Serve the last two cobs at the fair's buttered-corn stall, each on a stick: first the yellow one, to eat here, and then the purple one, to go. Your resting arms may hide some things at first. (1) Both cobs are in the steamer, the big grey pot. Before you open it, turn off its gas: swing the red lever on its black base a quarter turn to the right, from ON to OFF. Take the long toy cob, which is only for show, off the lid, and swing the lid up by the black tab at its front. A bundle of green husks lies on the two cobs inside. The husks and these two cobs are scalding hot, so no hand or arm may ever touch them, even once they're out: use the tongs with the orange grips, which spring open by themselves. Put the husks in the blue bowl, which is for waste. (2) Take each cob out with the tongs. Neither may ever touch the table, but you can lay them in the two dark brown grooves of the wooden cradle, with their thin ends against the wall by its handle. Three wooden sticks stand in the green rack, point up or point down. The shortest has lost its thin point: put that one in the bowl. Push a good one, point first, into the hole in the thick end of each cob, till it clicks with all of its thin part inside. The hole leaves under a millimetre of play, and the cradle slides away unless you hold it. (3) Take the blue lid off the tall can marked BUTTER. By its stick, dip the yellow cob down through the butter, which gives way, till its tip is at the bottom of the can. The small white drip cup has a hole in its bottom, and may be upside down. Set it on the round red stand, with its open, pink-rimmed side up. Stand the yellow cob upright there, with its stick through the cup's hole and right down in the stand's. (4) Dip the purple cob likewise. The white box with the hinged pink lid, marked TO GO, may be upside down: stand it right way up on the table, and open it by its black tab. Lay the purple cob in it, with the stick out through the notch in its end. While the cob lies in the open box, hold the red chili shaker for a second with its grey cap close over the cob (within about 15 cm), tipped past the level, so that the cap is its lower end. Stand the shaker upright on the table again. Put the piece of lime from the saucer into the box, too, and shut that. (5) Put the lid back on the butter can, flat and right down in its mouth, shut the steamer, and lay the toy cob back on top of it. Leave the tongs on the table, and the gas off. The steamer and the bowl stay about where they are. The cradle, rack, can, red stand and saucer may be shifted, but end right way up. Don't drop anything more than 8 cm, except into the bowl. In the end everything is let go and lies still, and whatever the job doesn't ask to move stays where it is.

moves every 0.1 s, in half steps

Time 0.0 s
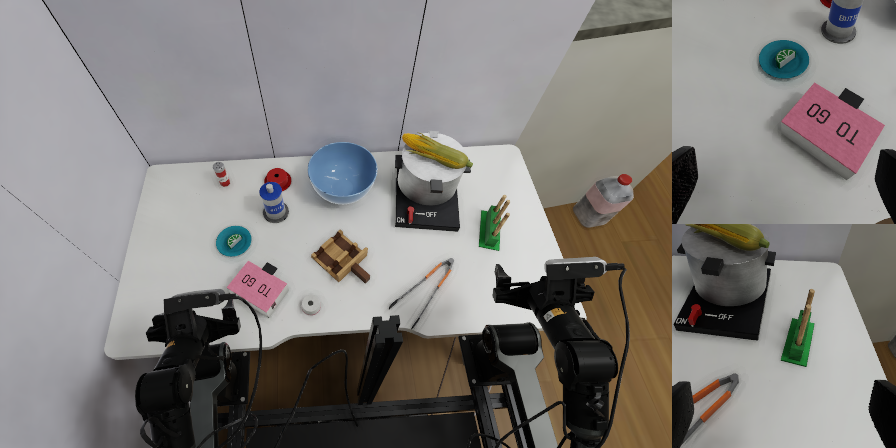C559 R589675331504550586600492500102 L431690318493562578600498510101

R493506508498496500481
R489510513496494502481
R476524532490488503472
R464532552486482503480
R457538565486480505472
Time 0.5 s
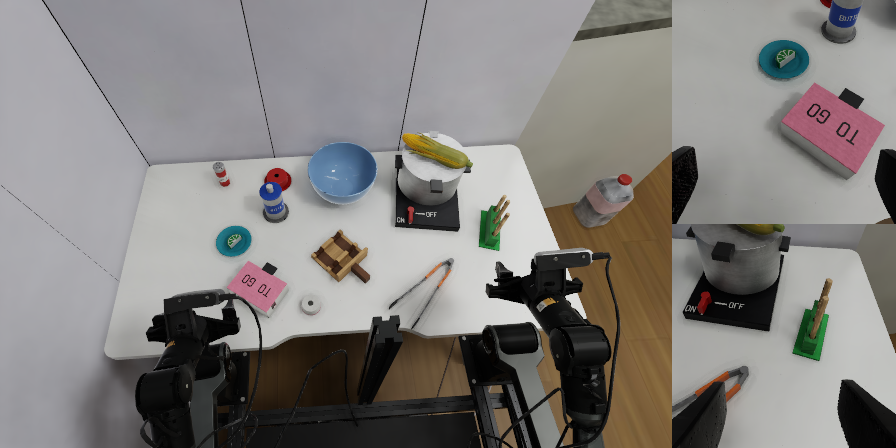C559 R586680336498557582600494506060 L431690318493562578600498510101

R455536569487482507480
R457534567491484507491
R461530571493488510480
R463530574495492510480
R465528576497494512491
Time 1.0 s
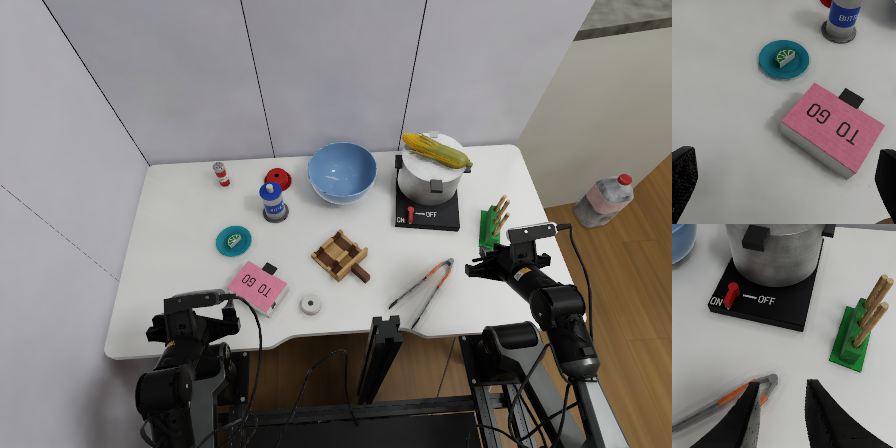C559 R578688349488564576599500516027 L431690318493562578600498510101

R468528578501498512482
R472528580505500514482
R474526578507502515492
R472526580509502511493
R474526582511504509494
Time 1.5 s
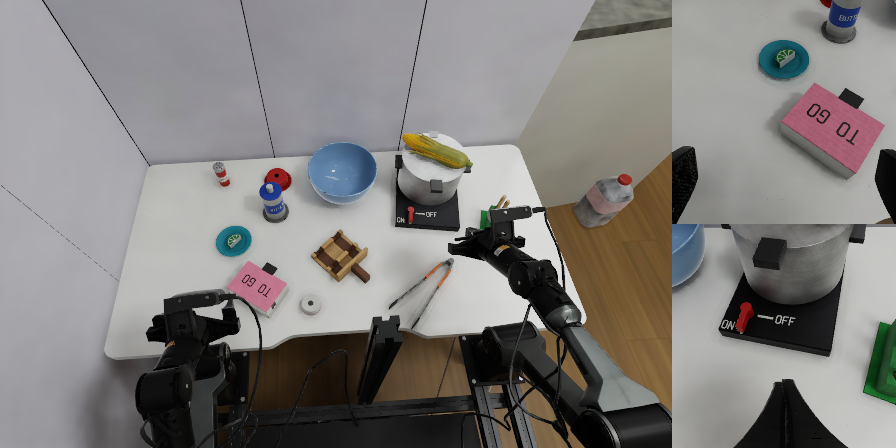C559 R572696364482563576598510516000 L431690318493562578600498510101

R473524576511504509500
R465524570514500507500
R457526567514498503500
R453526563514496503500
R452528559514498501500
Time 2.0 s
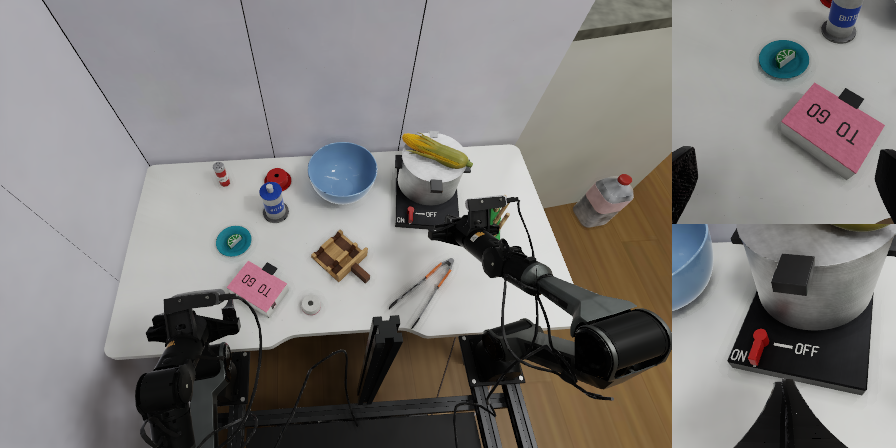C559 R563704377478559578598513517000 L431690318493562578600498510101

R448530556514496499500
R448528554514496497500
R448530554516496495500
R450530553516496495500
R455528547516498495500
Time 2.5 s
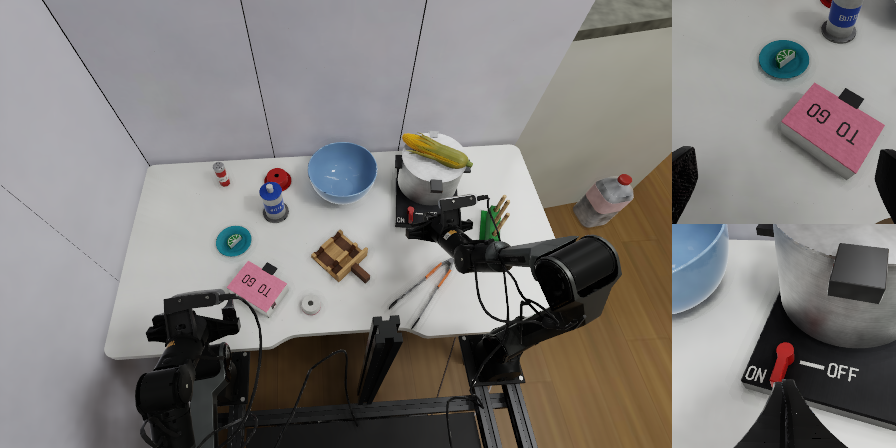C559 R553714386477556580597509522000 L431690318493562578600498510101

R467514536512498497500
R476512530512500497500
R478512527512500495500
R480512525510500495500
R482508523510500495500
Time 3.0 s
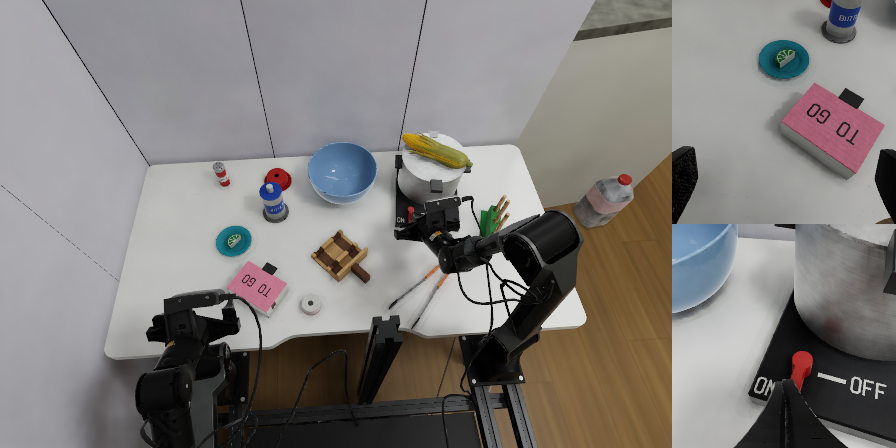C559 R548720390478554581597505523000 L431690318493562578600498510101

R486506521510500497500
R489502517508500497500
R489500517508500497500
R489500517508500497500
R489502515508500497500
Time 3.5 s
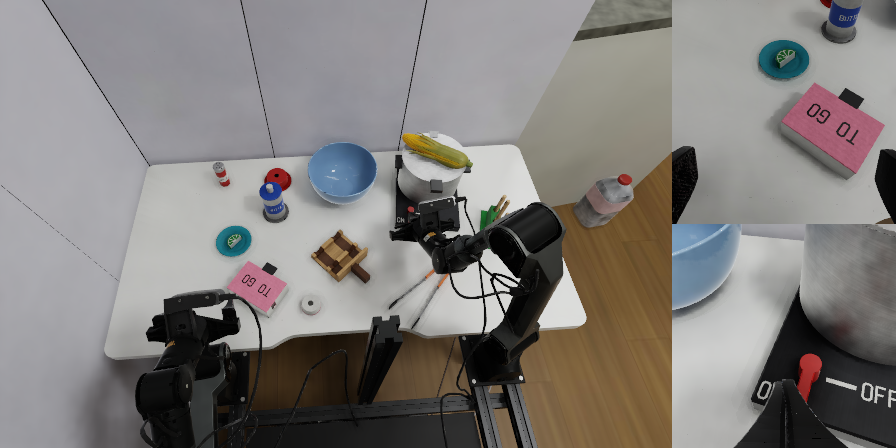C559 R546723391479553582597502524000 L431690318493562578600498510101

R491502515508500497500
R493498514508500499500
R495492512506500500500
R497490510506500500500
R497490510506500500500
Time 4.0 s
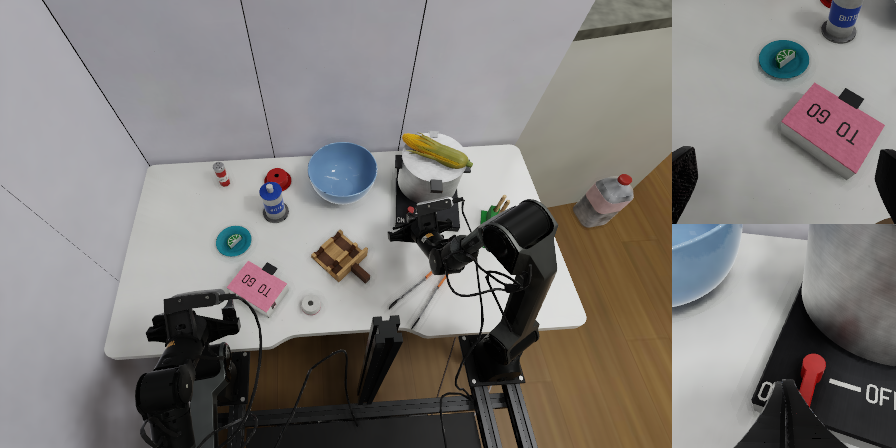C559 R545724392479552583597500524000 L431690318493562578600498510101

R497490510
R497490510
R497492508
R500494506
R500498502
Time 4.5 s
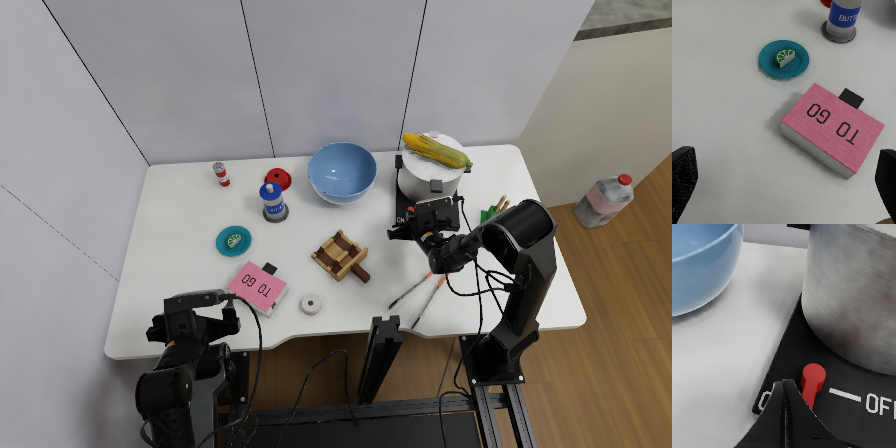C559 R545723393479550584597500524000 L431690318493562578600498510101

hold
hold
hold
R500504504
R497508508
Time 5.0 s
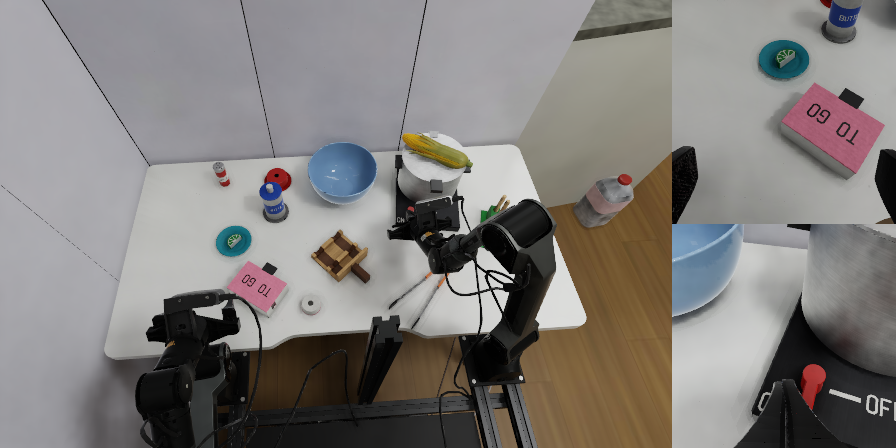C559 R545723393479550584597500524000 L431690318493562578600498510101

R495518516
R490524521
R490530525
R490534527
R495532518
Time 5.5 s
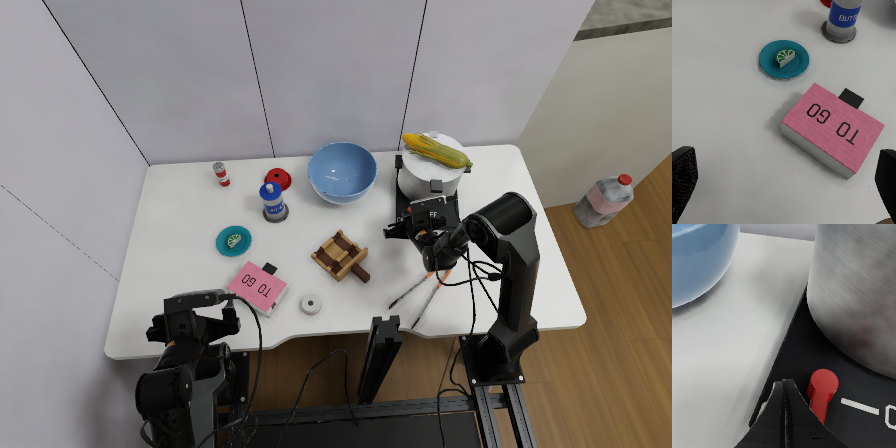C559 R543730398480551584597499524000 L431690318493562578600499510101

R501526508
R512518499
R521512491
R531508488
R541508487
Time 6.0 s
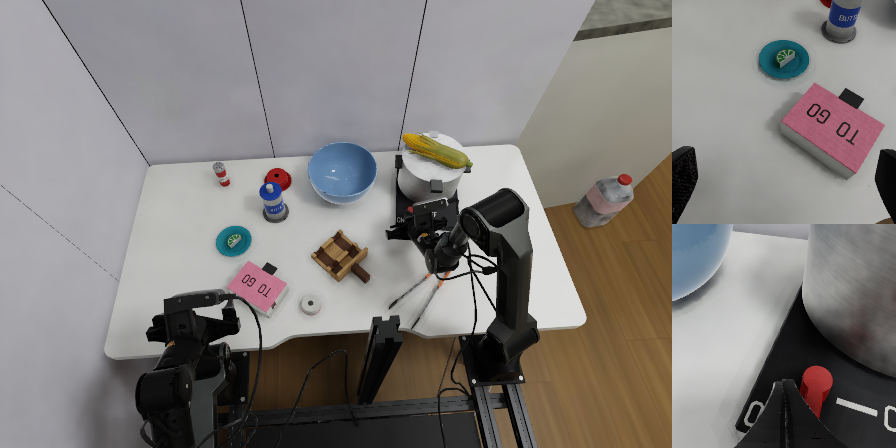C559 R545731399479548585597499525000 L431690318493562578600499510101

R535510486
R531514490494502500500
R531514492492500499500
R533514492492502499500
R525516490492500499500
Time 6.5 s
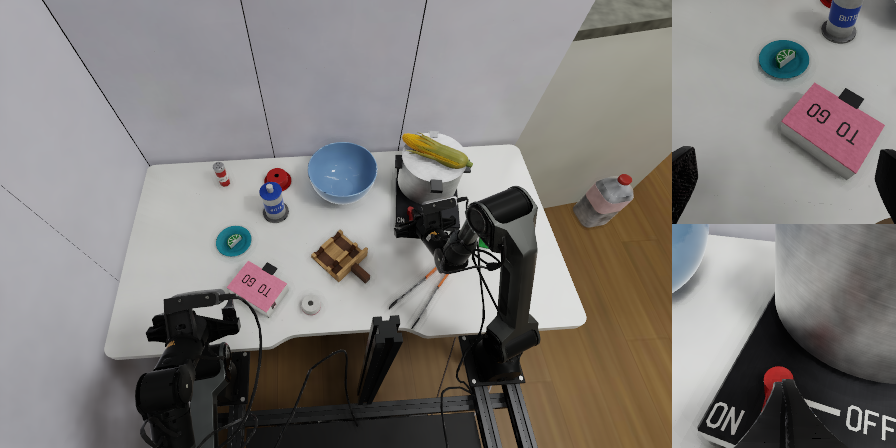C559 R551731400479547586597499524000 L431690318493562578600499510101

R519516489492500499500
R519516491492500499500
R518514495492500499500
R513514493492498499500
R510514495492498499500
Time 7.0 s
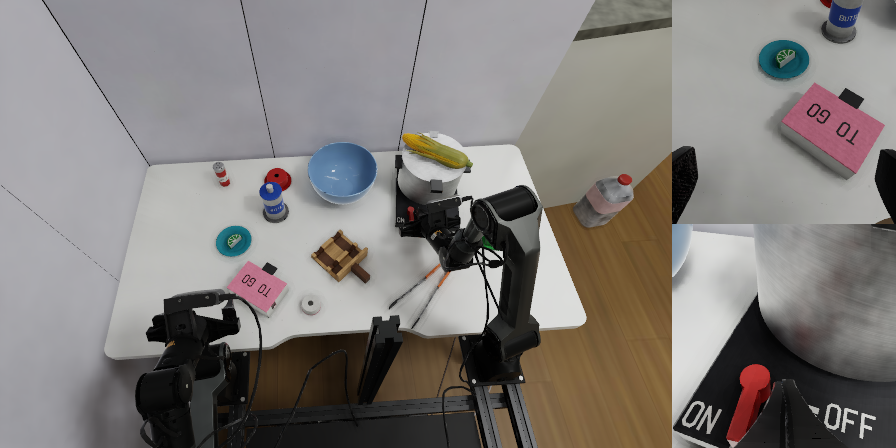C559 R554732401480548586597499523000 L431690318493562578600499510101

R508512497494498502500
R504510494494500502500
R502510494
R500508494
R500508494
R500508494
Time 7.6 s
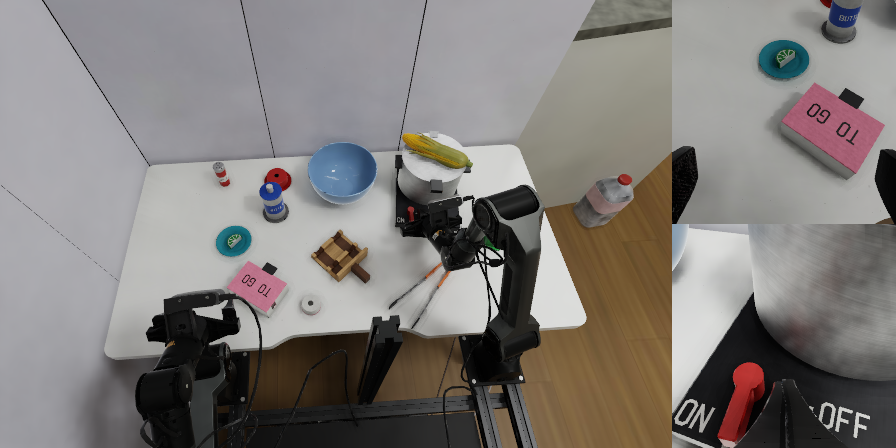C559 R555732401480548585597499524000 L431690318493562578600499510101

R500508494
R500506494
R500504496
hold
hold
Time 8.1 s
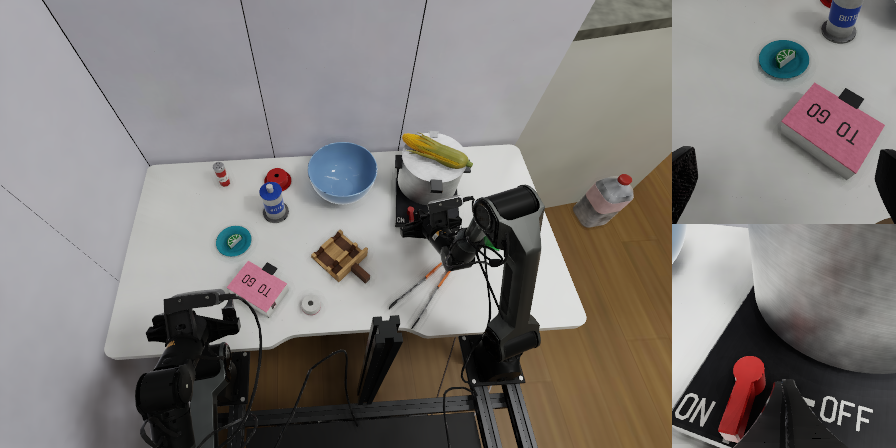C559 R555733400479550584597500524000 L431690318493562578600499510101

hold
R500496498
R500492498
R500480498
R500472498
R496468498
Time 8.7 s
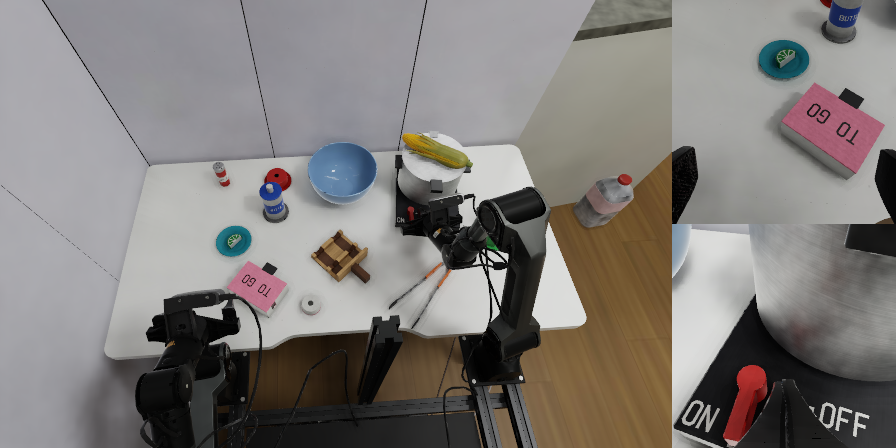C559 R554730400479550584597501524000 L431690318493562578600499510101

R494468496
R486476495
R476482496
R464490495
R456490499
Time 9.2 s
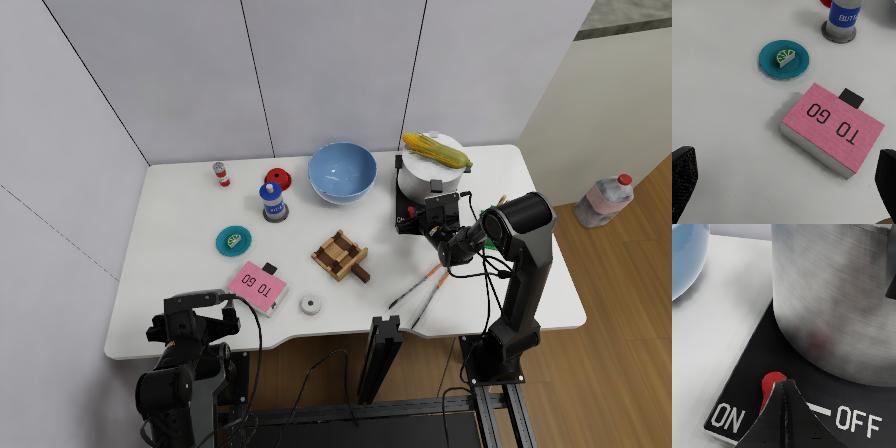C559 R550727399479551583597501524000 L431690318493562578600499510101

R456492503
R460498505
R470510504
R478520502
R488522505
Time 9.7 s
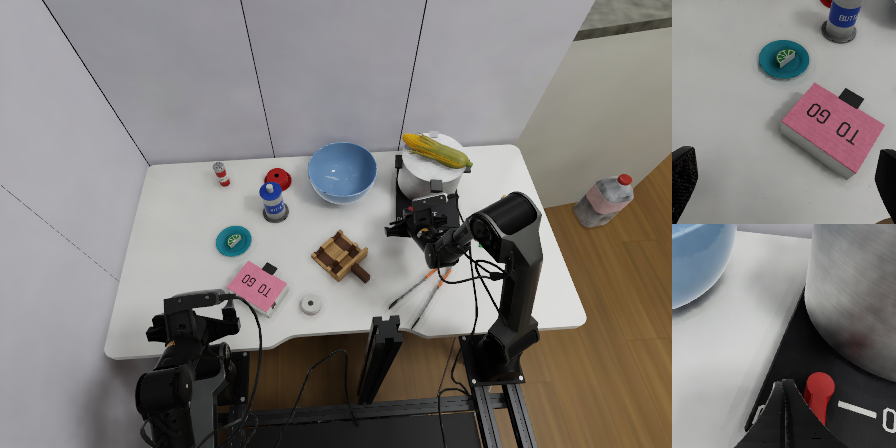C559 R544729398479552583597500524000 L431690318493562578600499510101

R493520510
R495514510506502502500
R495508510506500502500
R495502510506500502500
R493498510506500502500
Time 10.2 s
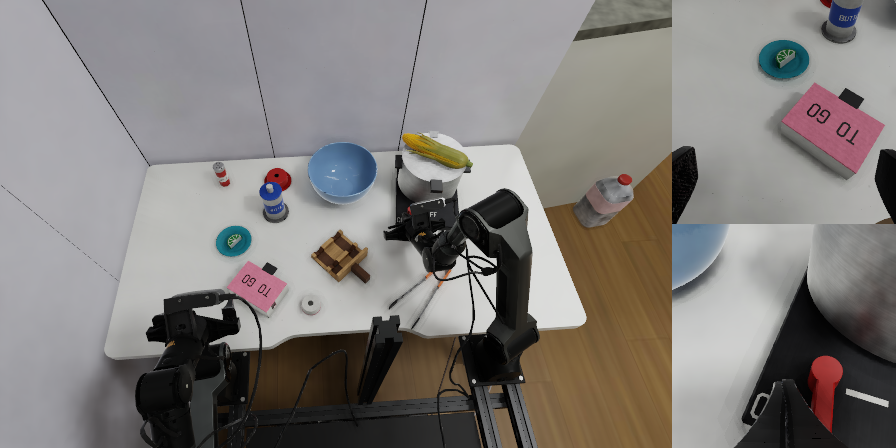C559 R544734398480553583597500524000 L431690318493562578600499510101

R493494510506500502500
R493492510506500502500
R493492510506500500500
R493492508506500500500
R496490506506500500500
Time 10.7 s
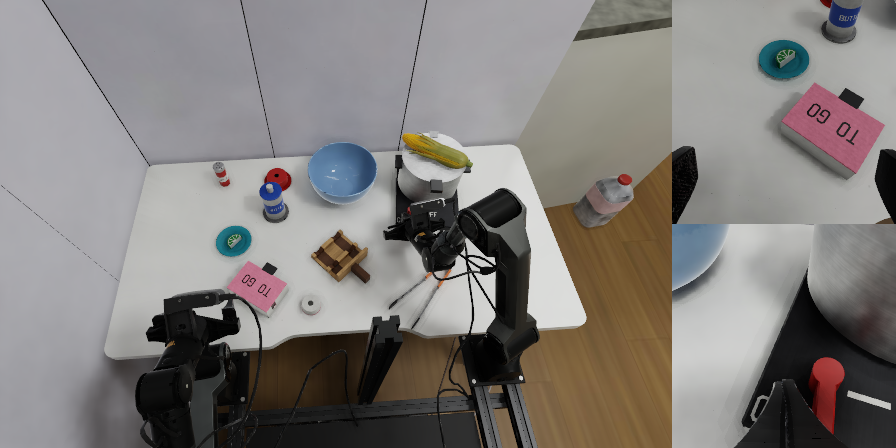C559 R543734398480552583597500524000 L431690318493562578600499510101

R502492502
R508496497
R517498491
R525502486
R531502484
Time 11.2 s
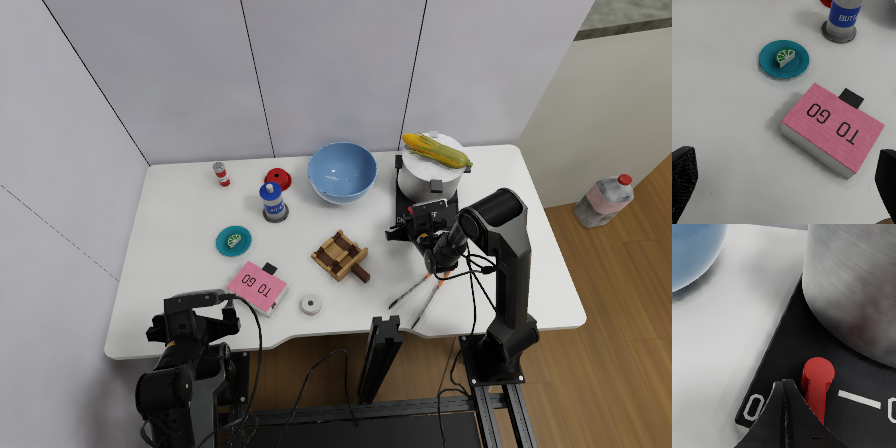C559 R545733398479550584597500524000 L431690318493562578600499510101

R535500490
R540498495
R540496503
R534496504
R530496506
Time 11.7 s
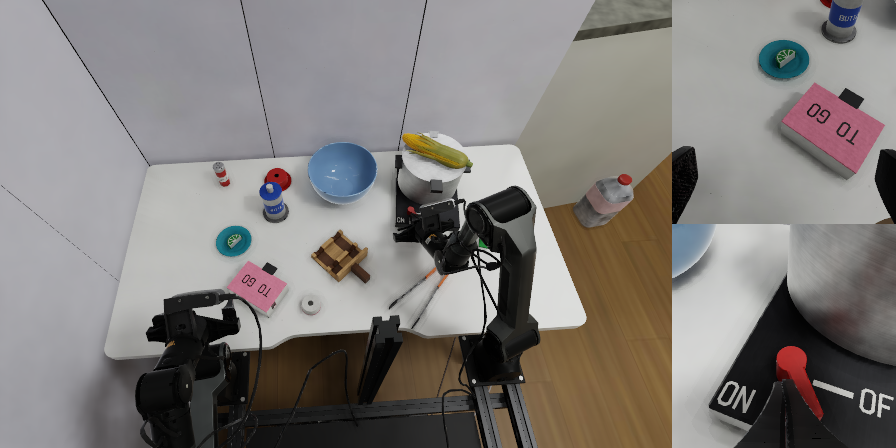C559 R549734397477550583596500527000 L431690318493562578600499510101

R528496506
R530496508502506500500
R529496510502506500500
R529496510500506500500
R525496510500506500500
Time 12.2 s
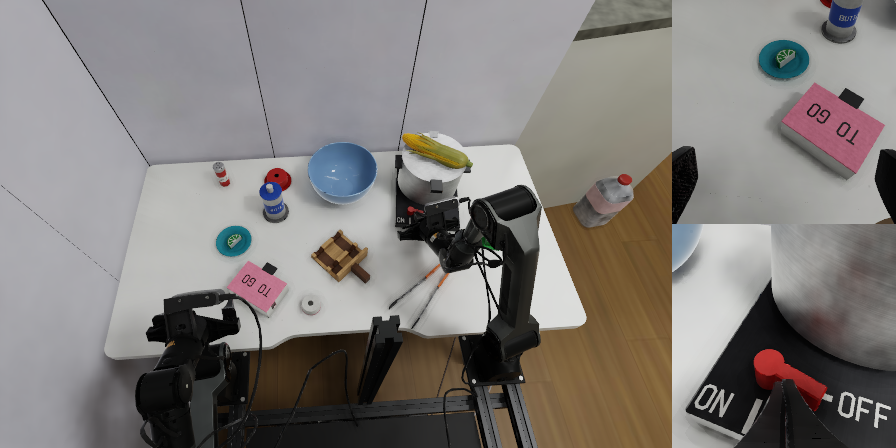C559 R553733399477550584596499527000 L431690318493562578600499510101

R521496510
R516498507
R510498507
R508498505
R506498504
R506498504
R506498504
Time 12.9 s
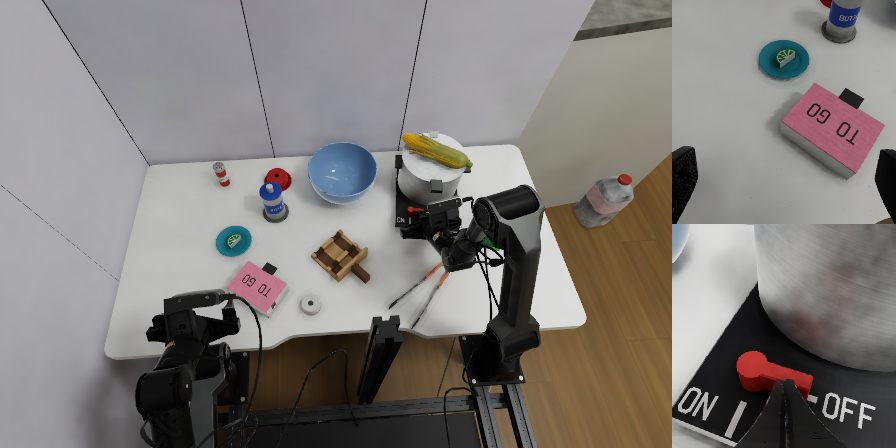C559 R554733400479550584597499525000 L431690318493562578599499510101

R504498502
R504498502
R504498502
R504498502
hold
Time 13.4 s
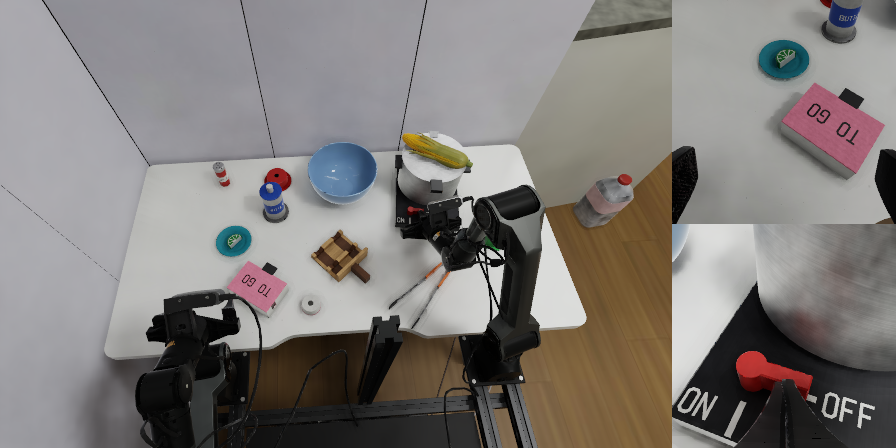C559 R555733400479551584597499525000 L431690318493562578599499510101

hold
R502492498
R503486492
R505470480500500500514
R504462466498498500509
R512450451494498496519
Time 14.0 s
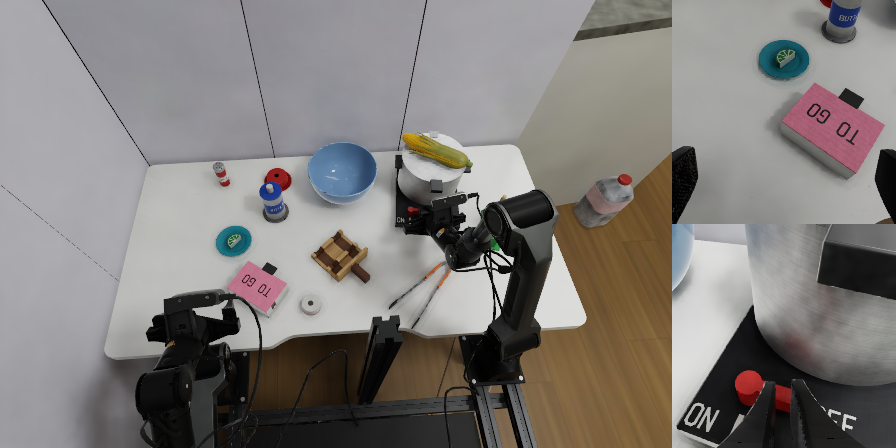C559 R556726399479548585597500524014 L431690318493562578599499510101

R516442441493496491513
R522434441491494485522
R524432446487490479517
R523434460482484473524
R520438473478480470516
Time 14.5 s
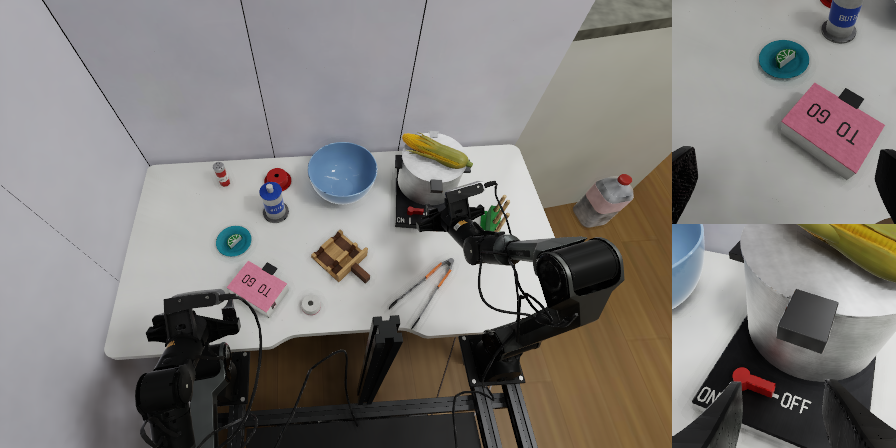C559 R561708391481554582596493527051 L431690318493562578600499510101

R510440501476476468523
R503442518476472464517
R499450536474468464516
R501454544474466464509
R496464552474462468500
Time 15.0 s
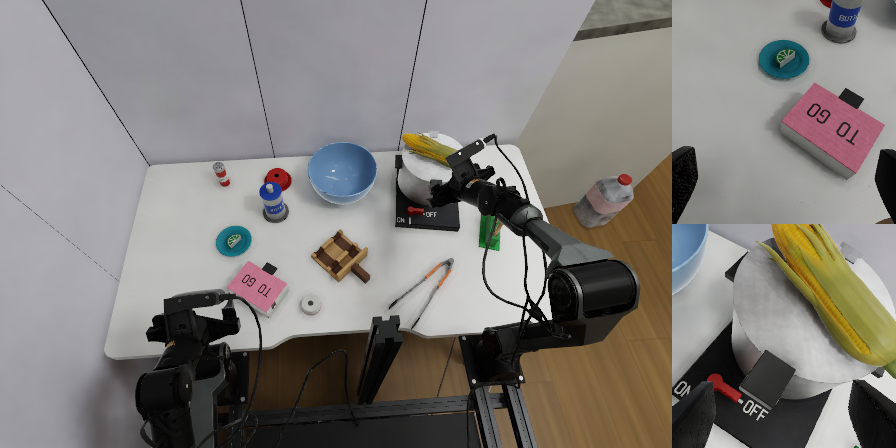C559 R564693400481568570586477545078 L431690318493562578600499510101

R494474554472462472500
R496484558472460474500
R496492558472458476500
R493504536479470484500
R494512532481472489500
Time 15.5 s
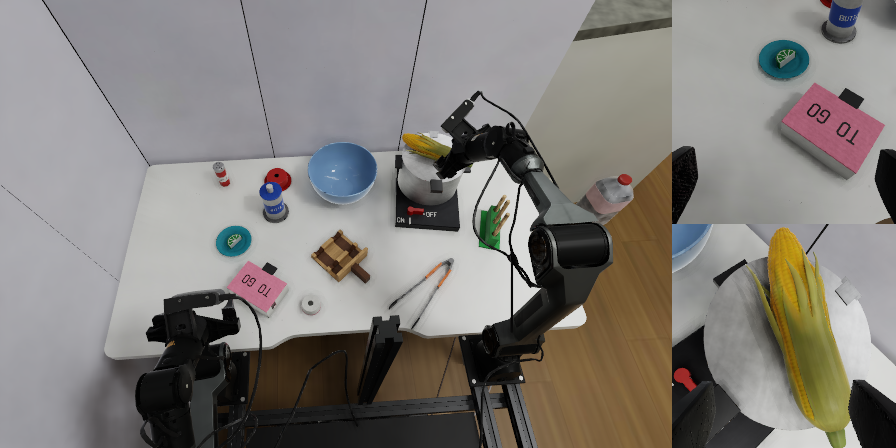C559 R566687413478581555570473567078 L431690318493562578600499510101

R494516532483474491500
R495516536485472491500
R493516520488480493500
R491518515490482495500
R489520515490484495500
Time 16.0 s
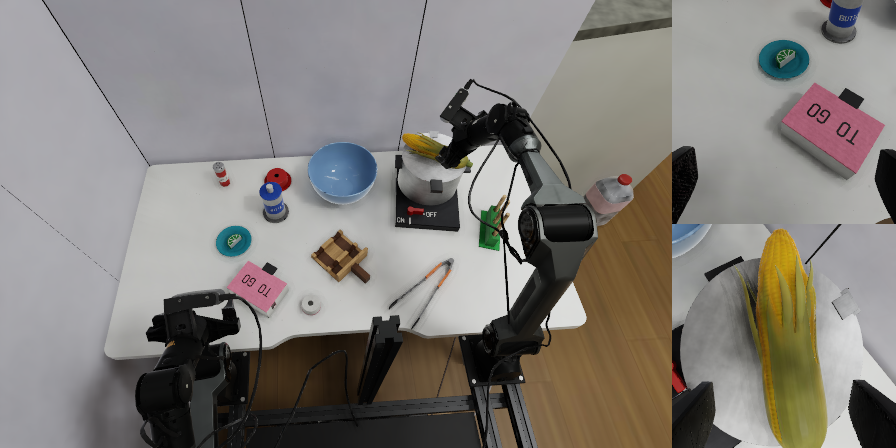C559 R567688420476585547560475576078 L431690318493562578600499510101

R491520515490484495500
R491520511490484497500
R491518509490486497500
R490516505492490499500
R488516503494490500500
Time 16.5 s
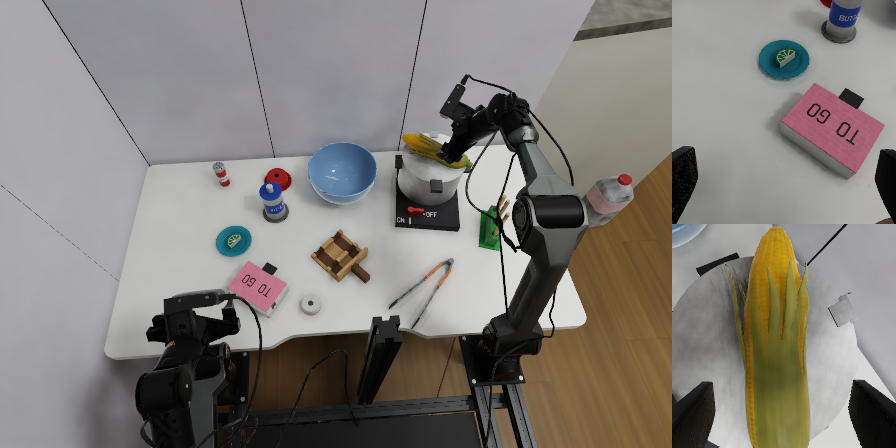C559 R568689424475587542555477580078 L431690318493562578599499510101

R488518505494488498500
R487518507494488498500
R488516503494490500500
R488514497494494500500
R488512495494494500500
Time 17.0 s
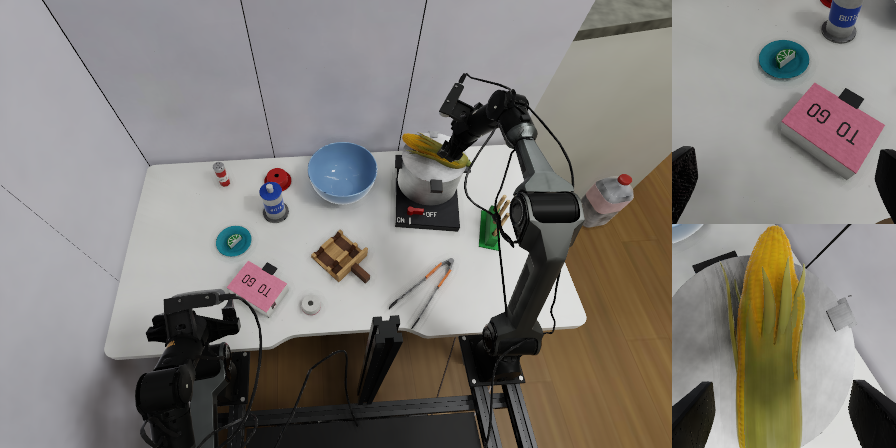C559 R568690426475588540552477583078 L431690318493562578599499510101

R486512493496496502500
R486514493496496500500
R486514493496496500500
R488514493496496500500
R492514495
R492510495
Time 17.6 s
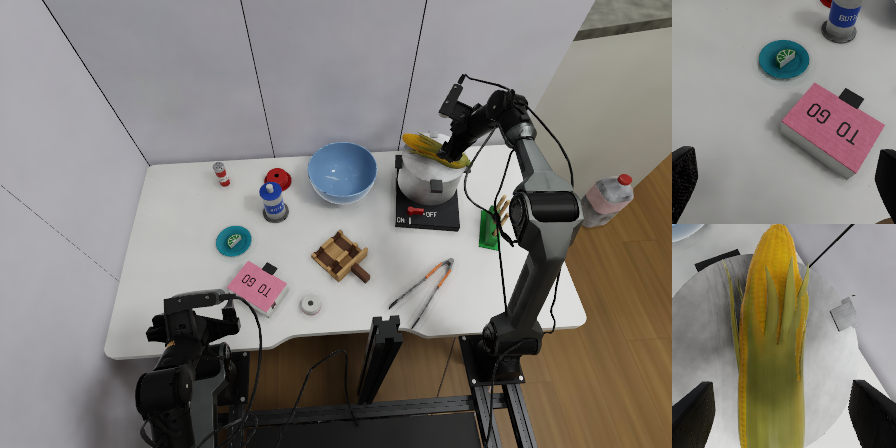C559 R568691426474588539551478583078 L431690318493562578599499510101

R494506496
R496502498
hold
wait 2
R498504502500500500495
R498508504500500502495
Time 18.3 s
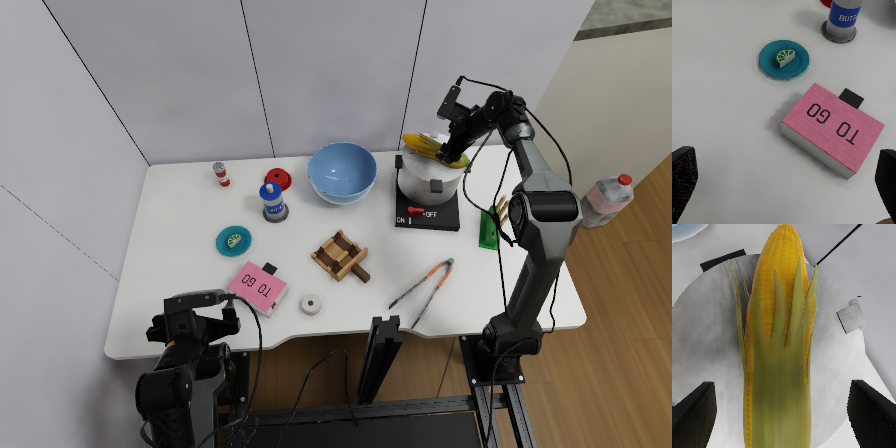C559 R567692425474589538550479584075 L431690318493562578599499510101

R493516508500500502495
R493524512
R491532517
R490530521
R492526522
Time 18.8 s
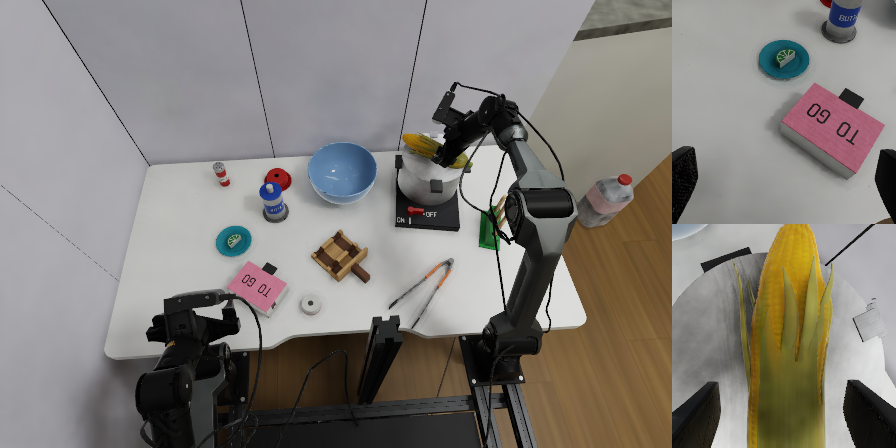C559 R565697426473589536550481585072 L431690318493562578599499510101

R497516516
R497512514
R497510514
R495512516
R497512516
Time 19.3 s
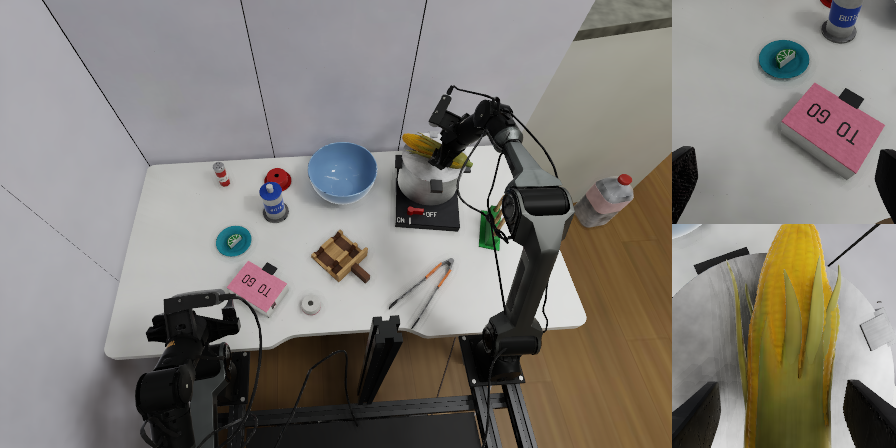C559 R564701427473589536550481585072 L431690318493562578600499510101

R497512514
R497510514
R499506512
R499502510
R501498510
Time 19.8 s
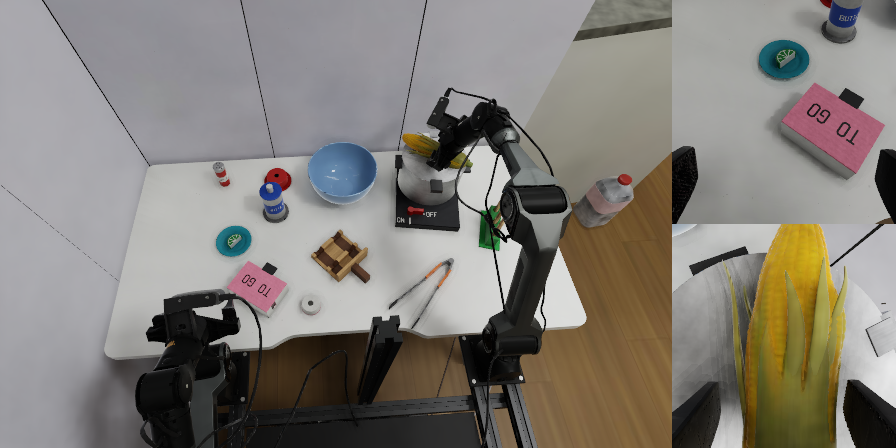C559 R563703428473589536550481585072 L431690318493562578599499510101

R501498508
R501498508504502500495
R501496510504502500495
R501496508504502500490
R502498504502502500490
R500498504502502500490
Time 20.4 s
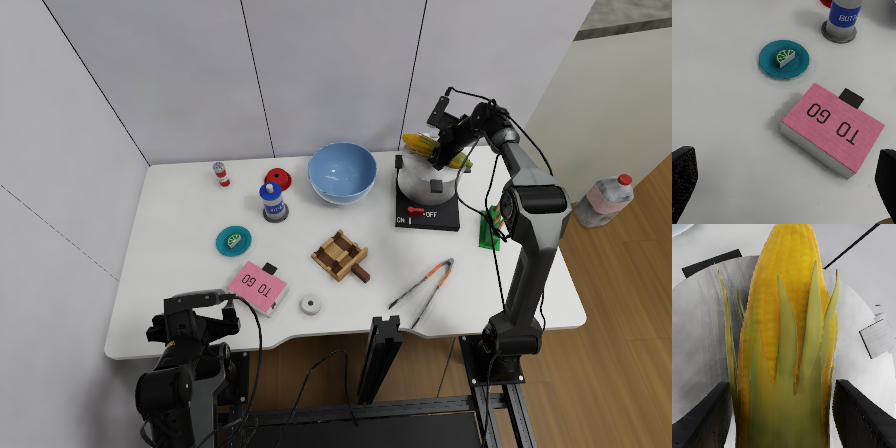C559 R563703429474589538550479584058 L431690318493562578599499510101

R500498502500500500490
R500500500500500500490
R500500500500500500490
R500500500500500500490
R500500500500500500490
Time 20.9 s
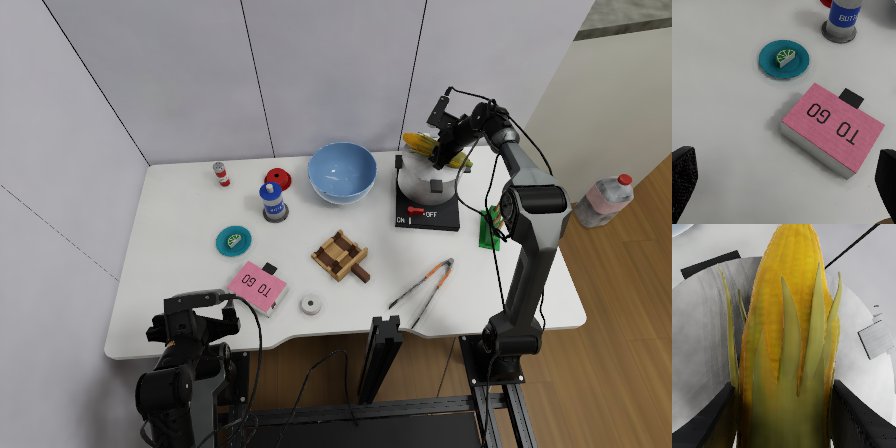C559 R563703429474589538550479584051 L431690318493562578599499510101

R500500500500500500495
R500500500500500500495
R500500500500500500495
R500500500500500500505
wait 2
R504490500
R506480500
R524464502504506500500
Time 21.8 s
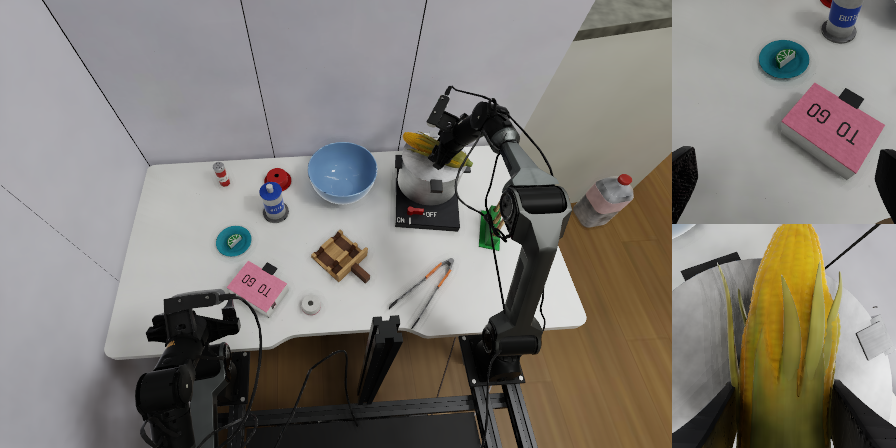C559 R563702430473588538550479584051 L431690318493562578599499510101

R542452503506510500500
R568452509508518501500
R585454512512522501500
R579462512510520501500
R581478514510520499500
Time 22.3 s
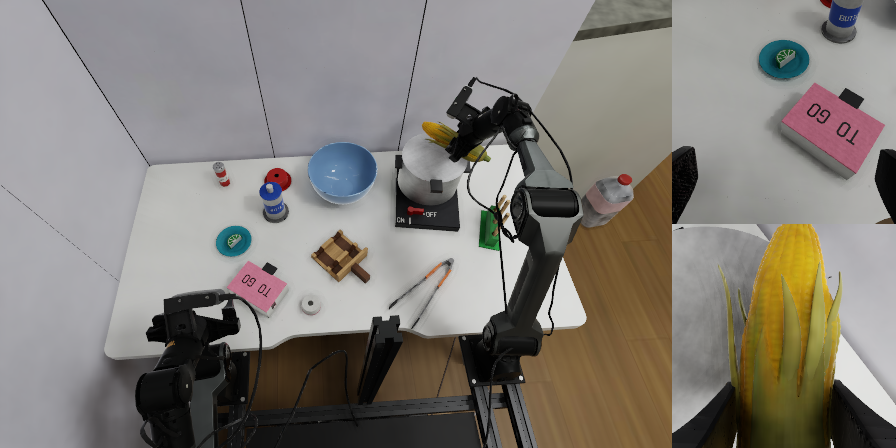C559 R576696431478587545559476577051 L431690318493562578599499510101

R583492516510520499500
R585498518510522501500
R585510518510522501500
R583524520508522501500
R577534519504520500500
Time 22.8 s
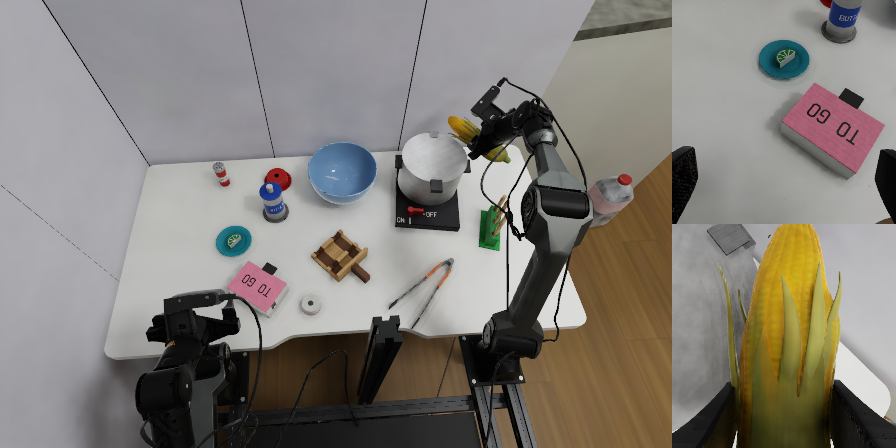C559 R592698435485584552570472566051 L431690318493562578599499510101

R571548517500518500500
R567558515498516500500
R561558514500514500500
R555564512498512500500
R549570510496512502500
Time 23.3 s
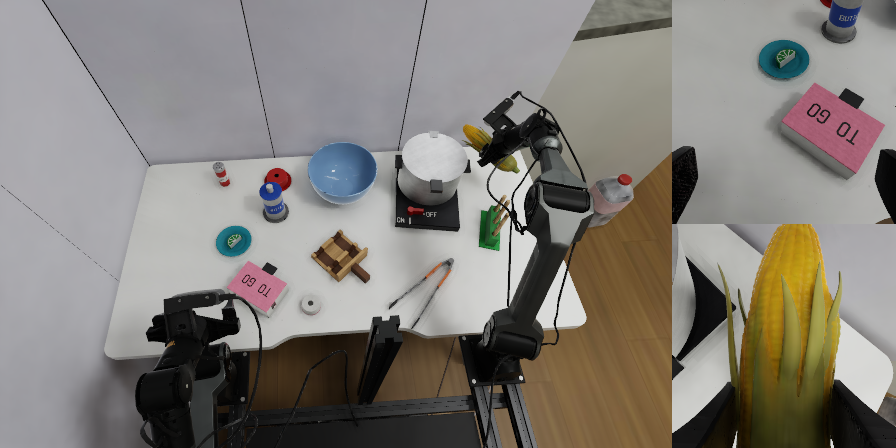C559 R604711438490585551577474559051 L431690318493562578599499510101

R546570507494510502500
R542574505494510502500
R538570505494508500500
R534560506496508500500
R528550506
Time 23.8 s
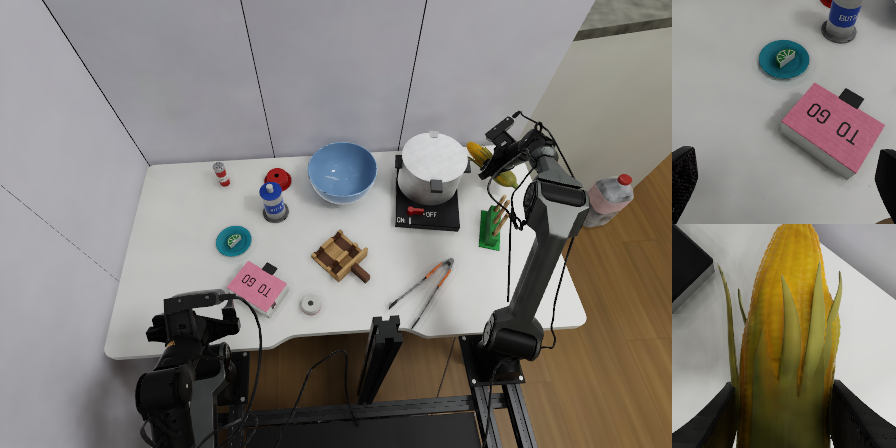C559 R610728437491588546580479556051 L431690318493562578599499510101

R524536508
R519526509502504498500
R518522507
R514514505
R514508505
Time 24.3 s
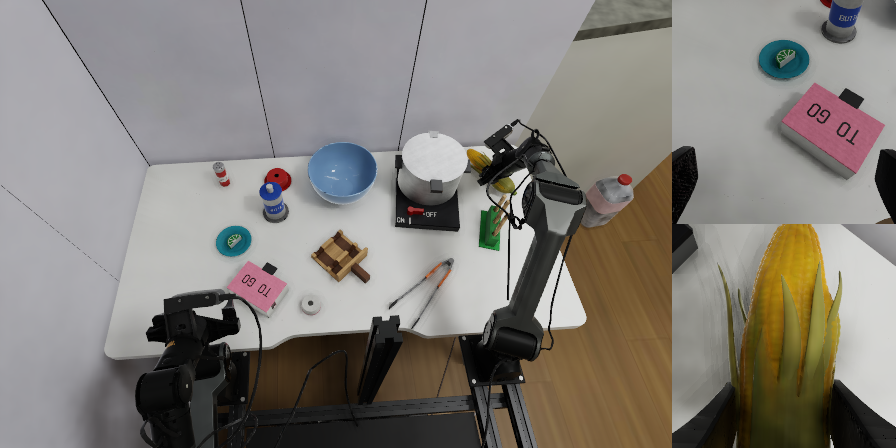C559 R612735437492589545581480555051 L431690318493562578599499510101

R512506505
R512508505
R510512503
R510512501
R508512501
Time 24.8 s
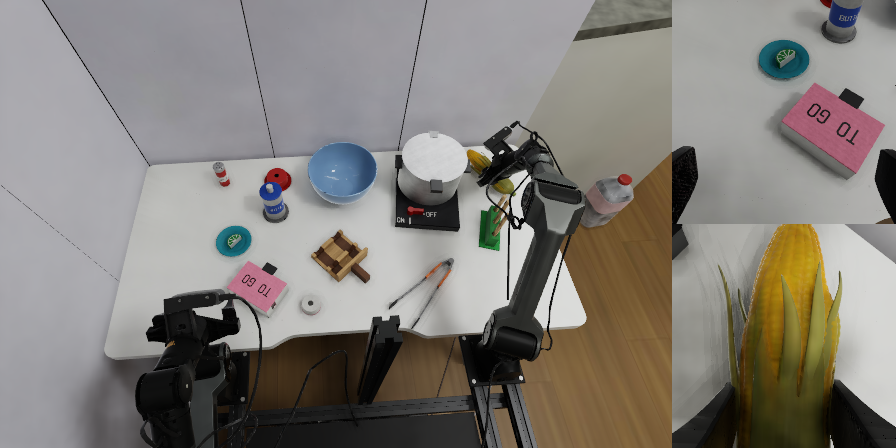C559 R612737438492588546581479554051 L431690318493562578599499510101

R508508499
R508504499
R508500499
R508500499
R508500499500500500516
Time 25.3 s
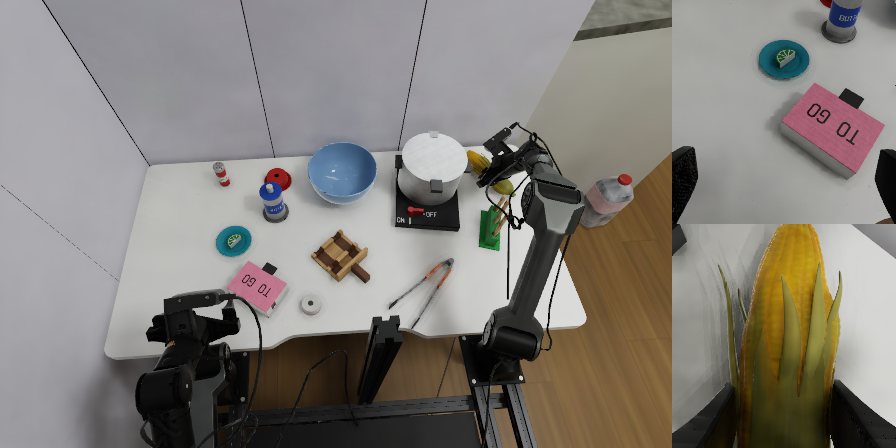C559 R612738438492588546581479554054 L431690318493562578599499510101

R508500499500500500516
R506500498500500500509
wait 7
R500492496
R501484492
R501468484
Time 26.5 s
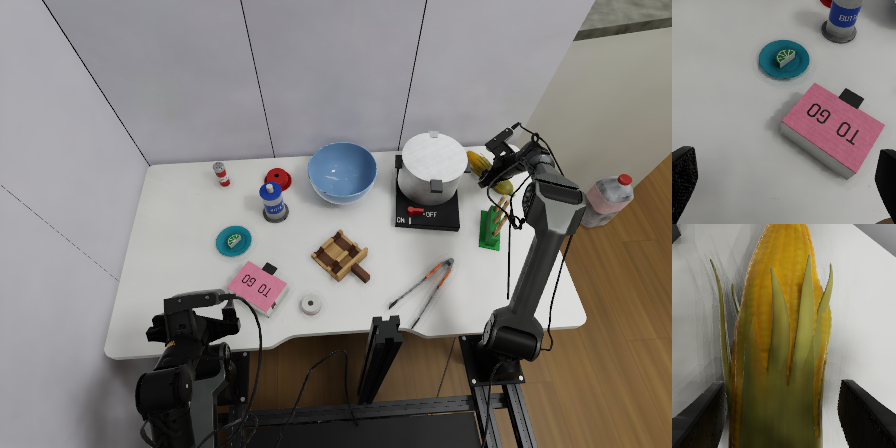C559 R613737438492588546581479554065 L431690318493562578599499510101

R500452474
R489436461500502502495
R477426452502504502495
R456428441504506504490
R438432435506508504490
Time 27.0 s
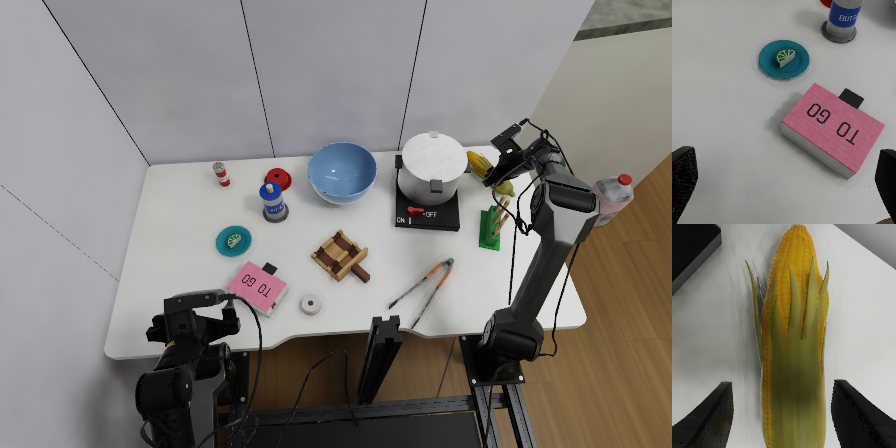C559 R610725429493588547583479552055 L431690318493562578599499510101

R432446437510510505490
R430456443512510507490
R439464450512512507490
R442472448514514507490
R442476446516516507490
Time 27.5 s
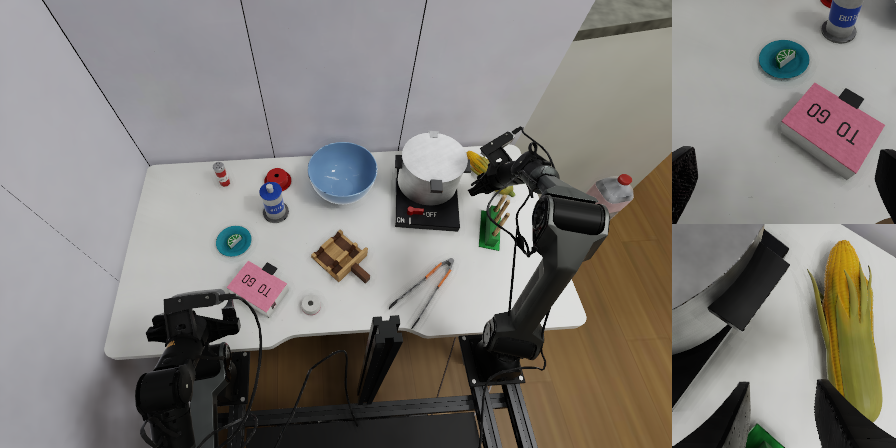C559 R597717416493584553587479545036 L431690318493562578599499510101

R444480448516516507490
R441486450518518507490
R437490449519520509490
R447494458517520509490
R445498462523522514490
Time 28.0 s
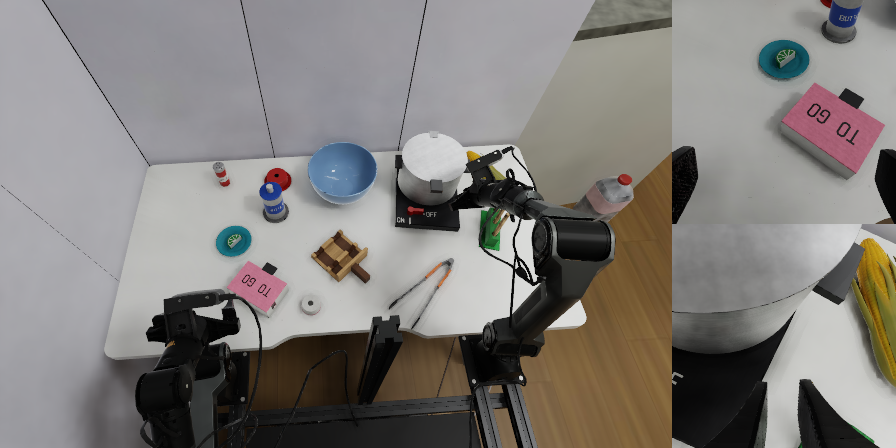C559 R585717404496578562593480532017 L431690318493562578599499510101

R439500462527526516491
R454498475523520514493
R455494479527518516495
R451490481533516516495
R445488478539518519500
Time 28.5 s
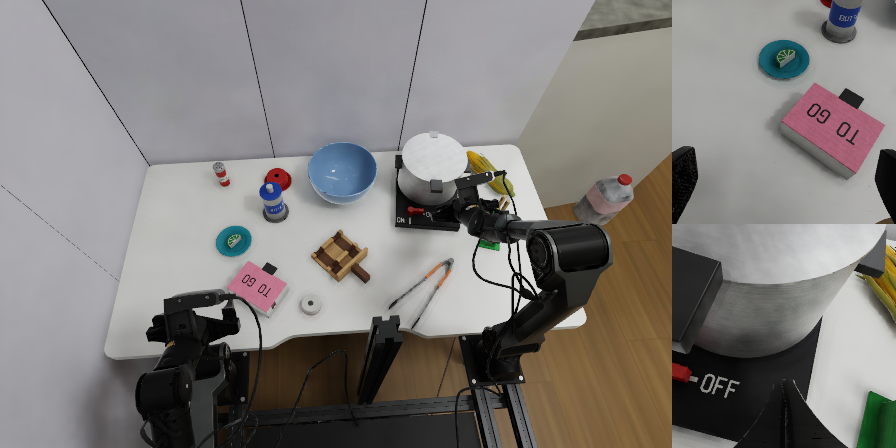C559 R574718398499567574598486514000 L431690318493562578599499510101

R445486480539520519500
R465488489529516514500
R474488492527514514500
R474488492525512512500
R473488490525510512500
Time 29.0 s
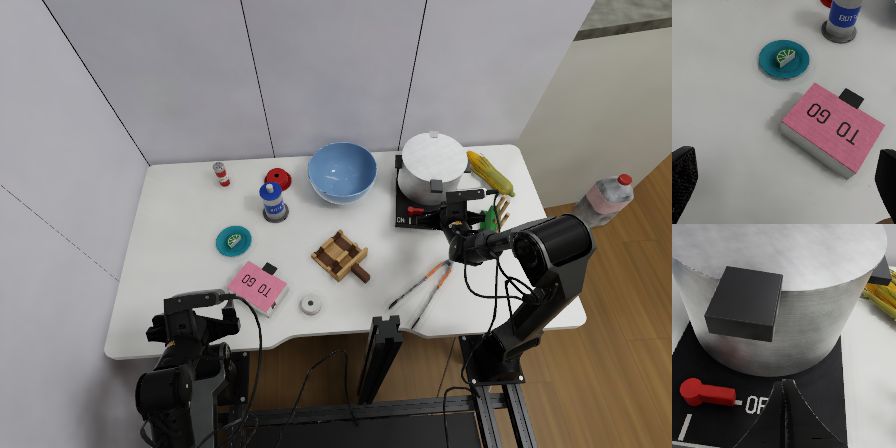C559 R566716396501550586600494502000 L431690318493562578599499510101

R482492493518506507500
R486492495516506507500
R484492497516504505500
R482492495518504505500
R484492495516504505500
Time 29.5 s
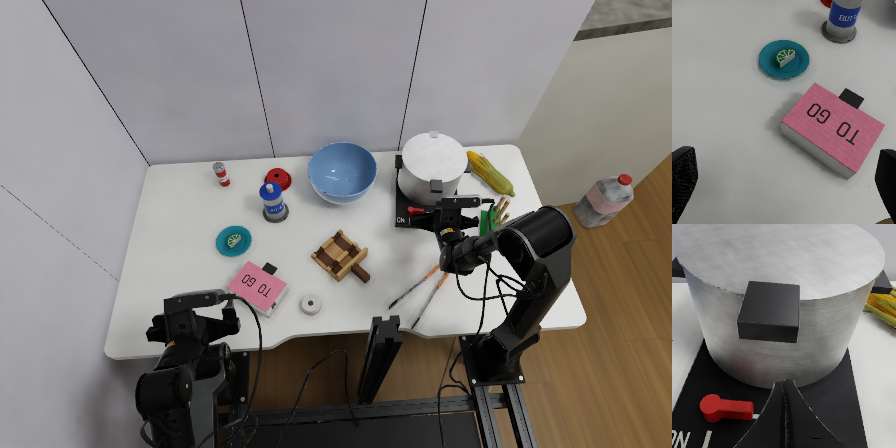C559 R563715395503541591600497498000 L431690318493562578599499510101

R484492495516502505500
R484492495514502505500
R488494495510500505500
R494496496506500502500
R498498496
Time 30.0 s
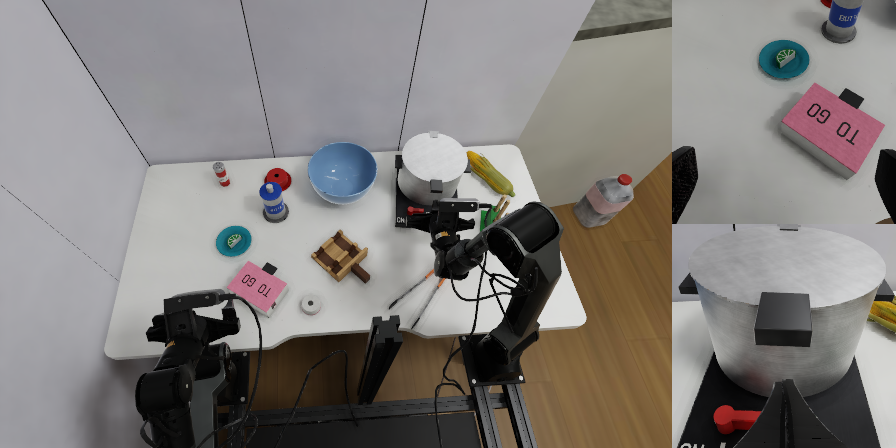C559 R561713395504535594600500496000 L431690318493562578599499510101

R498500496
R496500496
R496500496
hold
hold
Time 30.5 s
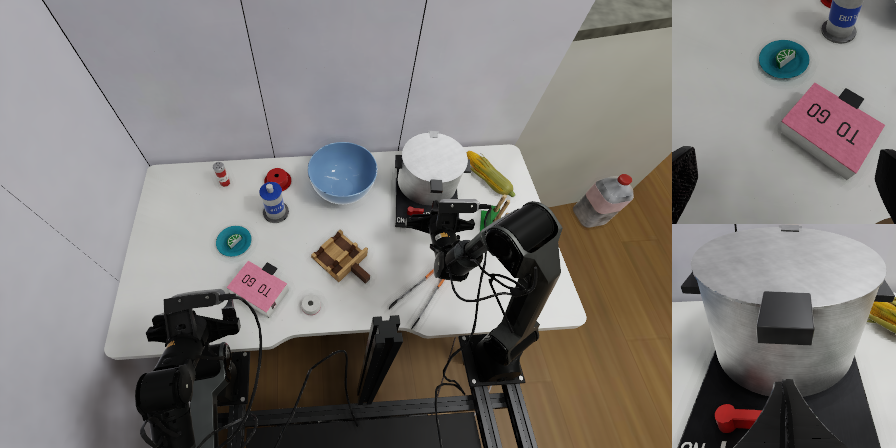C559 R561713395503534594600500496000 L431690318493562578599499510101

hold
hold
R500502504
R501504508
R503506518
R500506528
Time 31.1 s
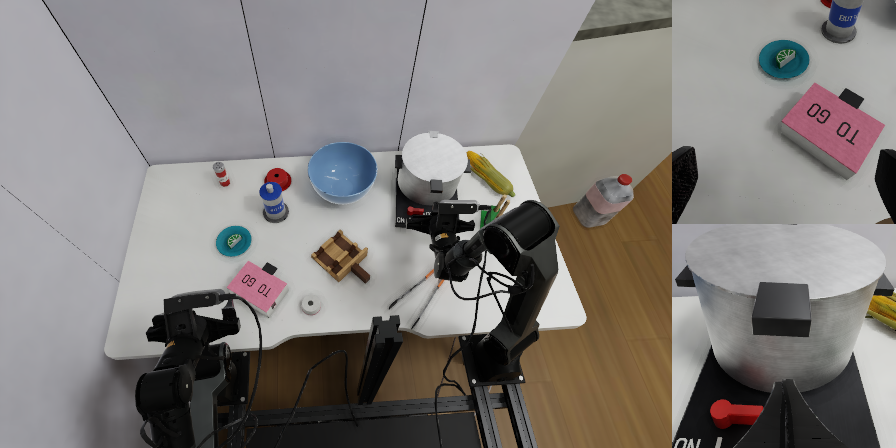C559 R562715395504535594600499496000 L431690318493562578599499510101

R497504540
R497506548
R497506546
R495508542
R494506534
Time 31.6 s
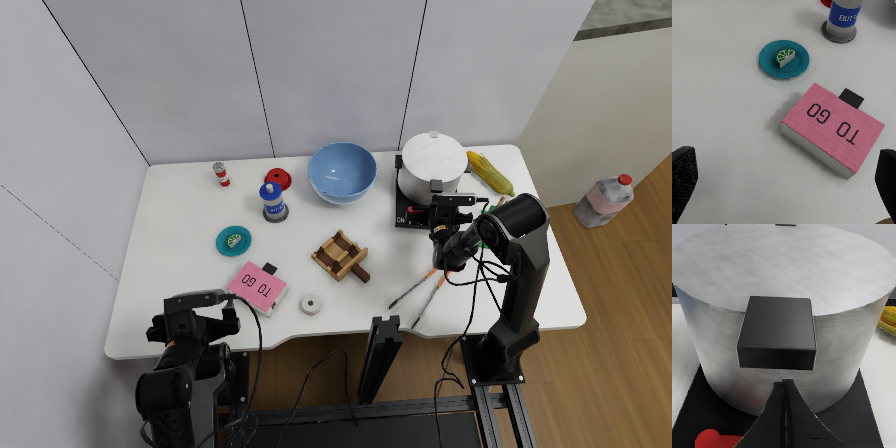C559 R562717402505534594600499495000 L431690318493562578599499510101

R494504526
R495498518
R493494512
R493484510
R493472508
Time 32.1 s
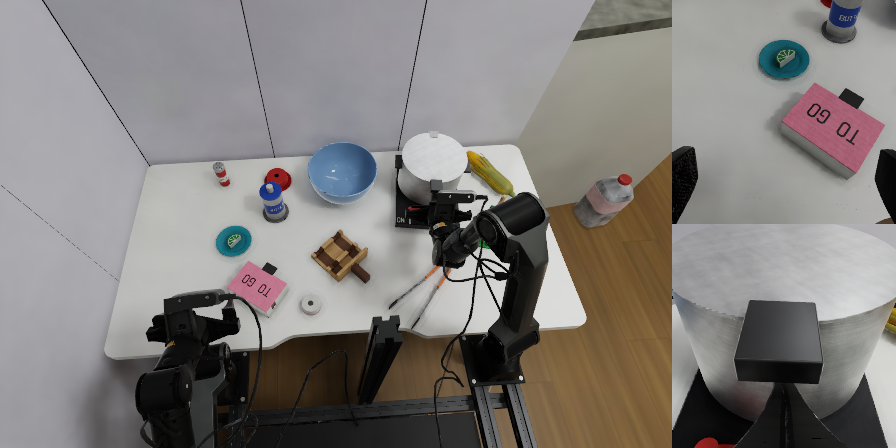C559 R562717404504535594600500496000 L431690318493562578599499510101

R495452510
R497440510504500502500
R499424510
R501412514506504500500
R500392522510504499500
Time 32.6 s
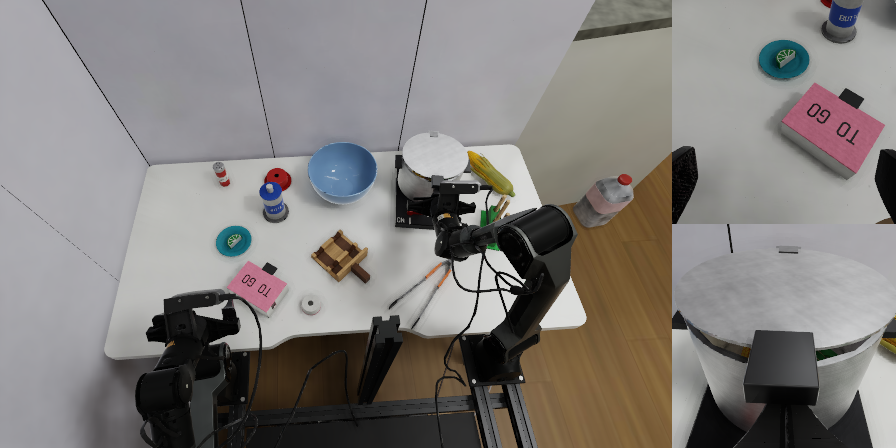C559 R562707404504536593600500496000 L431690318493562578599499510101

R502382528514504499500
R502380534514504501500
R501380540514504501500
R503384546512502499500
R504388550512502499500
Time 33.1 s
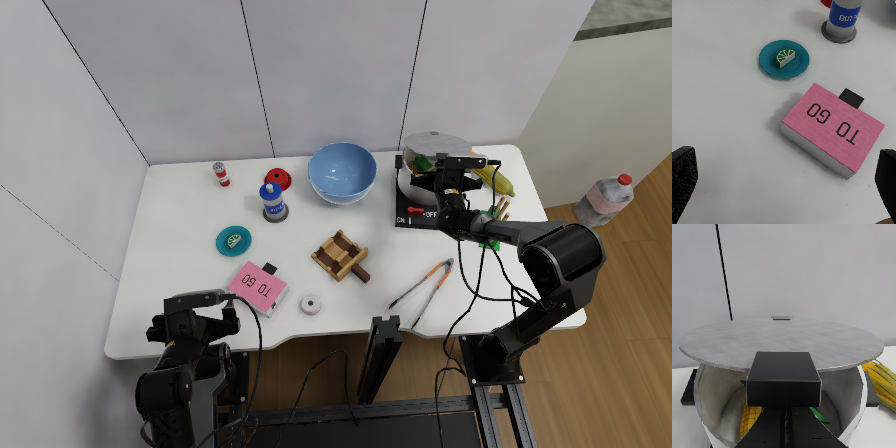C559 R562689411507531595600500492000 L431690318493562578599499510101

R506392557512502499500
R508394561512502499500
R509396569514502499500
R509402573514502499500
R509414577512504499500
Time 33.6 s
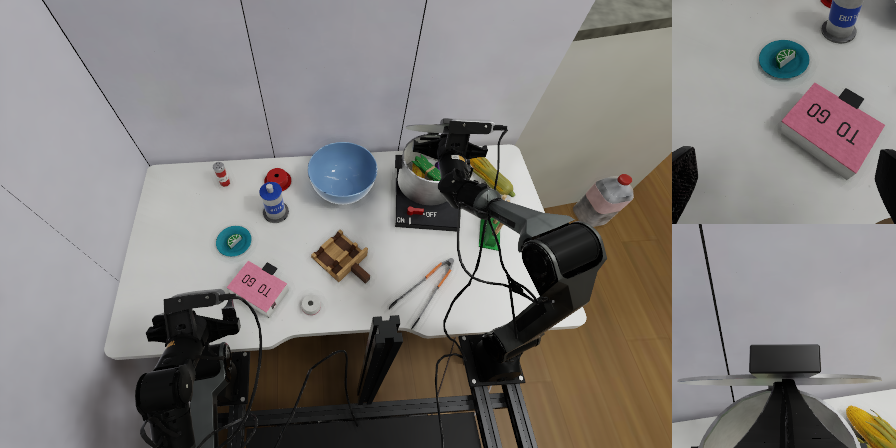C559 R563673424510525596599500490000 L431690318493562578599499510101

R508420579510502499500
R509430577510502499500
R509440569510500499500
R507454549508500499500
R505462540506498498500
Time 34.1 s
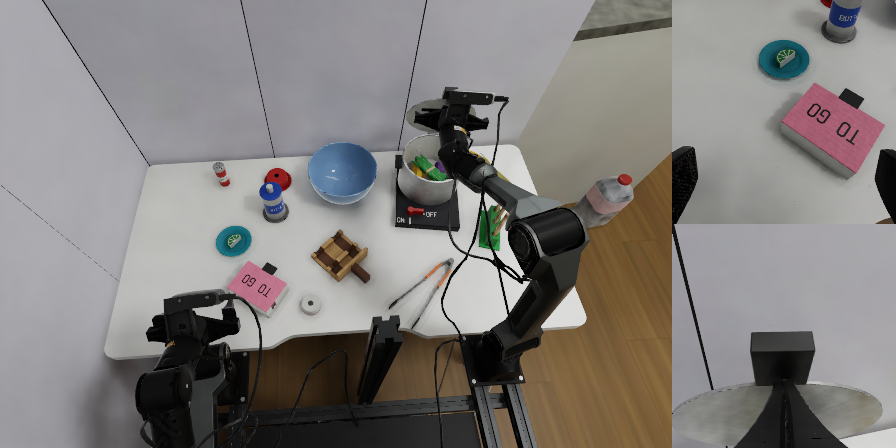C559 R565665437513521597599500487000 L431690318493562578599499510101

R503464538506498500500
R503464538506498500500
R504468528506498500500
R502470522506498498500
R502472522506498498500
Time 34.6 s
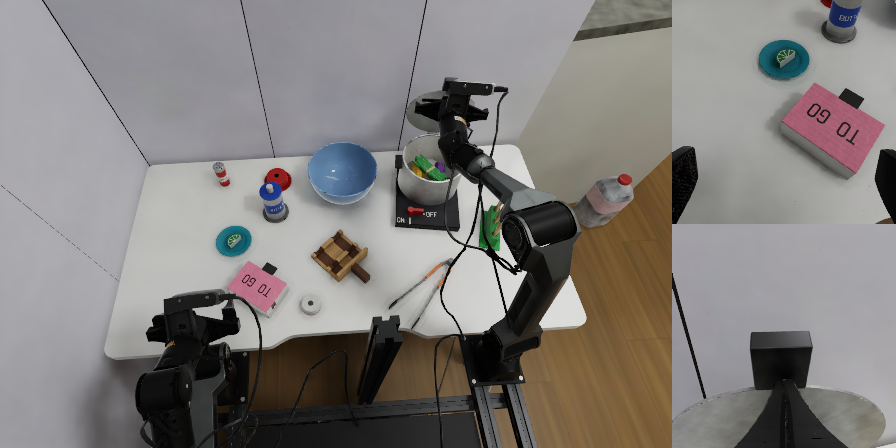C559 R565663443513520597599501486000 L431690318493562578599499510101

R502472522
R502472522
R501472516
R501474516
R501474516
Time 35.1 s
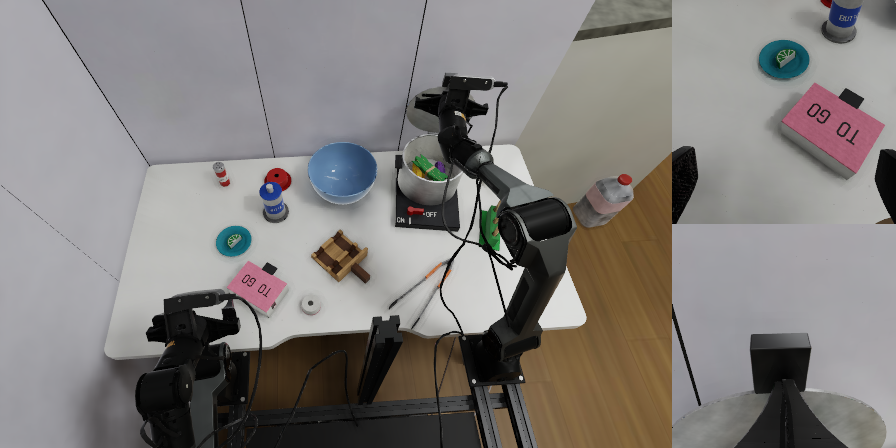C559 R566662446514519597599501486000 L431690318493562578599499510101

R501474514
R499476510
R500476506
R500478506
R500478506
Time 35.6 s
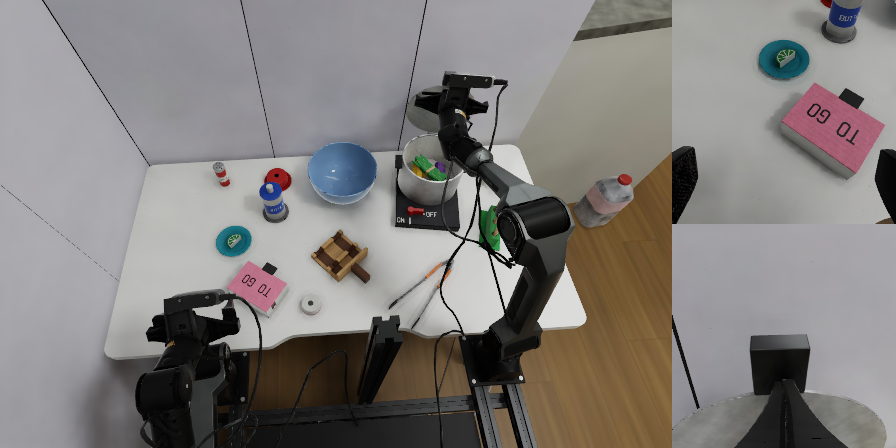C559 R566662447514519597599501486000 L431690318493562578599499510101

R500478506
R500482504
R498488502
R498494500
R498496498
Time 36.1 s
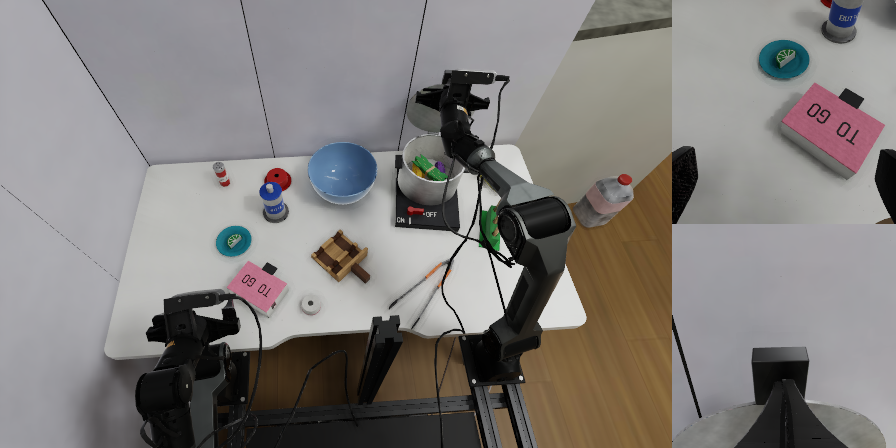C559 R566660447513518598599501487000 L431690318493562578599499510101

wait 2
R499498492
R497500486
R496502468
R493506451
R499506436502498500500
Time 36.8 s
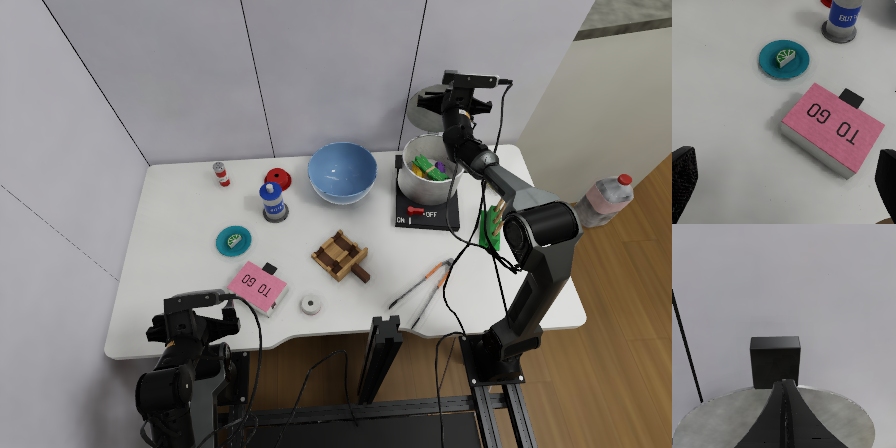C559 R566659442512518598599501488000 L431690318493562578599499510101

R503504426504496500500
R505510430502488500500
R505516436500482500500
R498536446490474499500
R499556452480472499500
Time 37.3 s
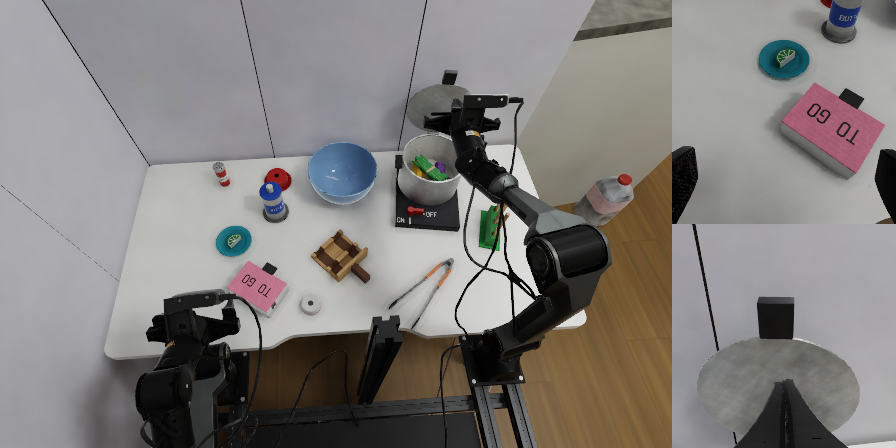C559 R566661429500519598600502500000 L431690318493562578599499510101

R501576454470474496500
R503586454464478493500
R505570464470486494500
R507570462468488494500
R509574459466490494500
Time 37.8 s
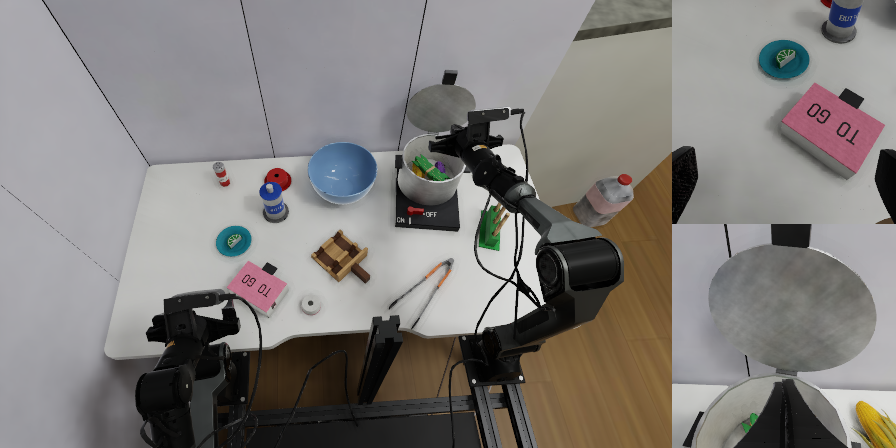C559 R567674421488540591599501512000 L431690318493562578599499510101

R509564463470492494500
R507562462470490494500
R505556462472490494500
R505554462472492494500
R504544470478494496500
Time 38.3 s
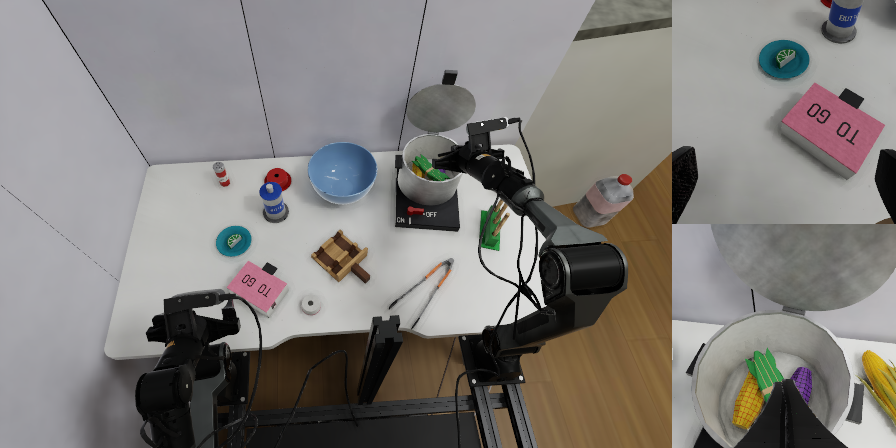C559 R569684414484557581598500520000 L431690318493562578599499510101

R504538476480496497500
R504534478484496497500
R501530480484496497500
R503526482486498497500
R503524484488498497500
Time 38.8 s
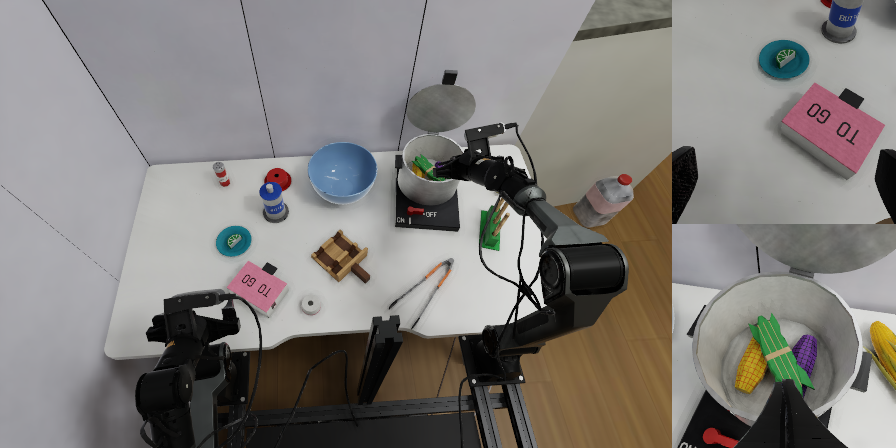C559 R569689410483565574597500523000 L431690318493562578599499510101

R503518490492500499500
R503516492492500499500
R503518490490498497500
R503518490492498497500
R502512496
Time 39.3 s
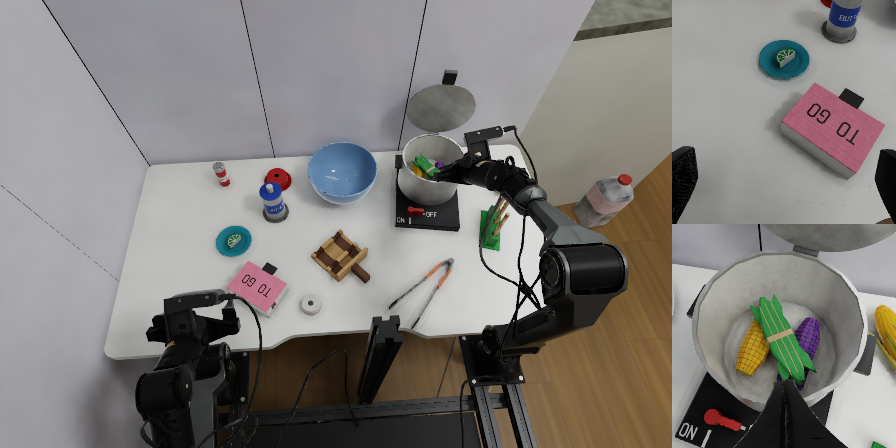C559 R569692408482569570597500524000 L431690318493562578599499510101

R502508500
R502506500
R500506500
R500506500
R500506500
R500506500
R500506500
R500504500
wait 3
R501506490496502502510
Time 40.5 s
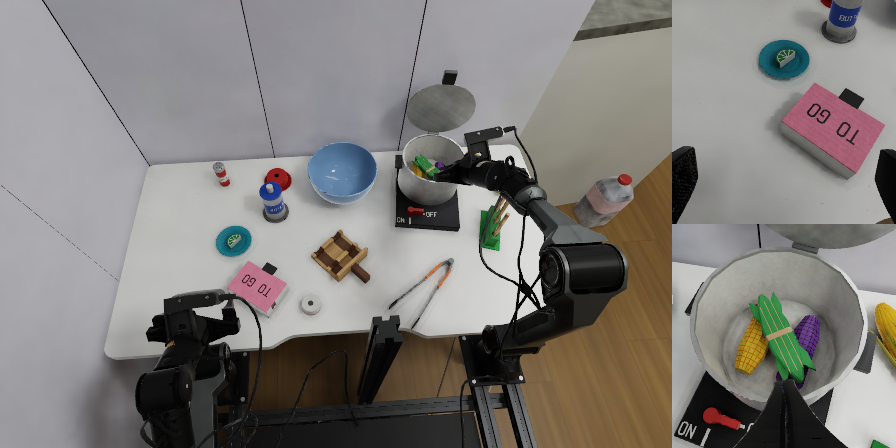C559 R570692408483570569597500524002 L431690318493562578599499510101

R499508480492504505510
R499518458485508511516
R498524438477510514511
R497530424471512518515
R498534416469514520511
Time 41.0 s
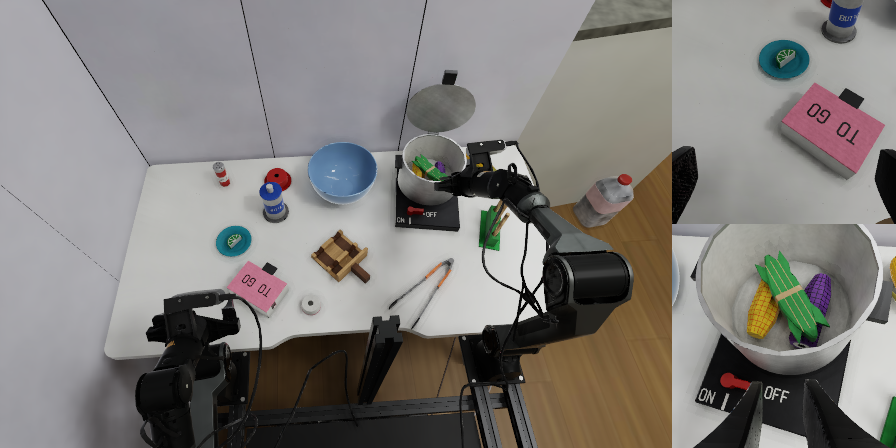C559 R569697398481577561598510518027 L431690318493562578599499510101

R499526434475512514505
R497528432471514516510
R497530428469516518510
R498524444475512514505
R496528442471514514511
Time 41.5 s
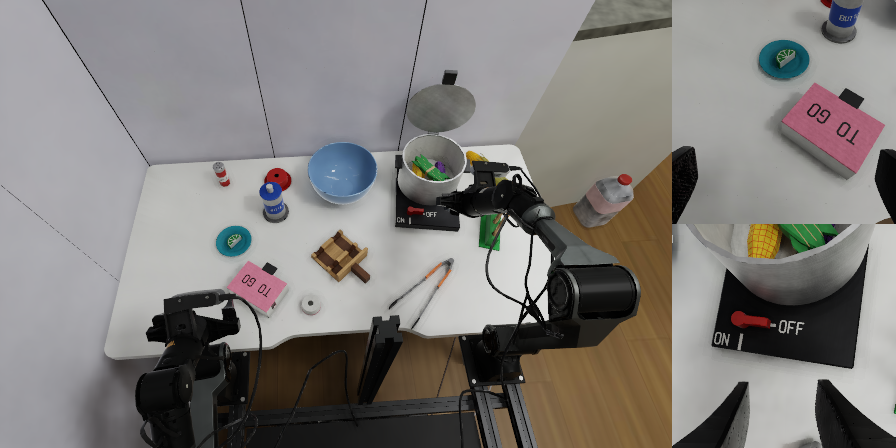C559 R569703385478585547597522506042 L431690318493562578599499510101

R492530437467518516510
R493534429461522517515
R493538427459524517511
R495536433457524515516
R492536437457524515512
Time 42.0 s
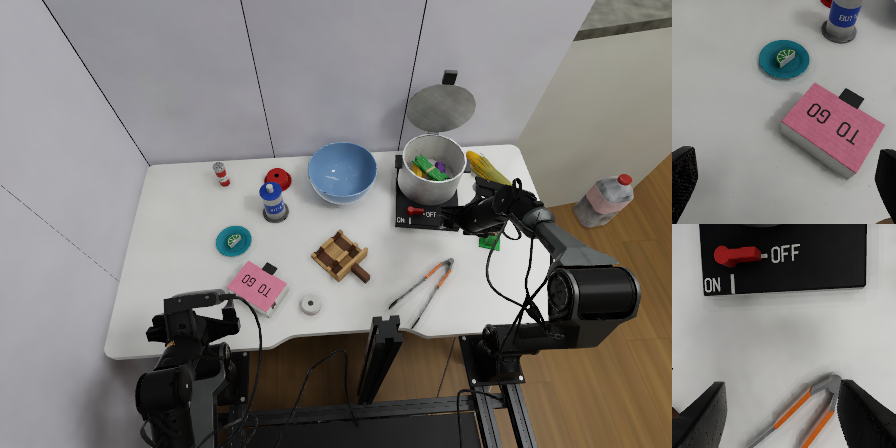C559 R568710373475593528594530485067 L431690318493562578599499510101

R492536443455524513506
R492538445455524513500
R491536451453524511500
R493532457453526511500
R493530463453526509500
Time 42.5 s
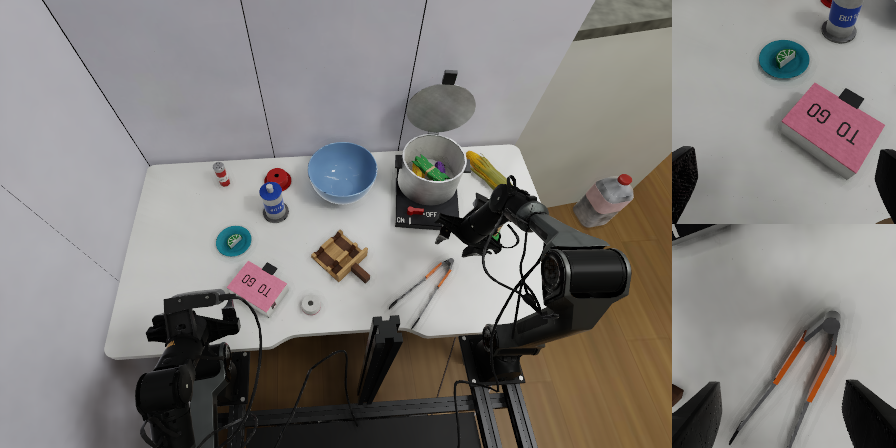C559 R568718364472596504588527462070 L431690318493562578599499510101

R492526469455526507500
R492526477457526507500
R491526479456526505500
R491524483458524505500
R493522487462522503500
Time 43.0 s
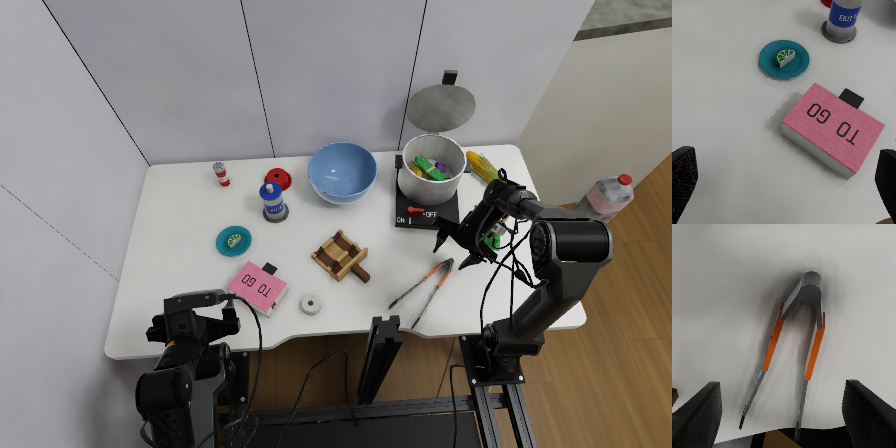C559 R567725360469593481580515442070 L431690318493562578599499510101

R493518489468518502500
R494512494474514502500
R494510494478512502500
R494510494478512502500
R494506494482510503500
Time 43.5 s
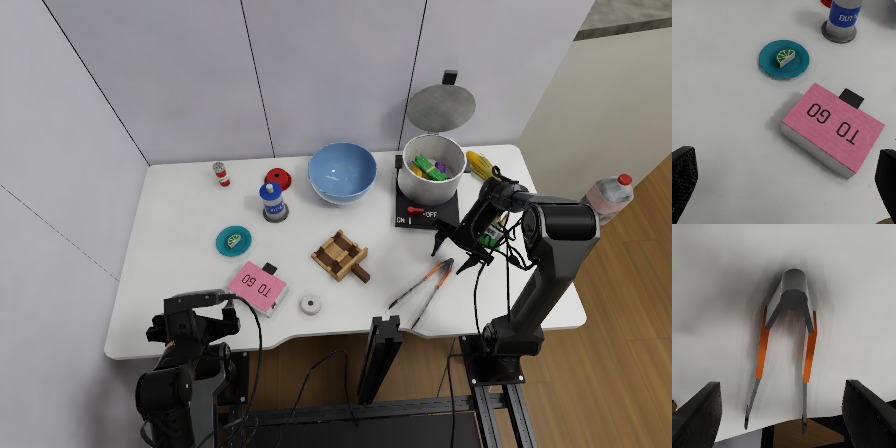C559 R567729359467589469575505435070 L431690318493562578599499510101

R494504496484510501500
R494502496484510501500
R494500496488508501500
R494496496492506501500
R494492498494504502500
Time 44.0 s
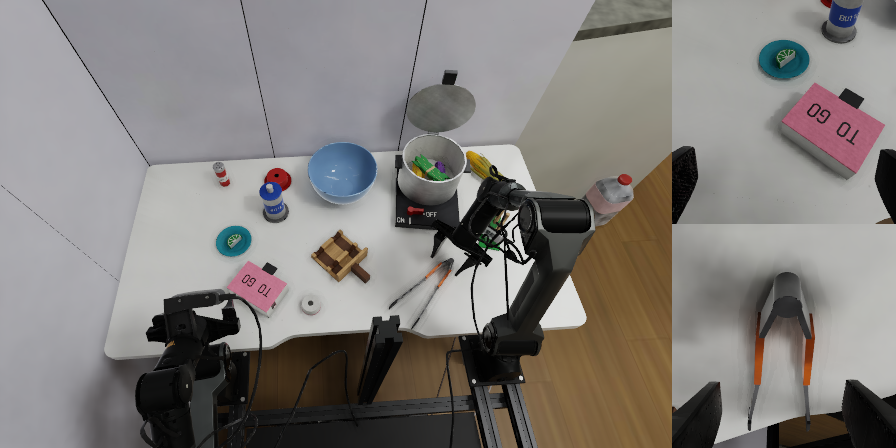C559 R567731359467588466573501432070 L431690318493562578599499510101

R494492498494502504500
R496492498496502504500
R496492496
R496494496
R496496498
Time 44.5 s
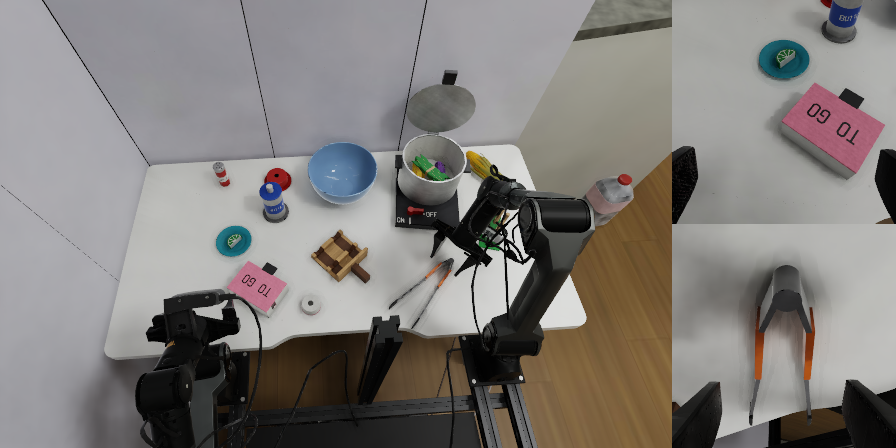C559 R566730358465587464572500431070 L431690318493562578599499510101

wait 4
R500504500
R498508498
R494518494
R491528489
R489538485
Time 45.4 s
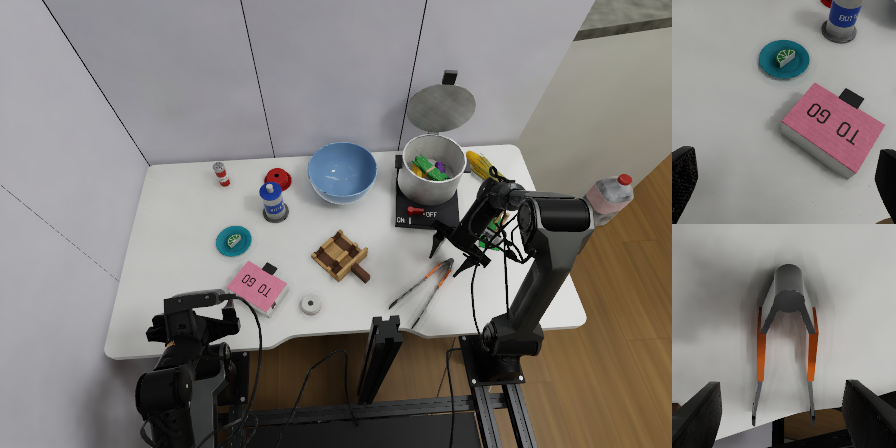C559 R565732358464586464571500430070 L431690318493562578599499510101

R489542483
R491538485
R493528489
R495524490
R495524490
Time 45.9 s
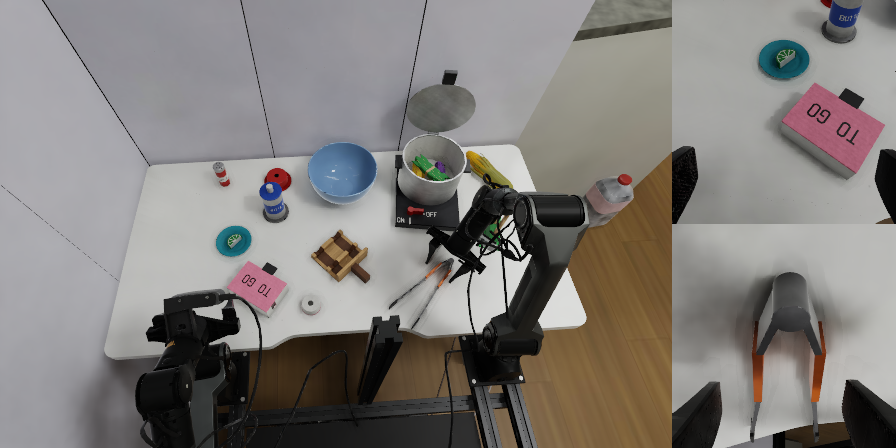C559 R564736356464586465571501430070 L431690318493562578599499510101

R495526488
R495526488
R495524488
R495522488
R497518490
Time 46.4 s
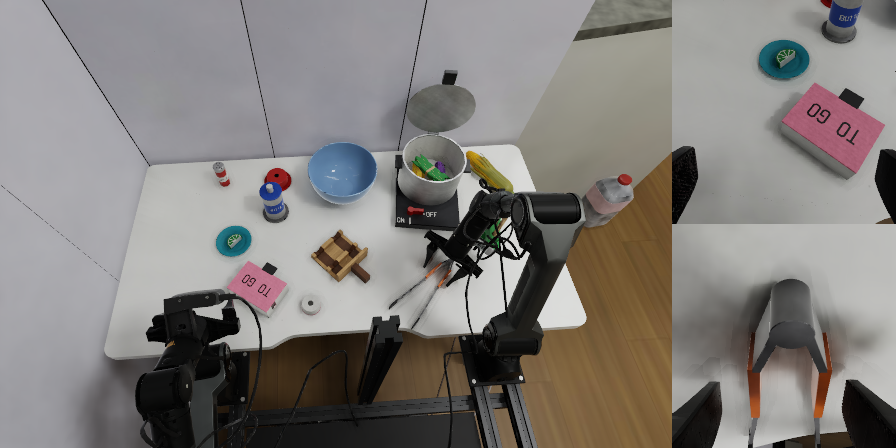C559 R563739355464586465571501430070 L431690318493562578599499510101

R499514492
R501510492
R501510492
R501510492498498498492
R500508494498500498492
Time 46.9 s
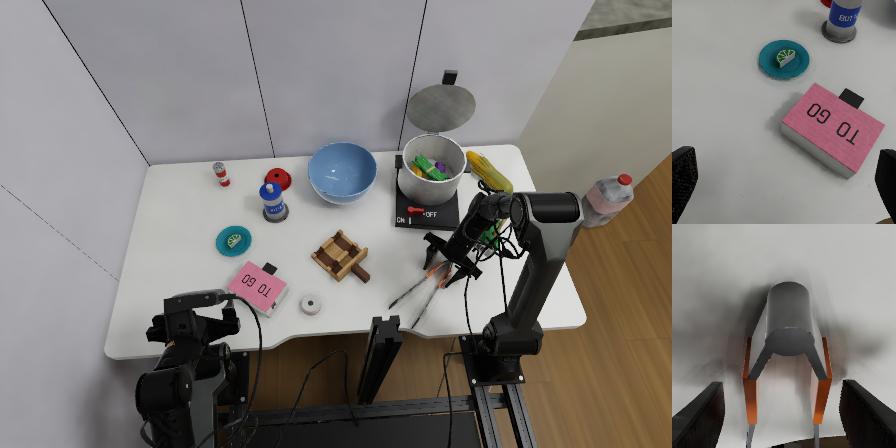C559 R562740355465586464571500430065 L431690318493562578599499510101

R500504496500500498485
R500502498500500498485
R500500500500500498485
R500500500500500500485
R502500500500500500490
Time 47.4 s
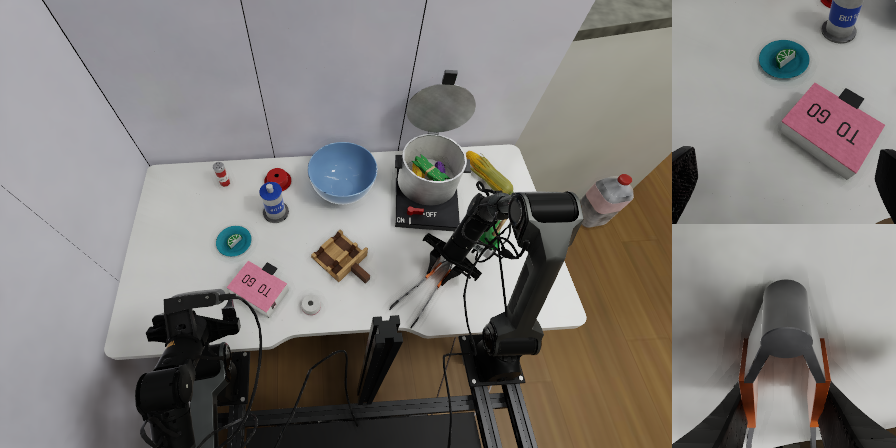C559 R562741354465587464572500430040 L431690318493562578599499510101

R502500500500500500495
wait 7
R500488500
R500476500
R497452510506496502500
R497434516510494505500
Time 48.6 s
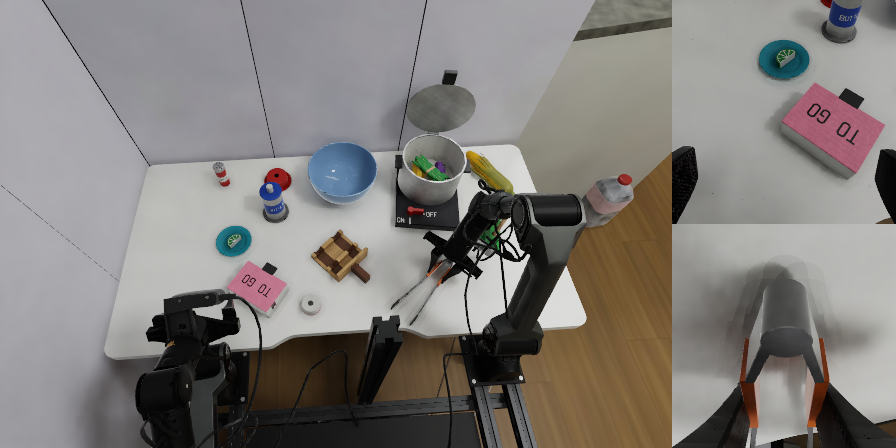C559 R562737355465587466572502431038 L431690318493562578599499510101

R494418532518488507500
R493410544525484510500
R492410552531478512500
R490412555537474513500
R490412555539472513500
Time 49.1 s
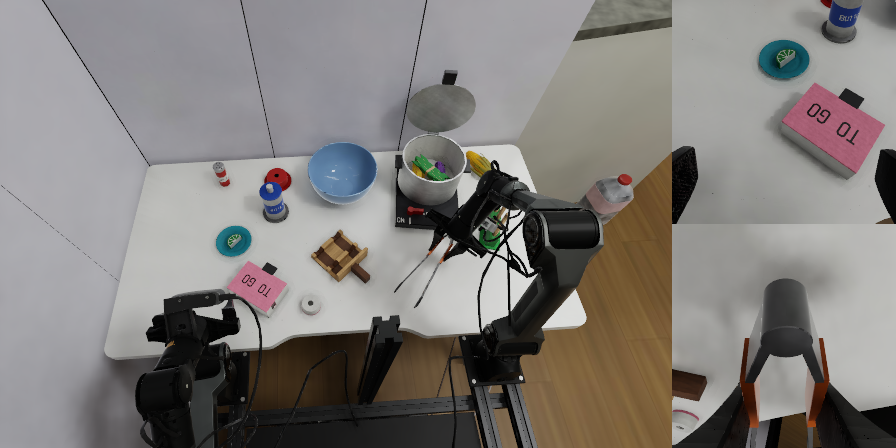C559 R561721364462590479579519442038 L431690318493562578599499510101

R490412555539472513500
R490412553539472511500
R490410553541472511500
R490410551541472511500
R490408551541472509500
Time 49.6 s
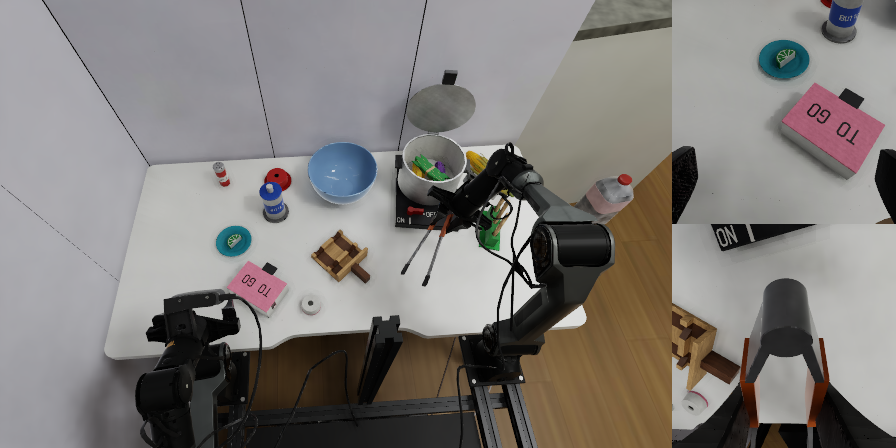C559 R560706375459591496586537466038 L431690318493562578599499510101

R490408549543472509500
R490408549544472507500
R490410549544472505500
R490410549544472505500
R492412550544472503500
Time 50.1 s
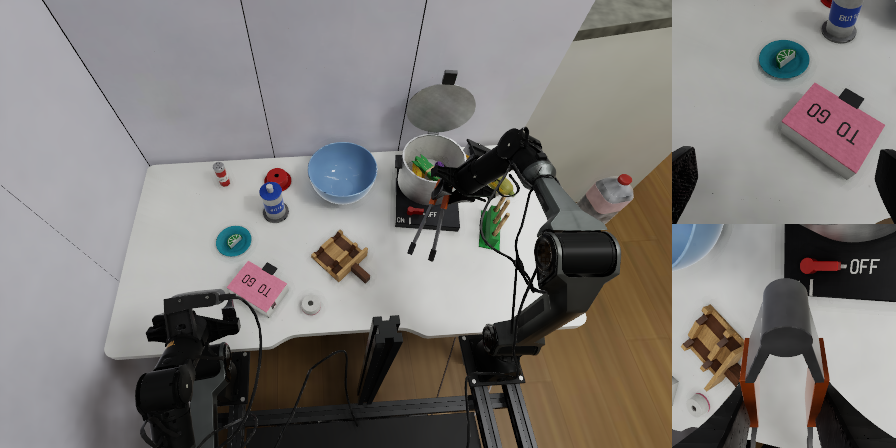C559 R558691385456589513589545495038 L431690318493562578599499510101

R492412552544472501500
R492414554546472499500
R494416556546474499500
R496418560546474497500
R497422566546476495500
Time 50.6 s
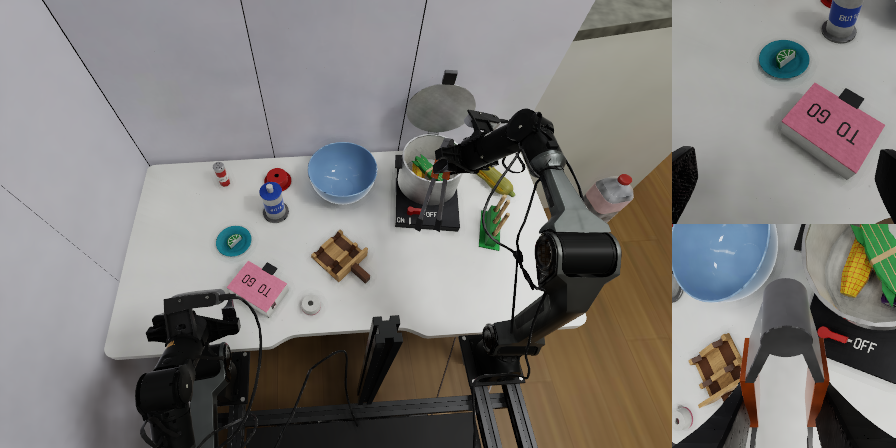C559 R558677395453583529588541524038 L431690318493562578599499510101

R499430576546476495500
R500434582547478493500
R502440588549480491500
R503446592549482491500
R503458570536488495500
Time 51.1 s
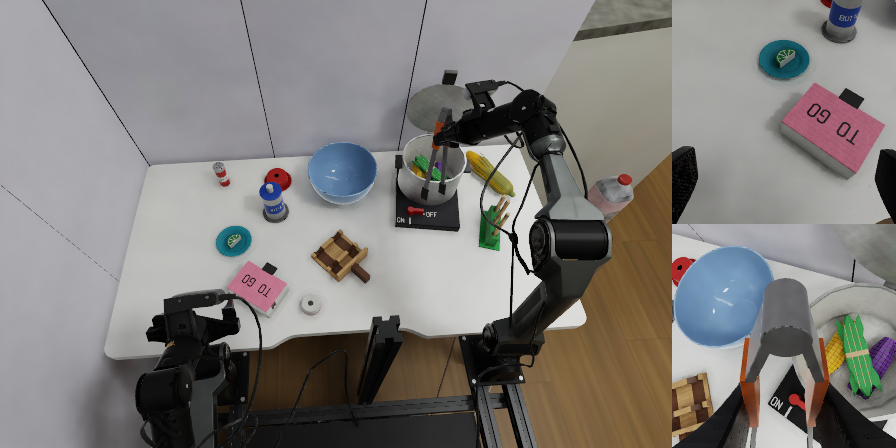C559 R558669411452576544584525548038 L431690318493562578599499510101

R505464573535488492500
R507468577535490492500
R507468577535490492500
R507472569530492494500
R508474559526494496500
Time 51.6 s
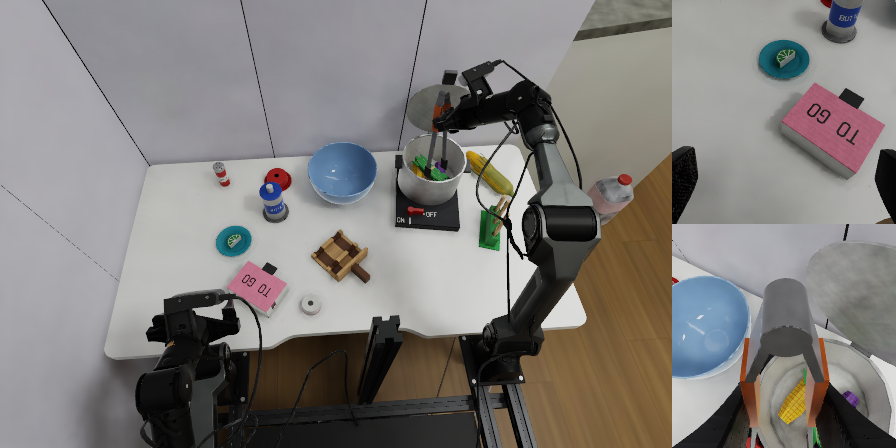C559 R559668424453571552581512558038 L431690318493562578599499510101

R506476551522496496500
R505476542520498497500
R505476536518500499500
R504474528516500499500
R504474526514500499500
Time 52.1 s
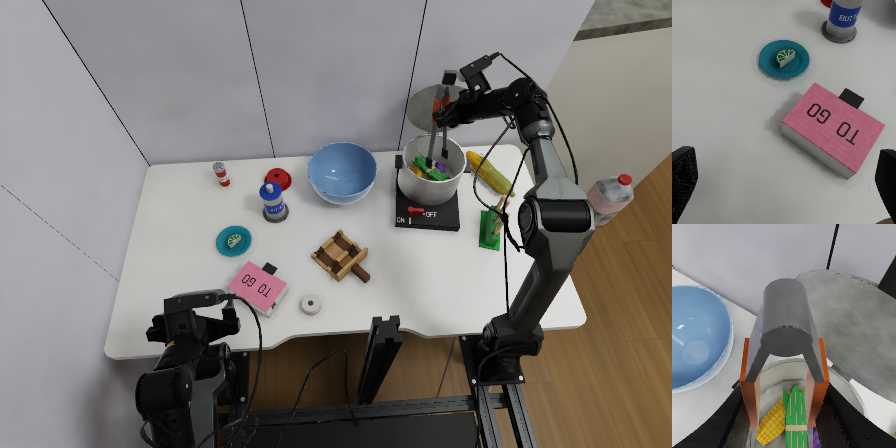C559 R560668430453569556580505560038 L431690318493562578599499510101

R504476526514500499500
R504476528514500499500
R504478528514500499500
R504478522514500501500
R503476516512500501500
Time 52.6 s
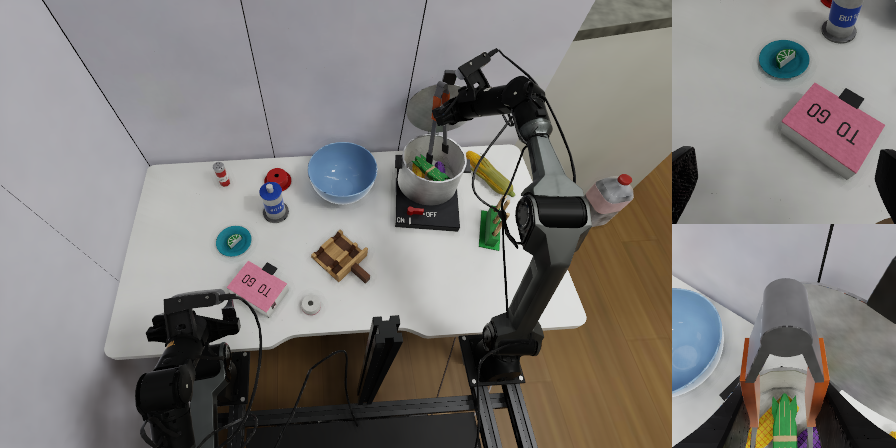C559 R560668433454567558579502561038 L431690318493562578599499510101

R503474512510502503500
R501476510508502503500
R501476510508502503500
R501476510508502503500
R501480508508502503500
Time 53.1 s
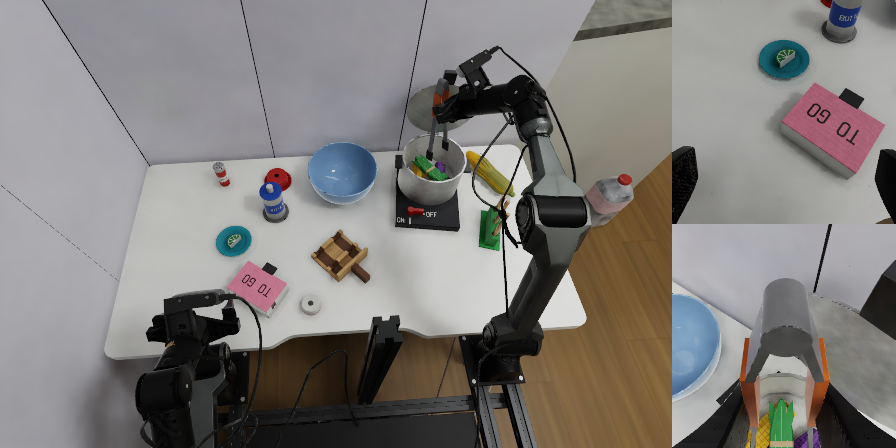C559 R560667434454566559579501561038 L431690318493562578599499510101

R502486504
R502492502
R500494498
R500496498
hold
R500496498
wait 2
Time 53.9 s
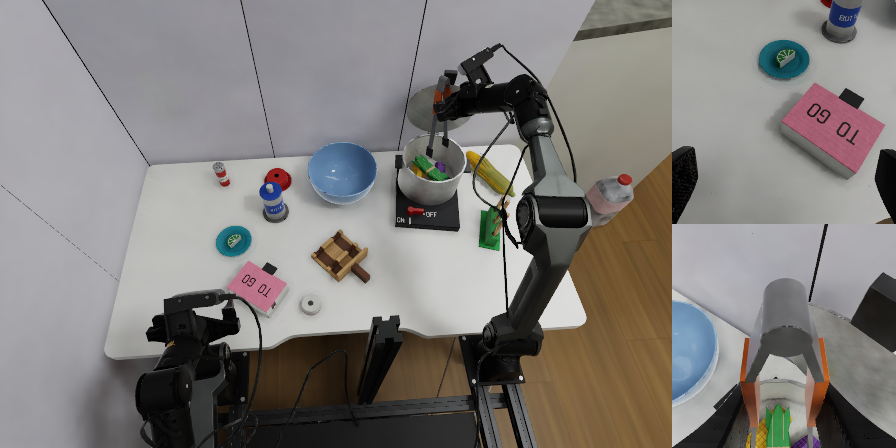C559 R560666435453564561579500561038 L431690318493562578599499510101

hold
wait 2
R500510500
R500516500
R500536500
R500552500
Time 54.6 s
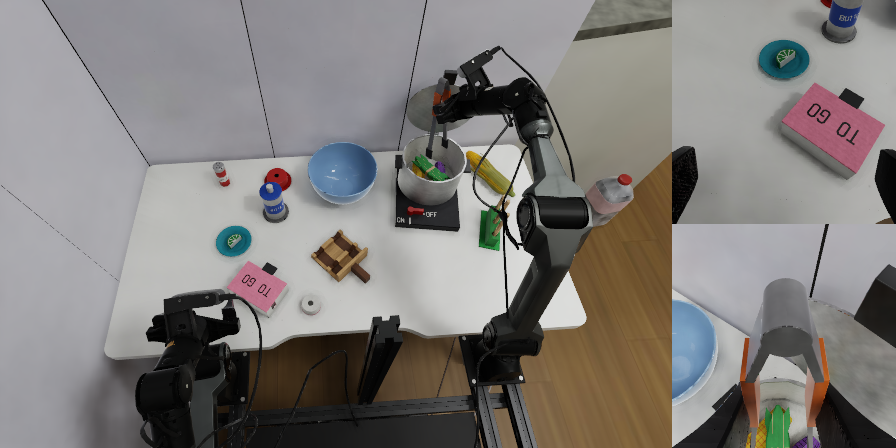C559 R560668434453564561579500561038 L431690318493562578599499510101

R500566502496500502500
R500568502
R500552502
R500550502
R500548502
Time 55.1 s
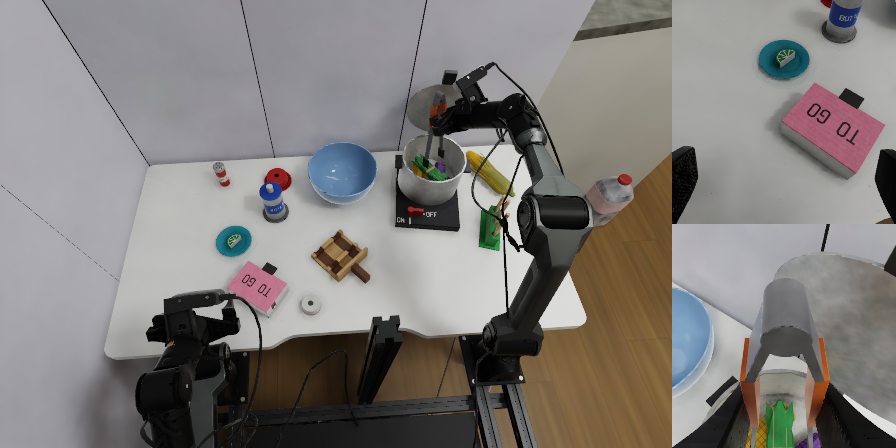C559 R560677434453563561579500561038 L431690318493562578599499510101

R500548502
R500542500
R500538500
R500536500
R500536500
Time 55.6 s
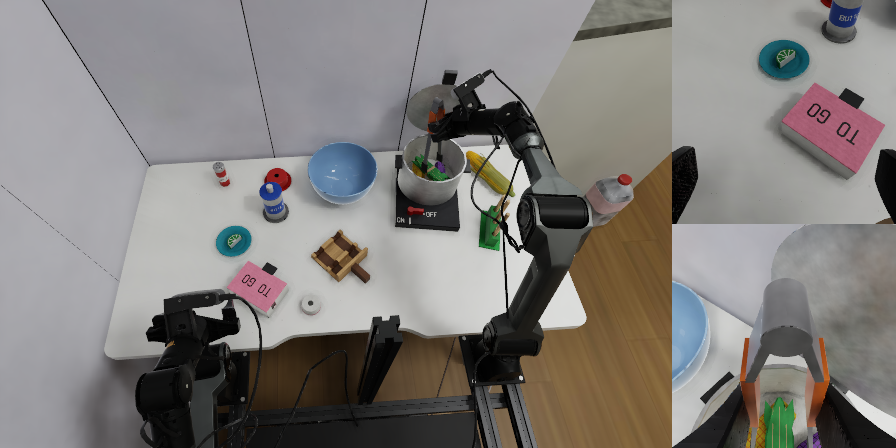C559 R560682434453563562579500561038 L431690318493562578599499510101

R500536500
R500534500
R500534500
R500528500
R500524498
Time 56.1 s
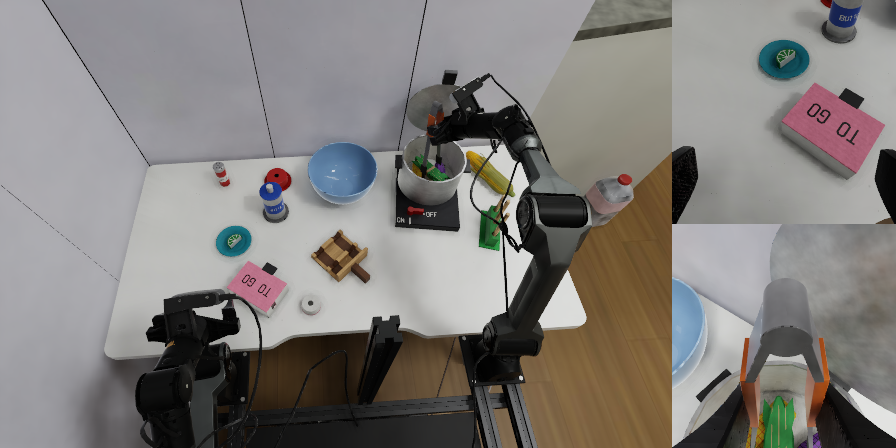C559 R560684435453563562579500561038 L431690318493562578599499510101

R500522498
R498520498
R498520498496502500492
R498520498496502500492
R498516498496500500485
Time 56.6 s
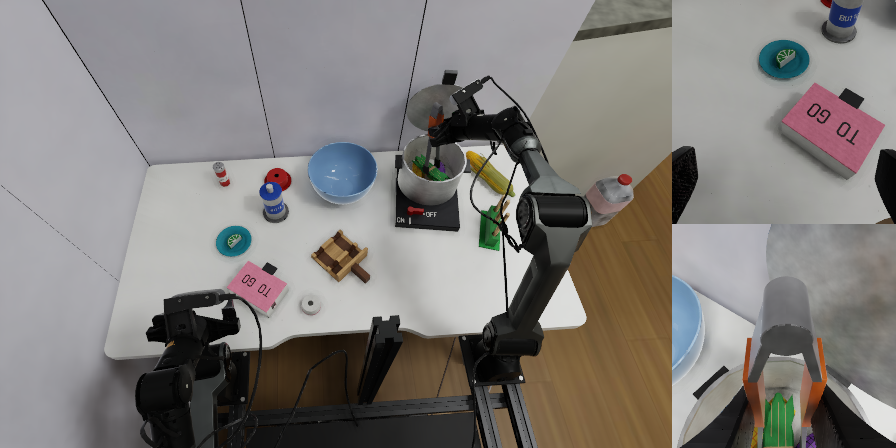C559 R561686435454564562580500560032 L431690318493562578599499510101

R498510498496500500485
R498506498498500500485
R498506498498500500492
R498506498498498500492
R500506498498500500492
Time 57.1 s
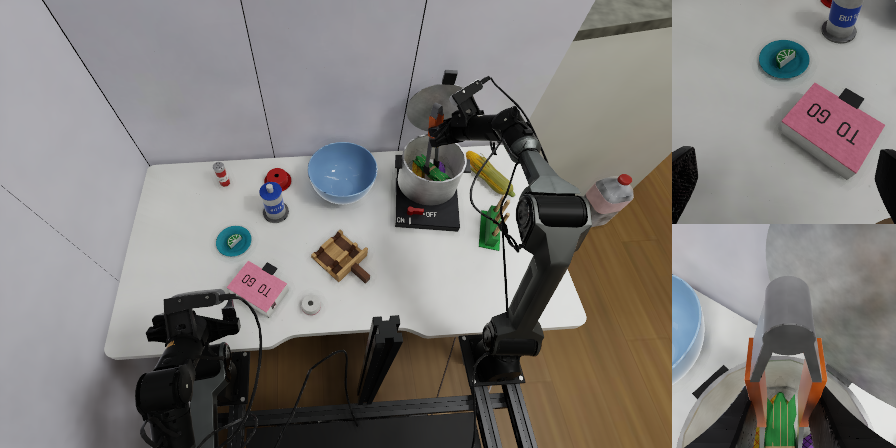C559 R561686435454564562580500560031 L431690318493562578599499510101

R500506500
R498504500
R500504498
R500504498
R500504500
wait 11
R500494498
R500486498
R500464498
R498442498
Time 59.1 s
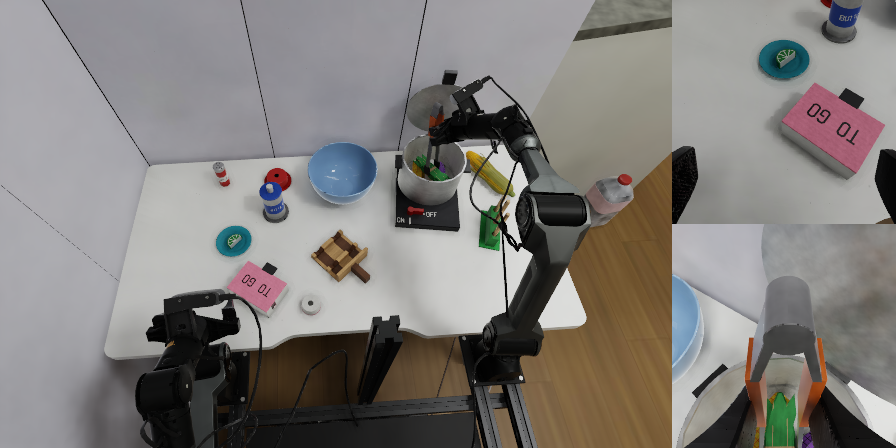C559 R561686434454566560580502560031 L431690318493562578599499510101

R498416498
R498392500508500503490
R498384500510500503490
R494386496510498503490
R481396491514494503490
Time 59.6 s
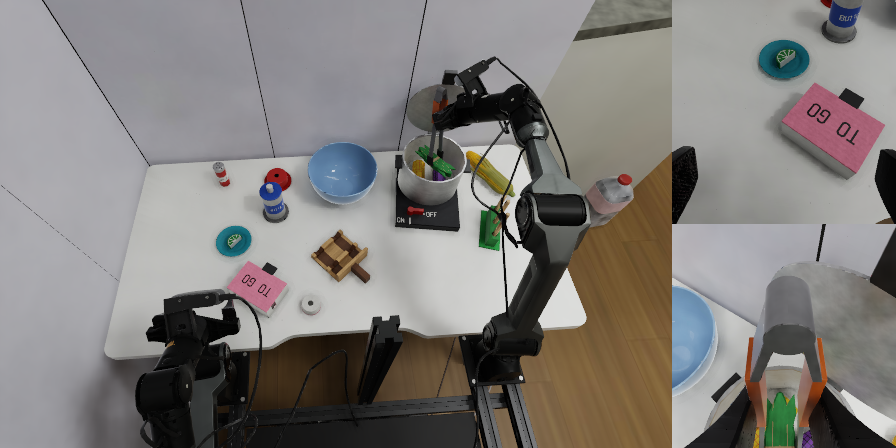C559 R560673434453567558579503561031 L431690318493562578599499510101

R469406486516488505490
R443420478519480509490
R426422473525472512490
R437430478523478512490
R432440475523476514490
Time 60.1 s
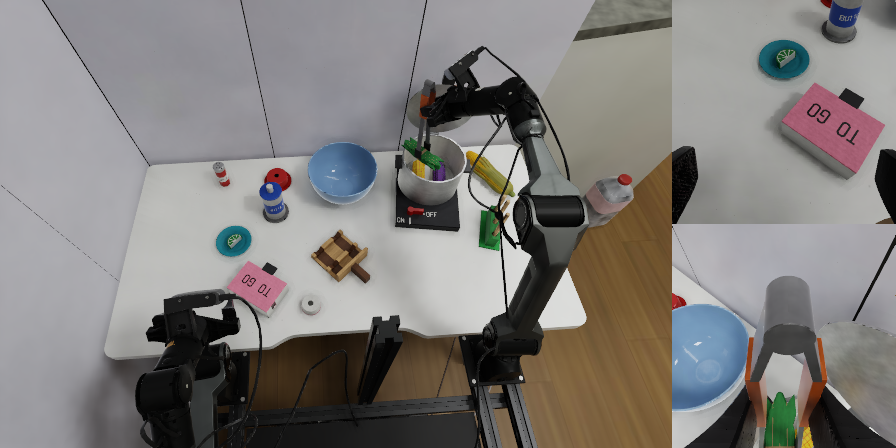C559 R550666431443561555570502571031 L431690318493562578599499510101

R424450473523474516490
R430454475523476516490
R425456479525476518490
R423458481527476520490
R431458485525478520490
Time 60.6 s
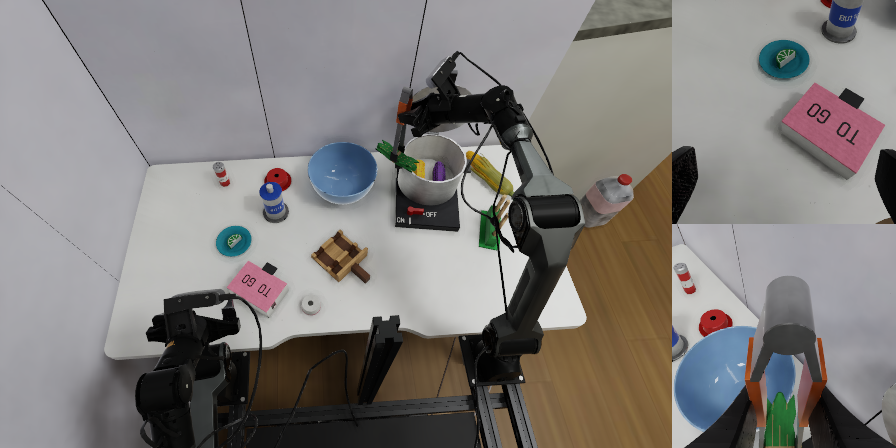C559 R535666426428551546555502584031 L431690318493562578599499510101

R427470489525480522490
R424482491522480524490
R428488493521482522490
R432500497519486521490
R440506502517488519490
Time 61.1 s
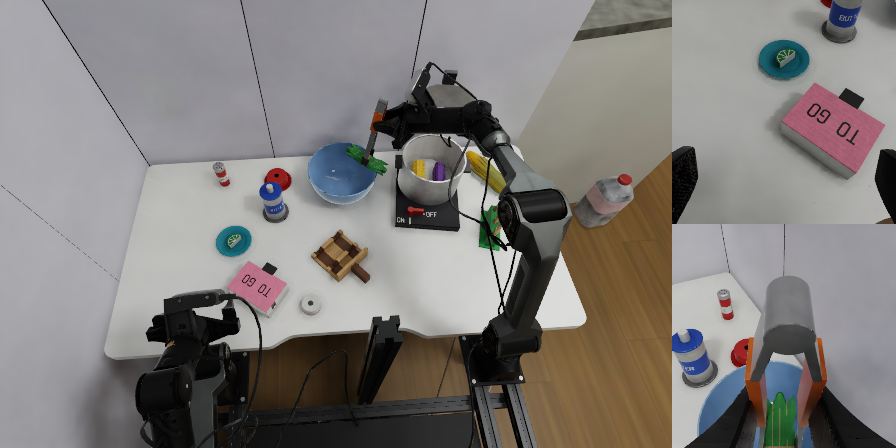C559 R520670424415538537541501591031 L431690318493562578599499510101

R445508506515490519490
R467494508511496513490
R477492508509500511490
R481490509507502511490
R481492509507500511490
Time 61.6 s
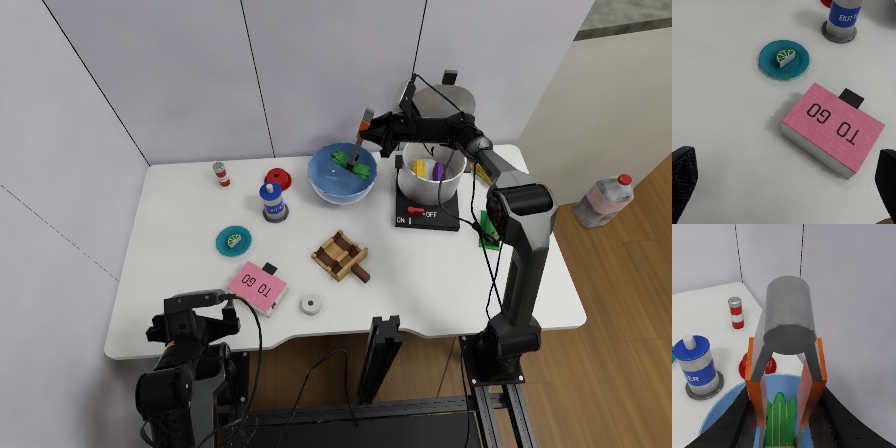C559 R513677424412532534536501593030 L431690318493562578599499510101

R483492509507500509490
R487488507507502509490
R492480505507502509490
R493478508507502509490
R493478508506502506490
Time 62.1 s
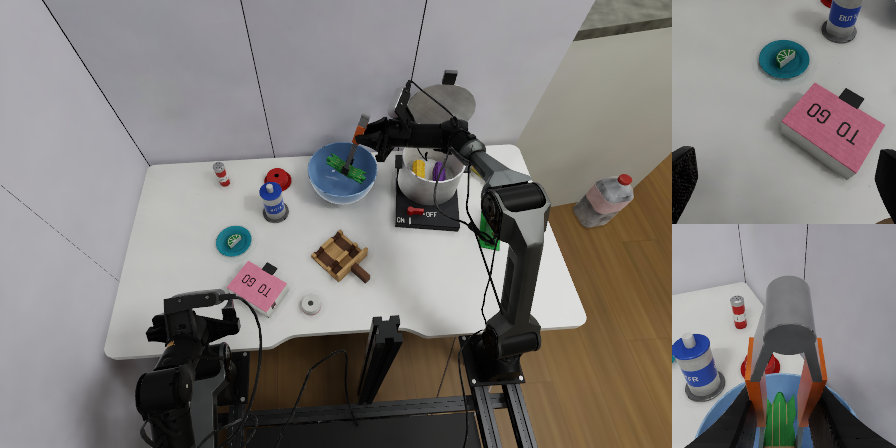C559 R511682425411531532535503594030 L431690318493562578599499510101

R491480507506502506490
R492478505508502507490
R494470506508502507490
R498464506508502507490
R500462506508504507490
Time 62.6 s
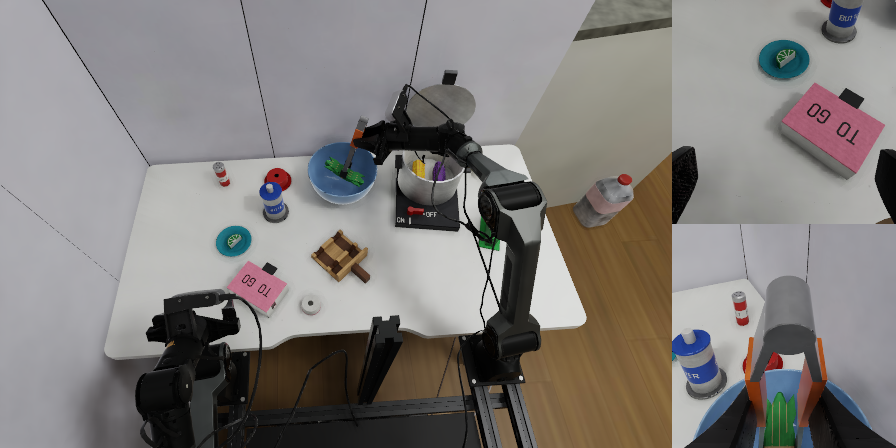C559 R510685425410531531534504594030 L431690318493562578599499510101

R500460506508504507490
R500460506510504507490
R500460506510504507490
R500464504508502505490
R500472502506502502490
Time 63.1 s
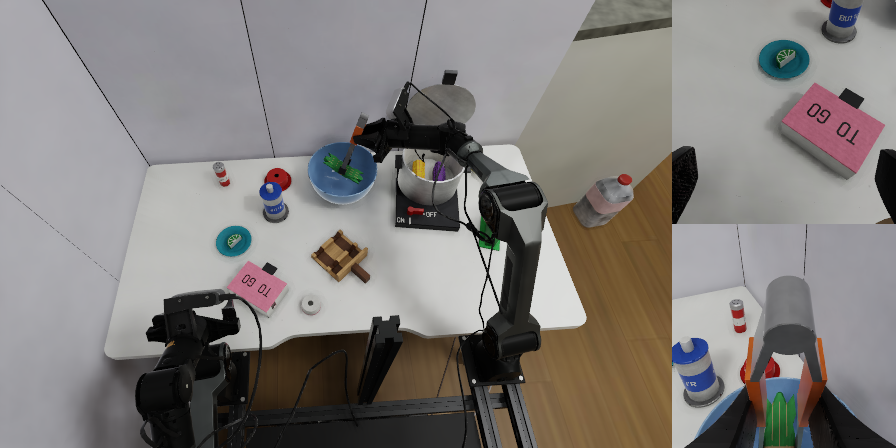C559 R510682426410529533535503594031 L431690318493562578599499510101

R500480502
R500488502
R500494502
hold
hold
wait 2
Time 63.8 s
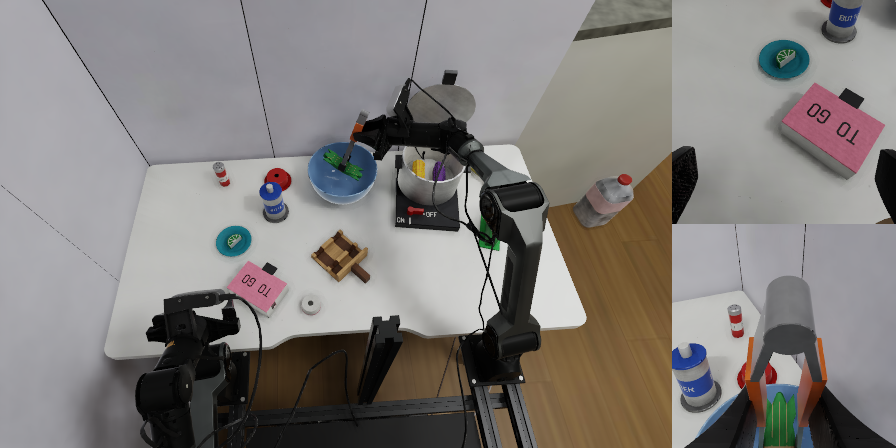C559 R510680426410528534536501593031 L431690318493562578599499510101

R500502500500500500514
R500502500500500500506
hold
hold
hold
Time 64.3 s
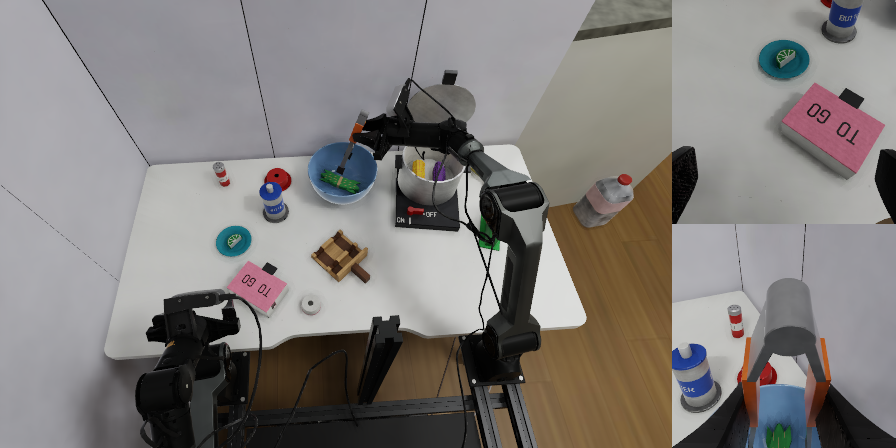C559 R510680426410528534536501593038 L431690318493562578599499510101

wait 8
R500490500
R500478500
R502460500498504500500
R504448502498510498500
R508444505498518496500
R511448509496526496500
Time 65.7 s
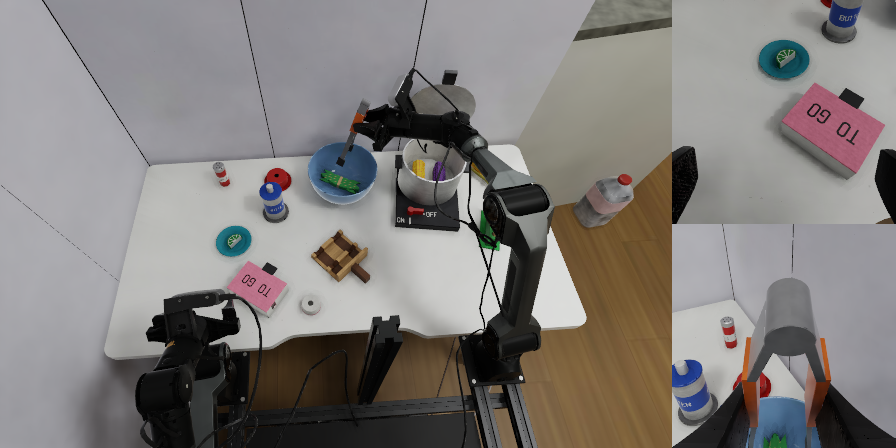C559 R510671427413528540542502591038 L431690318493562578599499510101

R521464512494536496500
R527482514492542495500
R535496513492546495500
R541500513492548495500
R547500509494548496500
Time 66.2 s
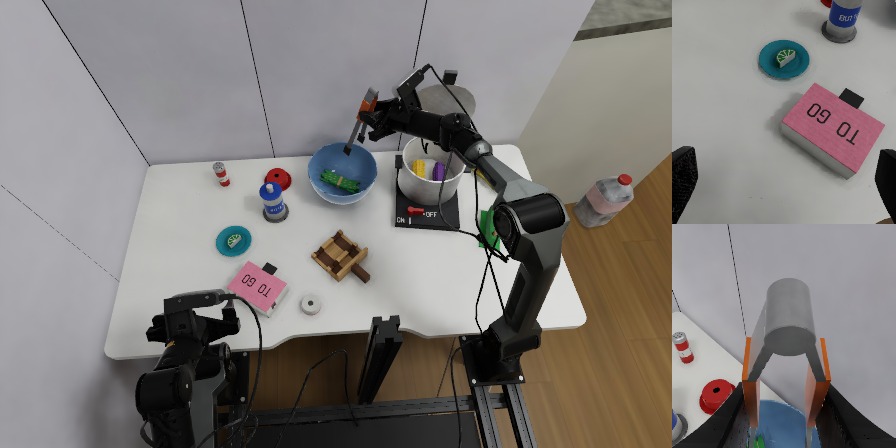C559 R515665429429531563567504574038 L431690318493562578599499510101

R552498508496548498500
R558498504496548498500
R562498500498550498500
R568498497500550500500
R571498493502548500500
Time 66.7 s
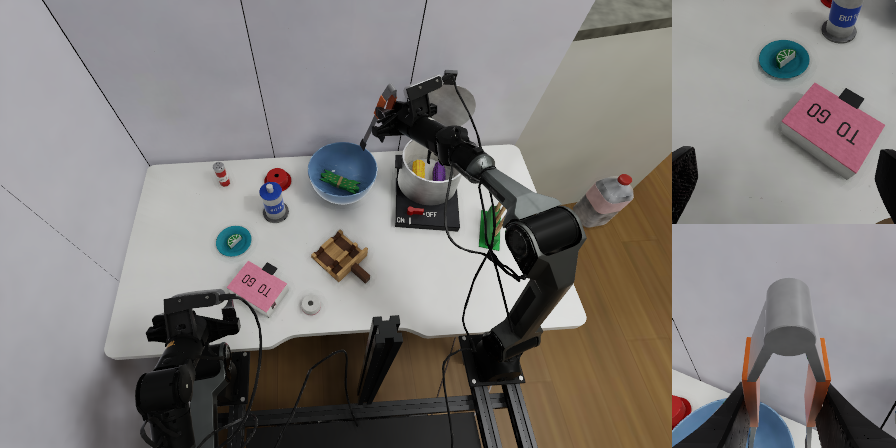C559 R527663429454532583588505547038 L431690318493562578599499510101

R575500489504548498500
R577498487504548500500
R581500484504550502500
R581502484506548500500
R557502488504534500500
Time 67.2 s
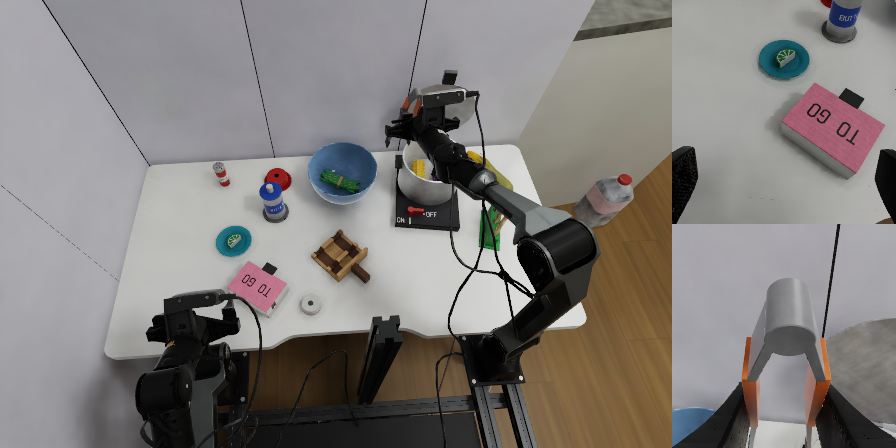C559 R541663426483530594599504516038 L431690318493562578599499510101

R551506490504530500500
R545508489506528496500
R545508489506528496500
R535504492504520496500
R528502494504516496500
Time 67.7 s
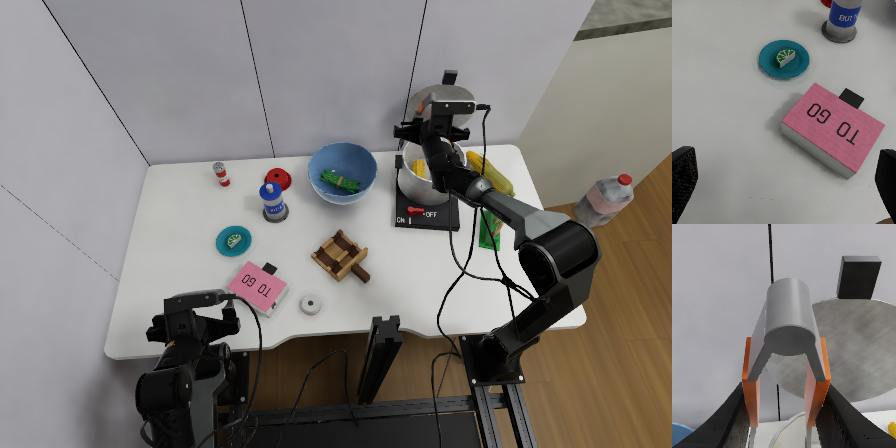C559 R549664424500528596600504499038 L431690318493562578599499510101

R525504494504514494500
R525506494504514496500
R524506496504514496500
R520506495504512496500
R518506495504512494500
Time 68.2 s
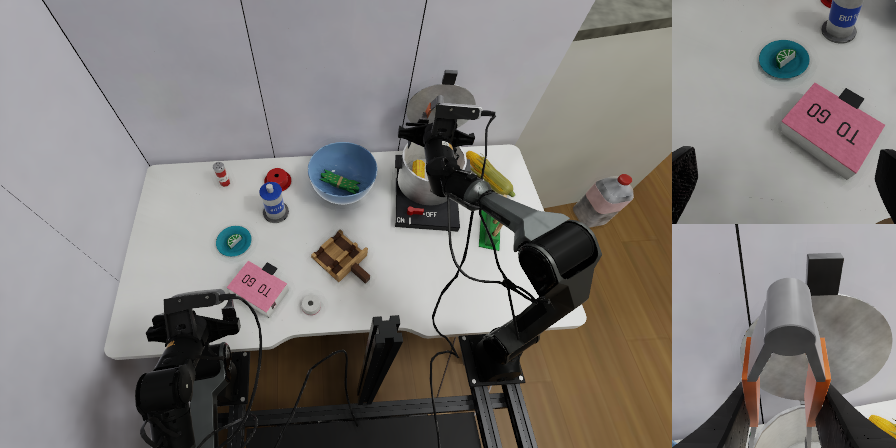C559 R554665423509526596599504489038 L431690318493562578599499510101

R518508497504512494500
R512506499502508494500
R508508501500504494500
R502508502501500492500
R500510502501500492500
R502510502500500494500
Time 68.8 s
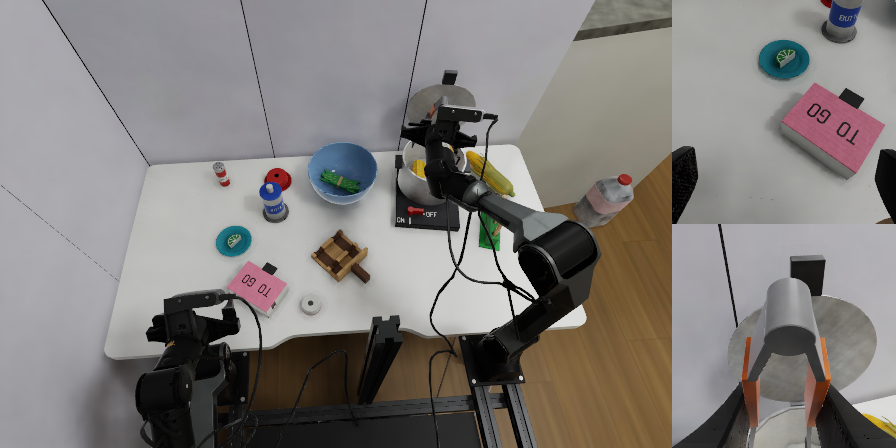C559 R556665422513525596599504485038 L431690318493562578599499510101

R502508502500500494500
R500506502
hold
hold
hold
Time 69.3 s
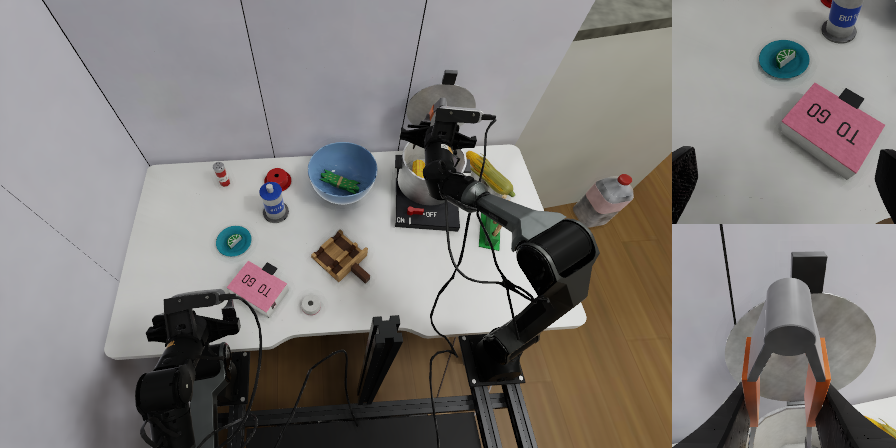C559 R556666423514524596599502485038 L431690318493562578599499510101

hold
hold
R500508500
R500514500
R500530500
R500540500
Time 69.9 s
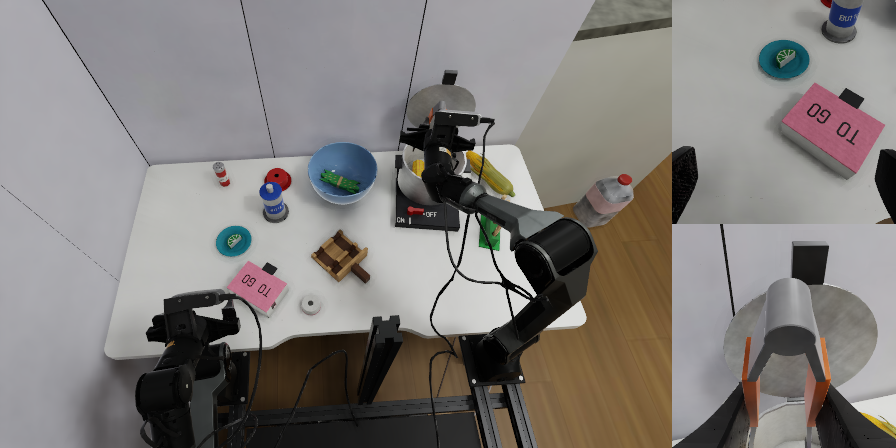C559 R556669422514524596599501486038 L431690318493562578599499510101

R500556502
R500566502
R500568502
R500566502502500500500
R502558502
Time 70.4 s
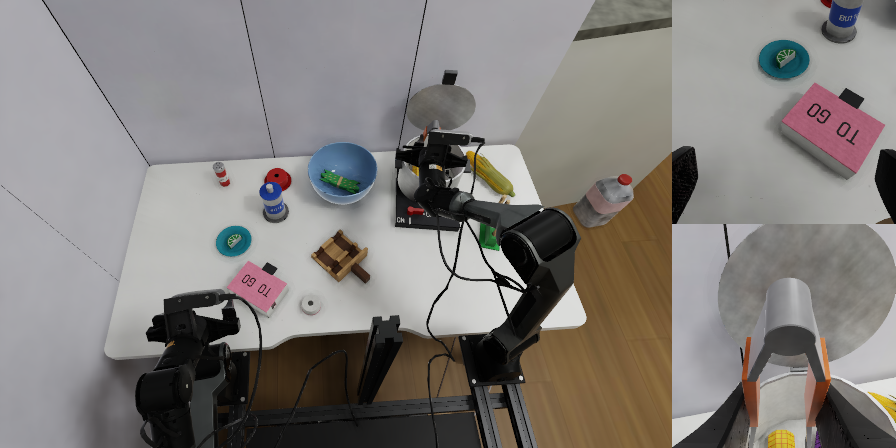C559 R555683422513525596599501486038 L431690318493562578599499510101

R502548502
R504530502
R504524502
R504520502
R506520500
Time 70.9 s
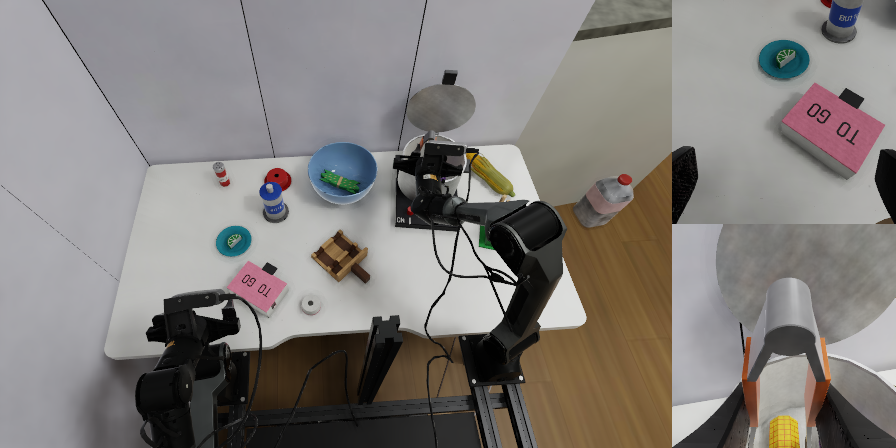C559 R554691422513525596599501487038 L431690318493562578599499510101

R506514500
R506512500
R506512502
R506514502
R506512500
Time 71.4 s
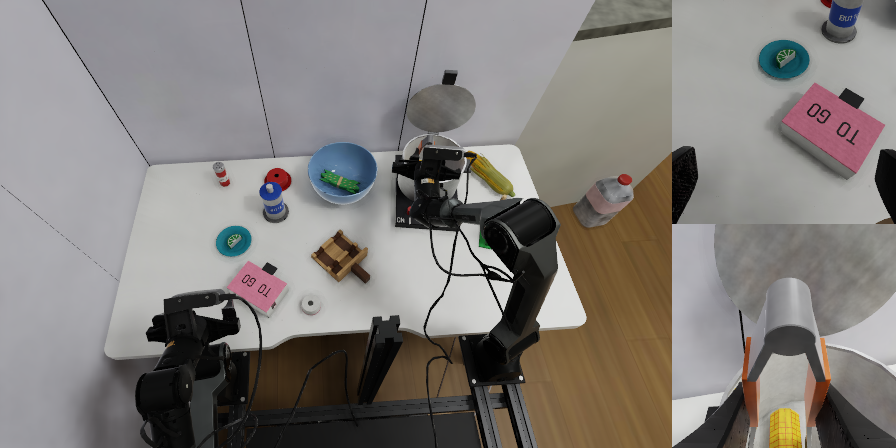C559 R554694422512525596599501487038 L431690318493562578599499510101

R506510500
R508508501
R506504500
R506500500
R508498501
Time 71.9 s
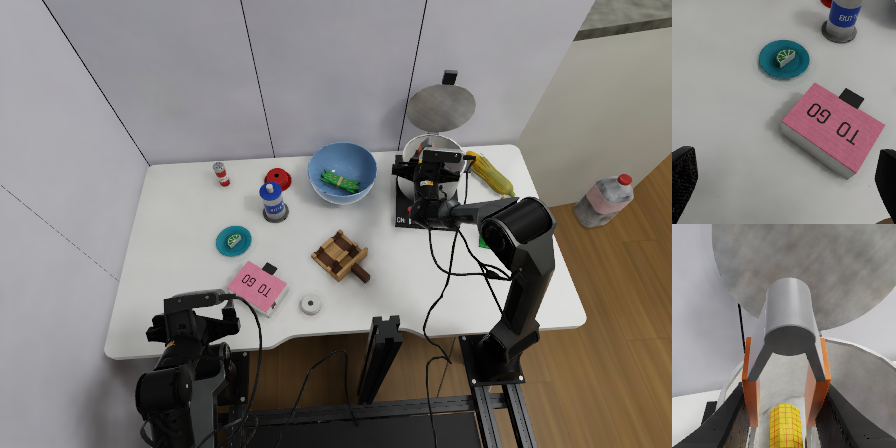C559 R554696422512525596599501487038 L431690318493562578599499510101

R506498500
R506498500502502498492
R506498500502502498492
R506498500500502500485
R502500500500502500485
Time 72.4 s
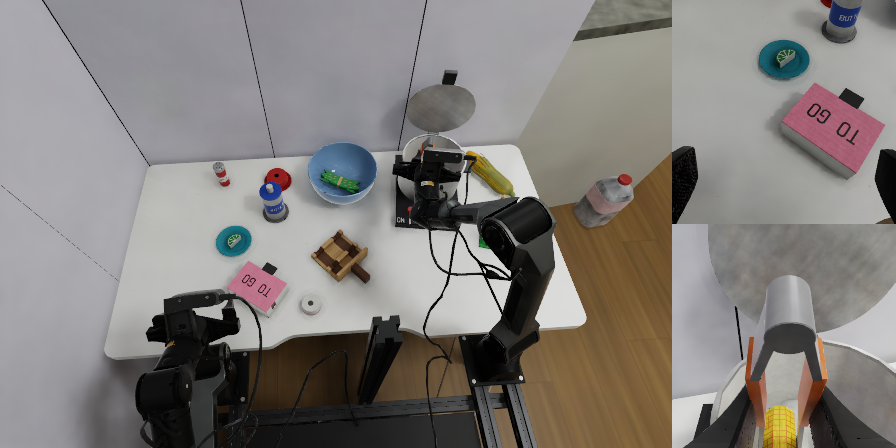C559 R555696422513524596599501486031 L431690318493562578599499510101

R500500502500500500485
R502500500500500500492
R502500500500500500492
R500500502500500500492
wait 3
R500492500
R502484500
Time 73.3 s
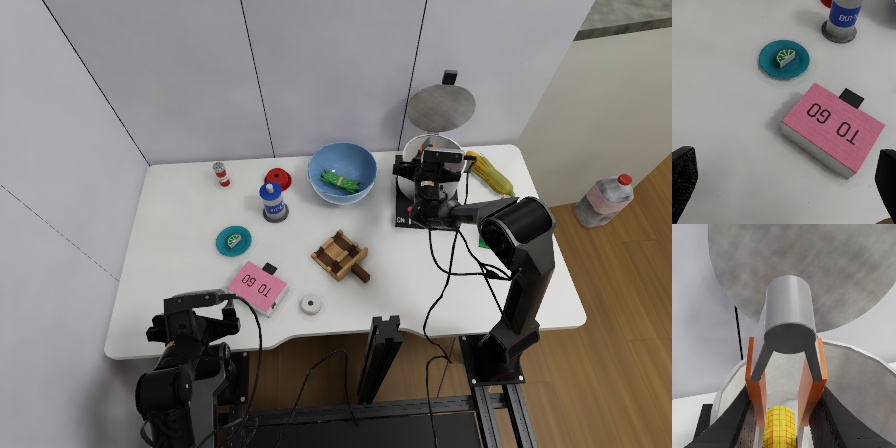C559 R555696422513524596599500486031 L431690318493562578599499510101

R502462500
R500442500
R498418500
R498402500
R496398498
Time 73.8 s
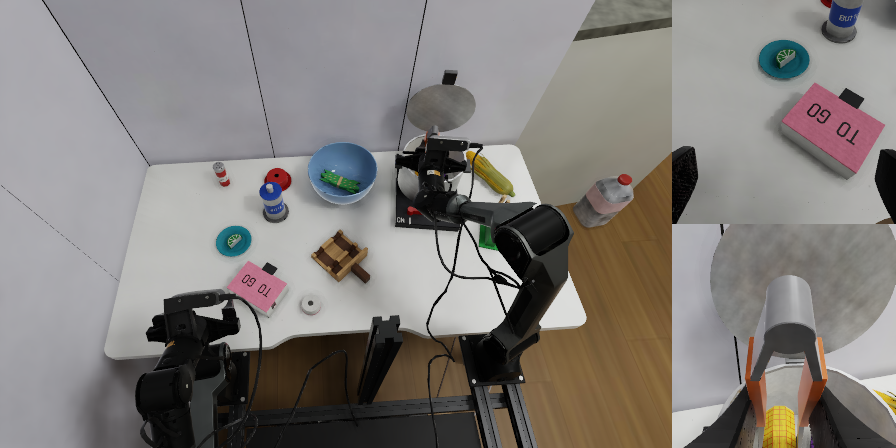C559 R556684422514524596599499485031 L431690318493562578599499510101

R494398498
R490408495
R488414495
R473426486502490502490
R454436477506482502490
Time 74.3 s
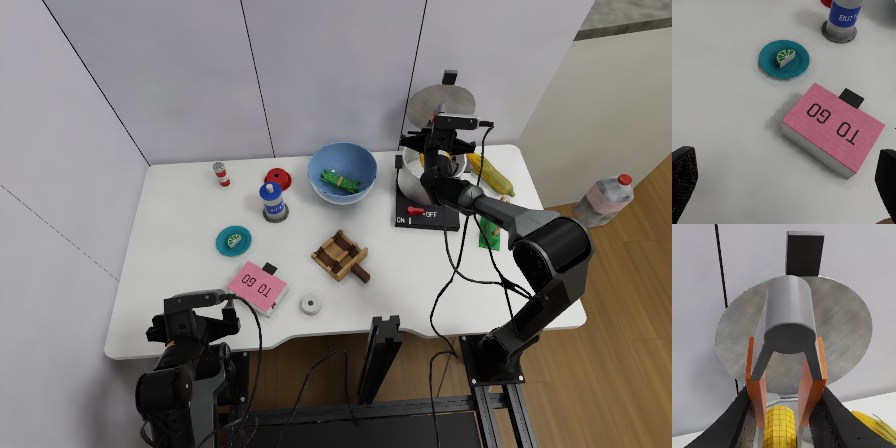C559 R556669422515523596599499485031 L431690318493562578599499510101

R432450463510472505490
R417462454512466505490
R429474459510470503490
R427486455508468503490
R423492448508466501490
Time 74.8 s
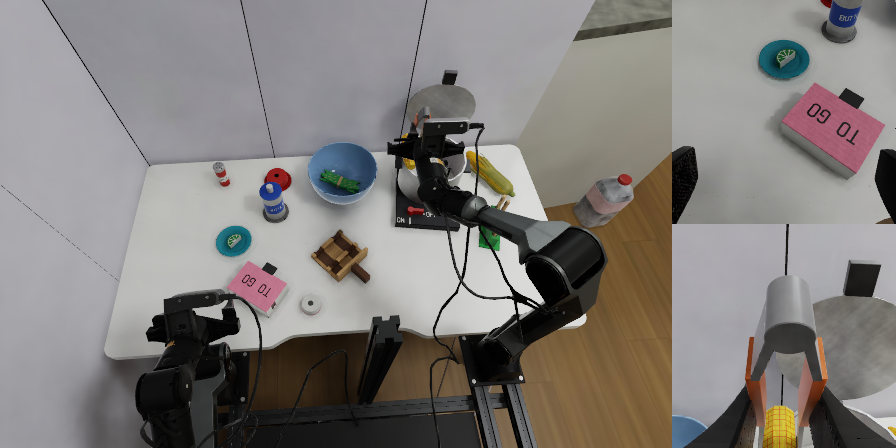C559 R544665414497518598600500503031 L431690318493562578599499510101

R424494446508466501490
R422500442508464503490
R424504440508462503490
R428506441506464502490
R430512437504464500490
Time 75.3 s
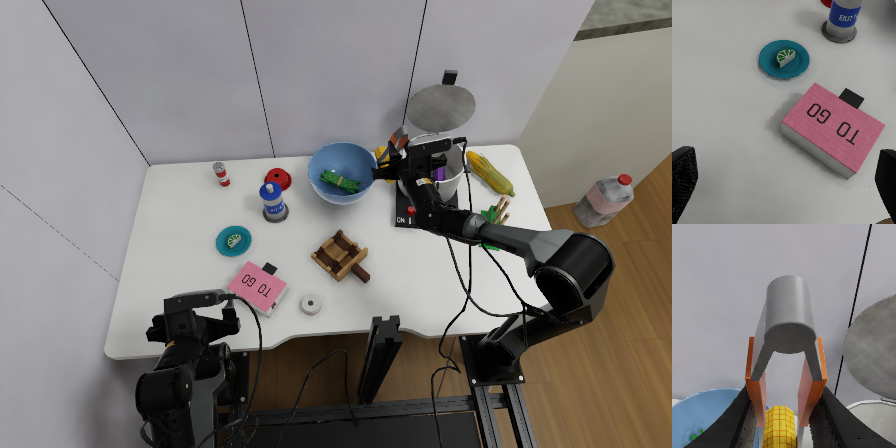C559 R530667404475514596597499525031 L431690318493562578600499510101

R433516433502464500490
R435518433502464500490
R439520431500464502490
R441524430500464502490
R445524428498466502490
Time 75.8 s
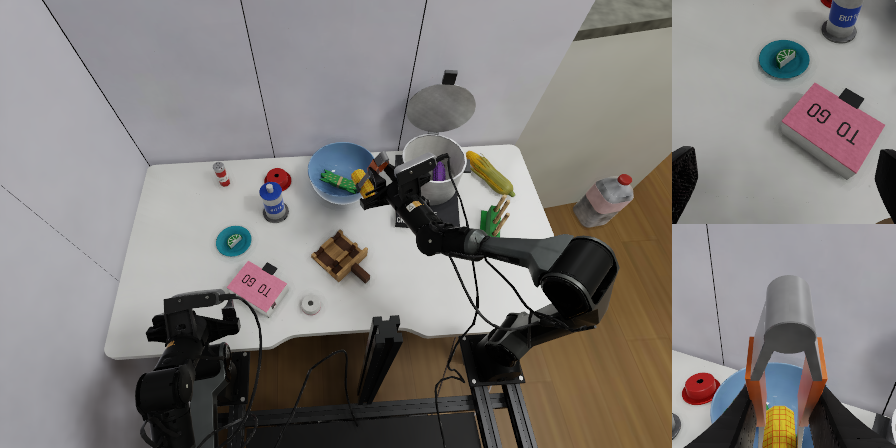C559 R519674391454516587588498547031 L431690318493562578600499510101

R449530428496466500490
R455532433496468500490
R460532439496472500490
R469518456498480502490
R476516464498484502490
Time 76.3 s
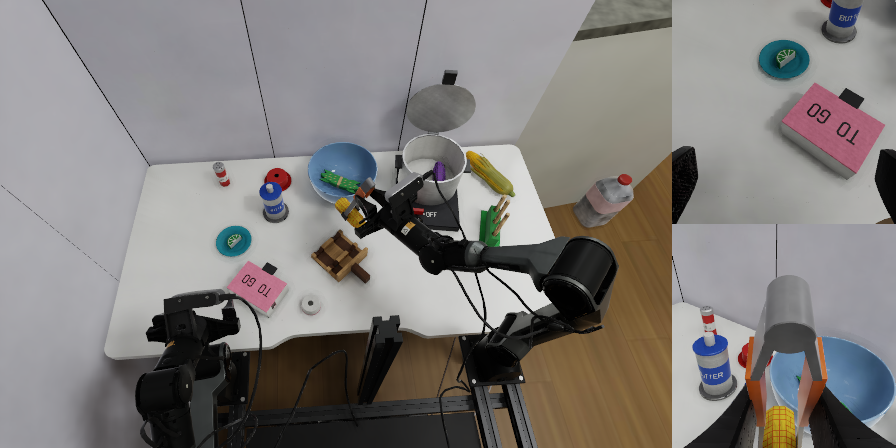C559 R512682380439521576578499563031 L431690318493562578600499510101

R480518471498486502490
R482520473498488502490
R484518477498490502490
R485512481500490502490
R487506485502492502490
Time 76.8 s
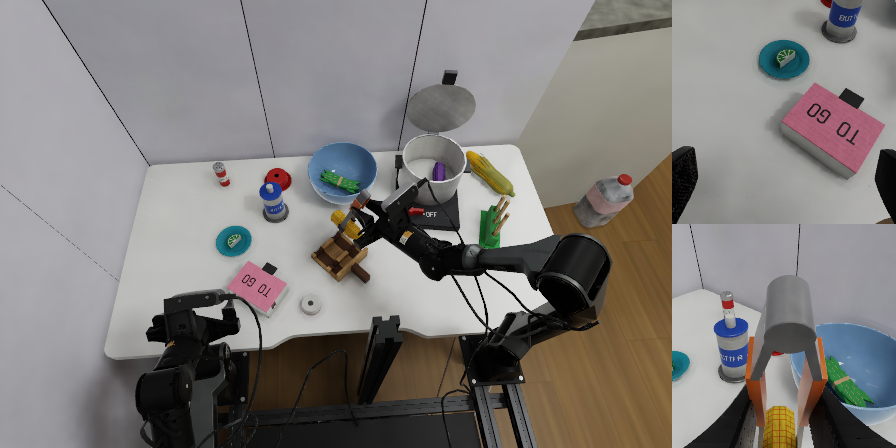C559 R509688376434523571573500568031 L431690318493562578600499510101

R489504487500494502490
R493506489
R493508489500496502490
R491508487500494502490
R491502489
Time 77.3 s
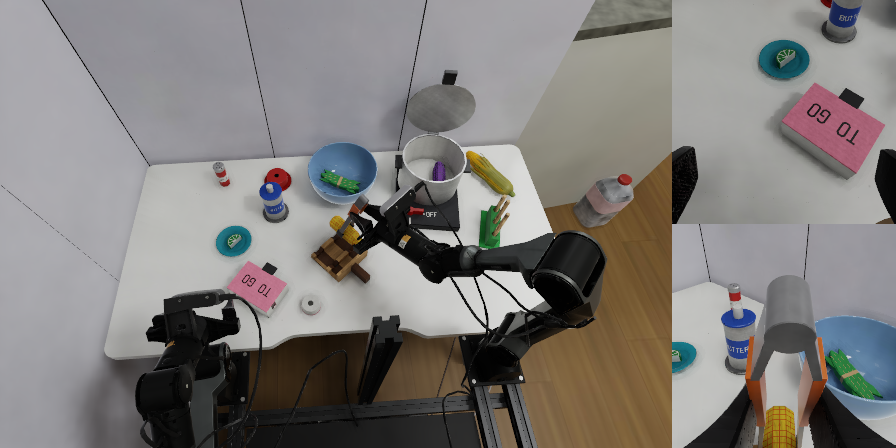C559 R509690374432525569572500570031 L431690318493562578600499510101

R492496493
R494494496
R496494496
R496492498
R496492498
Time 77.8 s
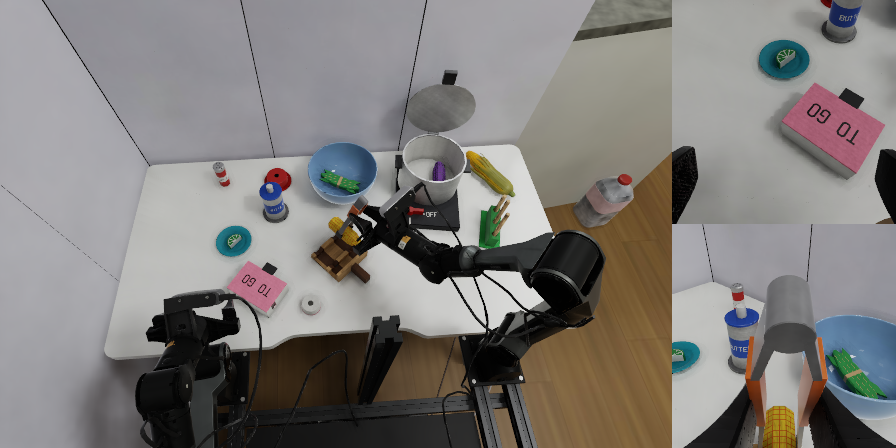C559 R508691374432525569571500570031 L431690318493562578600499510101

R496494498
R498496498
R498496498
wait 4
R500506500
R500512500
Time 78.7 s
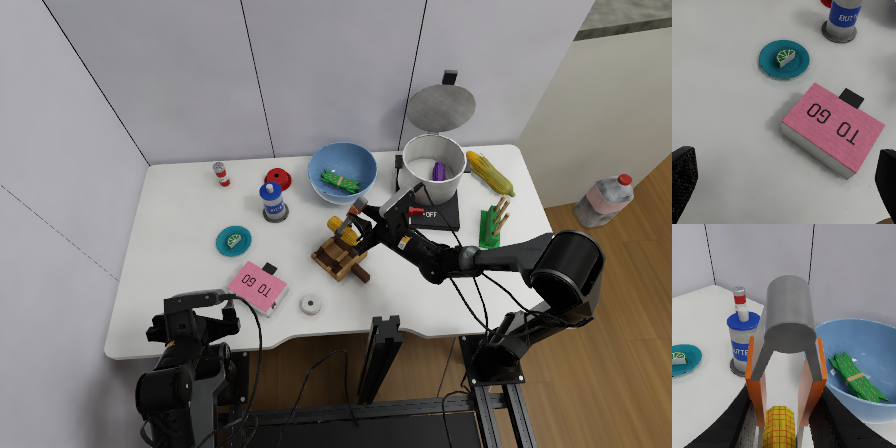C559 R508690373431523569571500571031 L431690318493562578599499510101

R500524500
R500534500500498500490
R500538500
R500534500
R502526502
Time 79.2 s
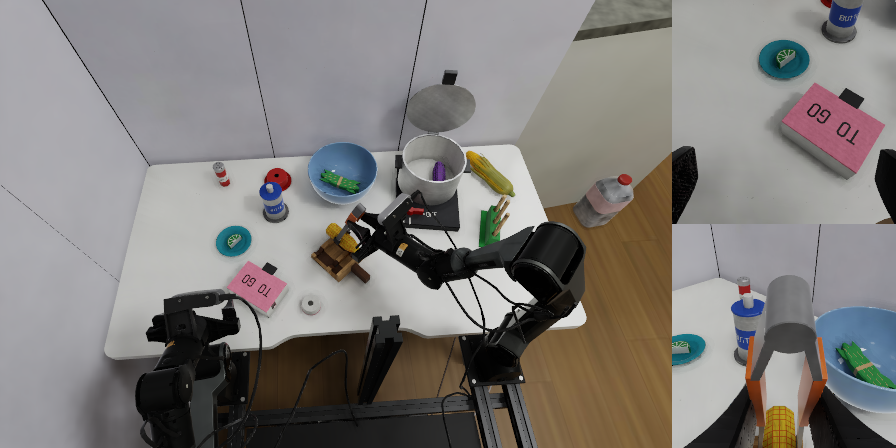C559 R507697372430524567570501572031 L431690318493562578599499510101

R504518504
R504516504500500500490
R504518504
R504520504
R504514504
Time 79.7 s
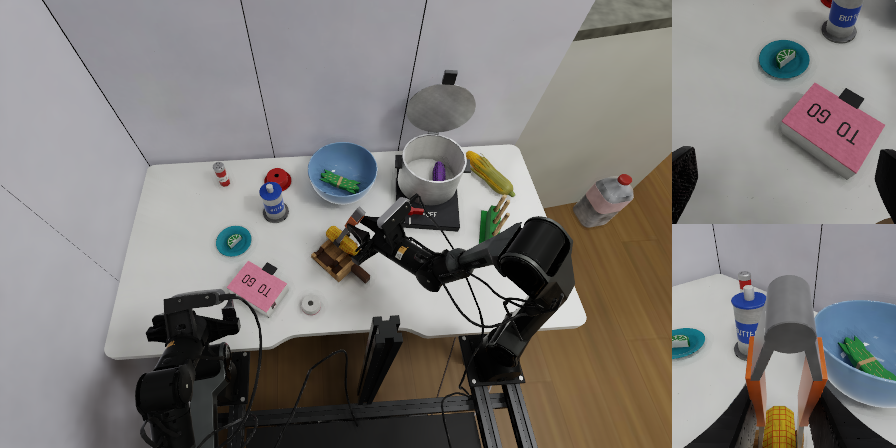C559 R507700372430524567569501572031 L431690318493562578599499510101

R506512504
R506512504
R506510504
R504510504
R504510502
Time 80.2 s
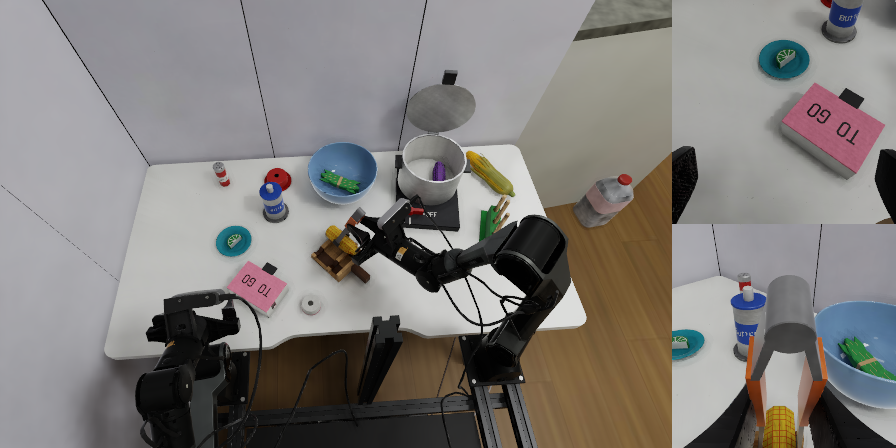C559 R507700373429522567569501572031 L431690318493562578599499510101

R506510502
R504508502498500498514
R506508502498500498506
R504508502
R502508500
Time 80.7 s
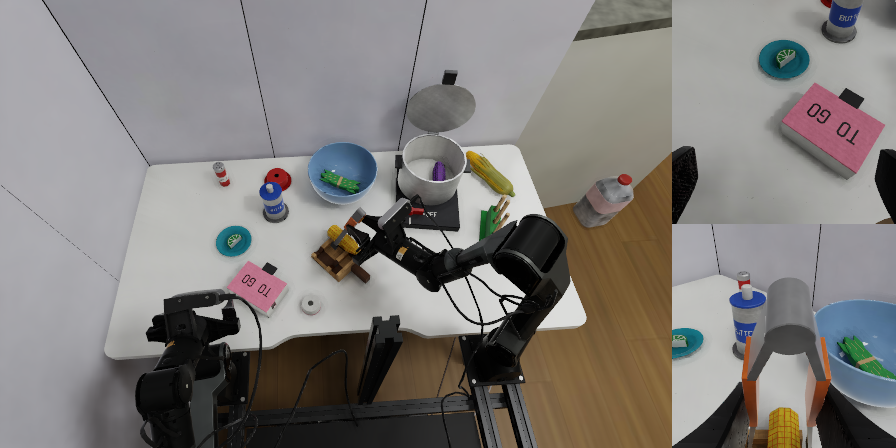C559 R507701373429523567569501572039 L431690318493562578600499510101

R502506500
hold
hold
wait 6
R500492500 L504498504498502498493
R500484500 L507496509494506496493
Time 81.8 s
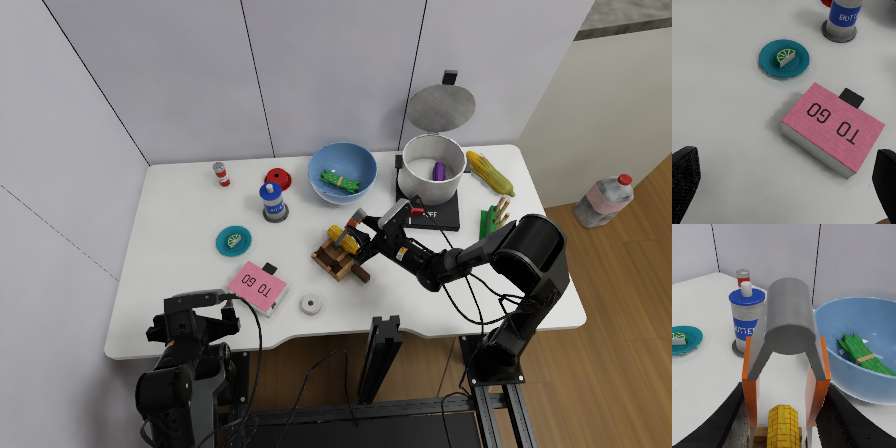C559 R508701373430523567569501572039 L431690318493563577600499510096

R500468500 L515490519489510489490
R500452500 L522482532485512485493
R502440504 L527474548479508478490
R501430510498502500500 L532470560474506474493
R514430527492508497500 L531470570472496472490
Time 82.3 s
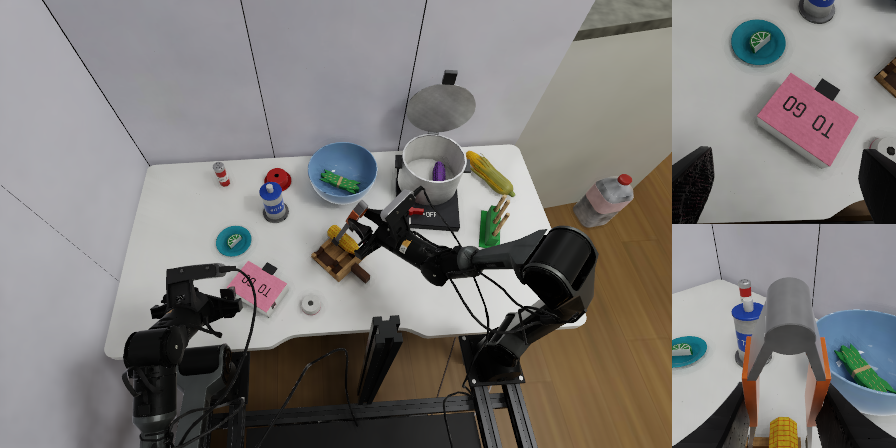C559 R508692373430525567569502572039 L435687325506575565599489505081

R525434540486512495500 L527472576472488472492
R540444553482516493500 L525478574473480478489
R548450558478518492500 L521484570477476482493
R546458555480518493500 L514490563481476489500
R550460554480518493500 L522494560483482489492
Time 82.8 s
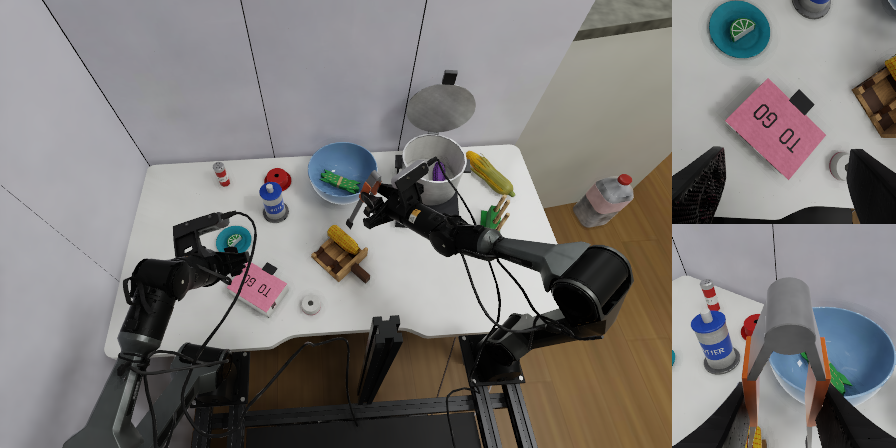C559 R517683384440537571578507563039 L439684339510586551595477520067

R554460552483520491500 L534498557483486489492
R558456554483522491500 L540500557483486489500
R540466535490514493500 L527498540488490493500
R542464533490516495500 L535502539490494495488
R549460538488518495500 L549510540486496495488
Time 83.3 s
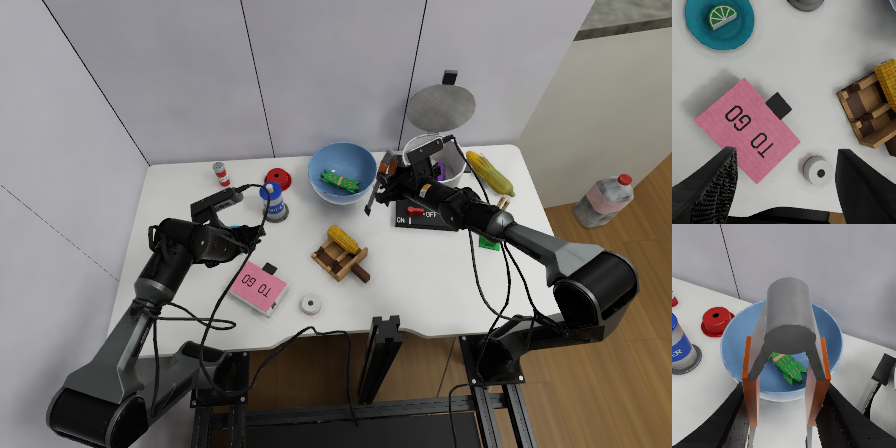C559 R527678394451548573585508552039 L447684348513591540592474529053

R561452546486522493500 L563512547484494495494
R542462533490516495500 L546508535490494495500
R544466531490516495500 L548512529490494497500
R552468536488520493500 L558516530490494497500
R565464543486524493500 L570522533486494497500
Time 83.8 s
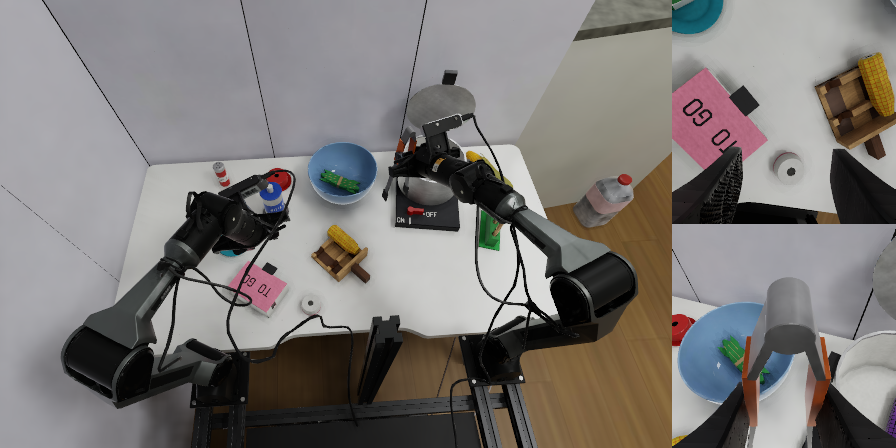C559 R538671402464555575592508538039 L459688355514594530591476534050

R546474529488518495500 L550516526490496499500
R548476531490518495500 L551518522492494499500
R553474538488520493500 L561522520490492499500
R565470547488524493500 L573530521488490501500
R567470551488526493500 L577534519488490501500
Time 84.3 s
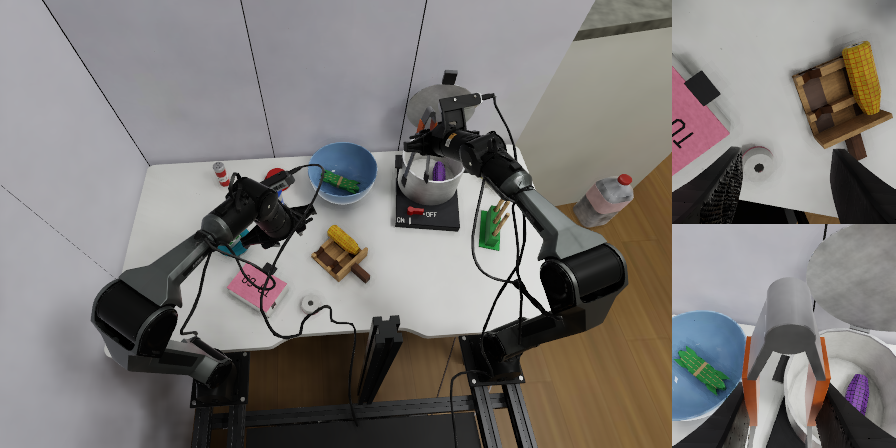C559 R549666411478562575597506524039 L471694359512597522589479540050

R566476555488528493500 L575538515490488503500
R564478557488528495500 L575540513490488503500
R562486561488528495500 L573542511492486503500
R560490562490526495500 L574544507492486503500
R558494562490526495500 L572544505492486503500
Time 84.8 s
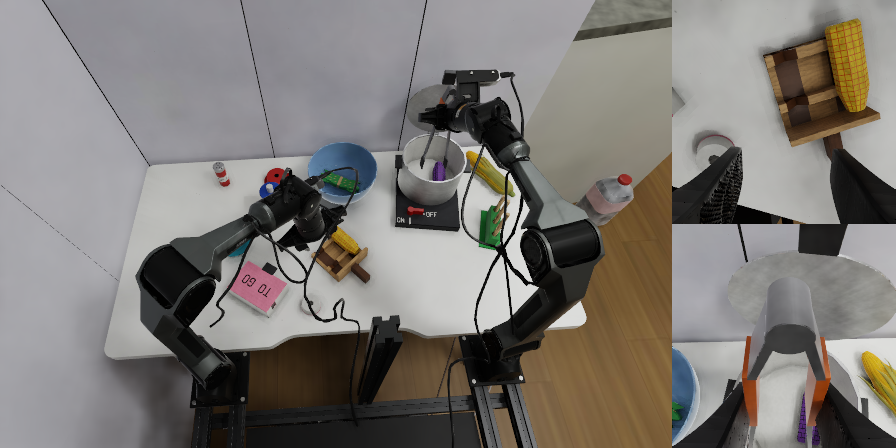C559 R562664425495568573600503504039 L487704361508599515586486549050

R552498558492524495500 L572548499492484505500
R546500551494522498500 L570550497494484506500
R541500545494520498500 L569552493494484506500
R532498534496514498500 L565554491495482508500
R524496524496510498500 L563554488495482508500
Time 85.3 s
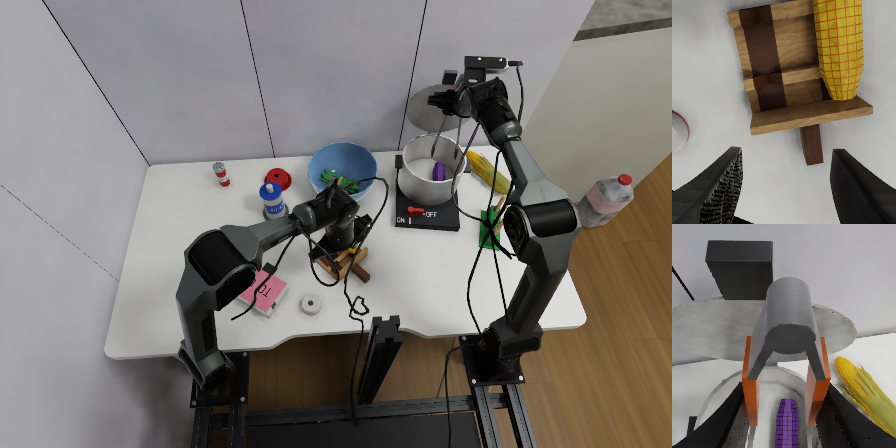C559 R570667435506571570600501491039 L501715360502600509580493559050

R519494515498508498500 L557552488498482506500
R513492509498506500500 L539536491500488504500
R508490503 L531530492500490504500
R504490498 L528526494500490504500
R502488496 L528524494500490504500
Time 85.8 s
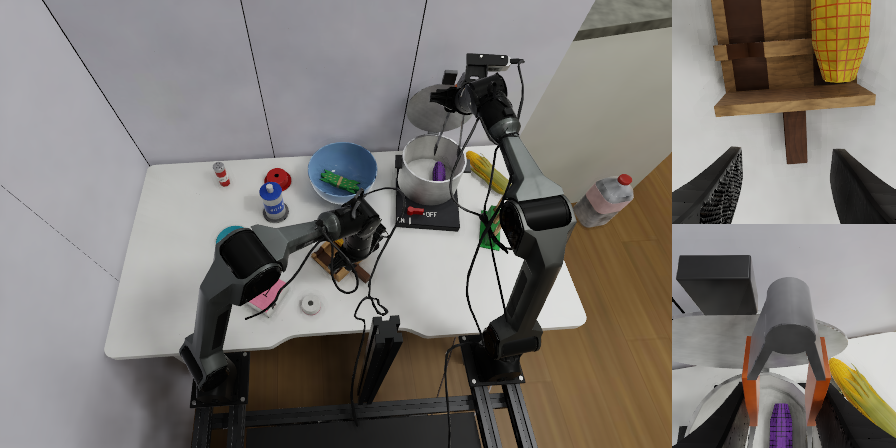C559 R572667438508572569599500488039 L509723358498600507575497566050

R502490496 L523522494500492504500
R502488496 L517518493500494504500
R500490496 L512512495
R500492498 L510510495502496504500
R500496498 L510510495
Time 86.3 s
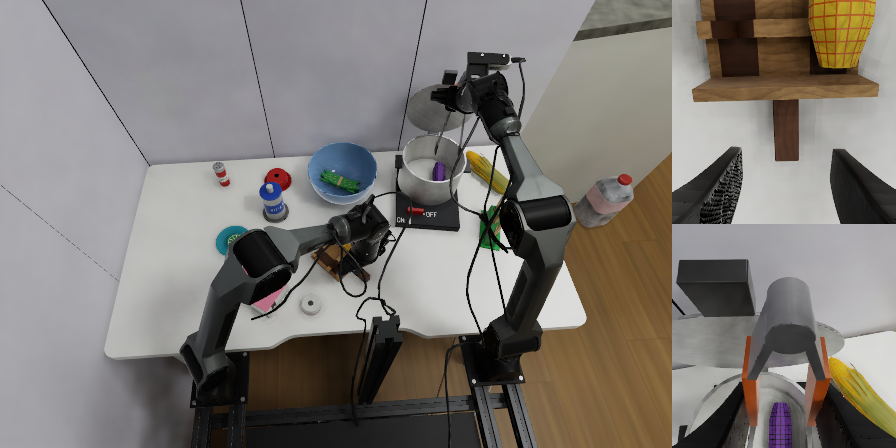C559 R572666437508572569599500488039 L512727357496600507572498569050

L510512495502496504500
L510512495500496504500
L508508497
L504502498
hold
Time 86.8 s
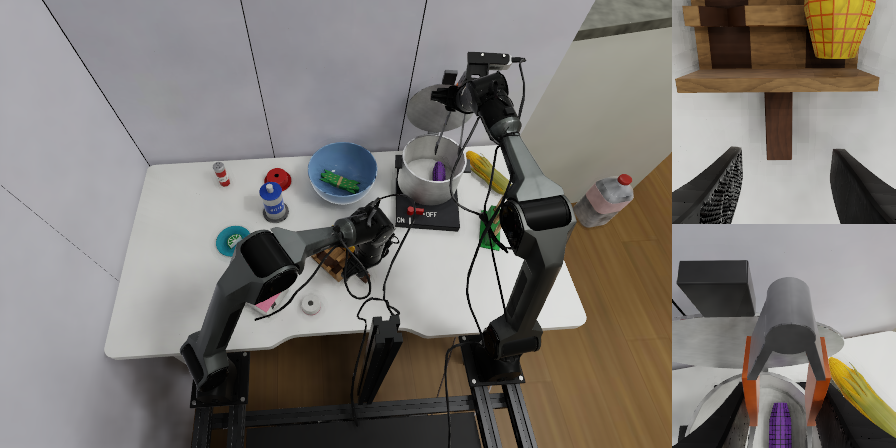C559 R572666437508572569599500488039 L514729357496600507571498570050

L498498496
L498500496
L498500496
L496500496
L496500498
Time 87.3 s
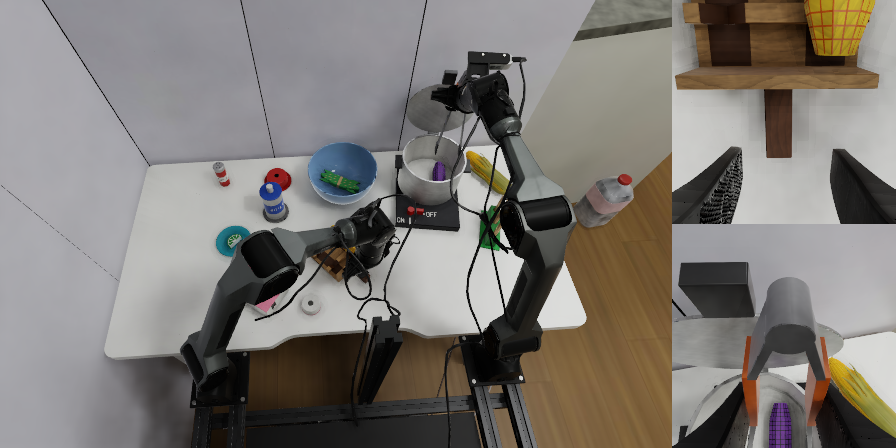C559 R572666437508572569599500488039 L515729356495600507571498570050

L496500498
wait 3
L498504500
L498510502
L498522502
L496534504
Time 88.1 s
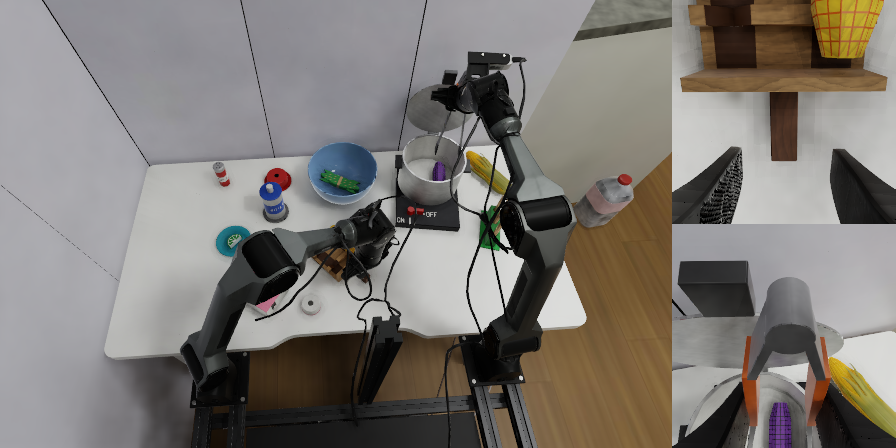C559 R572666437508572569599500488039 L514730356494600506571500570050

L496542504
L496544506
L495538508
L497526510
L497522510
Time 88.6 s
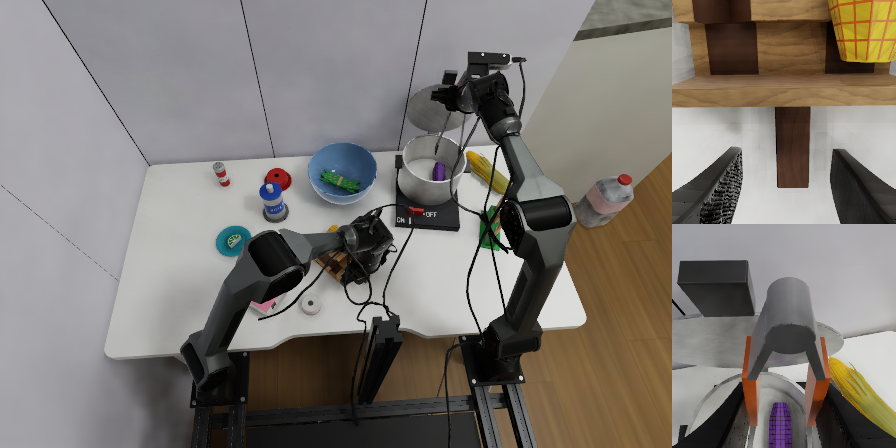C559 R572666437508572569599500488039 L513737355493600506572501570050

L497522510
L495524510
L495524510
L495516510500498500500
L495516508
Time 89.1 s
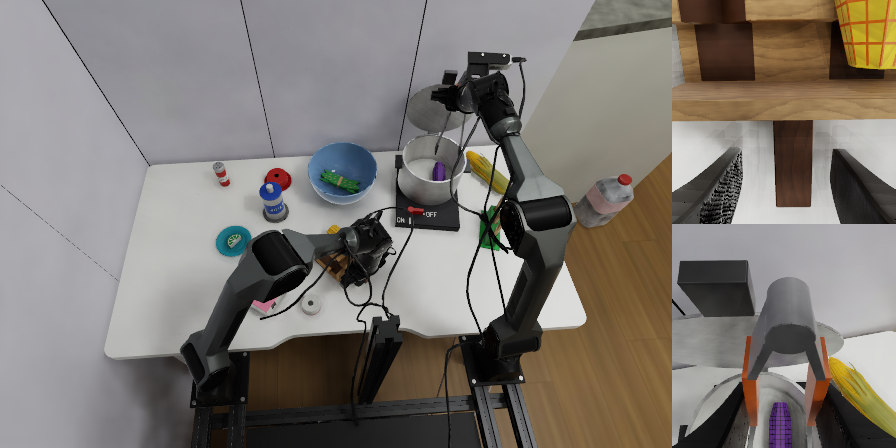C559 R572666437508572569599500488039 L513741355493600506572501569050

L495516508
L499512510
L499508510
L497506510
L497504510
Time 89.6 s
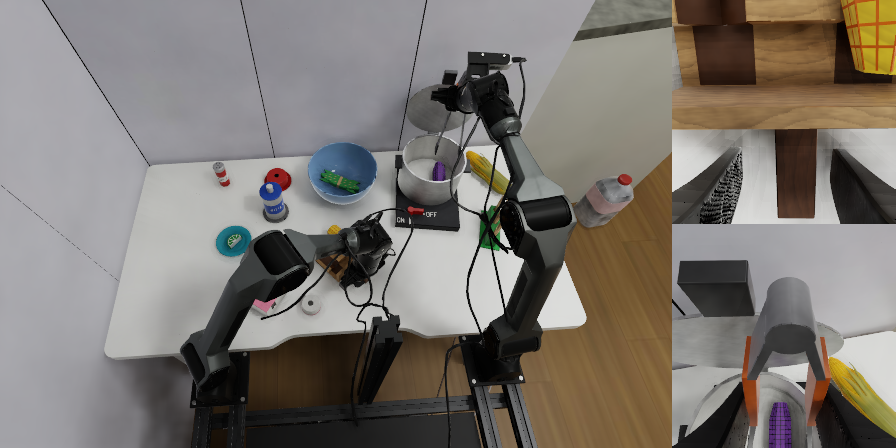C559 R572666437508572569599500488039 L513742355492600506572502569050

L499504508502498498492
L499504508502498498492
L498502506502498498485
L498502504500498498485
L498502502500500500485
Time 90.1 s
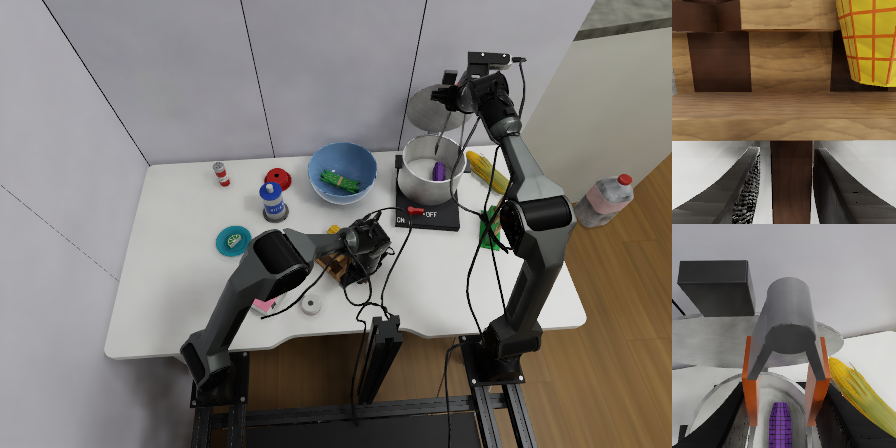C559 R572666437508572569599500488038 L512742356493600506571501570028

L500500500500500500485
L502498500500500500485
L502498500500500500488
L500498500500500500489
L502500500500500500493
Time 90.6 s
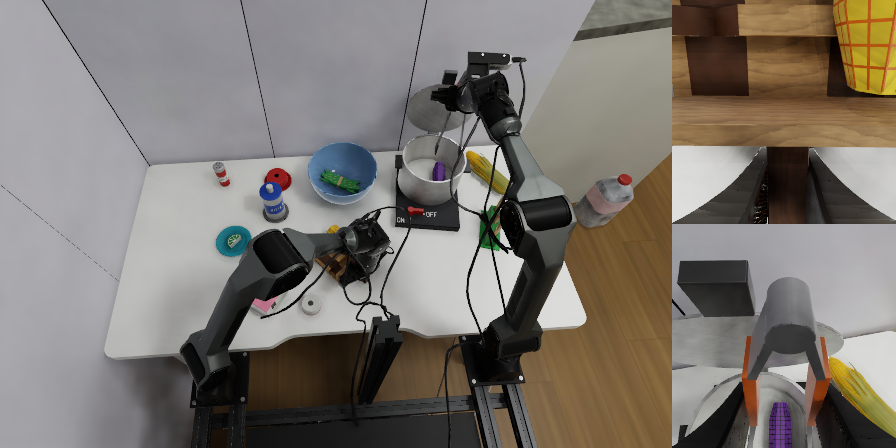C559 R572666437508572569599500488038 L512742357493600507571500570018

L502500500500500500493
L502500500500500500493
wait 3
R500506500 L500500498500504498490
R500514500 L498500498500506500490
R500530502 L492500493500516500490
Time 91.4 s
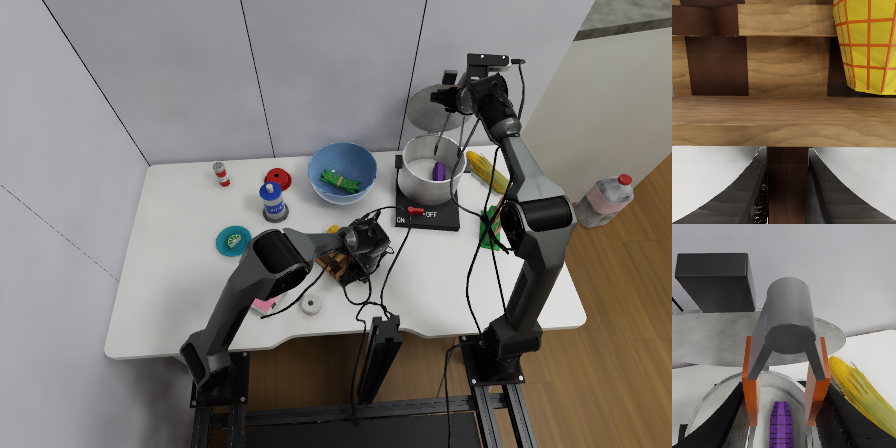C559 R572668437508572569599501488038 L512742357493600507571500570018

R500540502 L489500489500522500490
R502556504 L483500485500532500490
R504564504 L481500485500538502490
R504566506 L479500484500542502490
R506564506 L477500484502542502490
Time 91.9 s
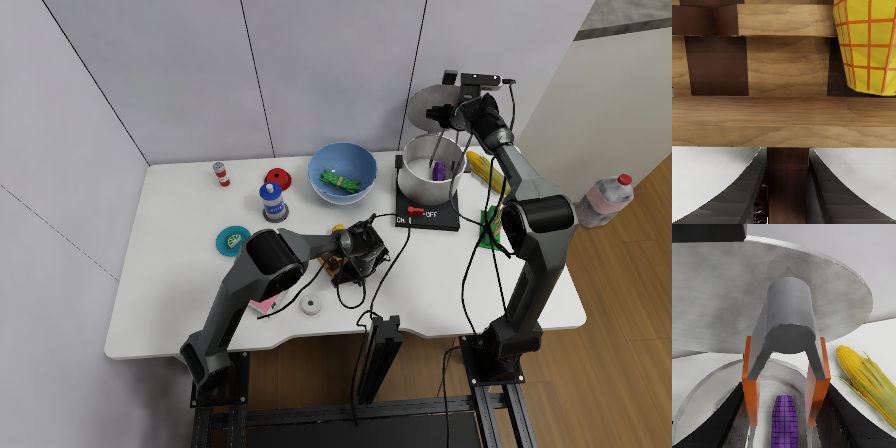C559 R571680437508573568599501488038 L510742355495600508584500555018

R506558506 L475500484502542502490
R506556506 L473500486500540502490
R504552506 L473500488500540502490
R504552506 L471502490500540502490
R504548504 L471500490502540502490
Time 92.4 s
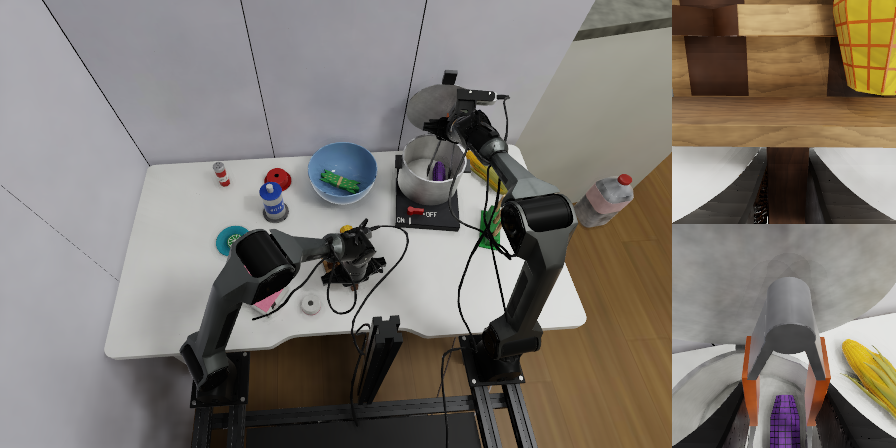C559 R572690437508572569599502487038 L506742352498600509595500530018

R504544504 L470500492502540502490
R504534504 L468500496500540502490
R504526504 L468500500500540502490
R504518502 L468502500500540502490
R504514502 L468502498500538502490
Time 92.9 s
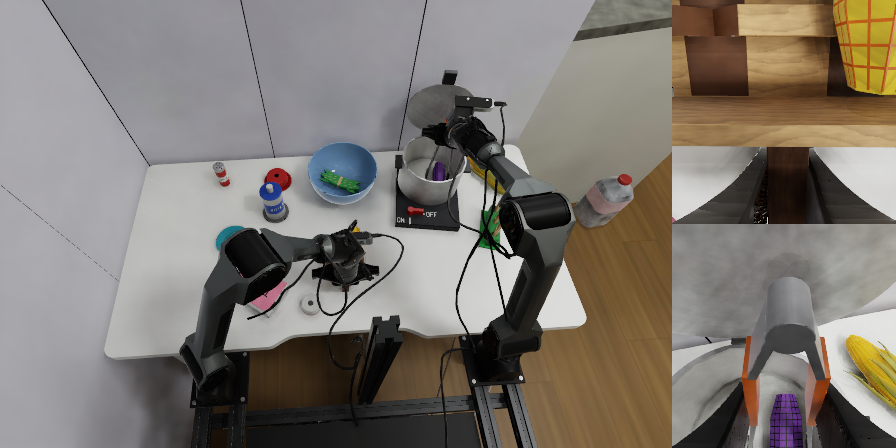C559 R572694437508571570599502487038 L501742352500600509600500503018

R504512502 L468500498500538502490
R504512502 L468500500500538502490
R504512502498498496492 L468502502500538502490
R504512502498498496492 L470502502500538502490
R504510500498498496485 L470500502500536500490
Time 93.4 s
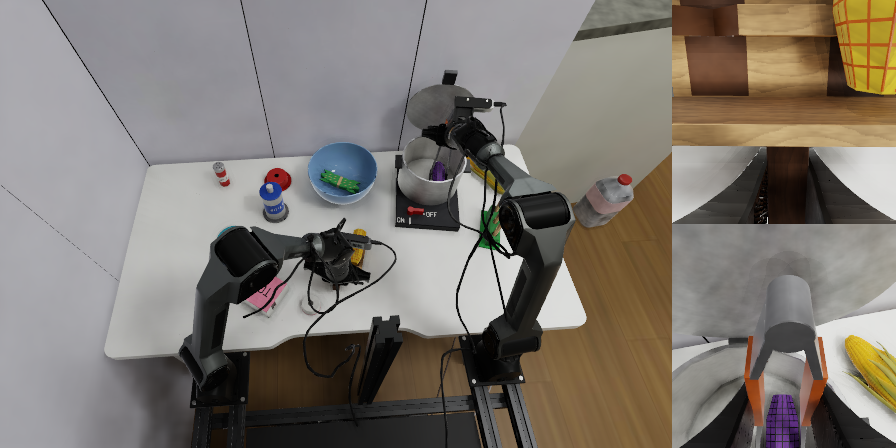C559 R572695437508571570599501487032 L497742353502600510597500477018

R502506500498498498485 L470500502500536500490
R500504500498500498485 L470502504498536502490
R500504500500500498492 L472500506500538502490
R500502500500500500492 L472500506500538502490
R500502500498500500492 L472500506498538502490
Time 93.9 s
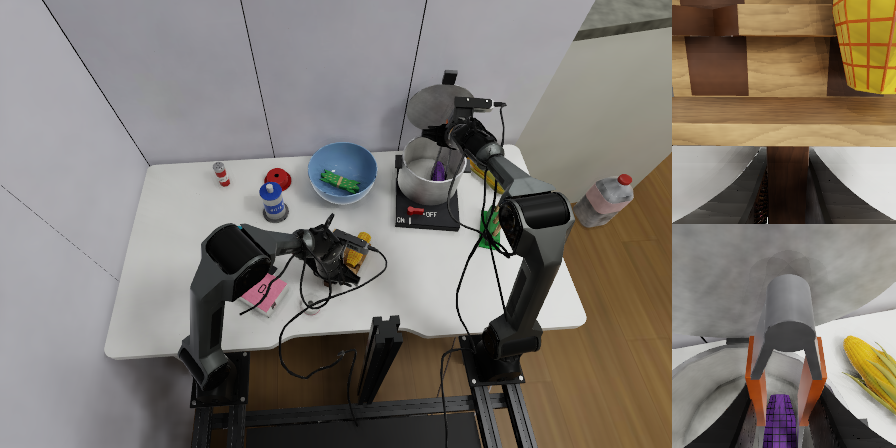C559 R572695437508571570599501487031 L492742355504599509588500453018

L472500506498538502490
L473500506498538502490
L473502506498536502490
L475502508498536500490
L475500508498536500490
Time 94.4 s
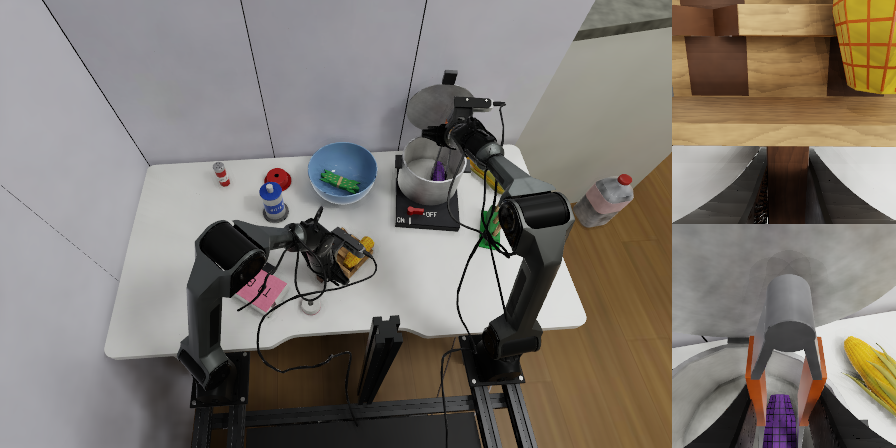C559 R572695437508571570599500488031 L489742358507600507573500432018

L477500510500538502490
L479500513500538502490
L481500513500538502490
L481500515498538502490
L483500517498536502490
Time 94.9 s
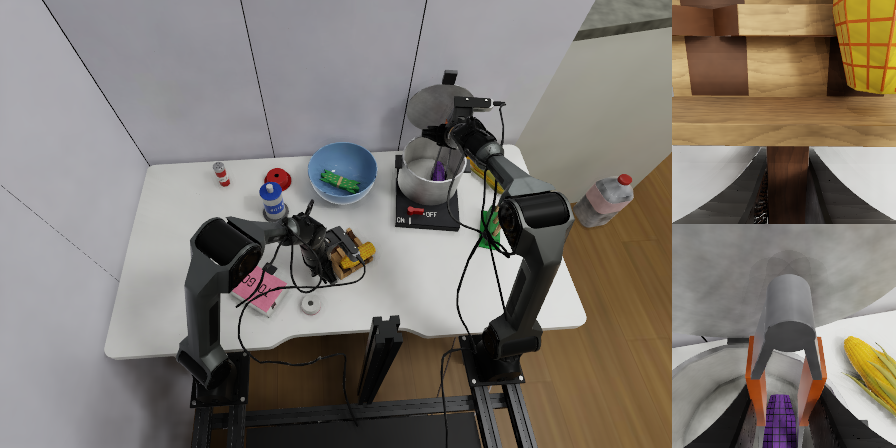C559 R572695437508571570599500488031 L486742362508599506553501415018

L487500519498536500490
L487500517498536500490
L489500517498538500490
L489500517498538502490
L491500517498534502490
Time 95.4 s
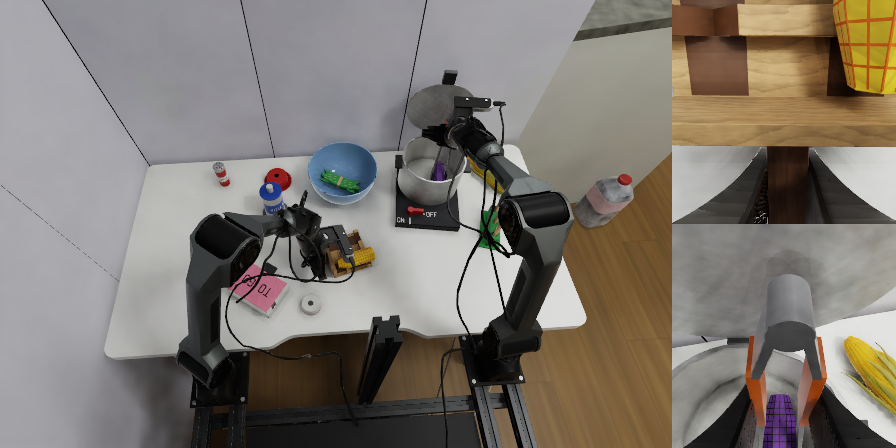C559 R572695437508571569599500488031 L484742367510599504529501404018

L493500516498530502490
L493500512498526500490
L493500512498524500490
L493500512498524500490
L495500508496516502490
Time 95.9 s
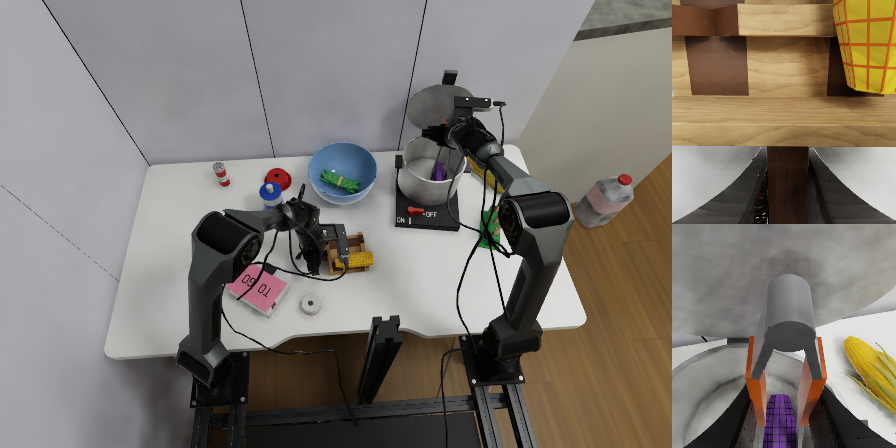C559 R572695437508571569599500488031 L483742370510599502512501401018

L496500506496512502490
L496500504498510500490
L496500502498508500490
L496500500
L496500498498502500533
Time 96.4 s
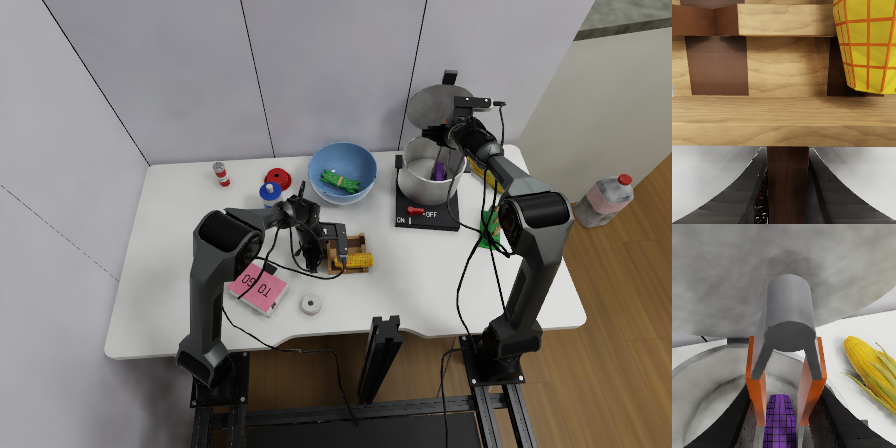C559 R572695437508571569599500488031 L483742371510600501506501400022

L496500496498500500533
L496500496498500500523
L498500496498500500505
L498500496
L498500496
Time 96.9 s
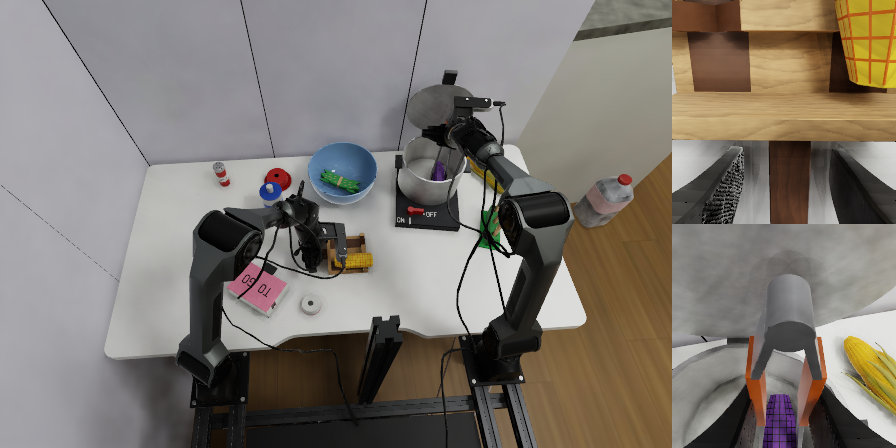C559 R572695437508571569599500488031 L483742371510600501506501400049

L498500496
L500500496
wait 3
R500492498 L498492498
R500484498 L498482498
R500462498 L494460500
R500438500 L492442503
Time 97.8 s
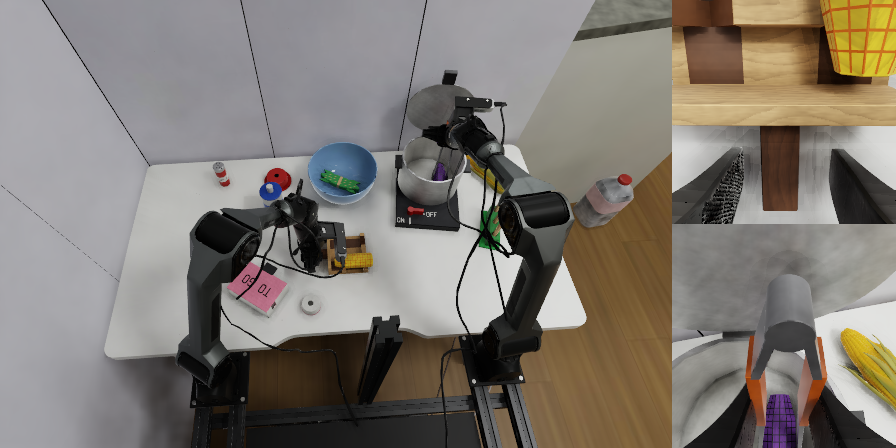C559 R573695436510574566599500486031 L482739370509600499506499400049

R498408504506496498490 L483422517504494494512
R495382508512496499490 L474410530509490491512
R495370508514496499490 L456404549515484485513
R496370506514496501490 L444402558517480481508
R492380503512494501490 L431406567518478477515
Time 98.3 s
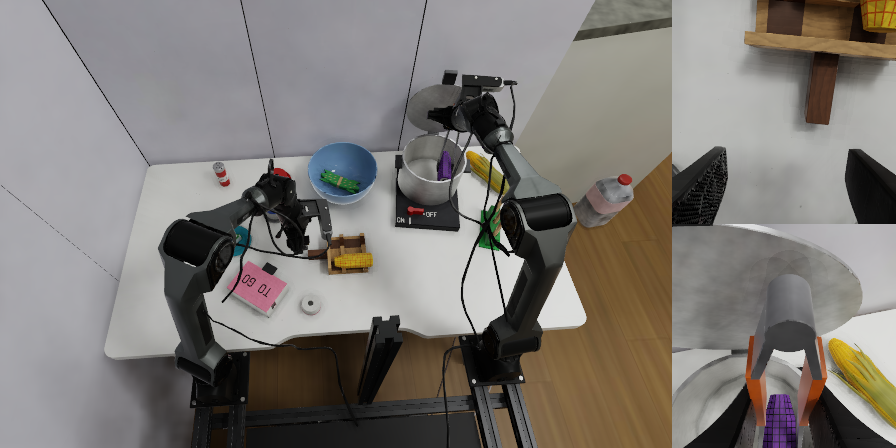C559 R573679436510575566599500485031 L473722377517598507517504402070

R490388499510492499490 L423410571518476473512
R482404493512488499490 L427428565516480473506
R475420488512484499490 L434442559514484475500
R469428486512480499490 L440452554514488477500
R474438492512484499490 L463464537509492485500
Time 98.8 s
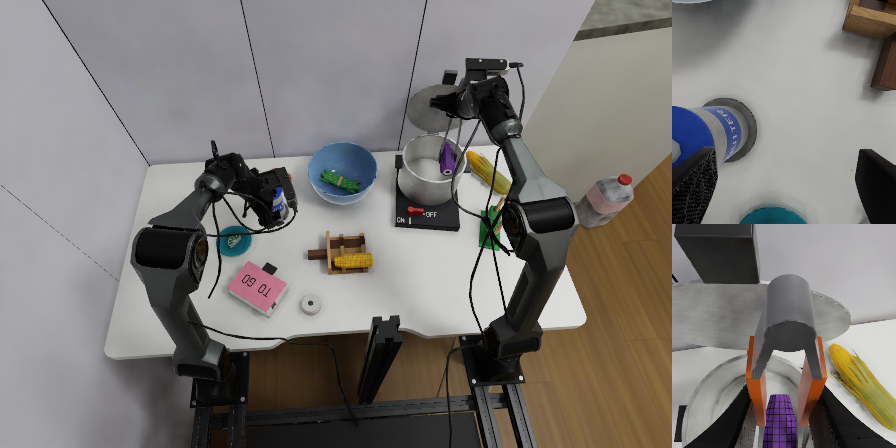C559 R571668434506575566600499492031 L458710389532593519533508406079

R465438485514480499490 L463470539511494483500
R457440479514474497490 L455470545512494479500
R448440472514468497490 L444470552514492475500
R434448463512460497490 L444490560510494471500
R425458457510454495490 L451510563508498469500
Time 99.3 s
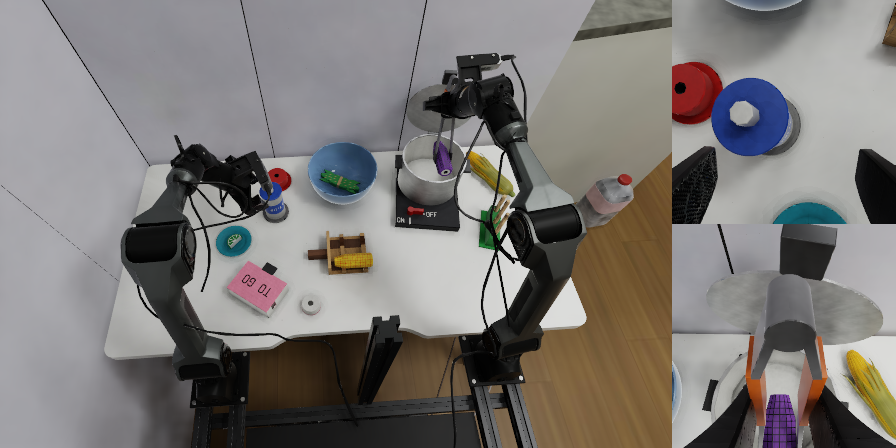C559 R562663428495575566599498510031 L447706399545585527540508409079

R442464470510466497490 L471514544506500476500
R440474470510464497490 L491530535502504478500
R434482467508460497490 L504544532500508478500
R450480476508468497490 L506534525499508484500
R440484476508464497490 L509528517499506490500
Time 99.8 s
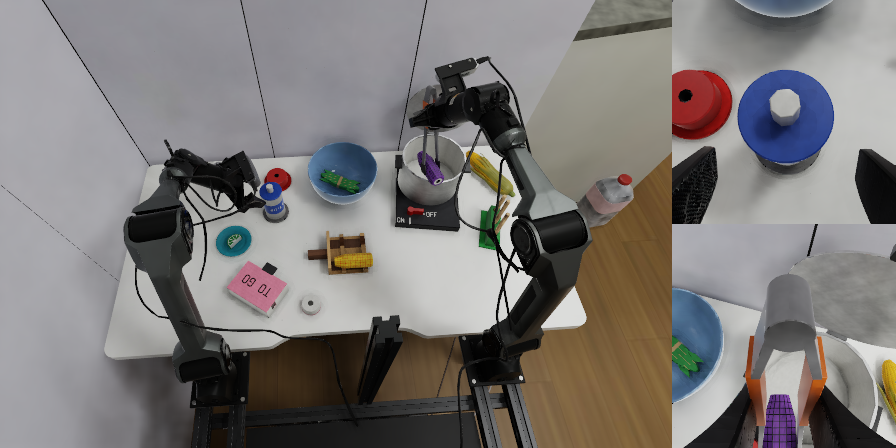C559 R551664421481576561594497534031 L445714405558578525538502407079

R436490471508460497490 L509522513499504492500
R448488476508468499490 L509514511498504494500
R442494474506466498490 L506508506
R436500469506462498490 L504500504
R450496476508468499490 L502496504
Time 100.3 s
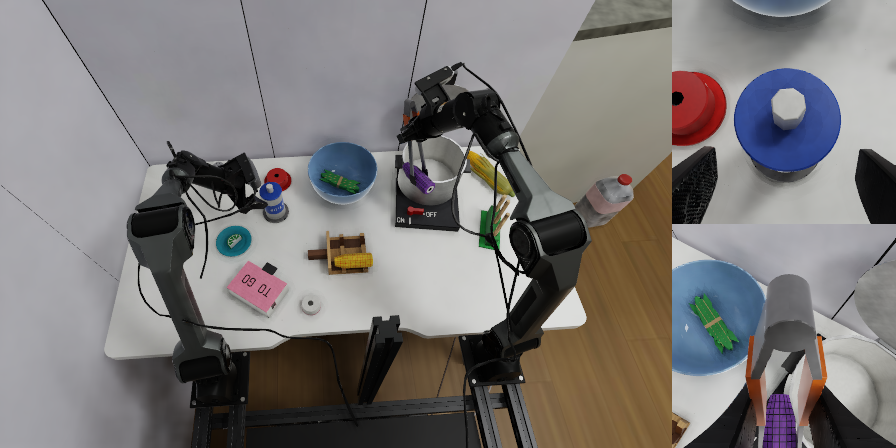C559 R540668415468579553583496555031 L446717405560577523537499407079

R444500472508466501490 L502496506
R438502468506462500490 L502496506
R450494476508470501490 L502498504
R444498472508466501490
R438508468506462502490
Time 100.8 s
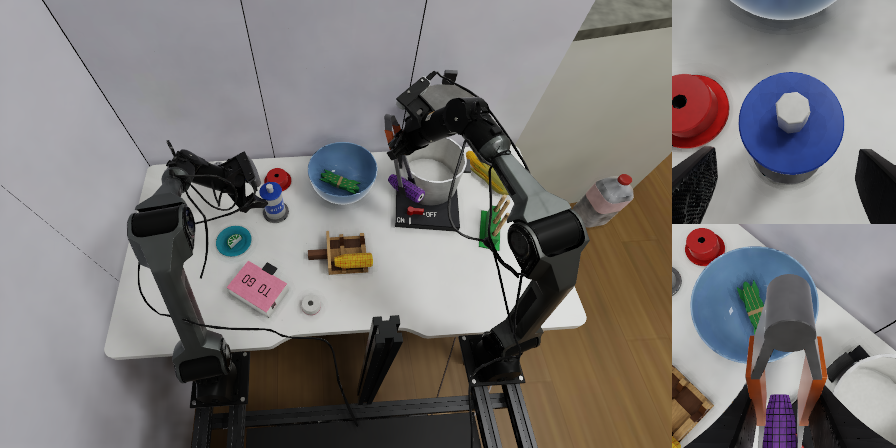C559 R530672408458580543568497573031 L446717406560576523537500407079

R450506474506470502490
R446512470506466502490
R440516466506462502490
R450510472508468503490
R446514468506468504490
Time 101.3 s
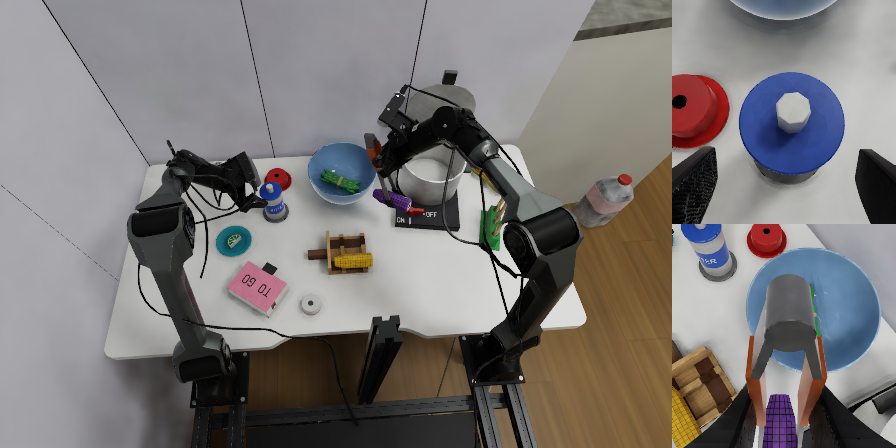C559 R521677400448580530549499587031 L446717406561576523536500407079

R440516464506464506490
R450512470506470506490
R446514466506468506490
R443518460505464508490
R452512469505470508490
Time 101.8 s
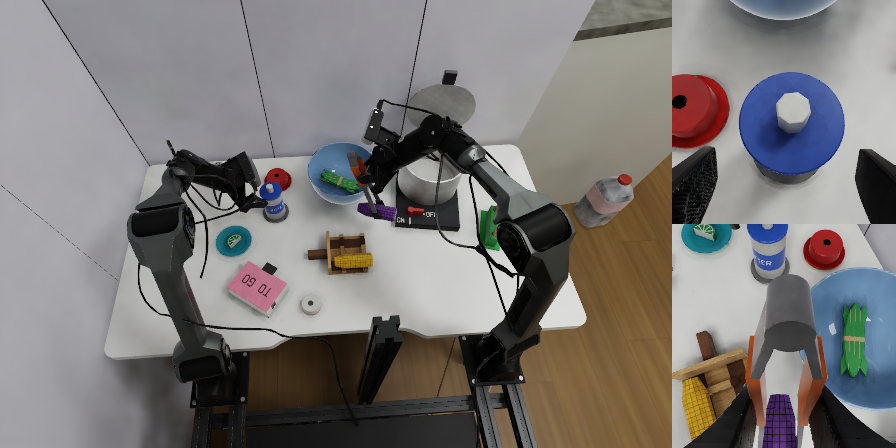C559 R511683392440578516527501596031 L446717406561576523536500407079

R450514464505470508490
R452514465505470508490
R452514465505470510490
R466506478505480508490
R471504482505484508490
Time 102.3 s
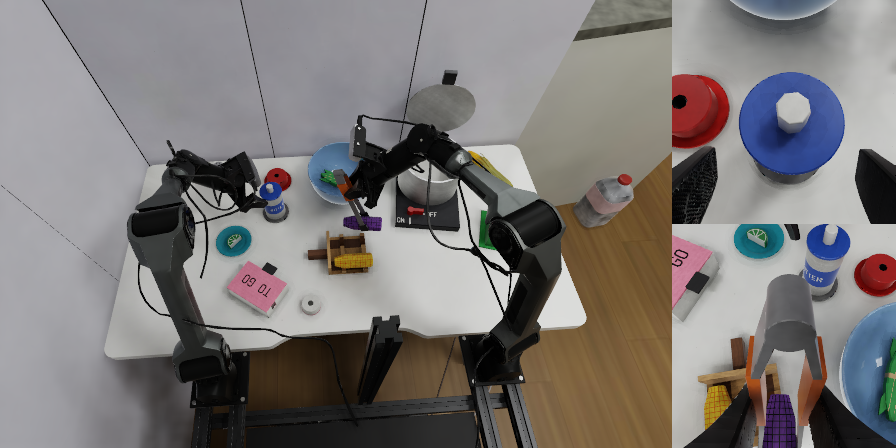C559 R503687386435576504509502600031 L446717406561576523536500407079

R475502484506486506490
R473502482506486506490
R475502484504488506490
R479500488504490506490
R482498493506492506490
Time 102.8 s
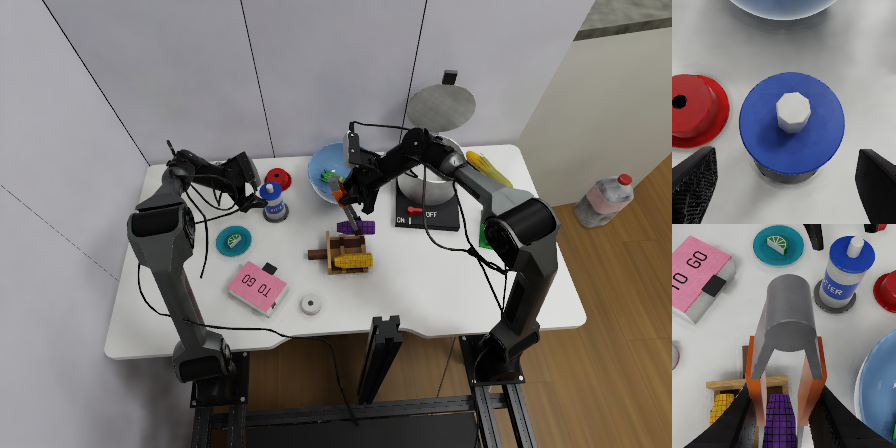C559 R500689383433574499501502600031 L446717406561576523536500407079

R483498491506492504490
R483498491506492504490
R481498489504492506490
R484496493504494506490
R488494495504496504490
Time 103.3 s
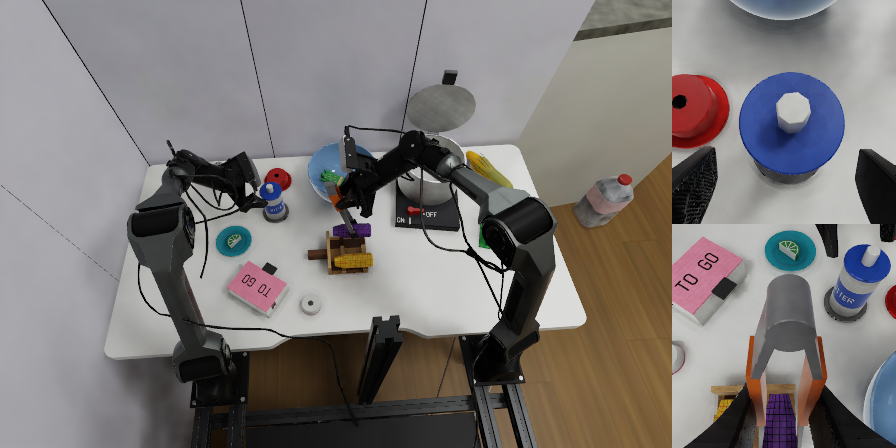C559 R498690381431573496496502600031 L446717406561576523536500407079

R492492499
R492492499
R492492499
R492492501
R494492502
R496492504
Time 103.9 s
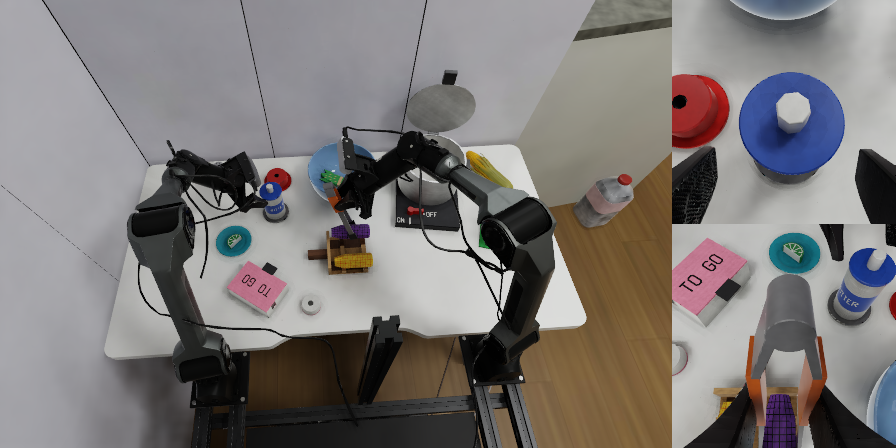C559 R497690380431572495494502600031 L446717406561576523536500407079

R498494504
R500494504
R500494504
R500496504
R500496504
R500496502
hold
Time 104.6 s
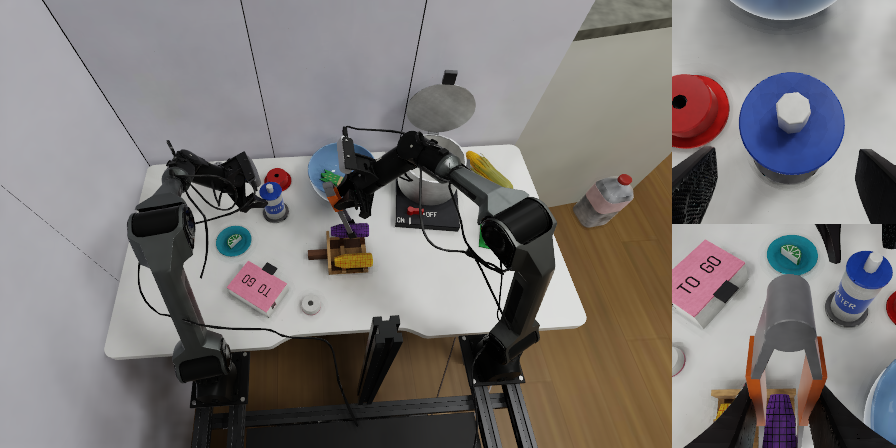C559 R497690380431572496495501600031 L446717406561576523536500407079

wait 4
R500504500
R500510498
R498520496500498500490
R498530494
R496534494
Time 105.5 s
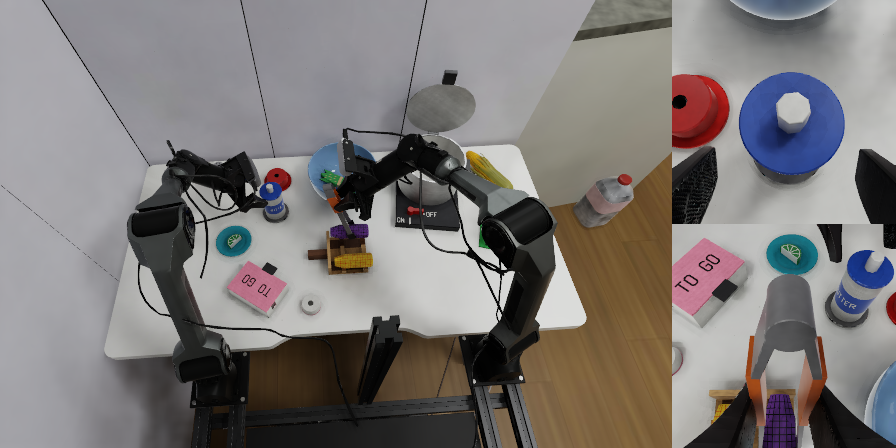C559 R497692380430572496494500600031 L446717406561576523536500407079

R498536496498496500490
R498534496
R498530496
R500530498
R500530500
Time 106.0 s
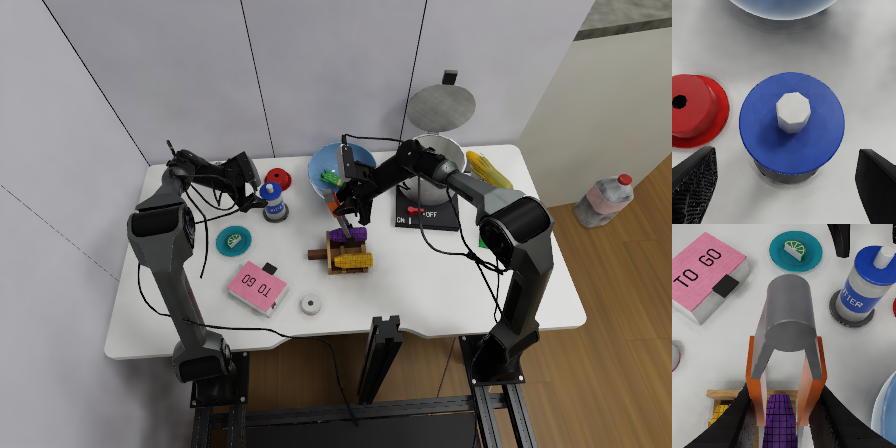C559 R496695379430571495493499600031 L446717406561576523536500407079

R502530498
R502526498
R502526498
R502524498
R502524498
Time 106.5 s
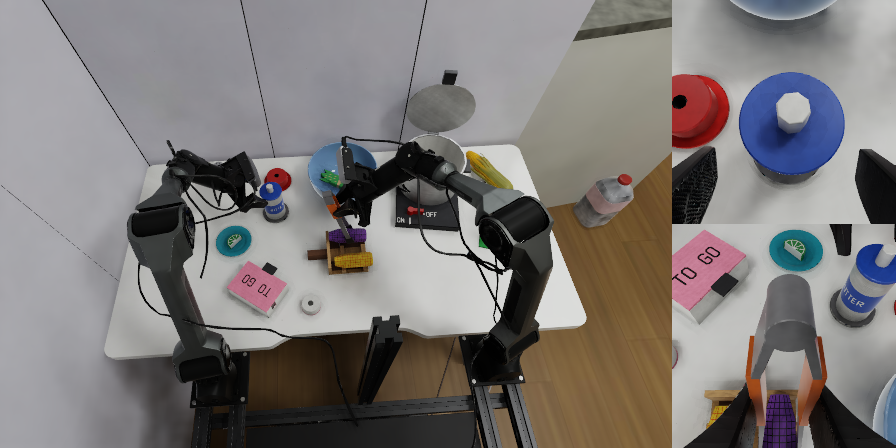C559 R496697379429571496492499600031 L446717406561576523536500407079

R502522498
R502522498
R502522498496500496514
R502522498496500496506
R502518498
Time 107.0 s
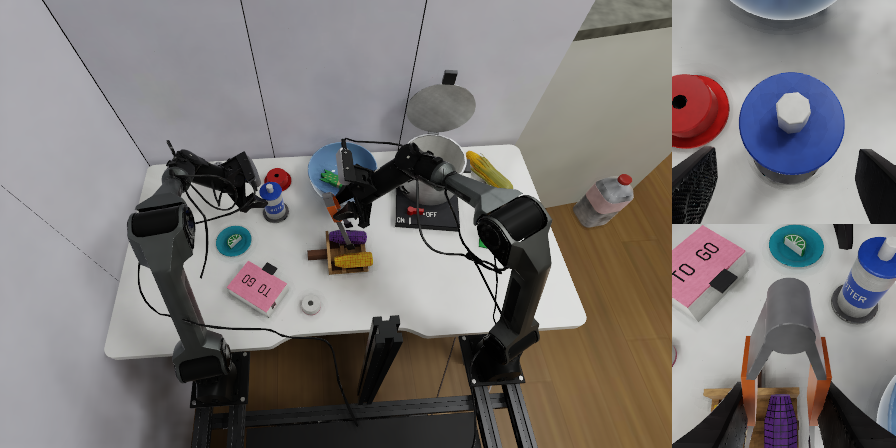C559 R496699379430571495493500600040 L446717406561576523536500407079

R502508498
hold
hold
hold
hold
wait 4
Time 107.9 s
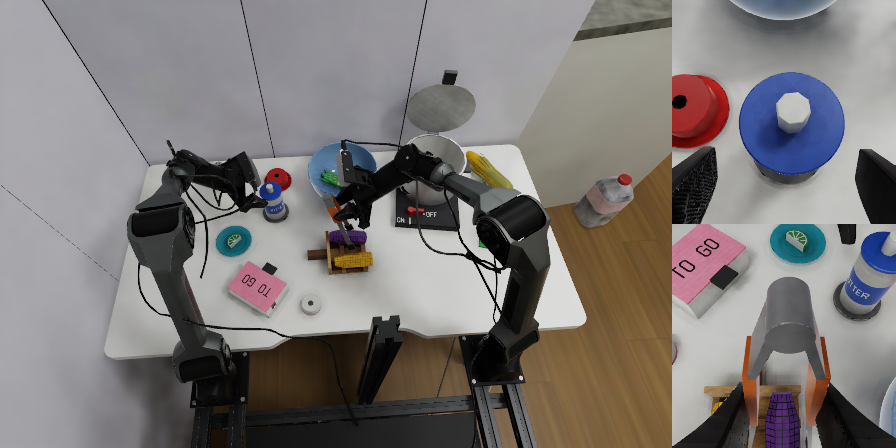C559 R497700379431572495493500600039 L446717406561576523536500407079

hold
R500500500500500500492
R500500500500500500492
R500498500500500500485
R500500500500500500485
R500500500500500500485
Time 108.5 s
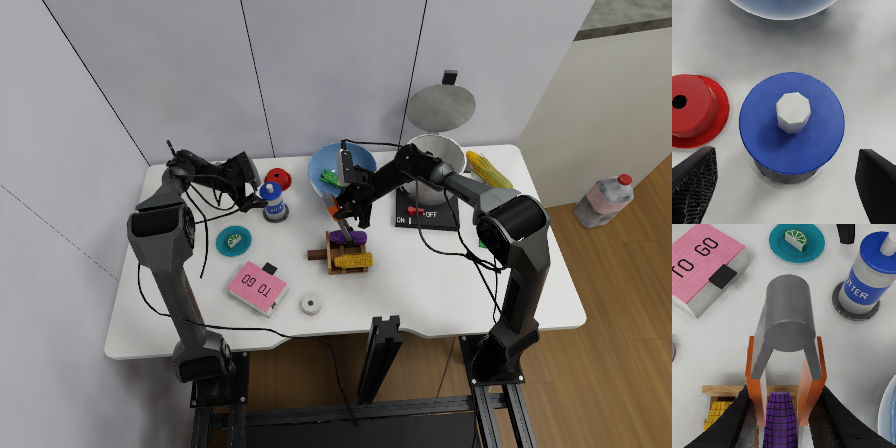C559 R497700380431572495493500600031 L446717406561576523536500407079

R500500500500500500492
R500500500500500500492
R500500500500500500492
R500500500
hold
R502500500
R506500500
R510500501
R512502499
R510504499498500496490
R506506496498500494490
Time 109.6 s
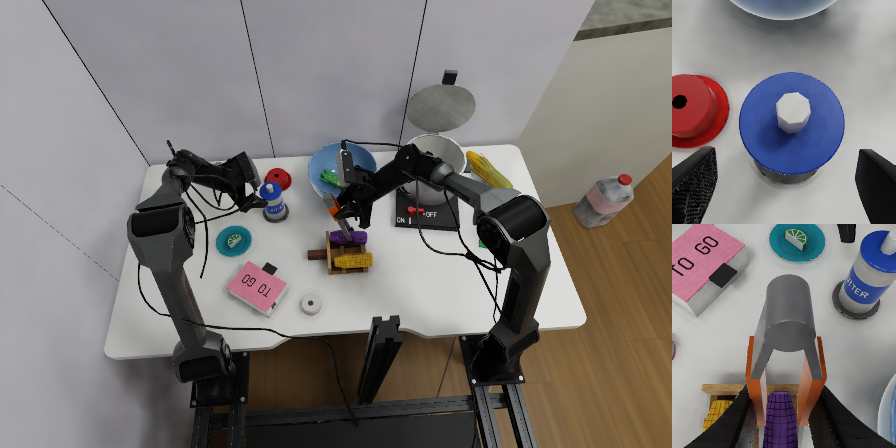C559 R497700380431572495493500600031 L446717406561576523536500407079

R502508496499500490490
R498510498501500488490
R492510499501500486490
R488508499501500488490
R488508499501500490490
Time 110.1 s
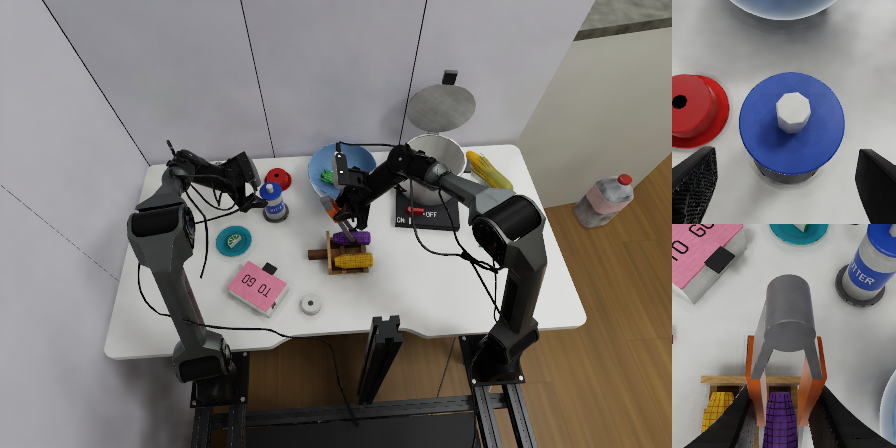C559 R496702379437578496493500600031 L446717406561576523536500407079

R492506499501500492490
R494504502
R496502502
hold
hold
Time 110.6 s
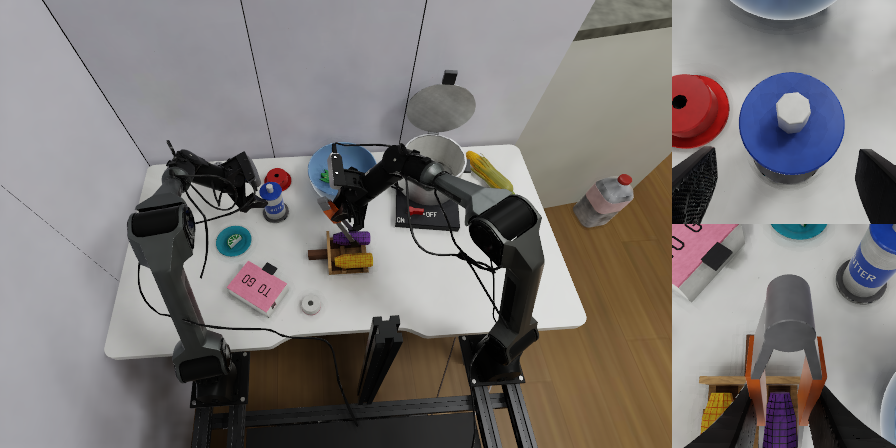C559 R495702379439580496493500600031 L446717406561576523536500407079

hold
hold
hold
hold
hold
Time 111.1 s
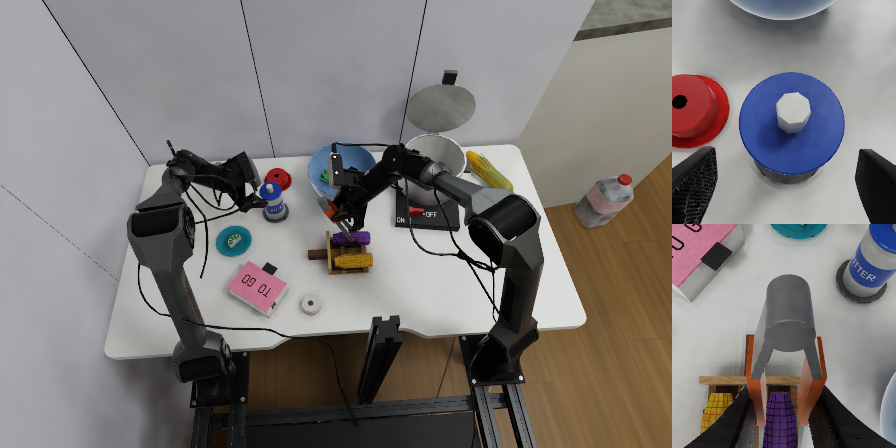C559 R495702380440580496493500600031 L446717406561576523536500407079

R500500498500500500514
R500500498500500500506
hold
hold
hold
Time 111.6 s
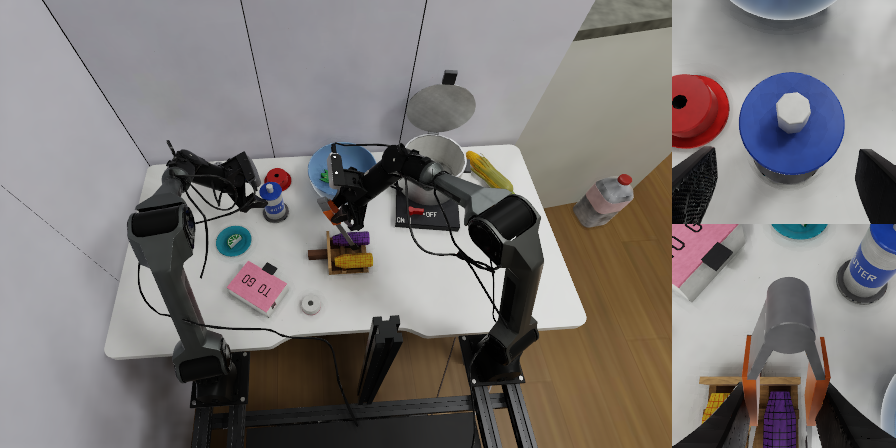C559 R495702379440580496493500600038 L446717406561576523536500407079

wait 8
R502492500
R500484500
R500466500
R500448500
R502434500500502502500
R504430500
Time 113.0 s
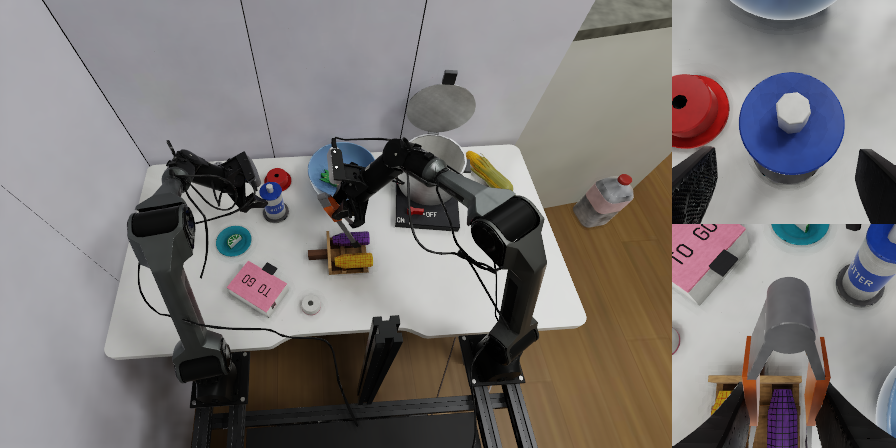C559 R496696379440580495493501600038 L446717406561576523536500407079

R516448497494508498500
R528466494488514495500
R547490489480524493500
R559506486477532490500
R567522485473538488500
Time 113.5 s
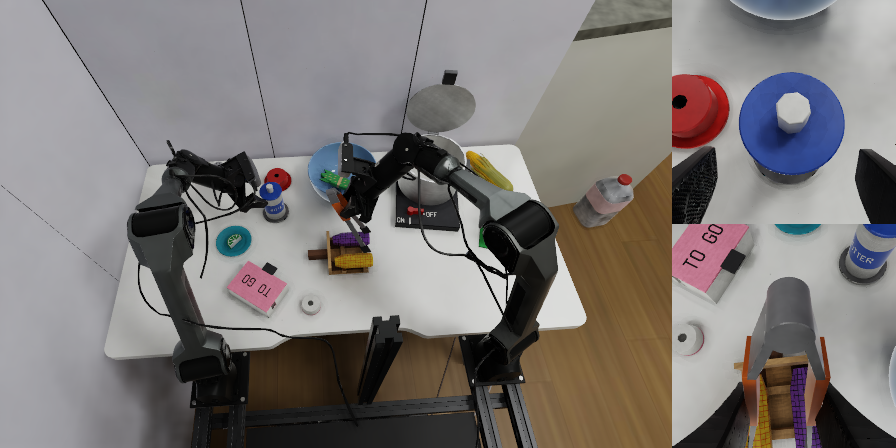C559 R503693376443582494506512599038 L446717406561576523536500407079

R569530485471538486500
R565532487471540488500
R563532486471540488500
R561532488473540488500
R559532490473540488500
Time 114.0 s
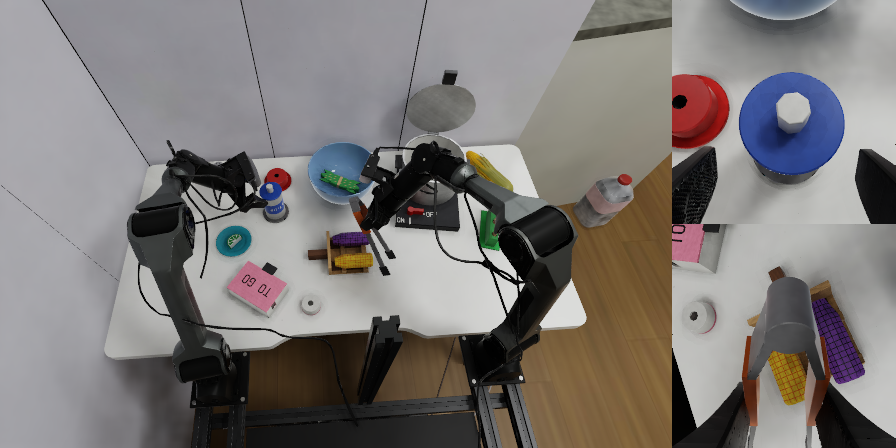C559 R516700371450586490534530589038 L446717406561576523536500407079

R557532492475540488500
R555532494475542488500
R552532496475542488500
R550532498475542488500
R548532497475542488500
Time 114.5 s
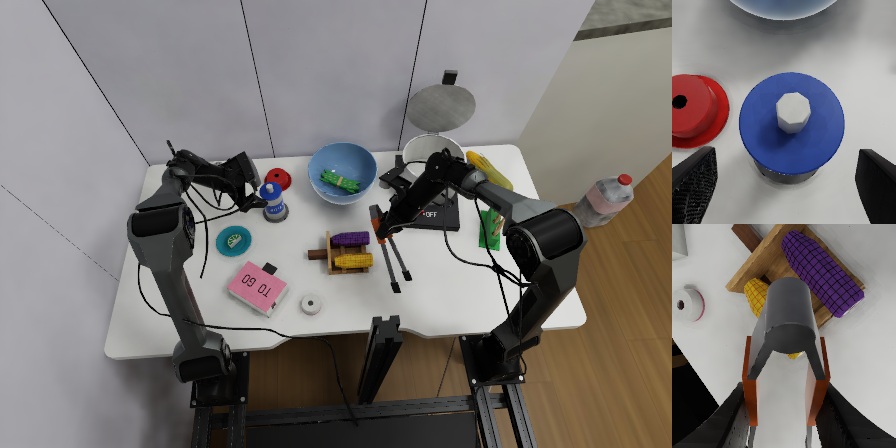C559 R526706368455588486560542568038 L446717406561576523536500407079

R548532497475542486500
R546532495477542486500
R546532495477542486500
R547532493477542486500
R546530495477544486500
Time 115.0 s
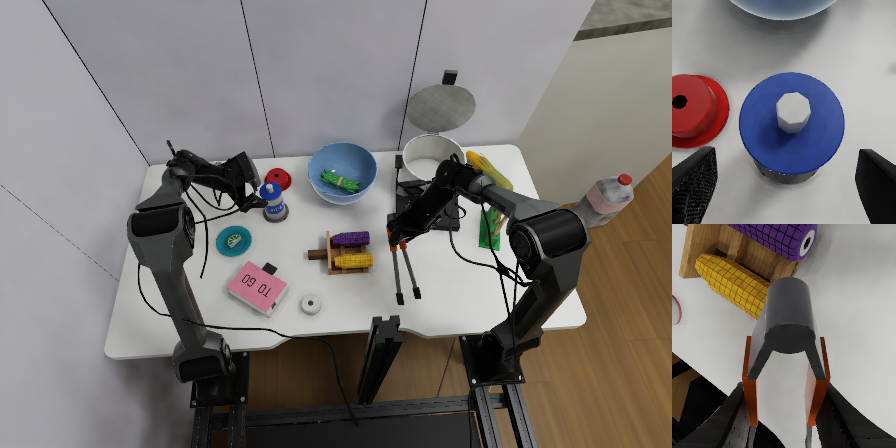C559 R535713365459589482580545540038 L446717406561576523536500407079

R546530495477544486500
R544530495477544486500
R545532493477542486500
R543532491477542486500
R543534489475542486500
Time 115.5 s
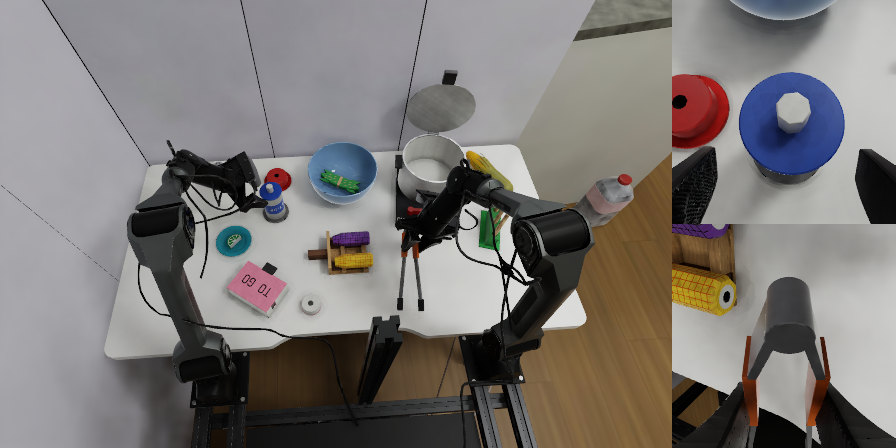C559 R543718363462590478591541508038 L446717406561576523536500407079

R543534489475542486500
R543534487475542484500
R541534485473542484500
R539534485473544484500
R539532485473544484500
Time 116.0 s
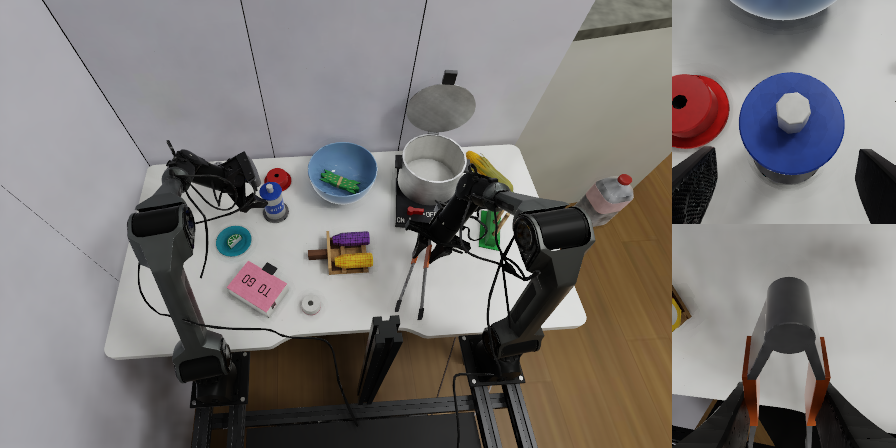C559 R551723359464589473592530474038 L446717406561576523536500407079

R539532485475542484500
R539530485475542484500
R537530483473542482500
R537530481473542482500
R533532482475540484500
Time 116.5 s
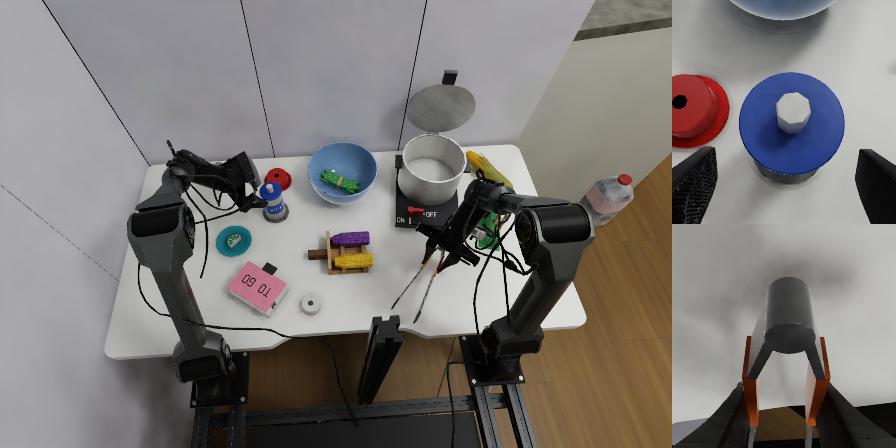C559 R557728356465588467583513445038 L446717406561576523536500407079

R531534482477536486500
R525538488481528489500
R519540491487520491500
R512534495490512493500
R508530497494508496500
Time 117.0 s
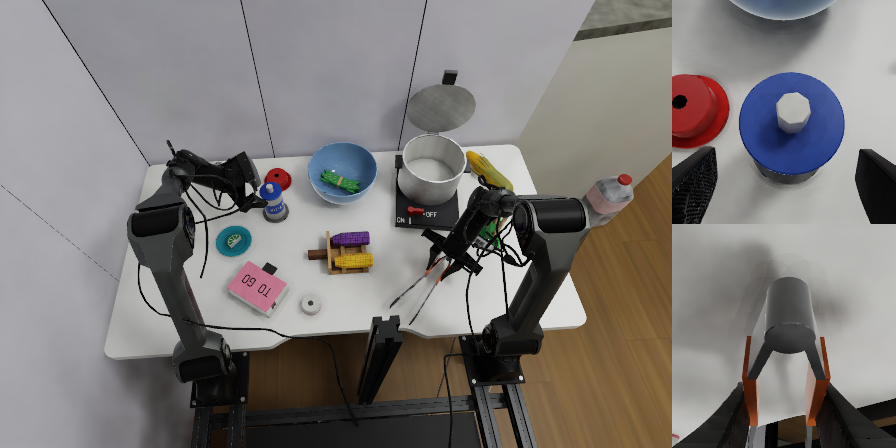C559 R560734354465586464574502433038 L446717406561576523536500407079

R506526498496504498500
R506526498
R506526498
R504520496
R504518498
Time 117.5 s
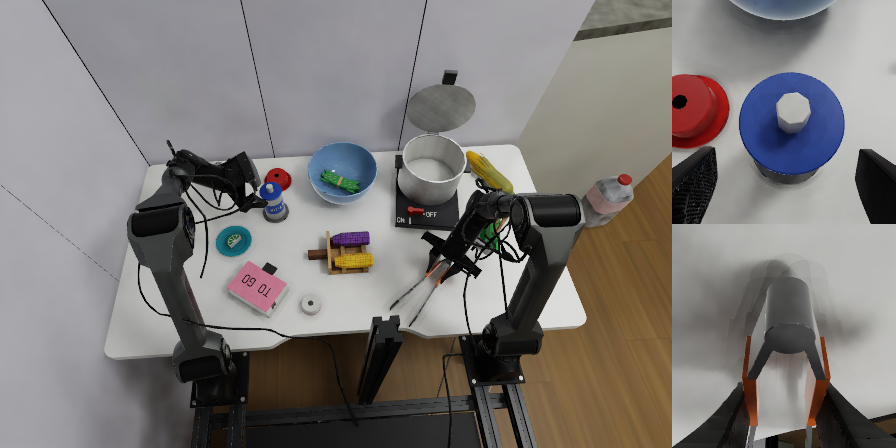C559 R561738354466587464574500432038 L446717406561576523536500407079

R502518498
R502514498
R502510498
R502508498498504500533
R500506498498504500533
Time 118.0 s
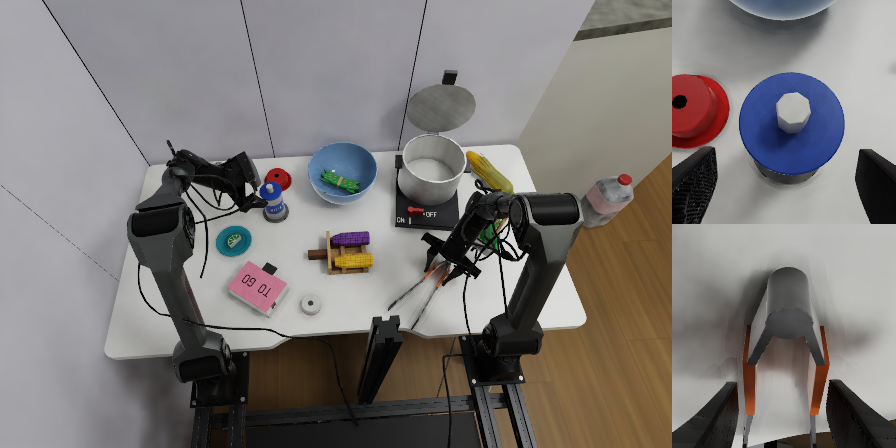C559 R561739354466587463574500433060 L446717406561576523536500407079

R500506498498504500519
R500506498
R500504498
hold
hold
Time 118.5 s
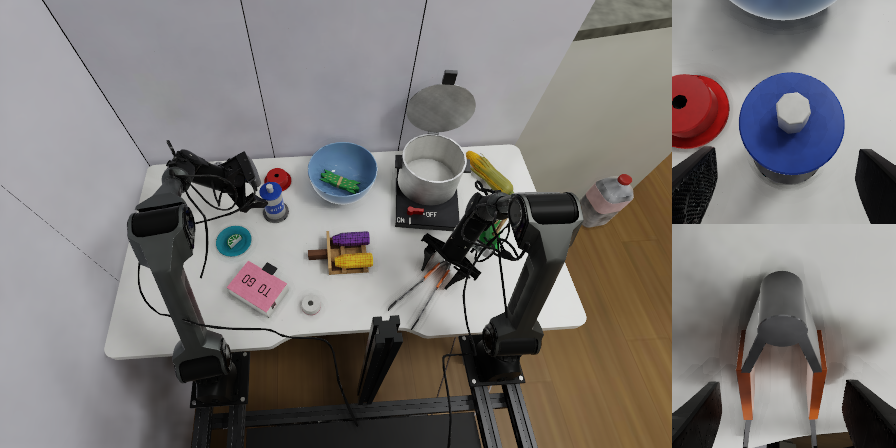C559 R562740353466587463573500431071 L446717406561576523536500407079

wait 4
R504492502
R506484504
R507468511
R511450515502496500500
R501436516504490500500
R493430516506484498500
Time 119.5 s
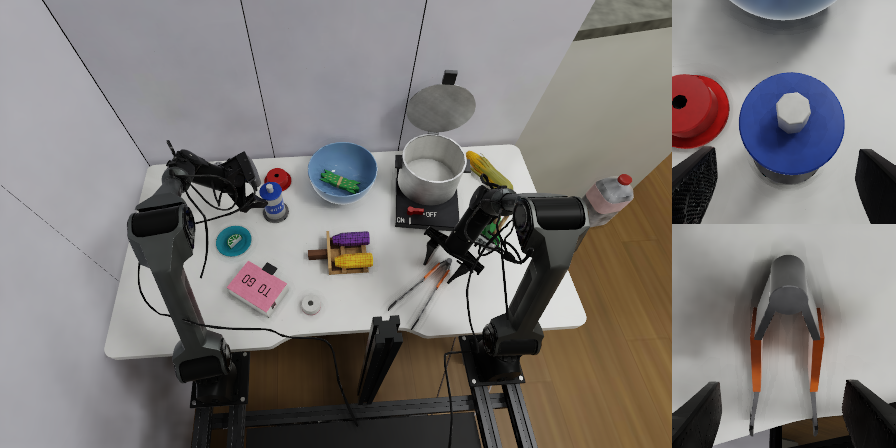C559 R562733356465587464573501432071 L446717406561576523536500407079

R469436508508474495500
R448442502511466493500
R432456497513460491500
R424464497515460489500
R442474498513470491500
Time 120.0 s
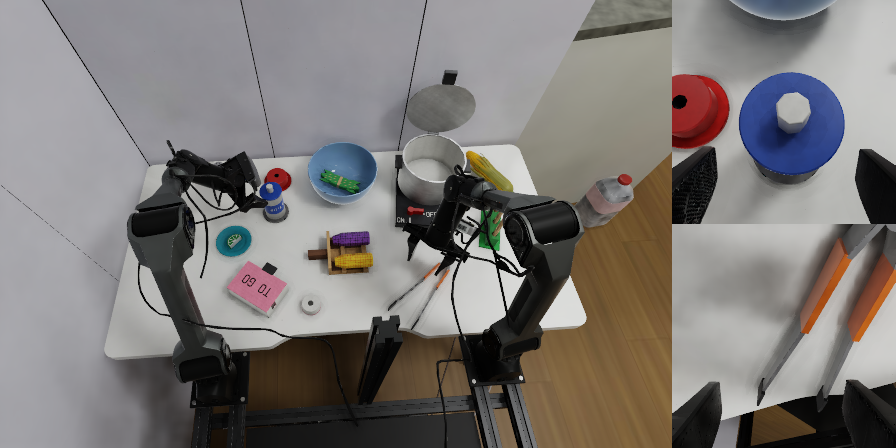C559 R550725355477591464587502450071 L446717406561576523536500407079

R440480500513472491500
R432482499515472489500
R434484499515474489500
R430488497515474489500
R426492497517476487500
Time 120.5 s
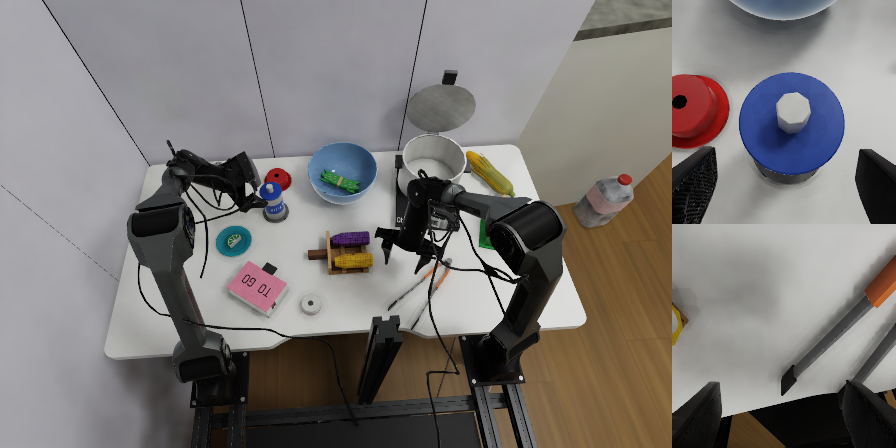C559 R536723354489594469594500466071 L446717406561576523536500407079

R424492497517476487500
R420492492519480489500
R421492488521480489500
R421492486523482490500
R419492484525484492500
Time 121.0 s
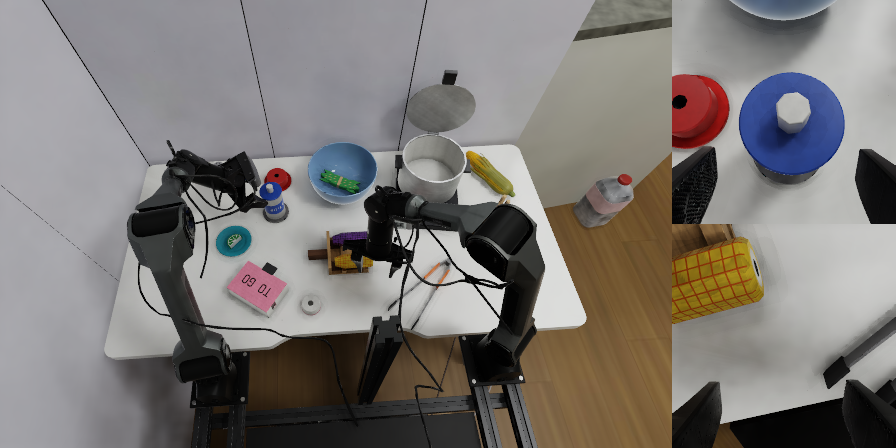C559 R519723350501598479598495480071 L446717406561576523536500407079

R417490484527486494500
R419490482526488496500
R417494482526490498500
R415496480526492500500
R415496478526494502500
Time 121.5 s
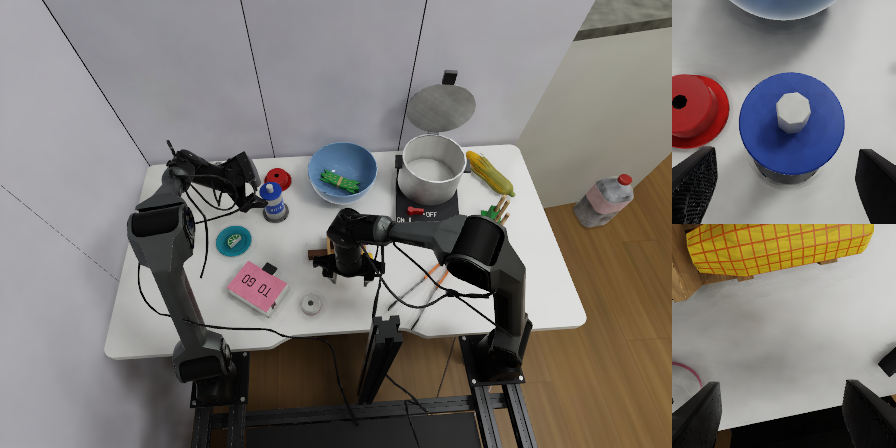C559 R504724344506600494599493487071 L446717406561576523536500407079

R415500476526496504500
R415504476526496506500
R421504478524496506500
R443500488518496505500
R451498490516498505500
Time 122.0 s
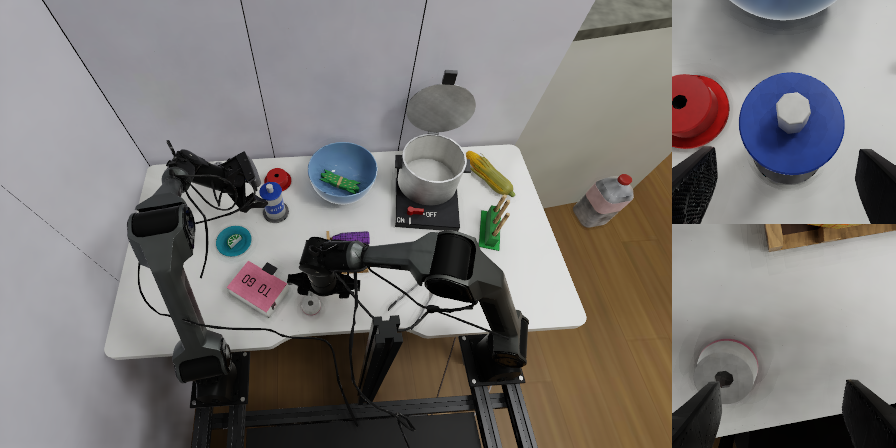C559 R491727338506600507599495489071 L446717406561576523536500407079

R454498493516498505500
R456498493514498507500
R461496491512498507500
R464494495512498507500
R470492498510498505500
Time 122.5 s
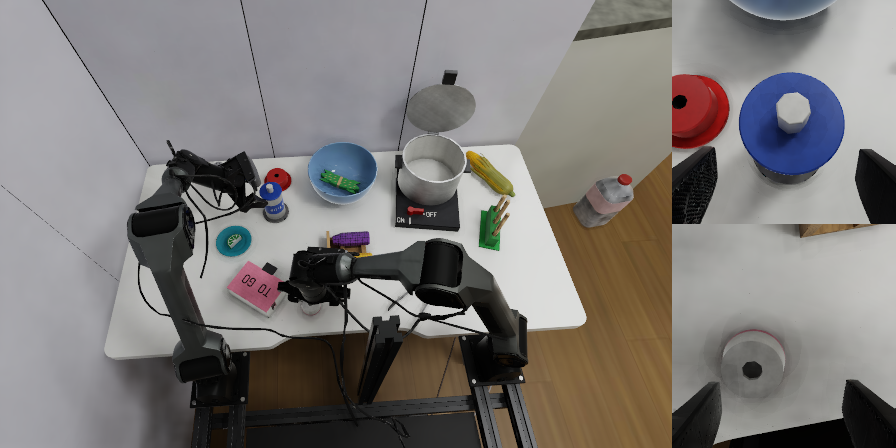C559 R485729335505599512599497488071 L446717406561576523536500407079

R472492500510498505500
R474492498508498505500
R472492498508498507500
R472494498508498507500
R476492500508498505500
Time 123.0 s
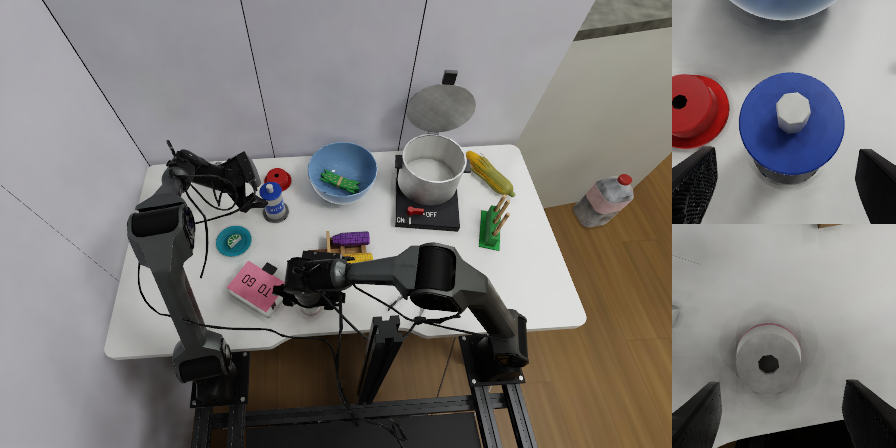C559 R482730334504599514599498488071 L446717406561576523536500407079

R482488503508498505500
R486486505506496504500
R486486505506496504500
R488486505506496504500
R488486505506498504500
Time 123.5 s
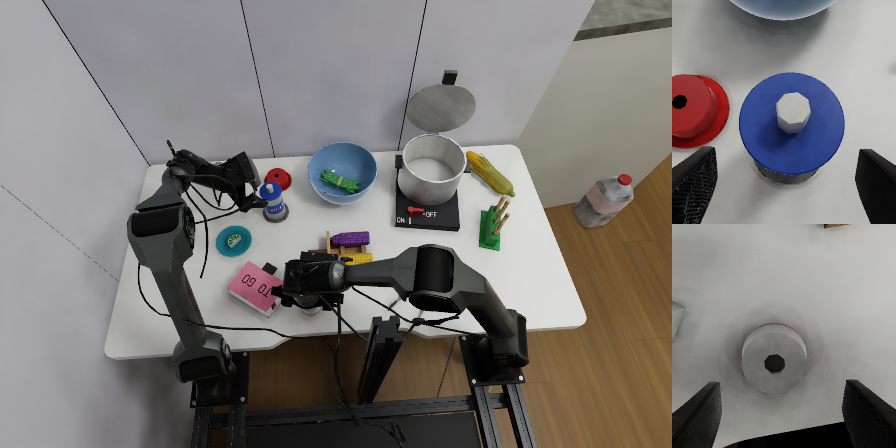C559 R481730334504599516599498489071 L446717406561576523536500407079

R490488503504498504500
R492490501
R496494502
R498494502
R498496500
hold
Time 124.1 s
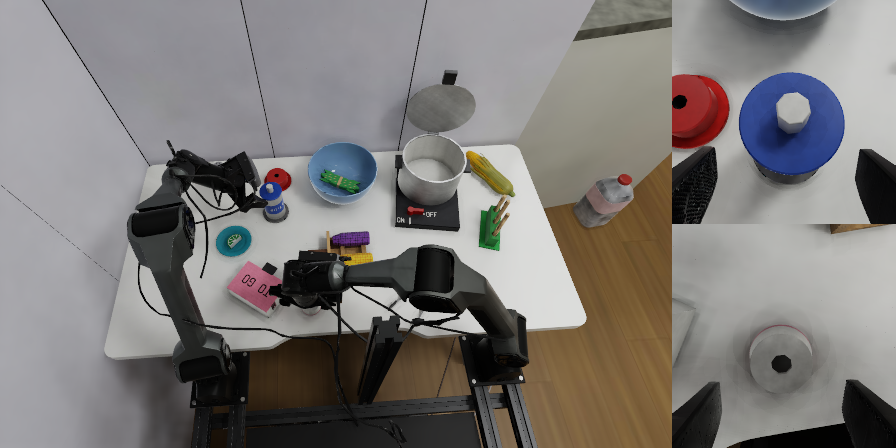C559 R480729334503599517599499489071 L446717406561576523536500407079

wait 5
R500506502 L502504500
R500510502 L504506500
R502522504 L512516503
R504534506 L516524507
R507546509 L524530508
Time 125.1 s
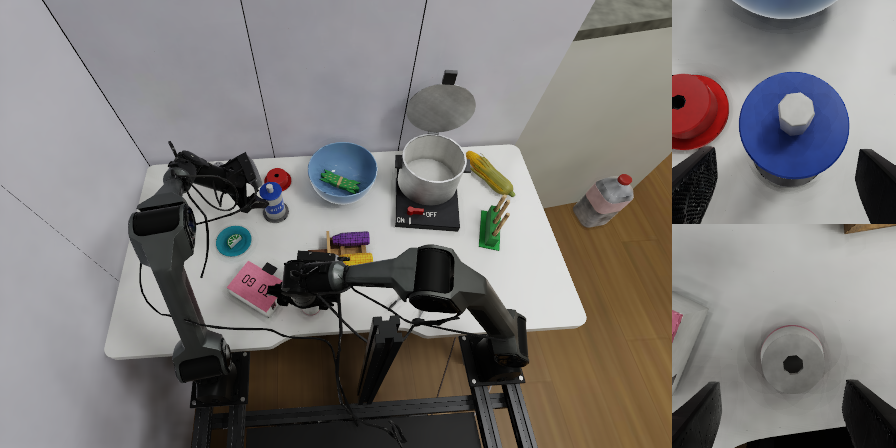C559 R479730334499598517599502490071 L447718407561576523537499407079

R511554509 L526532508
R513554509498502494500 L526528506
R515542509500502494500 L518520505
R516536507500502494500 L516518505
R514534507 L514516503
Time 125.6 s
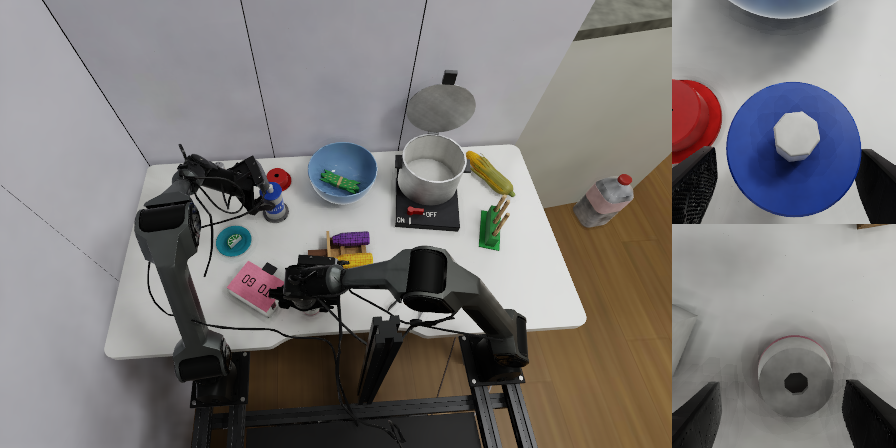C559 R478736335499598518599502490071 L450722408561576523537499407079

R514534507498500494500 L516518503
R516536507498500494500 L516518503
R516530505498502494500 L512514503
R516530505498502494500 L512512503
R516530505498502494500 L512514503
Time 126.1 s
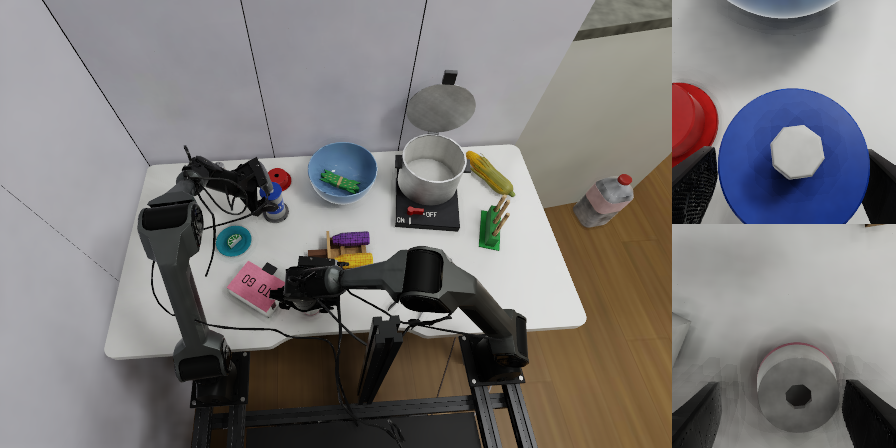C559 R478739336499598518599502490071 L452725408561576523537499407079

R516526505 L510510503
R516524505498500494500 L508508501
R516520503498500494500 L506506500
R516520503498502494500 L506506500
R516520503498502494495 L506504500500502502495
R516518503498502494495 L506504500500502502495
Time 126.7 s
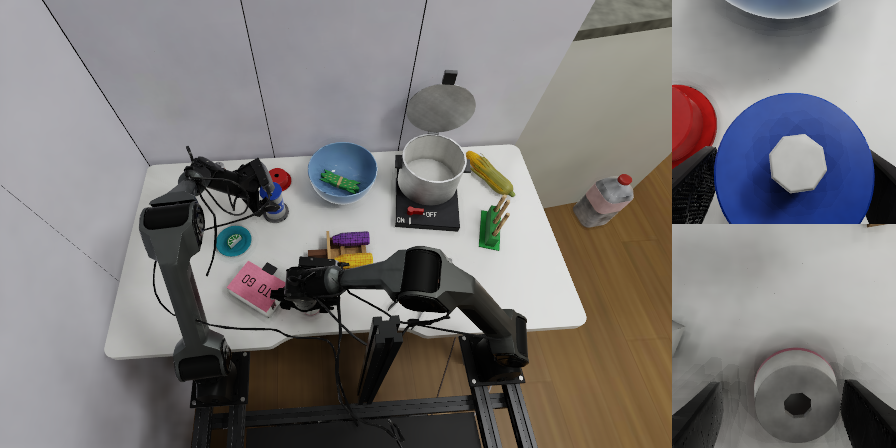C559 R479741336500598517599501490068 L453725408561576523537499407076

R514516501500500496490 L504504500500500500490
R508508501500500498490 L500502500502500502490
R504504500500500498490 L498502500502500502490
R500500500500500500490 L500500500500500500490
R500500500500500500490 L500498500500500500490
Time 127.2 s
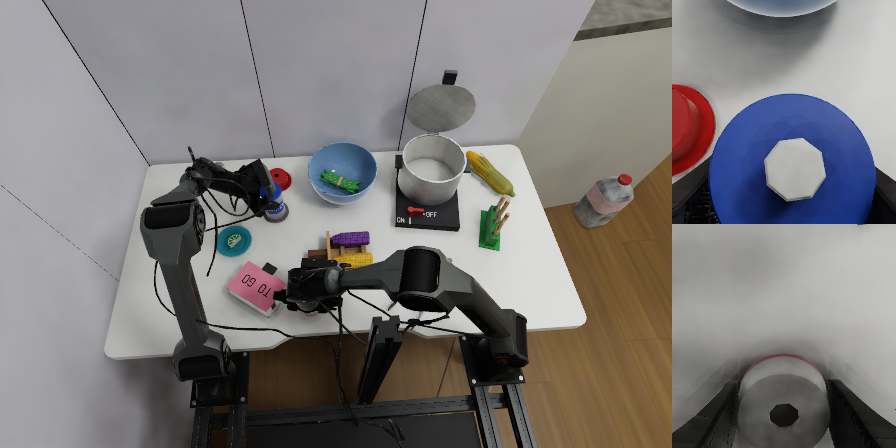C559 R481742336502598517599500490050 L453726408560576523537500407058

R498498500500500500490 L500498498500500500490
R500498500500500500490 L500498500500500500490
R500498500500500500495 L500498500500500500495
R498498500500500502495 L500498500500500500495
R498498500500500500495 L500498500500500500495
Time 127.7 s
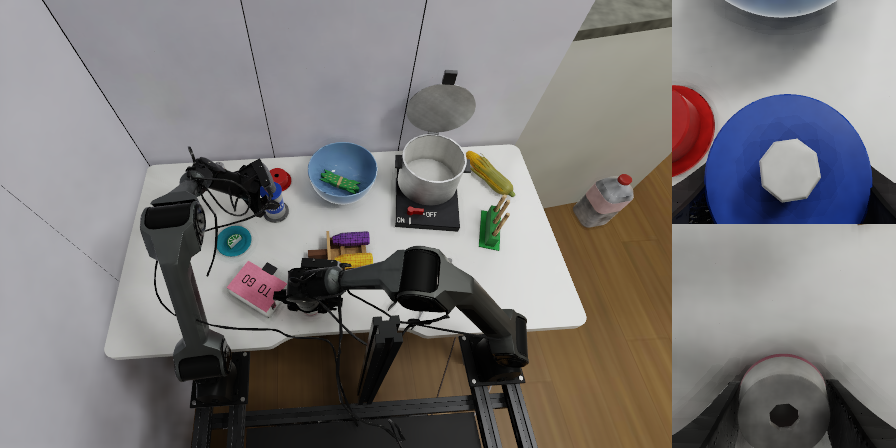C559 R481742336502598517599500490048 L453726408560576523536500407057

R498498500500500500505 L500498500500500500505
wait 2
L496490498
L490482497
L468472494500492500500
L447462490500486500500
L424460491500478498500
L412458494502474498500
L416460496502474496500
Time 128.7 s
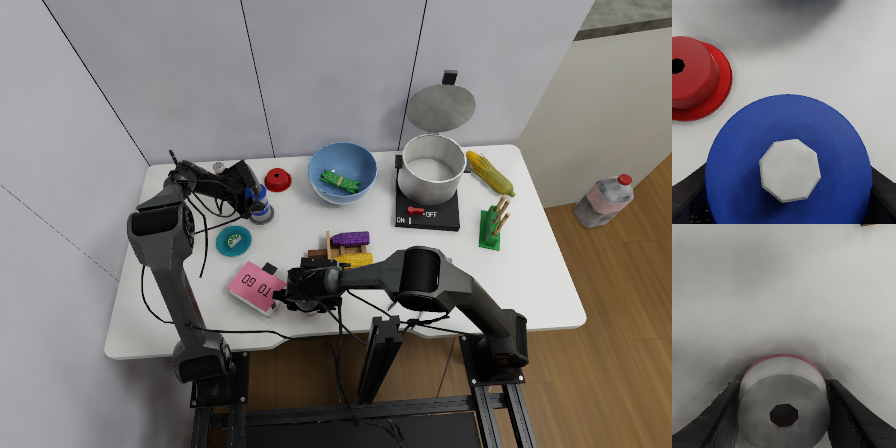C559 R480742336502598517599500490048 L442724406556578528546499411057

L416464496502474496500
L416468496502474496500
L414470496504474496500
L440472500504482498500
L440472500504482498500
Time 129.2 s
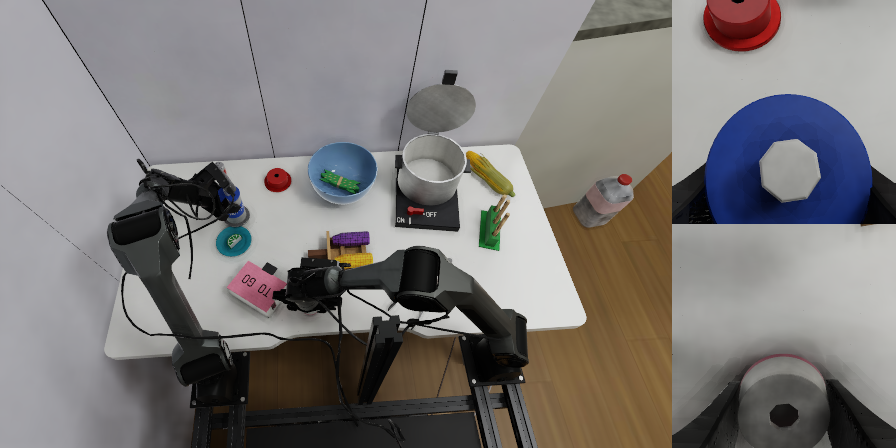C559 R480742336502598517599500490048 L425723403551578535559498419057

L432470499504478496500
L420470494506474496500
L438472498506480498500
L436474499506480498500
L432474501506480498500
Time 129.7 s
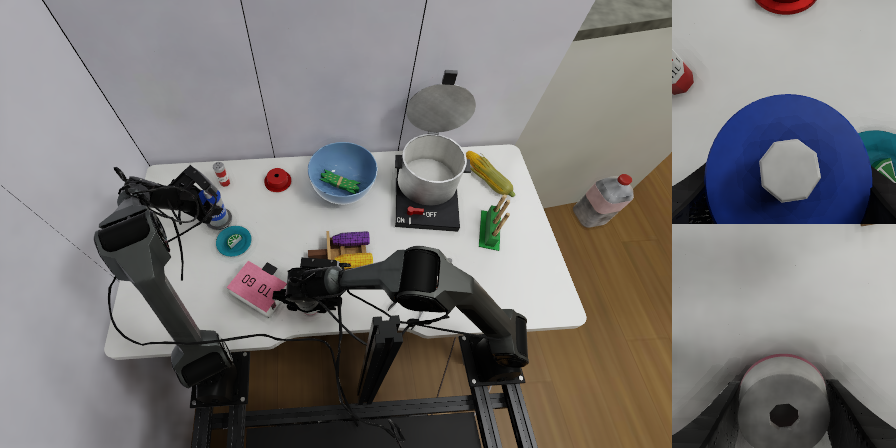C559 R480742336502598517599500490048 L412722401547578541568498427057

L428476501506478498500
L444476504508482499500
L451482507508486499500
L457488509508488499500
L459492509508488499500
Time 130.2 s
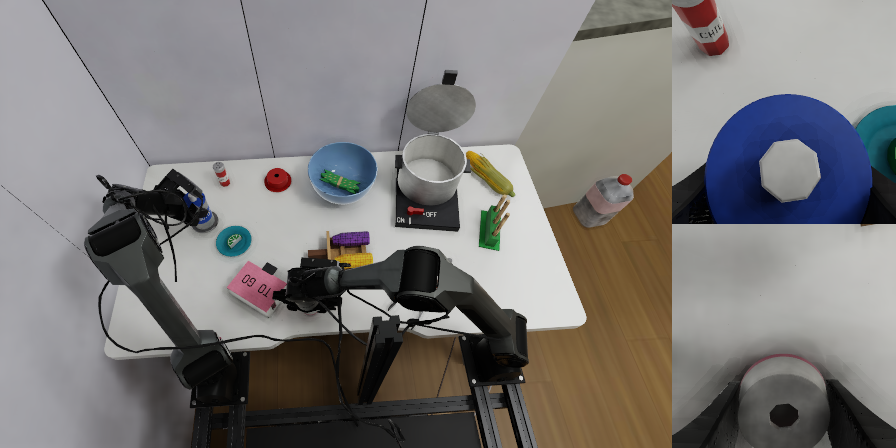C559 R480742336502598517599500490048 L403723399543578545575497434057

L463492511508490499500
L469492514508490501500
L477494514508492501500
L483494515508494499500
L485496513508496499500
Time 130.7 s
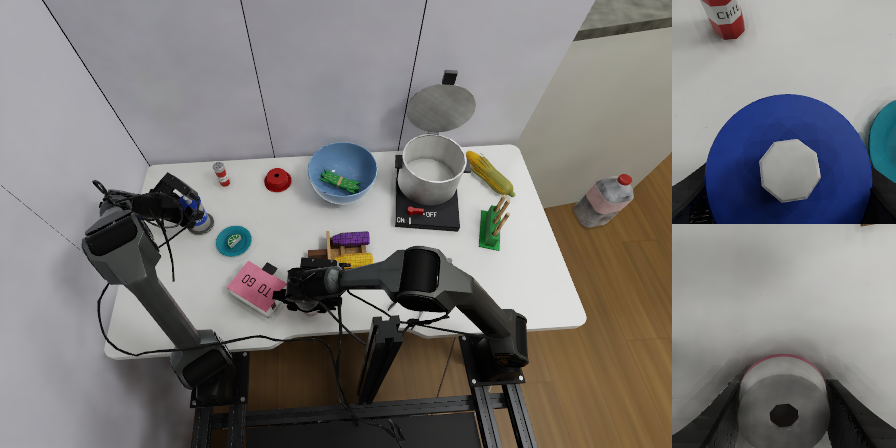C559 R480742336502598517599500490048 L399726399541578547577498436057

L487494511506496498500
L489498511504496500500
L489502509
L489502509
L489500509
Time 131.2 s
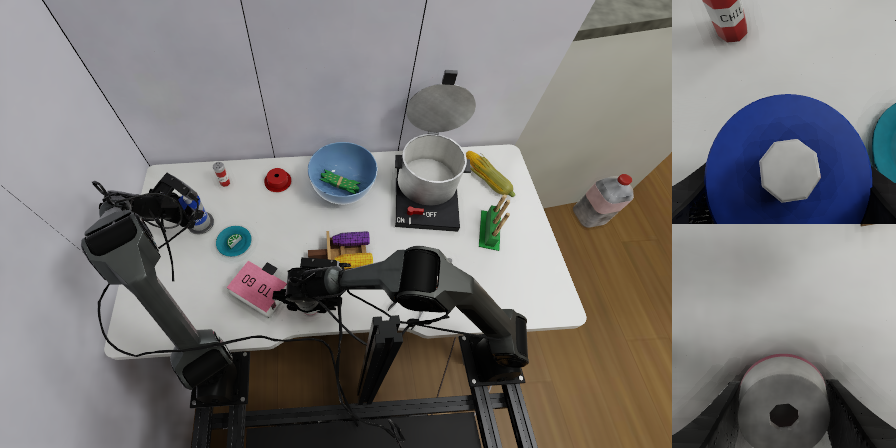C559 R480742336502598517599500490048 L399726400542577548577499436057

L489502507504496500523
L489502507502496500523
L489502507502496500514
L492502505
L492502503
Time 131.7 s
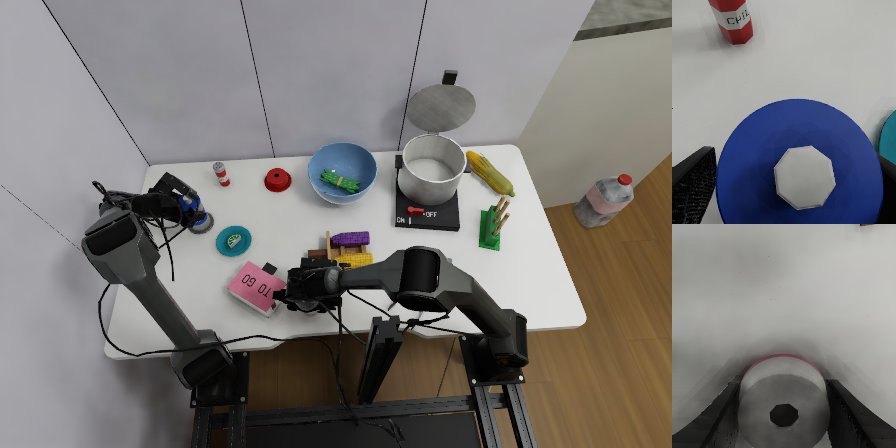C559 R480742336502598517599500490048 L398726401541577550577500437079

L494502502
L496500500
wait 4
L500496496
L501492492
L497476484
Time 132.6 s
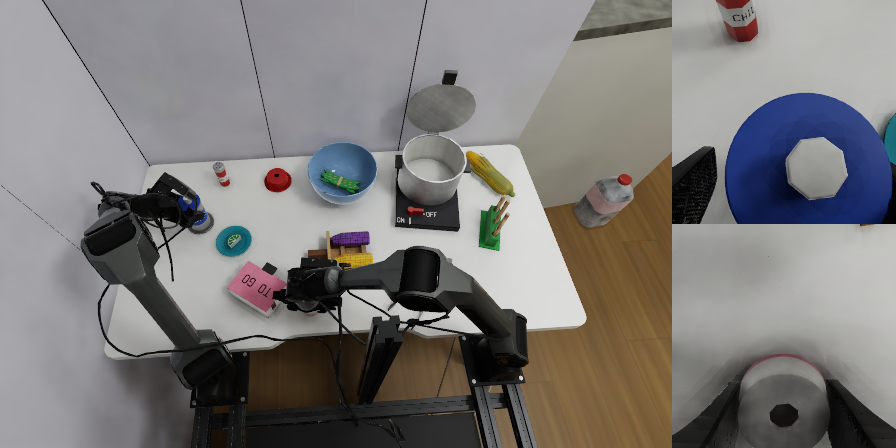C559 R480742336502598517599500490048 L397726401540576550578500438079

L496462478
L494438470500498498495
L495424462498498498495
L499420462496494498490
L500420466496490498490
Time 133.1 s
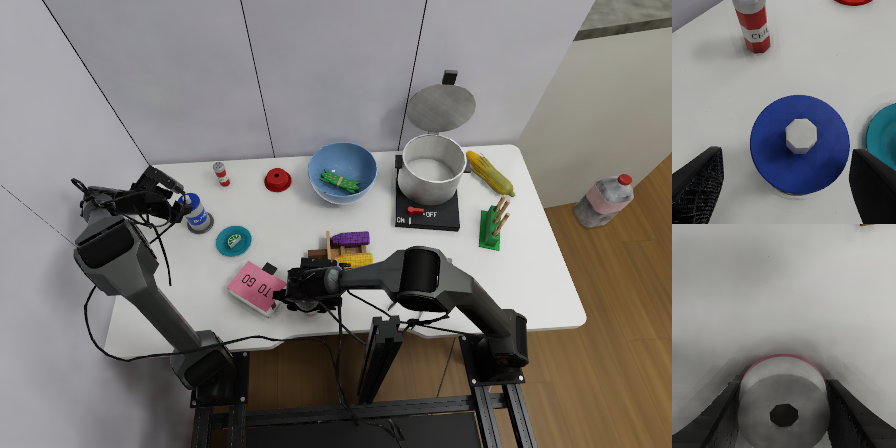C559 R480742336502598517599500490048 L394712397537576554581502441070

L506438474496488498490
L509454481496490496490
L511476485496494496490
L511492487494498498490
L509500487494500498490
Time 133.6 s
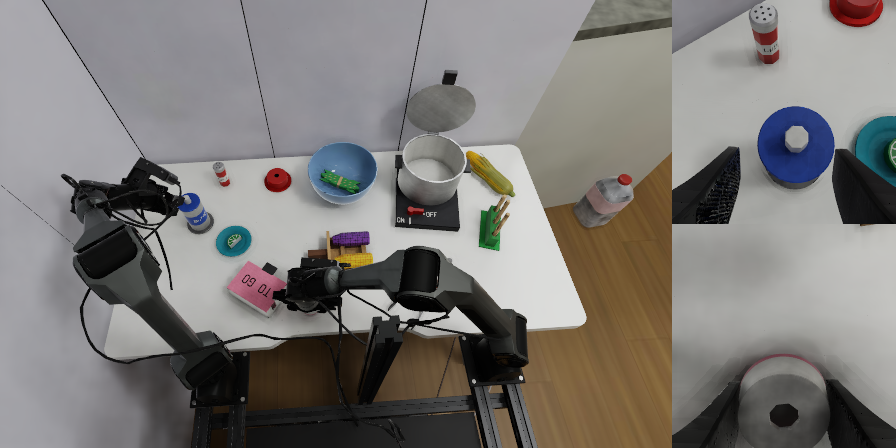C559 R480742336502598517599500490048 L394704395534575556585502447051

L509502489494502498492
L511502489
L511500489
L509500493
L506500494
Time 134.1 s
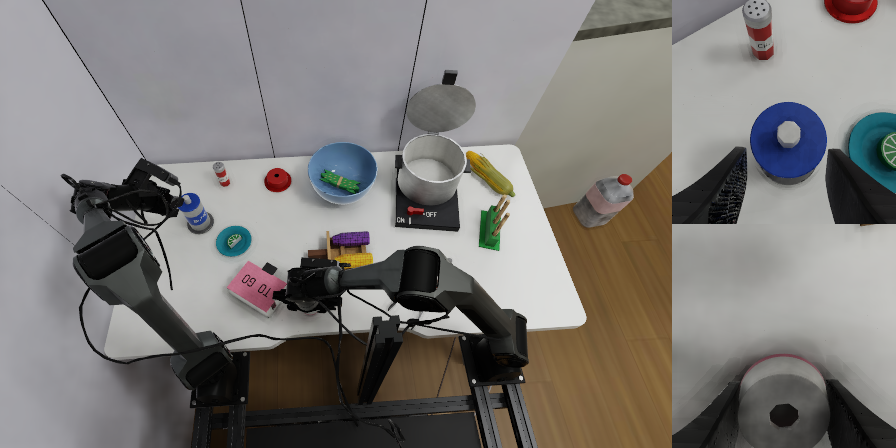C559 R480742336502598517599500490048 L394704394535576555584500446045

L504500498
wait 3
L502506504
L504510506
L509522517
L512530523
L510532525
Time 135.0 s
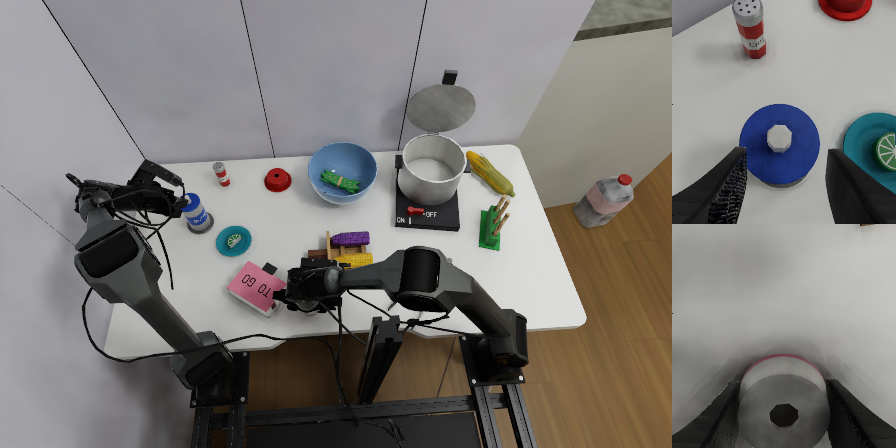C559 R480742336502598517599500490048 L396706395536577553584499445045

L508530525
L506526525
L506524523
L507522521
L507520519
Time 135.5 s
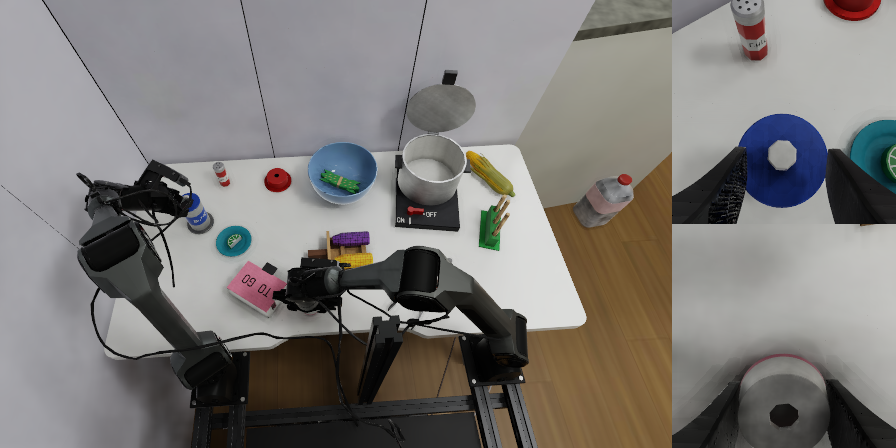C559 R480742336502598517599500490048 L398710398535577553584499446045

L507520519
L507520519
L503518516
L501512514
L499510510
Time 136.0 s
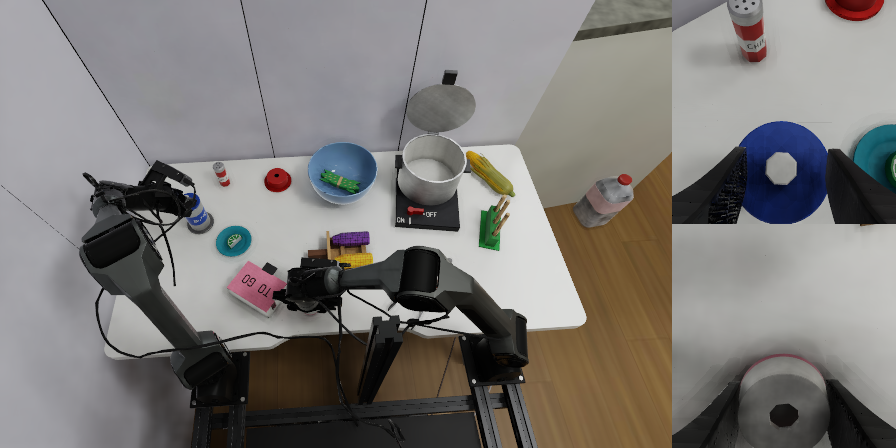C559 R480742336502598517599500490048 L399713399536577553584499446045

L499508510
L499506510
L499506510502498500495
L499506508502498500495
L500502504502500500490
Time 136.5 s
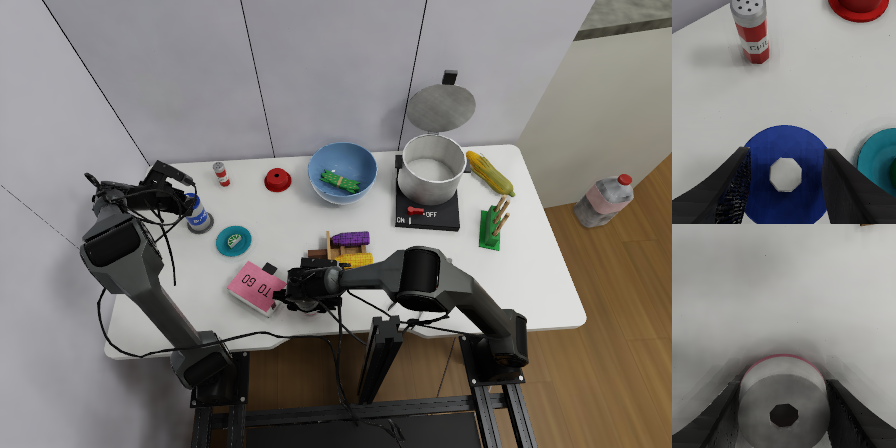C559 R480742336502598517599500490048 L399713400535576554585499447039

L500502502502500500490
L500502500500500500490
L500502500500500500490
L500500498500500500490
L500500498500500500490
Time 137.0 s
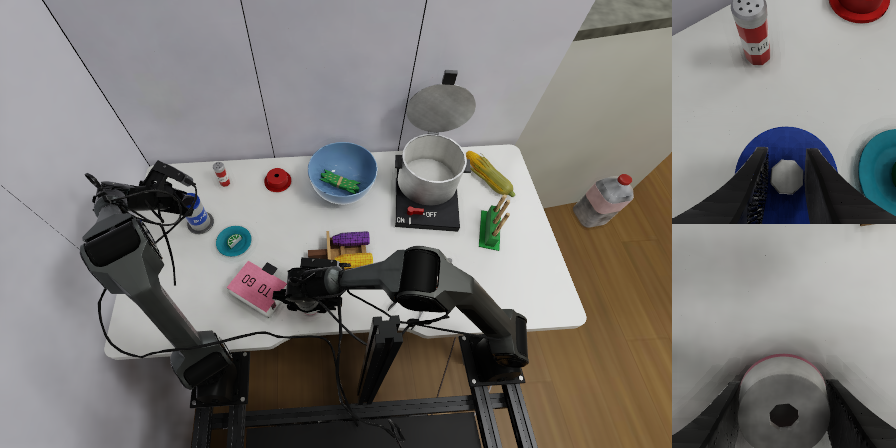C559 R480742336502598517599500490048 L399714400535576555584499446020

L500500500500500500490
L500498500500500500491
L500498500500500500492
L500498500500500500495
L500498500500500500495
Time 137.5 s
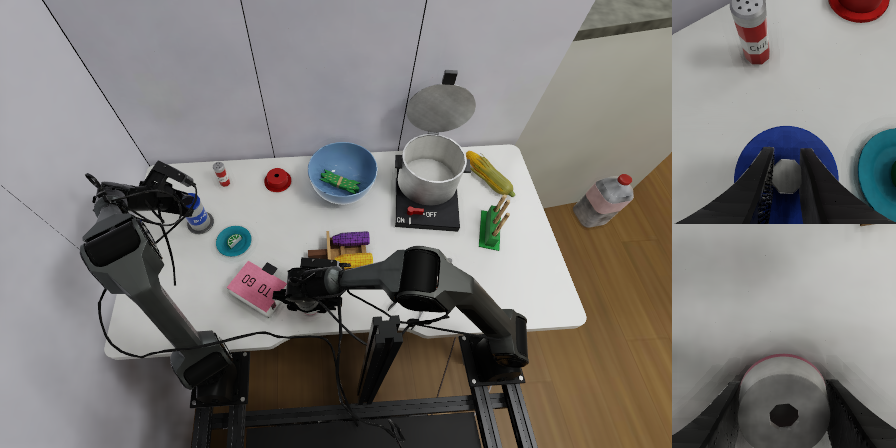C559 R480742336502598517599500490048 L399714400535576554584499446016

L500498500500500500505
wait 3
L500488500
L498478498
L497462490498492504500
L493448481494486506500
L486452469489476509500
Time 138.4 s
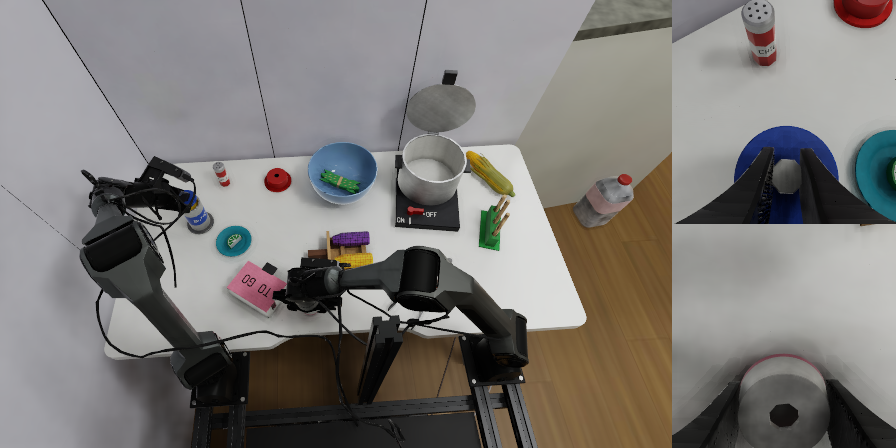C559 R480742336502598517599500490048 L398708399531578555587501451016

L481464457485468511500
L473484450485462513500
L463496449485456515500
L455508453487452515500
L451514456489452515500
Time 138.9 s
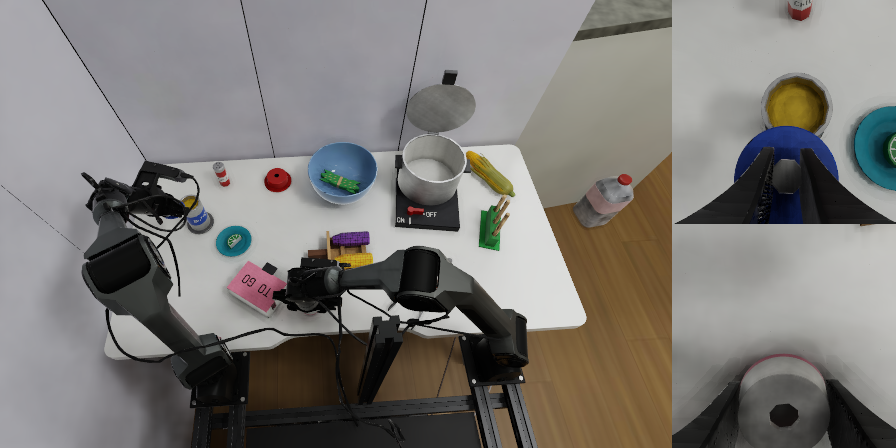C559 R480742336502598517599500490048 L393706389510585551597504475016

L445522460493450516500
L442526464495450516500
L442528468499450516500
L442530472503452514500
L447532478509452513500
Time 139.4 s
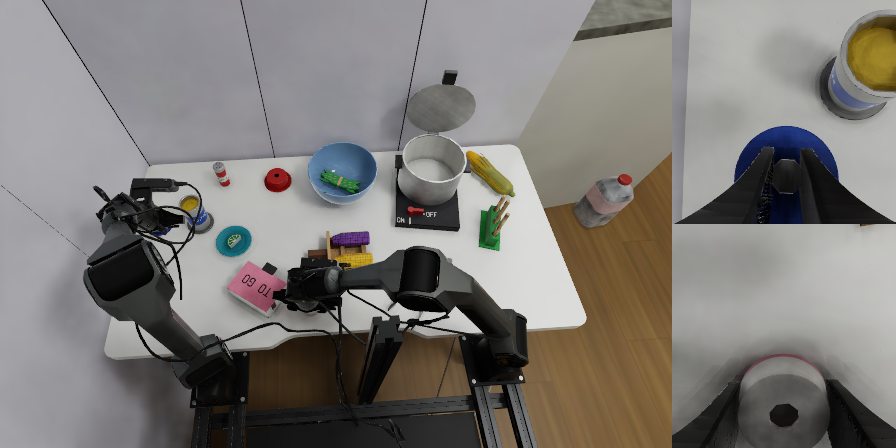C559 R480742336502598517599500490048 L382713381485588546599512509016

L453534483515454509500
L463540489522456504500
L472548496526458500500
L480558497528460496500
L486560497529460492500
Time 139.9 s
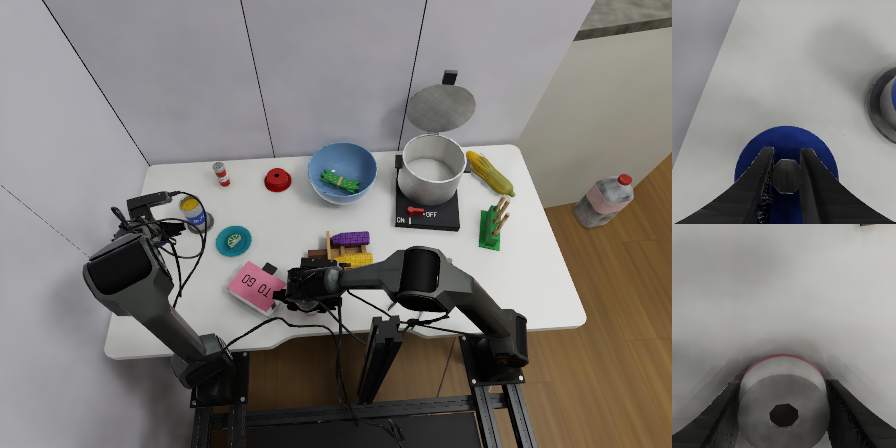C559 R480742336502598517599500490048 L377724378470581549591510539016

L490540499523472494500
L492534501519482493500
L496532504516490495500
L498534502514492497500
L496526500510492499500
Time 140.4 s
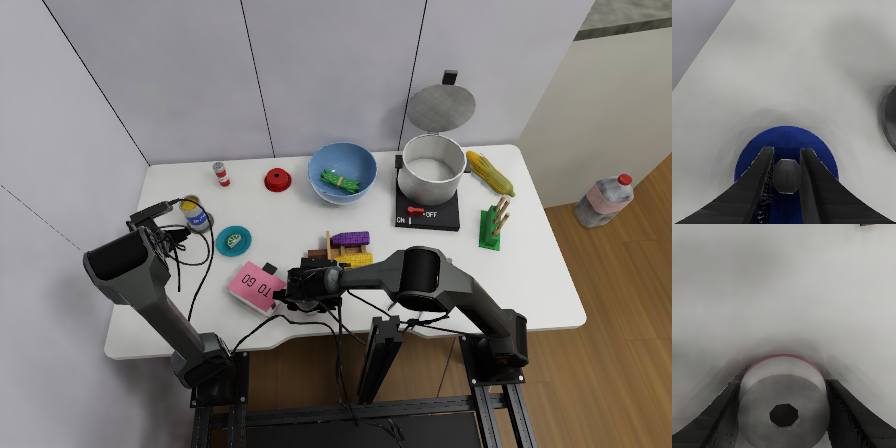C559 R480742336502598517599500490048 L378732377467578553586502551016

L492520499506494498500
L492518499504496500500
L492518499
L494518500
L494514500504498500500
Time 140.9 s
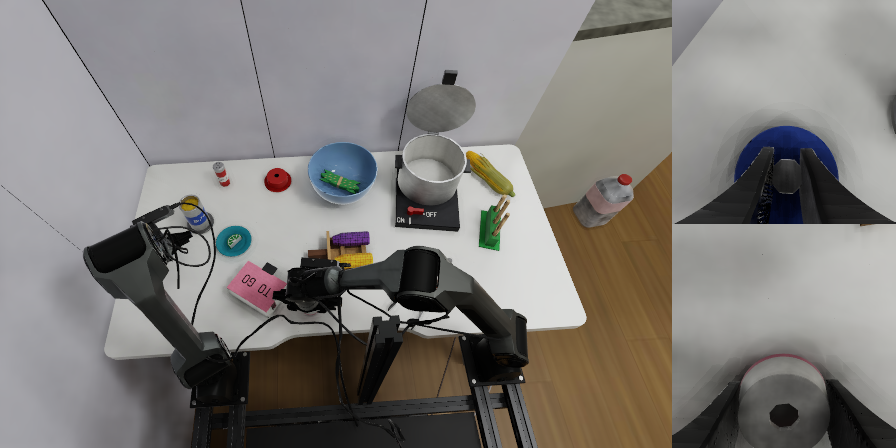C559 R480742336502598517599500490048 L378736377466578553585501553016

L492514499
L494514500
L494510500
L494504500
L496502498502498502530
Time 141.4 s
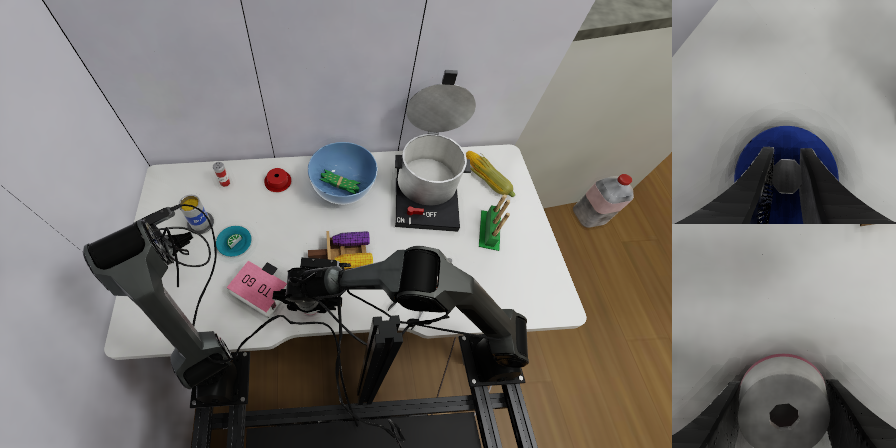C559 R480742336502598517599500490048 L377738377466577554585500553021

L496502498502498502530
L496502498502500502518
L496502498
hold
hold
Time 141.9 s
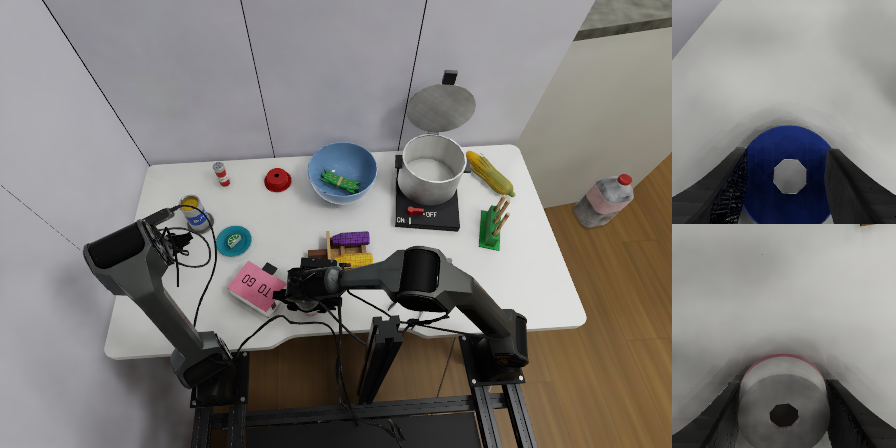C559 R480742336502598517599500490048 L377738377465576555584500554044

hold
hold
hold
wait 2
R500494500 L502494498
R502488500 L502486494
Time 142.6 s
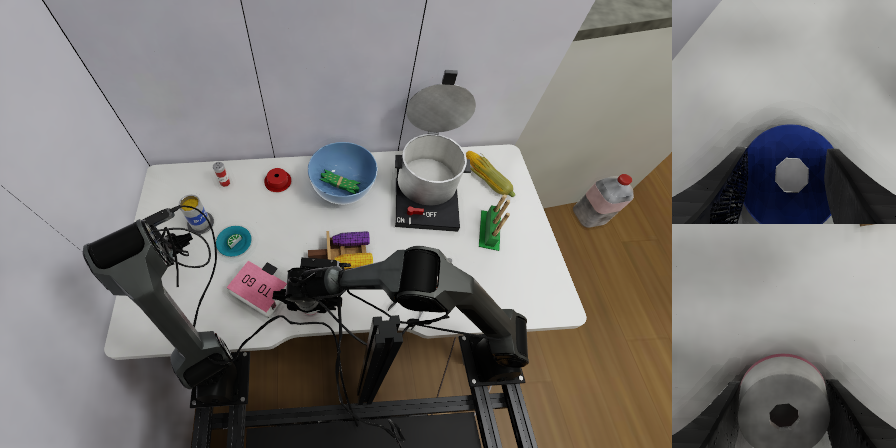C559 R480742336502598517599500490048 L377738377465576555585500553044

R502476500 L511468491500500498505
R500462500 L515452485500498498505
R501442508502500506500 L537442489501496490500
R505430516503500510500 L555438492501496484500
R512428529505498514500 L572444503502494476508
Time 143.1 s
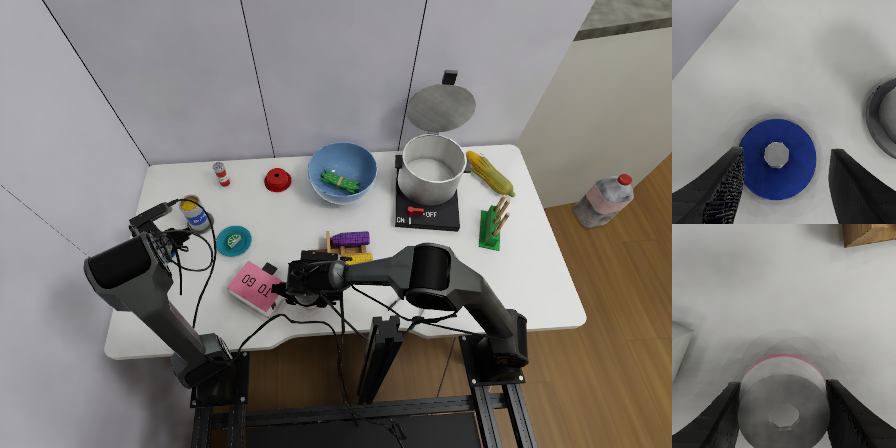C559 R480733338499598519599504489048 L382728375467576556584496555051

R523436540507498517500 L582454510502494474508
R525448542509498517500 L577464511500492474500
R523448550512496523500 L577466513500492472500
R524446558516494527500 L579464516502490470500
R526444562516492531500 L583462518502490468500
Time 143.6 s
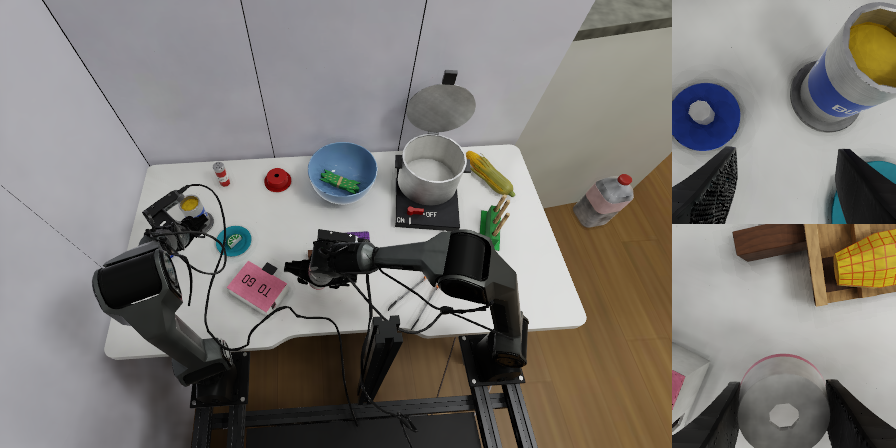C559 R487722347486596524598517489048 L398721377478581554578482559056

R526444560518492531500 L587462518502492466507
R526444556520490531500 L591462518500492466507
R526444554520490529500 L591462516498490466500
R525446550522490530500 L591462514497490464500
R525448546522490530500 L591462510497490464500
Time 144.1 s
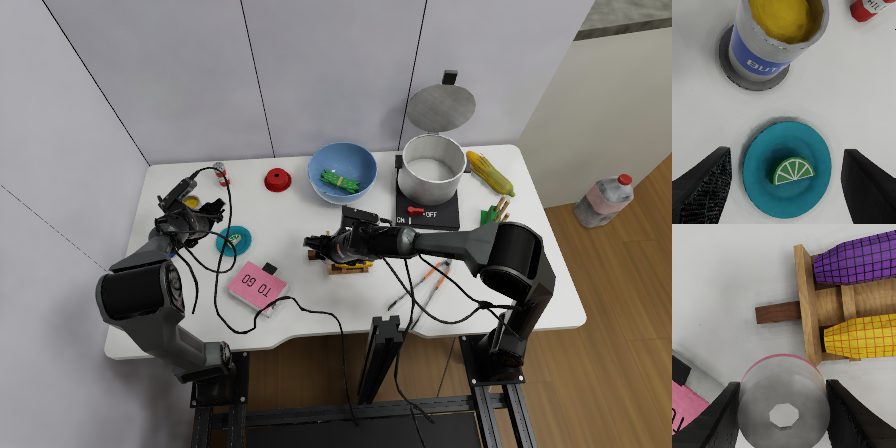C559 R493711359467588534593537494048 L414715381492585553570467564063

R523450542522490530500 L591464510496492466500
R523450540524488530500 L594462509496494466507
R522448536524488530500 L596462509495496464507
R520448533526488528500 L596460509495498464500
R518448531526488526500 L598460507495500464500
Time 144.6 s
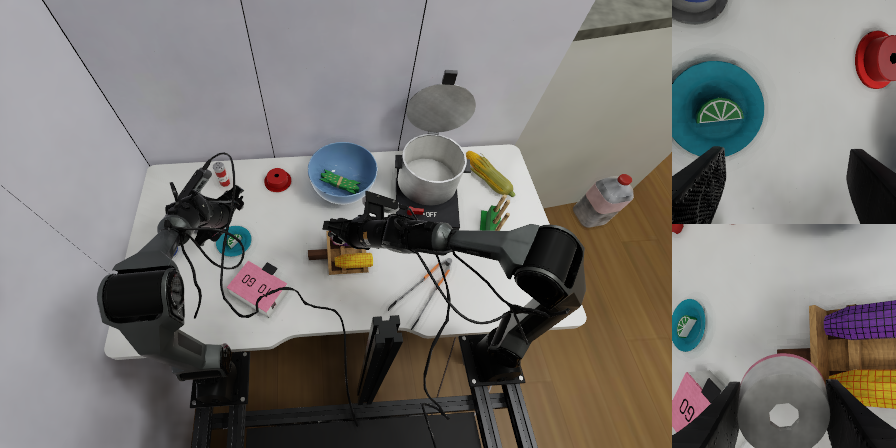C559 R499702367450575544584553505048 L431710383509586550559455567069

R518450529526488526500 L598458505495502464500
R516450527526488528500 L598458503494504466500
R514448525526488528500 L598454503494506466500
R514446523528490526500 L598454503494506466500
R512446523530490524500 L598454501492508465500
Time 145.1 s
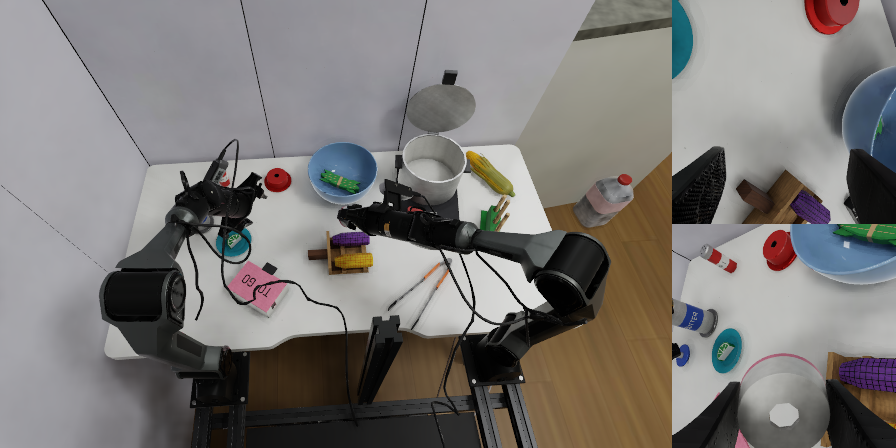C559 R504694374437558552574564519048 L449702385528584547550445567069

R512446523532492524500 L598454499492508465500
R514444525532494524500 L598454497491510463500
R516442527532496524500 L597454495490510465500
R514440525532494524500 L597450495490512465500
R512440523533492522500 L597448493490514465500
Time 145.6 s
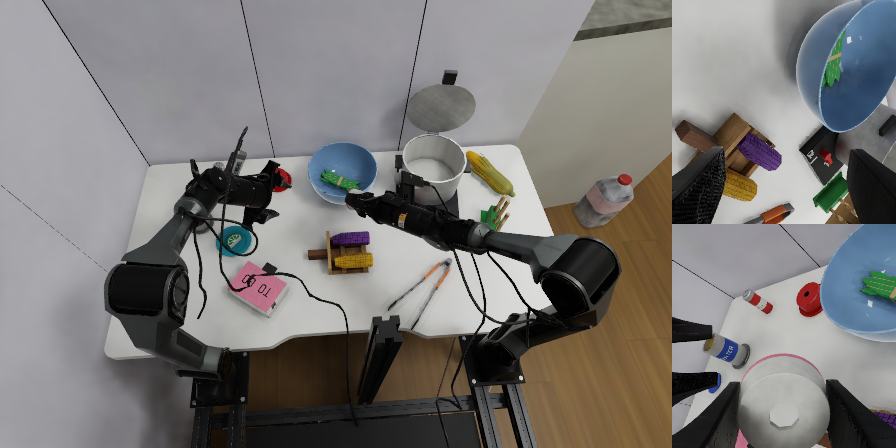C559 R508685380429538559564570532048 L465694386547577542541438567069

R512440523533492522500 L595446493490514465500
R509444519531492520500 L595444491490514465500
R507450515529492518500 L593442489490516465500
R507458511527492514500 L591440486490516465500
R506470506521492512500 L591436486492516465500
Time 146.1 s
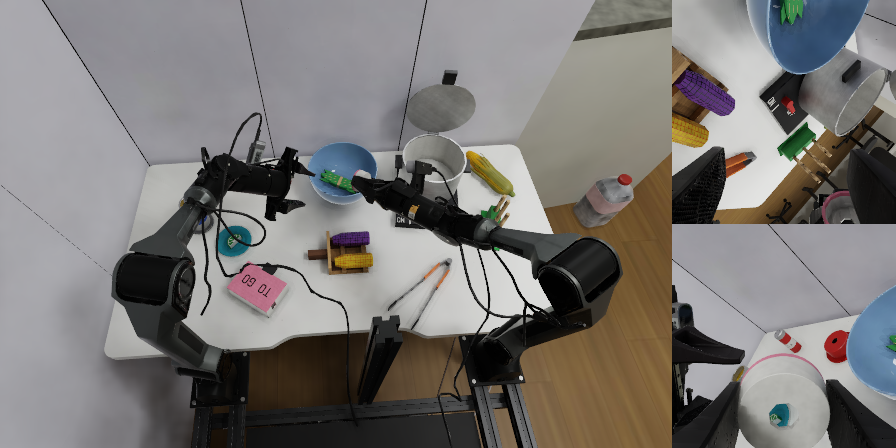C559 R510675386424518562554570546048 L481685387565567536532434567069

R502478502517494509500 L589436484492518465500
R500484500514494507500 L581440484492518467500
R498490498510496505500 L561452484494514475500
R498494496508496503500 L553458486495514480500
R498496494506496502500 L547460485495512482500
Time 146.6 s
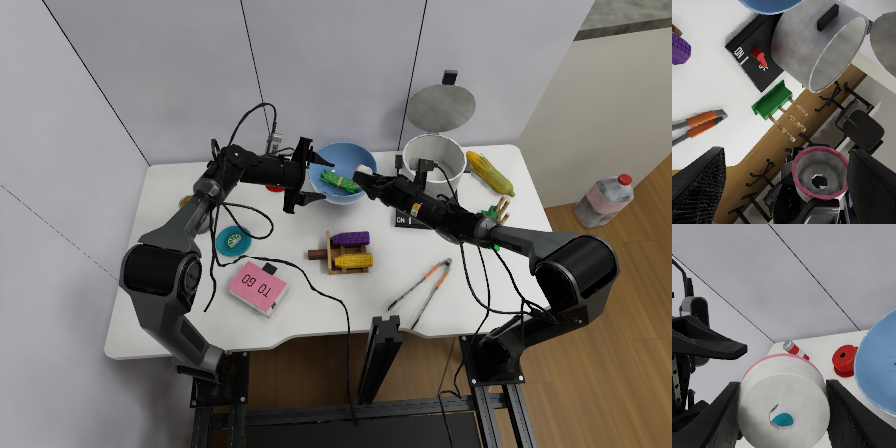C559 R511673387423513562552569550048 L492677386576557529526431568069

R498496494506496502500 L545460485495512482500
R498498494 L541462485495512482500
R496498494 L537466485495510484500
R498498494 L531470484497510488500
R498498496 L529472484497510488500
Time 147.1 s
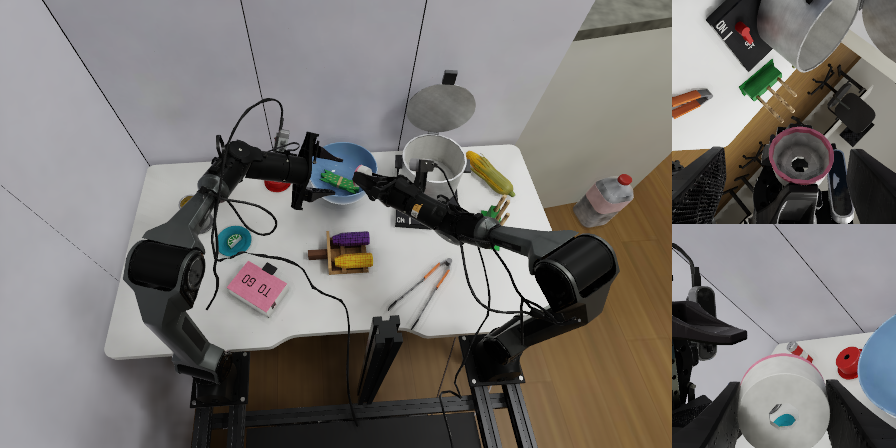C559 R511673386422511561550569552048 L497673386581552526523430568069

L529472484497510488500
L531472484497510488500
L529472484497510488500
L525476486499508490500
L519480485499508492500
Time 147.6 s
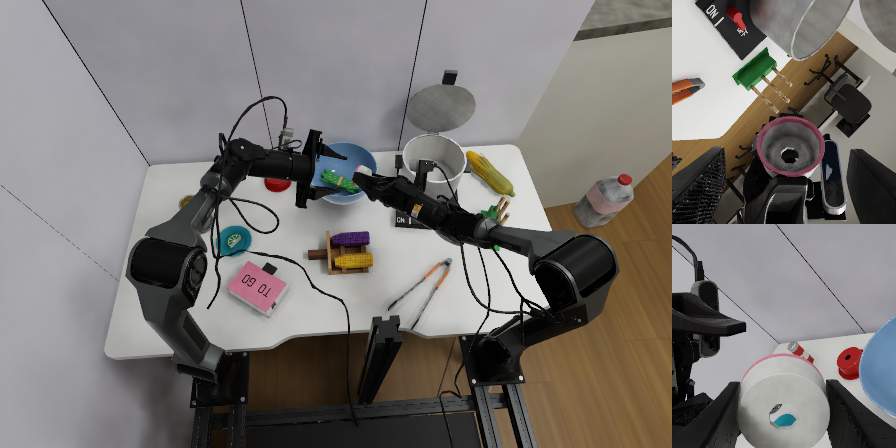C559 R510673386422510561550569553048 L500672386583549524521430568069

L517482485498508494500
L515482485498508494500
L515482485498506494500
L513486489498506496500
L509490493
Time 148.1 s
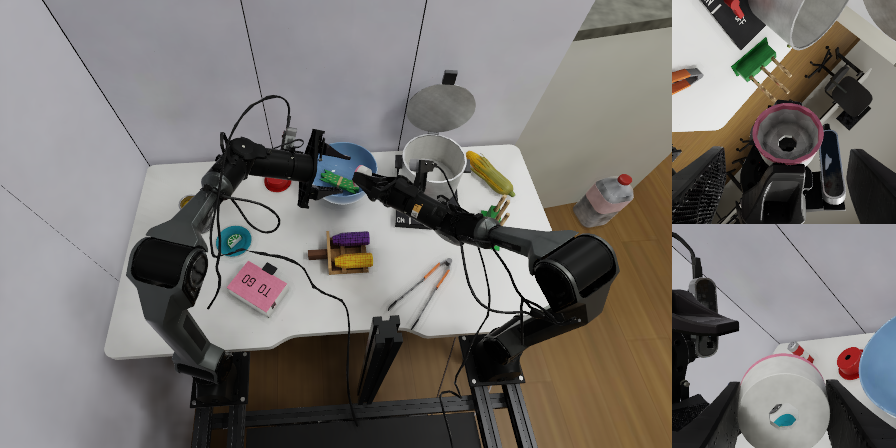C559 R510673386422510561550569553048 L501670385585548522522430568069

L504494496
hold
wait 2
L504502502
L508504503
L516510505
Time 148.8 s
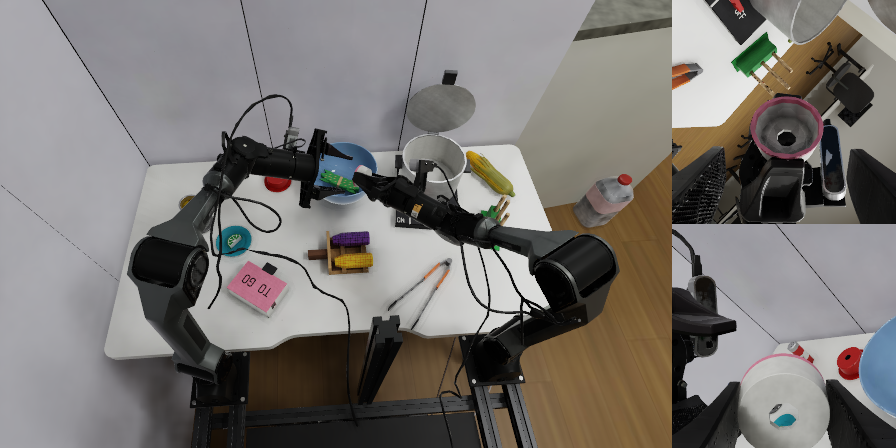C559 R510673386422510561550569553048 L503670384586548520523431568069

L521514510502498502500
L527516514
L527516518506496502500
L525516520506496502500
L515510517
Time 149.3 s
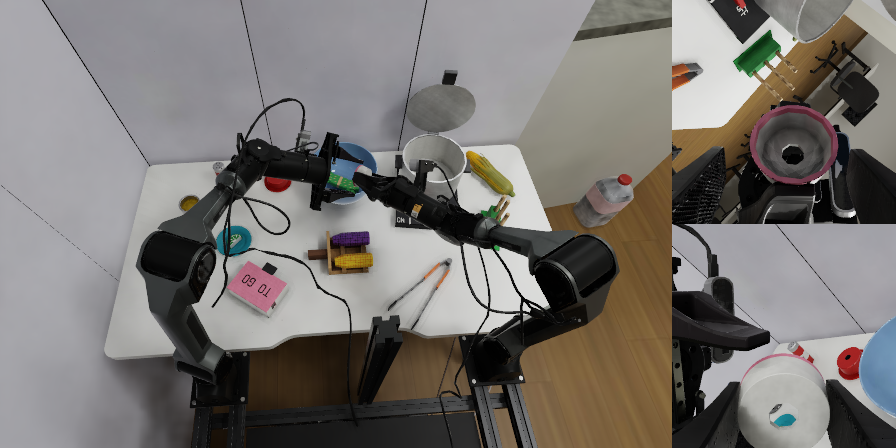C559 R510673386422510561550569553048 L508673385585548519524431568069

L511508515
L511506515
L511508515506498502500
L511508515
L511506515506498502500
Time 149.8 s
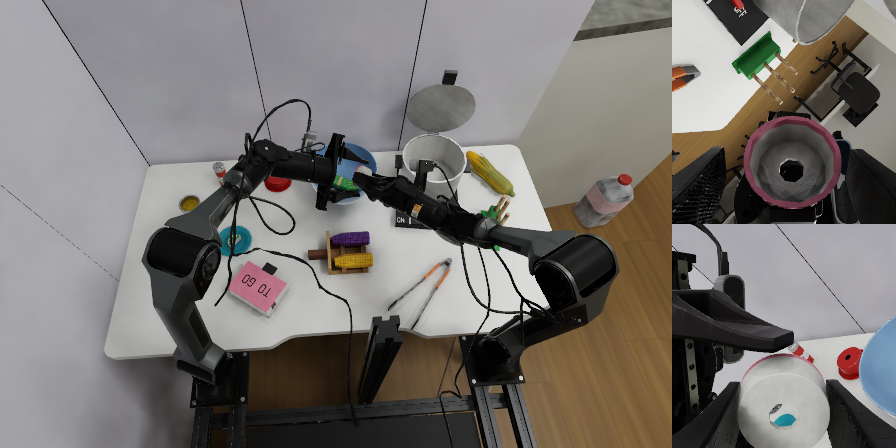C559 R510673386422510561550569553048 L511675386585549519524431568069

L509506513506498502500
L505504512506498502500
L501504510
L497502510
L497502510
L497502510504496502495
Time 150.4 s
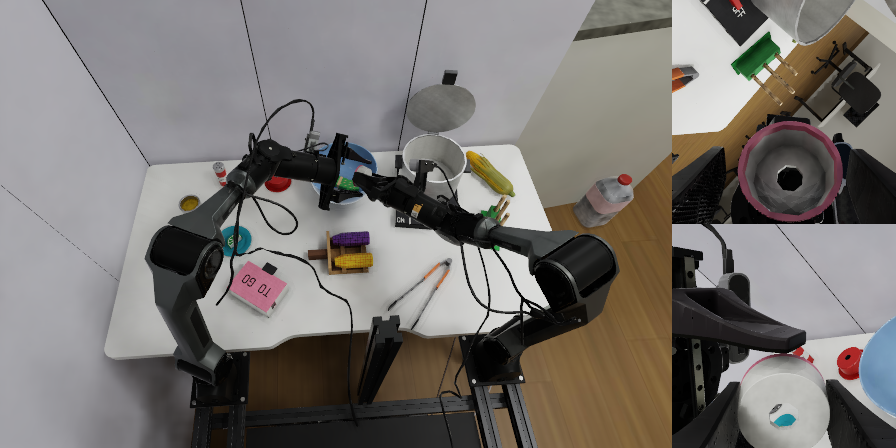C559 R510673386422510561550569553048 L513675386585549519524431568068

L497502510504496502495
L497502508504498500494
L498502504502500500494
L498502502502500500494
L498502502500498500494
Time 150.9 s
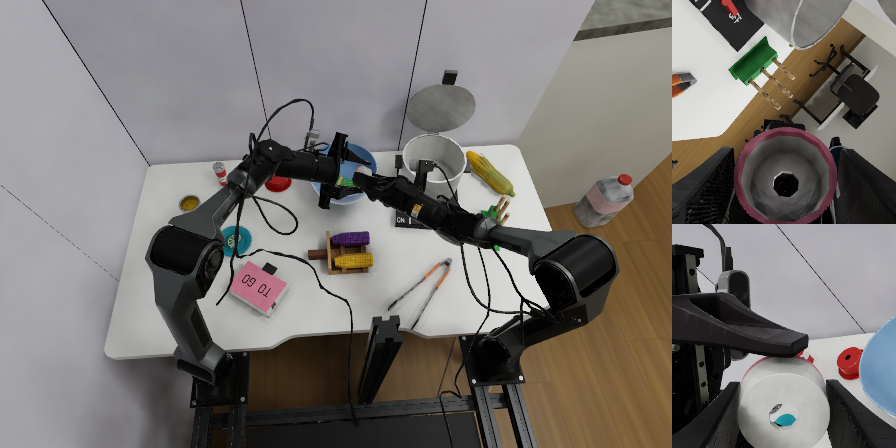C559 R510673386422510561550569553048 L513675387585549521524429566058

L498500502500498500494
L498500500498500500494
L498500498498500500494
L498500498498500500494
L498500500500500500494
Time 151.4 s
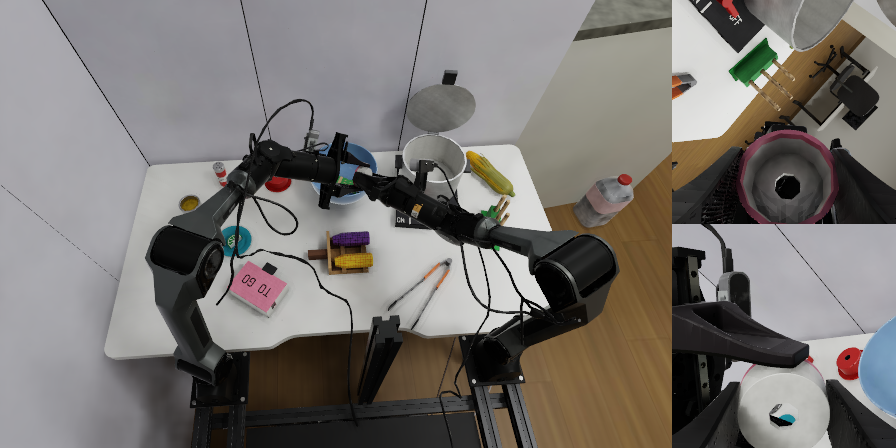C559 R511673386422510561550569553048 L512676387585549521524429567049

L500498500500500500494
L500498500500500500495
L498498500500500500495
L500498500500500500507
hold
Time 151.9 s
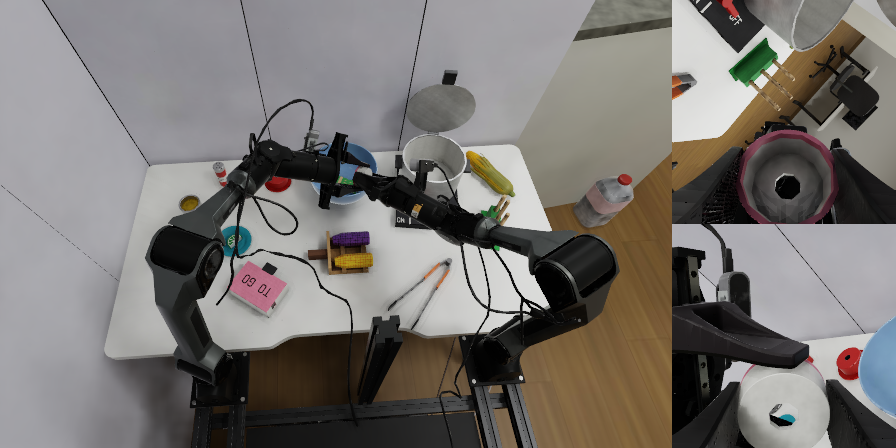C559 R511673386422510561550569553048 L512676387585549521524429567049

hold
hold
R500500500500500500521
R500500500500500500521
R500500500500500500512
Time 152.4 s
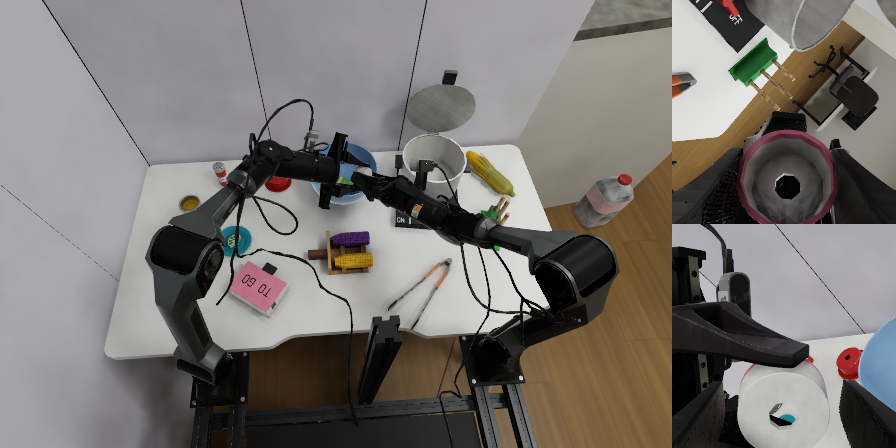C559 R511673386422510561550569553068 L512676387585549521524430567049

hold
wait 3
R506500496
R511500493
R523498482
R532492476
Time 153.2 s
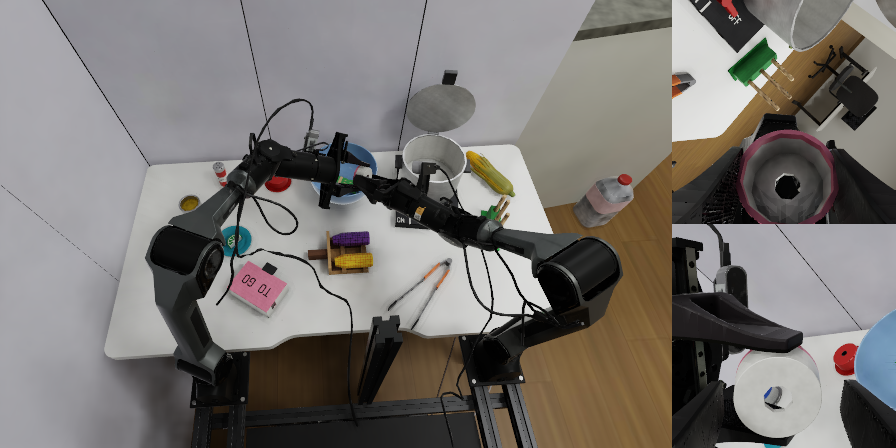C559 R513674384422512561551568552068 L512675387585549521524430567049

R527490480
R523490482
R519490483
R519492483
R517492485
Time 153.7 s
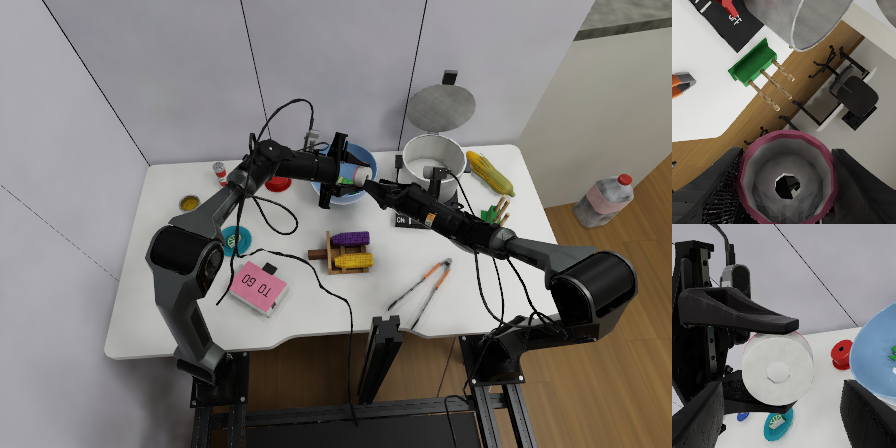C559 R517673381422511561551568552068 L512675387585549521524430567049

R515492487
R515492489
R515492489
R511492491
R506494494
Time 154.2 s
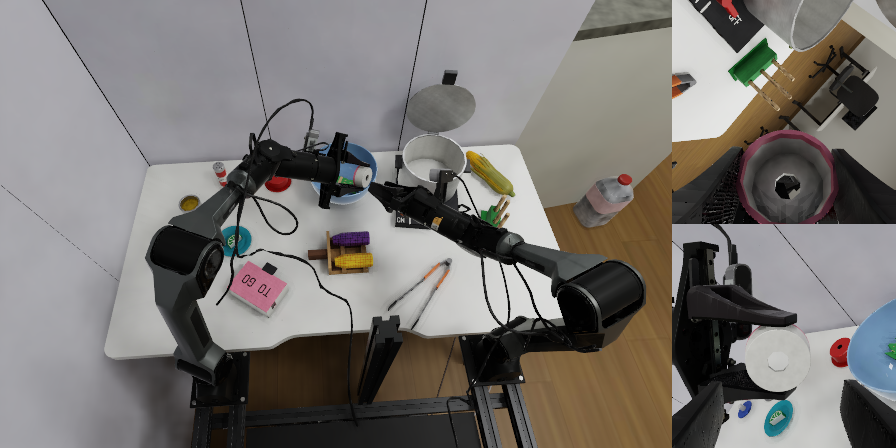C559 R520672379422511561551568553068 L512675387585549521524430567049

R504494496
R502494498
R502494498
R502494498
R502496498
R500498500
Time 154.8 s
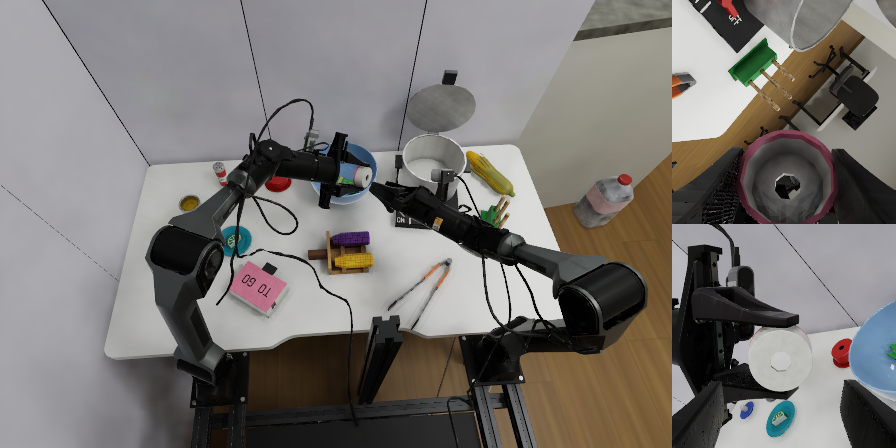C559 R520672378422510561550569553068 L512675387585549521524430567049

hold
hold
R504500504498504498500 L496506502502498504500
R509502511498508496500 L494510506506498506500
R521510520497516492500 L487522511511496515500
R532516530495524490500 L481530519516494523500
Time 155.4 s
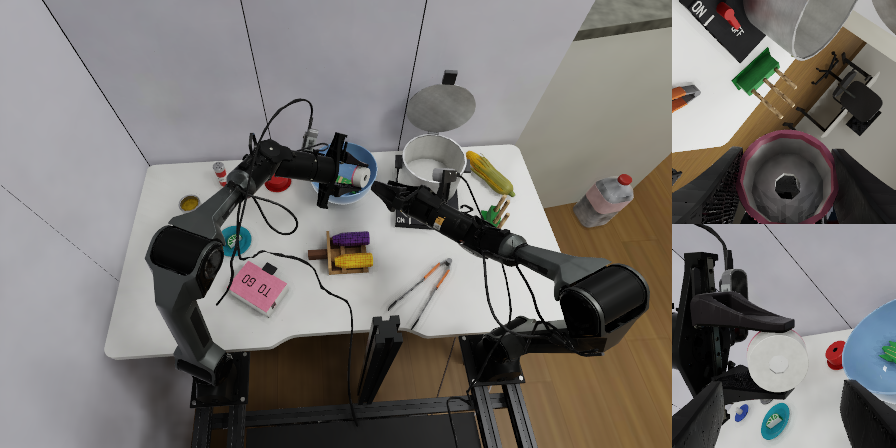C559 R522672380424512564554568550068 L511677389582552524527428564049

R547520537491532487500 L470542526522492532500
R557526540487538483500 L464550530525492538500
R566532533481538483500 L455554537525490540500
R568536525477538482500 L451556543527490540500
R569536513473534484500 L447554546527488538500
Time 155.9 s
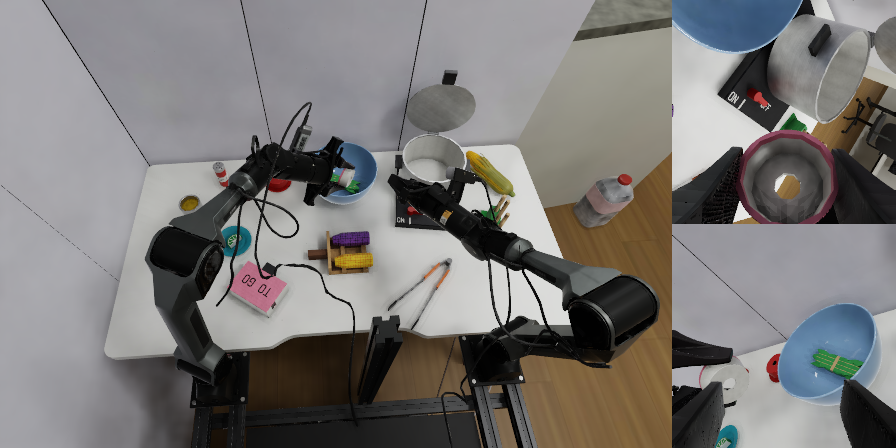C559 R535677386444526579570565528068 L502686397565566539544426552049

R568536505471530484500 L444554548526490536500
R546528499477520488500 L459542535518492527500
R547522493476518492500 L457542537518494527500
R555520488474520494500 L449548542520494529500
R547514489478518494500 L455542537516494523500
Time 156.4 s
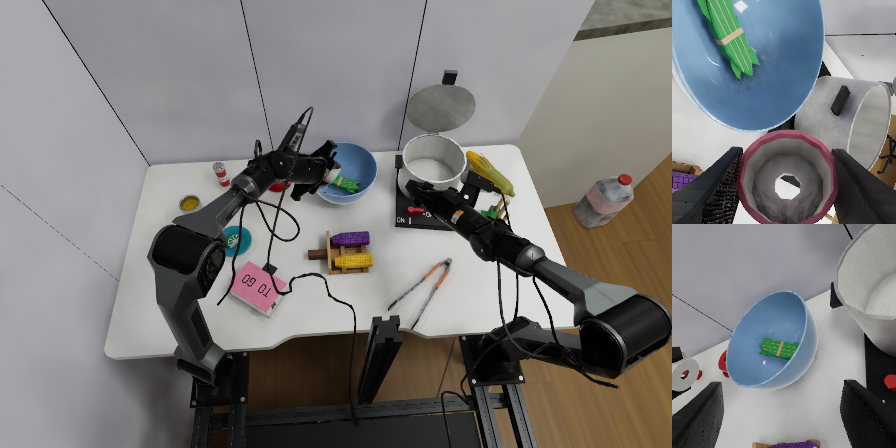C559 R546683384459543580578563506068 L493693404549570552557429541049

R551516482474520494500 L451544541520496527500
R560514476472522494500 L442546548524498532500
R548510479476520496500 L455536539520498525500
R550512469474520496500 L453536539522502528500
R559510460472522496500 L449538542524504530500
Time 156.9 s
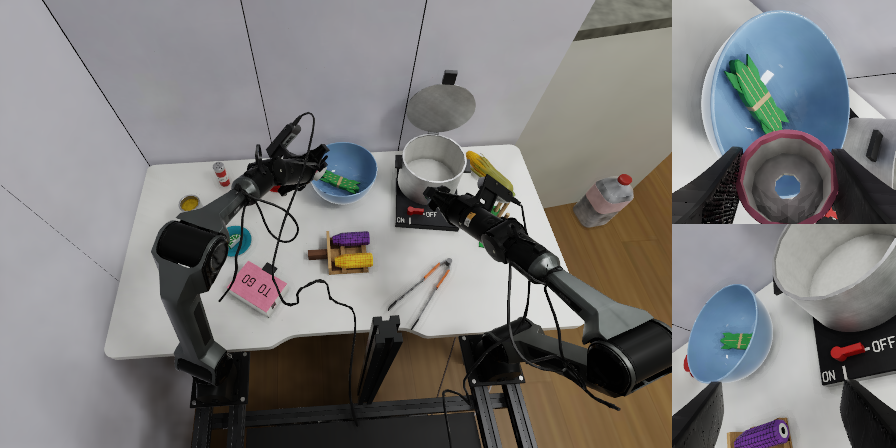C559 R556686379471557577578560485068 L484699412537569562569435531049

R546506467478516496500 L462532533518504523500
R539506465478514500500 L458534533522506526500
R535506460476512502500 L451536537526508530500
R529504462478510502500 L443540542529510538500
R519502465482506503500 L439542544529508538500
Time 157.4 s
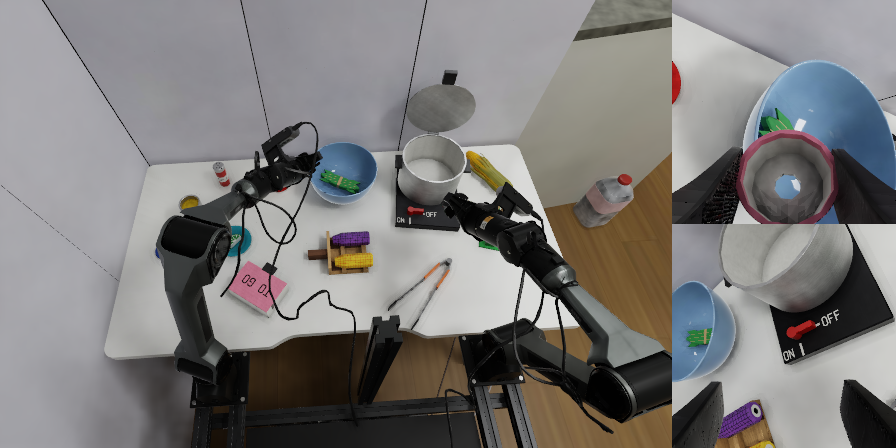C559 R565687372479568570576557468068 L474705420527564572584448514049

R508500478490502501500 L435544540527508540500
R501498490494500502500 L433544535525508540500
R498496496 L432544531525510542500
R498496498 L434542525523510540500
R498496498 L455530517516506527500
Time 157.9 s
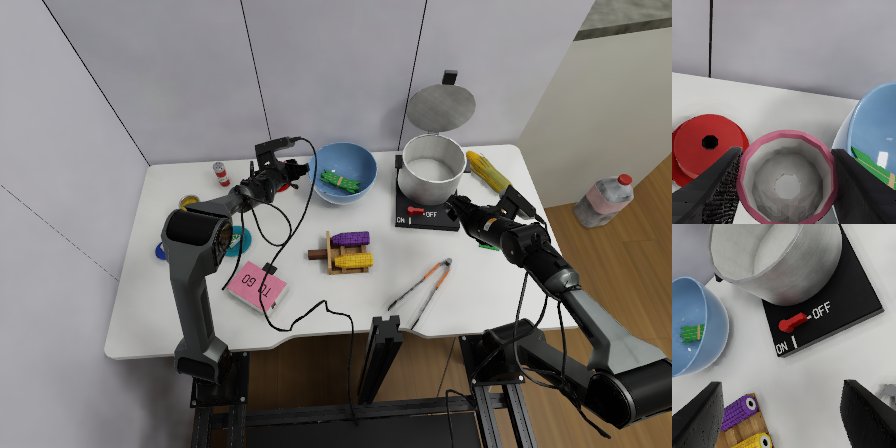C559 R566687370479569569575556466068 L461713427516557580596472501049

R496496498 L461528513514506525500
L463526511514506525500
L465528510514506525500
L473524506511506519500
L478522504509504517500
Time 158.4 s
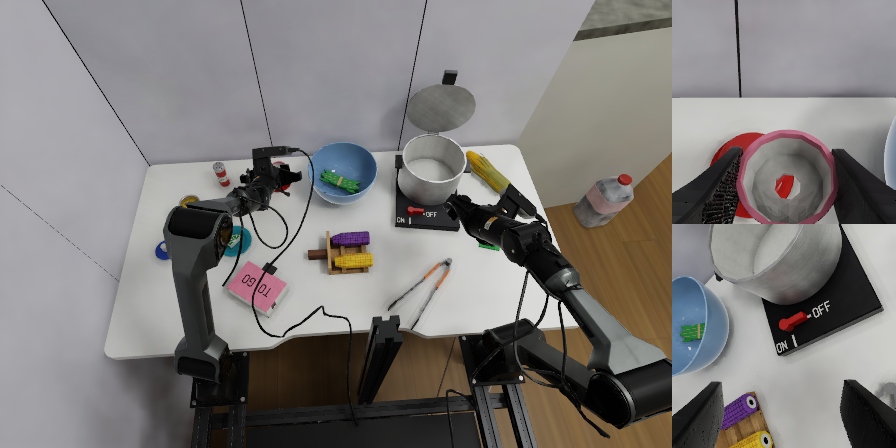C559 R566687370479570568575556466068 L455717429511552584599488495049

L480518503507504515500
L482518501507504513500
L482520501505504512500
L484518501505504510500
L486518501505506510500
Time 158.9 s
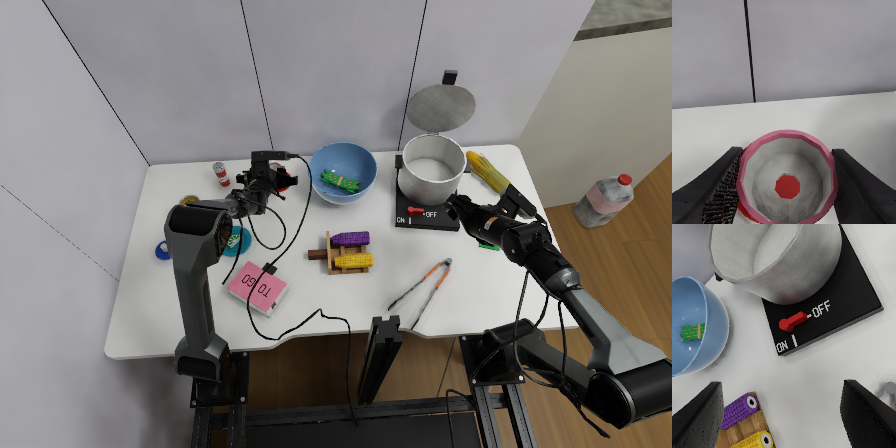C559 R566687370479570568575556466068 L452720430510550586600496491049

L486518499505506510500
L490516499506504506500
L494512498
L498508498
L498508496
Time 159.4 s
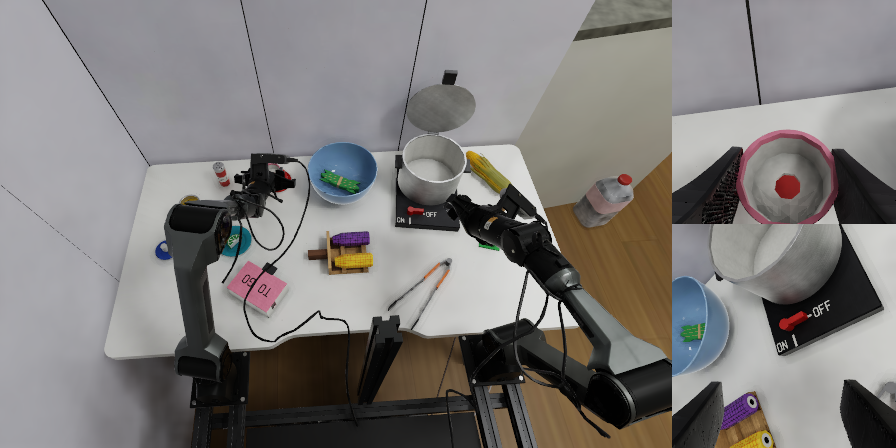C559 R566687370479570568575556466068 L450721430510548587599500489049

L498508496
L498508496
L498506498
L500504498
hold
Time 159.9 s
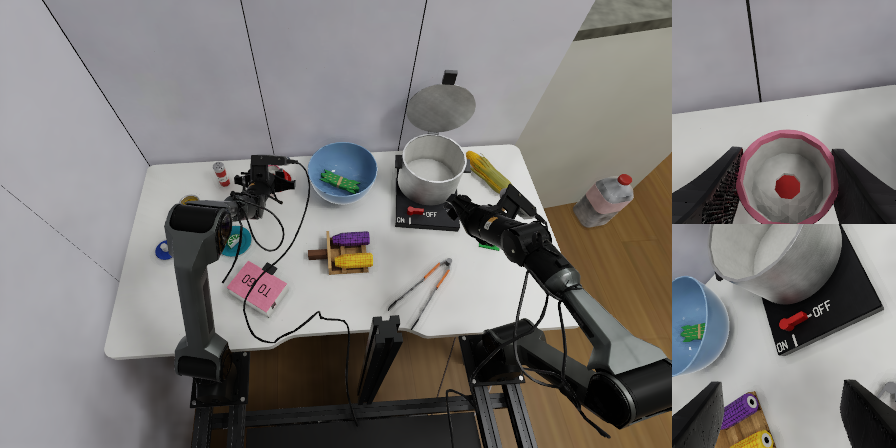C559 R566687370479570568575556466068 L450722430510548587599501488049

hold
hold
hold
L500504506
L501508510
L502516522498500500500
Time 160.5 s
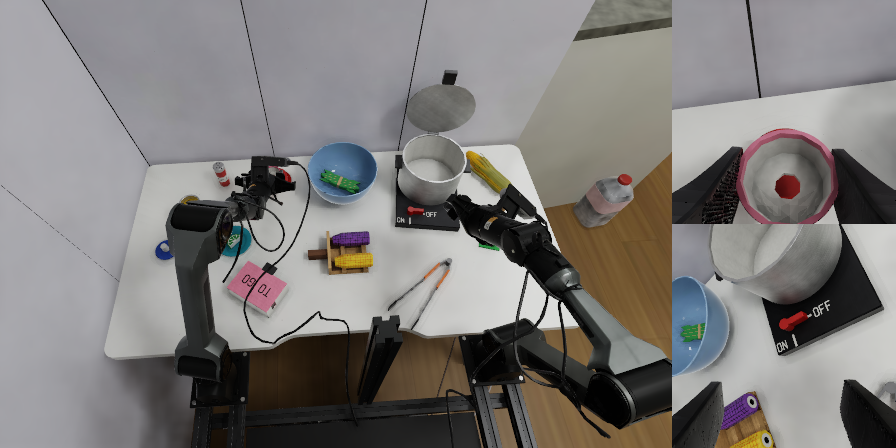C559 R566687370479570568575556466068 L450724430510549587599501488049

L504518534
L503520536
L502522530
L502522522
L503516518
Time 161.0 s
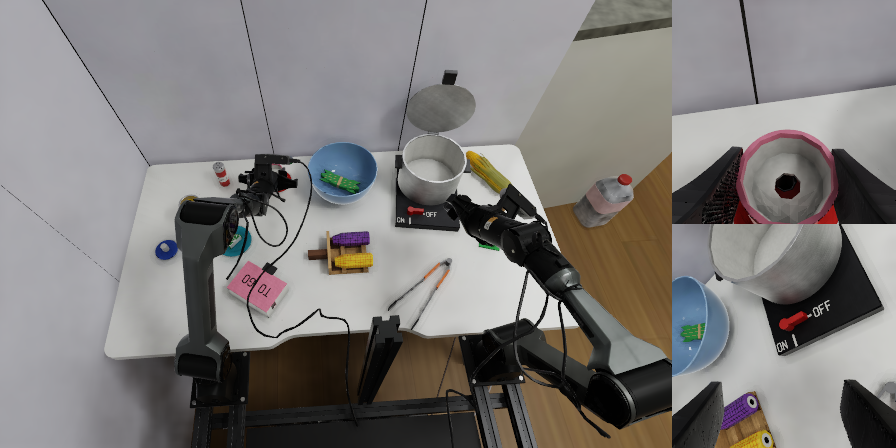C559 R566687370479570568575556466068 L451728436510548587599501488049

L501514514
L501512514
L501512514
L501510512
L499508508
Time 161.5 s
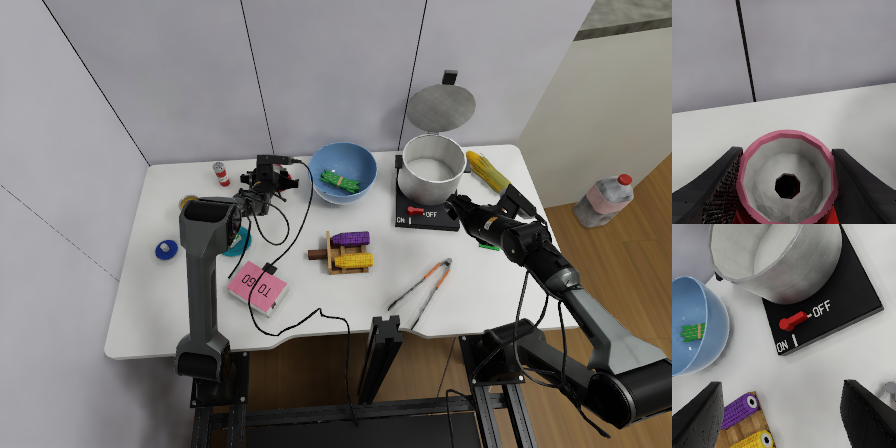C559 R566687370479570568575556466068 L451731438510549587599501488049

L500506506
L500502504
L500498504
L500496506
L500494506
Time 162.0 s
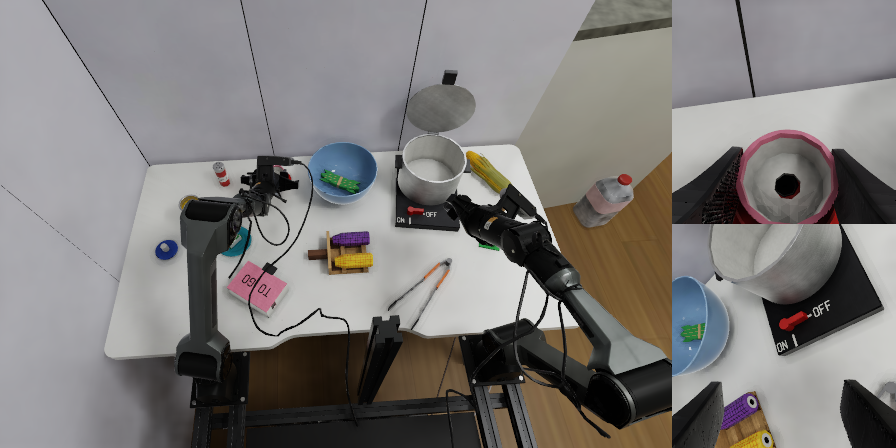C559 R566687370479570568575556466068 L451733438510549587599501488049

L500494504
L500496502
hold
hold
hold
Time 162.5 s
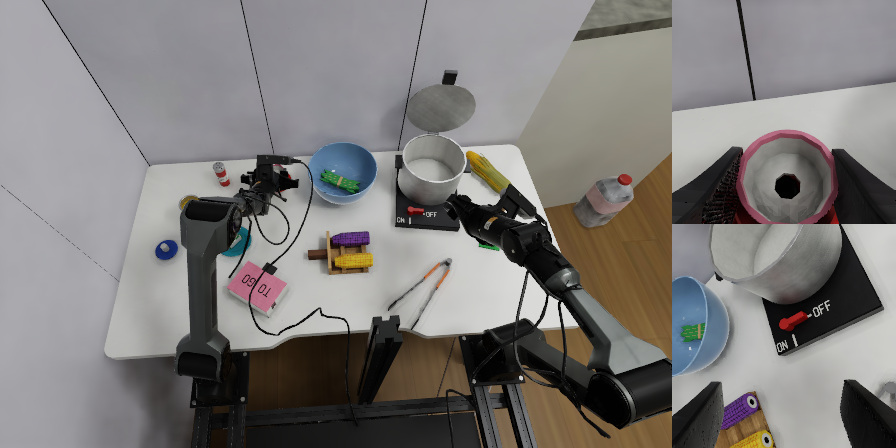C559 R566687370479570568575556466068 L451732438510549587599501488049

hold
hold
hold
L500500500
L500502500
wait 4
L500502500500500502517
L500502500500500502517
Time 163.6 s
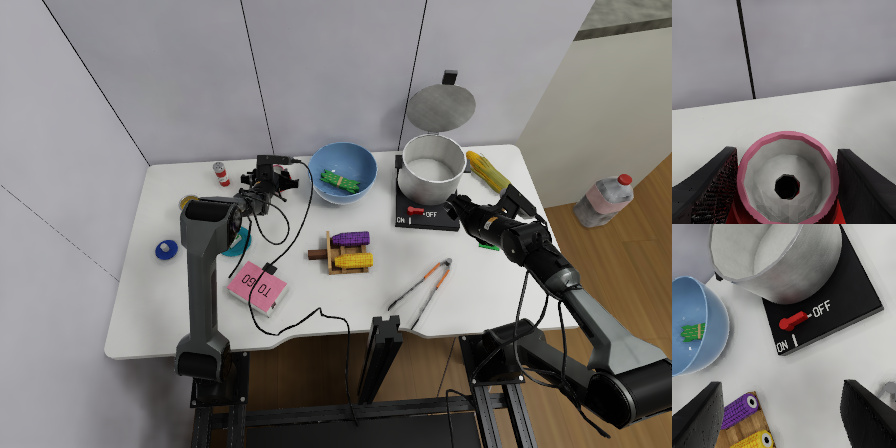C559 R566687370479570568575556466068 L451732438510549587599501488060

L500502500500500502510
hold
hold
hold
hold
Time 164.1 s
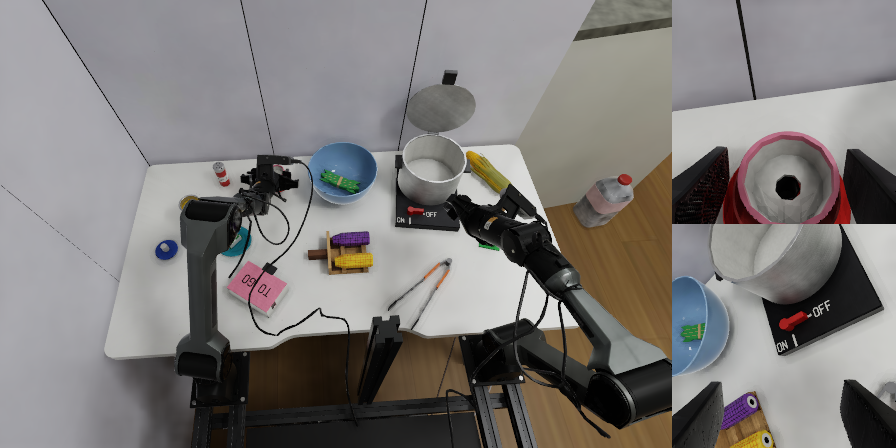C559 R566687370479570568575556466068 L451732438510549587599501488065

hold
hold
hold
hold
R498510500502500502495 L500492496
R494518500506498504495 L499486492
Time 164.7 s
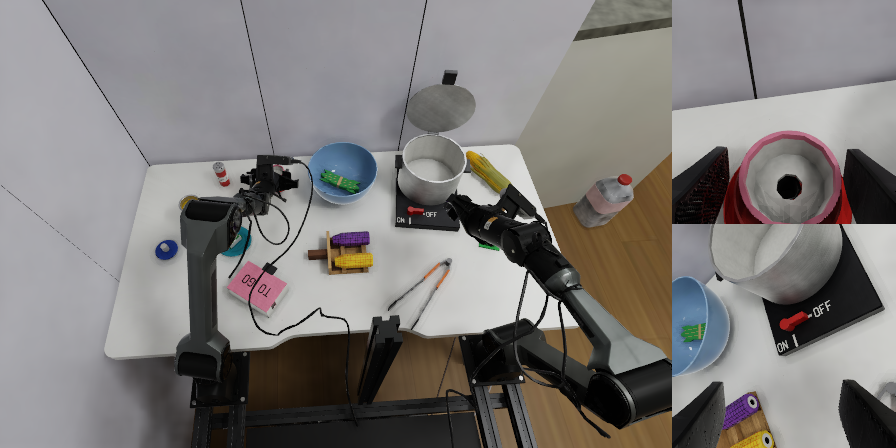C559 R565687370478569569575557466066 L451732438509549587599501489065

R491540507511500509490 L499468480
R489556513517502511491 L498454470
R498566528525510510490 L507448460496506506495
R507570539530514506491 L517450455491510509495
R506548530524512502495 L519470463491510507494
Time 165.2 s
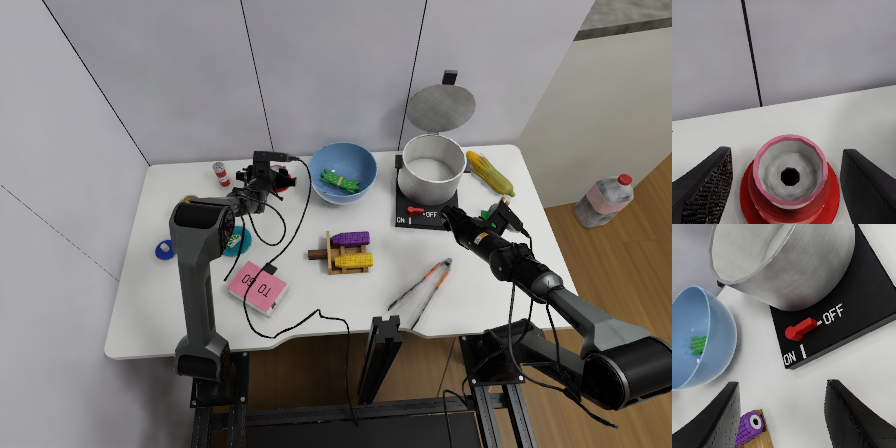C559 R564699374476559577569566471049 L451723433510550586599504487061

R526538530523518490491 L533484460487516513500
R544540531521524483492 L545492453483522519500
R566546525518530473490 L558498444480530527500
R577542513514530467490 L562500440478534529500
R584536504509530461493 L559506436478536529495
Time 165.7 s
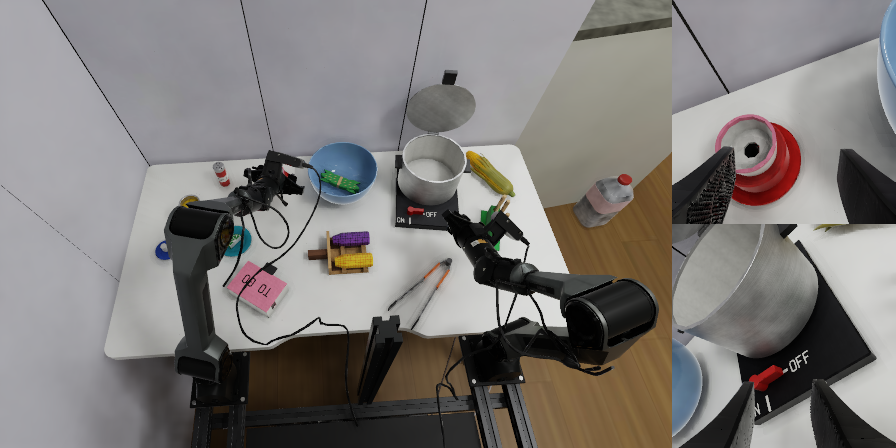C559 R573708379497551586572560467033 L459721425515561578594516469057

R586532496503528458500 L555510432476536526495
R585530490497526456500 L549514429476538526494
R579528486495524454500 L545516427476540526500
R573524485491522451500 L537518424476542528500
R569520483491520451500 L533518424476542526500
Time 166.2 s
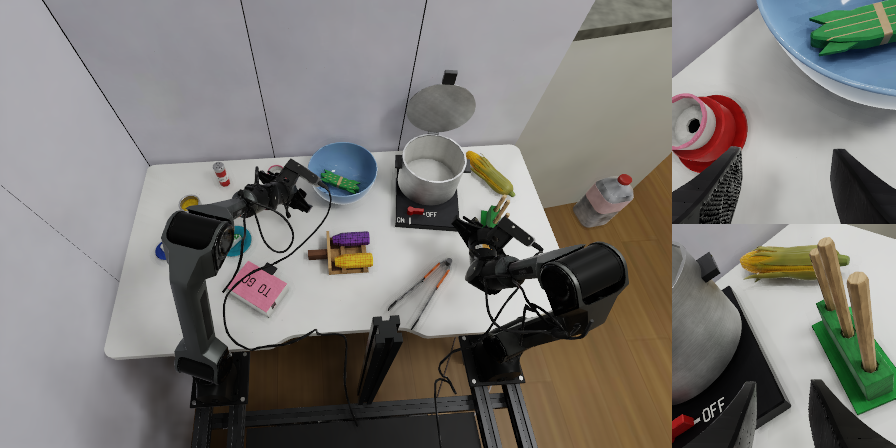C559 R588714379526550583580536453032 L468723412521575563579525443051

R563516484489518451500 L530520422474540522500
R557512486489518451500 L528520420474538522500
R547508487489514455500 L524520415475540520500
R539504491491512461500 L522522413475542520500
R528500494494508470500 L518522413475546518500
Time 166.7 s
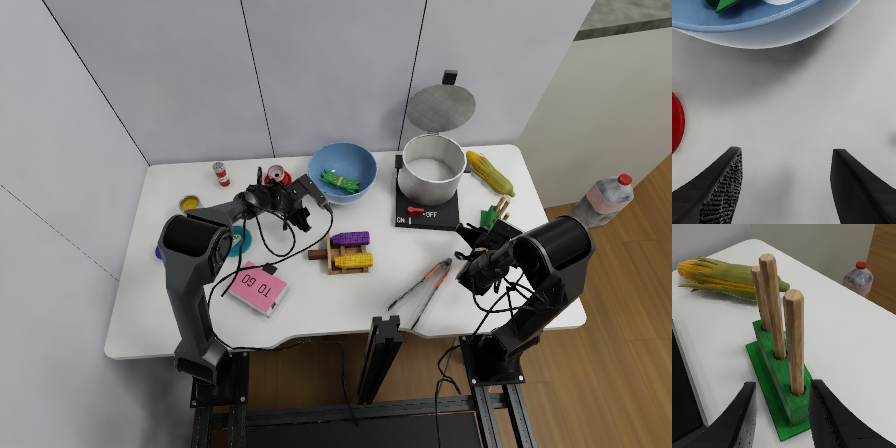C559 R597717377548545575582508443032 L472726398525587543556524421051

R520498495496506478500 L518520413475544514500
R512496497499504486500 L520518411473546510500
R508494499499502492500 L520518411473546508500
R506494498500502494500 L517512433480532505500
R506494498 L514510437482528501500
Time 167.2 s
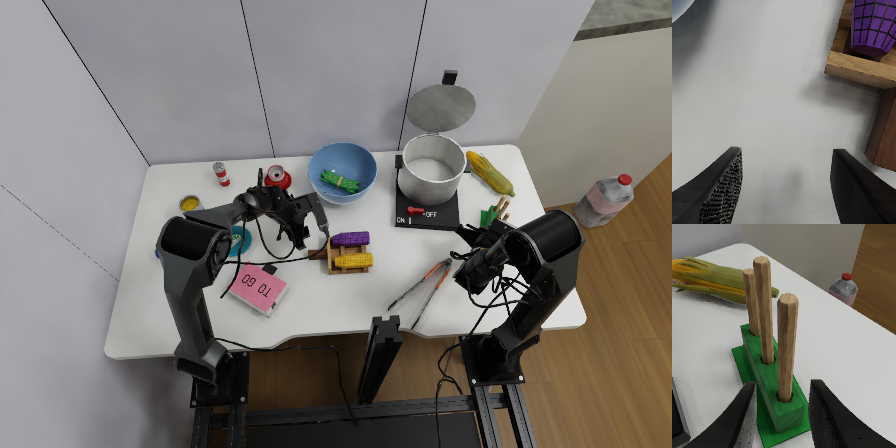C559 R599717377552543573581501441032 L475729385529593523531514406051

R506494498 L514506441484528499500
R504496498 L514506439484530499500
R504498498 L510506451486522499500
L507504456486518499500
L507504460488514499500
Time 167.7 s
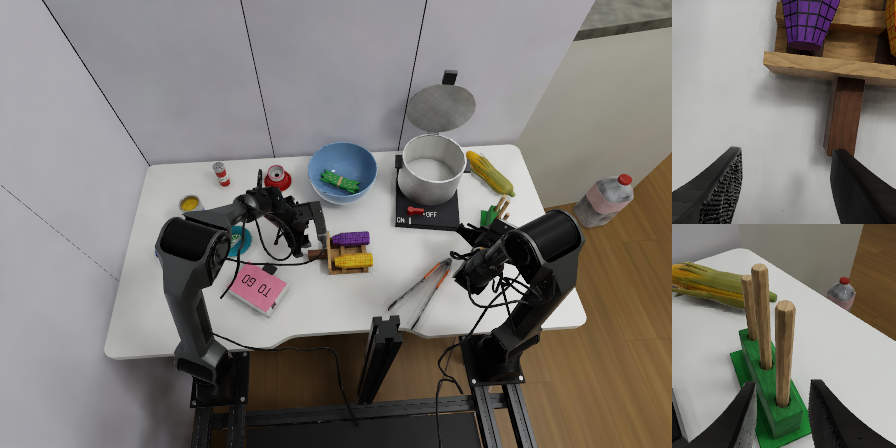C559 R599716377553542574581501441032 L477730378532594513517507402051

L507504460488514499500
L507504462490514499500
L507502462490514499500
L507502462488514499500
L507502462488514497500
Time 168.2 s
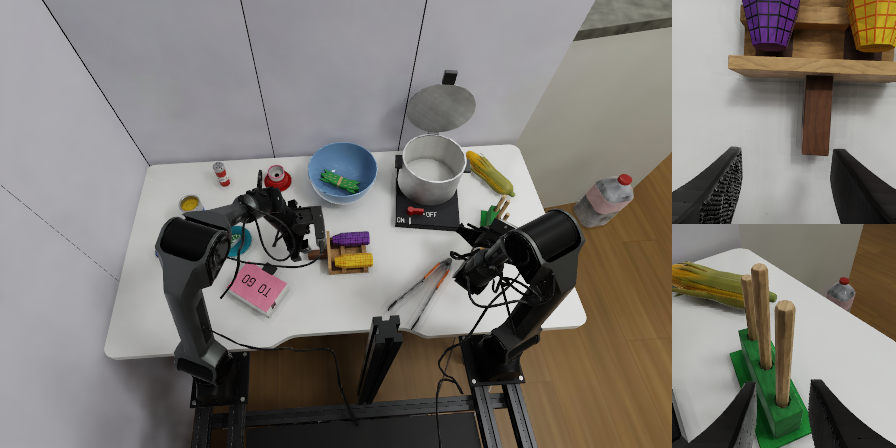C559 R599716377553542574581501441032 L478730375534594507510503401051

L504502466490510497500
L504502474492506499500
L502502478494504500500
L501502480494502500500
L499502482494502500500
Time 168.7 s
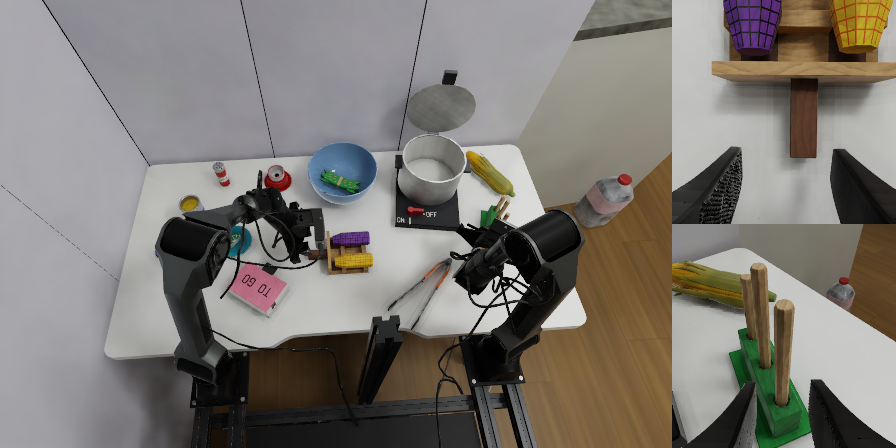C559 R599717376553542574581501441032 L478730373535594504507502400051

L499500482494502502500
L501500486
L501500490
L500500494
hold
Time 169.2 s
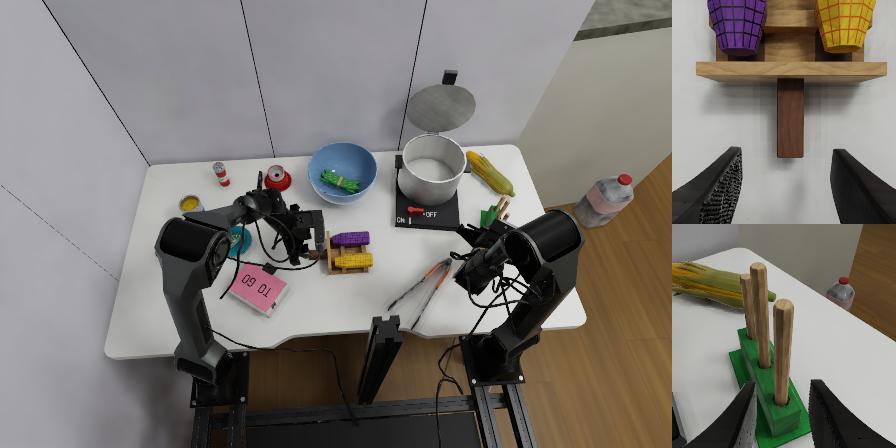C559 R599717376553542574581501441032 L479730371535594502506500400051

hold
hold
hold
R502502504 L502504500
R506504506 L504508500
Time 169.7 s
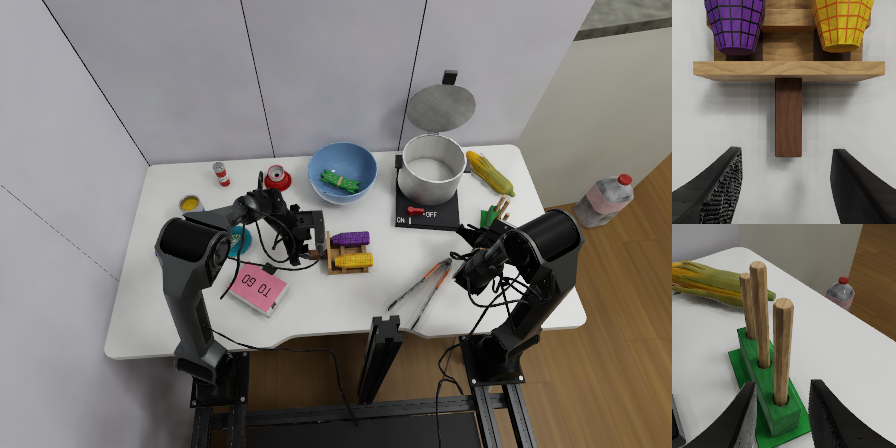C559 R600717376553542573581500441032 L479730371534594501506500400051

R511508517 L508520501
R514512527 L512530501
R514512533 L516540503
R509508537506498502500 L518540505
R506504534508498503500 L516536507
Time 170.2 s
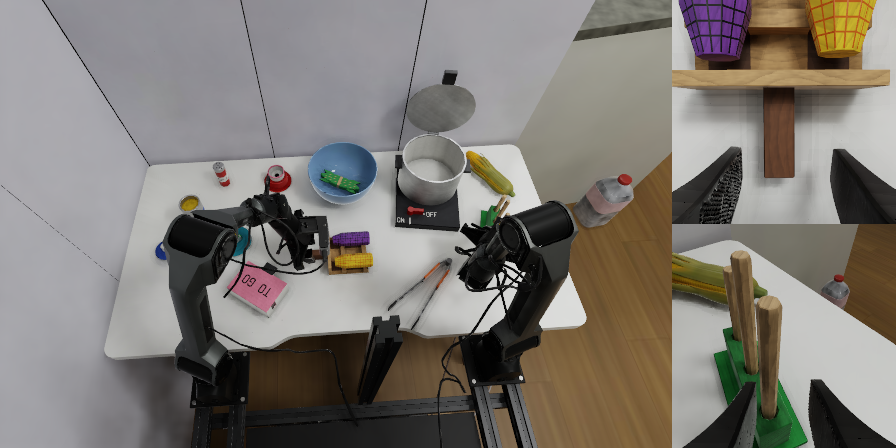C559 R604720379554543572580498440032 L481735370534594500505498400051

R502500526508498503500 L512526507
R500496522506498502500 L510522507
R499496520506498502500 L510522507
R499496520 L510522507
R499498518 L510522507502498498500
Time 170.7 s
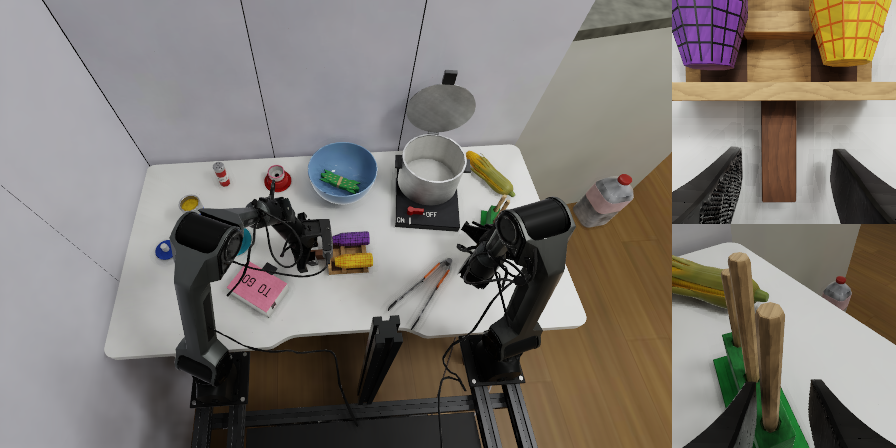C559 R605721381554543572581498441032 L483739370534594500505498400051

R499496516 L510522507
R497494516 L508522507
R495494516 L506516506
R495494514 L504512504
R495494514 L502508504
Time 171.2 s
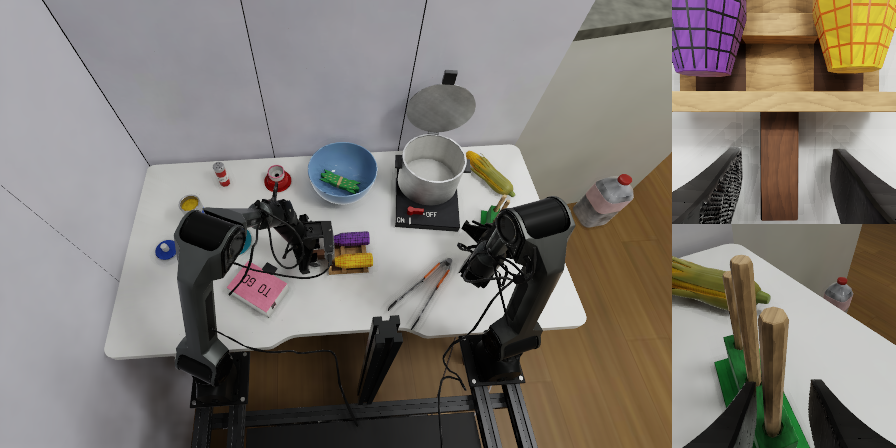C559 R605721382554542573581499441032 L484741370534594500506498400051

R495494510 L502508504
R498496506502500500469 L502508506500500498460
R500498504502500500469 L502508506502500498460
R500498502500500500485 L502506506502500498464
R500500500500500500492 L500502504500498500482
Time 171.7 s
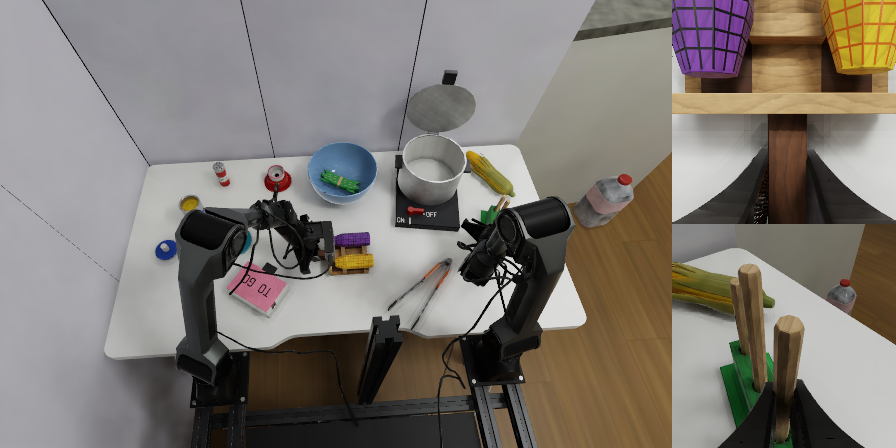C559 R604721383553542574581500441010 L484741370535594501506499400018

R500500500500500500492 L498502502500498500483
R500500500500500502492 L498502502500498500483
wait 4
R500494500
R500490500
R498478498
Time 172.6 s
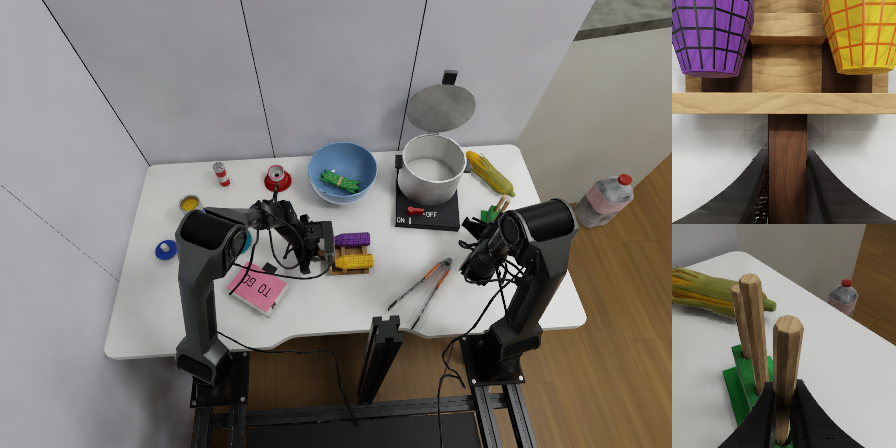C559 R604719383553541574581502441010 L484741370535594501506499400018

R500468498
R500456496
R500450496
R500450496
R498454498
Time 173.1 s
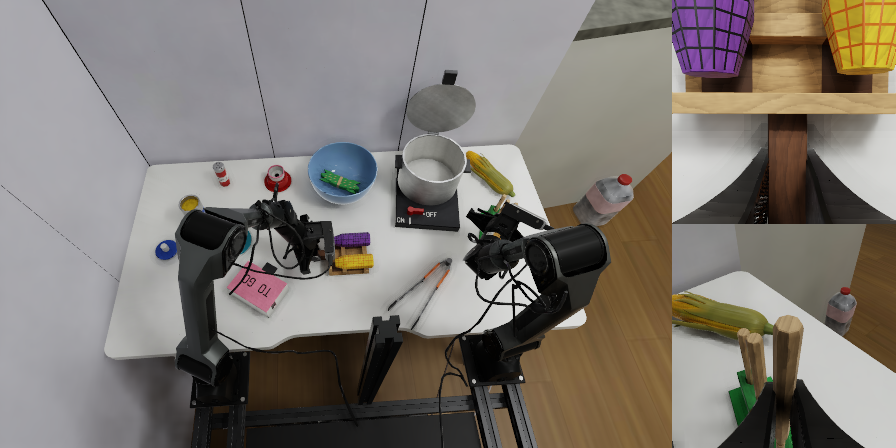C559 R605709383553541574581502441010 L484741370535594501506499400018

R490472499495500510492
R480488501495498518492
R466514504494496530492
R458532505493496538492
R448544504493496546492
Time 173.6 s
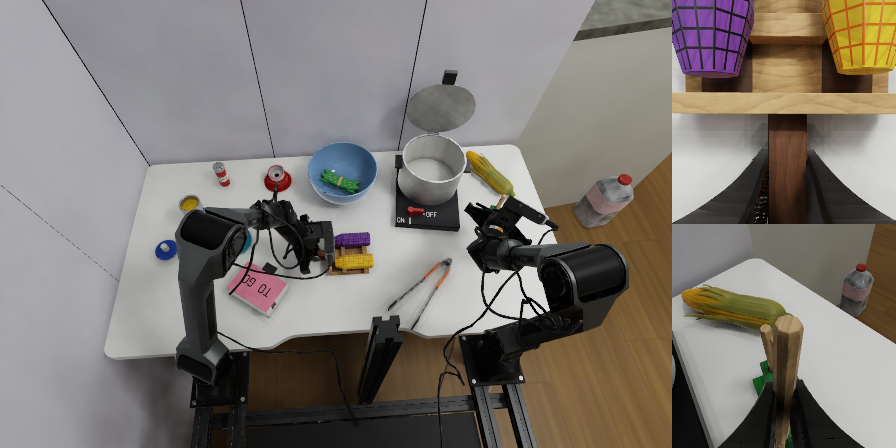C559 R600708384545550574581513442010 L484741370535594501506499400018

R444548502494498552492
R442548500492500552492
R442548500490502551492
R440546498488502549492
R438548496484502549492
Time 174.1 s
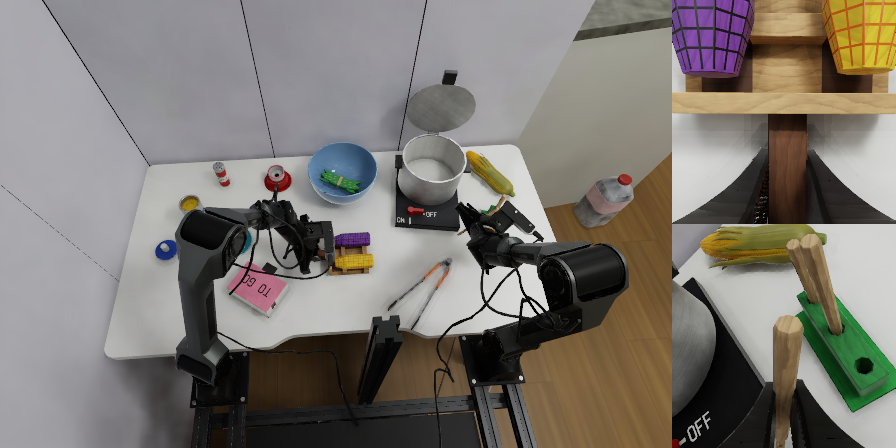C559 R589717384525566571569538439010 L484741370535594501506499400018

R439548490483502549492
R437546487481504547492
R437544484479504547492
R437542482477506546492
R437540478475508546492
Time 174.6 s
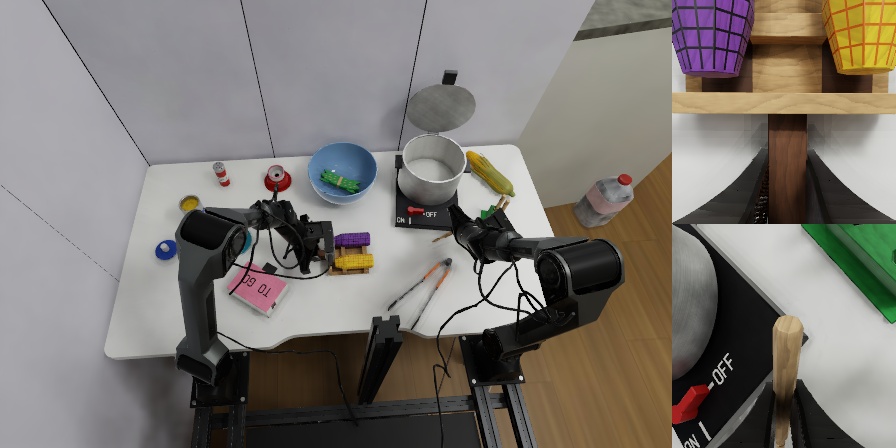C559 R577724382504579561553550431010 L484741370535594501506499400018

R436538473473510546492
R436534471471510544492
R436532471471512544492
R436526469469510544492
R436522469467512542492
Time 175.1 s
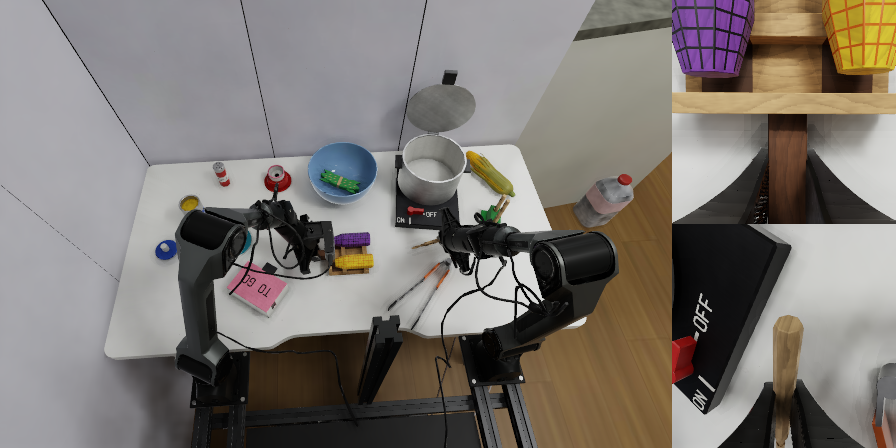C559 R565730377484586548531550419010 L484741370535594501506499400018

R436518467463512541492
R438516464461510539492
R441516460463508536492
R443514460463508536492
R458510471474508526492
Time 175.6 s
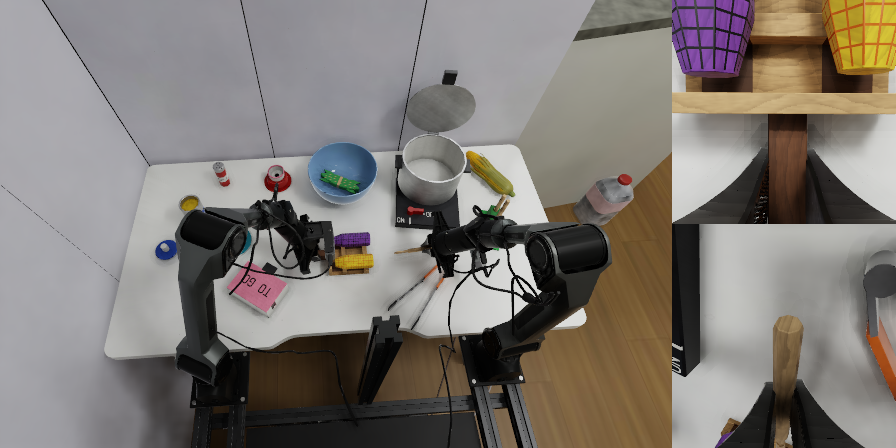C559 R555732371465589530514536408010 L484741370535594501506499400018

R463512479478506521492
R465514483483506517492
R465516483483504515492
R473512486487502511492
R475510488491500507492
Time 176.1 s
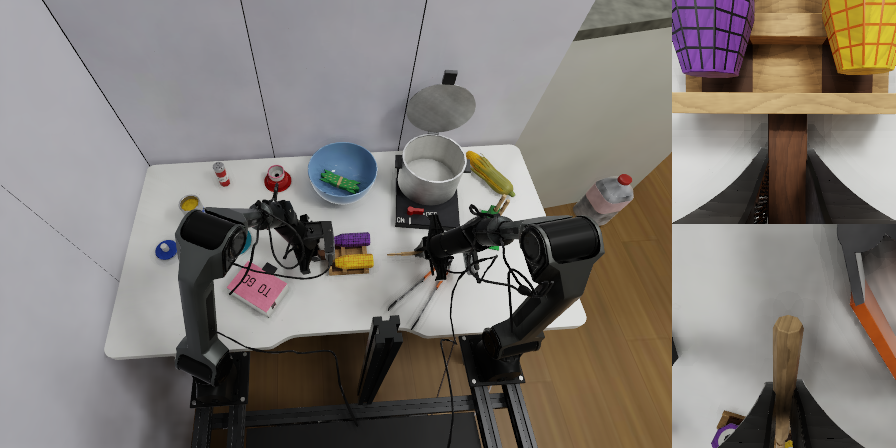C559 R551734369460588524506528404010 L484741370535594501506499400018

R475510490493498508492
R473512490494498506492
R475514490496498506492
R478510492496498504492
R482508493
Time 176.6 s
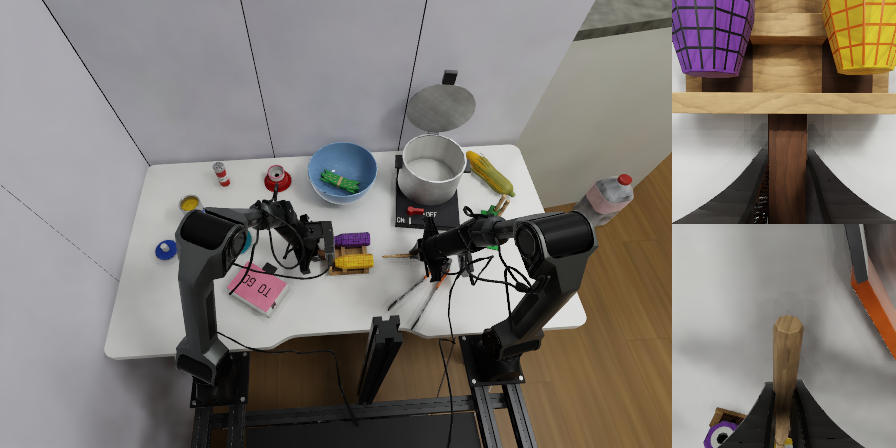C559 R547736368457588522506527404010 L484741370535594501506499400018

R482508493
R486508495
R490506497
R494506500
R494504500
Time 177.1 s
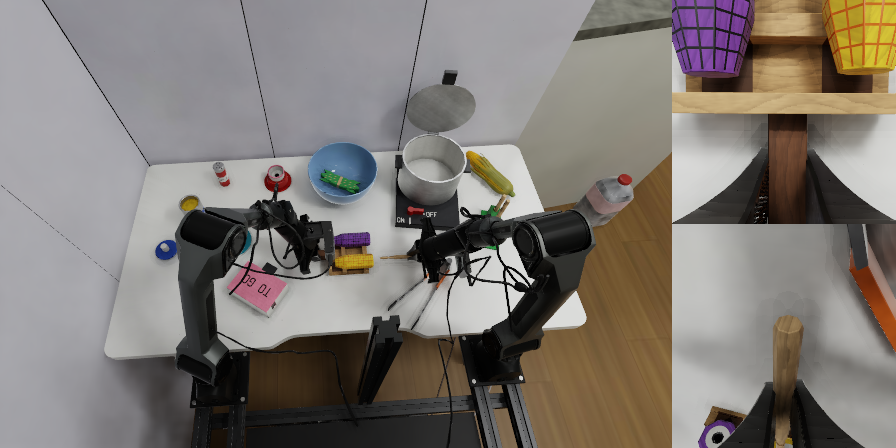C559 R546736368457588521506526404010 L484741370535594501506499400018

R494504498
R494504498
R496504498
hold
hold
hold
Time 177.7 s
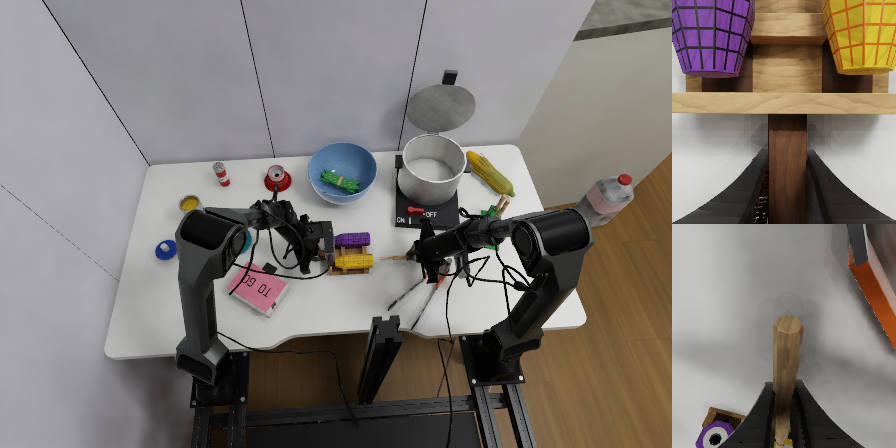C559 R546737367457588520506525403010 L484741370535594501506499400018

hold
R498498498
R498496496
R494494494
R495490492
R491488491
R491490491
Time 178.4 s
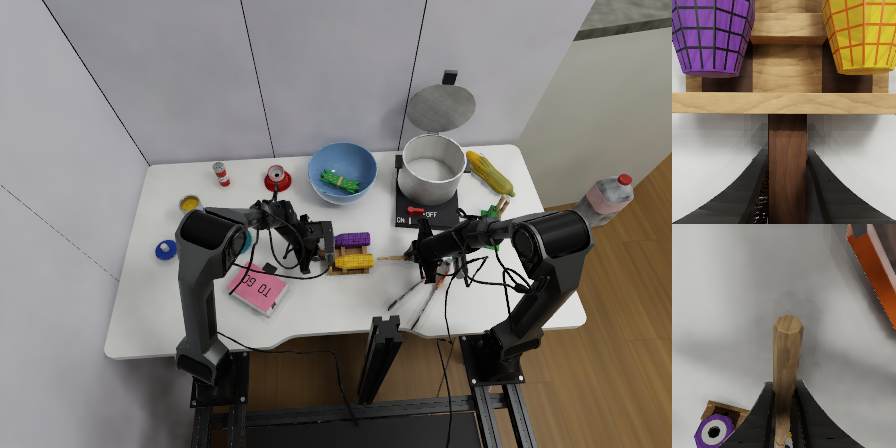C559 R544736367457588520506525403010 L484741370535594501506499400018

R490494493
R494496496
R498496498
R500496498
R500496498
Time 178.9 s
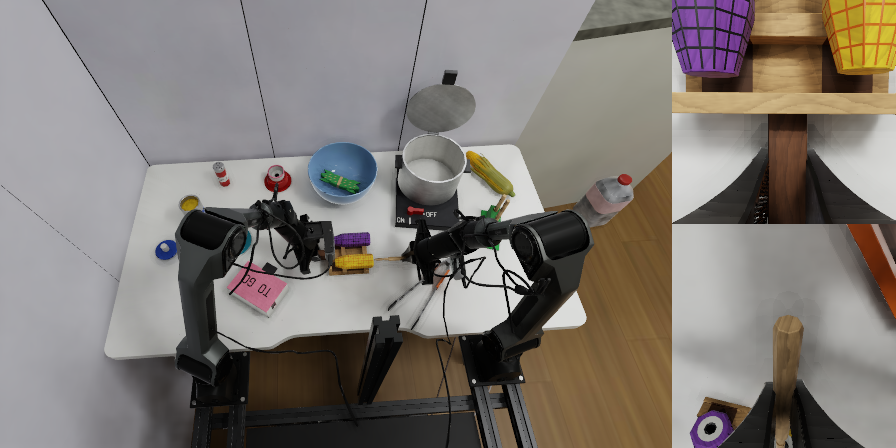C559 R543735366457588520505525403010 L484741370535594501506499400018

R502496498
R502496500
hold
hold
hold
hold
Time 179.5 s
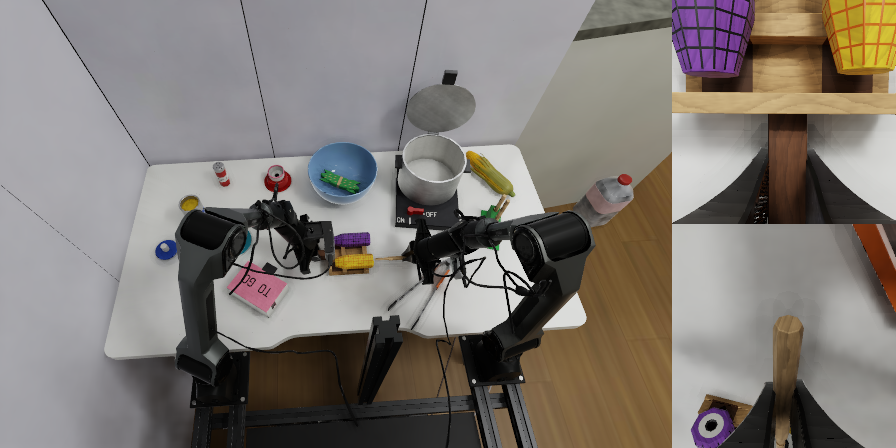C559 R543735366457588521506526404010 L484741370535594501506499400018

hold
R498500498500500502492
R498502496
R494502496
R492502493
R490504493
R486504493
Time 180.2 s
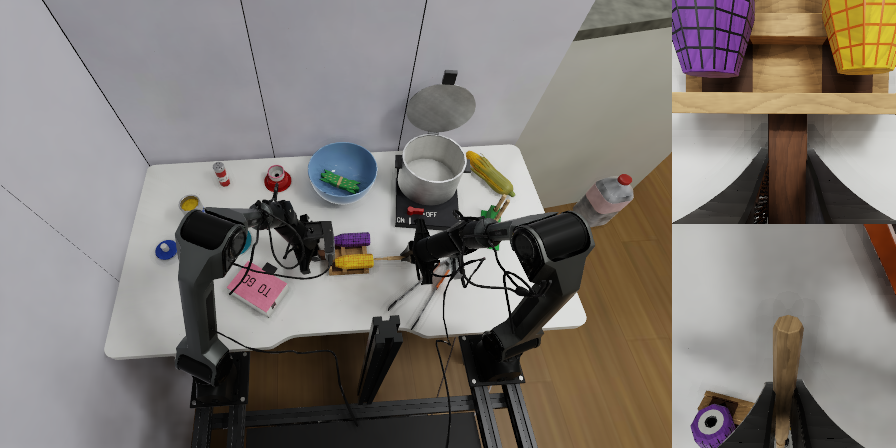C559 R541735366456587521506526404010 L484741370535594501506499400018

R484504493
R482504495
R482504495
R482504497
R482504499
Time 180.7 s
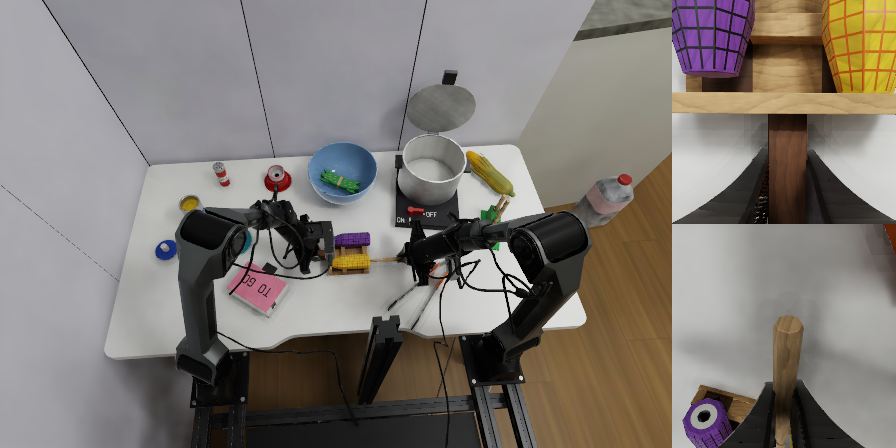C559 R539735365457588521507527404010 L484741370535594501506499400018

R482502499
R482502499
R480500499
R482500499
R488500499
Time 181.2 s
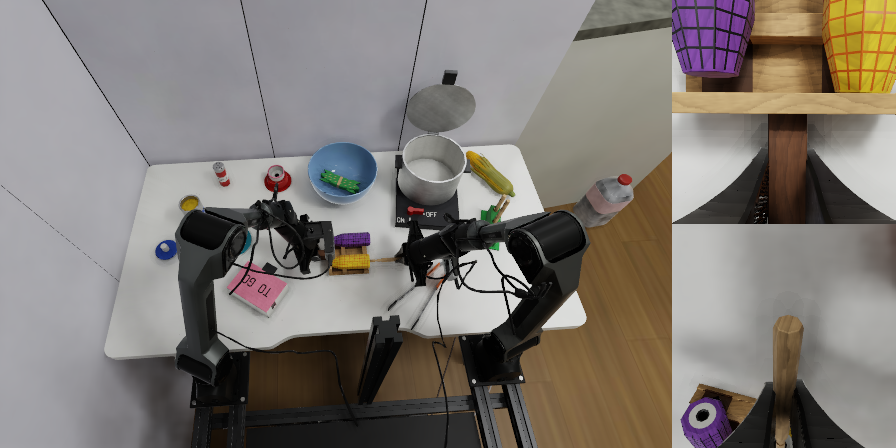C559 R538735365458588522507527404010 L484741370535594501506499400018

R490502499
R490502499
R492500499
R494500500
hold
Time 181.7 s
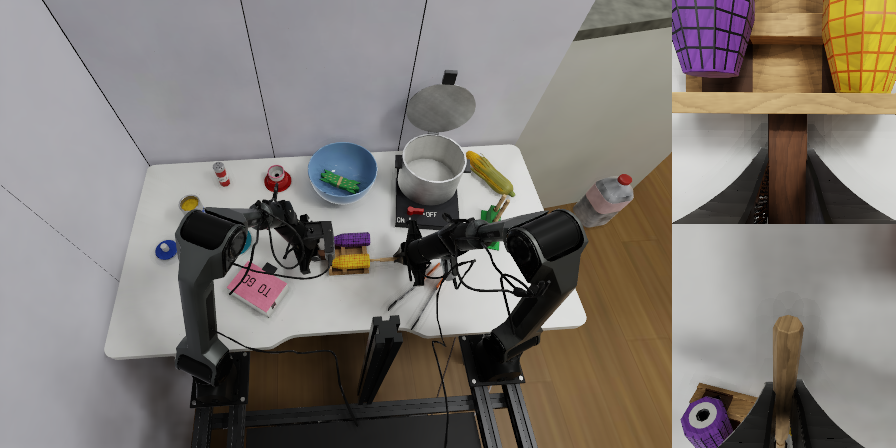C559 R537735365457588521506526404010 L484741370535594501506499400018

hold
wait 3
R498500500
R496500500
R492500499
R488502499
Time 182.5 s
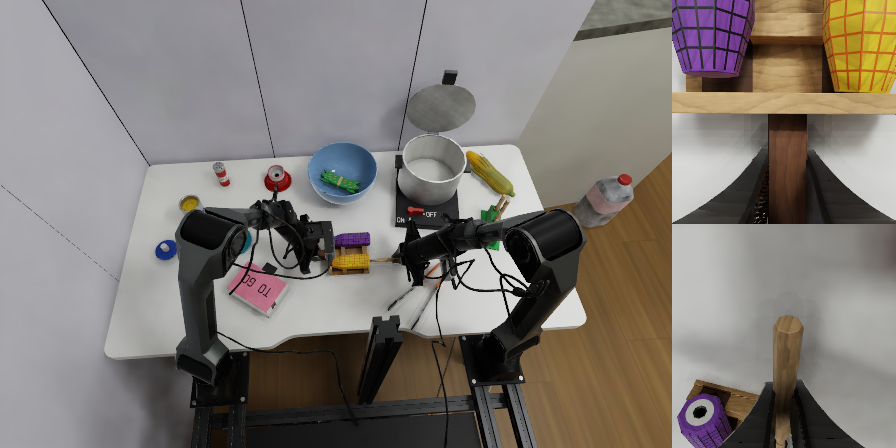C559 R536735365456588520507526404010 L484741370535594501506499400018

R484502499
R482502501
R478500498502498500492
R478498498502496502492
R476494496500496504492
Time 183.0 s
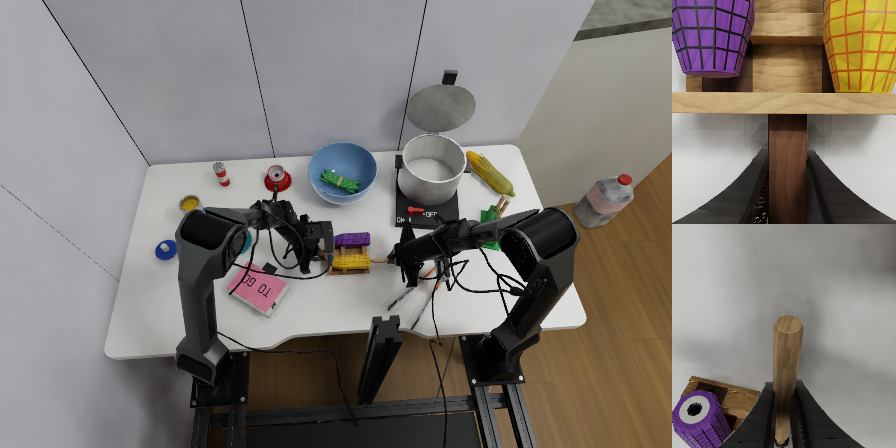C559 R533736365456588521505525403010 L484741370535594501506499400018

R476490494500494506492
R472488492500492506492
R467484490501490508492
R461480487499488510492
R455478485499486512492
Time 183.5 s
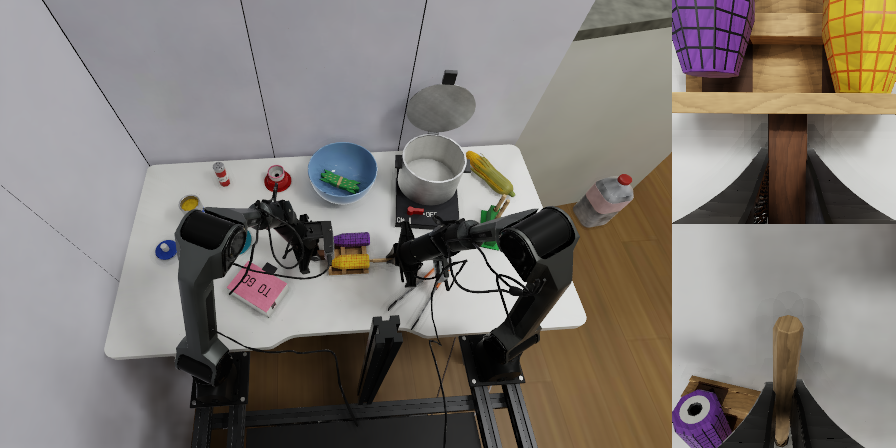C559 R532736365457588521505525403010 L484741371535594501505499400018

R451474481499484514492
R445472478499482516492
R442468476497482518492
R436466473497480520492
R438466474497480520492 L504502498
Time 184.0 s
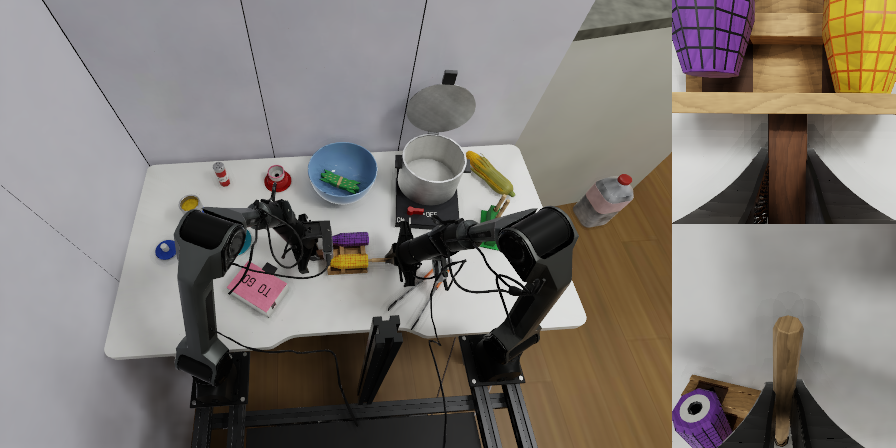C559 R531736365456587521505526403010 L483741371535594501505499400018

R434464471497478520492 L506502496
R430462469496478522492 L506502496
R428460467496478524492 L506502496
R426458465496476524492 L508500497
R424456465494476524492 L510500497
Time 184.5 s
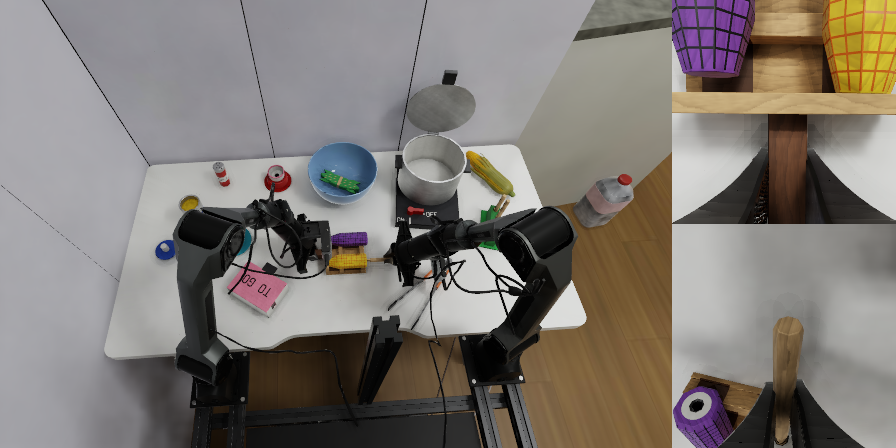C559 R530736365456587521505526404010 L482741371535594501505499400018

R424456465494476524492 L512500497
R424456463494476526492 L512500497
R426458463494474524492 L514500497
R426458463494474524492 L516500497
R426458463494476524492 L516500497
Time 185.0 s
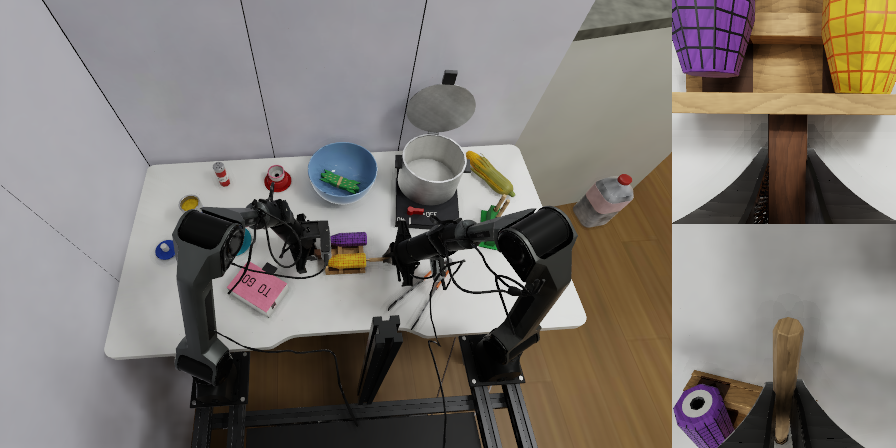C559 R530735365455587521505526404010 L482741371535594501505500400018

R428458463494476524492 L516500497
R428458463494476524492 L514500495
R428458463494476524492 L514500495
R428458463494476524492 L516500497
R428460463494476524492 L516500497
R428460463494476524492 L514500495
R430460463494476524492 L516500497
R428458463494476524492 L516500497
R427458461494476526492 L516500497
R423454458492474526492 L516500495
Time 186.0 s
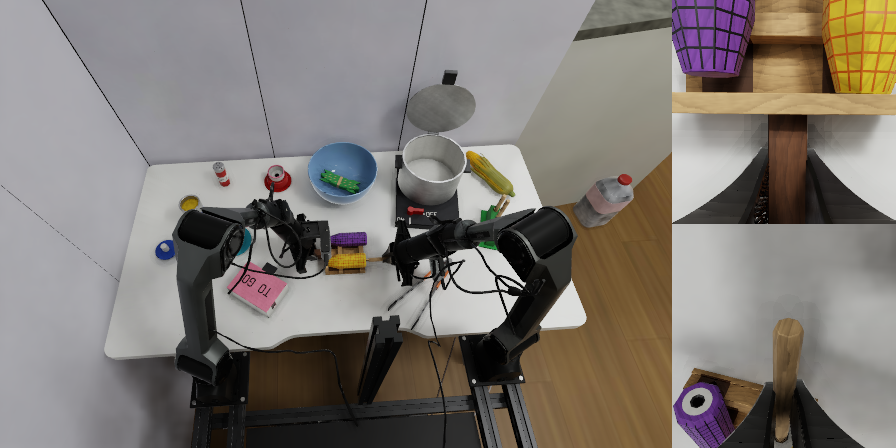C559 R529735365455587521506527404010 L482741371535594501505500400018

R419452456492474528492 L516500495
R415450454492472530492 L516500497
R413450452492470530492 L516500497
R415450452494470528492 L516500495
R417450452494472528492 L516500495
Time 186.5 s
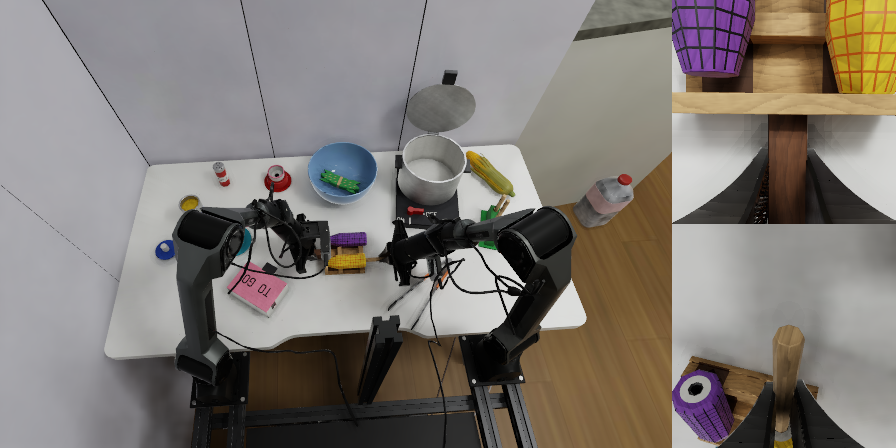C559 R527734365452586520506526404010 L481741371535594501505500400018

R423454454494472526492 L516500497
R425454455494472526492 L516500497
R425454453494474526492 L516500495
R425454455494474526492 L516500495
R425454455494474526492 L518500495
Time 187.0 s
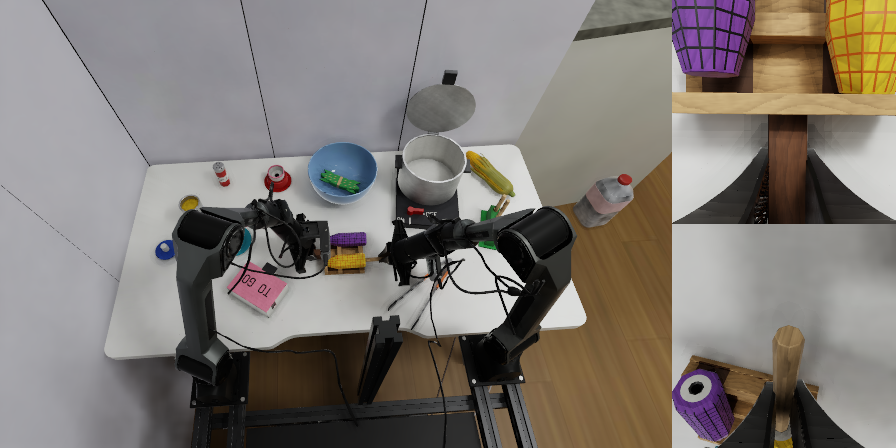C559 R527734365452585520506526404010 L481741371534594501505500400018

R427454453492474526492 L518500495
R427456453492474526492 L518500495
R427456453492474526492 L518500495
R427456453492474526492 L518500495
R427456453492474524492 L518500495
R429456455494474524492 L518500495
R433458457494476524492 L518500495
R441464460495476520492 L518500495
R448468464495480518492 L518500495
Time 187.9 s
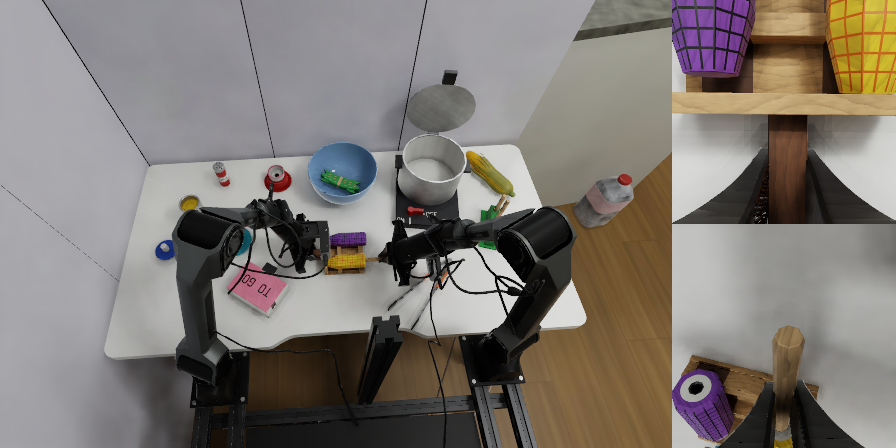C559 R527734365452585520506526404010 L481741371534594501505500400018

R458474469495482514492 L518500495
R470480474495486510492 L518500495
R479486478497488508492 L518500495
R491492483498492504492 L518500495
R501498488500494500492 L518500495
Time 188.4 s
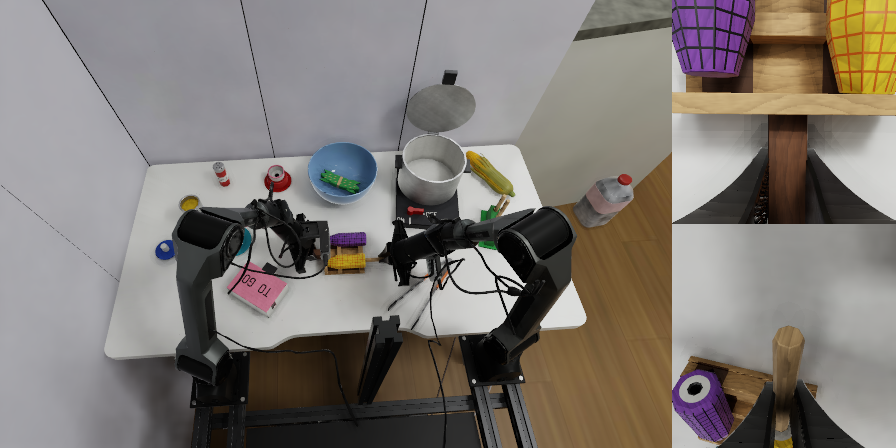C559 R527734364452586520506525403010 L481741371534594501505500400018

R511504493500496496492 L518500495
R518508497500500494492 L518500495
R524512500501502492492 L518500495
R526514502503502492492 L518502495
R526514502503500490492 L516500495
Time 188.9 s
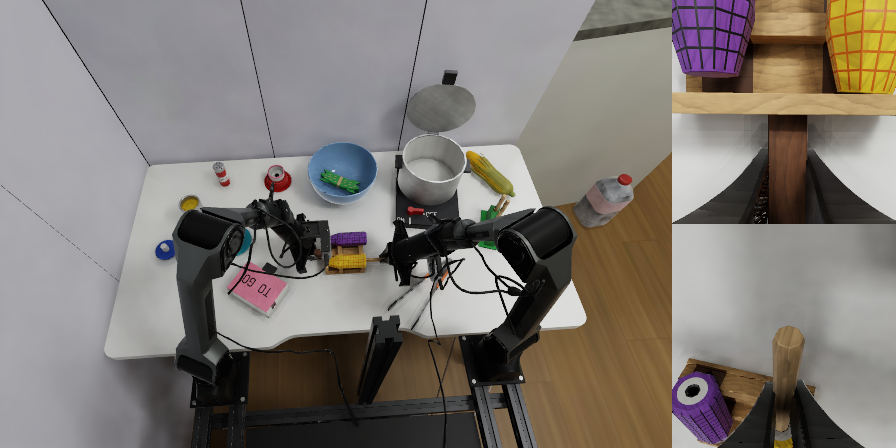C559 R528734365453586520506525403010 L482741371534594502506500400018

R524514500503500490524 L516500495
R520512497501500492524 L516502495
R520512497501500492516 L514502495
R518512497500500494500 L514500495
R518510499500502494500 L514500495
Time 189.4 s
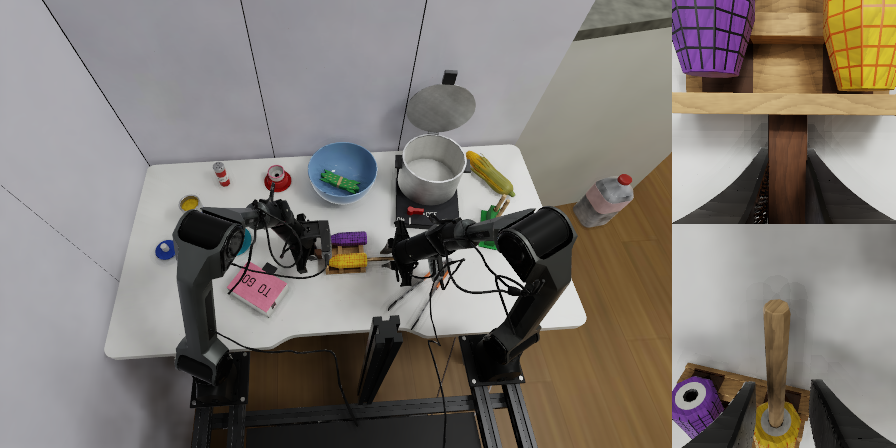C559 R529735364454587520506525403032 L482741371534594502506500400018

R514508499 L514500495
R510506501 L514500495
R508496499 L514500495
R508488497 L514500495
R514470495 L514502495
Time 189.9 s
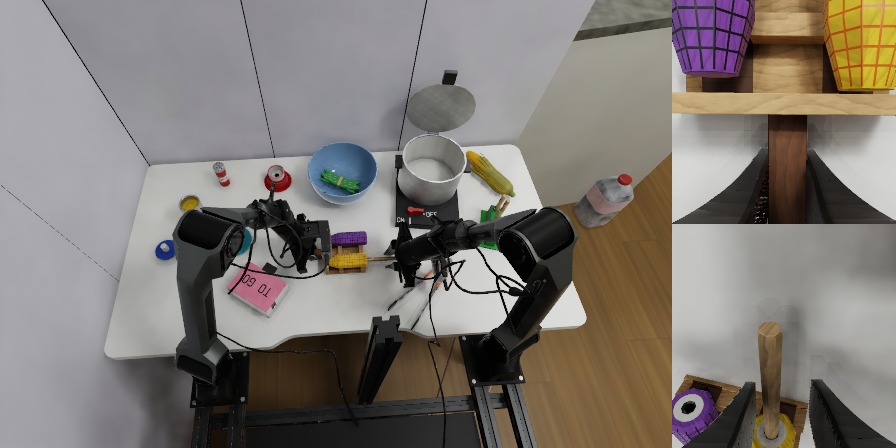C559 R531735364457588520506525403032 L482741371534594502506500400018

R519454493502500500500 L514500495
R530450496506498496500 L514500495
R540456497511496493500 L514500495
R554476506519492485500 L514500495
R563492514524490478500 L514500495
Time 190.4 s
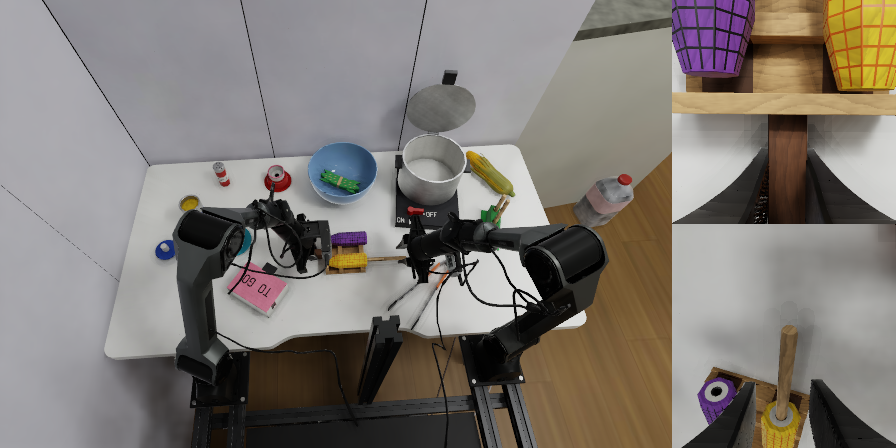C559 R540728365462589526510532406032 L482741371535594502506500400018

R568504525530490472500 L514500495
R574508537536490468500 L514502495
R575506541536488466500 L514500495
R575504543537488464500 L514500495
R573500541533488464500 L514502495
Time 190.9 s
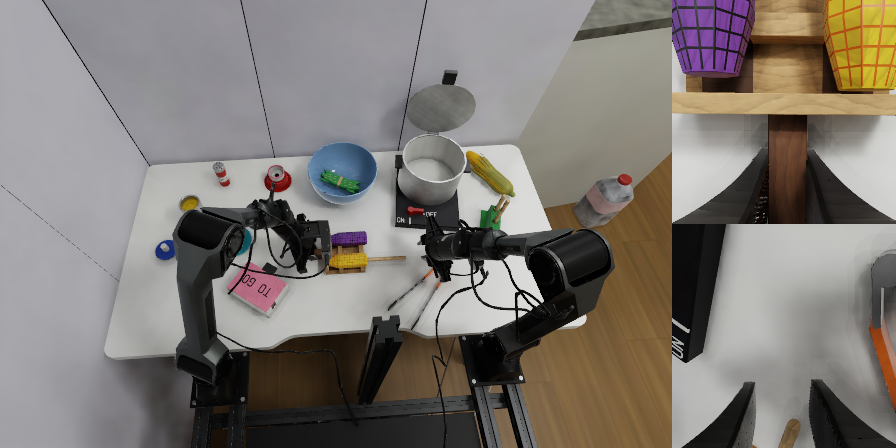C559 R555731371478588543527548416032 L482741371535594502506500400018

R574498537531488460500 L514500495
R576496533527488456500 L514500495
R580496530525490454500 L514502495
R578494526523490456500 L514500495
R577492523523488456500 L514500495
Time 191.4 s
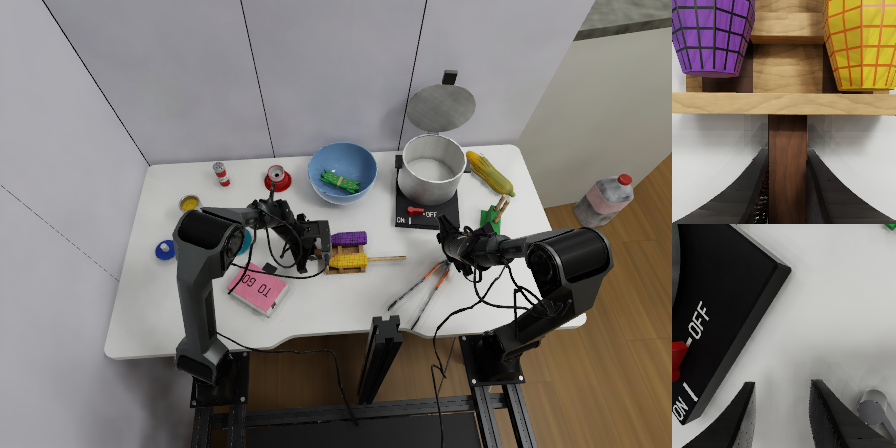C559 R571731376499582558547551428032 L482741371535594502506500400018

R573486523521486453500 L514502495
R569482521521484453500 L514500495
R567478519519486453500 L514500495
R565476517517486451500 L514500495
R563472514517486451500 L514500495
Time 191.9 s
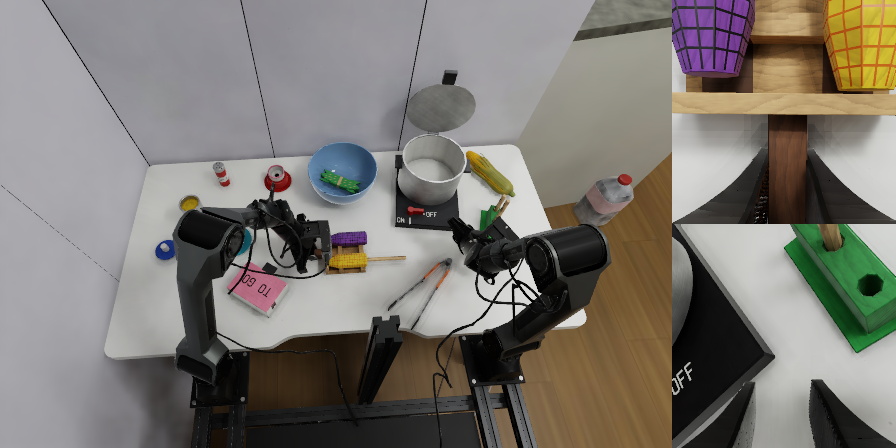C559 R585728379517571568568541440032 L482741371535594502506500400018

R561470514517486451500 L514502495
R557466514516486451500 L514502495
R551464516514486451500 L514500495
R533474512511490465500 L514500495
R531472512511490465500 L514500495
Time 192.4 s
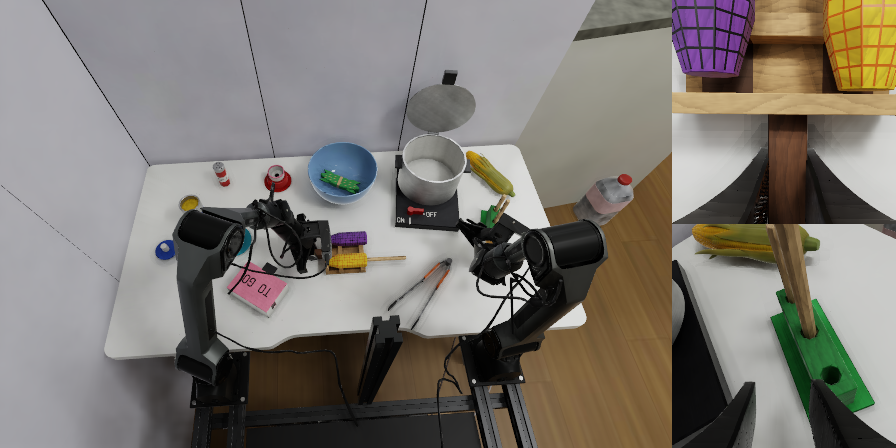C559 R595723382530558575583523449032 L482741371535594502506500400018

R535468513511490461500 L514500495
R537464513511490459500 L514500495
R533464514511490461500 L514500495
R523472512508492469500 L514500495
R515478509506494476500 L514502495
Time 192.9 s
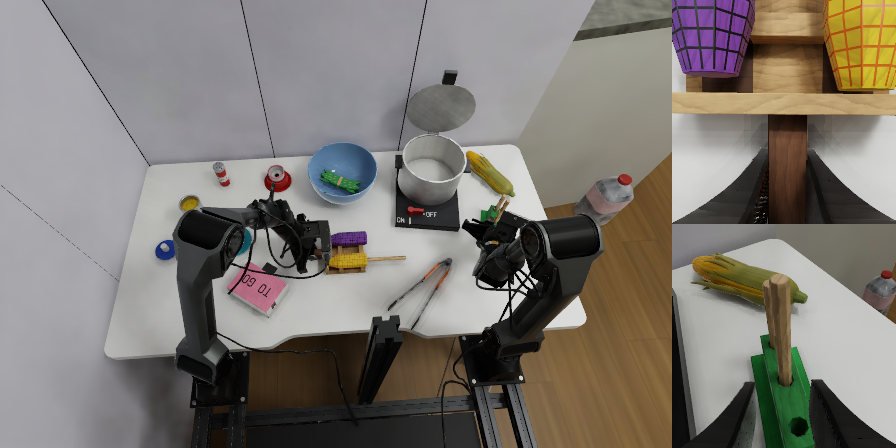C559 R601718384538546580589505455032 L482741371535594502506500400018

R510486507503496486500 L514500495
R506490504503498492500 L514500495
R502494504 L514500495
R500494502 L514500495
R500494502 L514500495
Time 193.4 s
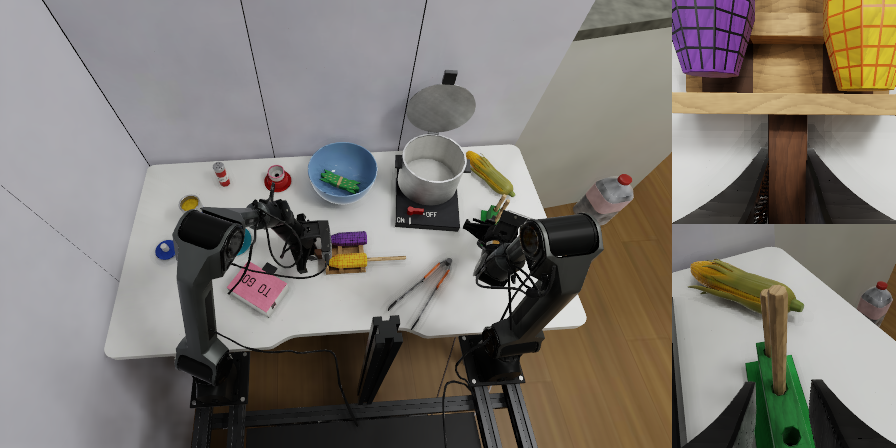C559 R602717384539544581590502456032 L482741371535594502506500400018

R500494502 L514502495
R500496502 L514500495
R498496502 L514500495
L514500495
L514500495
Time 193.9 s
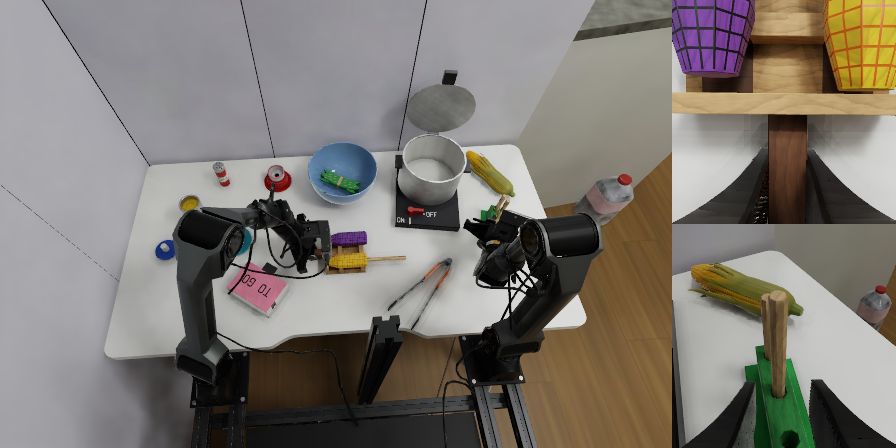C559 R602717384539543581590501456032 L482741371535594502506500400018

L514500495
R504502506 L514500495
R505504512 L514500495
R508508525500504502500 L514500495
R514506535502508502500 L514500495
R512504535502506502500 L514500495
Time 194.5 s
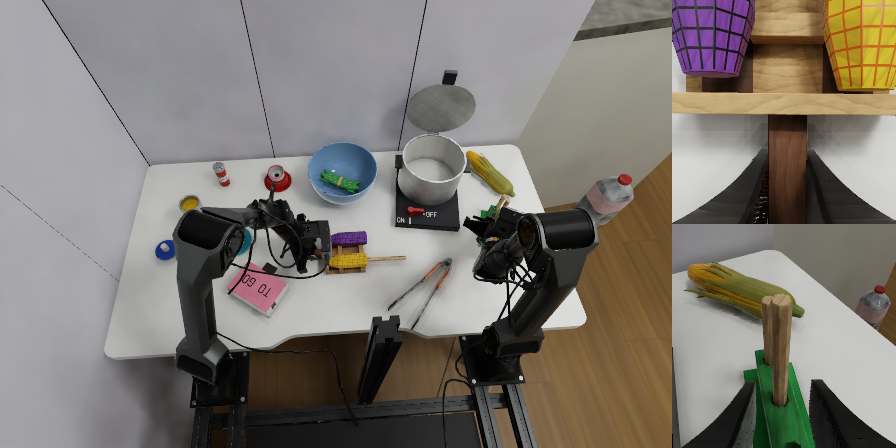C559 R603718387540543581589501455032 L482741371535594502506500400018

R512508529500506502500 L514500495
R512508525500506502500 L514500495
R510510523500506504500 L514502495
R509510521500506504500 L514500495
R509508519500506504500 L514500495
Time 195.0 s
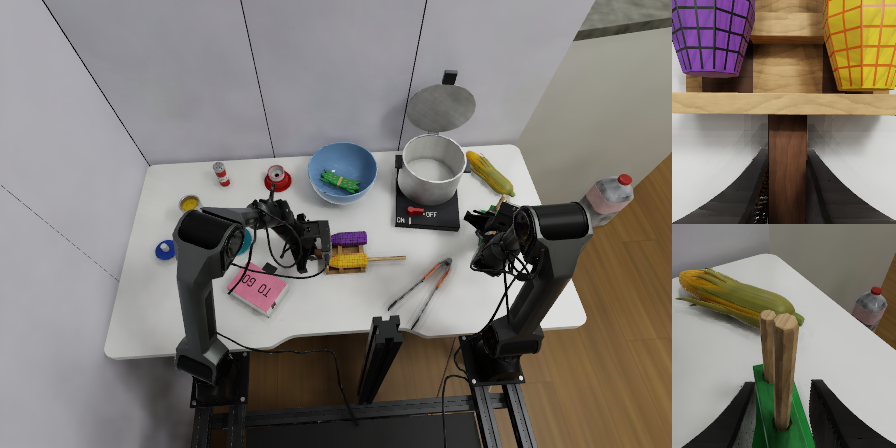C559 R605719391542543580588501453032 L482741371535594502506500400018

R509508519498506504500 L514502495
R509508519498506504500 L514500495
R507508513498506504500 L514500495
R505506508 L514500495
R506504504 L514500495
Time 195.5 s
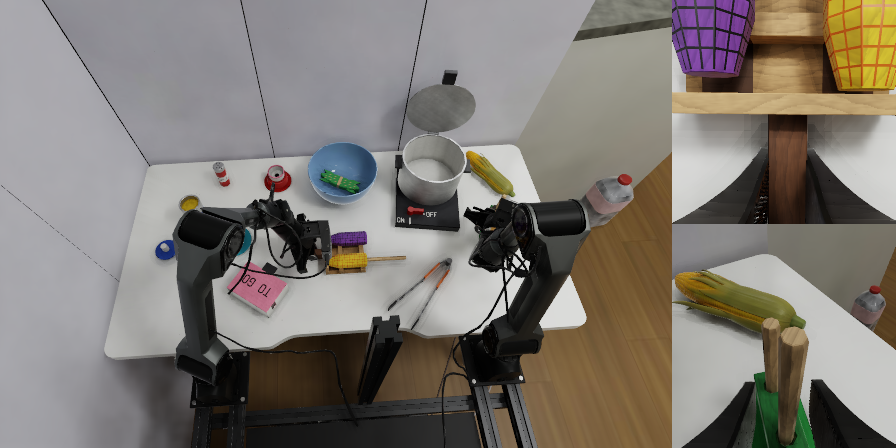C559 R606720394543543579588501452032 L482741371535594502506500400018

R504504504 L514500495
R504504504 L514502495
R504504504 L514500495
R504504502 L514500495
R502502500500500502468 L514500495
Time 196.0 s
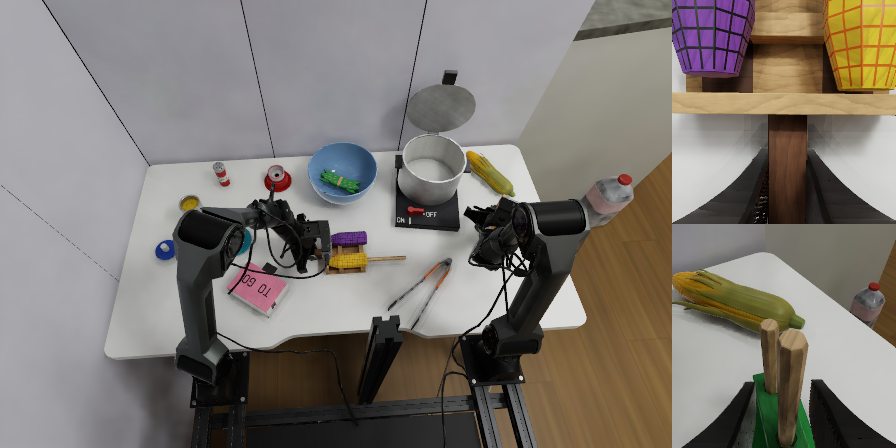C559 R606720394544544578587502451025 L482741371535594502506500400018

R500502500500500500468 L514500495
R500500500500500500484 L514502495
R498500500500500500492 L514500495
R498500500500500500492 L514500495
R498500502500500500492 L514500495
L514500495
L514500495
L514500495
L514502495
L514500495
L514500495
L514500495
L514500495
R500494500 L514500495
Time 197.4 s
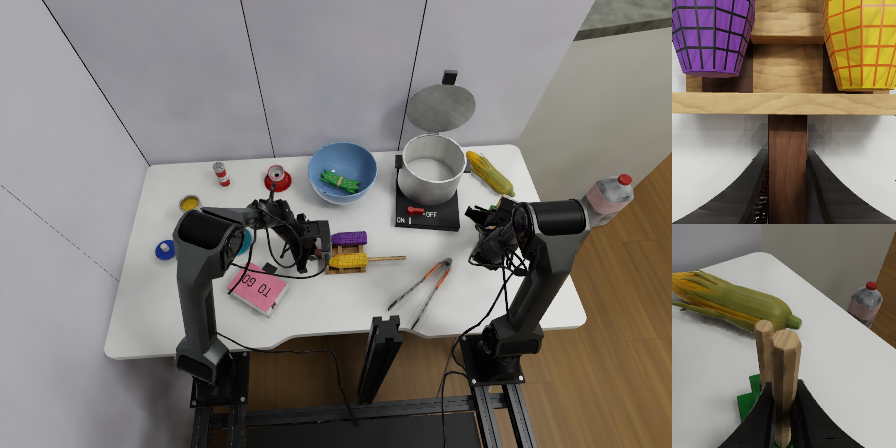C559 R607721394545544578586501450010 L482741371535594502506500400018

R500490500 L514500495
R500478498 L514500495
R500464498 L514500495
R500450500 L514500495
R500442500 L514500495
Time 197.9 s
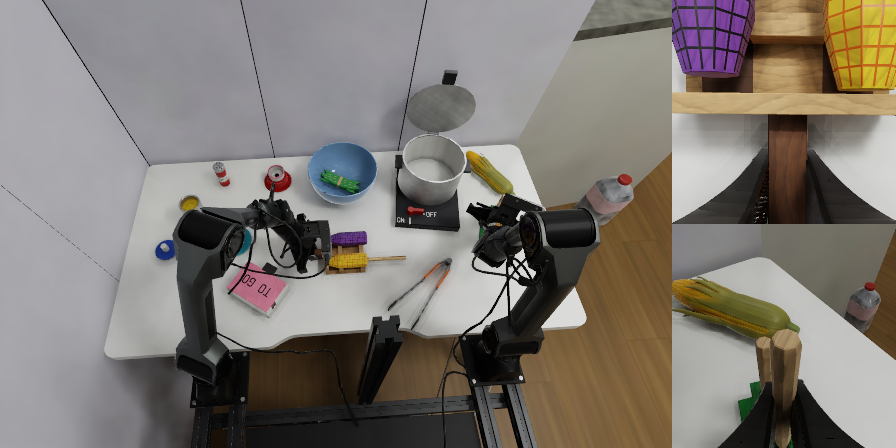C559 R607716394545545577586501450010 L482741371535594502506500400018

R500438500 L514500495
R498440500 L514500495
R496452498501500508492 L514500495
R492464493501500514492 L514500495
R485486491500502524492 L514500495
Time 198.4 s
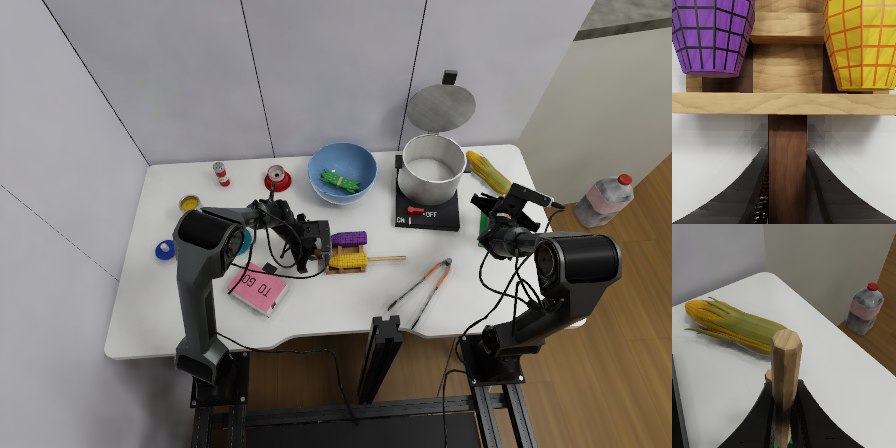C559 R606707393542547577586506450010 L482741371535594502506500400018

R479500488500504532492 L514500495
R473514488499506540492 L514500495
R467522490499508546492 L514500495
R462526493499508548492 L514500495
R458526495497508548492 L514500495
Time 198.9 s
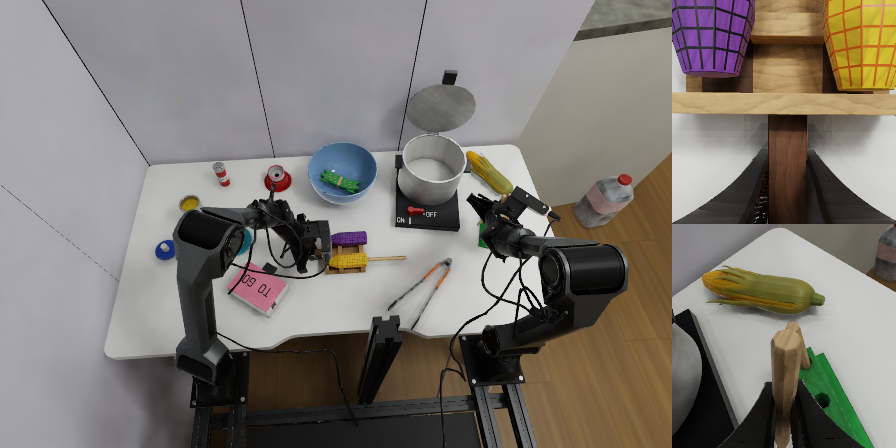C559 R599712391530560574579527446010 L482741371535594502506500400018

R454526499495508548492 L514500495
R450528500493508548492 L514502495
R446530500491510547492 L514500495
R444532500489510547492 L514500495
R442532498485510547492 L514500495
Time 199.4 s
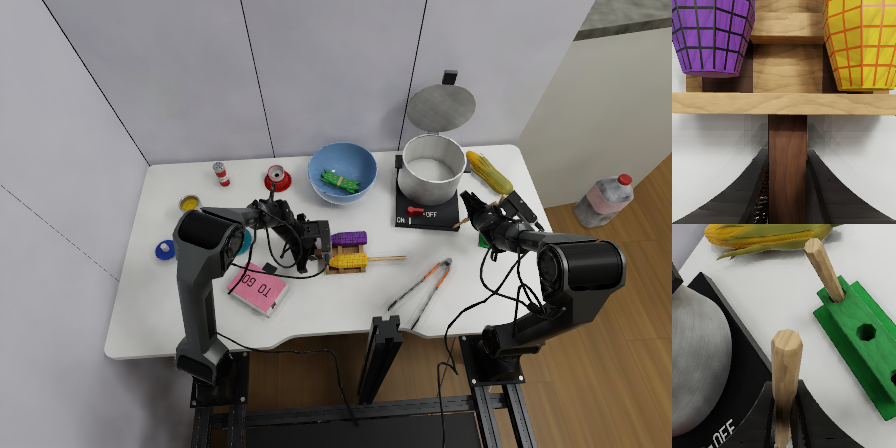C559 R589718391514572568563547438010 L482741371535594502506500400018

R438532498485510547492 L514500495
R436532495483508545492 L514500495
R436530493481510545492 L514500495
R434528491479510543492 L514500495
R432526491477510542492 L514500495
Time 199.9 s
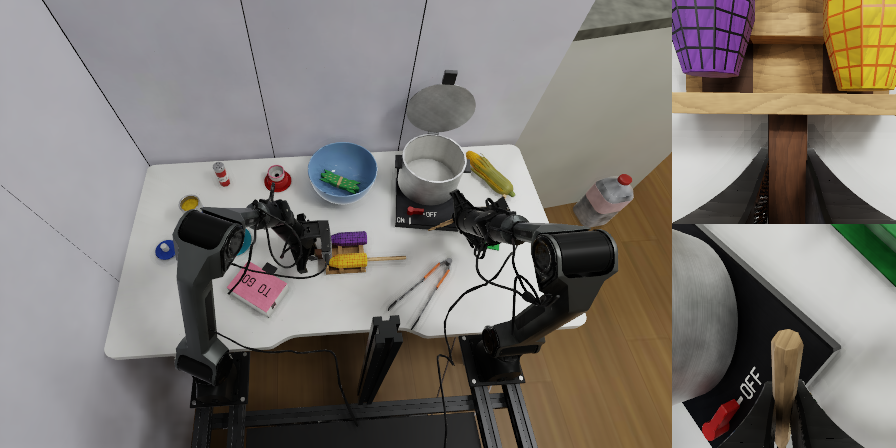C559 R576724390494581558543554428010 L482741371535594502506500400018

R433524489473512542492 L514500495
R433522487471512542492 L514500495
R433522481469512538492 L514500495
R435522479468510534492 L514502495
R435520477468510534492 L514500495
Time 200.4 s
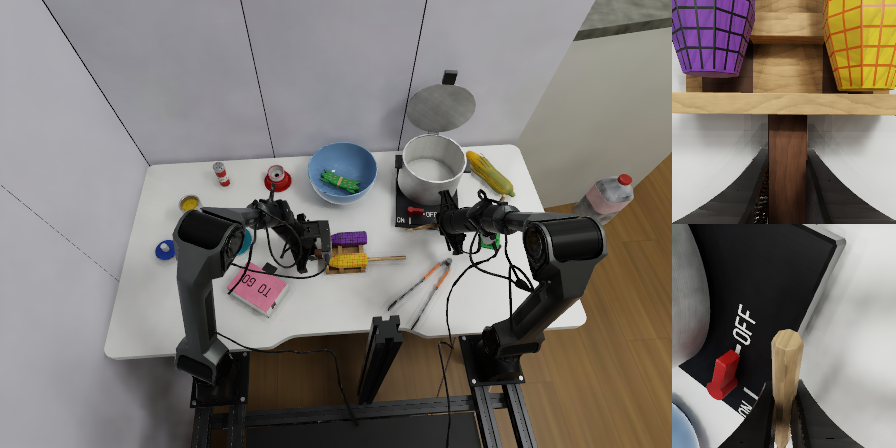C559 R563729388475587543520548415010 L482741371535594502506500400018

R435518477466510534492 L514500495
R438518476466508532492 L514500495
R440516476468510530492 L514502495
R457512481476508520492 L514500495
R463512485483506515492 L514500495
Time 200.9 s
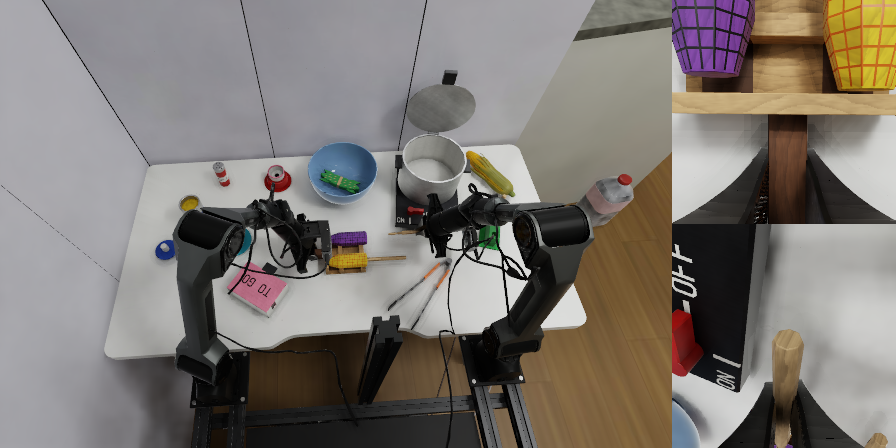C559 R552732384462588528508533406010 L482741371535594502506500400018

R469514488485504513492 L514500495
R469514490487504511492 L514500495
R475510490489504509492 L514500495
R478508492494502506492 L514502495
R482508495496502504492 L514500495
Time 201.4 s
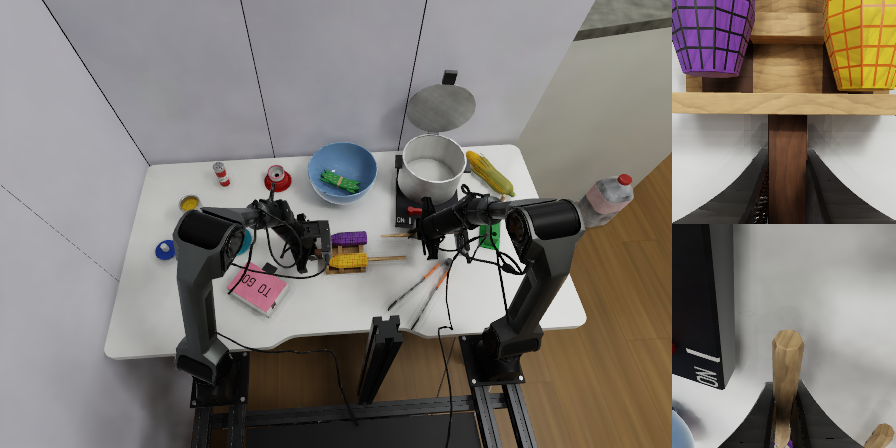C559 R547735383458588523504527404010 L482741371535594502506500400018

R482510495 L514500495
R484510497498500504492 L514500495
R488508499 L514500495
R490504501 L514500495
R494502502 L514500495
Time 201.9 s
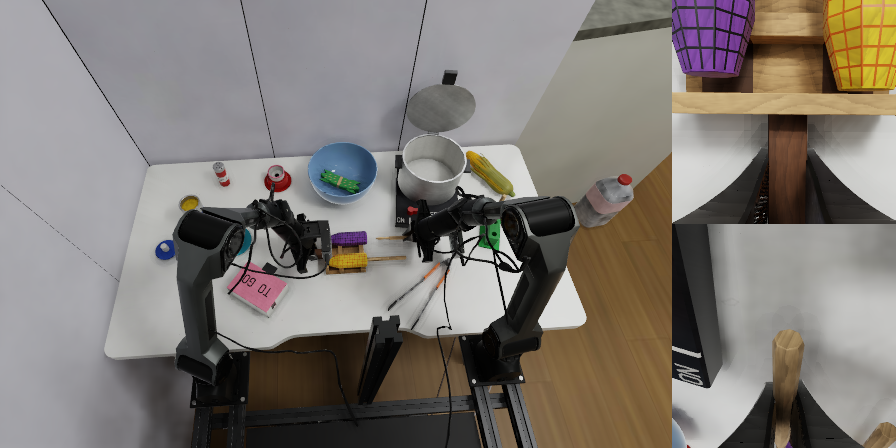C559 R544736382456587521504525403010 L482741371535594502506500400018

R498500504 L514500495
L514500495
L514500495
L514500495
L514500495
L514500495
L514500495
R498502502 L514500495
R496502504 L514500495
R491502507498500502492 L514500495
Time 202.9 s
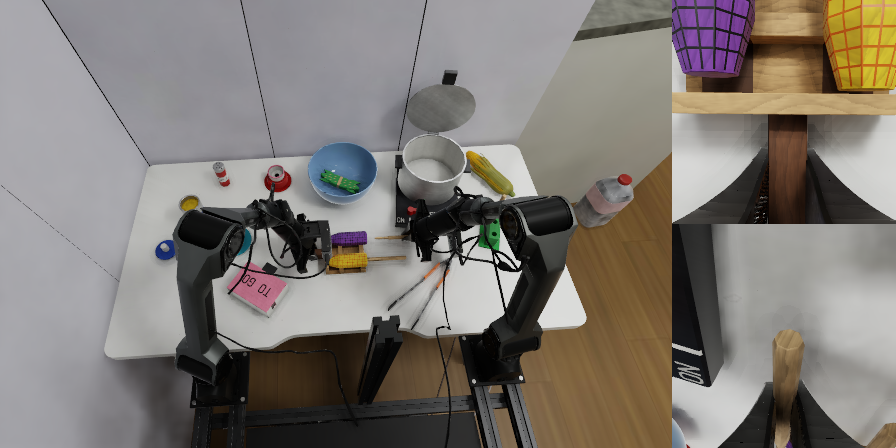C559 R543737383456587521504526403010 L482741371535594502506500400018

R489502511498500504492 L514500495
R491500507 L514500495
R490500501 L514500495
R484500497 L514500495
R486500497 L514502495
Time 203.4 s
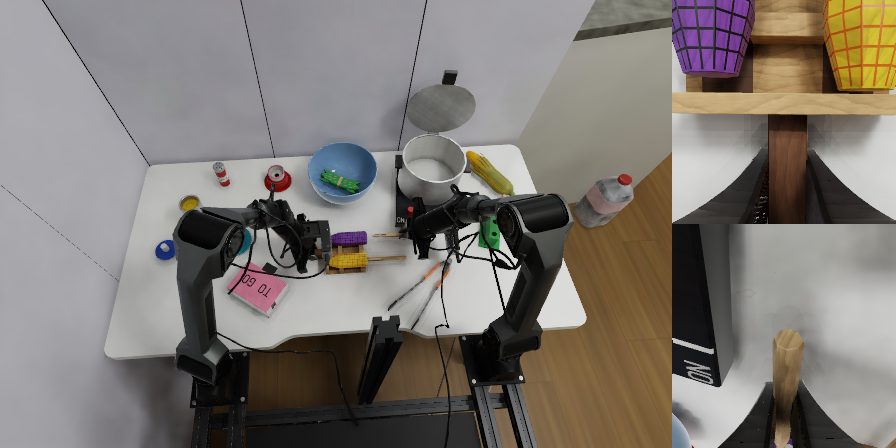C559 R542737384455587521504526404010 L482741371535594502506500400018

R488500497 L514500495
R492498497 L514500495
R494500498 L514500495
L514500495
L514500495
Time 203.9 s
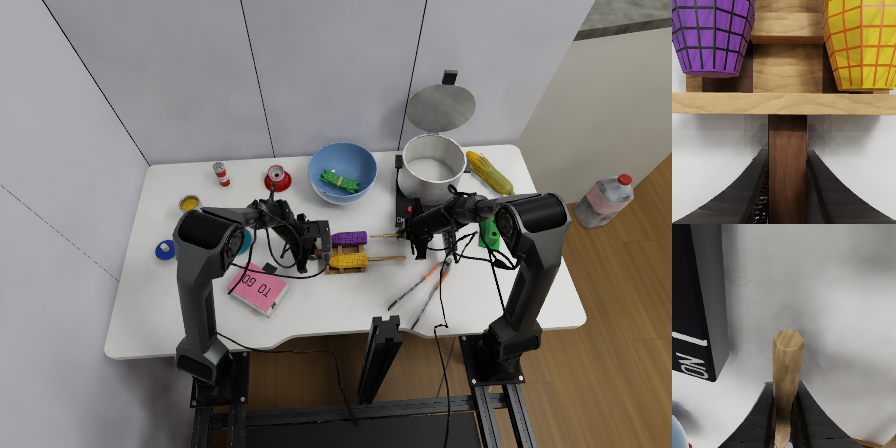C559 R540737384455587521504525403010 L482741371535594502506500400018

L514502495
L514500495
L514500495
L514500495
L514500495
R498498500 L514500495
R496498498 L514502495
R492498497 L514502495
R490498497 L514500495
R488498497 L514500495
R486496497 L514500495
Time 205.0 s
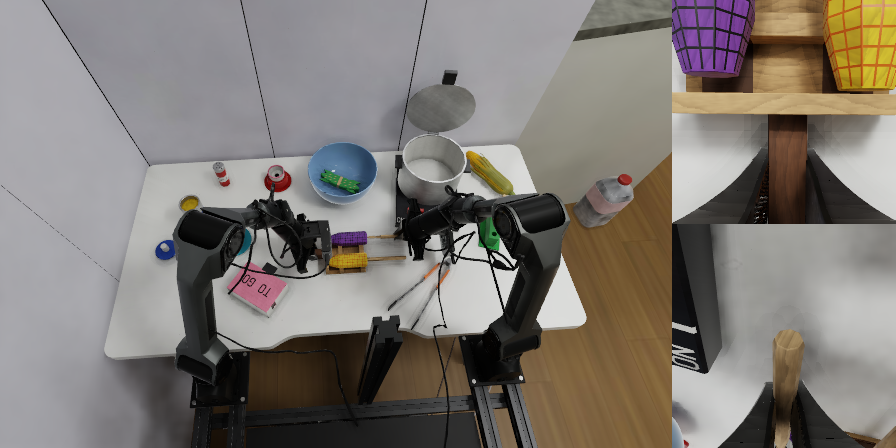C559 R538737383454587520504525403010 L482741371535594502506500400018

R484498499 L514500495
R484498501 L514500495
R490498501 L514500495
R490498501 L514500495
R488498499 L514500495
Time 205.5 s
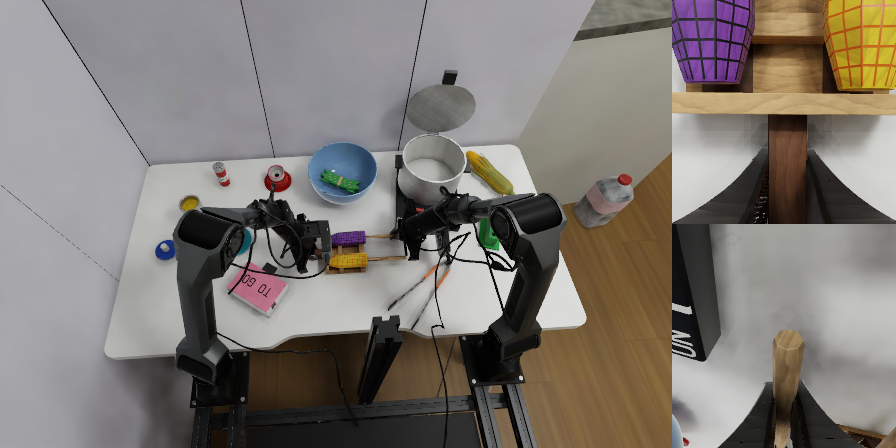C559 R535737383455587521503525403010 L482741371535594502506500400018

R490500499 L514500495
R490500499 L512502495
R492500501 L514500495
R492500501 L514500495
R494500500 L514500495
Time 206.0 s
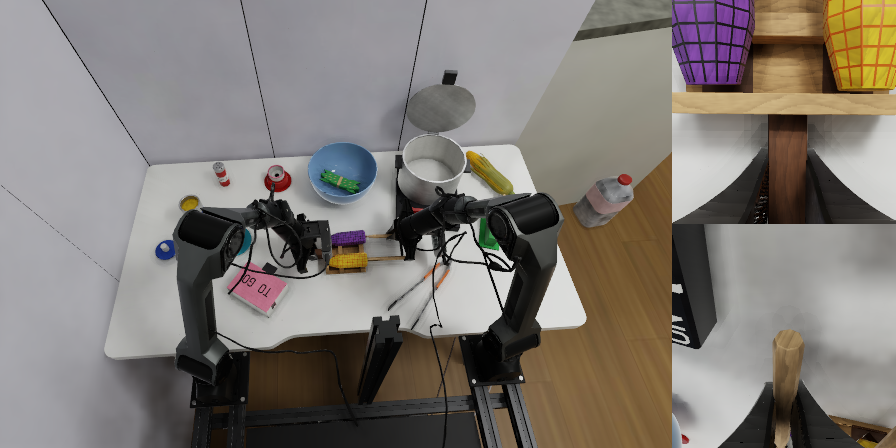C559 R533736383454586521503525403010 L482741371535594502506500400018

L514500495
L512500495
L514500495
L514500495
L514500495
L514500495
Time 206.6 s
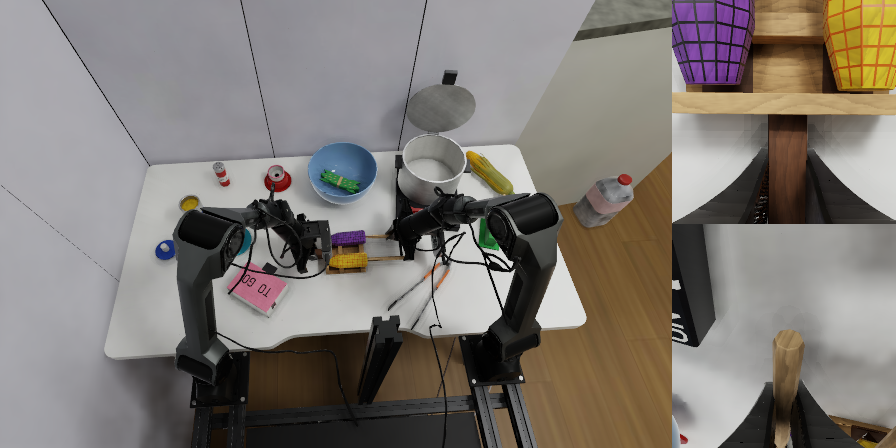C559 R533737383455587521503525403010 L482741371535594502506500400018

L514500495
L512500495
R498500500 L512500495
R496500500 L514500495
R490502499 L514502495
R486502499 L514500495
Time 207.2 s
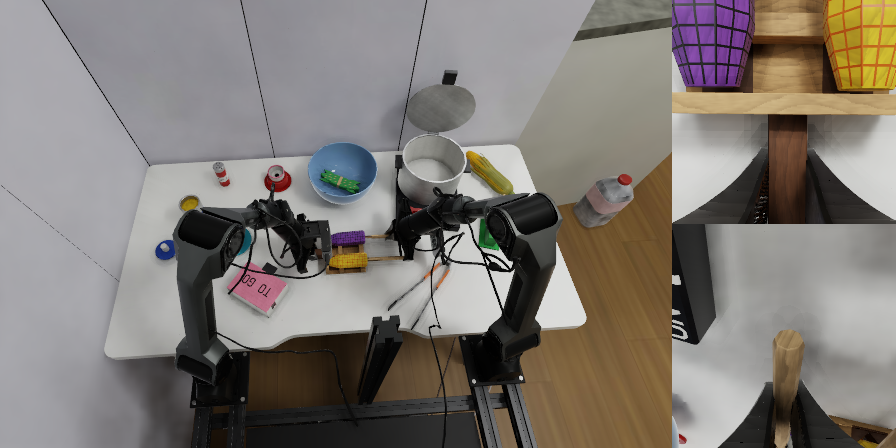C559 R532737383455587521504525403010 L482741371535594502506500400018

R482502499 L514500495
R478502498 L512500495
R476500496500498504492 L514500495
R470500492 L514500495
R467498486498496506492 L513500493
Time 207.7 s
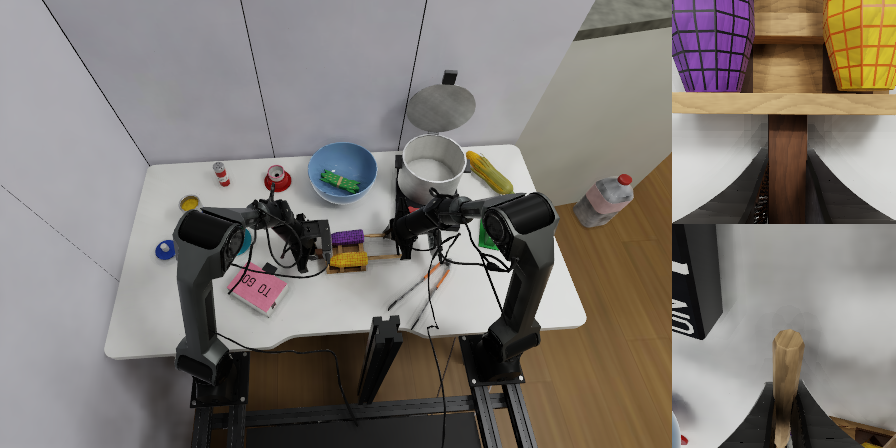C559 R531737384456587523504527404010 L482741371535594502508499400018

R461496481495494508492 L513500493
R456494477493494510492 L513502493
R452492475491492509492 L513502493
R446488470491490511492 L515500493
R440486468491488513492 L515500493498506500490
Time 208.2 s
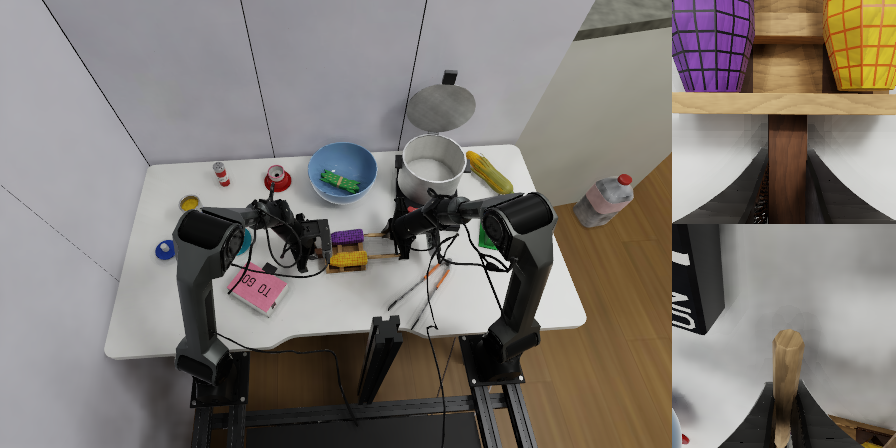C559 R530737384456587524504528404010 L482741372535594503509499400018

R437484461491486513492 L515500491498506500490
R431480459489484515492 L517500491498506500490
R427478455489482517492 L517500491498508500490
R421476450489482519492 L517500491498508498490
R423476450487482517492 L519500489498508498490
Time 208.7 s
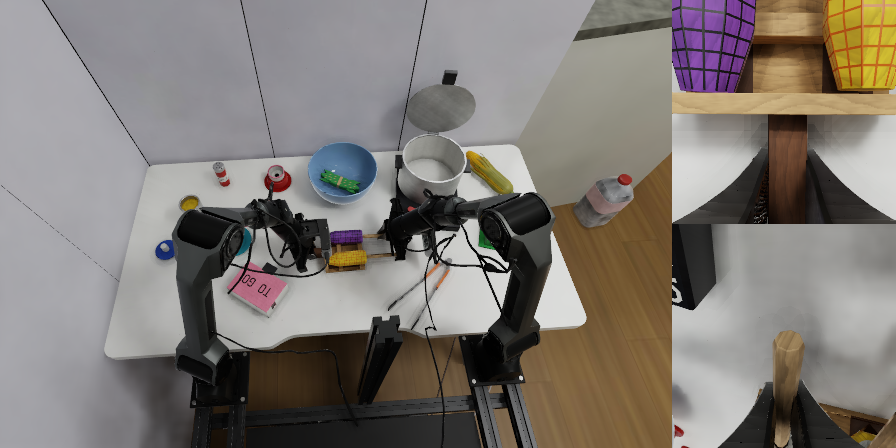C559 R527736383454586523505528404010 L481741372534594503510499400018

R437478457489484517492 L519500489498508500490
R435476455489482517492 L521500489498508498490
R439476456489482515492 L521500489498508498490
R435476453489480517492 L521500489498508498490
R431474451489480517492 L521500489498508498490
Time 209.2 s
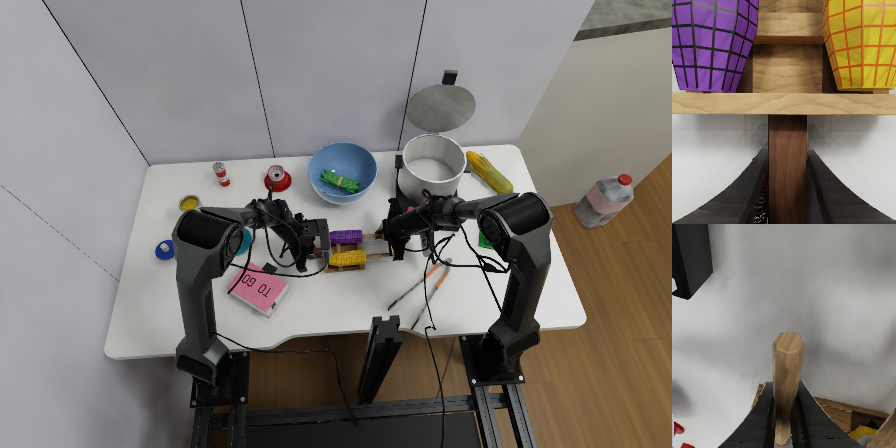C559 R526736383454586522505527404010 L481741372534594503510499400018

R429472449489480517492 L521500489498508498490
R427472449487480517492 L521500489498508500490
R427472449487480517492 L521500489498508498490
R430474447489478517492 L521500489498508498490
R430474447489478517492 L521500489498508498490
R430474447489478517492 L523500488498508498490
R430474447487478517492 L523500488498508500490
R430474447487478517492 L523500488498508500490
R430474447487480517492 L523500488498508498490
R430474447487480519492 L523500488500510498490
R430474447487478517492 L523500488500510498490
R430474447487480517492 L523500488498508498490
R434476447487480517492 L523502488498508500490
R437478449489480517492 L523502488498510500490
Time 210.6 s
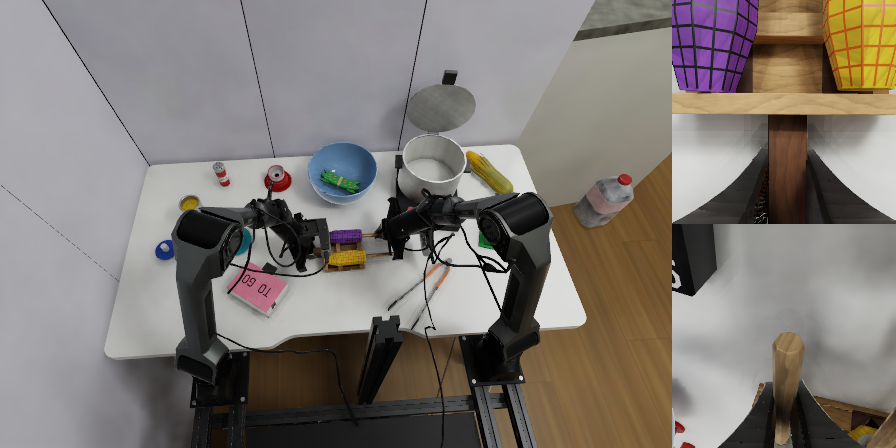C559 R525736384453586523505528404010 L481741372534594503510499401018

R445480454489484515492 L523500488498508498490
R453484459489486513492 L523500488498508498490
R464490465489490509492 L523500488500510500490
R474494470489492507492 L523500488498510500490
R486498477492496505492 L523500488498508498490
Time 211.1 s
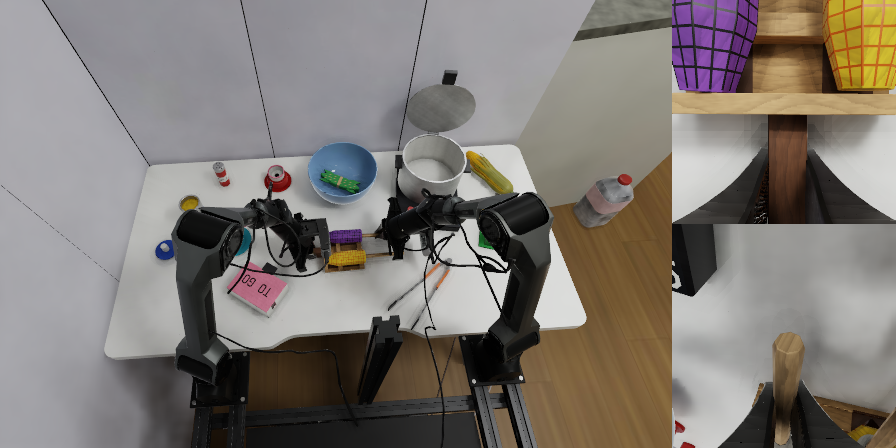C559 R525736384453586522505528404010 L481741372534594503510499401018

R495502484494498502492 L523500488498508498490
R503506488494500502492 L523500488500510500490
R511510493496502500492 L523500488498510498490
R512510495 L523500488498508498490
R512510495496502498492 L521500487498508500490
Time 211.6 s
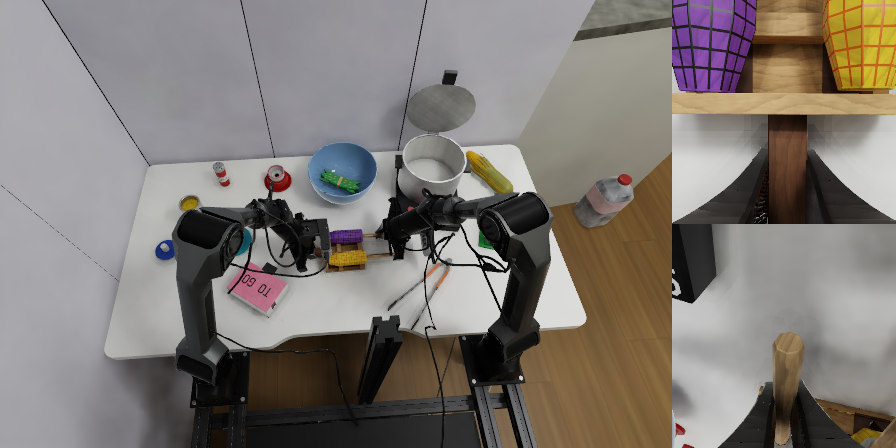C559 R526736384454586522504527404010 L481741372535594503509500400018

R509508493496502498524 L519502487498508500490
R507508492496502500524 L519500487498506500490
R507508492496502500516 L519502487498508500490
R507508492 L515502489498506500490
R507508492 L511500491
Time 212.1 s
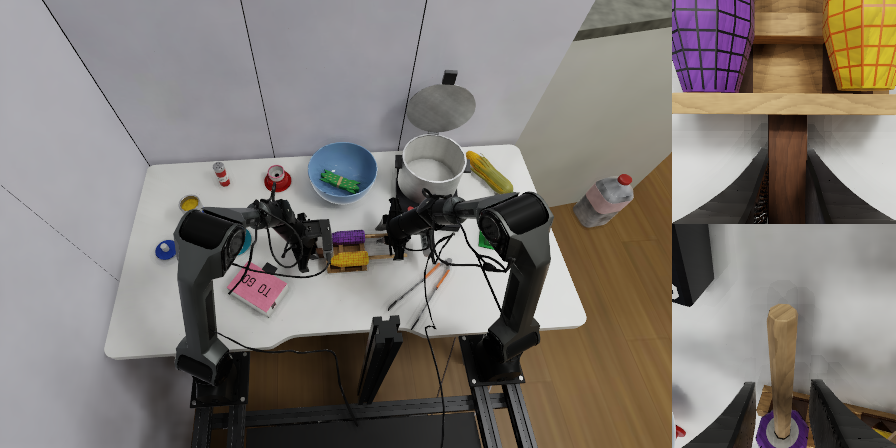C559 R526737384454586522504527404032 L483741372535594503508500400018

R506506494 L509502491
R504504494 L507502490
R506496494 L505502492
R506488494 L505500492
R515468493 L505500492
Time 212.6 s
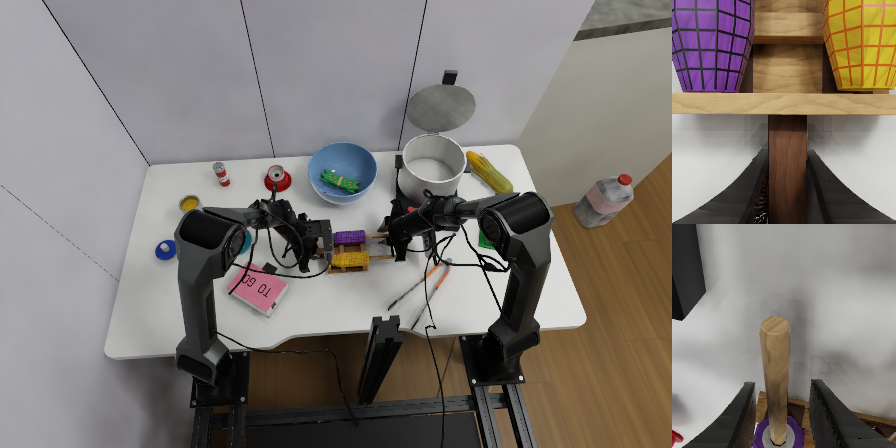C559 R528737383455587521503526403032 L483741372535594503507500400018

R519450491500498500500 L505502492
R537440493500494494500 L505502492
R551438494501492490500 L505500492
R538456497501494490500 L505500492
R548464503501492486500 L505502492
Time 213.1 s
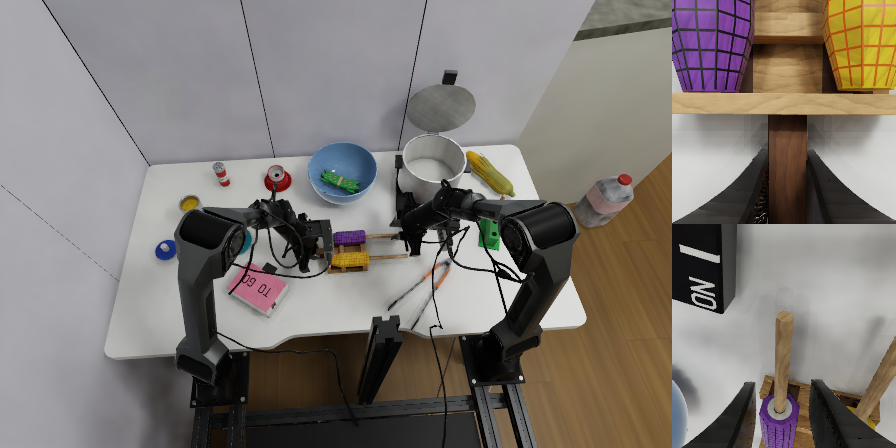C559 R536728381459589520507525404032 L483741372535594503507500400018

R561464512501490480500 L505502492
R559466516503490480500 L505500492
R567472519502492476500 L505502492
R575476519502492472500 L505502492
R573478519502492472500 L505500492
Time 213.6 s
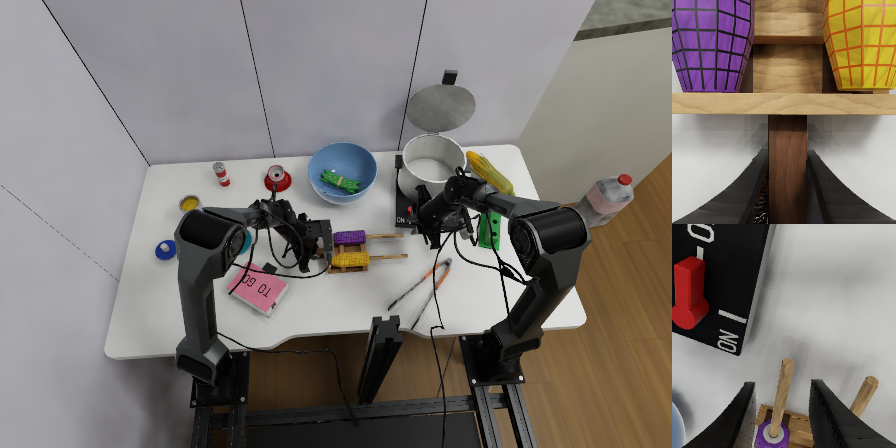C559 R549724384472594517518523404032 L483741372535594503507500400018

R579478522502494468500 L505502492498504500490
R583480522500496466500 L504502494498506500490
R577480521502498470500 L504500494498508500490
R581480524502500468500 L504500498498512500490
R585480524500502466500 L506500502498516500490
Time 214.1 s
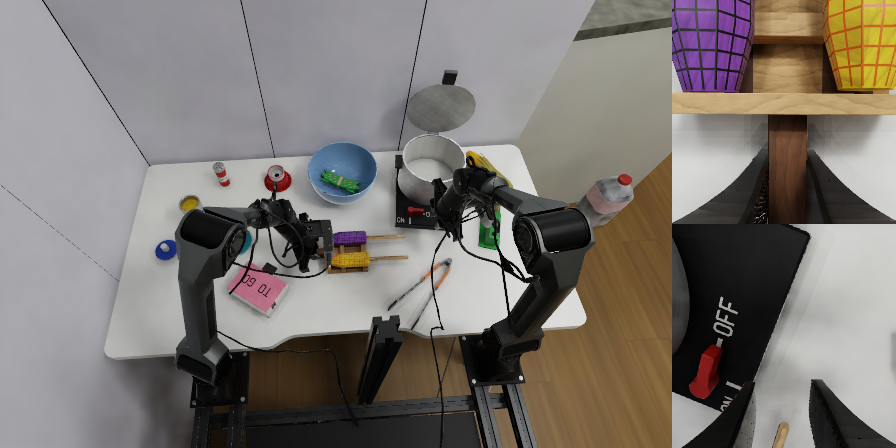C559 R565722387492598516525518405032 L484741372535594501504500400018

R577480523500502468500 L504500502498516500490
R579482524500504466500 L502500506500518500490
R582482526501504464500 L501500508500520500490
R575482523502504468500 L499500510500520500490
R578478526502504468500 L499500512500522500490
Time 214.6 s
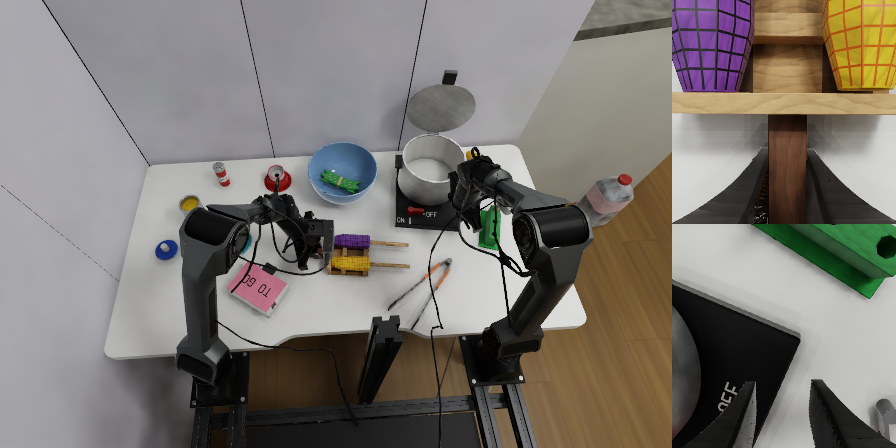C559 R580720391514598516528512405032 L485741372535593496492499400018

R582474528503506464500 L499500514500522502490
R572476527502506468500 L497500514502520502490
R574472529504506466500 L495500514502520502490
R578468532505506464500 L495500514502522500490
R566470527504506468500 L495500514502520500490
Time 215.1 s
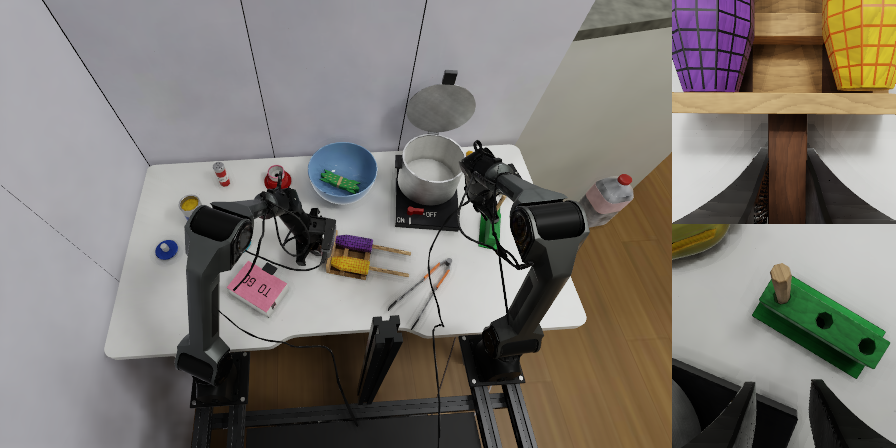C559 R594717397536592517528507404032 L486741374535593491478499402018

R562470526504506470500 L497500516502522500490
R562468526504506468500 L499498518500524502490
R554470524506506472500 L499500518502526502490
R543474521506506478500 L497500516502524502490
R527480514505504486500 L495498512502518502490
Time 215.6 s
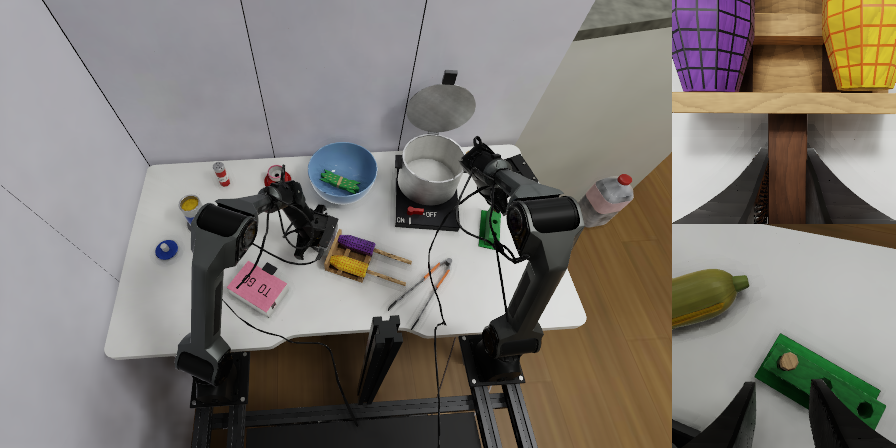C559 R603714400550585518527504404032 L487741376533593486464499407018

R515484509503502492500 L495500510502514502490
R510486505502502494500 L493500508502510502490
R508486505 L494500506502508502490
R508488505 L492500503502506502528
R508488505 L492500503502504500528
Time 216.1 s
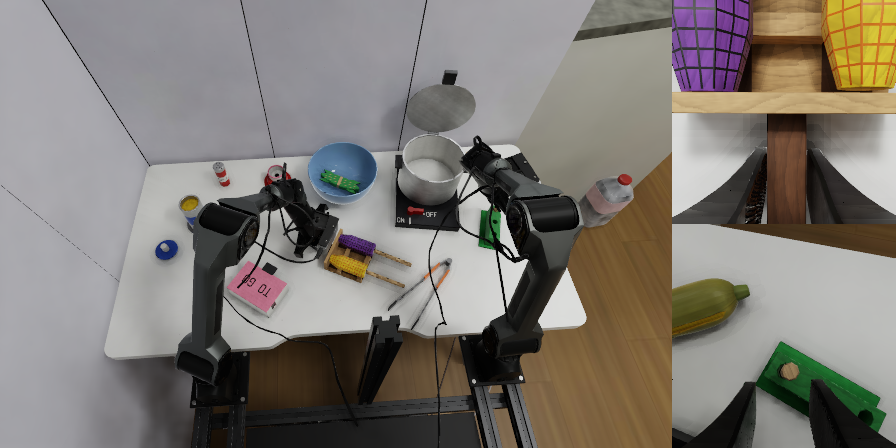C559 R604713401552584518527504404032 L487742377532593485461499408032

R506490504 L492498503502504500521
R504492504 L494492506
R502496502 L494490506
L494490506
L496490506
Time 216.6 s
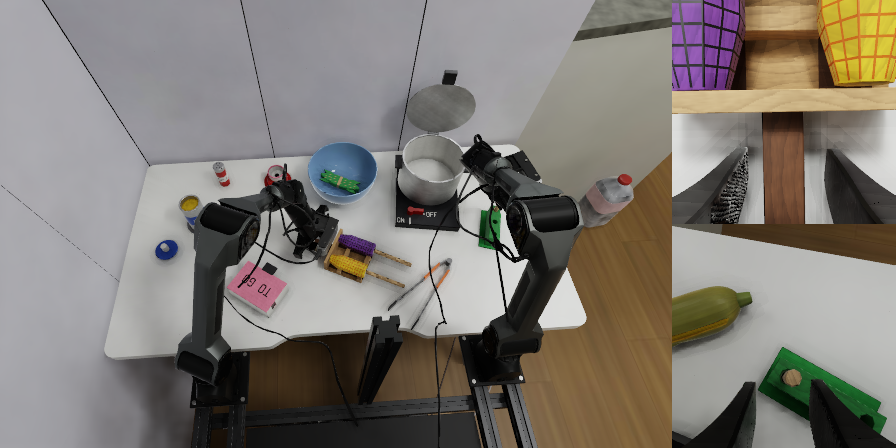C559 R605712402553583518527504404032 L487743377532594485459499409044

L498492504
L498494502
L496488502
L494482502
L496464502500500502495
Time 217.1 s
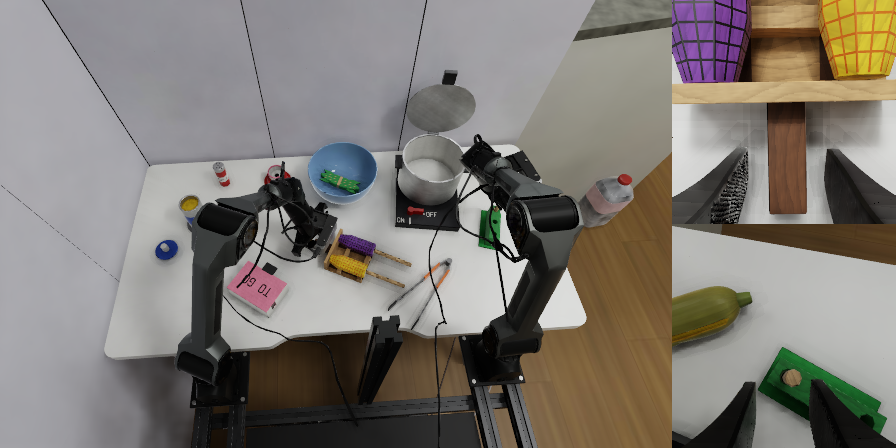C559 R605712402553583518527504404032 L486740378532594486458500409043

L498450504502500504495
L512434505505498510500
L528428504509496517500
L528448496507496515500
L543456489511494517492
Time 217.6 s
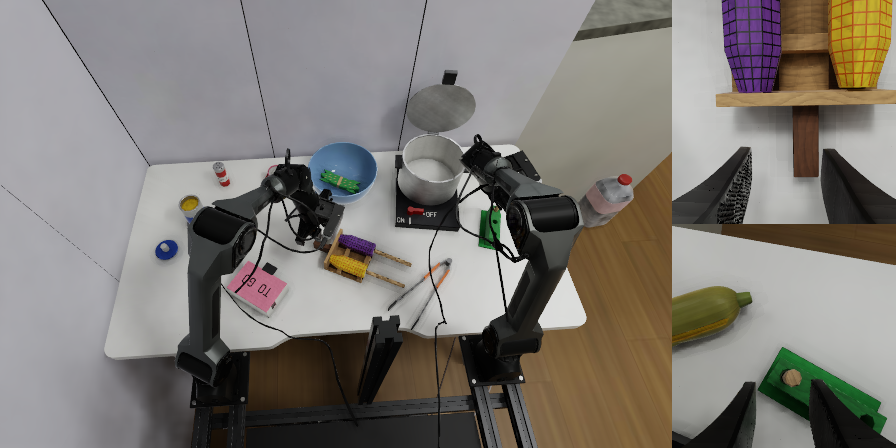C559 R605712402553583518527504404032 L489728380525597492459503409038

L553458486515492521492
L557460486515492519500
L564462480519488521500
L566466475523486522500
L556474476521486520500
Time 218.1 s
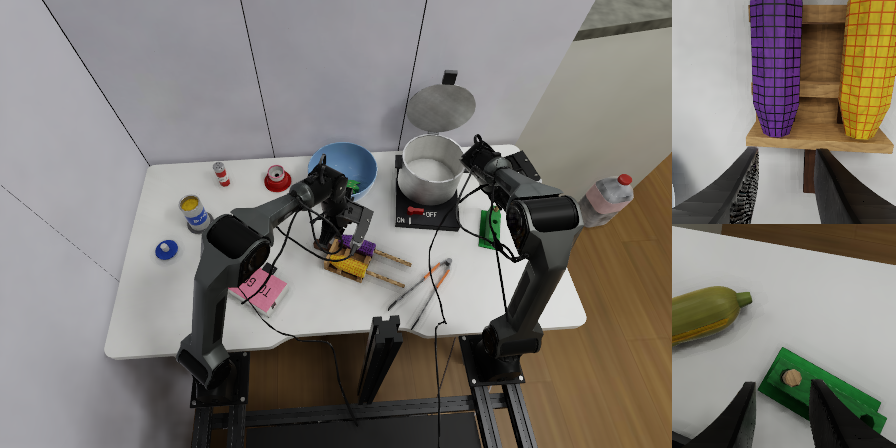C559 R605712402553583518527504404032 L501720377510599506462510408032

L558482468525486518500
L563486462527484518500
L552490468523486514500
L553502462525486512500
L551516454529486514500
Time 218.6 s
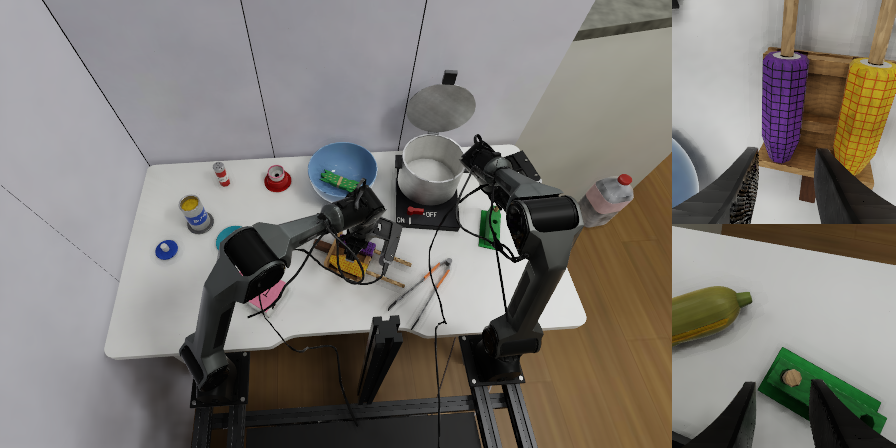C559 R605712402553583518527504404032 L512717370499597525468523408032

L545522455525488512500
L542532447525490512500
L538540445525492512500
L536542442527494512500
L523532460520496507500
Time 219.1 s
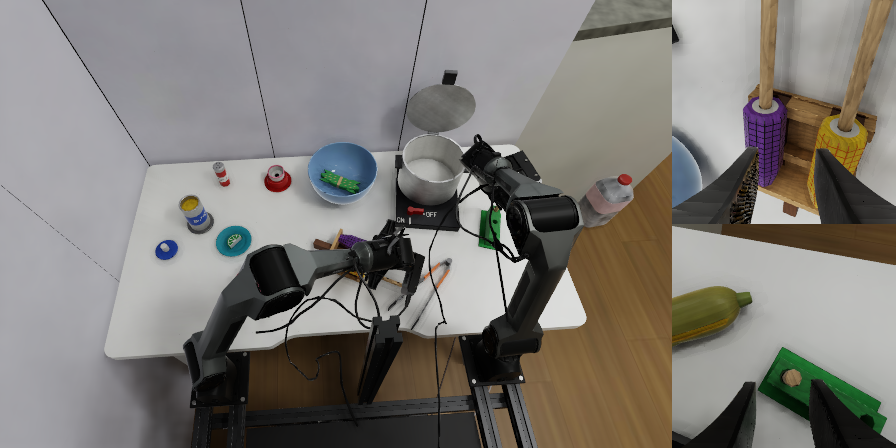C559 R605712402553583518527504404032 L522722360490590542469538413032

L515530465516496505500
L512528469514498505500
L512530469514498505500
L512528469512500505500
L508524474510500505500
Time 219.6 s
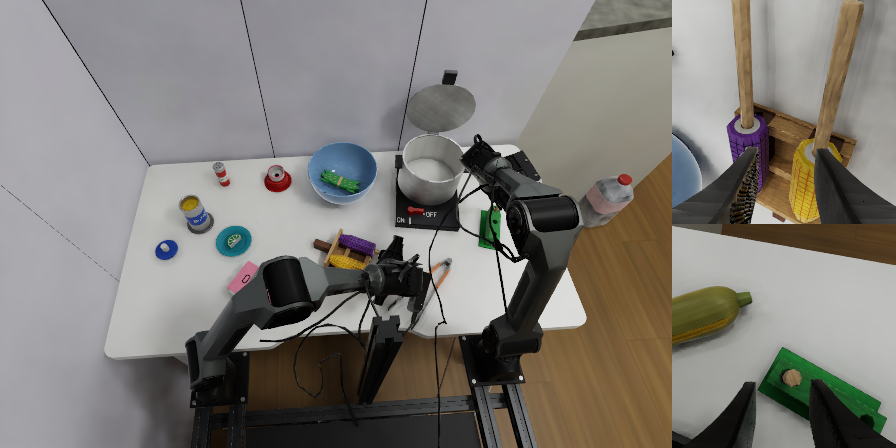C559 R605712402553583518527504404032 L525726355488585551469545416032

L505520480508498505500
L503520482506498504500
L501520482506500504500
L503518480506500502500
L503520480508500503500
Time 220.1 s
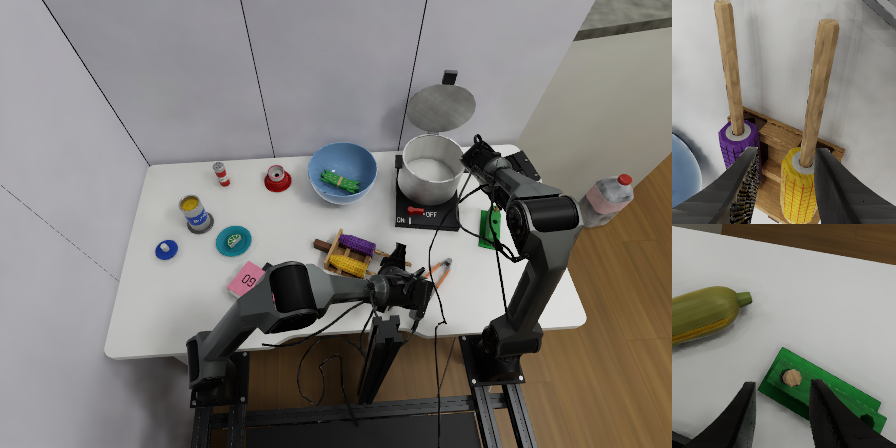C559 R605712402553583518527504404032 L526728352487583554468548418032

L501518484506500502500
L499514488
L499512492
L498510494
L498510494
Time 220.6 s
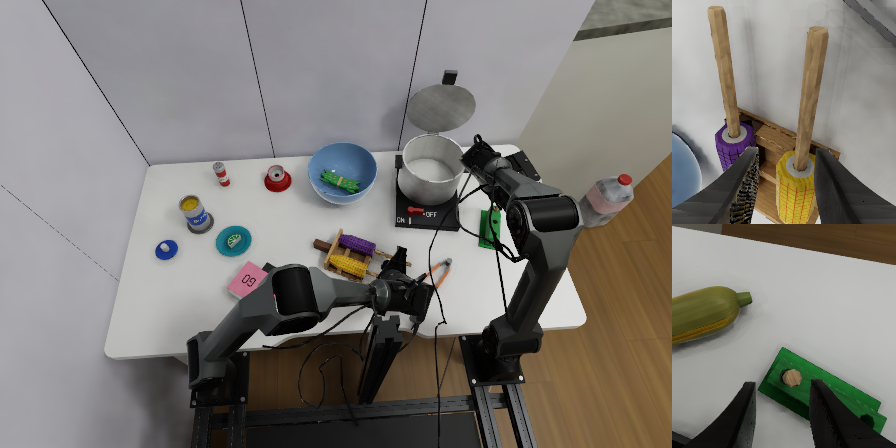C559 R605712402553583518527504404032 L526729351487582555468550419032

L498510494
L498510494
L498506496
hold
hold
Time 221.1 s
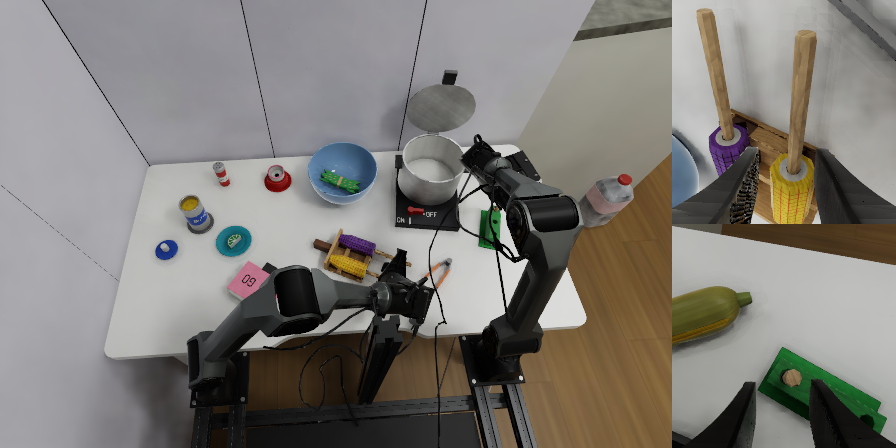C559 R605712402553583518527504404032 L526730350486582556468550419032

hold
L504500494
L509500489500502500500
L513500487
L515498487
L517496487498502500500
L517496487
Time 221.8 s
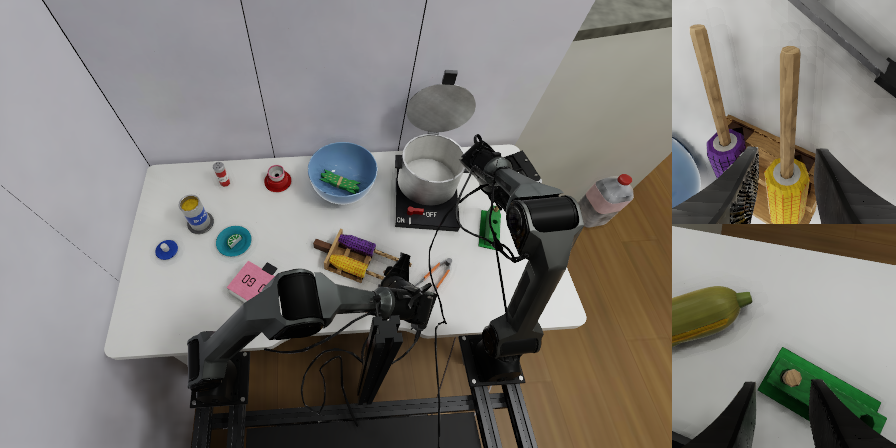C559 R605712402553583518527504404032 L528730348486581556466550420032

L513498489
L509498493
L504500494
L504498496
L504498496
L504498496
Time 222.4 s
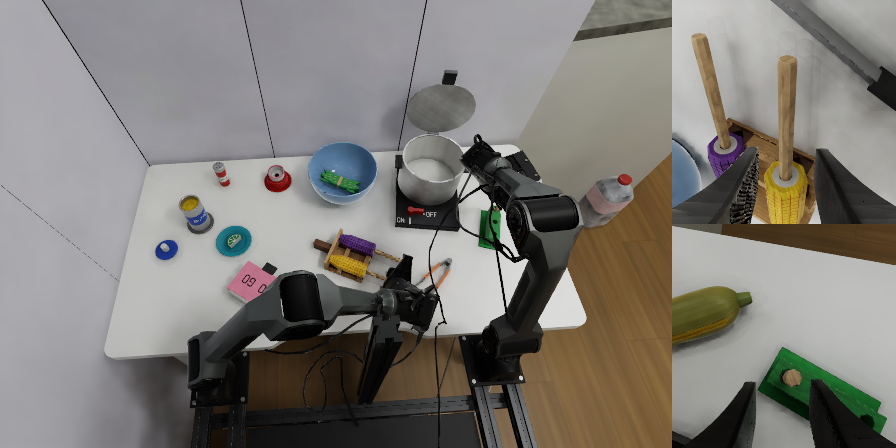C559 R605712402553583518527504404032 L529730347486582556466549420032

L504500498
hold
hold
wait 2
R504508500 L500504504
R508514499498498502500 L498508506
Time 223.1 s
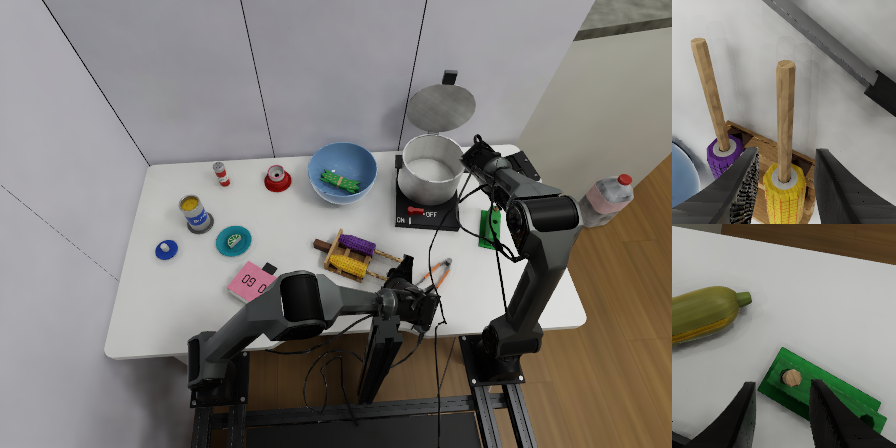C559 R605712401553583518526504404032 L529730347487582556465549420032

R516526499496496502500 L497518514
R520534499494494502500 L497524520
R516536499494492502500 L496526522
R512528499496492502500 L496526522
R508520501498492502500 L496522522
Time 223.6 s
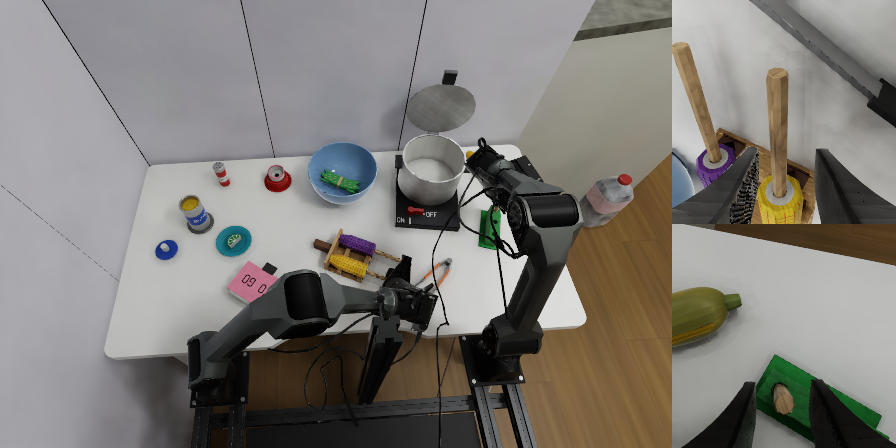C559 R609717401552584516527502404032 L528734349486582555465548419032

R506516500498494502500 L499520520
R504516500498494502500 L499518520
R504514500498494502500 L499516516
R502512500 L499516516
R500508500 L499516518
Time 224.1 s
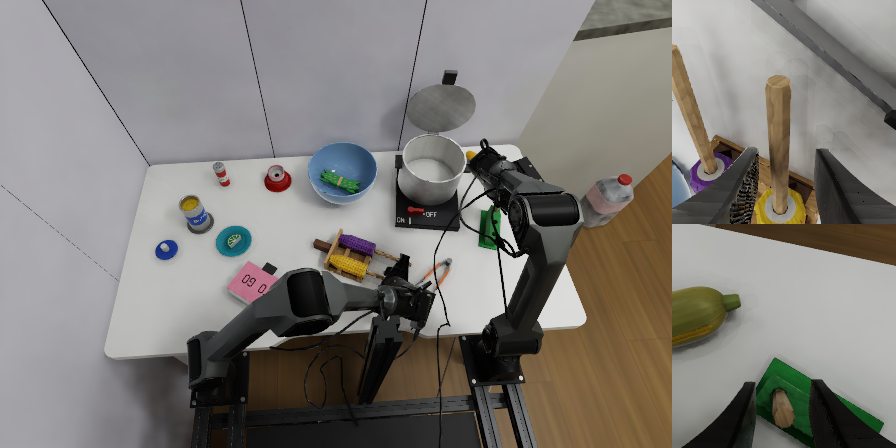C559 R610718401551584517528502404032 L528737351486582555465548419032

R500508498 L499512514
R500508498 L499508512
R500506500 L499504510
L499504508
R500500500500500500469 L499504508
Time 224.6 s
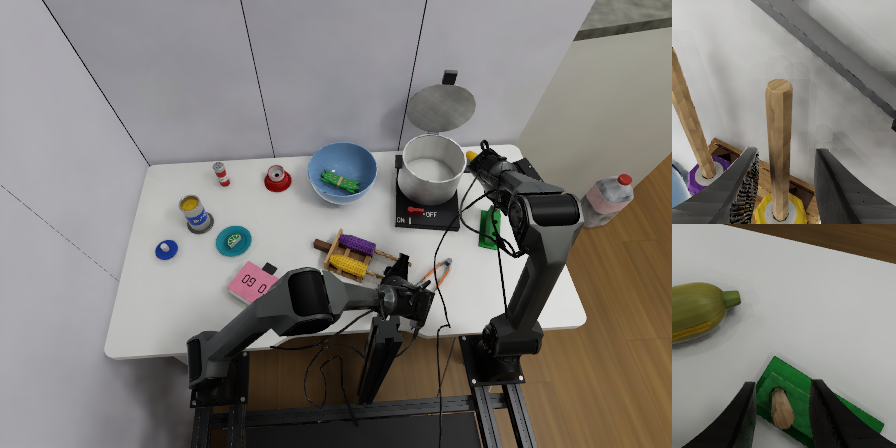C559 R610719401551585517530501405025 L528738351486582555465548419032

R500500500500500498469 L499504508
R500500500498500498484 L499504508
R500500498500500500492 L500502504
R498500498500502500492
R498500498500502500492
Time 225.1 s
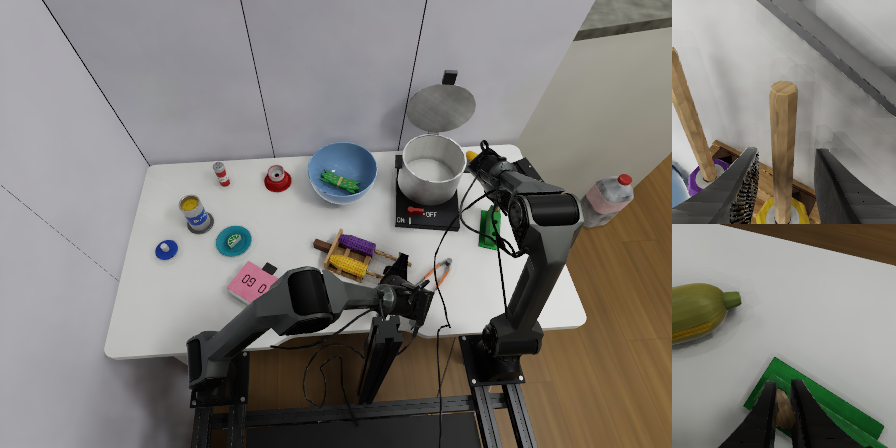C559 R610719401551584517530501405010 L528739352487582555466549420032

L500500500502500500468
L500500500500502500468
L500500500500502500483
L500500498500500500492
L500500498500500500492
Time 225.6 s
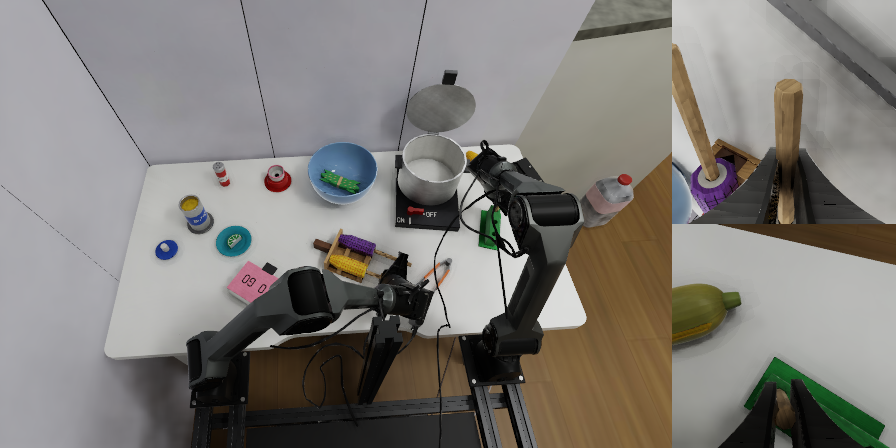C559 R610719401551584517530502405010 L528738353487582556465549420009

L500500498500500500492
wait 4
R500494498 L500494498
R500490498 L500486498
R502476498 L496466502500500498492
R502462500 L491446507500498496492
R500444502 L478426523503494490492
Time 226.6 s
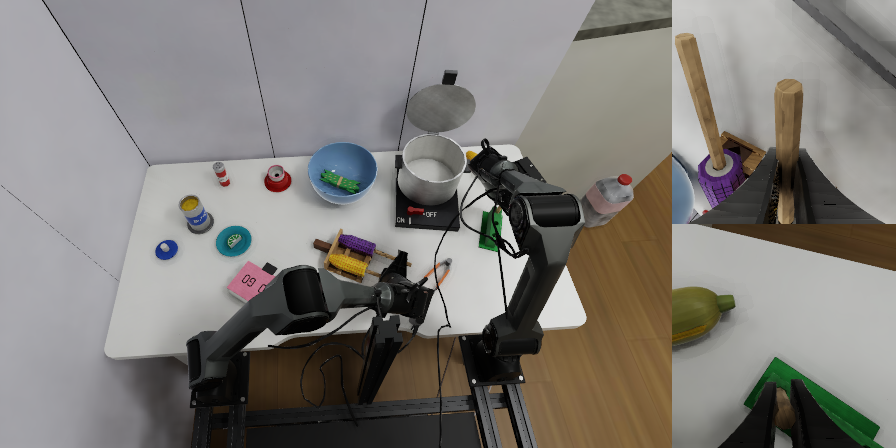C559 R610717400552584515529499404010 L527734353489582556467550420009

R498432504 L463414539505490486492
R496434504 L450420551507486484492
R492440503 L446428558509484483492
R492446503504498504492 L450434559509486481492
R480450501508496507492 L448438556512486479492
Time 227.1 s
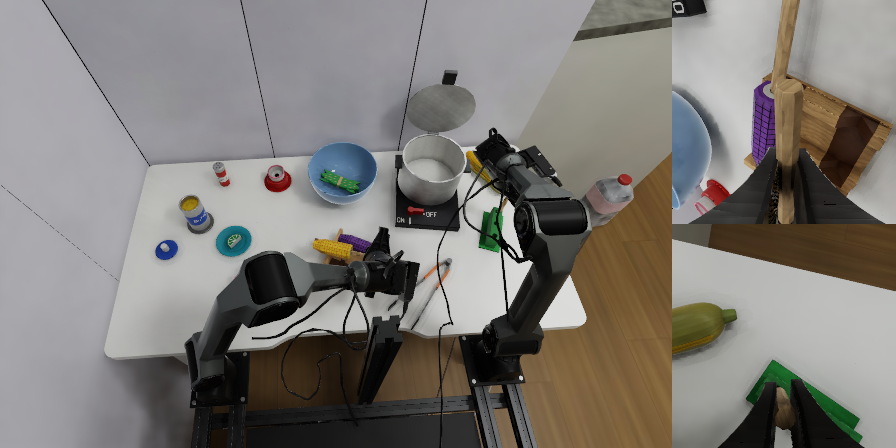C559 R610707399552584514529499404010 L517721362492581558480556419009

R468448498511492509492 L448440556512486477492
R460448493513492511492 L446440556512486475492
R470464496509494509492 L465456540509490483492
R459470489509492513492 L463456539511490481492
R443470484511488517492 L453454543512488479492
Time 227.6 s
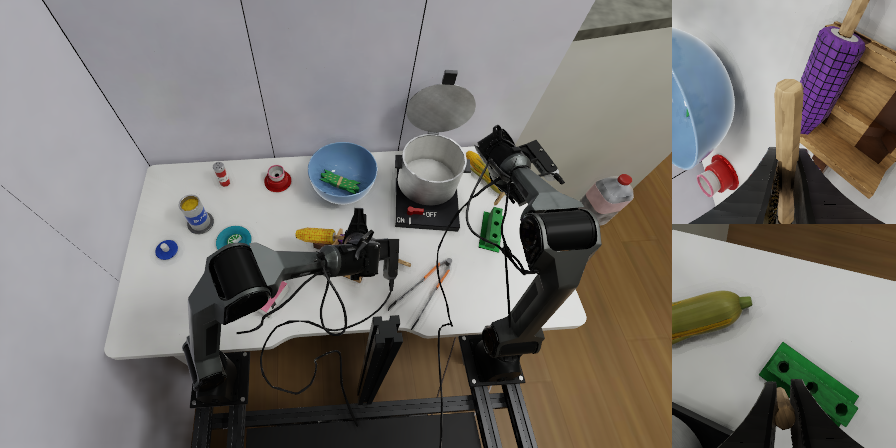C559 R604699397547586521532506405010 L507713369497579562496562421009

R427464481515484521492 L444448548512486475492
R445472490511488517492 L461458539509490483492
R438476498513486519492 L459458539511490483492
R426476503515484521492 L453456541512488479492
R412472504518482525492 L445452546514486475492
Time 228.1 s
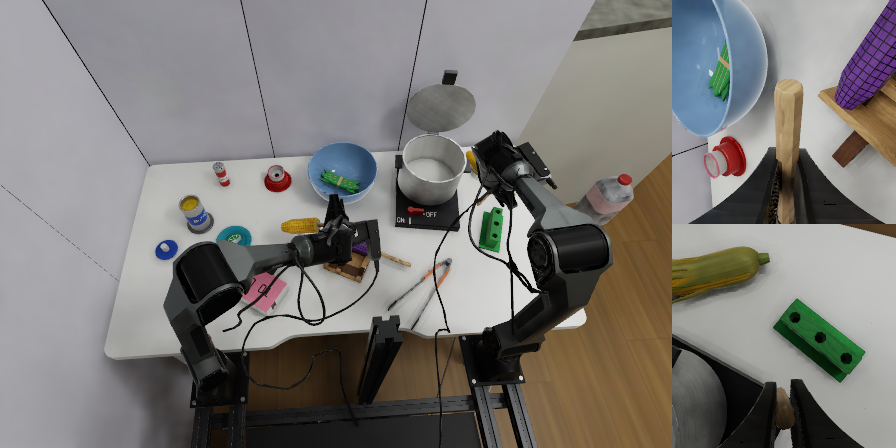C559 R592694394535589529538515409010 L497706377502575566512565425009

R403472513518482527492 L440450552514484473492
R402476523518482527492 L440452550514484473492
R402476529516482525492 L442454550514486473492
R401474539518482525492 L444456548514486471492
R400474547516482525492 L444456548514486471492
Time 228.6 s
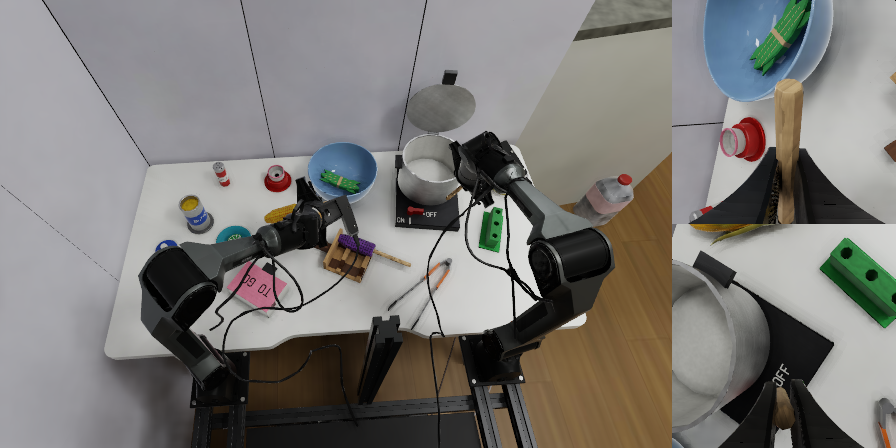C559 R575692396518591537543526414010 L484700386507569572533566433009

R402478551516484525492 L444456548514486471492
R429484539513488519492 L464466534511490481492
R429486541511488517492 L462466531511490481492
R422488549511488519492 L455466535510490479492
R410488556513486521492 L445462540512488473492
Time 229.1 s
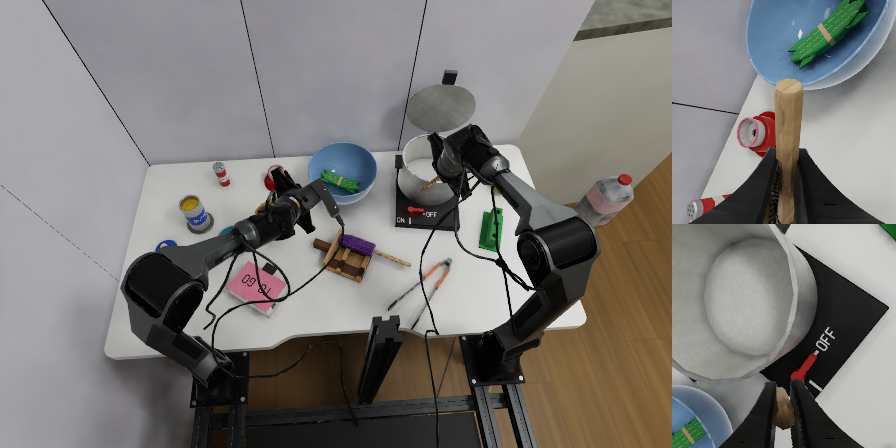C559 R561692402506591540546533418010 L474696393510564576550563440009

R431486543511490517492 L460466531509492481492
R431490543511490515492 L458466527509492481492
R422492549511490517492 L450466529510490479492
R412496556511490519492 L437462534510488473492
R431492543511492517492 L454468525509490481492
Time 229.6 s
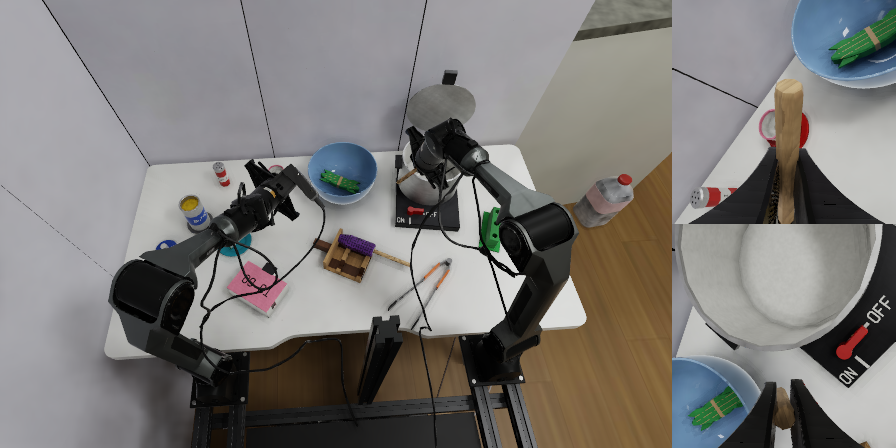C559 R548694409497591541547538420010 L462692399513559580563557448009

R431494543509492515492 L454466523510492479492
R425498547509492517492 L446464522510490475492
R412502554509490519492 L434458527512488473492
R433498539509492515492 L452464521509490481492
R433500539509492515492 L453462519509492481492
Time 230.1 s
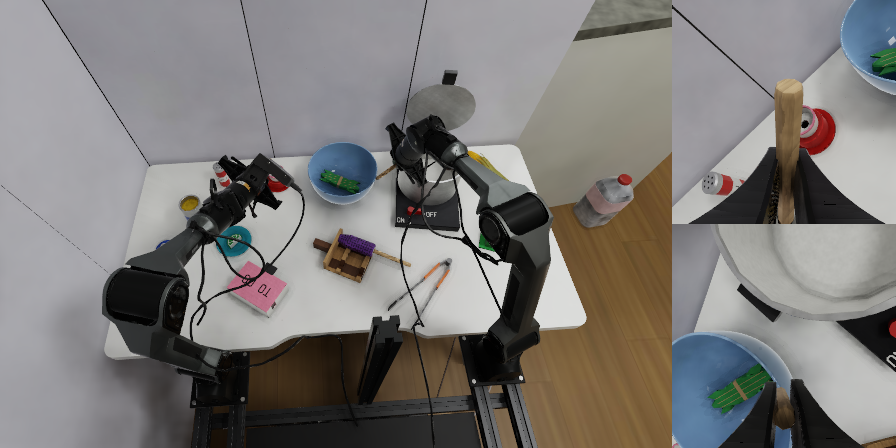C559 R536698415490591541548540422010 L451688402514554583576548456009

R429504545511492515492 L442458520512492477492
R414510552511492517492 L428452523514490473492
R435502540509494515492 L449460516509494481492
R435504536509494515492 L449460512509494483492
R429508539509494515492 L441452514514492479492
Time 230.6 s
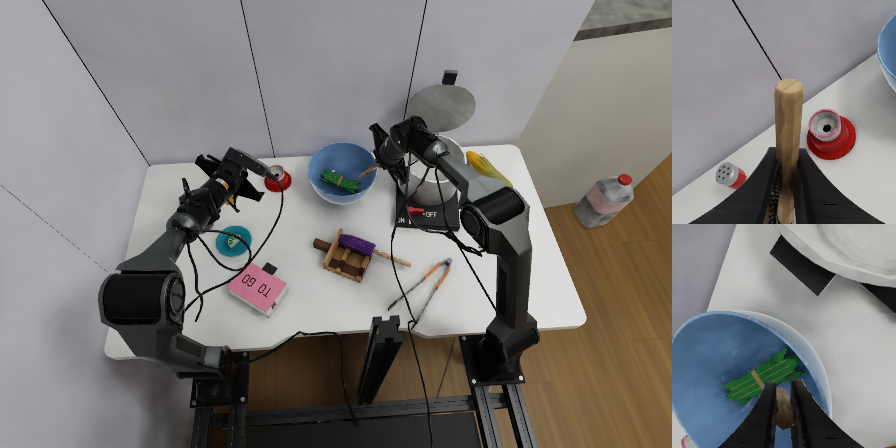C559 R525704421484590540548543424010 L439685405516548586585538463009

R419516544509492517492 L425444517518490475492
R435508534509494515492 L445450516515492483492
R442506530509494515492 L443452512513494483492
R444504532509494513492 L435454509511494481492
R437506536509494515492 L421456506512492475492
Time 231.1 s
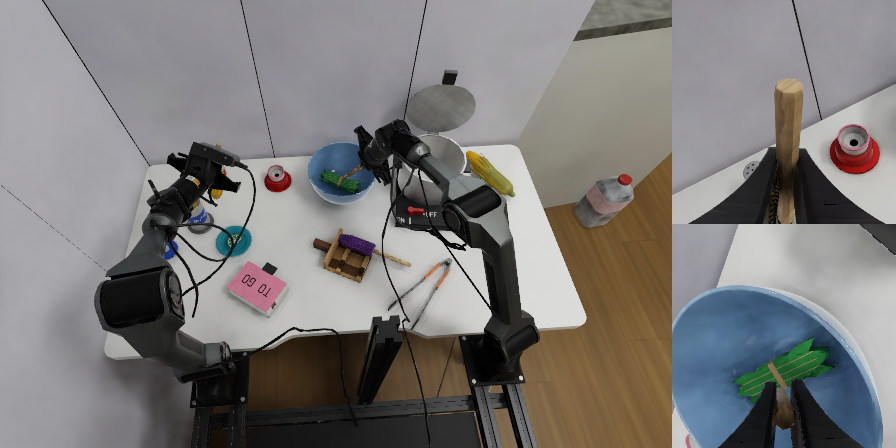C559 R515711426479589540548545425010 L425679406516541590592526471009

R450500527509496513492 L443466506509494483492
R458494521509496511492 L444472500507496482492
R464488522509498511492 L434474497505496482492
R466486522509498511492 L424474495506494478492
R471484520509498511492 L440476496505496484492
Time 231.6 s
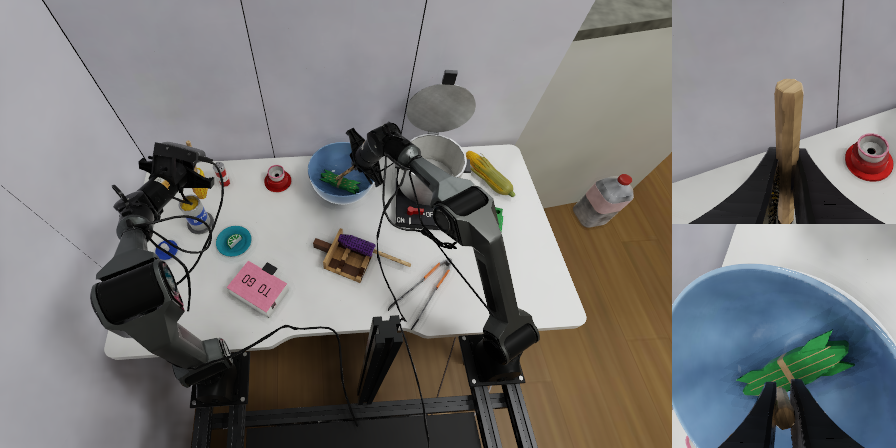C559 R511715428476589539549545425010 L411677405517536592596513477009

R477482516509498509492 L452478495503498486492
R479478515509498509492 L456480495503498488492
R481474515509498509492 L460482495503498490492
R481474515509498509492 L462484495503498492492
R481474515509498509492 L468484498503498492492
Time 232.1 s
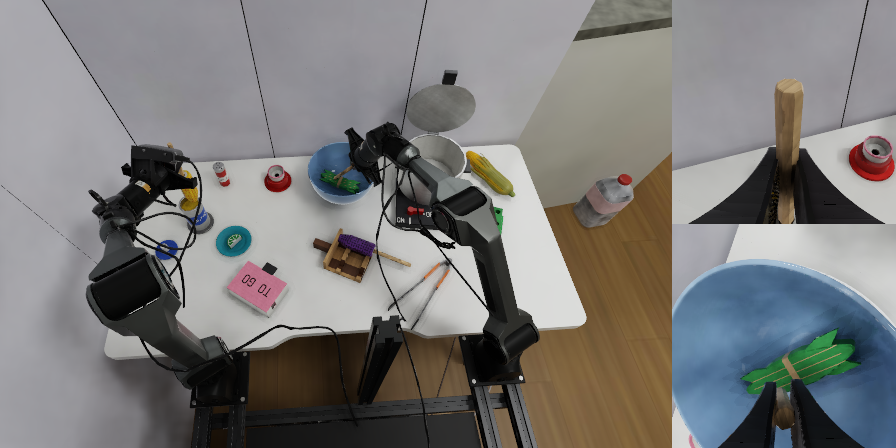C559 R509715429475588540548547426010 L404676403518536592598504479009

R485480511508498507492 L476484498504498494492
R490488505506500504492 L478484498
R496492504 L478484498504500496492
R500496502 L478484500
L478484500502498496492
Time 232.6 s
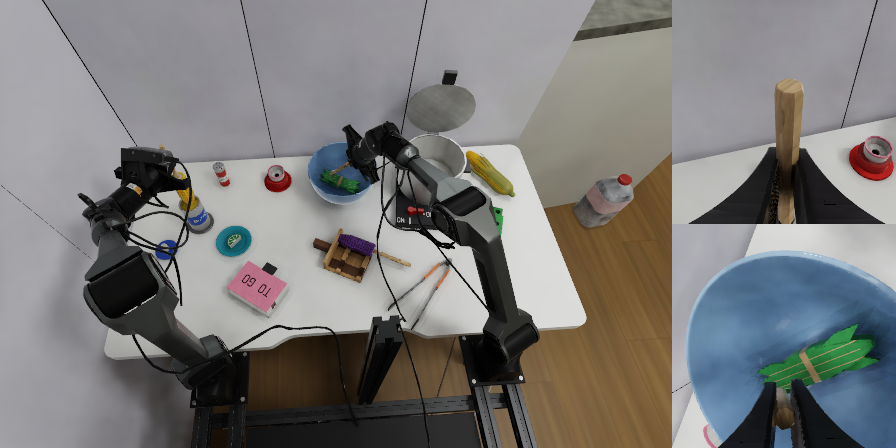C559 R507713430473586542548550428010 L400676401519535592598500480009

L482484501
R502498500498500500527 L486484503
R502498500498500500527 L490484503
R502498500500500500519 L492484505
R504502498 L494484506
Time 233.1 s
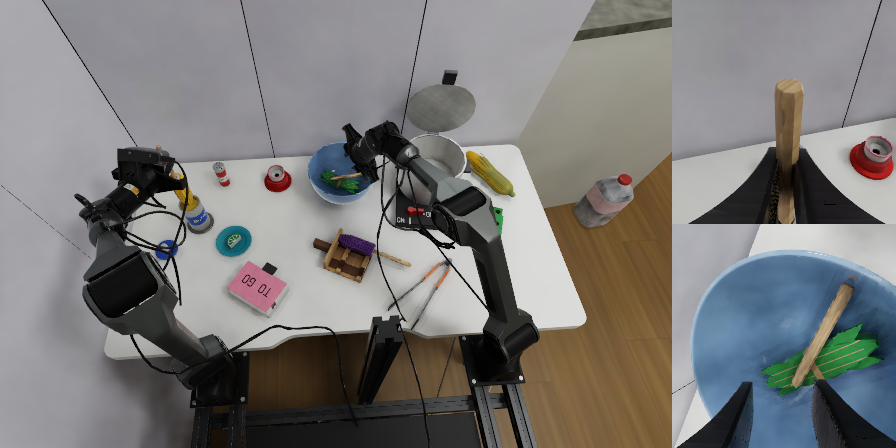C559 R507712430472586543547551428035 L399676401519536592598499480009

R504504498 L492484505
R504504496 L494486504
R502504496 L496492502
R502504498 L498496502
hold
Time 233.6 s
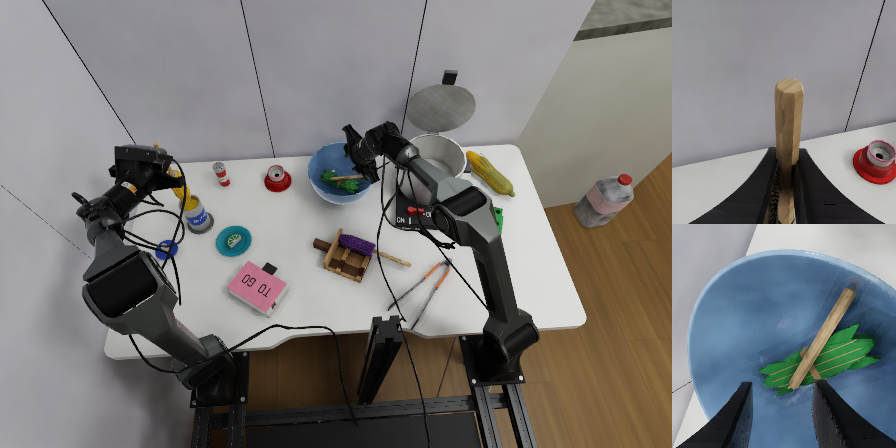C559 R507713430472586542547550428036 L398675401519534592598500480009

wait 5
R505494490 L500506500
R511488483498498498500 L502510498
R526476466500496496500 L502526498502500498492
R538466451500494494500 L502540498
R529472460500494496500 L502536498
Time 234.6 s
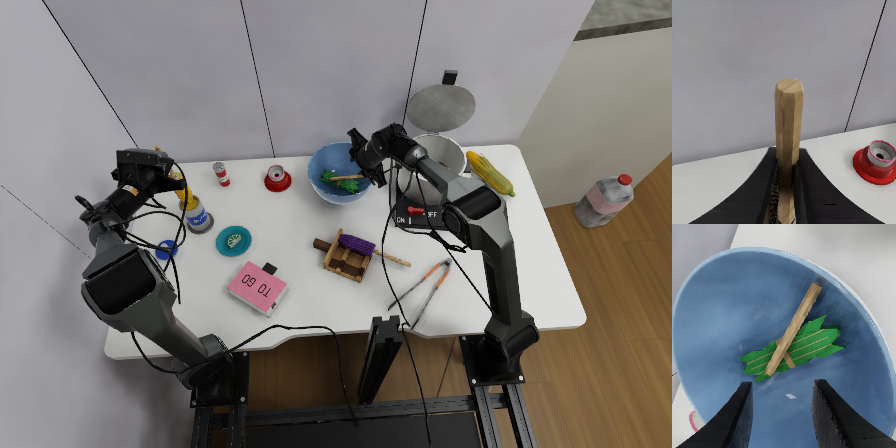C559 R512709423474588540551548428036 L398678402519533592598499481009

R531472460502494496500 L502538498
R537472453502492496500 L502542498
R546470445502492494500 L504552498
R550466443504492496500 L504556498
R552468446506492496500 L504558498
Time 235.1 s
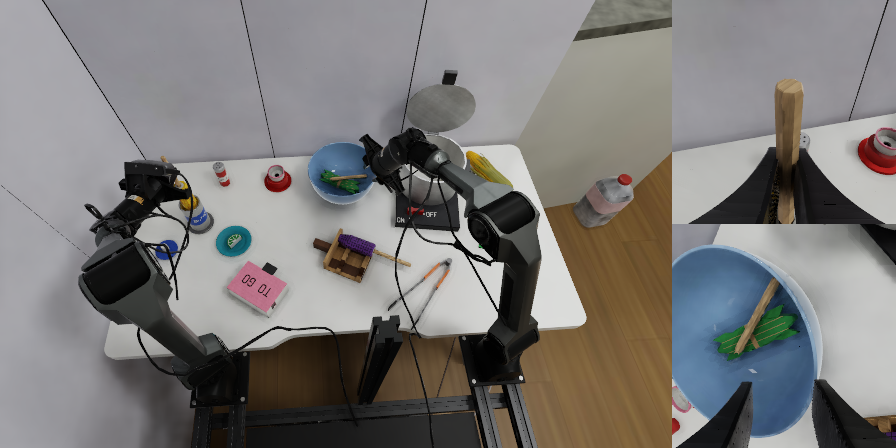C559 R521702411475588539557546432036 L398687402518533592598498481009

R554470446506492496500 L504558498
R556470448508494497500 L504556498
R558472448508494497500 L506552498
R558472450510494495500 L506550498502502502492
R560474450512492495500 L506544496
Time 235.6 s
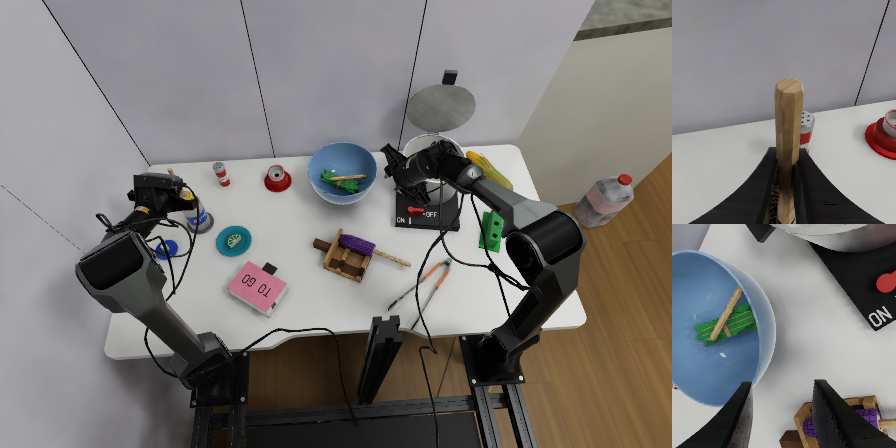C559 R533696398475587542561548437036 L397698402518533593598498481009

R560474450512492495500 L506540496
R562476450514492495500 L506536496
R562480450516492495500 L506528496
R562482450519492493500 L506522496
R562484450519492493500 L506520496
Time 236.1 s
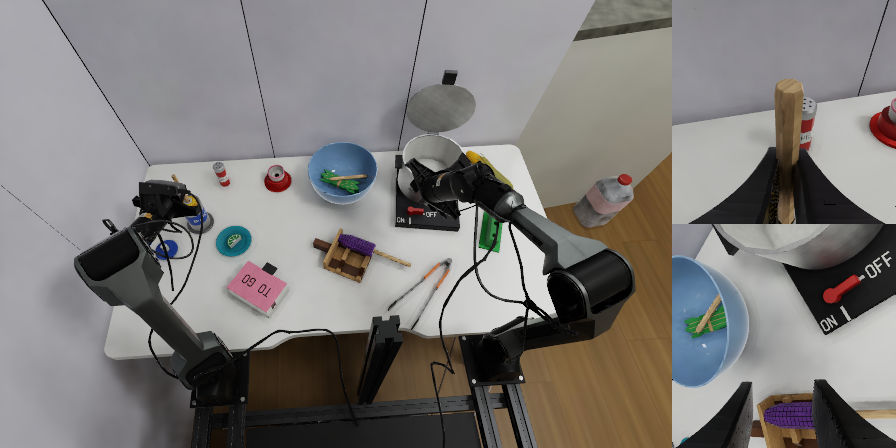C559 R546691386475583549566552446036 L397704402518533593598499481009

R540488469512496495500 L508514497
R542490471515496493500 L508512497
R549490465519494493500 L508510495
R555492460521494491500 L508512495
R542494471519494491500 L508512495
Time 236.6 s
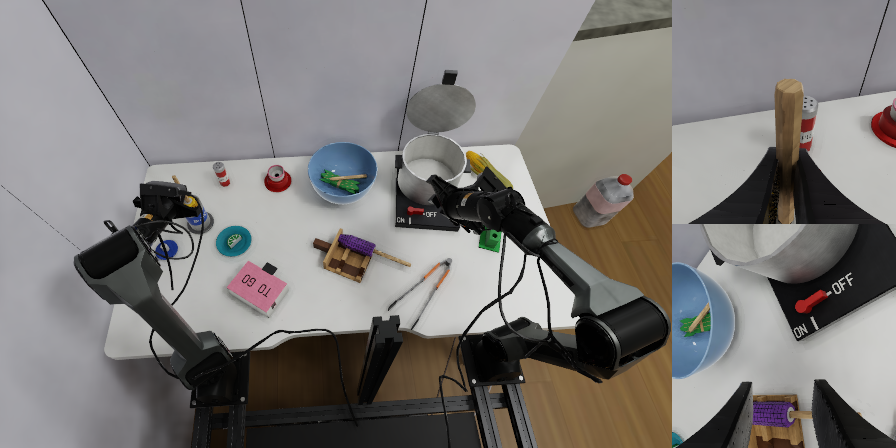C559 R556689377476578557570555454036 L397704402518532593598499481009

R532494476517496493500 L508510495
R529494482515496493500 L508510495
R529494484515498493500 L508510495
R525494488513498493500 L506510494
R521496491510498495500 L504510496
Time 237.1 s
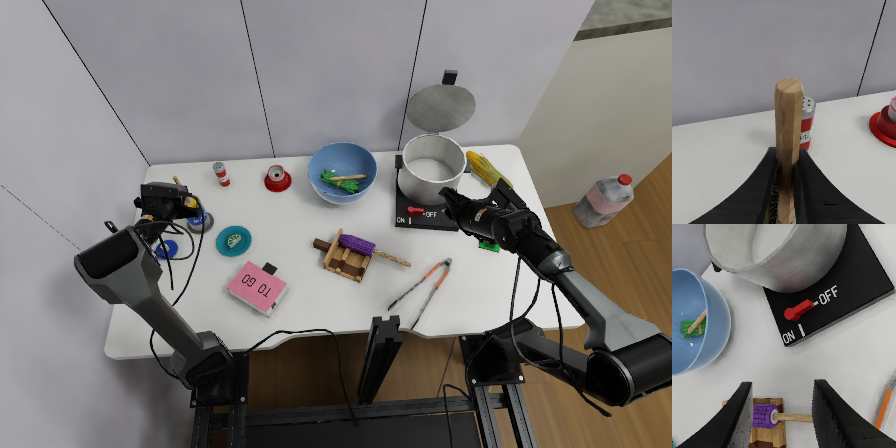C559 R562688372477574564572556460036 L398704402519532593598500480009

R519496493508498495500 L502508496
R514496495508498495500 L502508498
R512496495508498497500 L502508498
R512496495508498497500 L500508498
R510496495508498497500 L500508498
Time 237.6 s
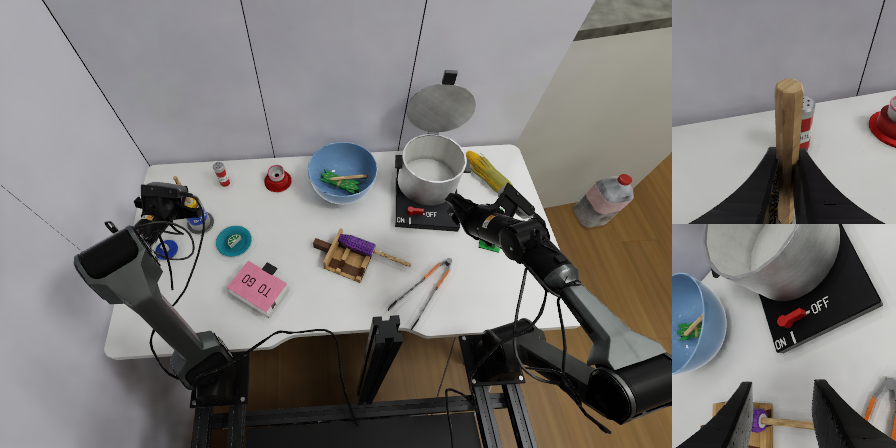C559 R565687370479571567575555465036 L398704402519532593598500480009

R504498498 L500506498
L500506498
R500498506 L500506498
R500498506 L500506498
R500498506 L500506498
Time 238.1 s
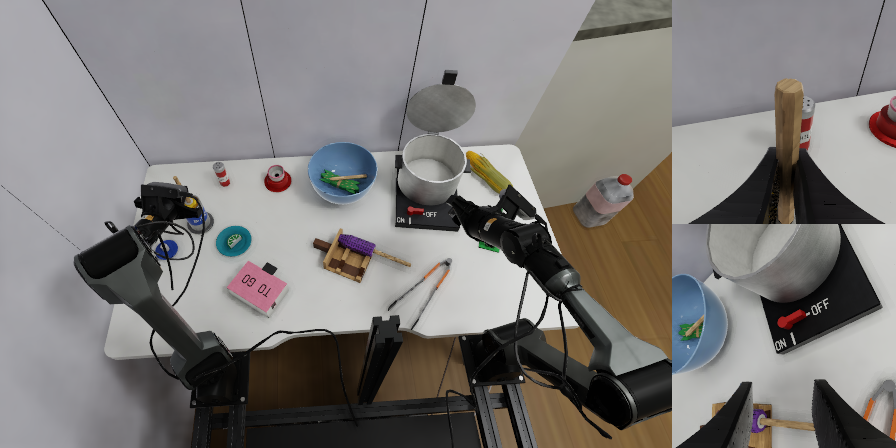C559 R566687369479570568575556466036 L398704402519532593598500480009

R500498504 L500506498
L500506498
L500506498
L500506498
L500500500
L498496502
L498486506
L495476510
L495456512
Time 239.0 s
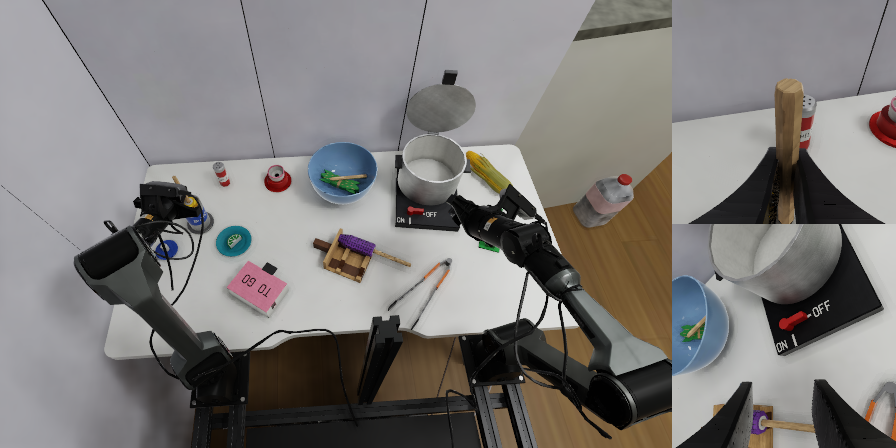C559 R566687370479570568575556466036 L397704402518534592598498481009

L497438514
L499418516
L501400516510502503492
L503388514512504503492
L505386510510504503492
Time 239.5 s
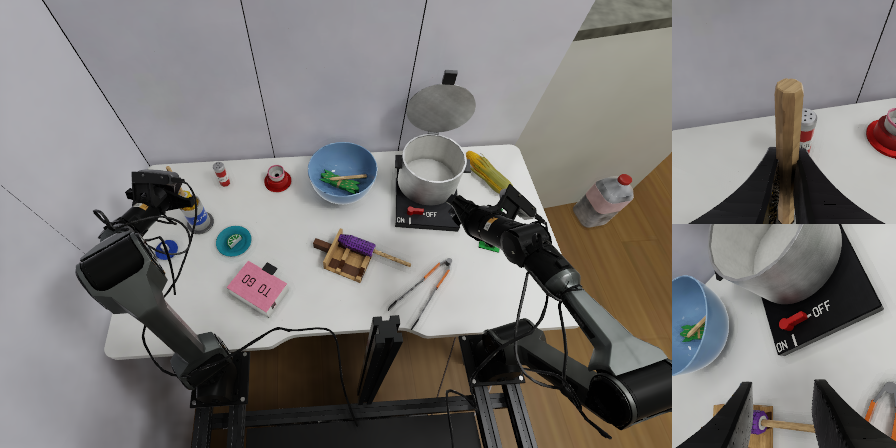C559 R566687370479570568575556466036 L397695402518536591598497482009

L508386505510504503492
L508388501510502503492
L508398497510502503492
L506406494510502505492
L504420496510502505492
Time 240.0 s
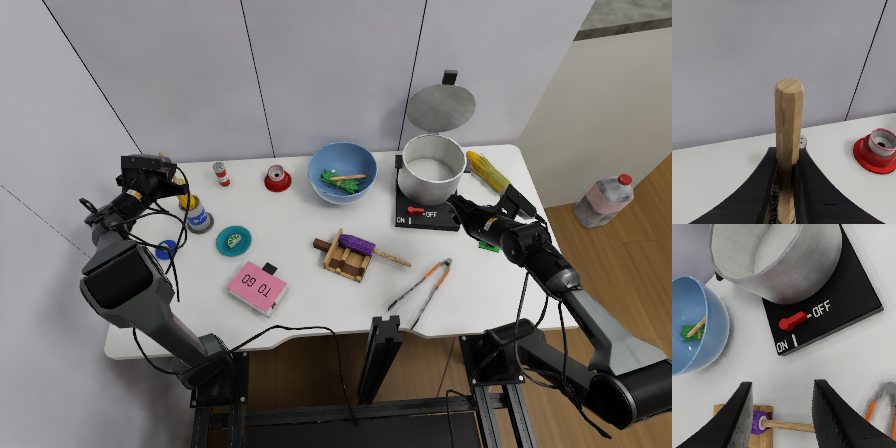C559 R566687370479570568575556466036 L398682401519536591598497481009

L504430496510502505492
L502442500510502503492
L500448502510502503492
L500452504510502503492
L502452504510502505492
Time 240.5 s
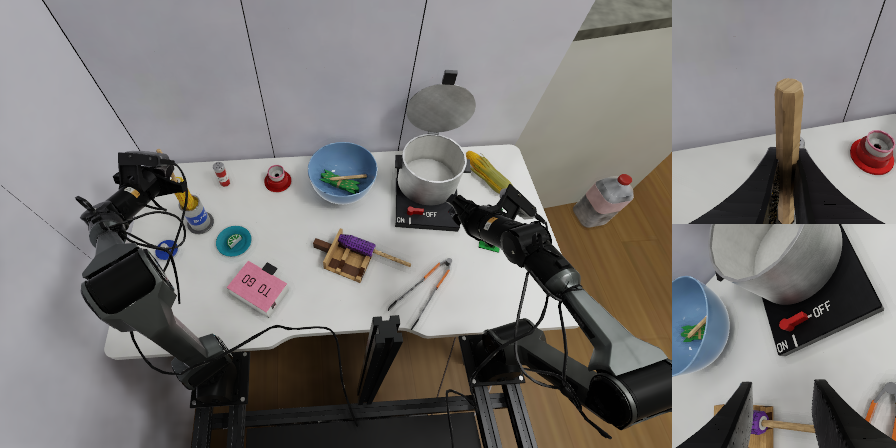C559 R566687370479570569575556466036 L398680401519537591598496481009

L504452504512502505492
L504454504512502505492
L504462504510502503492
L504474502506502500492
L504486502
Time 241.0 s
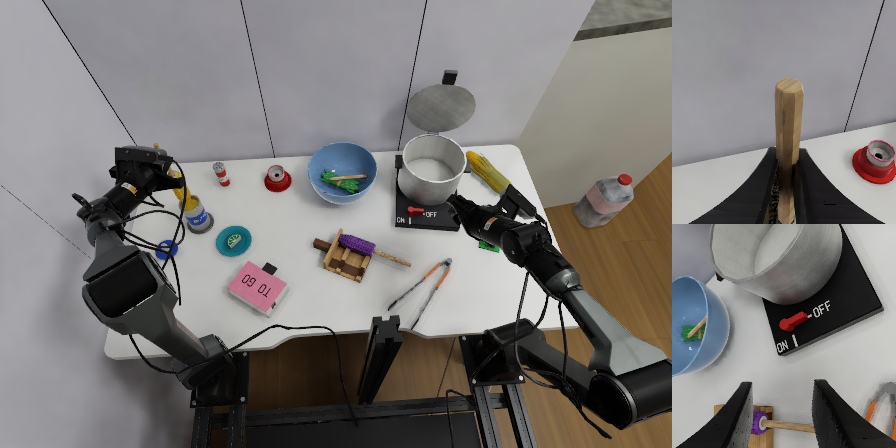C559 R566687370479570569575556466036 L398675401519534592598500480009

L502492500
hold
hold
hold
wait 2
L510502501502500504492
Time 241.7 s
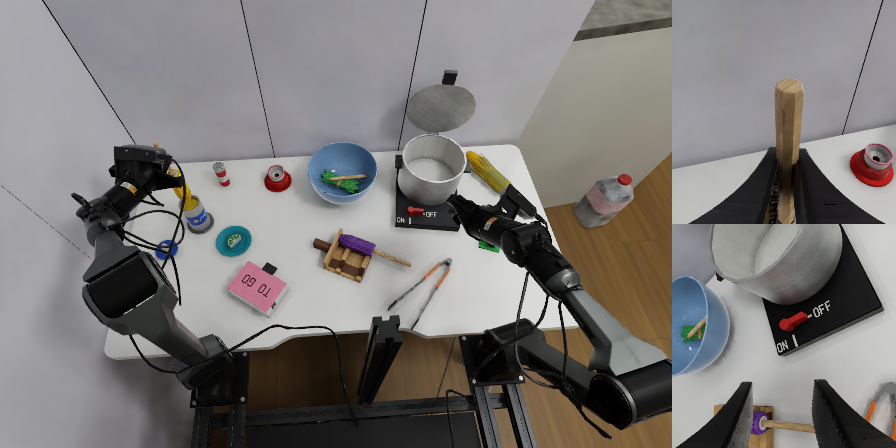C559 R566687370479570569575556466036 L398674401519533592598499480009

L524502504502502506492
L550508506501504512492
L572518509499506520492
L556518506497504516492
L556520506497502518492
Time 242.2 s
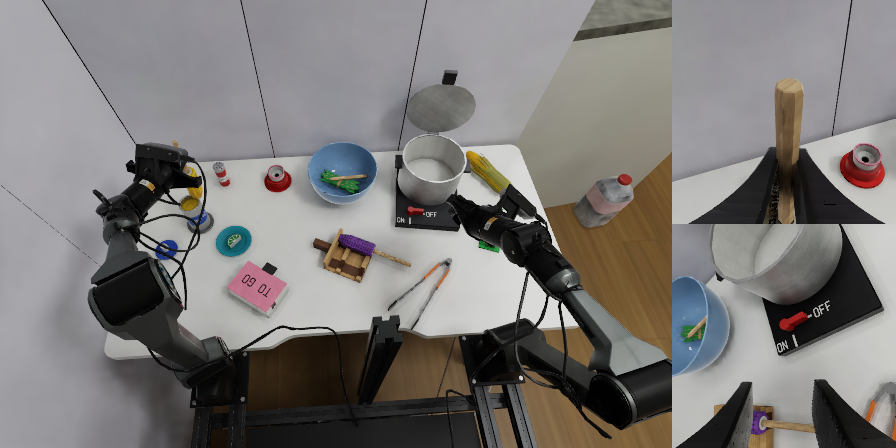C559 R566687370479570569575556466036 L409674403520533592597507476009

L564524509497504520492
L576528509496506524492
L582532510494508528492
L580536510492508528492
L578538510492506528492
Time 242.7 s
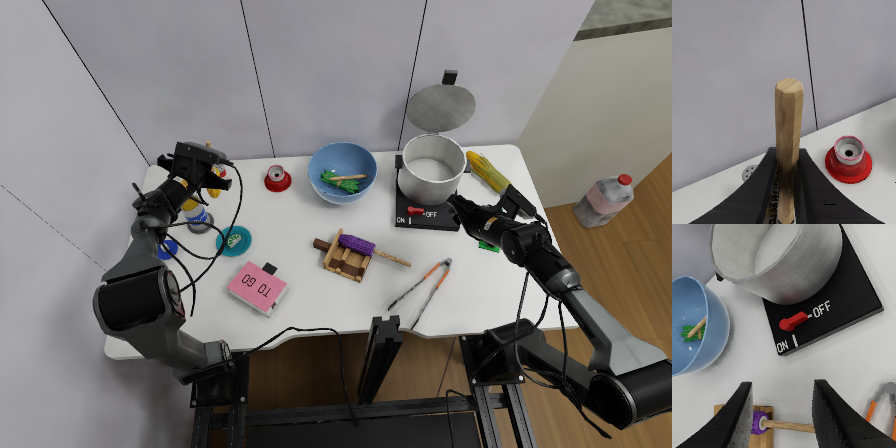C559 R566687370479570569575556466036 L425677405521538590593520470009

L576540509490508527492
L576544509490510529492
L575546511488510529492
L575548511488510531492
L576548509488510531492
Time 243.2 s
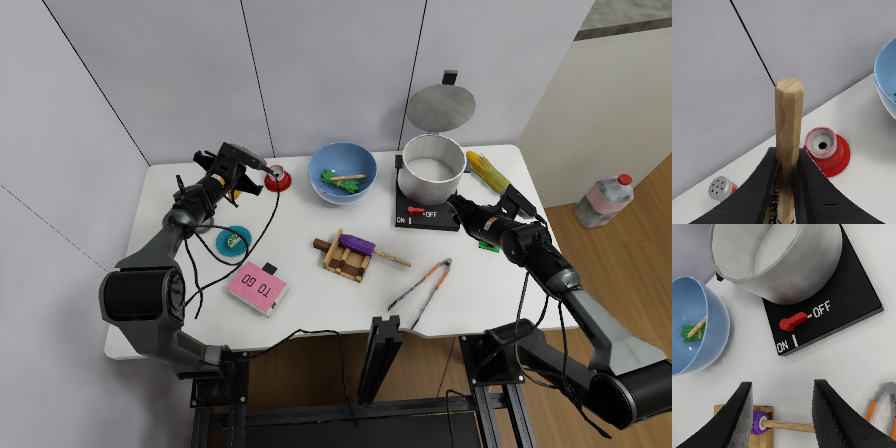C559 R566687370479570569575556466036 L442684407521546586586534461009

L574546507488512531492
L576546503490512533492
L576544499490512533492
L574542497492512533492
L573538493491512535492
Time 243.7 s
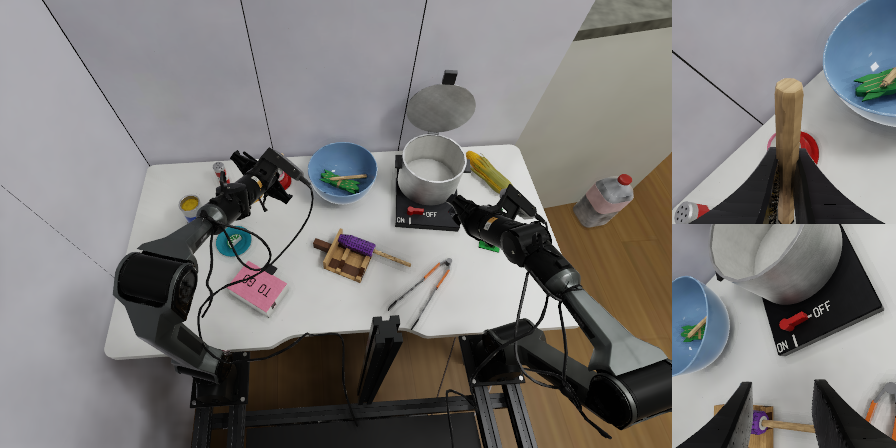C559 R566687370479570569575556466036 L460691407520554582575546451009

L573538487491514535492
L573538483491514535492
L572538475493514536492
L574538471493516536492
L570534469495516536492
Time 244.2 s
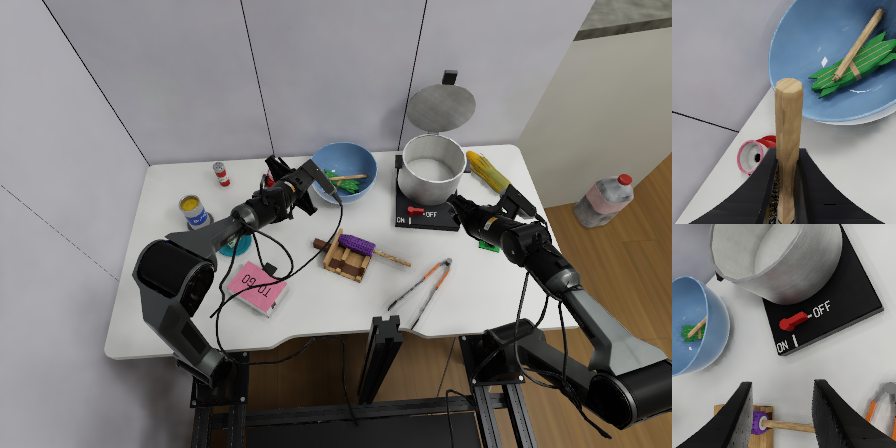C559 R566687370479570569575556466036 L476696403517561577559556442009

L569534465495516538492
L565536458495516538492
L561536458495514536492
L557536454493514536492
L556536450493516536492
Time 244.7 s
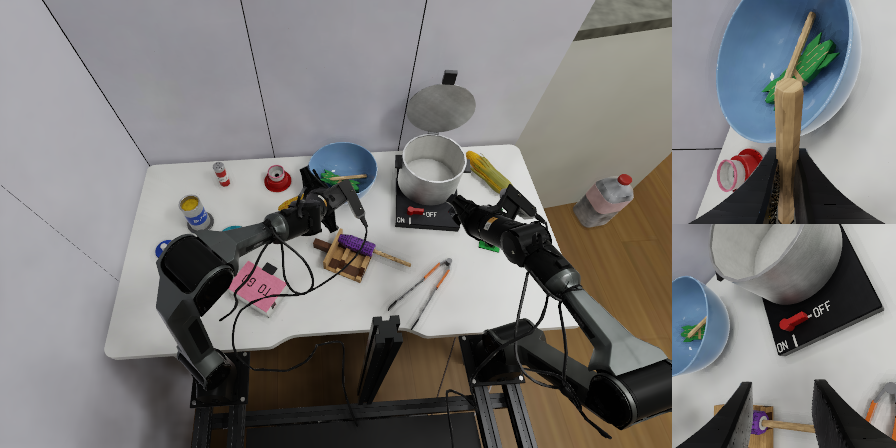C559 R566687370479570569575556466036 L492702395513567573540564434009

L554536448493516536492
L552538446493516536492
L552538446495516538492
L550538445495516536492
L548538443495516536492
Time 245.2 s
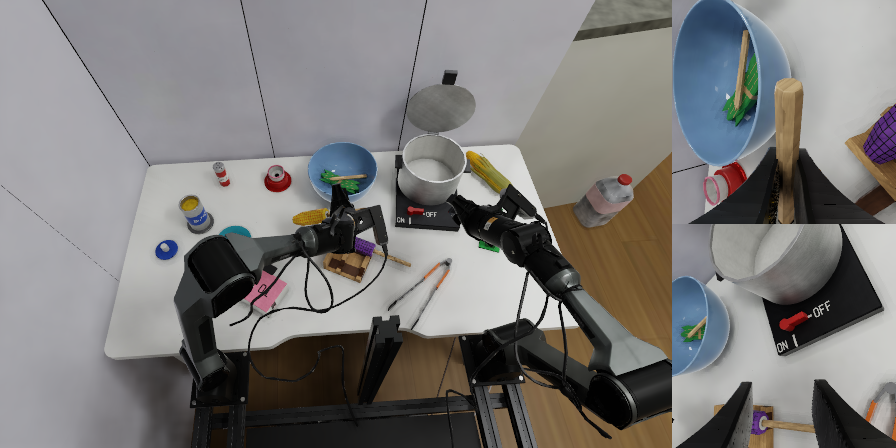C559 R566687370479570569575556466036 L504708384508572569520566428009

L548540441495516536492
L546538441495516536492
L544540441495518536492
L542540439495518536492
L540542439495518536492
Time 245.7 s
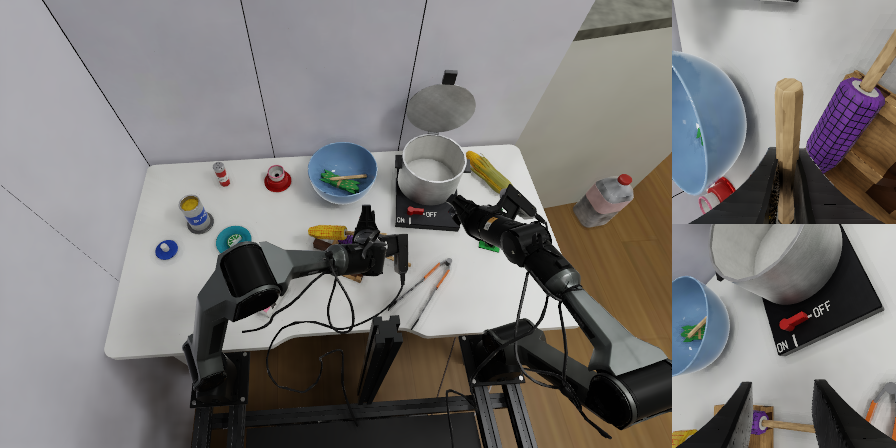C559 R566687370479570569575556466036 L516715372503576565499565424009

L541542437497516536492
L537542436497516536492
L530540440498516534492
L517530457498512526492
L511526465500510524492
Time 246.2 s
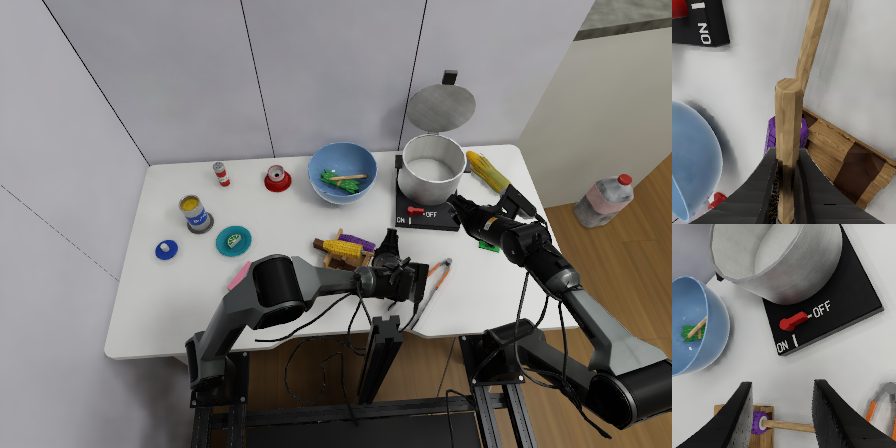C559 R566687370479570569575556466036 L525722360497578562482561423009

L508522470500508522492
L506522470502508522492
L504520472501508520492
L502516478501506518492
L497512484503506516492
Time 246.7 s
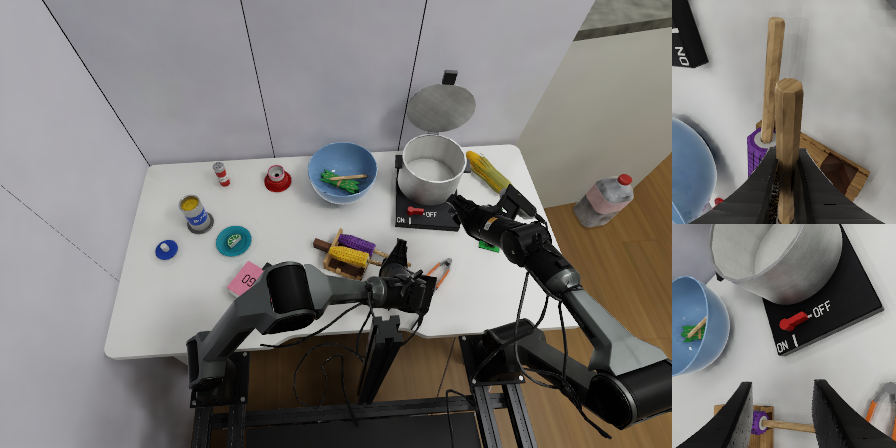C559 R566687370479570569575556466036 L529726355495579561475558422009

L495512486503506516492
L495512484503506516492
L497512484503506516492
L497512484503506516492
L495510488503504514492
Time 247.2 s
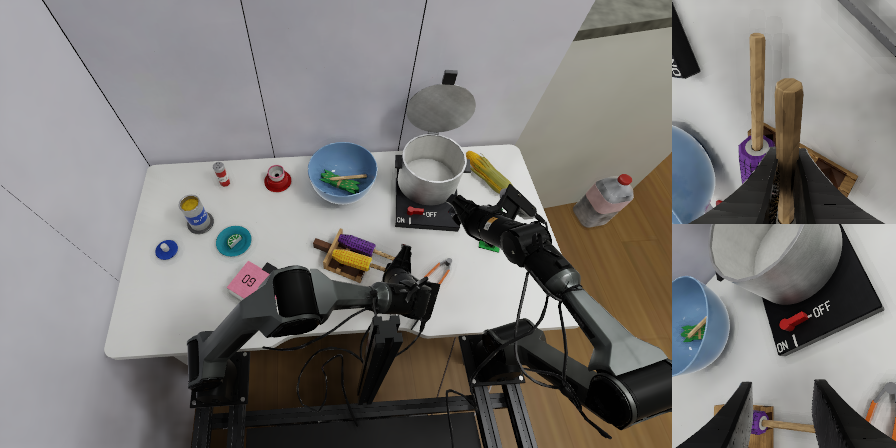C559 R566687370479570569575556466036 L530727353494579561472557423009

L490508493503504512492
L488506497503502512492
L488504497503502510492
L488504497503502510492
L488504497503502510492
L490504499503502510492
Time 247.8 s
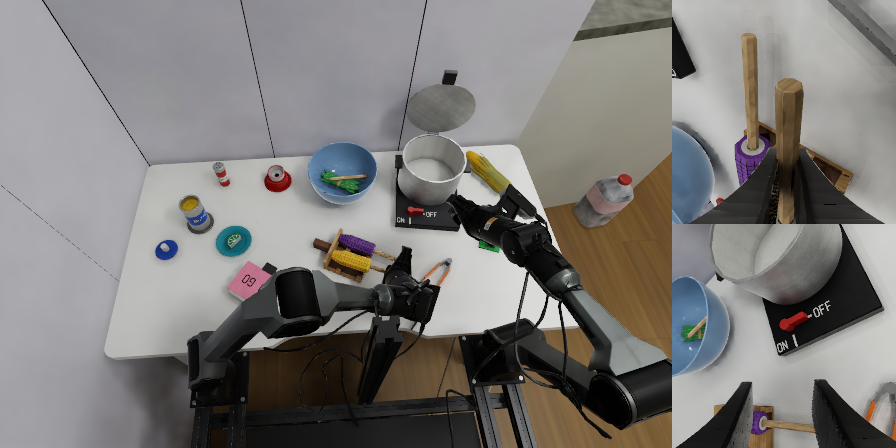C559 R566687370479570569575556466036 L530728352492579561471557423009

L492502499503502508492
L496500502
hold
hold
hold
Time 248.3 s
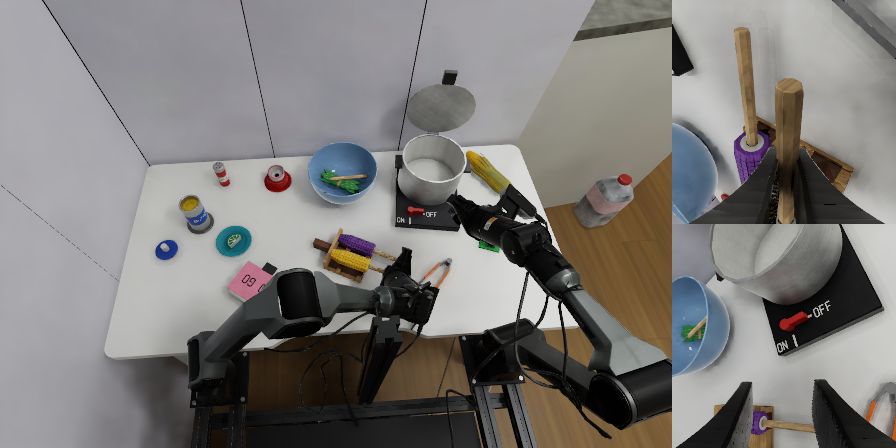C559 R566687370479570569575556466036 L529728352490578562468556424009

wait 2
L500506500
L500512500
L500524500
L500530500
L500528498
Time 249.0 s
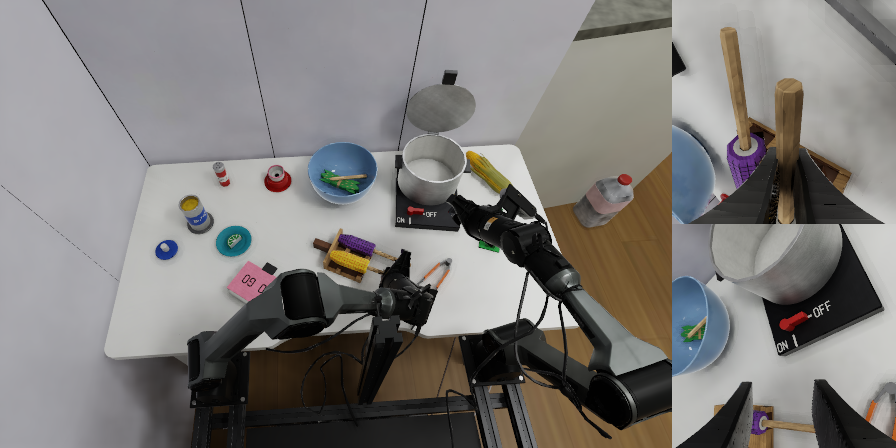C559 R566687370479570569575556466036 L528731352488577563467556424009

L504528498
L504524498
L504524498
L504522498
L504518498
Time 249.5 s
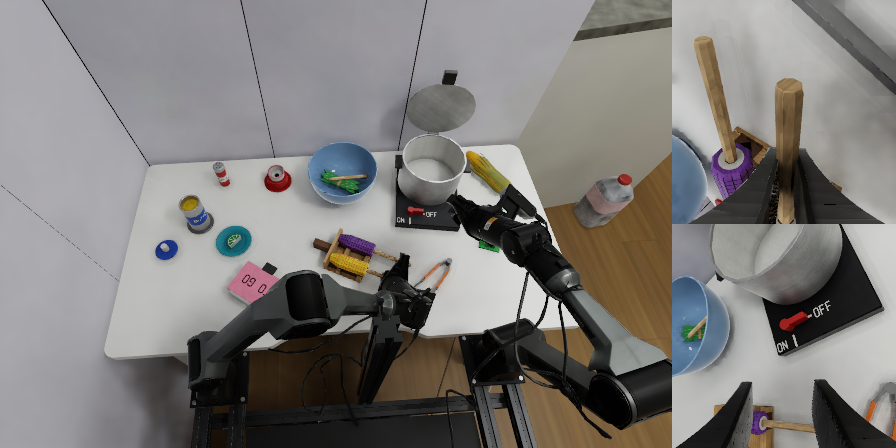C559 R566687370479570569575556466036 L528735352488577563467556424009

L504518498
L504520498
L504516498
L504510498
L504506500498500496524
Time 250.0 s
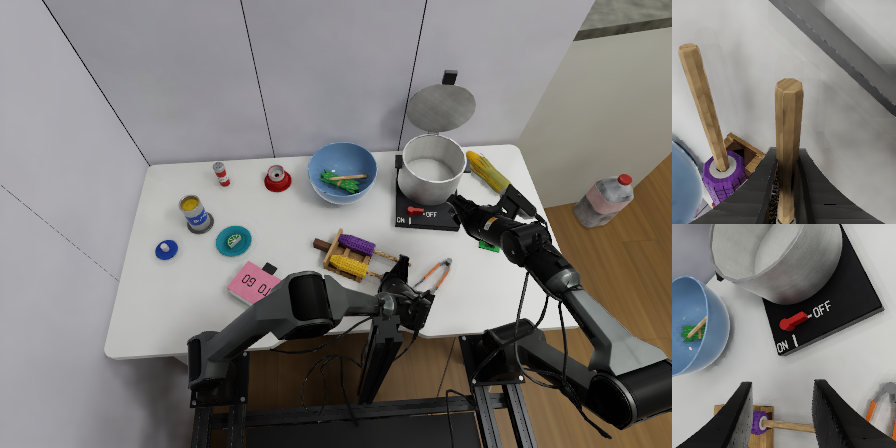C559 R566687370479570569575556466036 L528737352489577563467557424012

L504504500498502496524
L504504498498502496516
L502506498
L504504498
hold
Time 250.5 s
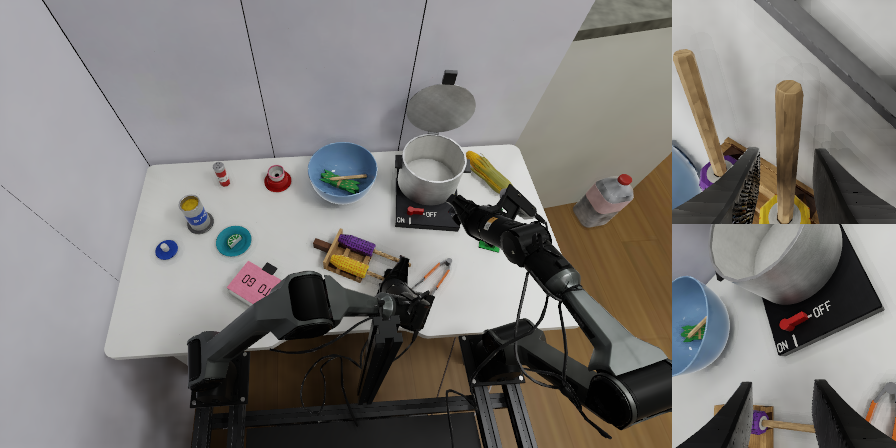C559 R566687370479570569575556466036 L529738352490577562466556425031

hold
hold
hold
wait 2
L498492498
L499484492
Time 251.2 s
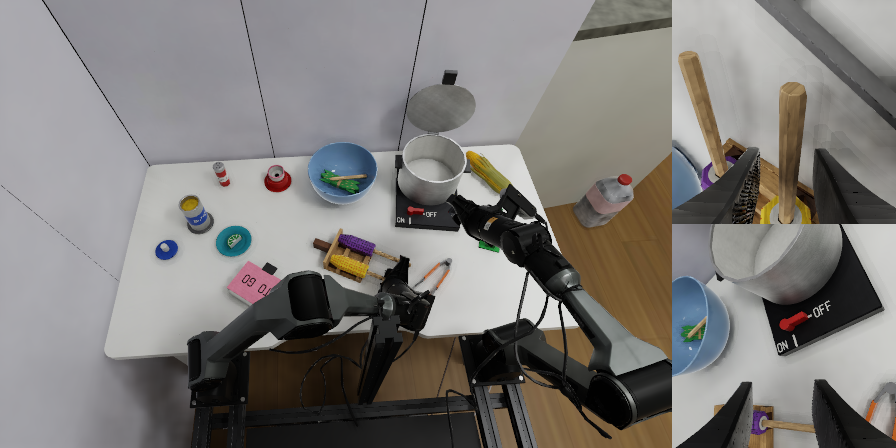C559 R566687370479570569575556466036 L529737352491578562467557425031

L499470482498498500500
L500460472
L496456466496492498500
L496456466494486494500
L494466475491476487500
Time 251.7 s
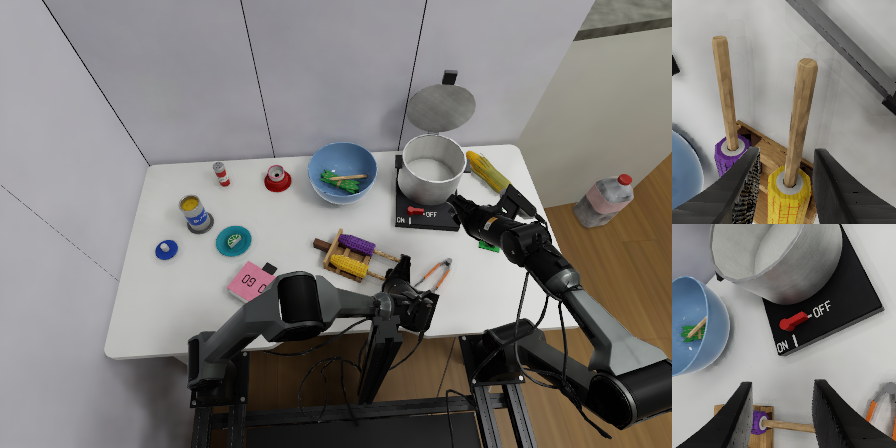C559 R566687370479570569575556466036 L529730348491579560473557422031

L491478483489468483500
L487490489487462479500
L484496495486458477500
L484498499486456477500
L486498499486456477500
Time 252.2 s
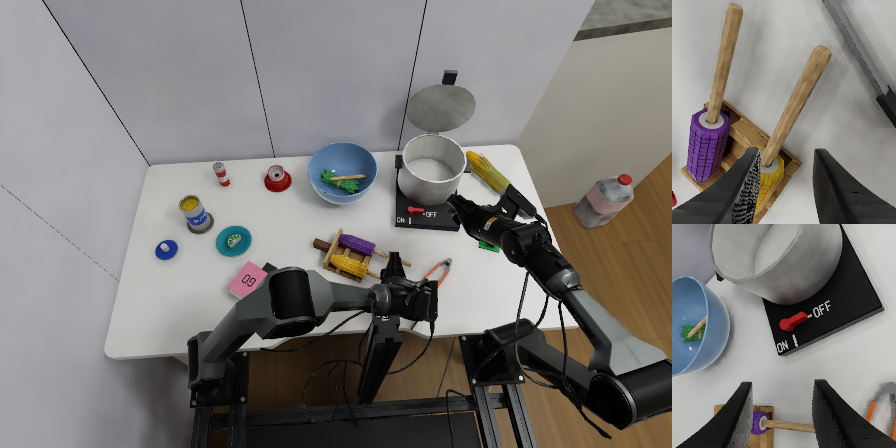C559 R566687370479570569575556466036 L527728346489585551502552415031

L490498495486458475500
L492498495486458475500
L496500494484458475500
L496502494484458475500
L499504492484458475500
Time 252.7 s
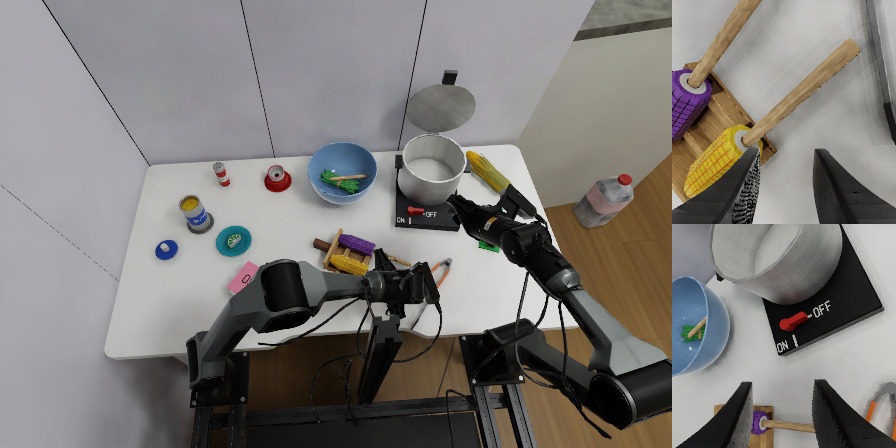C559 R566687370479570569575556466036 L525727346489591540535541416031

L501502492484458475500
L499502492484458477500
L499504492484456477500
L499504492483456479500
L501504492483456479500
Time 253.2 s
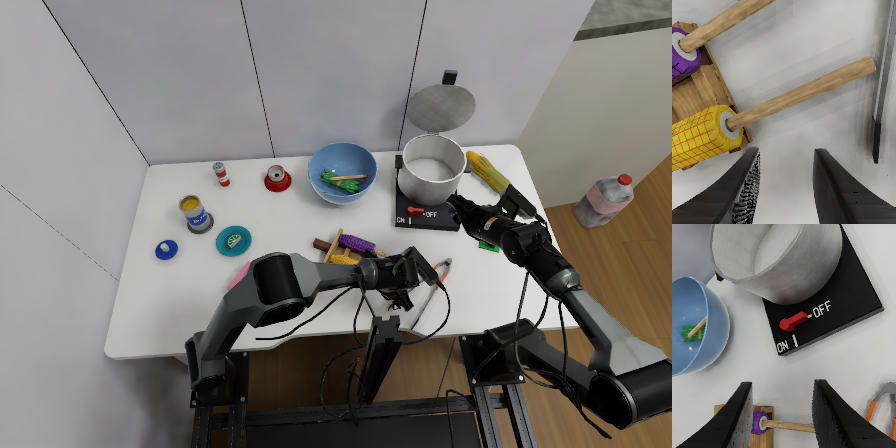C559 R566687370479570569575556466036 L524728345493595529565526429031

L501504492483458479500
L503502492483458479500
L503502492483456479500
L505502492483456479500
L505502492483456479500
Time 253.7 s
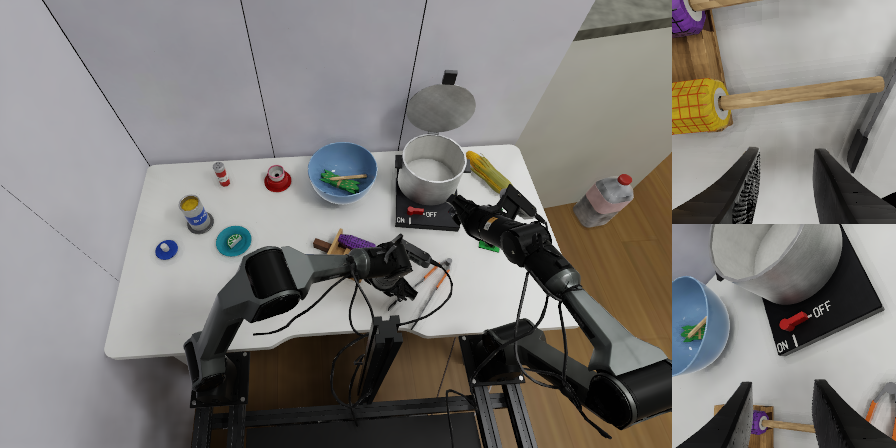C559 R566687370479570569575556466036 L524728345499598519586510450031

L504502494483456479500
L506502494483456481500
L506500494481456481500
L506500496481456481500
L508500497483456481500
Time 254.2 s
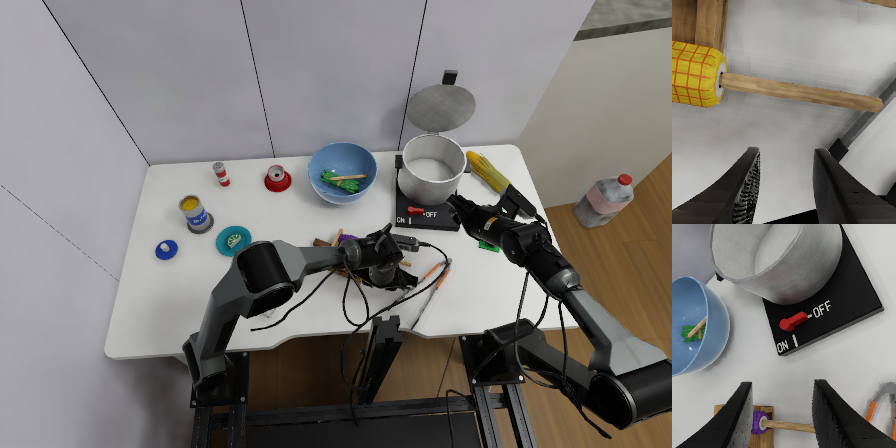C559 R566687370479570569575556466036 L524728344507599510598495479031

L508500497483456483500
L508500499483456483500
L508500501483456483500
L508500501481456483500
L508500501481454483500
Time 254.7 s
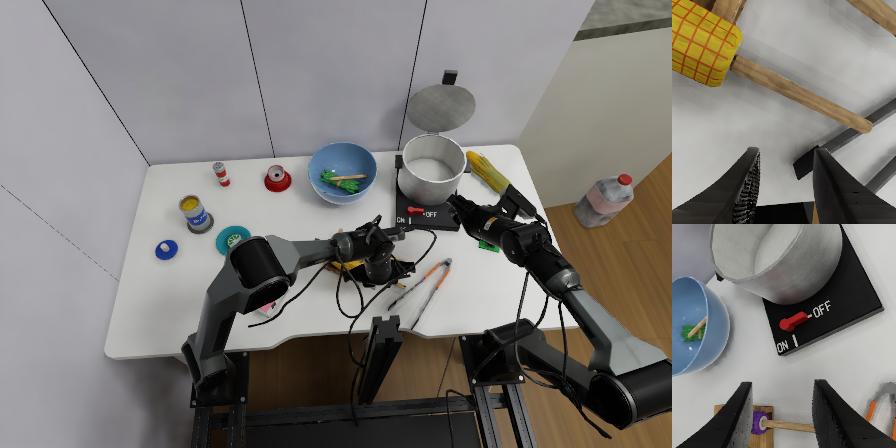C559 R566687370479570569575556466036 L524728344516599503598484512031

L508500503483454483500
L508498505483454483500
L508498507483454483500
L508498507483454485500
L507500509483454485500
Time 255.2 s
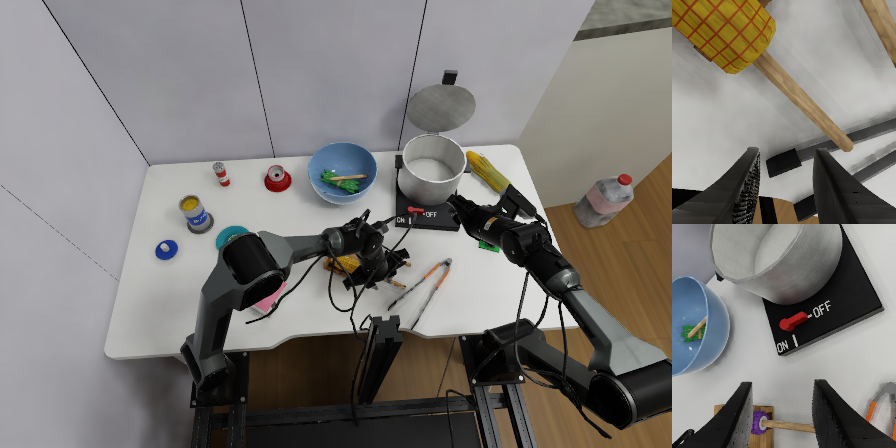C559 R566687370479570569575556466036 L524728346525597499587478545031

L505500510483454485500
L503500510483454485500
L503500512483454487500
L503500514483454487500
L501502516483454487500
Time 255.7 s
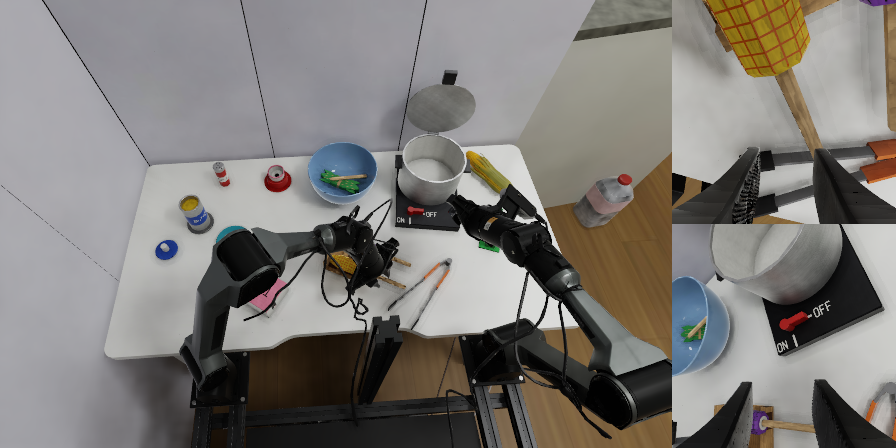C559 R566687370479570569575556466036 L524729348533594498566478572031

L499502516483454487500
L501502510487468491500
L501500510489472491500
L499500512491472491500
L499502510490476493500
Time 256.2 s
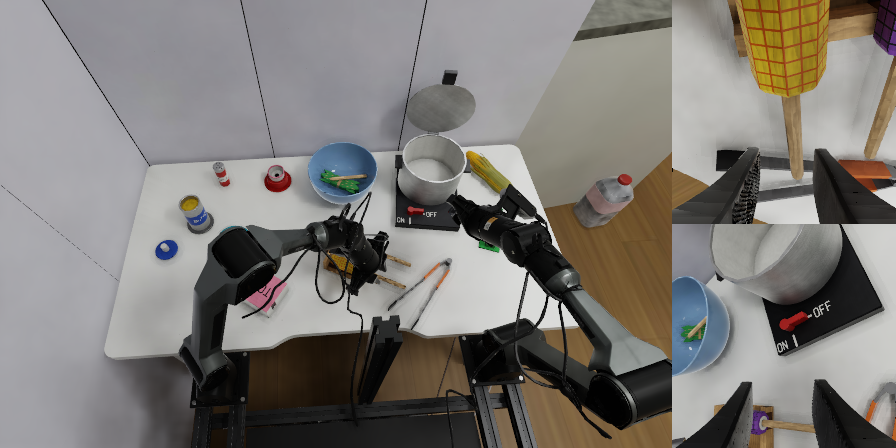C559 R566687370479570569575556466036 L523729350538592499546482587031

L501502508492480493500
L504500504496488496500
L504500502498494498500
hold
hold
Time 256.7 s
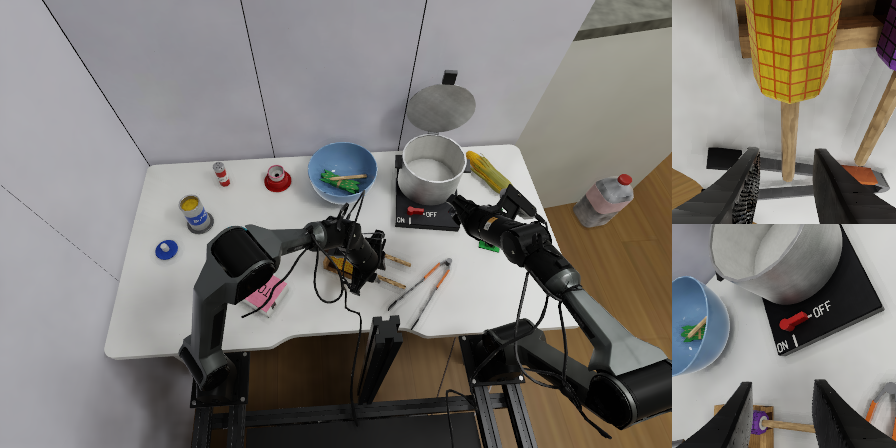C559 R566687370479570569575556466036 L523730351539592500540483590031

hold
L504504502
L506508502
L508520503
L510530505500498502500
L510530505
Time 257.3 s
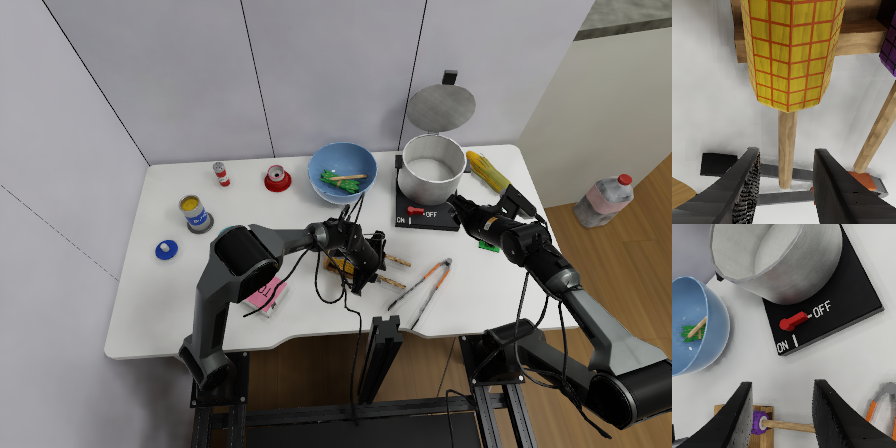C559 R566687370479570569575556466036 L524732352540592500538483591031

L510526503
L510522503
L510522503
L512522501502502500500
L512516499
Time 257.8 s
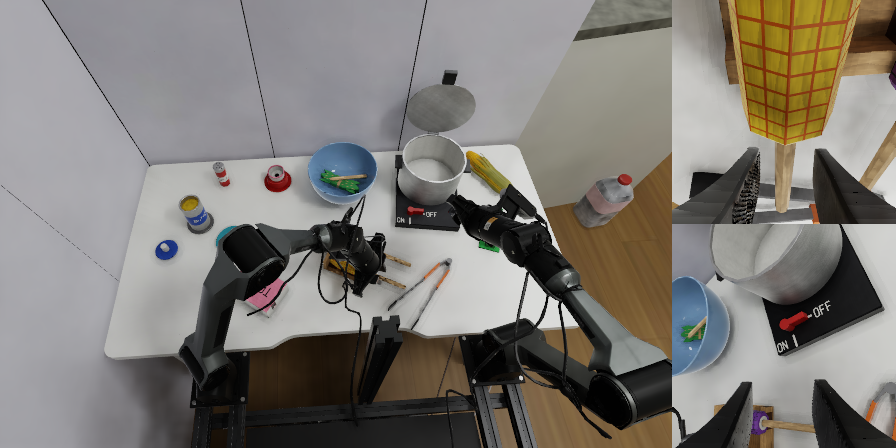C559 R566687370479570569575556466036 L524736353539592501537483591031

L512514499
L512516497
L510512497
L510510497
L508506495
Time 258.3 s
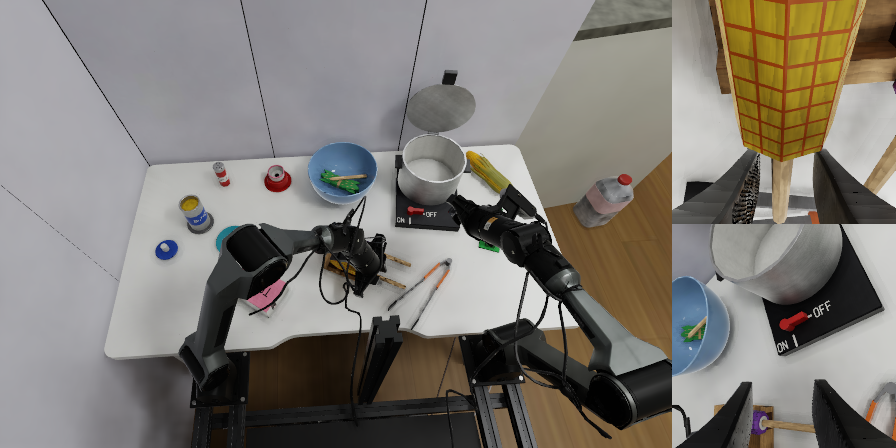C559 R566687370479570569575556466036 L525738353539592502537483591031

L508504495
L508504495
L508504495
L506504496502504502469
L504502498502502502469
L502502500502500502483
L498500502500500500491
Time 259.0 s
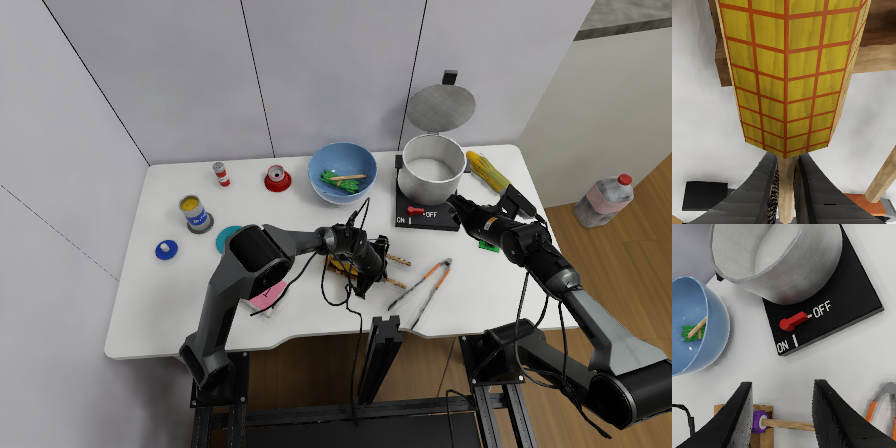C559 R566687370479570569575556466036 L526738352539592501539483591010

L498500502500500500491
L498500502500500500491
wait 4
L498494500
L498486500
L496470504502500500491
L491454509504502500491
L480442525512506501491
L471438536518508501491
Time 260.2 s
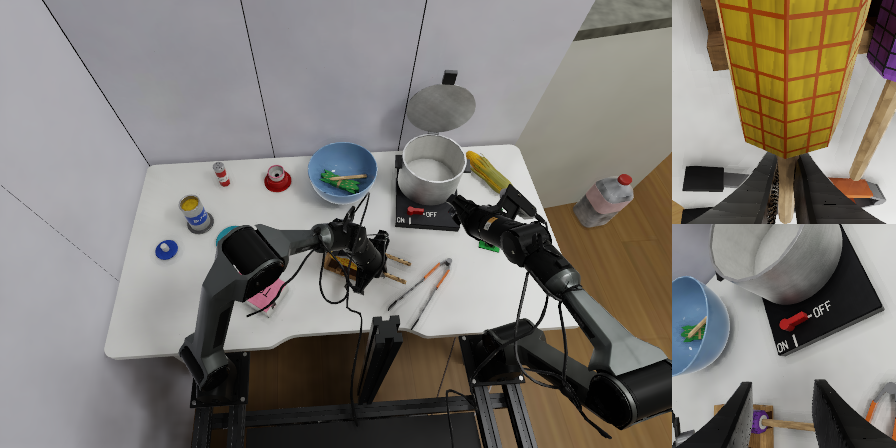C559 R566687370479570569575556466036 L525732355539592504540479589010

L458446551526510502491
L450456561532512504491
L454470551528512504491
L454472553530514504491
L452470559534516506491
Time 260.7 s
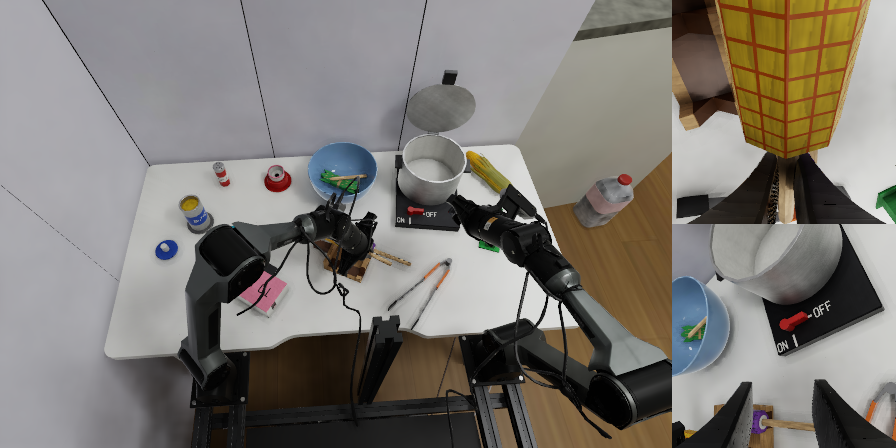C559 R566687370479570569575556466036 L516725366538591518547465581010

L458472551532514504491
L456470555534516506491
L452466561538516507491
L460470551532514506491
R491506507502498502494 L458468553533516508491
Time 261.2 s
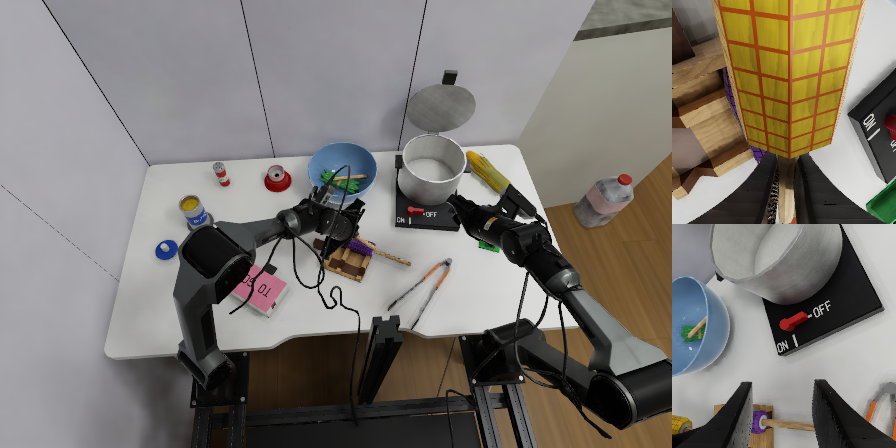C559 R566687370479570569575557466035 L507720377536587533555451568010

R483512513504496502494 L452464557537518511491
R483510511504496502500 L463470543530516508491
R465524518508490503487 L463468545531516508491
R446534526512484503487 L458464551535518511491
R452530523512484501494 L467468540529516510491
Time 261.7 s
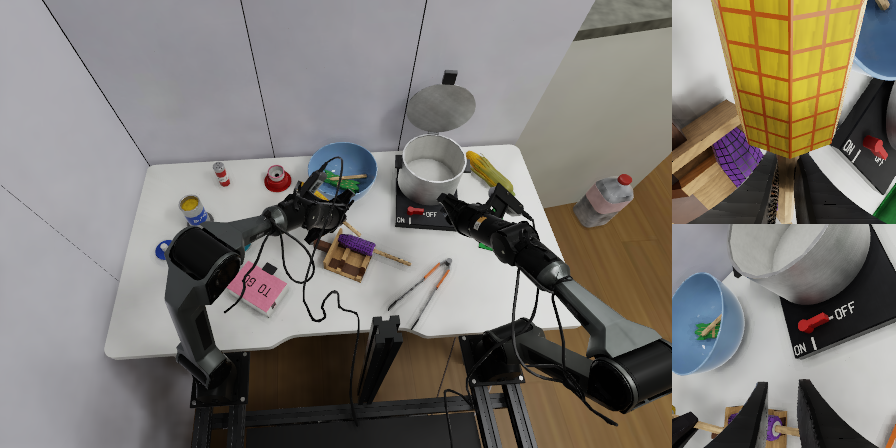C559 R559690374473566571575560473018 L499716386535582545565444551010

R446528522514482501500 L469468538529516510491
R436528524516480503500 L467468538527514510491
R424532527518478505500 L465468542531516512491
R447522516514484503500 L476474530524512508491
R443520514514484503493 L476472530524512508491
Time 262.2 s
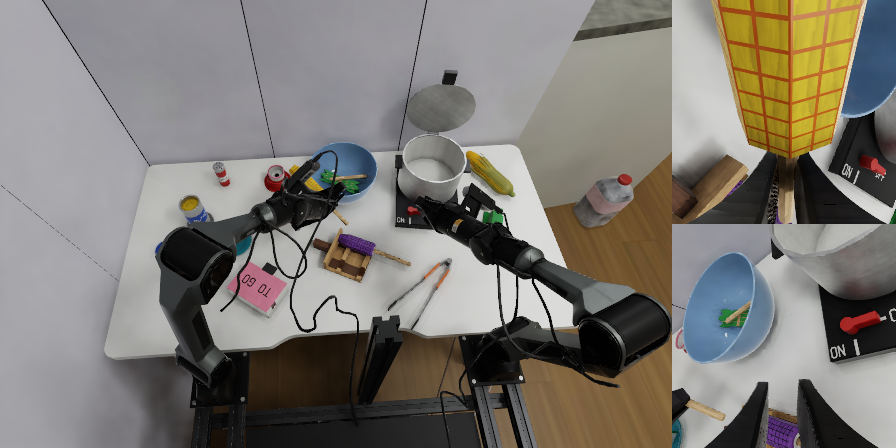C559 R548695380463558572576564488017 L492712393534576555573442535010

R433520513516482503493 L472470532525512510491
R419524516518480505500 L467466538529512512491
R445518510514488503500 L478472529522508508491
R443516508514486503500 L476472528521508510491
R435518509516484505500 L472470532525510512491
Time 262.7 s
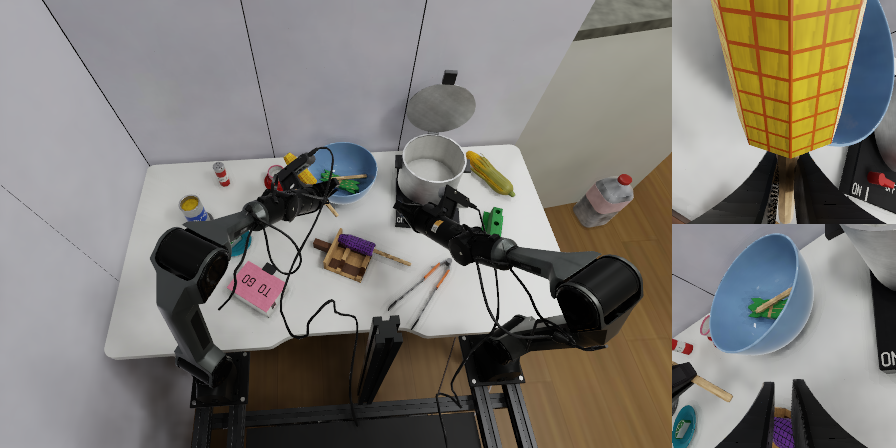C559 R535699383453550573574567501012 L487709398533572561580444522010

R421520510518482507500 L465466538529510514491
R441510506514486505500 L474470528523508510491
R437502510516488505500 L474470528521508510491
R427502515518486507500 L470470530523508512491
R414506520520484507500 L465466536527510516491
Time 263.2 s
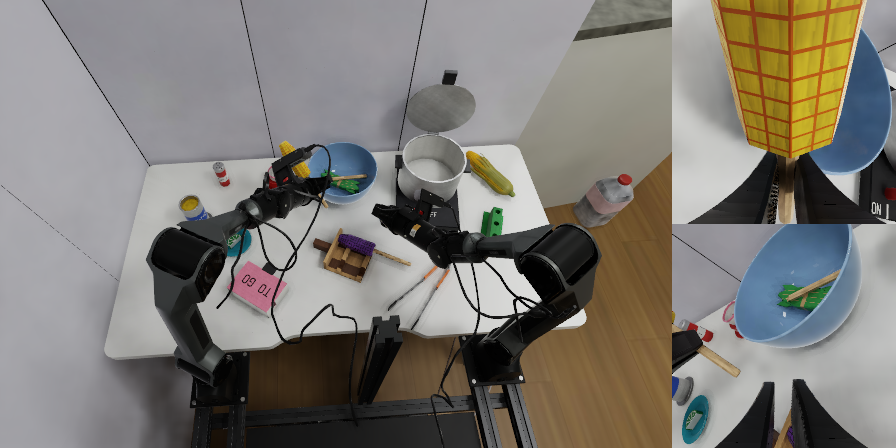C559 R521704385445542572571569514012 L481706404531566568586450510010

R441500514514490507500 L474470528521506510491
R441500516514490507500 L474472530523506512491
R432504519516490507500 L470470534525508514491
R418508522518488507500 L465470542529510518491
R412510522518488507500 L456474551531510522491
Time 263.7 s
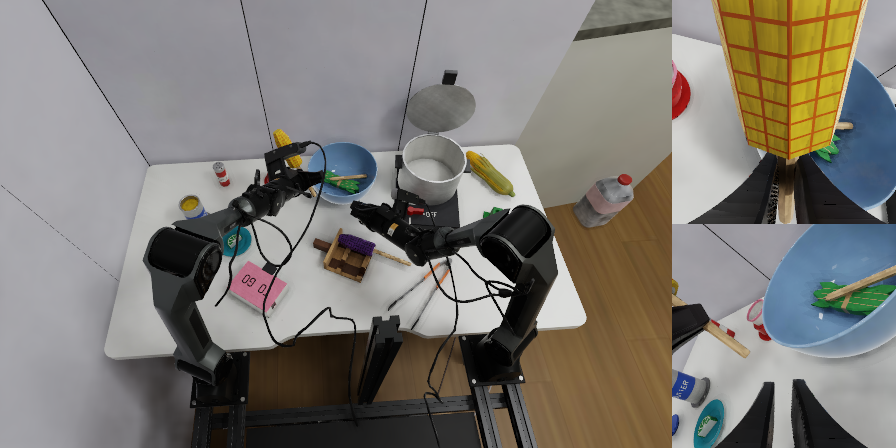C559 R507707390438534571567570524012 L475702411528559576591459499010

R414512524518490507500 L454476561532510526491
R439506516514492507500 L466480550527508520491
R457502511510494505500 L468482556529508522491
R467500508508496505500 L463484566530506526491
R476496504506498504500 L472484554527506522491
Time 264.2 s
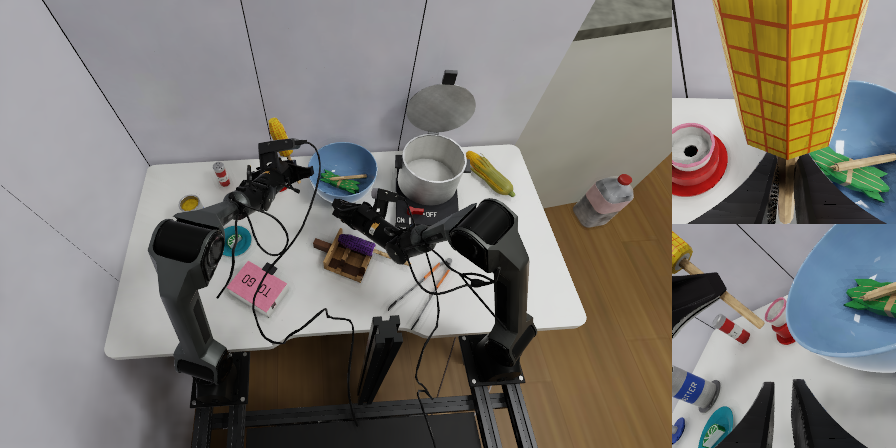C559 R496710394435528570563571531012 L467703421523550583596476488010

R484494501506498502500 L468490560527504522491
R490492497 L463494568527504522491
R494492498 L468494560525504520491
R496492498 L468500552523504518491
R496492498 L473502546521504518491
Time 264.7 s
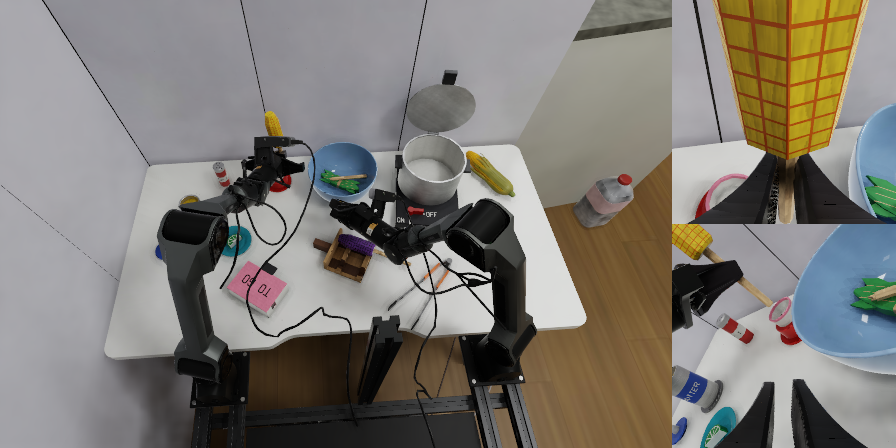C559 R495710394434526570563571533012 L459706432519543588598491484010

R496494498 L475502542519504515491
R498496498 L480504533515504511491
L482504525512504507491
L487500519510502505491
L489498515510502503491
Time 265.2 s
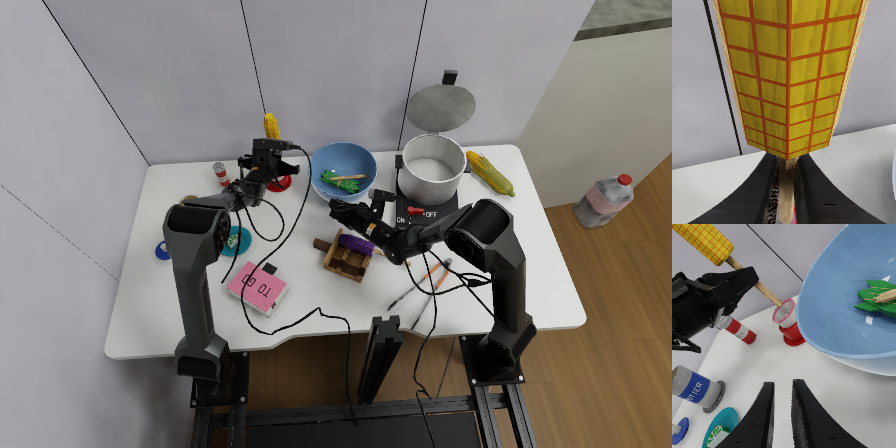C559 R494710394434526570563570534012 L455711437518540590598499481010

L493496512510502501491
L495496510508502499491
L495498508506500500491
L497494508506500498491
L500492506506500498491
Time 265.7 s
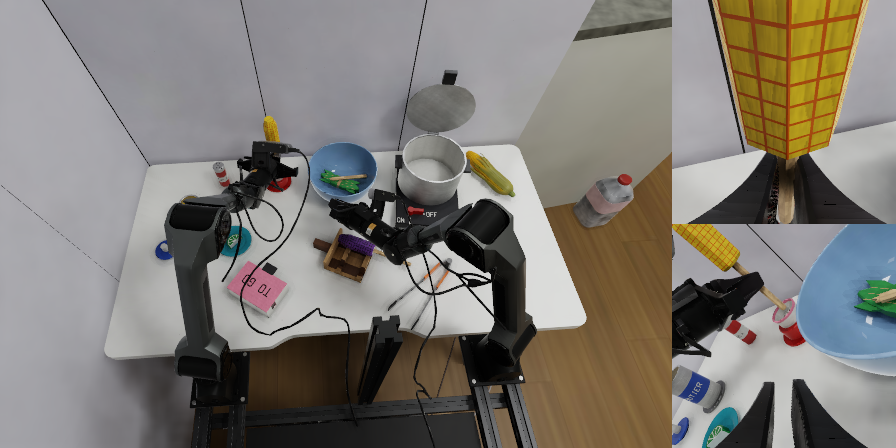C559 R494710394434526570563570534012 L454713437518539590598500480010

L500490506506500498491
L500488506506500498491
L498488506506500498491
L498486506506500498491
L500486506506500498491
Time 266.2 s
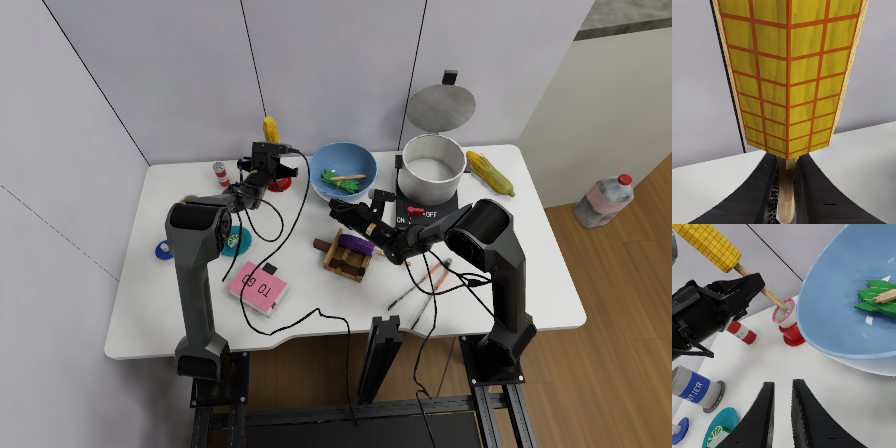C559 R494710394434526570563570534012 L454714437518539590598500480010

L500486506506500498491
L502486506506500498491
L502486504
L500490504
L500494502
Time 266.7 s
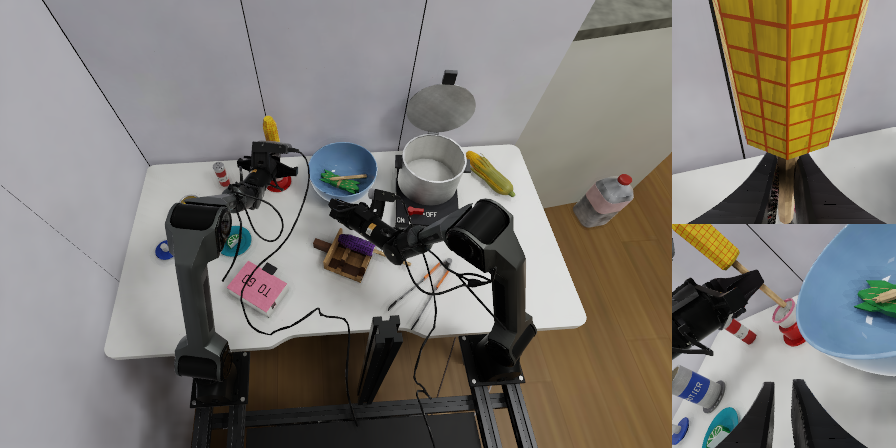C559 R494710394434526570563570534012 L454713438519537591598500480010

L500494502
hold
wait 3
R500496500500500494500 L498502498
R500490500503502488500 L496504498
R504486504504504474500 L492510497
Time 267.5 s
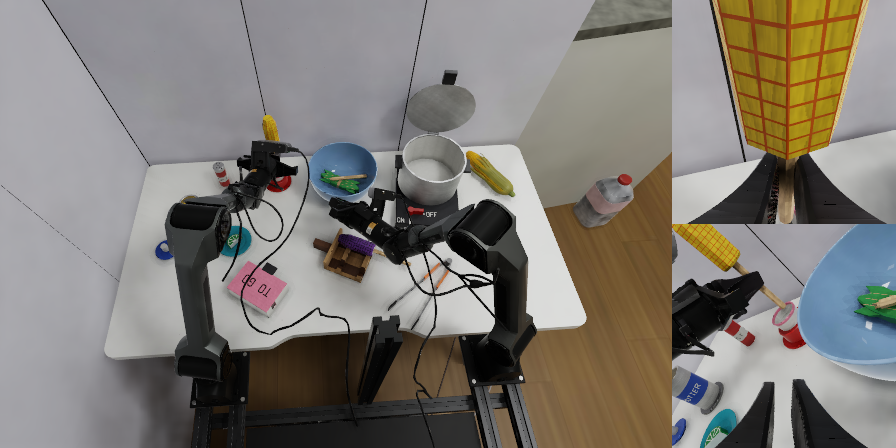C559 R495708394435527571565567534012 L454712438518536591598500480010

R503486508505504464500 L488516495
R502492528501504456500 L488524493
R499500544499504452500 L489532491
R486510555495498454500 L493534491
R476512560491490455500 L495530492
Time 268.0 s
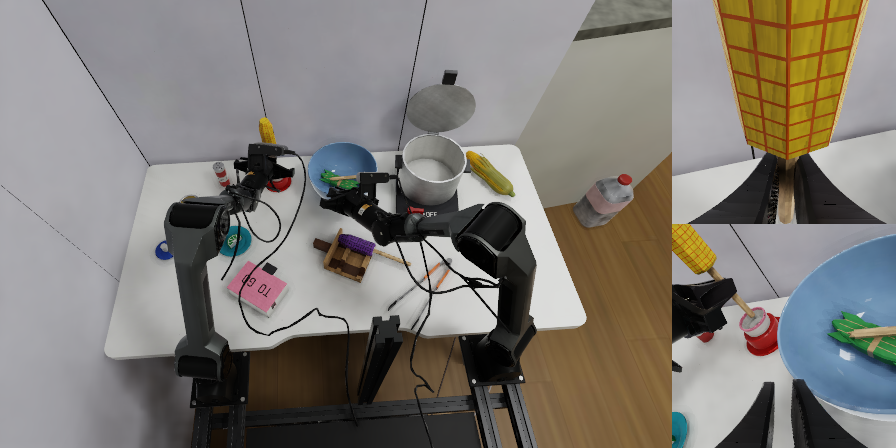C559 R494706401446542573582545535012 L451714438518535592598500481010

R458510557489478461500 L498526494
R448508552486468465500 L500520494
R442504548488460473500 L502518494
R443500546490454475500 L502514494
R453500547495454482500 L502514494
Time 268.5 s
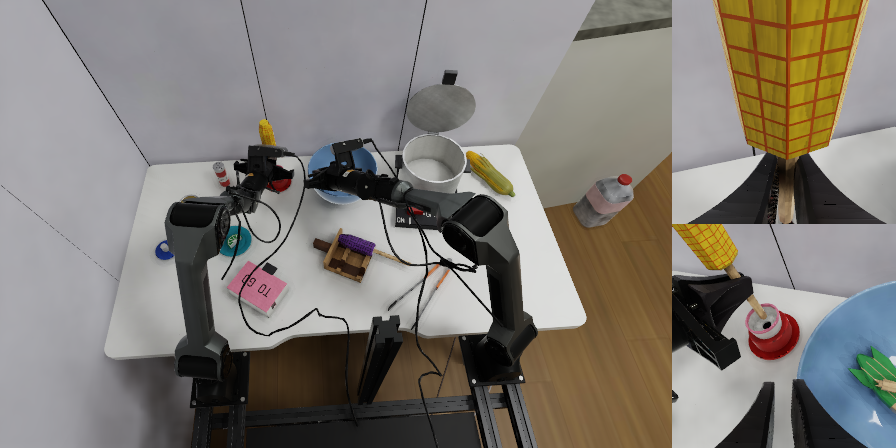C559 R483704414440556558580531552012 L451716438518535592598500481010

R467504544499458486500 L502514494
R475506536501464490500 L500514494
R480504531500470496500 L500512494
R484502523502476498500 L500508496
R487500519502480500500 L500504498
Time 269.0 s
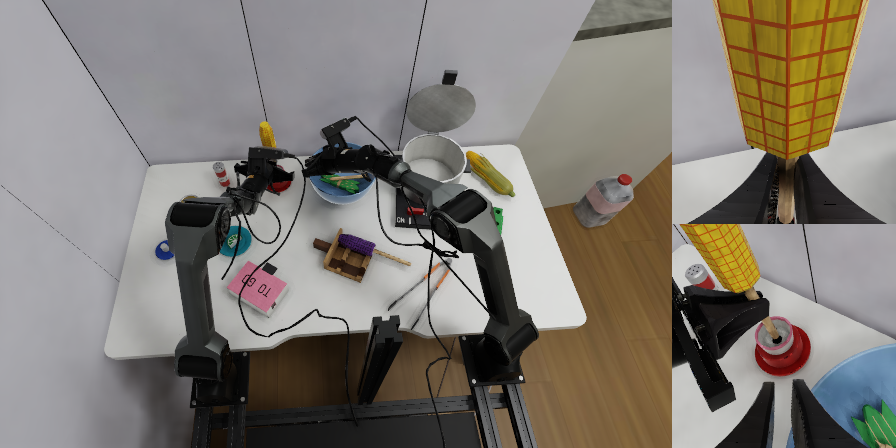C559 R478703422432557546568526568012 L451717437518536591598499481010

R489500515502482500500
R491500511500484500500
R493502508498488500500
R493502508500488502500
R493500510502486504500
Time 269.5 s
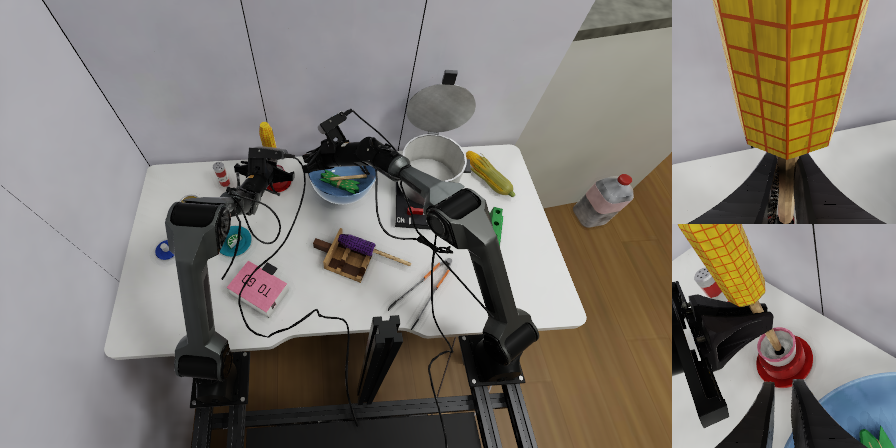C559 R476702425428555542562524575012 L451717437518536591598499481010

R493500510502486504500
R496502504500490502500
R498502500498494502500
R498504496
R498504496
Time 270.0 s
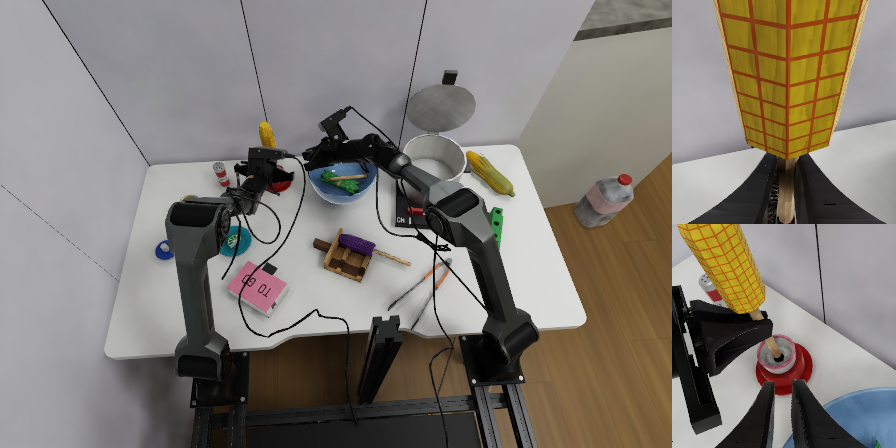C559 R476702427426553541559524577012 L451717437518536591598499481010

R498504496
R498506496
R498504496
hold
hold
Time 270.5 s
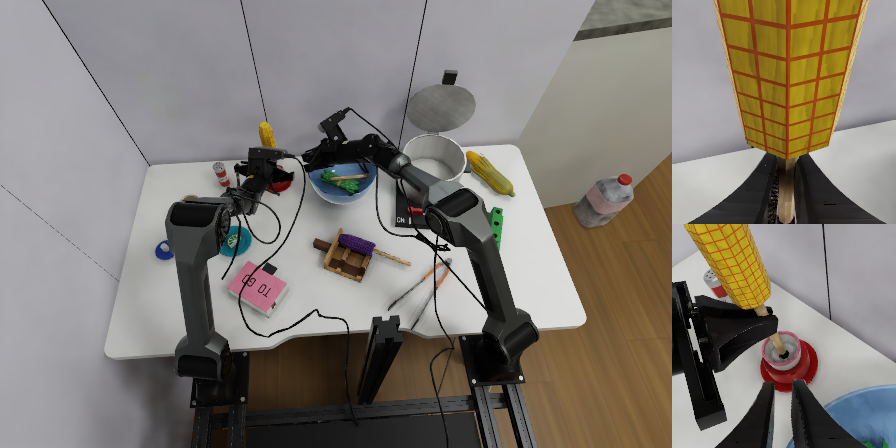C559 R476703426425554538558525578012 L451717437518537591598499481010

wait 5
L500502500
L500506500
L500506500
L500508500
L500508500
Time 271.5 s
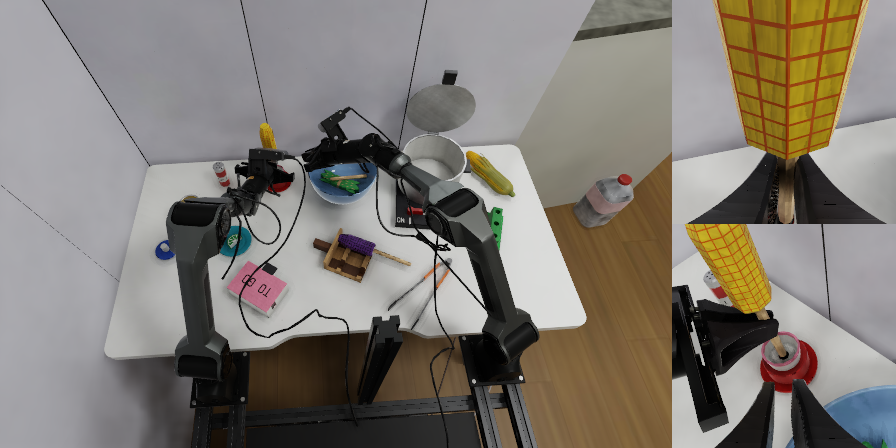C559 R476702426425554538558525578012 L451719437518537591598499480010

L500508500
L500508500
L500508500
L500508500
L498508500
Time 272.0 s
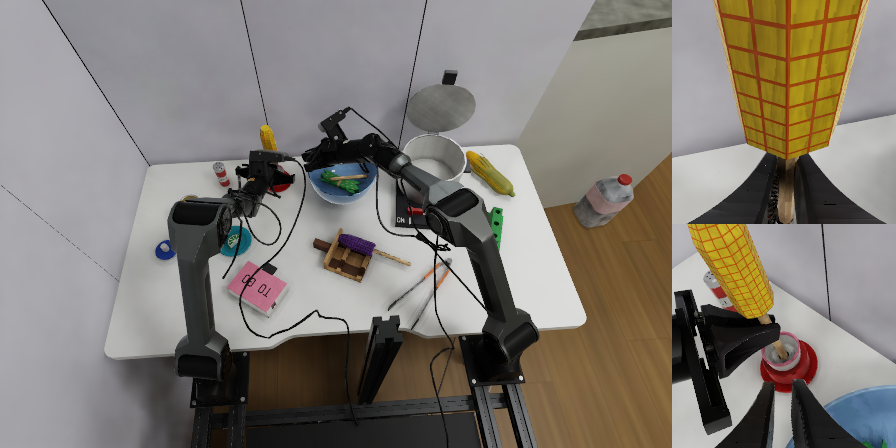C559 R476702426425554538558525578012 L451720437519536591598499480010

L498508498
L496510498
L496514496
L496518496
L498522498
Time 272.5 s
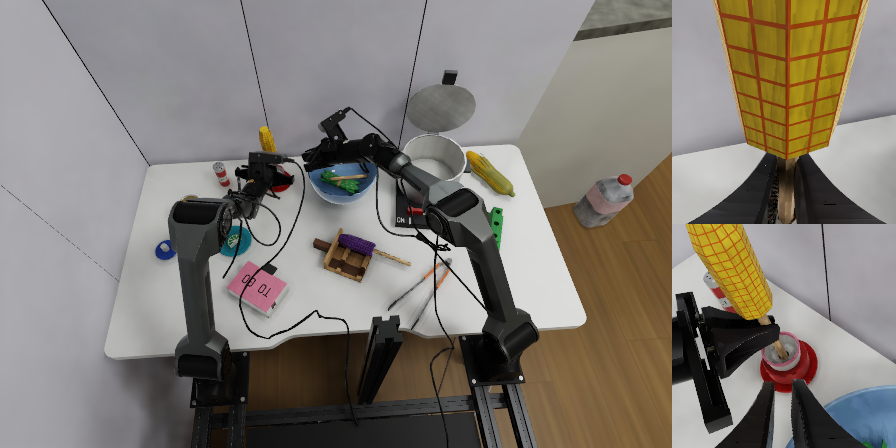C559 R476702426425554538558525578012 L451721437519535592598498481010

L500520498
L500522498
L500522498
L498520498
L498518498
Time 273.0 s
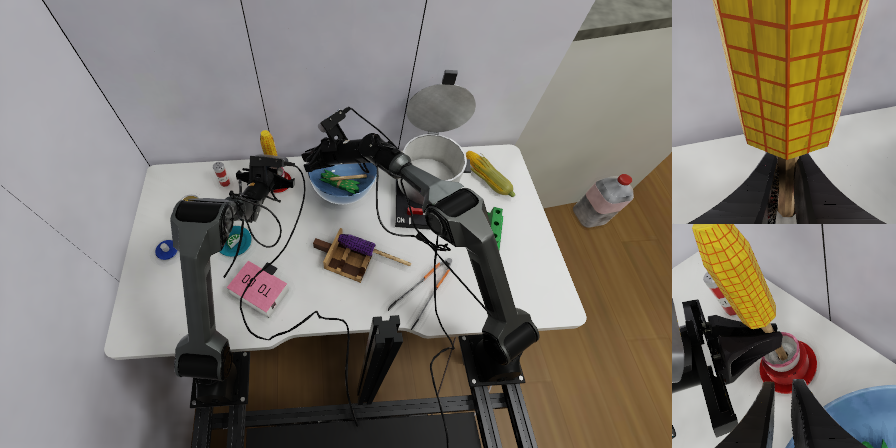C559 R476702426425554538558525578012 L451724437519536592598499480010

L498516500
L498518500
L498516500
L498512500
L496512500
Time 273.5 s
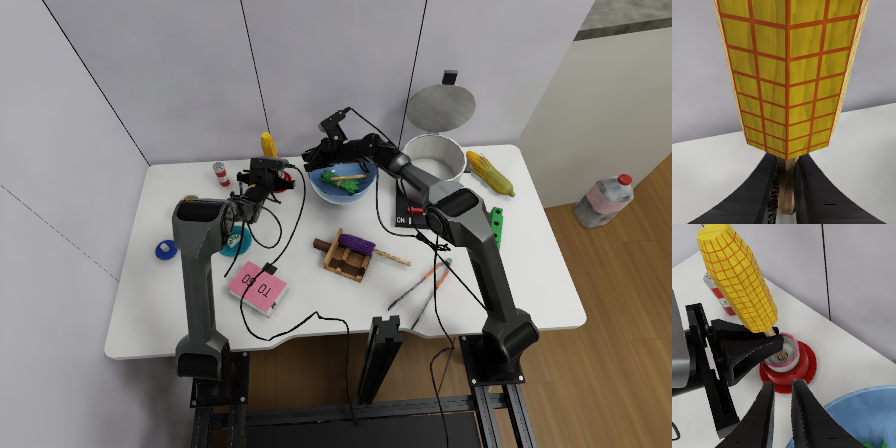C559 R476703426425554538558525578012 L451726437519535592598499480010

L496512500
L496512500
L498512500
L498512500
L496510500
L500500500500500500491
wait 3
R509496493498500496500 L500500500500500500527
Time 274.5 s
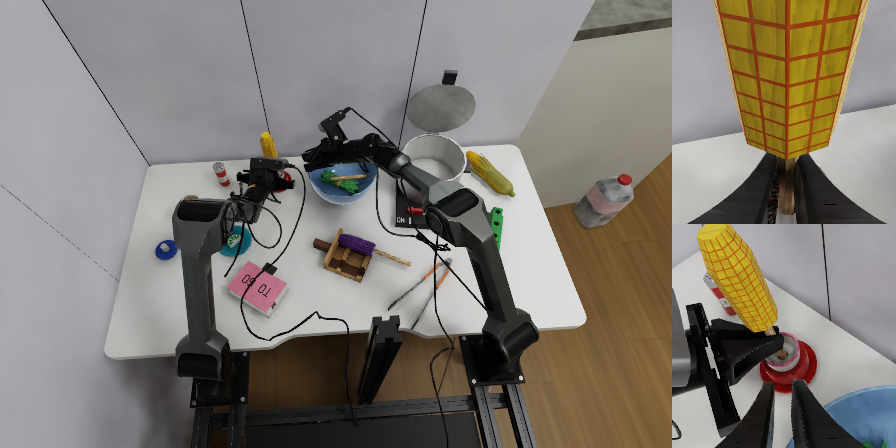C559 R476703426425554538558525578012 L451726437519535592598499480013

R517494485 L500500500500500500527
R537486464499498488500 L499500492500500500519
R554478452501498484500 L497494486
R543480465503498488500 L497494488
R547480463505498488500 L495486482
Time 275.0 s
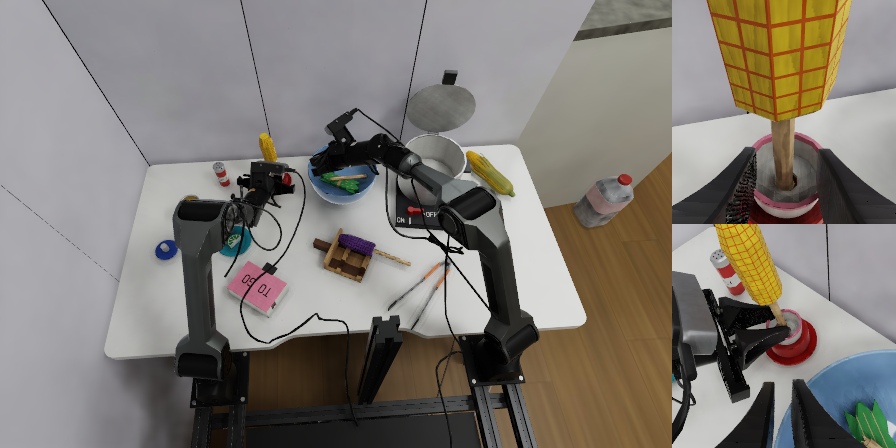C559 R482700419428559537558523578012 L451729435519537591598499480035

R555484456505498484500 L494480475
R564482450505498482500 L494480470
R570478453507500482500 L494482466500500502509
R574478453507500480500 L497482464498500504509
R573480455507500482500 L497482462496500504505
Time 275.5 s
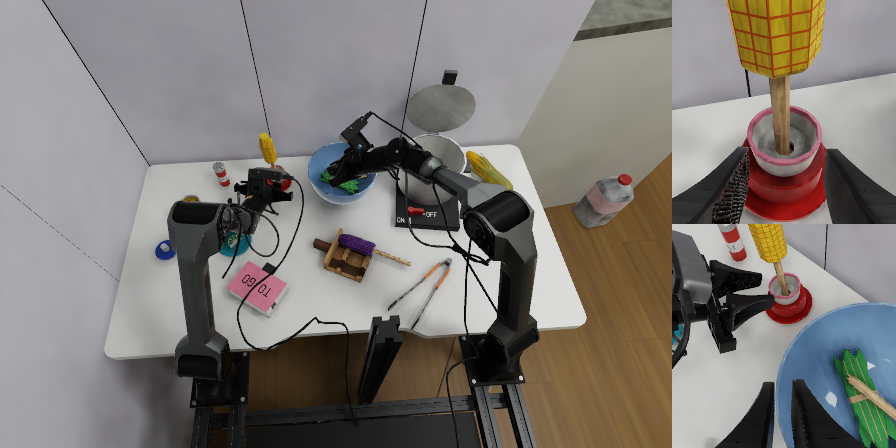C559 R495695408434565536558515580012 L450728428519539590598500480043

R575482457509500483500 L501486462488502505500
R577484455509500483500 L507492460481502509500
R577486457509500483500 L509496463479504511500
R579486459511500481500 L517498459475506512500
R581486460513502481500 L519500455471506512500
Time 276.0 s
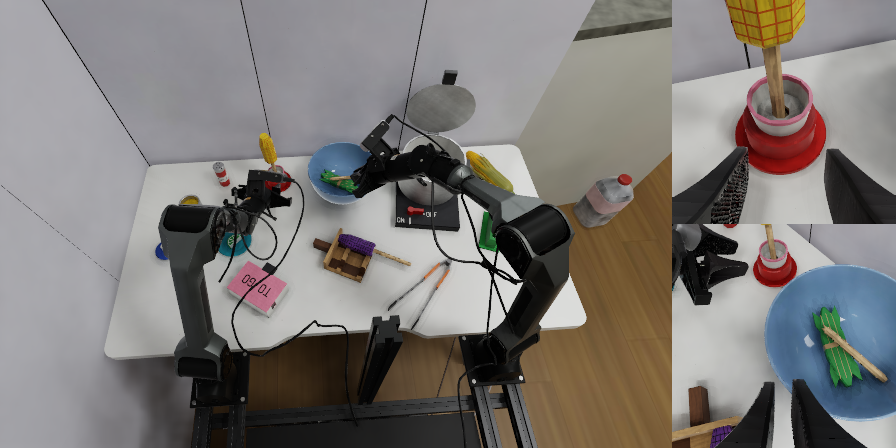C559 R510691399441570540558504581012 L450727420517552584598503478044

R581488460511502483500 L521500455471506512500
R581490460513502483500 L519502451469506512508
R583490462513502483500 L518502447469508512508
R581492462513502481500 L516502445469508512500
R581494462516502479500 L516500441469508512500
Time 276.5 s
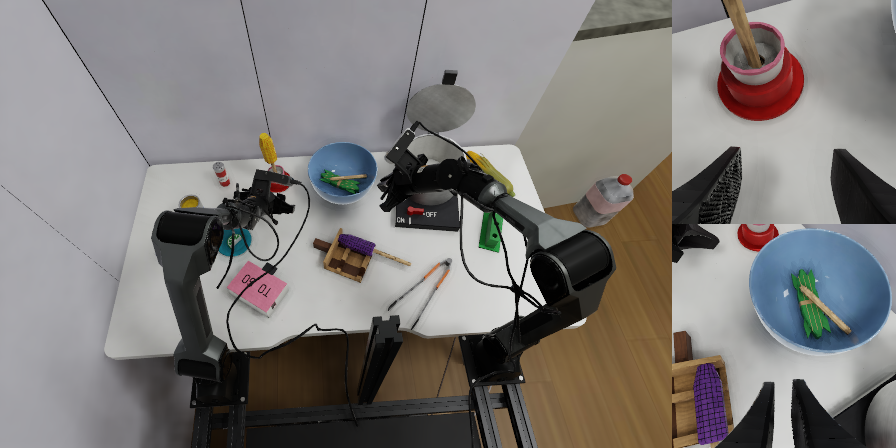C559 R525688390449573545558490581012 L452728411515569570596506474051

R583498460516502479500 L514500437469508512500
R581500460515502481500 L513500437469508512500
R583500462515504481500 L511498435469508512500
R583498462518504479500 L509498432469508512500
R583500464518502477500 L509496432469508512500
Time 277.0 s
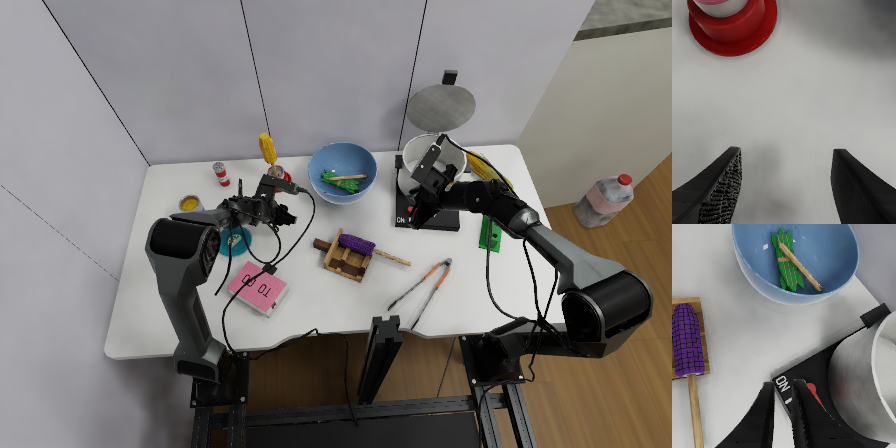C559 R542687381459574553557475579012 L454729399511584553594508468051

R583500464520504477500 L509494430469508512500
R583502462520504475500 L505492430469508512500
R579504461518504475500 L503488432471508512500
R579502465520504475500 L503484426467510514500
R579504465520506475500 L502482416463510513500
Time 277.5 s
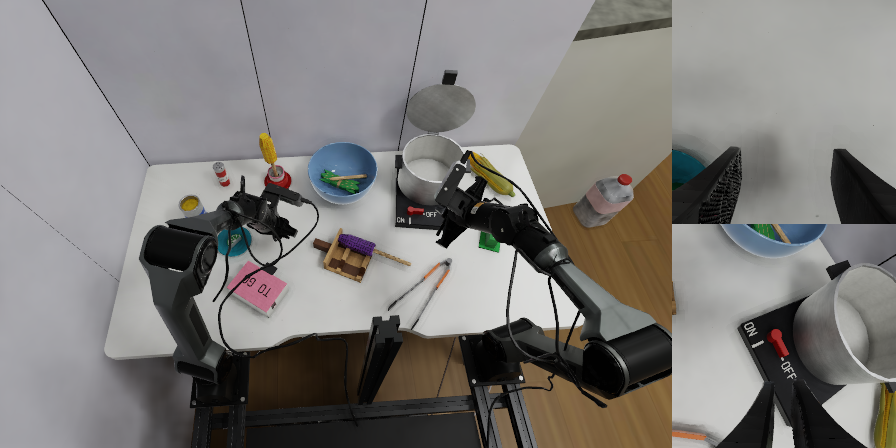C559 R558687373472572563552457573012 L454728384506595532592507461051

R558504476513504483500 L503484436471508510500
R541504485511502487500 L501486432469510512500
R531502488509502489500 L503484430467510512500
R523502490507500490500 L502486442473508510500
R514502495504502494500 L502486444473508508500
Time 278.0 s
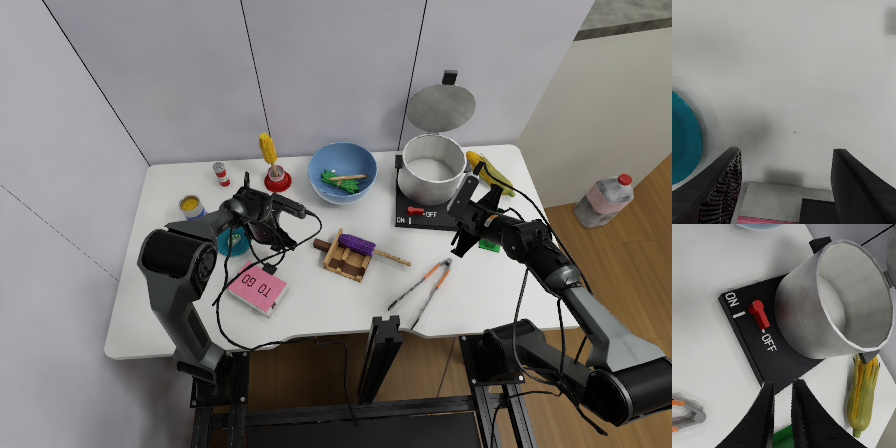C559 R565687370478570568550448570012 L454727371500599511589505455051

R508504499 L502486448473508508500
R506506498 L504484450475508508500
R504504498 L503488460479506507500
R502504498 L502490466482504505500
L502490470484504505500
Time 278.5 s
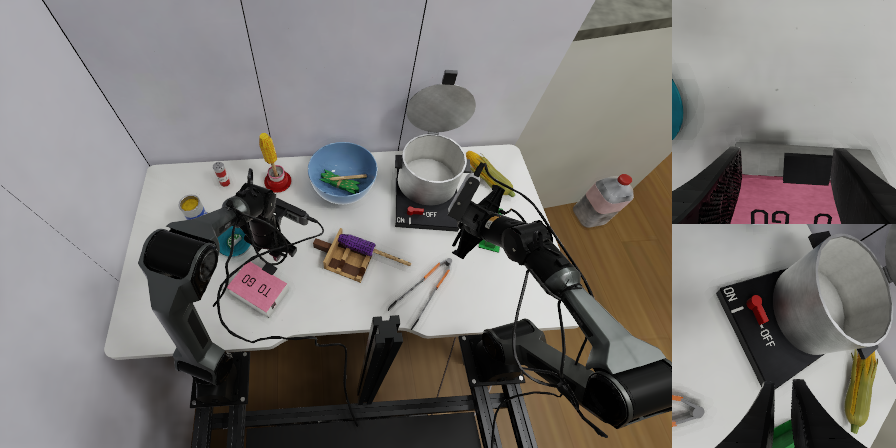C559 R566687369479570568549448569012 L454725364496600497587502452051

L502492470484504505500
L502494472486504505500
L502494474486504505500
L504496474486506505500
L502494474486506505500
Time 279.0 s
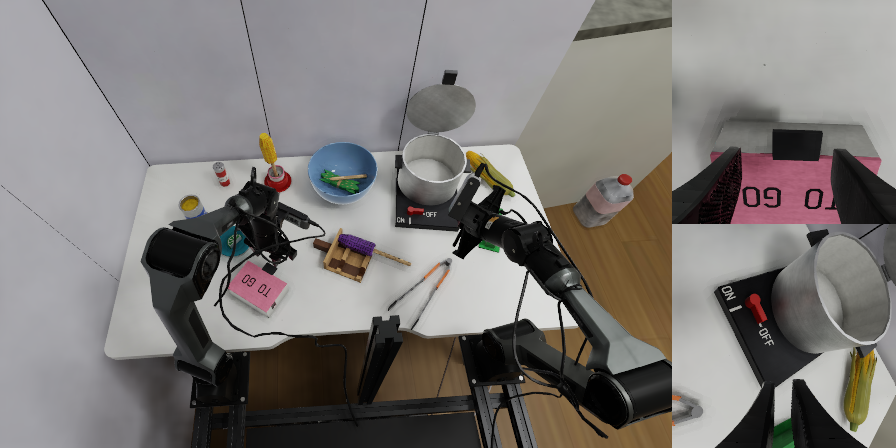C559 R566687369480570568550447569012 L454724360493599489586501450051

L504496478488504503500
L503496484492502503500
L503496490
L503496492
L501496492
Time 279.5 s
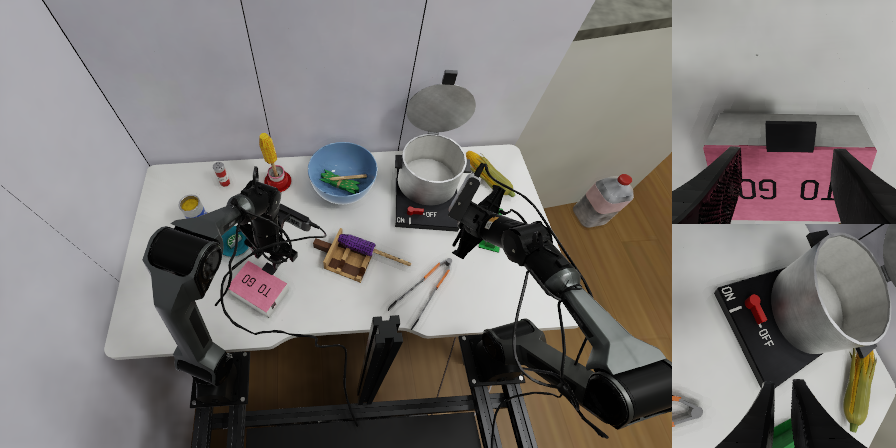C559 R566687369480570569550447569012 L454724359492599486586500449051

L501496492
L500496494
L500498496
hold
hold
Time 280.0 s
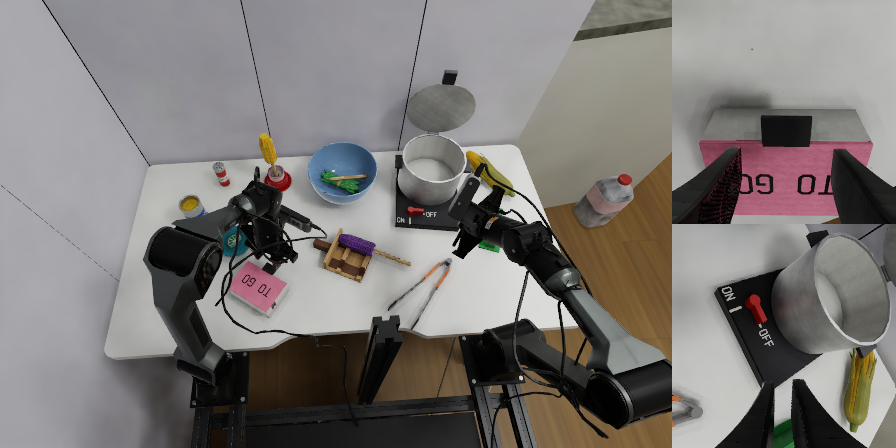C559 R566687369480570569550447569012 L454724358491598485586500448051

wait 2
L500506500
L500512500
L500526502496500502500
L500542502494500504500
L502552502494500504500
L502552506496498504500
L501542508
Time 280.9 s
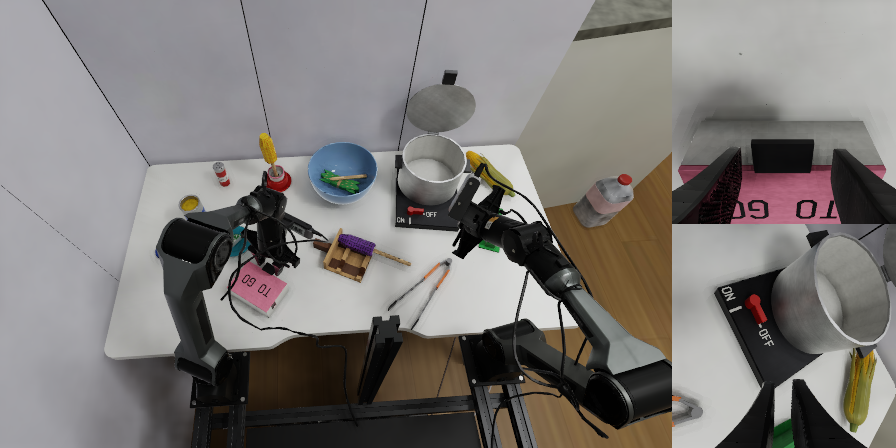C559 R566687369480570569550447569012 L454732357489597479586498449051

L501532508
L502518506
L500510504
L500506504
L500506504
L500506502502500502495
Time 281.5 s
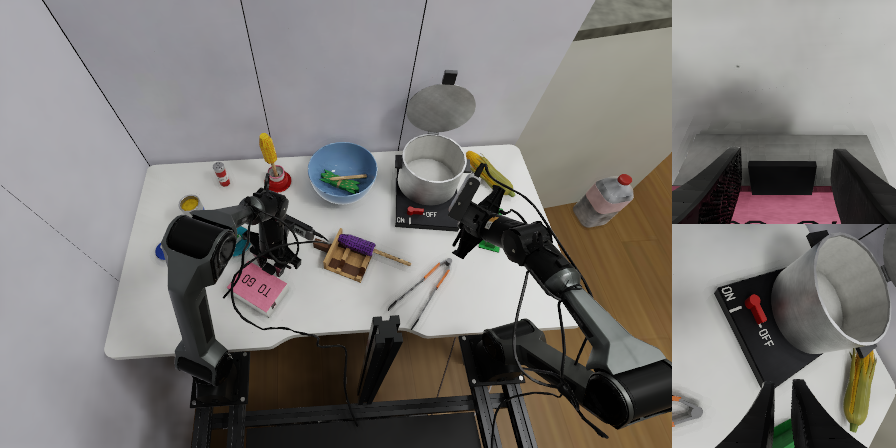C559 R566687369480570569550447569012 L455734358489597479586499449050

L500506502502500502495
L498506502500500500492
L498504502500500500492
L498502500500500500492
L498500500500500500492
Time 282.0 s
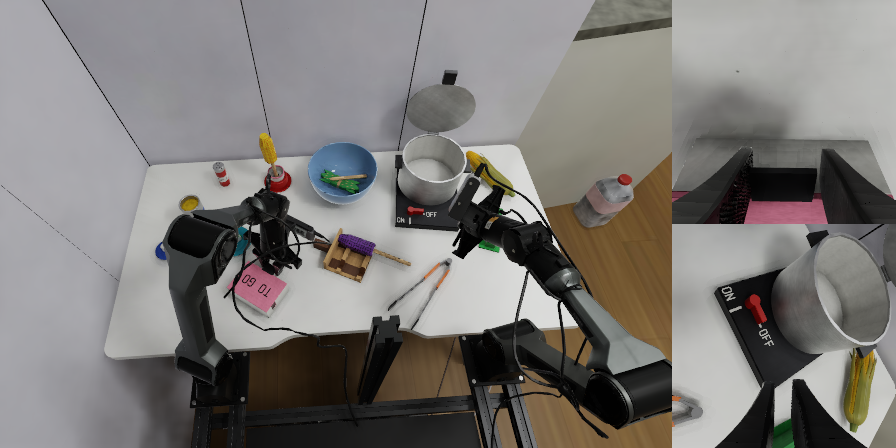C559 R566687369480570569550447569012 L455735358489597479586499449037

L498500500500500500492
L498500500500500500492
L498500500500500500492
L498500500500500500495
L498500500500500500495
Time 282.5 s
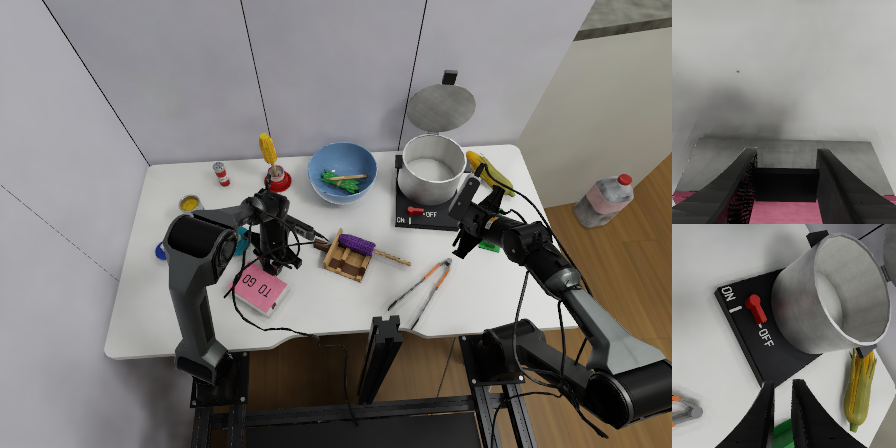C559 R566687369480570569550447569012 L455735358489597479586499449034

L498496500502500498506
L500492500506500496500
L500484500515500491500
L500476502523500486500
L500466502533500480500
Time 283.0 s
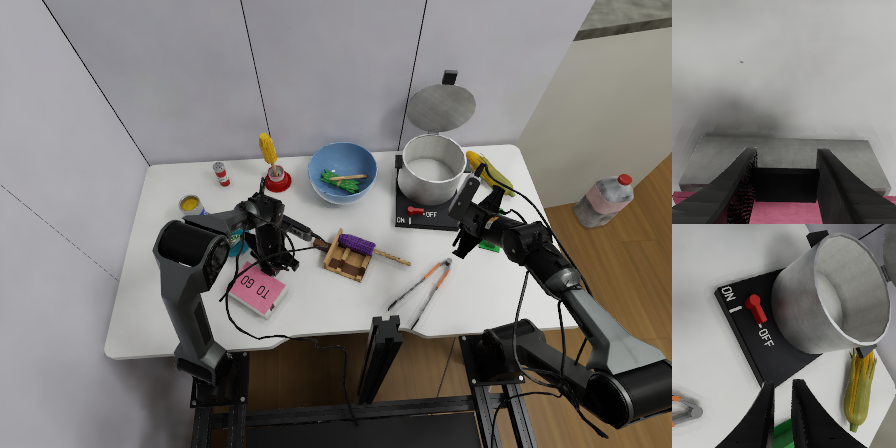C559 R566687369480570569550447569012 L454733357492599487586500449034

L502458502538500477500
L504454502542500473500
L502454500542500473500
L500456498542500473500
L498458496542500473500
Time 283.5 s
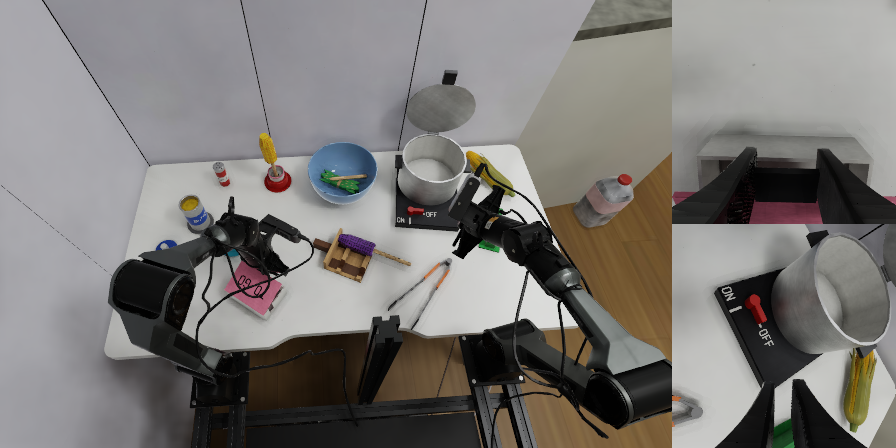C559 R566687369480570569550447569012 L453724355509598515586500448034

L496458494542500473500
L495458492542500475500
L495462492538498477500
L495468492533498480500
L496476496525498484500
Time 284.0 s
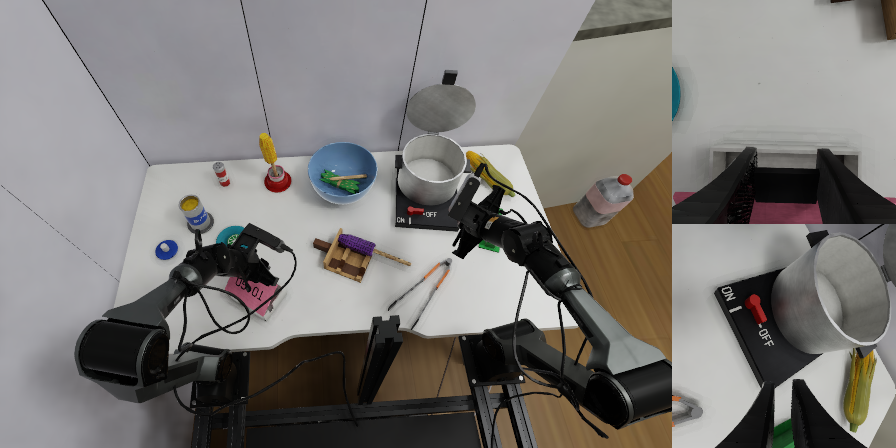C559 R566687369480570569550447569012 L451718353524589539586499448034

L498480498519498487500
L502486502513500493500
L504490504506498496500
L504492506
L502492506
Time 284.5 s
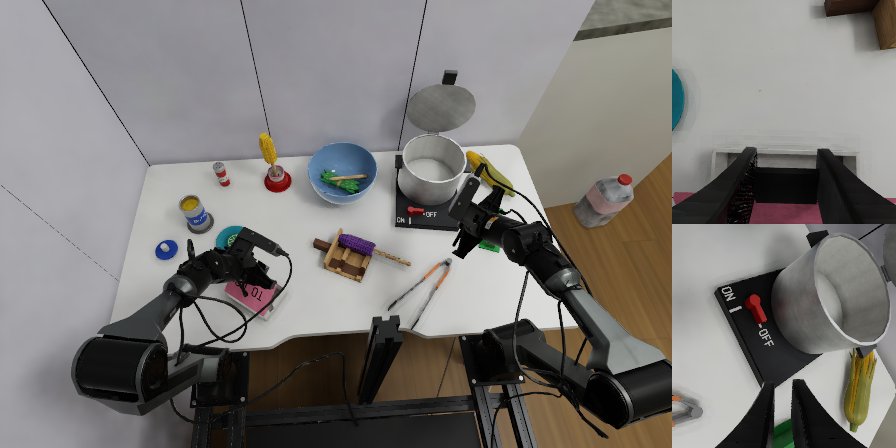C559 R566687369480570569550447569012 L451717352527586544585499448034

L502492506
L502492506
L502494504
L502494504
L502494504
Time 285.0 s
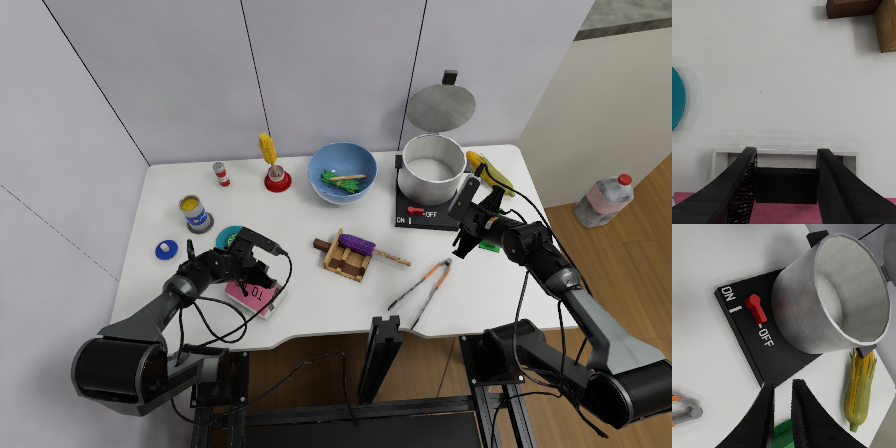C559 R566687369480570569550447569012 L451716352527585545586499449034

L502496504
L502496504
L500498502
L500498502
hold
L500498502502502500514
L500498502502502500514
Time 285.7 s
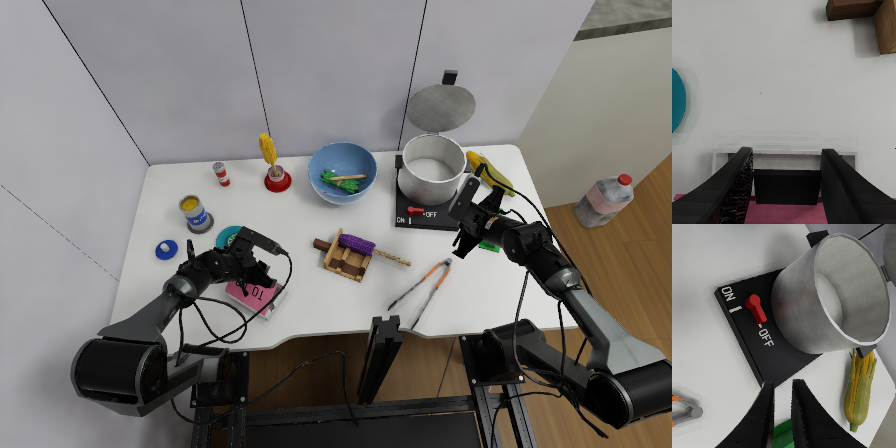C559 R566687369480570569550447569012 L451716352527585545586499449042

L500498502500500500509
hold
hold
L498504498
L498504498
L500498496
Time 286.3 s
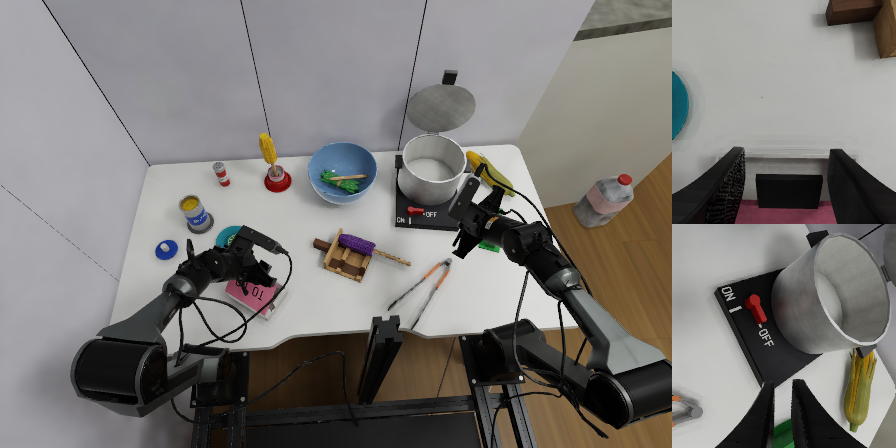C559 R566687369480570569550447569012 L451715353528585546586500449047

L500492496
L502482500496502500495
L506476500494502500495
L514478505486504503492
L518482507477506506492
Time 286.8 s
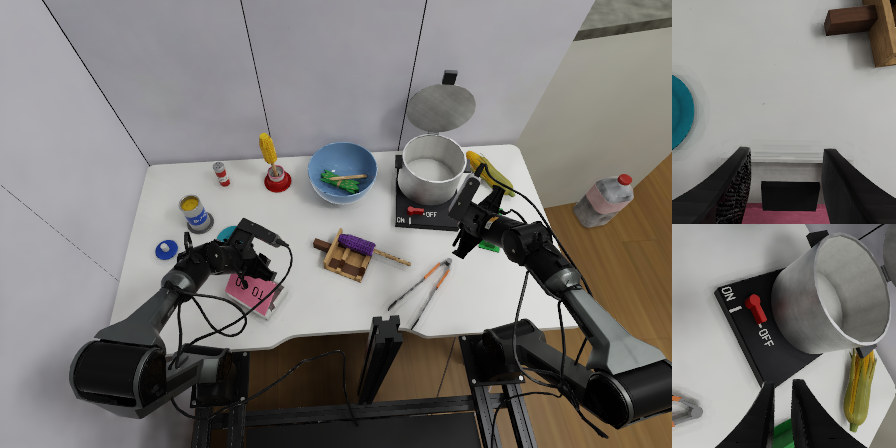C559 R566687369480570569550447569012 L452711355527586543586499448039

L521496512469506510492
L523510512461506515492
L521518512459504519492
L517522509456504523492
L510522507460502525492
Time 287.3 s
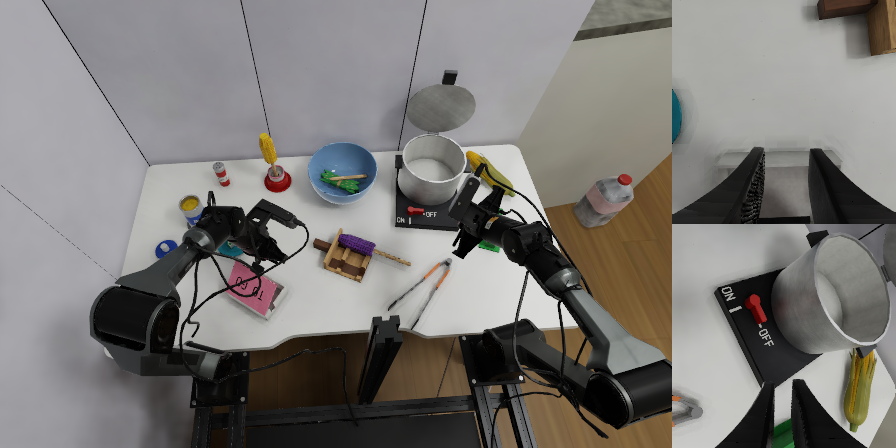C559 R566687369480570569550447569012 L456711360518596520584495446024

L504522506462500527492
L496526498468498528492
L491528489472498524492
L484534477479500519493
L482536471485500513494
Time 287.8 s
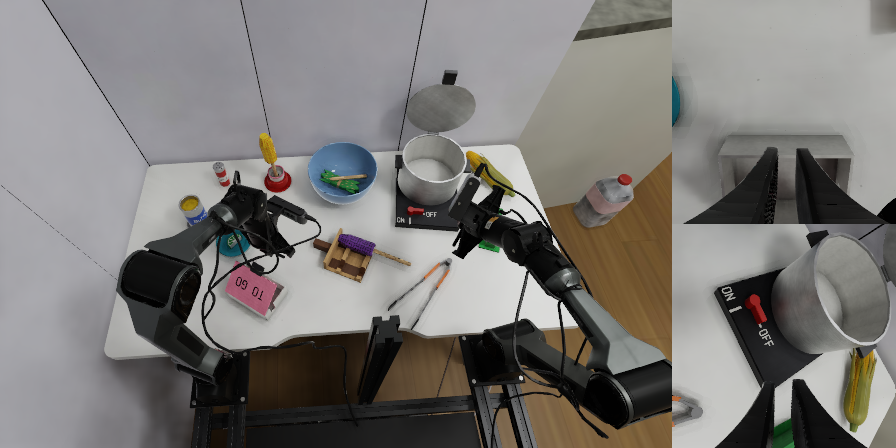C559 R566687369480570569550447569012 L456716361504600504586499448010

L480536467489500509495
L480538465492502505495
L486532471496502504495
L489522481
L491510487
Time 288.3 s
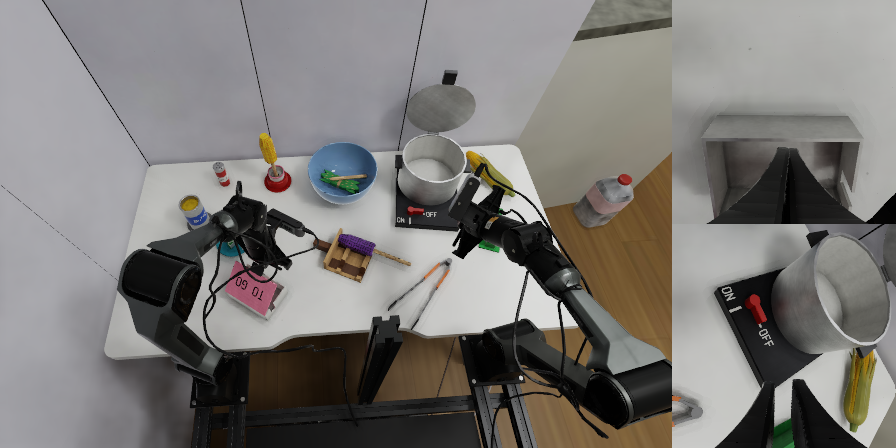C559 R566687369480570569550447569012 L453722355501600499586499448000

L491502489
L489492487504504502506
L487484483510508503500
L482478477518512503500
L480474471524516504500
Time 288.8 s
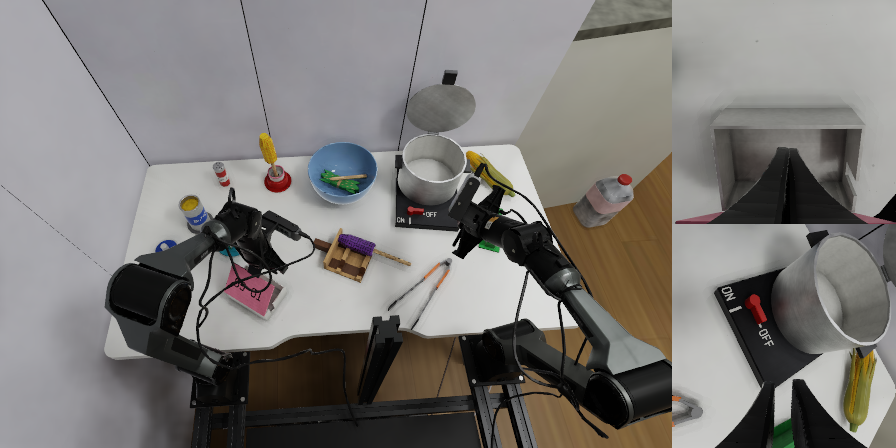C559 R566687369480570569550447569012 L451718353501600507584503446000

L480472469532520504500
L480472467536522505500
L480474467538524503500
L478476464538522503500
L479480462538522505500
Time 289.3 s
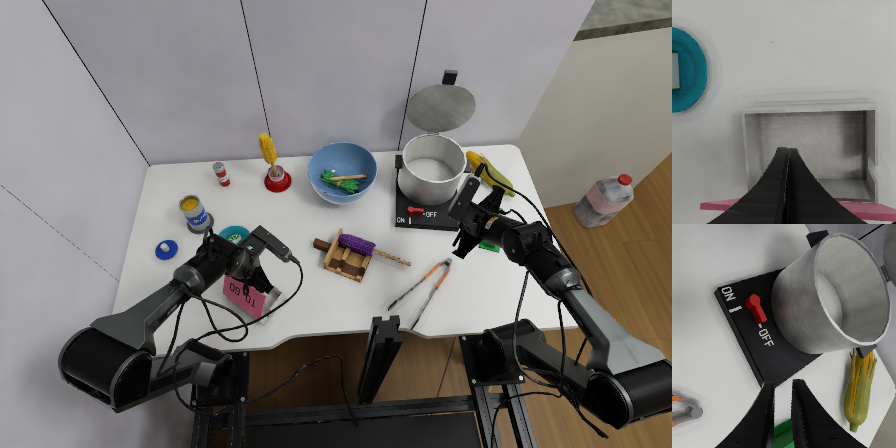C559 R566687369480570569550447569012 L447711346503594533576520437000

L477484462538522505500
L484492475526516504500
L484498475522514504500
L486500475520512503500
L484502473520512503500
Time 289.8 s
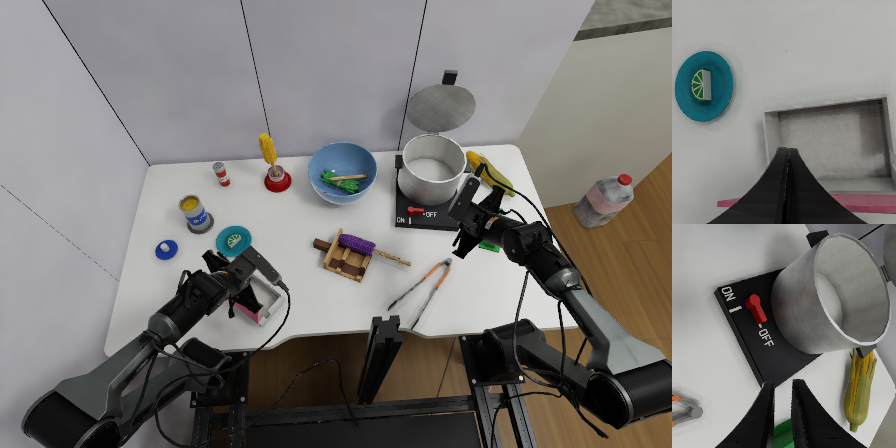C559 R566687369480570569550447569012 L444708341507585552568534435000

L487504479512508503500
L489506481510508503500
L491506483510508503500
L489506481510510505500
L491508483510510505500
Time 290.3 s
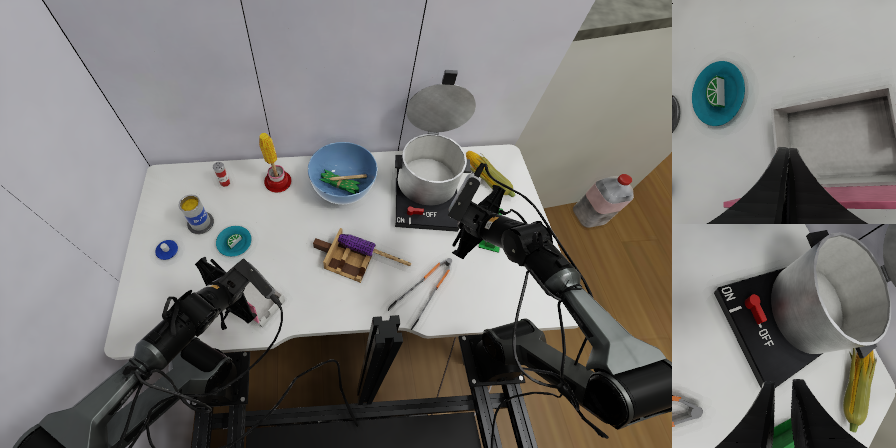C559 R566687369480570569550447569012 L442707338510579561566541436000

L491508483508508505500
L491510483506508506500
L491510485502504504500
L491512489
L493512491
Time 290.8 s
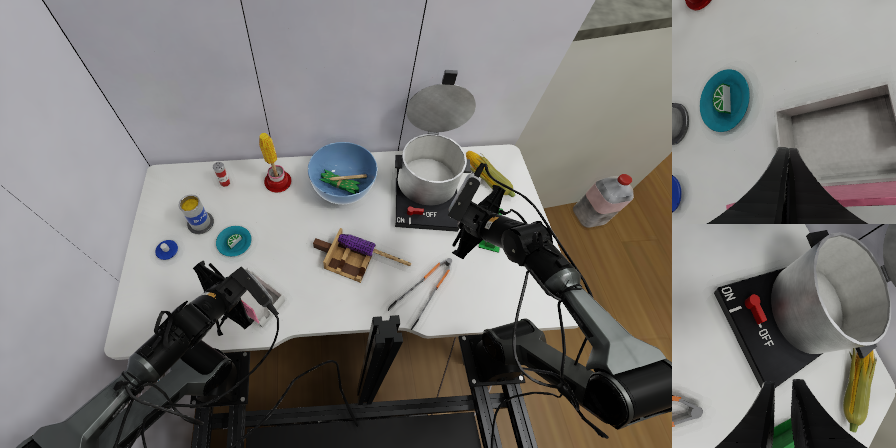C559 R566687369480570569550447569012 L442706337512575565563545436000

L495512492
L495512492
L494512494
L494512494
L494512494
L494512494
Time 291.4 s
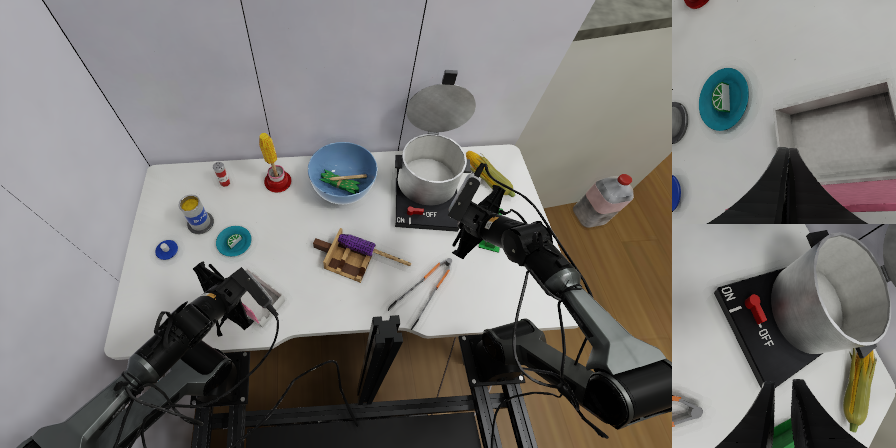C559 R566687369480570569550447569012 L441707336511576564562545436000

L496508496
hold
L504494504
L504494504
L504494504
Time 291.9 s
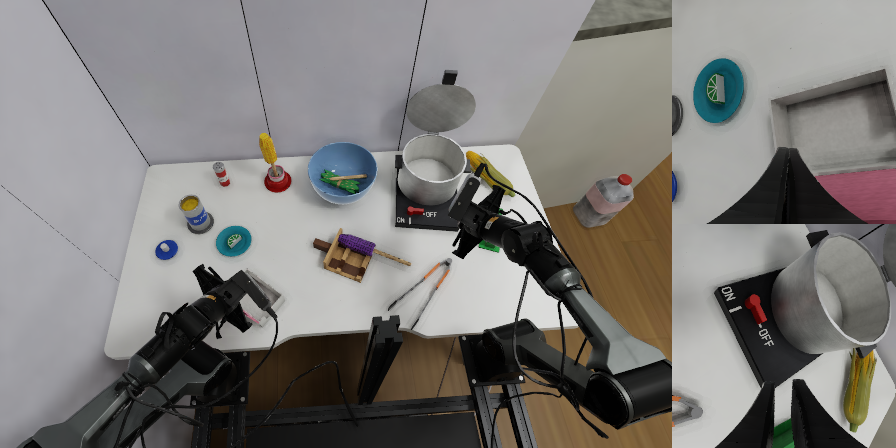C559 R566687369480570569550447569012 L441708336510577563562544435000

L504494504
L504494504
L504494504
L502494504
L502496502
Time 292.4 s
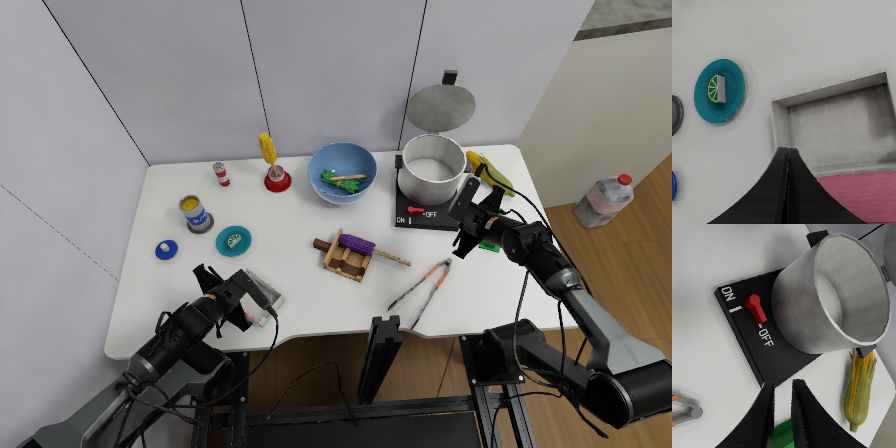C559 R566687369480570569550447569012 L441708336510577563562544435000

L502498502
hold
hold
hold
hold
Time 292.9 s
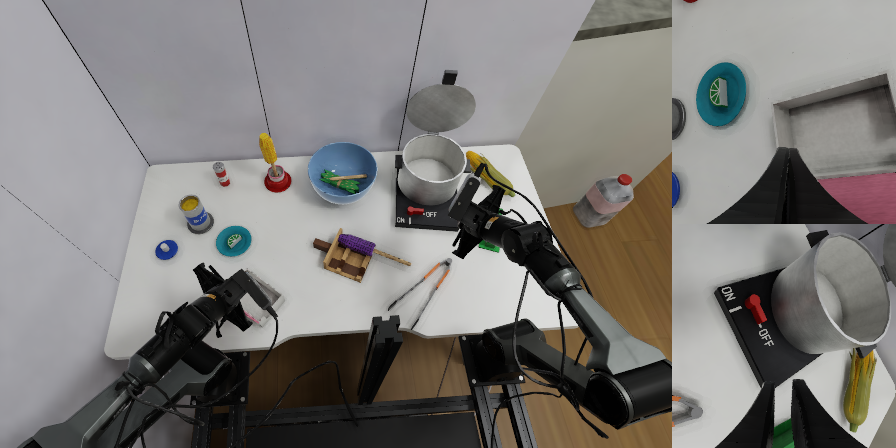C559 R566687369480570569550447569012 L441708336510577563561545435000

hold
L504498502
L506496506
L509486509500500500514
L513476509502502502506
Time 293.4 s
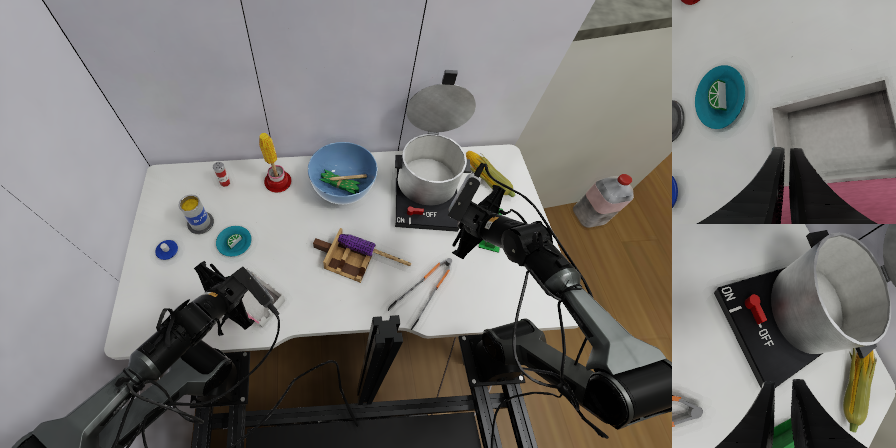C559 R566687369480570569550447569012 L443706337512577563562544435006

L525464516502506506507
L531460522499506510505
L542464533501512514500
L551468540501516516500
L544478533501516516500
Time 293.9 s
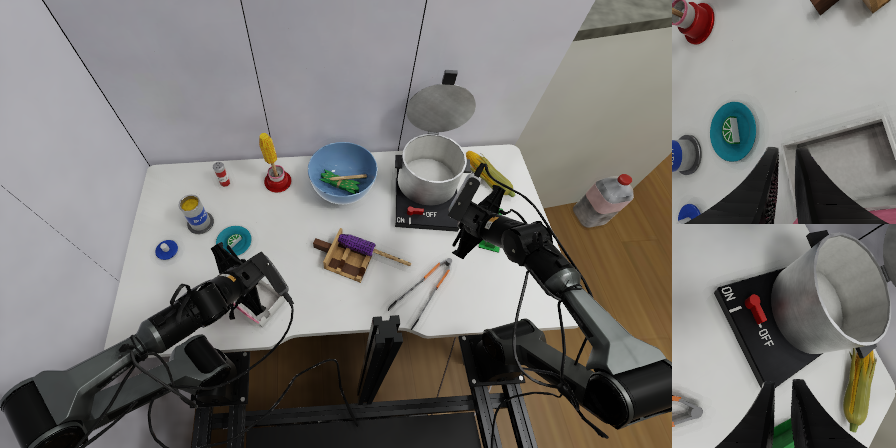C559 R566687369480570569550447569012 L452699343512577562553548430011

L552484534501518516511
L562488536503522516511
L569488539503524516506
L576490537503524516500
L580494536503526516500
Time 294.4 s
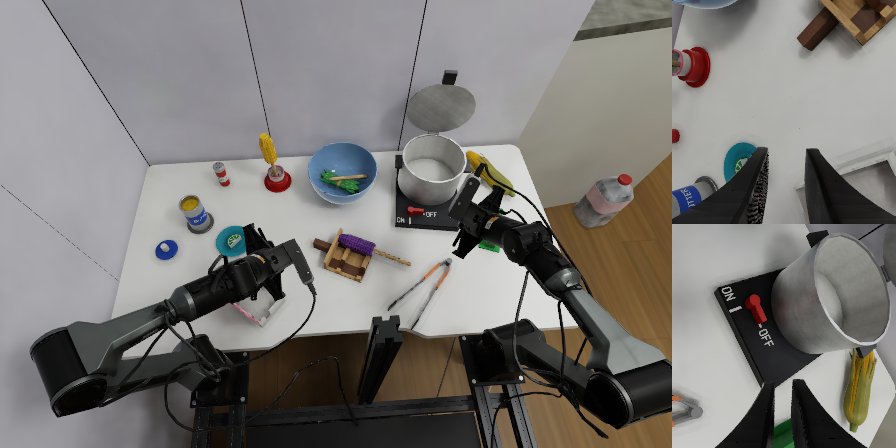C559 R566687369480570569550447569012 L465697351512579560537552423022

L578496532503524516500
L578502528503524518510
L580502526503524518510
L577506523503522518505
L577510521503522518500
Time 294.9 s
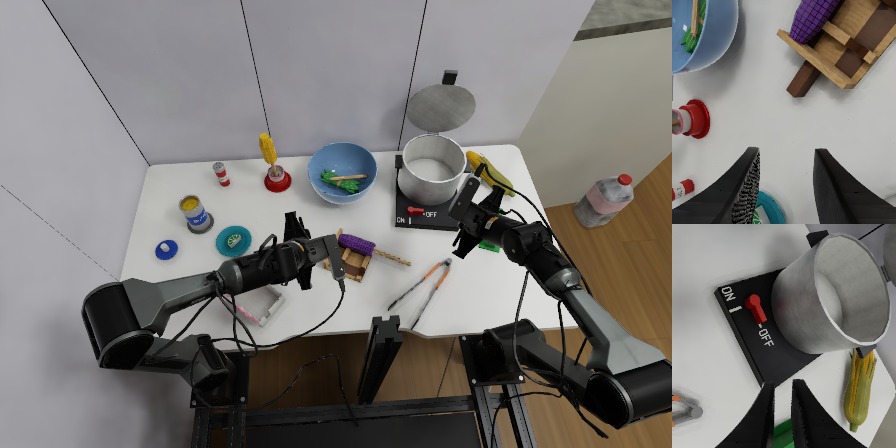C559 R566687369480570569550447569012 L482699357513581557519554418031

L577514519503520518500
L575516517503518518500
L573522513503518520500
L572526509503518520500
L568526507505518520500
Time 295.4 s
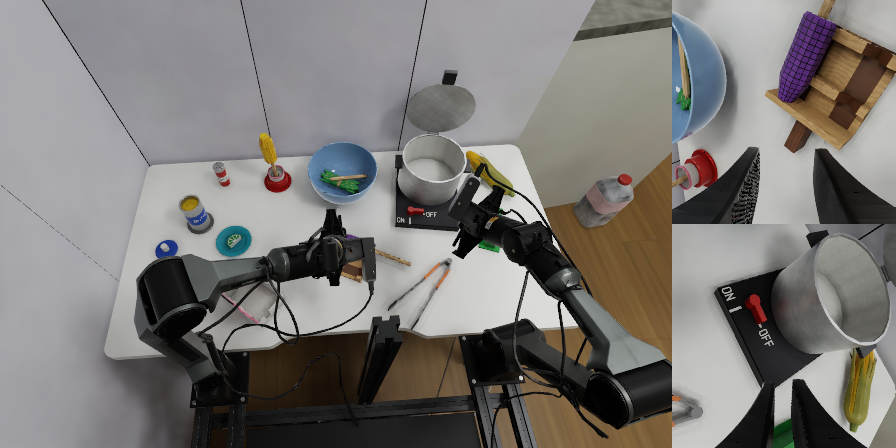C559 R566687369480570569550447569012 L500704360513582555502555417031

L566530503505516520500
L566534503505516520500
L564534501505516520500
L562536500507514521500
L562540498506514523500
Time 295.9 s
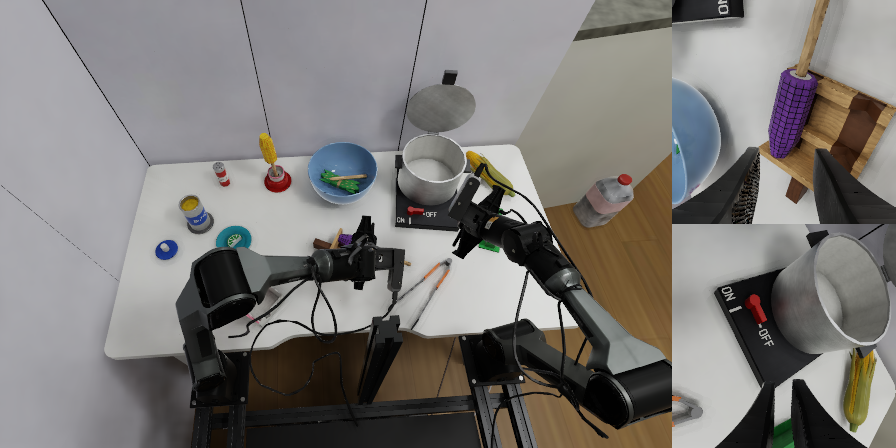C559 R566687369480570569550447569012 L515713361510583555487556418031

L558540498508512523500
L556544500508508525500
L552542502510506525500
L544538503510504523500
L528524502509502519500
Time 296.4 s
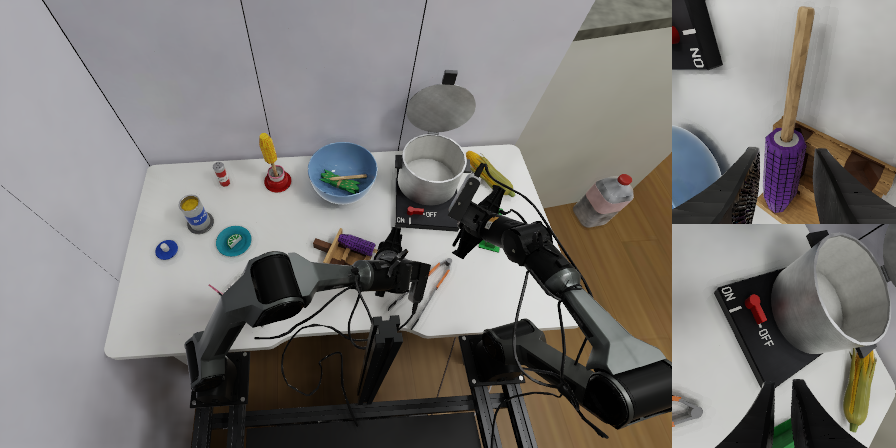C559 R566687369480570569550447569012 L528724361502582557475556421031

L520518501509500517500
L516514501509500515500
L514514501509500515500
L512510501507500515500
L508506501507500513500
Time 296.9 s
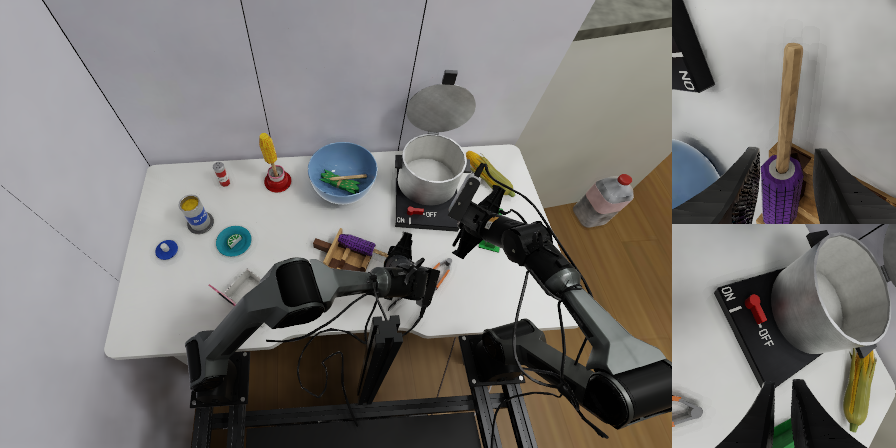C559 R566687369480570569550447569012 L533729362496580559471556422031

L504502500507500511500
L502502498507498511500
L504502498507498511500
L504502498507498511500
L502500500505500510500
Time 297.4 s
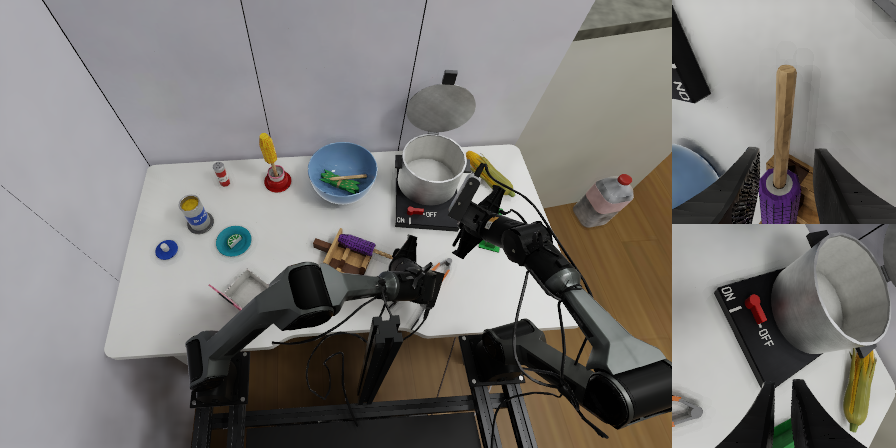C559 R566687369480570569550447569012 L535732362493579561470556423031

L498496500505500508500
L494492500506500506500
L492490497504500504500
L494488498504500504500
L494488498504500504500
L494488498504500504500
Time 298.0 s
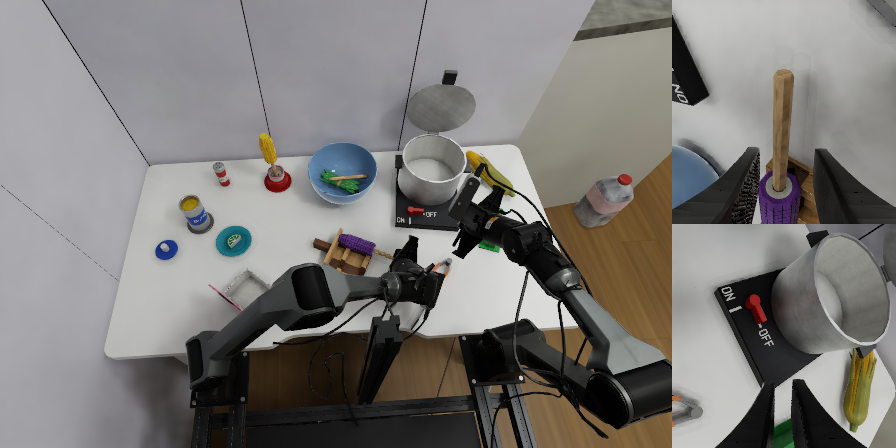C559 R566687369480570569550447569012 L535732362491579561469556423031

L494490498504500504500
L496492500
L498494500
L498494500
hold
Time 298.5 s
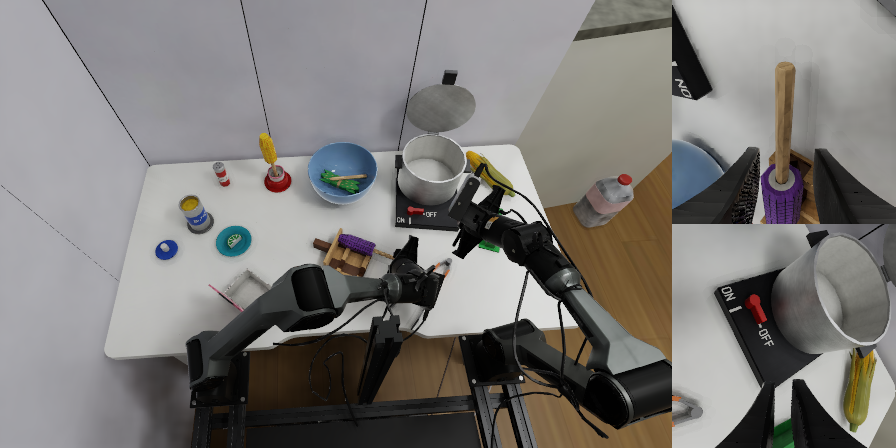C559 R566687369480570569550447569012 L534731362490578562468557424031

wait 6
L500506504
L500510506
L501518516
L501526520
L500526522
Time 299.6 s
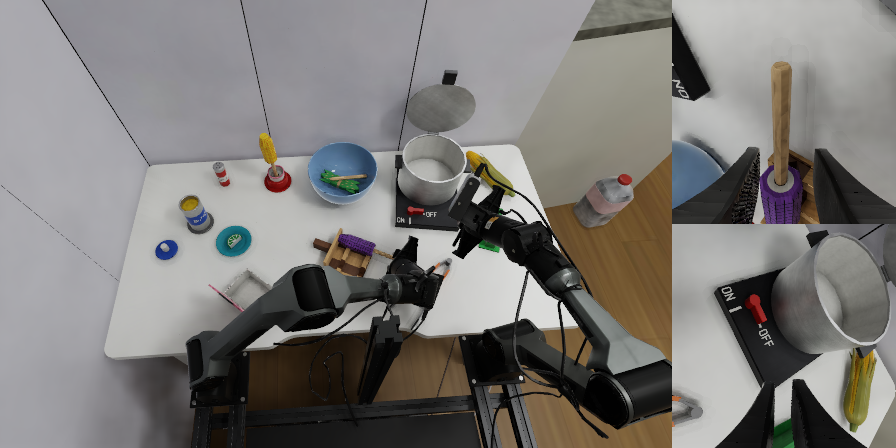C559 R566687369480570569550447569012 L534732362489577563466556425031

L502524522
L504520522
L506520523
L509520521500500498500
L509518517
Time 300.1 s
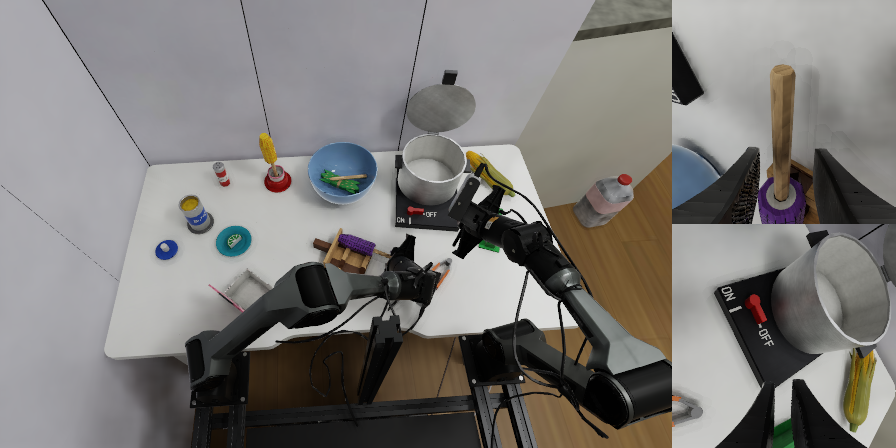C559 R566687369480570569550447569012 L533736365489577563467556424031

L507516517
L505516516
L505514514
L505510512
L505508510
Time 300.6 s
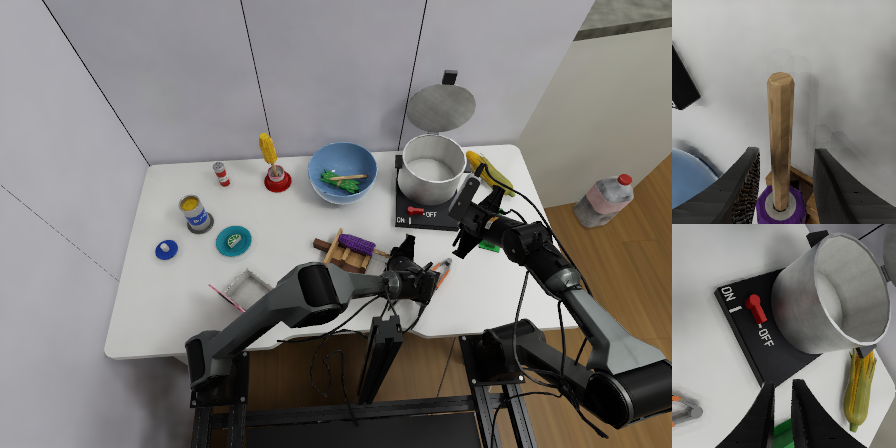C559 R566687369480570569550447569012 L533737366488577563466556424031

L505506510
L507506509
L507506509
L506506506500502496468
L502504504500502498468
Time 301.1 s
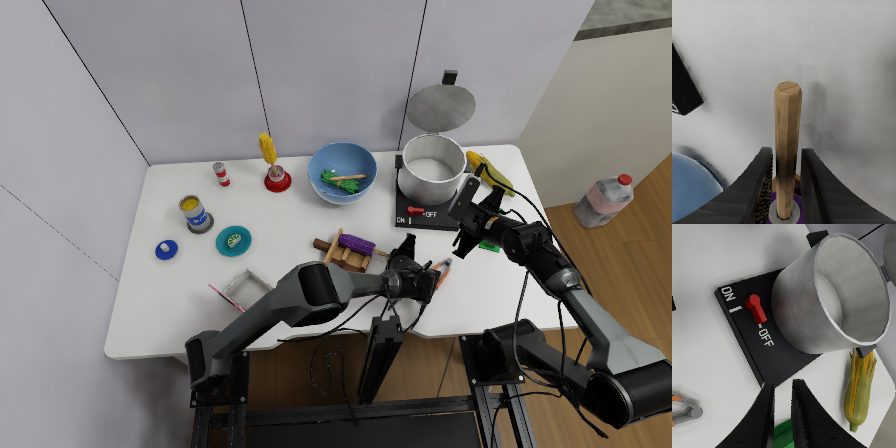C559 R566687369480570569550447569012 L534737367490577563467557425014

L500504502500500500483
L498504500500500500491
L498502500500500500491
L498504500500500500491
L498504500
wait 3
L498494500
L498486500
L498466504498498498491
L497446508498498496491
L490418521497492488491
L485396535495488482491
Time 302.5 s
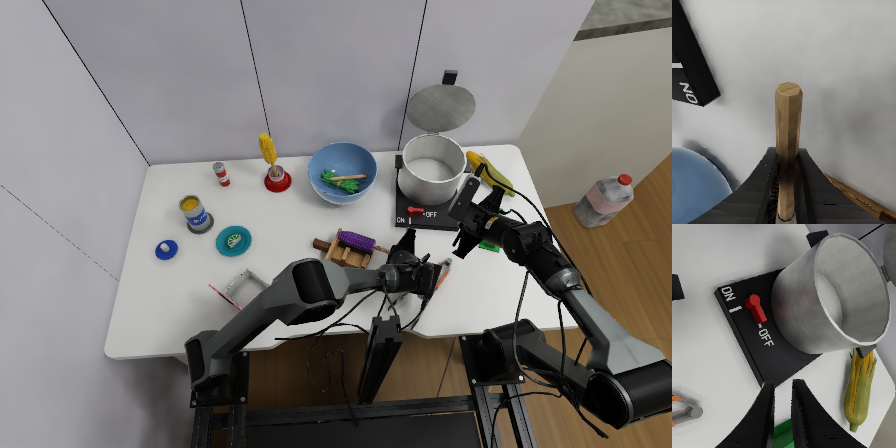C559 R566687369480570569550447569012 L534731369492578562470557423010

L472384552494482472491
L463378564494480466491
L455382571493478459491
L451388569493478457491
L447400564491480457491
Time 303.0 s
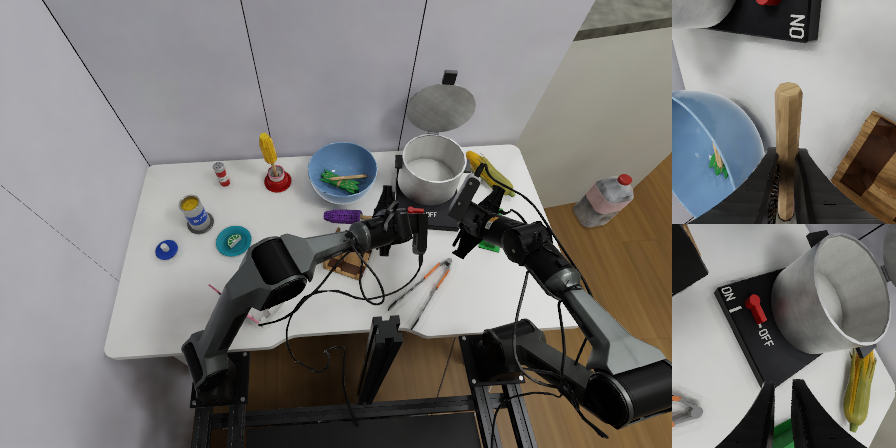C559 R566687369480570569550447569012 L524710384501582557499557418010

L441406562493480455491
L440422554495484460491
L445432546497486462491
L453444537496488468491
L453448535498488468491
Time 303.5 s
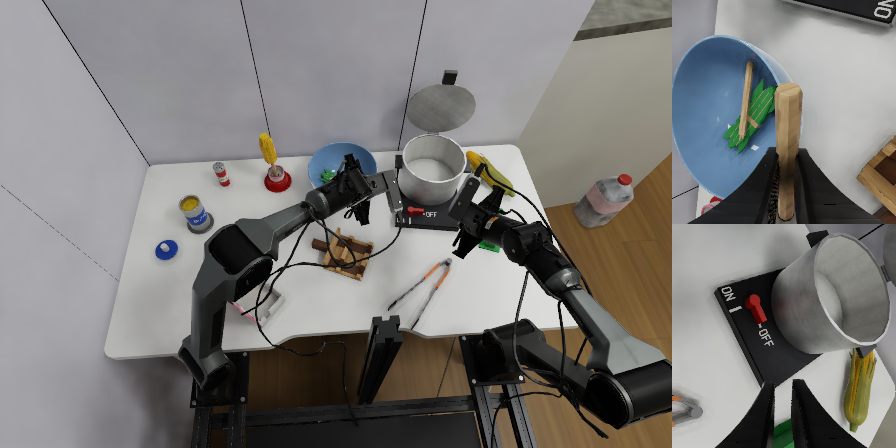C559 R566687369480570569550447569012 L510699395513583555525551417010

L447450534498486466491
L452454531500488468491
L450452533502486468491
L445450534504484466491
L452452529506486470491
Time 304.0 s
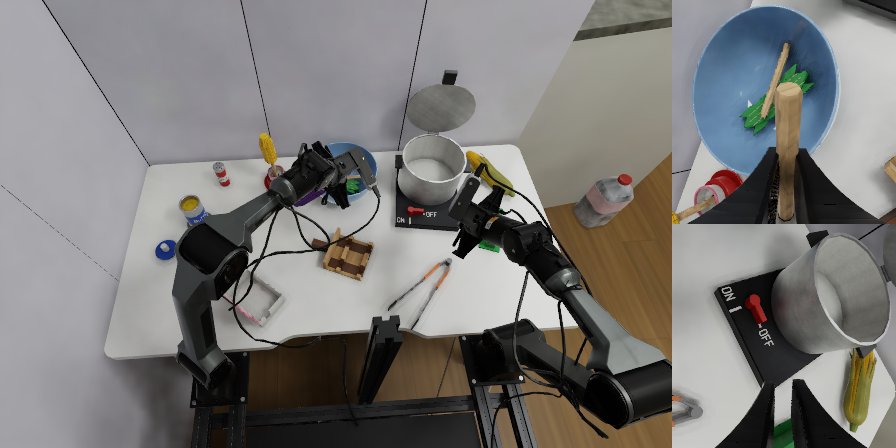C559 R566687369480570569550447569012 L497694402522580556544543421010

L448450528508484469491
L442450530510482469491
L448452526510484471491
L444450526512482471491
L440448528514480471491
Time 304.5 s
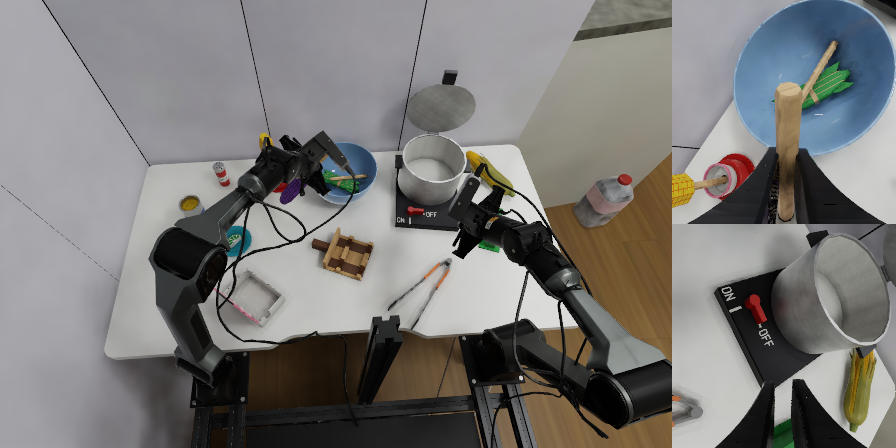C559 R566687369480570569550447569012 L483689408526574561563535431010

L444450524514482473491
L440450524514480475491
L434450523516478475491
L436452522516478477491
L432452519518476479491
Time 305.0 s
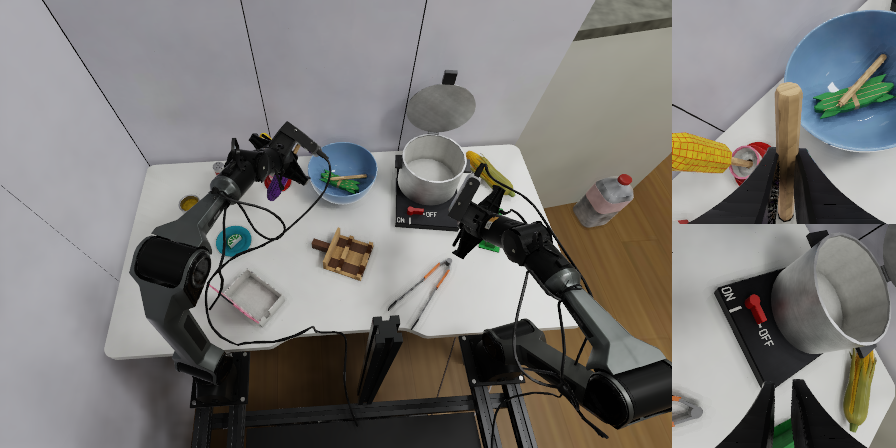C559 R566687369480570569550447569012 L469685412526567570578528444010

L428452519517474481491
L431454517517476481491
L425456515517474481491
L423456511519472481491
L425458509519472483491
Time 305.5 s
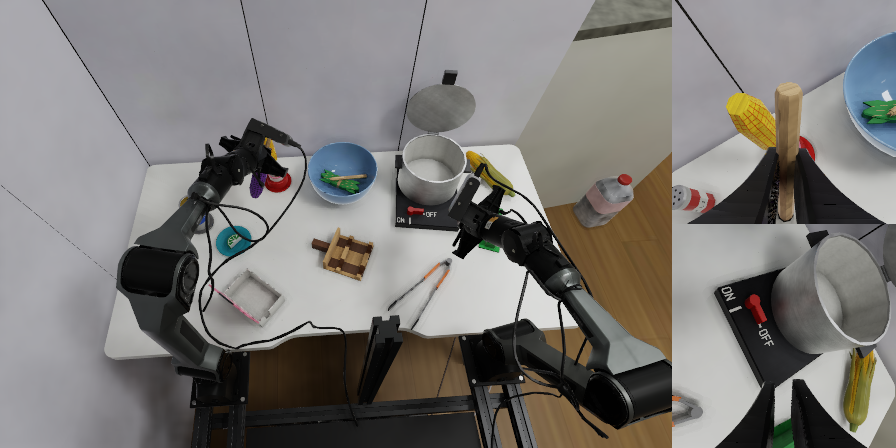C559 R566687369480570569550447569012 L453682414518560578590523462010

L421458506519472485491
L419458504519470483491
L422460502519472485491
L420460498519470485491
L416460494519470485491
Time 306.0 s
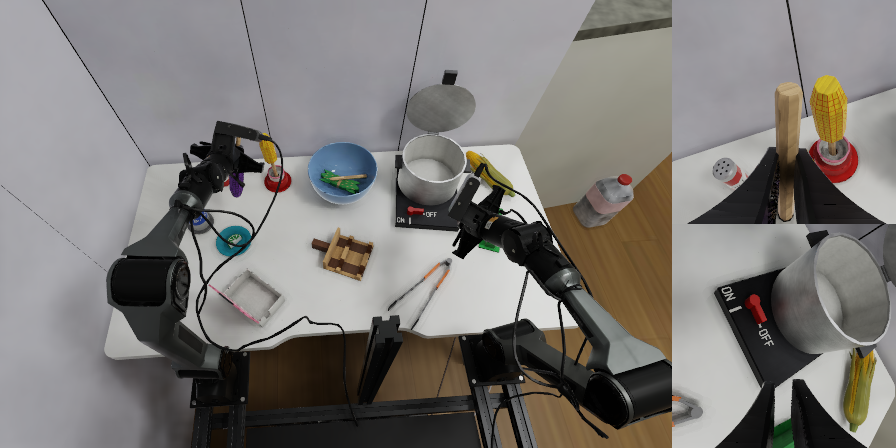C559 R566687369480570569550447569012 L435680413506553585597518482010

L420462492519470485491
L419464488521470487491
L417464486521470487491
L419464484521470487491
L419464480523470488491
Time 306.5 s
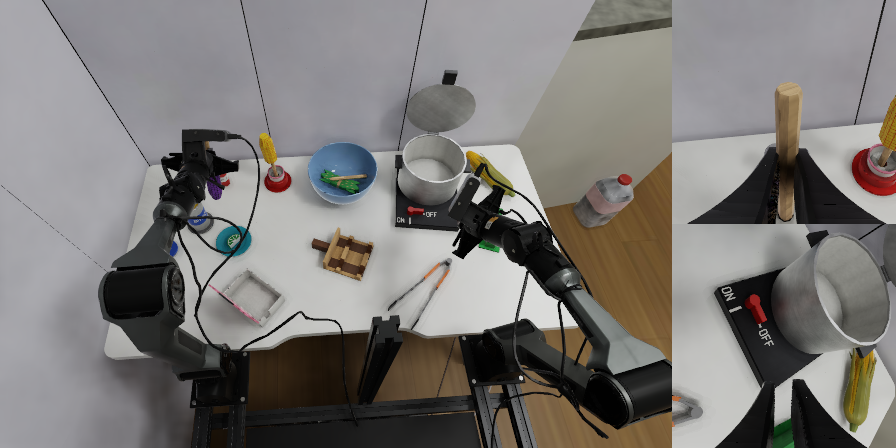C559 R566687369480570569550447569012 L418679410491547588599511505010

L421464476523470488491
L425466477523474490491
L449466486518482495491
L459466487516486497491
L463468487514488497491
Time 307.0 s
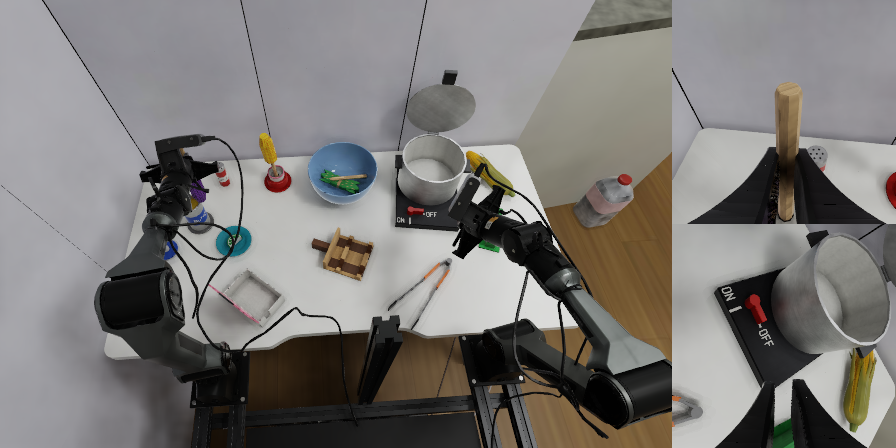C559 R566687369480570569550447569012 L406678405479541589598504521010

L465468487514488497491
L469470490514488499491
L474468492514490499491
L480468495514492501491
L482468495512494501491
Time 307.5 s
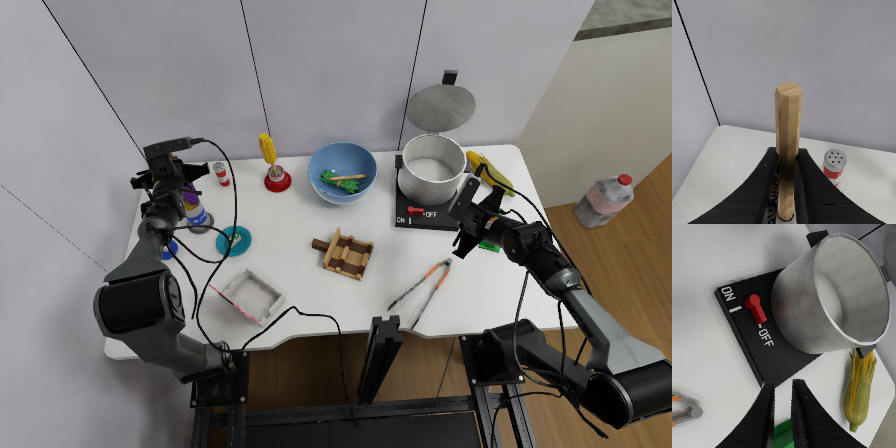C559 R566687369480570569550447569012 L400678403474539588596502528010

L482470495512494499491
L482470495512492499491
L482470495512492501491
L488470497512496503491
L492468499510496503491
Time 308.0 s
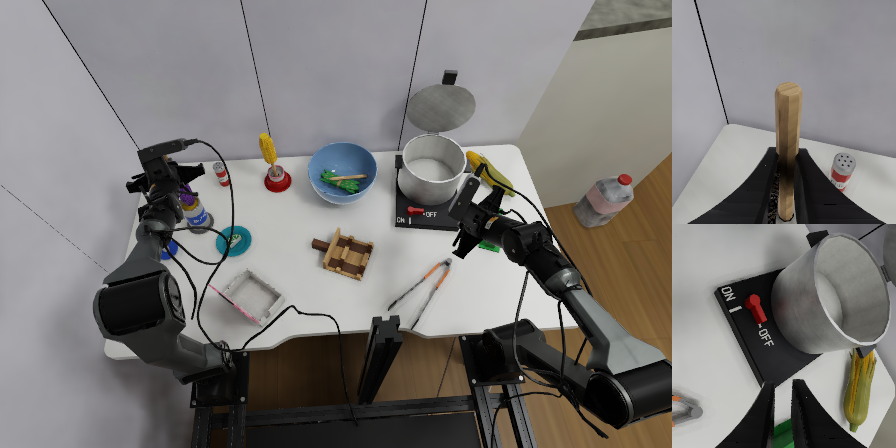C559 R566687369480570569550447569012 L397678402471538588595500532010

L496468502510498501491
L498468502510500503491
L498470502510500503491
L498470502510500503491
L498474502508498503491
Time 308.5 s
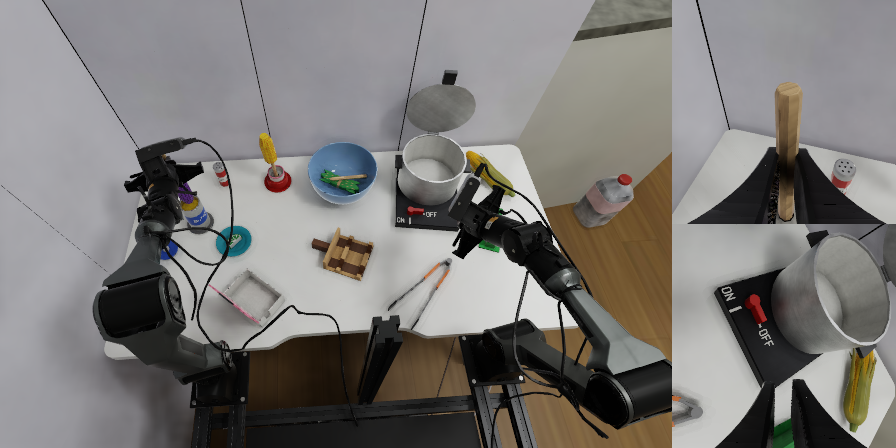C559 R566687369480570569550447569012 L397676401470536589595499532010

L498482502
L500490502
L500494502
L502494502
hold
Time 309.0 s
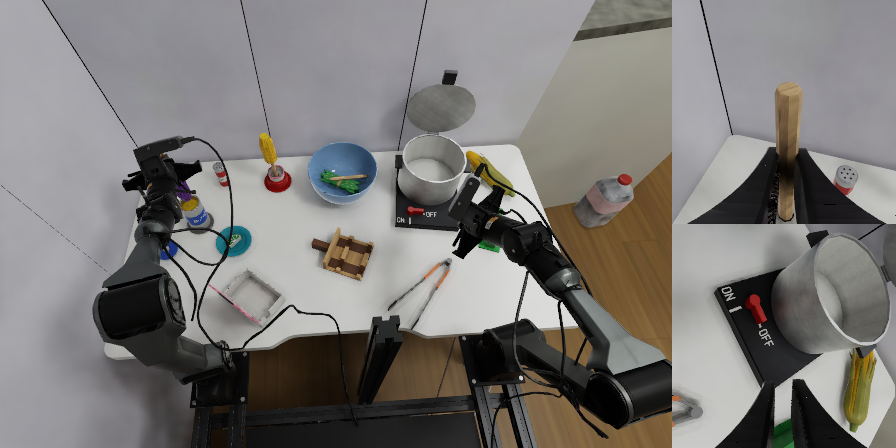C559 R566687369480570569550447569012 L396675401469534589594500533010

hold
hold
hold
hold
L502508500
L502516498
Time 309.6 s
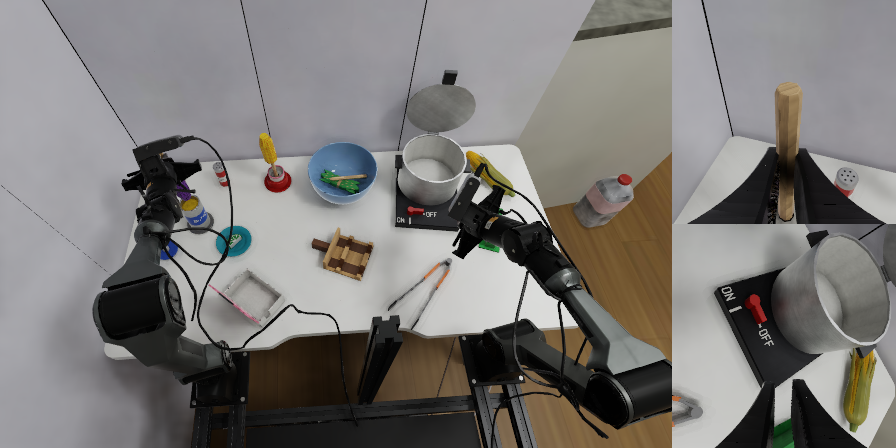C559 R566687369480570569550447569012 L396674402469533589594499533010

L502534496
L504556496
L504582496
L504598498
L504574498
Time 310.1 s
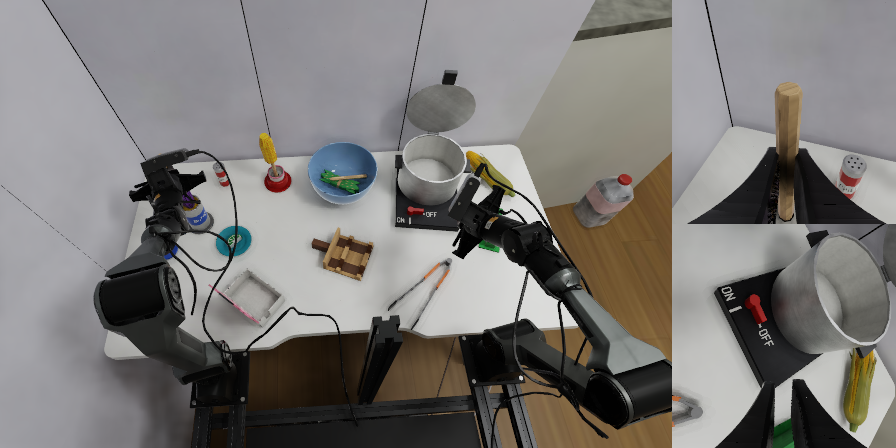C559 R566687369480570569550447569012 L396685401468533589594500534010

L504568498
L504564500
L504566500
L504562498
L504554496
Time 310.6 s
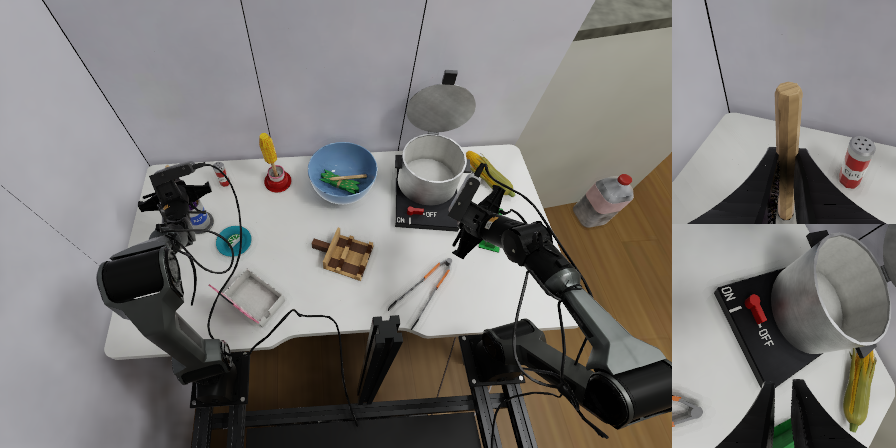C559 R566687369480570569550447569012 L396694401468532589594500534010

L504548496
L504544496
L504536496
L504534496
L504534496
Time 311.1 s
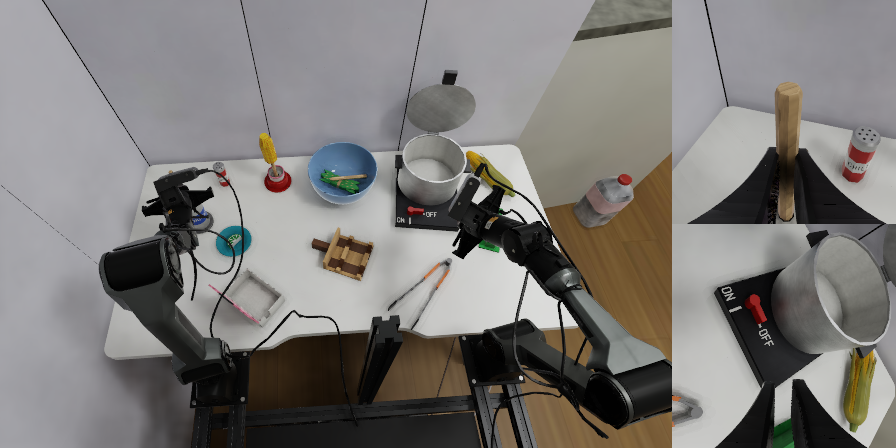C559 R566687369480570569550447569012 L396699401468532589594500534010

L504536496
L504532496494502498491
L504530494496502498491
L504530494
L504526494
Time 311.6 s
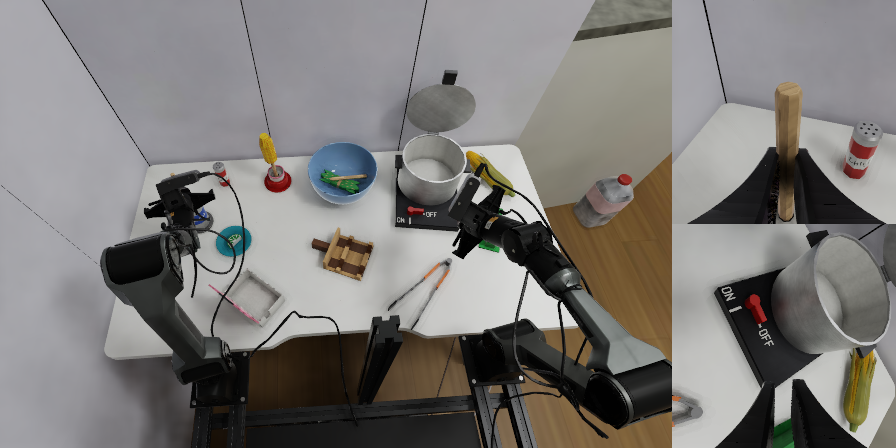C559 R566687369480570569550447569012 L396701401468531589594500534010

L504522494494502498491
L504520494494502498491
L502520494494502498491
L502520494494502498491
L502520494
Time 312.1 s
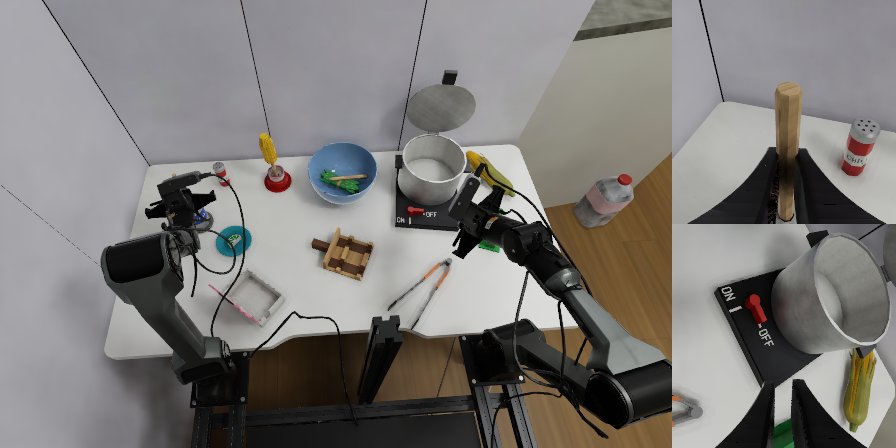C559 R566687369480570569550447569012 L397702401469532590595500533010

L502516494
L500510496
L500508496
L500506496
L500506498
L500506498
L500506498
L500506498
L500506498
L500504498
L500506498
L500504498
L500504498
L500504498
L500504498
L500504498
L500504498
L500504498
hold
L500498500
L500492502
L500478504
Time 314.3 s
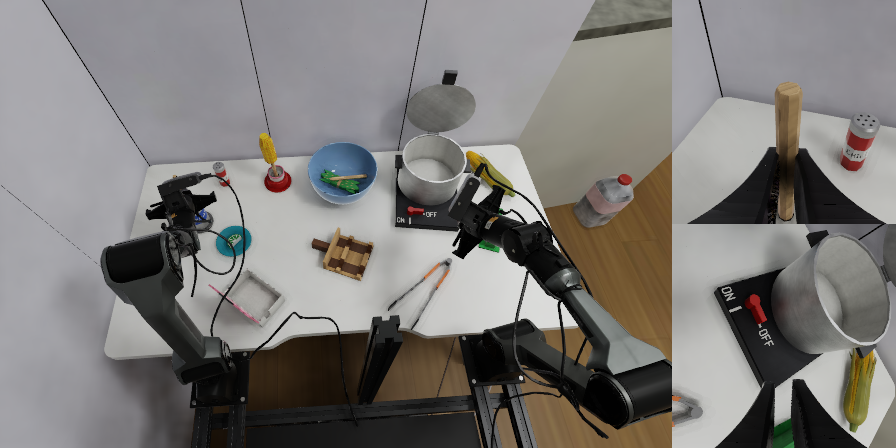C559 R566687369480570569550447569012 L397703401469534589595500532010

L499462508
L497440510
L497418514
L495394516510500505491
L495378516514500505491
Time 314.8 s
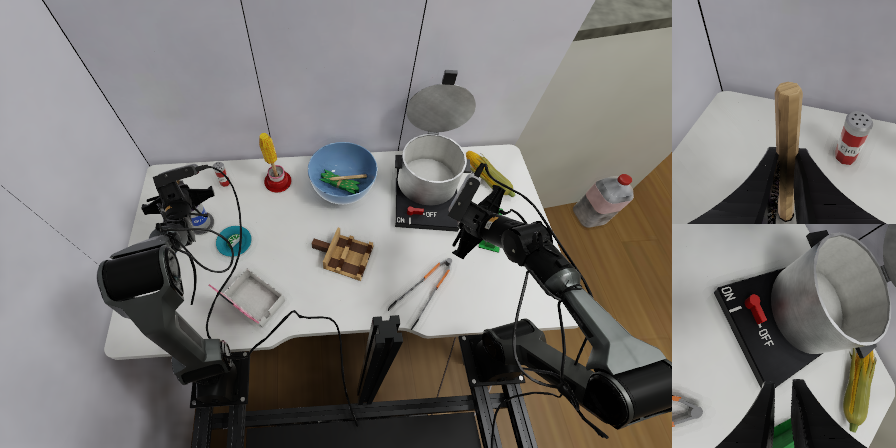C559 R566687369480570569550447569012 L397697400471540587595500532010

L493372512516500505491
L493370510516498505491
L495378508514498505491
L495386508514498505491
L495404508514500505491
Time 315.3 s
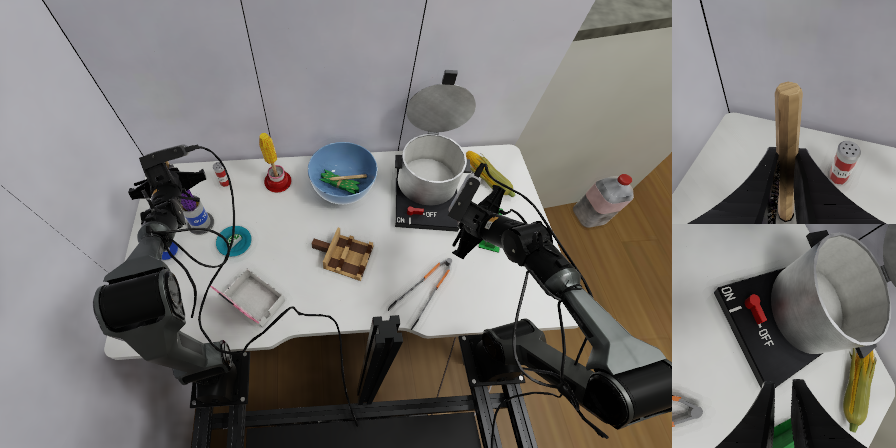C559 R566687369480570569550447569012 L397682400470540587595500532010

L495416508514500505491
L495430508516500505491
L495438510516500507491
L493442510516498507491
L493444510516498507491
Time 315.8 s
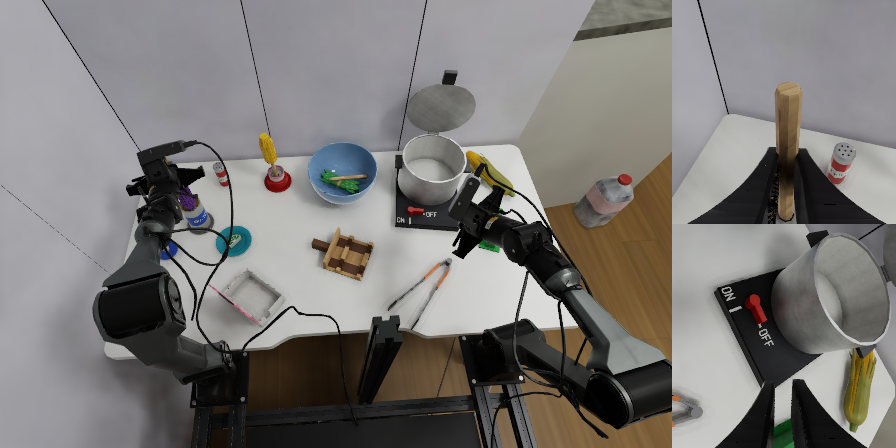C559 R566687369480570569550447569012 L398680400471541586595500532010

L493442512518498507491
L493442512518498507491
L493450510516498505491
L496466506512498503491
L498482504506500502491
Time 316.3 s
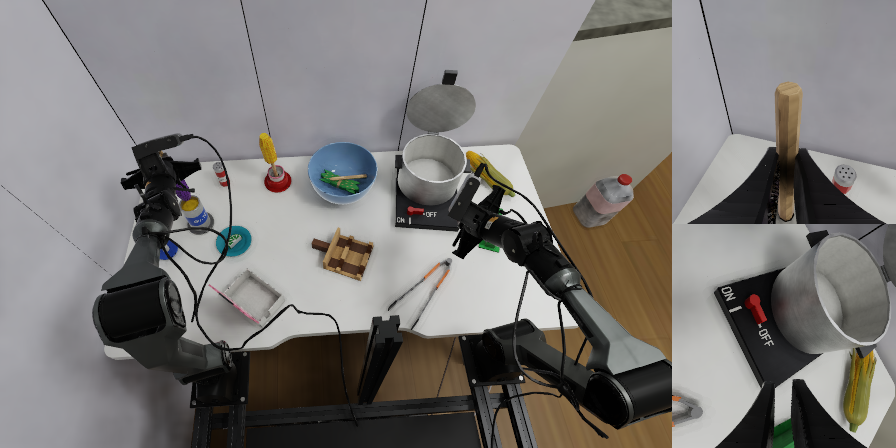C559 R566687369480570569550447569012 L396673401469535589594500533010

L498494502
hold
hold
hold
hold
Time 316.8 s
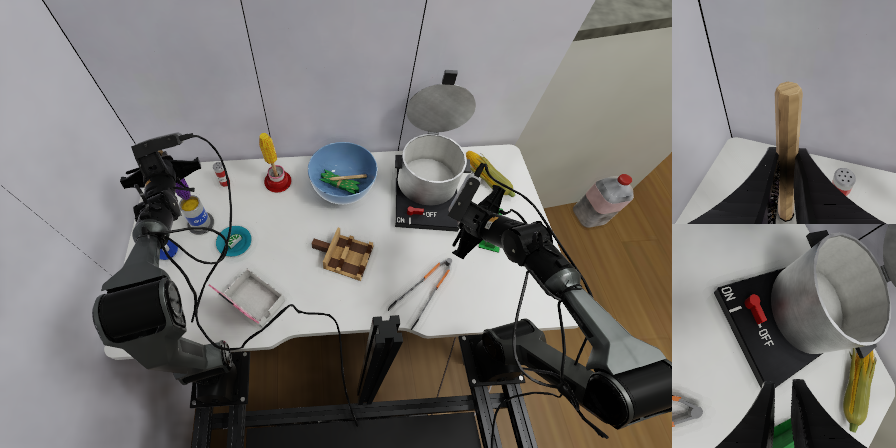C559 R566687369480570569550447569012 L397672401470534589595500532010

L510502501498504502491
L520504499496506502491
L540508497490514505491
L562512496483522507491
L581520492477530508491
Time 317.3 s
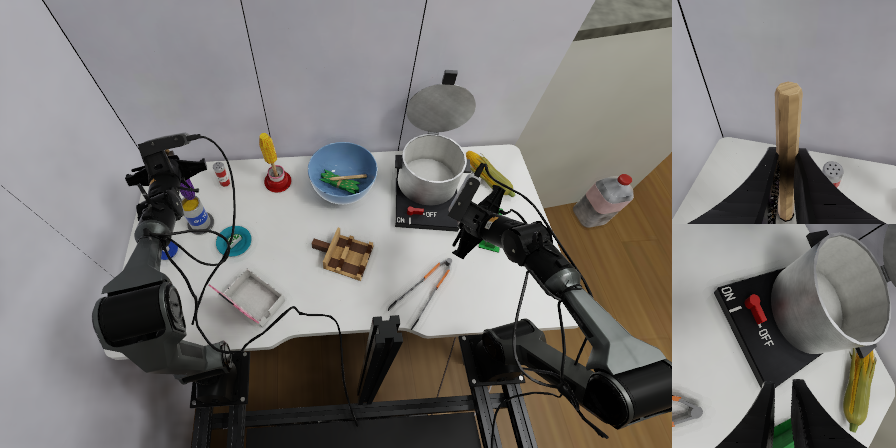C559 R566687369480570569550447569012 L402672401475536590597503526010

L591526490475534512491
L571522491481528511491
L571520487481530511491
L578522481479534513491
L567522483481528509491
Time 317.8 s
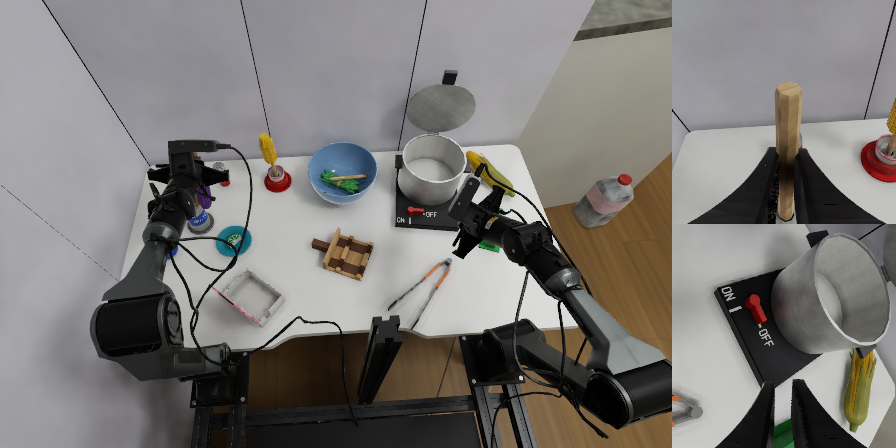C559 R566687369480570569550447569012 L417675400490546588599514505010

L574522479481530509491
L580524476479532509491
L568522477481528507491
L568524471481530511491
L573526465481534515491
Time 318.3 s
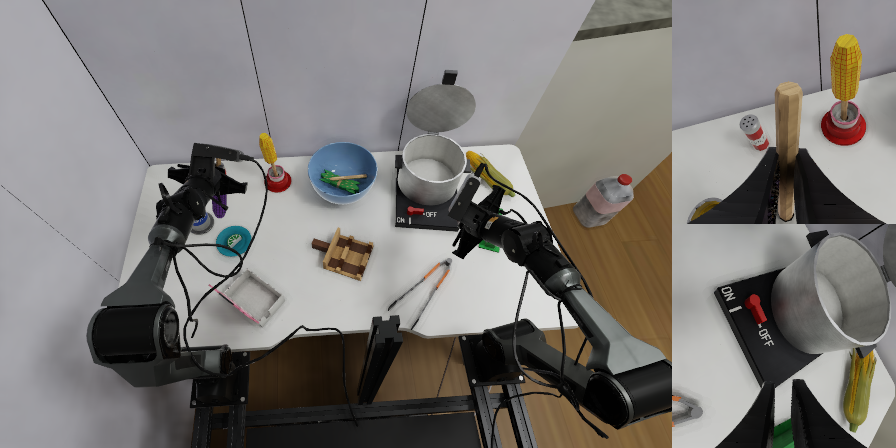C559 R566687369480570569550447569012 L431677396503554584597518485010

L562522470483528511491
L563528464481530513491
L567532457479534517491
L555526462483528513491
L555532456481530517491
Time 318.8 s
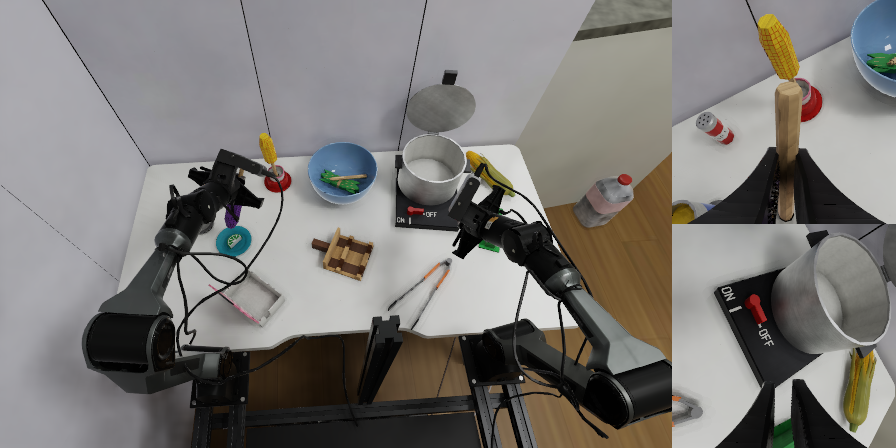C559 R566687369480570569550447569012 L442680390514562577590524464010

L560536448479534519491
L545534455481528515491
L544538449479530517491
L548542441478532521491
L553548428474538524491
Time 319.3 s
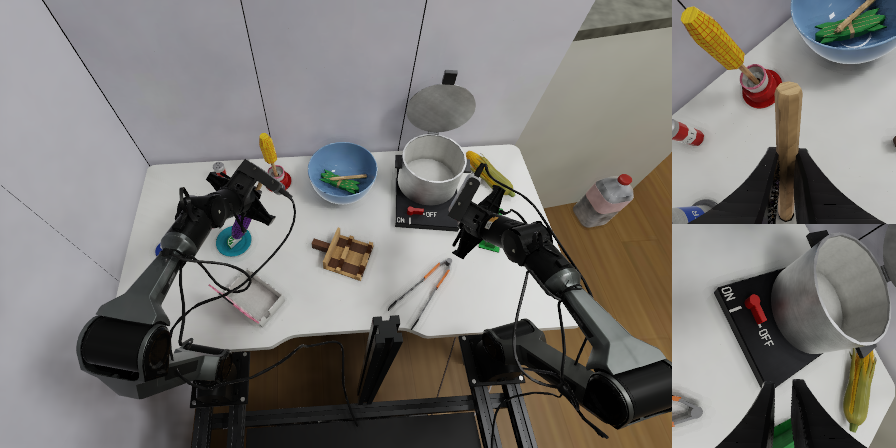C559 R566687369480570569550447569012 L453684382522571567578529445010

L550550423474540528491
L542552421474538530491
L538552418474538530491
L532552418474538532491
L526552420474538532491
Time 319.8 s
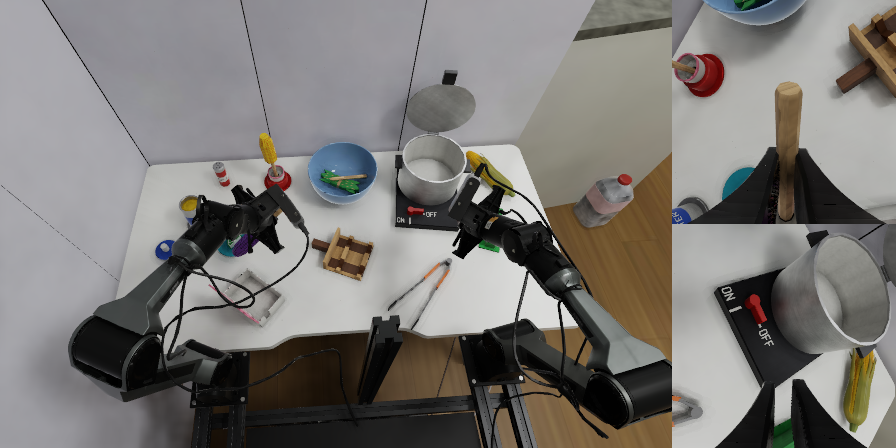C559 R566687369480570569550447569012 L462691368523583551555532423010

L520552419476538532491
L514552419478538534491
L508548418480538535491
L504546420479538537491
L500544422479538537491
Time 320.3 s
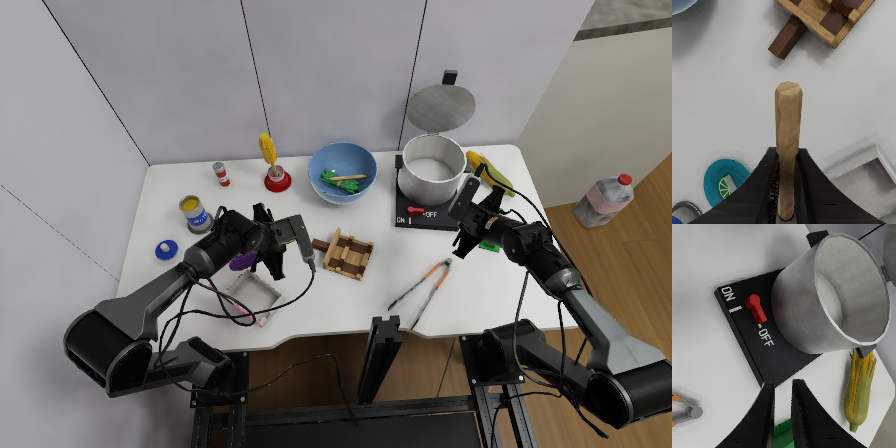C559 R566687369480570569550447569012 L466698355517591537528532409010

L495542423481540537491
L491540425483540539491
L487538427485540539491
L485534429487540539491
L483532431487540539491
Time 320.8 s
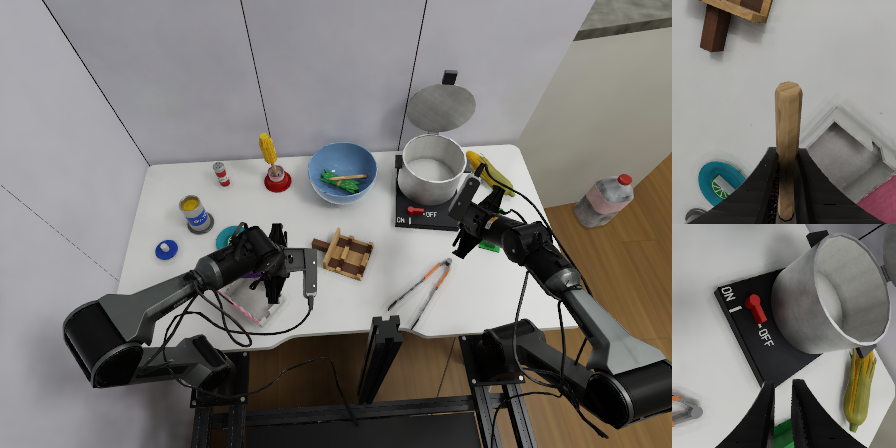C559 R566687369480570569550447569012 L468703342506596528495528404010

L481532434489540539491
L478534436489540539491
L474542438489538541491
L474548442489538541491
L470558444487538545491
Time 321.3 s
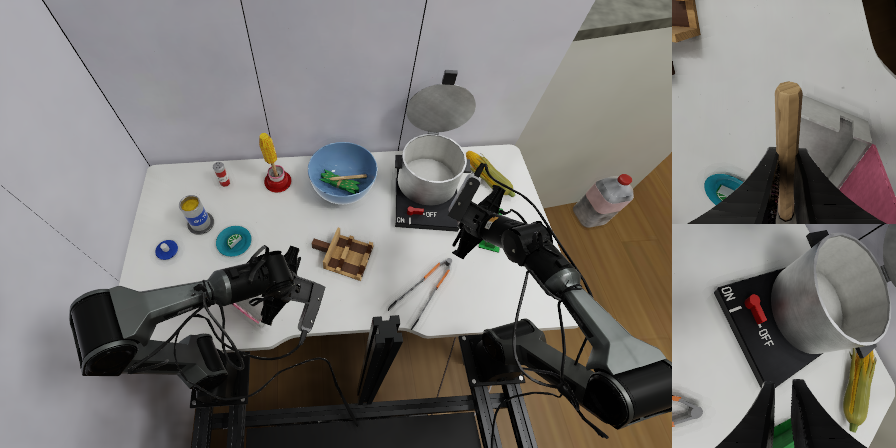C559 R566687369480570569550447569012 L468708332495597525465522409010

L468566446487536545491
L463568451487532543491
L463562461489526537491
L468554470492520530491
L475536480494514522491
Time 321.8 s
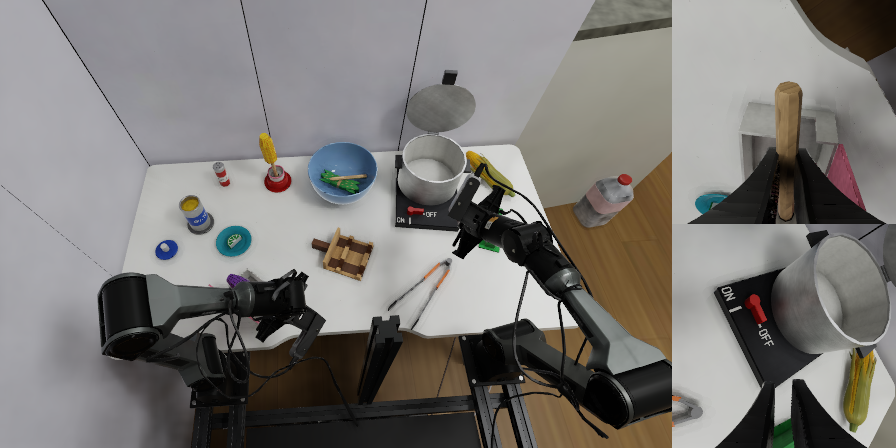C559 R566687369480570569550447569012 L465719324481596521446508416010

L477532484495510518491
L475530486495508518491
L473530486495508518491
L475528486495506516491
L475526488497506516491
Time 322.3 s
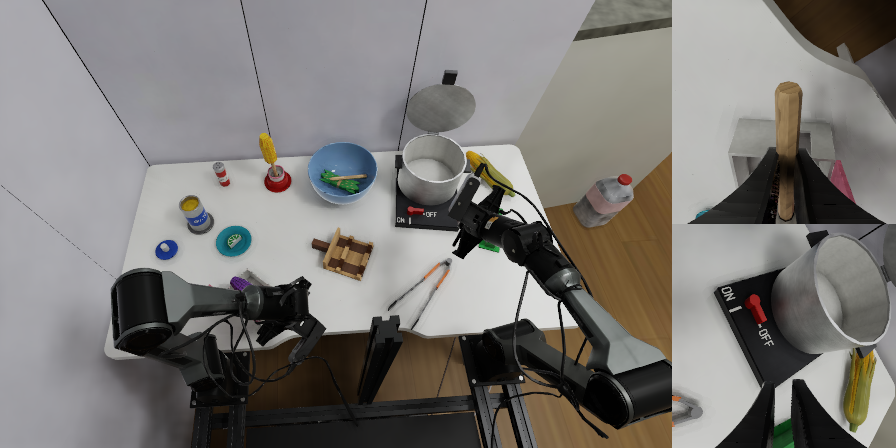C559 R566687369480570569550447569012 L465724323478595521441504419010

L475520490497504516491
L475520490497504514491
L474520492497502514491
L474520492497502514491
L476514492499502512491
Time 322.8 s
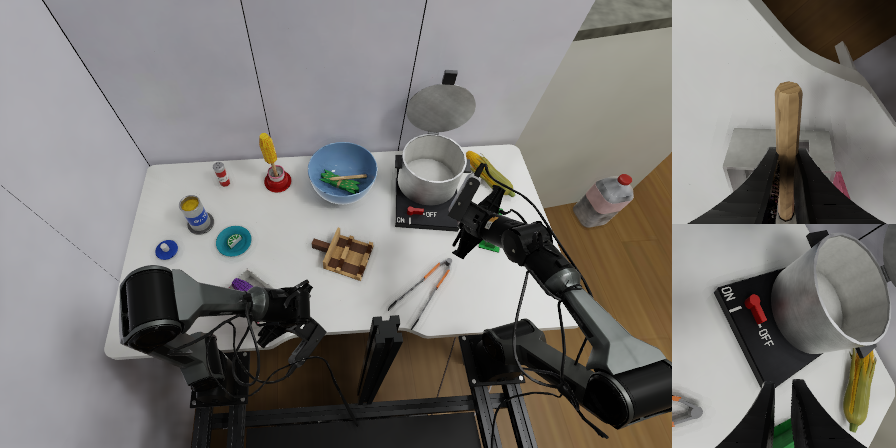C559 R566687369480570569550447569012 L465727322477595520440503420010

L474510492499502512491
L474508492499500512491
L474508492497500512491
L474506492497500512491
L478506494497502512491
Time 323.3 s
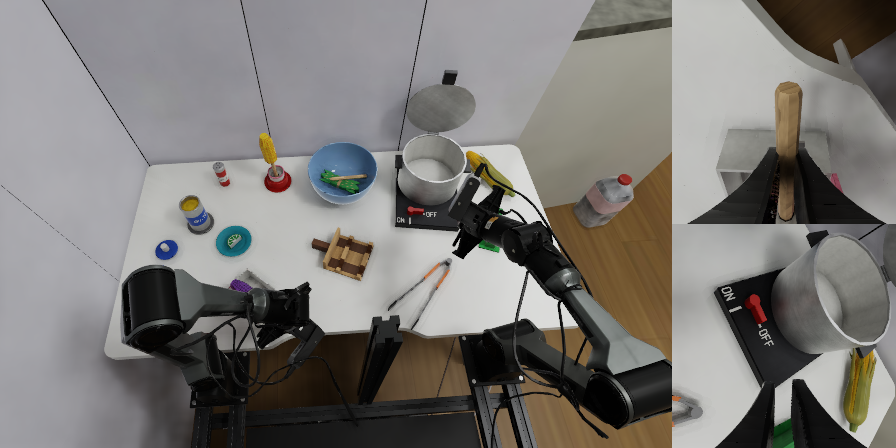C559 R566687369480570569550447569012 L464727322476595520440502420010

L484502497499502510491
L488500497500500506491
L492500499
L496500500
hold
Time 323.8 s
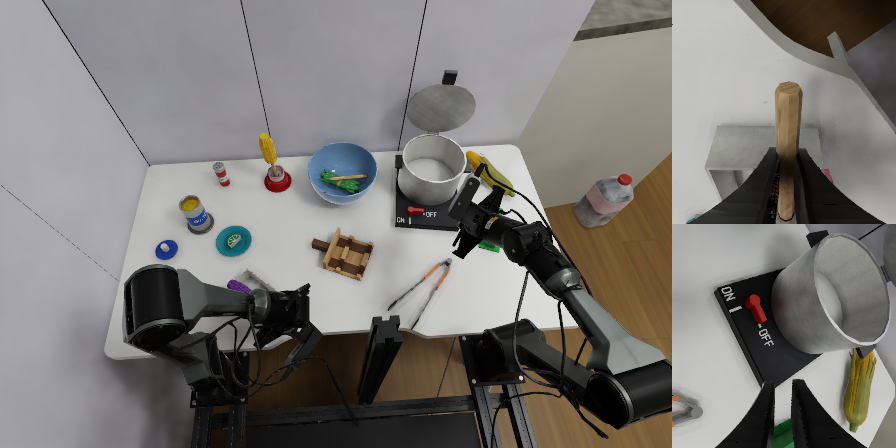C559 R566687369480570569550447569012 L462728321473594520440499420010

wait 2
L500502500
L502506500
L502512500
L504518498
L508518499
L512516499498500494491
L512510499498500494491
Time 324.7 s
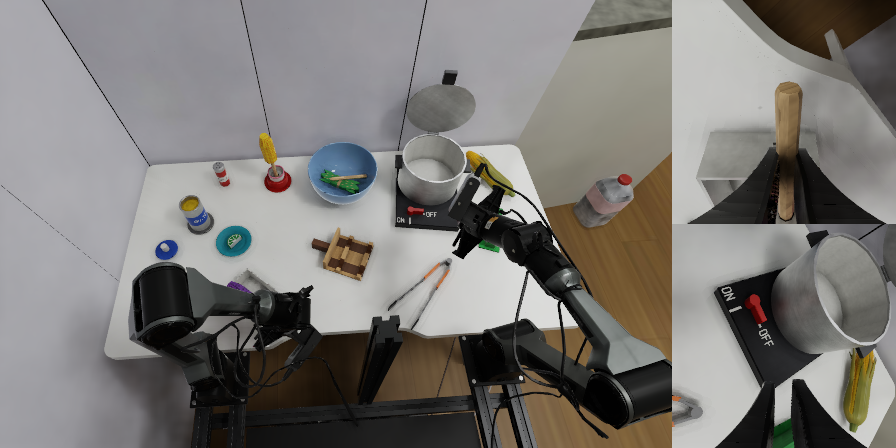C559 R566687369480570569550447569012 L462730321471594519440498420010

L510508499
L506508500
L506510500
L506516500
L508520501
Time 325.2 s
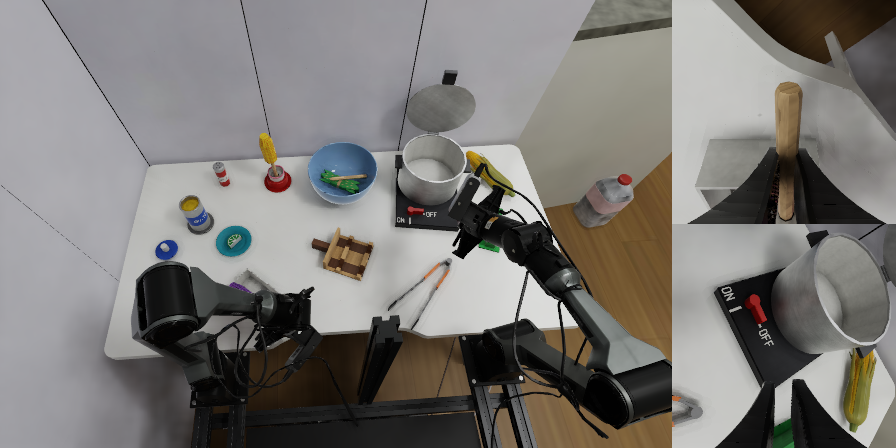C559 R566687369480570569550447569012 L462732321472594519439498420010

L508526501
L508528501
L508526501
L508522501
L508520501
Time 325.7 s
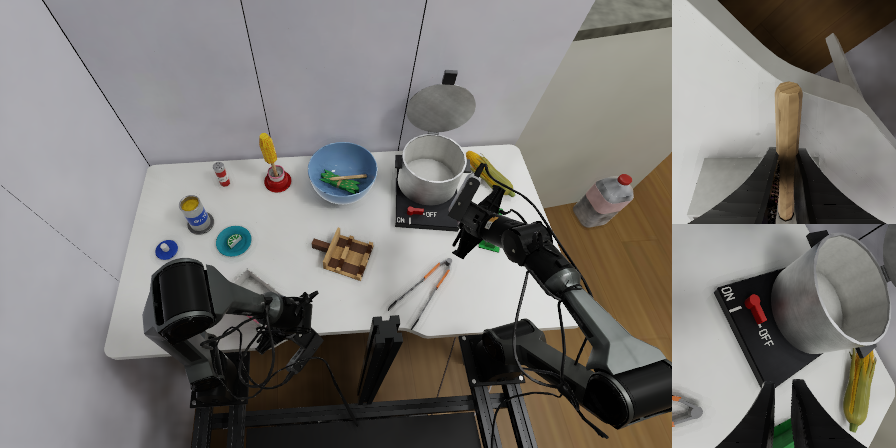C559 R566687369480570569550447569012 L462736321472594519439498421010

L506520500
L506518500
L506516500
L506516500
L506512500
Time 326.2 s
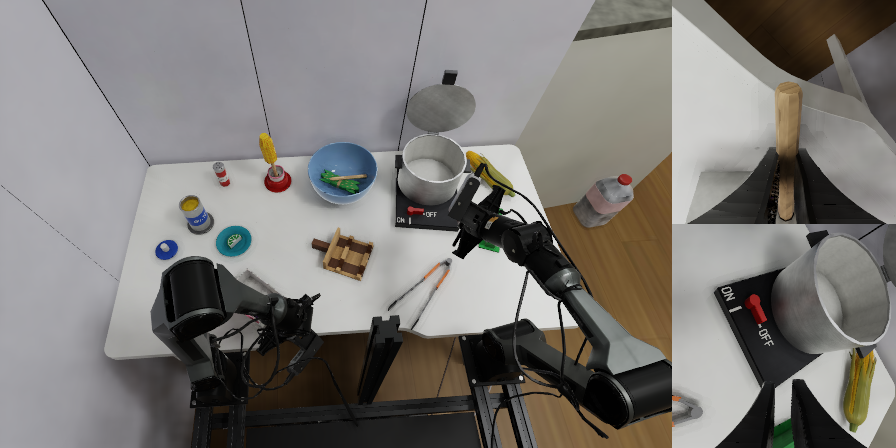C559 R566687369480570569550447569012 L462739321472594519439498421010

L506508500
L506504500
L504504500
L504502500
L504502500
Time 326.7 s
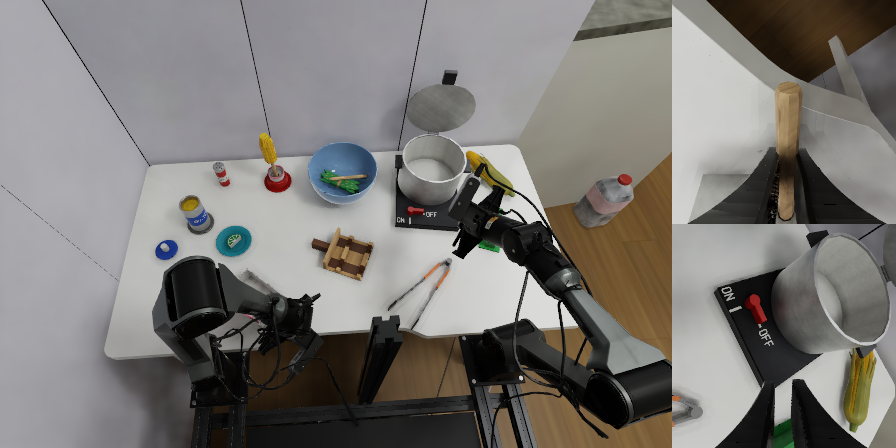C559 R566687369480570569550447569012 L462740321473594520439499421010

L504502498
hold
L500502498500500498519
L500500500500500500519
L500500500500500500513
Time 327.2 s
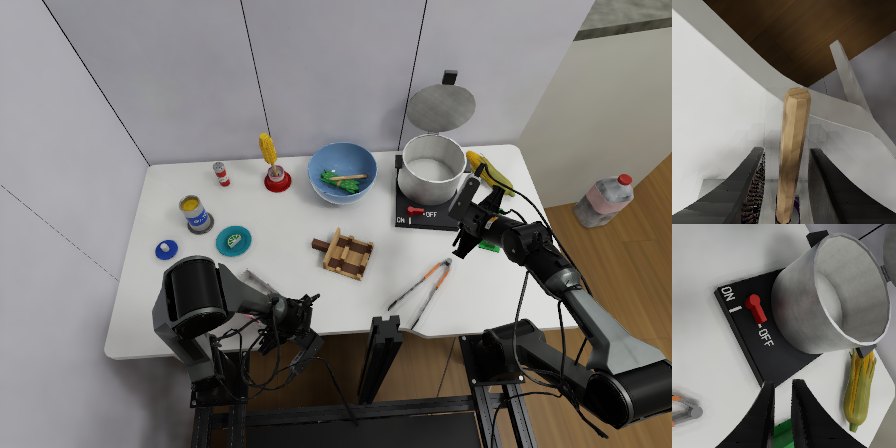C559 R566687369480570569550447569012 L463740321474595519439500420026

hold
hold
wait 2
L500490500
L502482498
L506462496
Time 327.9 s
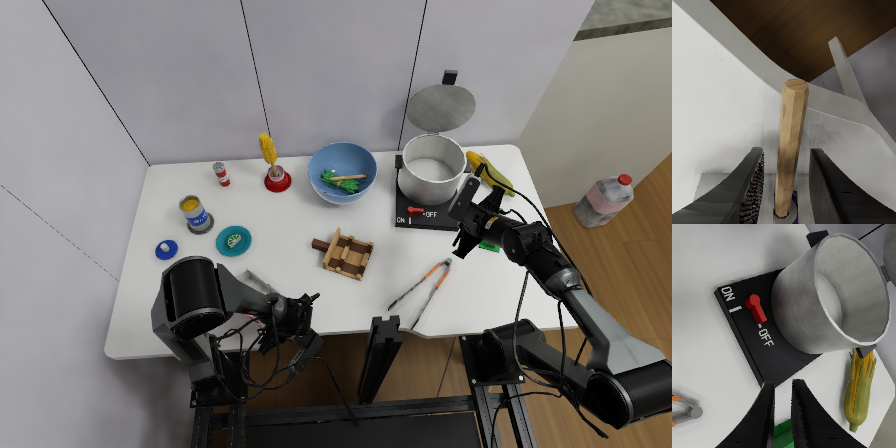C559 R566687369480570569550447569012 L462739321473594520440499420027

L511446493
L512432497500500498505
L510426501500498500505
L500434526504494500514
L493444548508490501512
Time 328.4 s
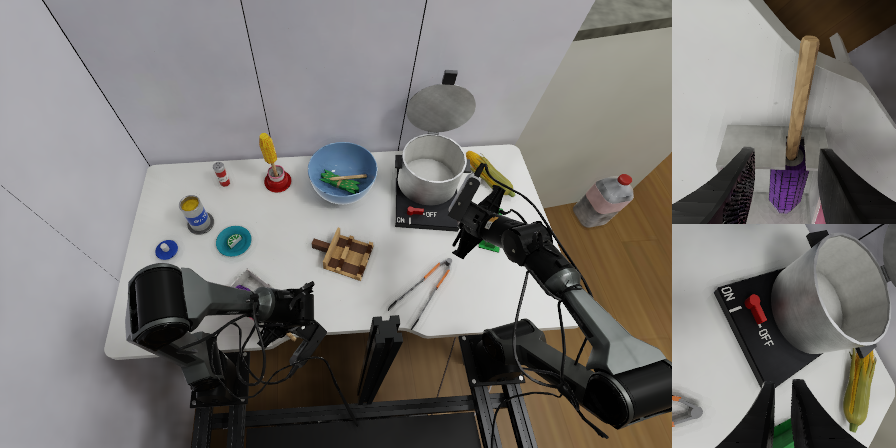C559 R566687369480570569550447569012 L464726323472594520443501418039

L485462569512488501506
L482476581514488501500
L482482587514490501500
L482486589514494503512
L482490591516496503512
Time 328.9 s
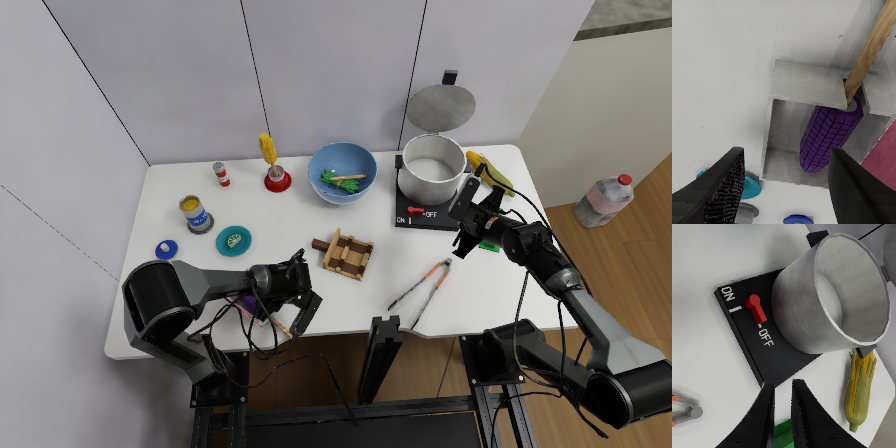C559 R566687369480570569550447569012 L459722339468592525452507412051

L484492591516498503506
L493494566512502501500
L493494568512504503500
L489492575512504503500
L484492589514504505500
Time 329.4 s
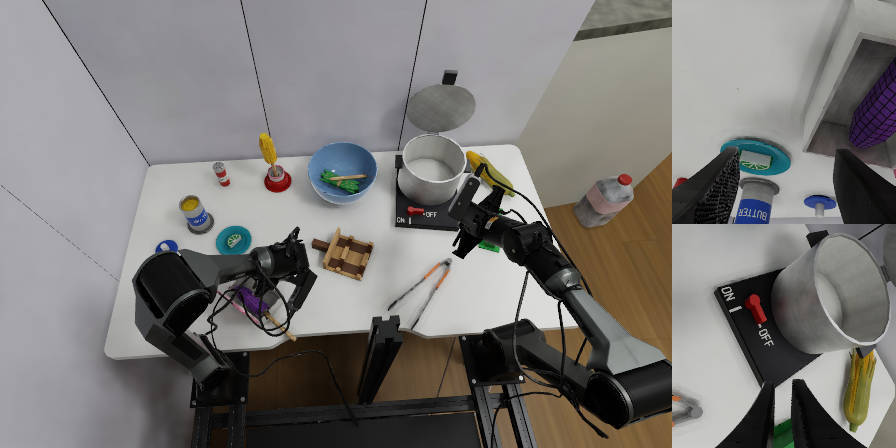C559 R566687369480570569550447569012 L455721354464588531454512412054

L491492566512506503500
L489494565512508505511
L485492573512508505511
L480492587512508507506
L487492567510508505500
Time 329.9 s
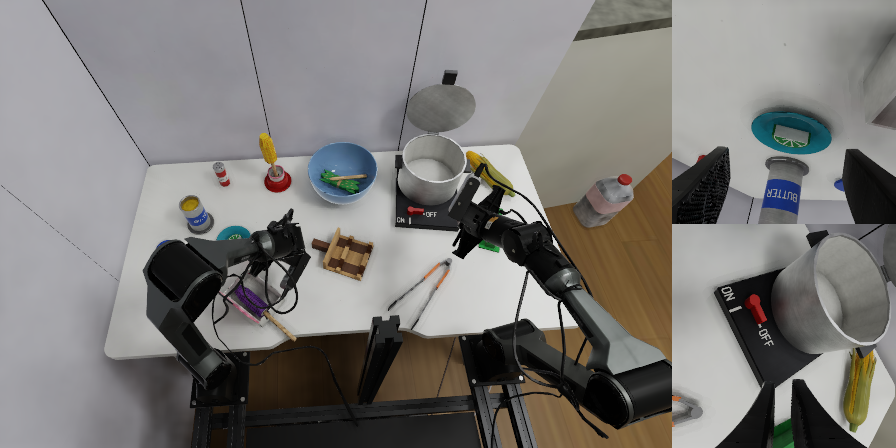C559 R566687369480570569550447569012 L450721368460584537452516413064

L485492565510510507500
L479492573511510509500
L474492584511512509500
L482492563510510507500
L480490563509512509500
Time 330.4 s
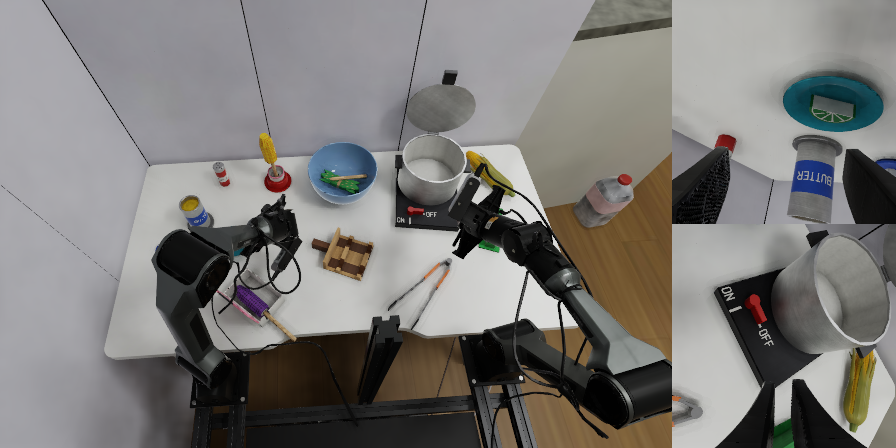C559 R566687369480570569550447569012 L444720380456579543448517416065

L473490568509512511500
L466490582509514511500
L476490562507512509500
L476490560507514511500
L471492566507516513500
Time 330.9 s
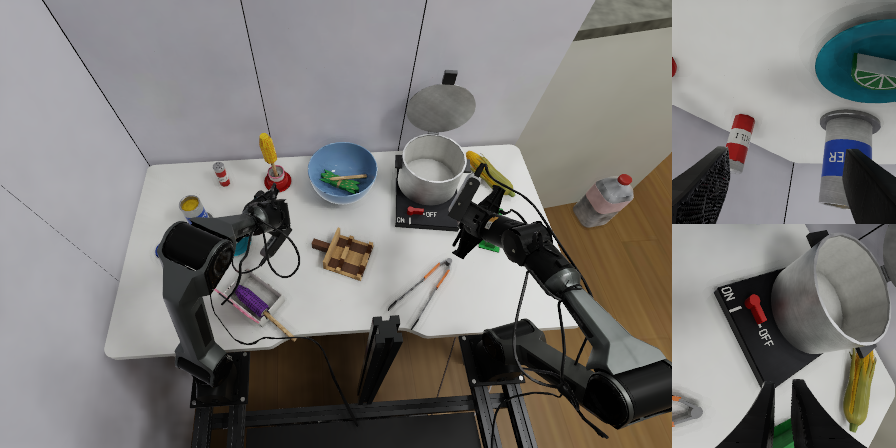C559 R566687369480570569550447569012 L437720392453574549442516420065

L464492578509518515500
L474492560507514511500
L474494560505514512500
L469496568505516514500
L464498580505518516500
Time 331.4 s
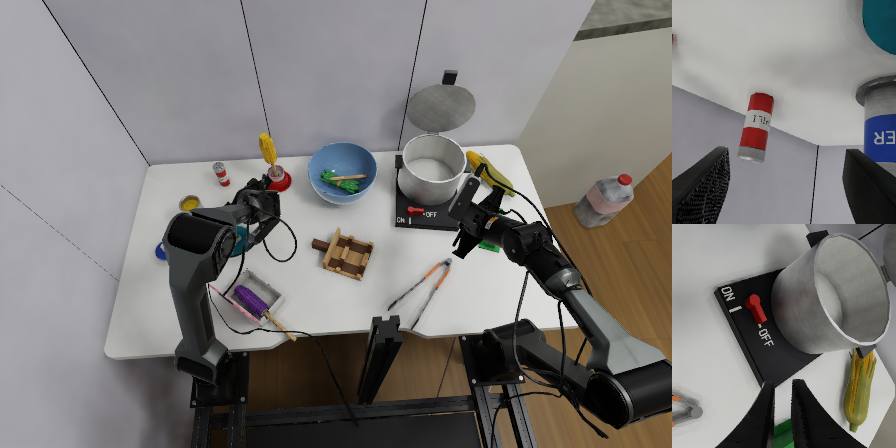C559 R566687369480570569550447569012 L429720405450567555435513425065

L474498558503514512500
L476502558503516512500
L473510564503516514500
L473514572501518514500
L478508557501514512500
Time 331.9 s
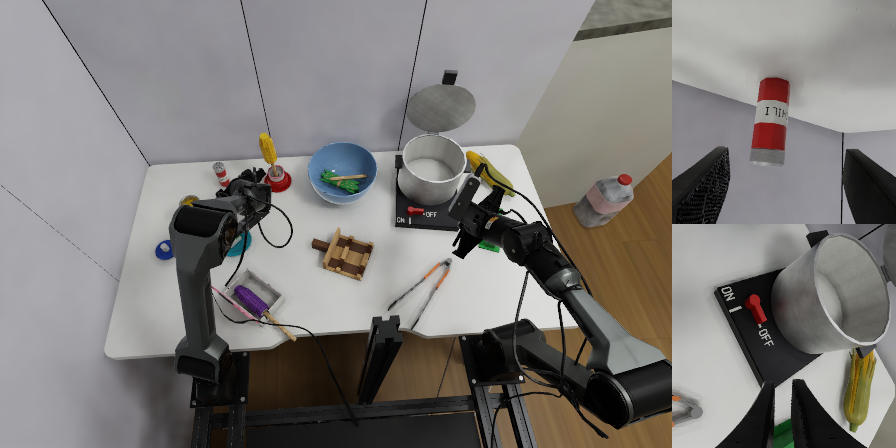C559 R566687369480570569550447569012 L421724417449562559428507430065

L483506547501514510500
L485506543501512508500
L489508541501512508500
L491506537502510506500
L492502531500510506500
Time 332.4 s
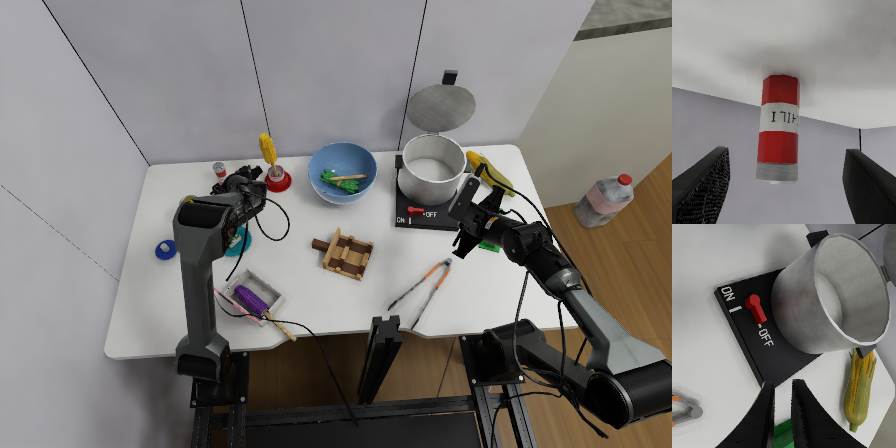C559 R566687369480570569550447569012 L418727424449560561425503434065

L496500526500508504500
L498498522502508504500
L498500522502508504500
L498500522502508504500
L496498522502506504500
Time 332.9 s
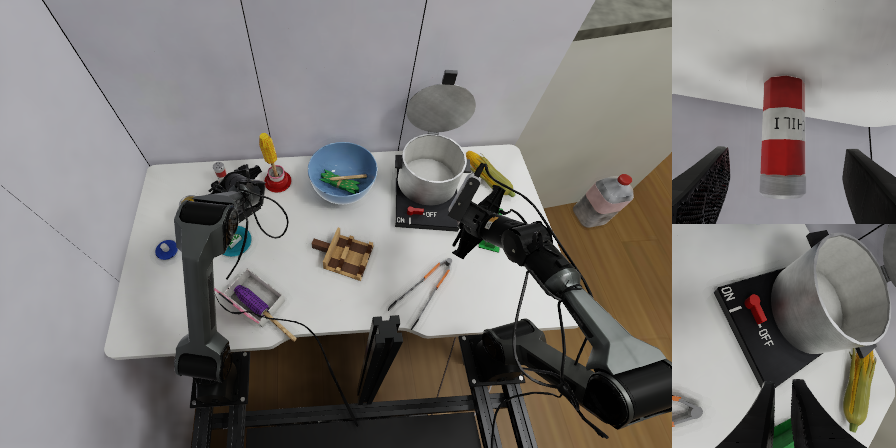C559 R566687369480570569550447569012 L416729427449559563423500437065

L499496518
L501494514
L503492510
L503492508
L503492508
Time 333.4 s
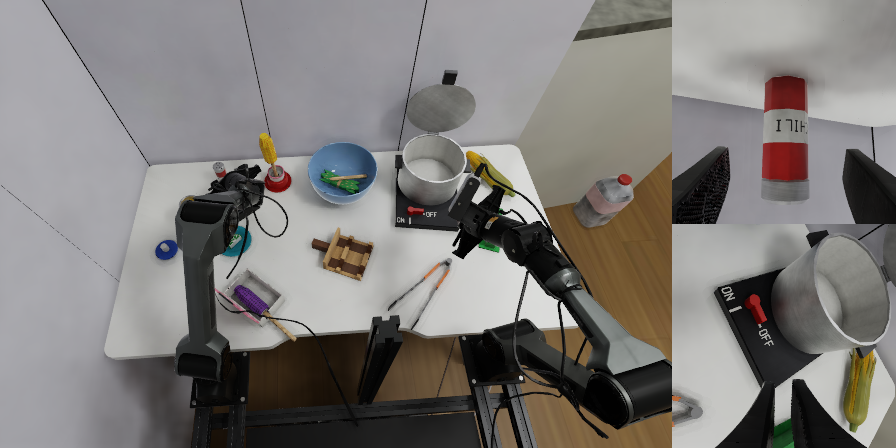C559 R566687369480570569550447569012 L416729428449558563422500437065

L504492506
L504494504
L502496502
L502496502
L500496502
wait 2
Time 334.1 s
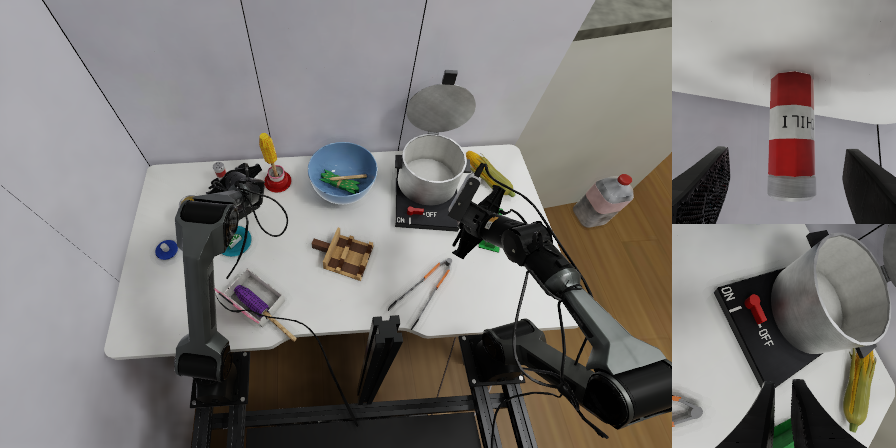C559 R566687369480570569550447569012 L416729429450558564421500438065

hold
L498500502
L496504506
L489510511
L483518517
L481528519
L481530519
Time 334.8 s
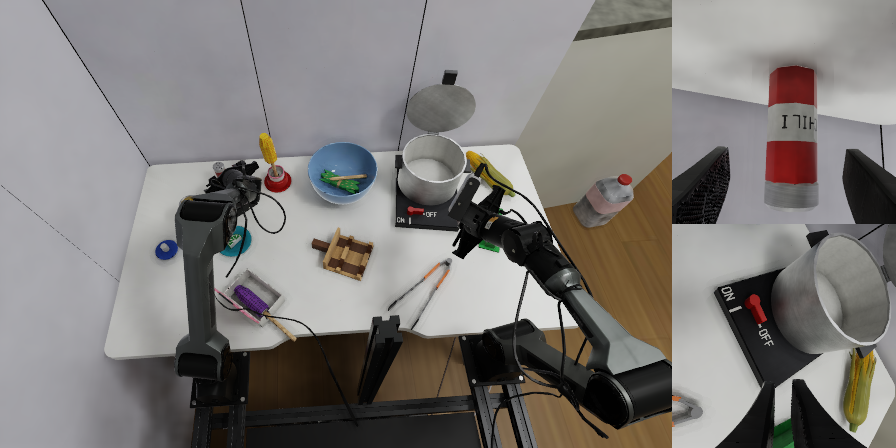C559 R566687369480570569550447569012 L413730432450558564422501438065

L483528517
L489522509
L491518507
L493518508
L491520509
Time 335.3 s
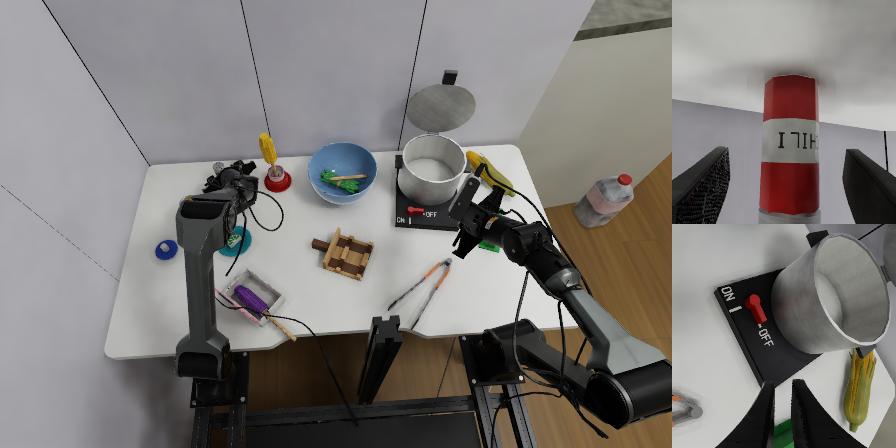C559 R566687369480570569550447569012 L411733435450558564422501438065

L491520509
L491518507
L491518507
L496514504
L498512500
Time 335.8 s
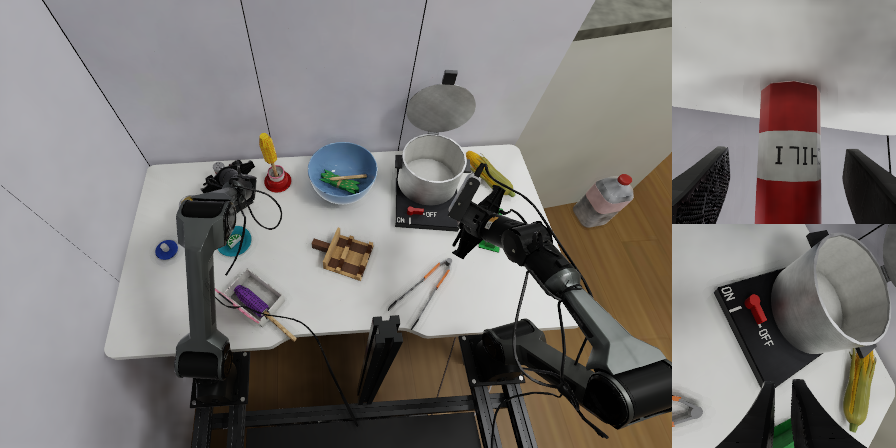C559 R566687369480570569550447569012 L409734436450558564422501438065

L500510498
L500510498
L500510498498500502495
L500510498498500502495
L500508498498500500490
L500504500498500500490
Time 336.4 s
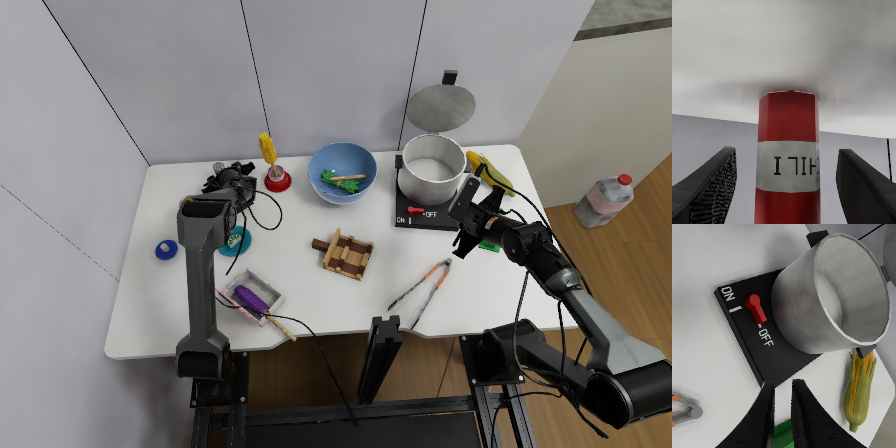C559 R566687369480570569550447569012 L409736436450558564421500438055

L500502500500500500490
L500502500500500500490
L500502498500498500490
L500502498500498500490
L498500500500498500490
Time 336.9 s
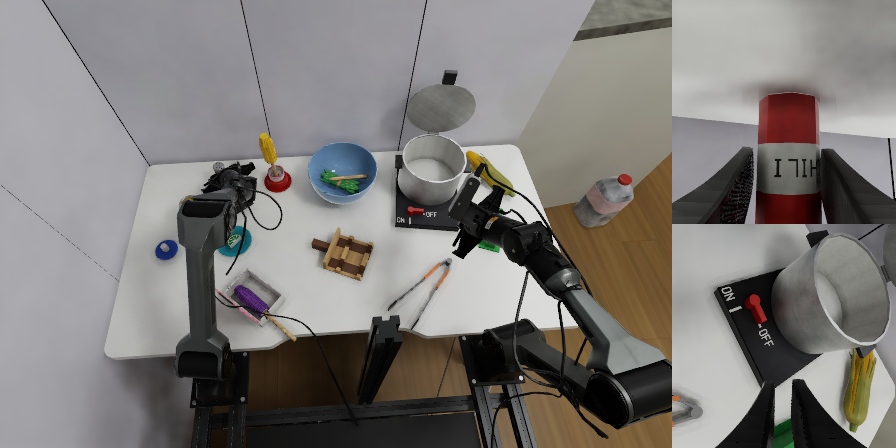C559 R566687369480570569550447569012 L409736436450558564421500438036

L498498500500498500490
L498498500500498500490
L498498498500498500490
L498498498500500500495
L498500498500500500495
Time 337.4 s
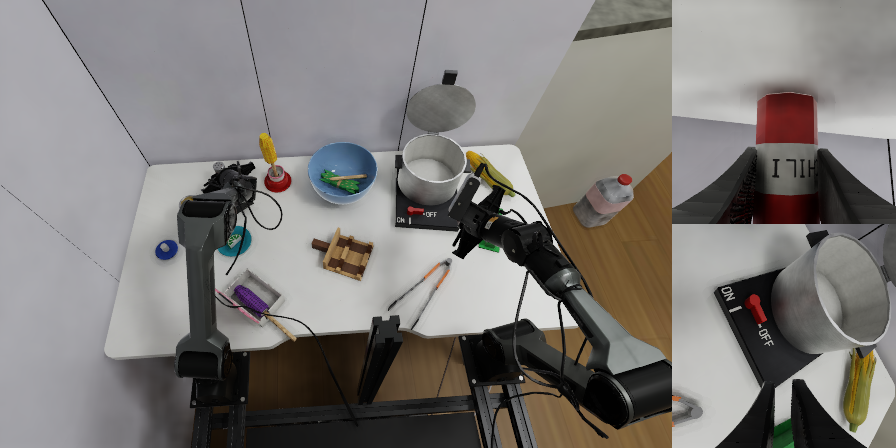C559 R566687369480570569550447569012 L409736436450558564422500438032

L498500498500500500495
L500500500500500500505
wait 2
L500488498
L500476498
L503456492502496496500
L505438488507494492500
L510426479513488487500
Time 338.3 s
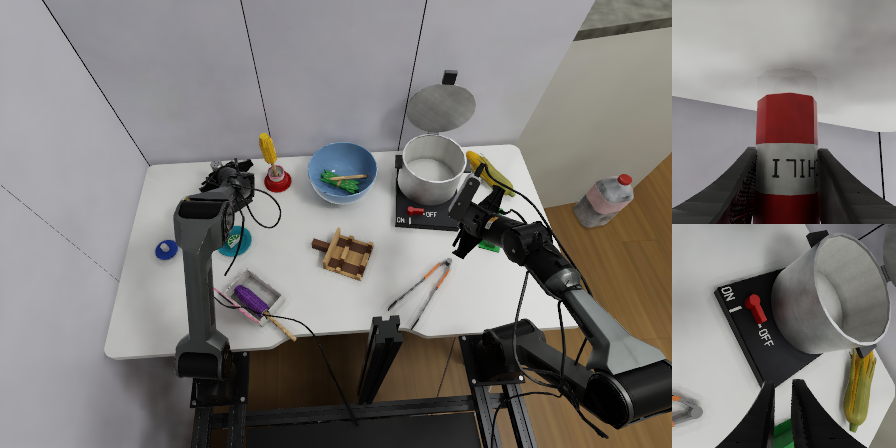C559 R566687369480570569550447569012 L409730434449559563424503436032

L516422469517482481500
L523428458522478475500
L529436452526474472500
L530442448528472470500
L528446448528472470500
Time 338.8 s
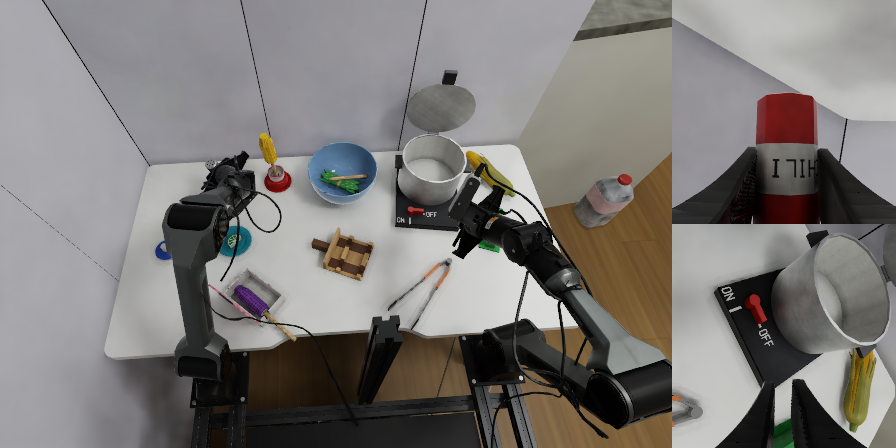C559 R566687369480570569550447569012 L412718425448558563437524426032

L526450446530472468500
L526452446530472468500
L524456446530472468500
L526458446530474468500
L524462444530474468500
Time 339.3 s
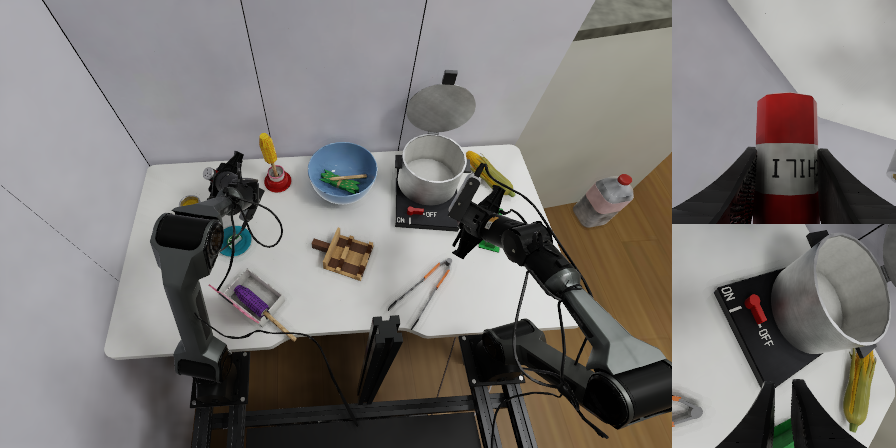C559 R566687369480570569550447569012 L417710413448557563460549423032

L524464444528474468500
L524468444528474468500
L524470444528474466500
L524474446530474466500
L524476448530474466500
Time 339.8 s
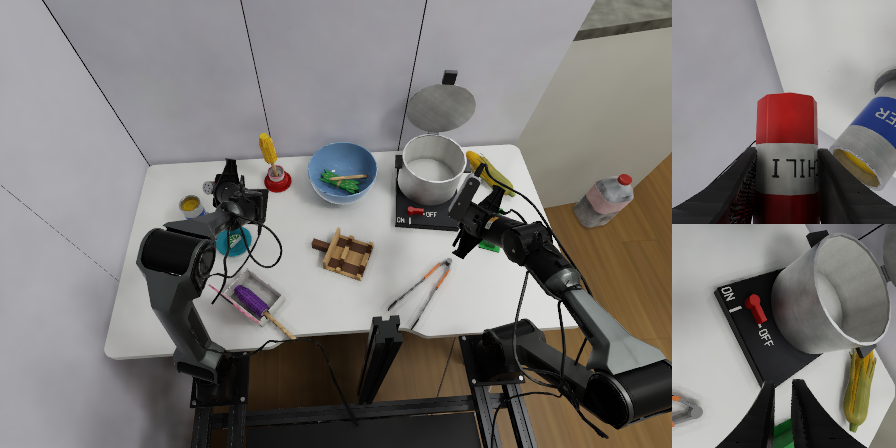C559 R566687369480570569550447569012 L421704401448556565486569429032

L524480448530474466500
L524482450530476466500
L524484450530476466500
L525486452530476466500
L525488454529476464500
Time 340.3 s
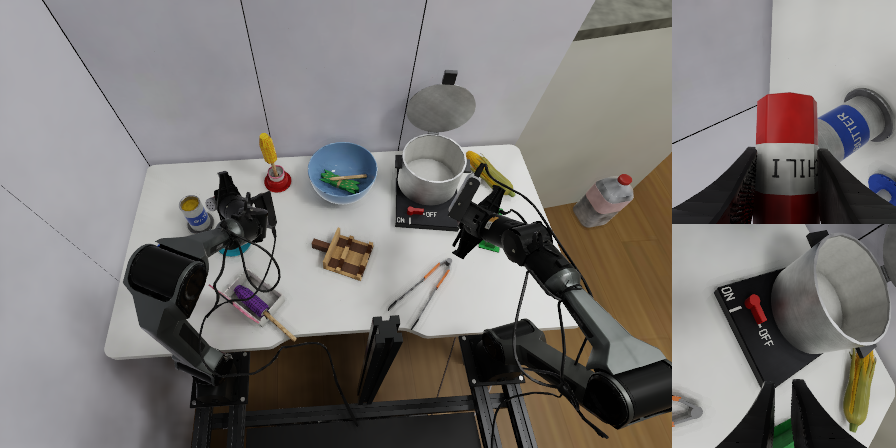C559 R566687369480570569550447569012 L425701391450555567514582444032

L525490454529478464500
L523490454529478464500
L523492454531478464500
L523492454531478464500
L523494454529480462500
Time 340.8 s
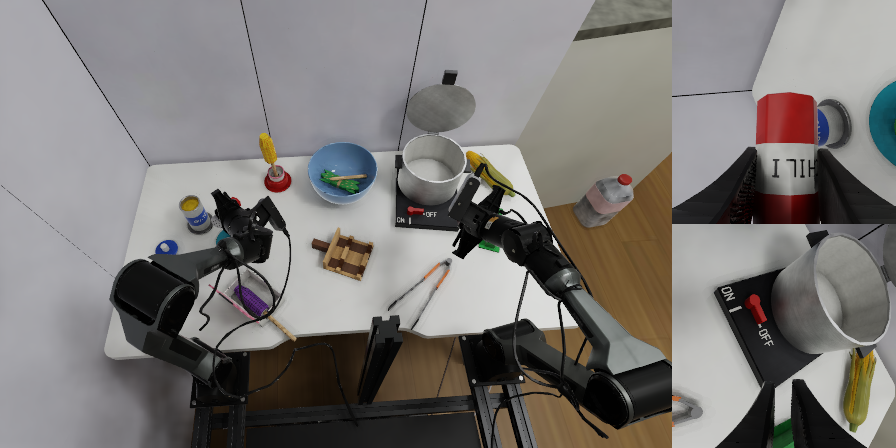C559 R566687369480570569550447569012 L430700381452553570541584464032

L521494453529480462500
L521496451529482462500
L521498451529482462500
L522500449527484460500
L520500449527486458500
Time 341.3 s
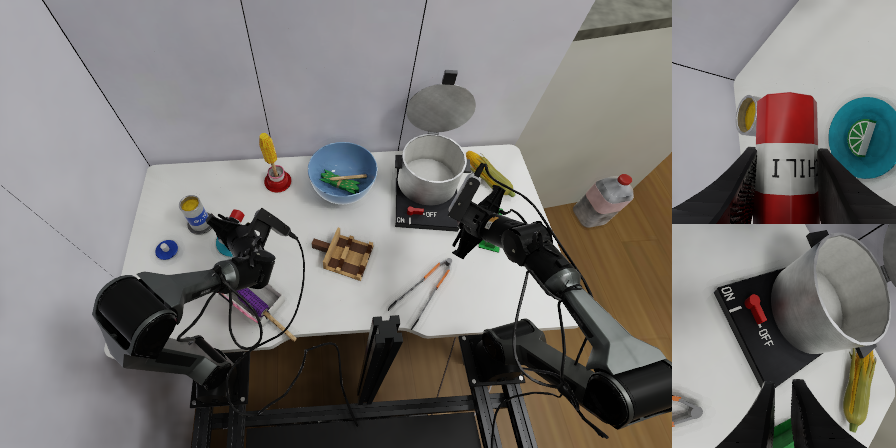C559 R566687369480570569550447569012 L435700370458552574565575485032

L520502449527486458500
L522504449525490458500
L524506448525492458500
L524510450523496460500
L521510453519500463500
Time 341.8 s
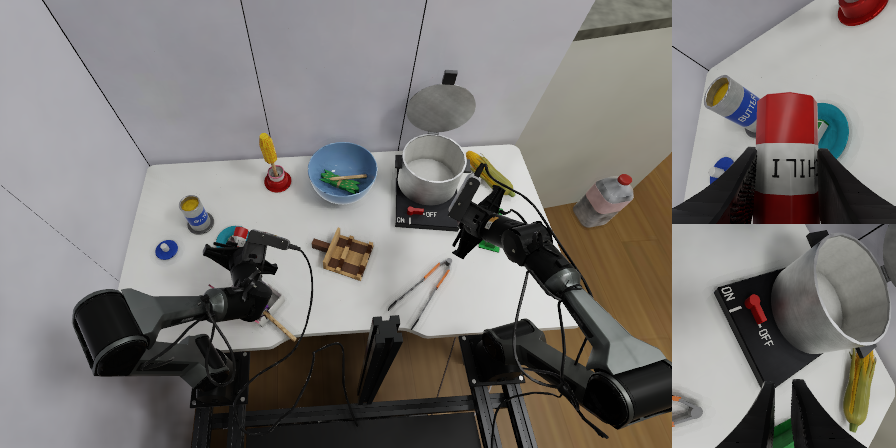C559 R566687369480570569550447569012 L439702360469550581584555498032

L517508463514502469500
L512508471512502475500
L510506475509502481500
L508506478507502484500
L507504482507502488500
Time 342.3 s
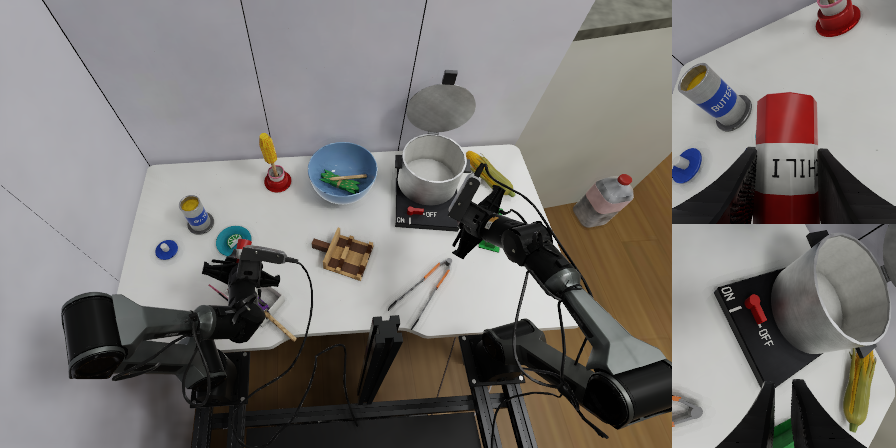C559 R566687369480570569550447569012 L442704353479549585591542499032

L505502486505502490500
L505502488505504492500
L503504486505504492500
L503504488505504492500
L500500494504502494500
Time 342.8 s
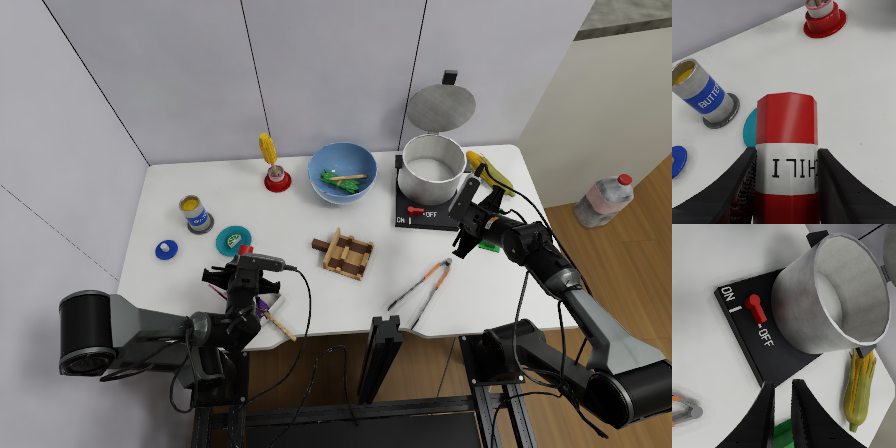C559 R566687369480570569550447569012 L443706351484548586593537497032

hold
hold
hold
L502496500
hold
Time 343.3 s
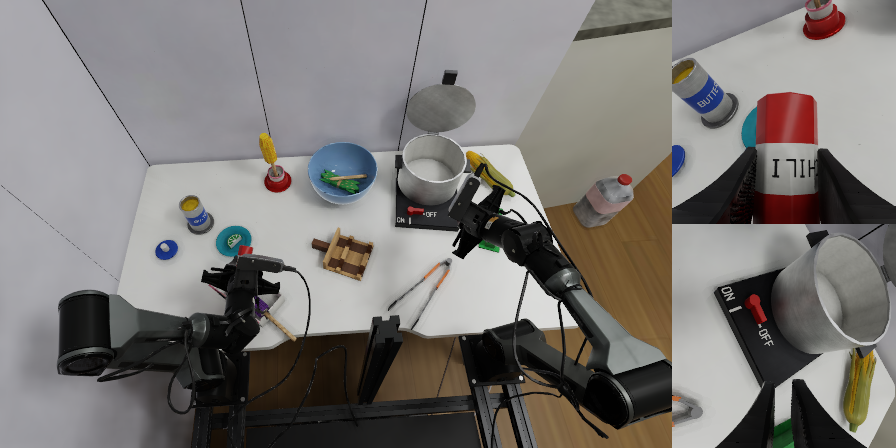C559 R566687369480570569550447569012 L443706351484548586593536497032

hold
hold
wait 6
L504498504498500506500
L509494509497502510500
L519486521495506518500
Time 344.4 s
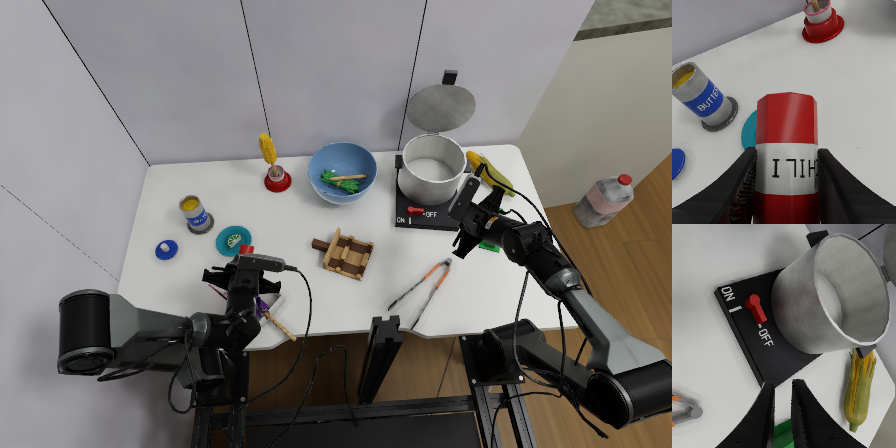C559 R566687369480570569550447569012 L444704351484547587593537497032

L526480532492508526500
L531476546489512535500
L536474557485514541500
L529474566485516545500
L525474572483516545500
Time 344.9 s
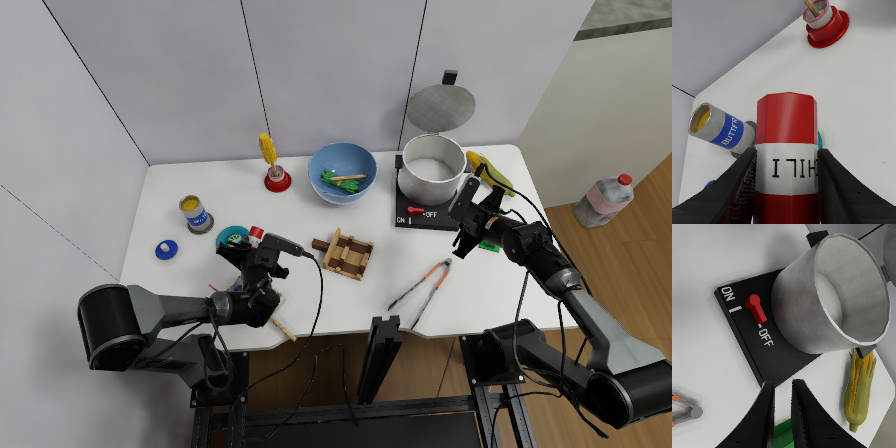C559 R566687369480570569550447569012 L448700361475548584578561488032

L515478575483514545500
L510478579483516543500
L504480583483516543500
L500480584483516543500
L494480586481518543500
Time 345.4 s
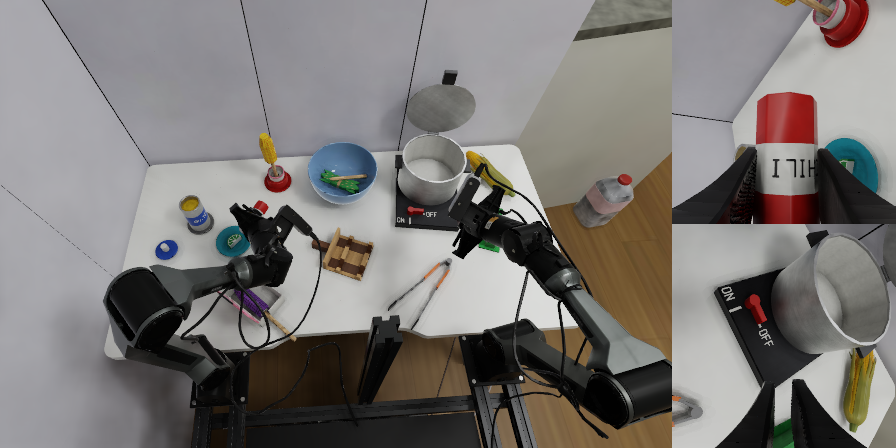C559 R566687369480570569550447569012 L448696377466549580554580474032

L488482587481518543500
L482484587481518543500
L478486587481518543500
L474488586479518541500
L470490584479520541500
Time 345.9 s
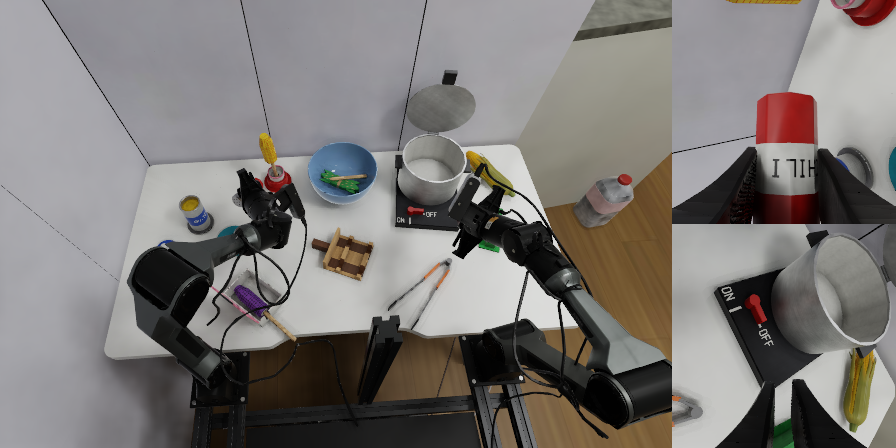C559 R566687369480570569550447569012 L442694394458549576524587457032

L464492584479520541500
L460494581479520541500
L456494581477520538500
L452496579477520538500
L448498577477520538500
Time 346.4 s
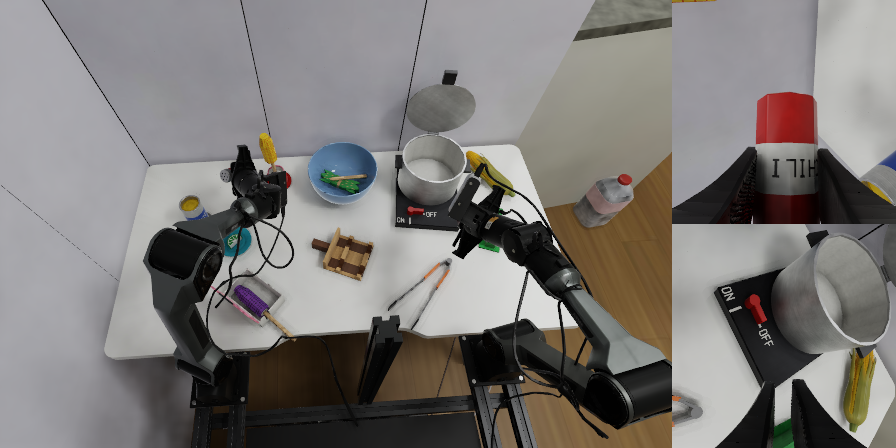C559 R566687369480570569550447569012 L432695409452549573494581442032

L447500572477520538500
L447504570475520536500
L447506568475520536500
L449512563473522536500
L452518559474524534500
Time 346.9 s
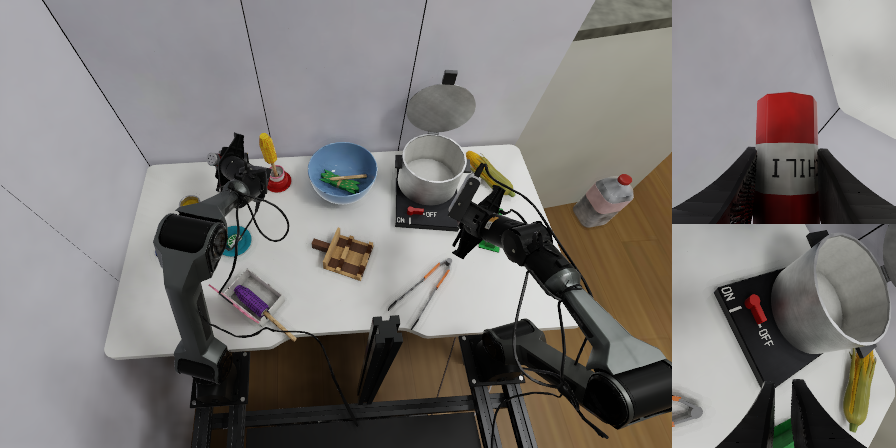C559 R566687369480570569550447569012 L420700421447549569467563429032

L458524555474524534500
L462528553474526532500
L466532550472526532500
L471536546472528530500
L477542542470528530500
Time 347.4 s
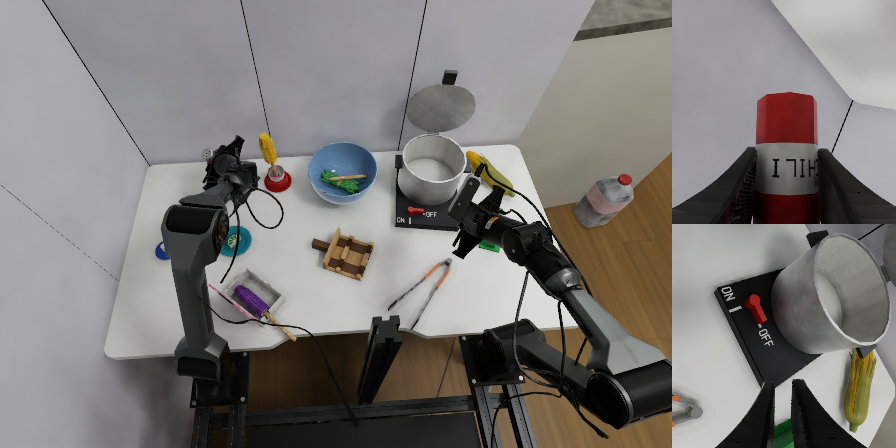C559 R566687369480570569550447569012 L412710429445552566445537425032

L481546539470528528500
L485552537470530526500
L490556533470530526500
L494552530474528522500
L496546528476526520500
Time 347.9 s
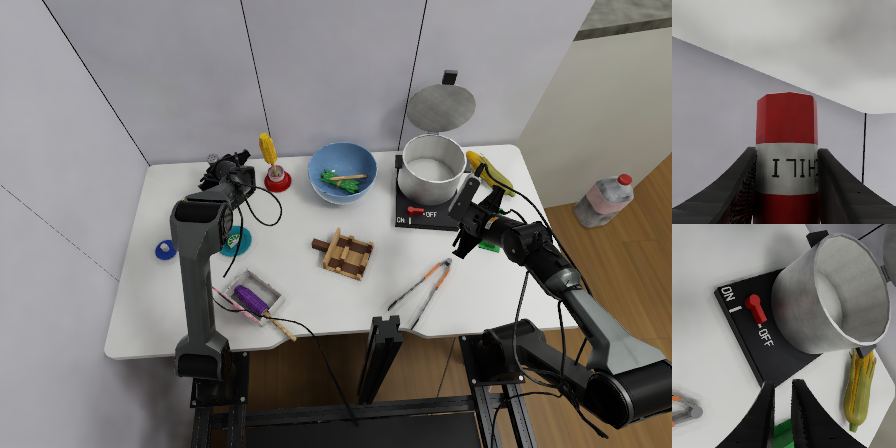C559 R566687369480570569550447569012 L409724434447557563428508431032

L500530522483522513500
L499516520489518509500
L499500516496512504500
L499490514500508502500
L499490514
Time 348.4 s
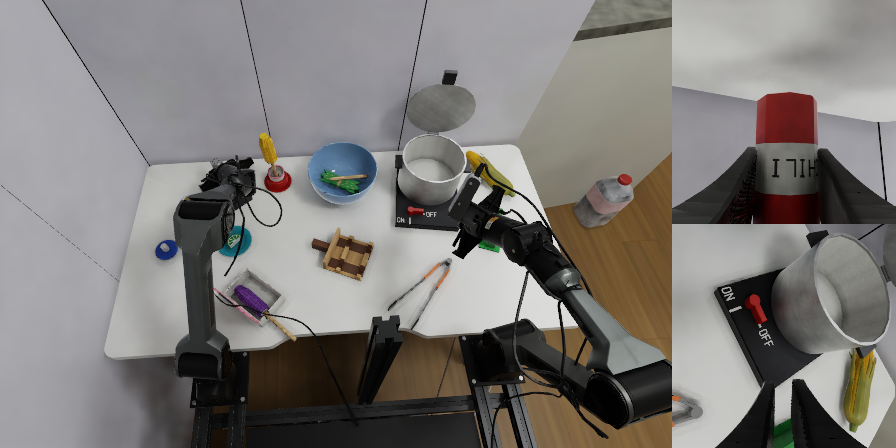C559 R566687369480570569550447569012 L409729435448559562423499437032

L499494514
L499506512
L499512512
L499510512
L499508512
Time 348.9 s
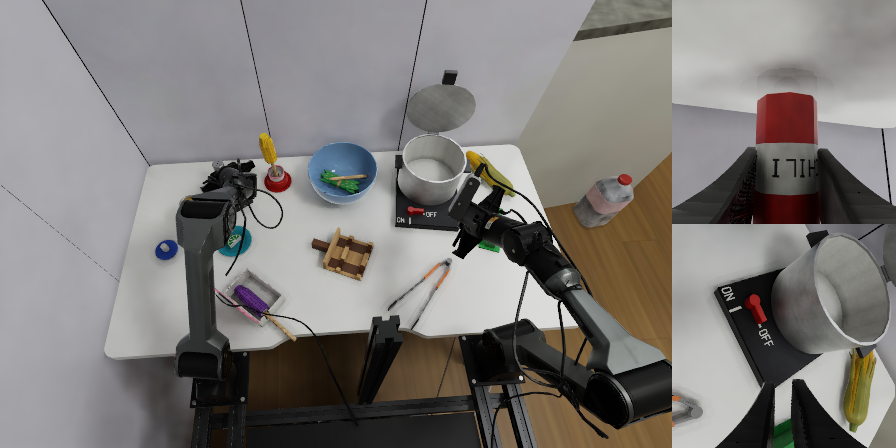C559 R566687369480570569550447569012 L409733435448559562422497438032

L499506510
L497506510
L497506510
L497500510
L497500510
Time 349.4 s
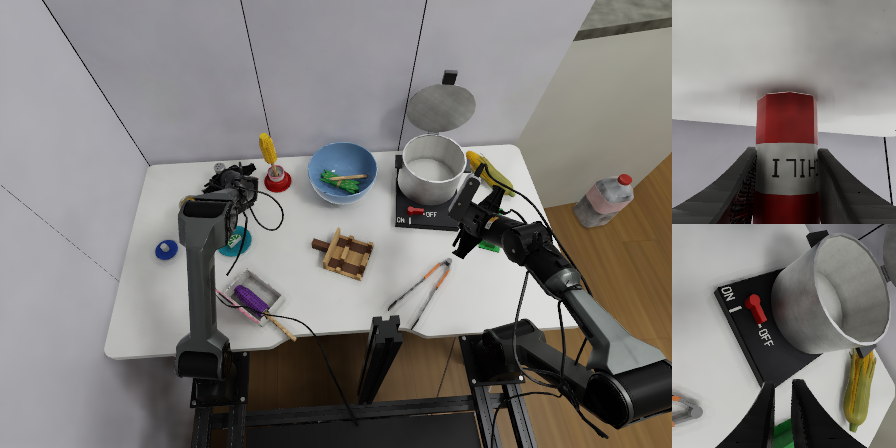C559 R566687369480570569550447569012 L410736435448558563422498438032

L497500510
L497500510
L497500508
L498500506
L498500506
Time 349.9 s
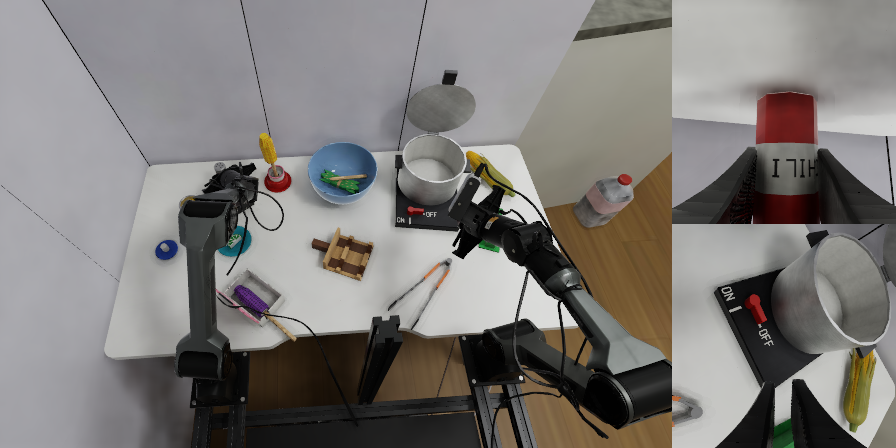C559 R566687369480570569550447569012 L410736436449558563422498438032

L496500506500500496533
L498500506500500496533
L498500504500502496521
hold
hold
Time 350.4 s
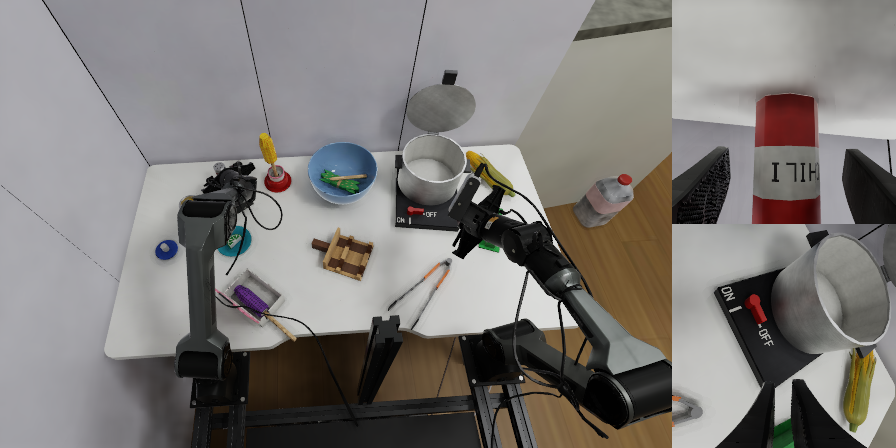C559 R566687369480570569550447569012 L409736436450558564421500438064

hold
hold
hold
hold
hold
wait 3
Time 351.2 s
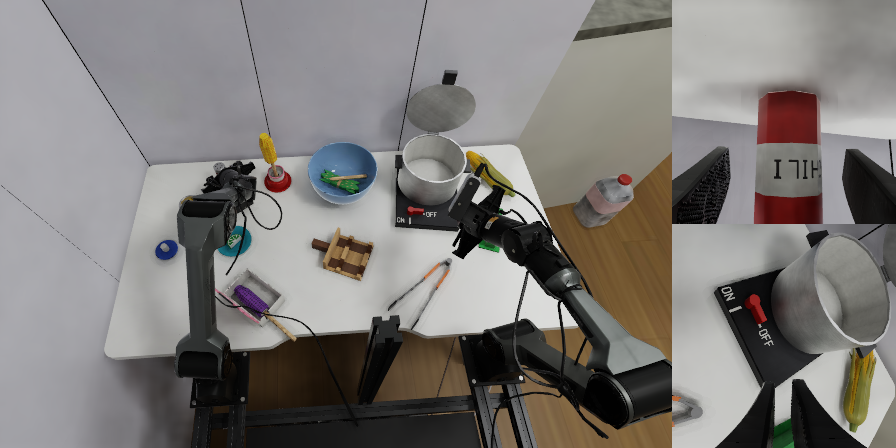C559 R566687369480570569550447569012 L409736436450559564421500438064

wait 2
L502494496
L507488492
L513476483
L518466477
L527458462496498500500
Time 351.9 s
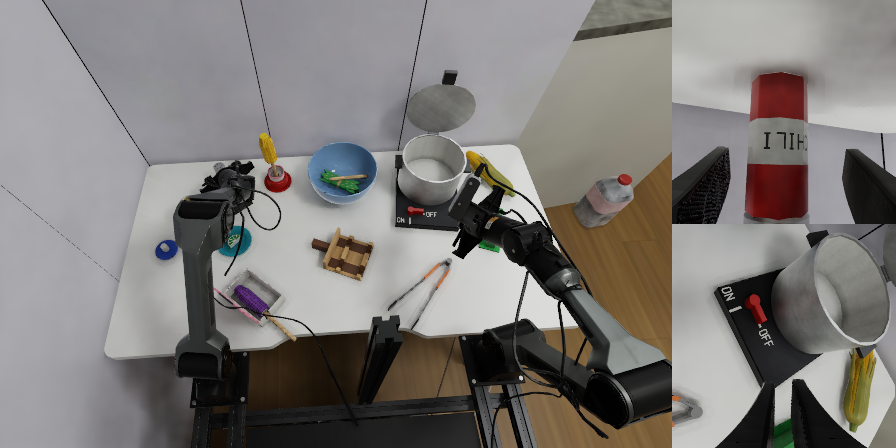C559 R566687369480570569550447569012 L410732433450559563422501438064

L534456450494498498500
L533468432486496495500
L532482422481496491500
L522494441482496495500
L520504437481496491500
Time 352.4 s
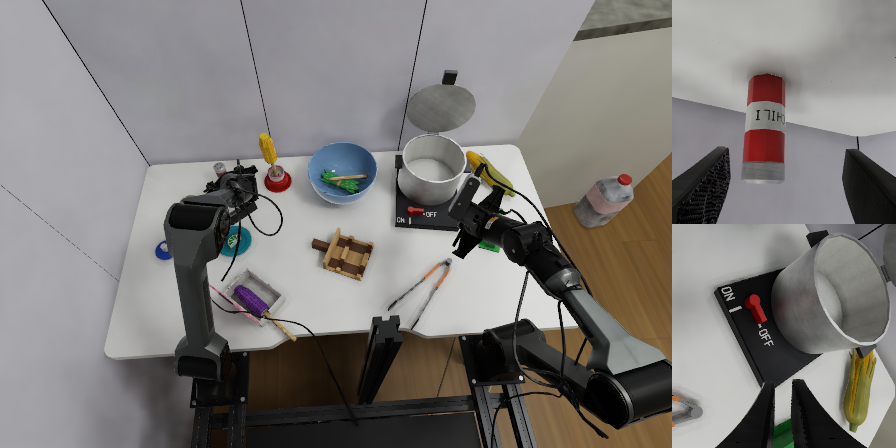C559 R566687369480570569550447569012 L416726421453567557423500436064

L521510427477498488500
L523512425477498486500
L529514424477498484500
L536516422477500480500
L536516422477500480500
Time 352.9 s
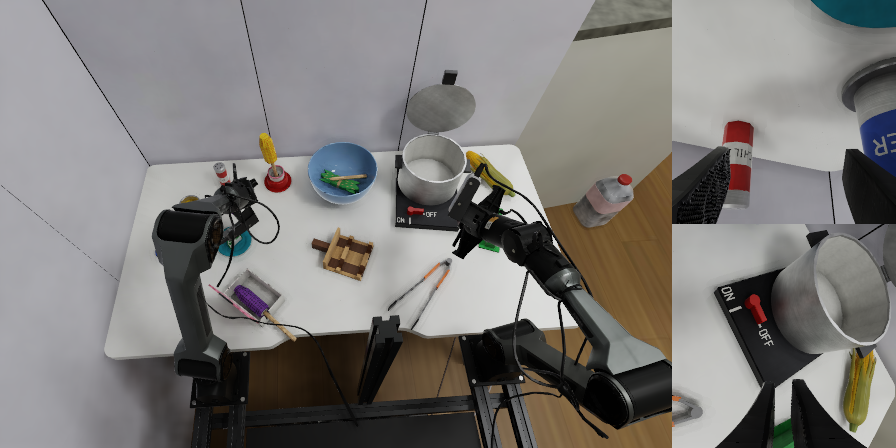C559 R566687369480570569550447569012 L419727405459580544426498433064

L538514422477500480500
L538514422477500478500
L533512428479502480500
L526508450487502487500
L521508457489500489500
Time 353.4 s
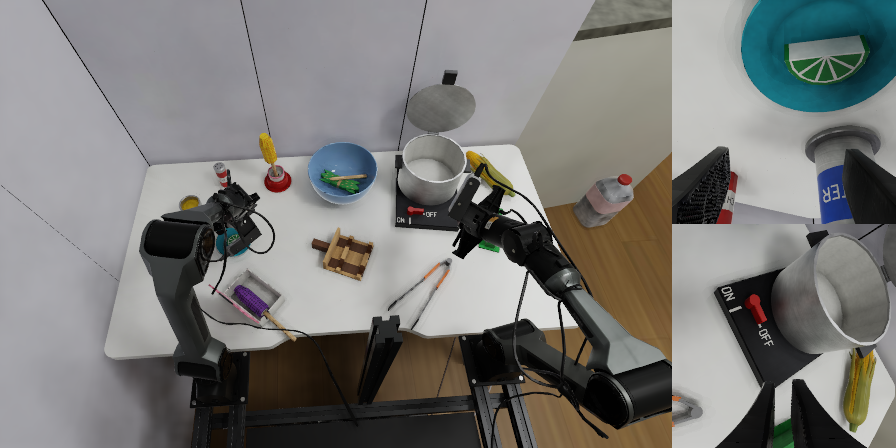C559 R566687369480570569550447569012 L424728391469589532426499432064

L517506463491500489500
L517506465491500489500
L514506469491500491500
L510506473492500493500
L508506478494500496500
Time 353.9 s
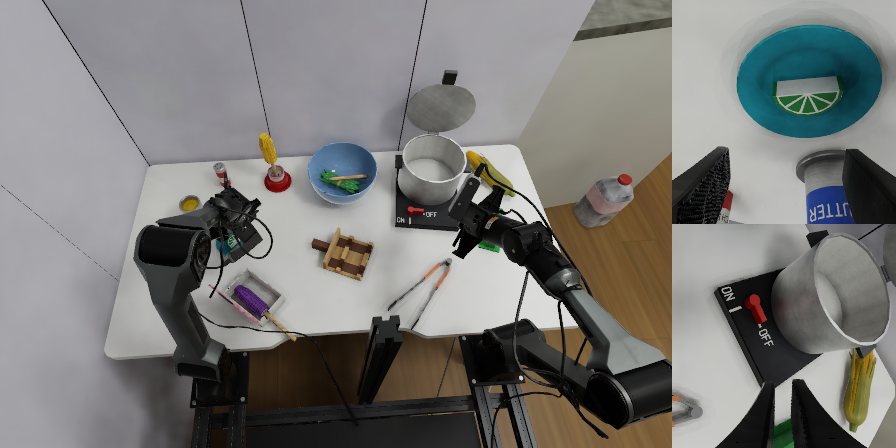C559 R566687369480570569550447569012 L427728385474592528427500432064

L505506480494500496500
L505506480494500496500
L505504480492500495500
L505504482494500496500
L503504486
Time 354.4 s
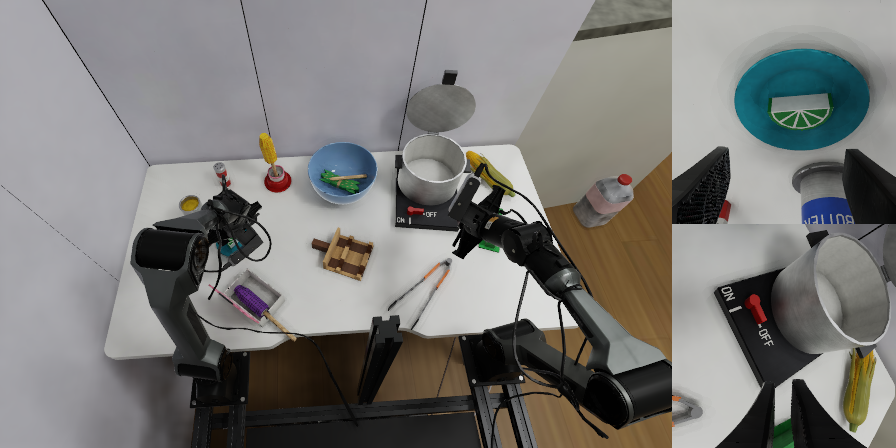C559 R566687369480570569550447569012 L428728382477594526427501432064

L501506490
L498506494
L500504496
L500504496
L500504496
L500504496
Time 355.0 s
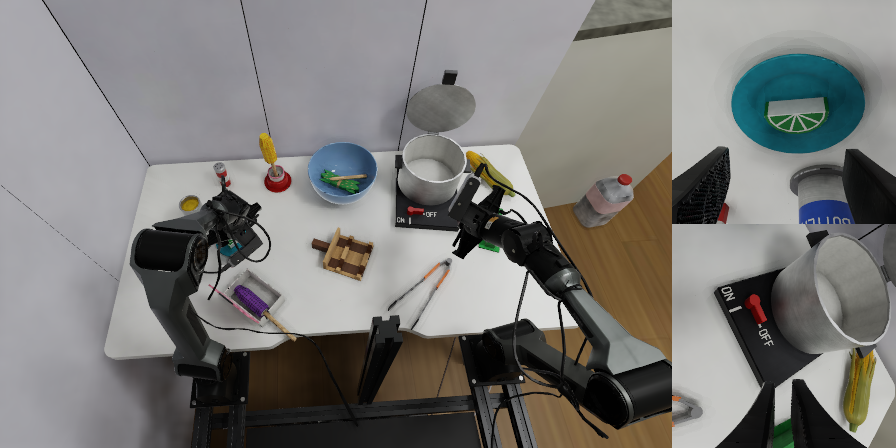C559 R566687369480570569550447569012 L428729381478594525427501432064

L500504496
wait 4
L498506500
L496510500498498500500
L494520504498494500500
L490528505498490500500
L487534509500488500500
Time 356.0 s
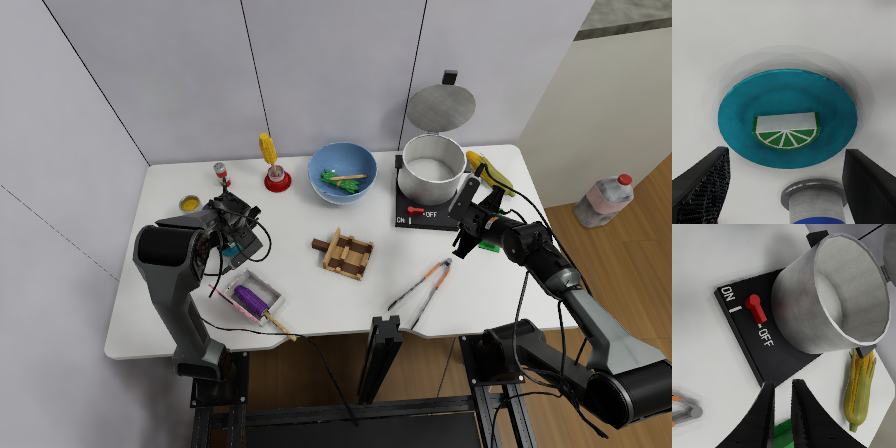C559 R566687369480570569550447569012 L427733379477595521429498429064

L487532513502488500500
L489526517504490500500
L493516518506494500500
L495512518506496500500
L495510518506496498500
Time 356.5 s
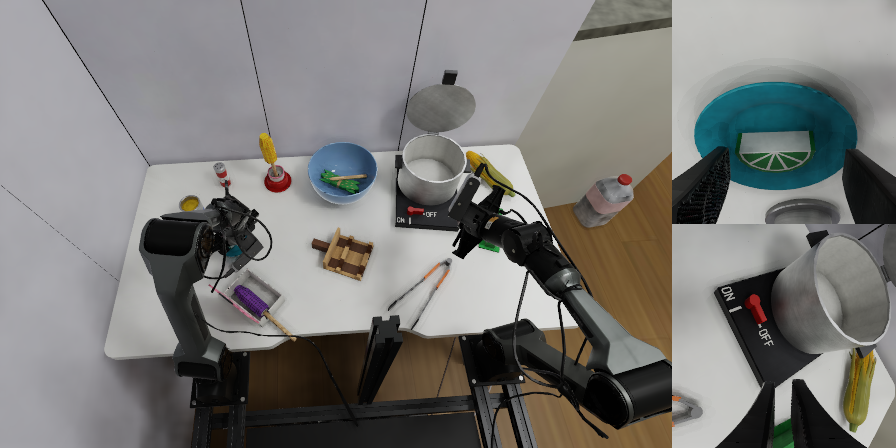C559 R566687369480570569550447569012 L425738380475595519434497425064

L493512516504496498500
L493512516504496498500
L495512516504496500500
L497512518506496500500
L497506518506498500500
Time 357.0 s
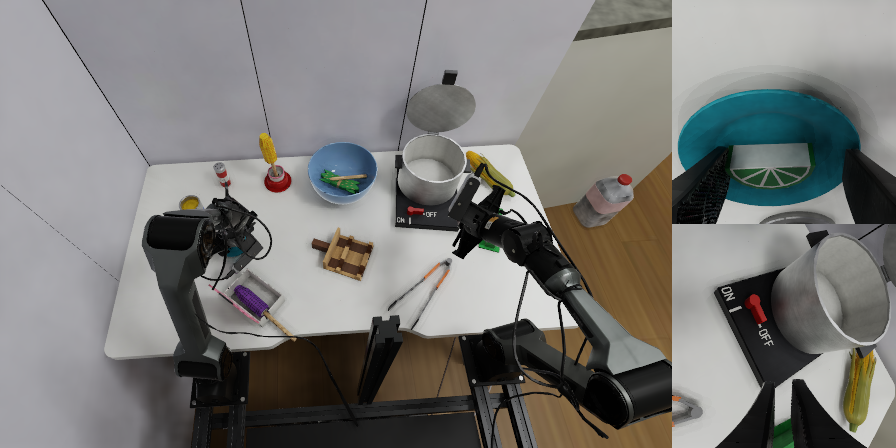C559 R566687369480570569550447569012 L424741380474595518436497423064

L499502516
L501500514
L501500512
L501500512504500498495
L501500512504500498495
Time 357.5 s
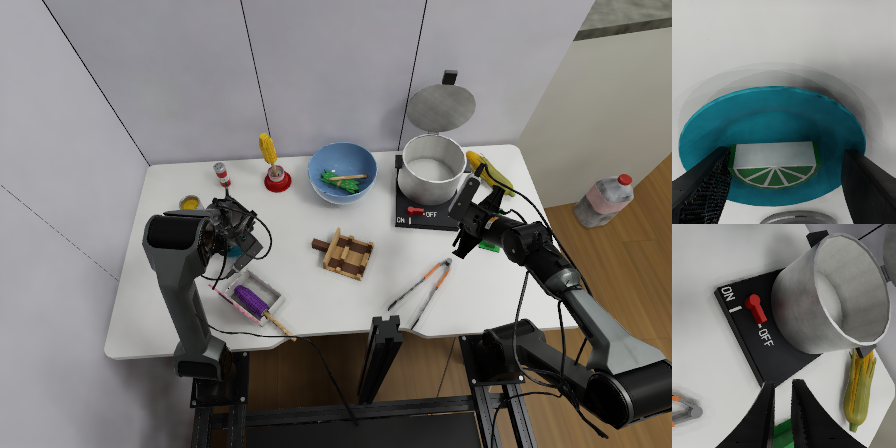C559 R566687369480570569550447569012 L424741381474595519436498423062

L501500510502500500495
L499498508502500500495
L500498504500500500495
L500498500500500500495
L500498500500500500495
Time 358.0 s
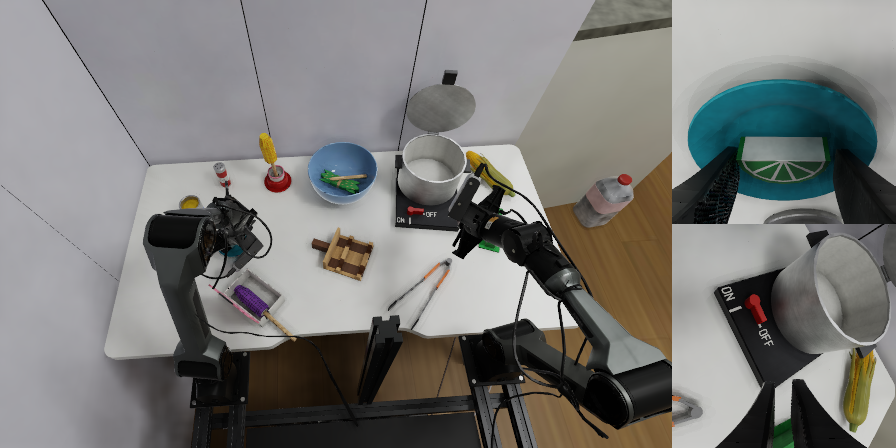C559 R566687369480570569550447569012 L424741382475595520436499423053

L500500500500500500495
L500500500500500500495
L500500500500500500495
L500500500500500500495
L500500500500500500495
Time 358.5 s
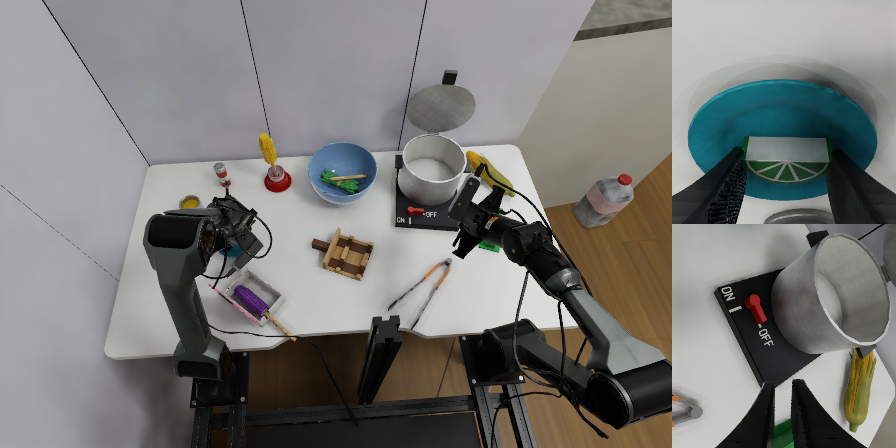C559 R566687369480570569550447569012 L424741382475595520436499423046

L500500500500500500495
L500500500500500500495
L500500500500500500495
L500500500500500500507
hold
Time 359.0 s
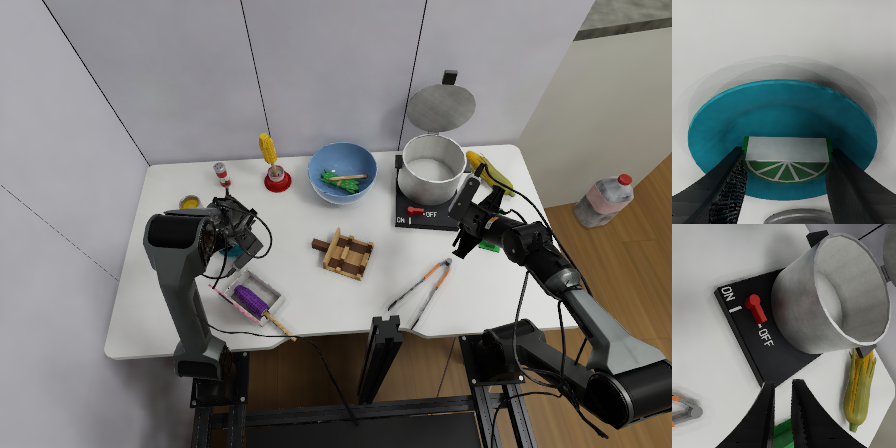C559 R566687369480570569550447569012 L424741382475595520436499423045

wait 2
L500488500
L500478498
L502462496500494498500
L505448490500488498500
L507444480500478496500
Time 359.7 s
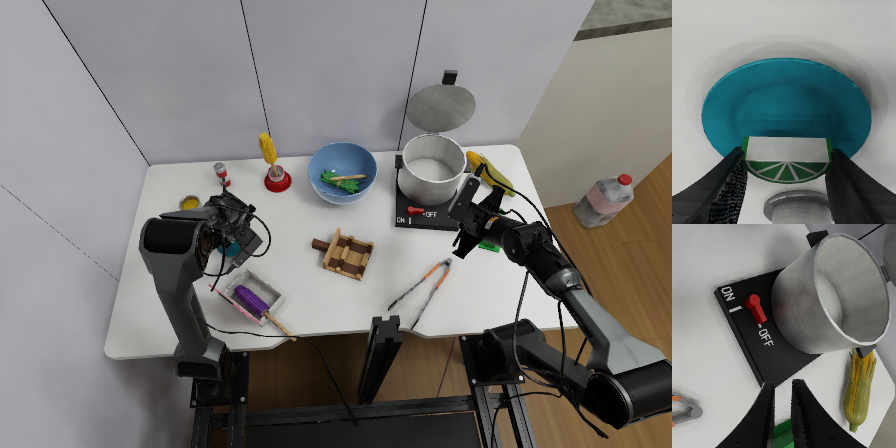C559 R566687369480570569550447569012 L424736382475595520439501421045

L510448473500470494500
L518458467501462492500
L525468464501456490500
L527476460501452490500
L527478458501452490500
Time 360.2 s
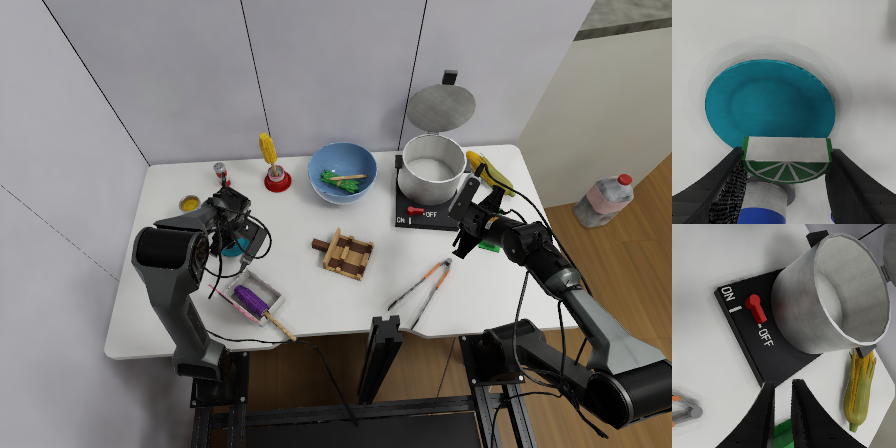C559 R566687369480570569550447569012 L427728377475596515462505408045

L527482456501450490500
L527486452499450490500
L528488450497450490500
L528490448497452492500
L530492448495452492500
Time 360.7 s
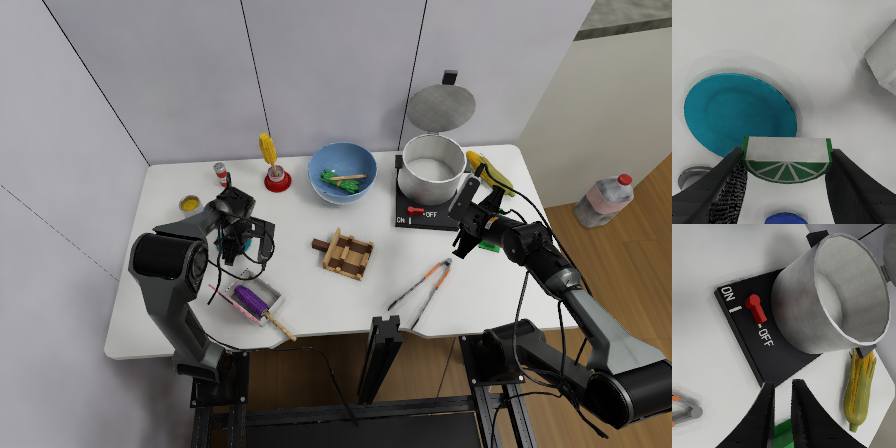C559 R566687369480570569550447569012 L432725370477597508495507400045

L530492448495450492500
L530492448494450494500
L530494448494450494500
L530496446494450496500
L530496446494450496500
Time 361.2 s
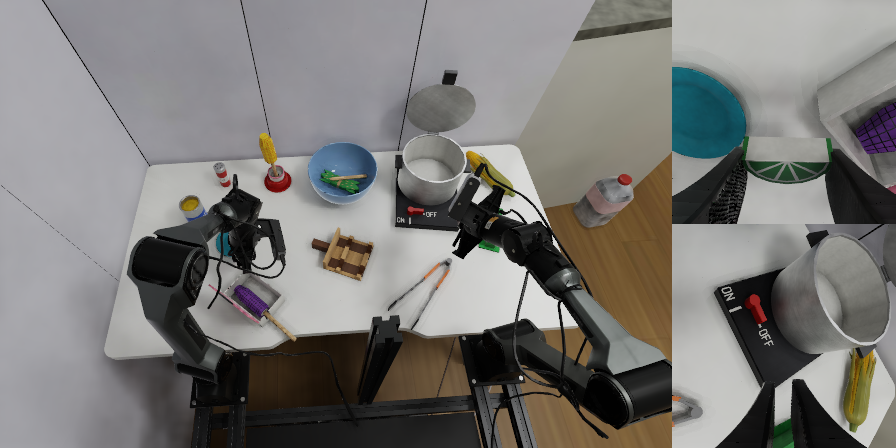C559 R566687369480570569550447569012 L437724362479598499529505404045

L530496446492450495500
L530496446492452497500
L530496446490452497500
L528498446490452499500
L521498459492466499500
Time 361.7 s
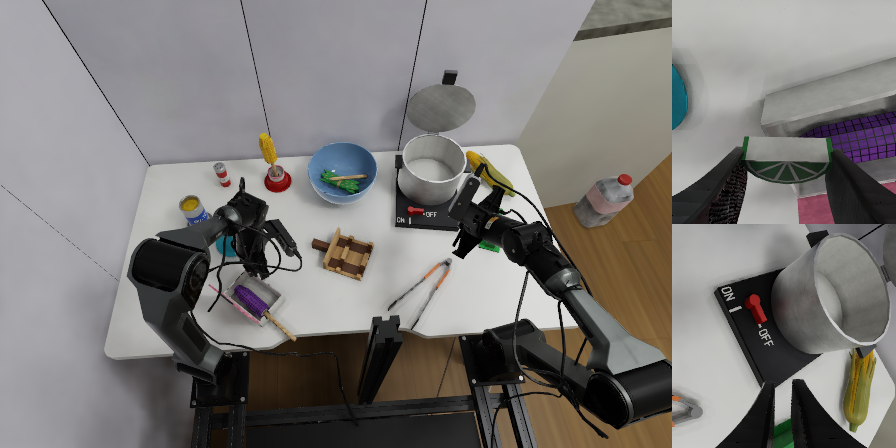C559 R566687369480570569550447569012 L443724354482598490558502419045

L519498461494470502500
L519498463494472502500
L519498463492470501500
L512498469494478502500
L512498471494482502500
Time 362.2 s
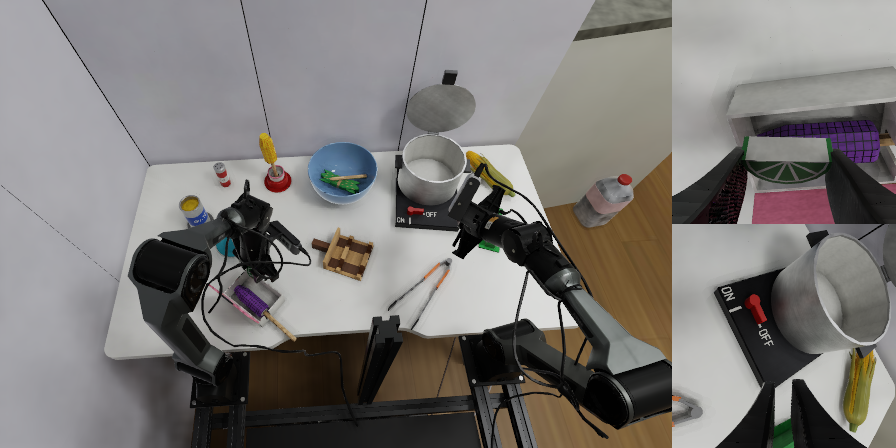C559 R566687369480570569550447569012 L445724350484597485571501430045

L512498471494484502500
L512498471494482502500
L510498473494484502500
L510496473494484502500
L510496475494486502500
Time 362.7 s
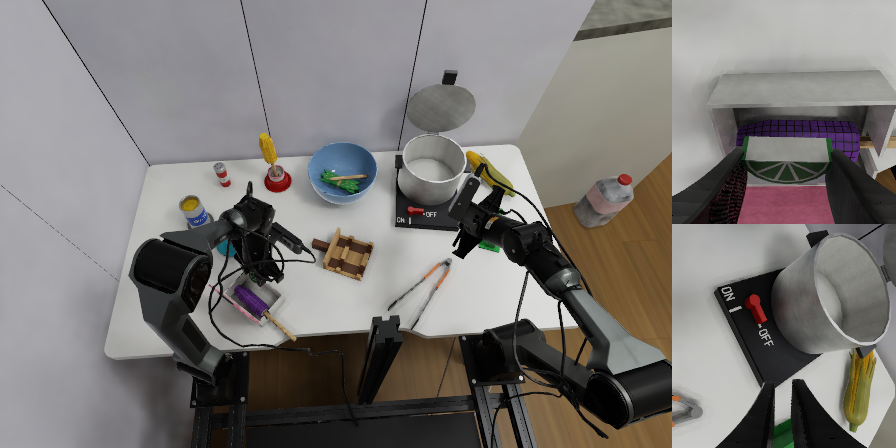C559 R566687369480570569550447569012 L447724347484597482578501438045

L508496478494490500500
L505498482494494500500
L503498484
L503498484
L501498486
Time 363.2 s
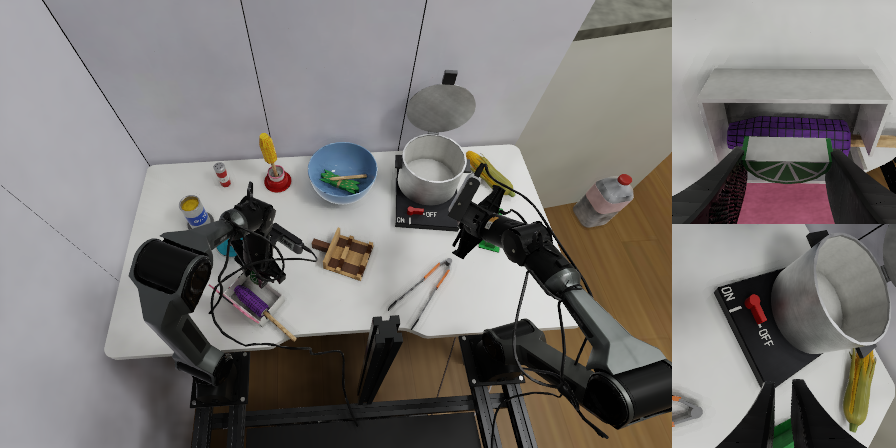C559 R566687369480570569550447569012 L448724346485597480580500440045

L501498488
L503498492
L502498496
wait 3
L500504500
L500508500
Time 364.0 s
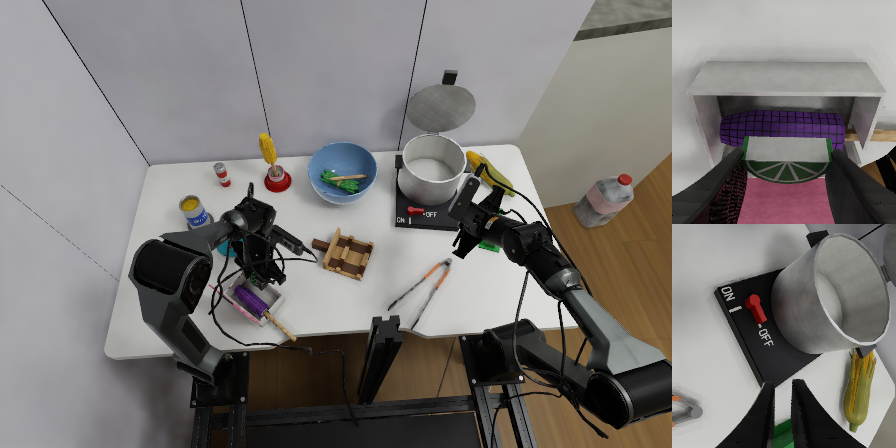C559 R566687369480570569550447569012 L448724344485596478580499441045

L502518502
L502526504502500500500
L503536508
L503540508
L503532510
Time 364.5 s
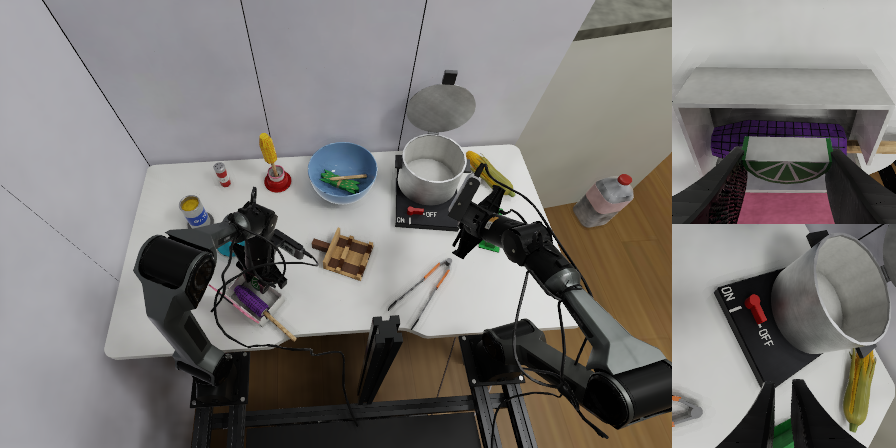C559 R566687369480570569550447569012 L448728344485596478581499441045

L501530508
L501528508504500500500
L499528508
L499522508
L499520508
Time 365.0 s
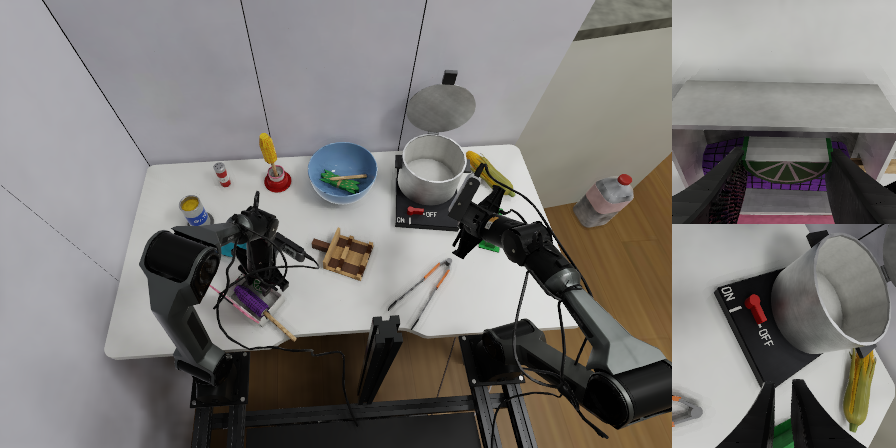C559 R566687369480570569550447569012 L448732344485596478581499442045

L499522508
L499522508
L499520508
L499518508
L499514508
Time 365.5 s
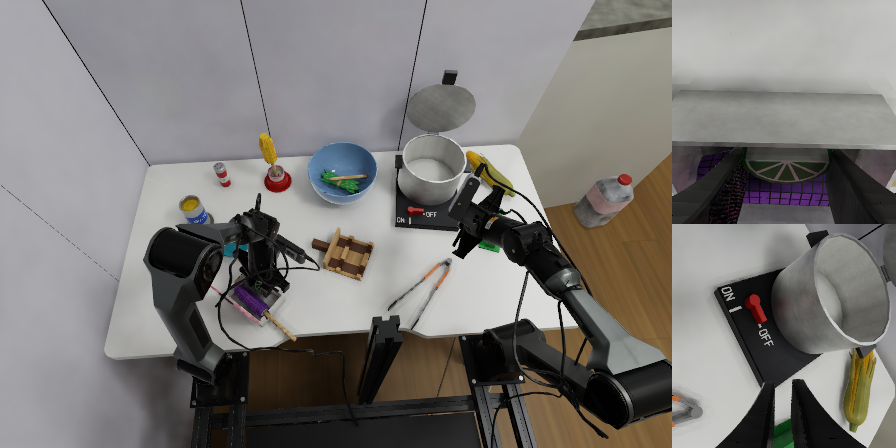C559 R566687369480570569550447569012 L448735344486596478582499442045

L497510508
L498508506
L498508506
L498506506502502500514
L498504504502502500513
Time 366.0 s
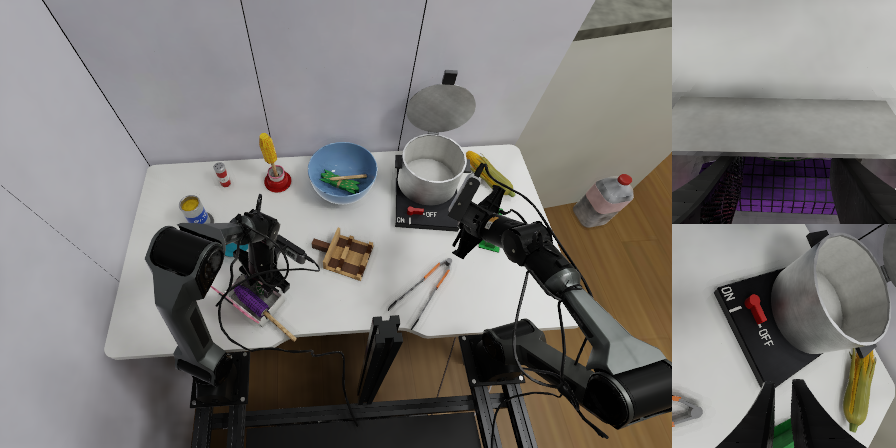C559 R566687369480570569550447569012 L448736345485597479581499442053

L498502502500500500507
hold
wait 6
L502492500
L502484500
L500466500
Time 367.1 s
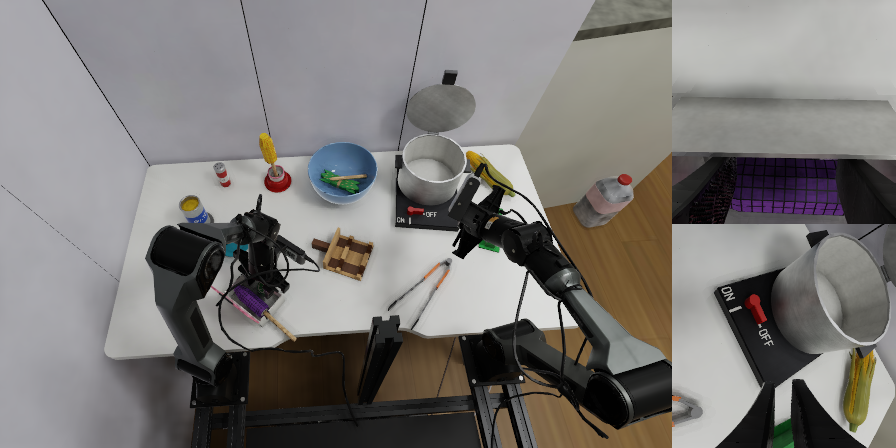C559 R566687369480570569550447569012 L448735344485597479581500441057

L500448502
L500434502
L500426500
L496424498504498498495
L490424495506494496495
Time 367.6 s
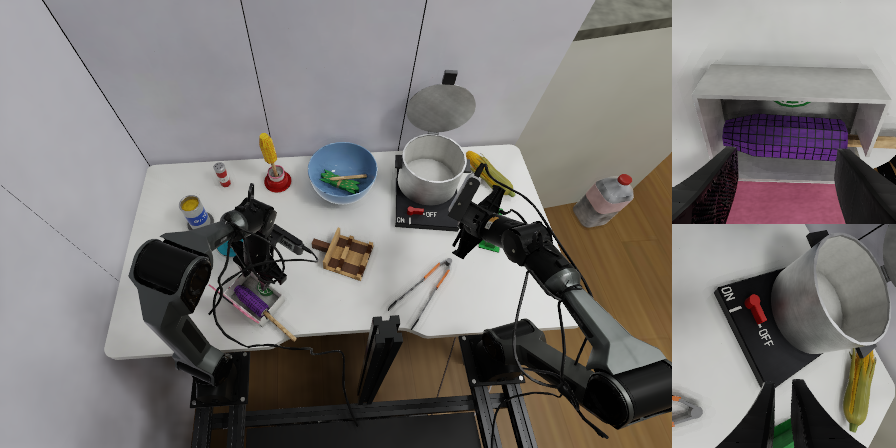C559 R566687369480570569550447569012 L448723345485597481581501442054

L481424491512486495495
L471424488517480493495
L459426479523472490495
L452432471525466490495
L451442462525462490495
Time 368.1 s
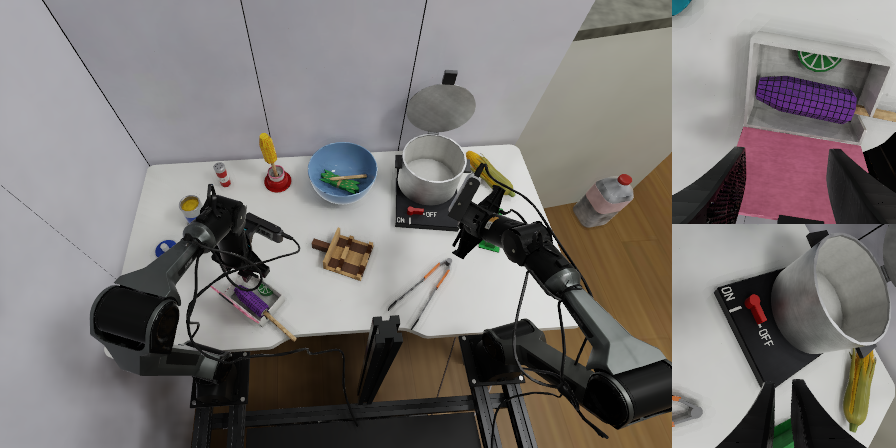C559 R566687369480570569550447569012 L440708343492600495589505456045

L451450458525460490495
L453460453523458492495
L455468451523456492495
L462482445521456491495
L466492441521456491495
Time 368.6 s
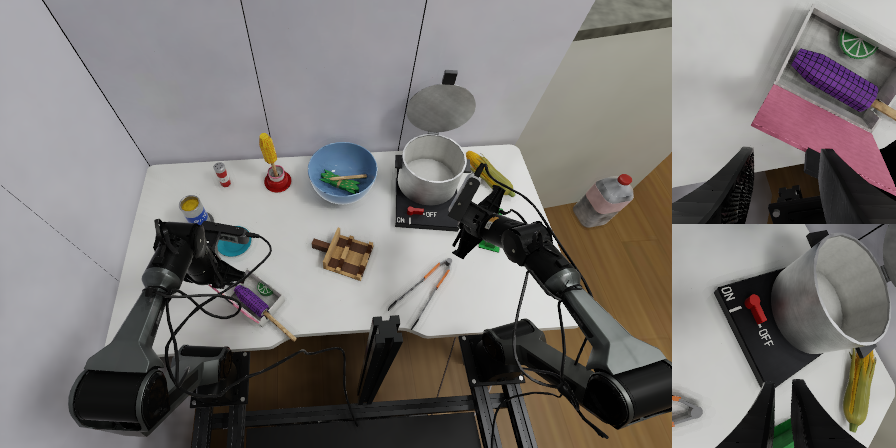C559 R566687369480570569550447569012 L429701334496599511599506485037

L476512438517456491495
L484524441513460491495
L493526453509470493495
L500526468506476494495
L504524478506482494495
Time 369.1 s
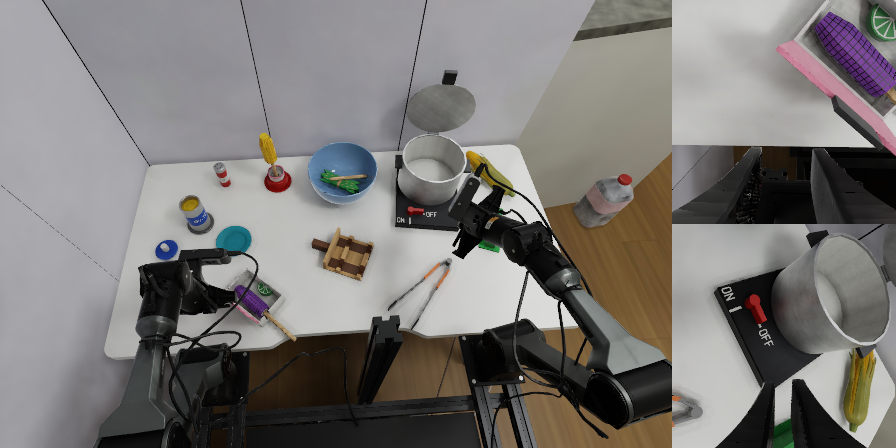C559 R566687369480570569550447569012 L426705322496599516600503507028

L505522482506484494495
L505518486504486494495
L505514490504488494495
L504508496506490496495
L504508498506494496495
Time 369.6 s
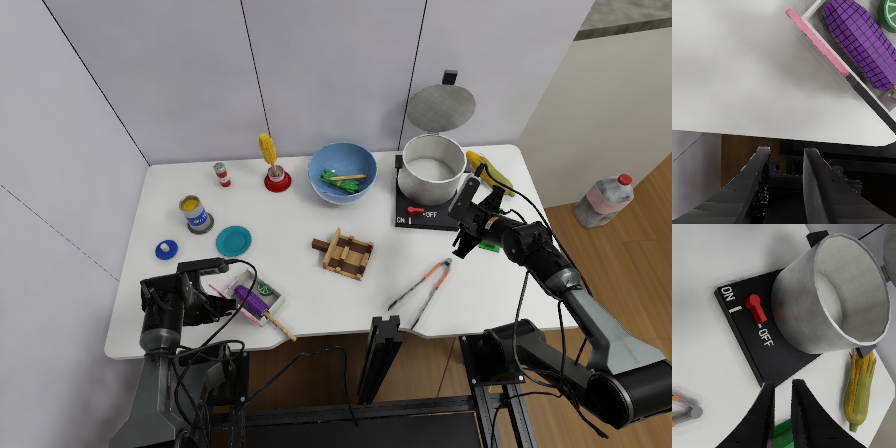C559 R566687369480570569550447569012 L426709318497599516599501515019

L504510498504494496495
L506512496502494496495
L506512496502494496495
L506508500504496498495
L504502502506496498495
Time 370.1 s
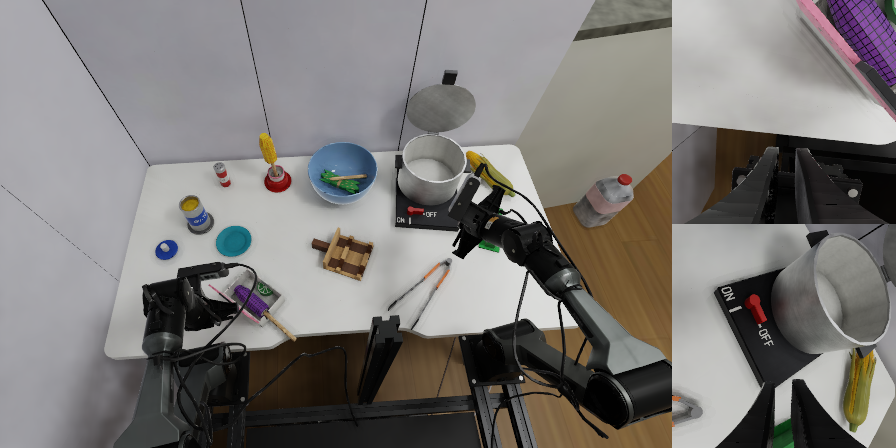C559 R566687369480570569550447569012 L426712316497599515598500517010

L504500506506496498495
L504498506504498498495
L504498506504498498495
L504498506
L504498504
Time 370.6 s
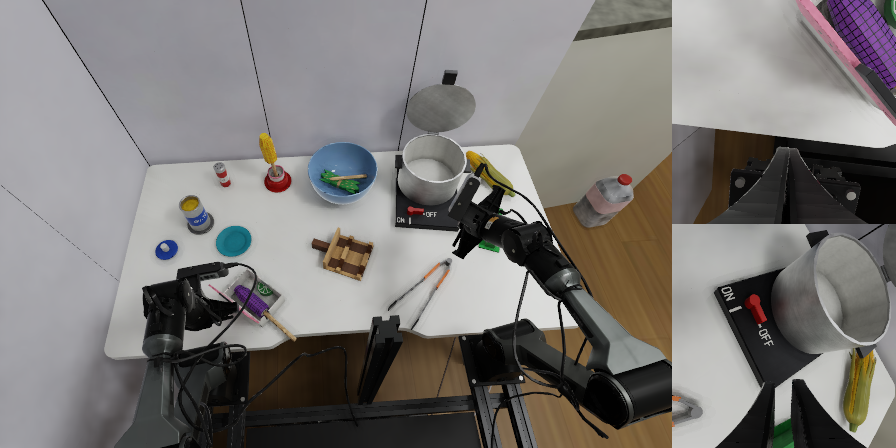C559 R566687369480570569550447569012 L426711317497599516598500519000

L502498504
L502500502502500500507
hold
hold
hold
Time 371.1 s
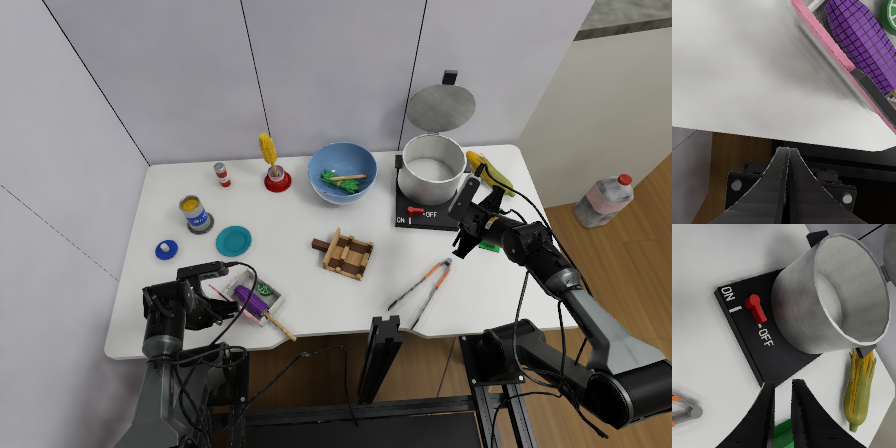C559 R566687369480570569550447569012 L427711317498598517598499519000

hold
L504498504
L507498511
L515494521
L520492531
L518490531500500502500
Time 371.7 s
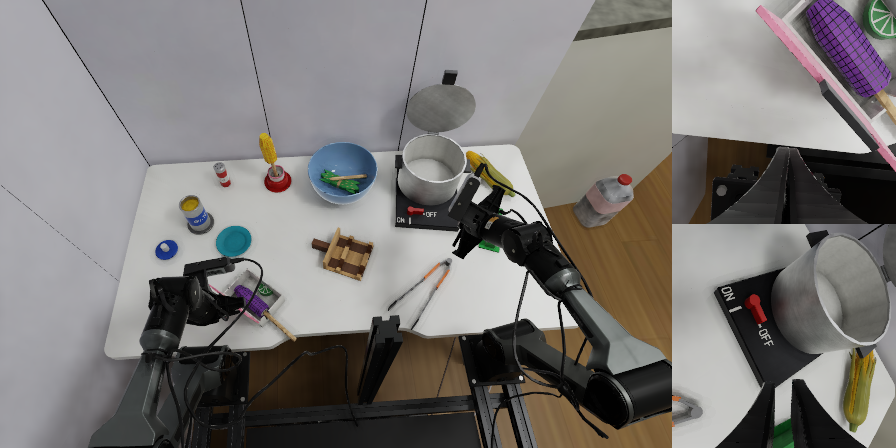C559 R566687369480570569550447569012 L430711320499599517598498518000

L512490529
L507492521
L505494518
L508492523
L514490529502500502500
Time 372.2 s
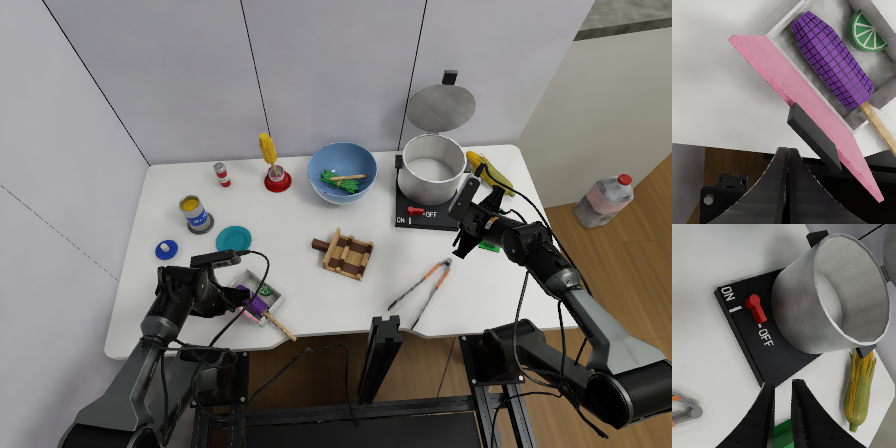C559 R566687369480570569550447569012 L433710324499599517598498518000

L523490542
L530490552
L536494561
L540498565
L540508565
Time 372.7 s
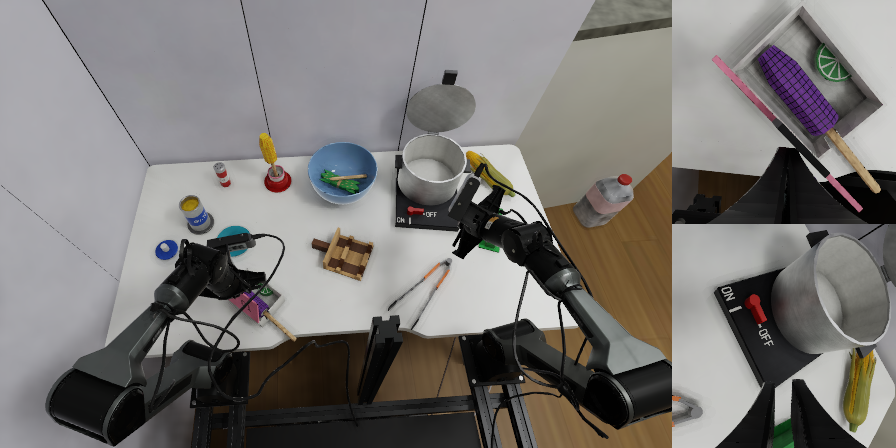C559 R566687369480570569550447569012 L440710333499599516598498518000

L540514565
L540524563504498500500
L538532561
L534542555
L532548552
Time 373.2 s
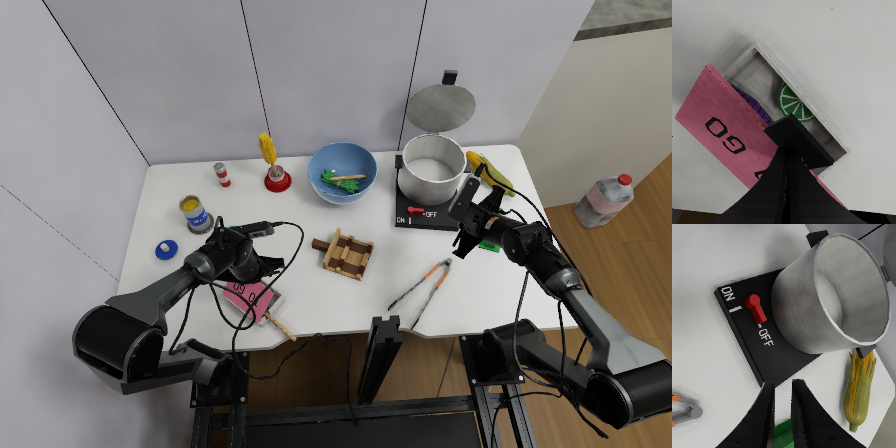C559 R566687369480570569550447569012 L448717344498599515598499520000

L527552546
L521548538
L514534527
L509530521
L505530514
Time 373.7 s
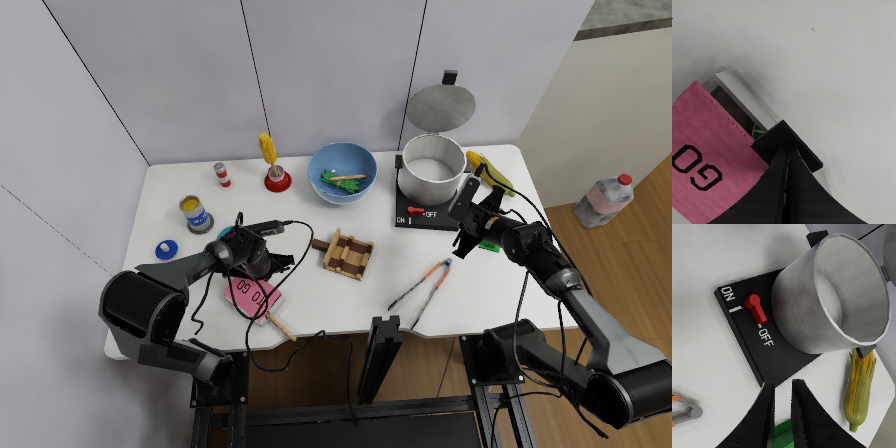C559 R566687369480570569550447569012 L452726350498599517598498520000

L503530512
L502524506
L502522504
L500520502
L500522502
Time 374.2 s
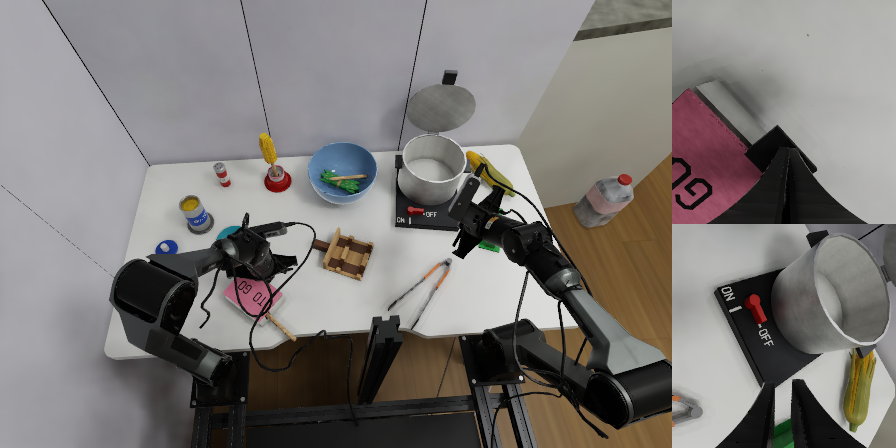C559 R566687369480570569550447569012 L453730351498598517598498521000

L498518502
L498516502
L498516502
L498512500
L496510498
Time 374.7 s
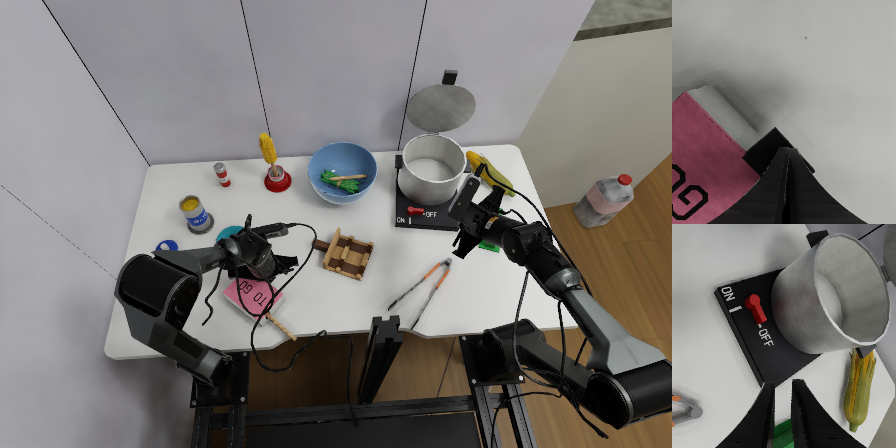C559 R566687369480570569550447569012 L453732352498598518598498521000

L496510498
L496508498
L496508498
L496508496
L494508496
L494508496
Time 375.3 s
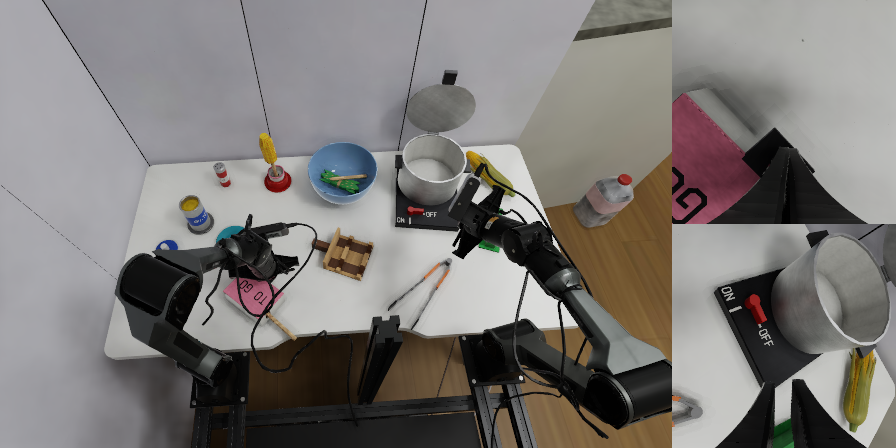C559 R566687369480570569550447569012 L454732352499598519598498520000

L494508494
L494506494
L492506493
L492506493
L493500491
L493492491
L493474489
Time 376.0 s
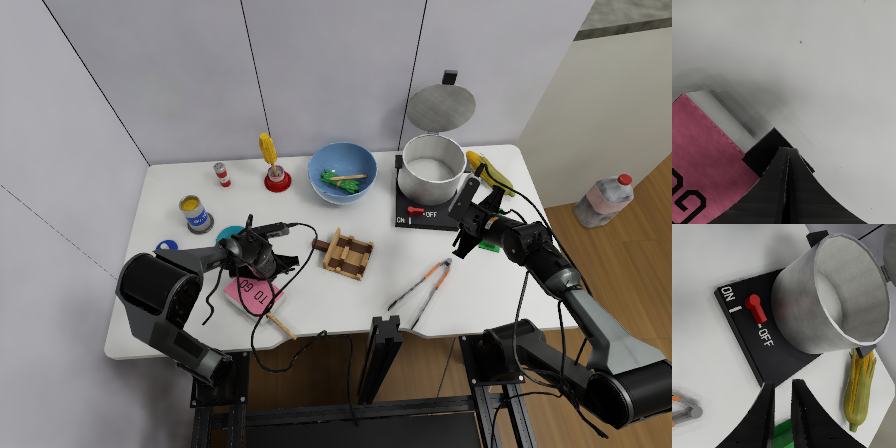C559 R566687369480570569550447569012 L454732352498598518598498520000

L495456492
L486442497500498500514
L480434505502494498511
L457446515506488496516
L436458524506482496511
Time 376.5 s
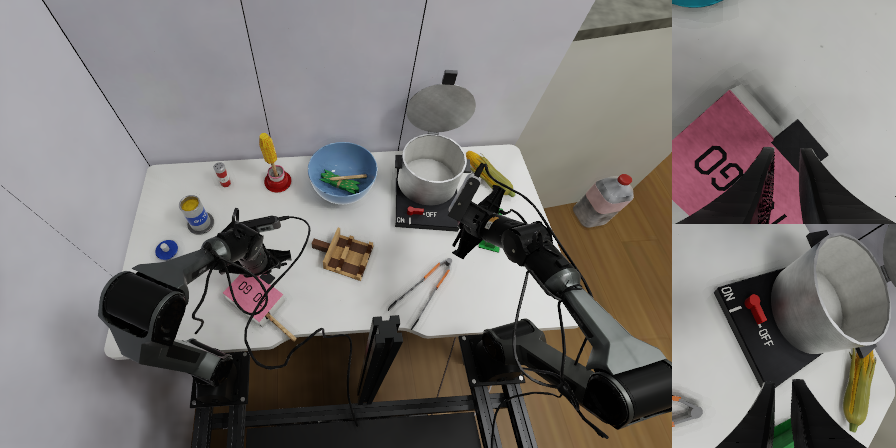C559 R566687369480570569550447569012 L448723352496598518597499523018

L449472518506486496506
L446482524508488497512
L438488528510486497511
L425492535512482497506
L423494537514484499513
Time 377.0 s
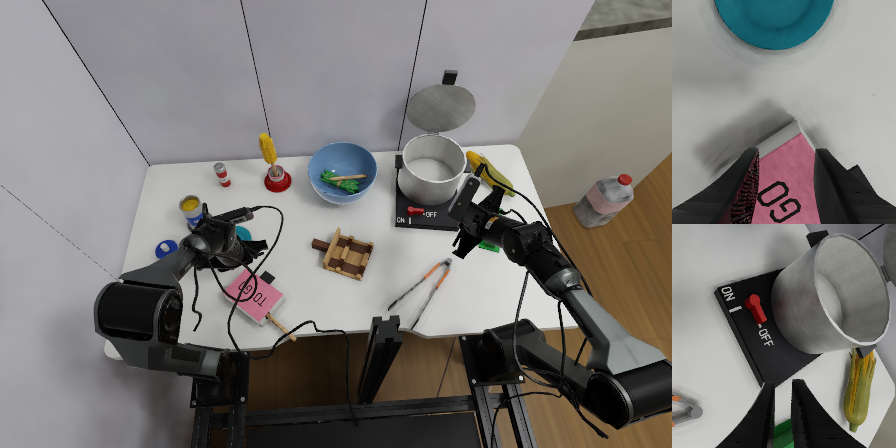C559 R566687369480570569550447569012 L434722357495597522594497534035

L421496537512484499513
L421500535512484501506
L419498536512486501500
L417496540514486503500
L417494542516488503500
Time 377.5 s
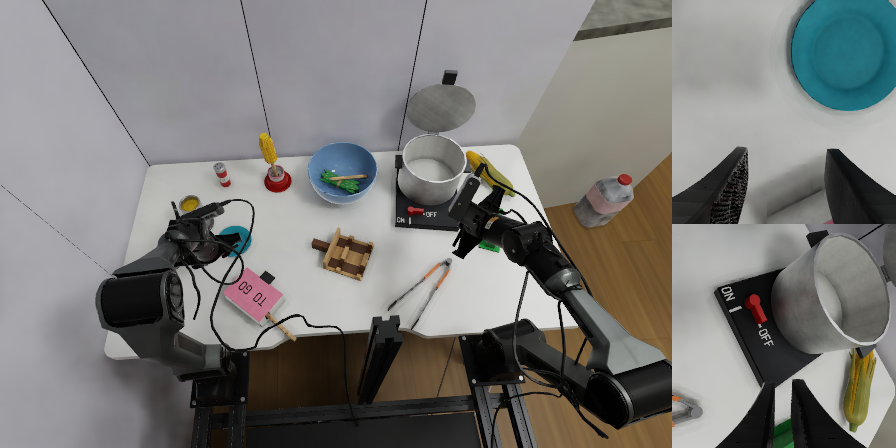C559 R566687369480570569550447569012 L417724362491596526590496544044

L415496540516488505500
L415496538514488507500
L413496536514488507500
L411496534514490507500
L411496534513492509500
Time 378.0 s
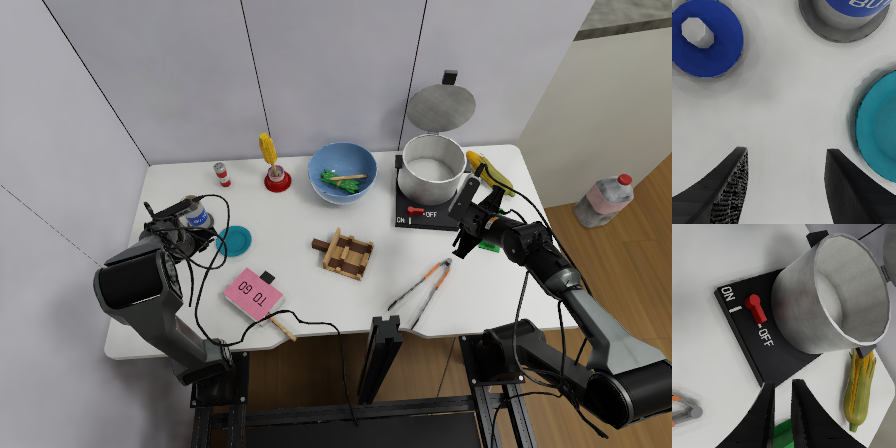C559 R566687369480570569550447569012 L401727367485594530586497551044

L418496530511492509500
L440492526510494507500
L448492520508494507500
L453492519508494505500
L453492519508496505500
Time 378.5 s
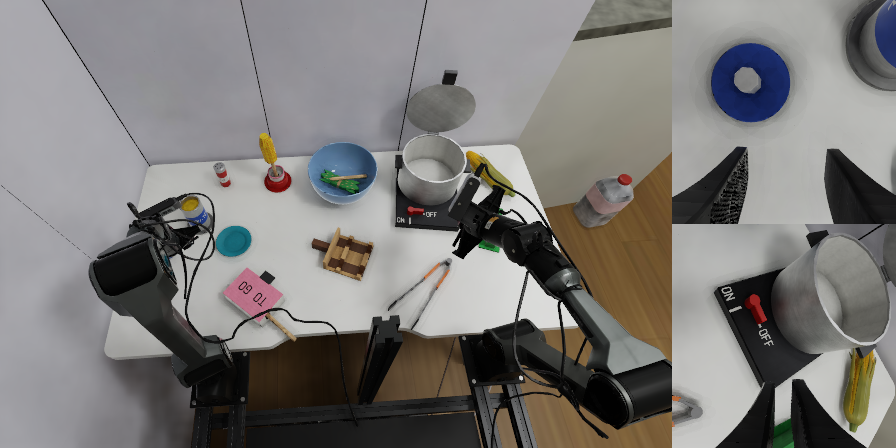C559 R566687369480570569550447569012 L390728369481593532584498554044

L459490517508498507500
L465488518508496505500
L471488516508496505500
L471488514508498505500
L473488512508498505500
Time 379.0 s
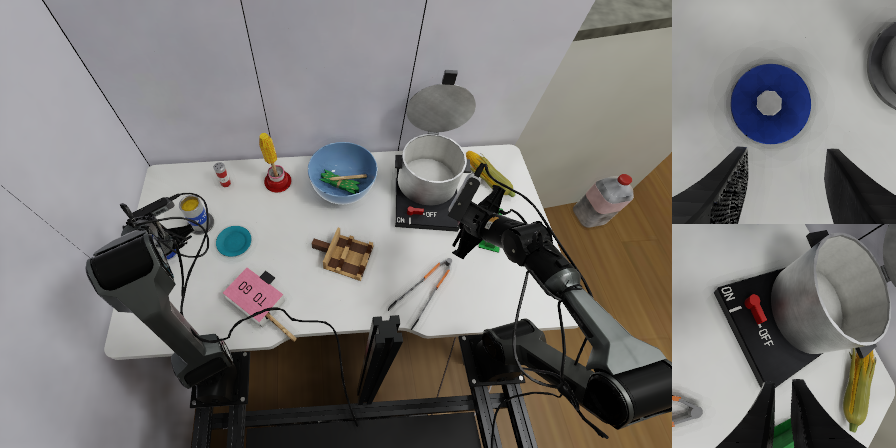C559 R566687369480570569550447569012 L385730370479592533583499555044

L473488512506498504500
L473488514506496504500
L477486512506496502500
L481484511506498502500
L485484511506498502500
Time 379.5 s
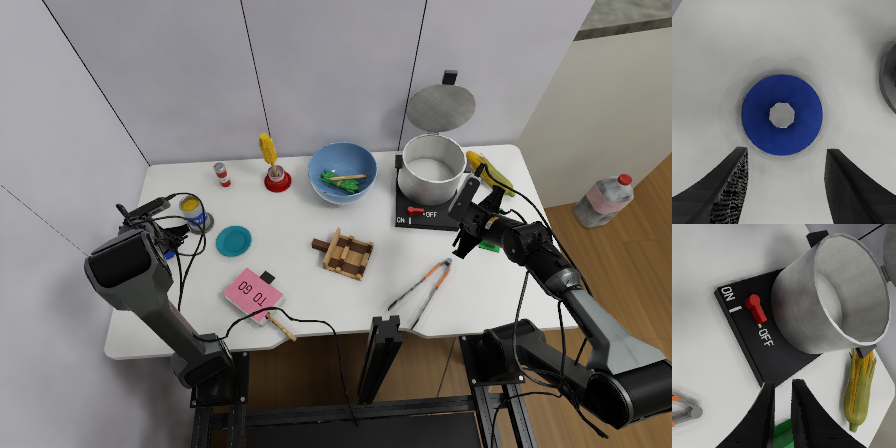C559 R566687369480570569550447569012 L382730371478592533583499556044

L489484511506500502500
L489486509506498502500
L489486509506498502500
L491486507
L496488506
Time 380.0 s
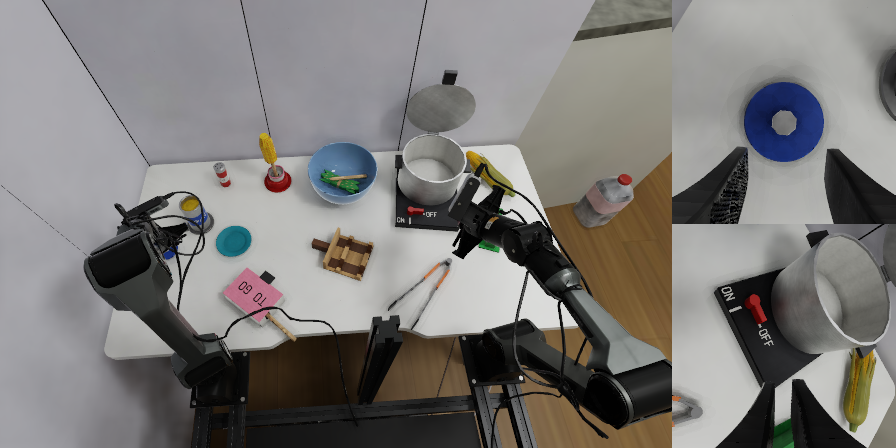C559 R566687369480570569550447569012 L382729372478591534583499556044

L498492504
L498494502
L498496502
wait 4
L498506502
L496510506
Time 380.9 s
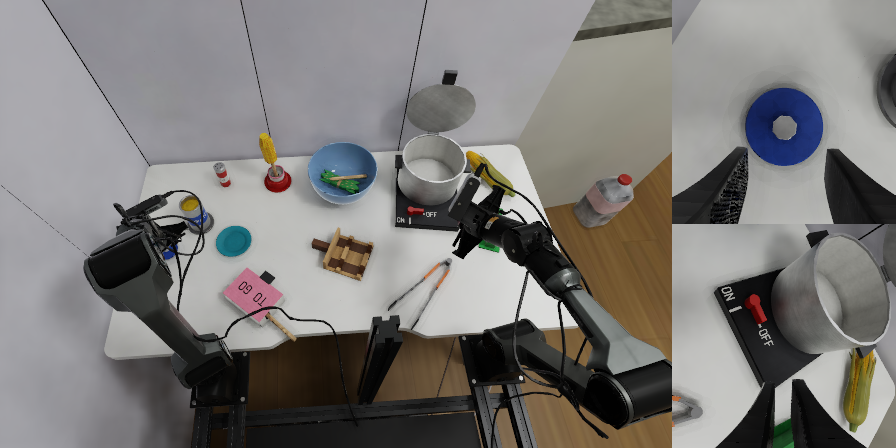C559 R566687369480570569550447569012 L381728372477591536582499557044

L491524511
L489536513
L491536511
L493534510498502500500
L493530508
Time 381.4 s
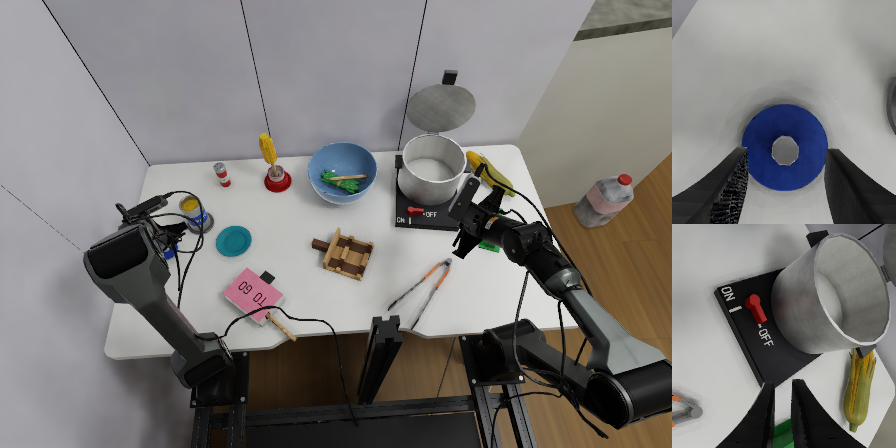C559 R566687369480570569550447569012 L379733375476590536583499556044

L495528508
L496526506
L496524506
L496524504
L496524504
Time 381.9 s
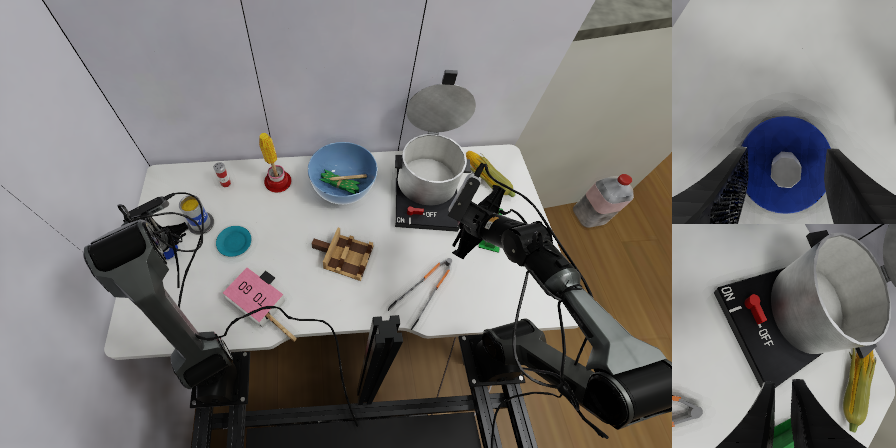C559 R566687369480570569550447569012 L378736377476590536583499556044

L498520502
L500514500
L502510498
L502510498
L502510498
L502510498498500500495
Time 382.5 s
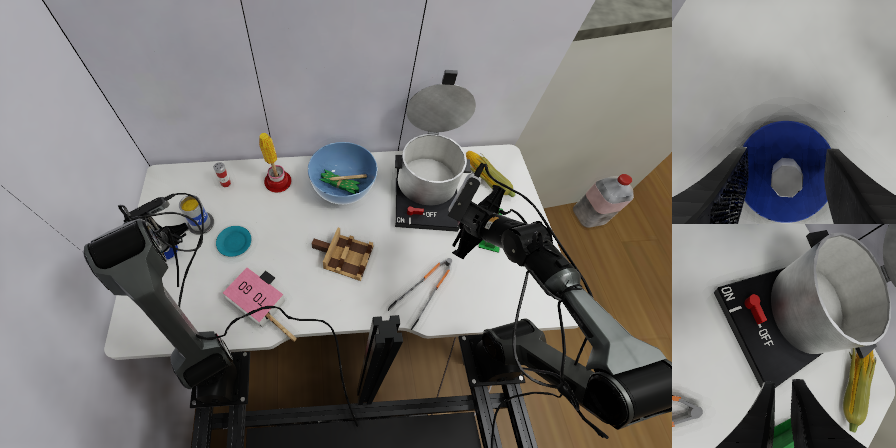C559 R566687369480570569550447569012 L377738377477590536583499556043

L502508498500500500495
L502504498500500500490
L502504498498502500490
L504504496498500498490
L502504496498500498490
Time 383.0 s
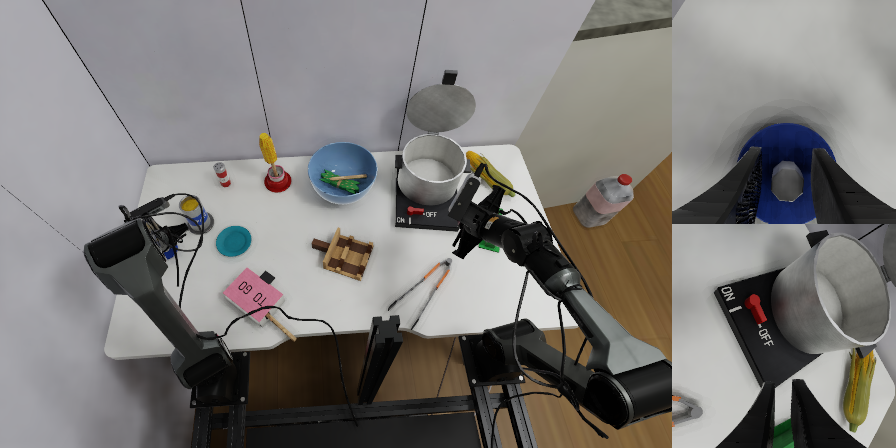C559 R566687369480570569550447569012 L377738378476590537583499556027

L502502496498500500490
L502502496498500500490
L502502496500500498490
L502502496500500498491
L502502498498502500492
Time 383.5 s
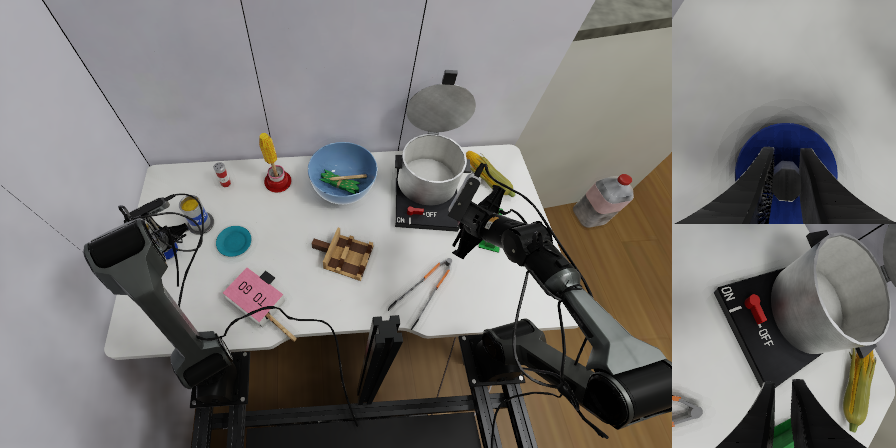C559 R566687369480570569550447569012 L377738378477590537583499555016

L502502496498500500495
L502502496500498498495
L502502498500500500505
hold
hold
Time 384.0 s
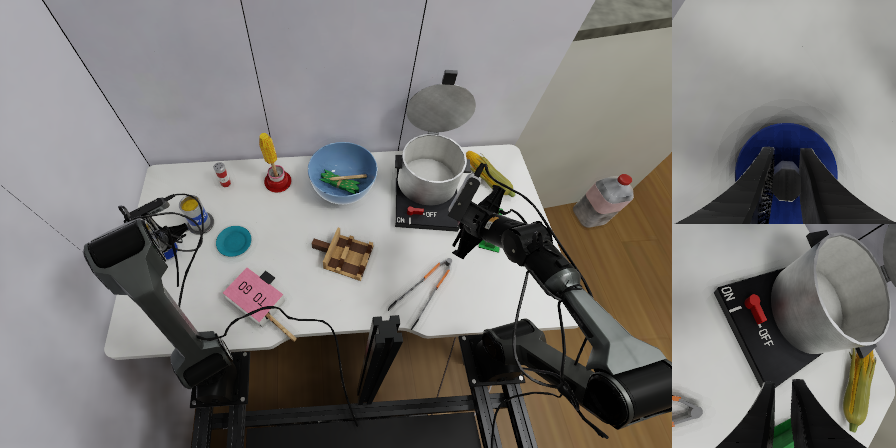C559 R566687369480570569550447569012 L377738377476590537583499556016

hold
hold
hold
L502490498
L504476496
L516450499498506500500
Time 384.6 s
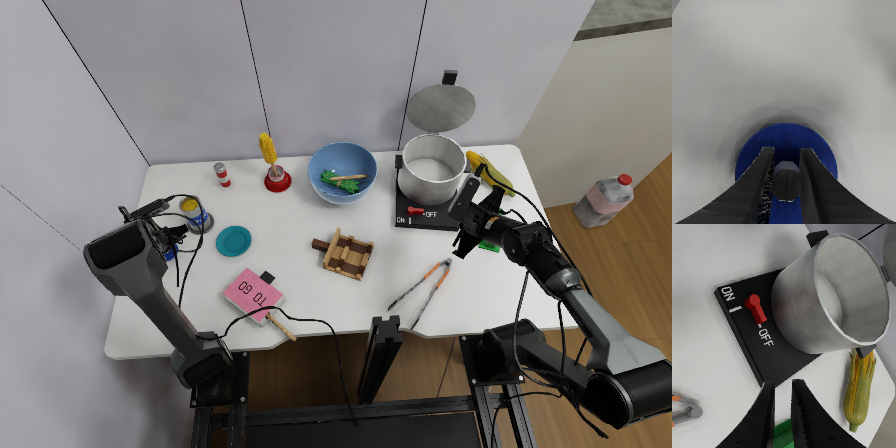C559 R566687369480570569550447569012 L378737376477591535583499556016

L526422506500510502500
L547398513504518502500
L563384518506526504500
L576384531506534504500
L583390542504538502500
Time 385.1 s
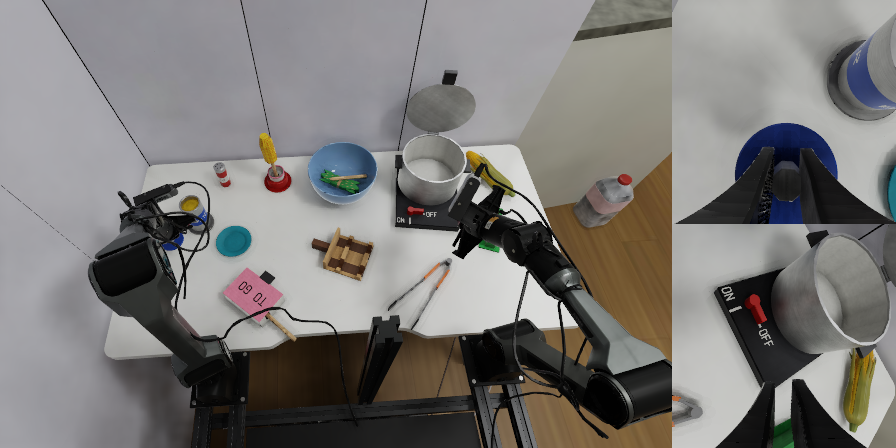C559 R566687369480570569550447569012 L389720377482591537590500543016

L574406553504536502500
L566420561506532500500
L542444551506522500500
L525460540506514500500
L514472531506510500500
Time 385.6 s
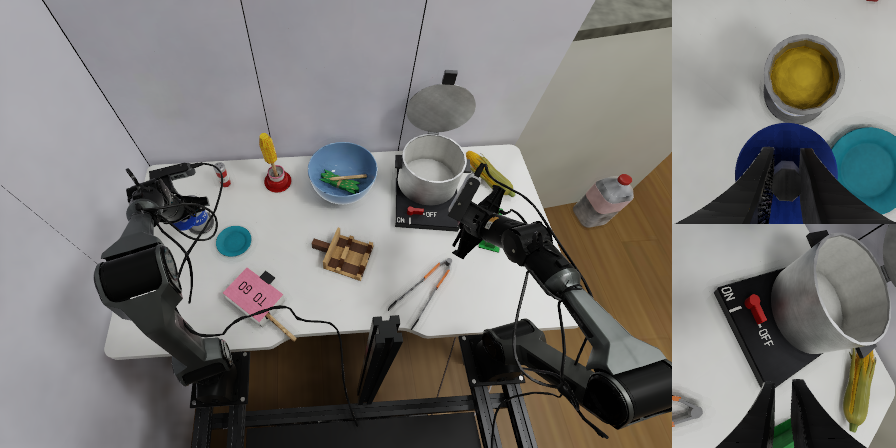C559 R566687369480570569550447569012 L399709385488591540596500528016

L510478531504508500500
L508482527504506500500
L506484523504504500500
L505484516506504500500
L505484516506504500500
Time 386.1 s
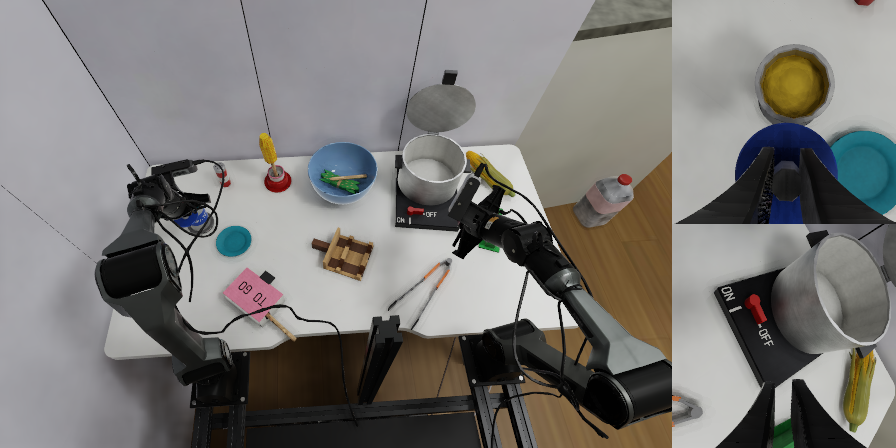C559 R566687369480570569550447569012 L400709386489591540596500527016

L505484516506504500500
L503484514506504500500
L503486512
L501490510
L502494506
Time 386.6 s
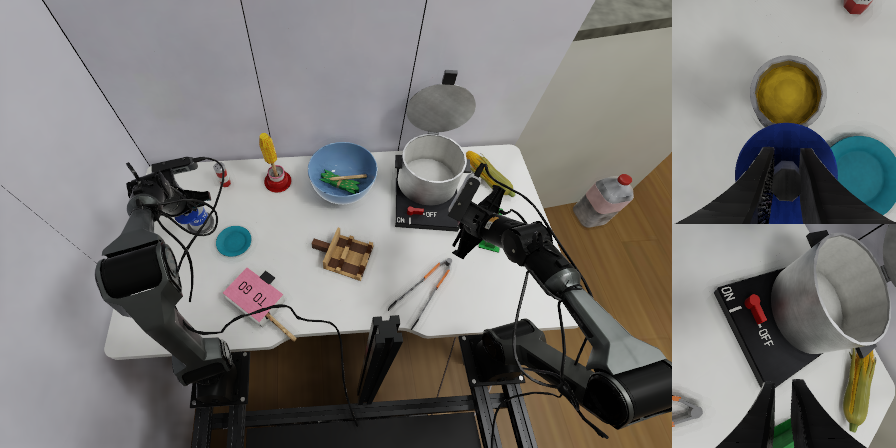C559 R566687369480570569550447569012 L400707388490590542597499525016

L500496504
hold
hold
L498500506
L497500514
L492502530
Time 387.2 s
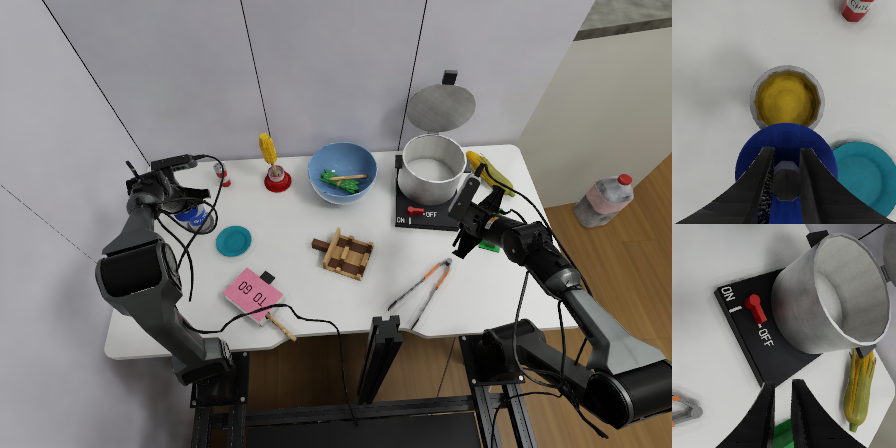C559 R566687369480570569550447569012 L400706390490590543597499525016

L489506541
L489508545
L489510545
L492508528
L493508518
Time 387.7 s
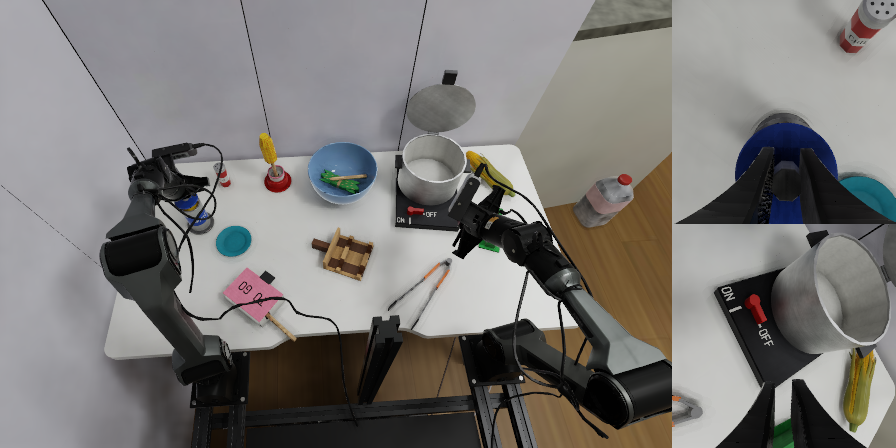C559 R566687369480570569550447569012 L398707399490589544597499524016

L495506514
L495508508
L498512502
L498518496
L498522496
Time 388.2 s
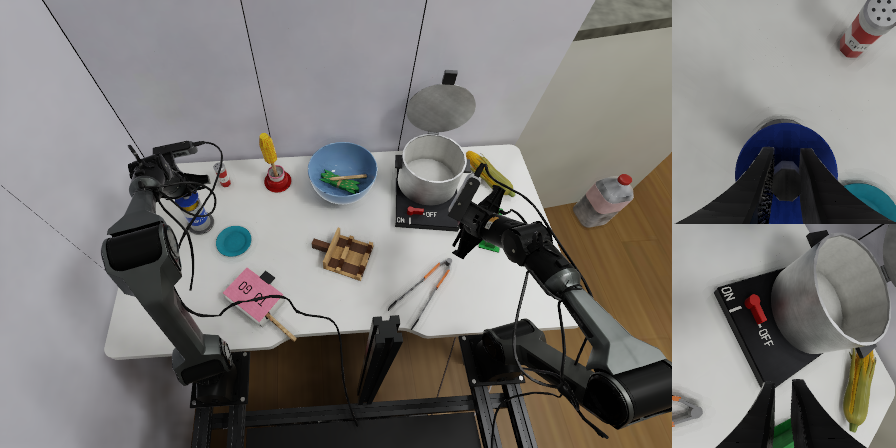C559 R566687369480570569550447569012 L397708401491590543597499524016

L496520496
L496520498
L496514498
L496510498
L496510498
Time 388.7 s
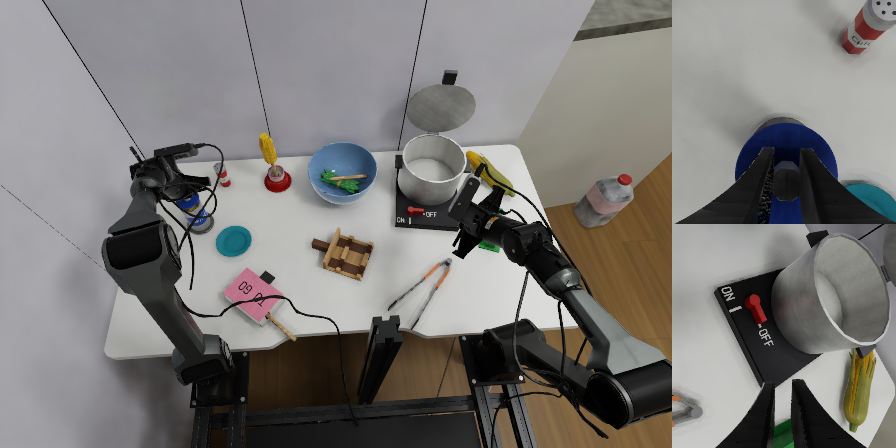C559 R566687369480570569550447569012 L397710401491590543597499524016

L496508498
L496510498
L496510498
L498508498
L498506500
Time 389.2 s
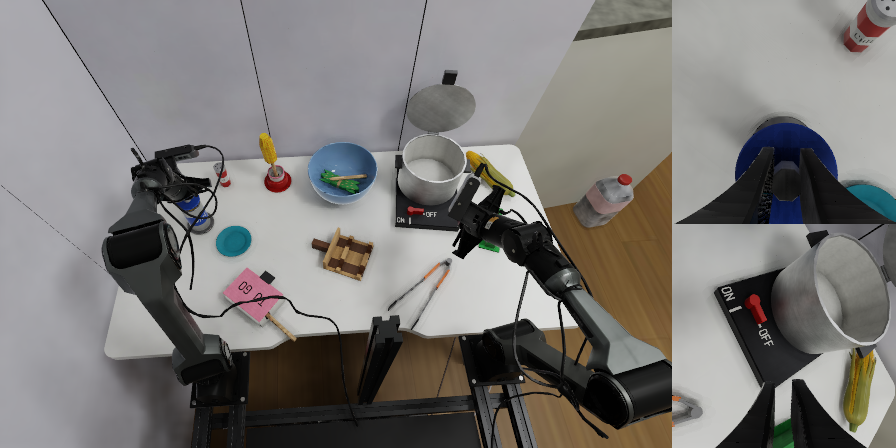C559 R566687369480570569550447569012 L397711401491590542597499524016

L498508500
L498510500
L498512500
L498512500
L498510500
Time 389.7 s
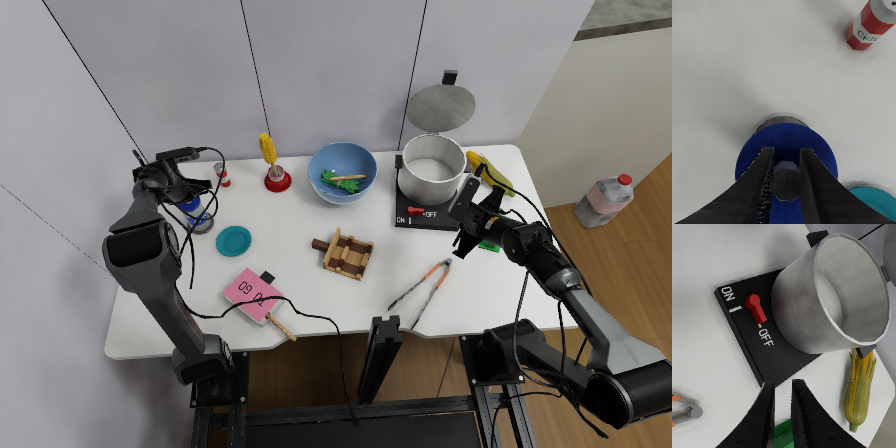C559 R566687369480570569550447569012 L397713401491590542597499525016

L498508500
L498506500
L498504498
L500504498
L500504498
L500504498
hold
L500504498
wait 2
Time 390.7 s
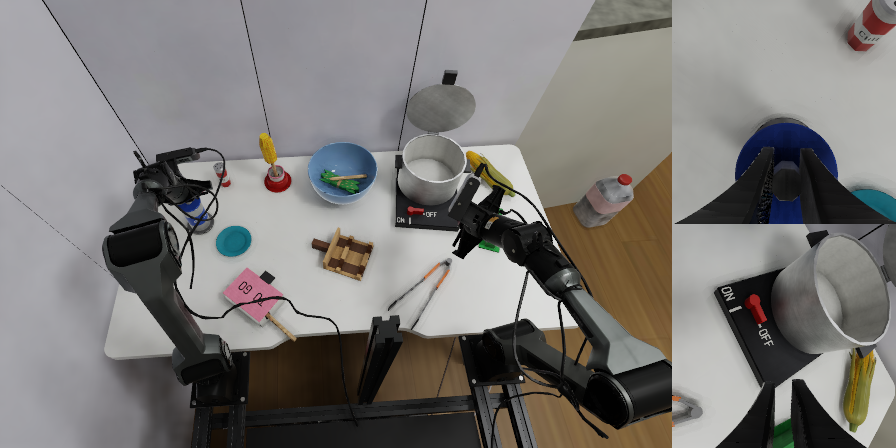C559 R566687369480570569550447569012 L397714401490590543597499525016

hold
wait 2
R501496508500502504510 L500502498500500500530
R501492516501504508510 L500502498500500500530
R503480536505508516515 L500498500500500500518
R504468554510512523511 L498492504
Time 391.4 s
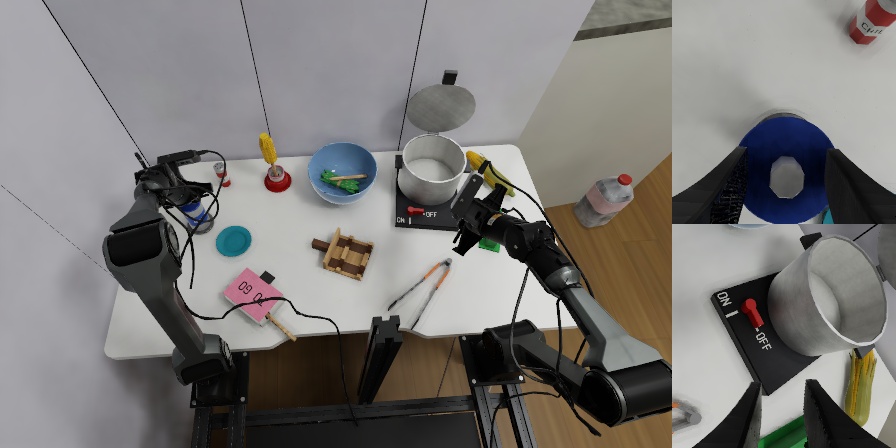C559 R566686372478568570554449567028 L397715400491590542597499525044

R511458573514518527515 L498486502
R516452579518522529511 L500480500
R517458569516520523505 L500480498
R521456568517520521511 L501468492
R525454572517522521511 L503458484
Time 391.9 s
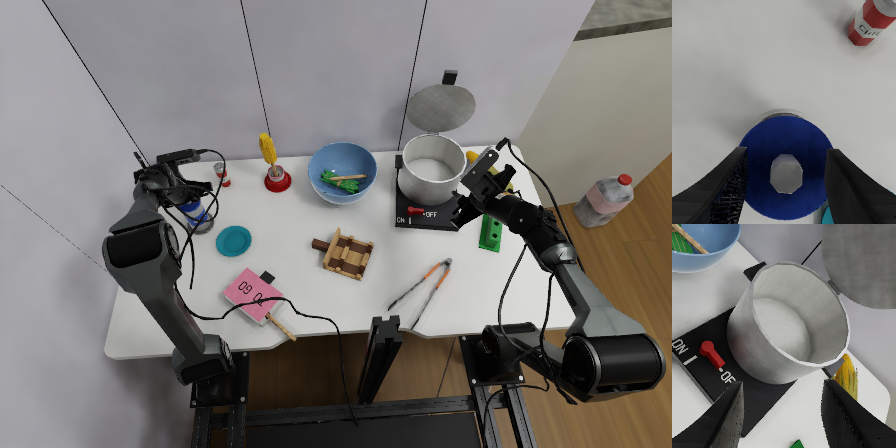C559 R569680386477558578570455555048 L398713400490590542597499524044

R527456570517522519505 L503456482
R529454574517524519515 L506452470504500502500
R529452576517526519515 L509450459506500502500
R529454574517524519507 L511452453
R527454576517526521500 L514456443508500503500
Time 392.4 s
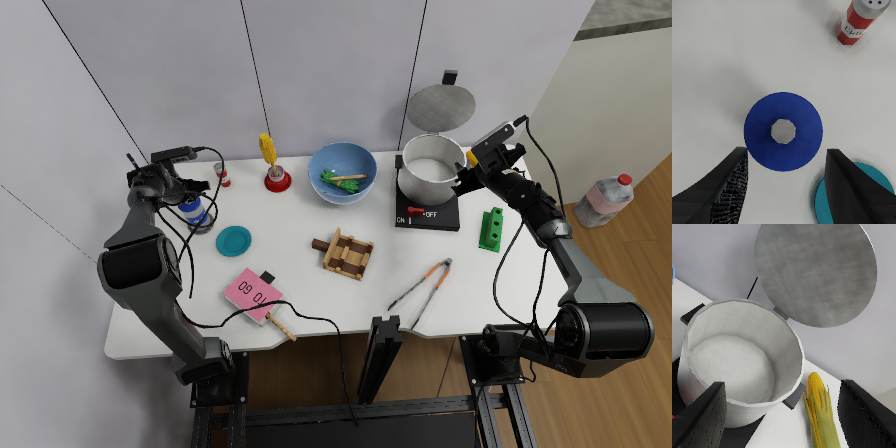C559 R573672400483547587583460538065 L400704394489588546597499524044

R525452578519526521500 L517458433510500505500
R521456572517524519500 L515462433510500505500
R515454571519522521500 L513460435514498507500
R507454573518520523500 L515460431517500509500
R503456570518520523500 L515466431517500509500
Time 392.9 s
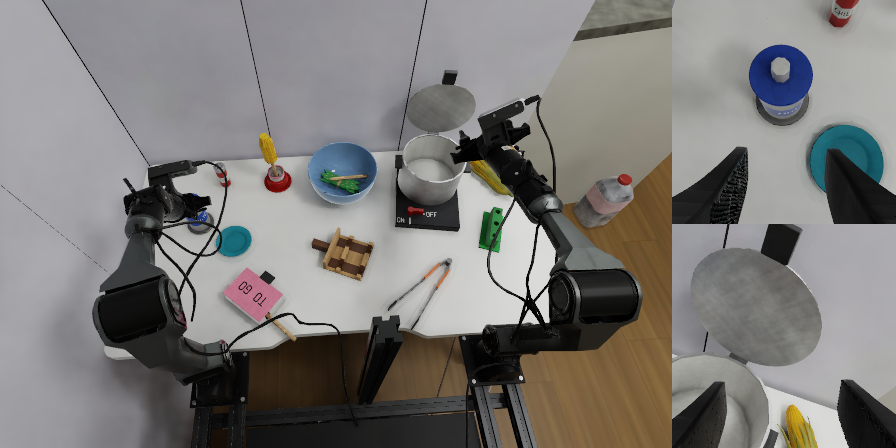C559 R577664415492535593592468520065 L404697379486584552597501524044

R497456570520518525500 L513466429519500511500
R491456572522518528500 L513466427519500511500
R487458565520516525500 L513470433519500511500
R477462567520516525500 L512472439519500511500
R469464570520518525500 L510472443519500511500
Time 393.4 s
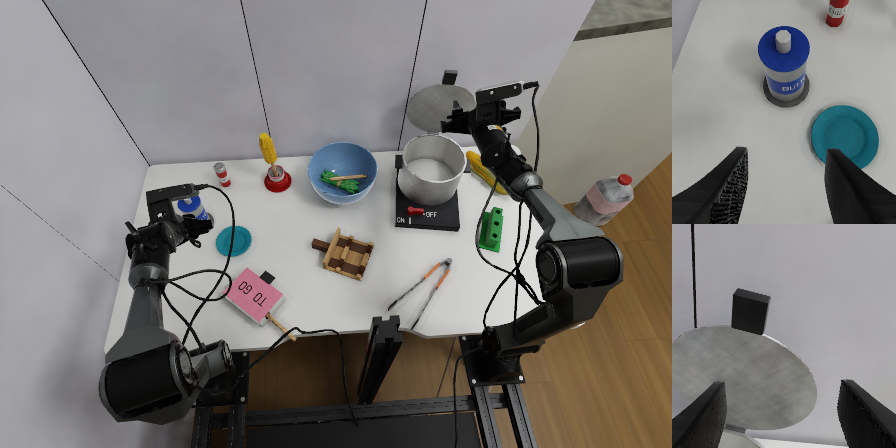C559 R573657430498522597598483506065 L408691365481576563597504524044

R474474556514516523500 L507476456513500509500
R475486548511518521500 L504480468512500507500
R471492546507518521500 L502482474510500507500
R473498538505516516500 L499488482506500504500
R478504527501514514500 L499492492
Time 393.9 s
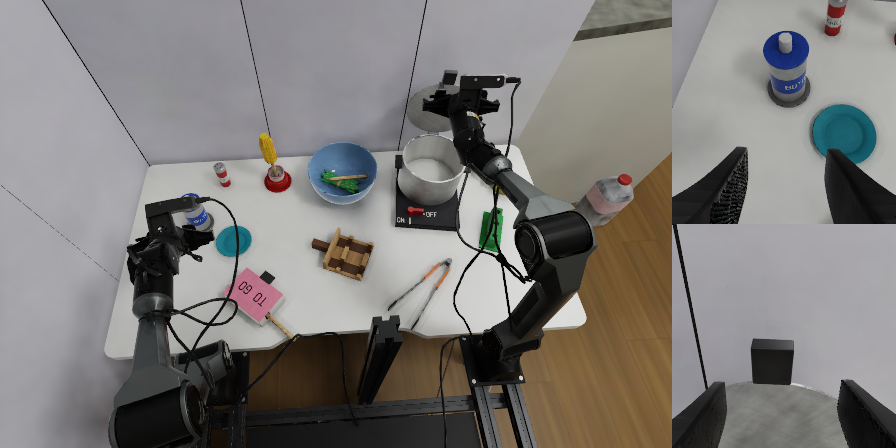C559 R566656440506517598600498494065 L410688359479570568597506524044

R491502515500510506500 L498496496
R497498508 L496496496
R501496510 L496496496
R503496514 L498496496
R504498526
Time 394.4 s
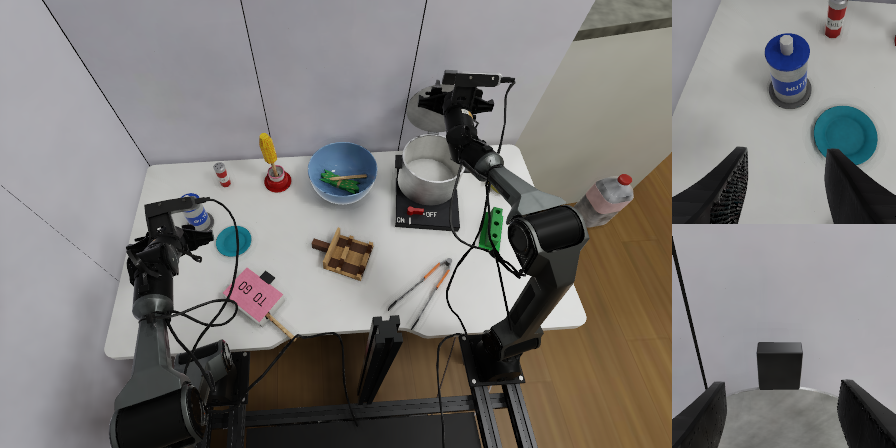C559 R565657442509518598600500491065 L409687359478570568597507524044

R504500534
R502500530
R504502528
R502502526
R500502524
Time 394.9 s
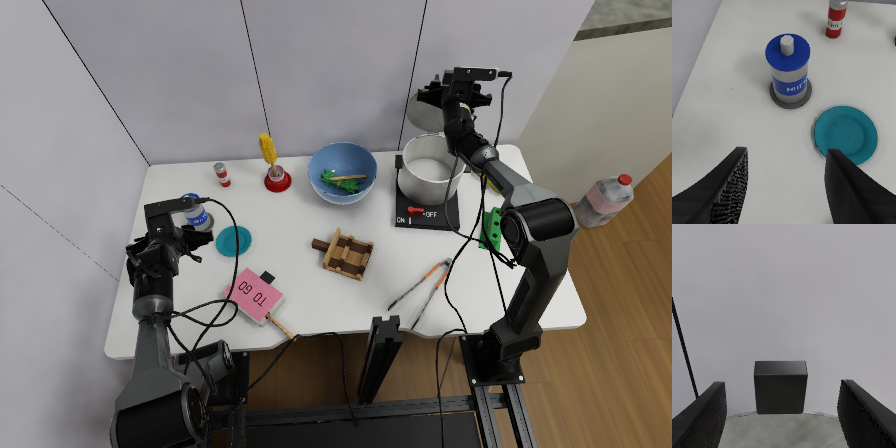C559 R566657448510517598599500489065 L409687358478570568597507524044

R500502522
R501500518
R501500518
R501500520
R499500514
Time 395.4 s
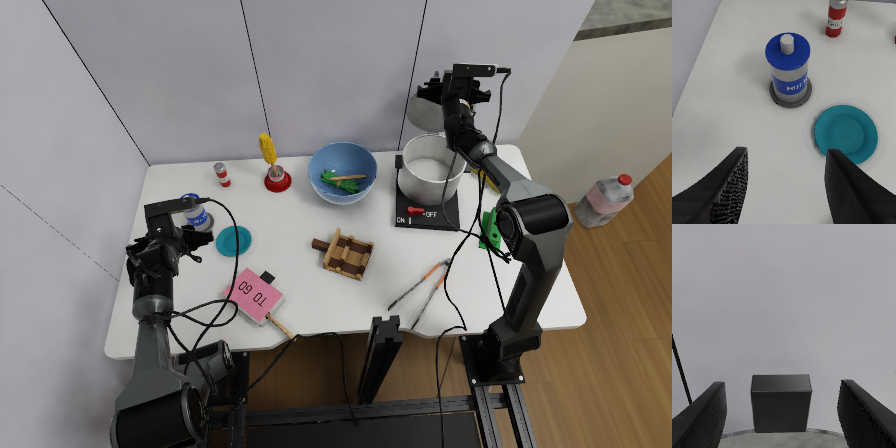C559 R566658451510517598599500489065 L409687358478570568597507524044

R497500508
R498498504
R498496504500496500495
R498496504500496500495
R498498504500498500495
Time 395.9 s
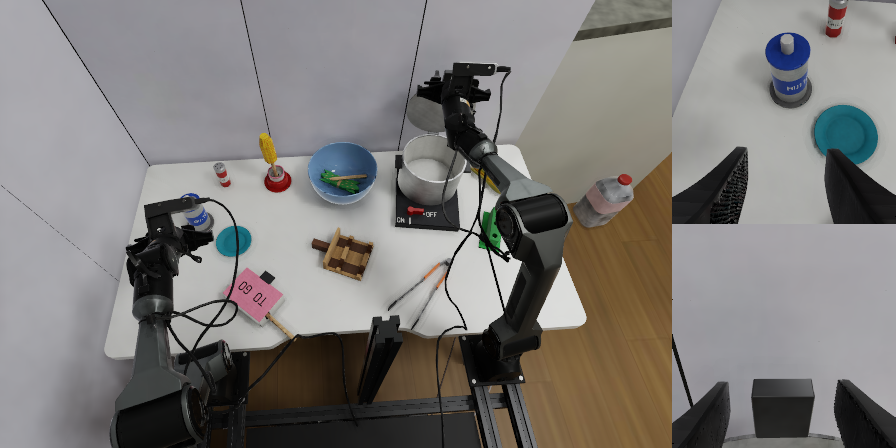C559 R566658452509517598600500491061 L409687358478570568597507524044

R500500502500498500495
R500500500500500500495
R500500500500500500495
R500500500500500500495
R500500500500500500495
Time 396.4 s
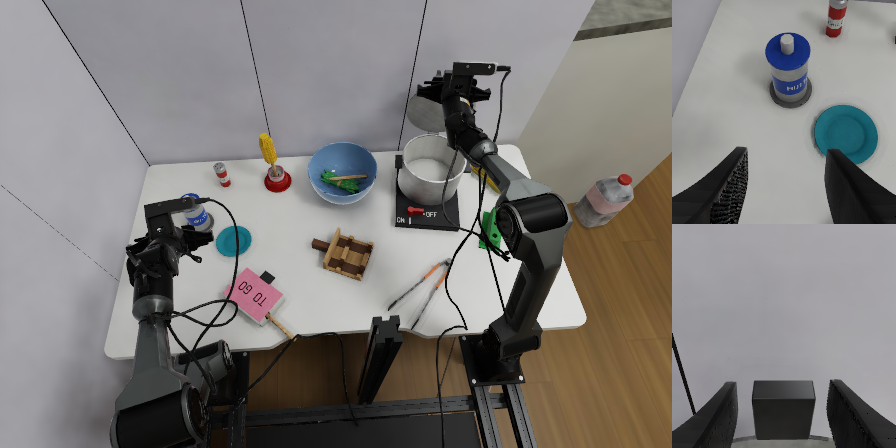C559 R566658452509518598600500491052 L409687358478570568597507524044

R500500500500500500495
R500500500500500500495
R500500500500500500495
R500500500500500500495
R500500500500500500495
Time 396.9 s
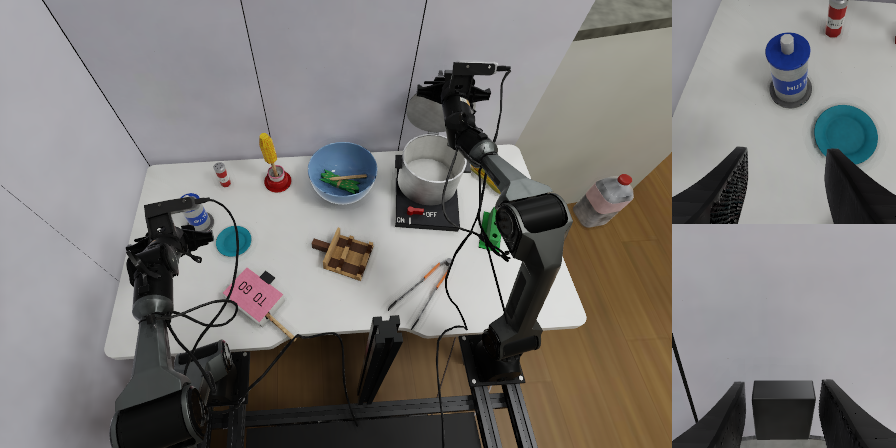C559 R566658452509518598600500491043 L409687358478570568597507524044

R500500500500500500495
R500500500500500500495
R500500500500500500495
R500500500500500500495
R500500500500500500495
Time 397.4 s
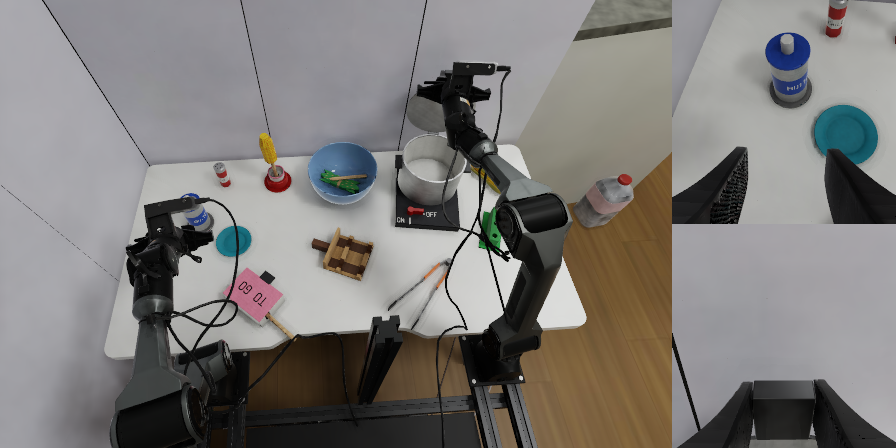C559 R566658452509518598600500491034 L409687358478570568597507524044

R500500500500500500495
R500500500500500500495
R500500500500500500495
R500500500500500500495
R500500500500500500495
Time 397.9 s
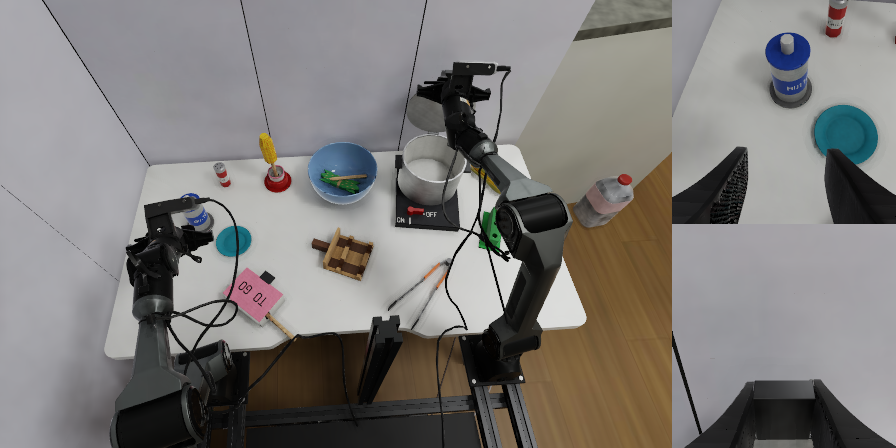C559 R566658452509518598600500491030 L409687358478570568597507524044

R500500500500500500508
hold
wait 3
R501502492
R499502484
R497508464
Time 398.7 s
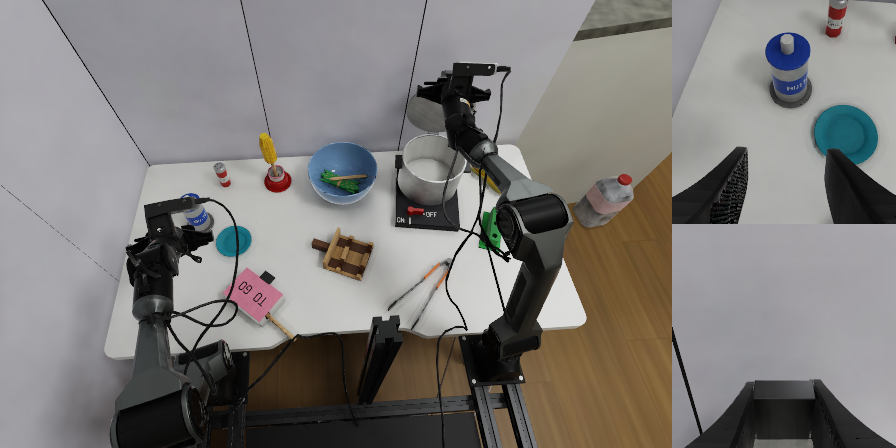C559 R566658451508518598600500492030 L409687358478570568597507524044

R496514448496500500500
R499522430
R498530420494504502500
R500524442
R500530442
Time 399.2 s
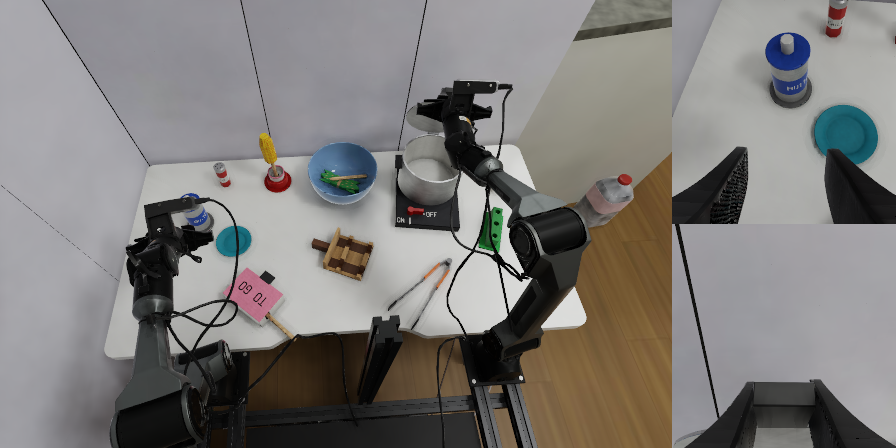C559 R565661438508520598600499492030 L409687358478570568597507524044

R497538434496502502500
R500532448
R500540446496502502500
R498550440494502502500
R500542450
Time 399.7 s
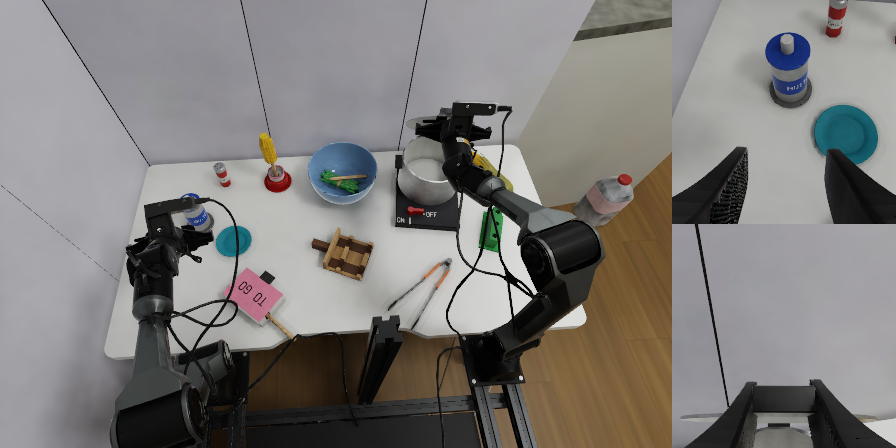C559 R564666427509522597600499491030 L409687358478570568597507524044

R500550450
R496560444494500502500
R499552456
R501552462
R497556460
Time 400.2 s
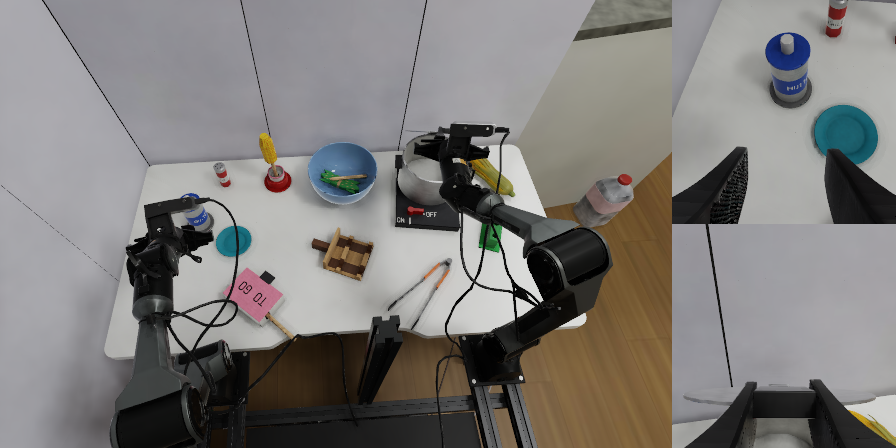C559 R563673419508523597600499491030 L409687358478570568597507524044

R499554464494502502500
R500548470494502502500
R499534480494500502514
R501528486494500502513
R501516492496500500506
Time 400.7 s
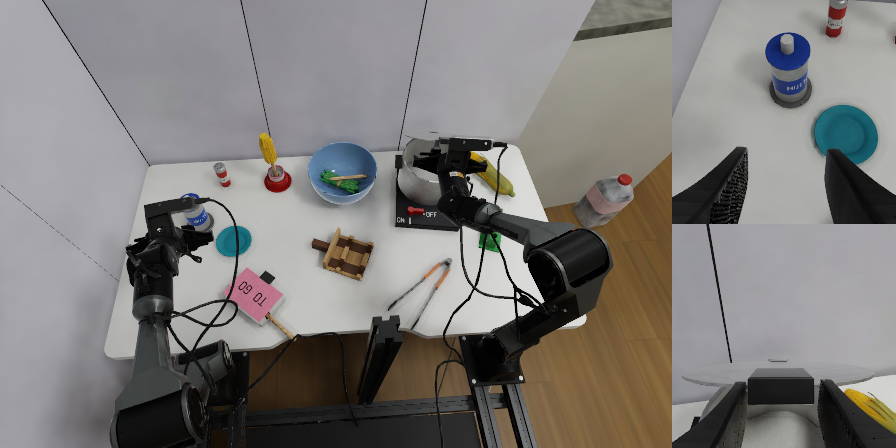C559 R563679415509525596600501491042 L409687358478570568597507524044

R498510494
R500510494
R500510494
R500504500
R500494504
R501480514
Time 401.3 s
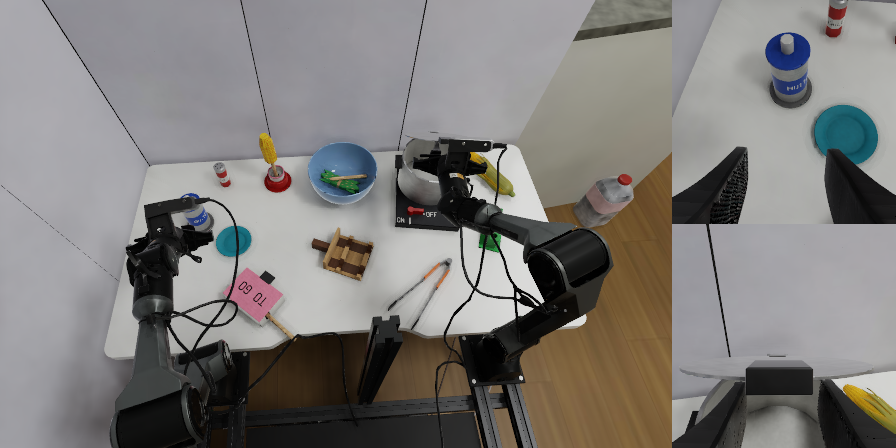C559 R563680414509527596600500491042 L409687358478570568597507524044

R502466524
R502454530502500500495
R506452530502500500495
R504464524502500500495
R503474518502500500495
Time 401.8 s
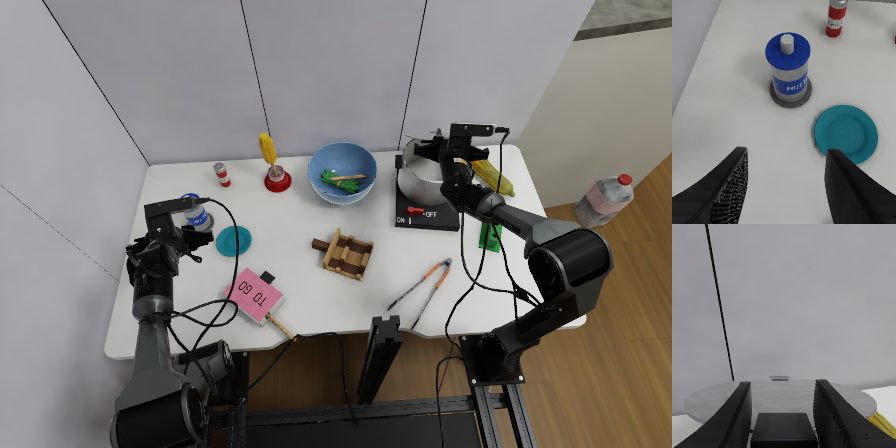C559 R563673419508526596600500491036 L409687358478570568597507524044

R501486510502500500495
R502496504500502500495
R500508494500502500495
R499520486502500500495
R500538474502502500495
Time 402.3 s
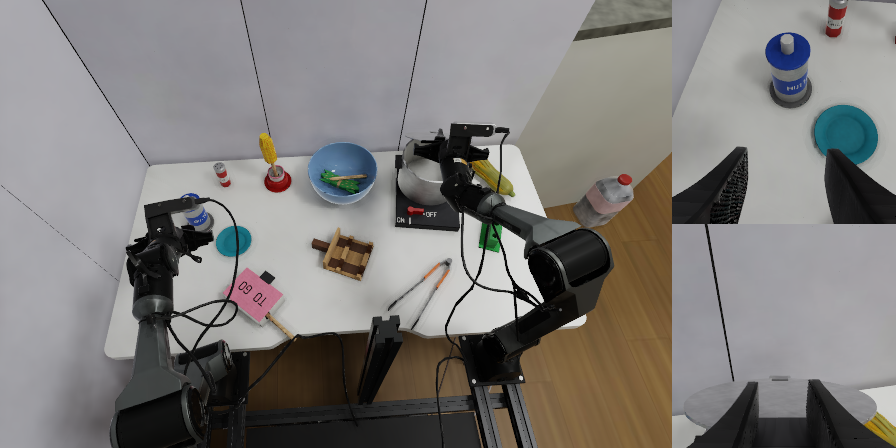C559 R563674418508526596600500491029 L409687358478570568597507524044

R500550466502502500495
R499562462500500500495
R499570460500500500508
R499572464
R498574466
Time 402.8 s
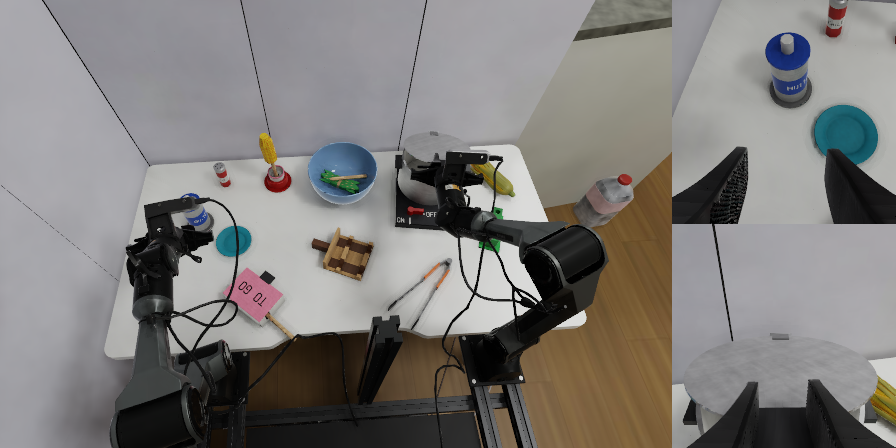C559 R562688410508527596600501491029 L409687358478570568597507524044

R501544480
R501538484
R501536484
R501536484
R501536486
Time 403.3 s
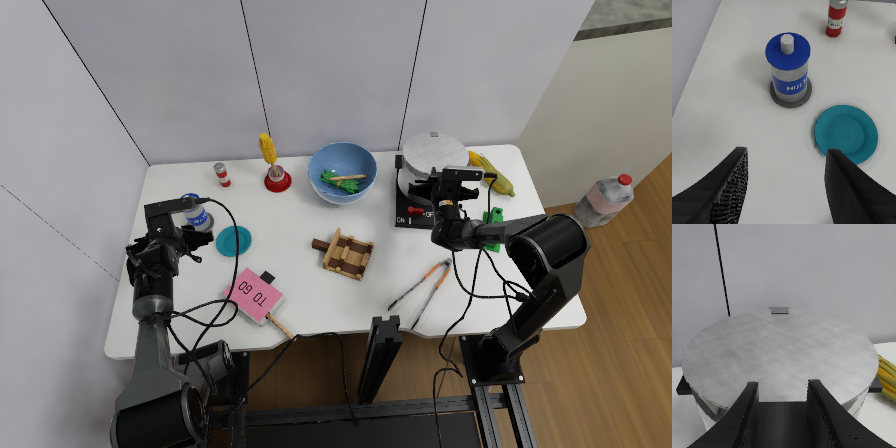C559 R562696408509526596600501491029 L409687358478570568597507524044

R501532488
R501532488
R501528488
R501526488
R501526488
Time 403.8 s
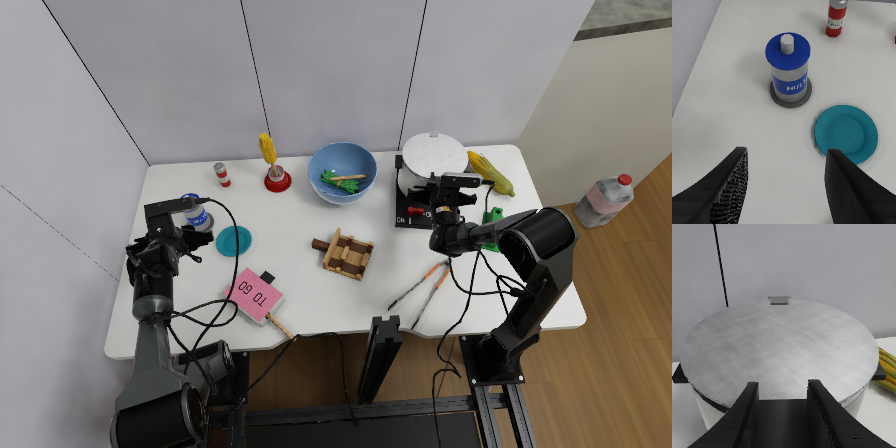C559 R562700407509525596600501490029 L409687358478570568597507524044

R501528488
R501524490
R501522490
R501522490
R501518490
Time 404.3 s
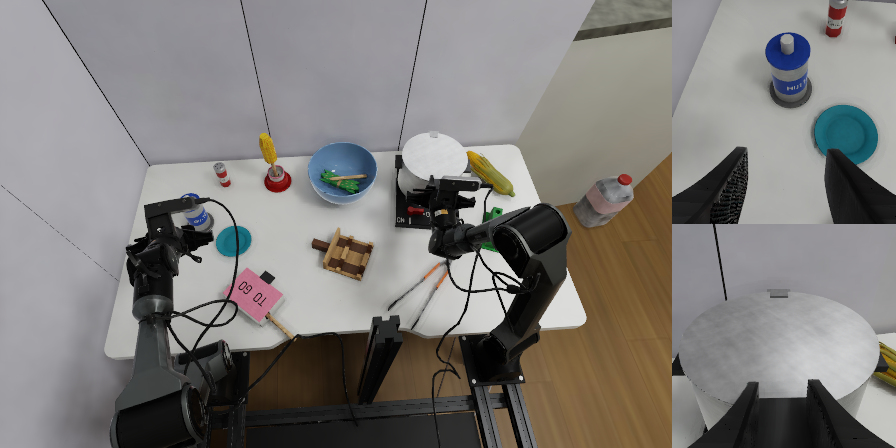C559 R562702407509525596599502490029 L409687358478570568597507524044

R501516490
R501512490
R501512490
R501512490
R501512490
R503510492
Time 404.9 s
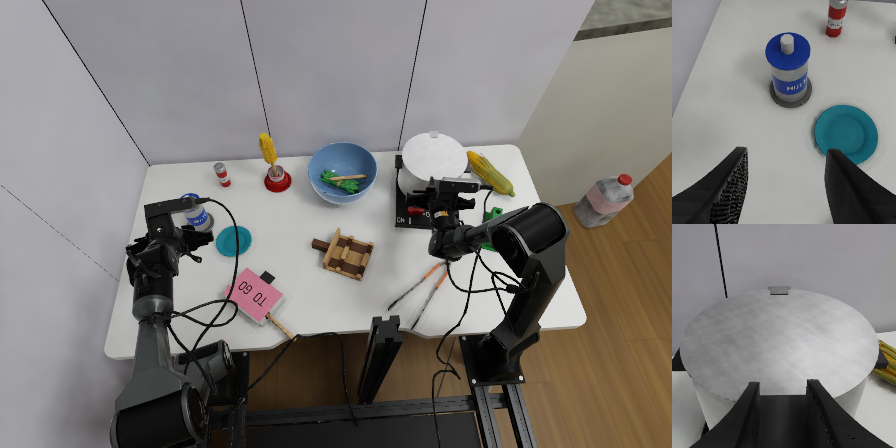C559 R562703406509524597600501490028 L409687358478570568597507524044

R502510494
R502510496
R502508498
R502508498
R502500494
R501492490
R503474480
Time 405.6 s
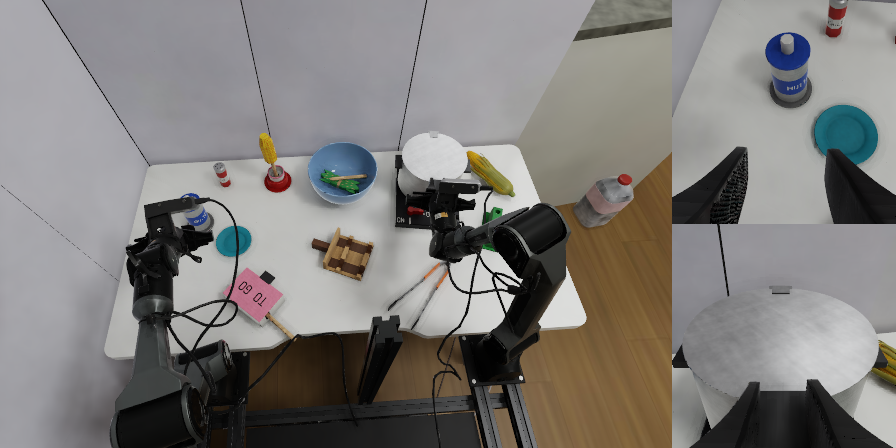C559 R562703405508525596600500492027 L409687358478570568597507524044

R504456474
R525438480496504502514
R541424489496504504500
R556428508492500501508
R568442525488498499500
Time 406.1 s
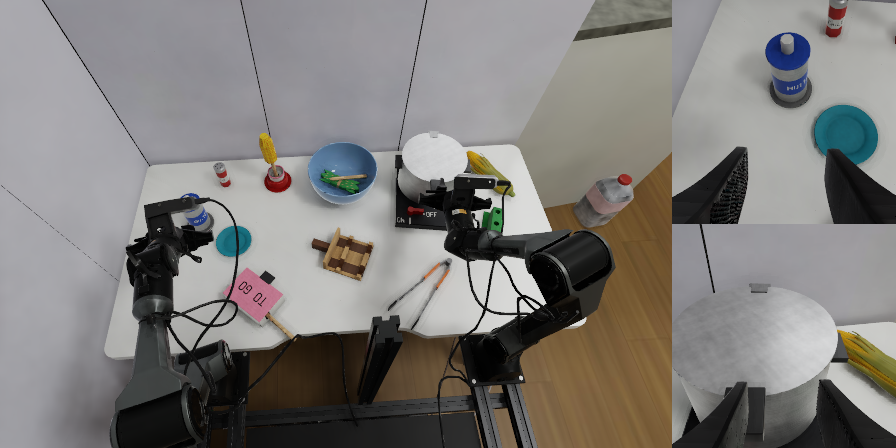C559 R570696400510535593599499490041 L409687358478570568597507524044

R554452530490498499500
R545454547488492495512
R546456563487486491512
R540458561489486491506
R540468563485482489512
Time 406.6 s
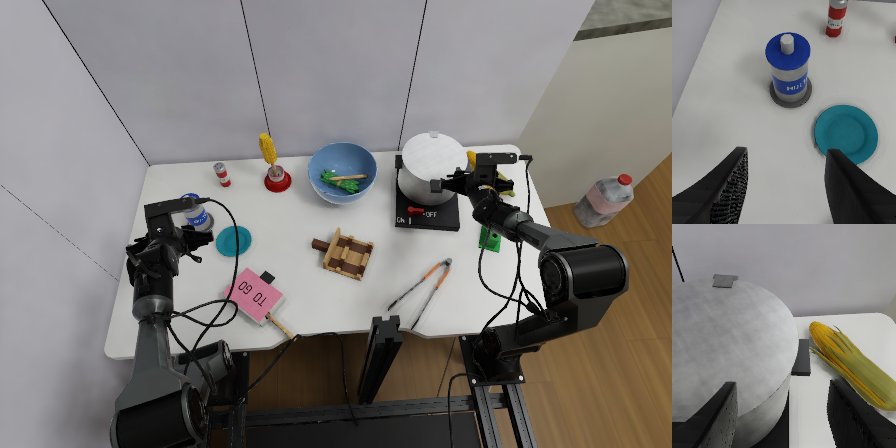C559 R581695408506549587600496495056 L409687358478570568597507524044

R543482569479478484512
R532482556485482487506
R535484551485476487515
R542484551483472489514
R551488550481466489507
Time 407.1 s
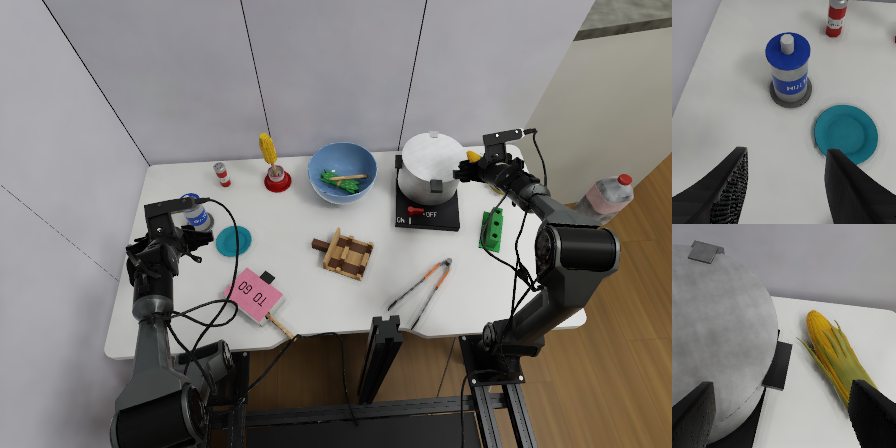C559 R589699417497565576598489514078 L409687358478570568597507524044

R553490542481464491500
R555500538480464493500
R561510538478464492500
R544500529488474493500
R542508529490478493500
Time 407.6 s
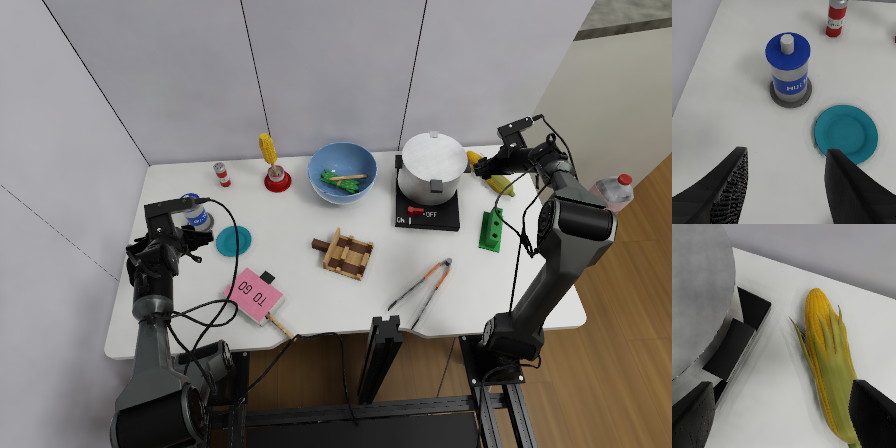C559 R599706422483578560593493536078 L409687358478570568597507524044

R546514535492480495500
R549518540492480495500
R553526538492482495500
R551530538492484495500
R548530535494486496500
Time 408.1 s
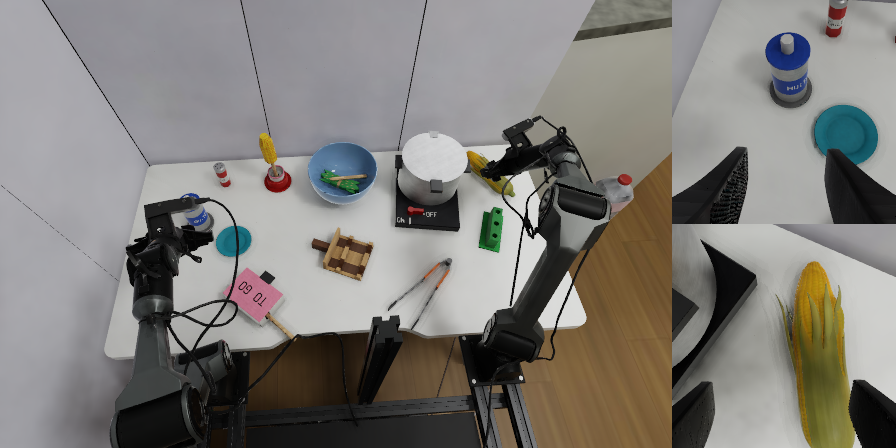C559 R608718428476584548588498548078 L409687358478570568597507524044

R536512529498490496500
R532504524500490496500
R528500526502492496500
R528498524504492494500
R527496522504494494500
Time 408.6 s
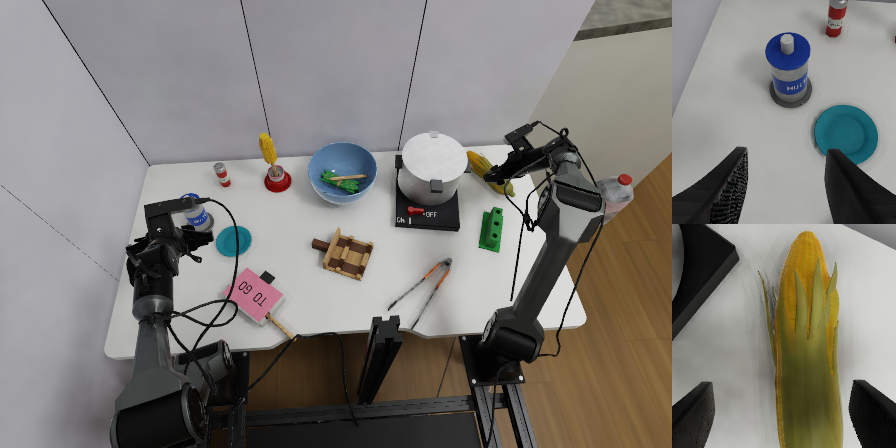C559 R612726430473586542585502552078 L409687358478570568597507524044

R525490522504494494500
R523484522506496496500
R521482520506496496500
R519482519506496496500
R519482519506496496500
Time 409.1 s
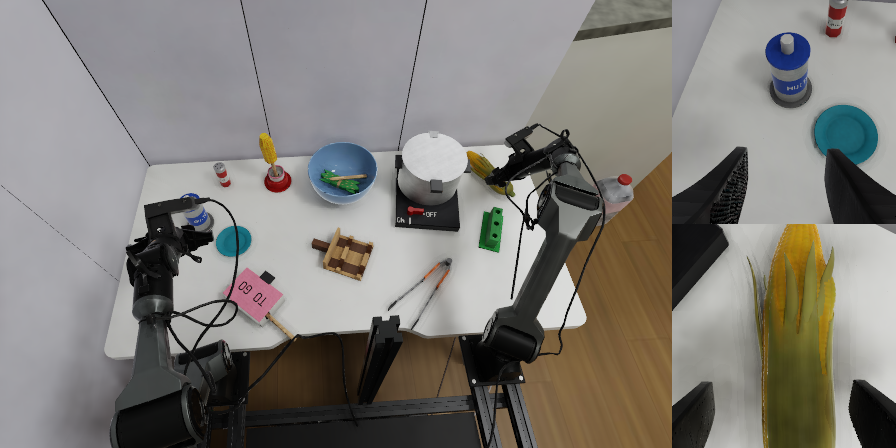C559 R614730431471587540584503554078 L409687358478570568597507524044

R519482519506496494500
R517478517506498494500
R515472517508498495500
R513468517508500495500
R513466517508500495500
R513466517508500495500
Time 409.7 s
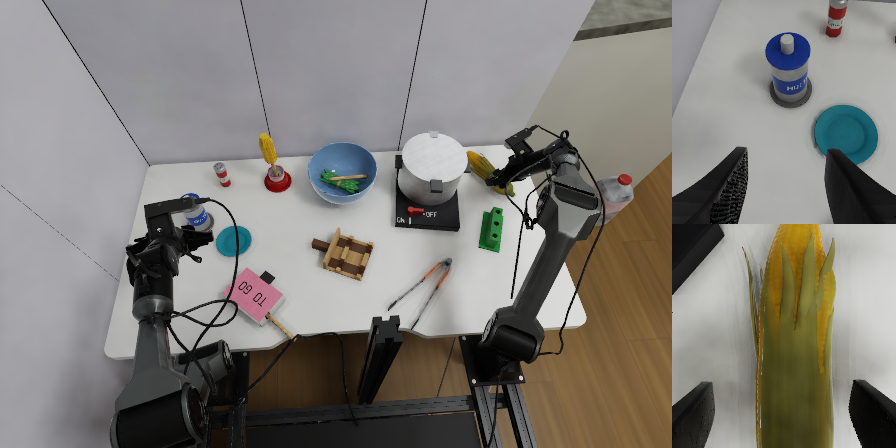C559 R615732431471588539584503555078 L409687358478570568597507524044

R513466517508500497500
R511472513508500497500
R507480509
R504486504
R502490504
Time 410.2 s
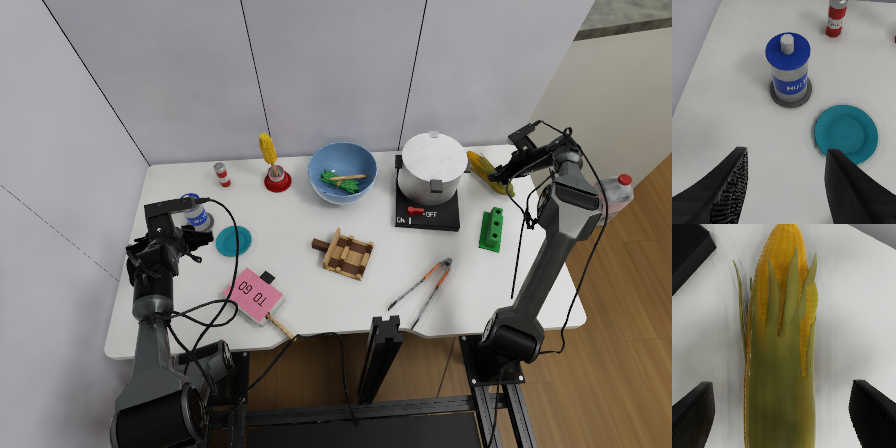C559 R616729433472587541584501555078 L409687358478570568597507524044

R502494504
R500496502
hold
hold
hold
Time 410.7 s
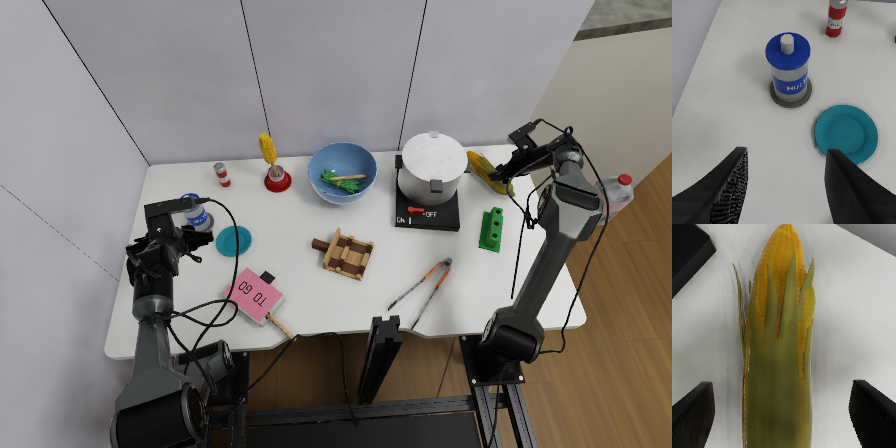C559 R616728433473587542583500555078 L409687358478570568597507524044

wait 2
R498506502498500502495
R496510504498502502495
R493520510500502502494
R489532513498504502500
R485540517498506502500
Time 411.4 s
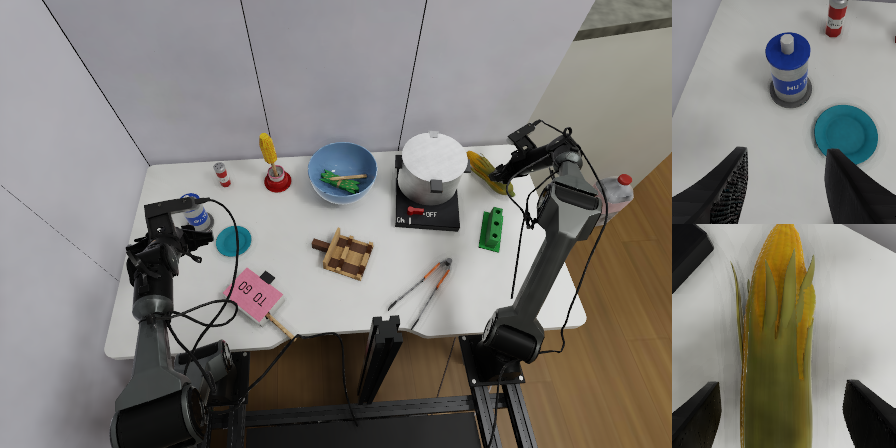C559 R616730433473587541583500555071 L409687358478570568597507524044

R486540521500508500500
R486534521502506500500
R491526517
R491524513
R493522514500506502500
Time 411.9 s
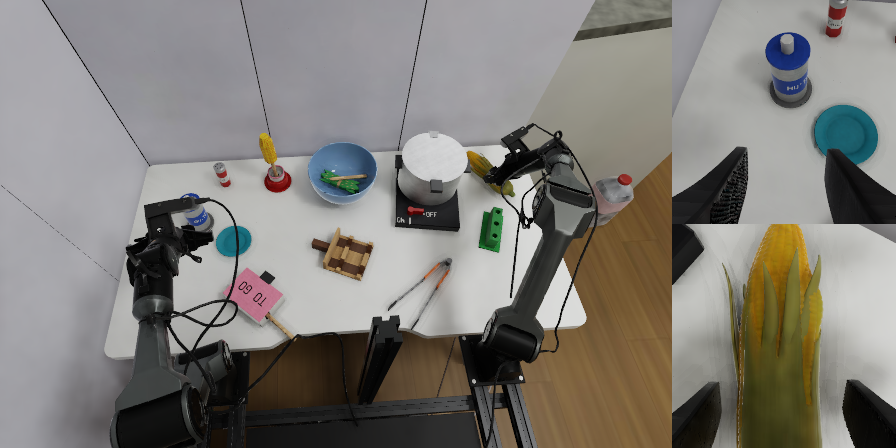C559 R614735436473587542584500554071 L409687358478570568597507524044

R491522515
R493522516
R493520514
R493520514
R493514512
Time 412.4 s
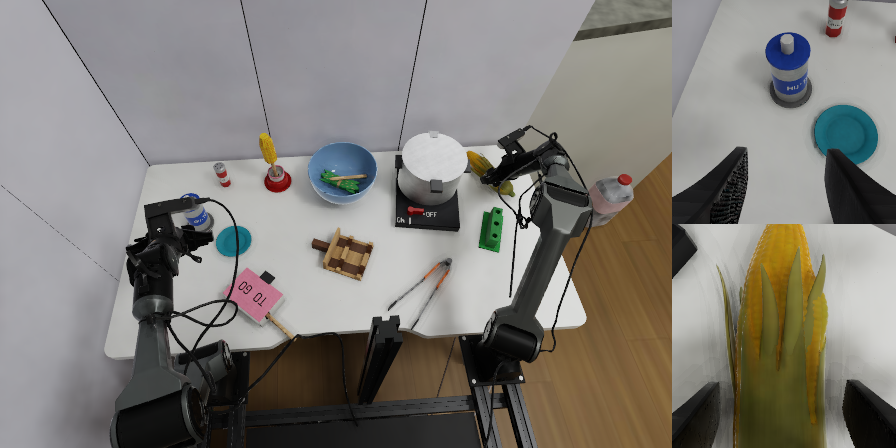C559 R613737437474587542585500553071 L409687358478570568597507524044

R495510510
R497508510
R497508508
R497508508500506500495
R498506506500504500495
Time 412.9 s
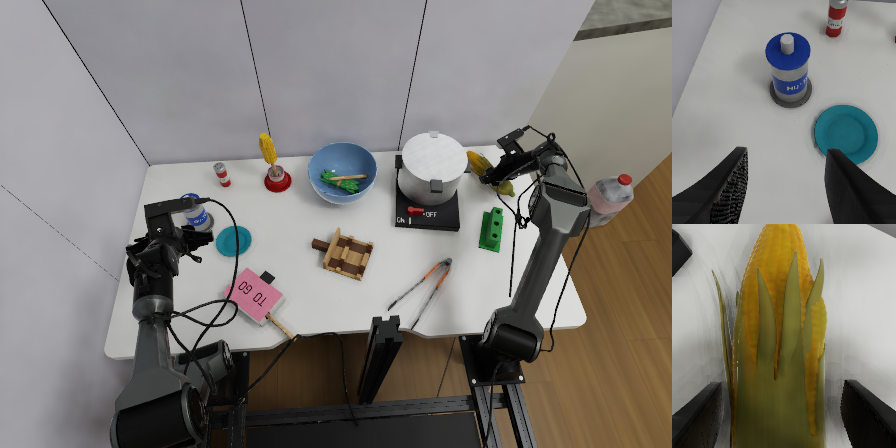C559 R613738438474587543586500551068 L409687358478570568597507524044

R498504504500502500490
R500502500500500500490
R500502500500500500490
R500500500500500500490
R502500500500500500490
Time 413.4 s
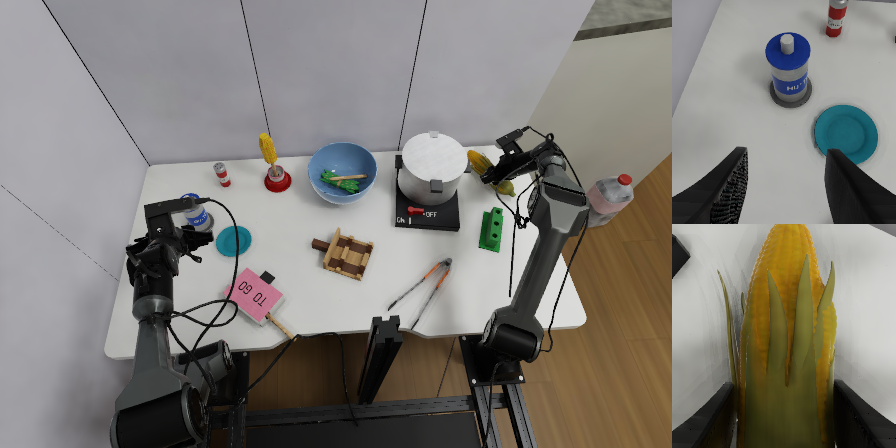C559 R613739438474587543586501551053 L409687358478570568597507524044

R500500500500500500490
R500500500500500500490
R500500500500500500495
R500500500500500500495
R500500500500500500495
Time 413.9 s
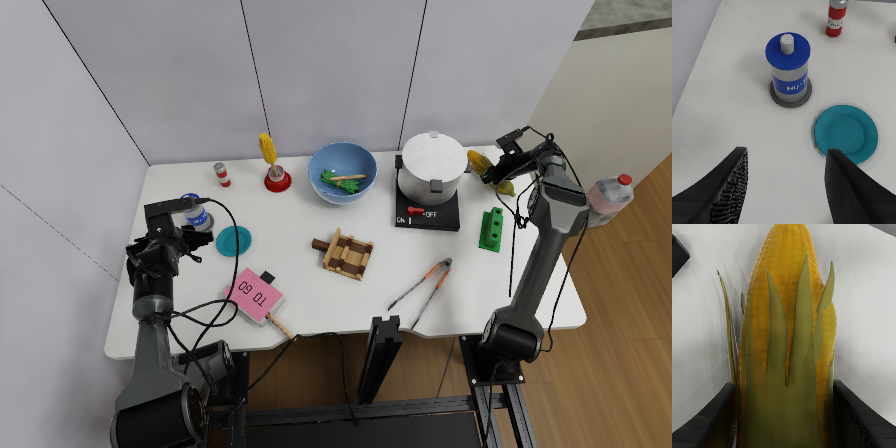C559 R613739438474587543586501551051 L409687358478570568597507524044

R500500500500500500505
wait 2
R500488498
R500478498
R496452498502500498500
R492426497506500496500
R484396493510500495500
R477384486510500495500
R463386481510500495500
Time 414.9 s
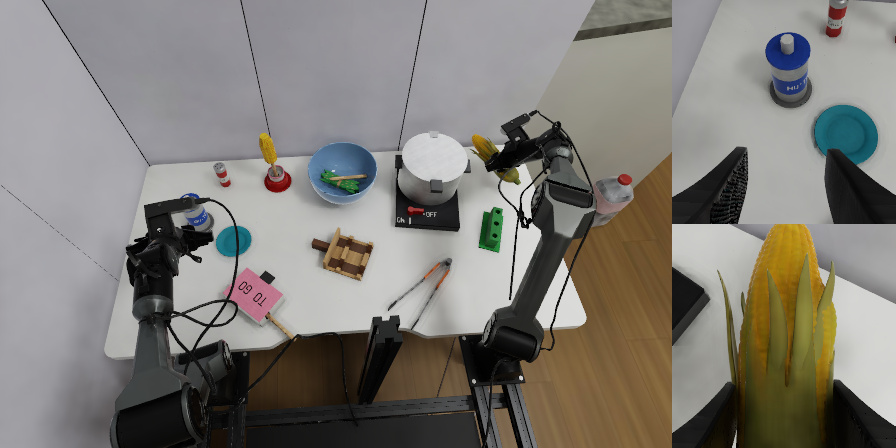C559 R611721439478584550587494549051 L409687358478570568597507524044

R454388477508500495500
R438400474508498495500
R428408473506498496500
R414420472504496498500
R408428471
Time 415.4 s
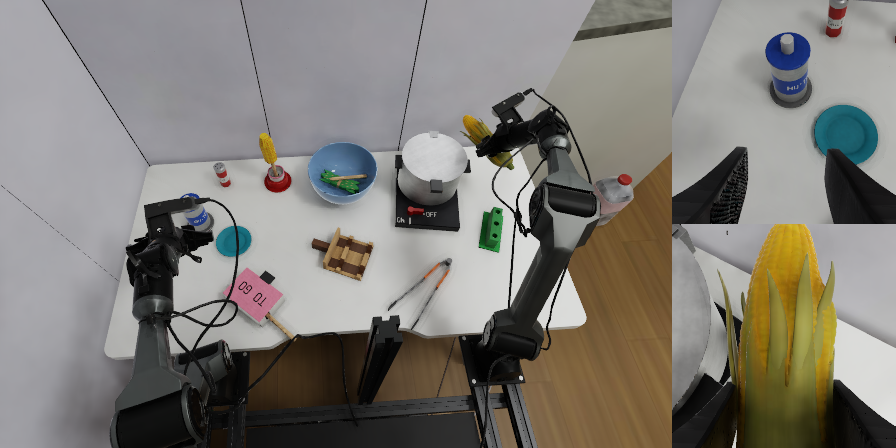C559 R597701436478581555586490550051 L409687358478570568597507524044

R410444472498496502500
R416458470496496502500
R428472471494496504500
R428486469490496503500
R424494471486494503500
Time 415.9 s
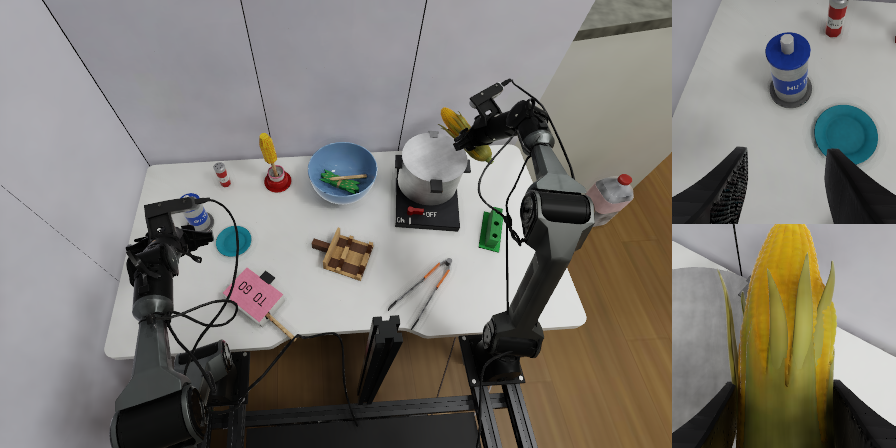C559 R579693433475581553585493552051 L409687358478570568597507524044

R430500473486494501500
R434506475484494501500
R439508482486494499500
R457508487488496499500
R469514490488496499500
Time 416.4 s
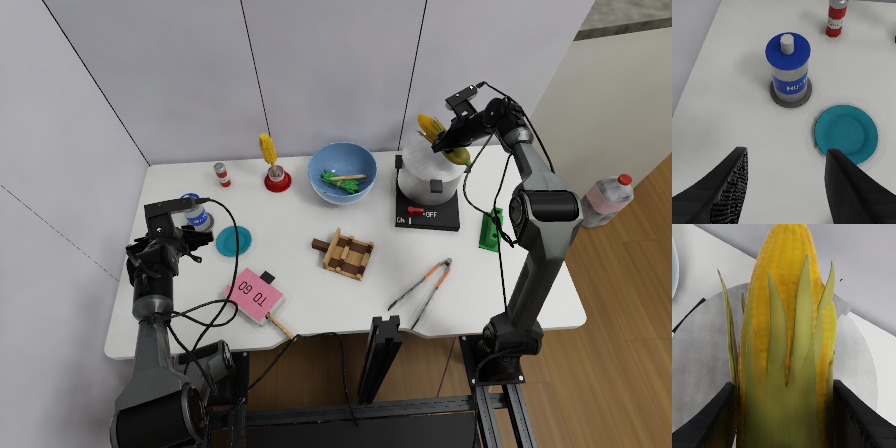C559 R566694429471585545583499556051 L409687358478570568597507524044

R474518492490498499500
R486514493492498497500
R494508494
R500506494
R502508496
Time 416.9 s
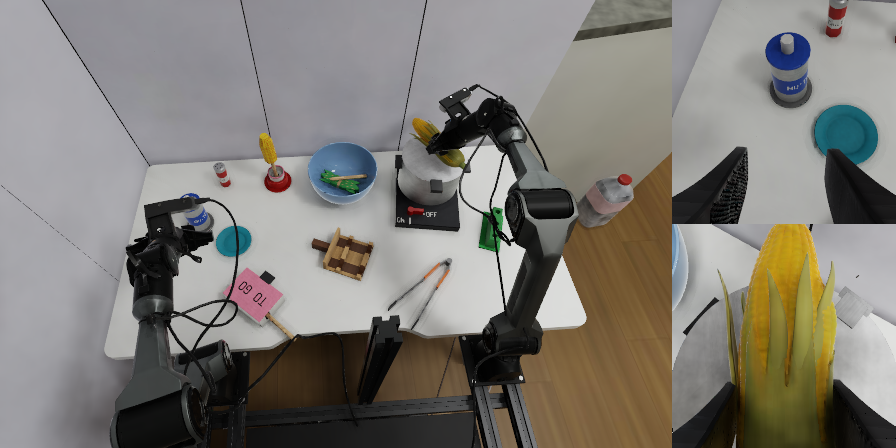C559 R563696429471586542583501556051 L409687358478570568597507524044

R502516496
R504524496
R502524496
R502524498
R502524498
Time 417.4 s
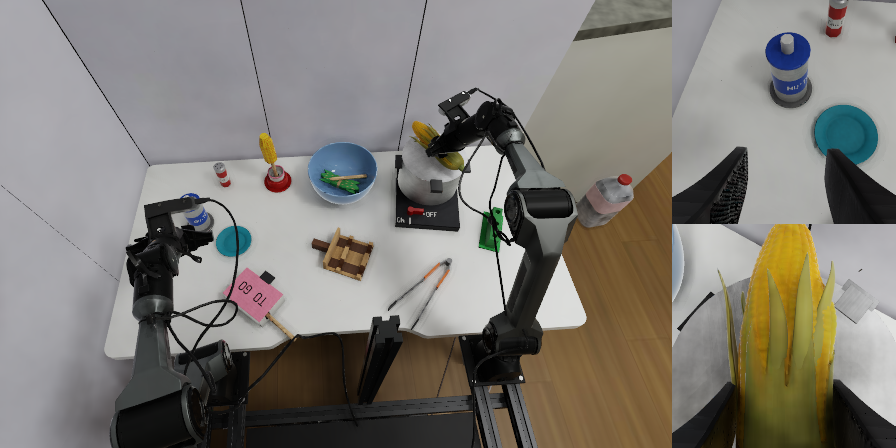C559 R563698429471586541583501556051 L409687358478570568597507524044

R502524498
R502520498
R500518498
R500516498
R500514498
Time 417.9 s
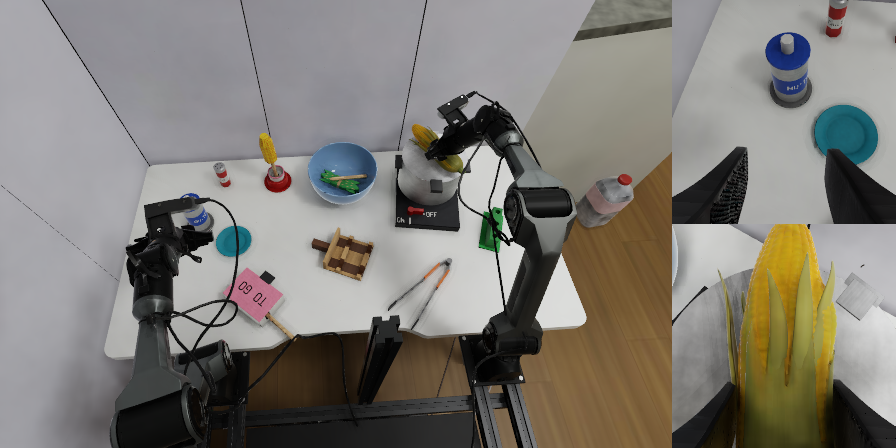C559 R564701429472587541583500556051 L409687358478570568597507524044

R500510496
R500508496
R500506496
R500506498
R500506498
R500504498
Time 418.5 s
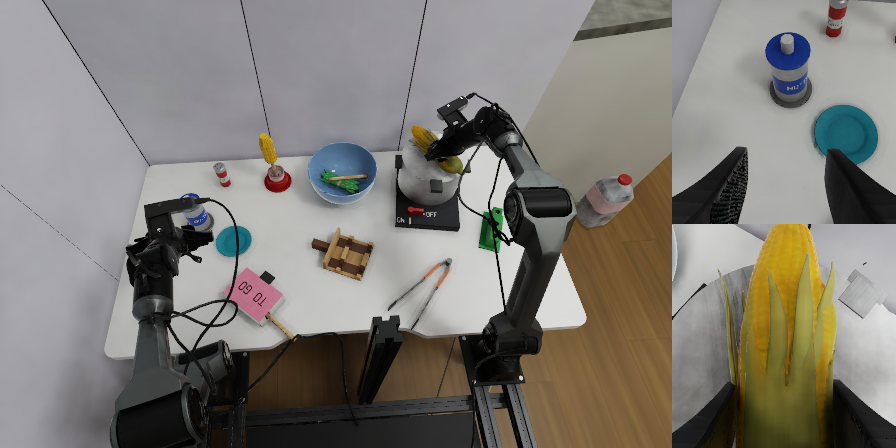C559 R564702429472587541583500556051 L409687358478570568597507524044

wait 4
R500500500
R500502500
R500504500
hold
hold
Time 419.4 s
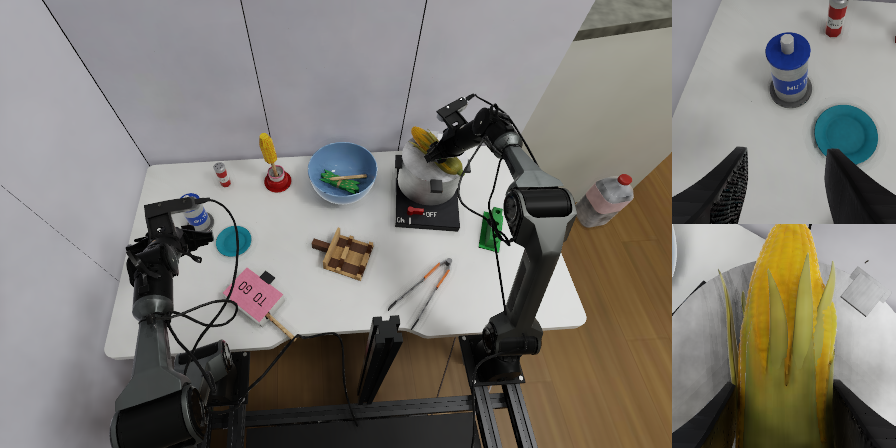C559 R564703428472587541583500556051 L409687358478570568597507524044

hold
R500502500500500500518
R500502500500500500518
R500502500500500500510
hold
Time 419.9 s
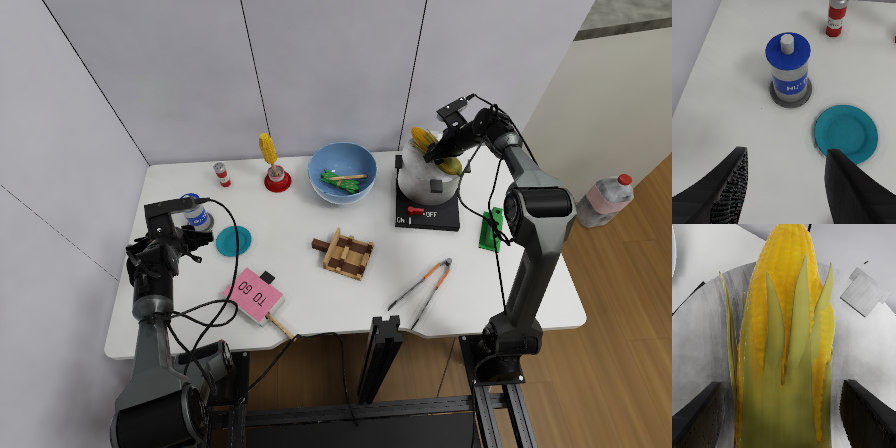C559 R564703429472587541583500556068 L409687358478570568597507524044

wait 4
R502492496
R505486492
R509468485
R512448477
R519432459500500498500
R528426446502502496500
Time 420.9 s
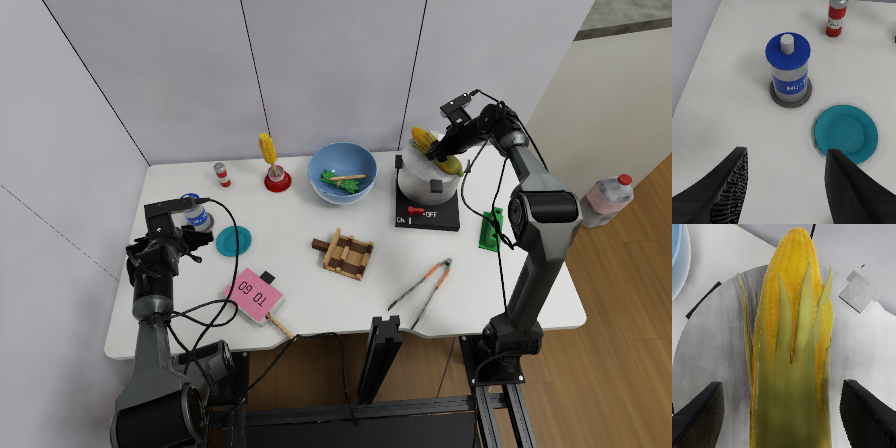C559 R564695425471586542582500557068 L409687358478570568597507524044

R533434432505504492500
R536450422505504490500
R531466430503504490500
R533474430507504488500
R535478426511504485500
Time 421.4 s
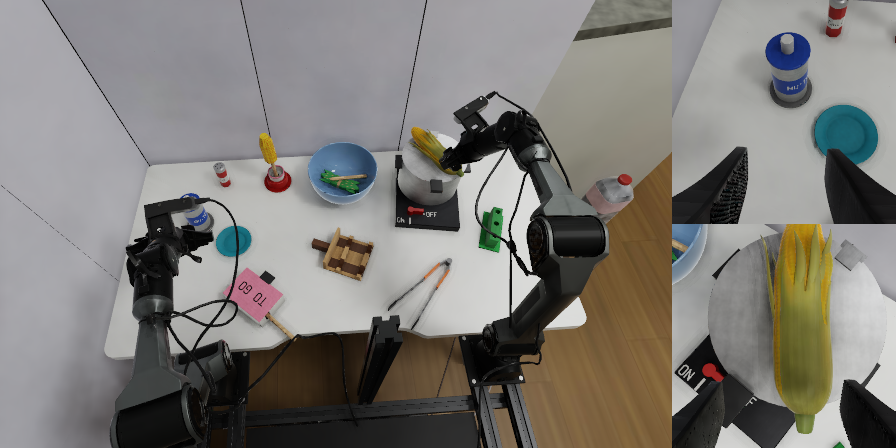C559 R569686410476586546583494556068 L409687358478570568597507524044

R537478424515504485500
R539482425517504483500
R539486425519504483500
R537490424519504481500
R537496424522502479500
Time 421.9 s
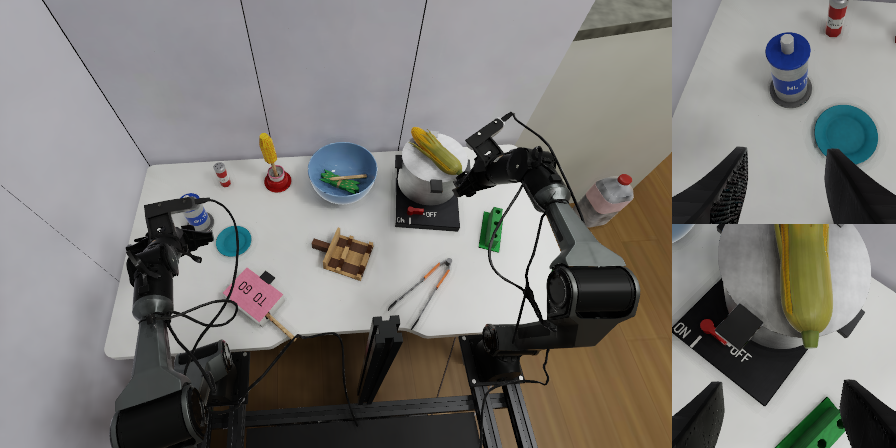C559 R575684393485582555582479553068 L409687358478570568597507524044

R537500426522502479500
R533502432521500481500
R523500454515500487500
R521500463513500489500
R520502467513500489500
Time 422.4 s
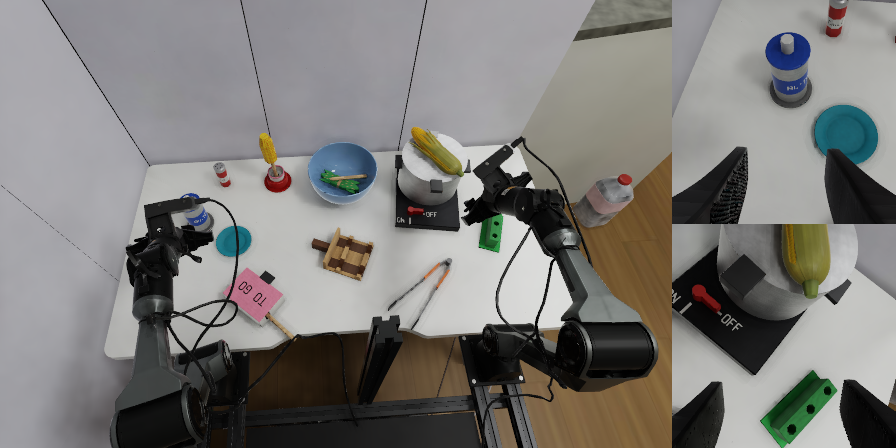C559 R579686380492577564580467550068 L409687358478570568597507524044

R520502467513500489500
R518502473511500489500
R516500479511500491500
R513498485509500493500
R511498487509500493500
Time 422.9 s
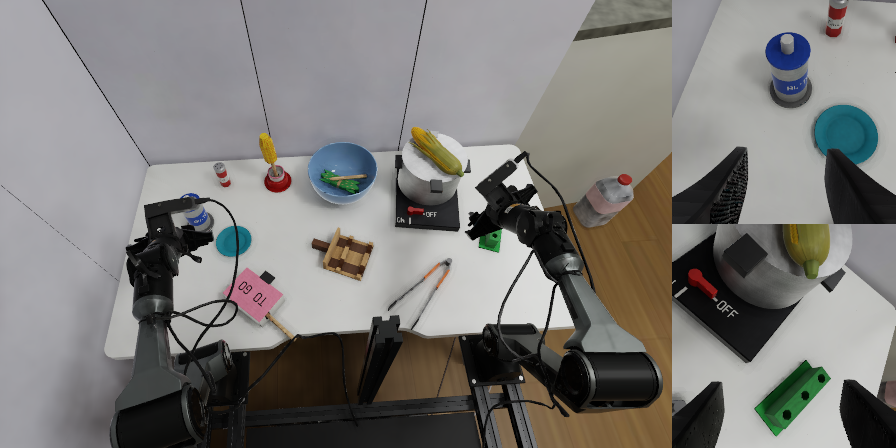C559 R581687375495573568578461548068 L409687358478570568597507524044

R511500487507500492500
R511500487507500492500
R511500487506500494500
R509498491506500494500
R508496497504502496500
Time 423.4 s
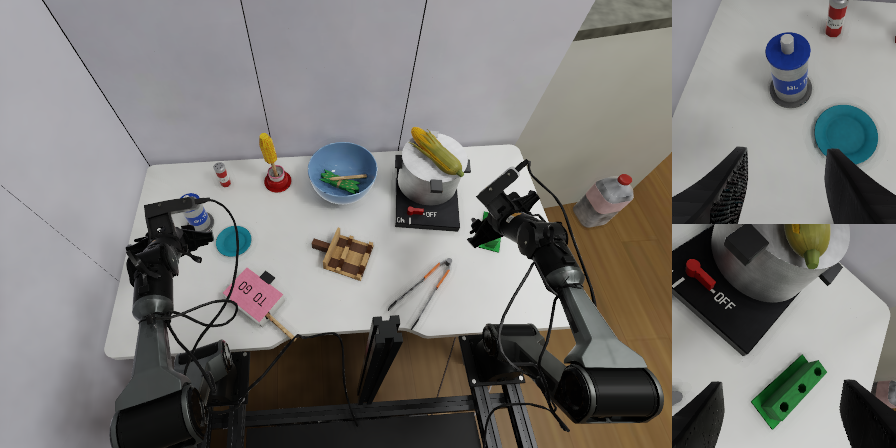C559 R583688372496571570577457548068 L409687358478570568597507524044

R506494500
R504494502
R504494502
R504494502
R504494500
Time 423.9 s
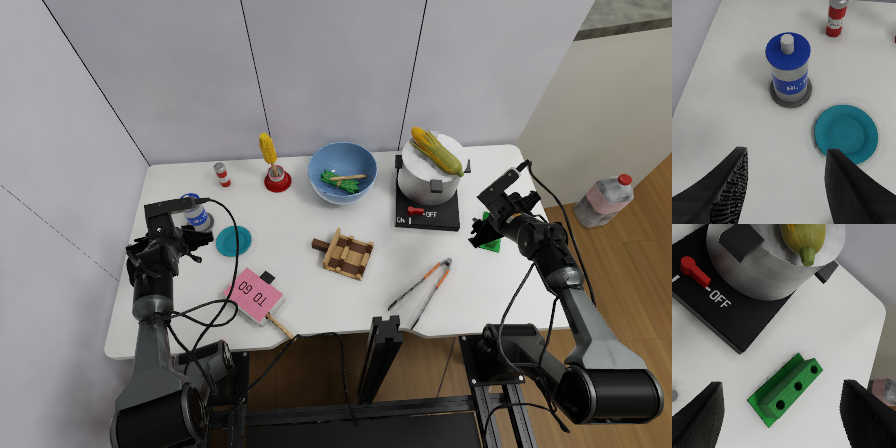C559 R583688372498571570577456547068 L409687358478570568597507524044

R502496500
hold
hold
hold
hold
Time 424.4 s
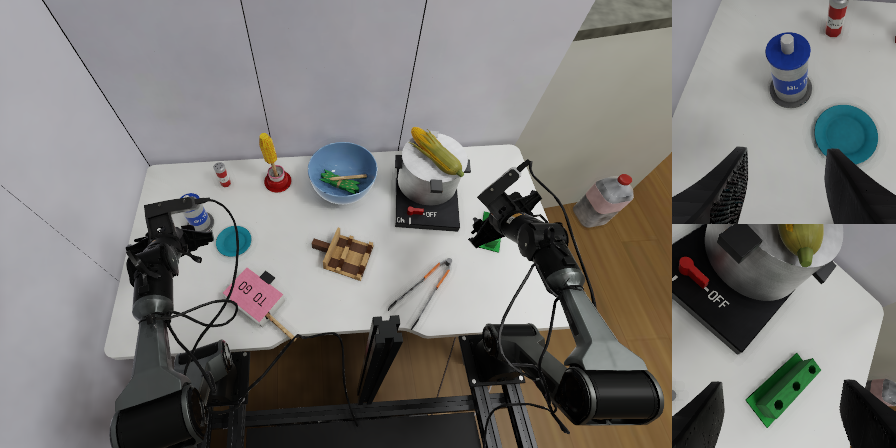C559 R583688372498571571577456546068 L409687358478570568597507524044

hold
hold
hold
hold
hold
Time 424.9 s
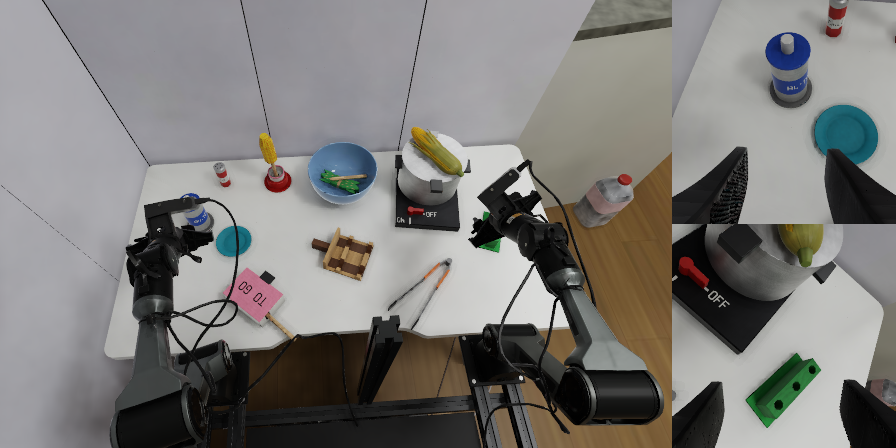C559 R584688372498571571577456546068 L409687358478570568597507524044

hold
hold
hold
hold
hold
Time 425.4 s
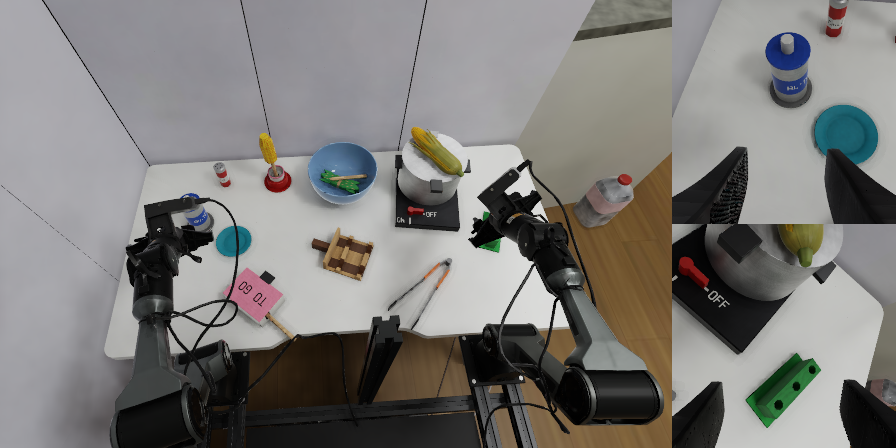C559 R584688372498571571577456546068 L409687358478570568597507524044

done
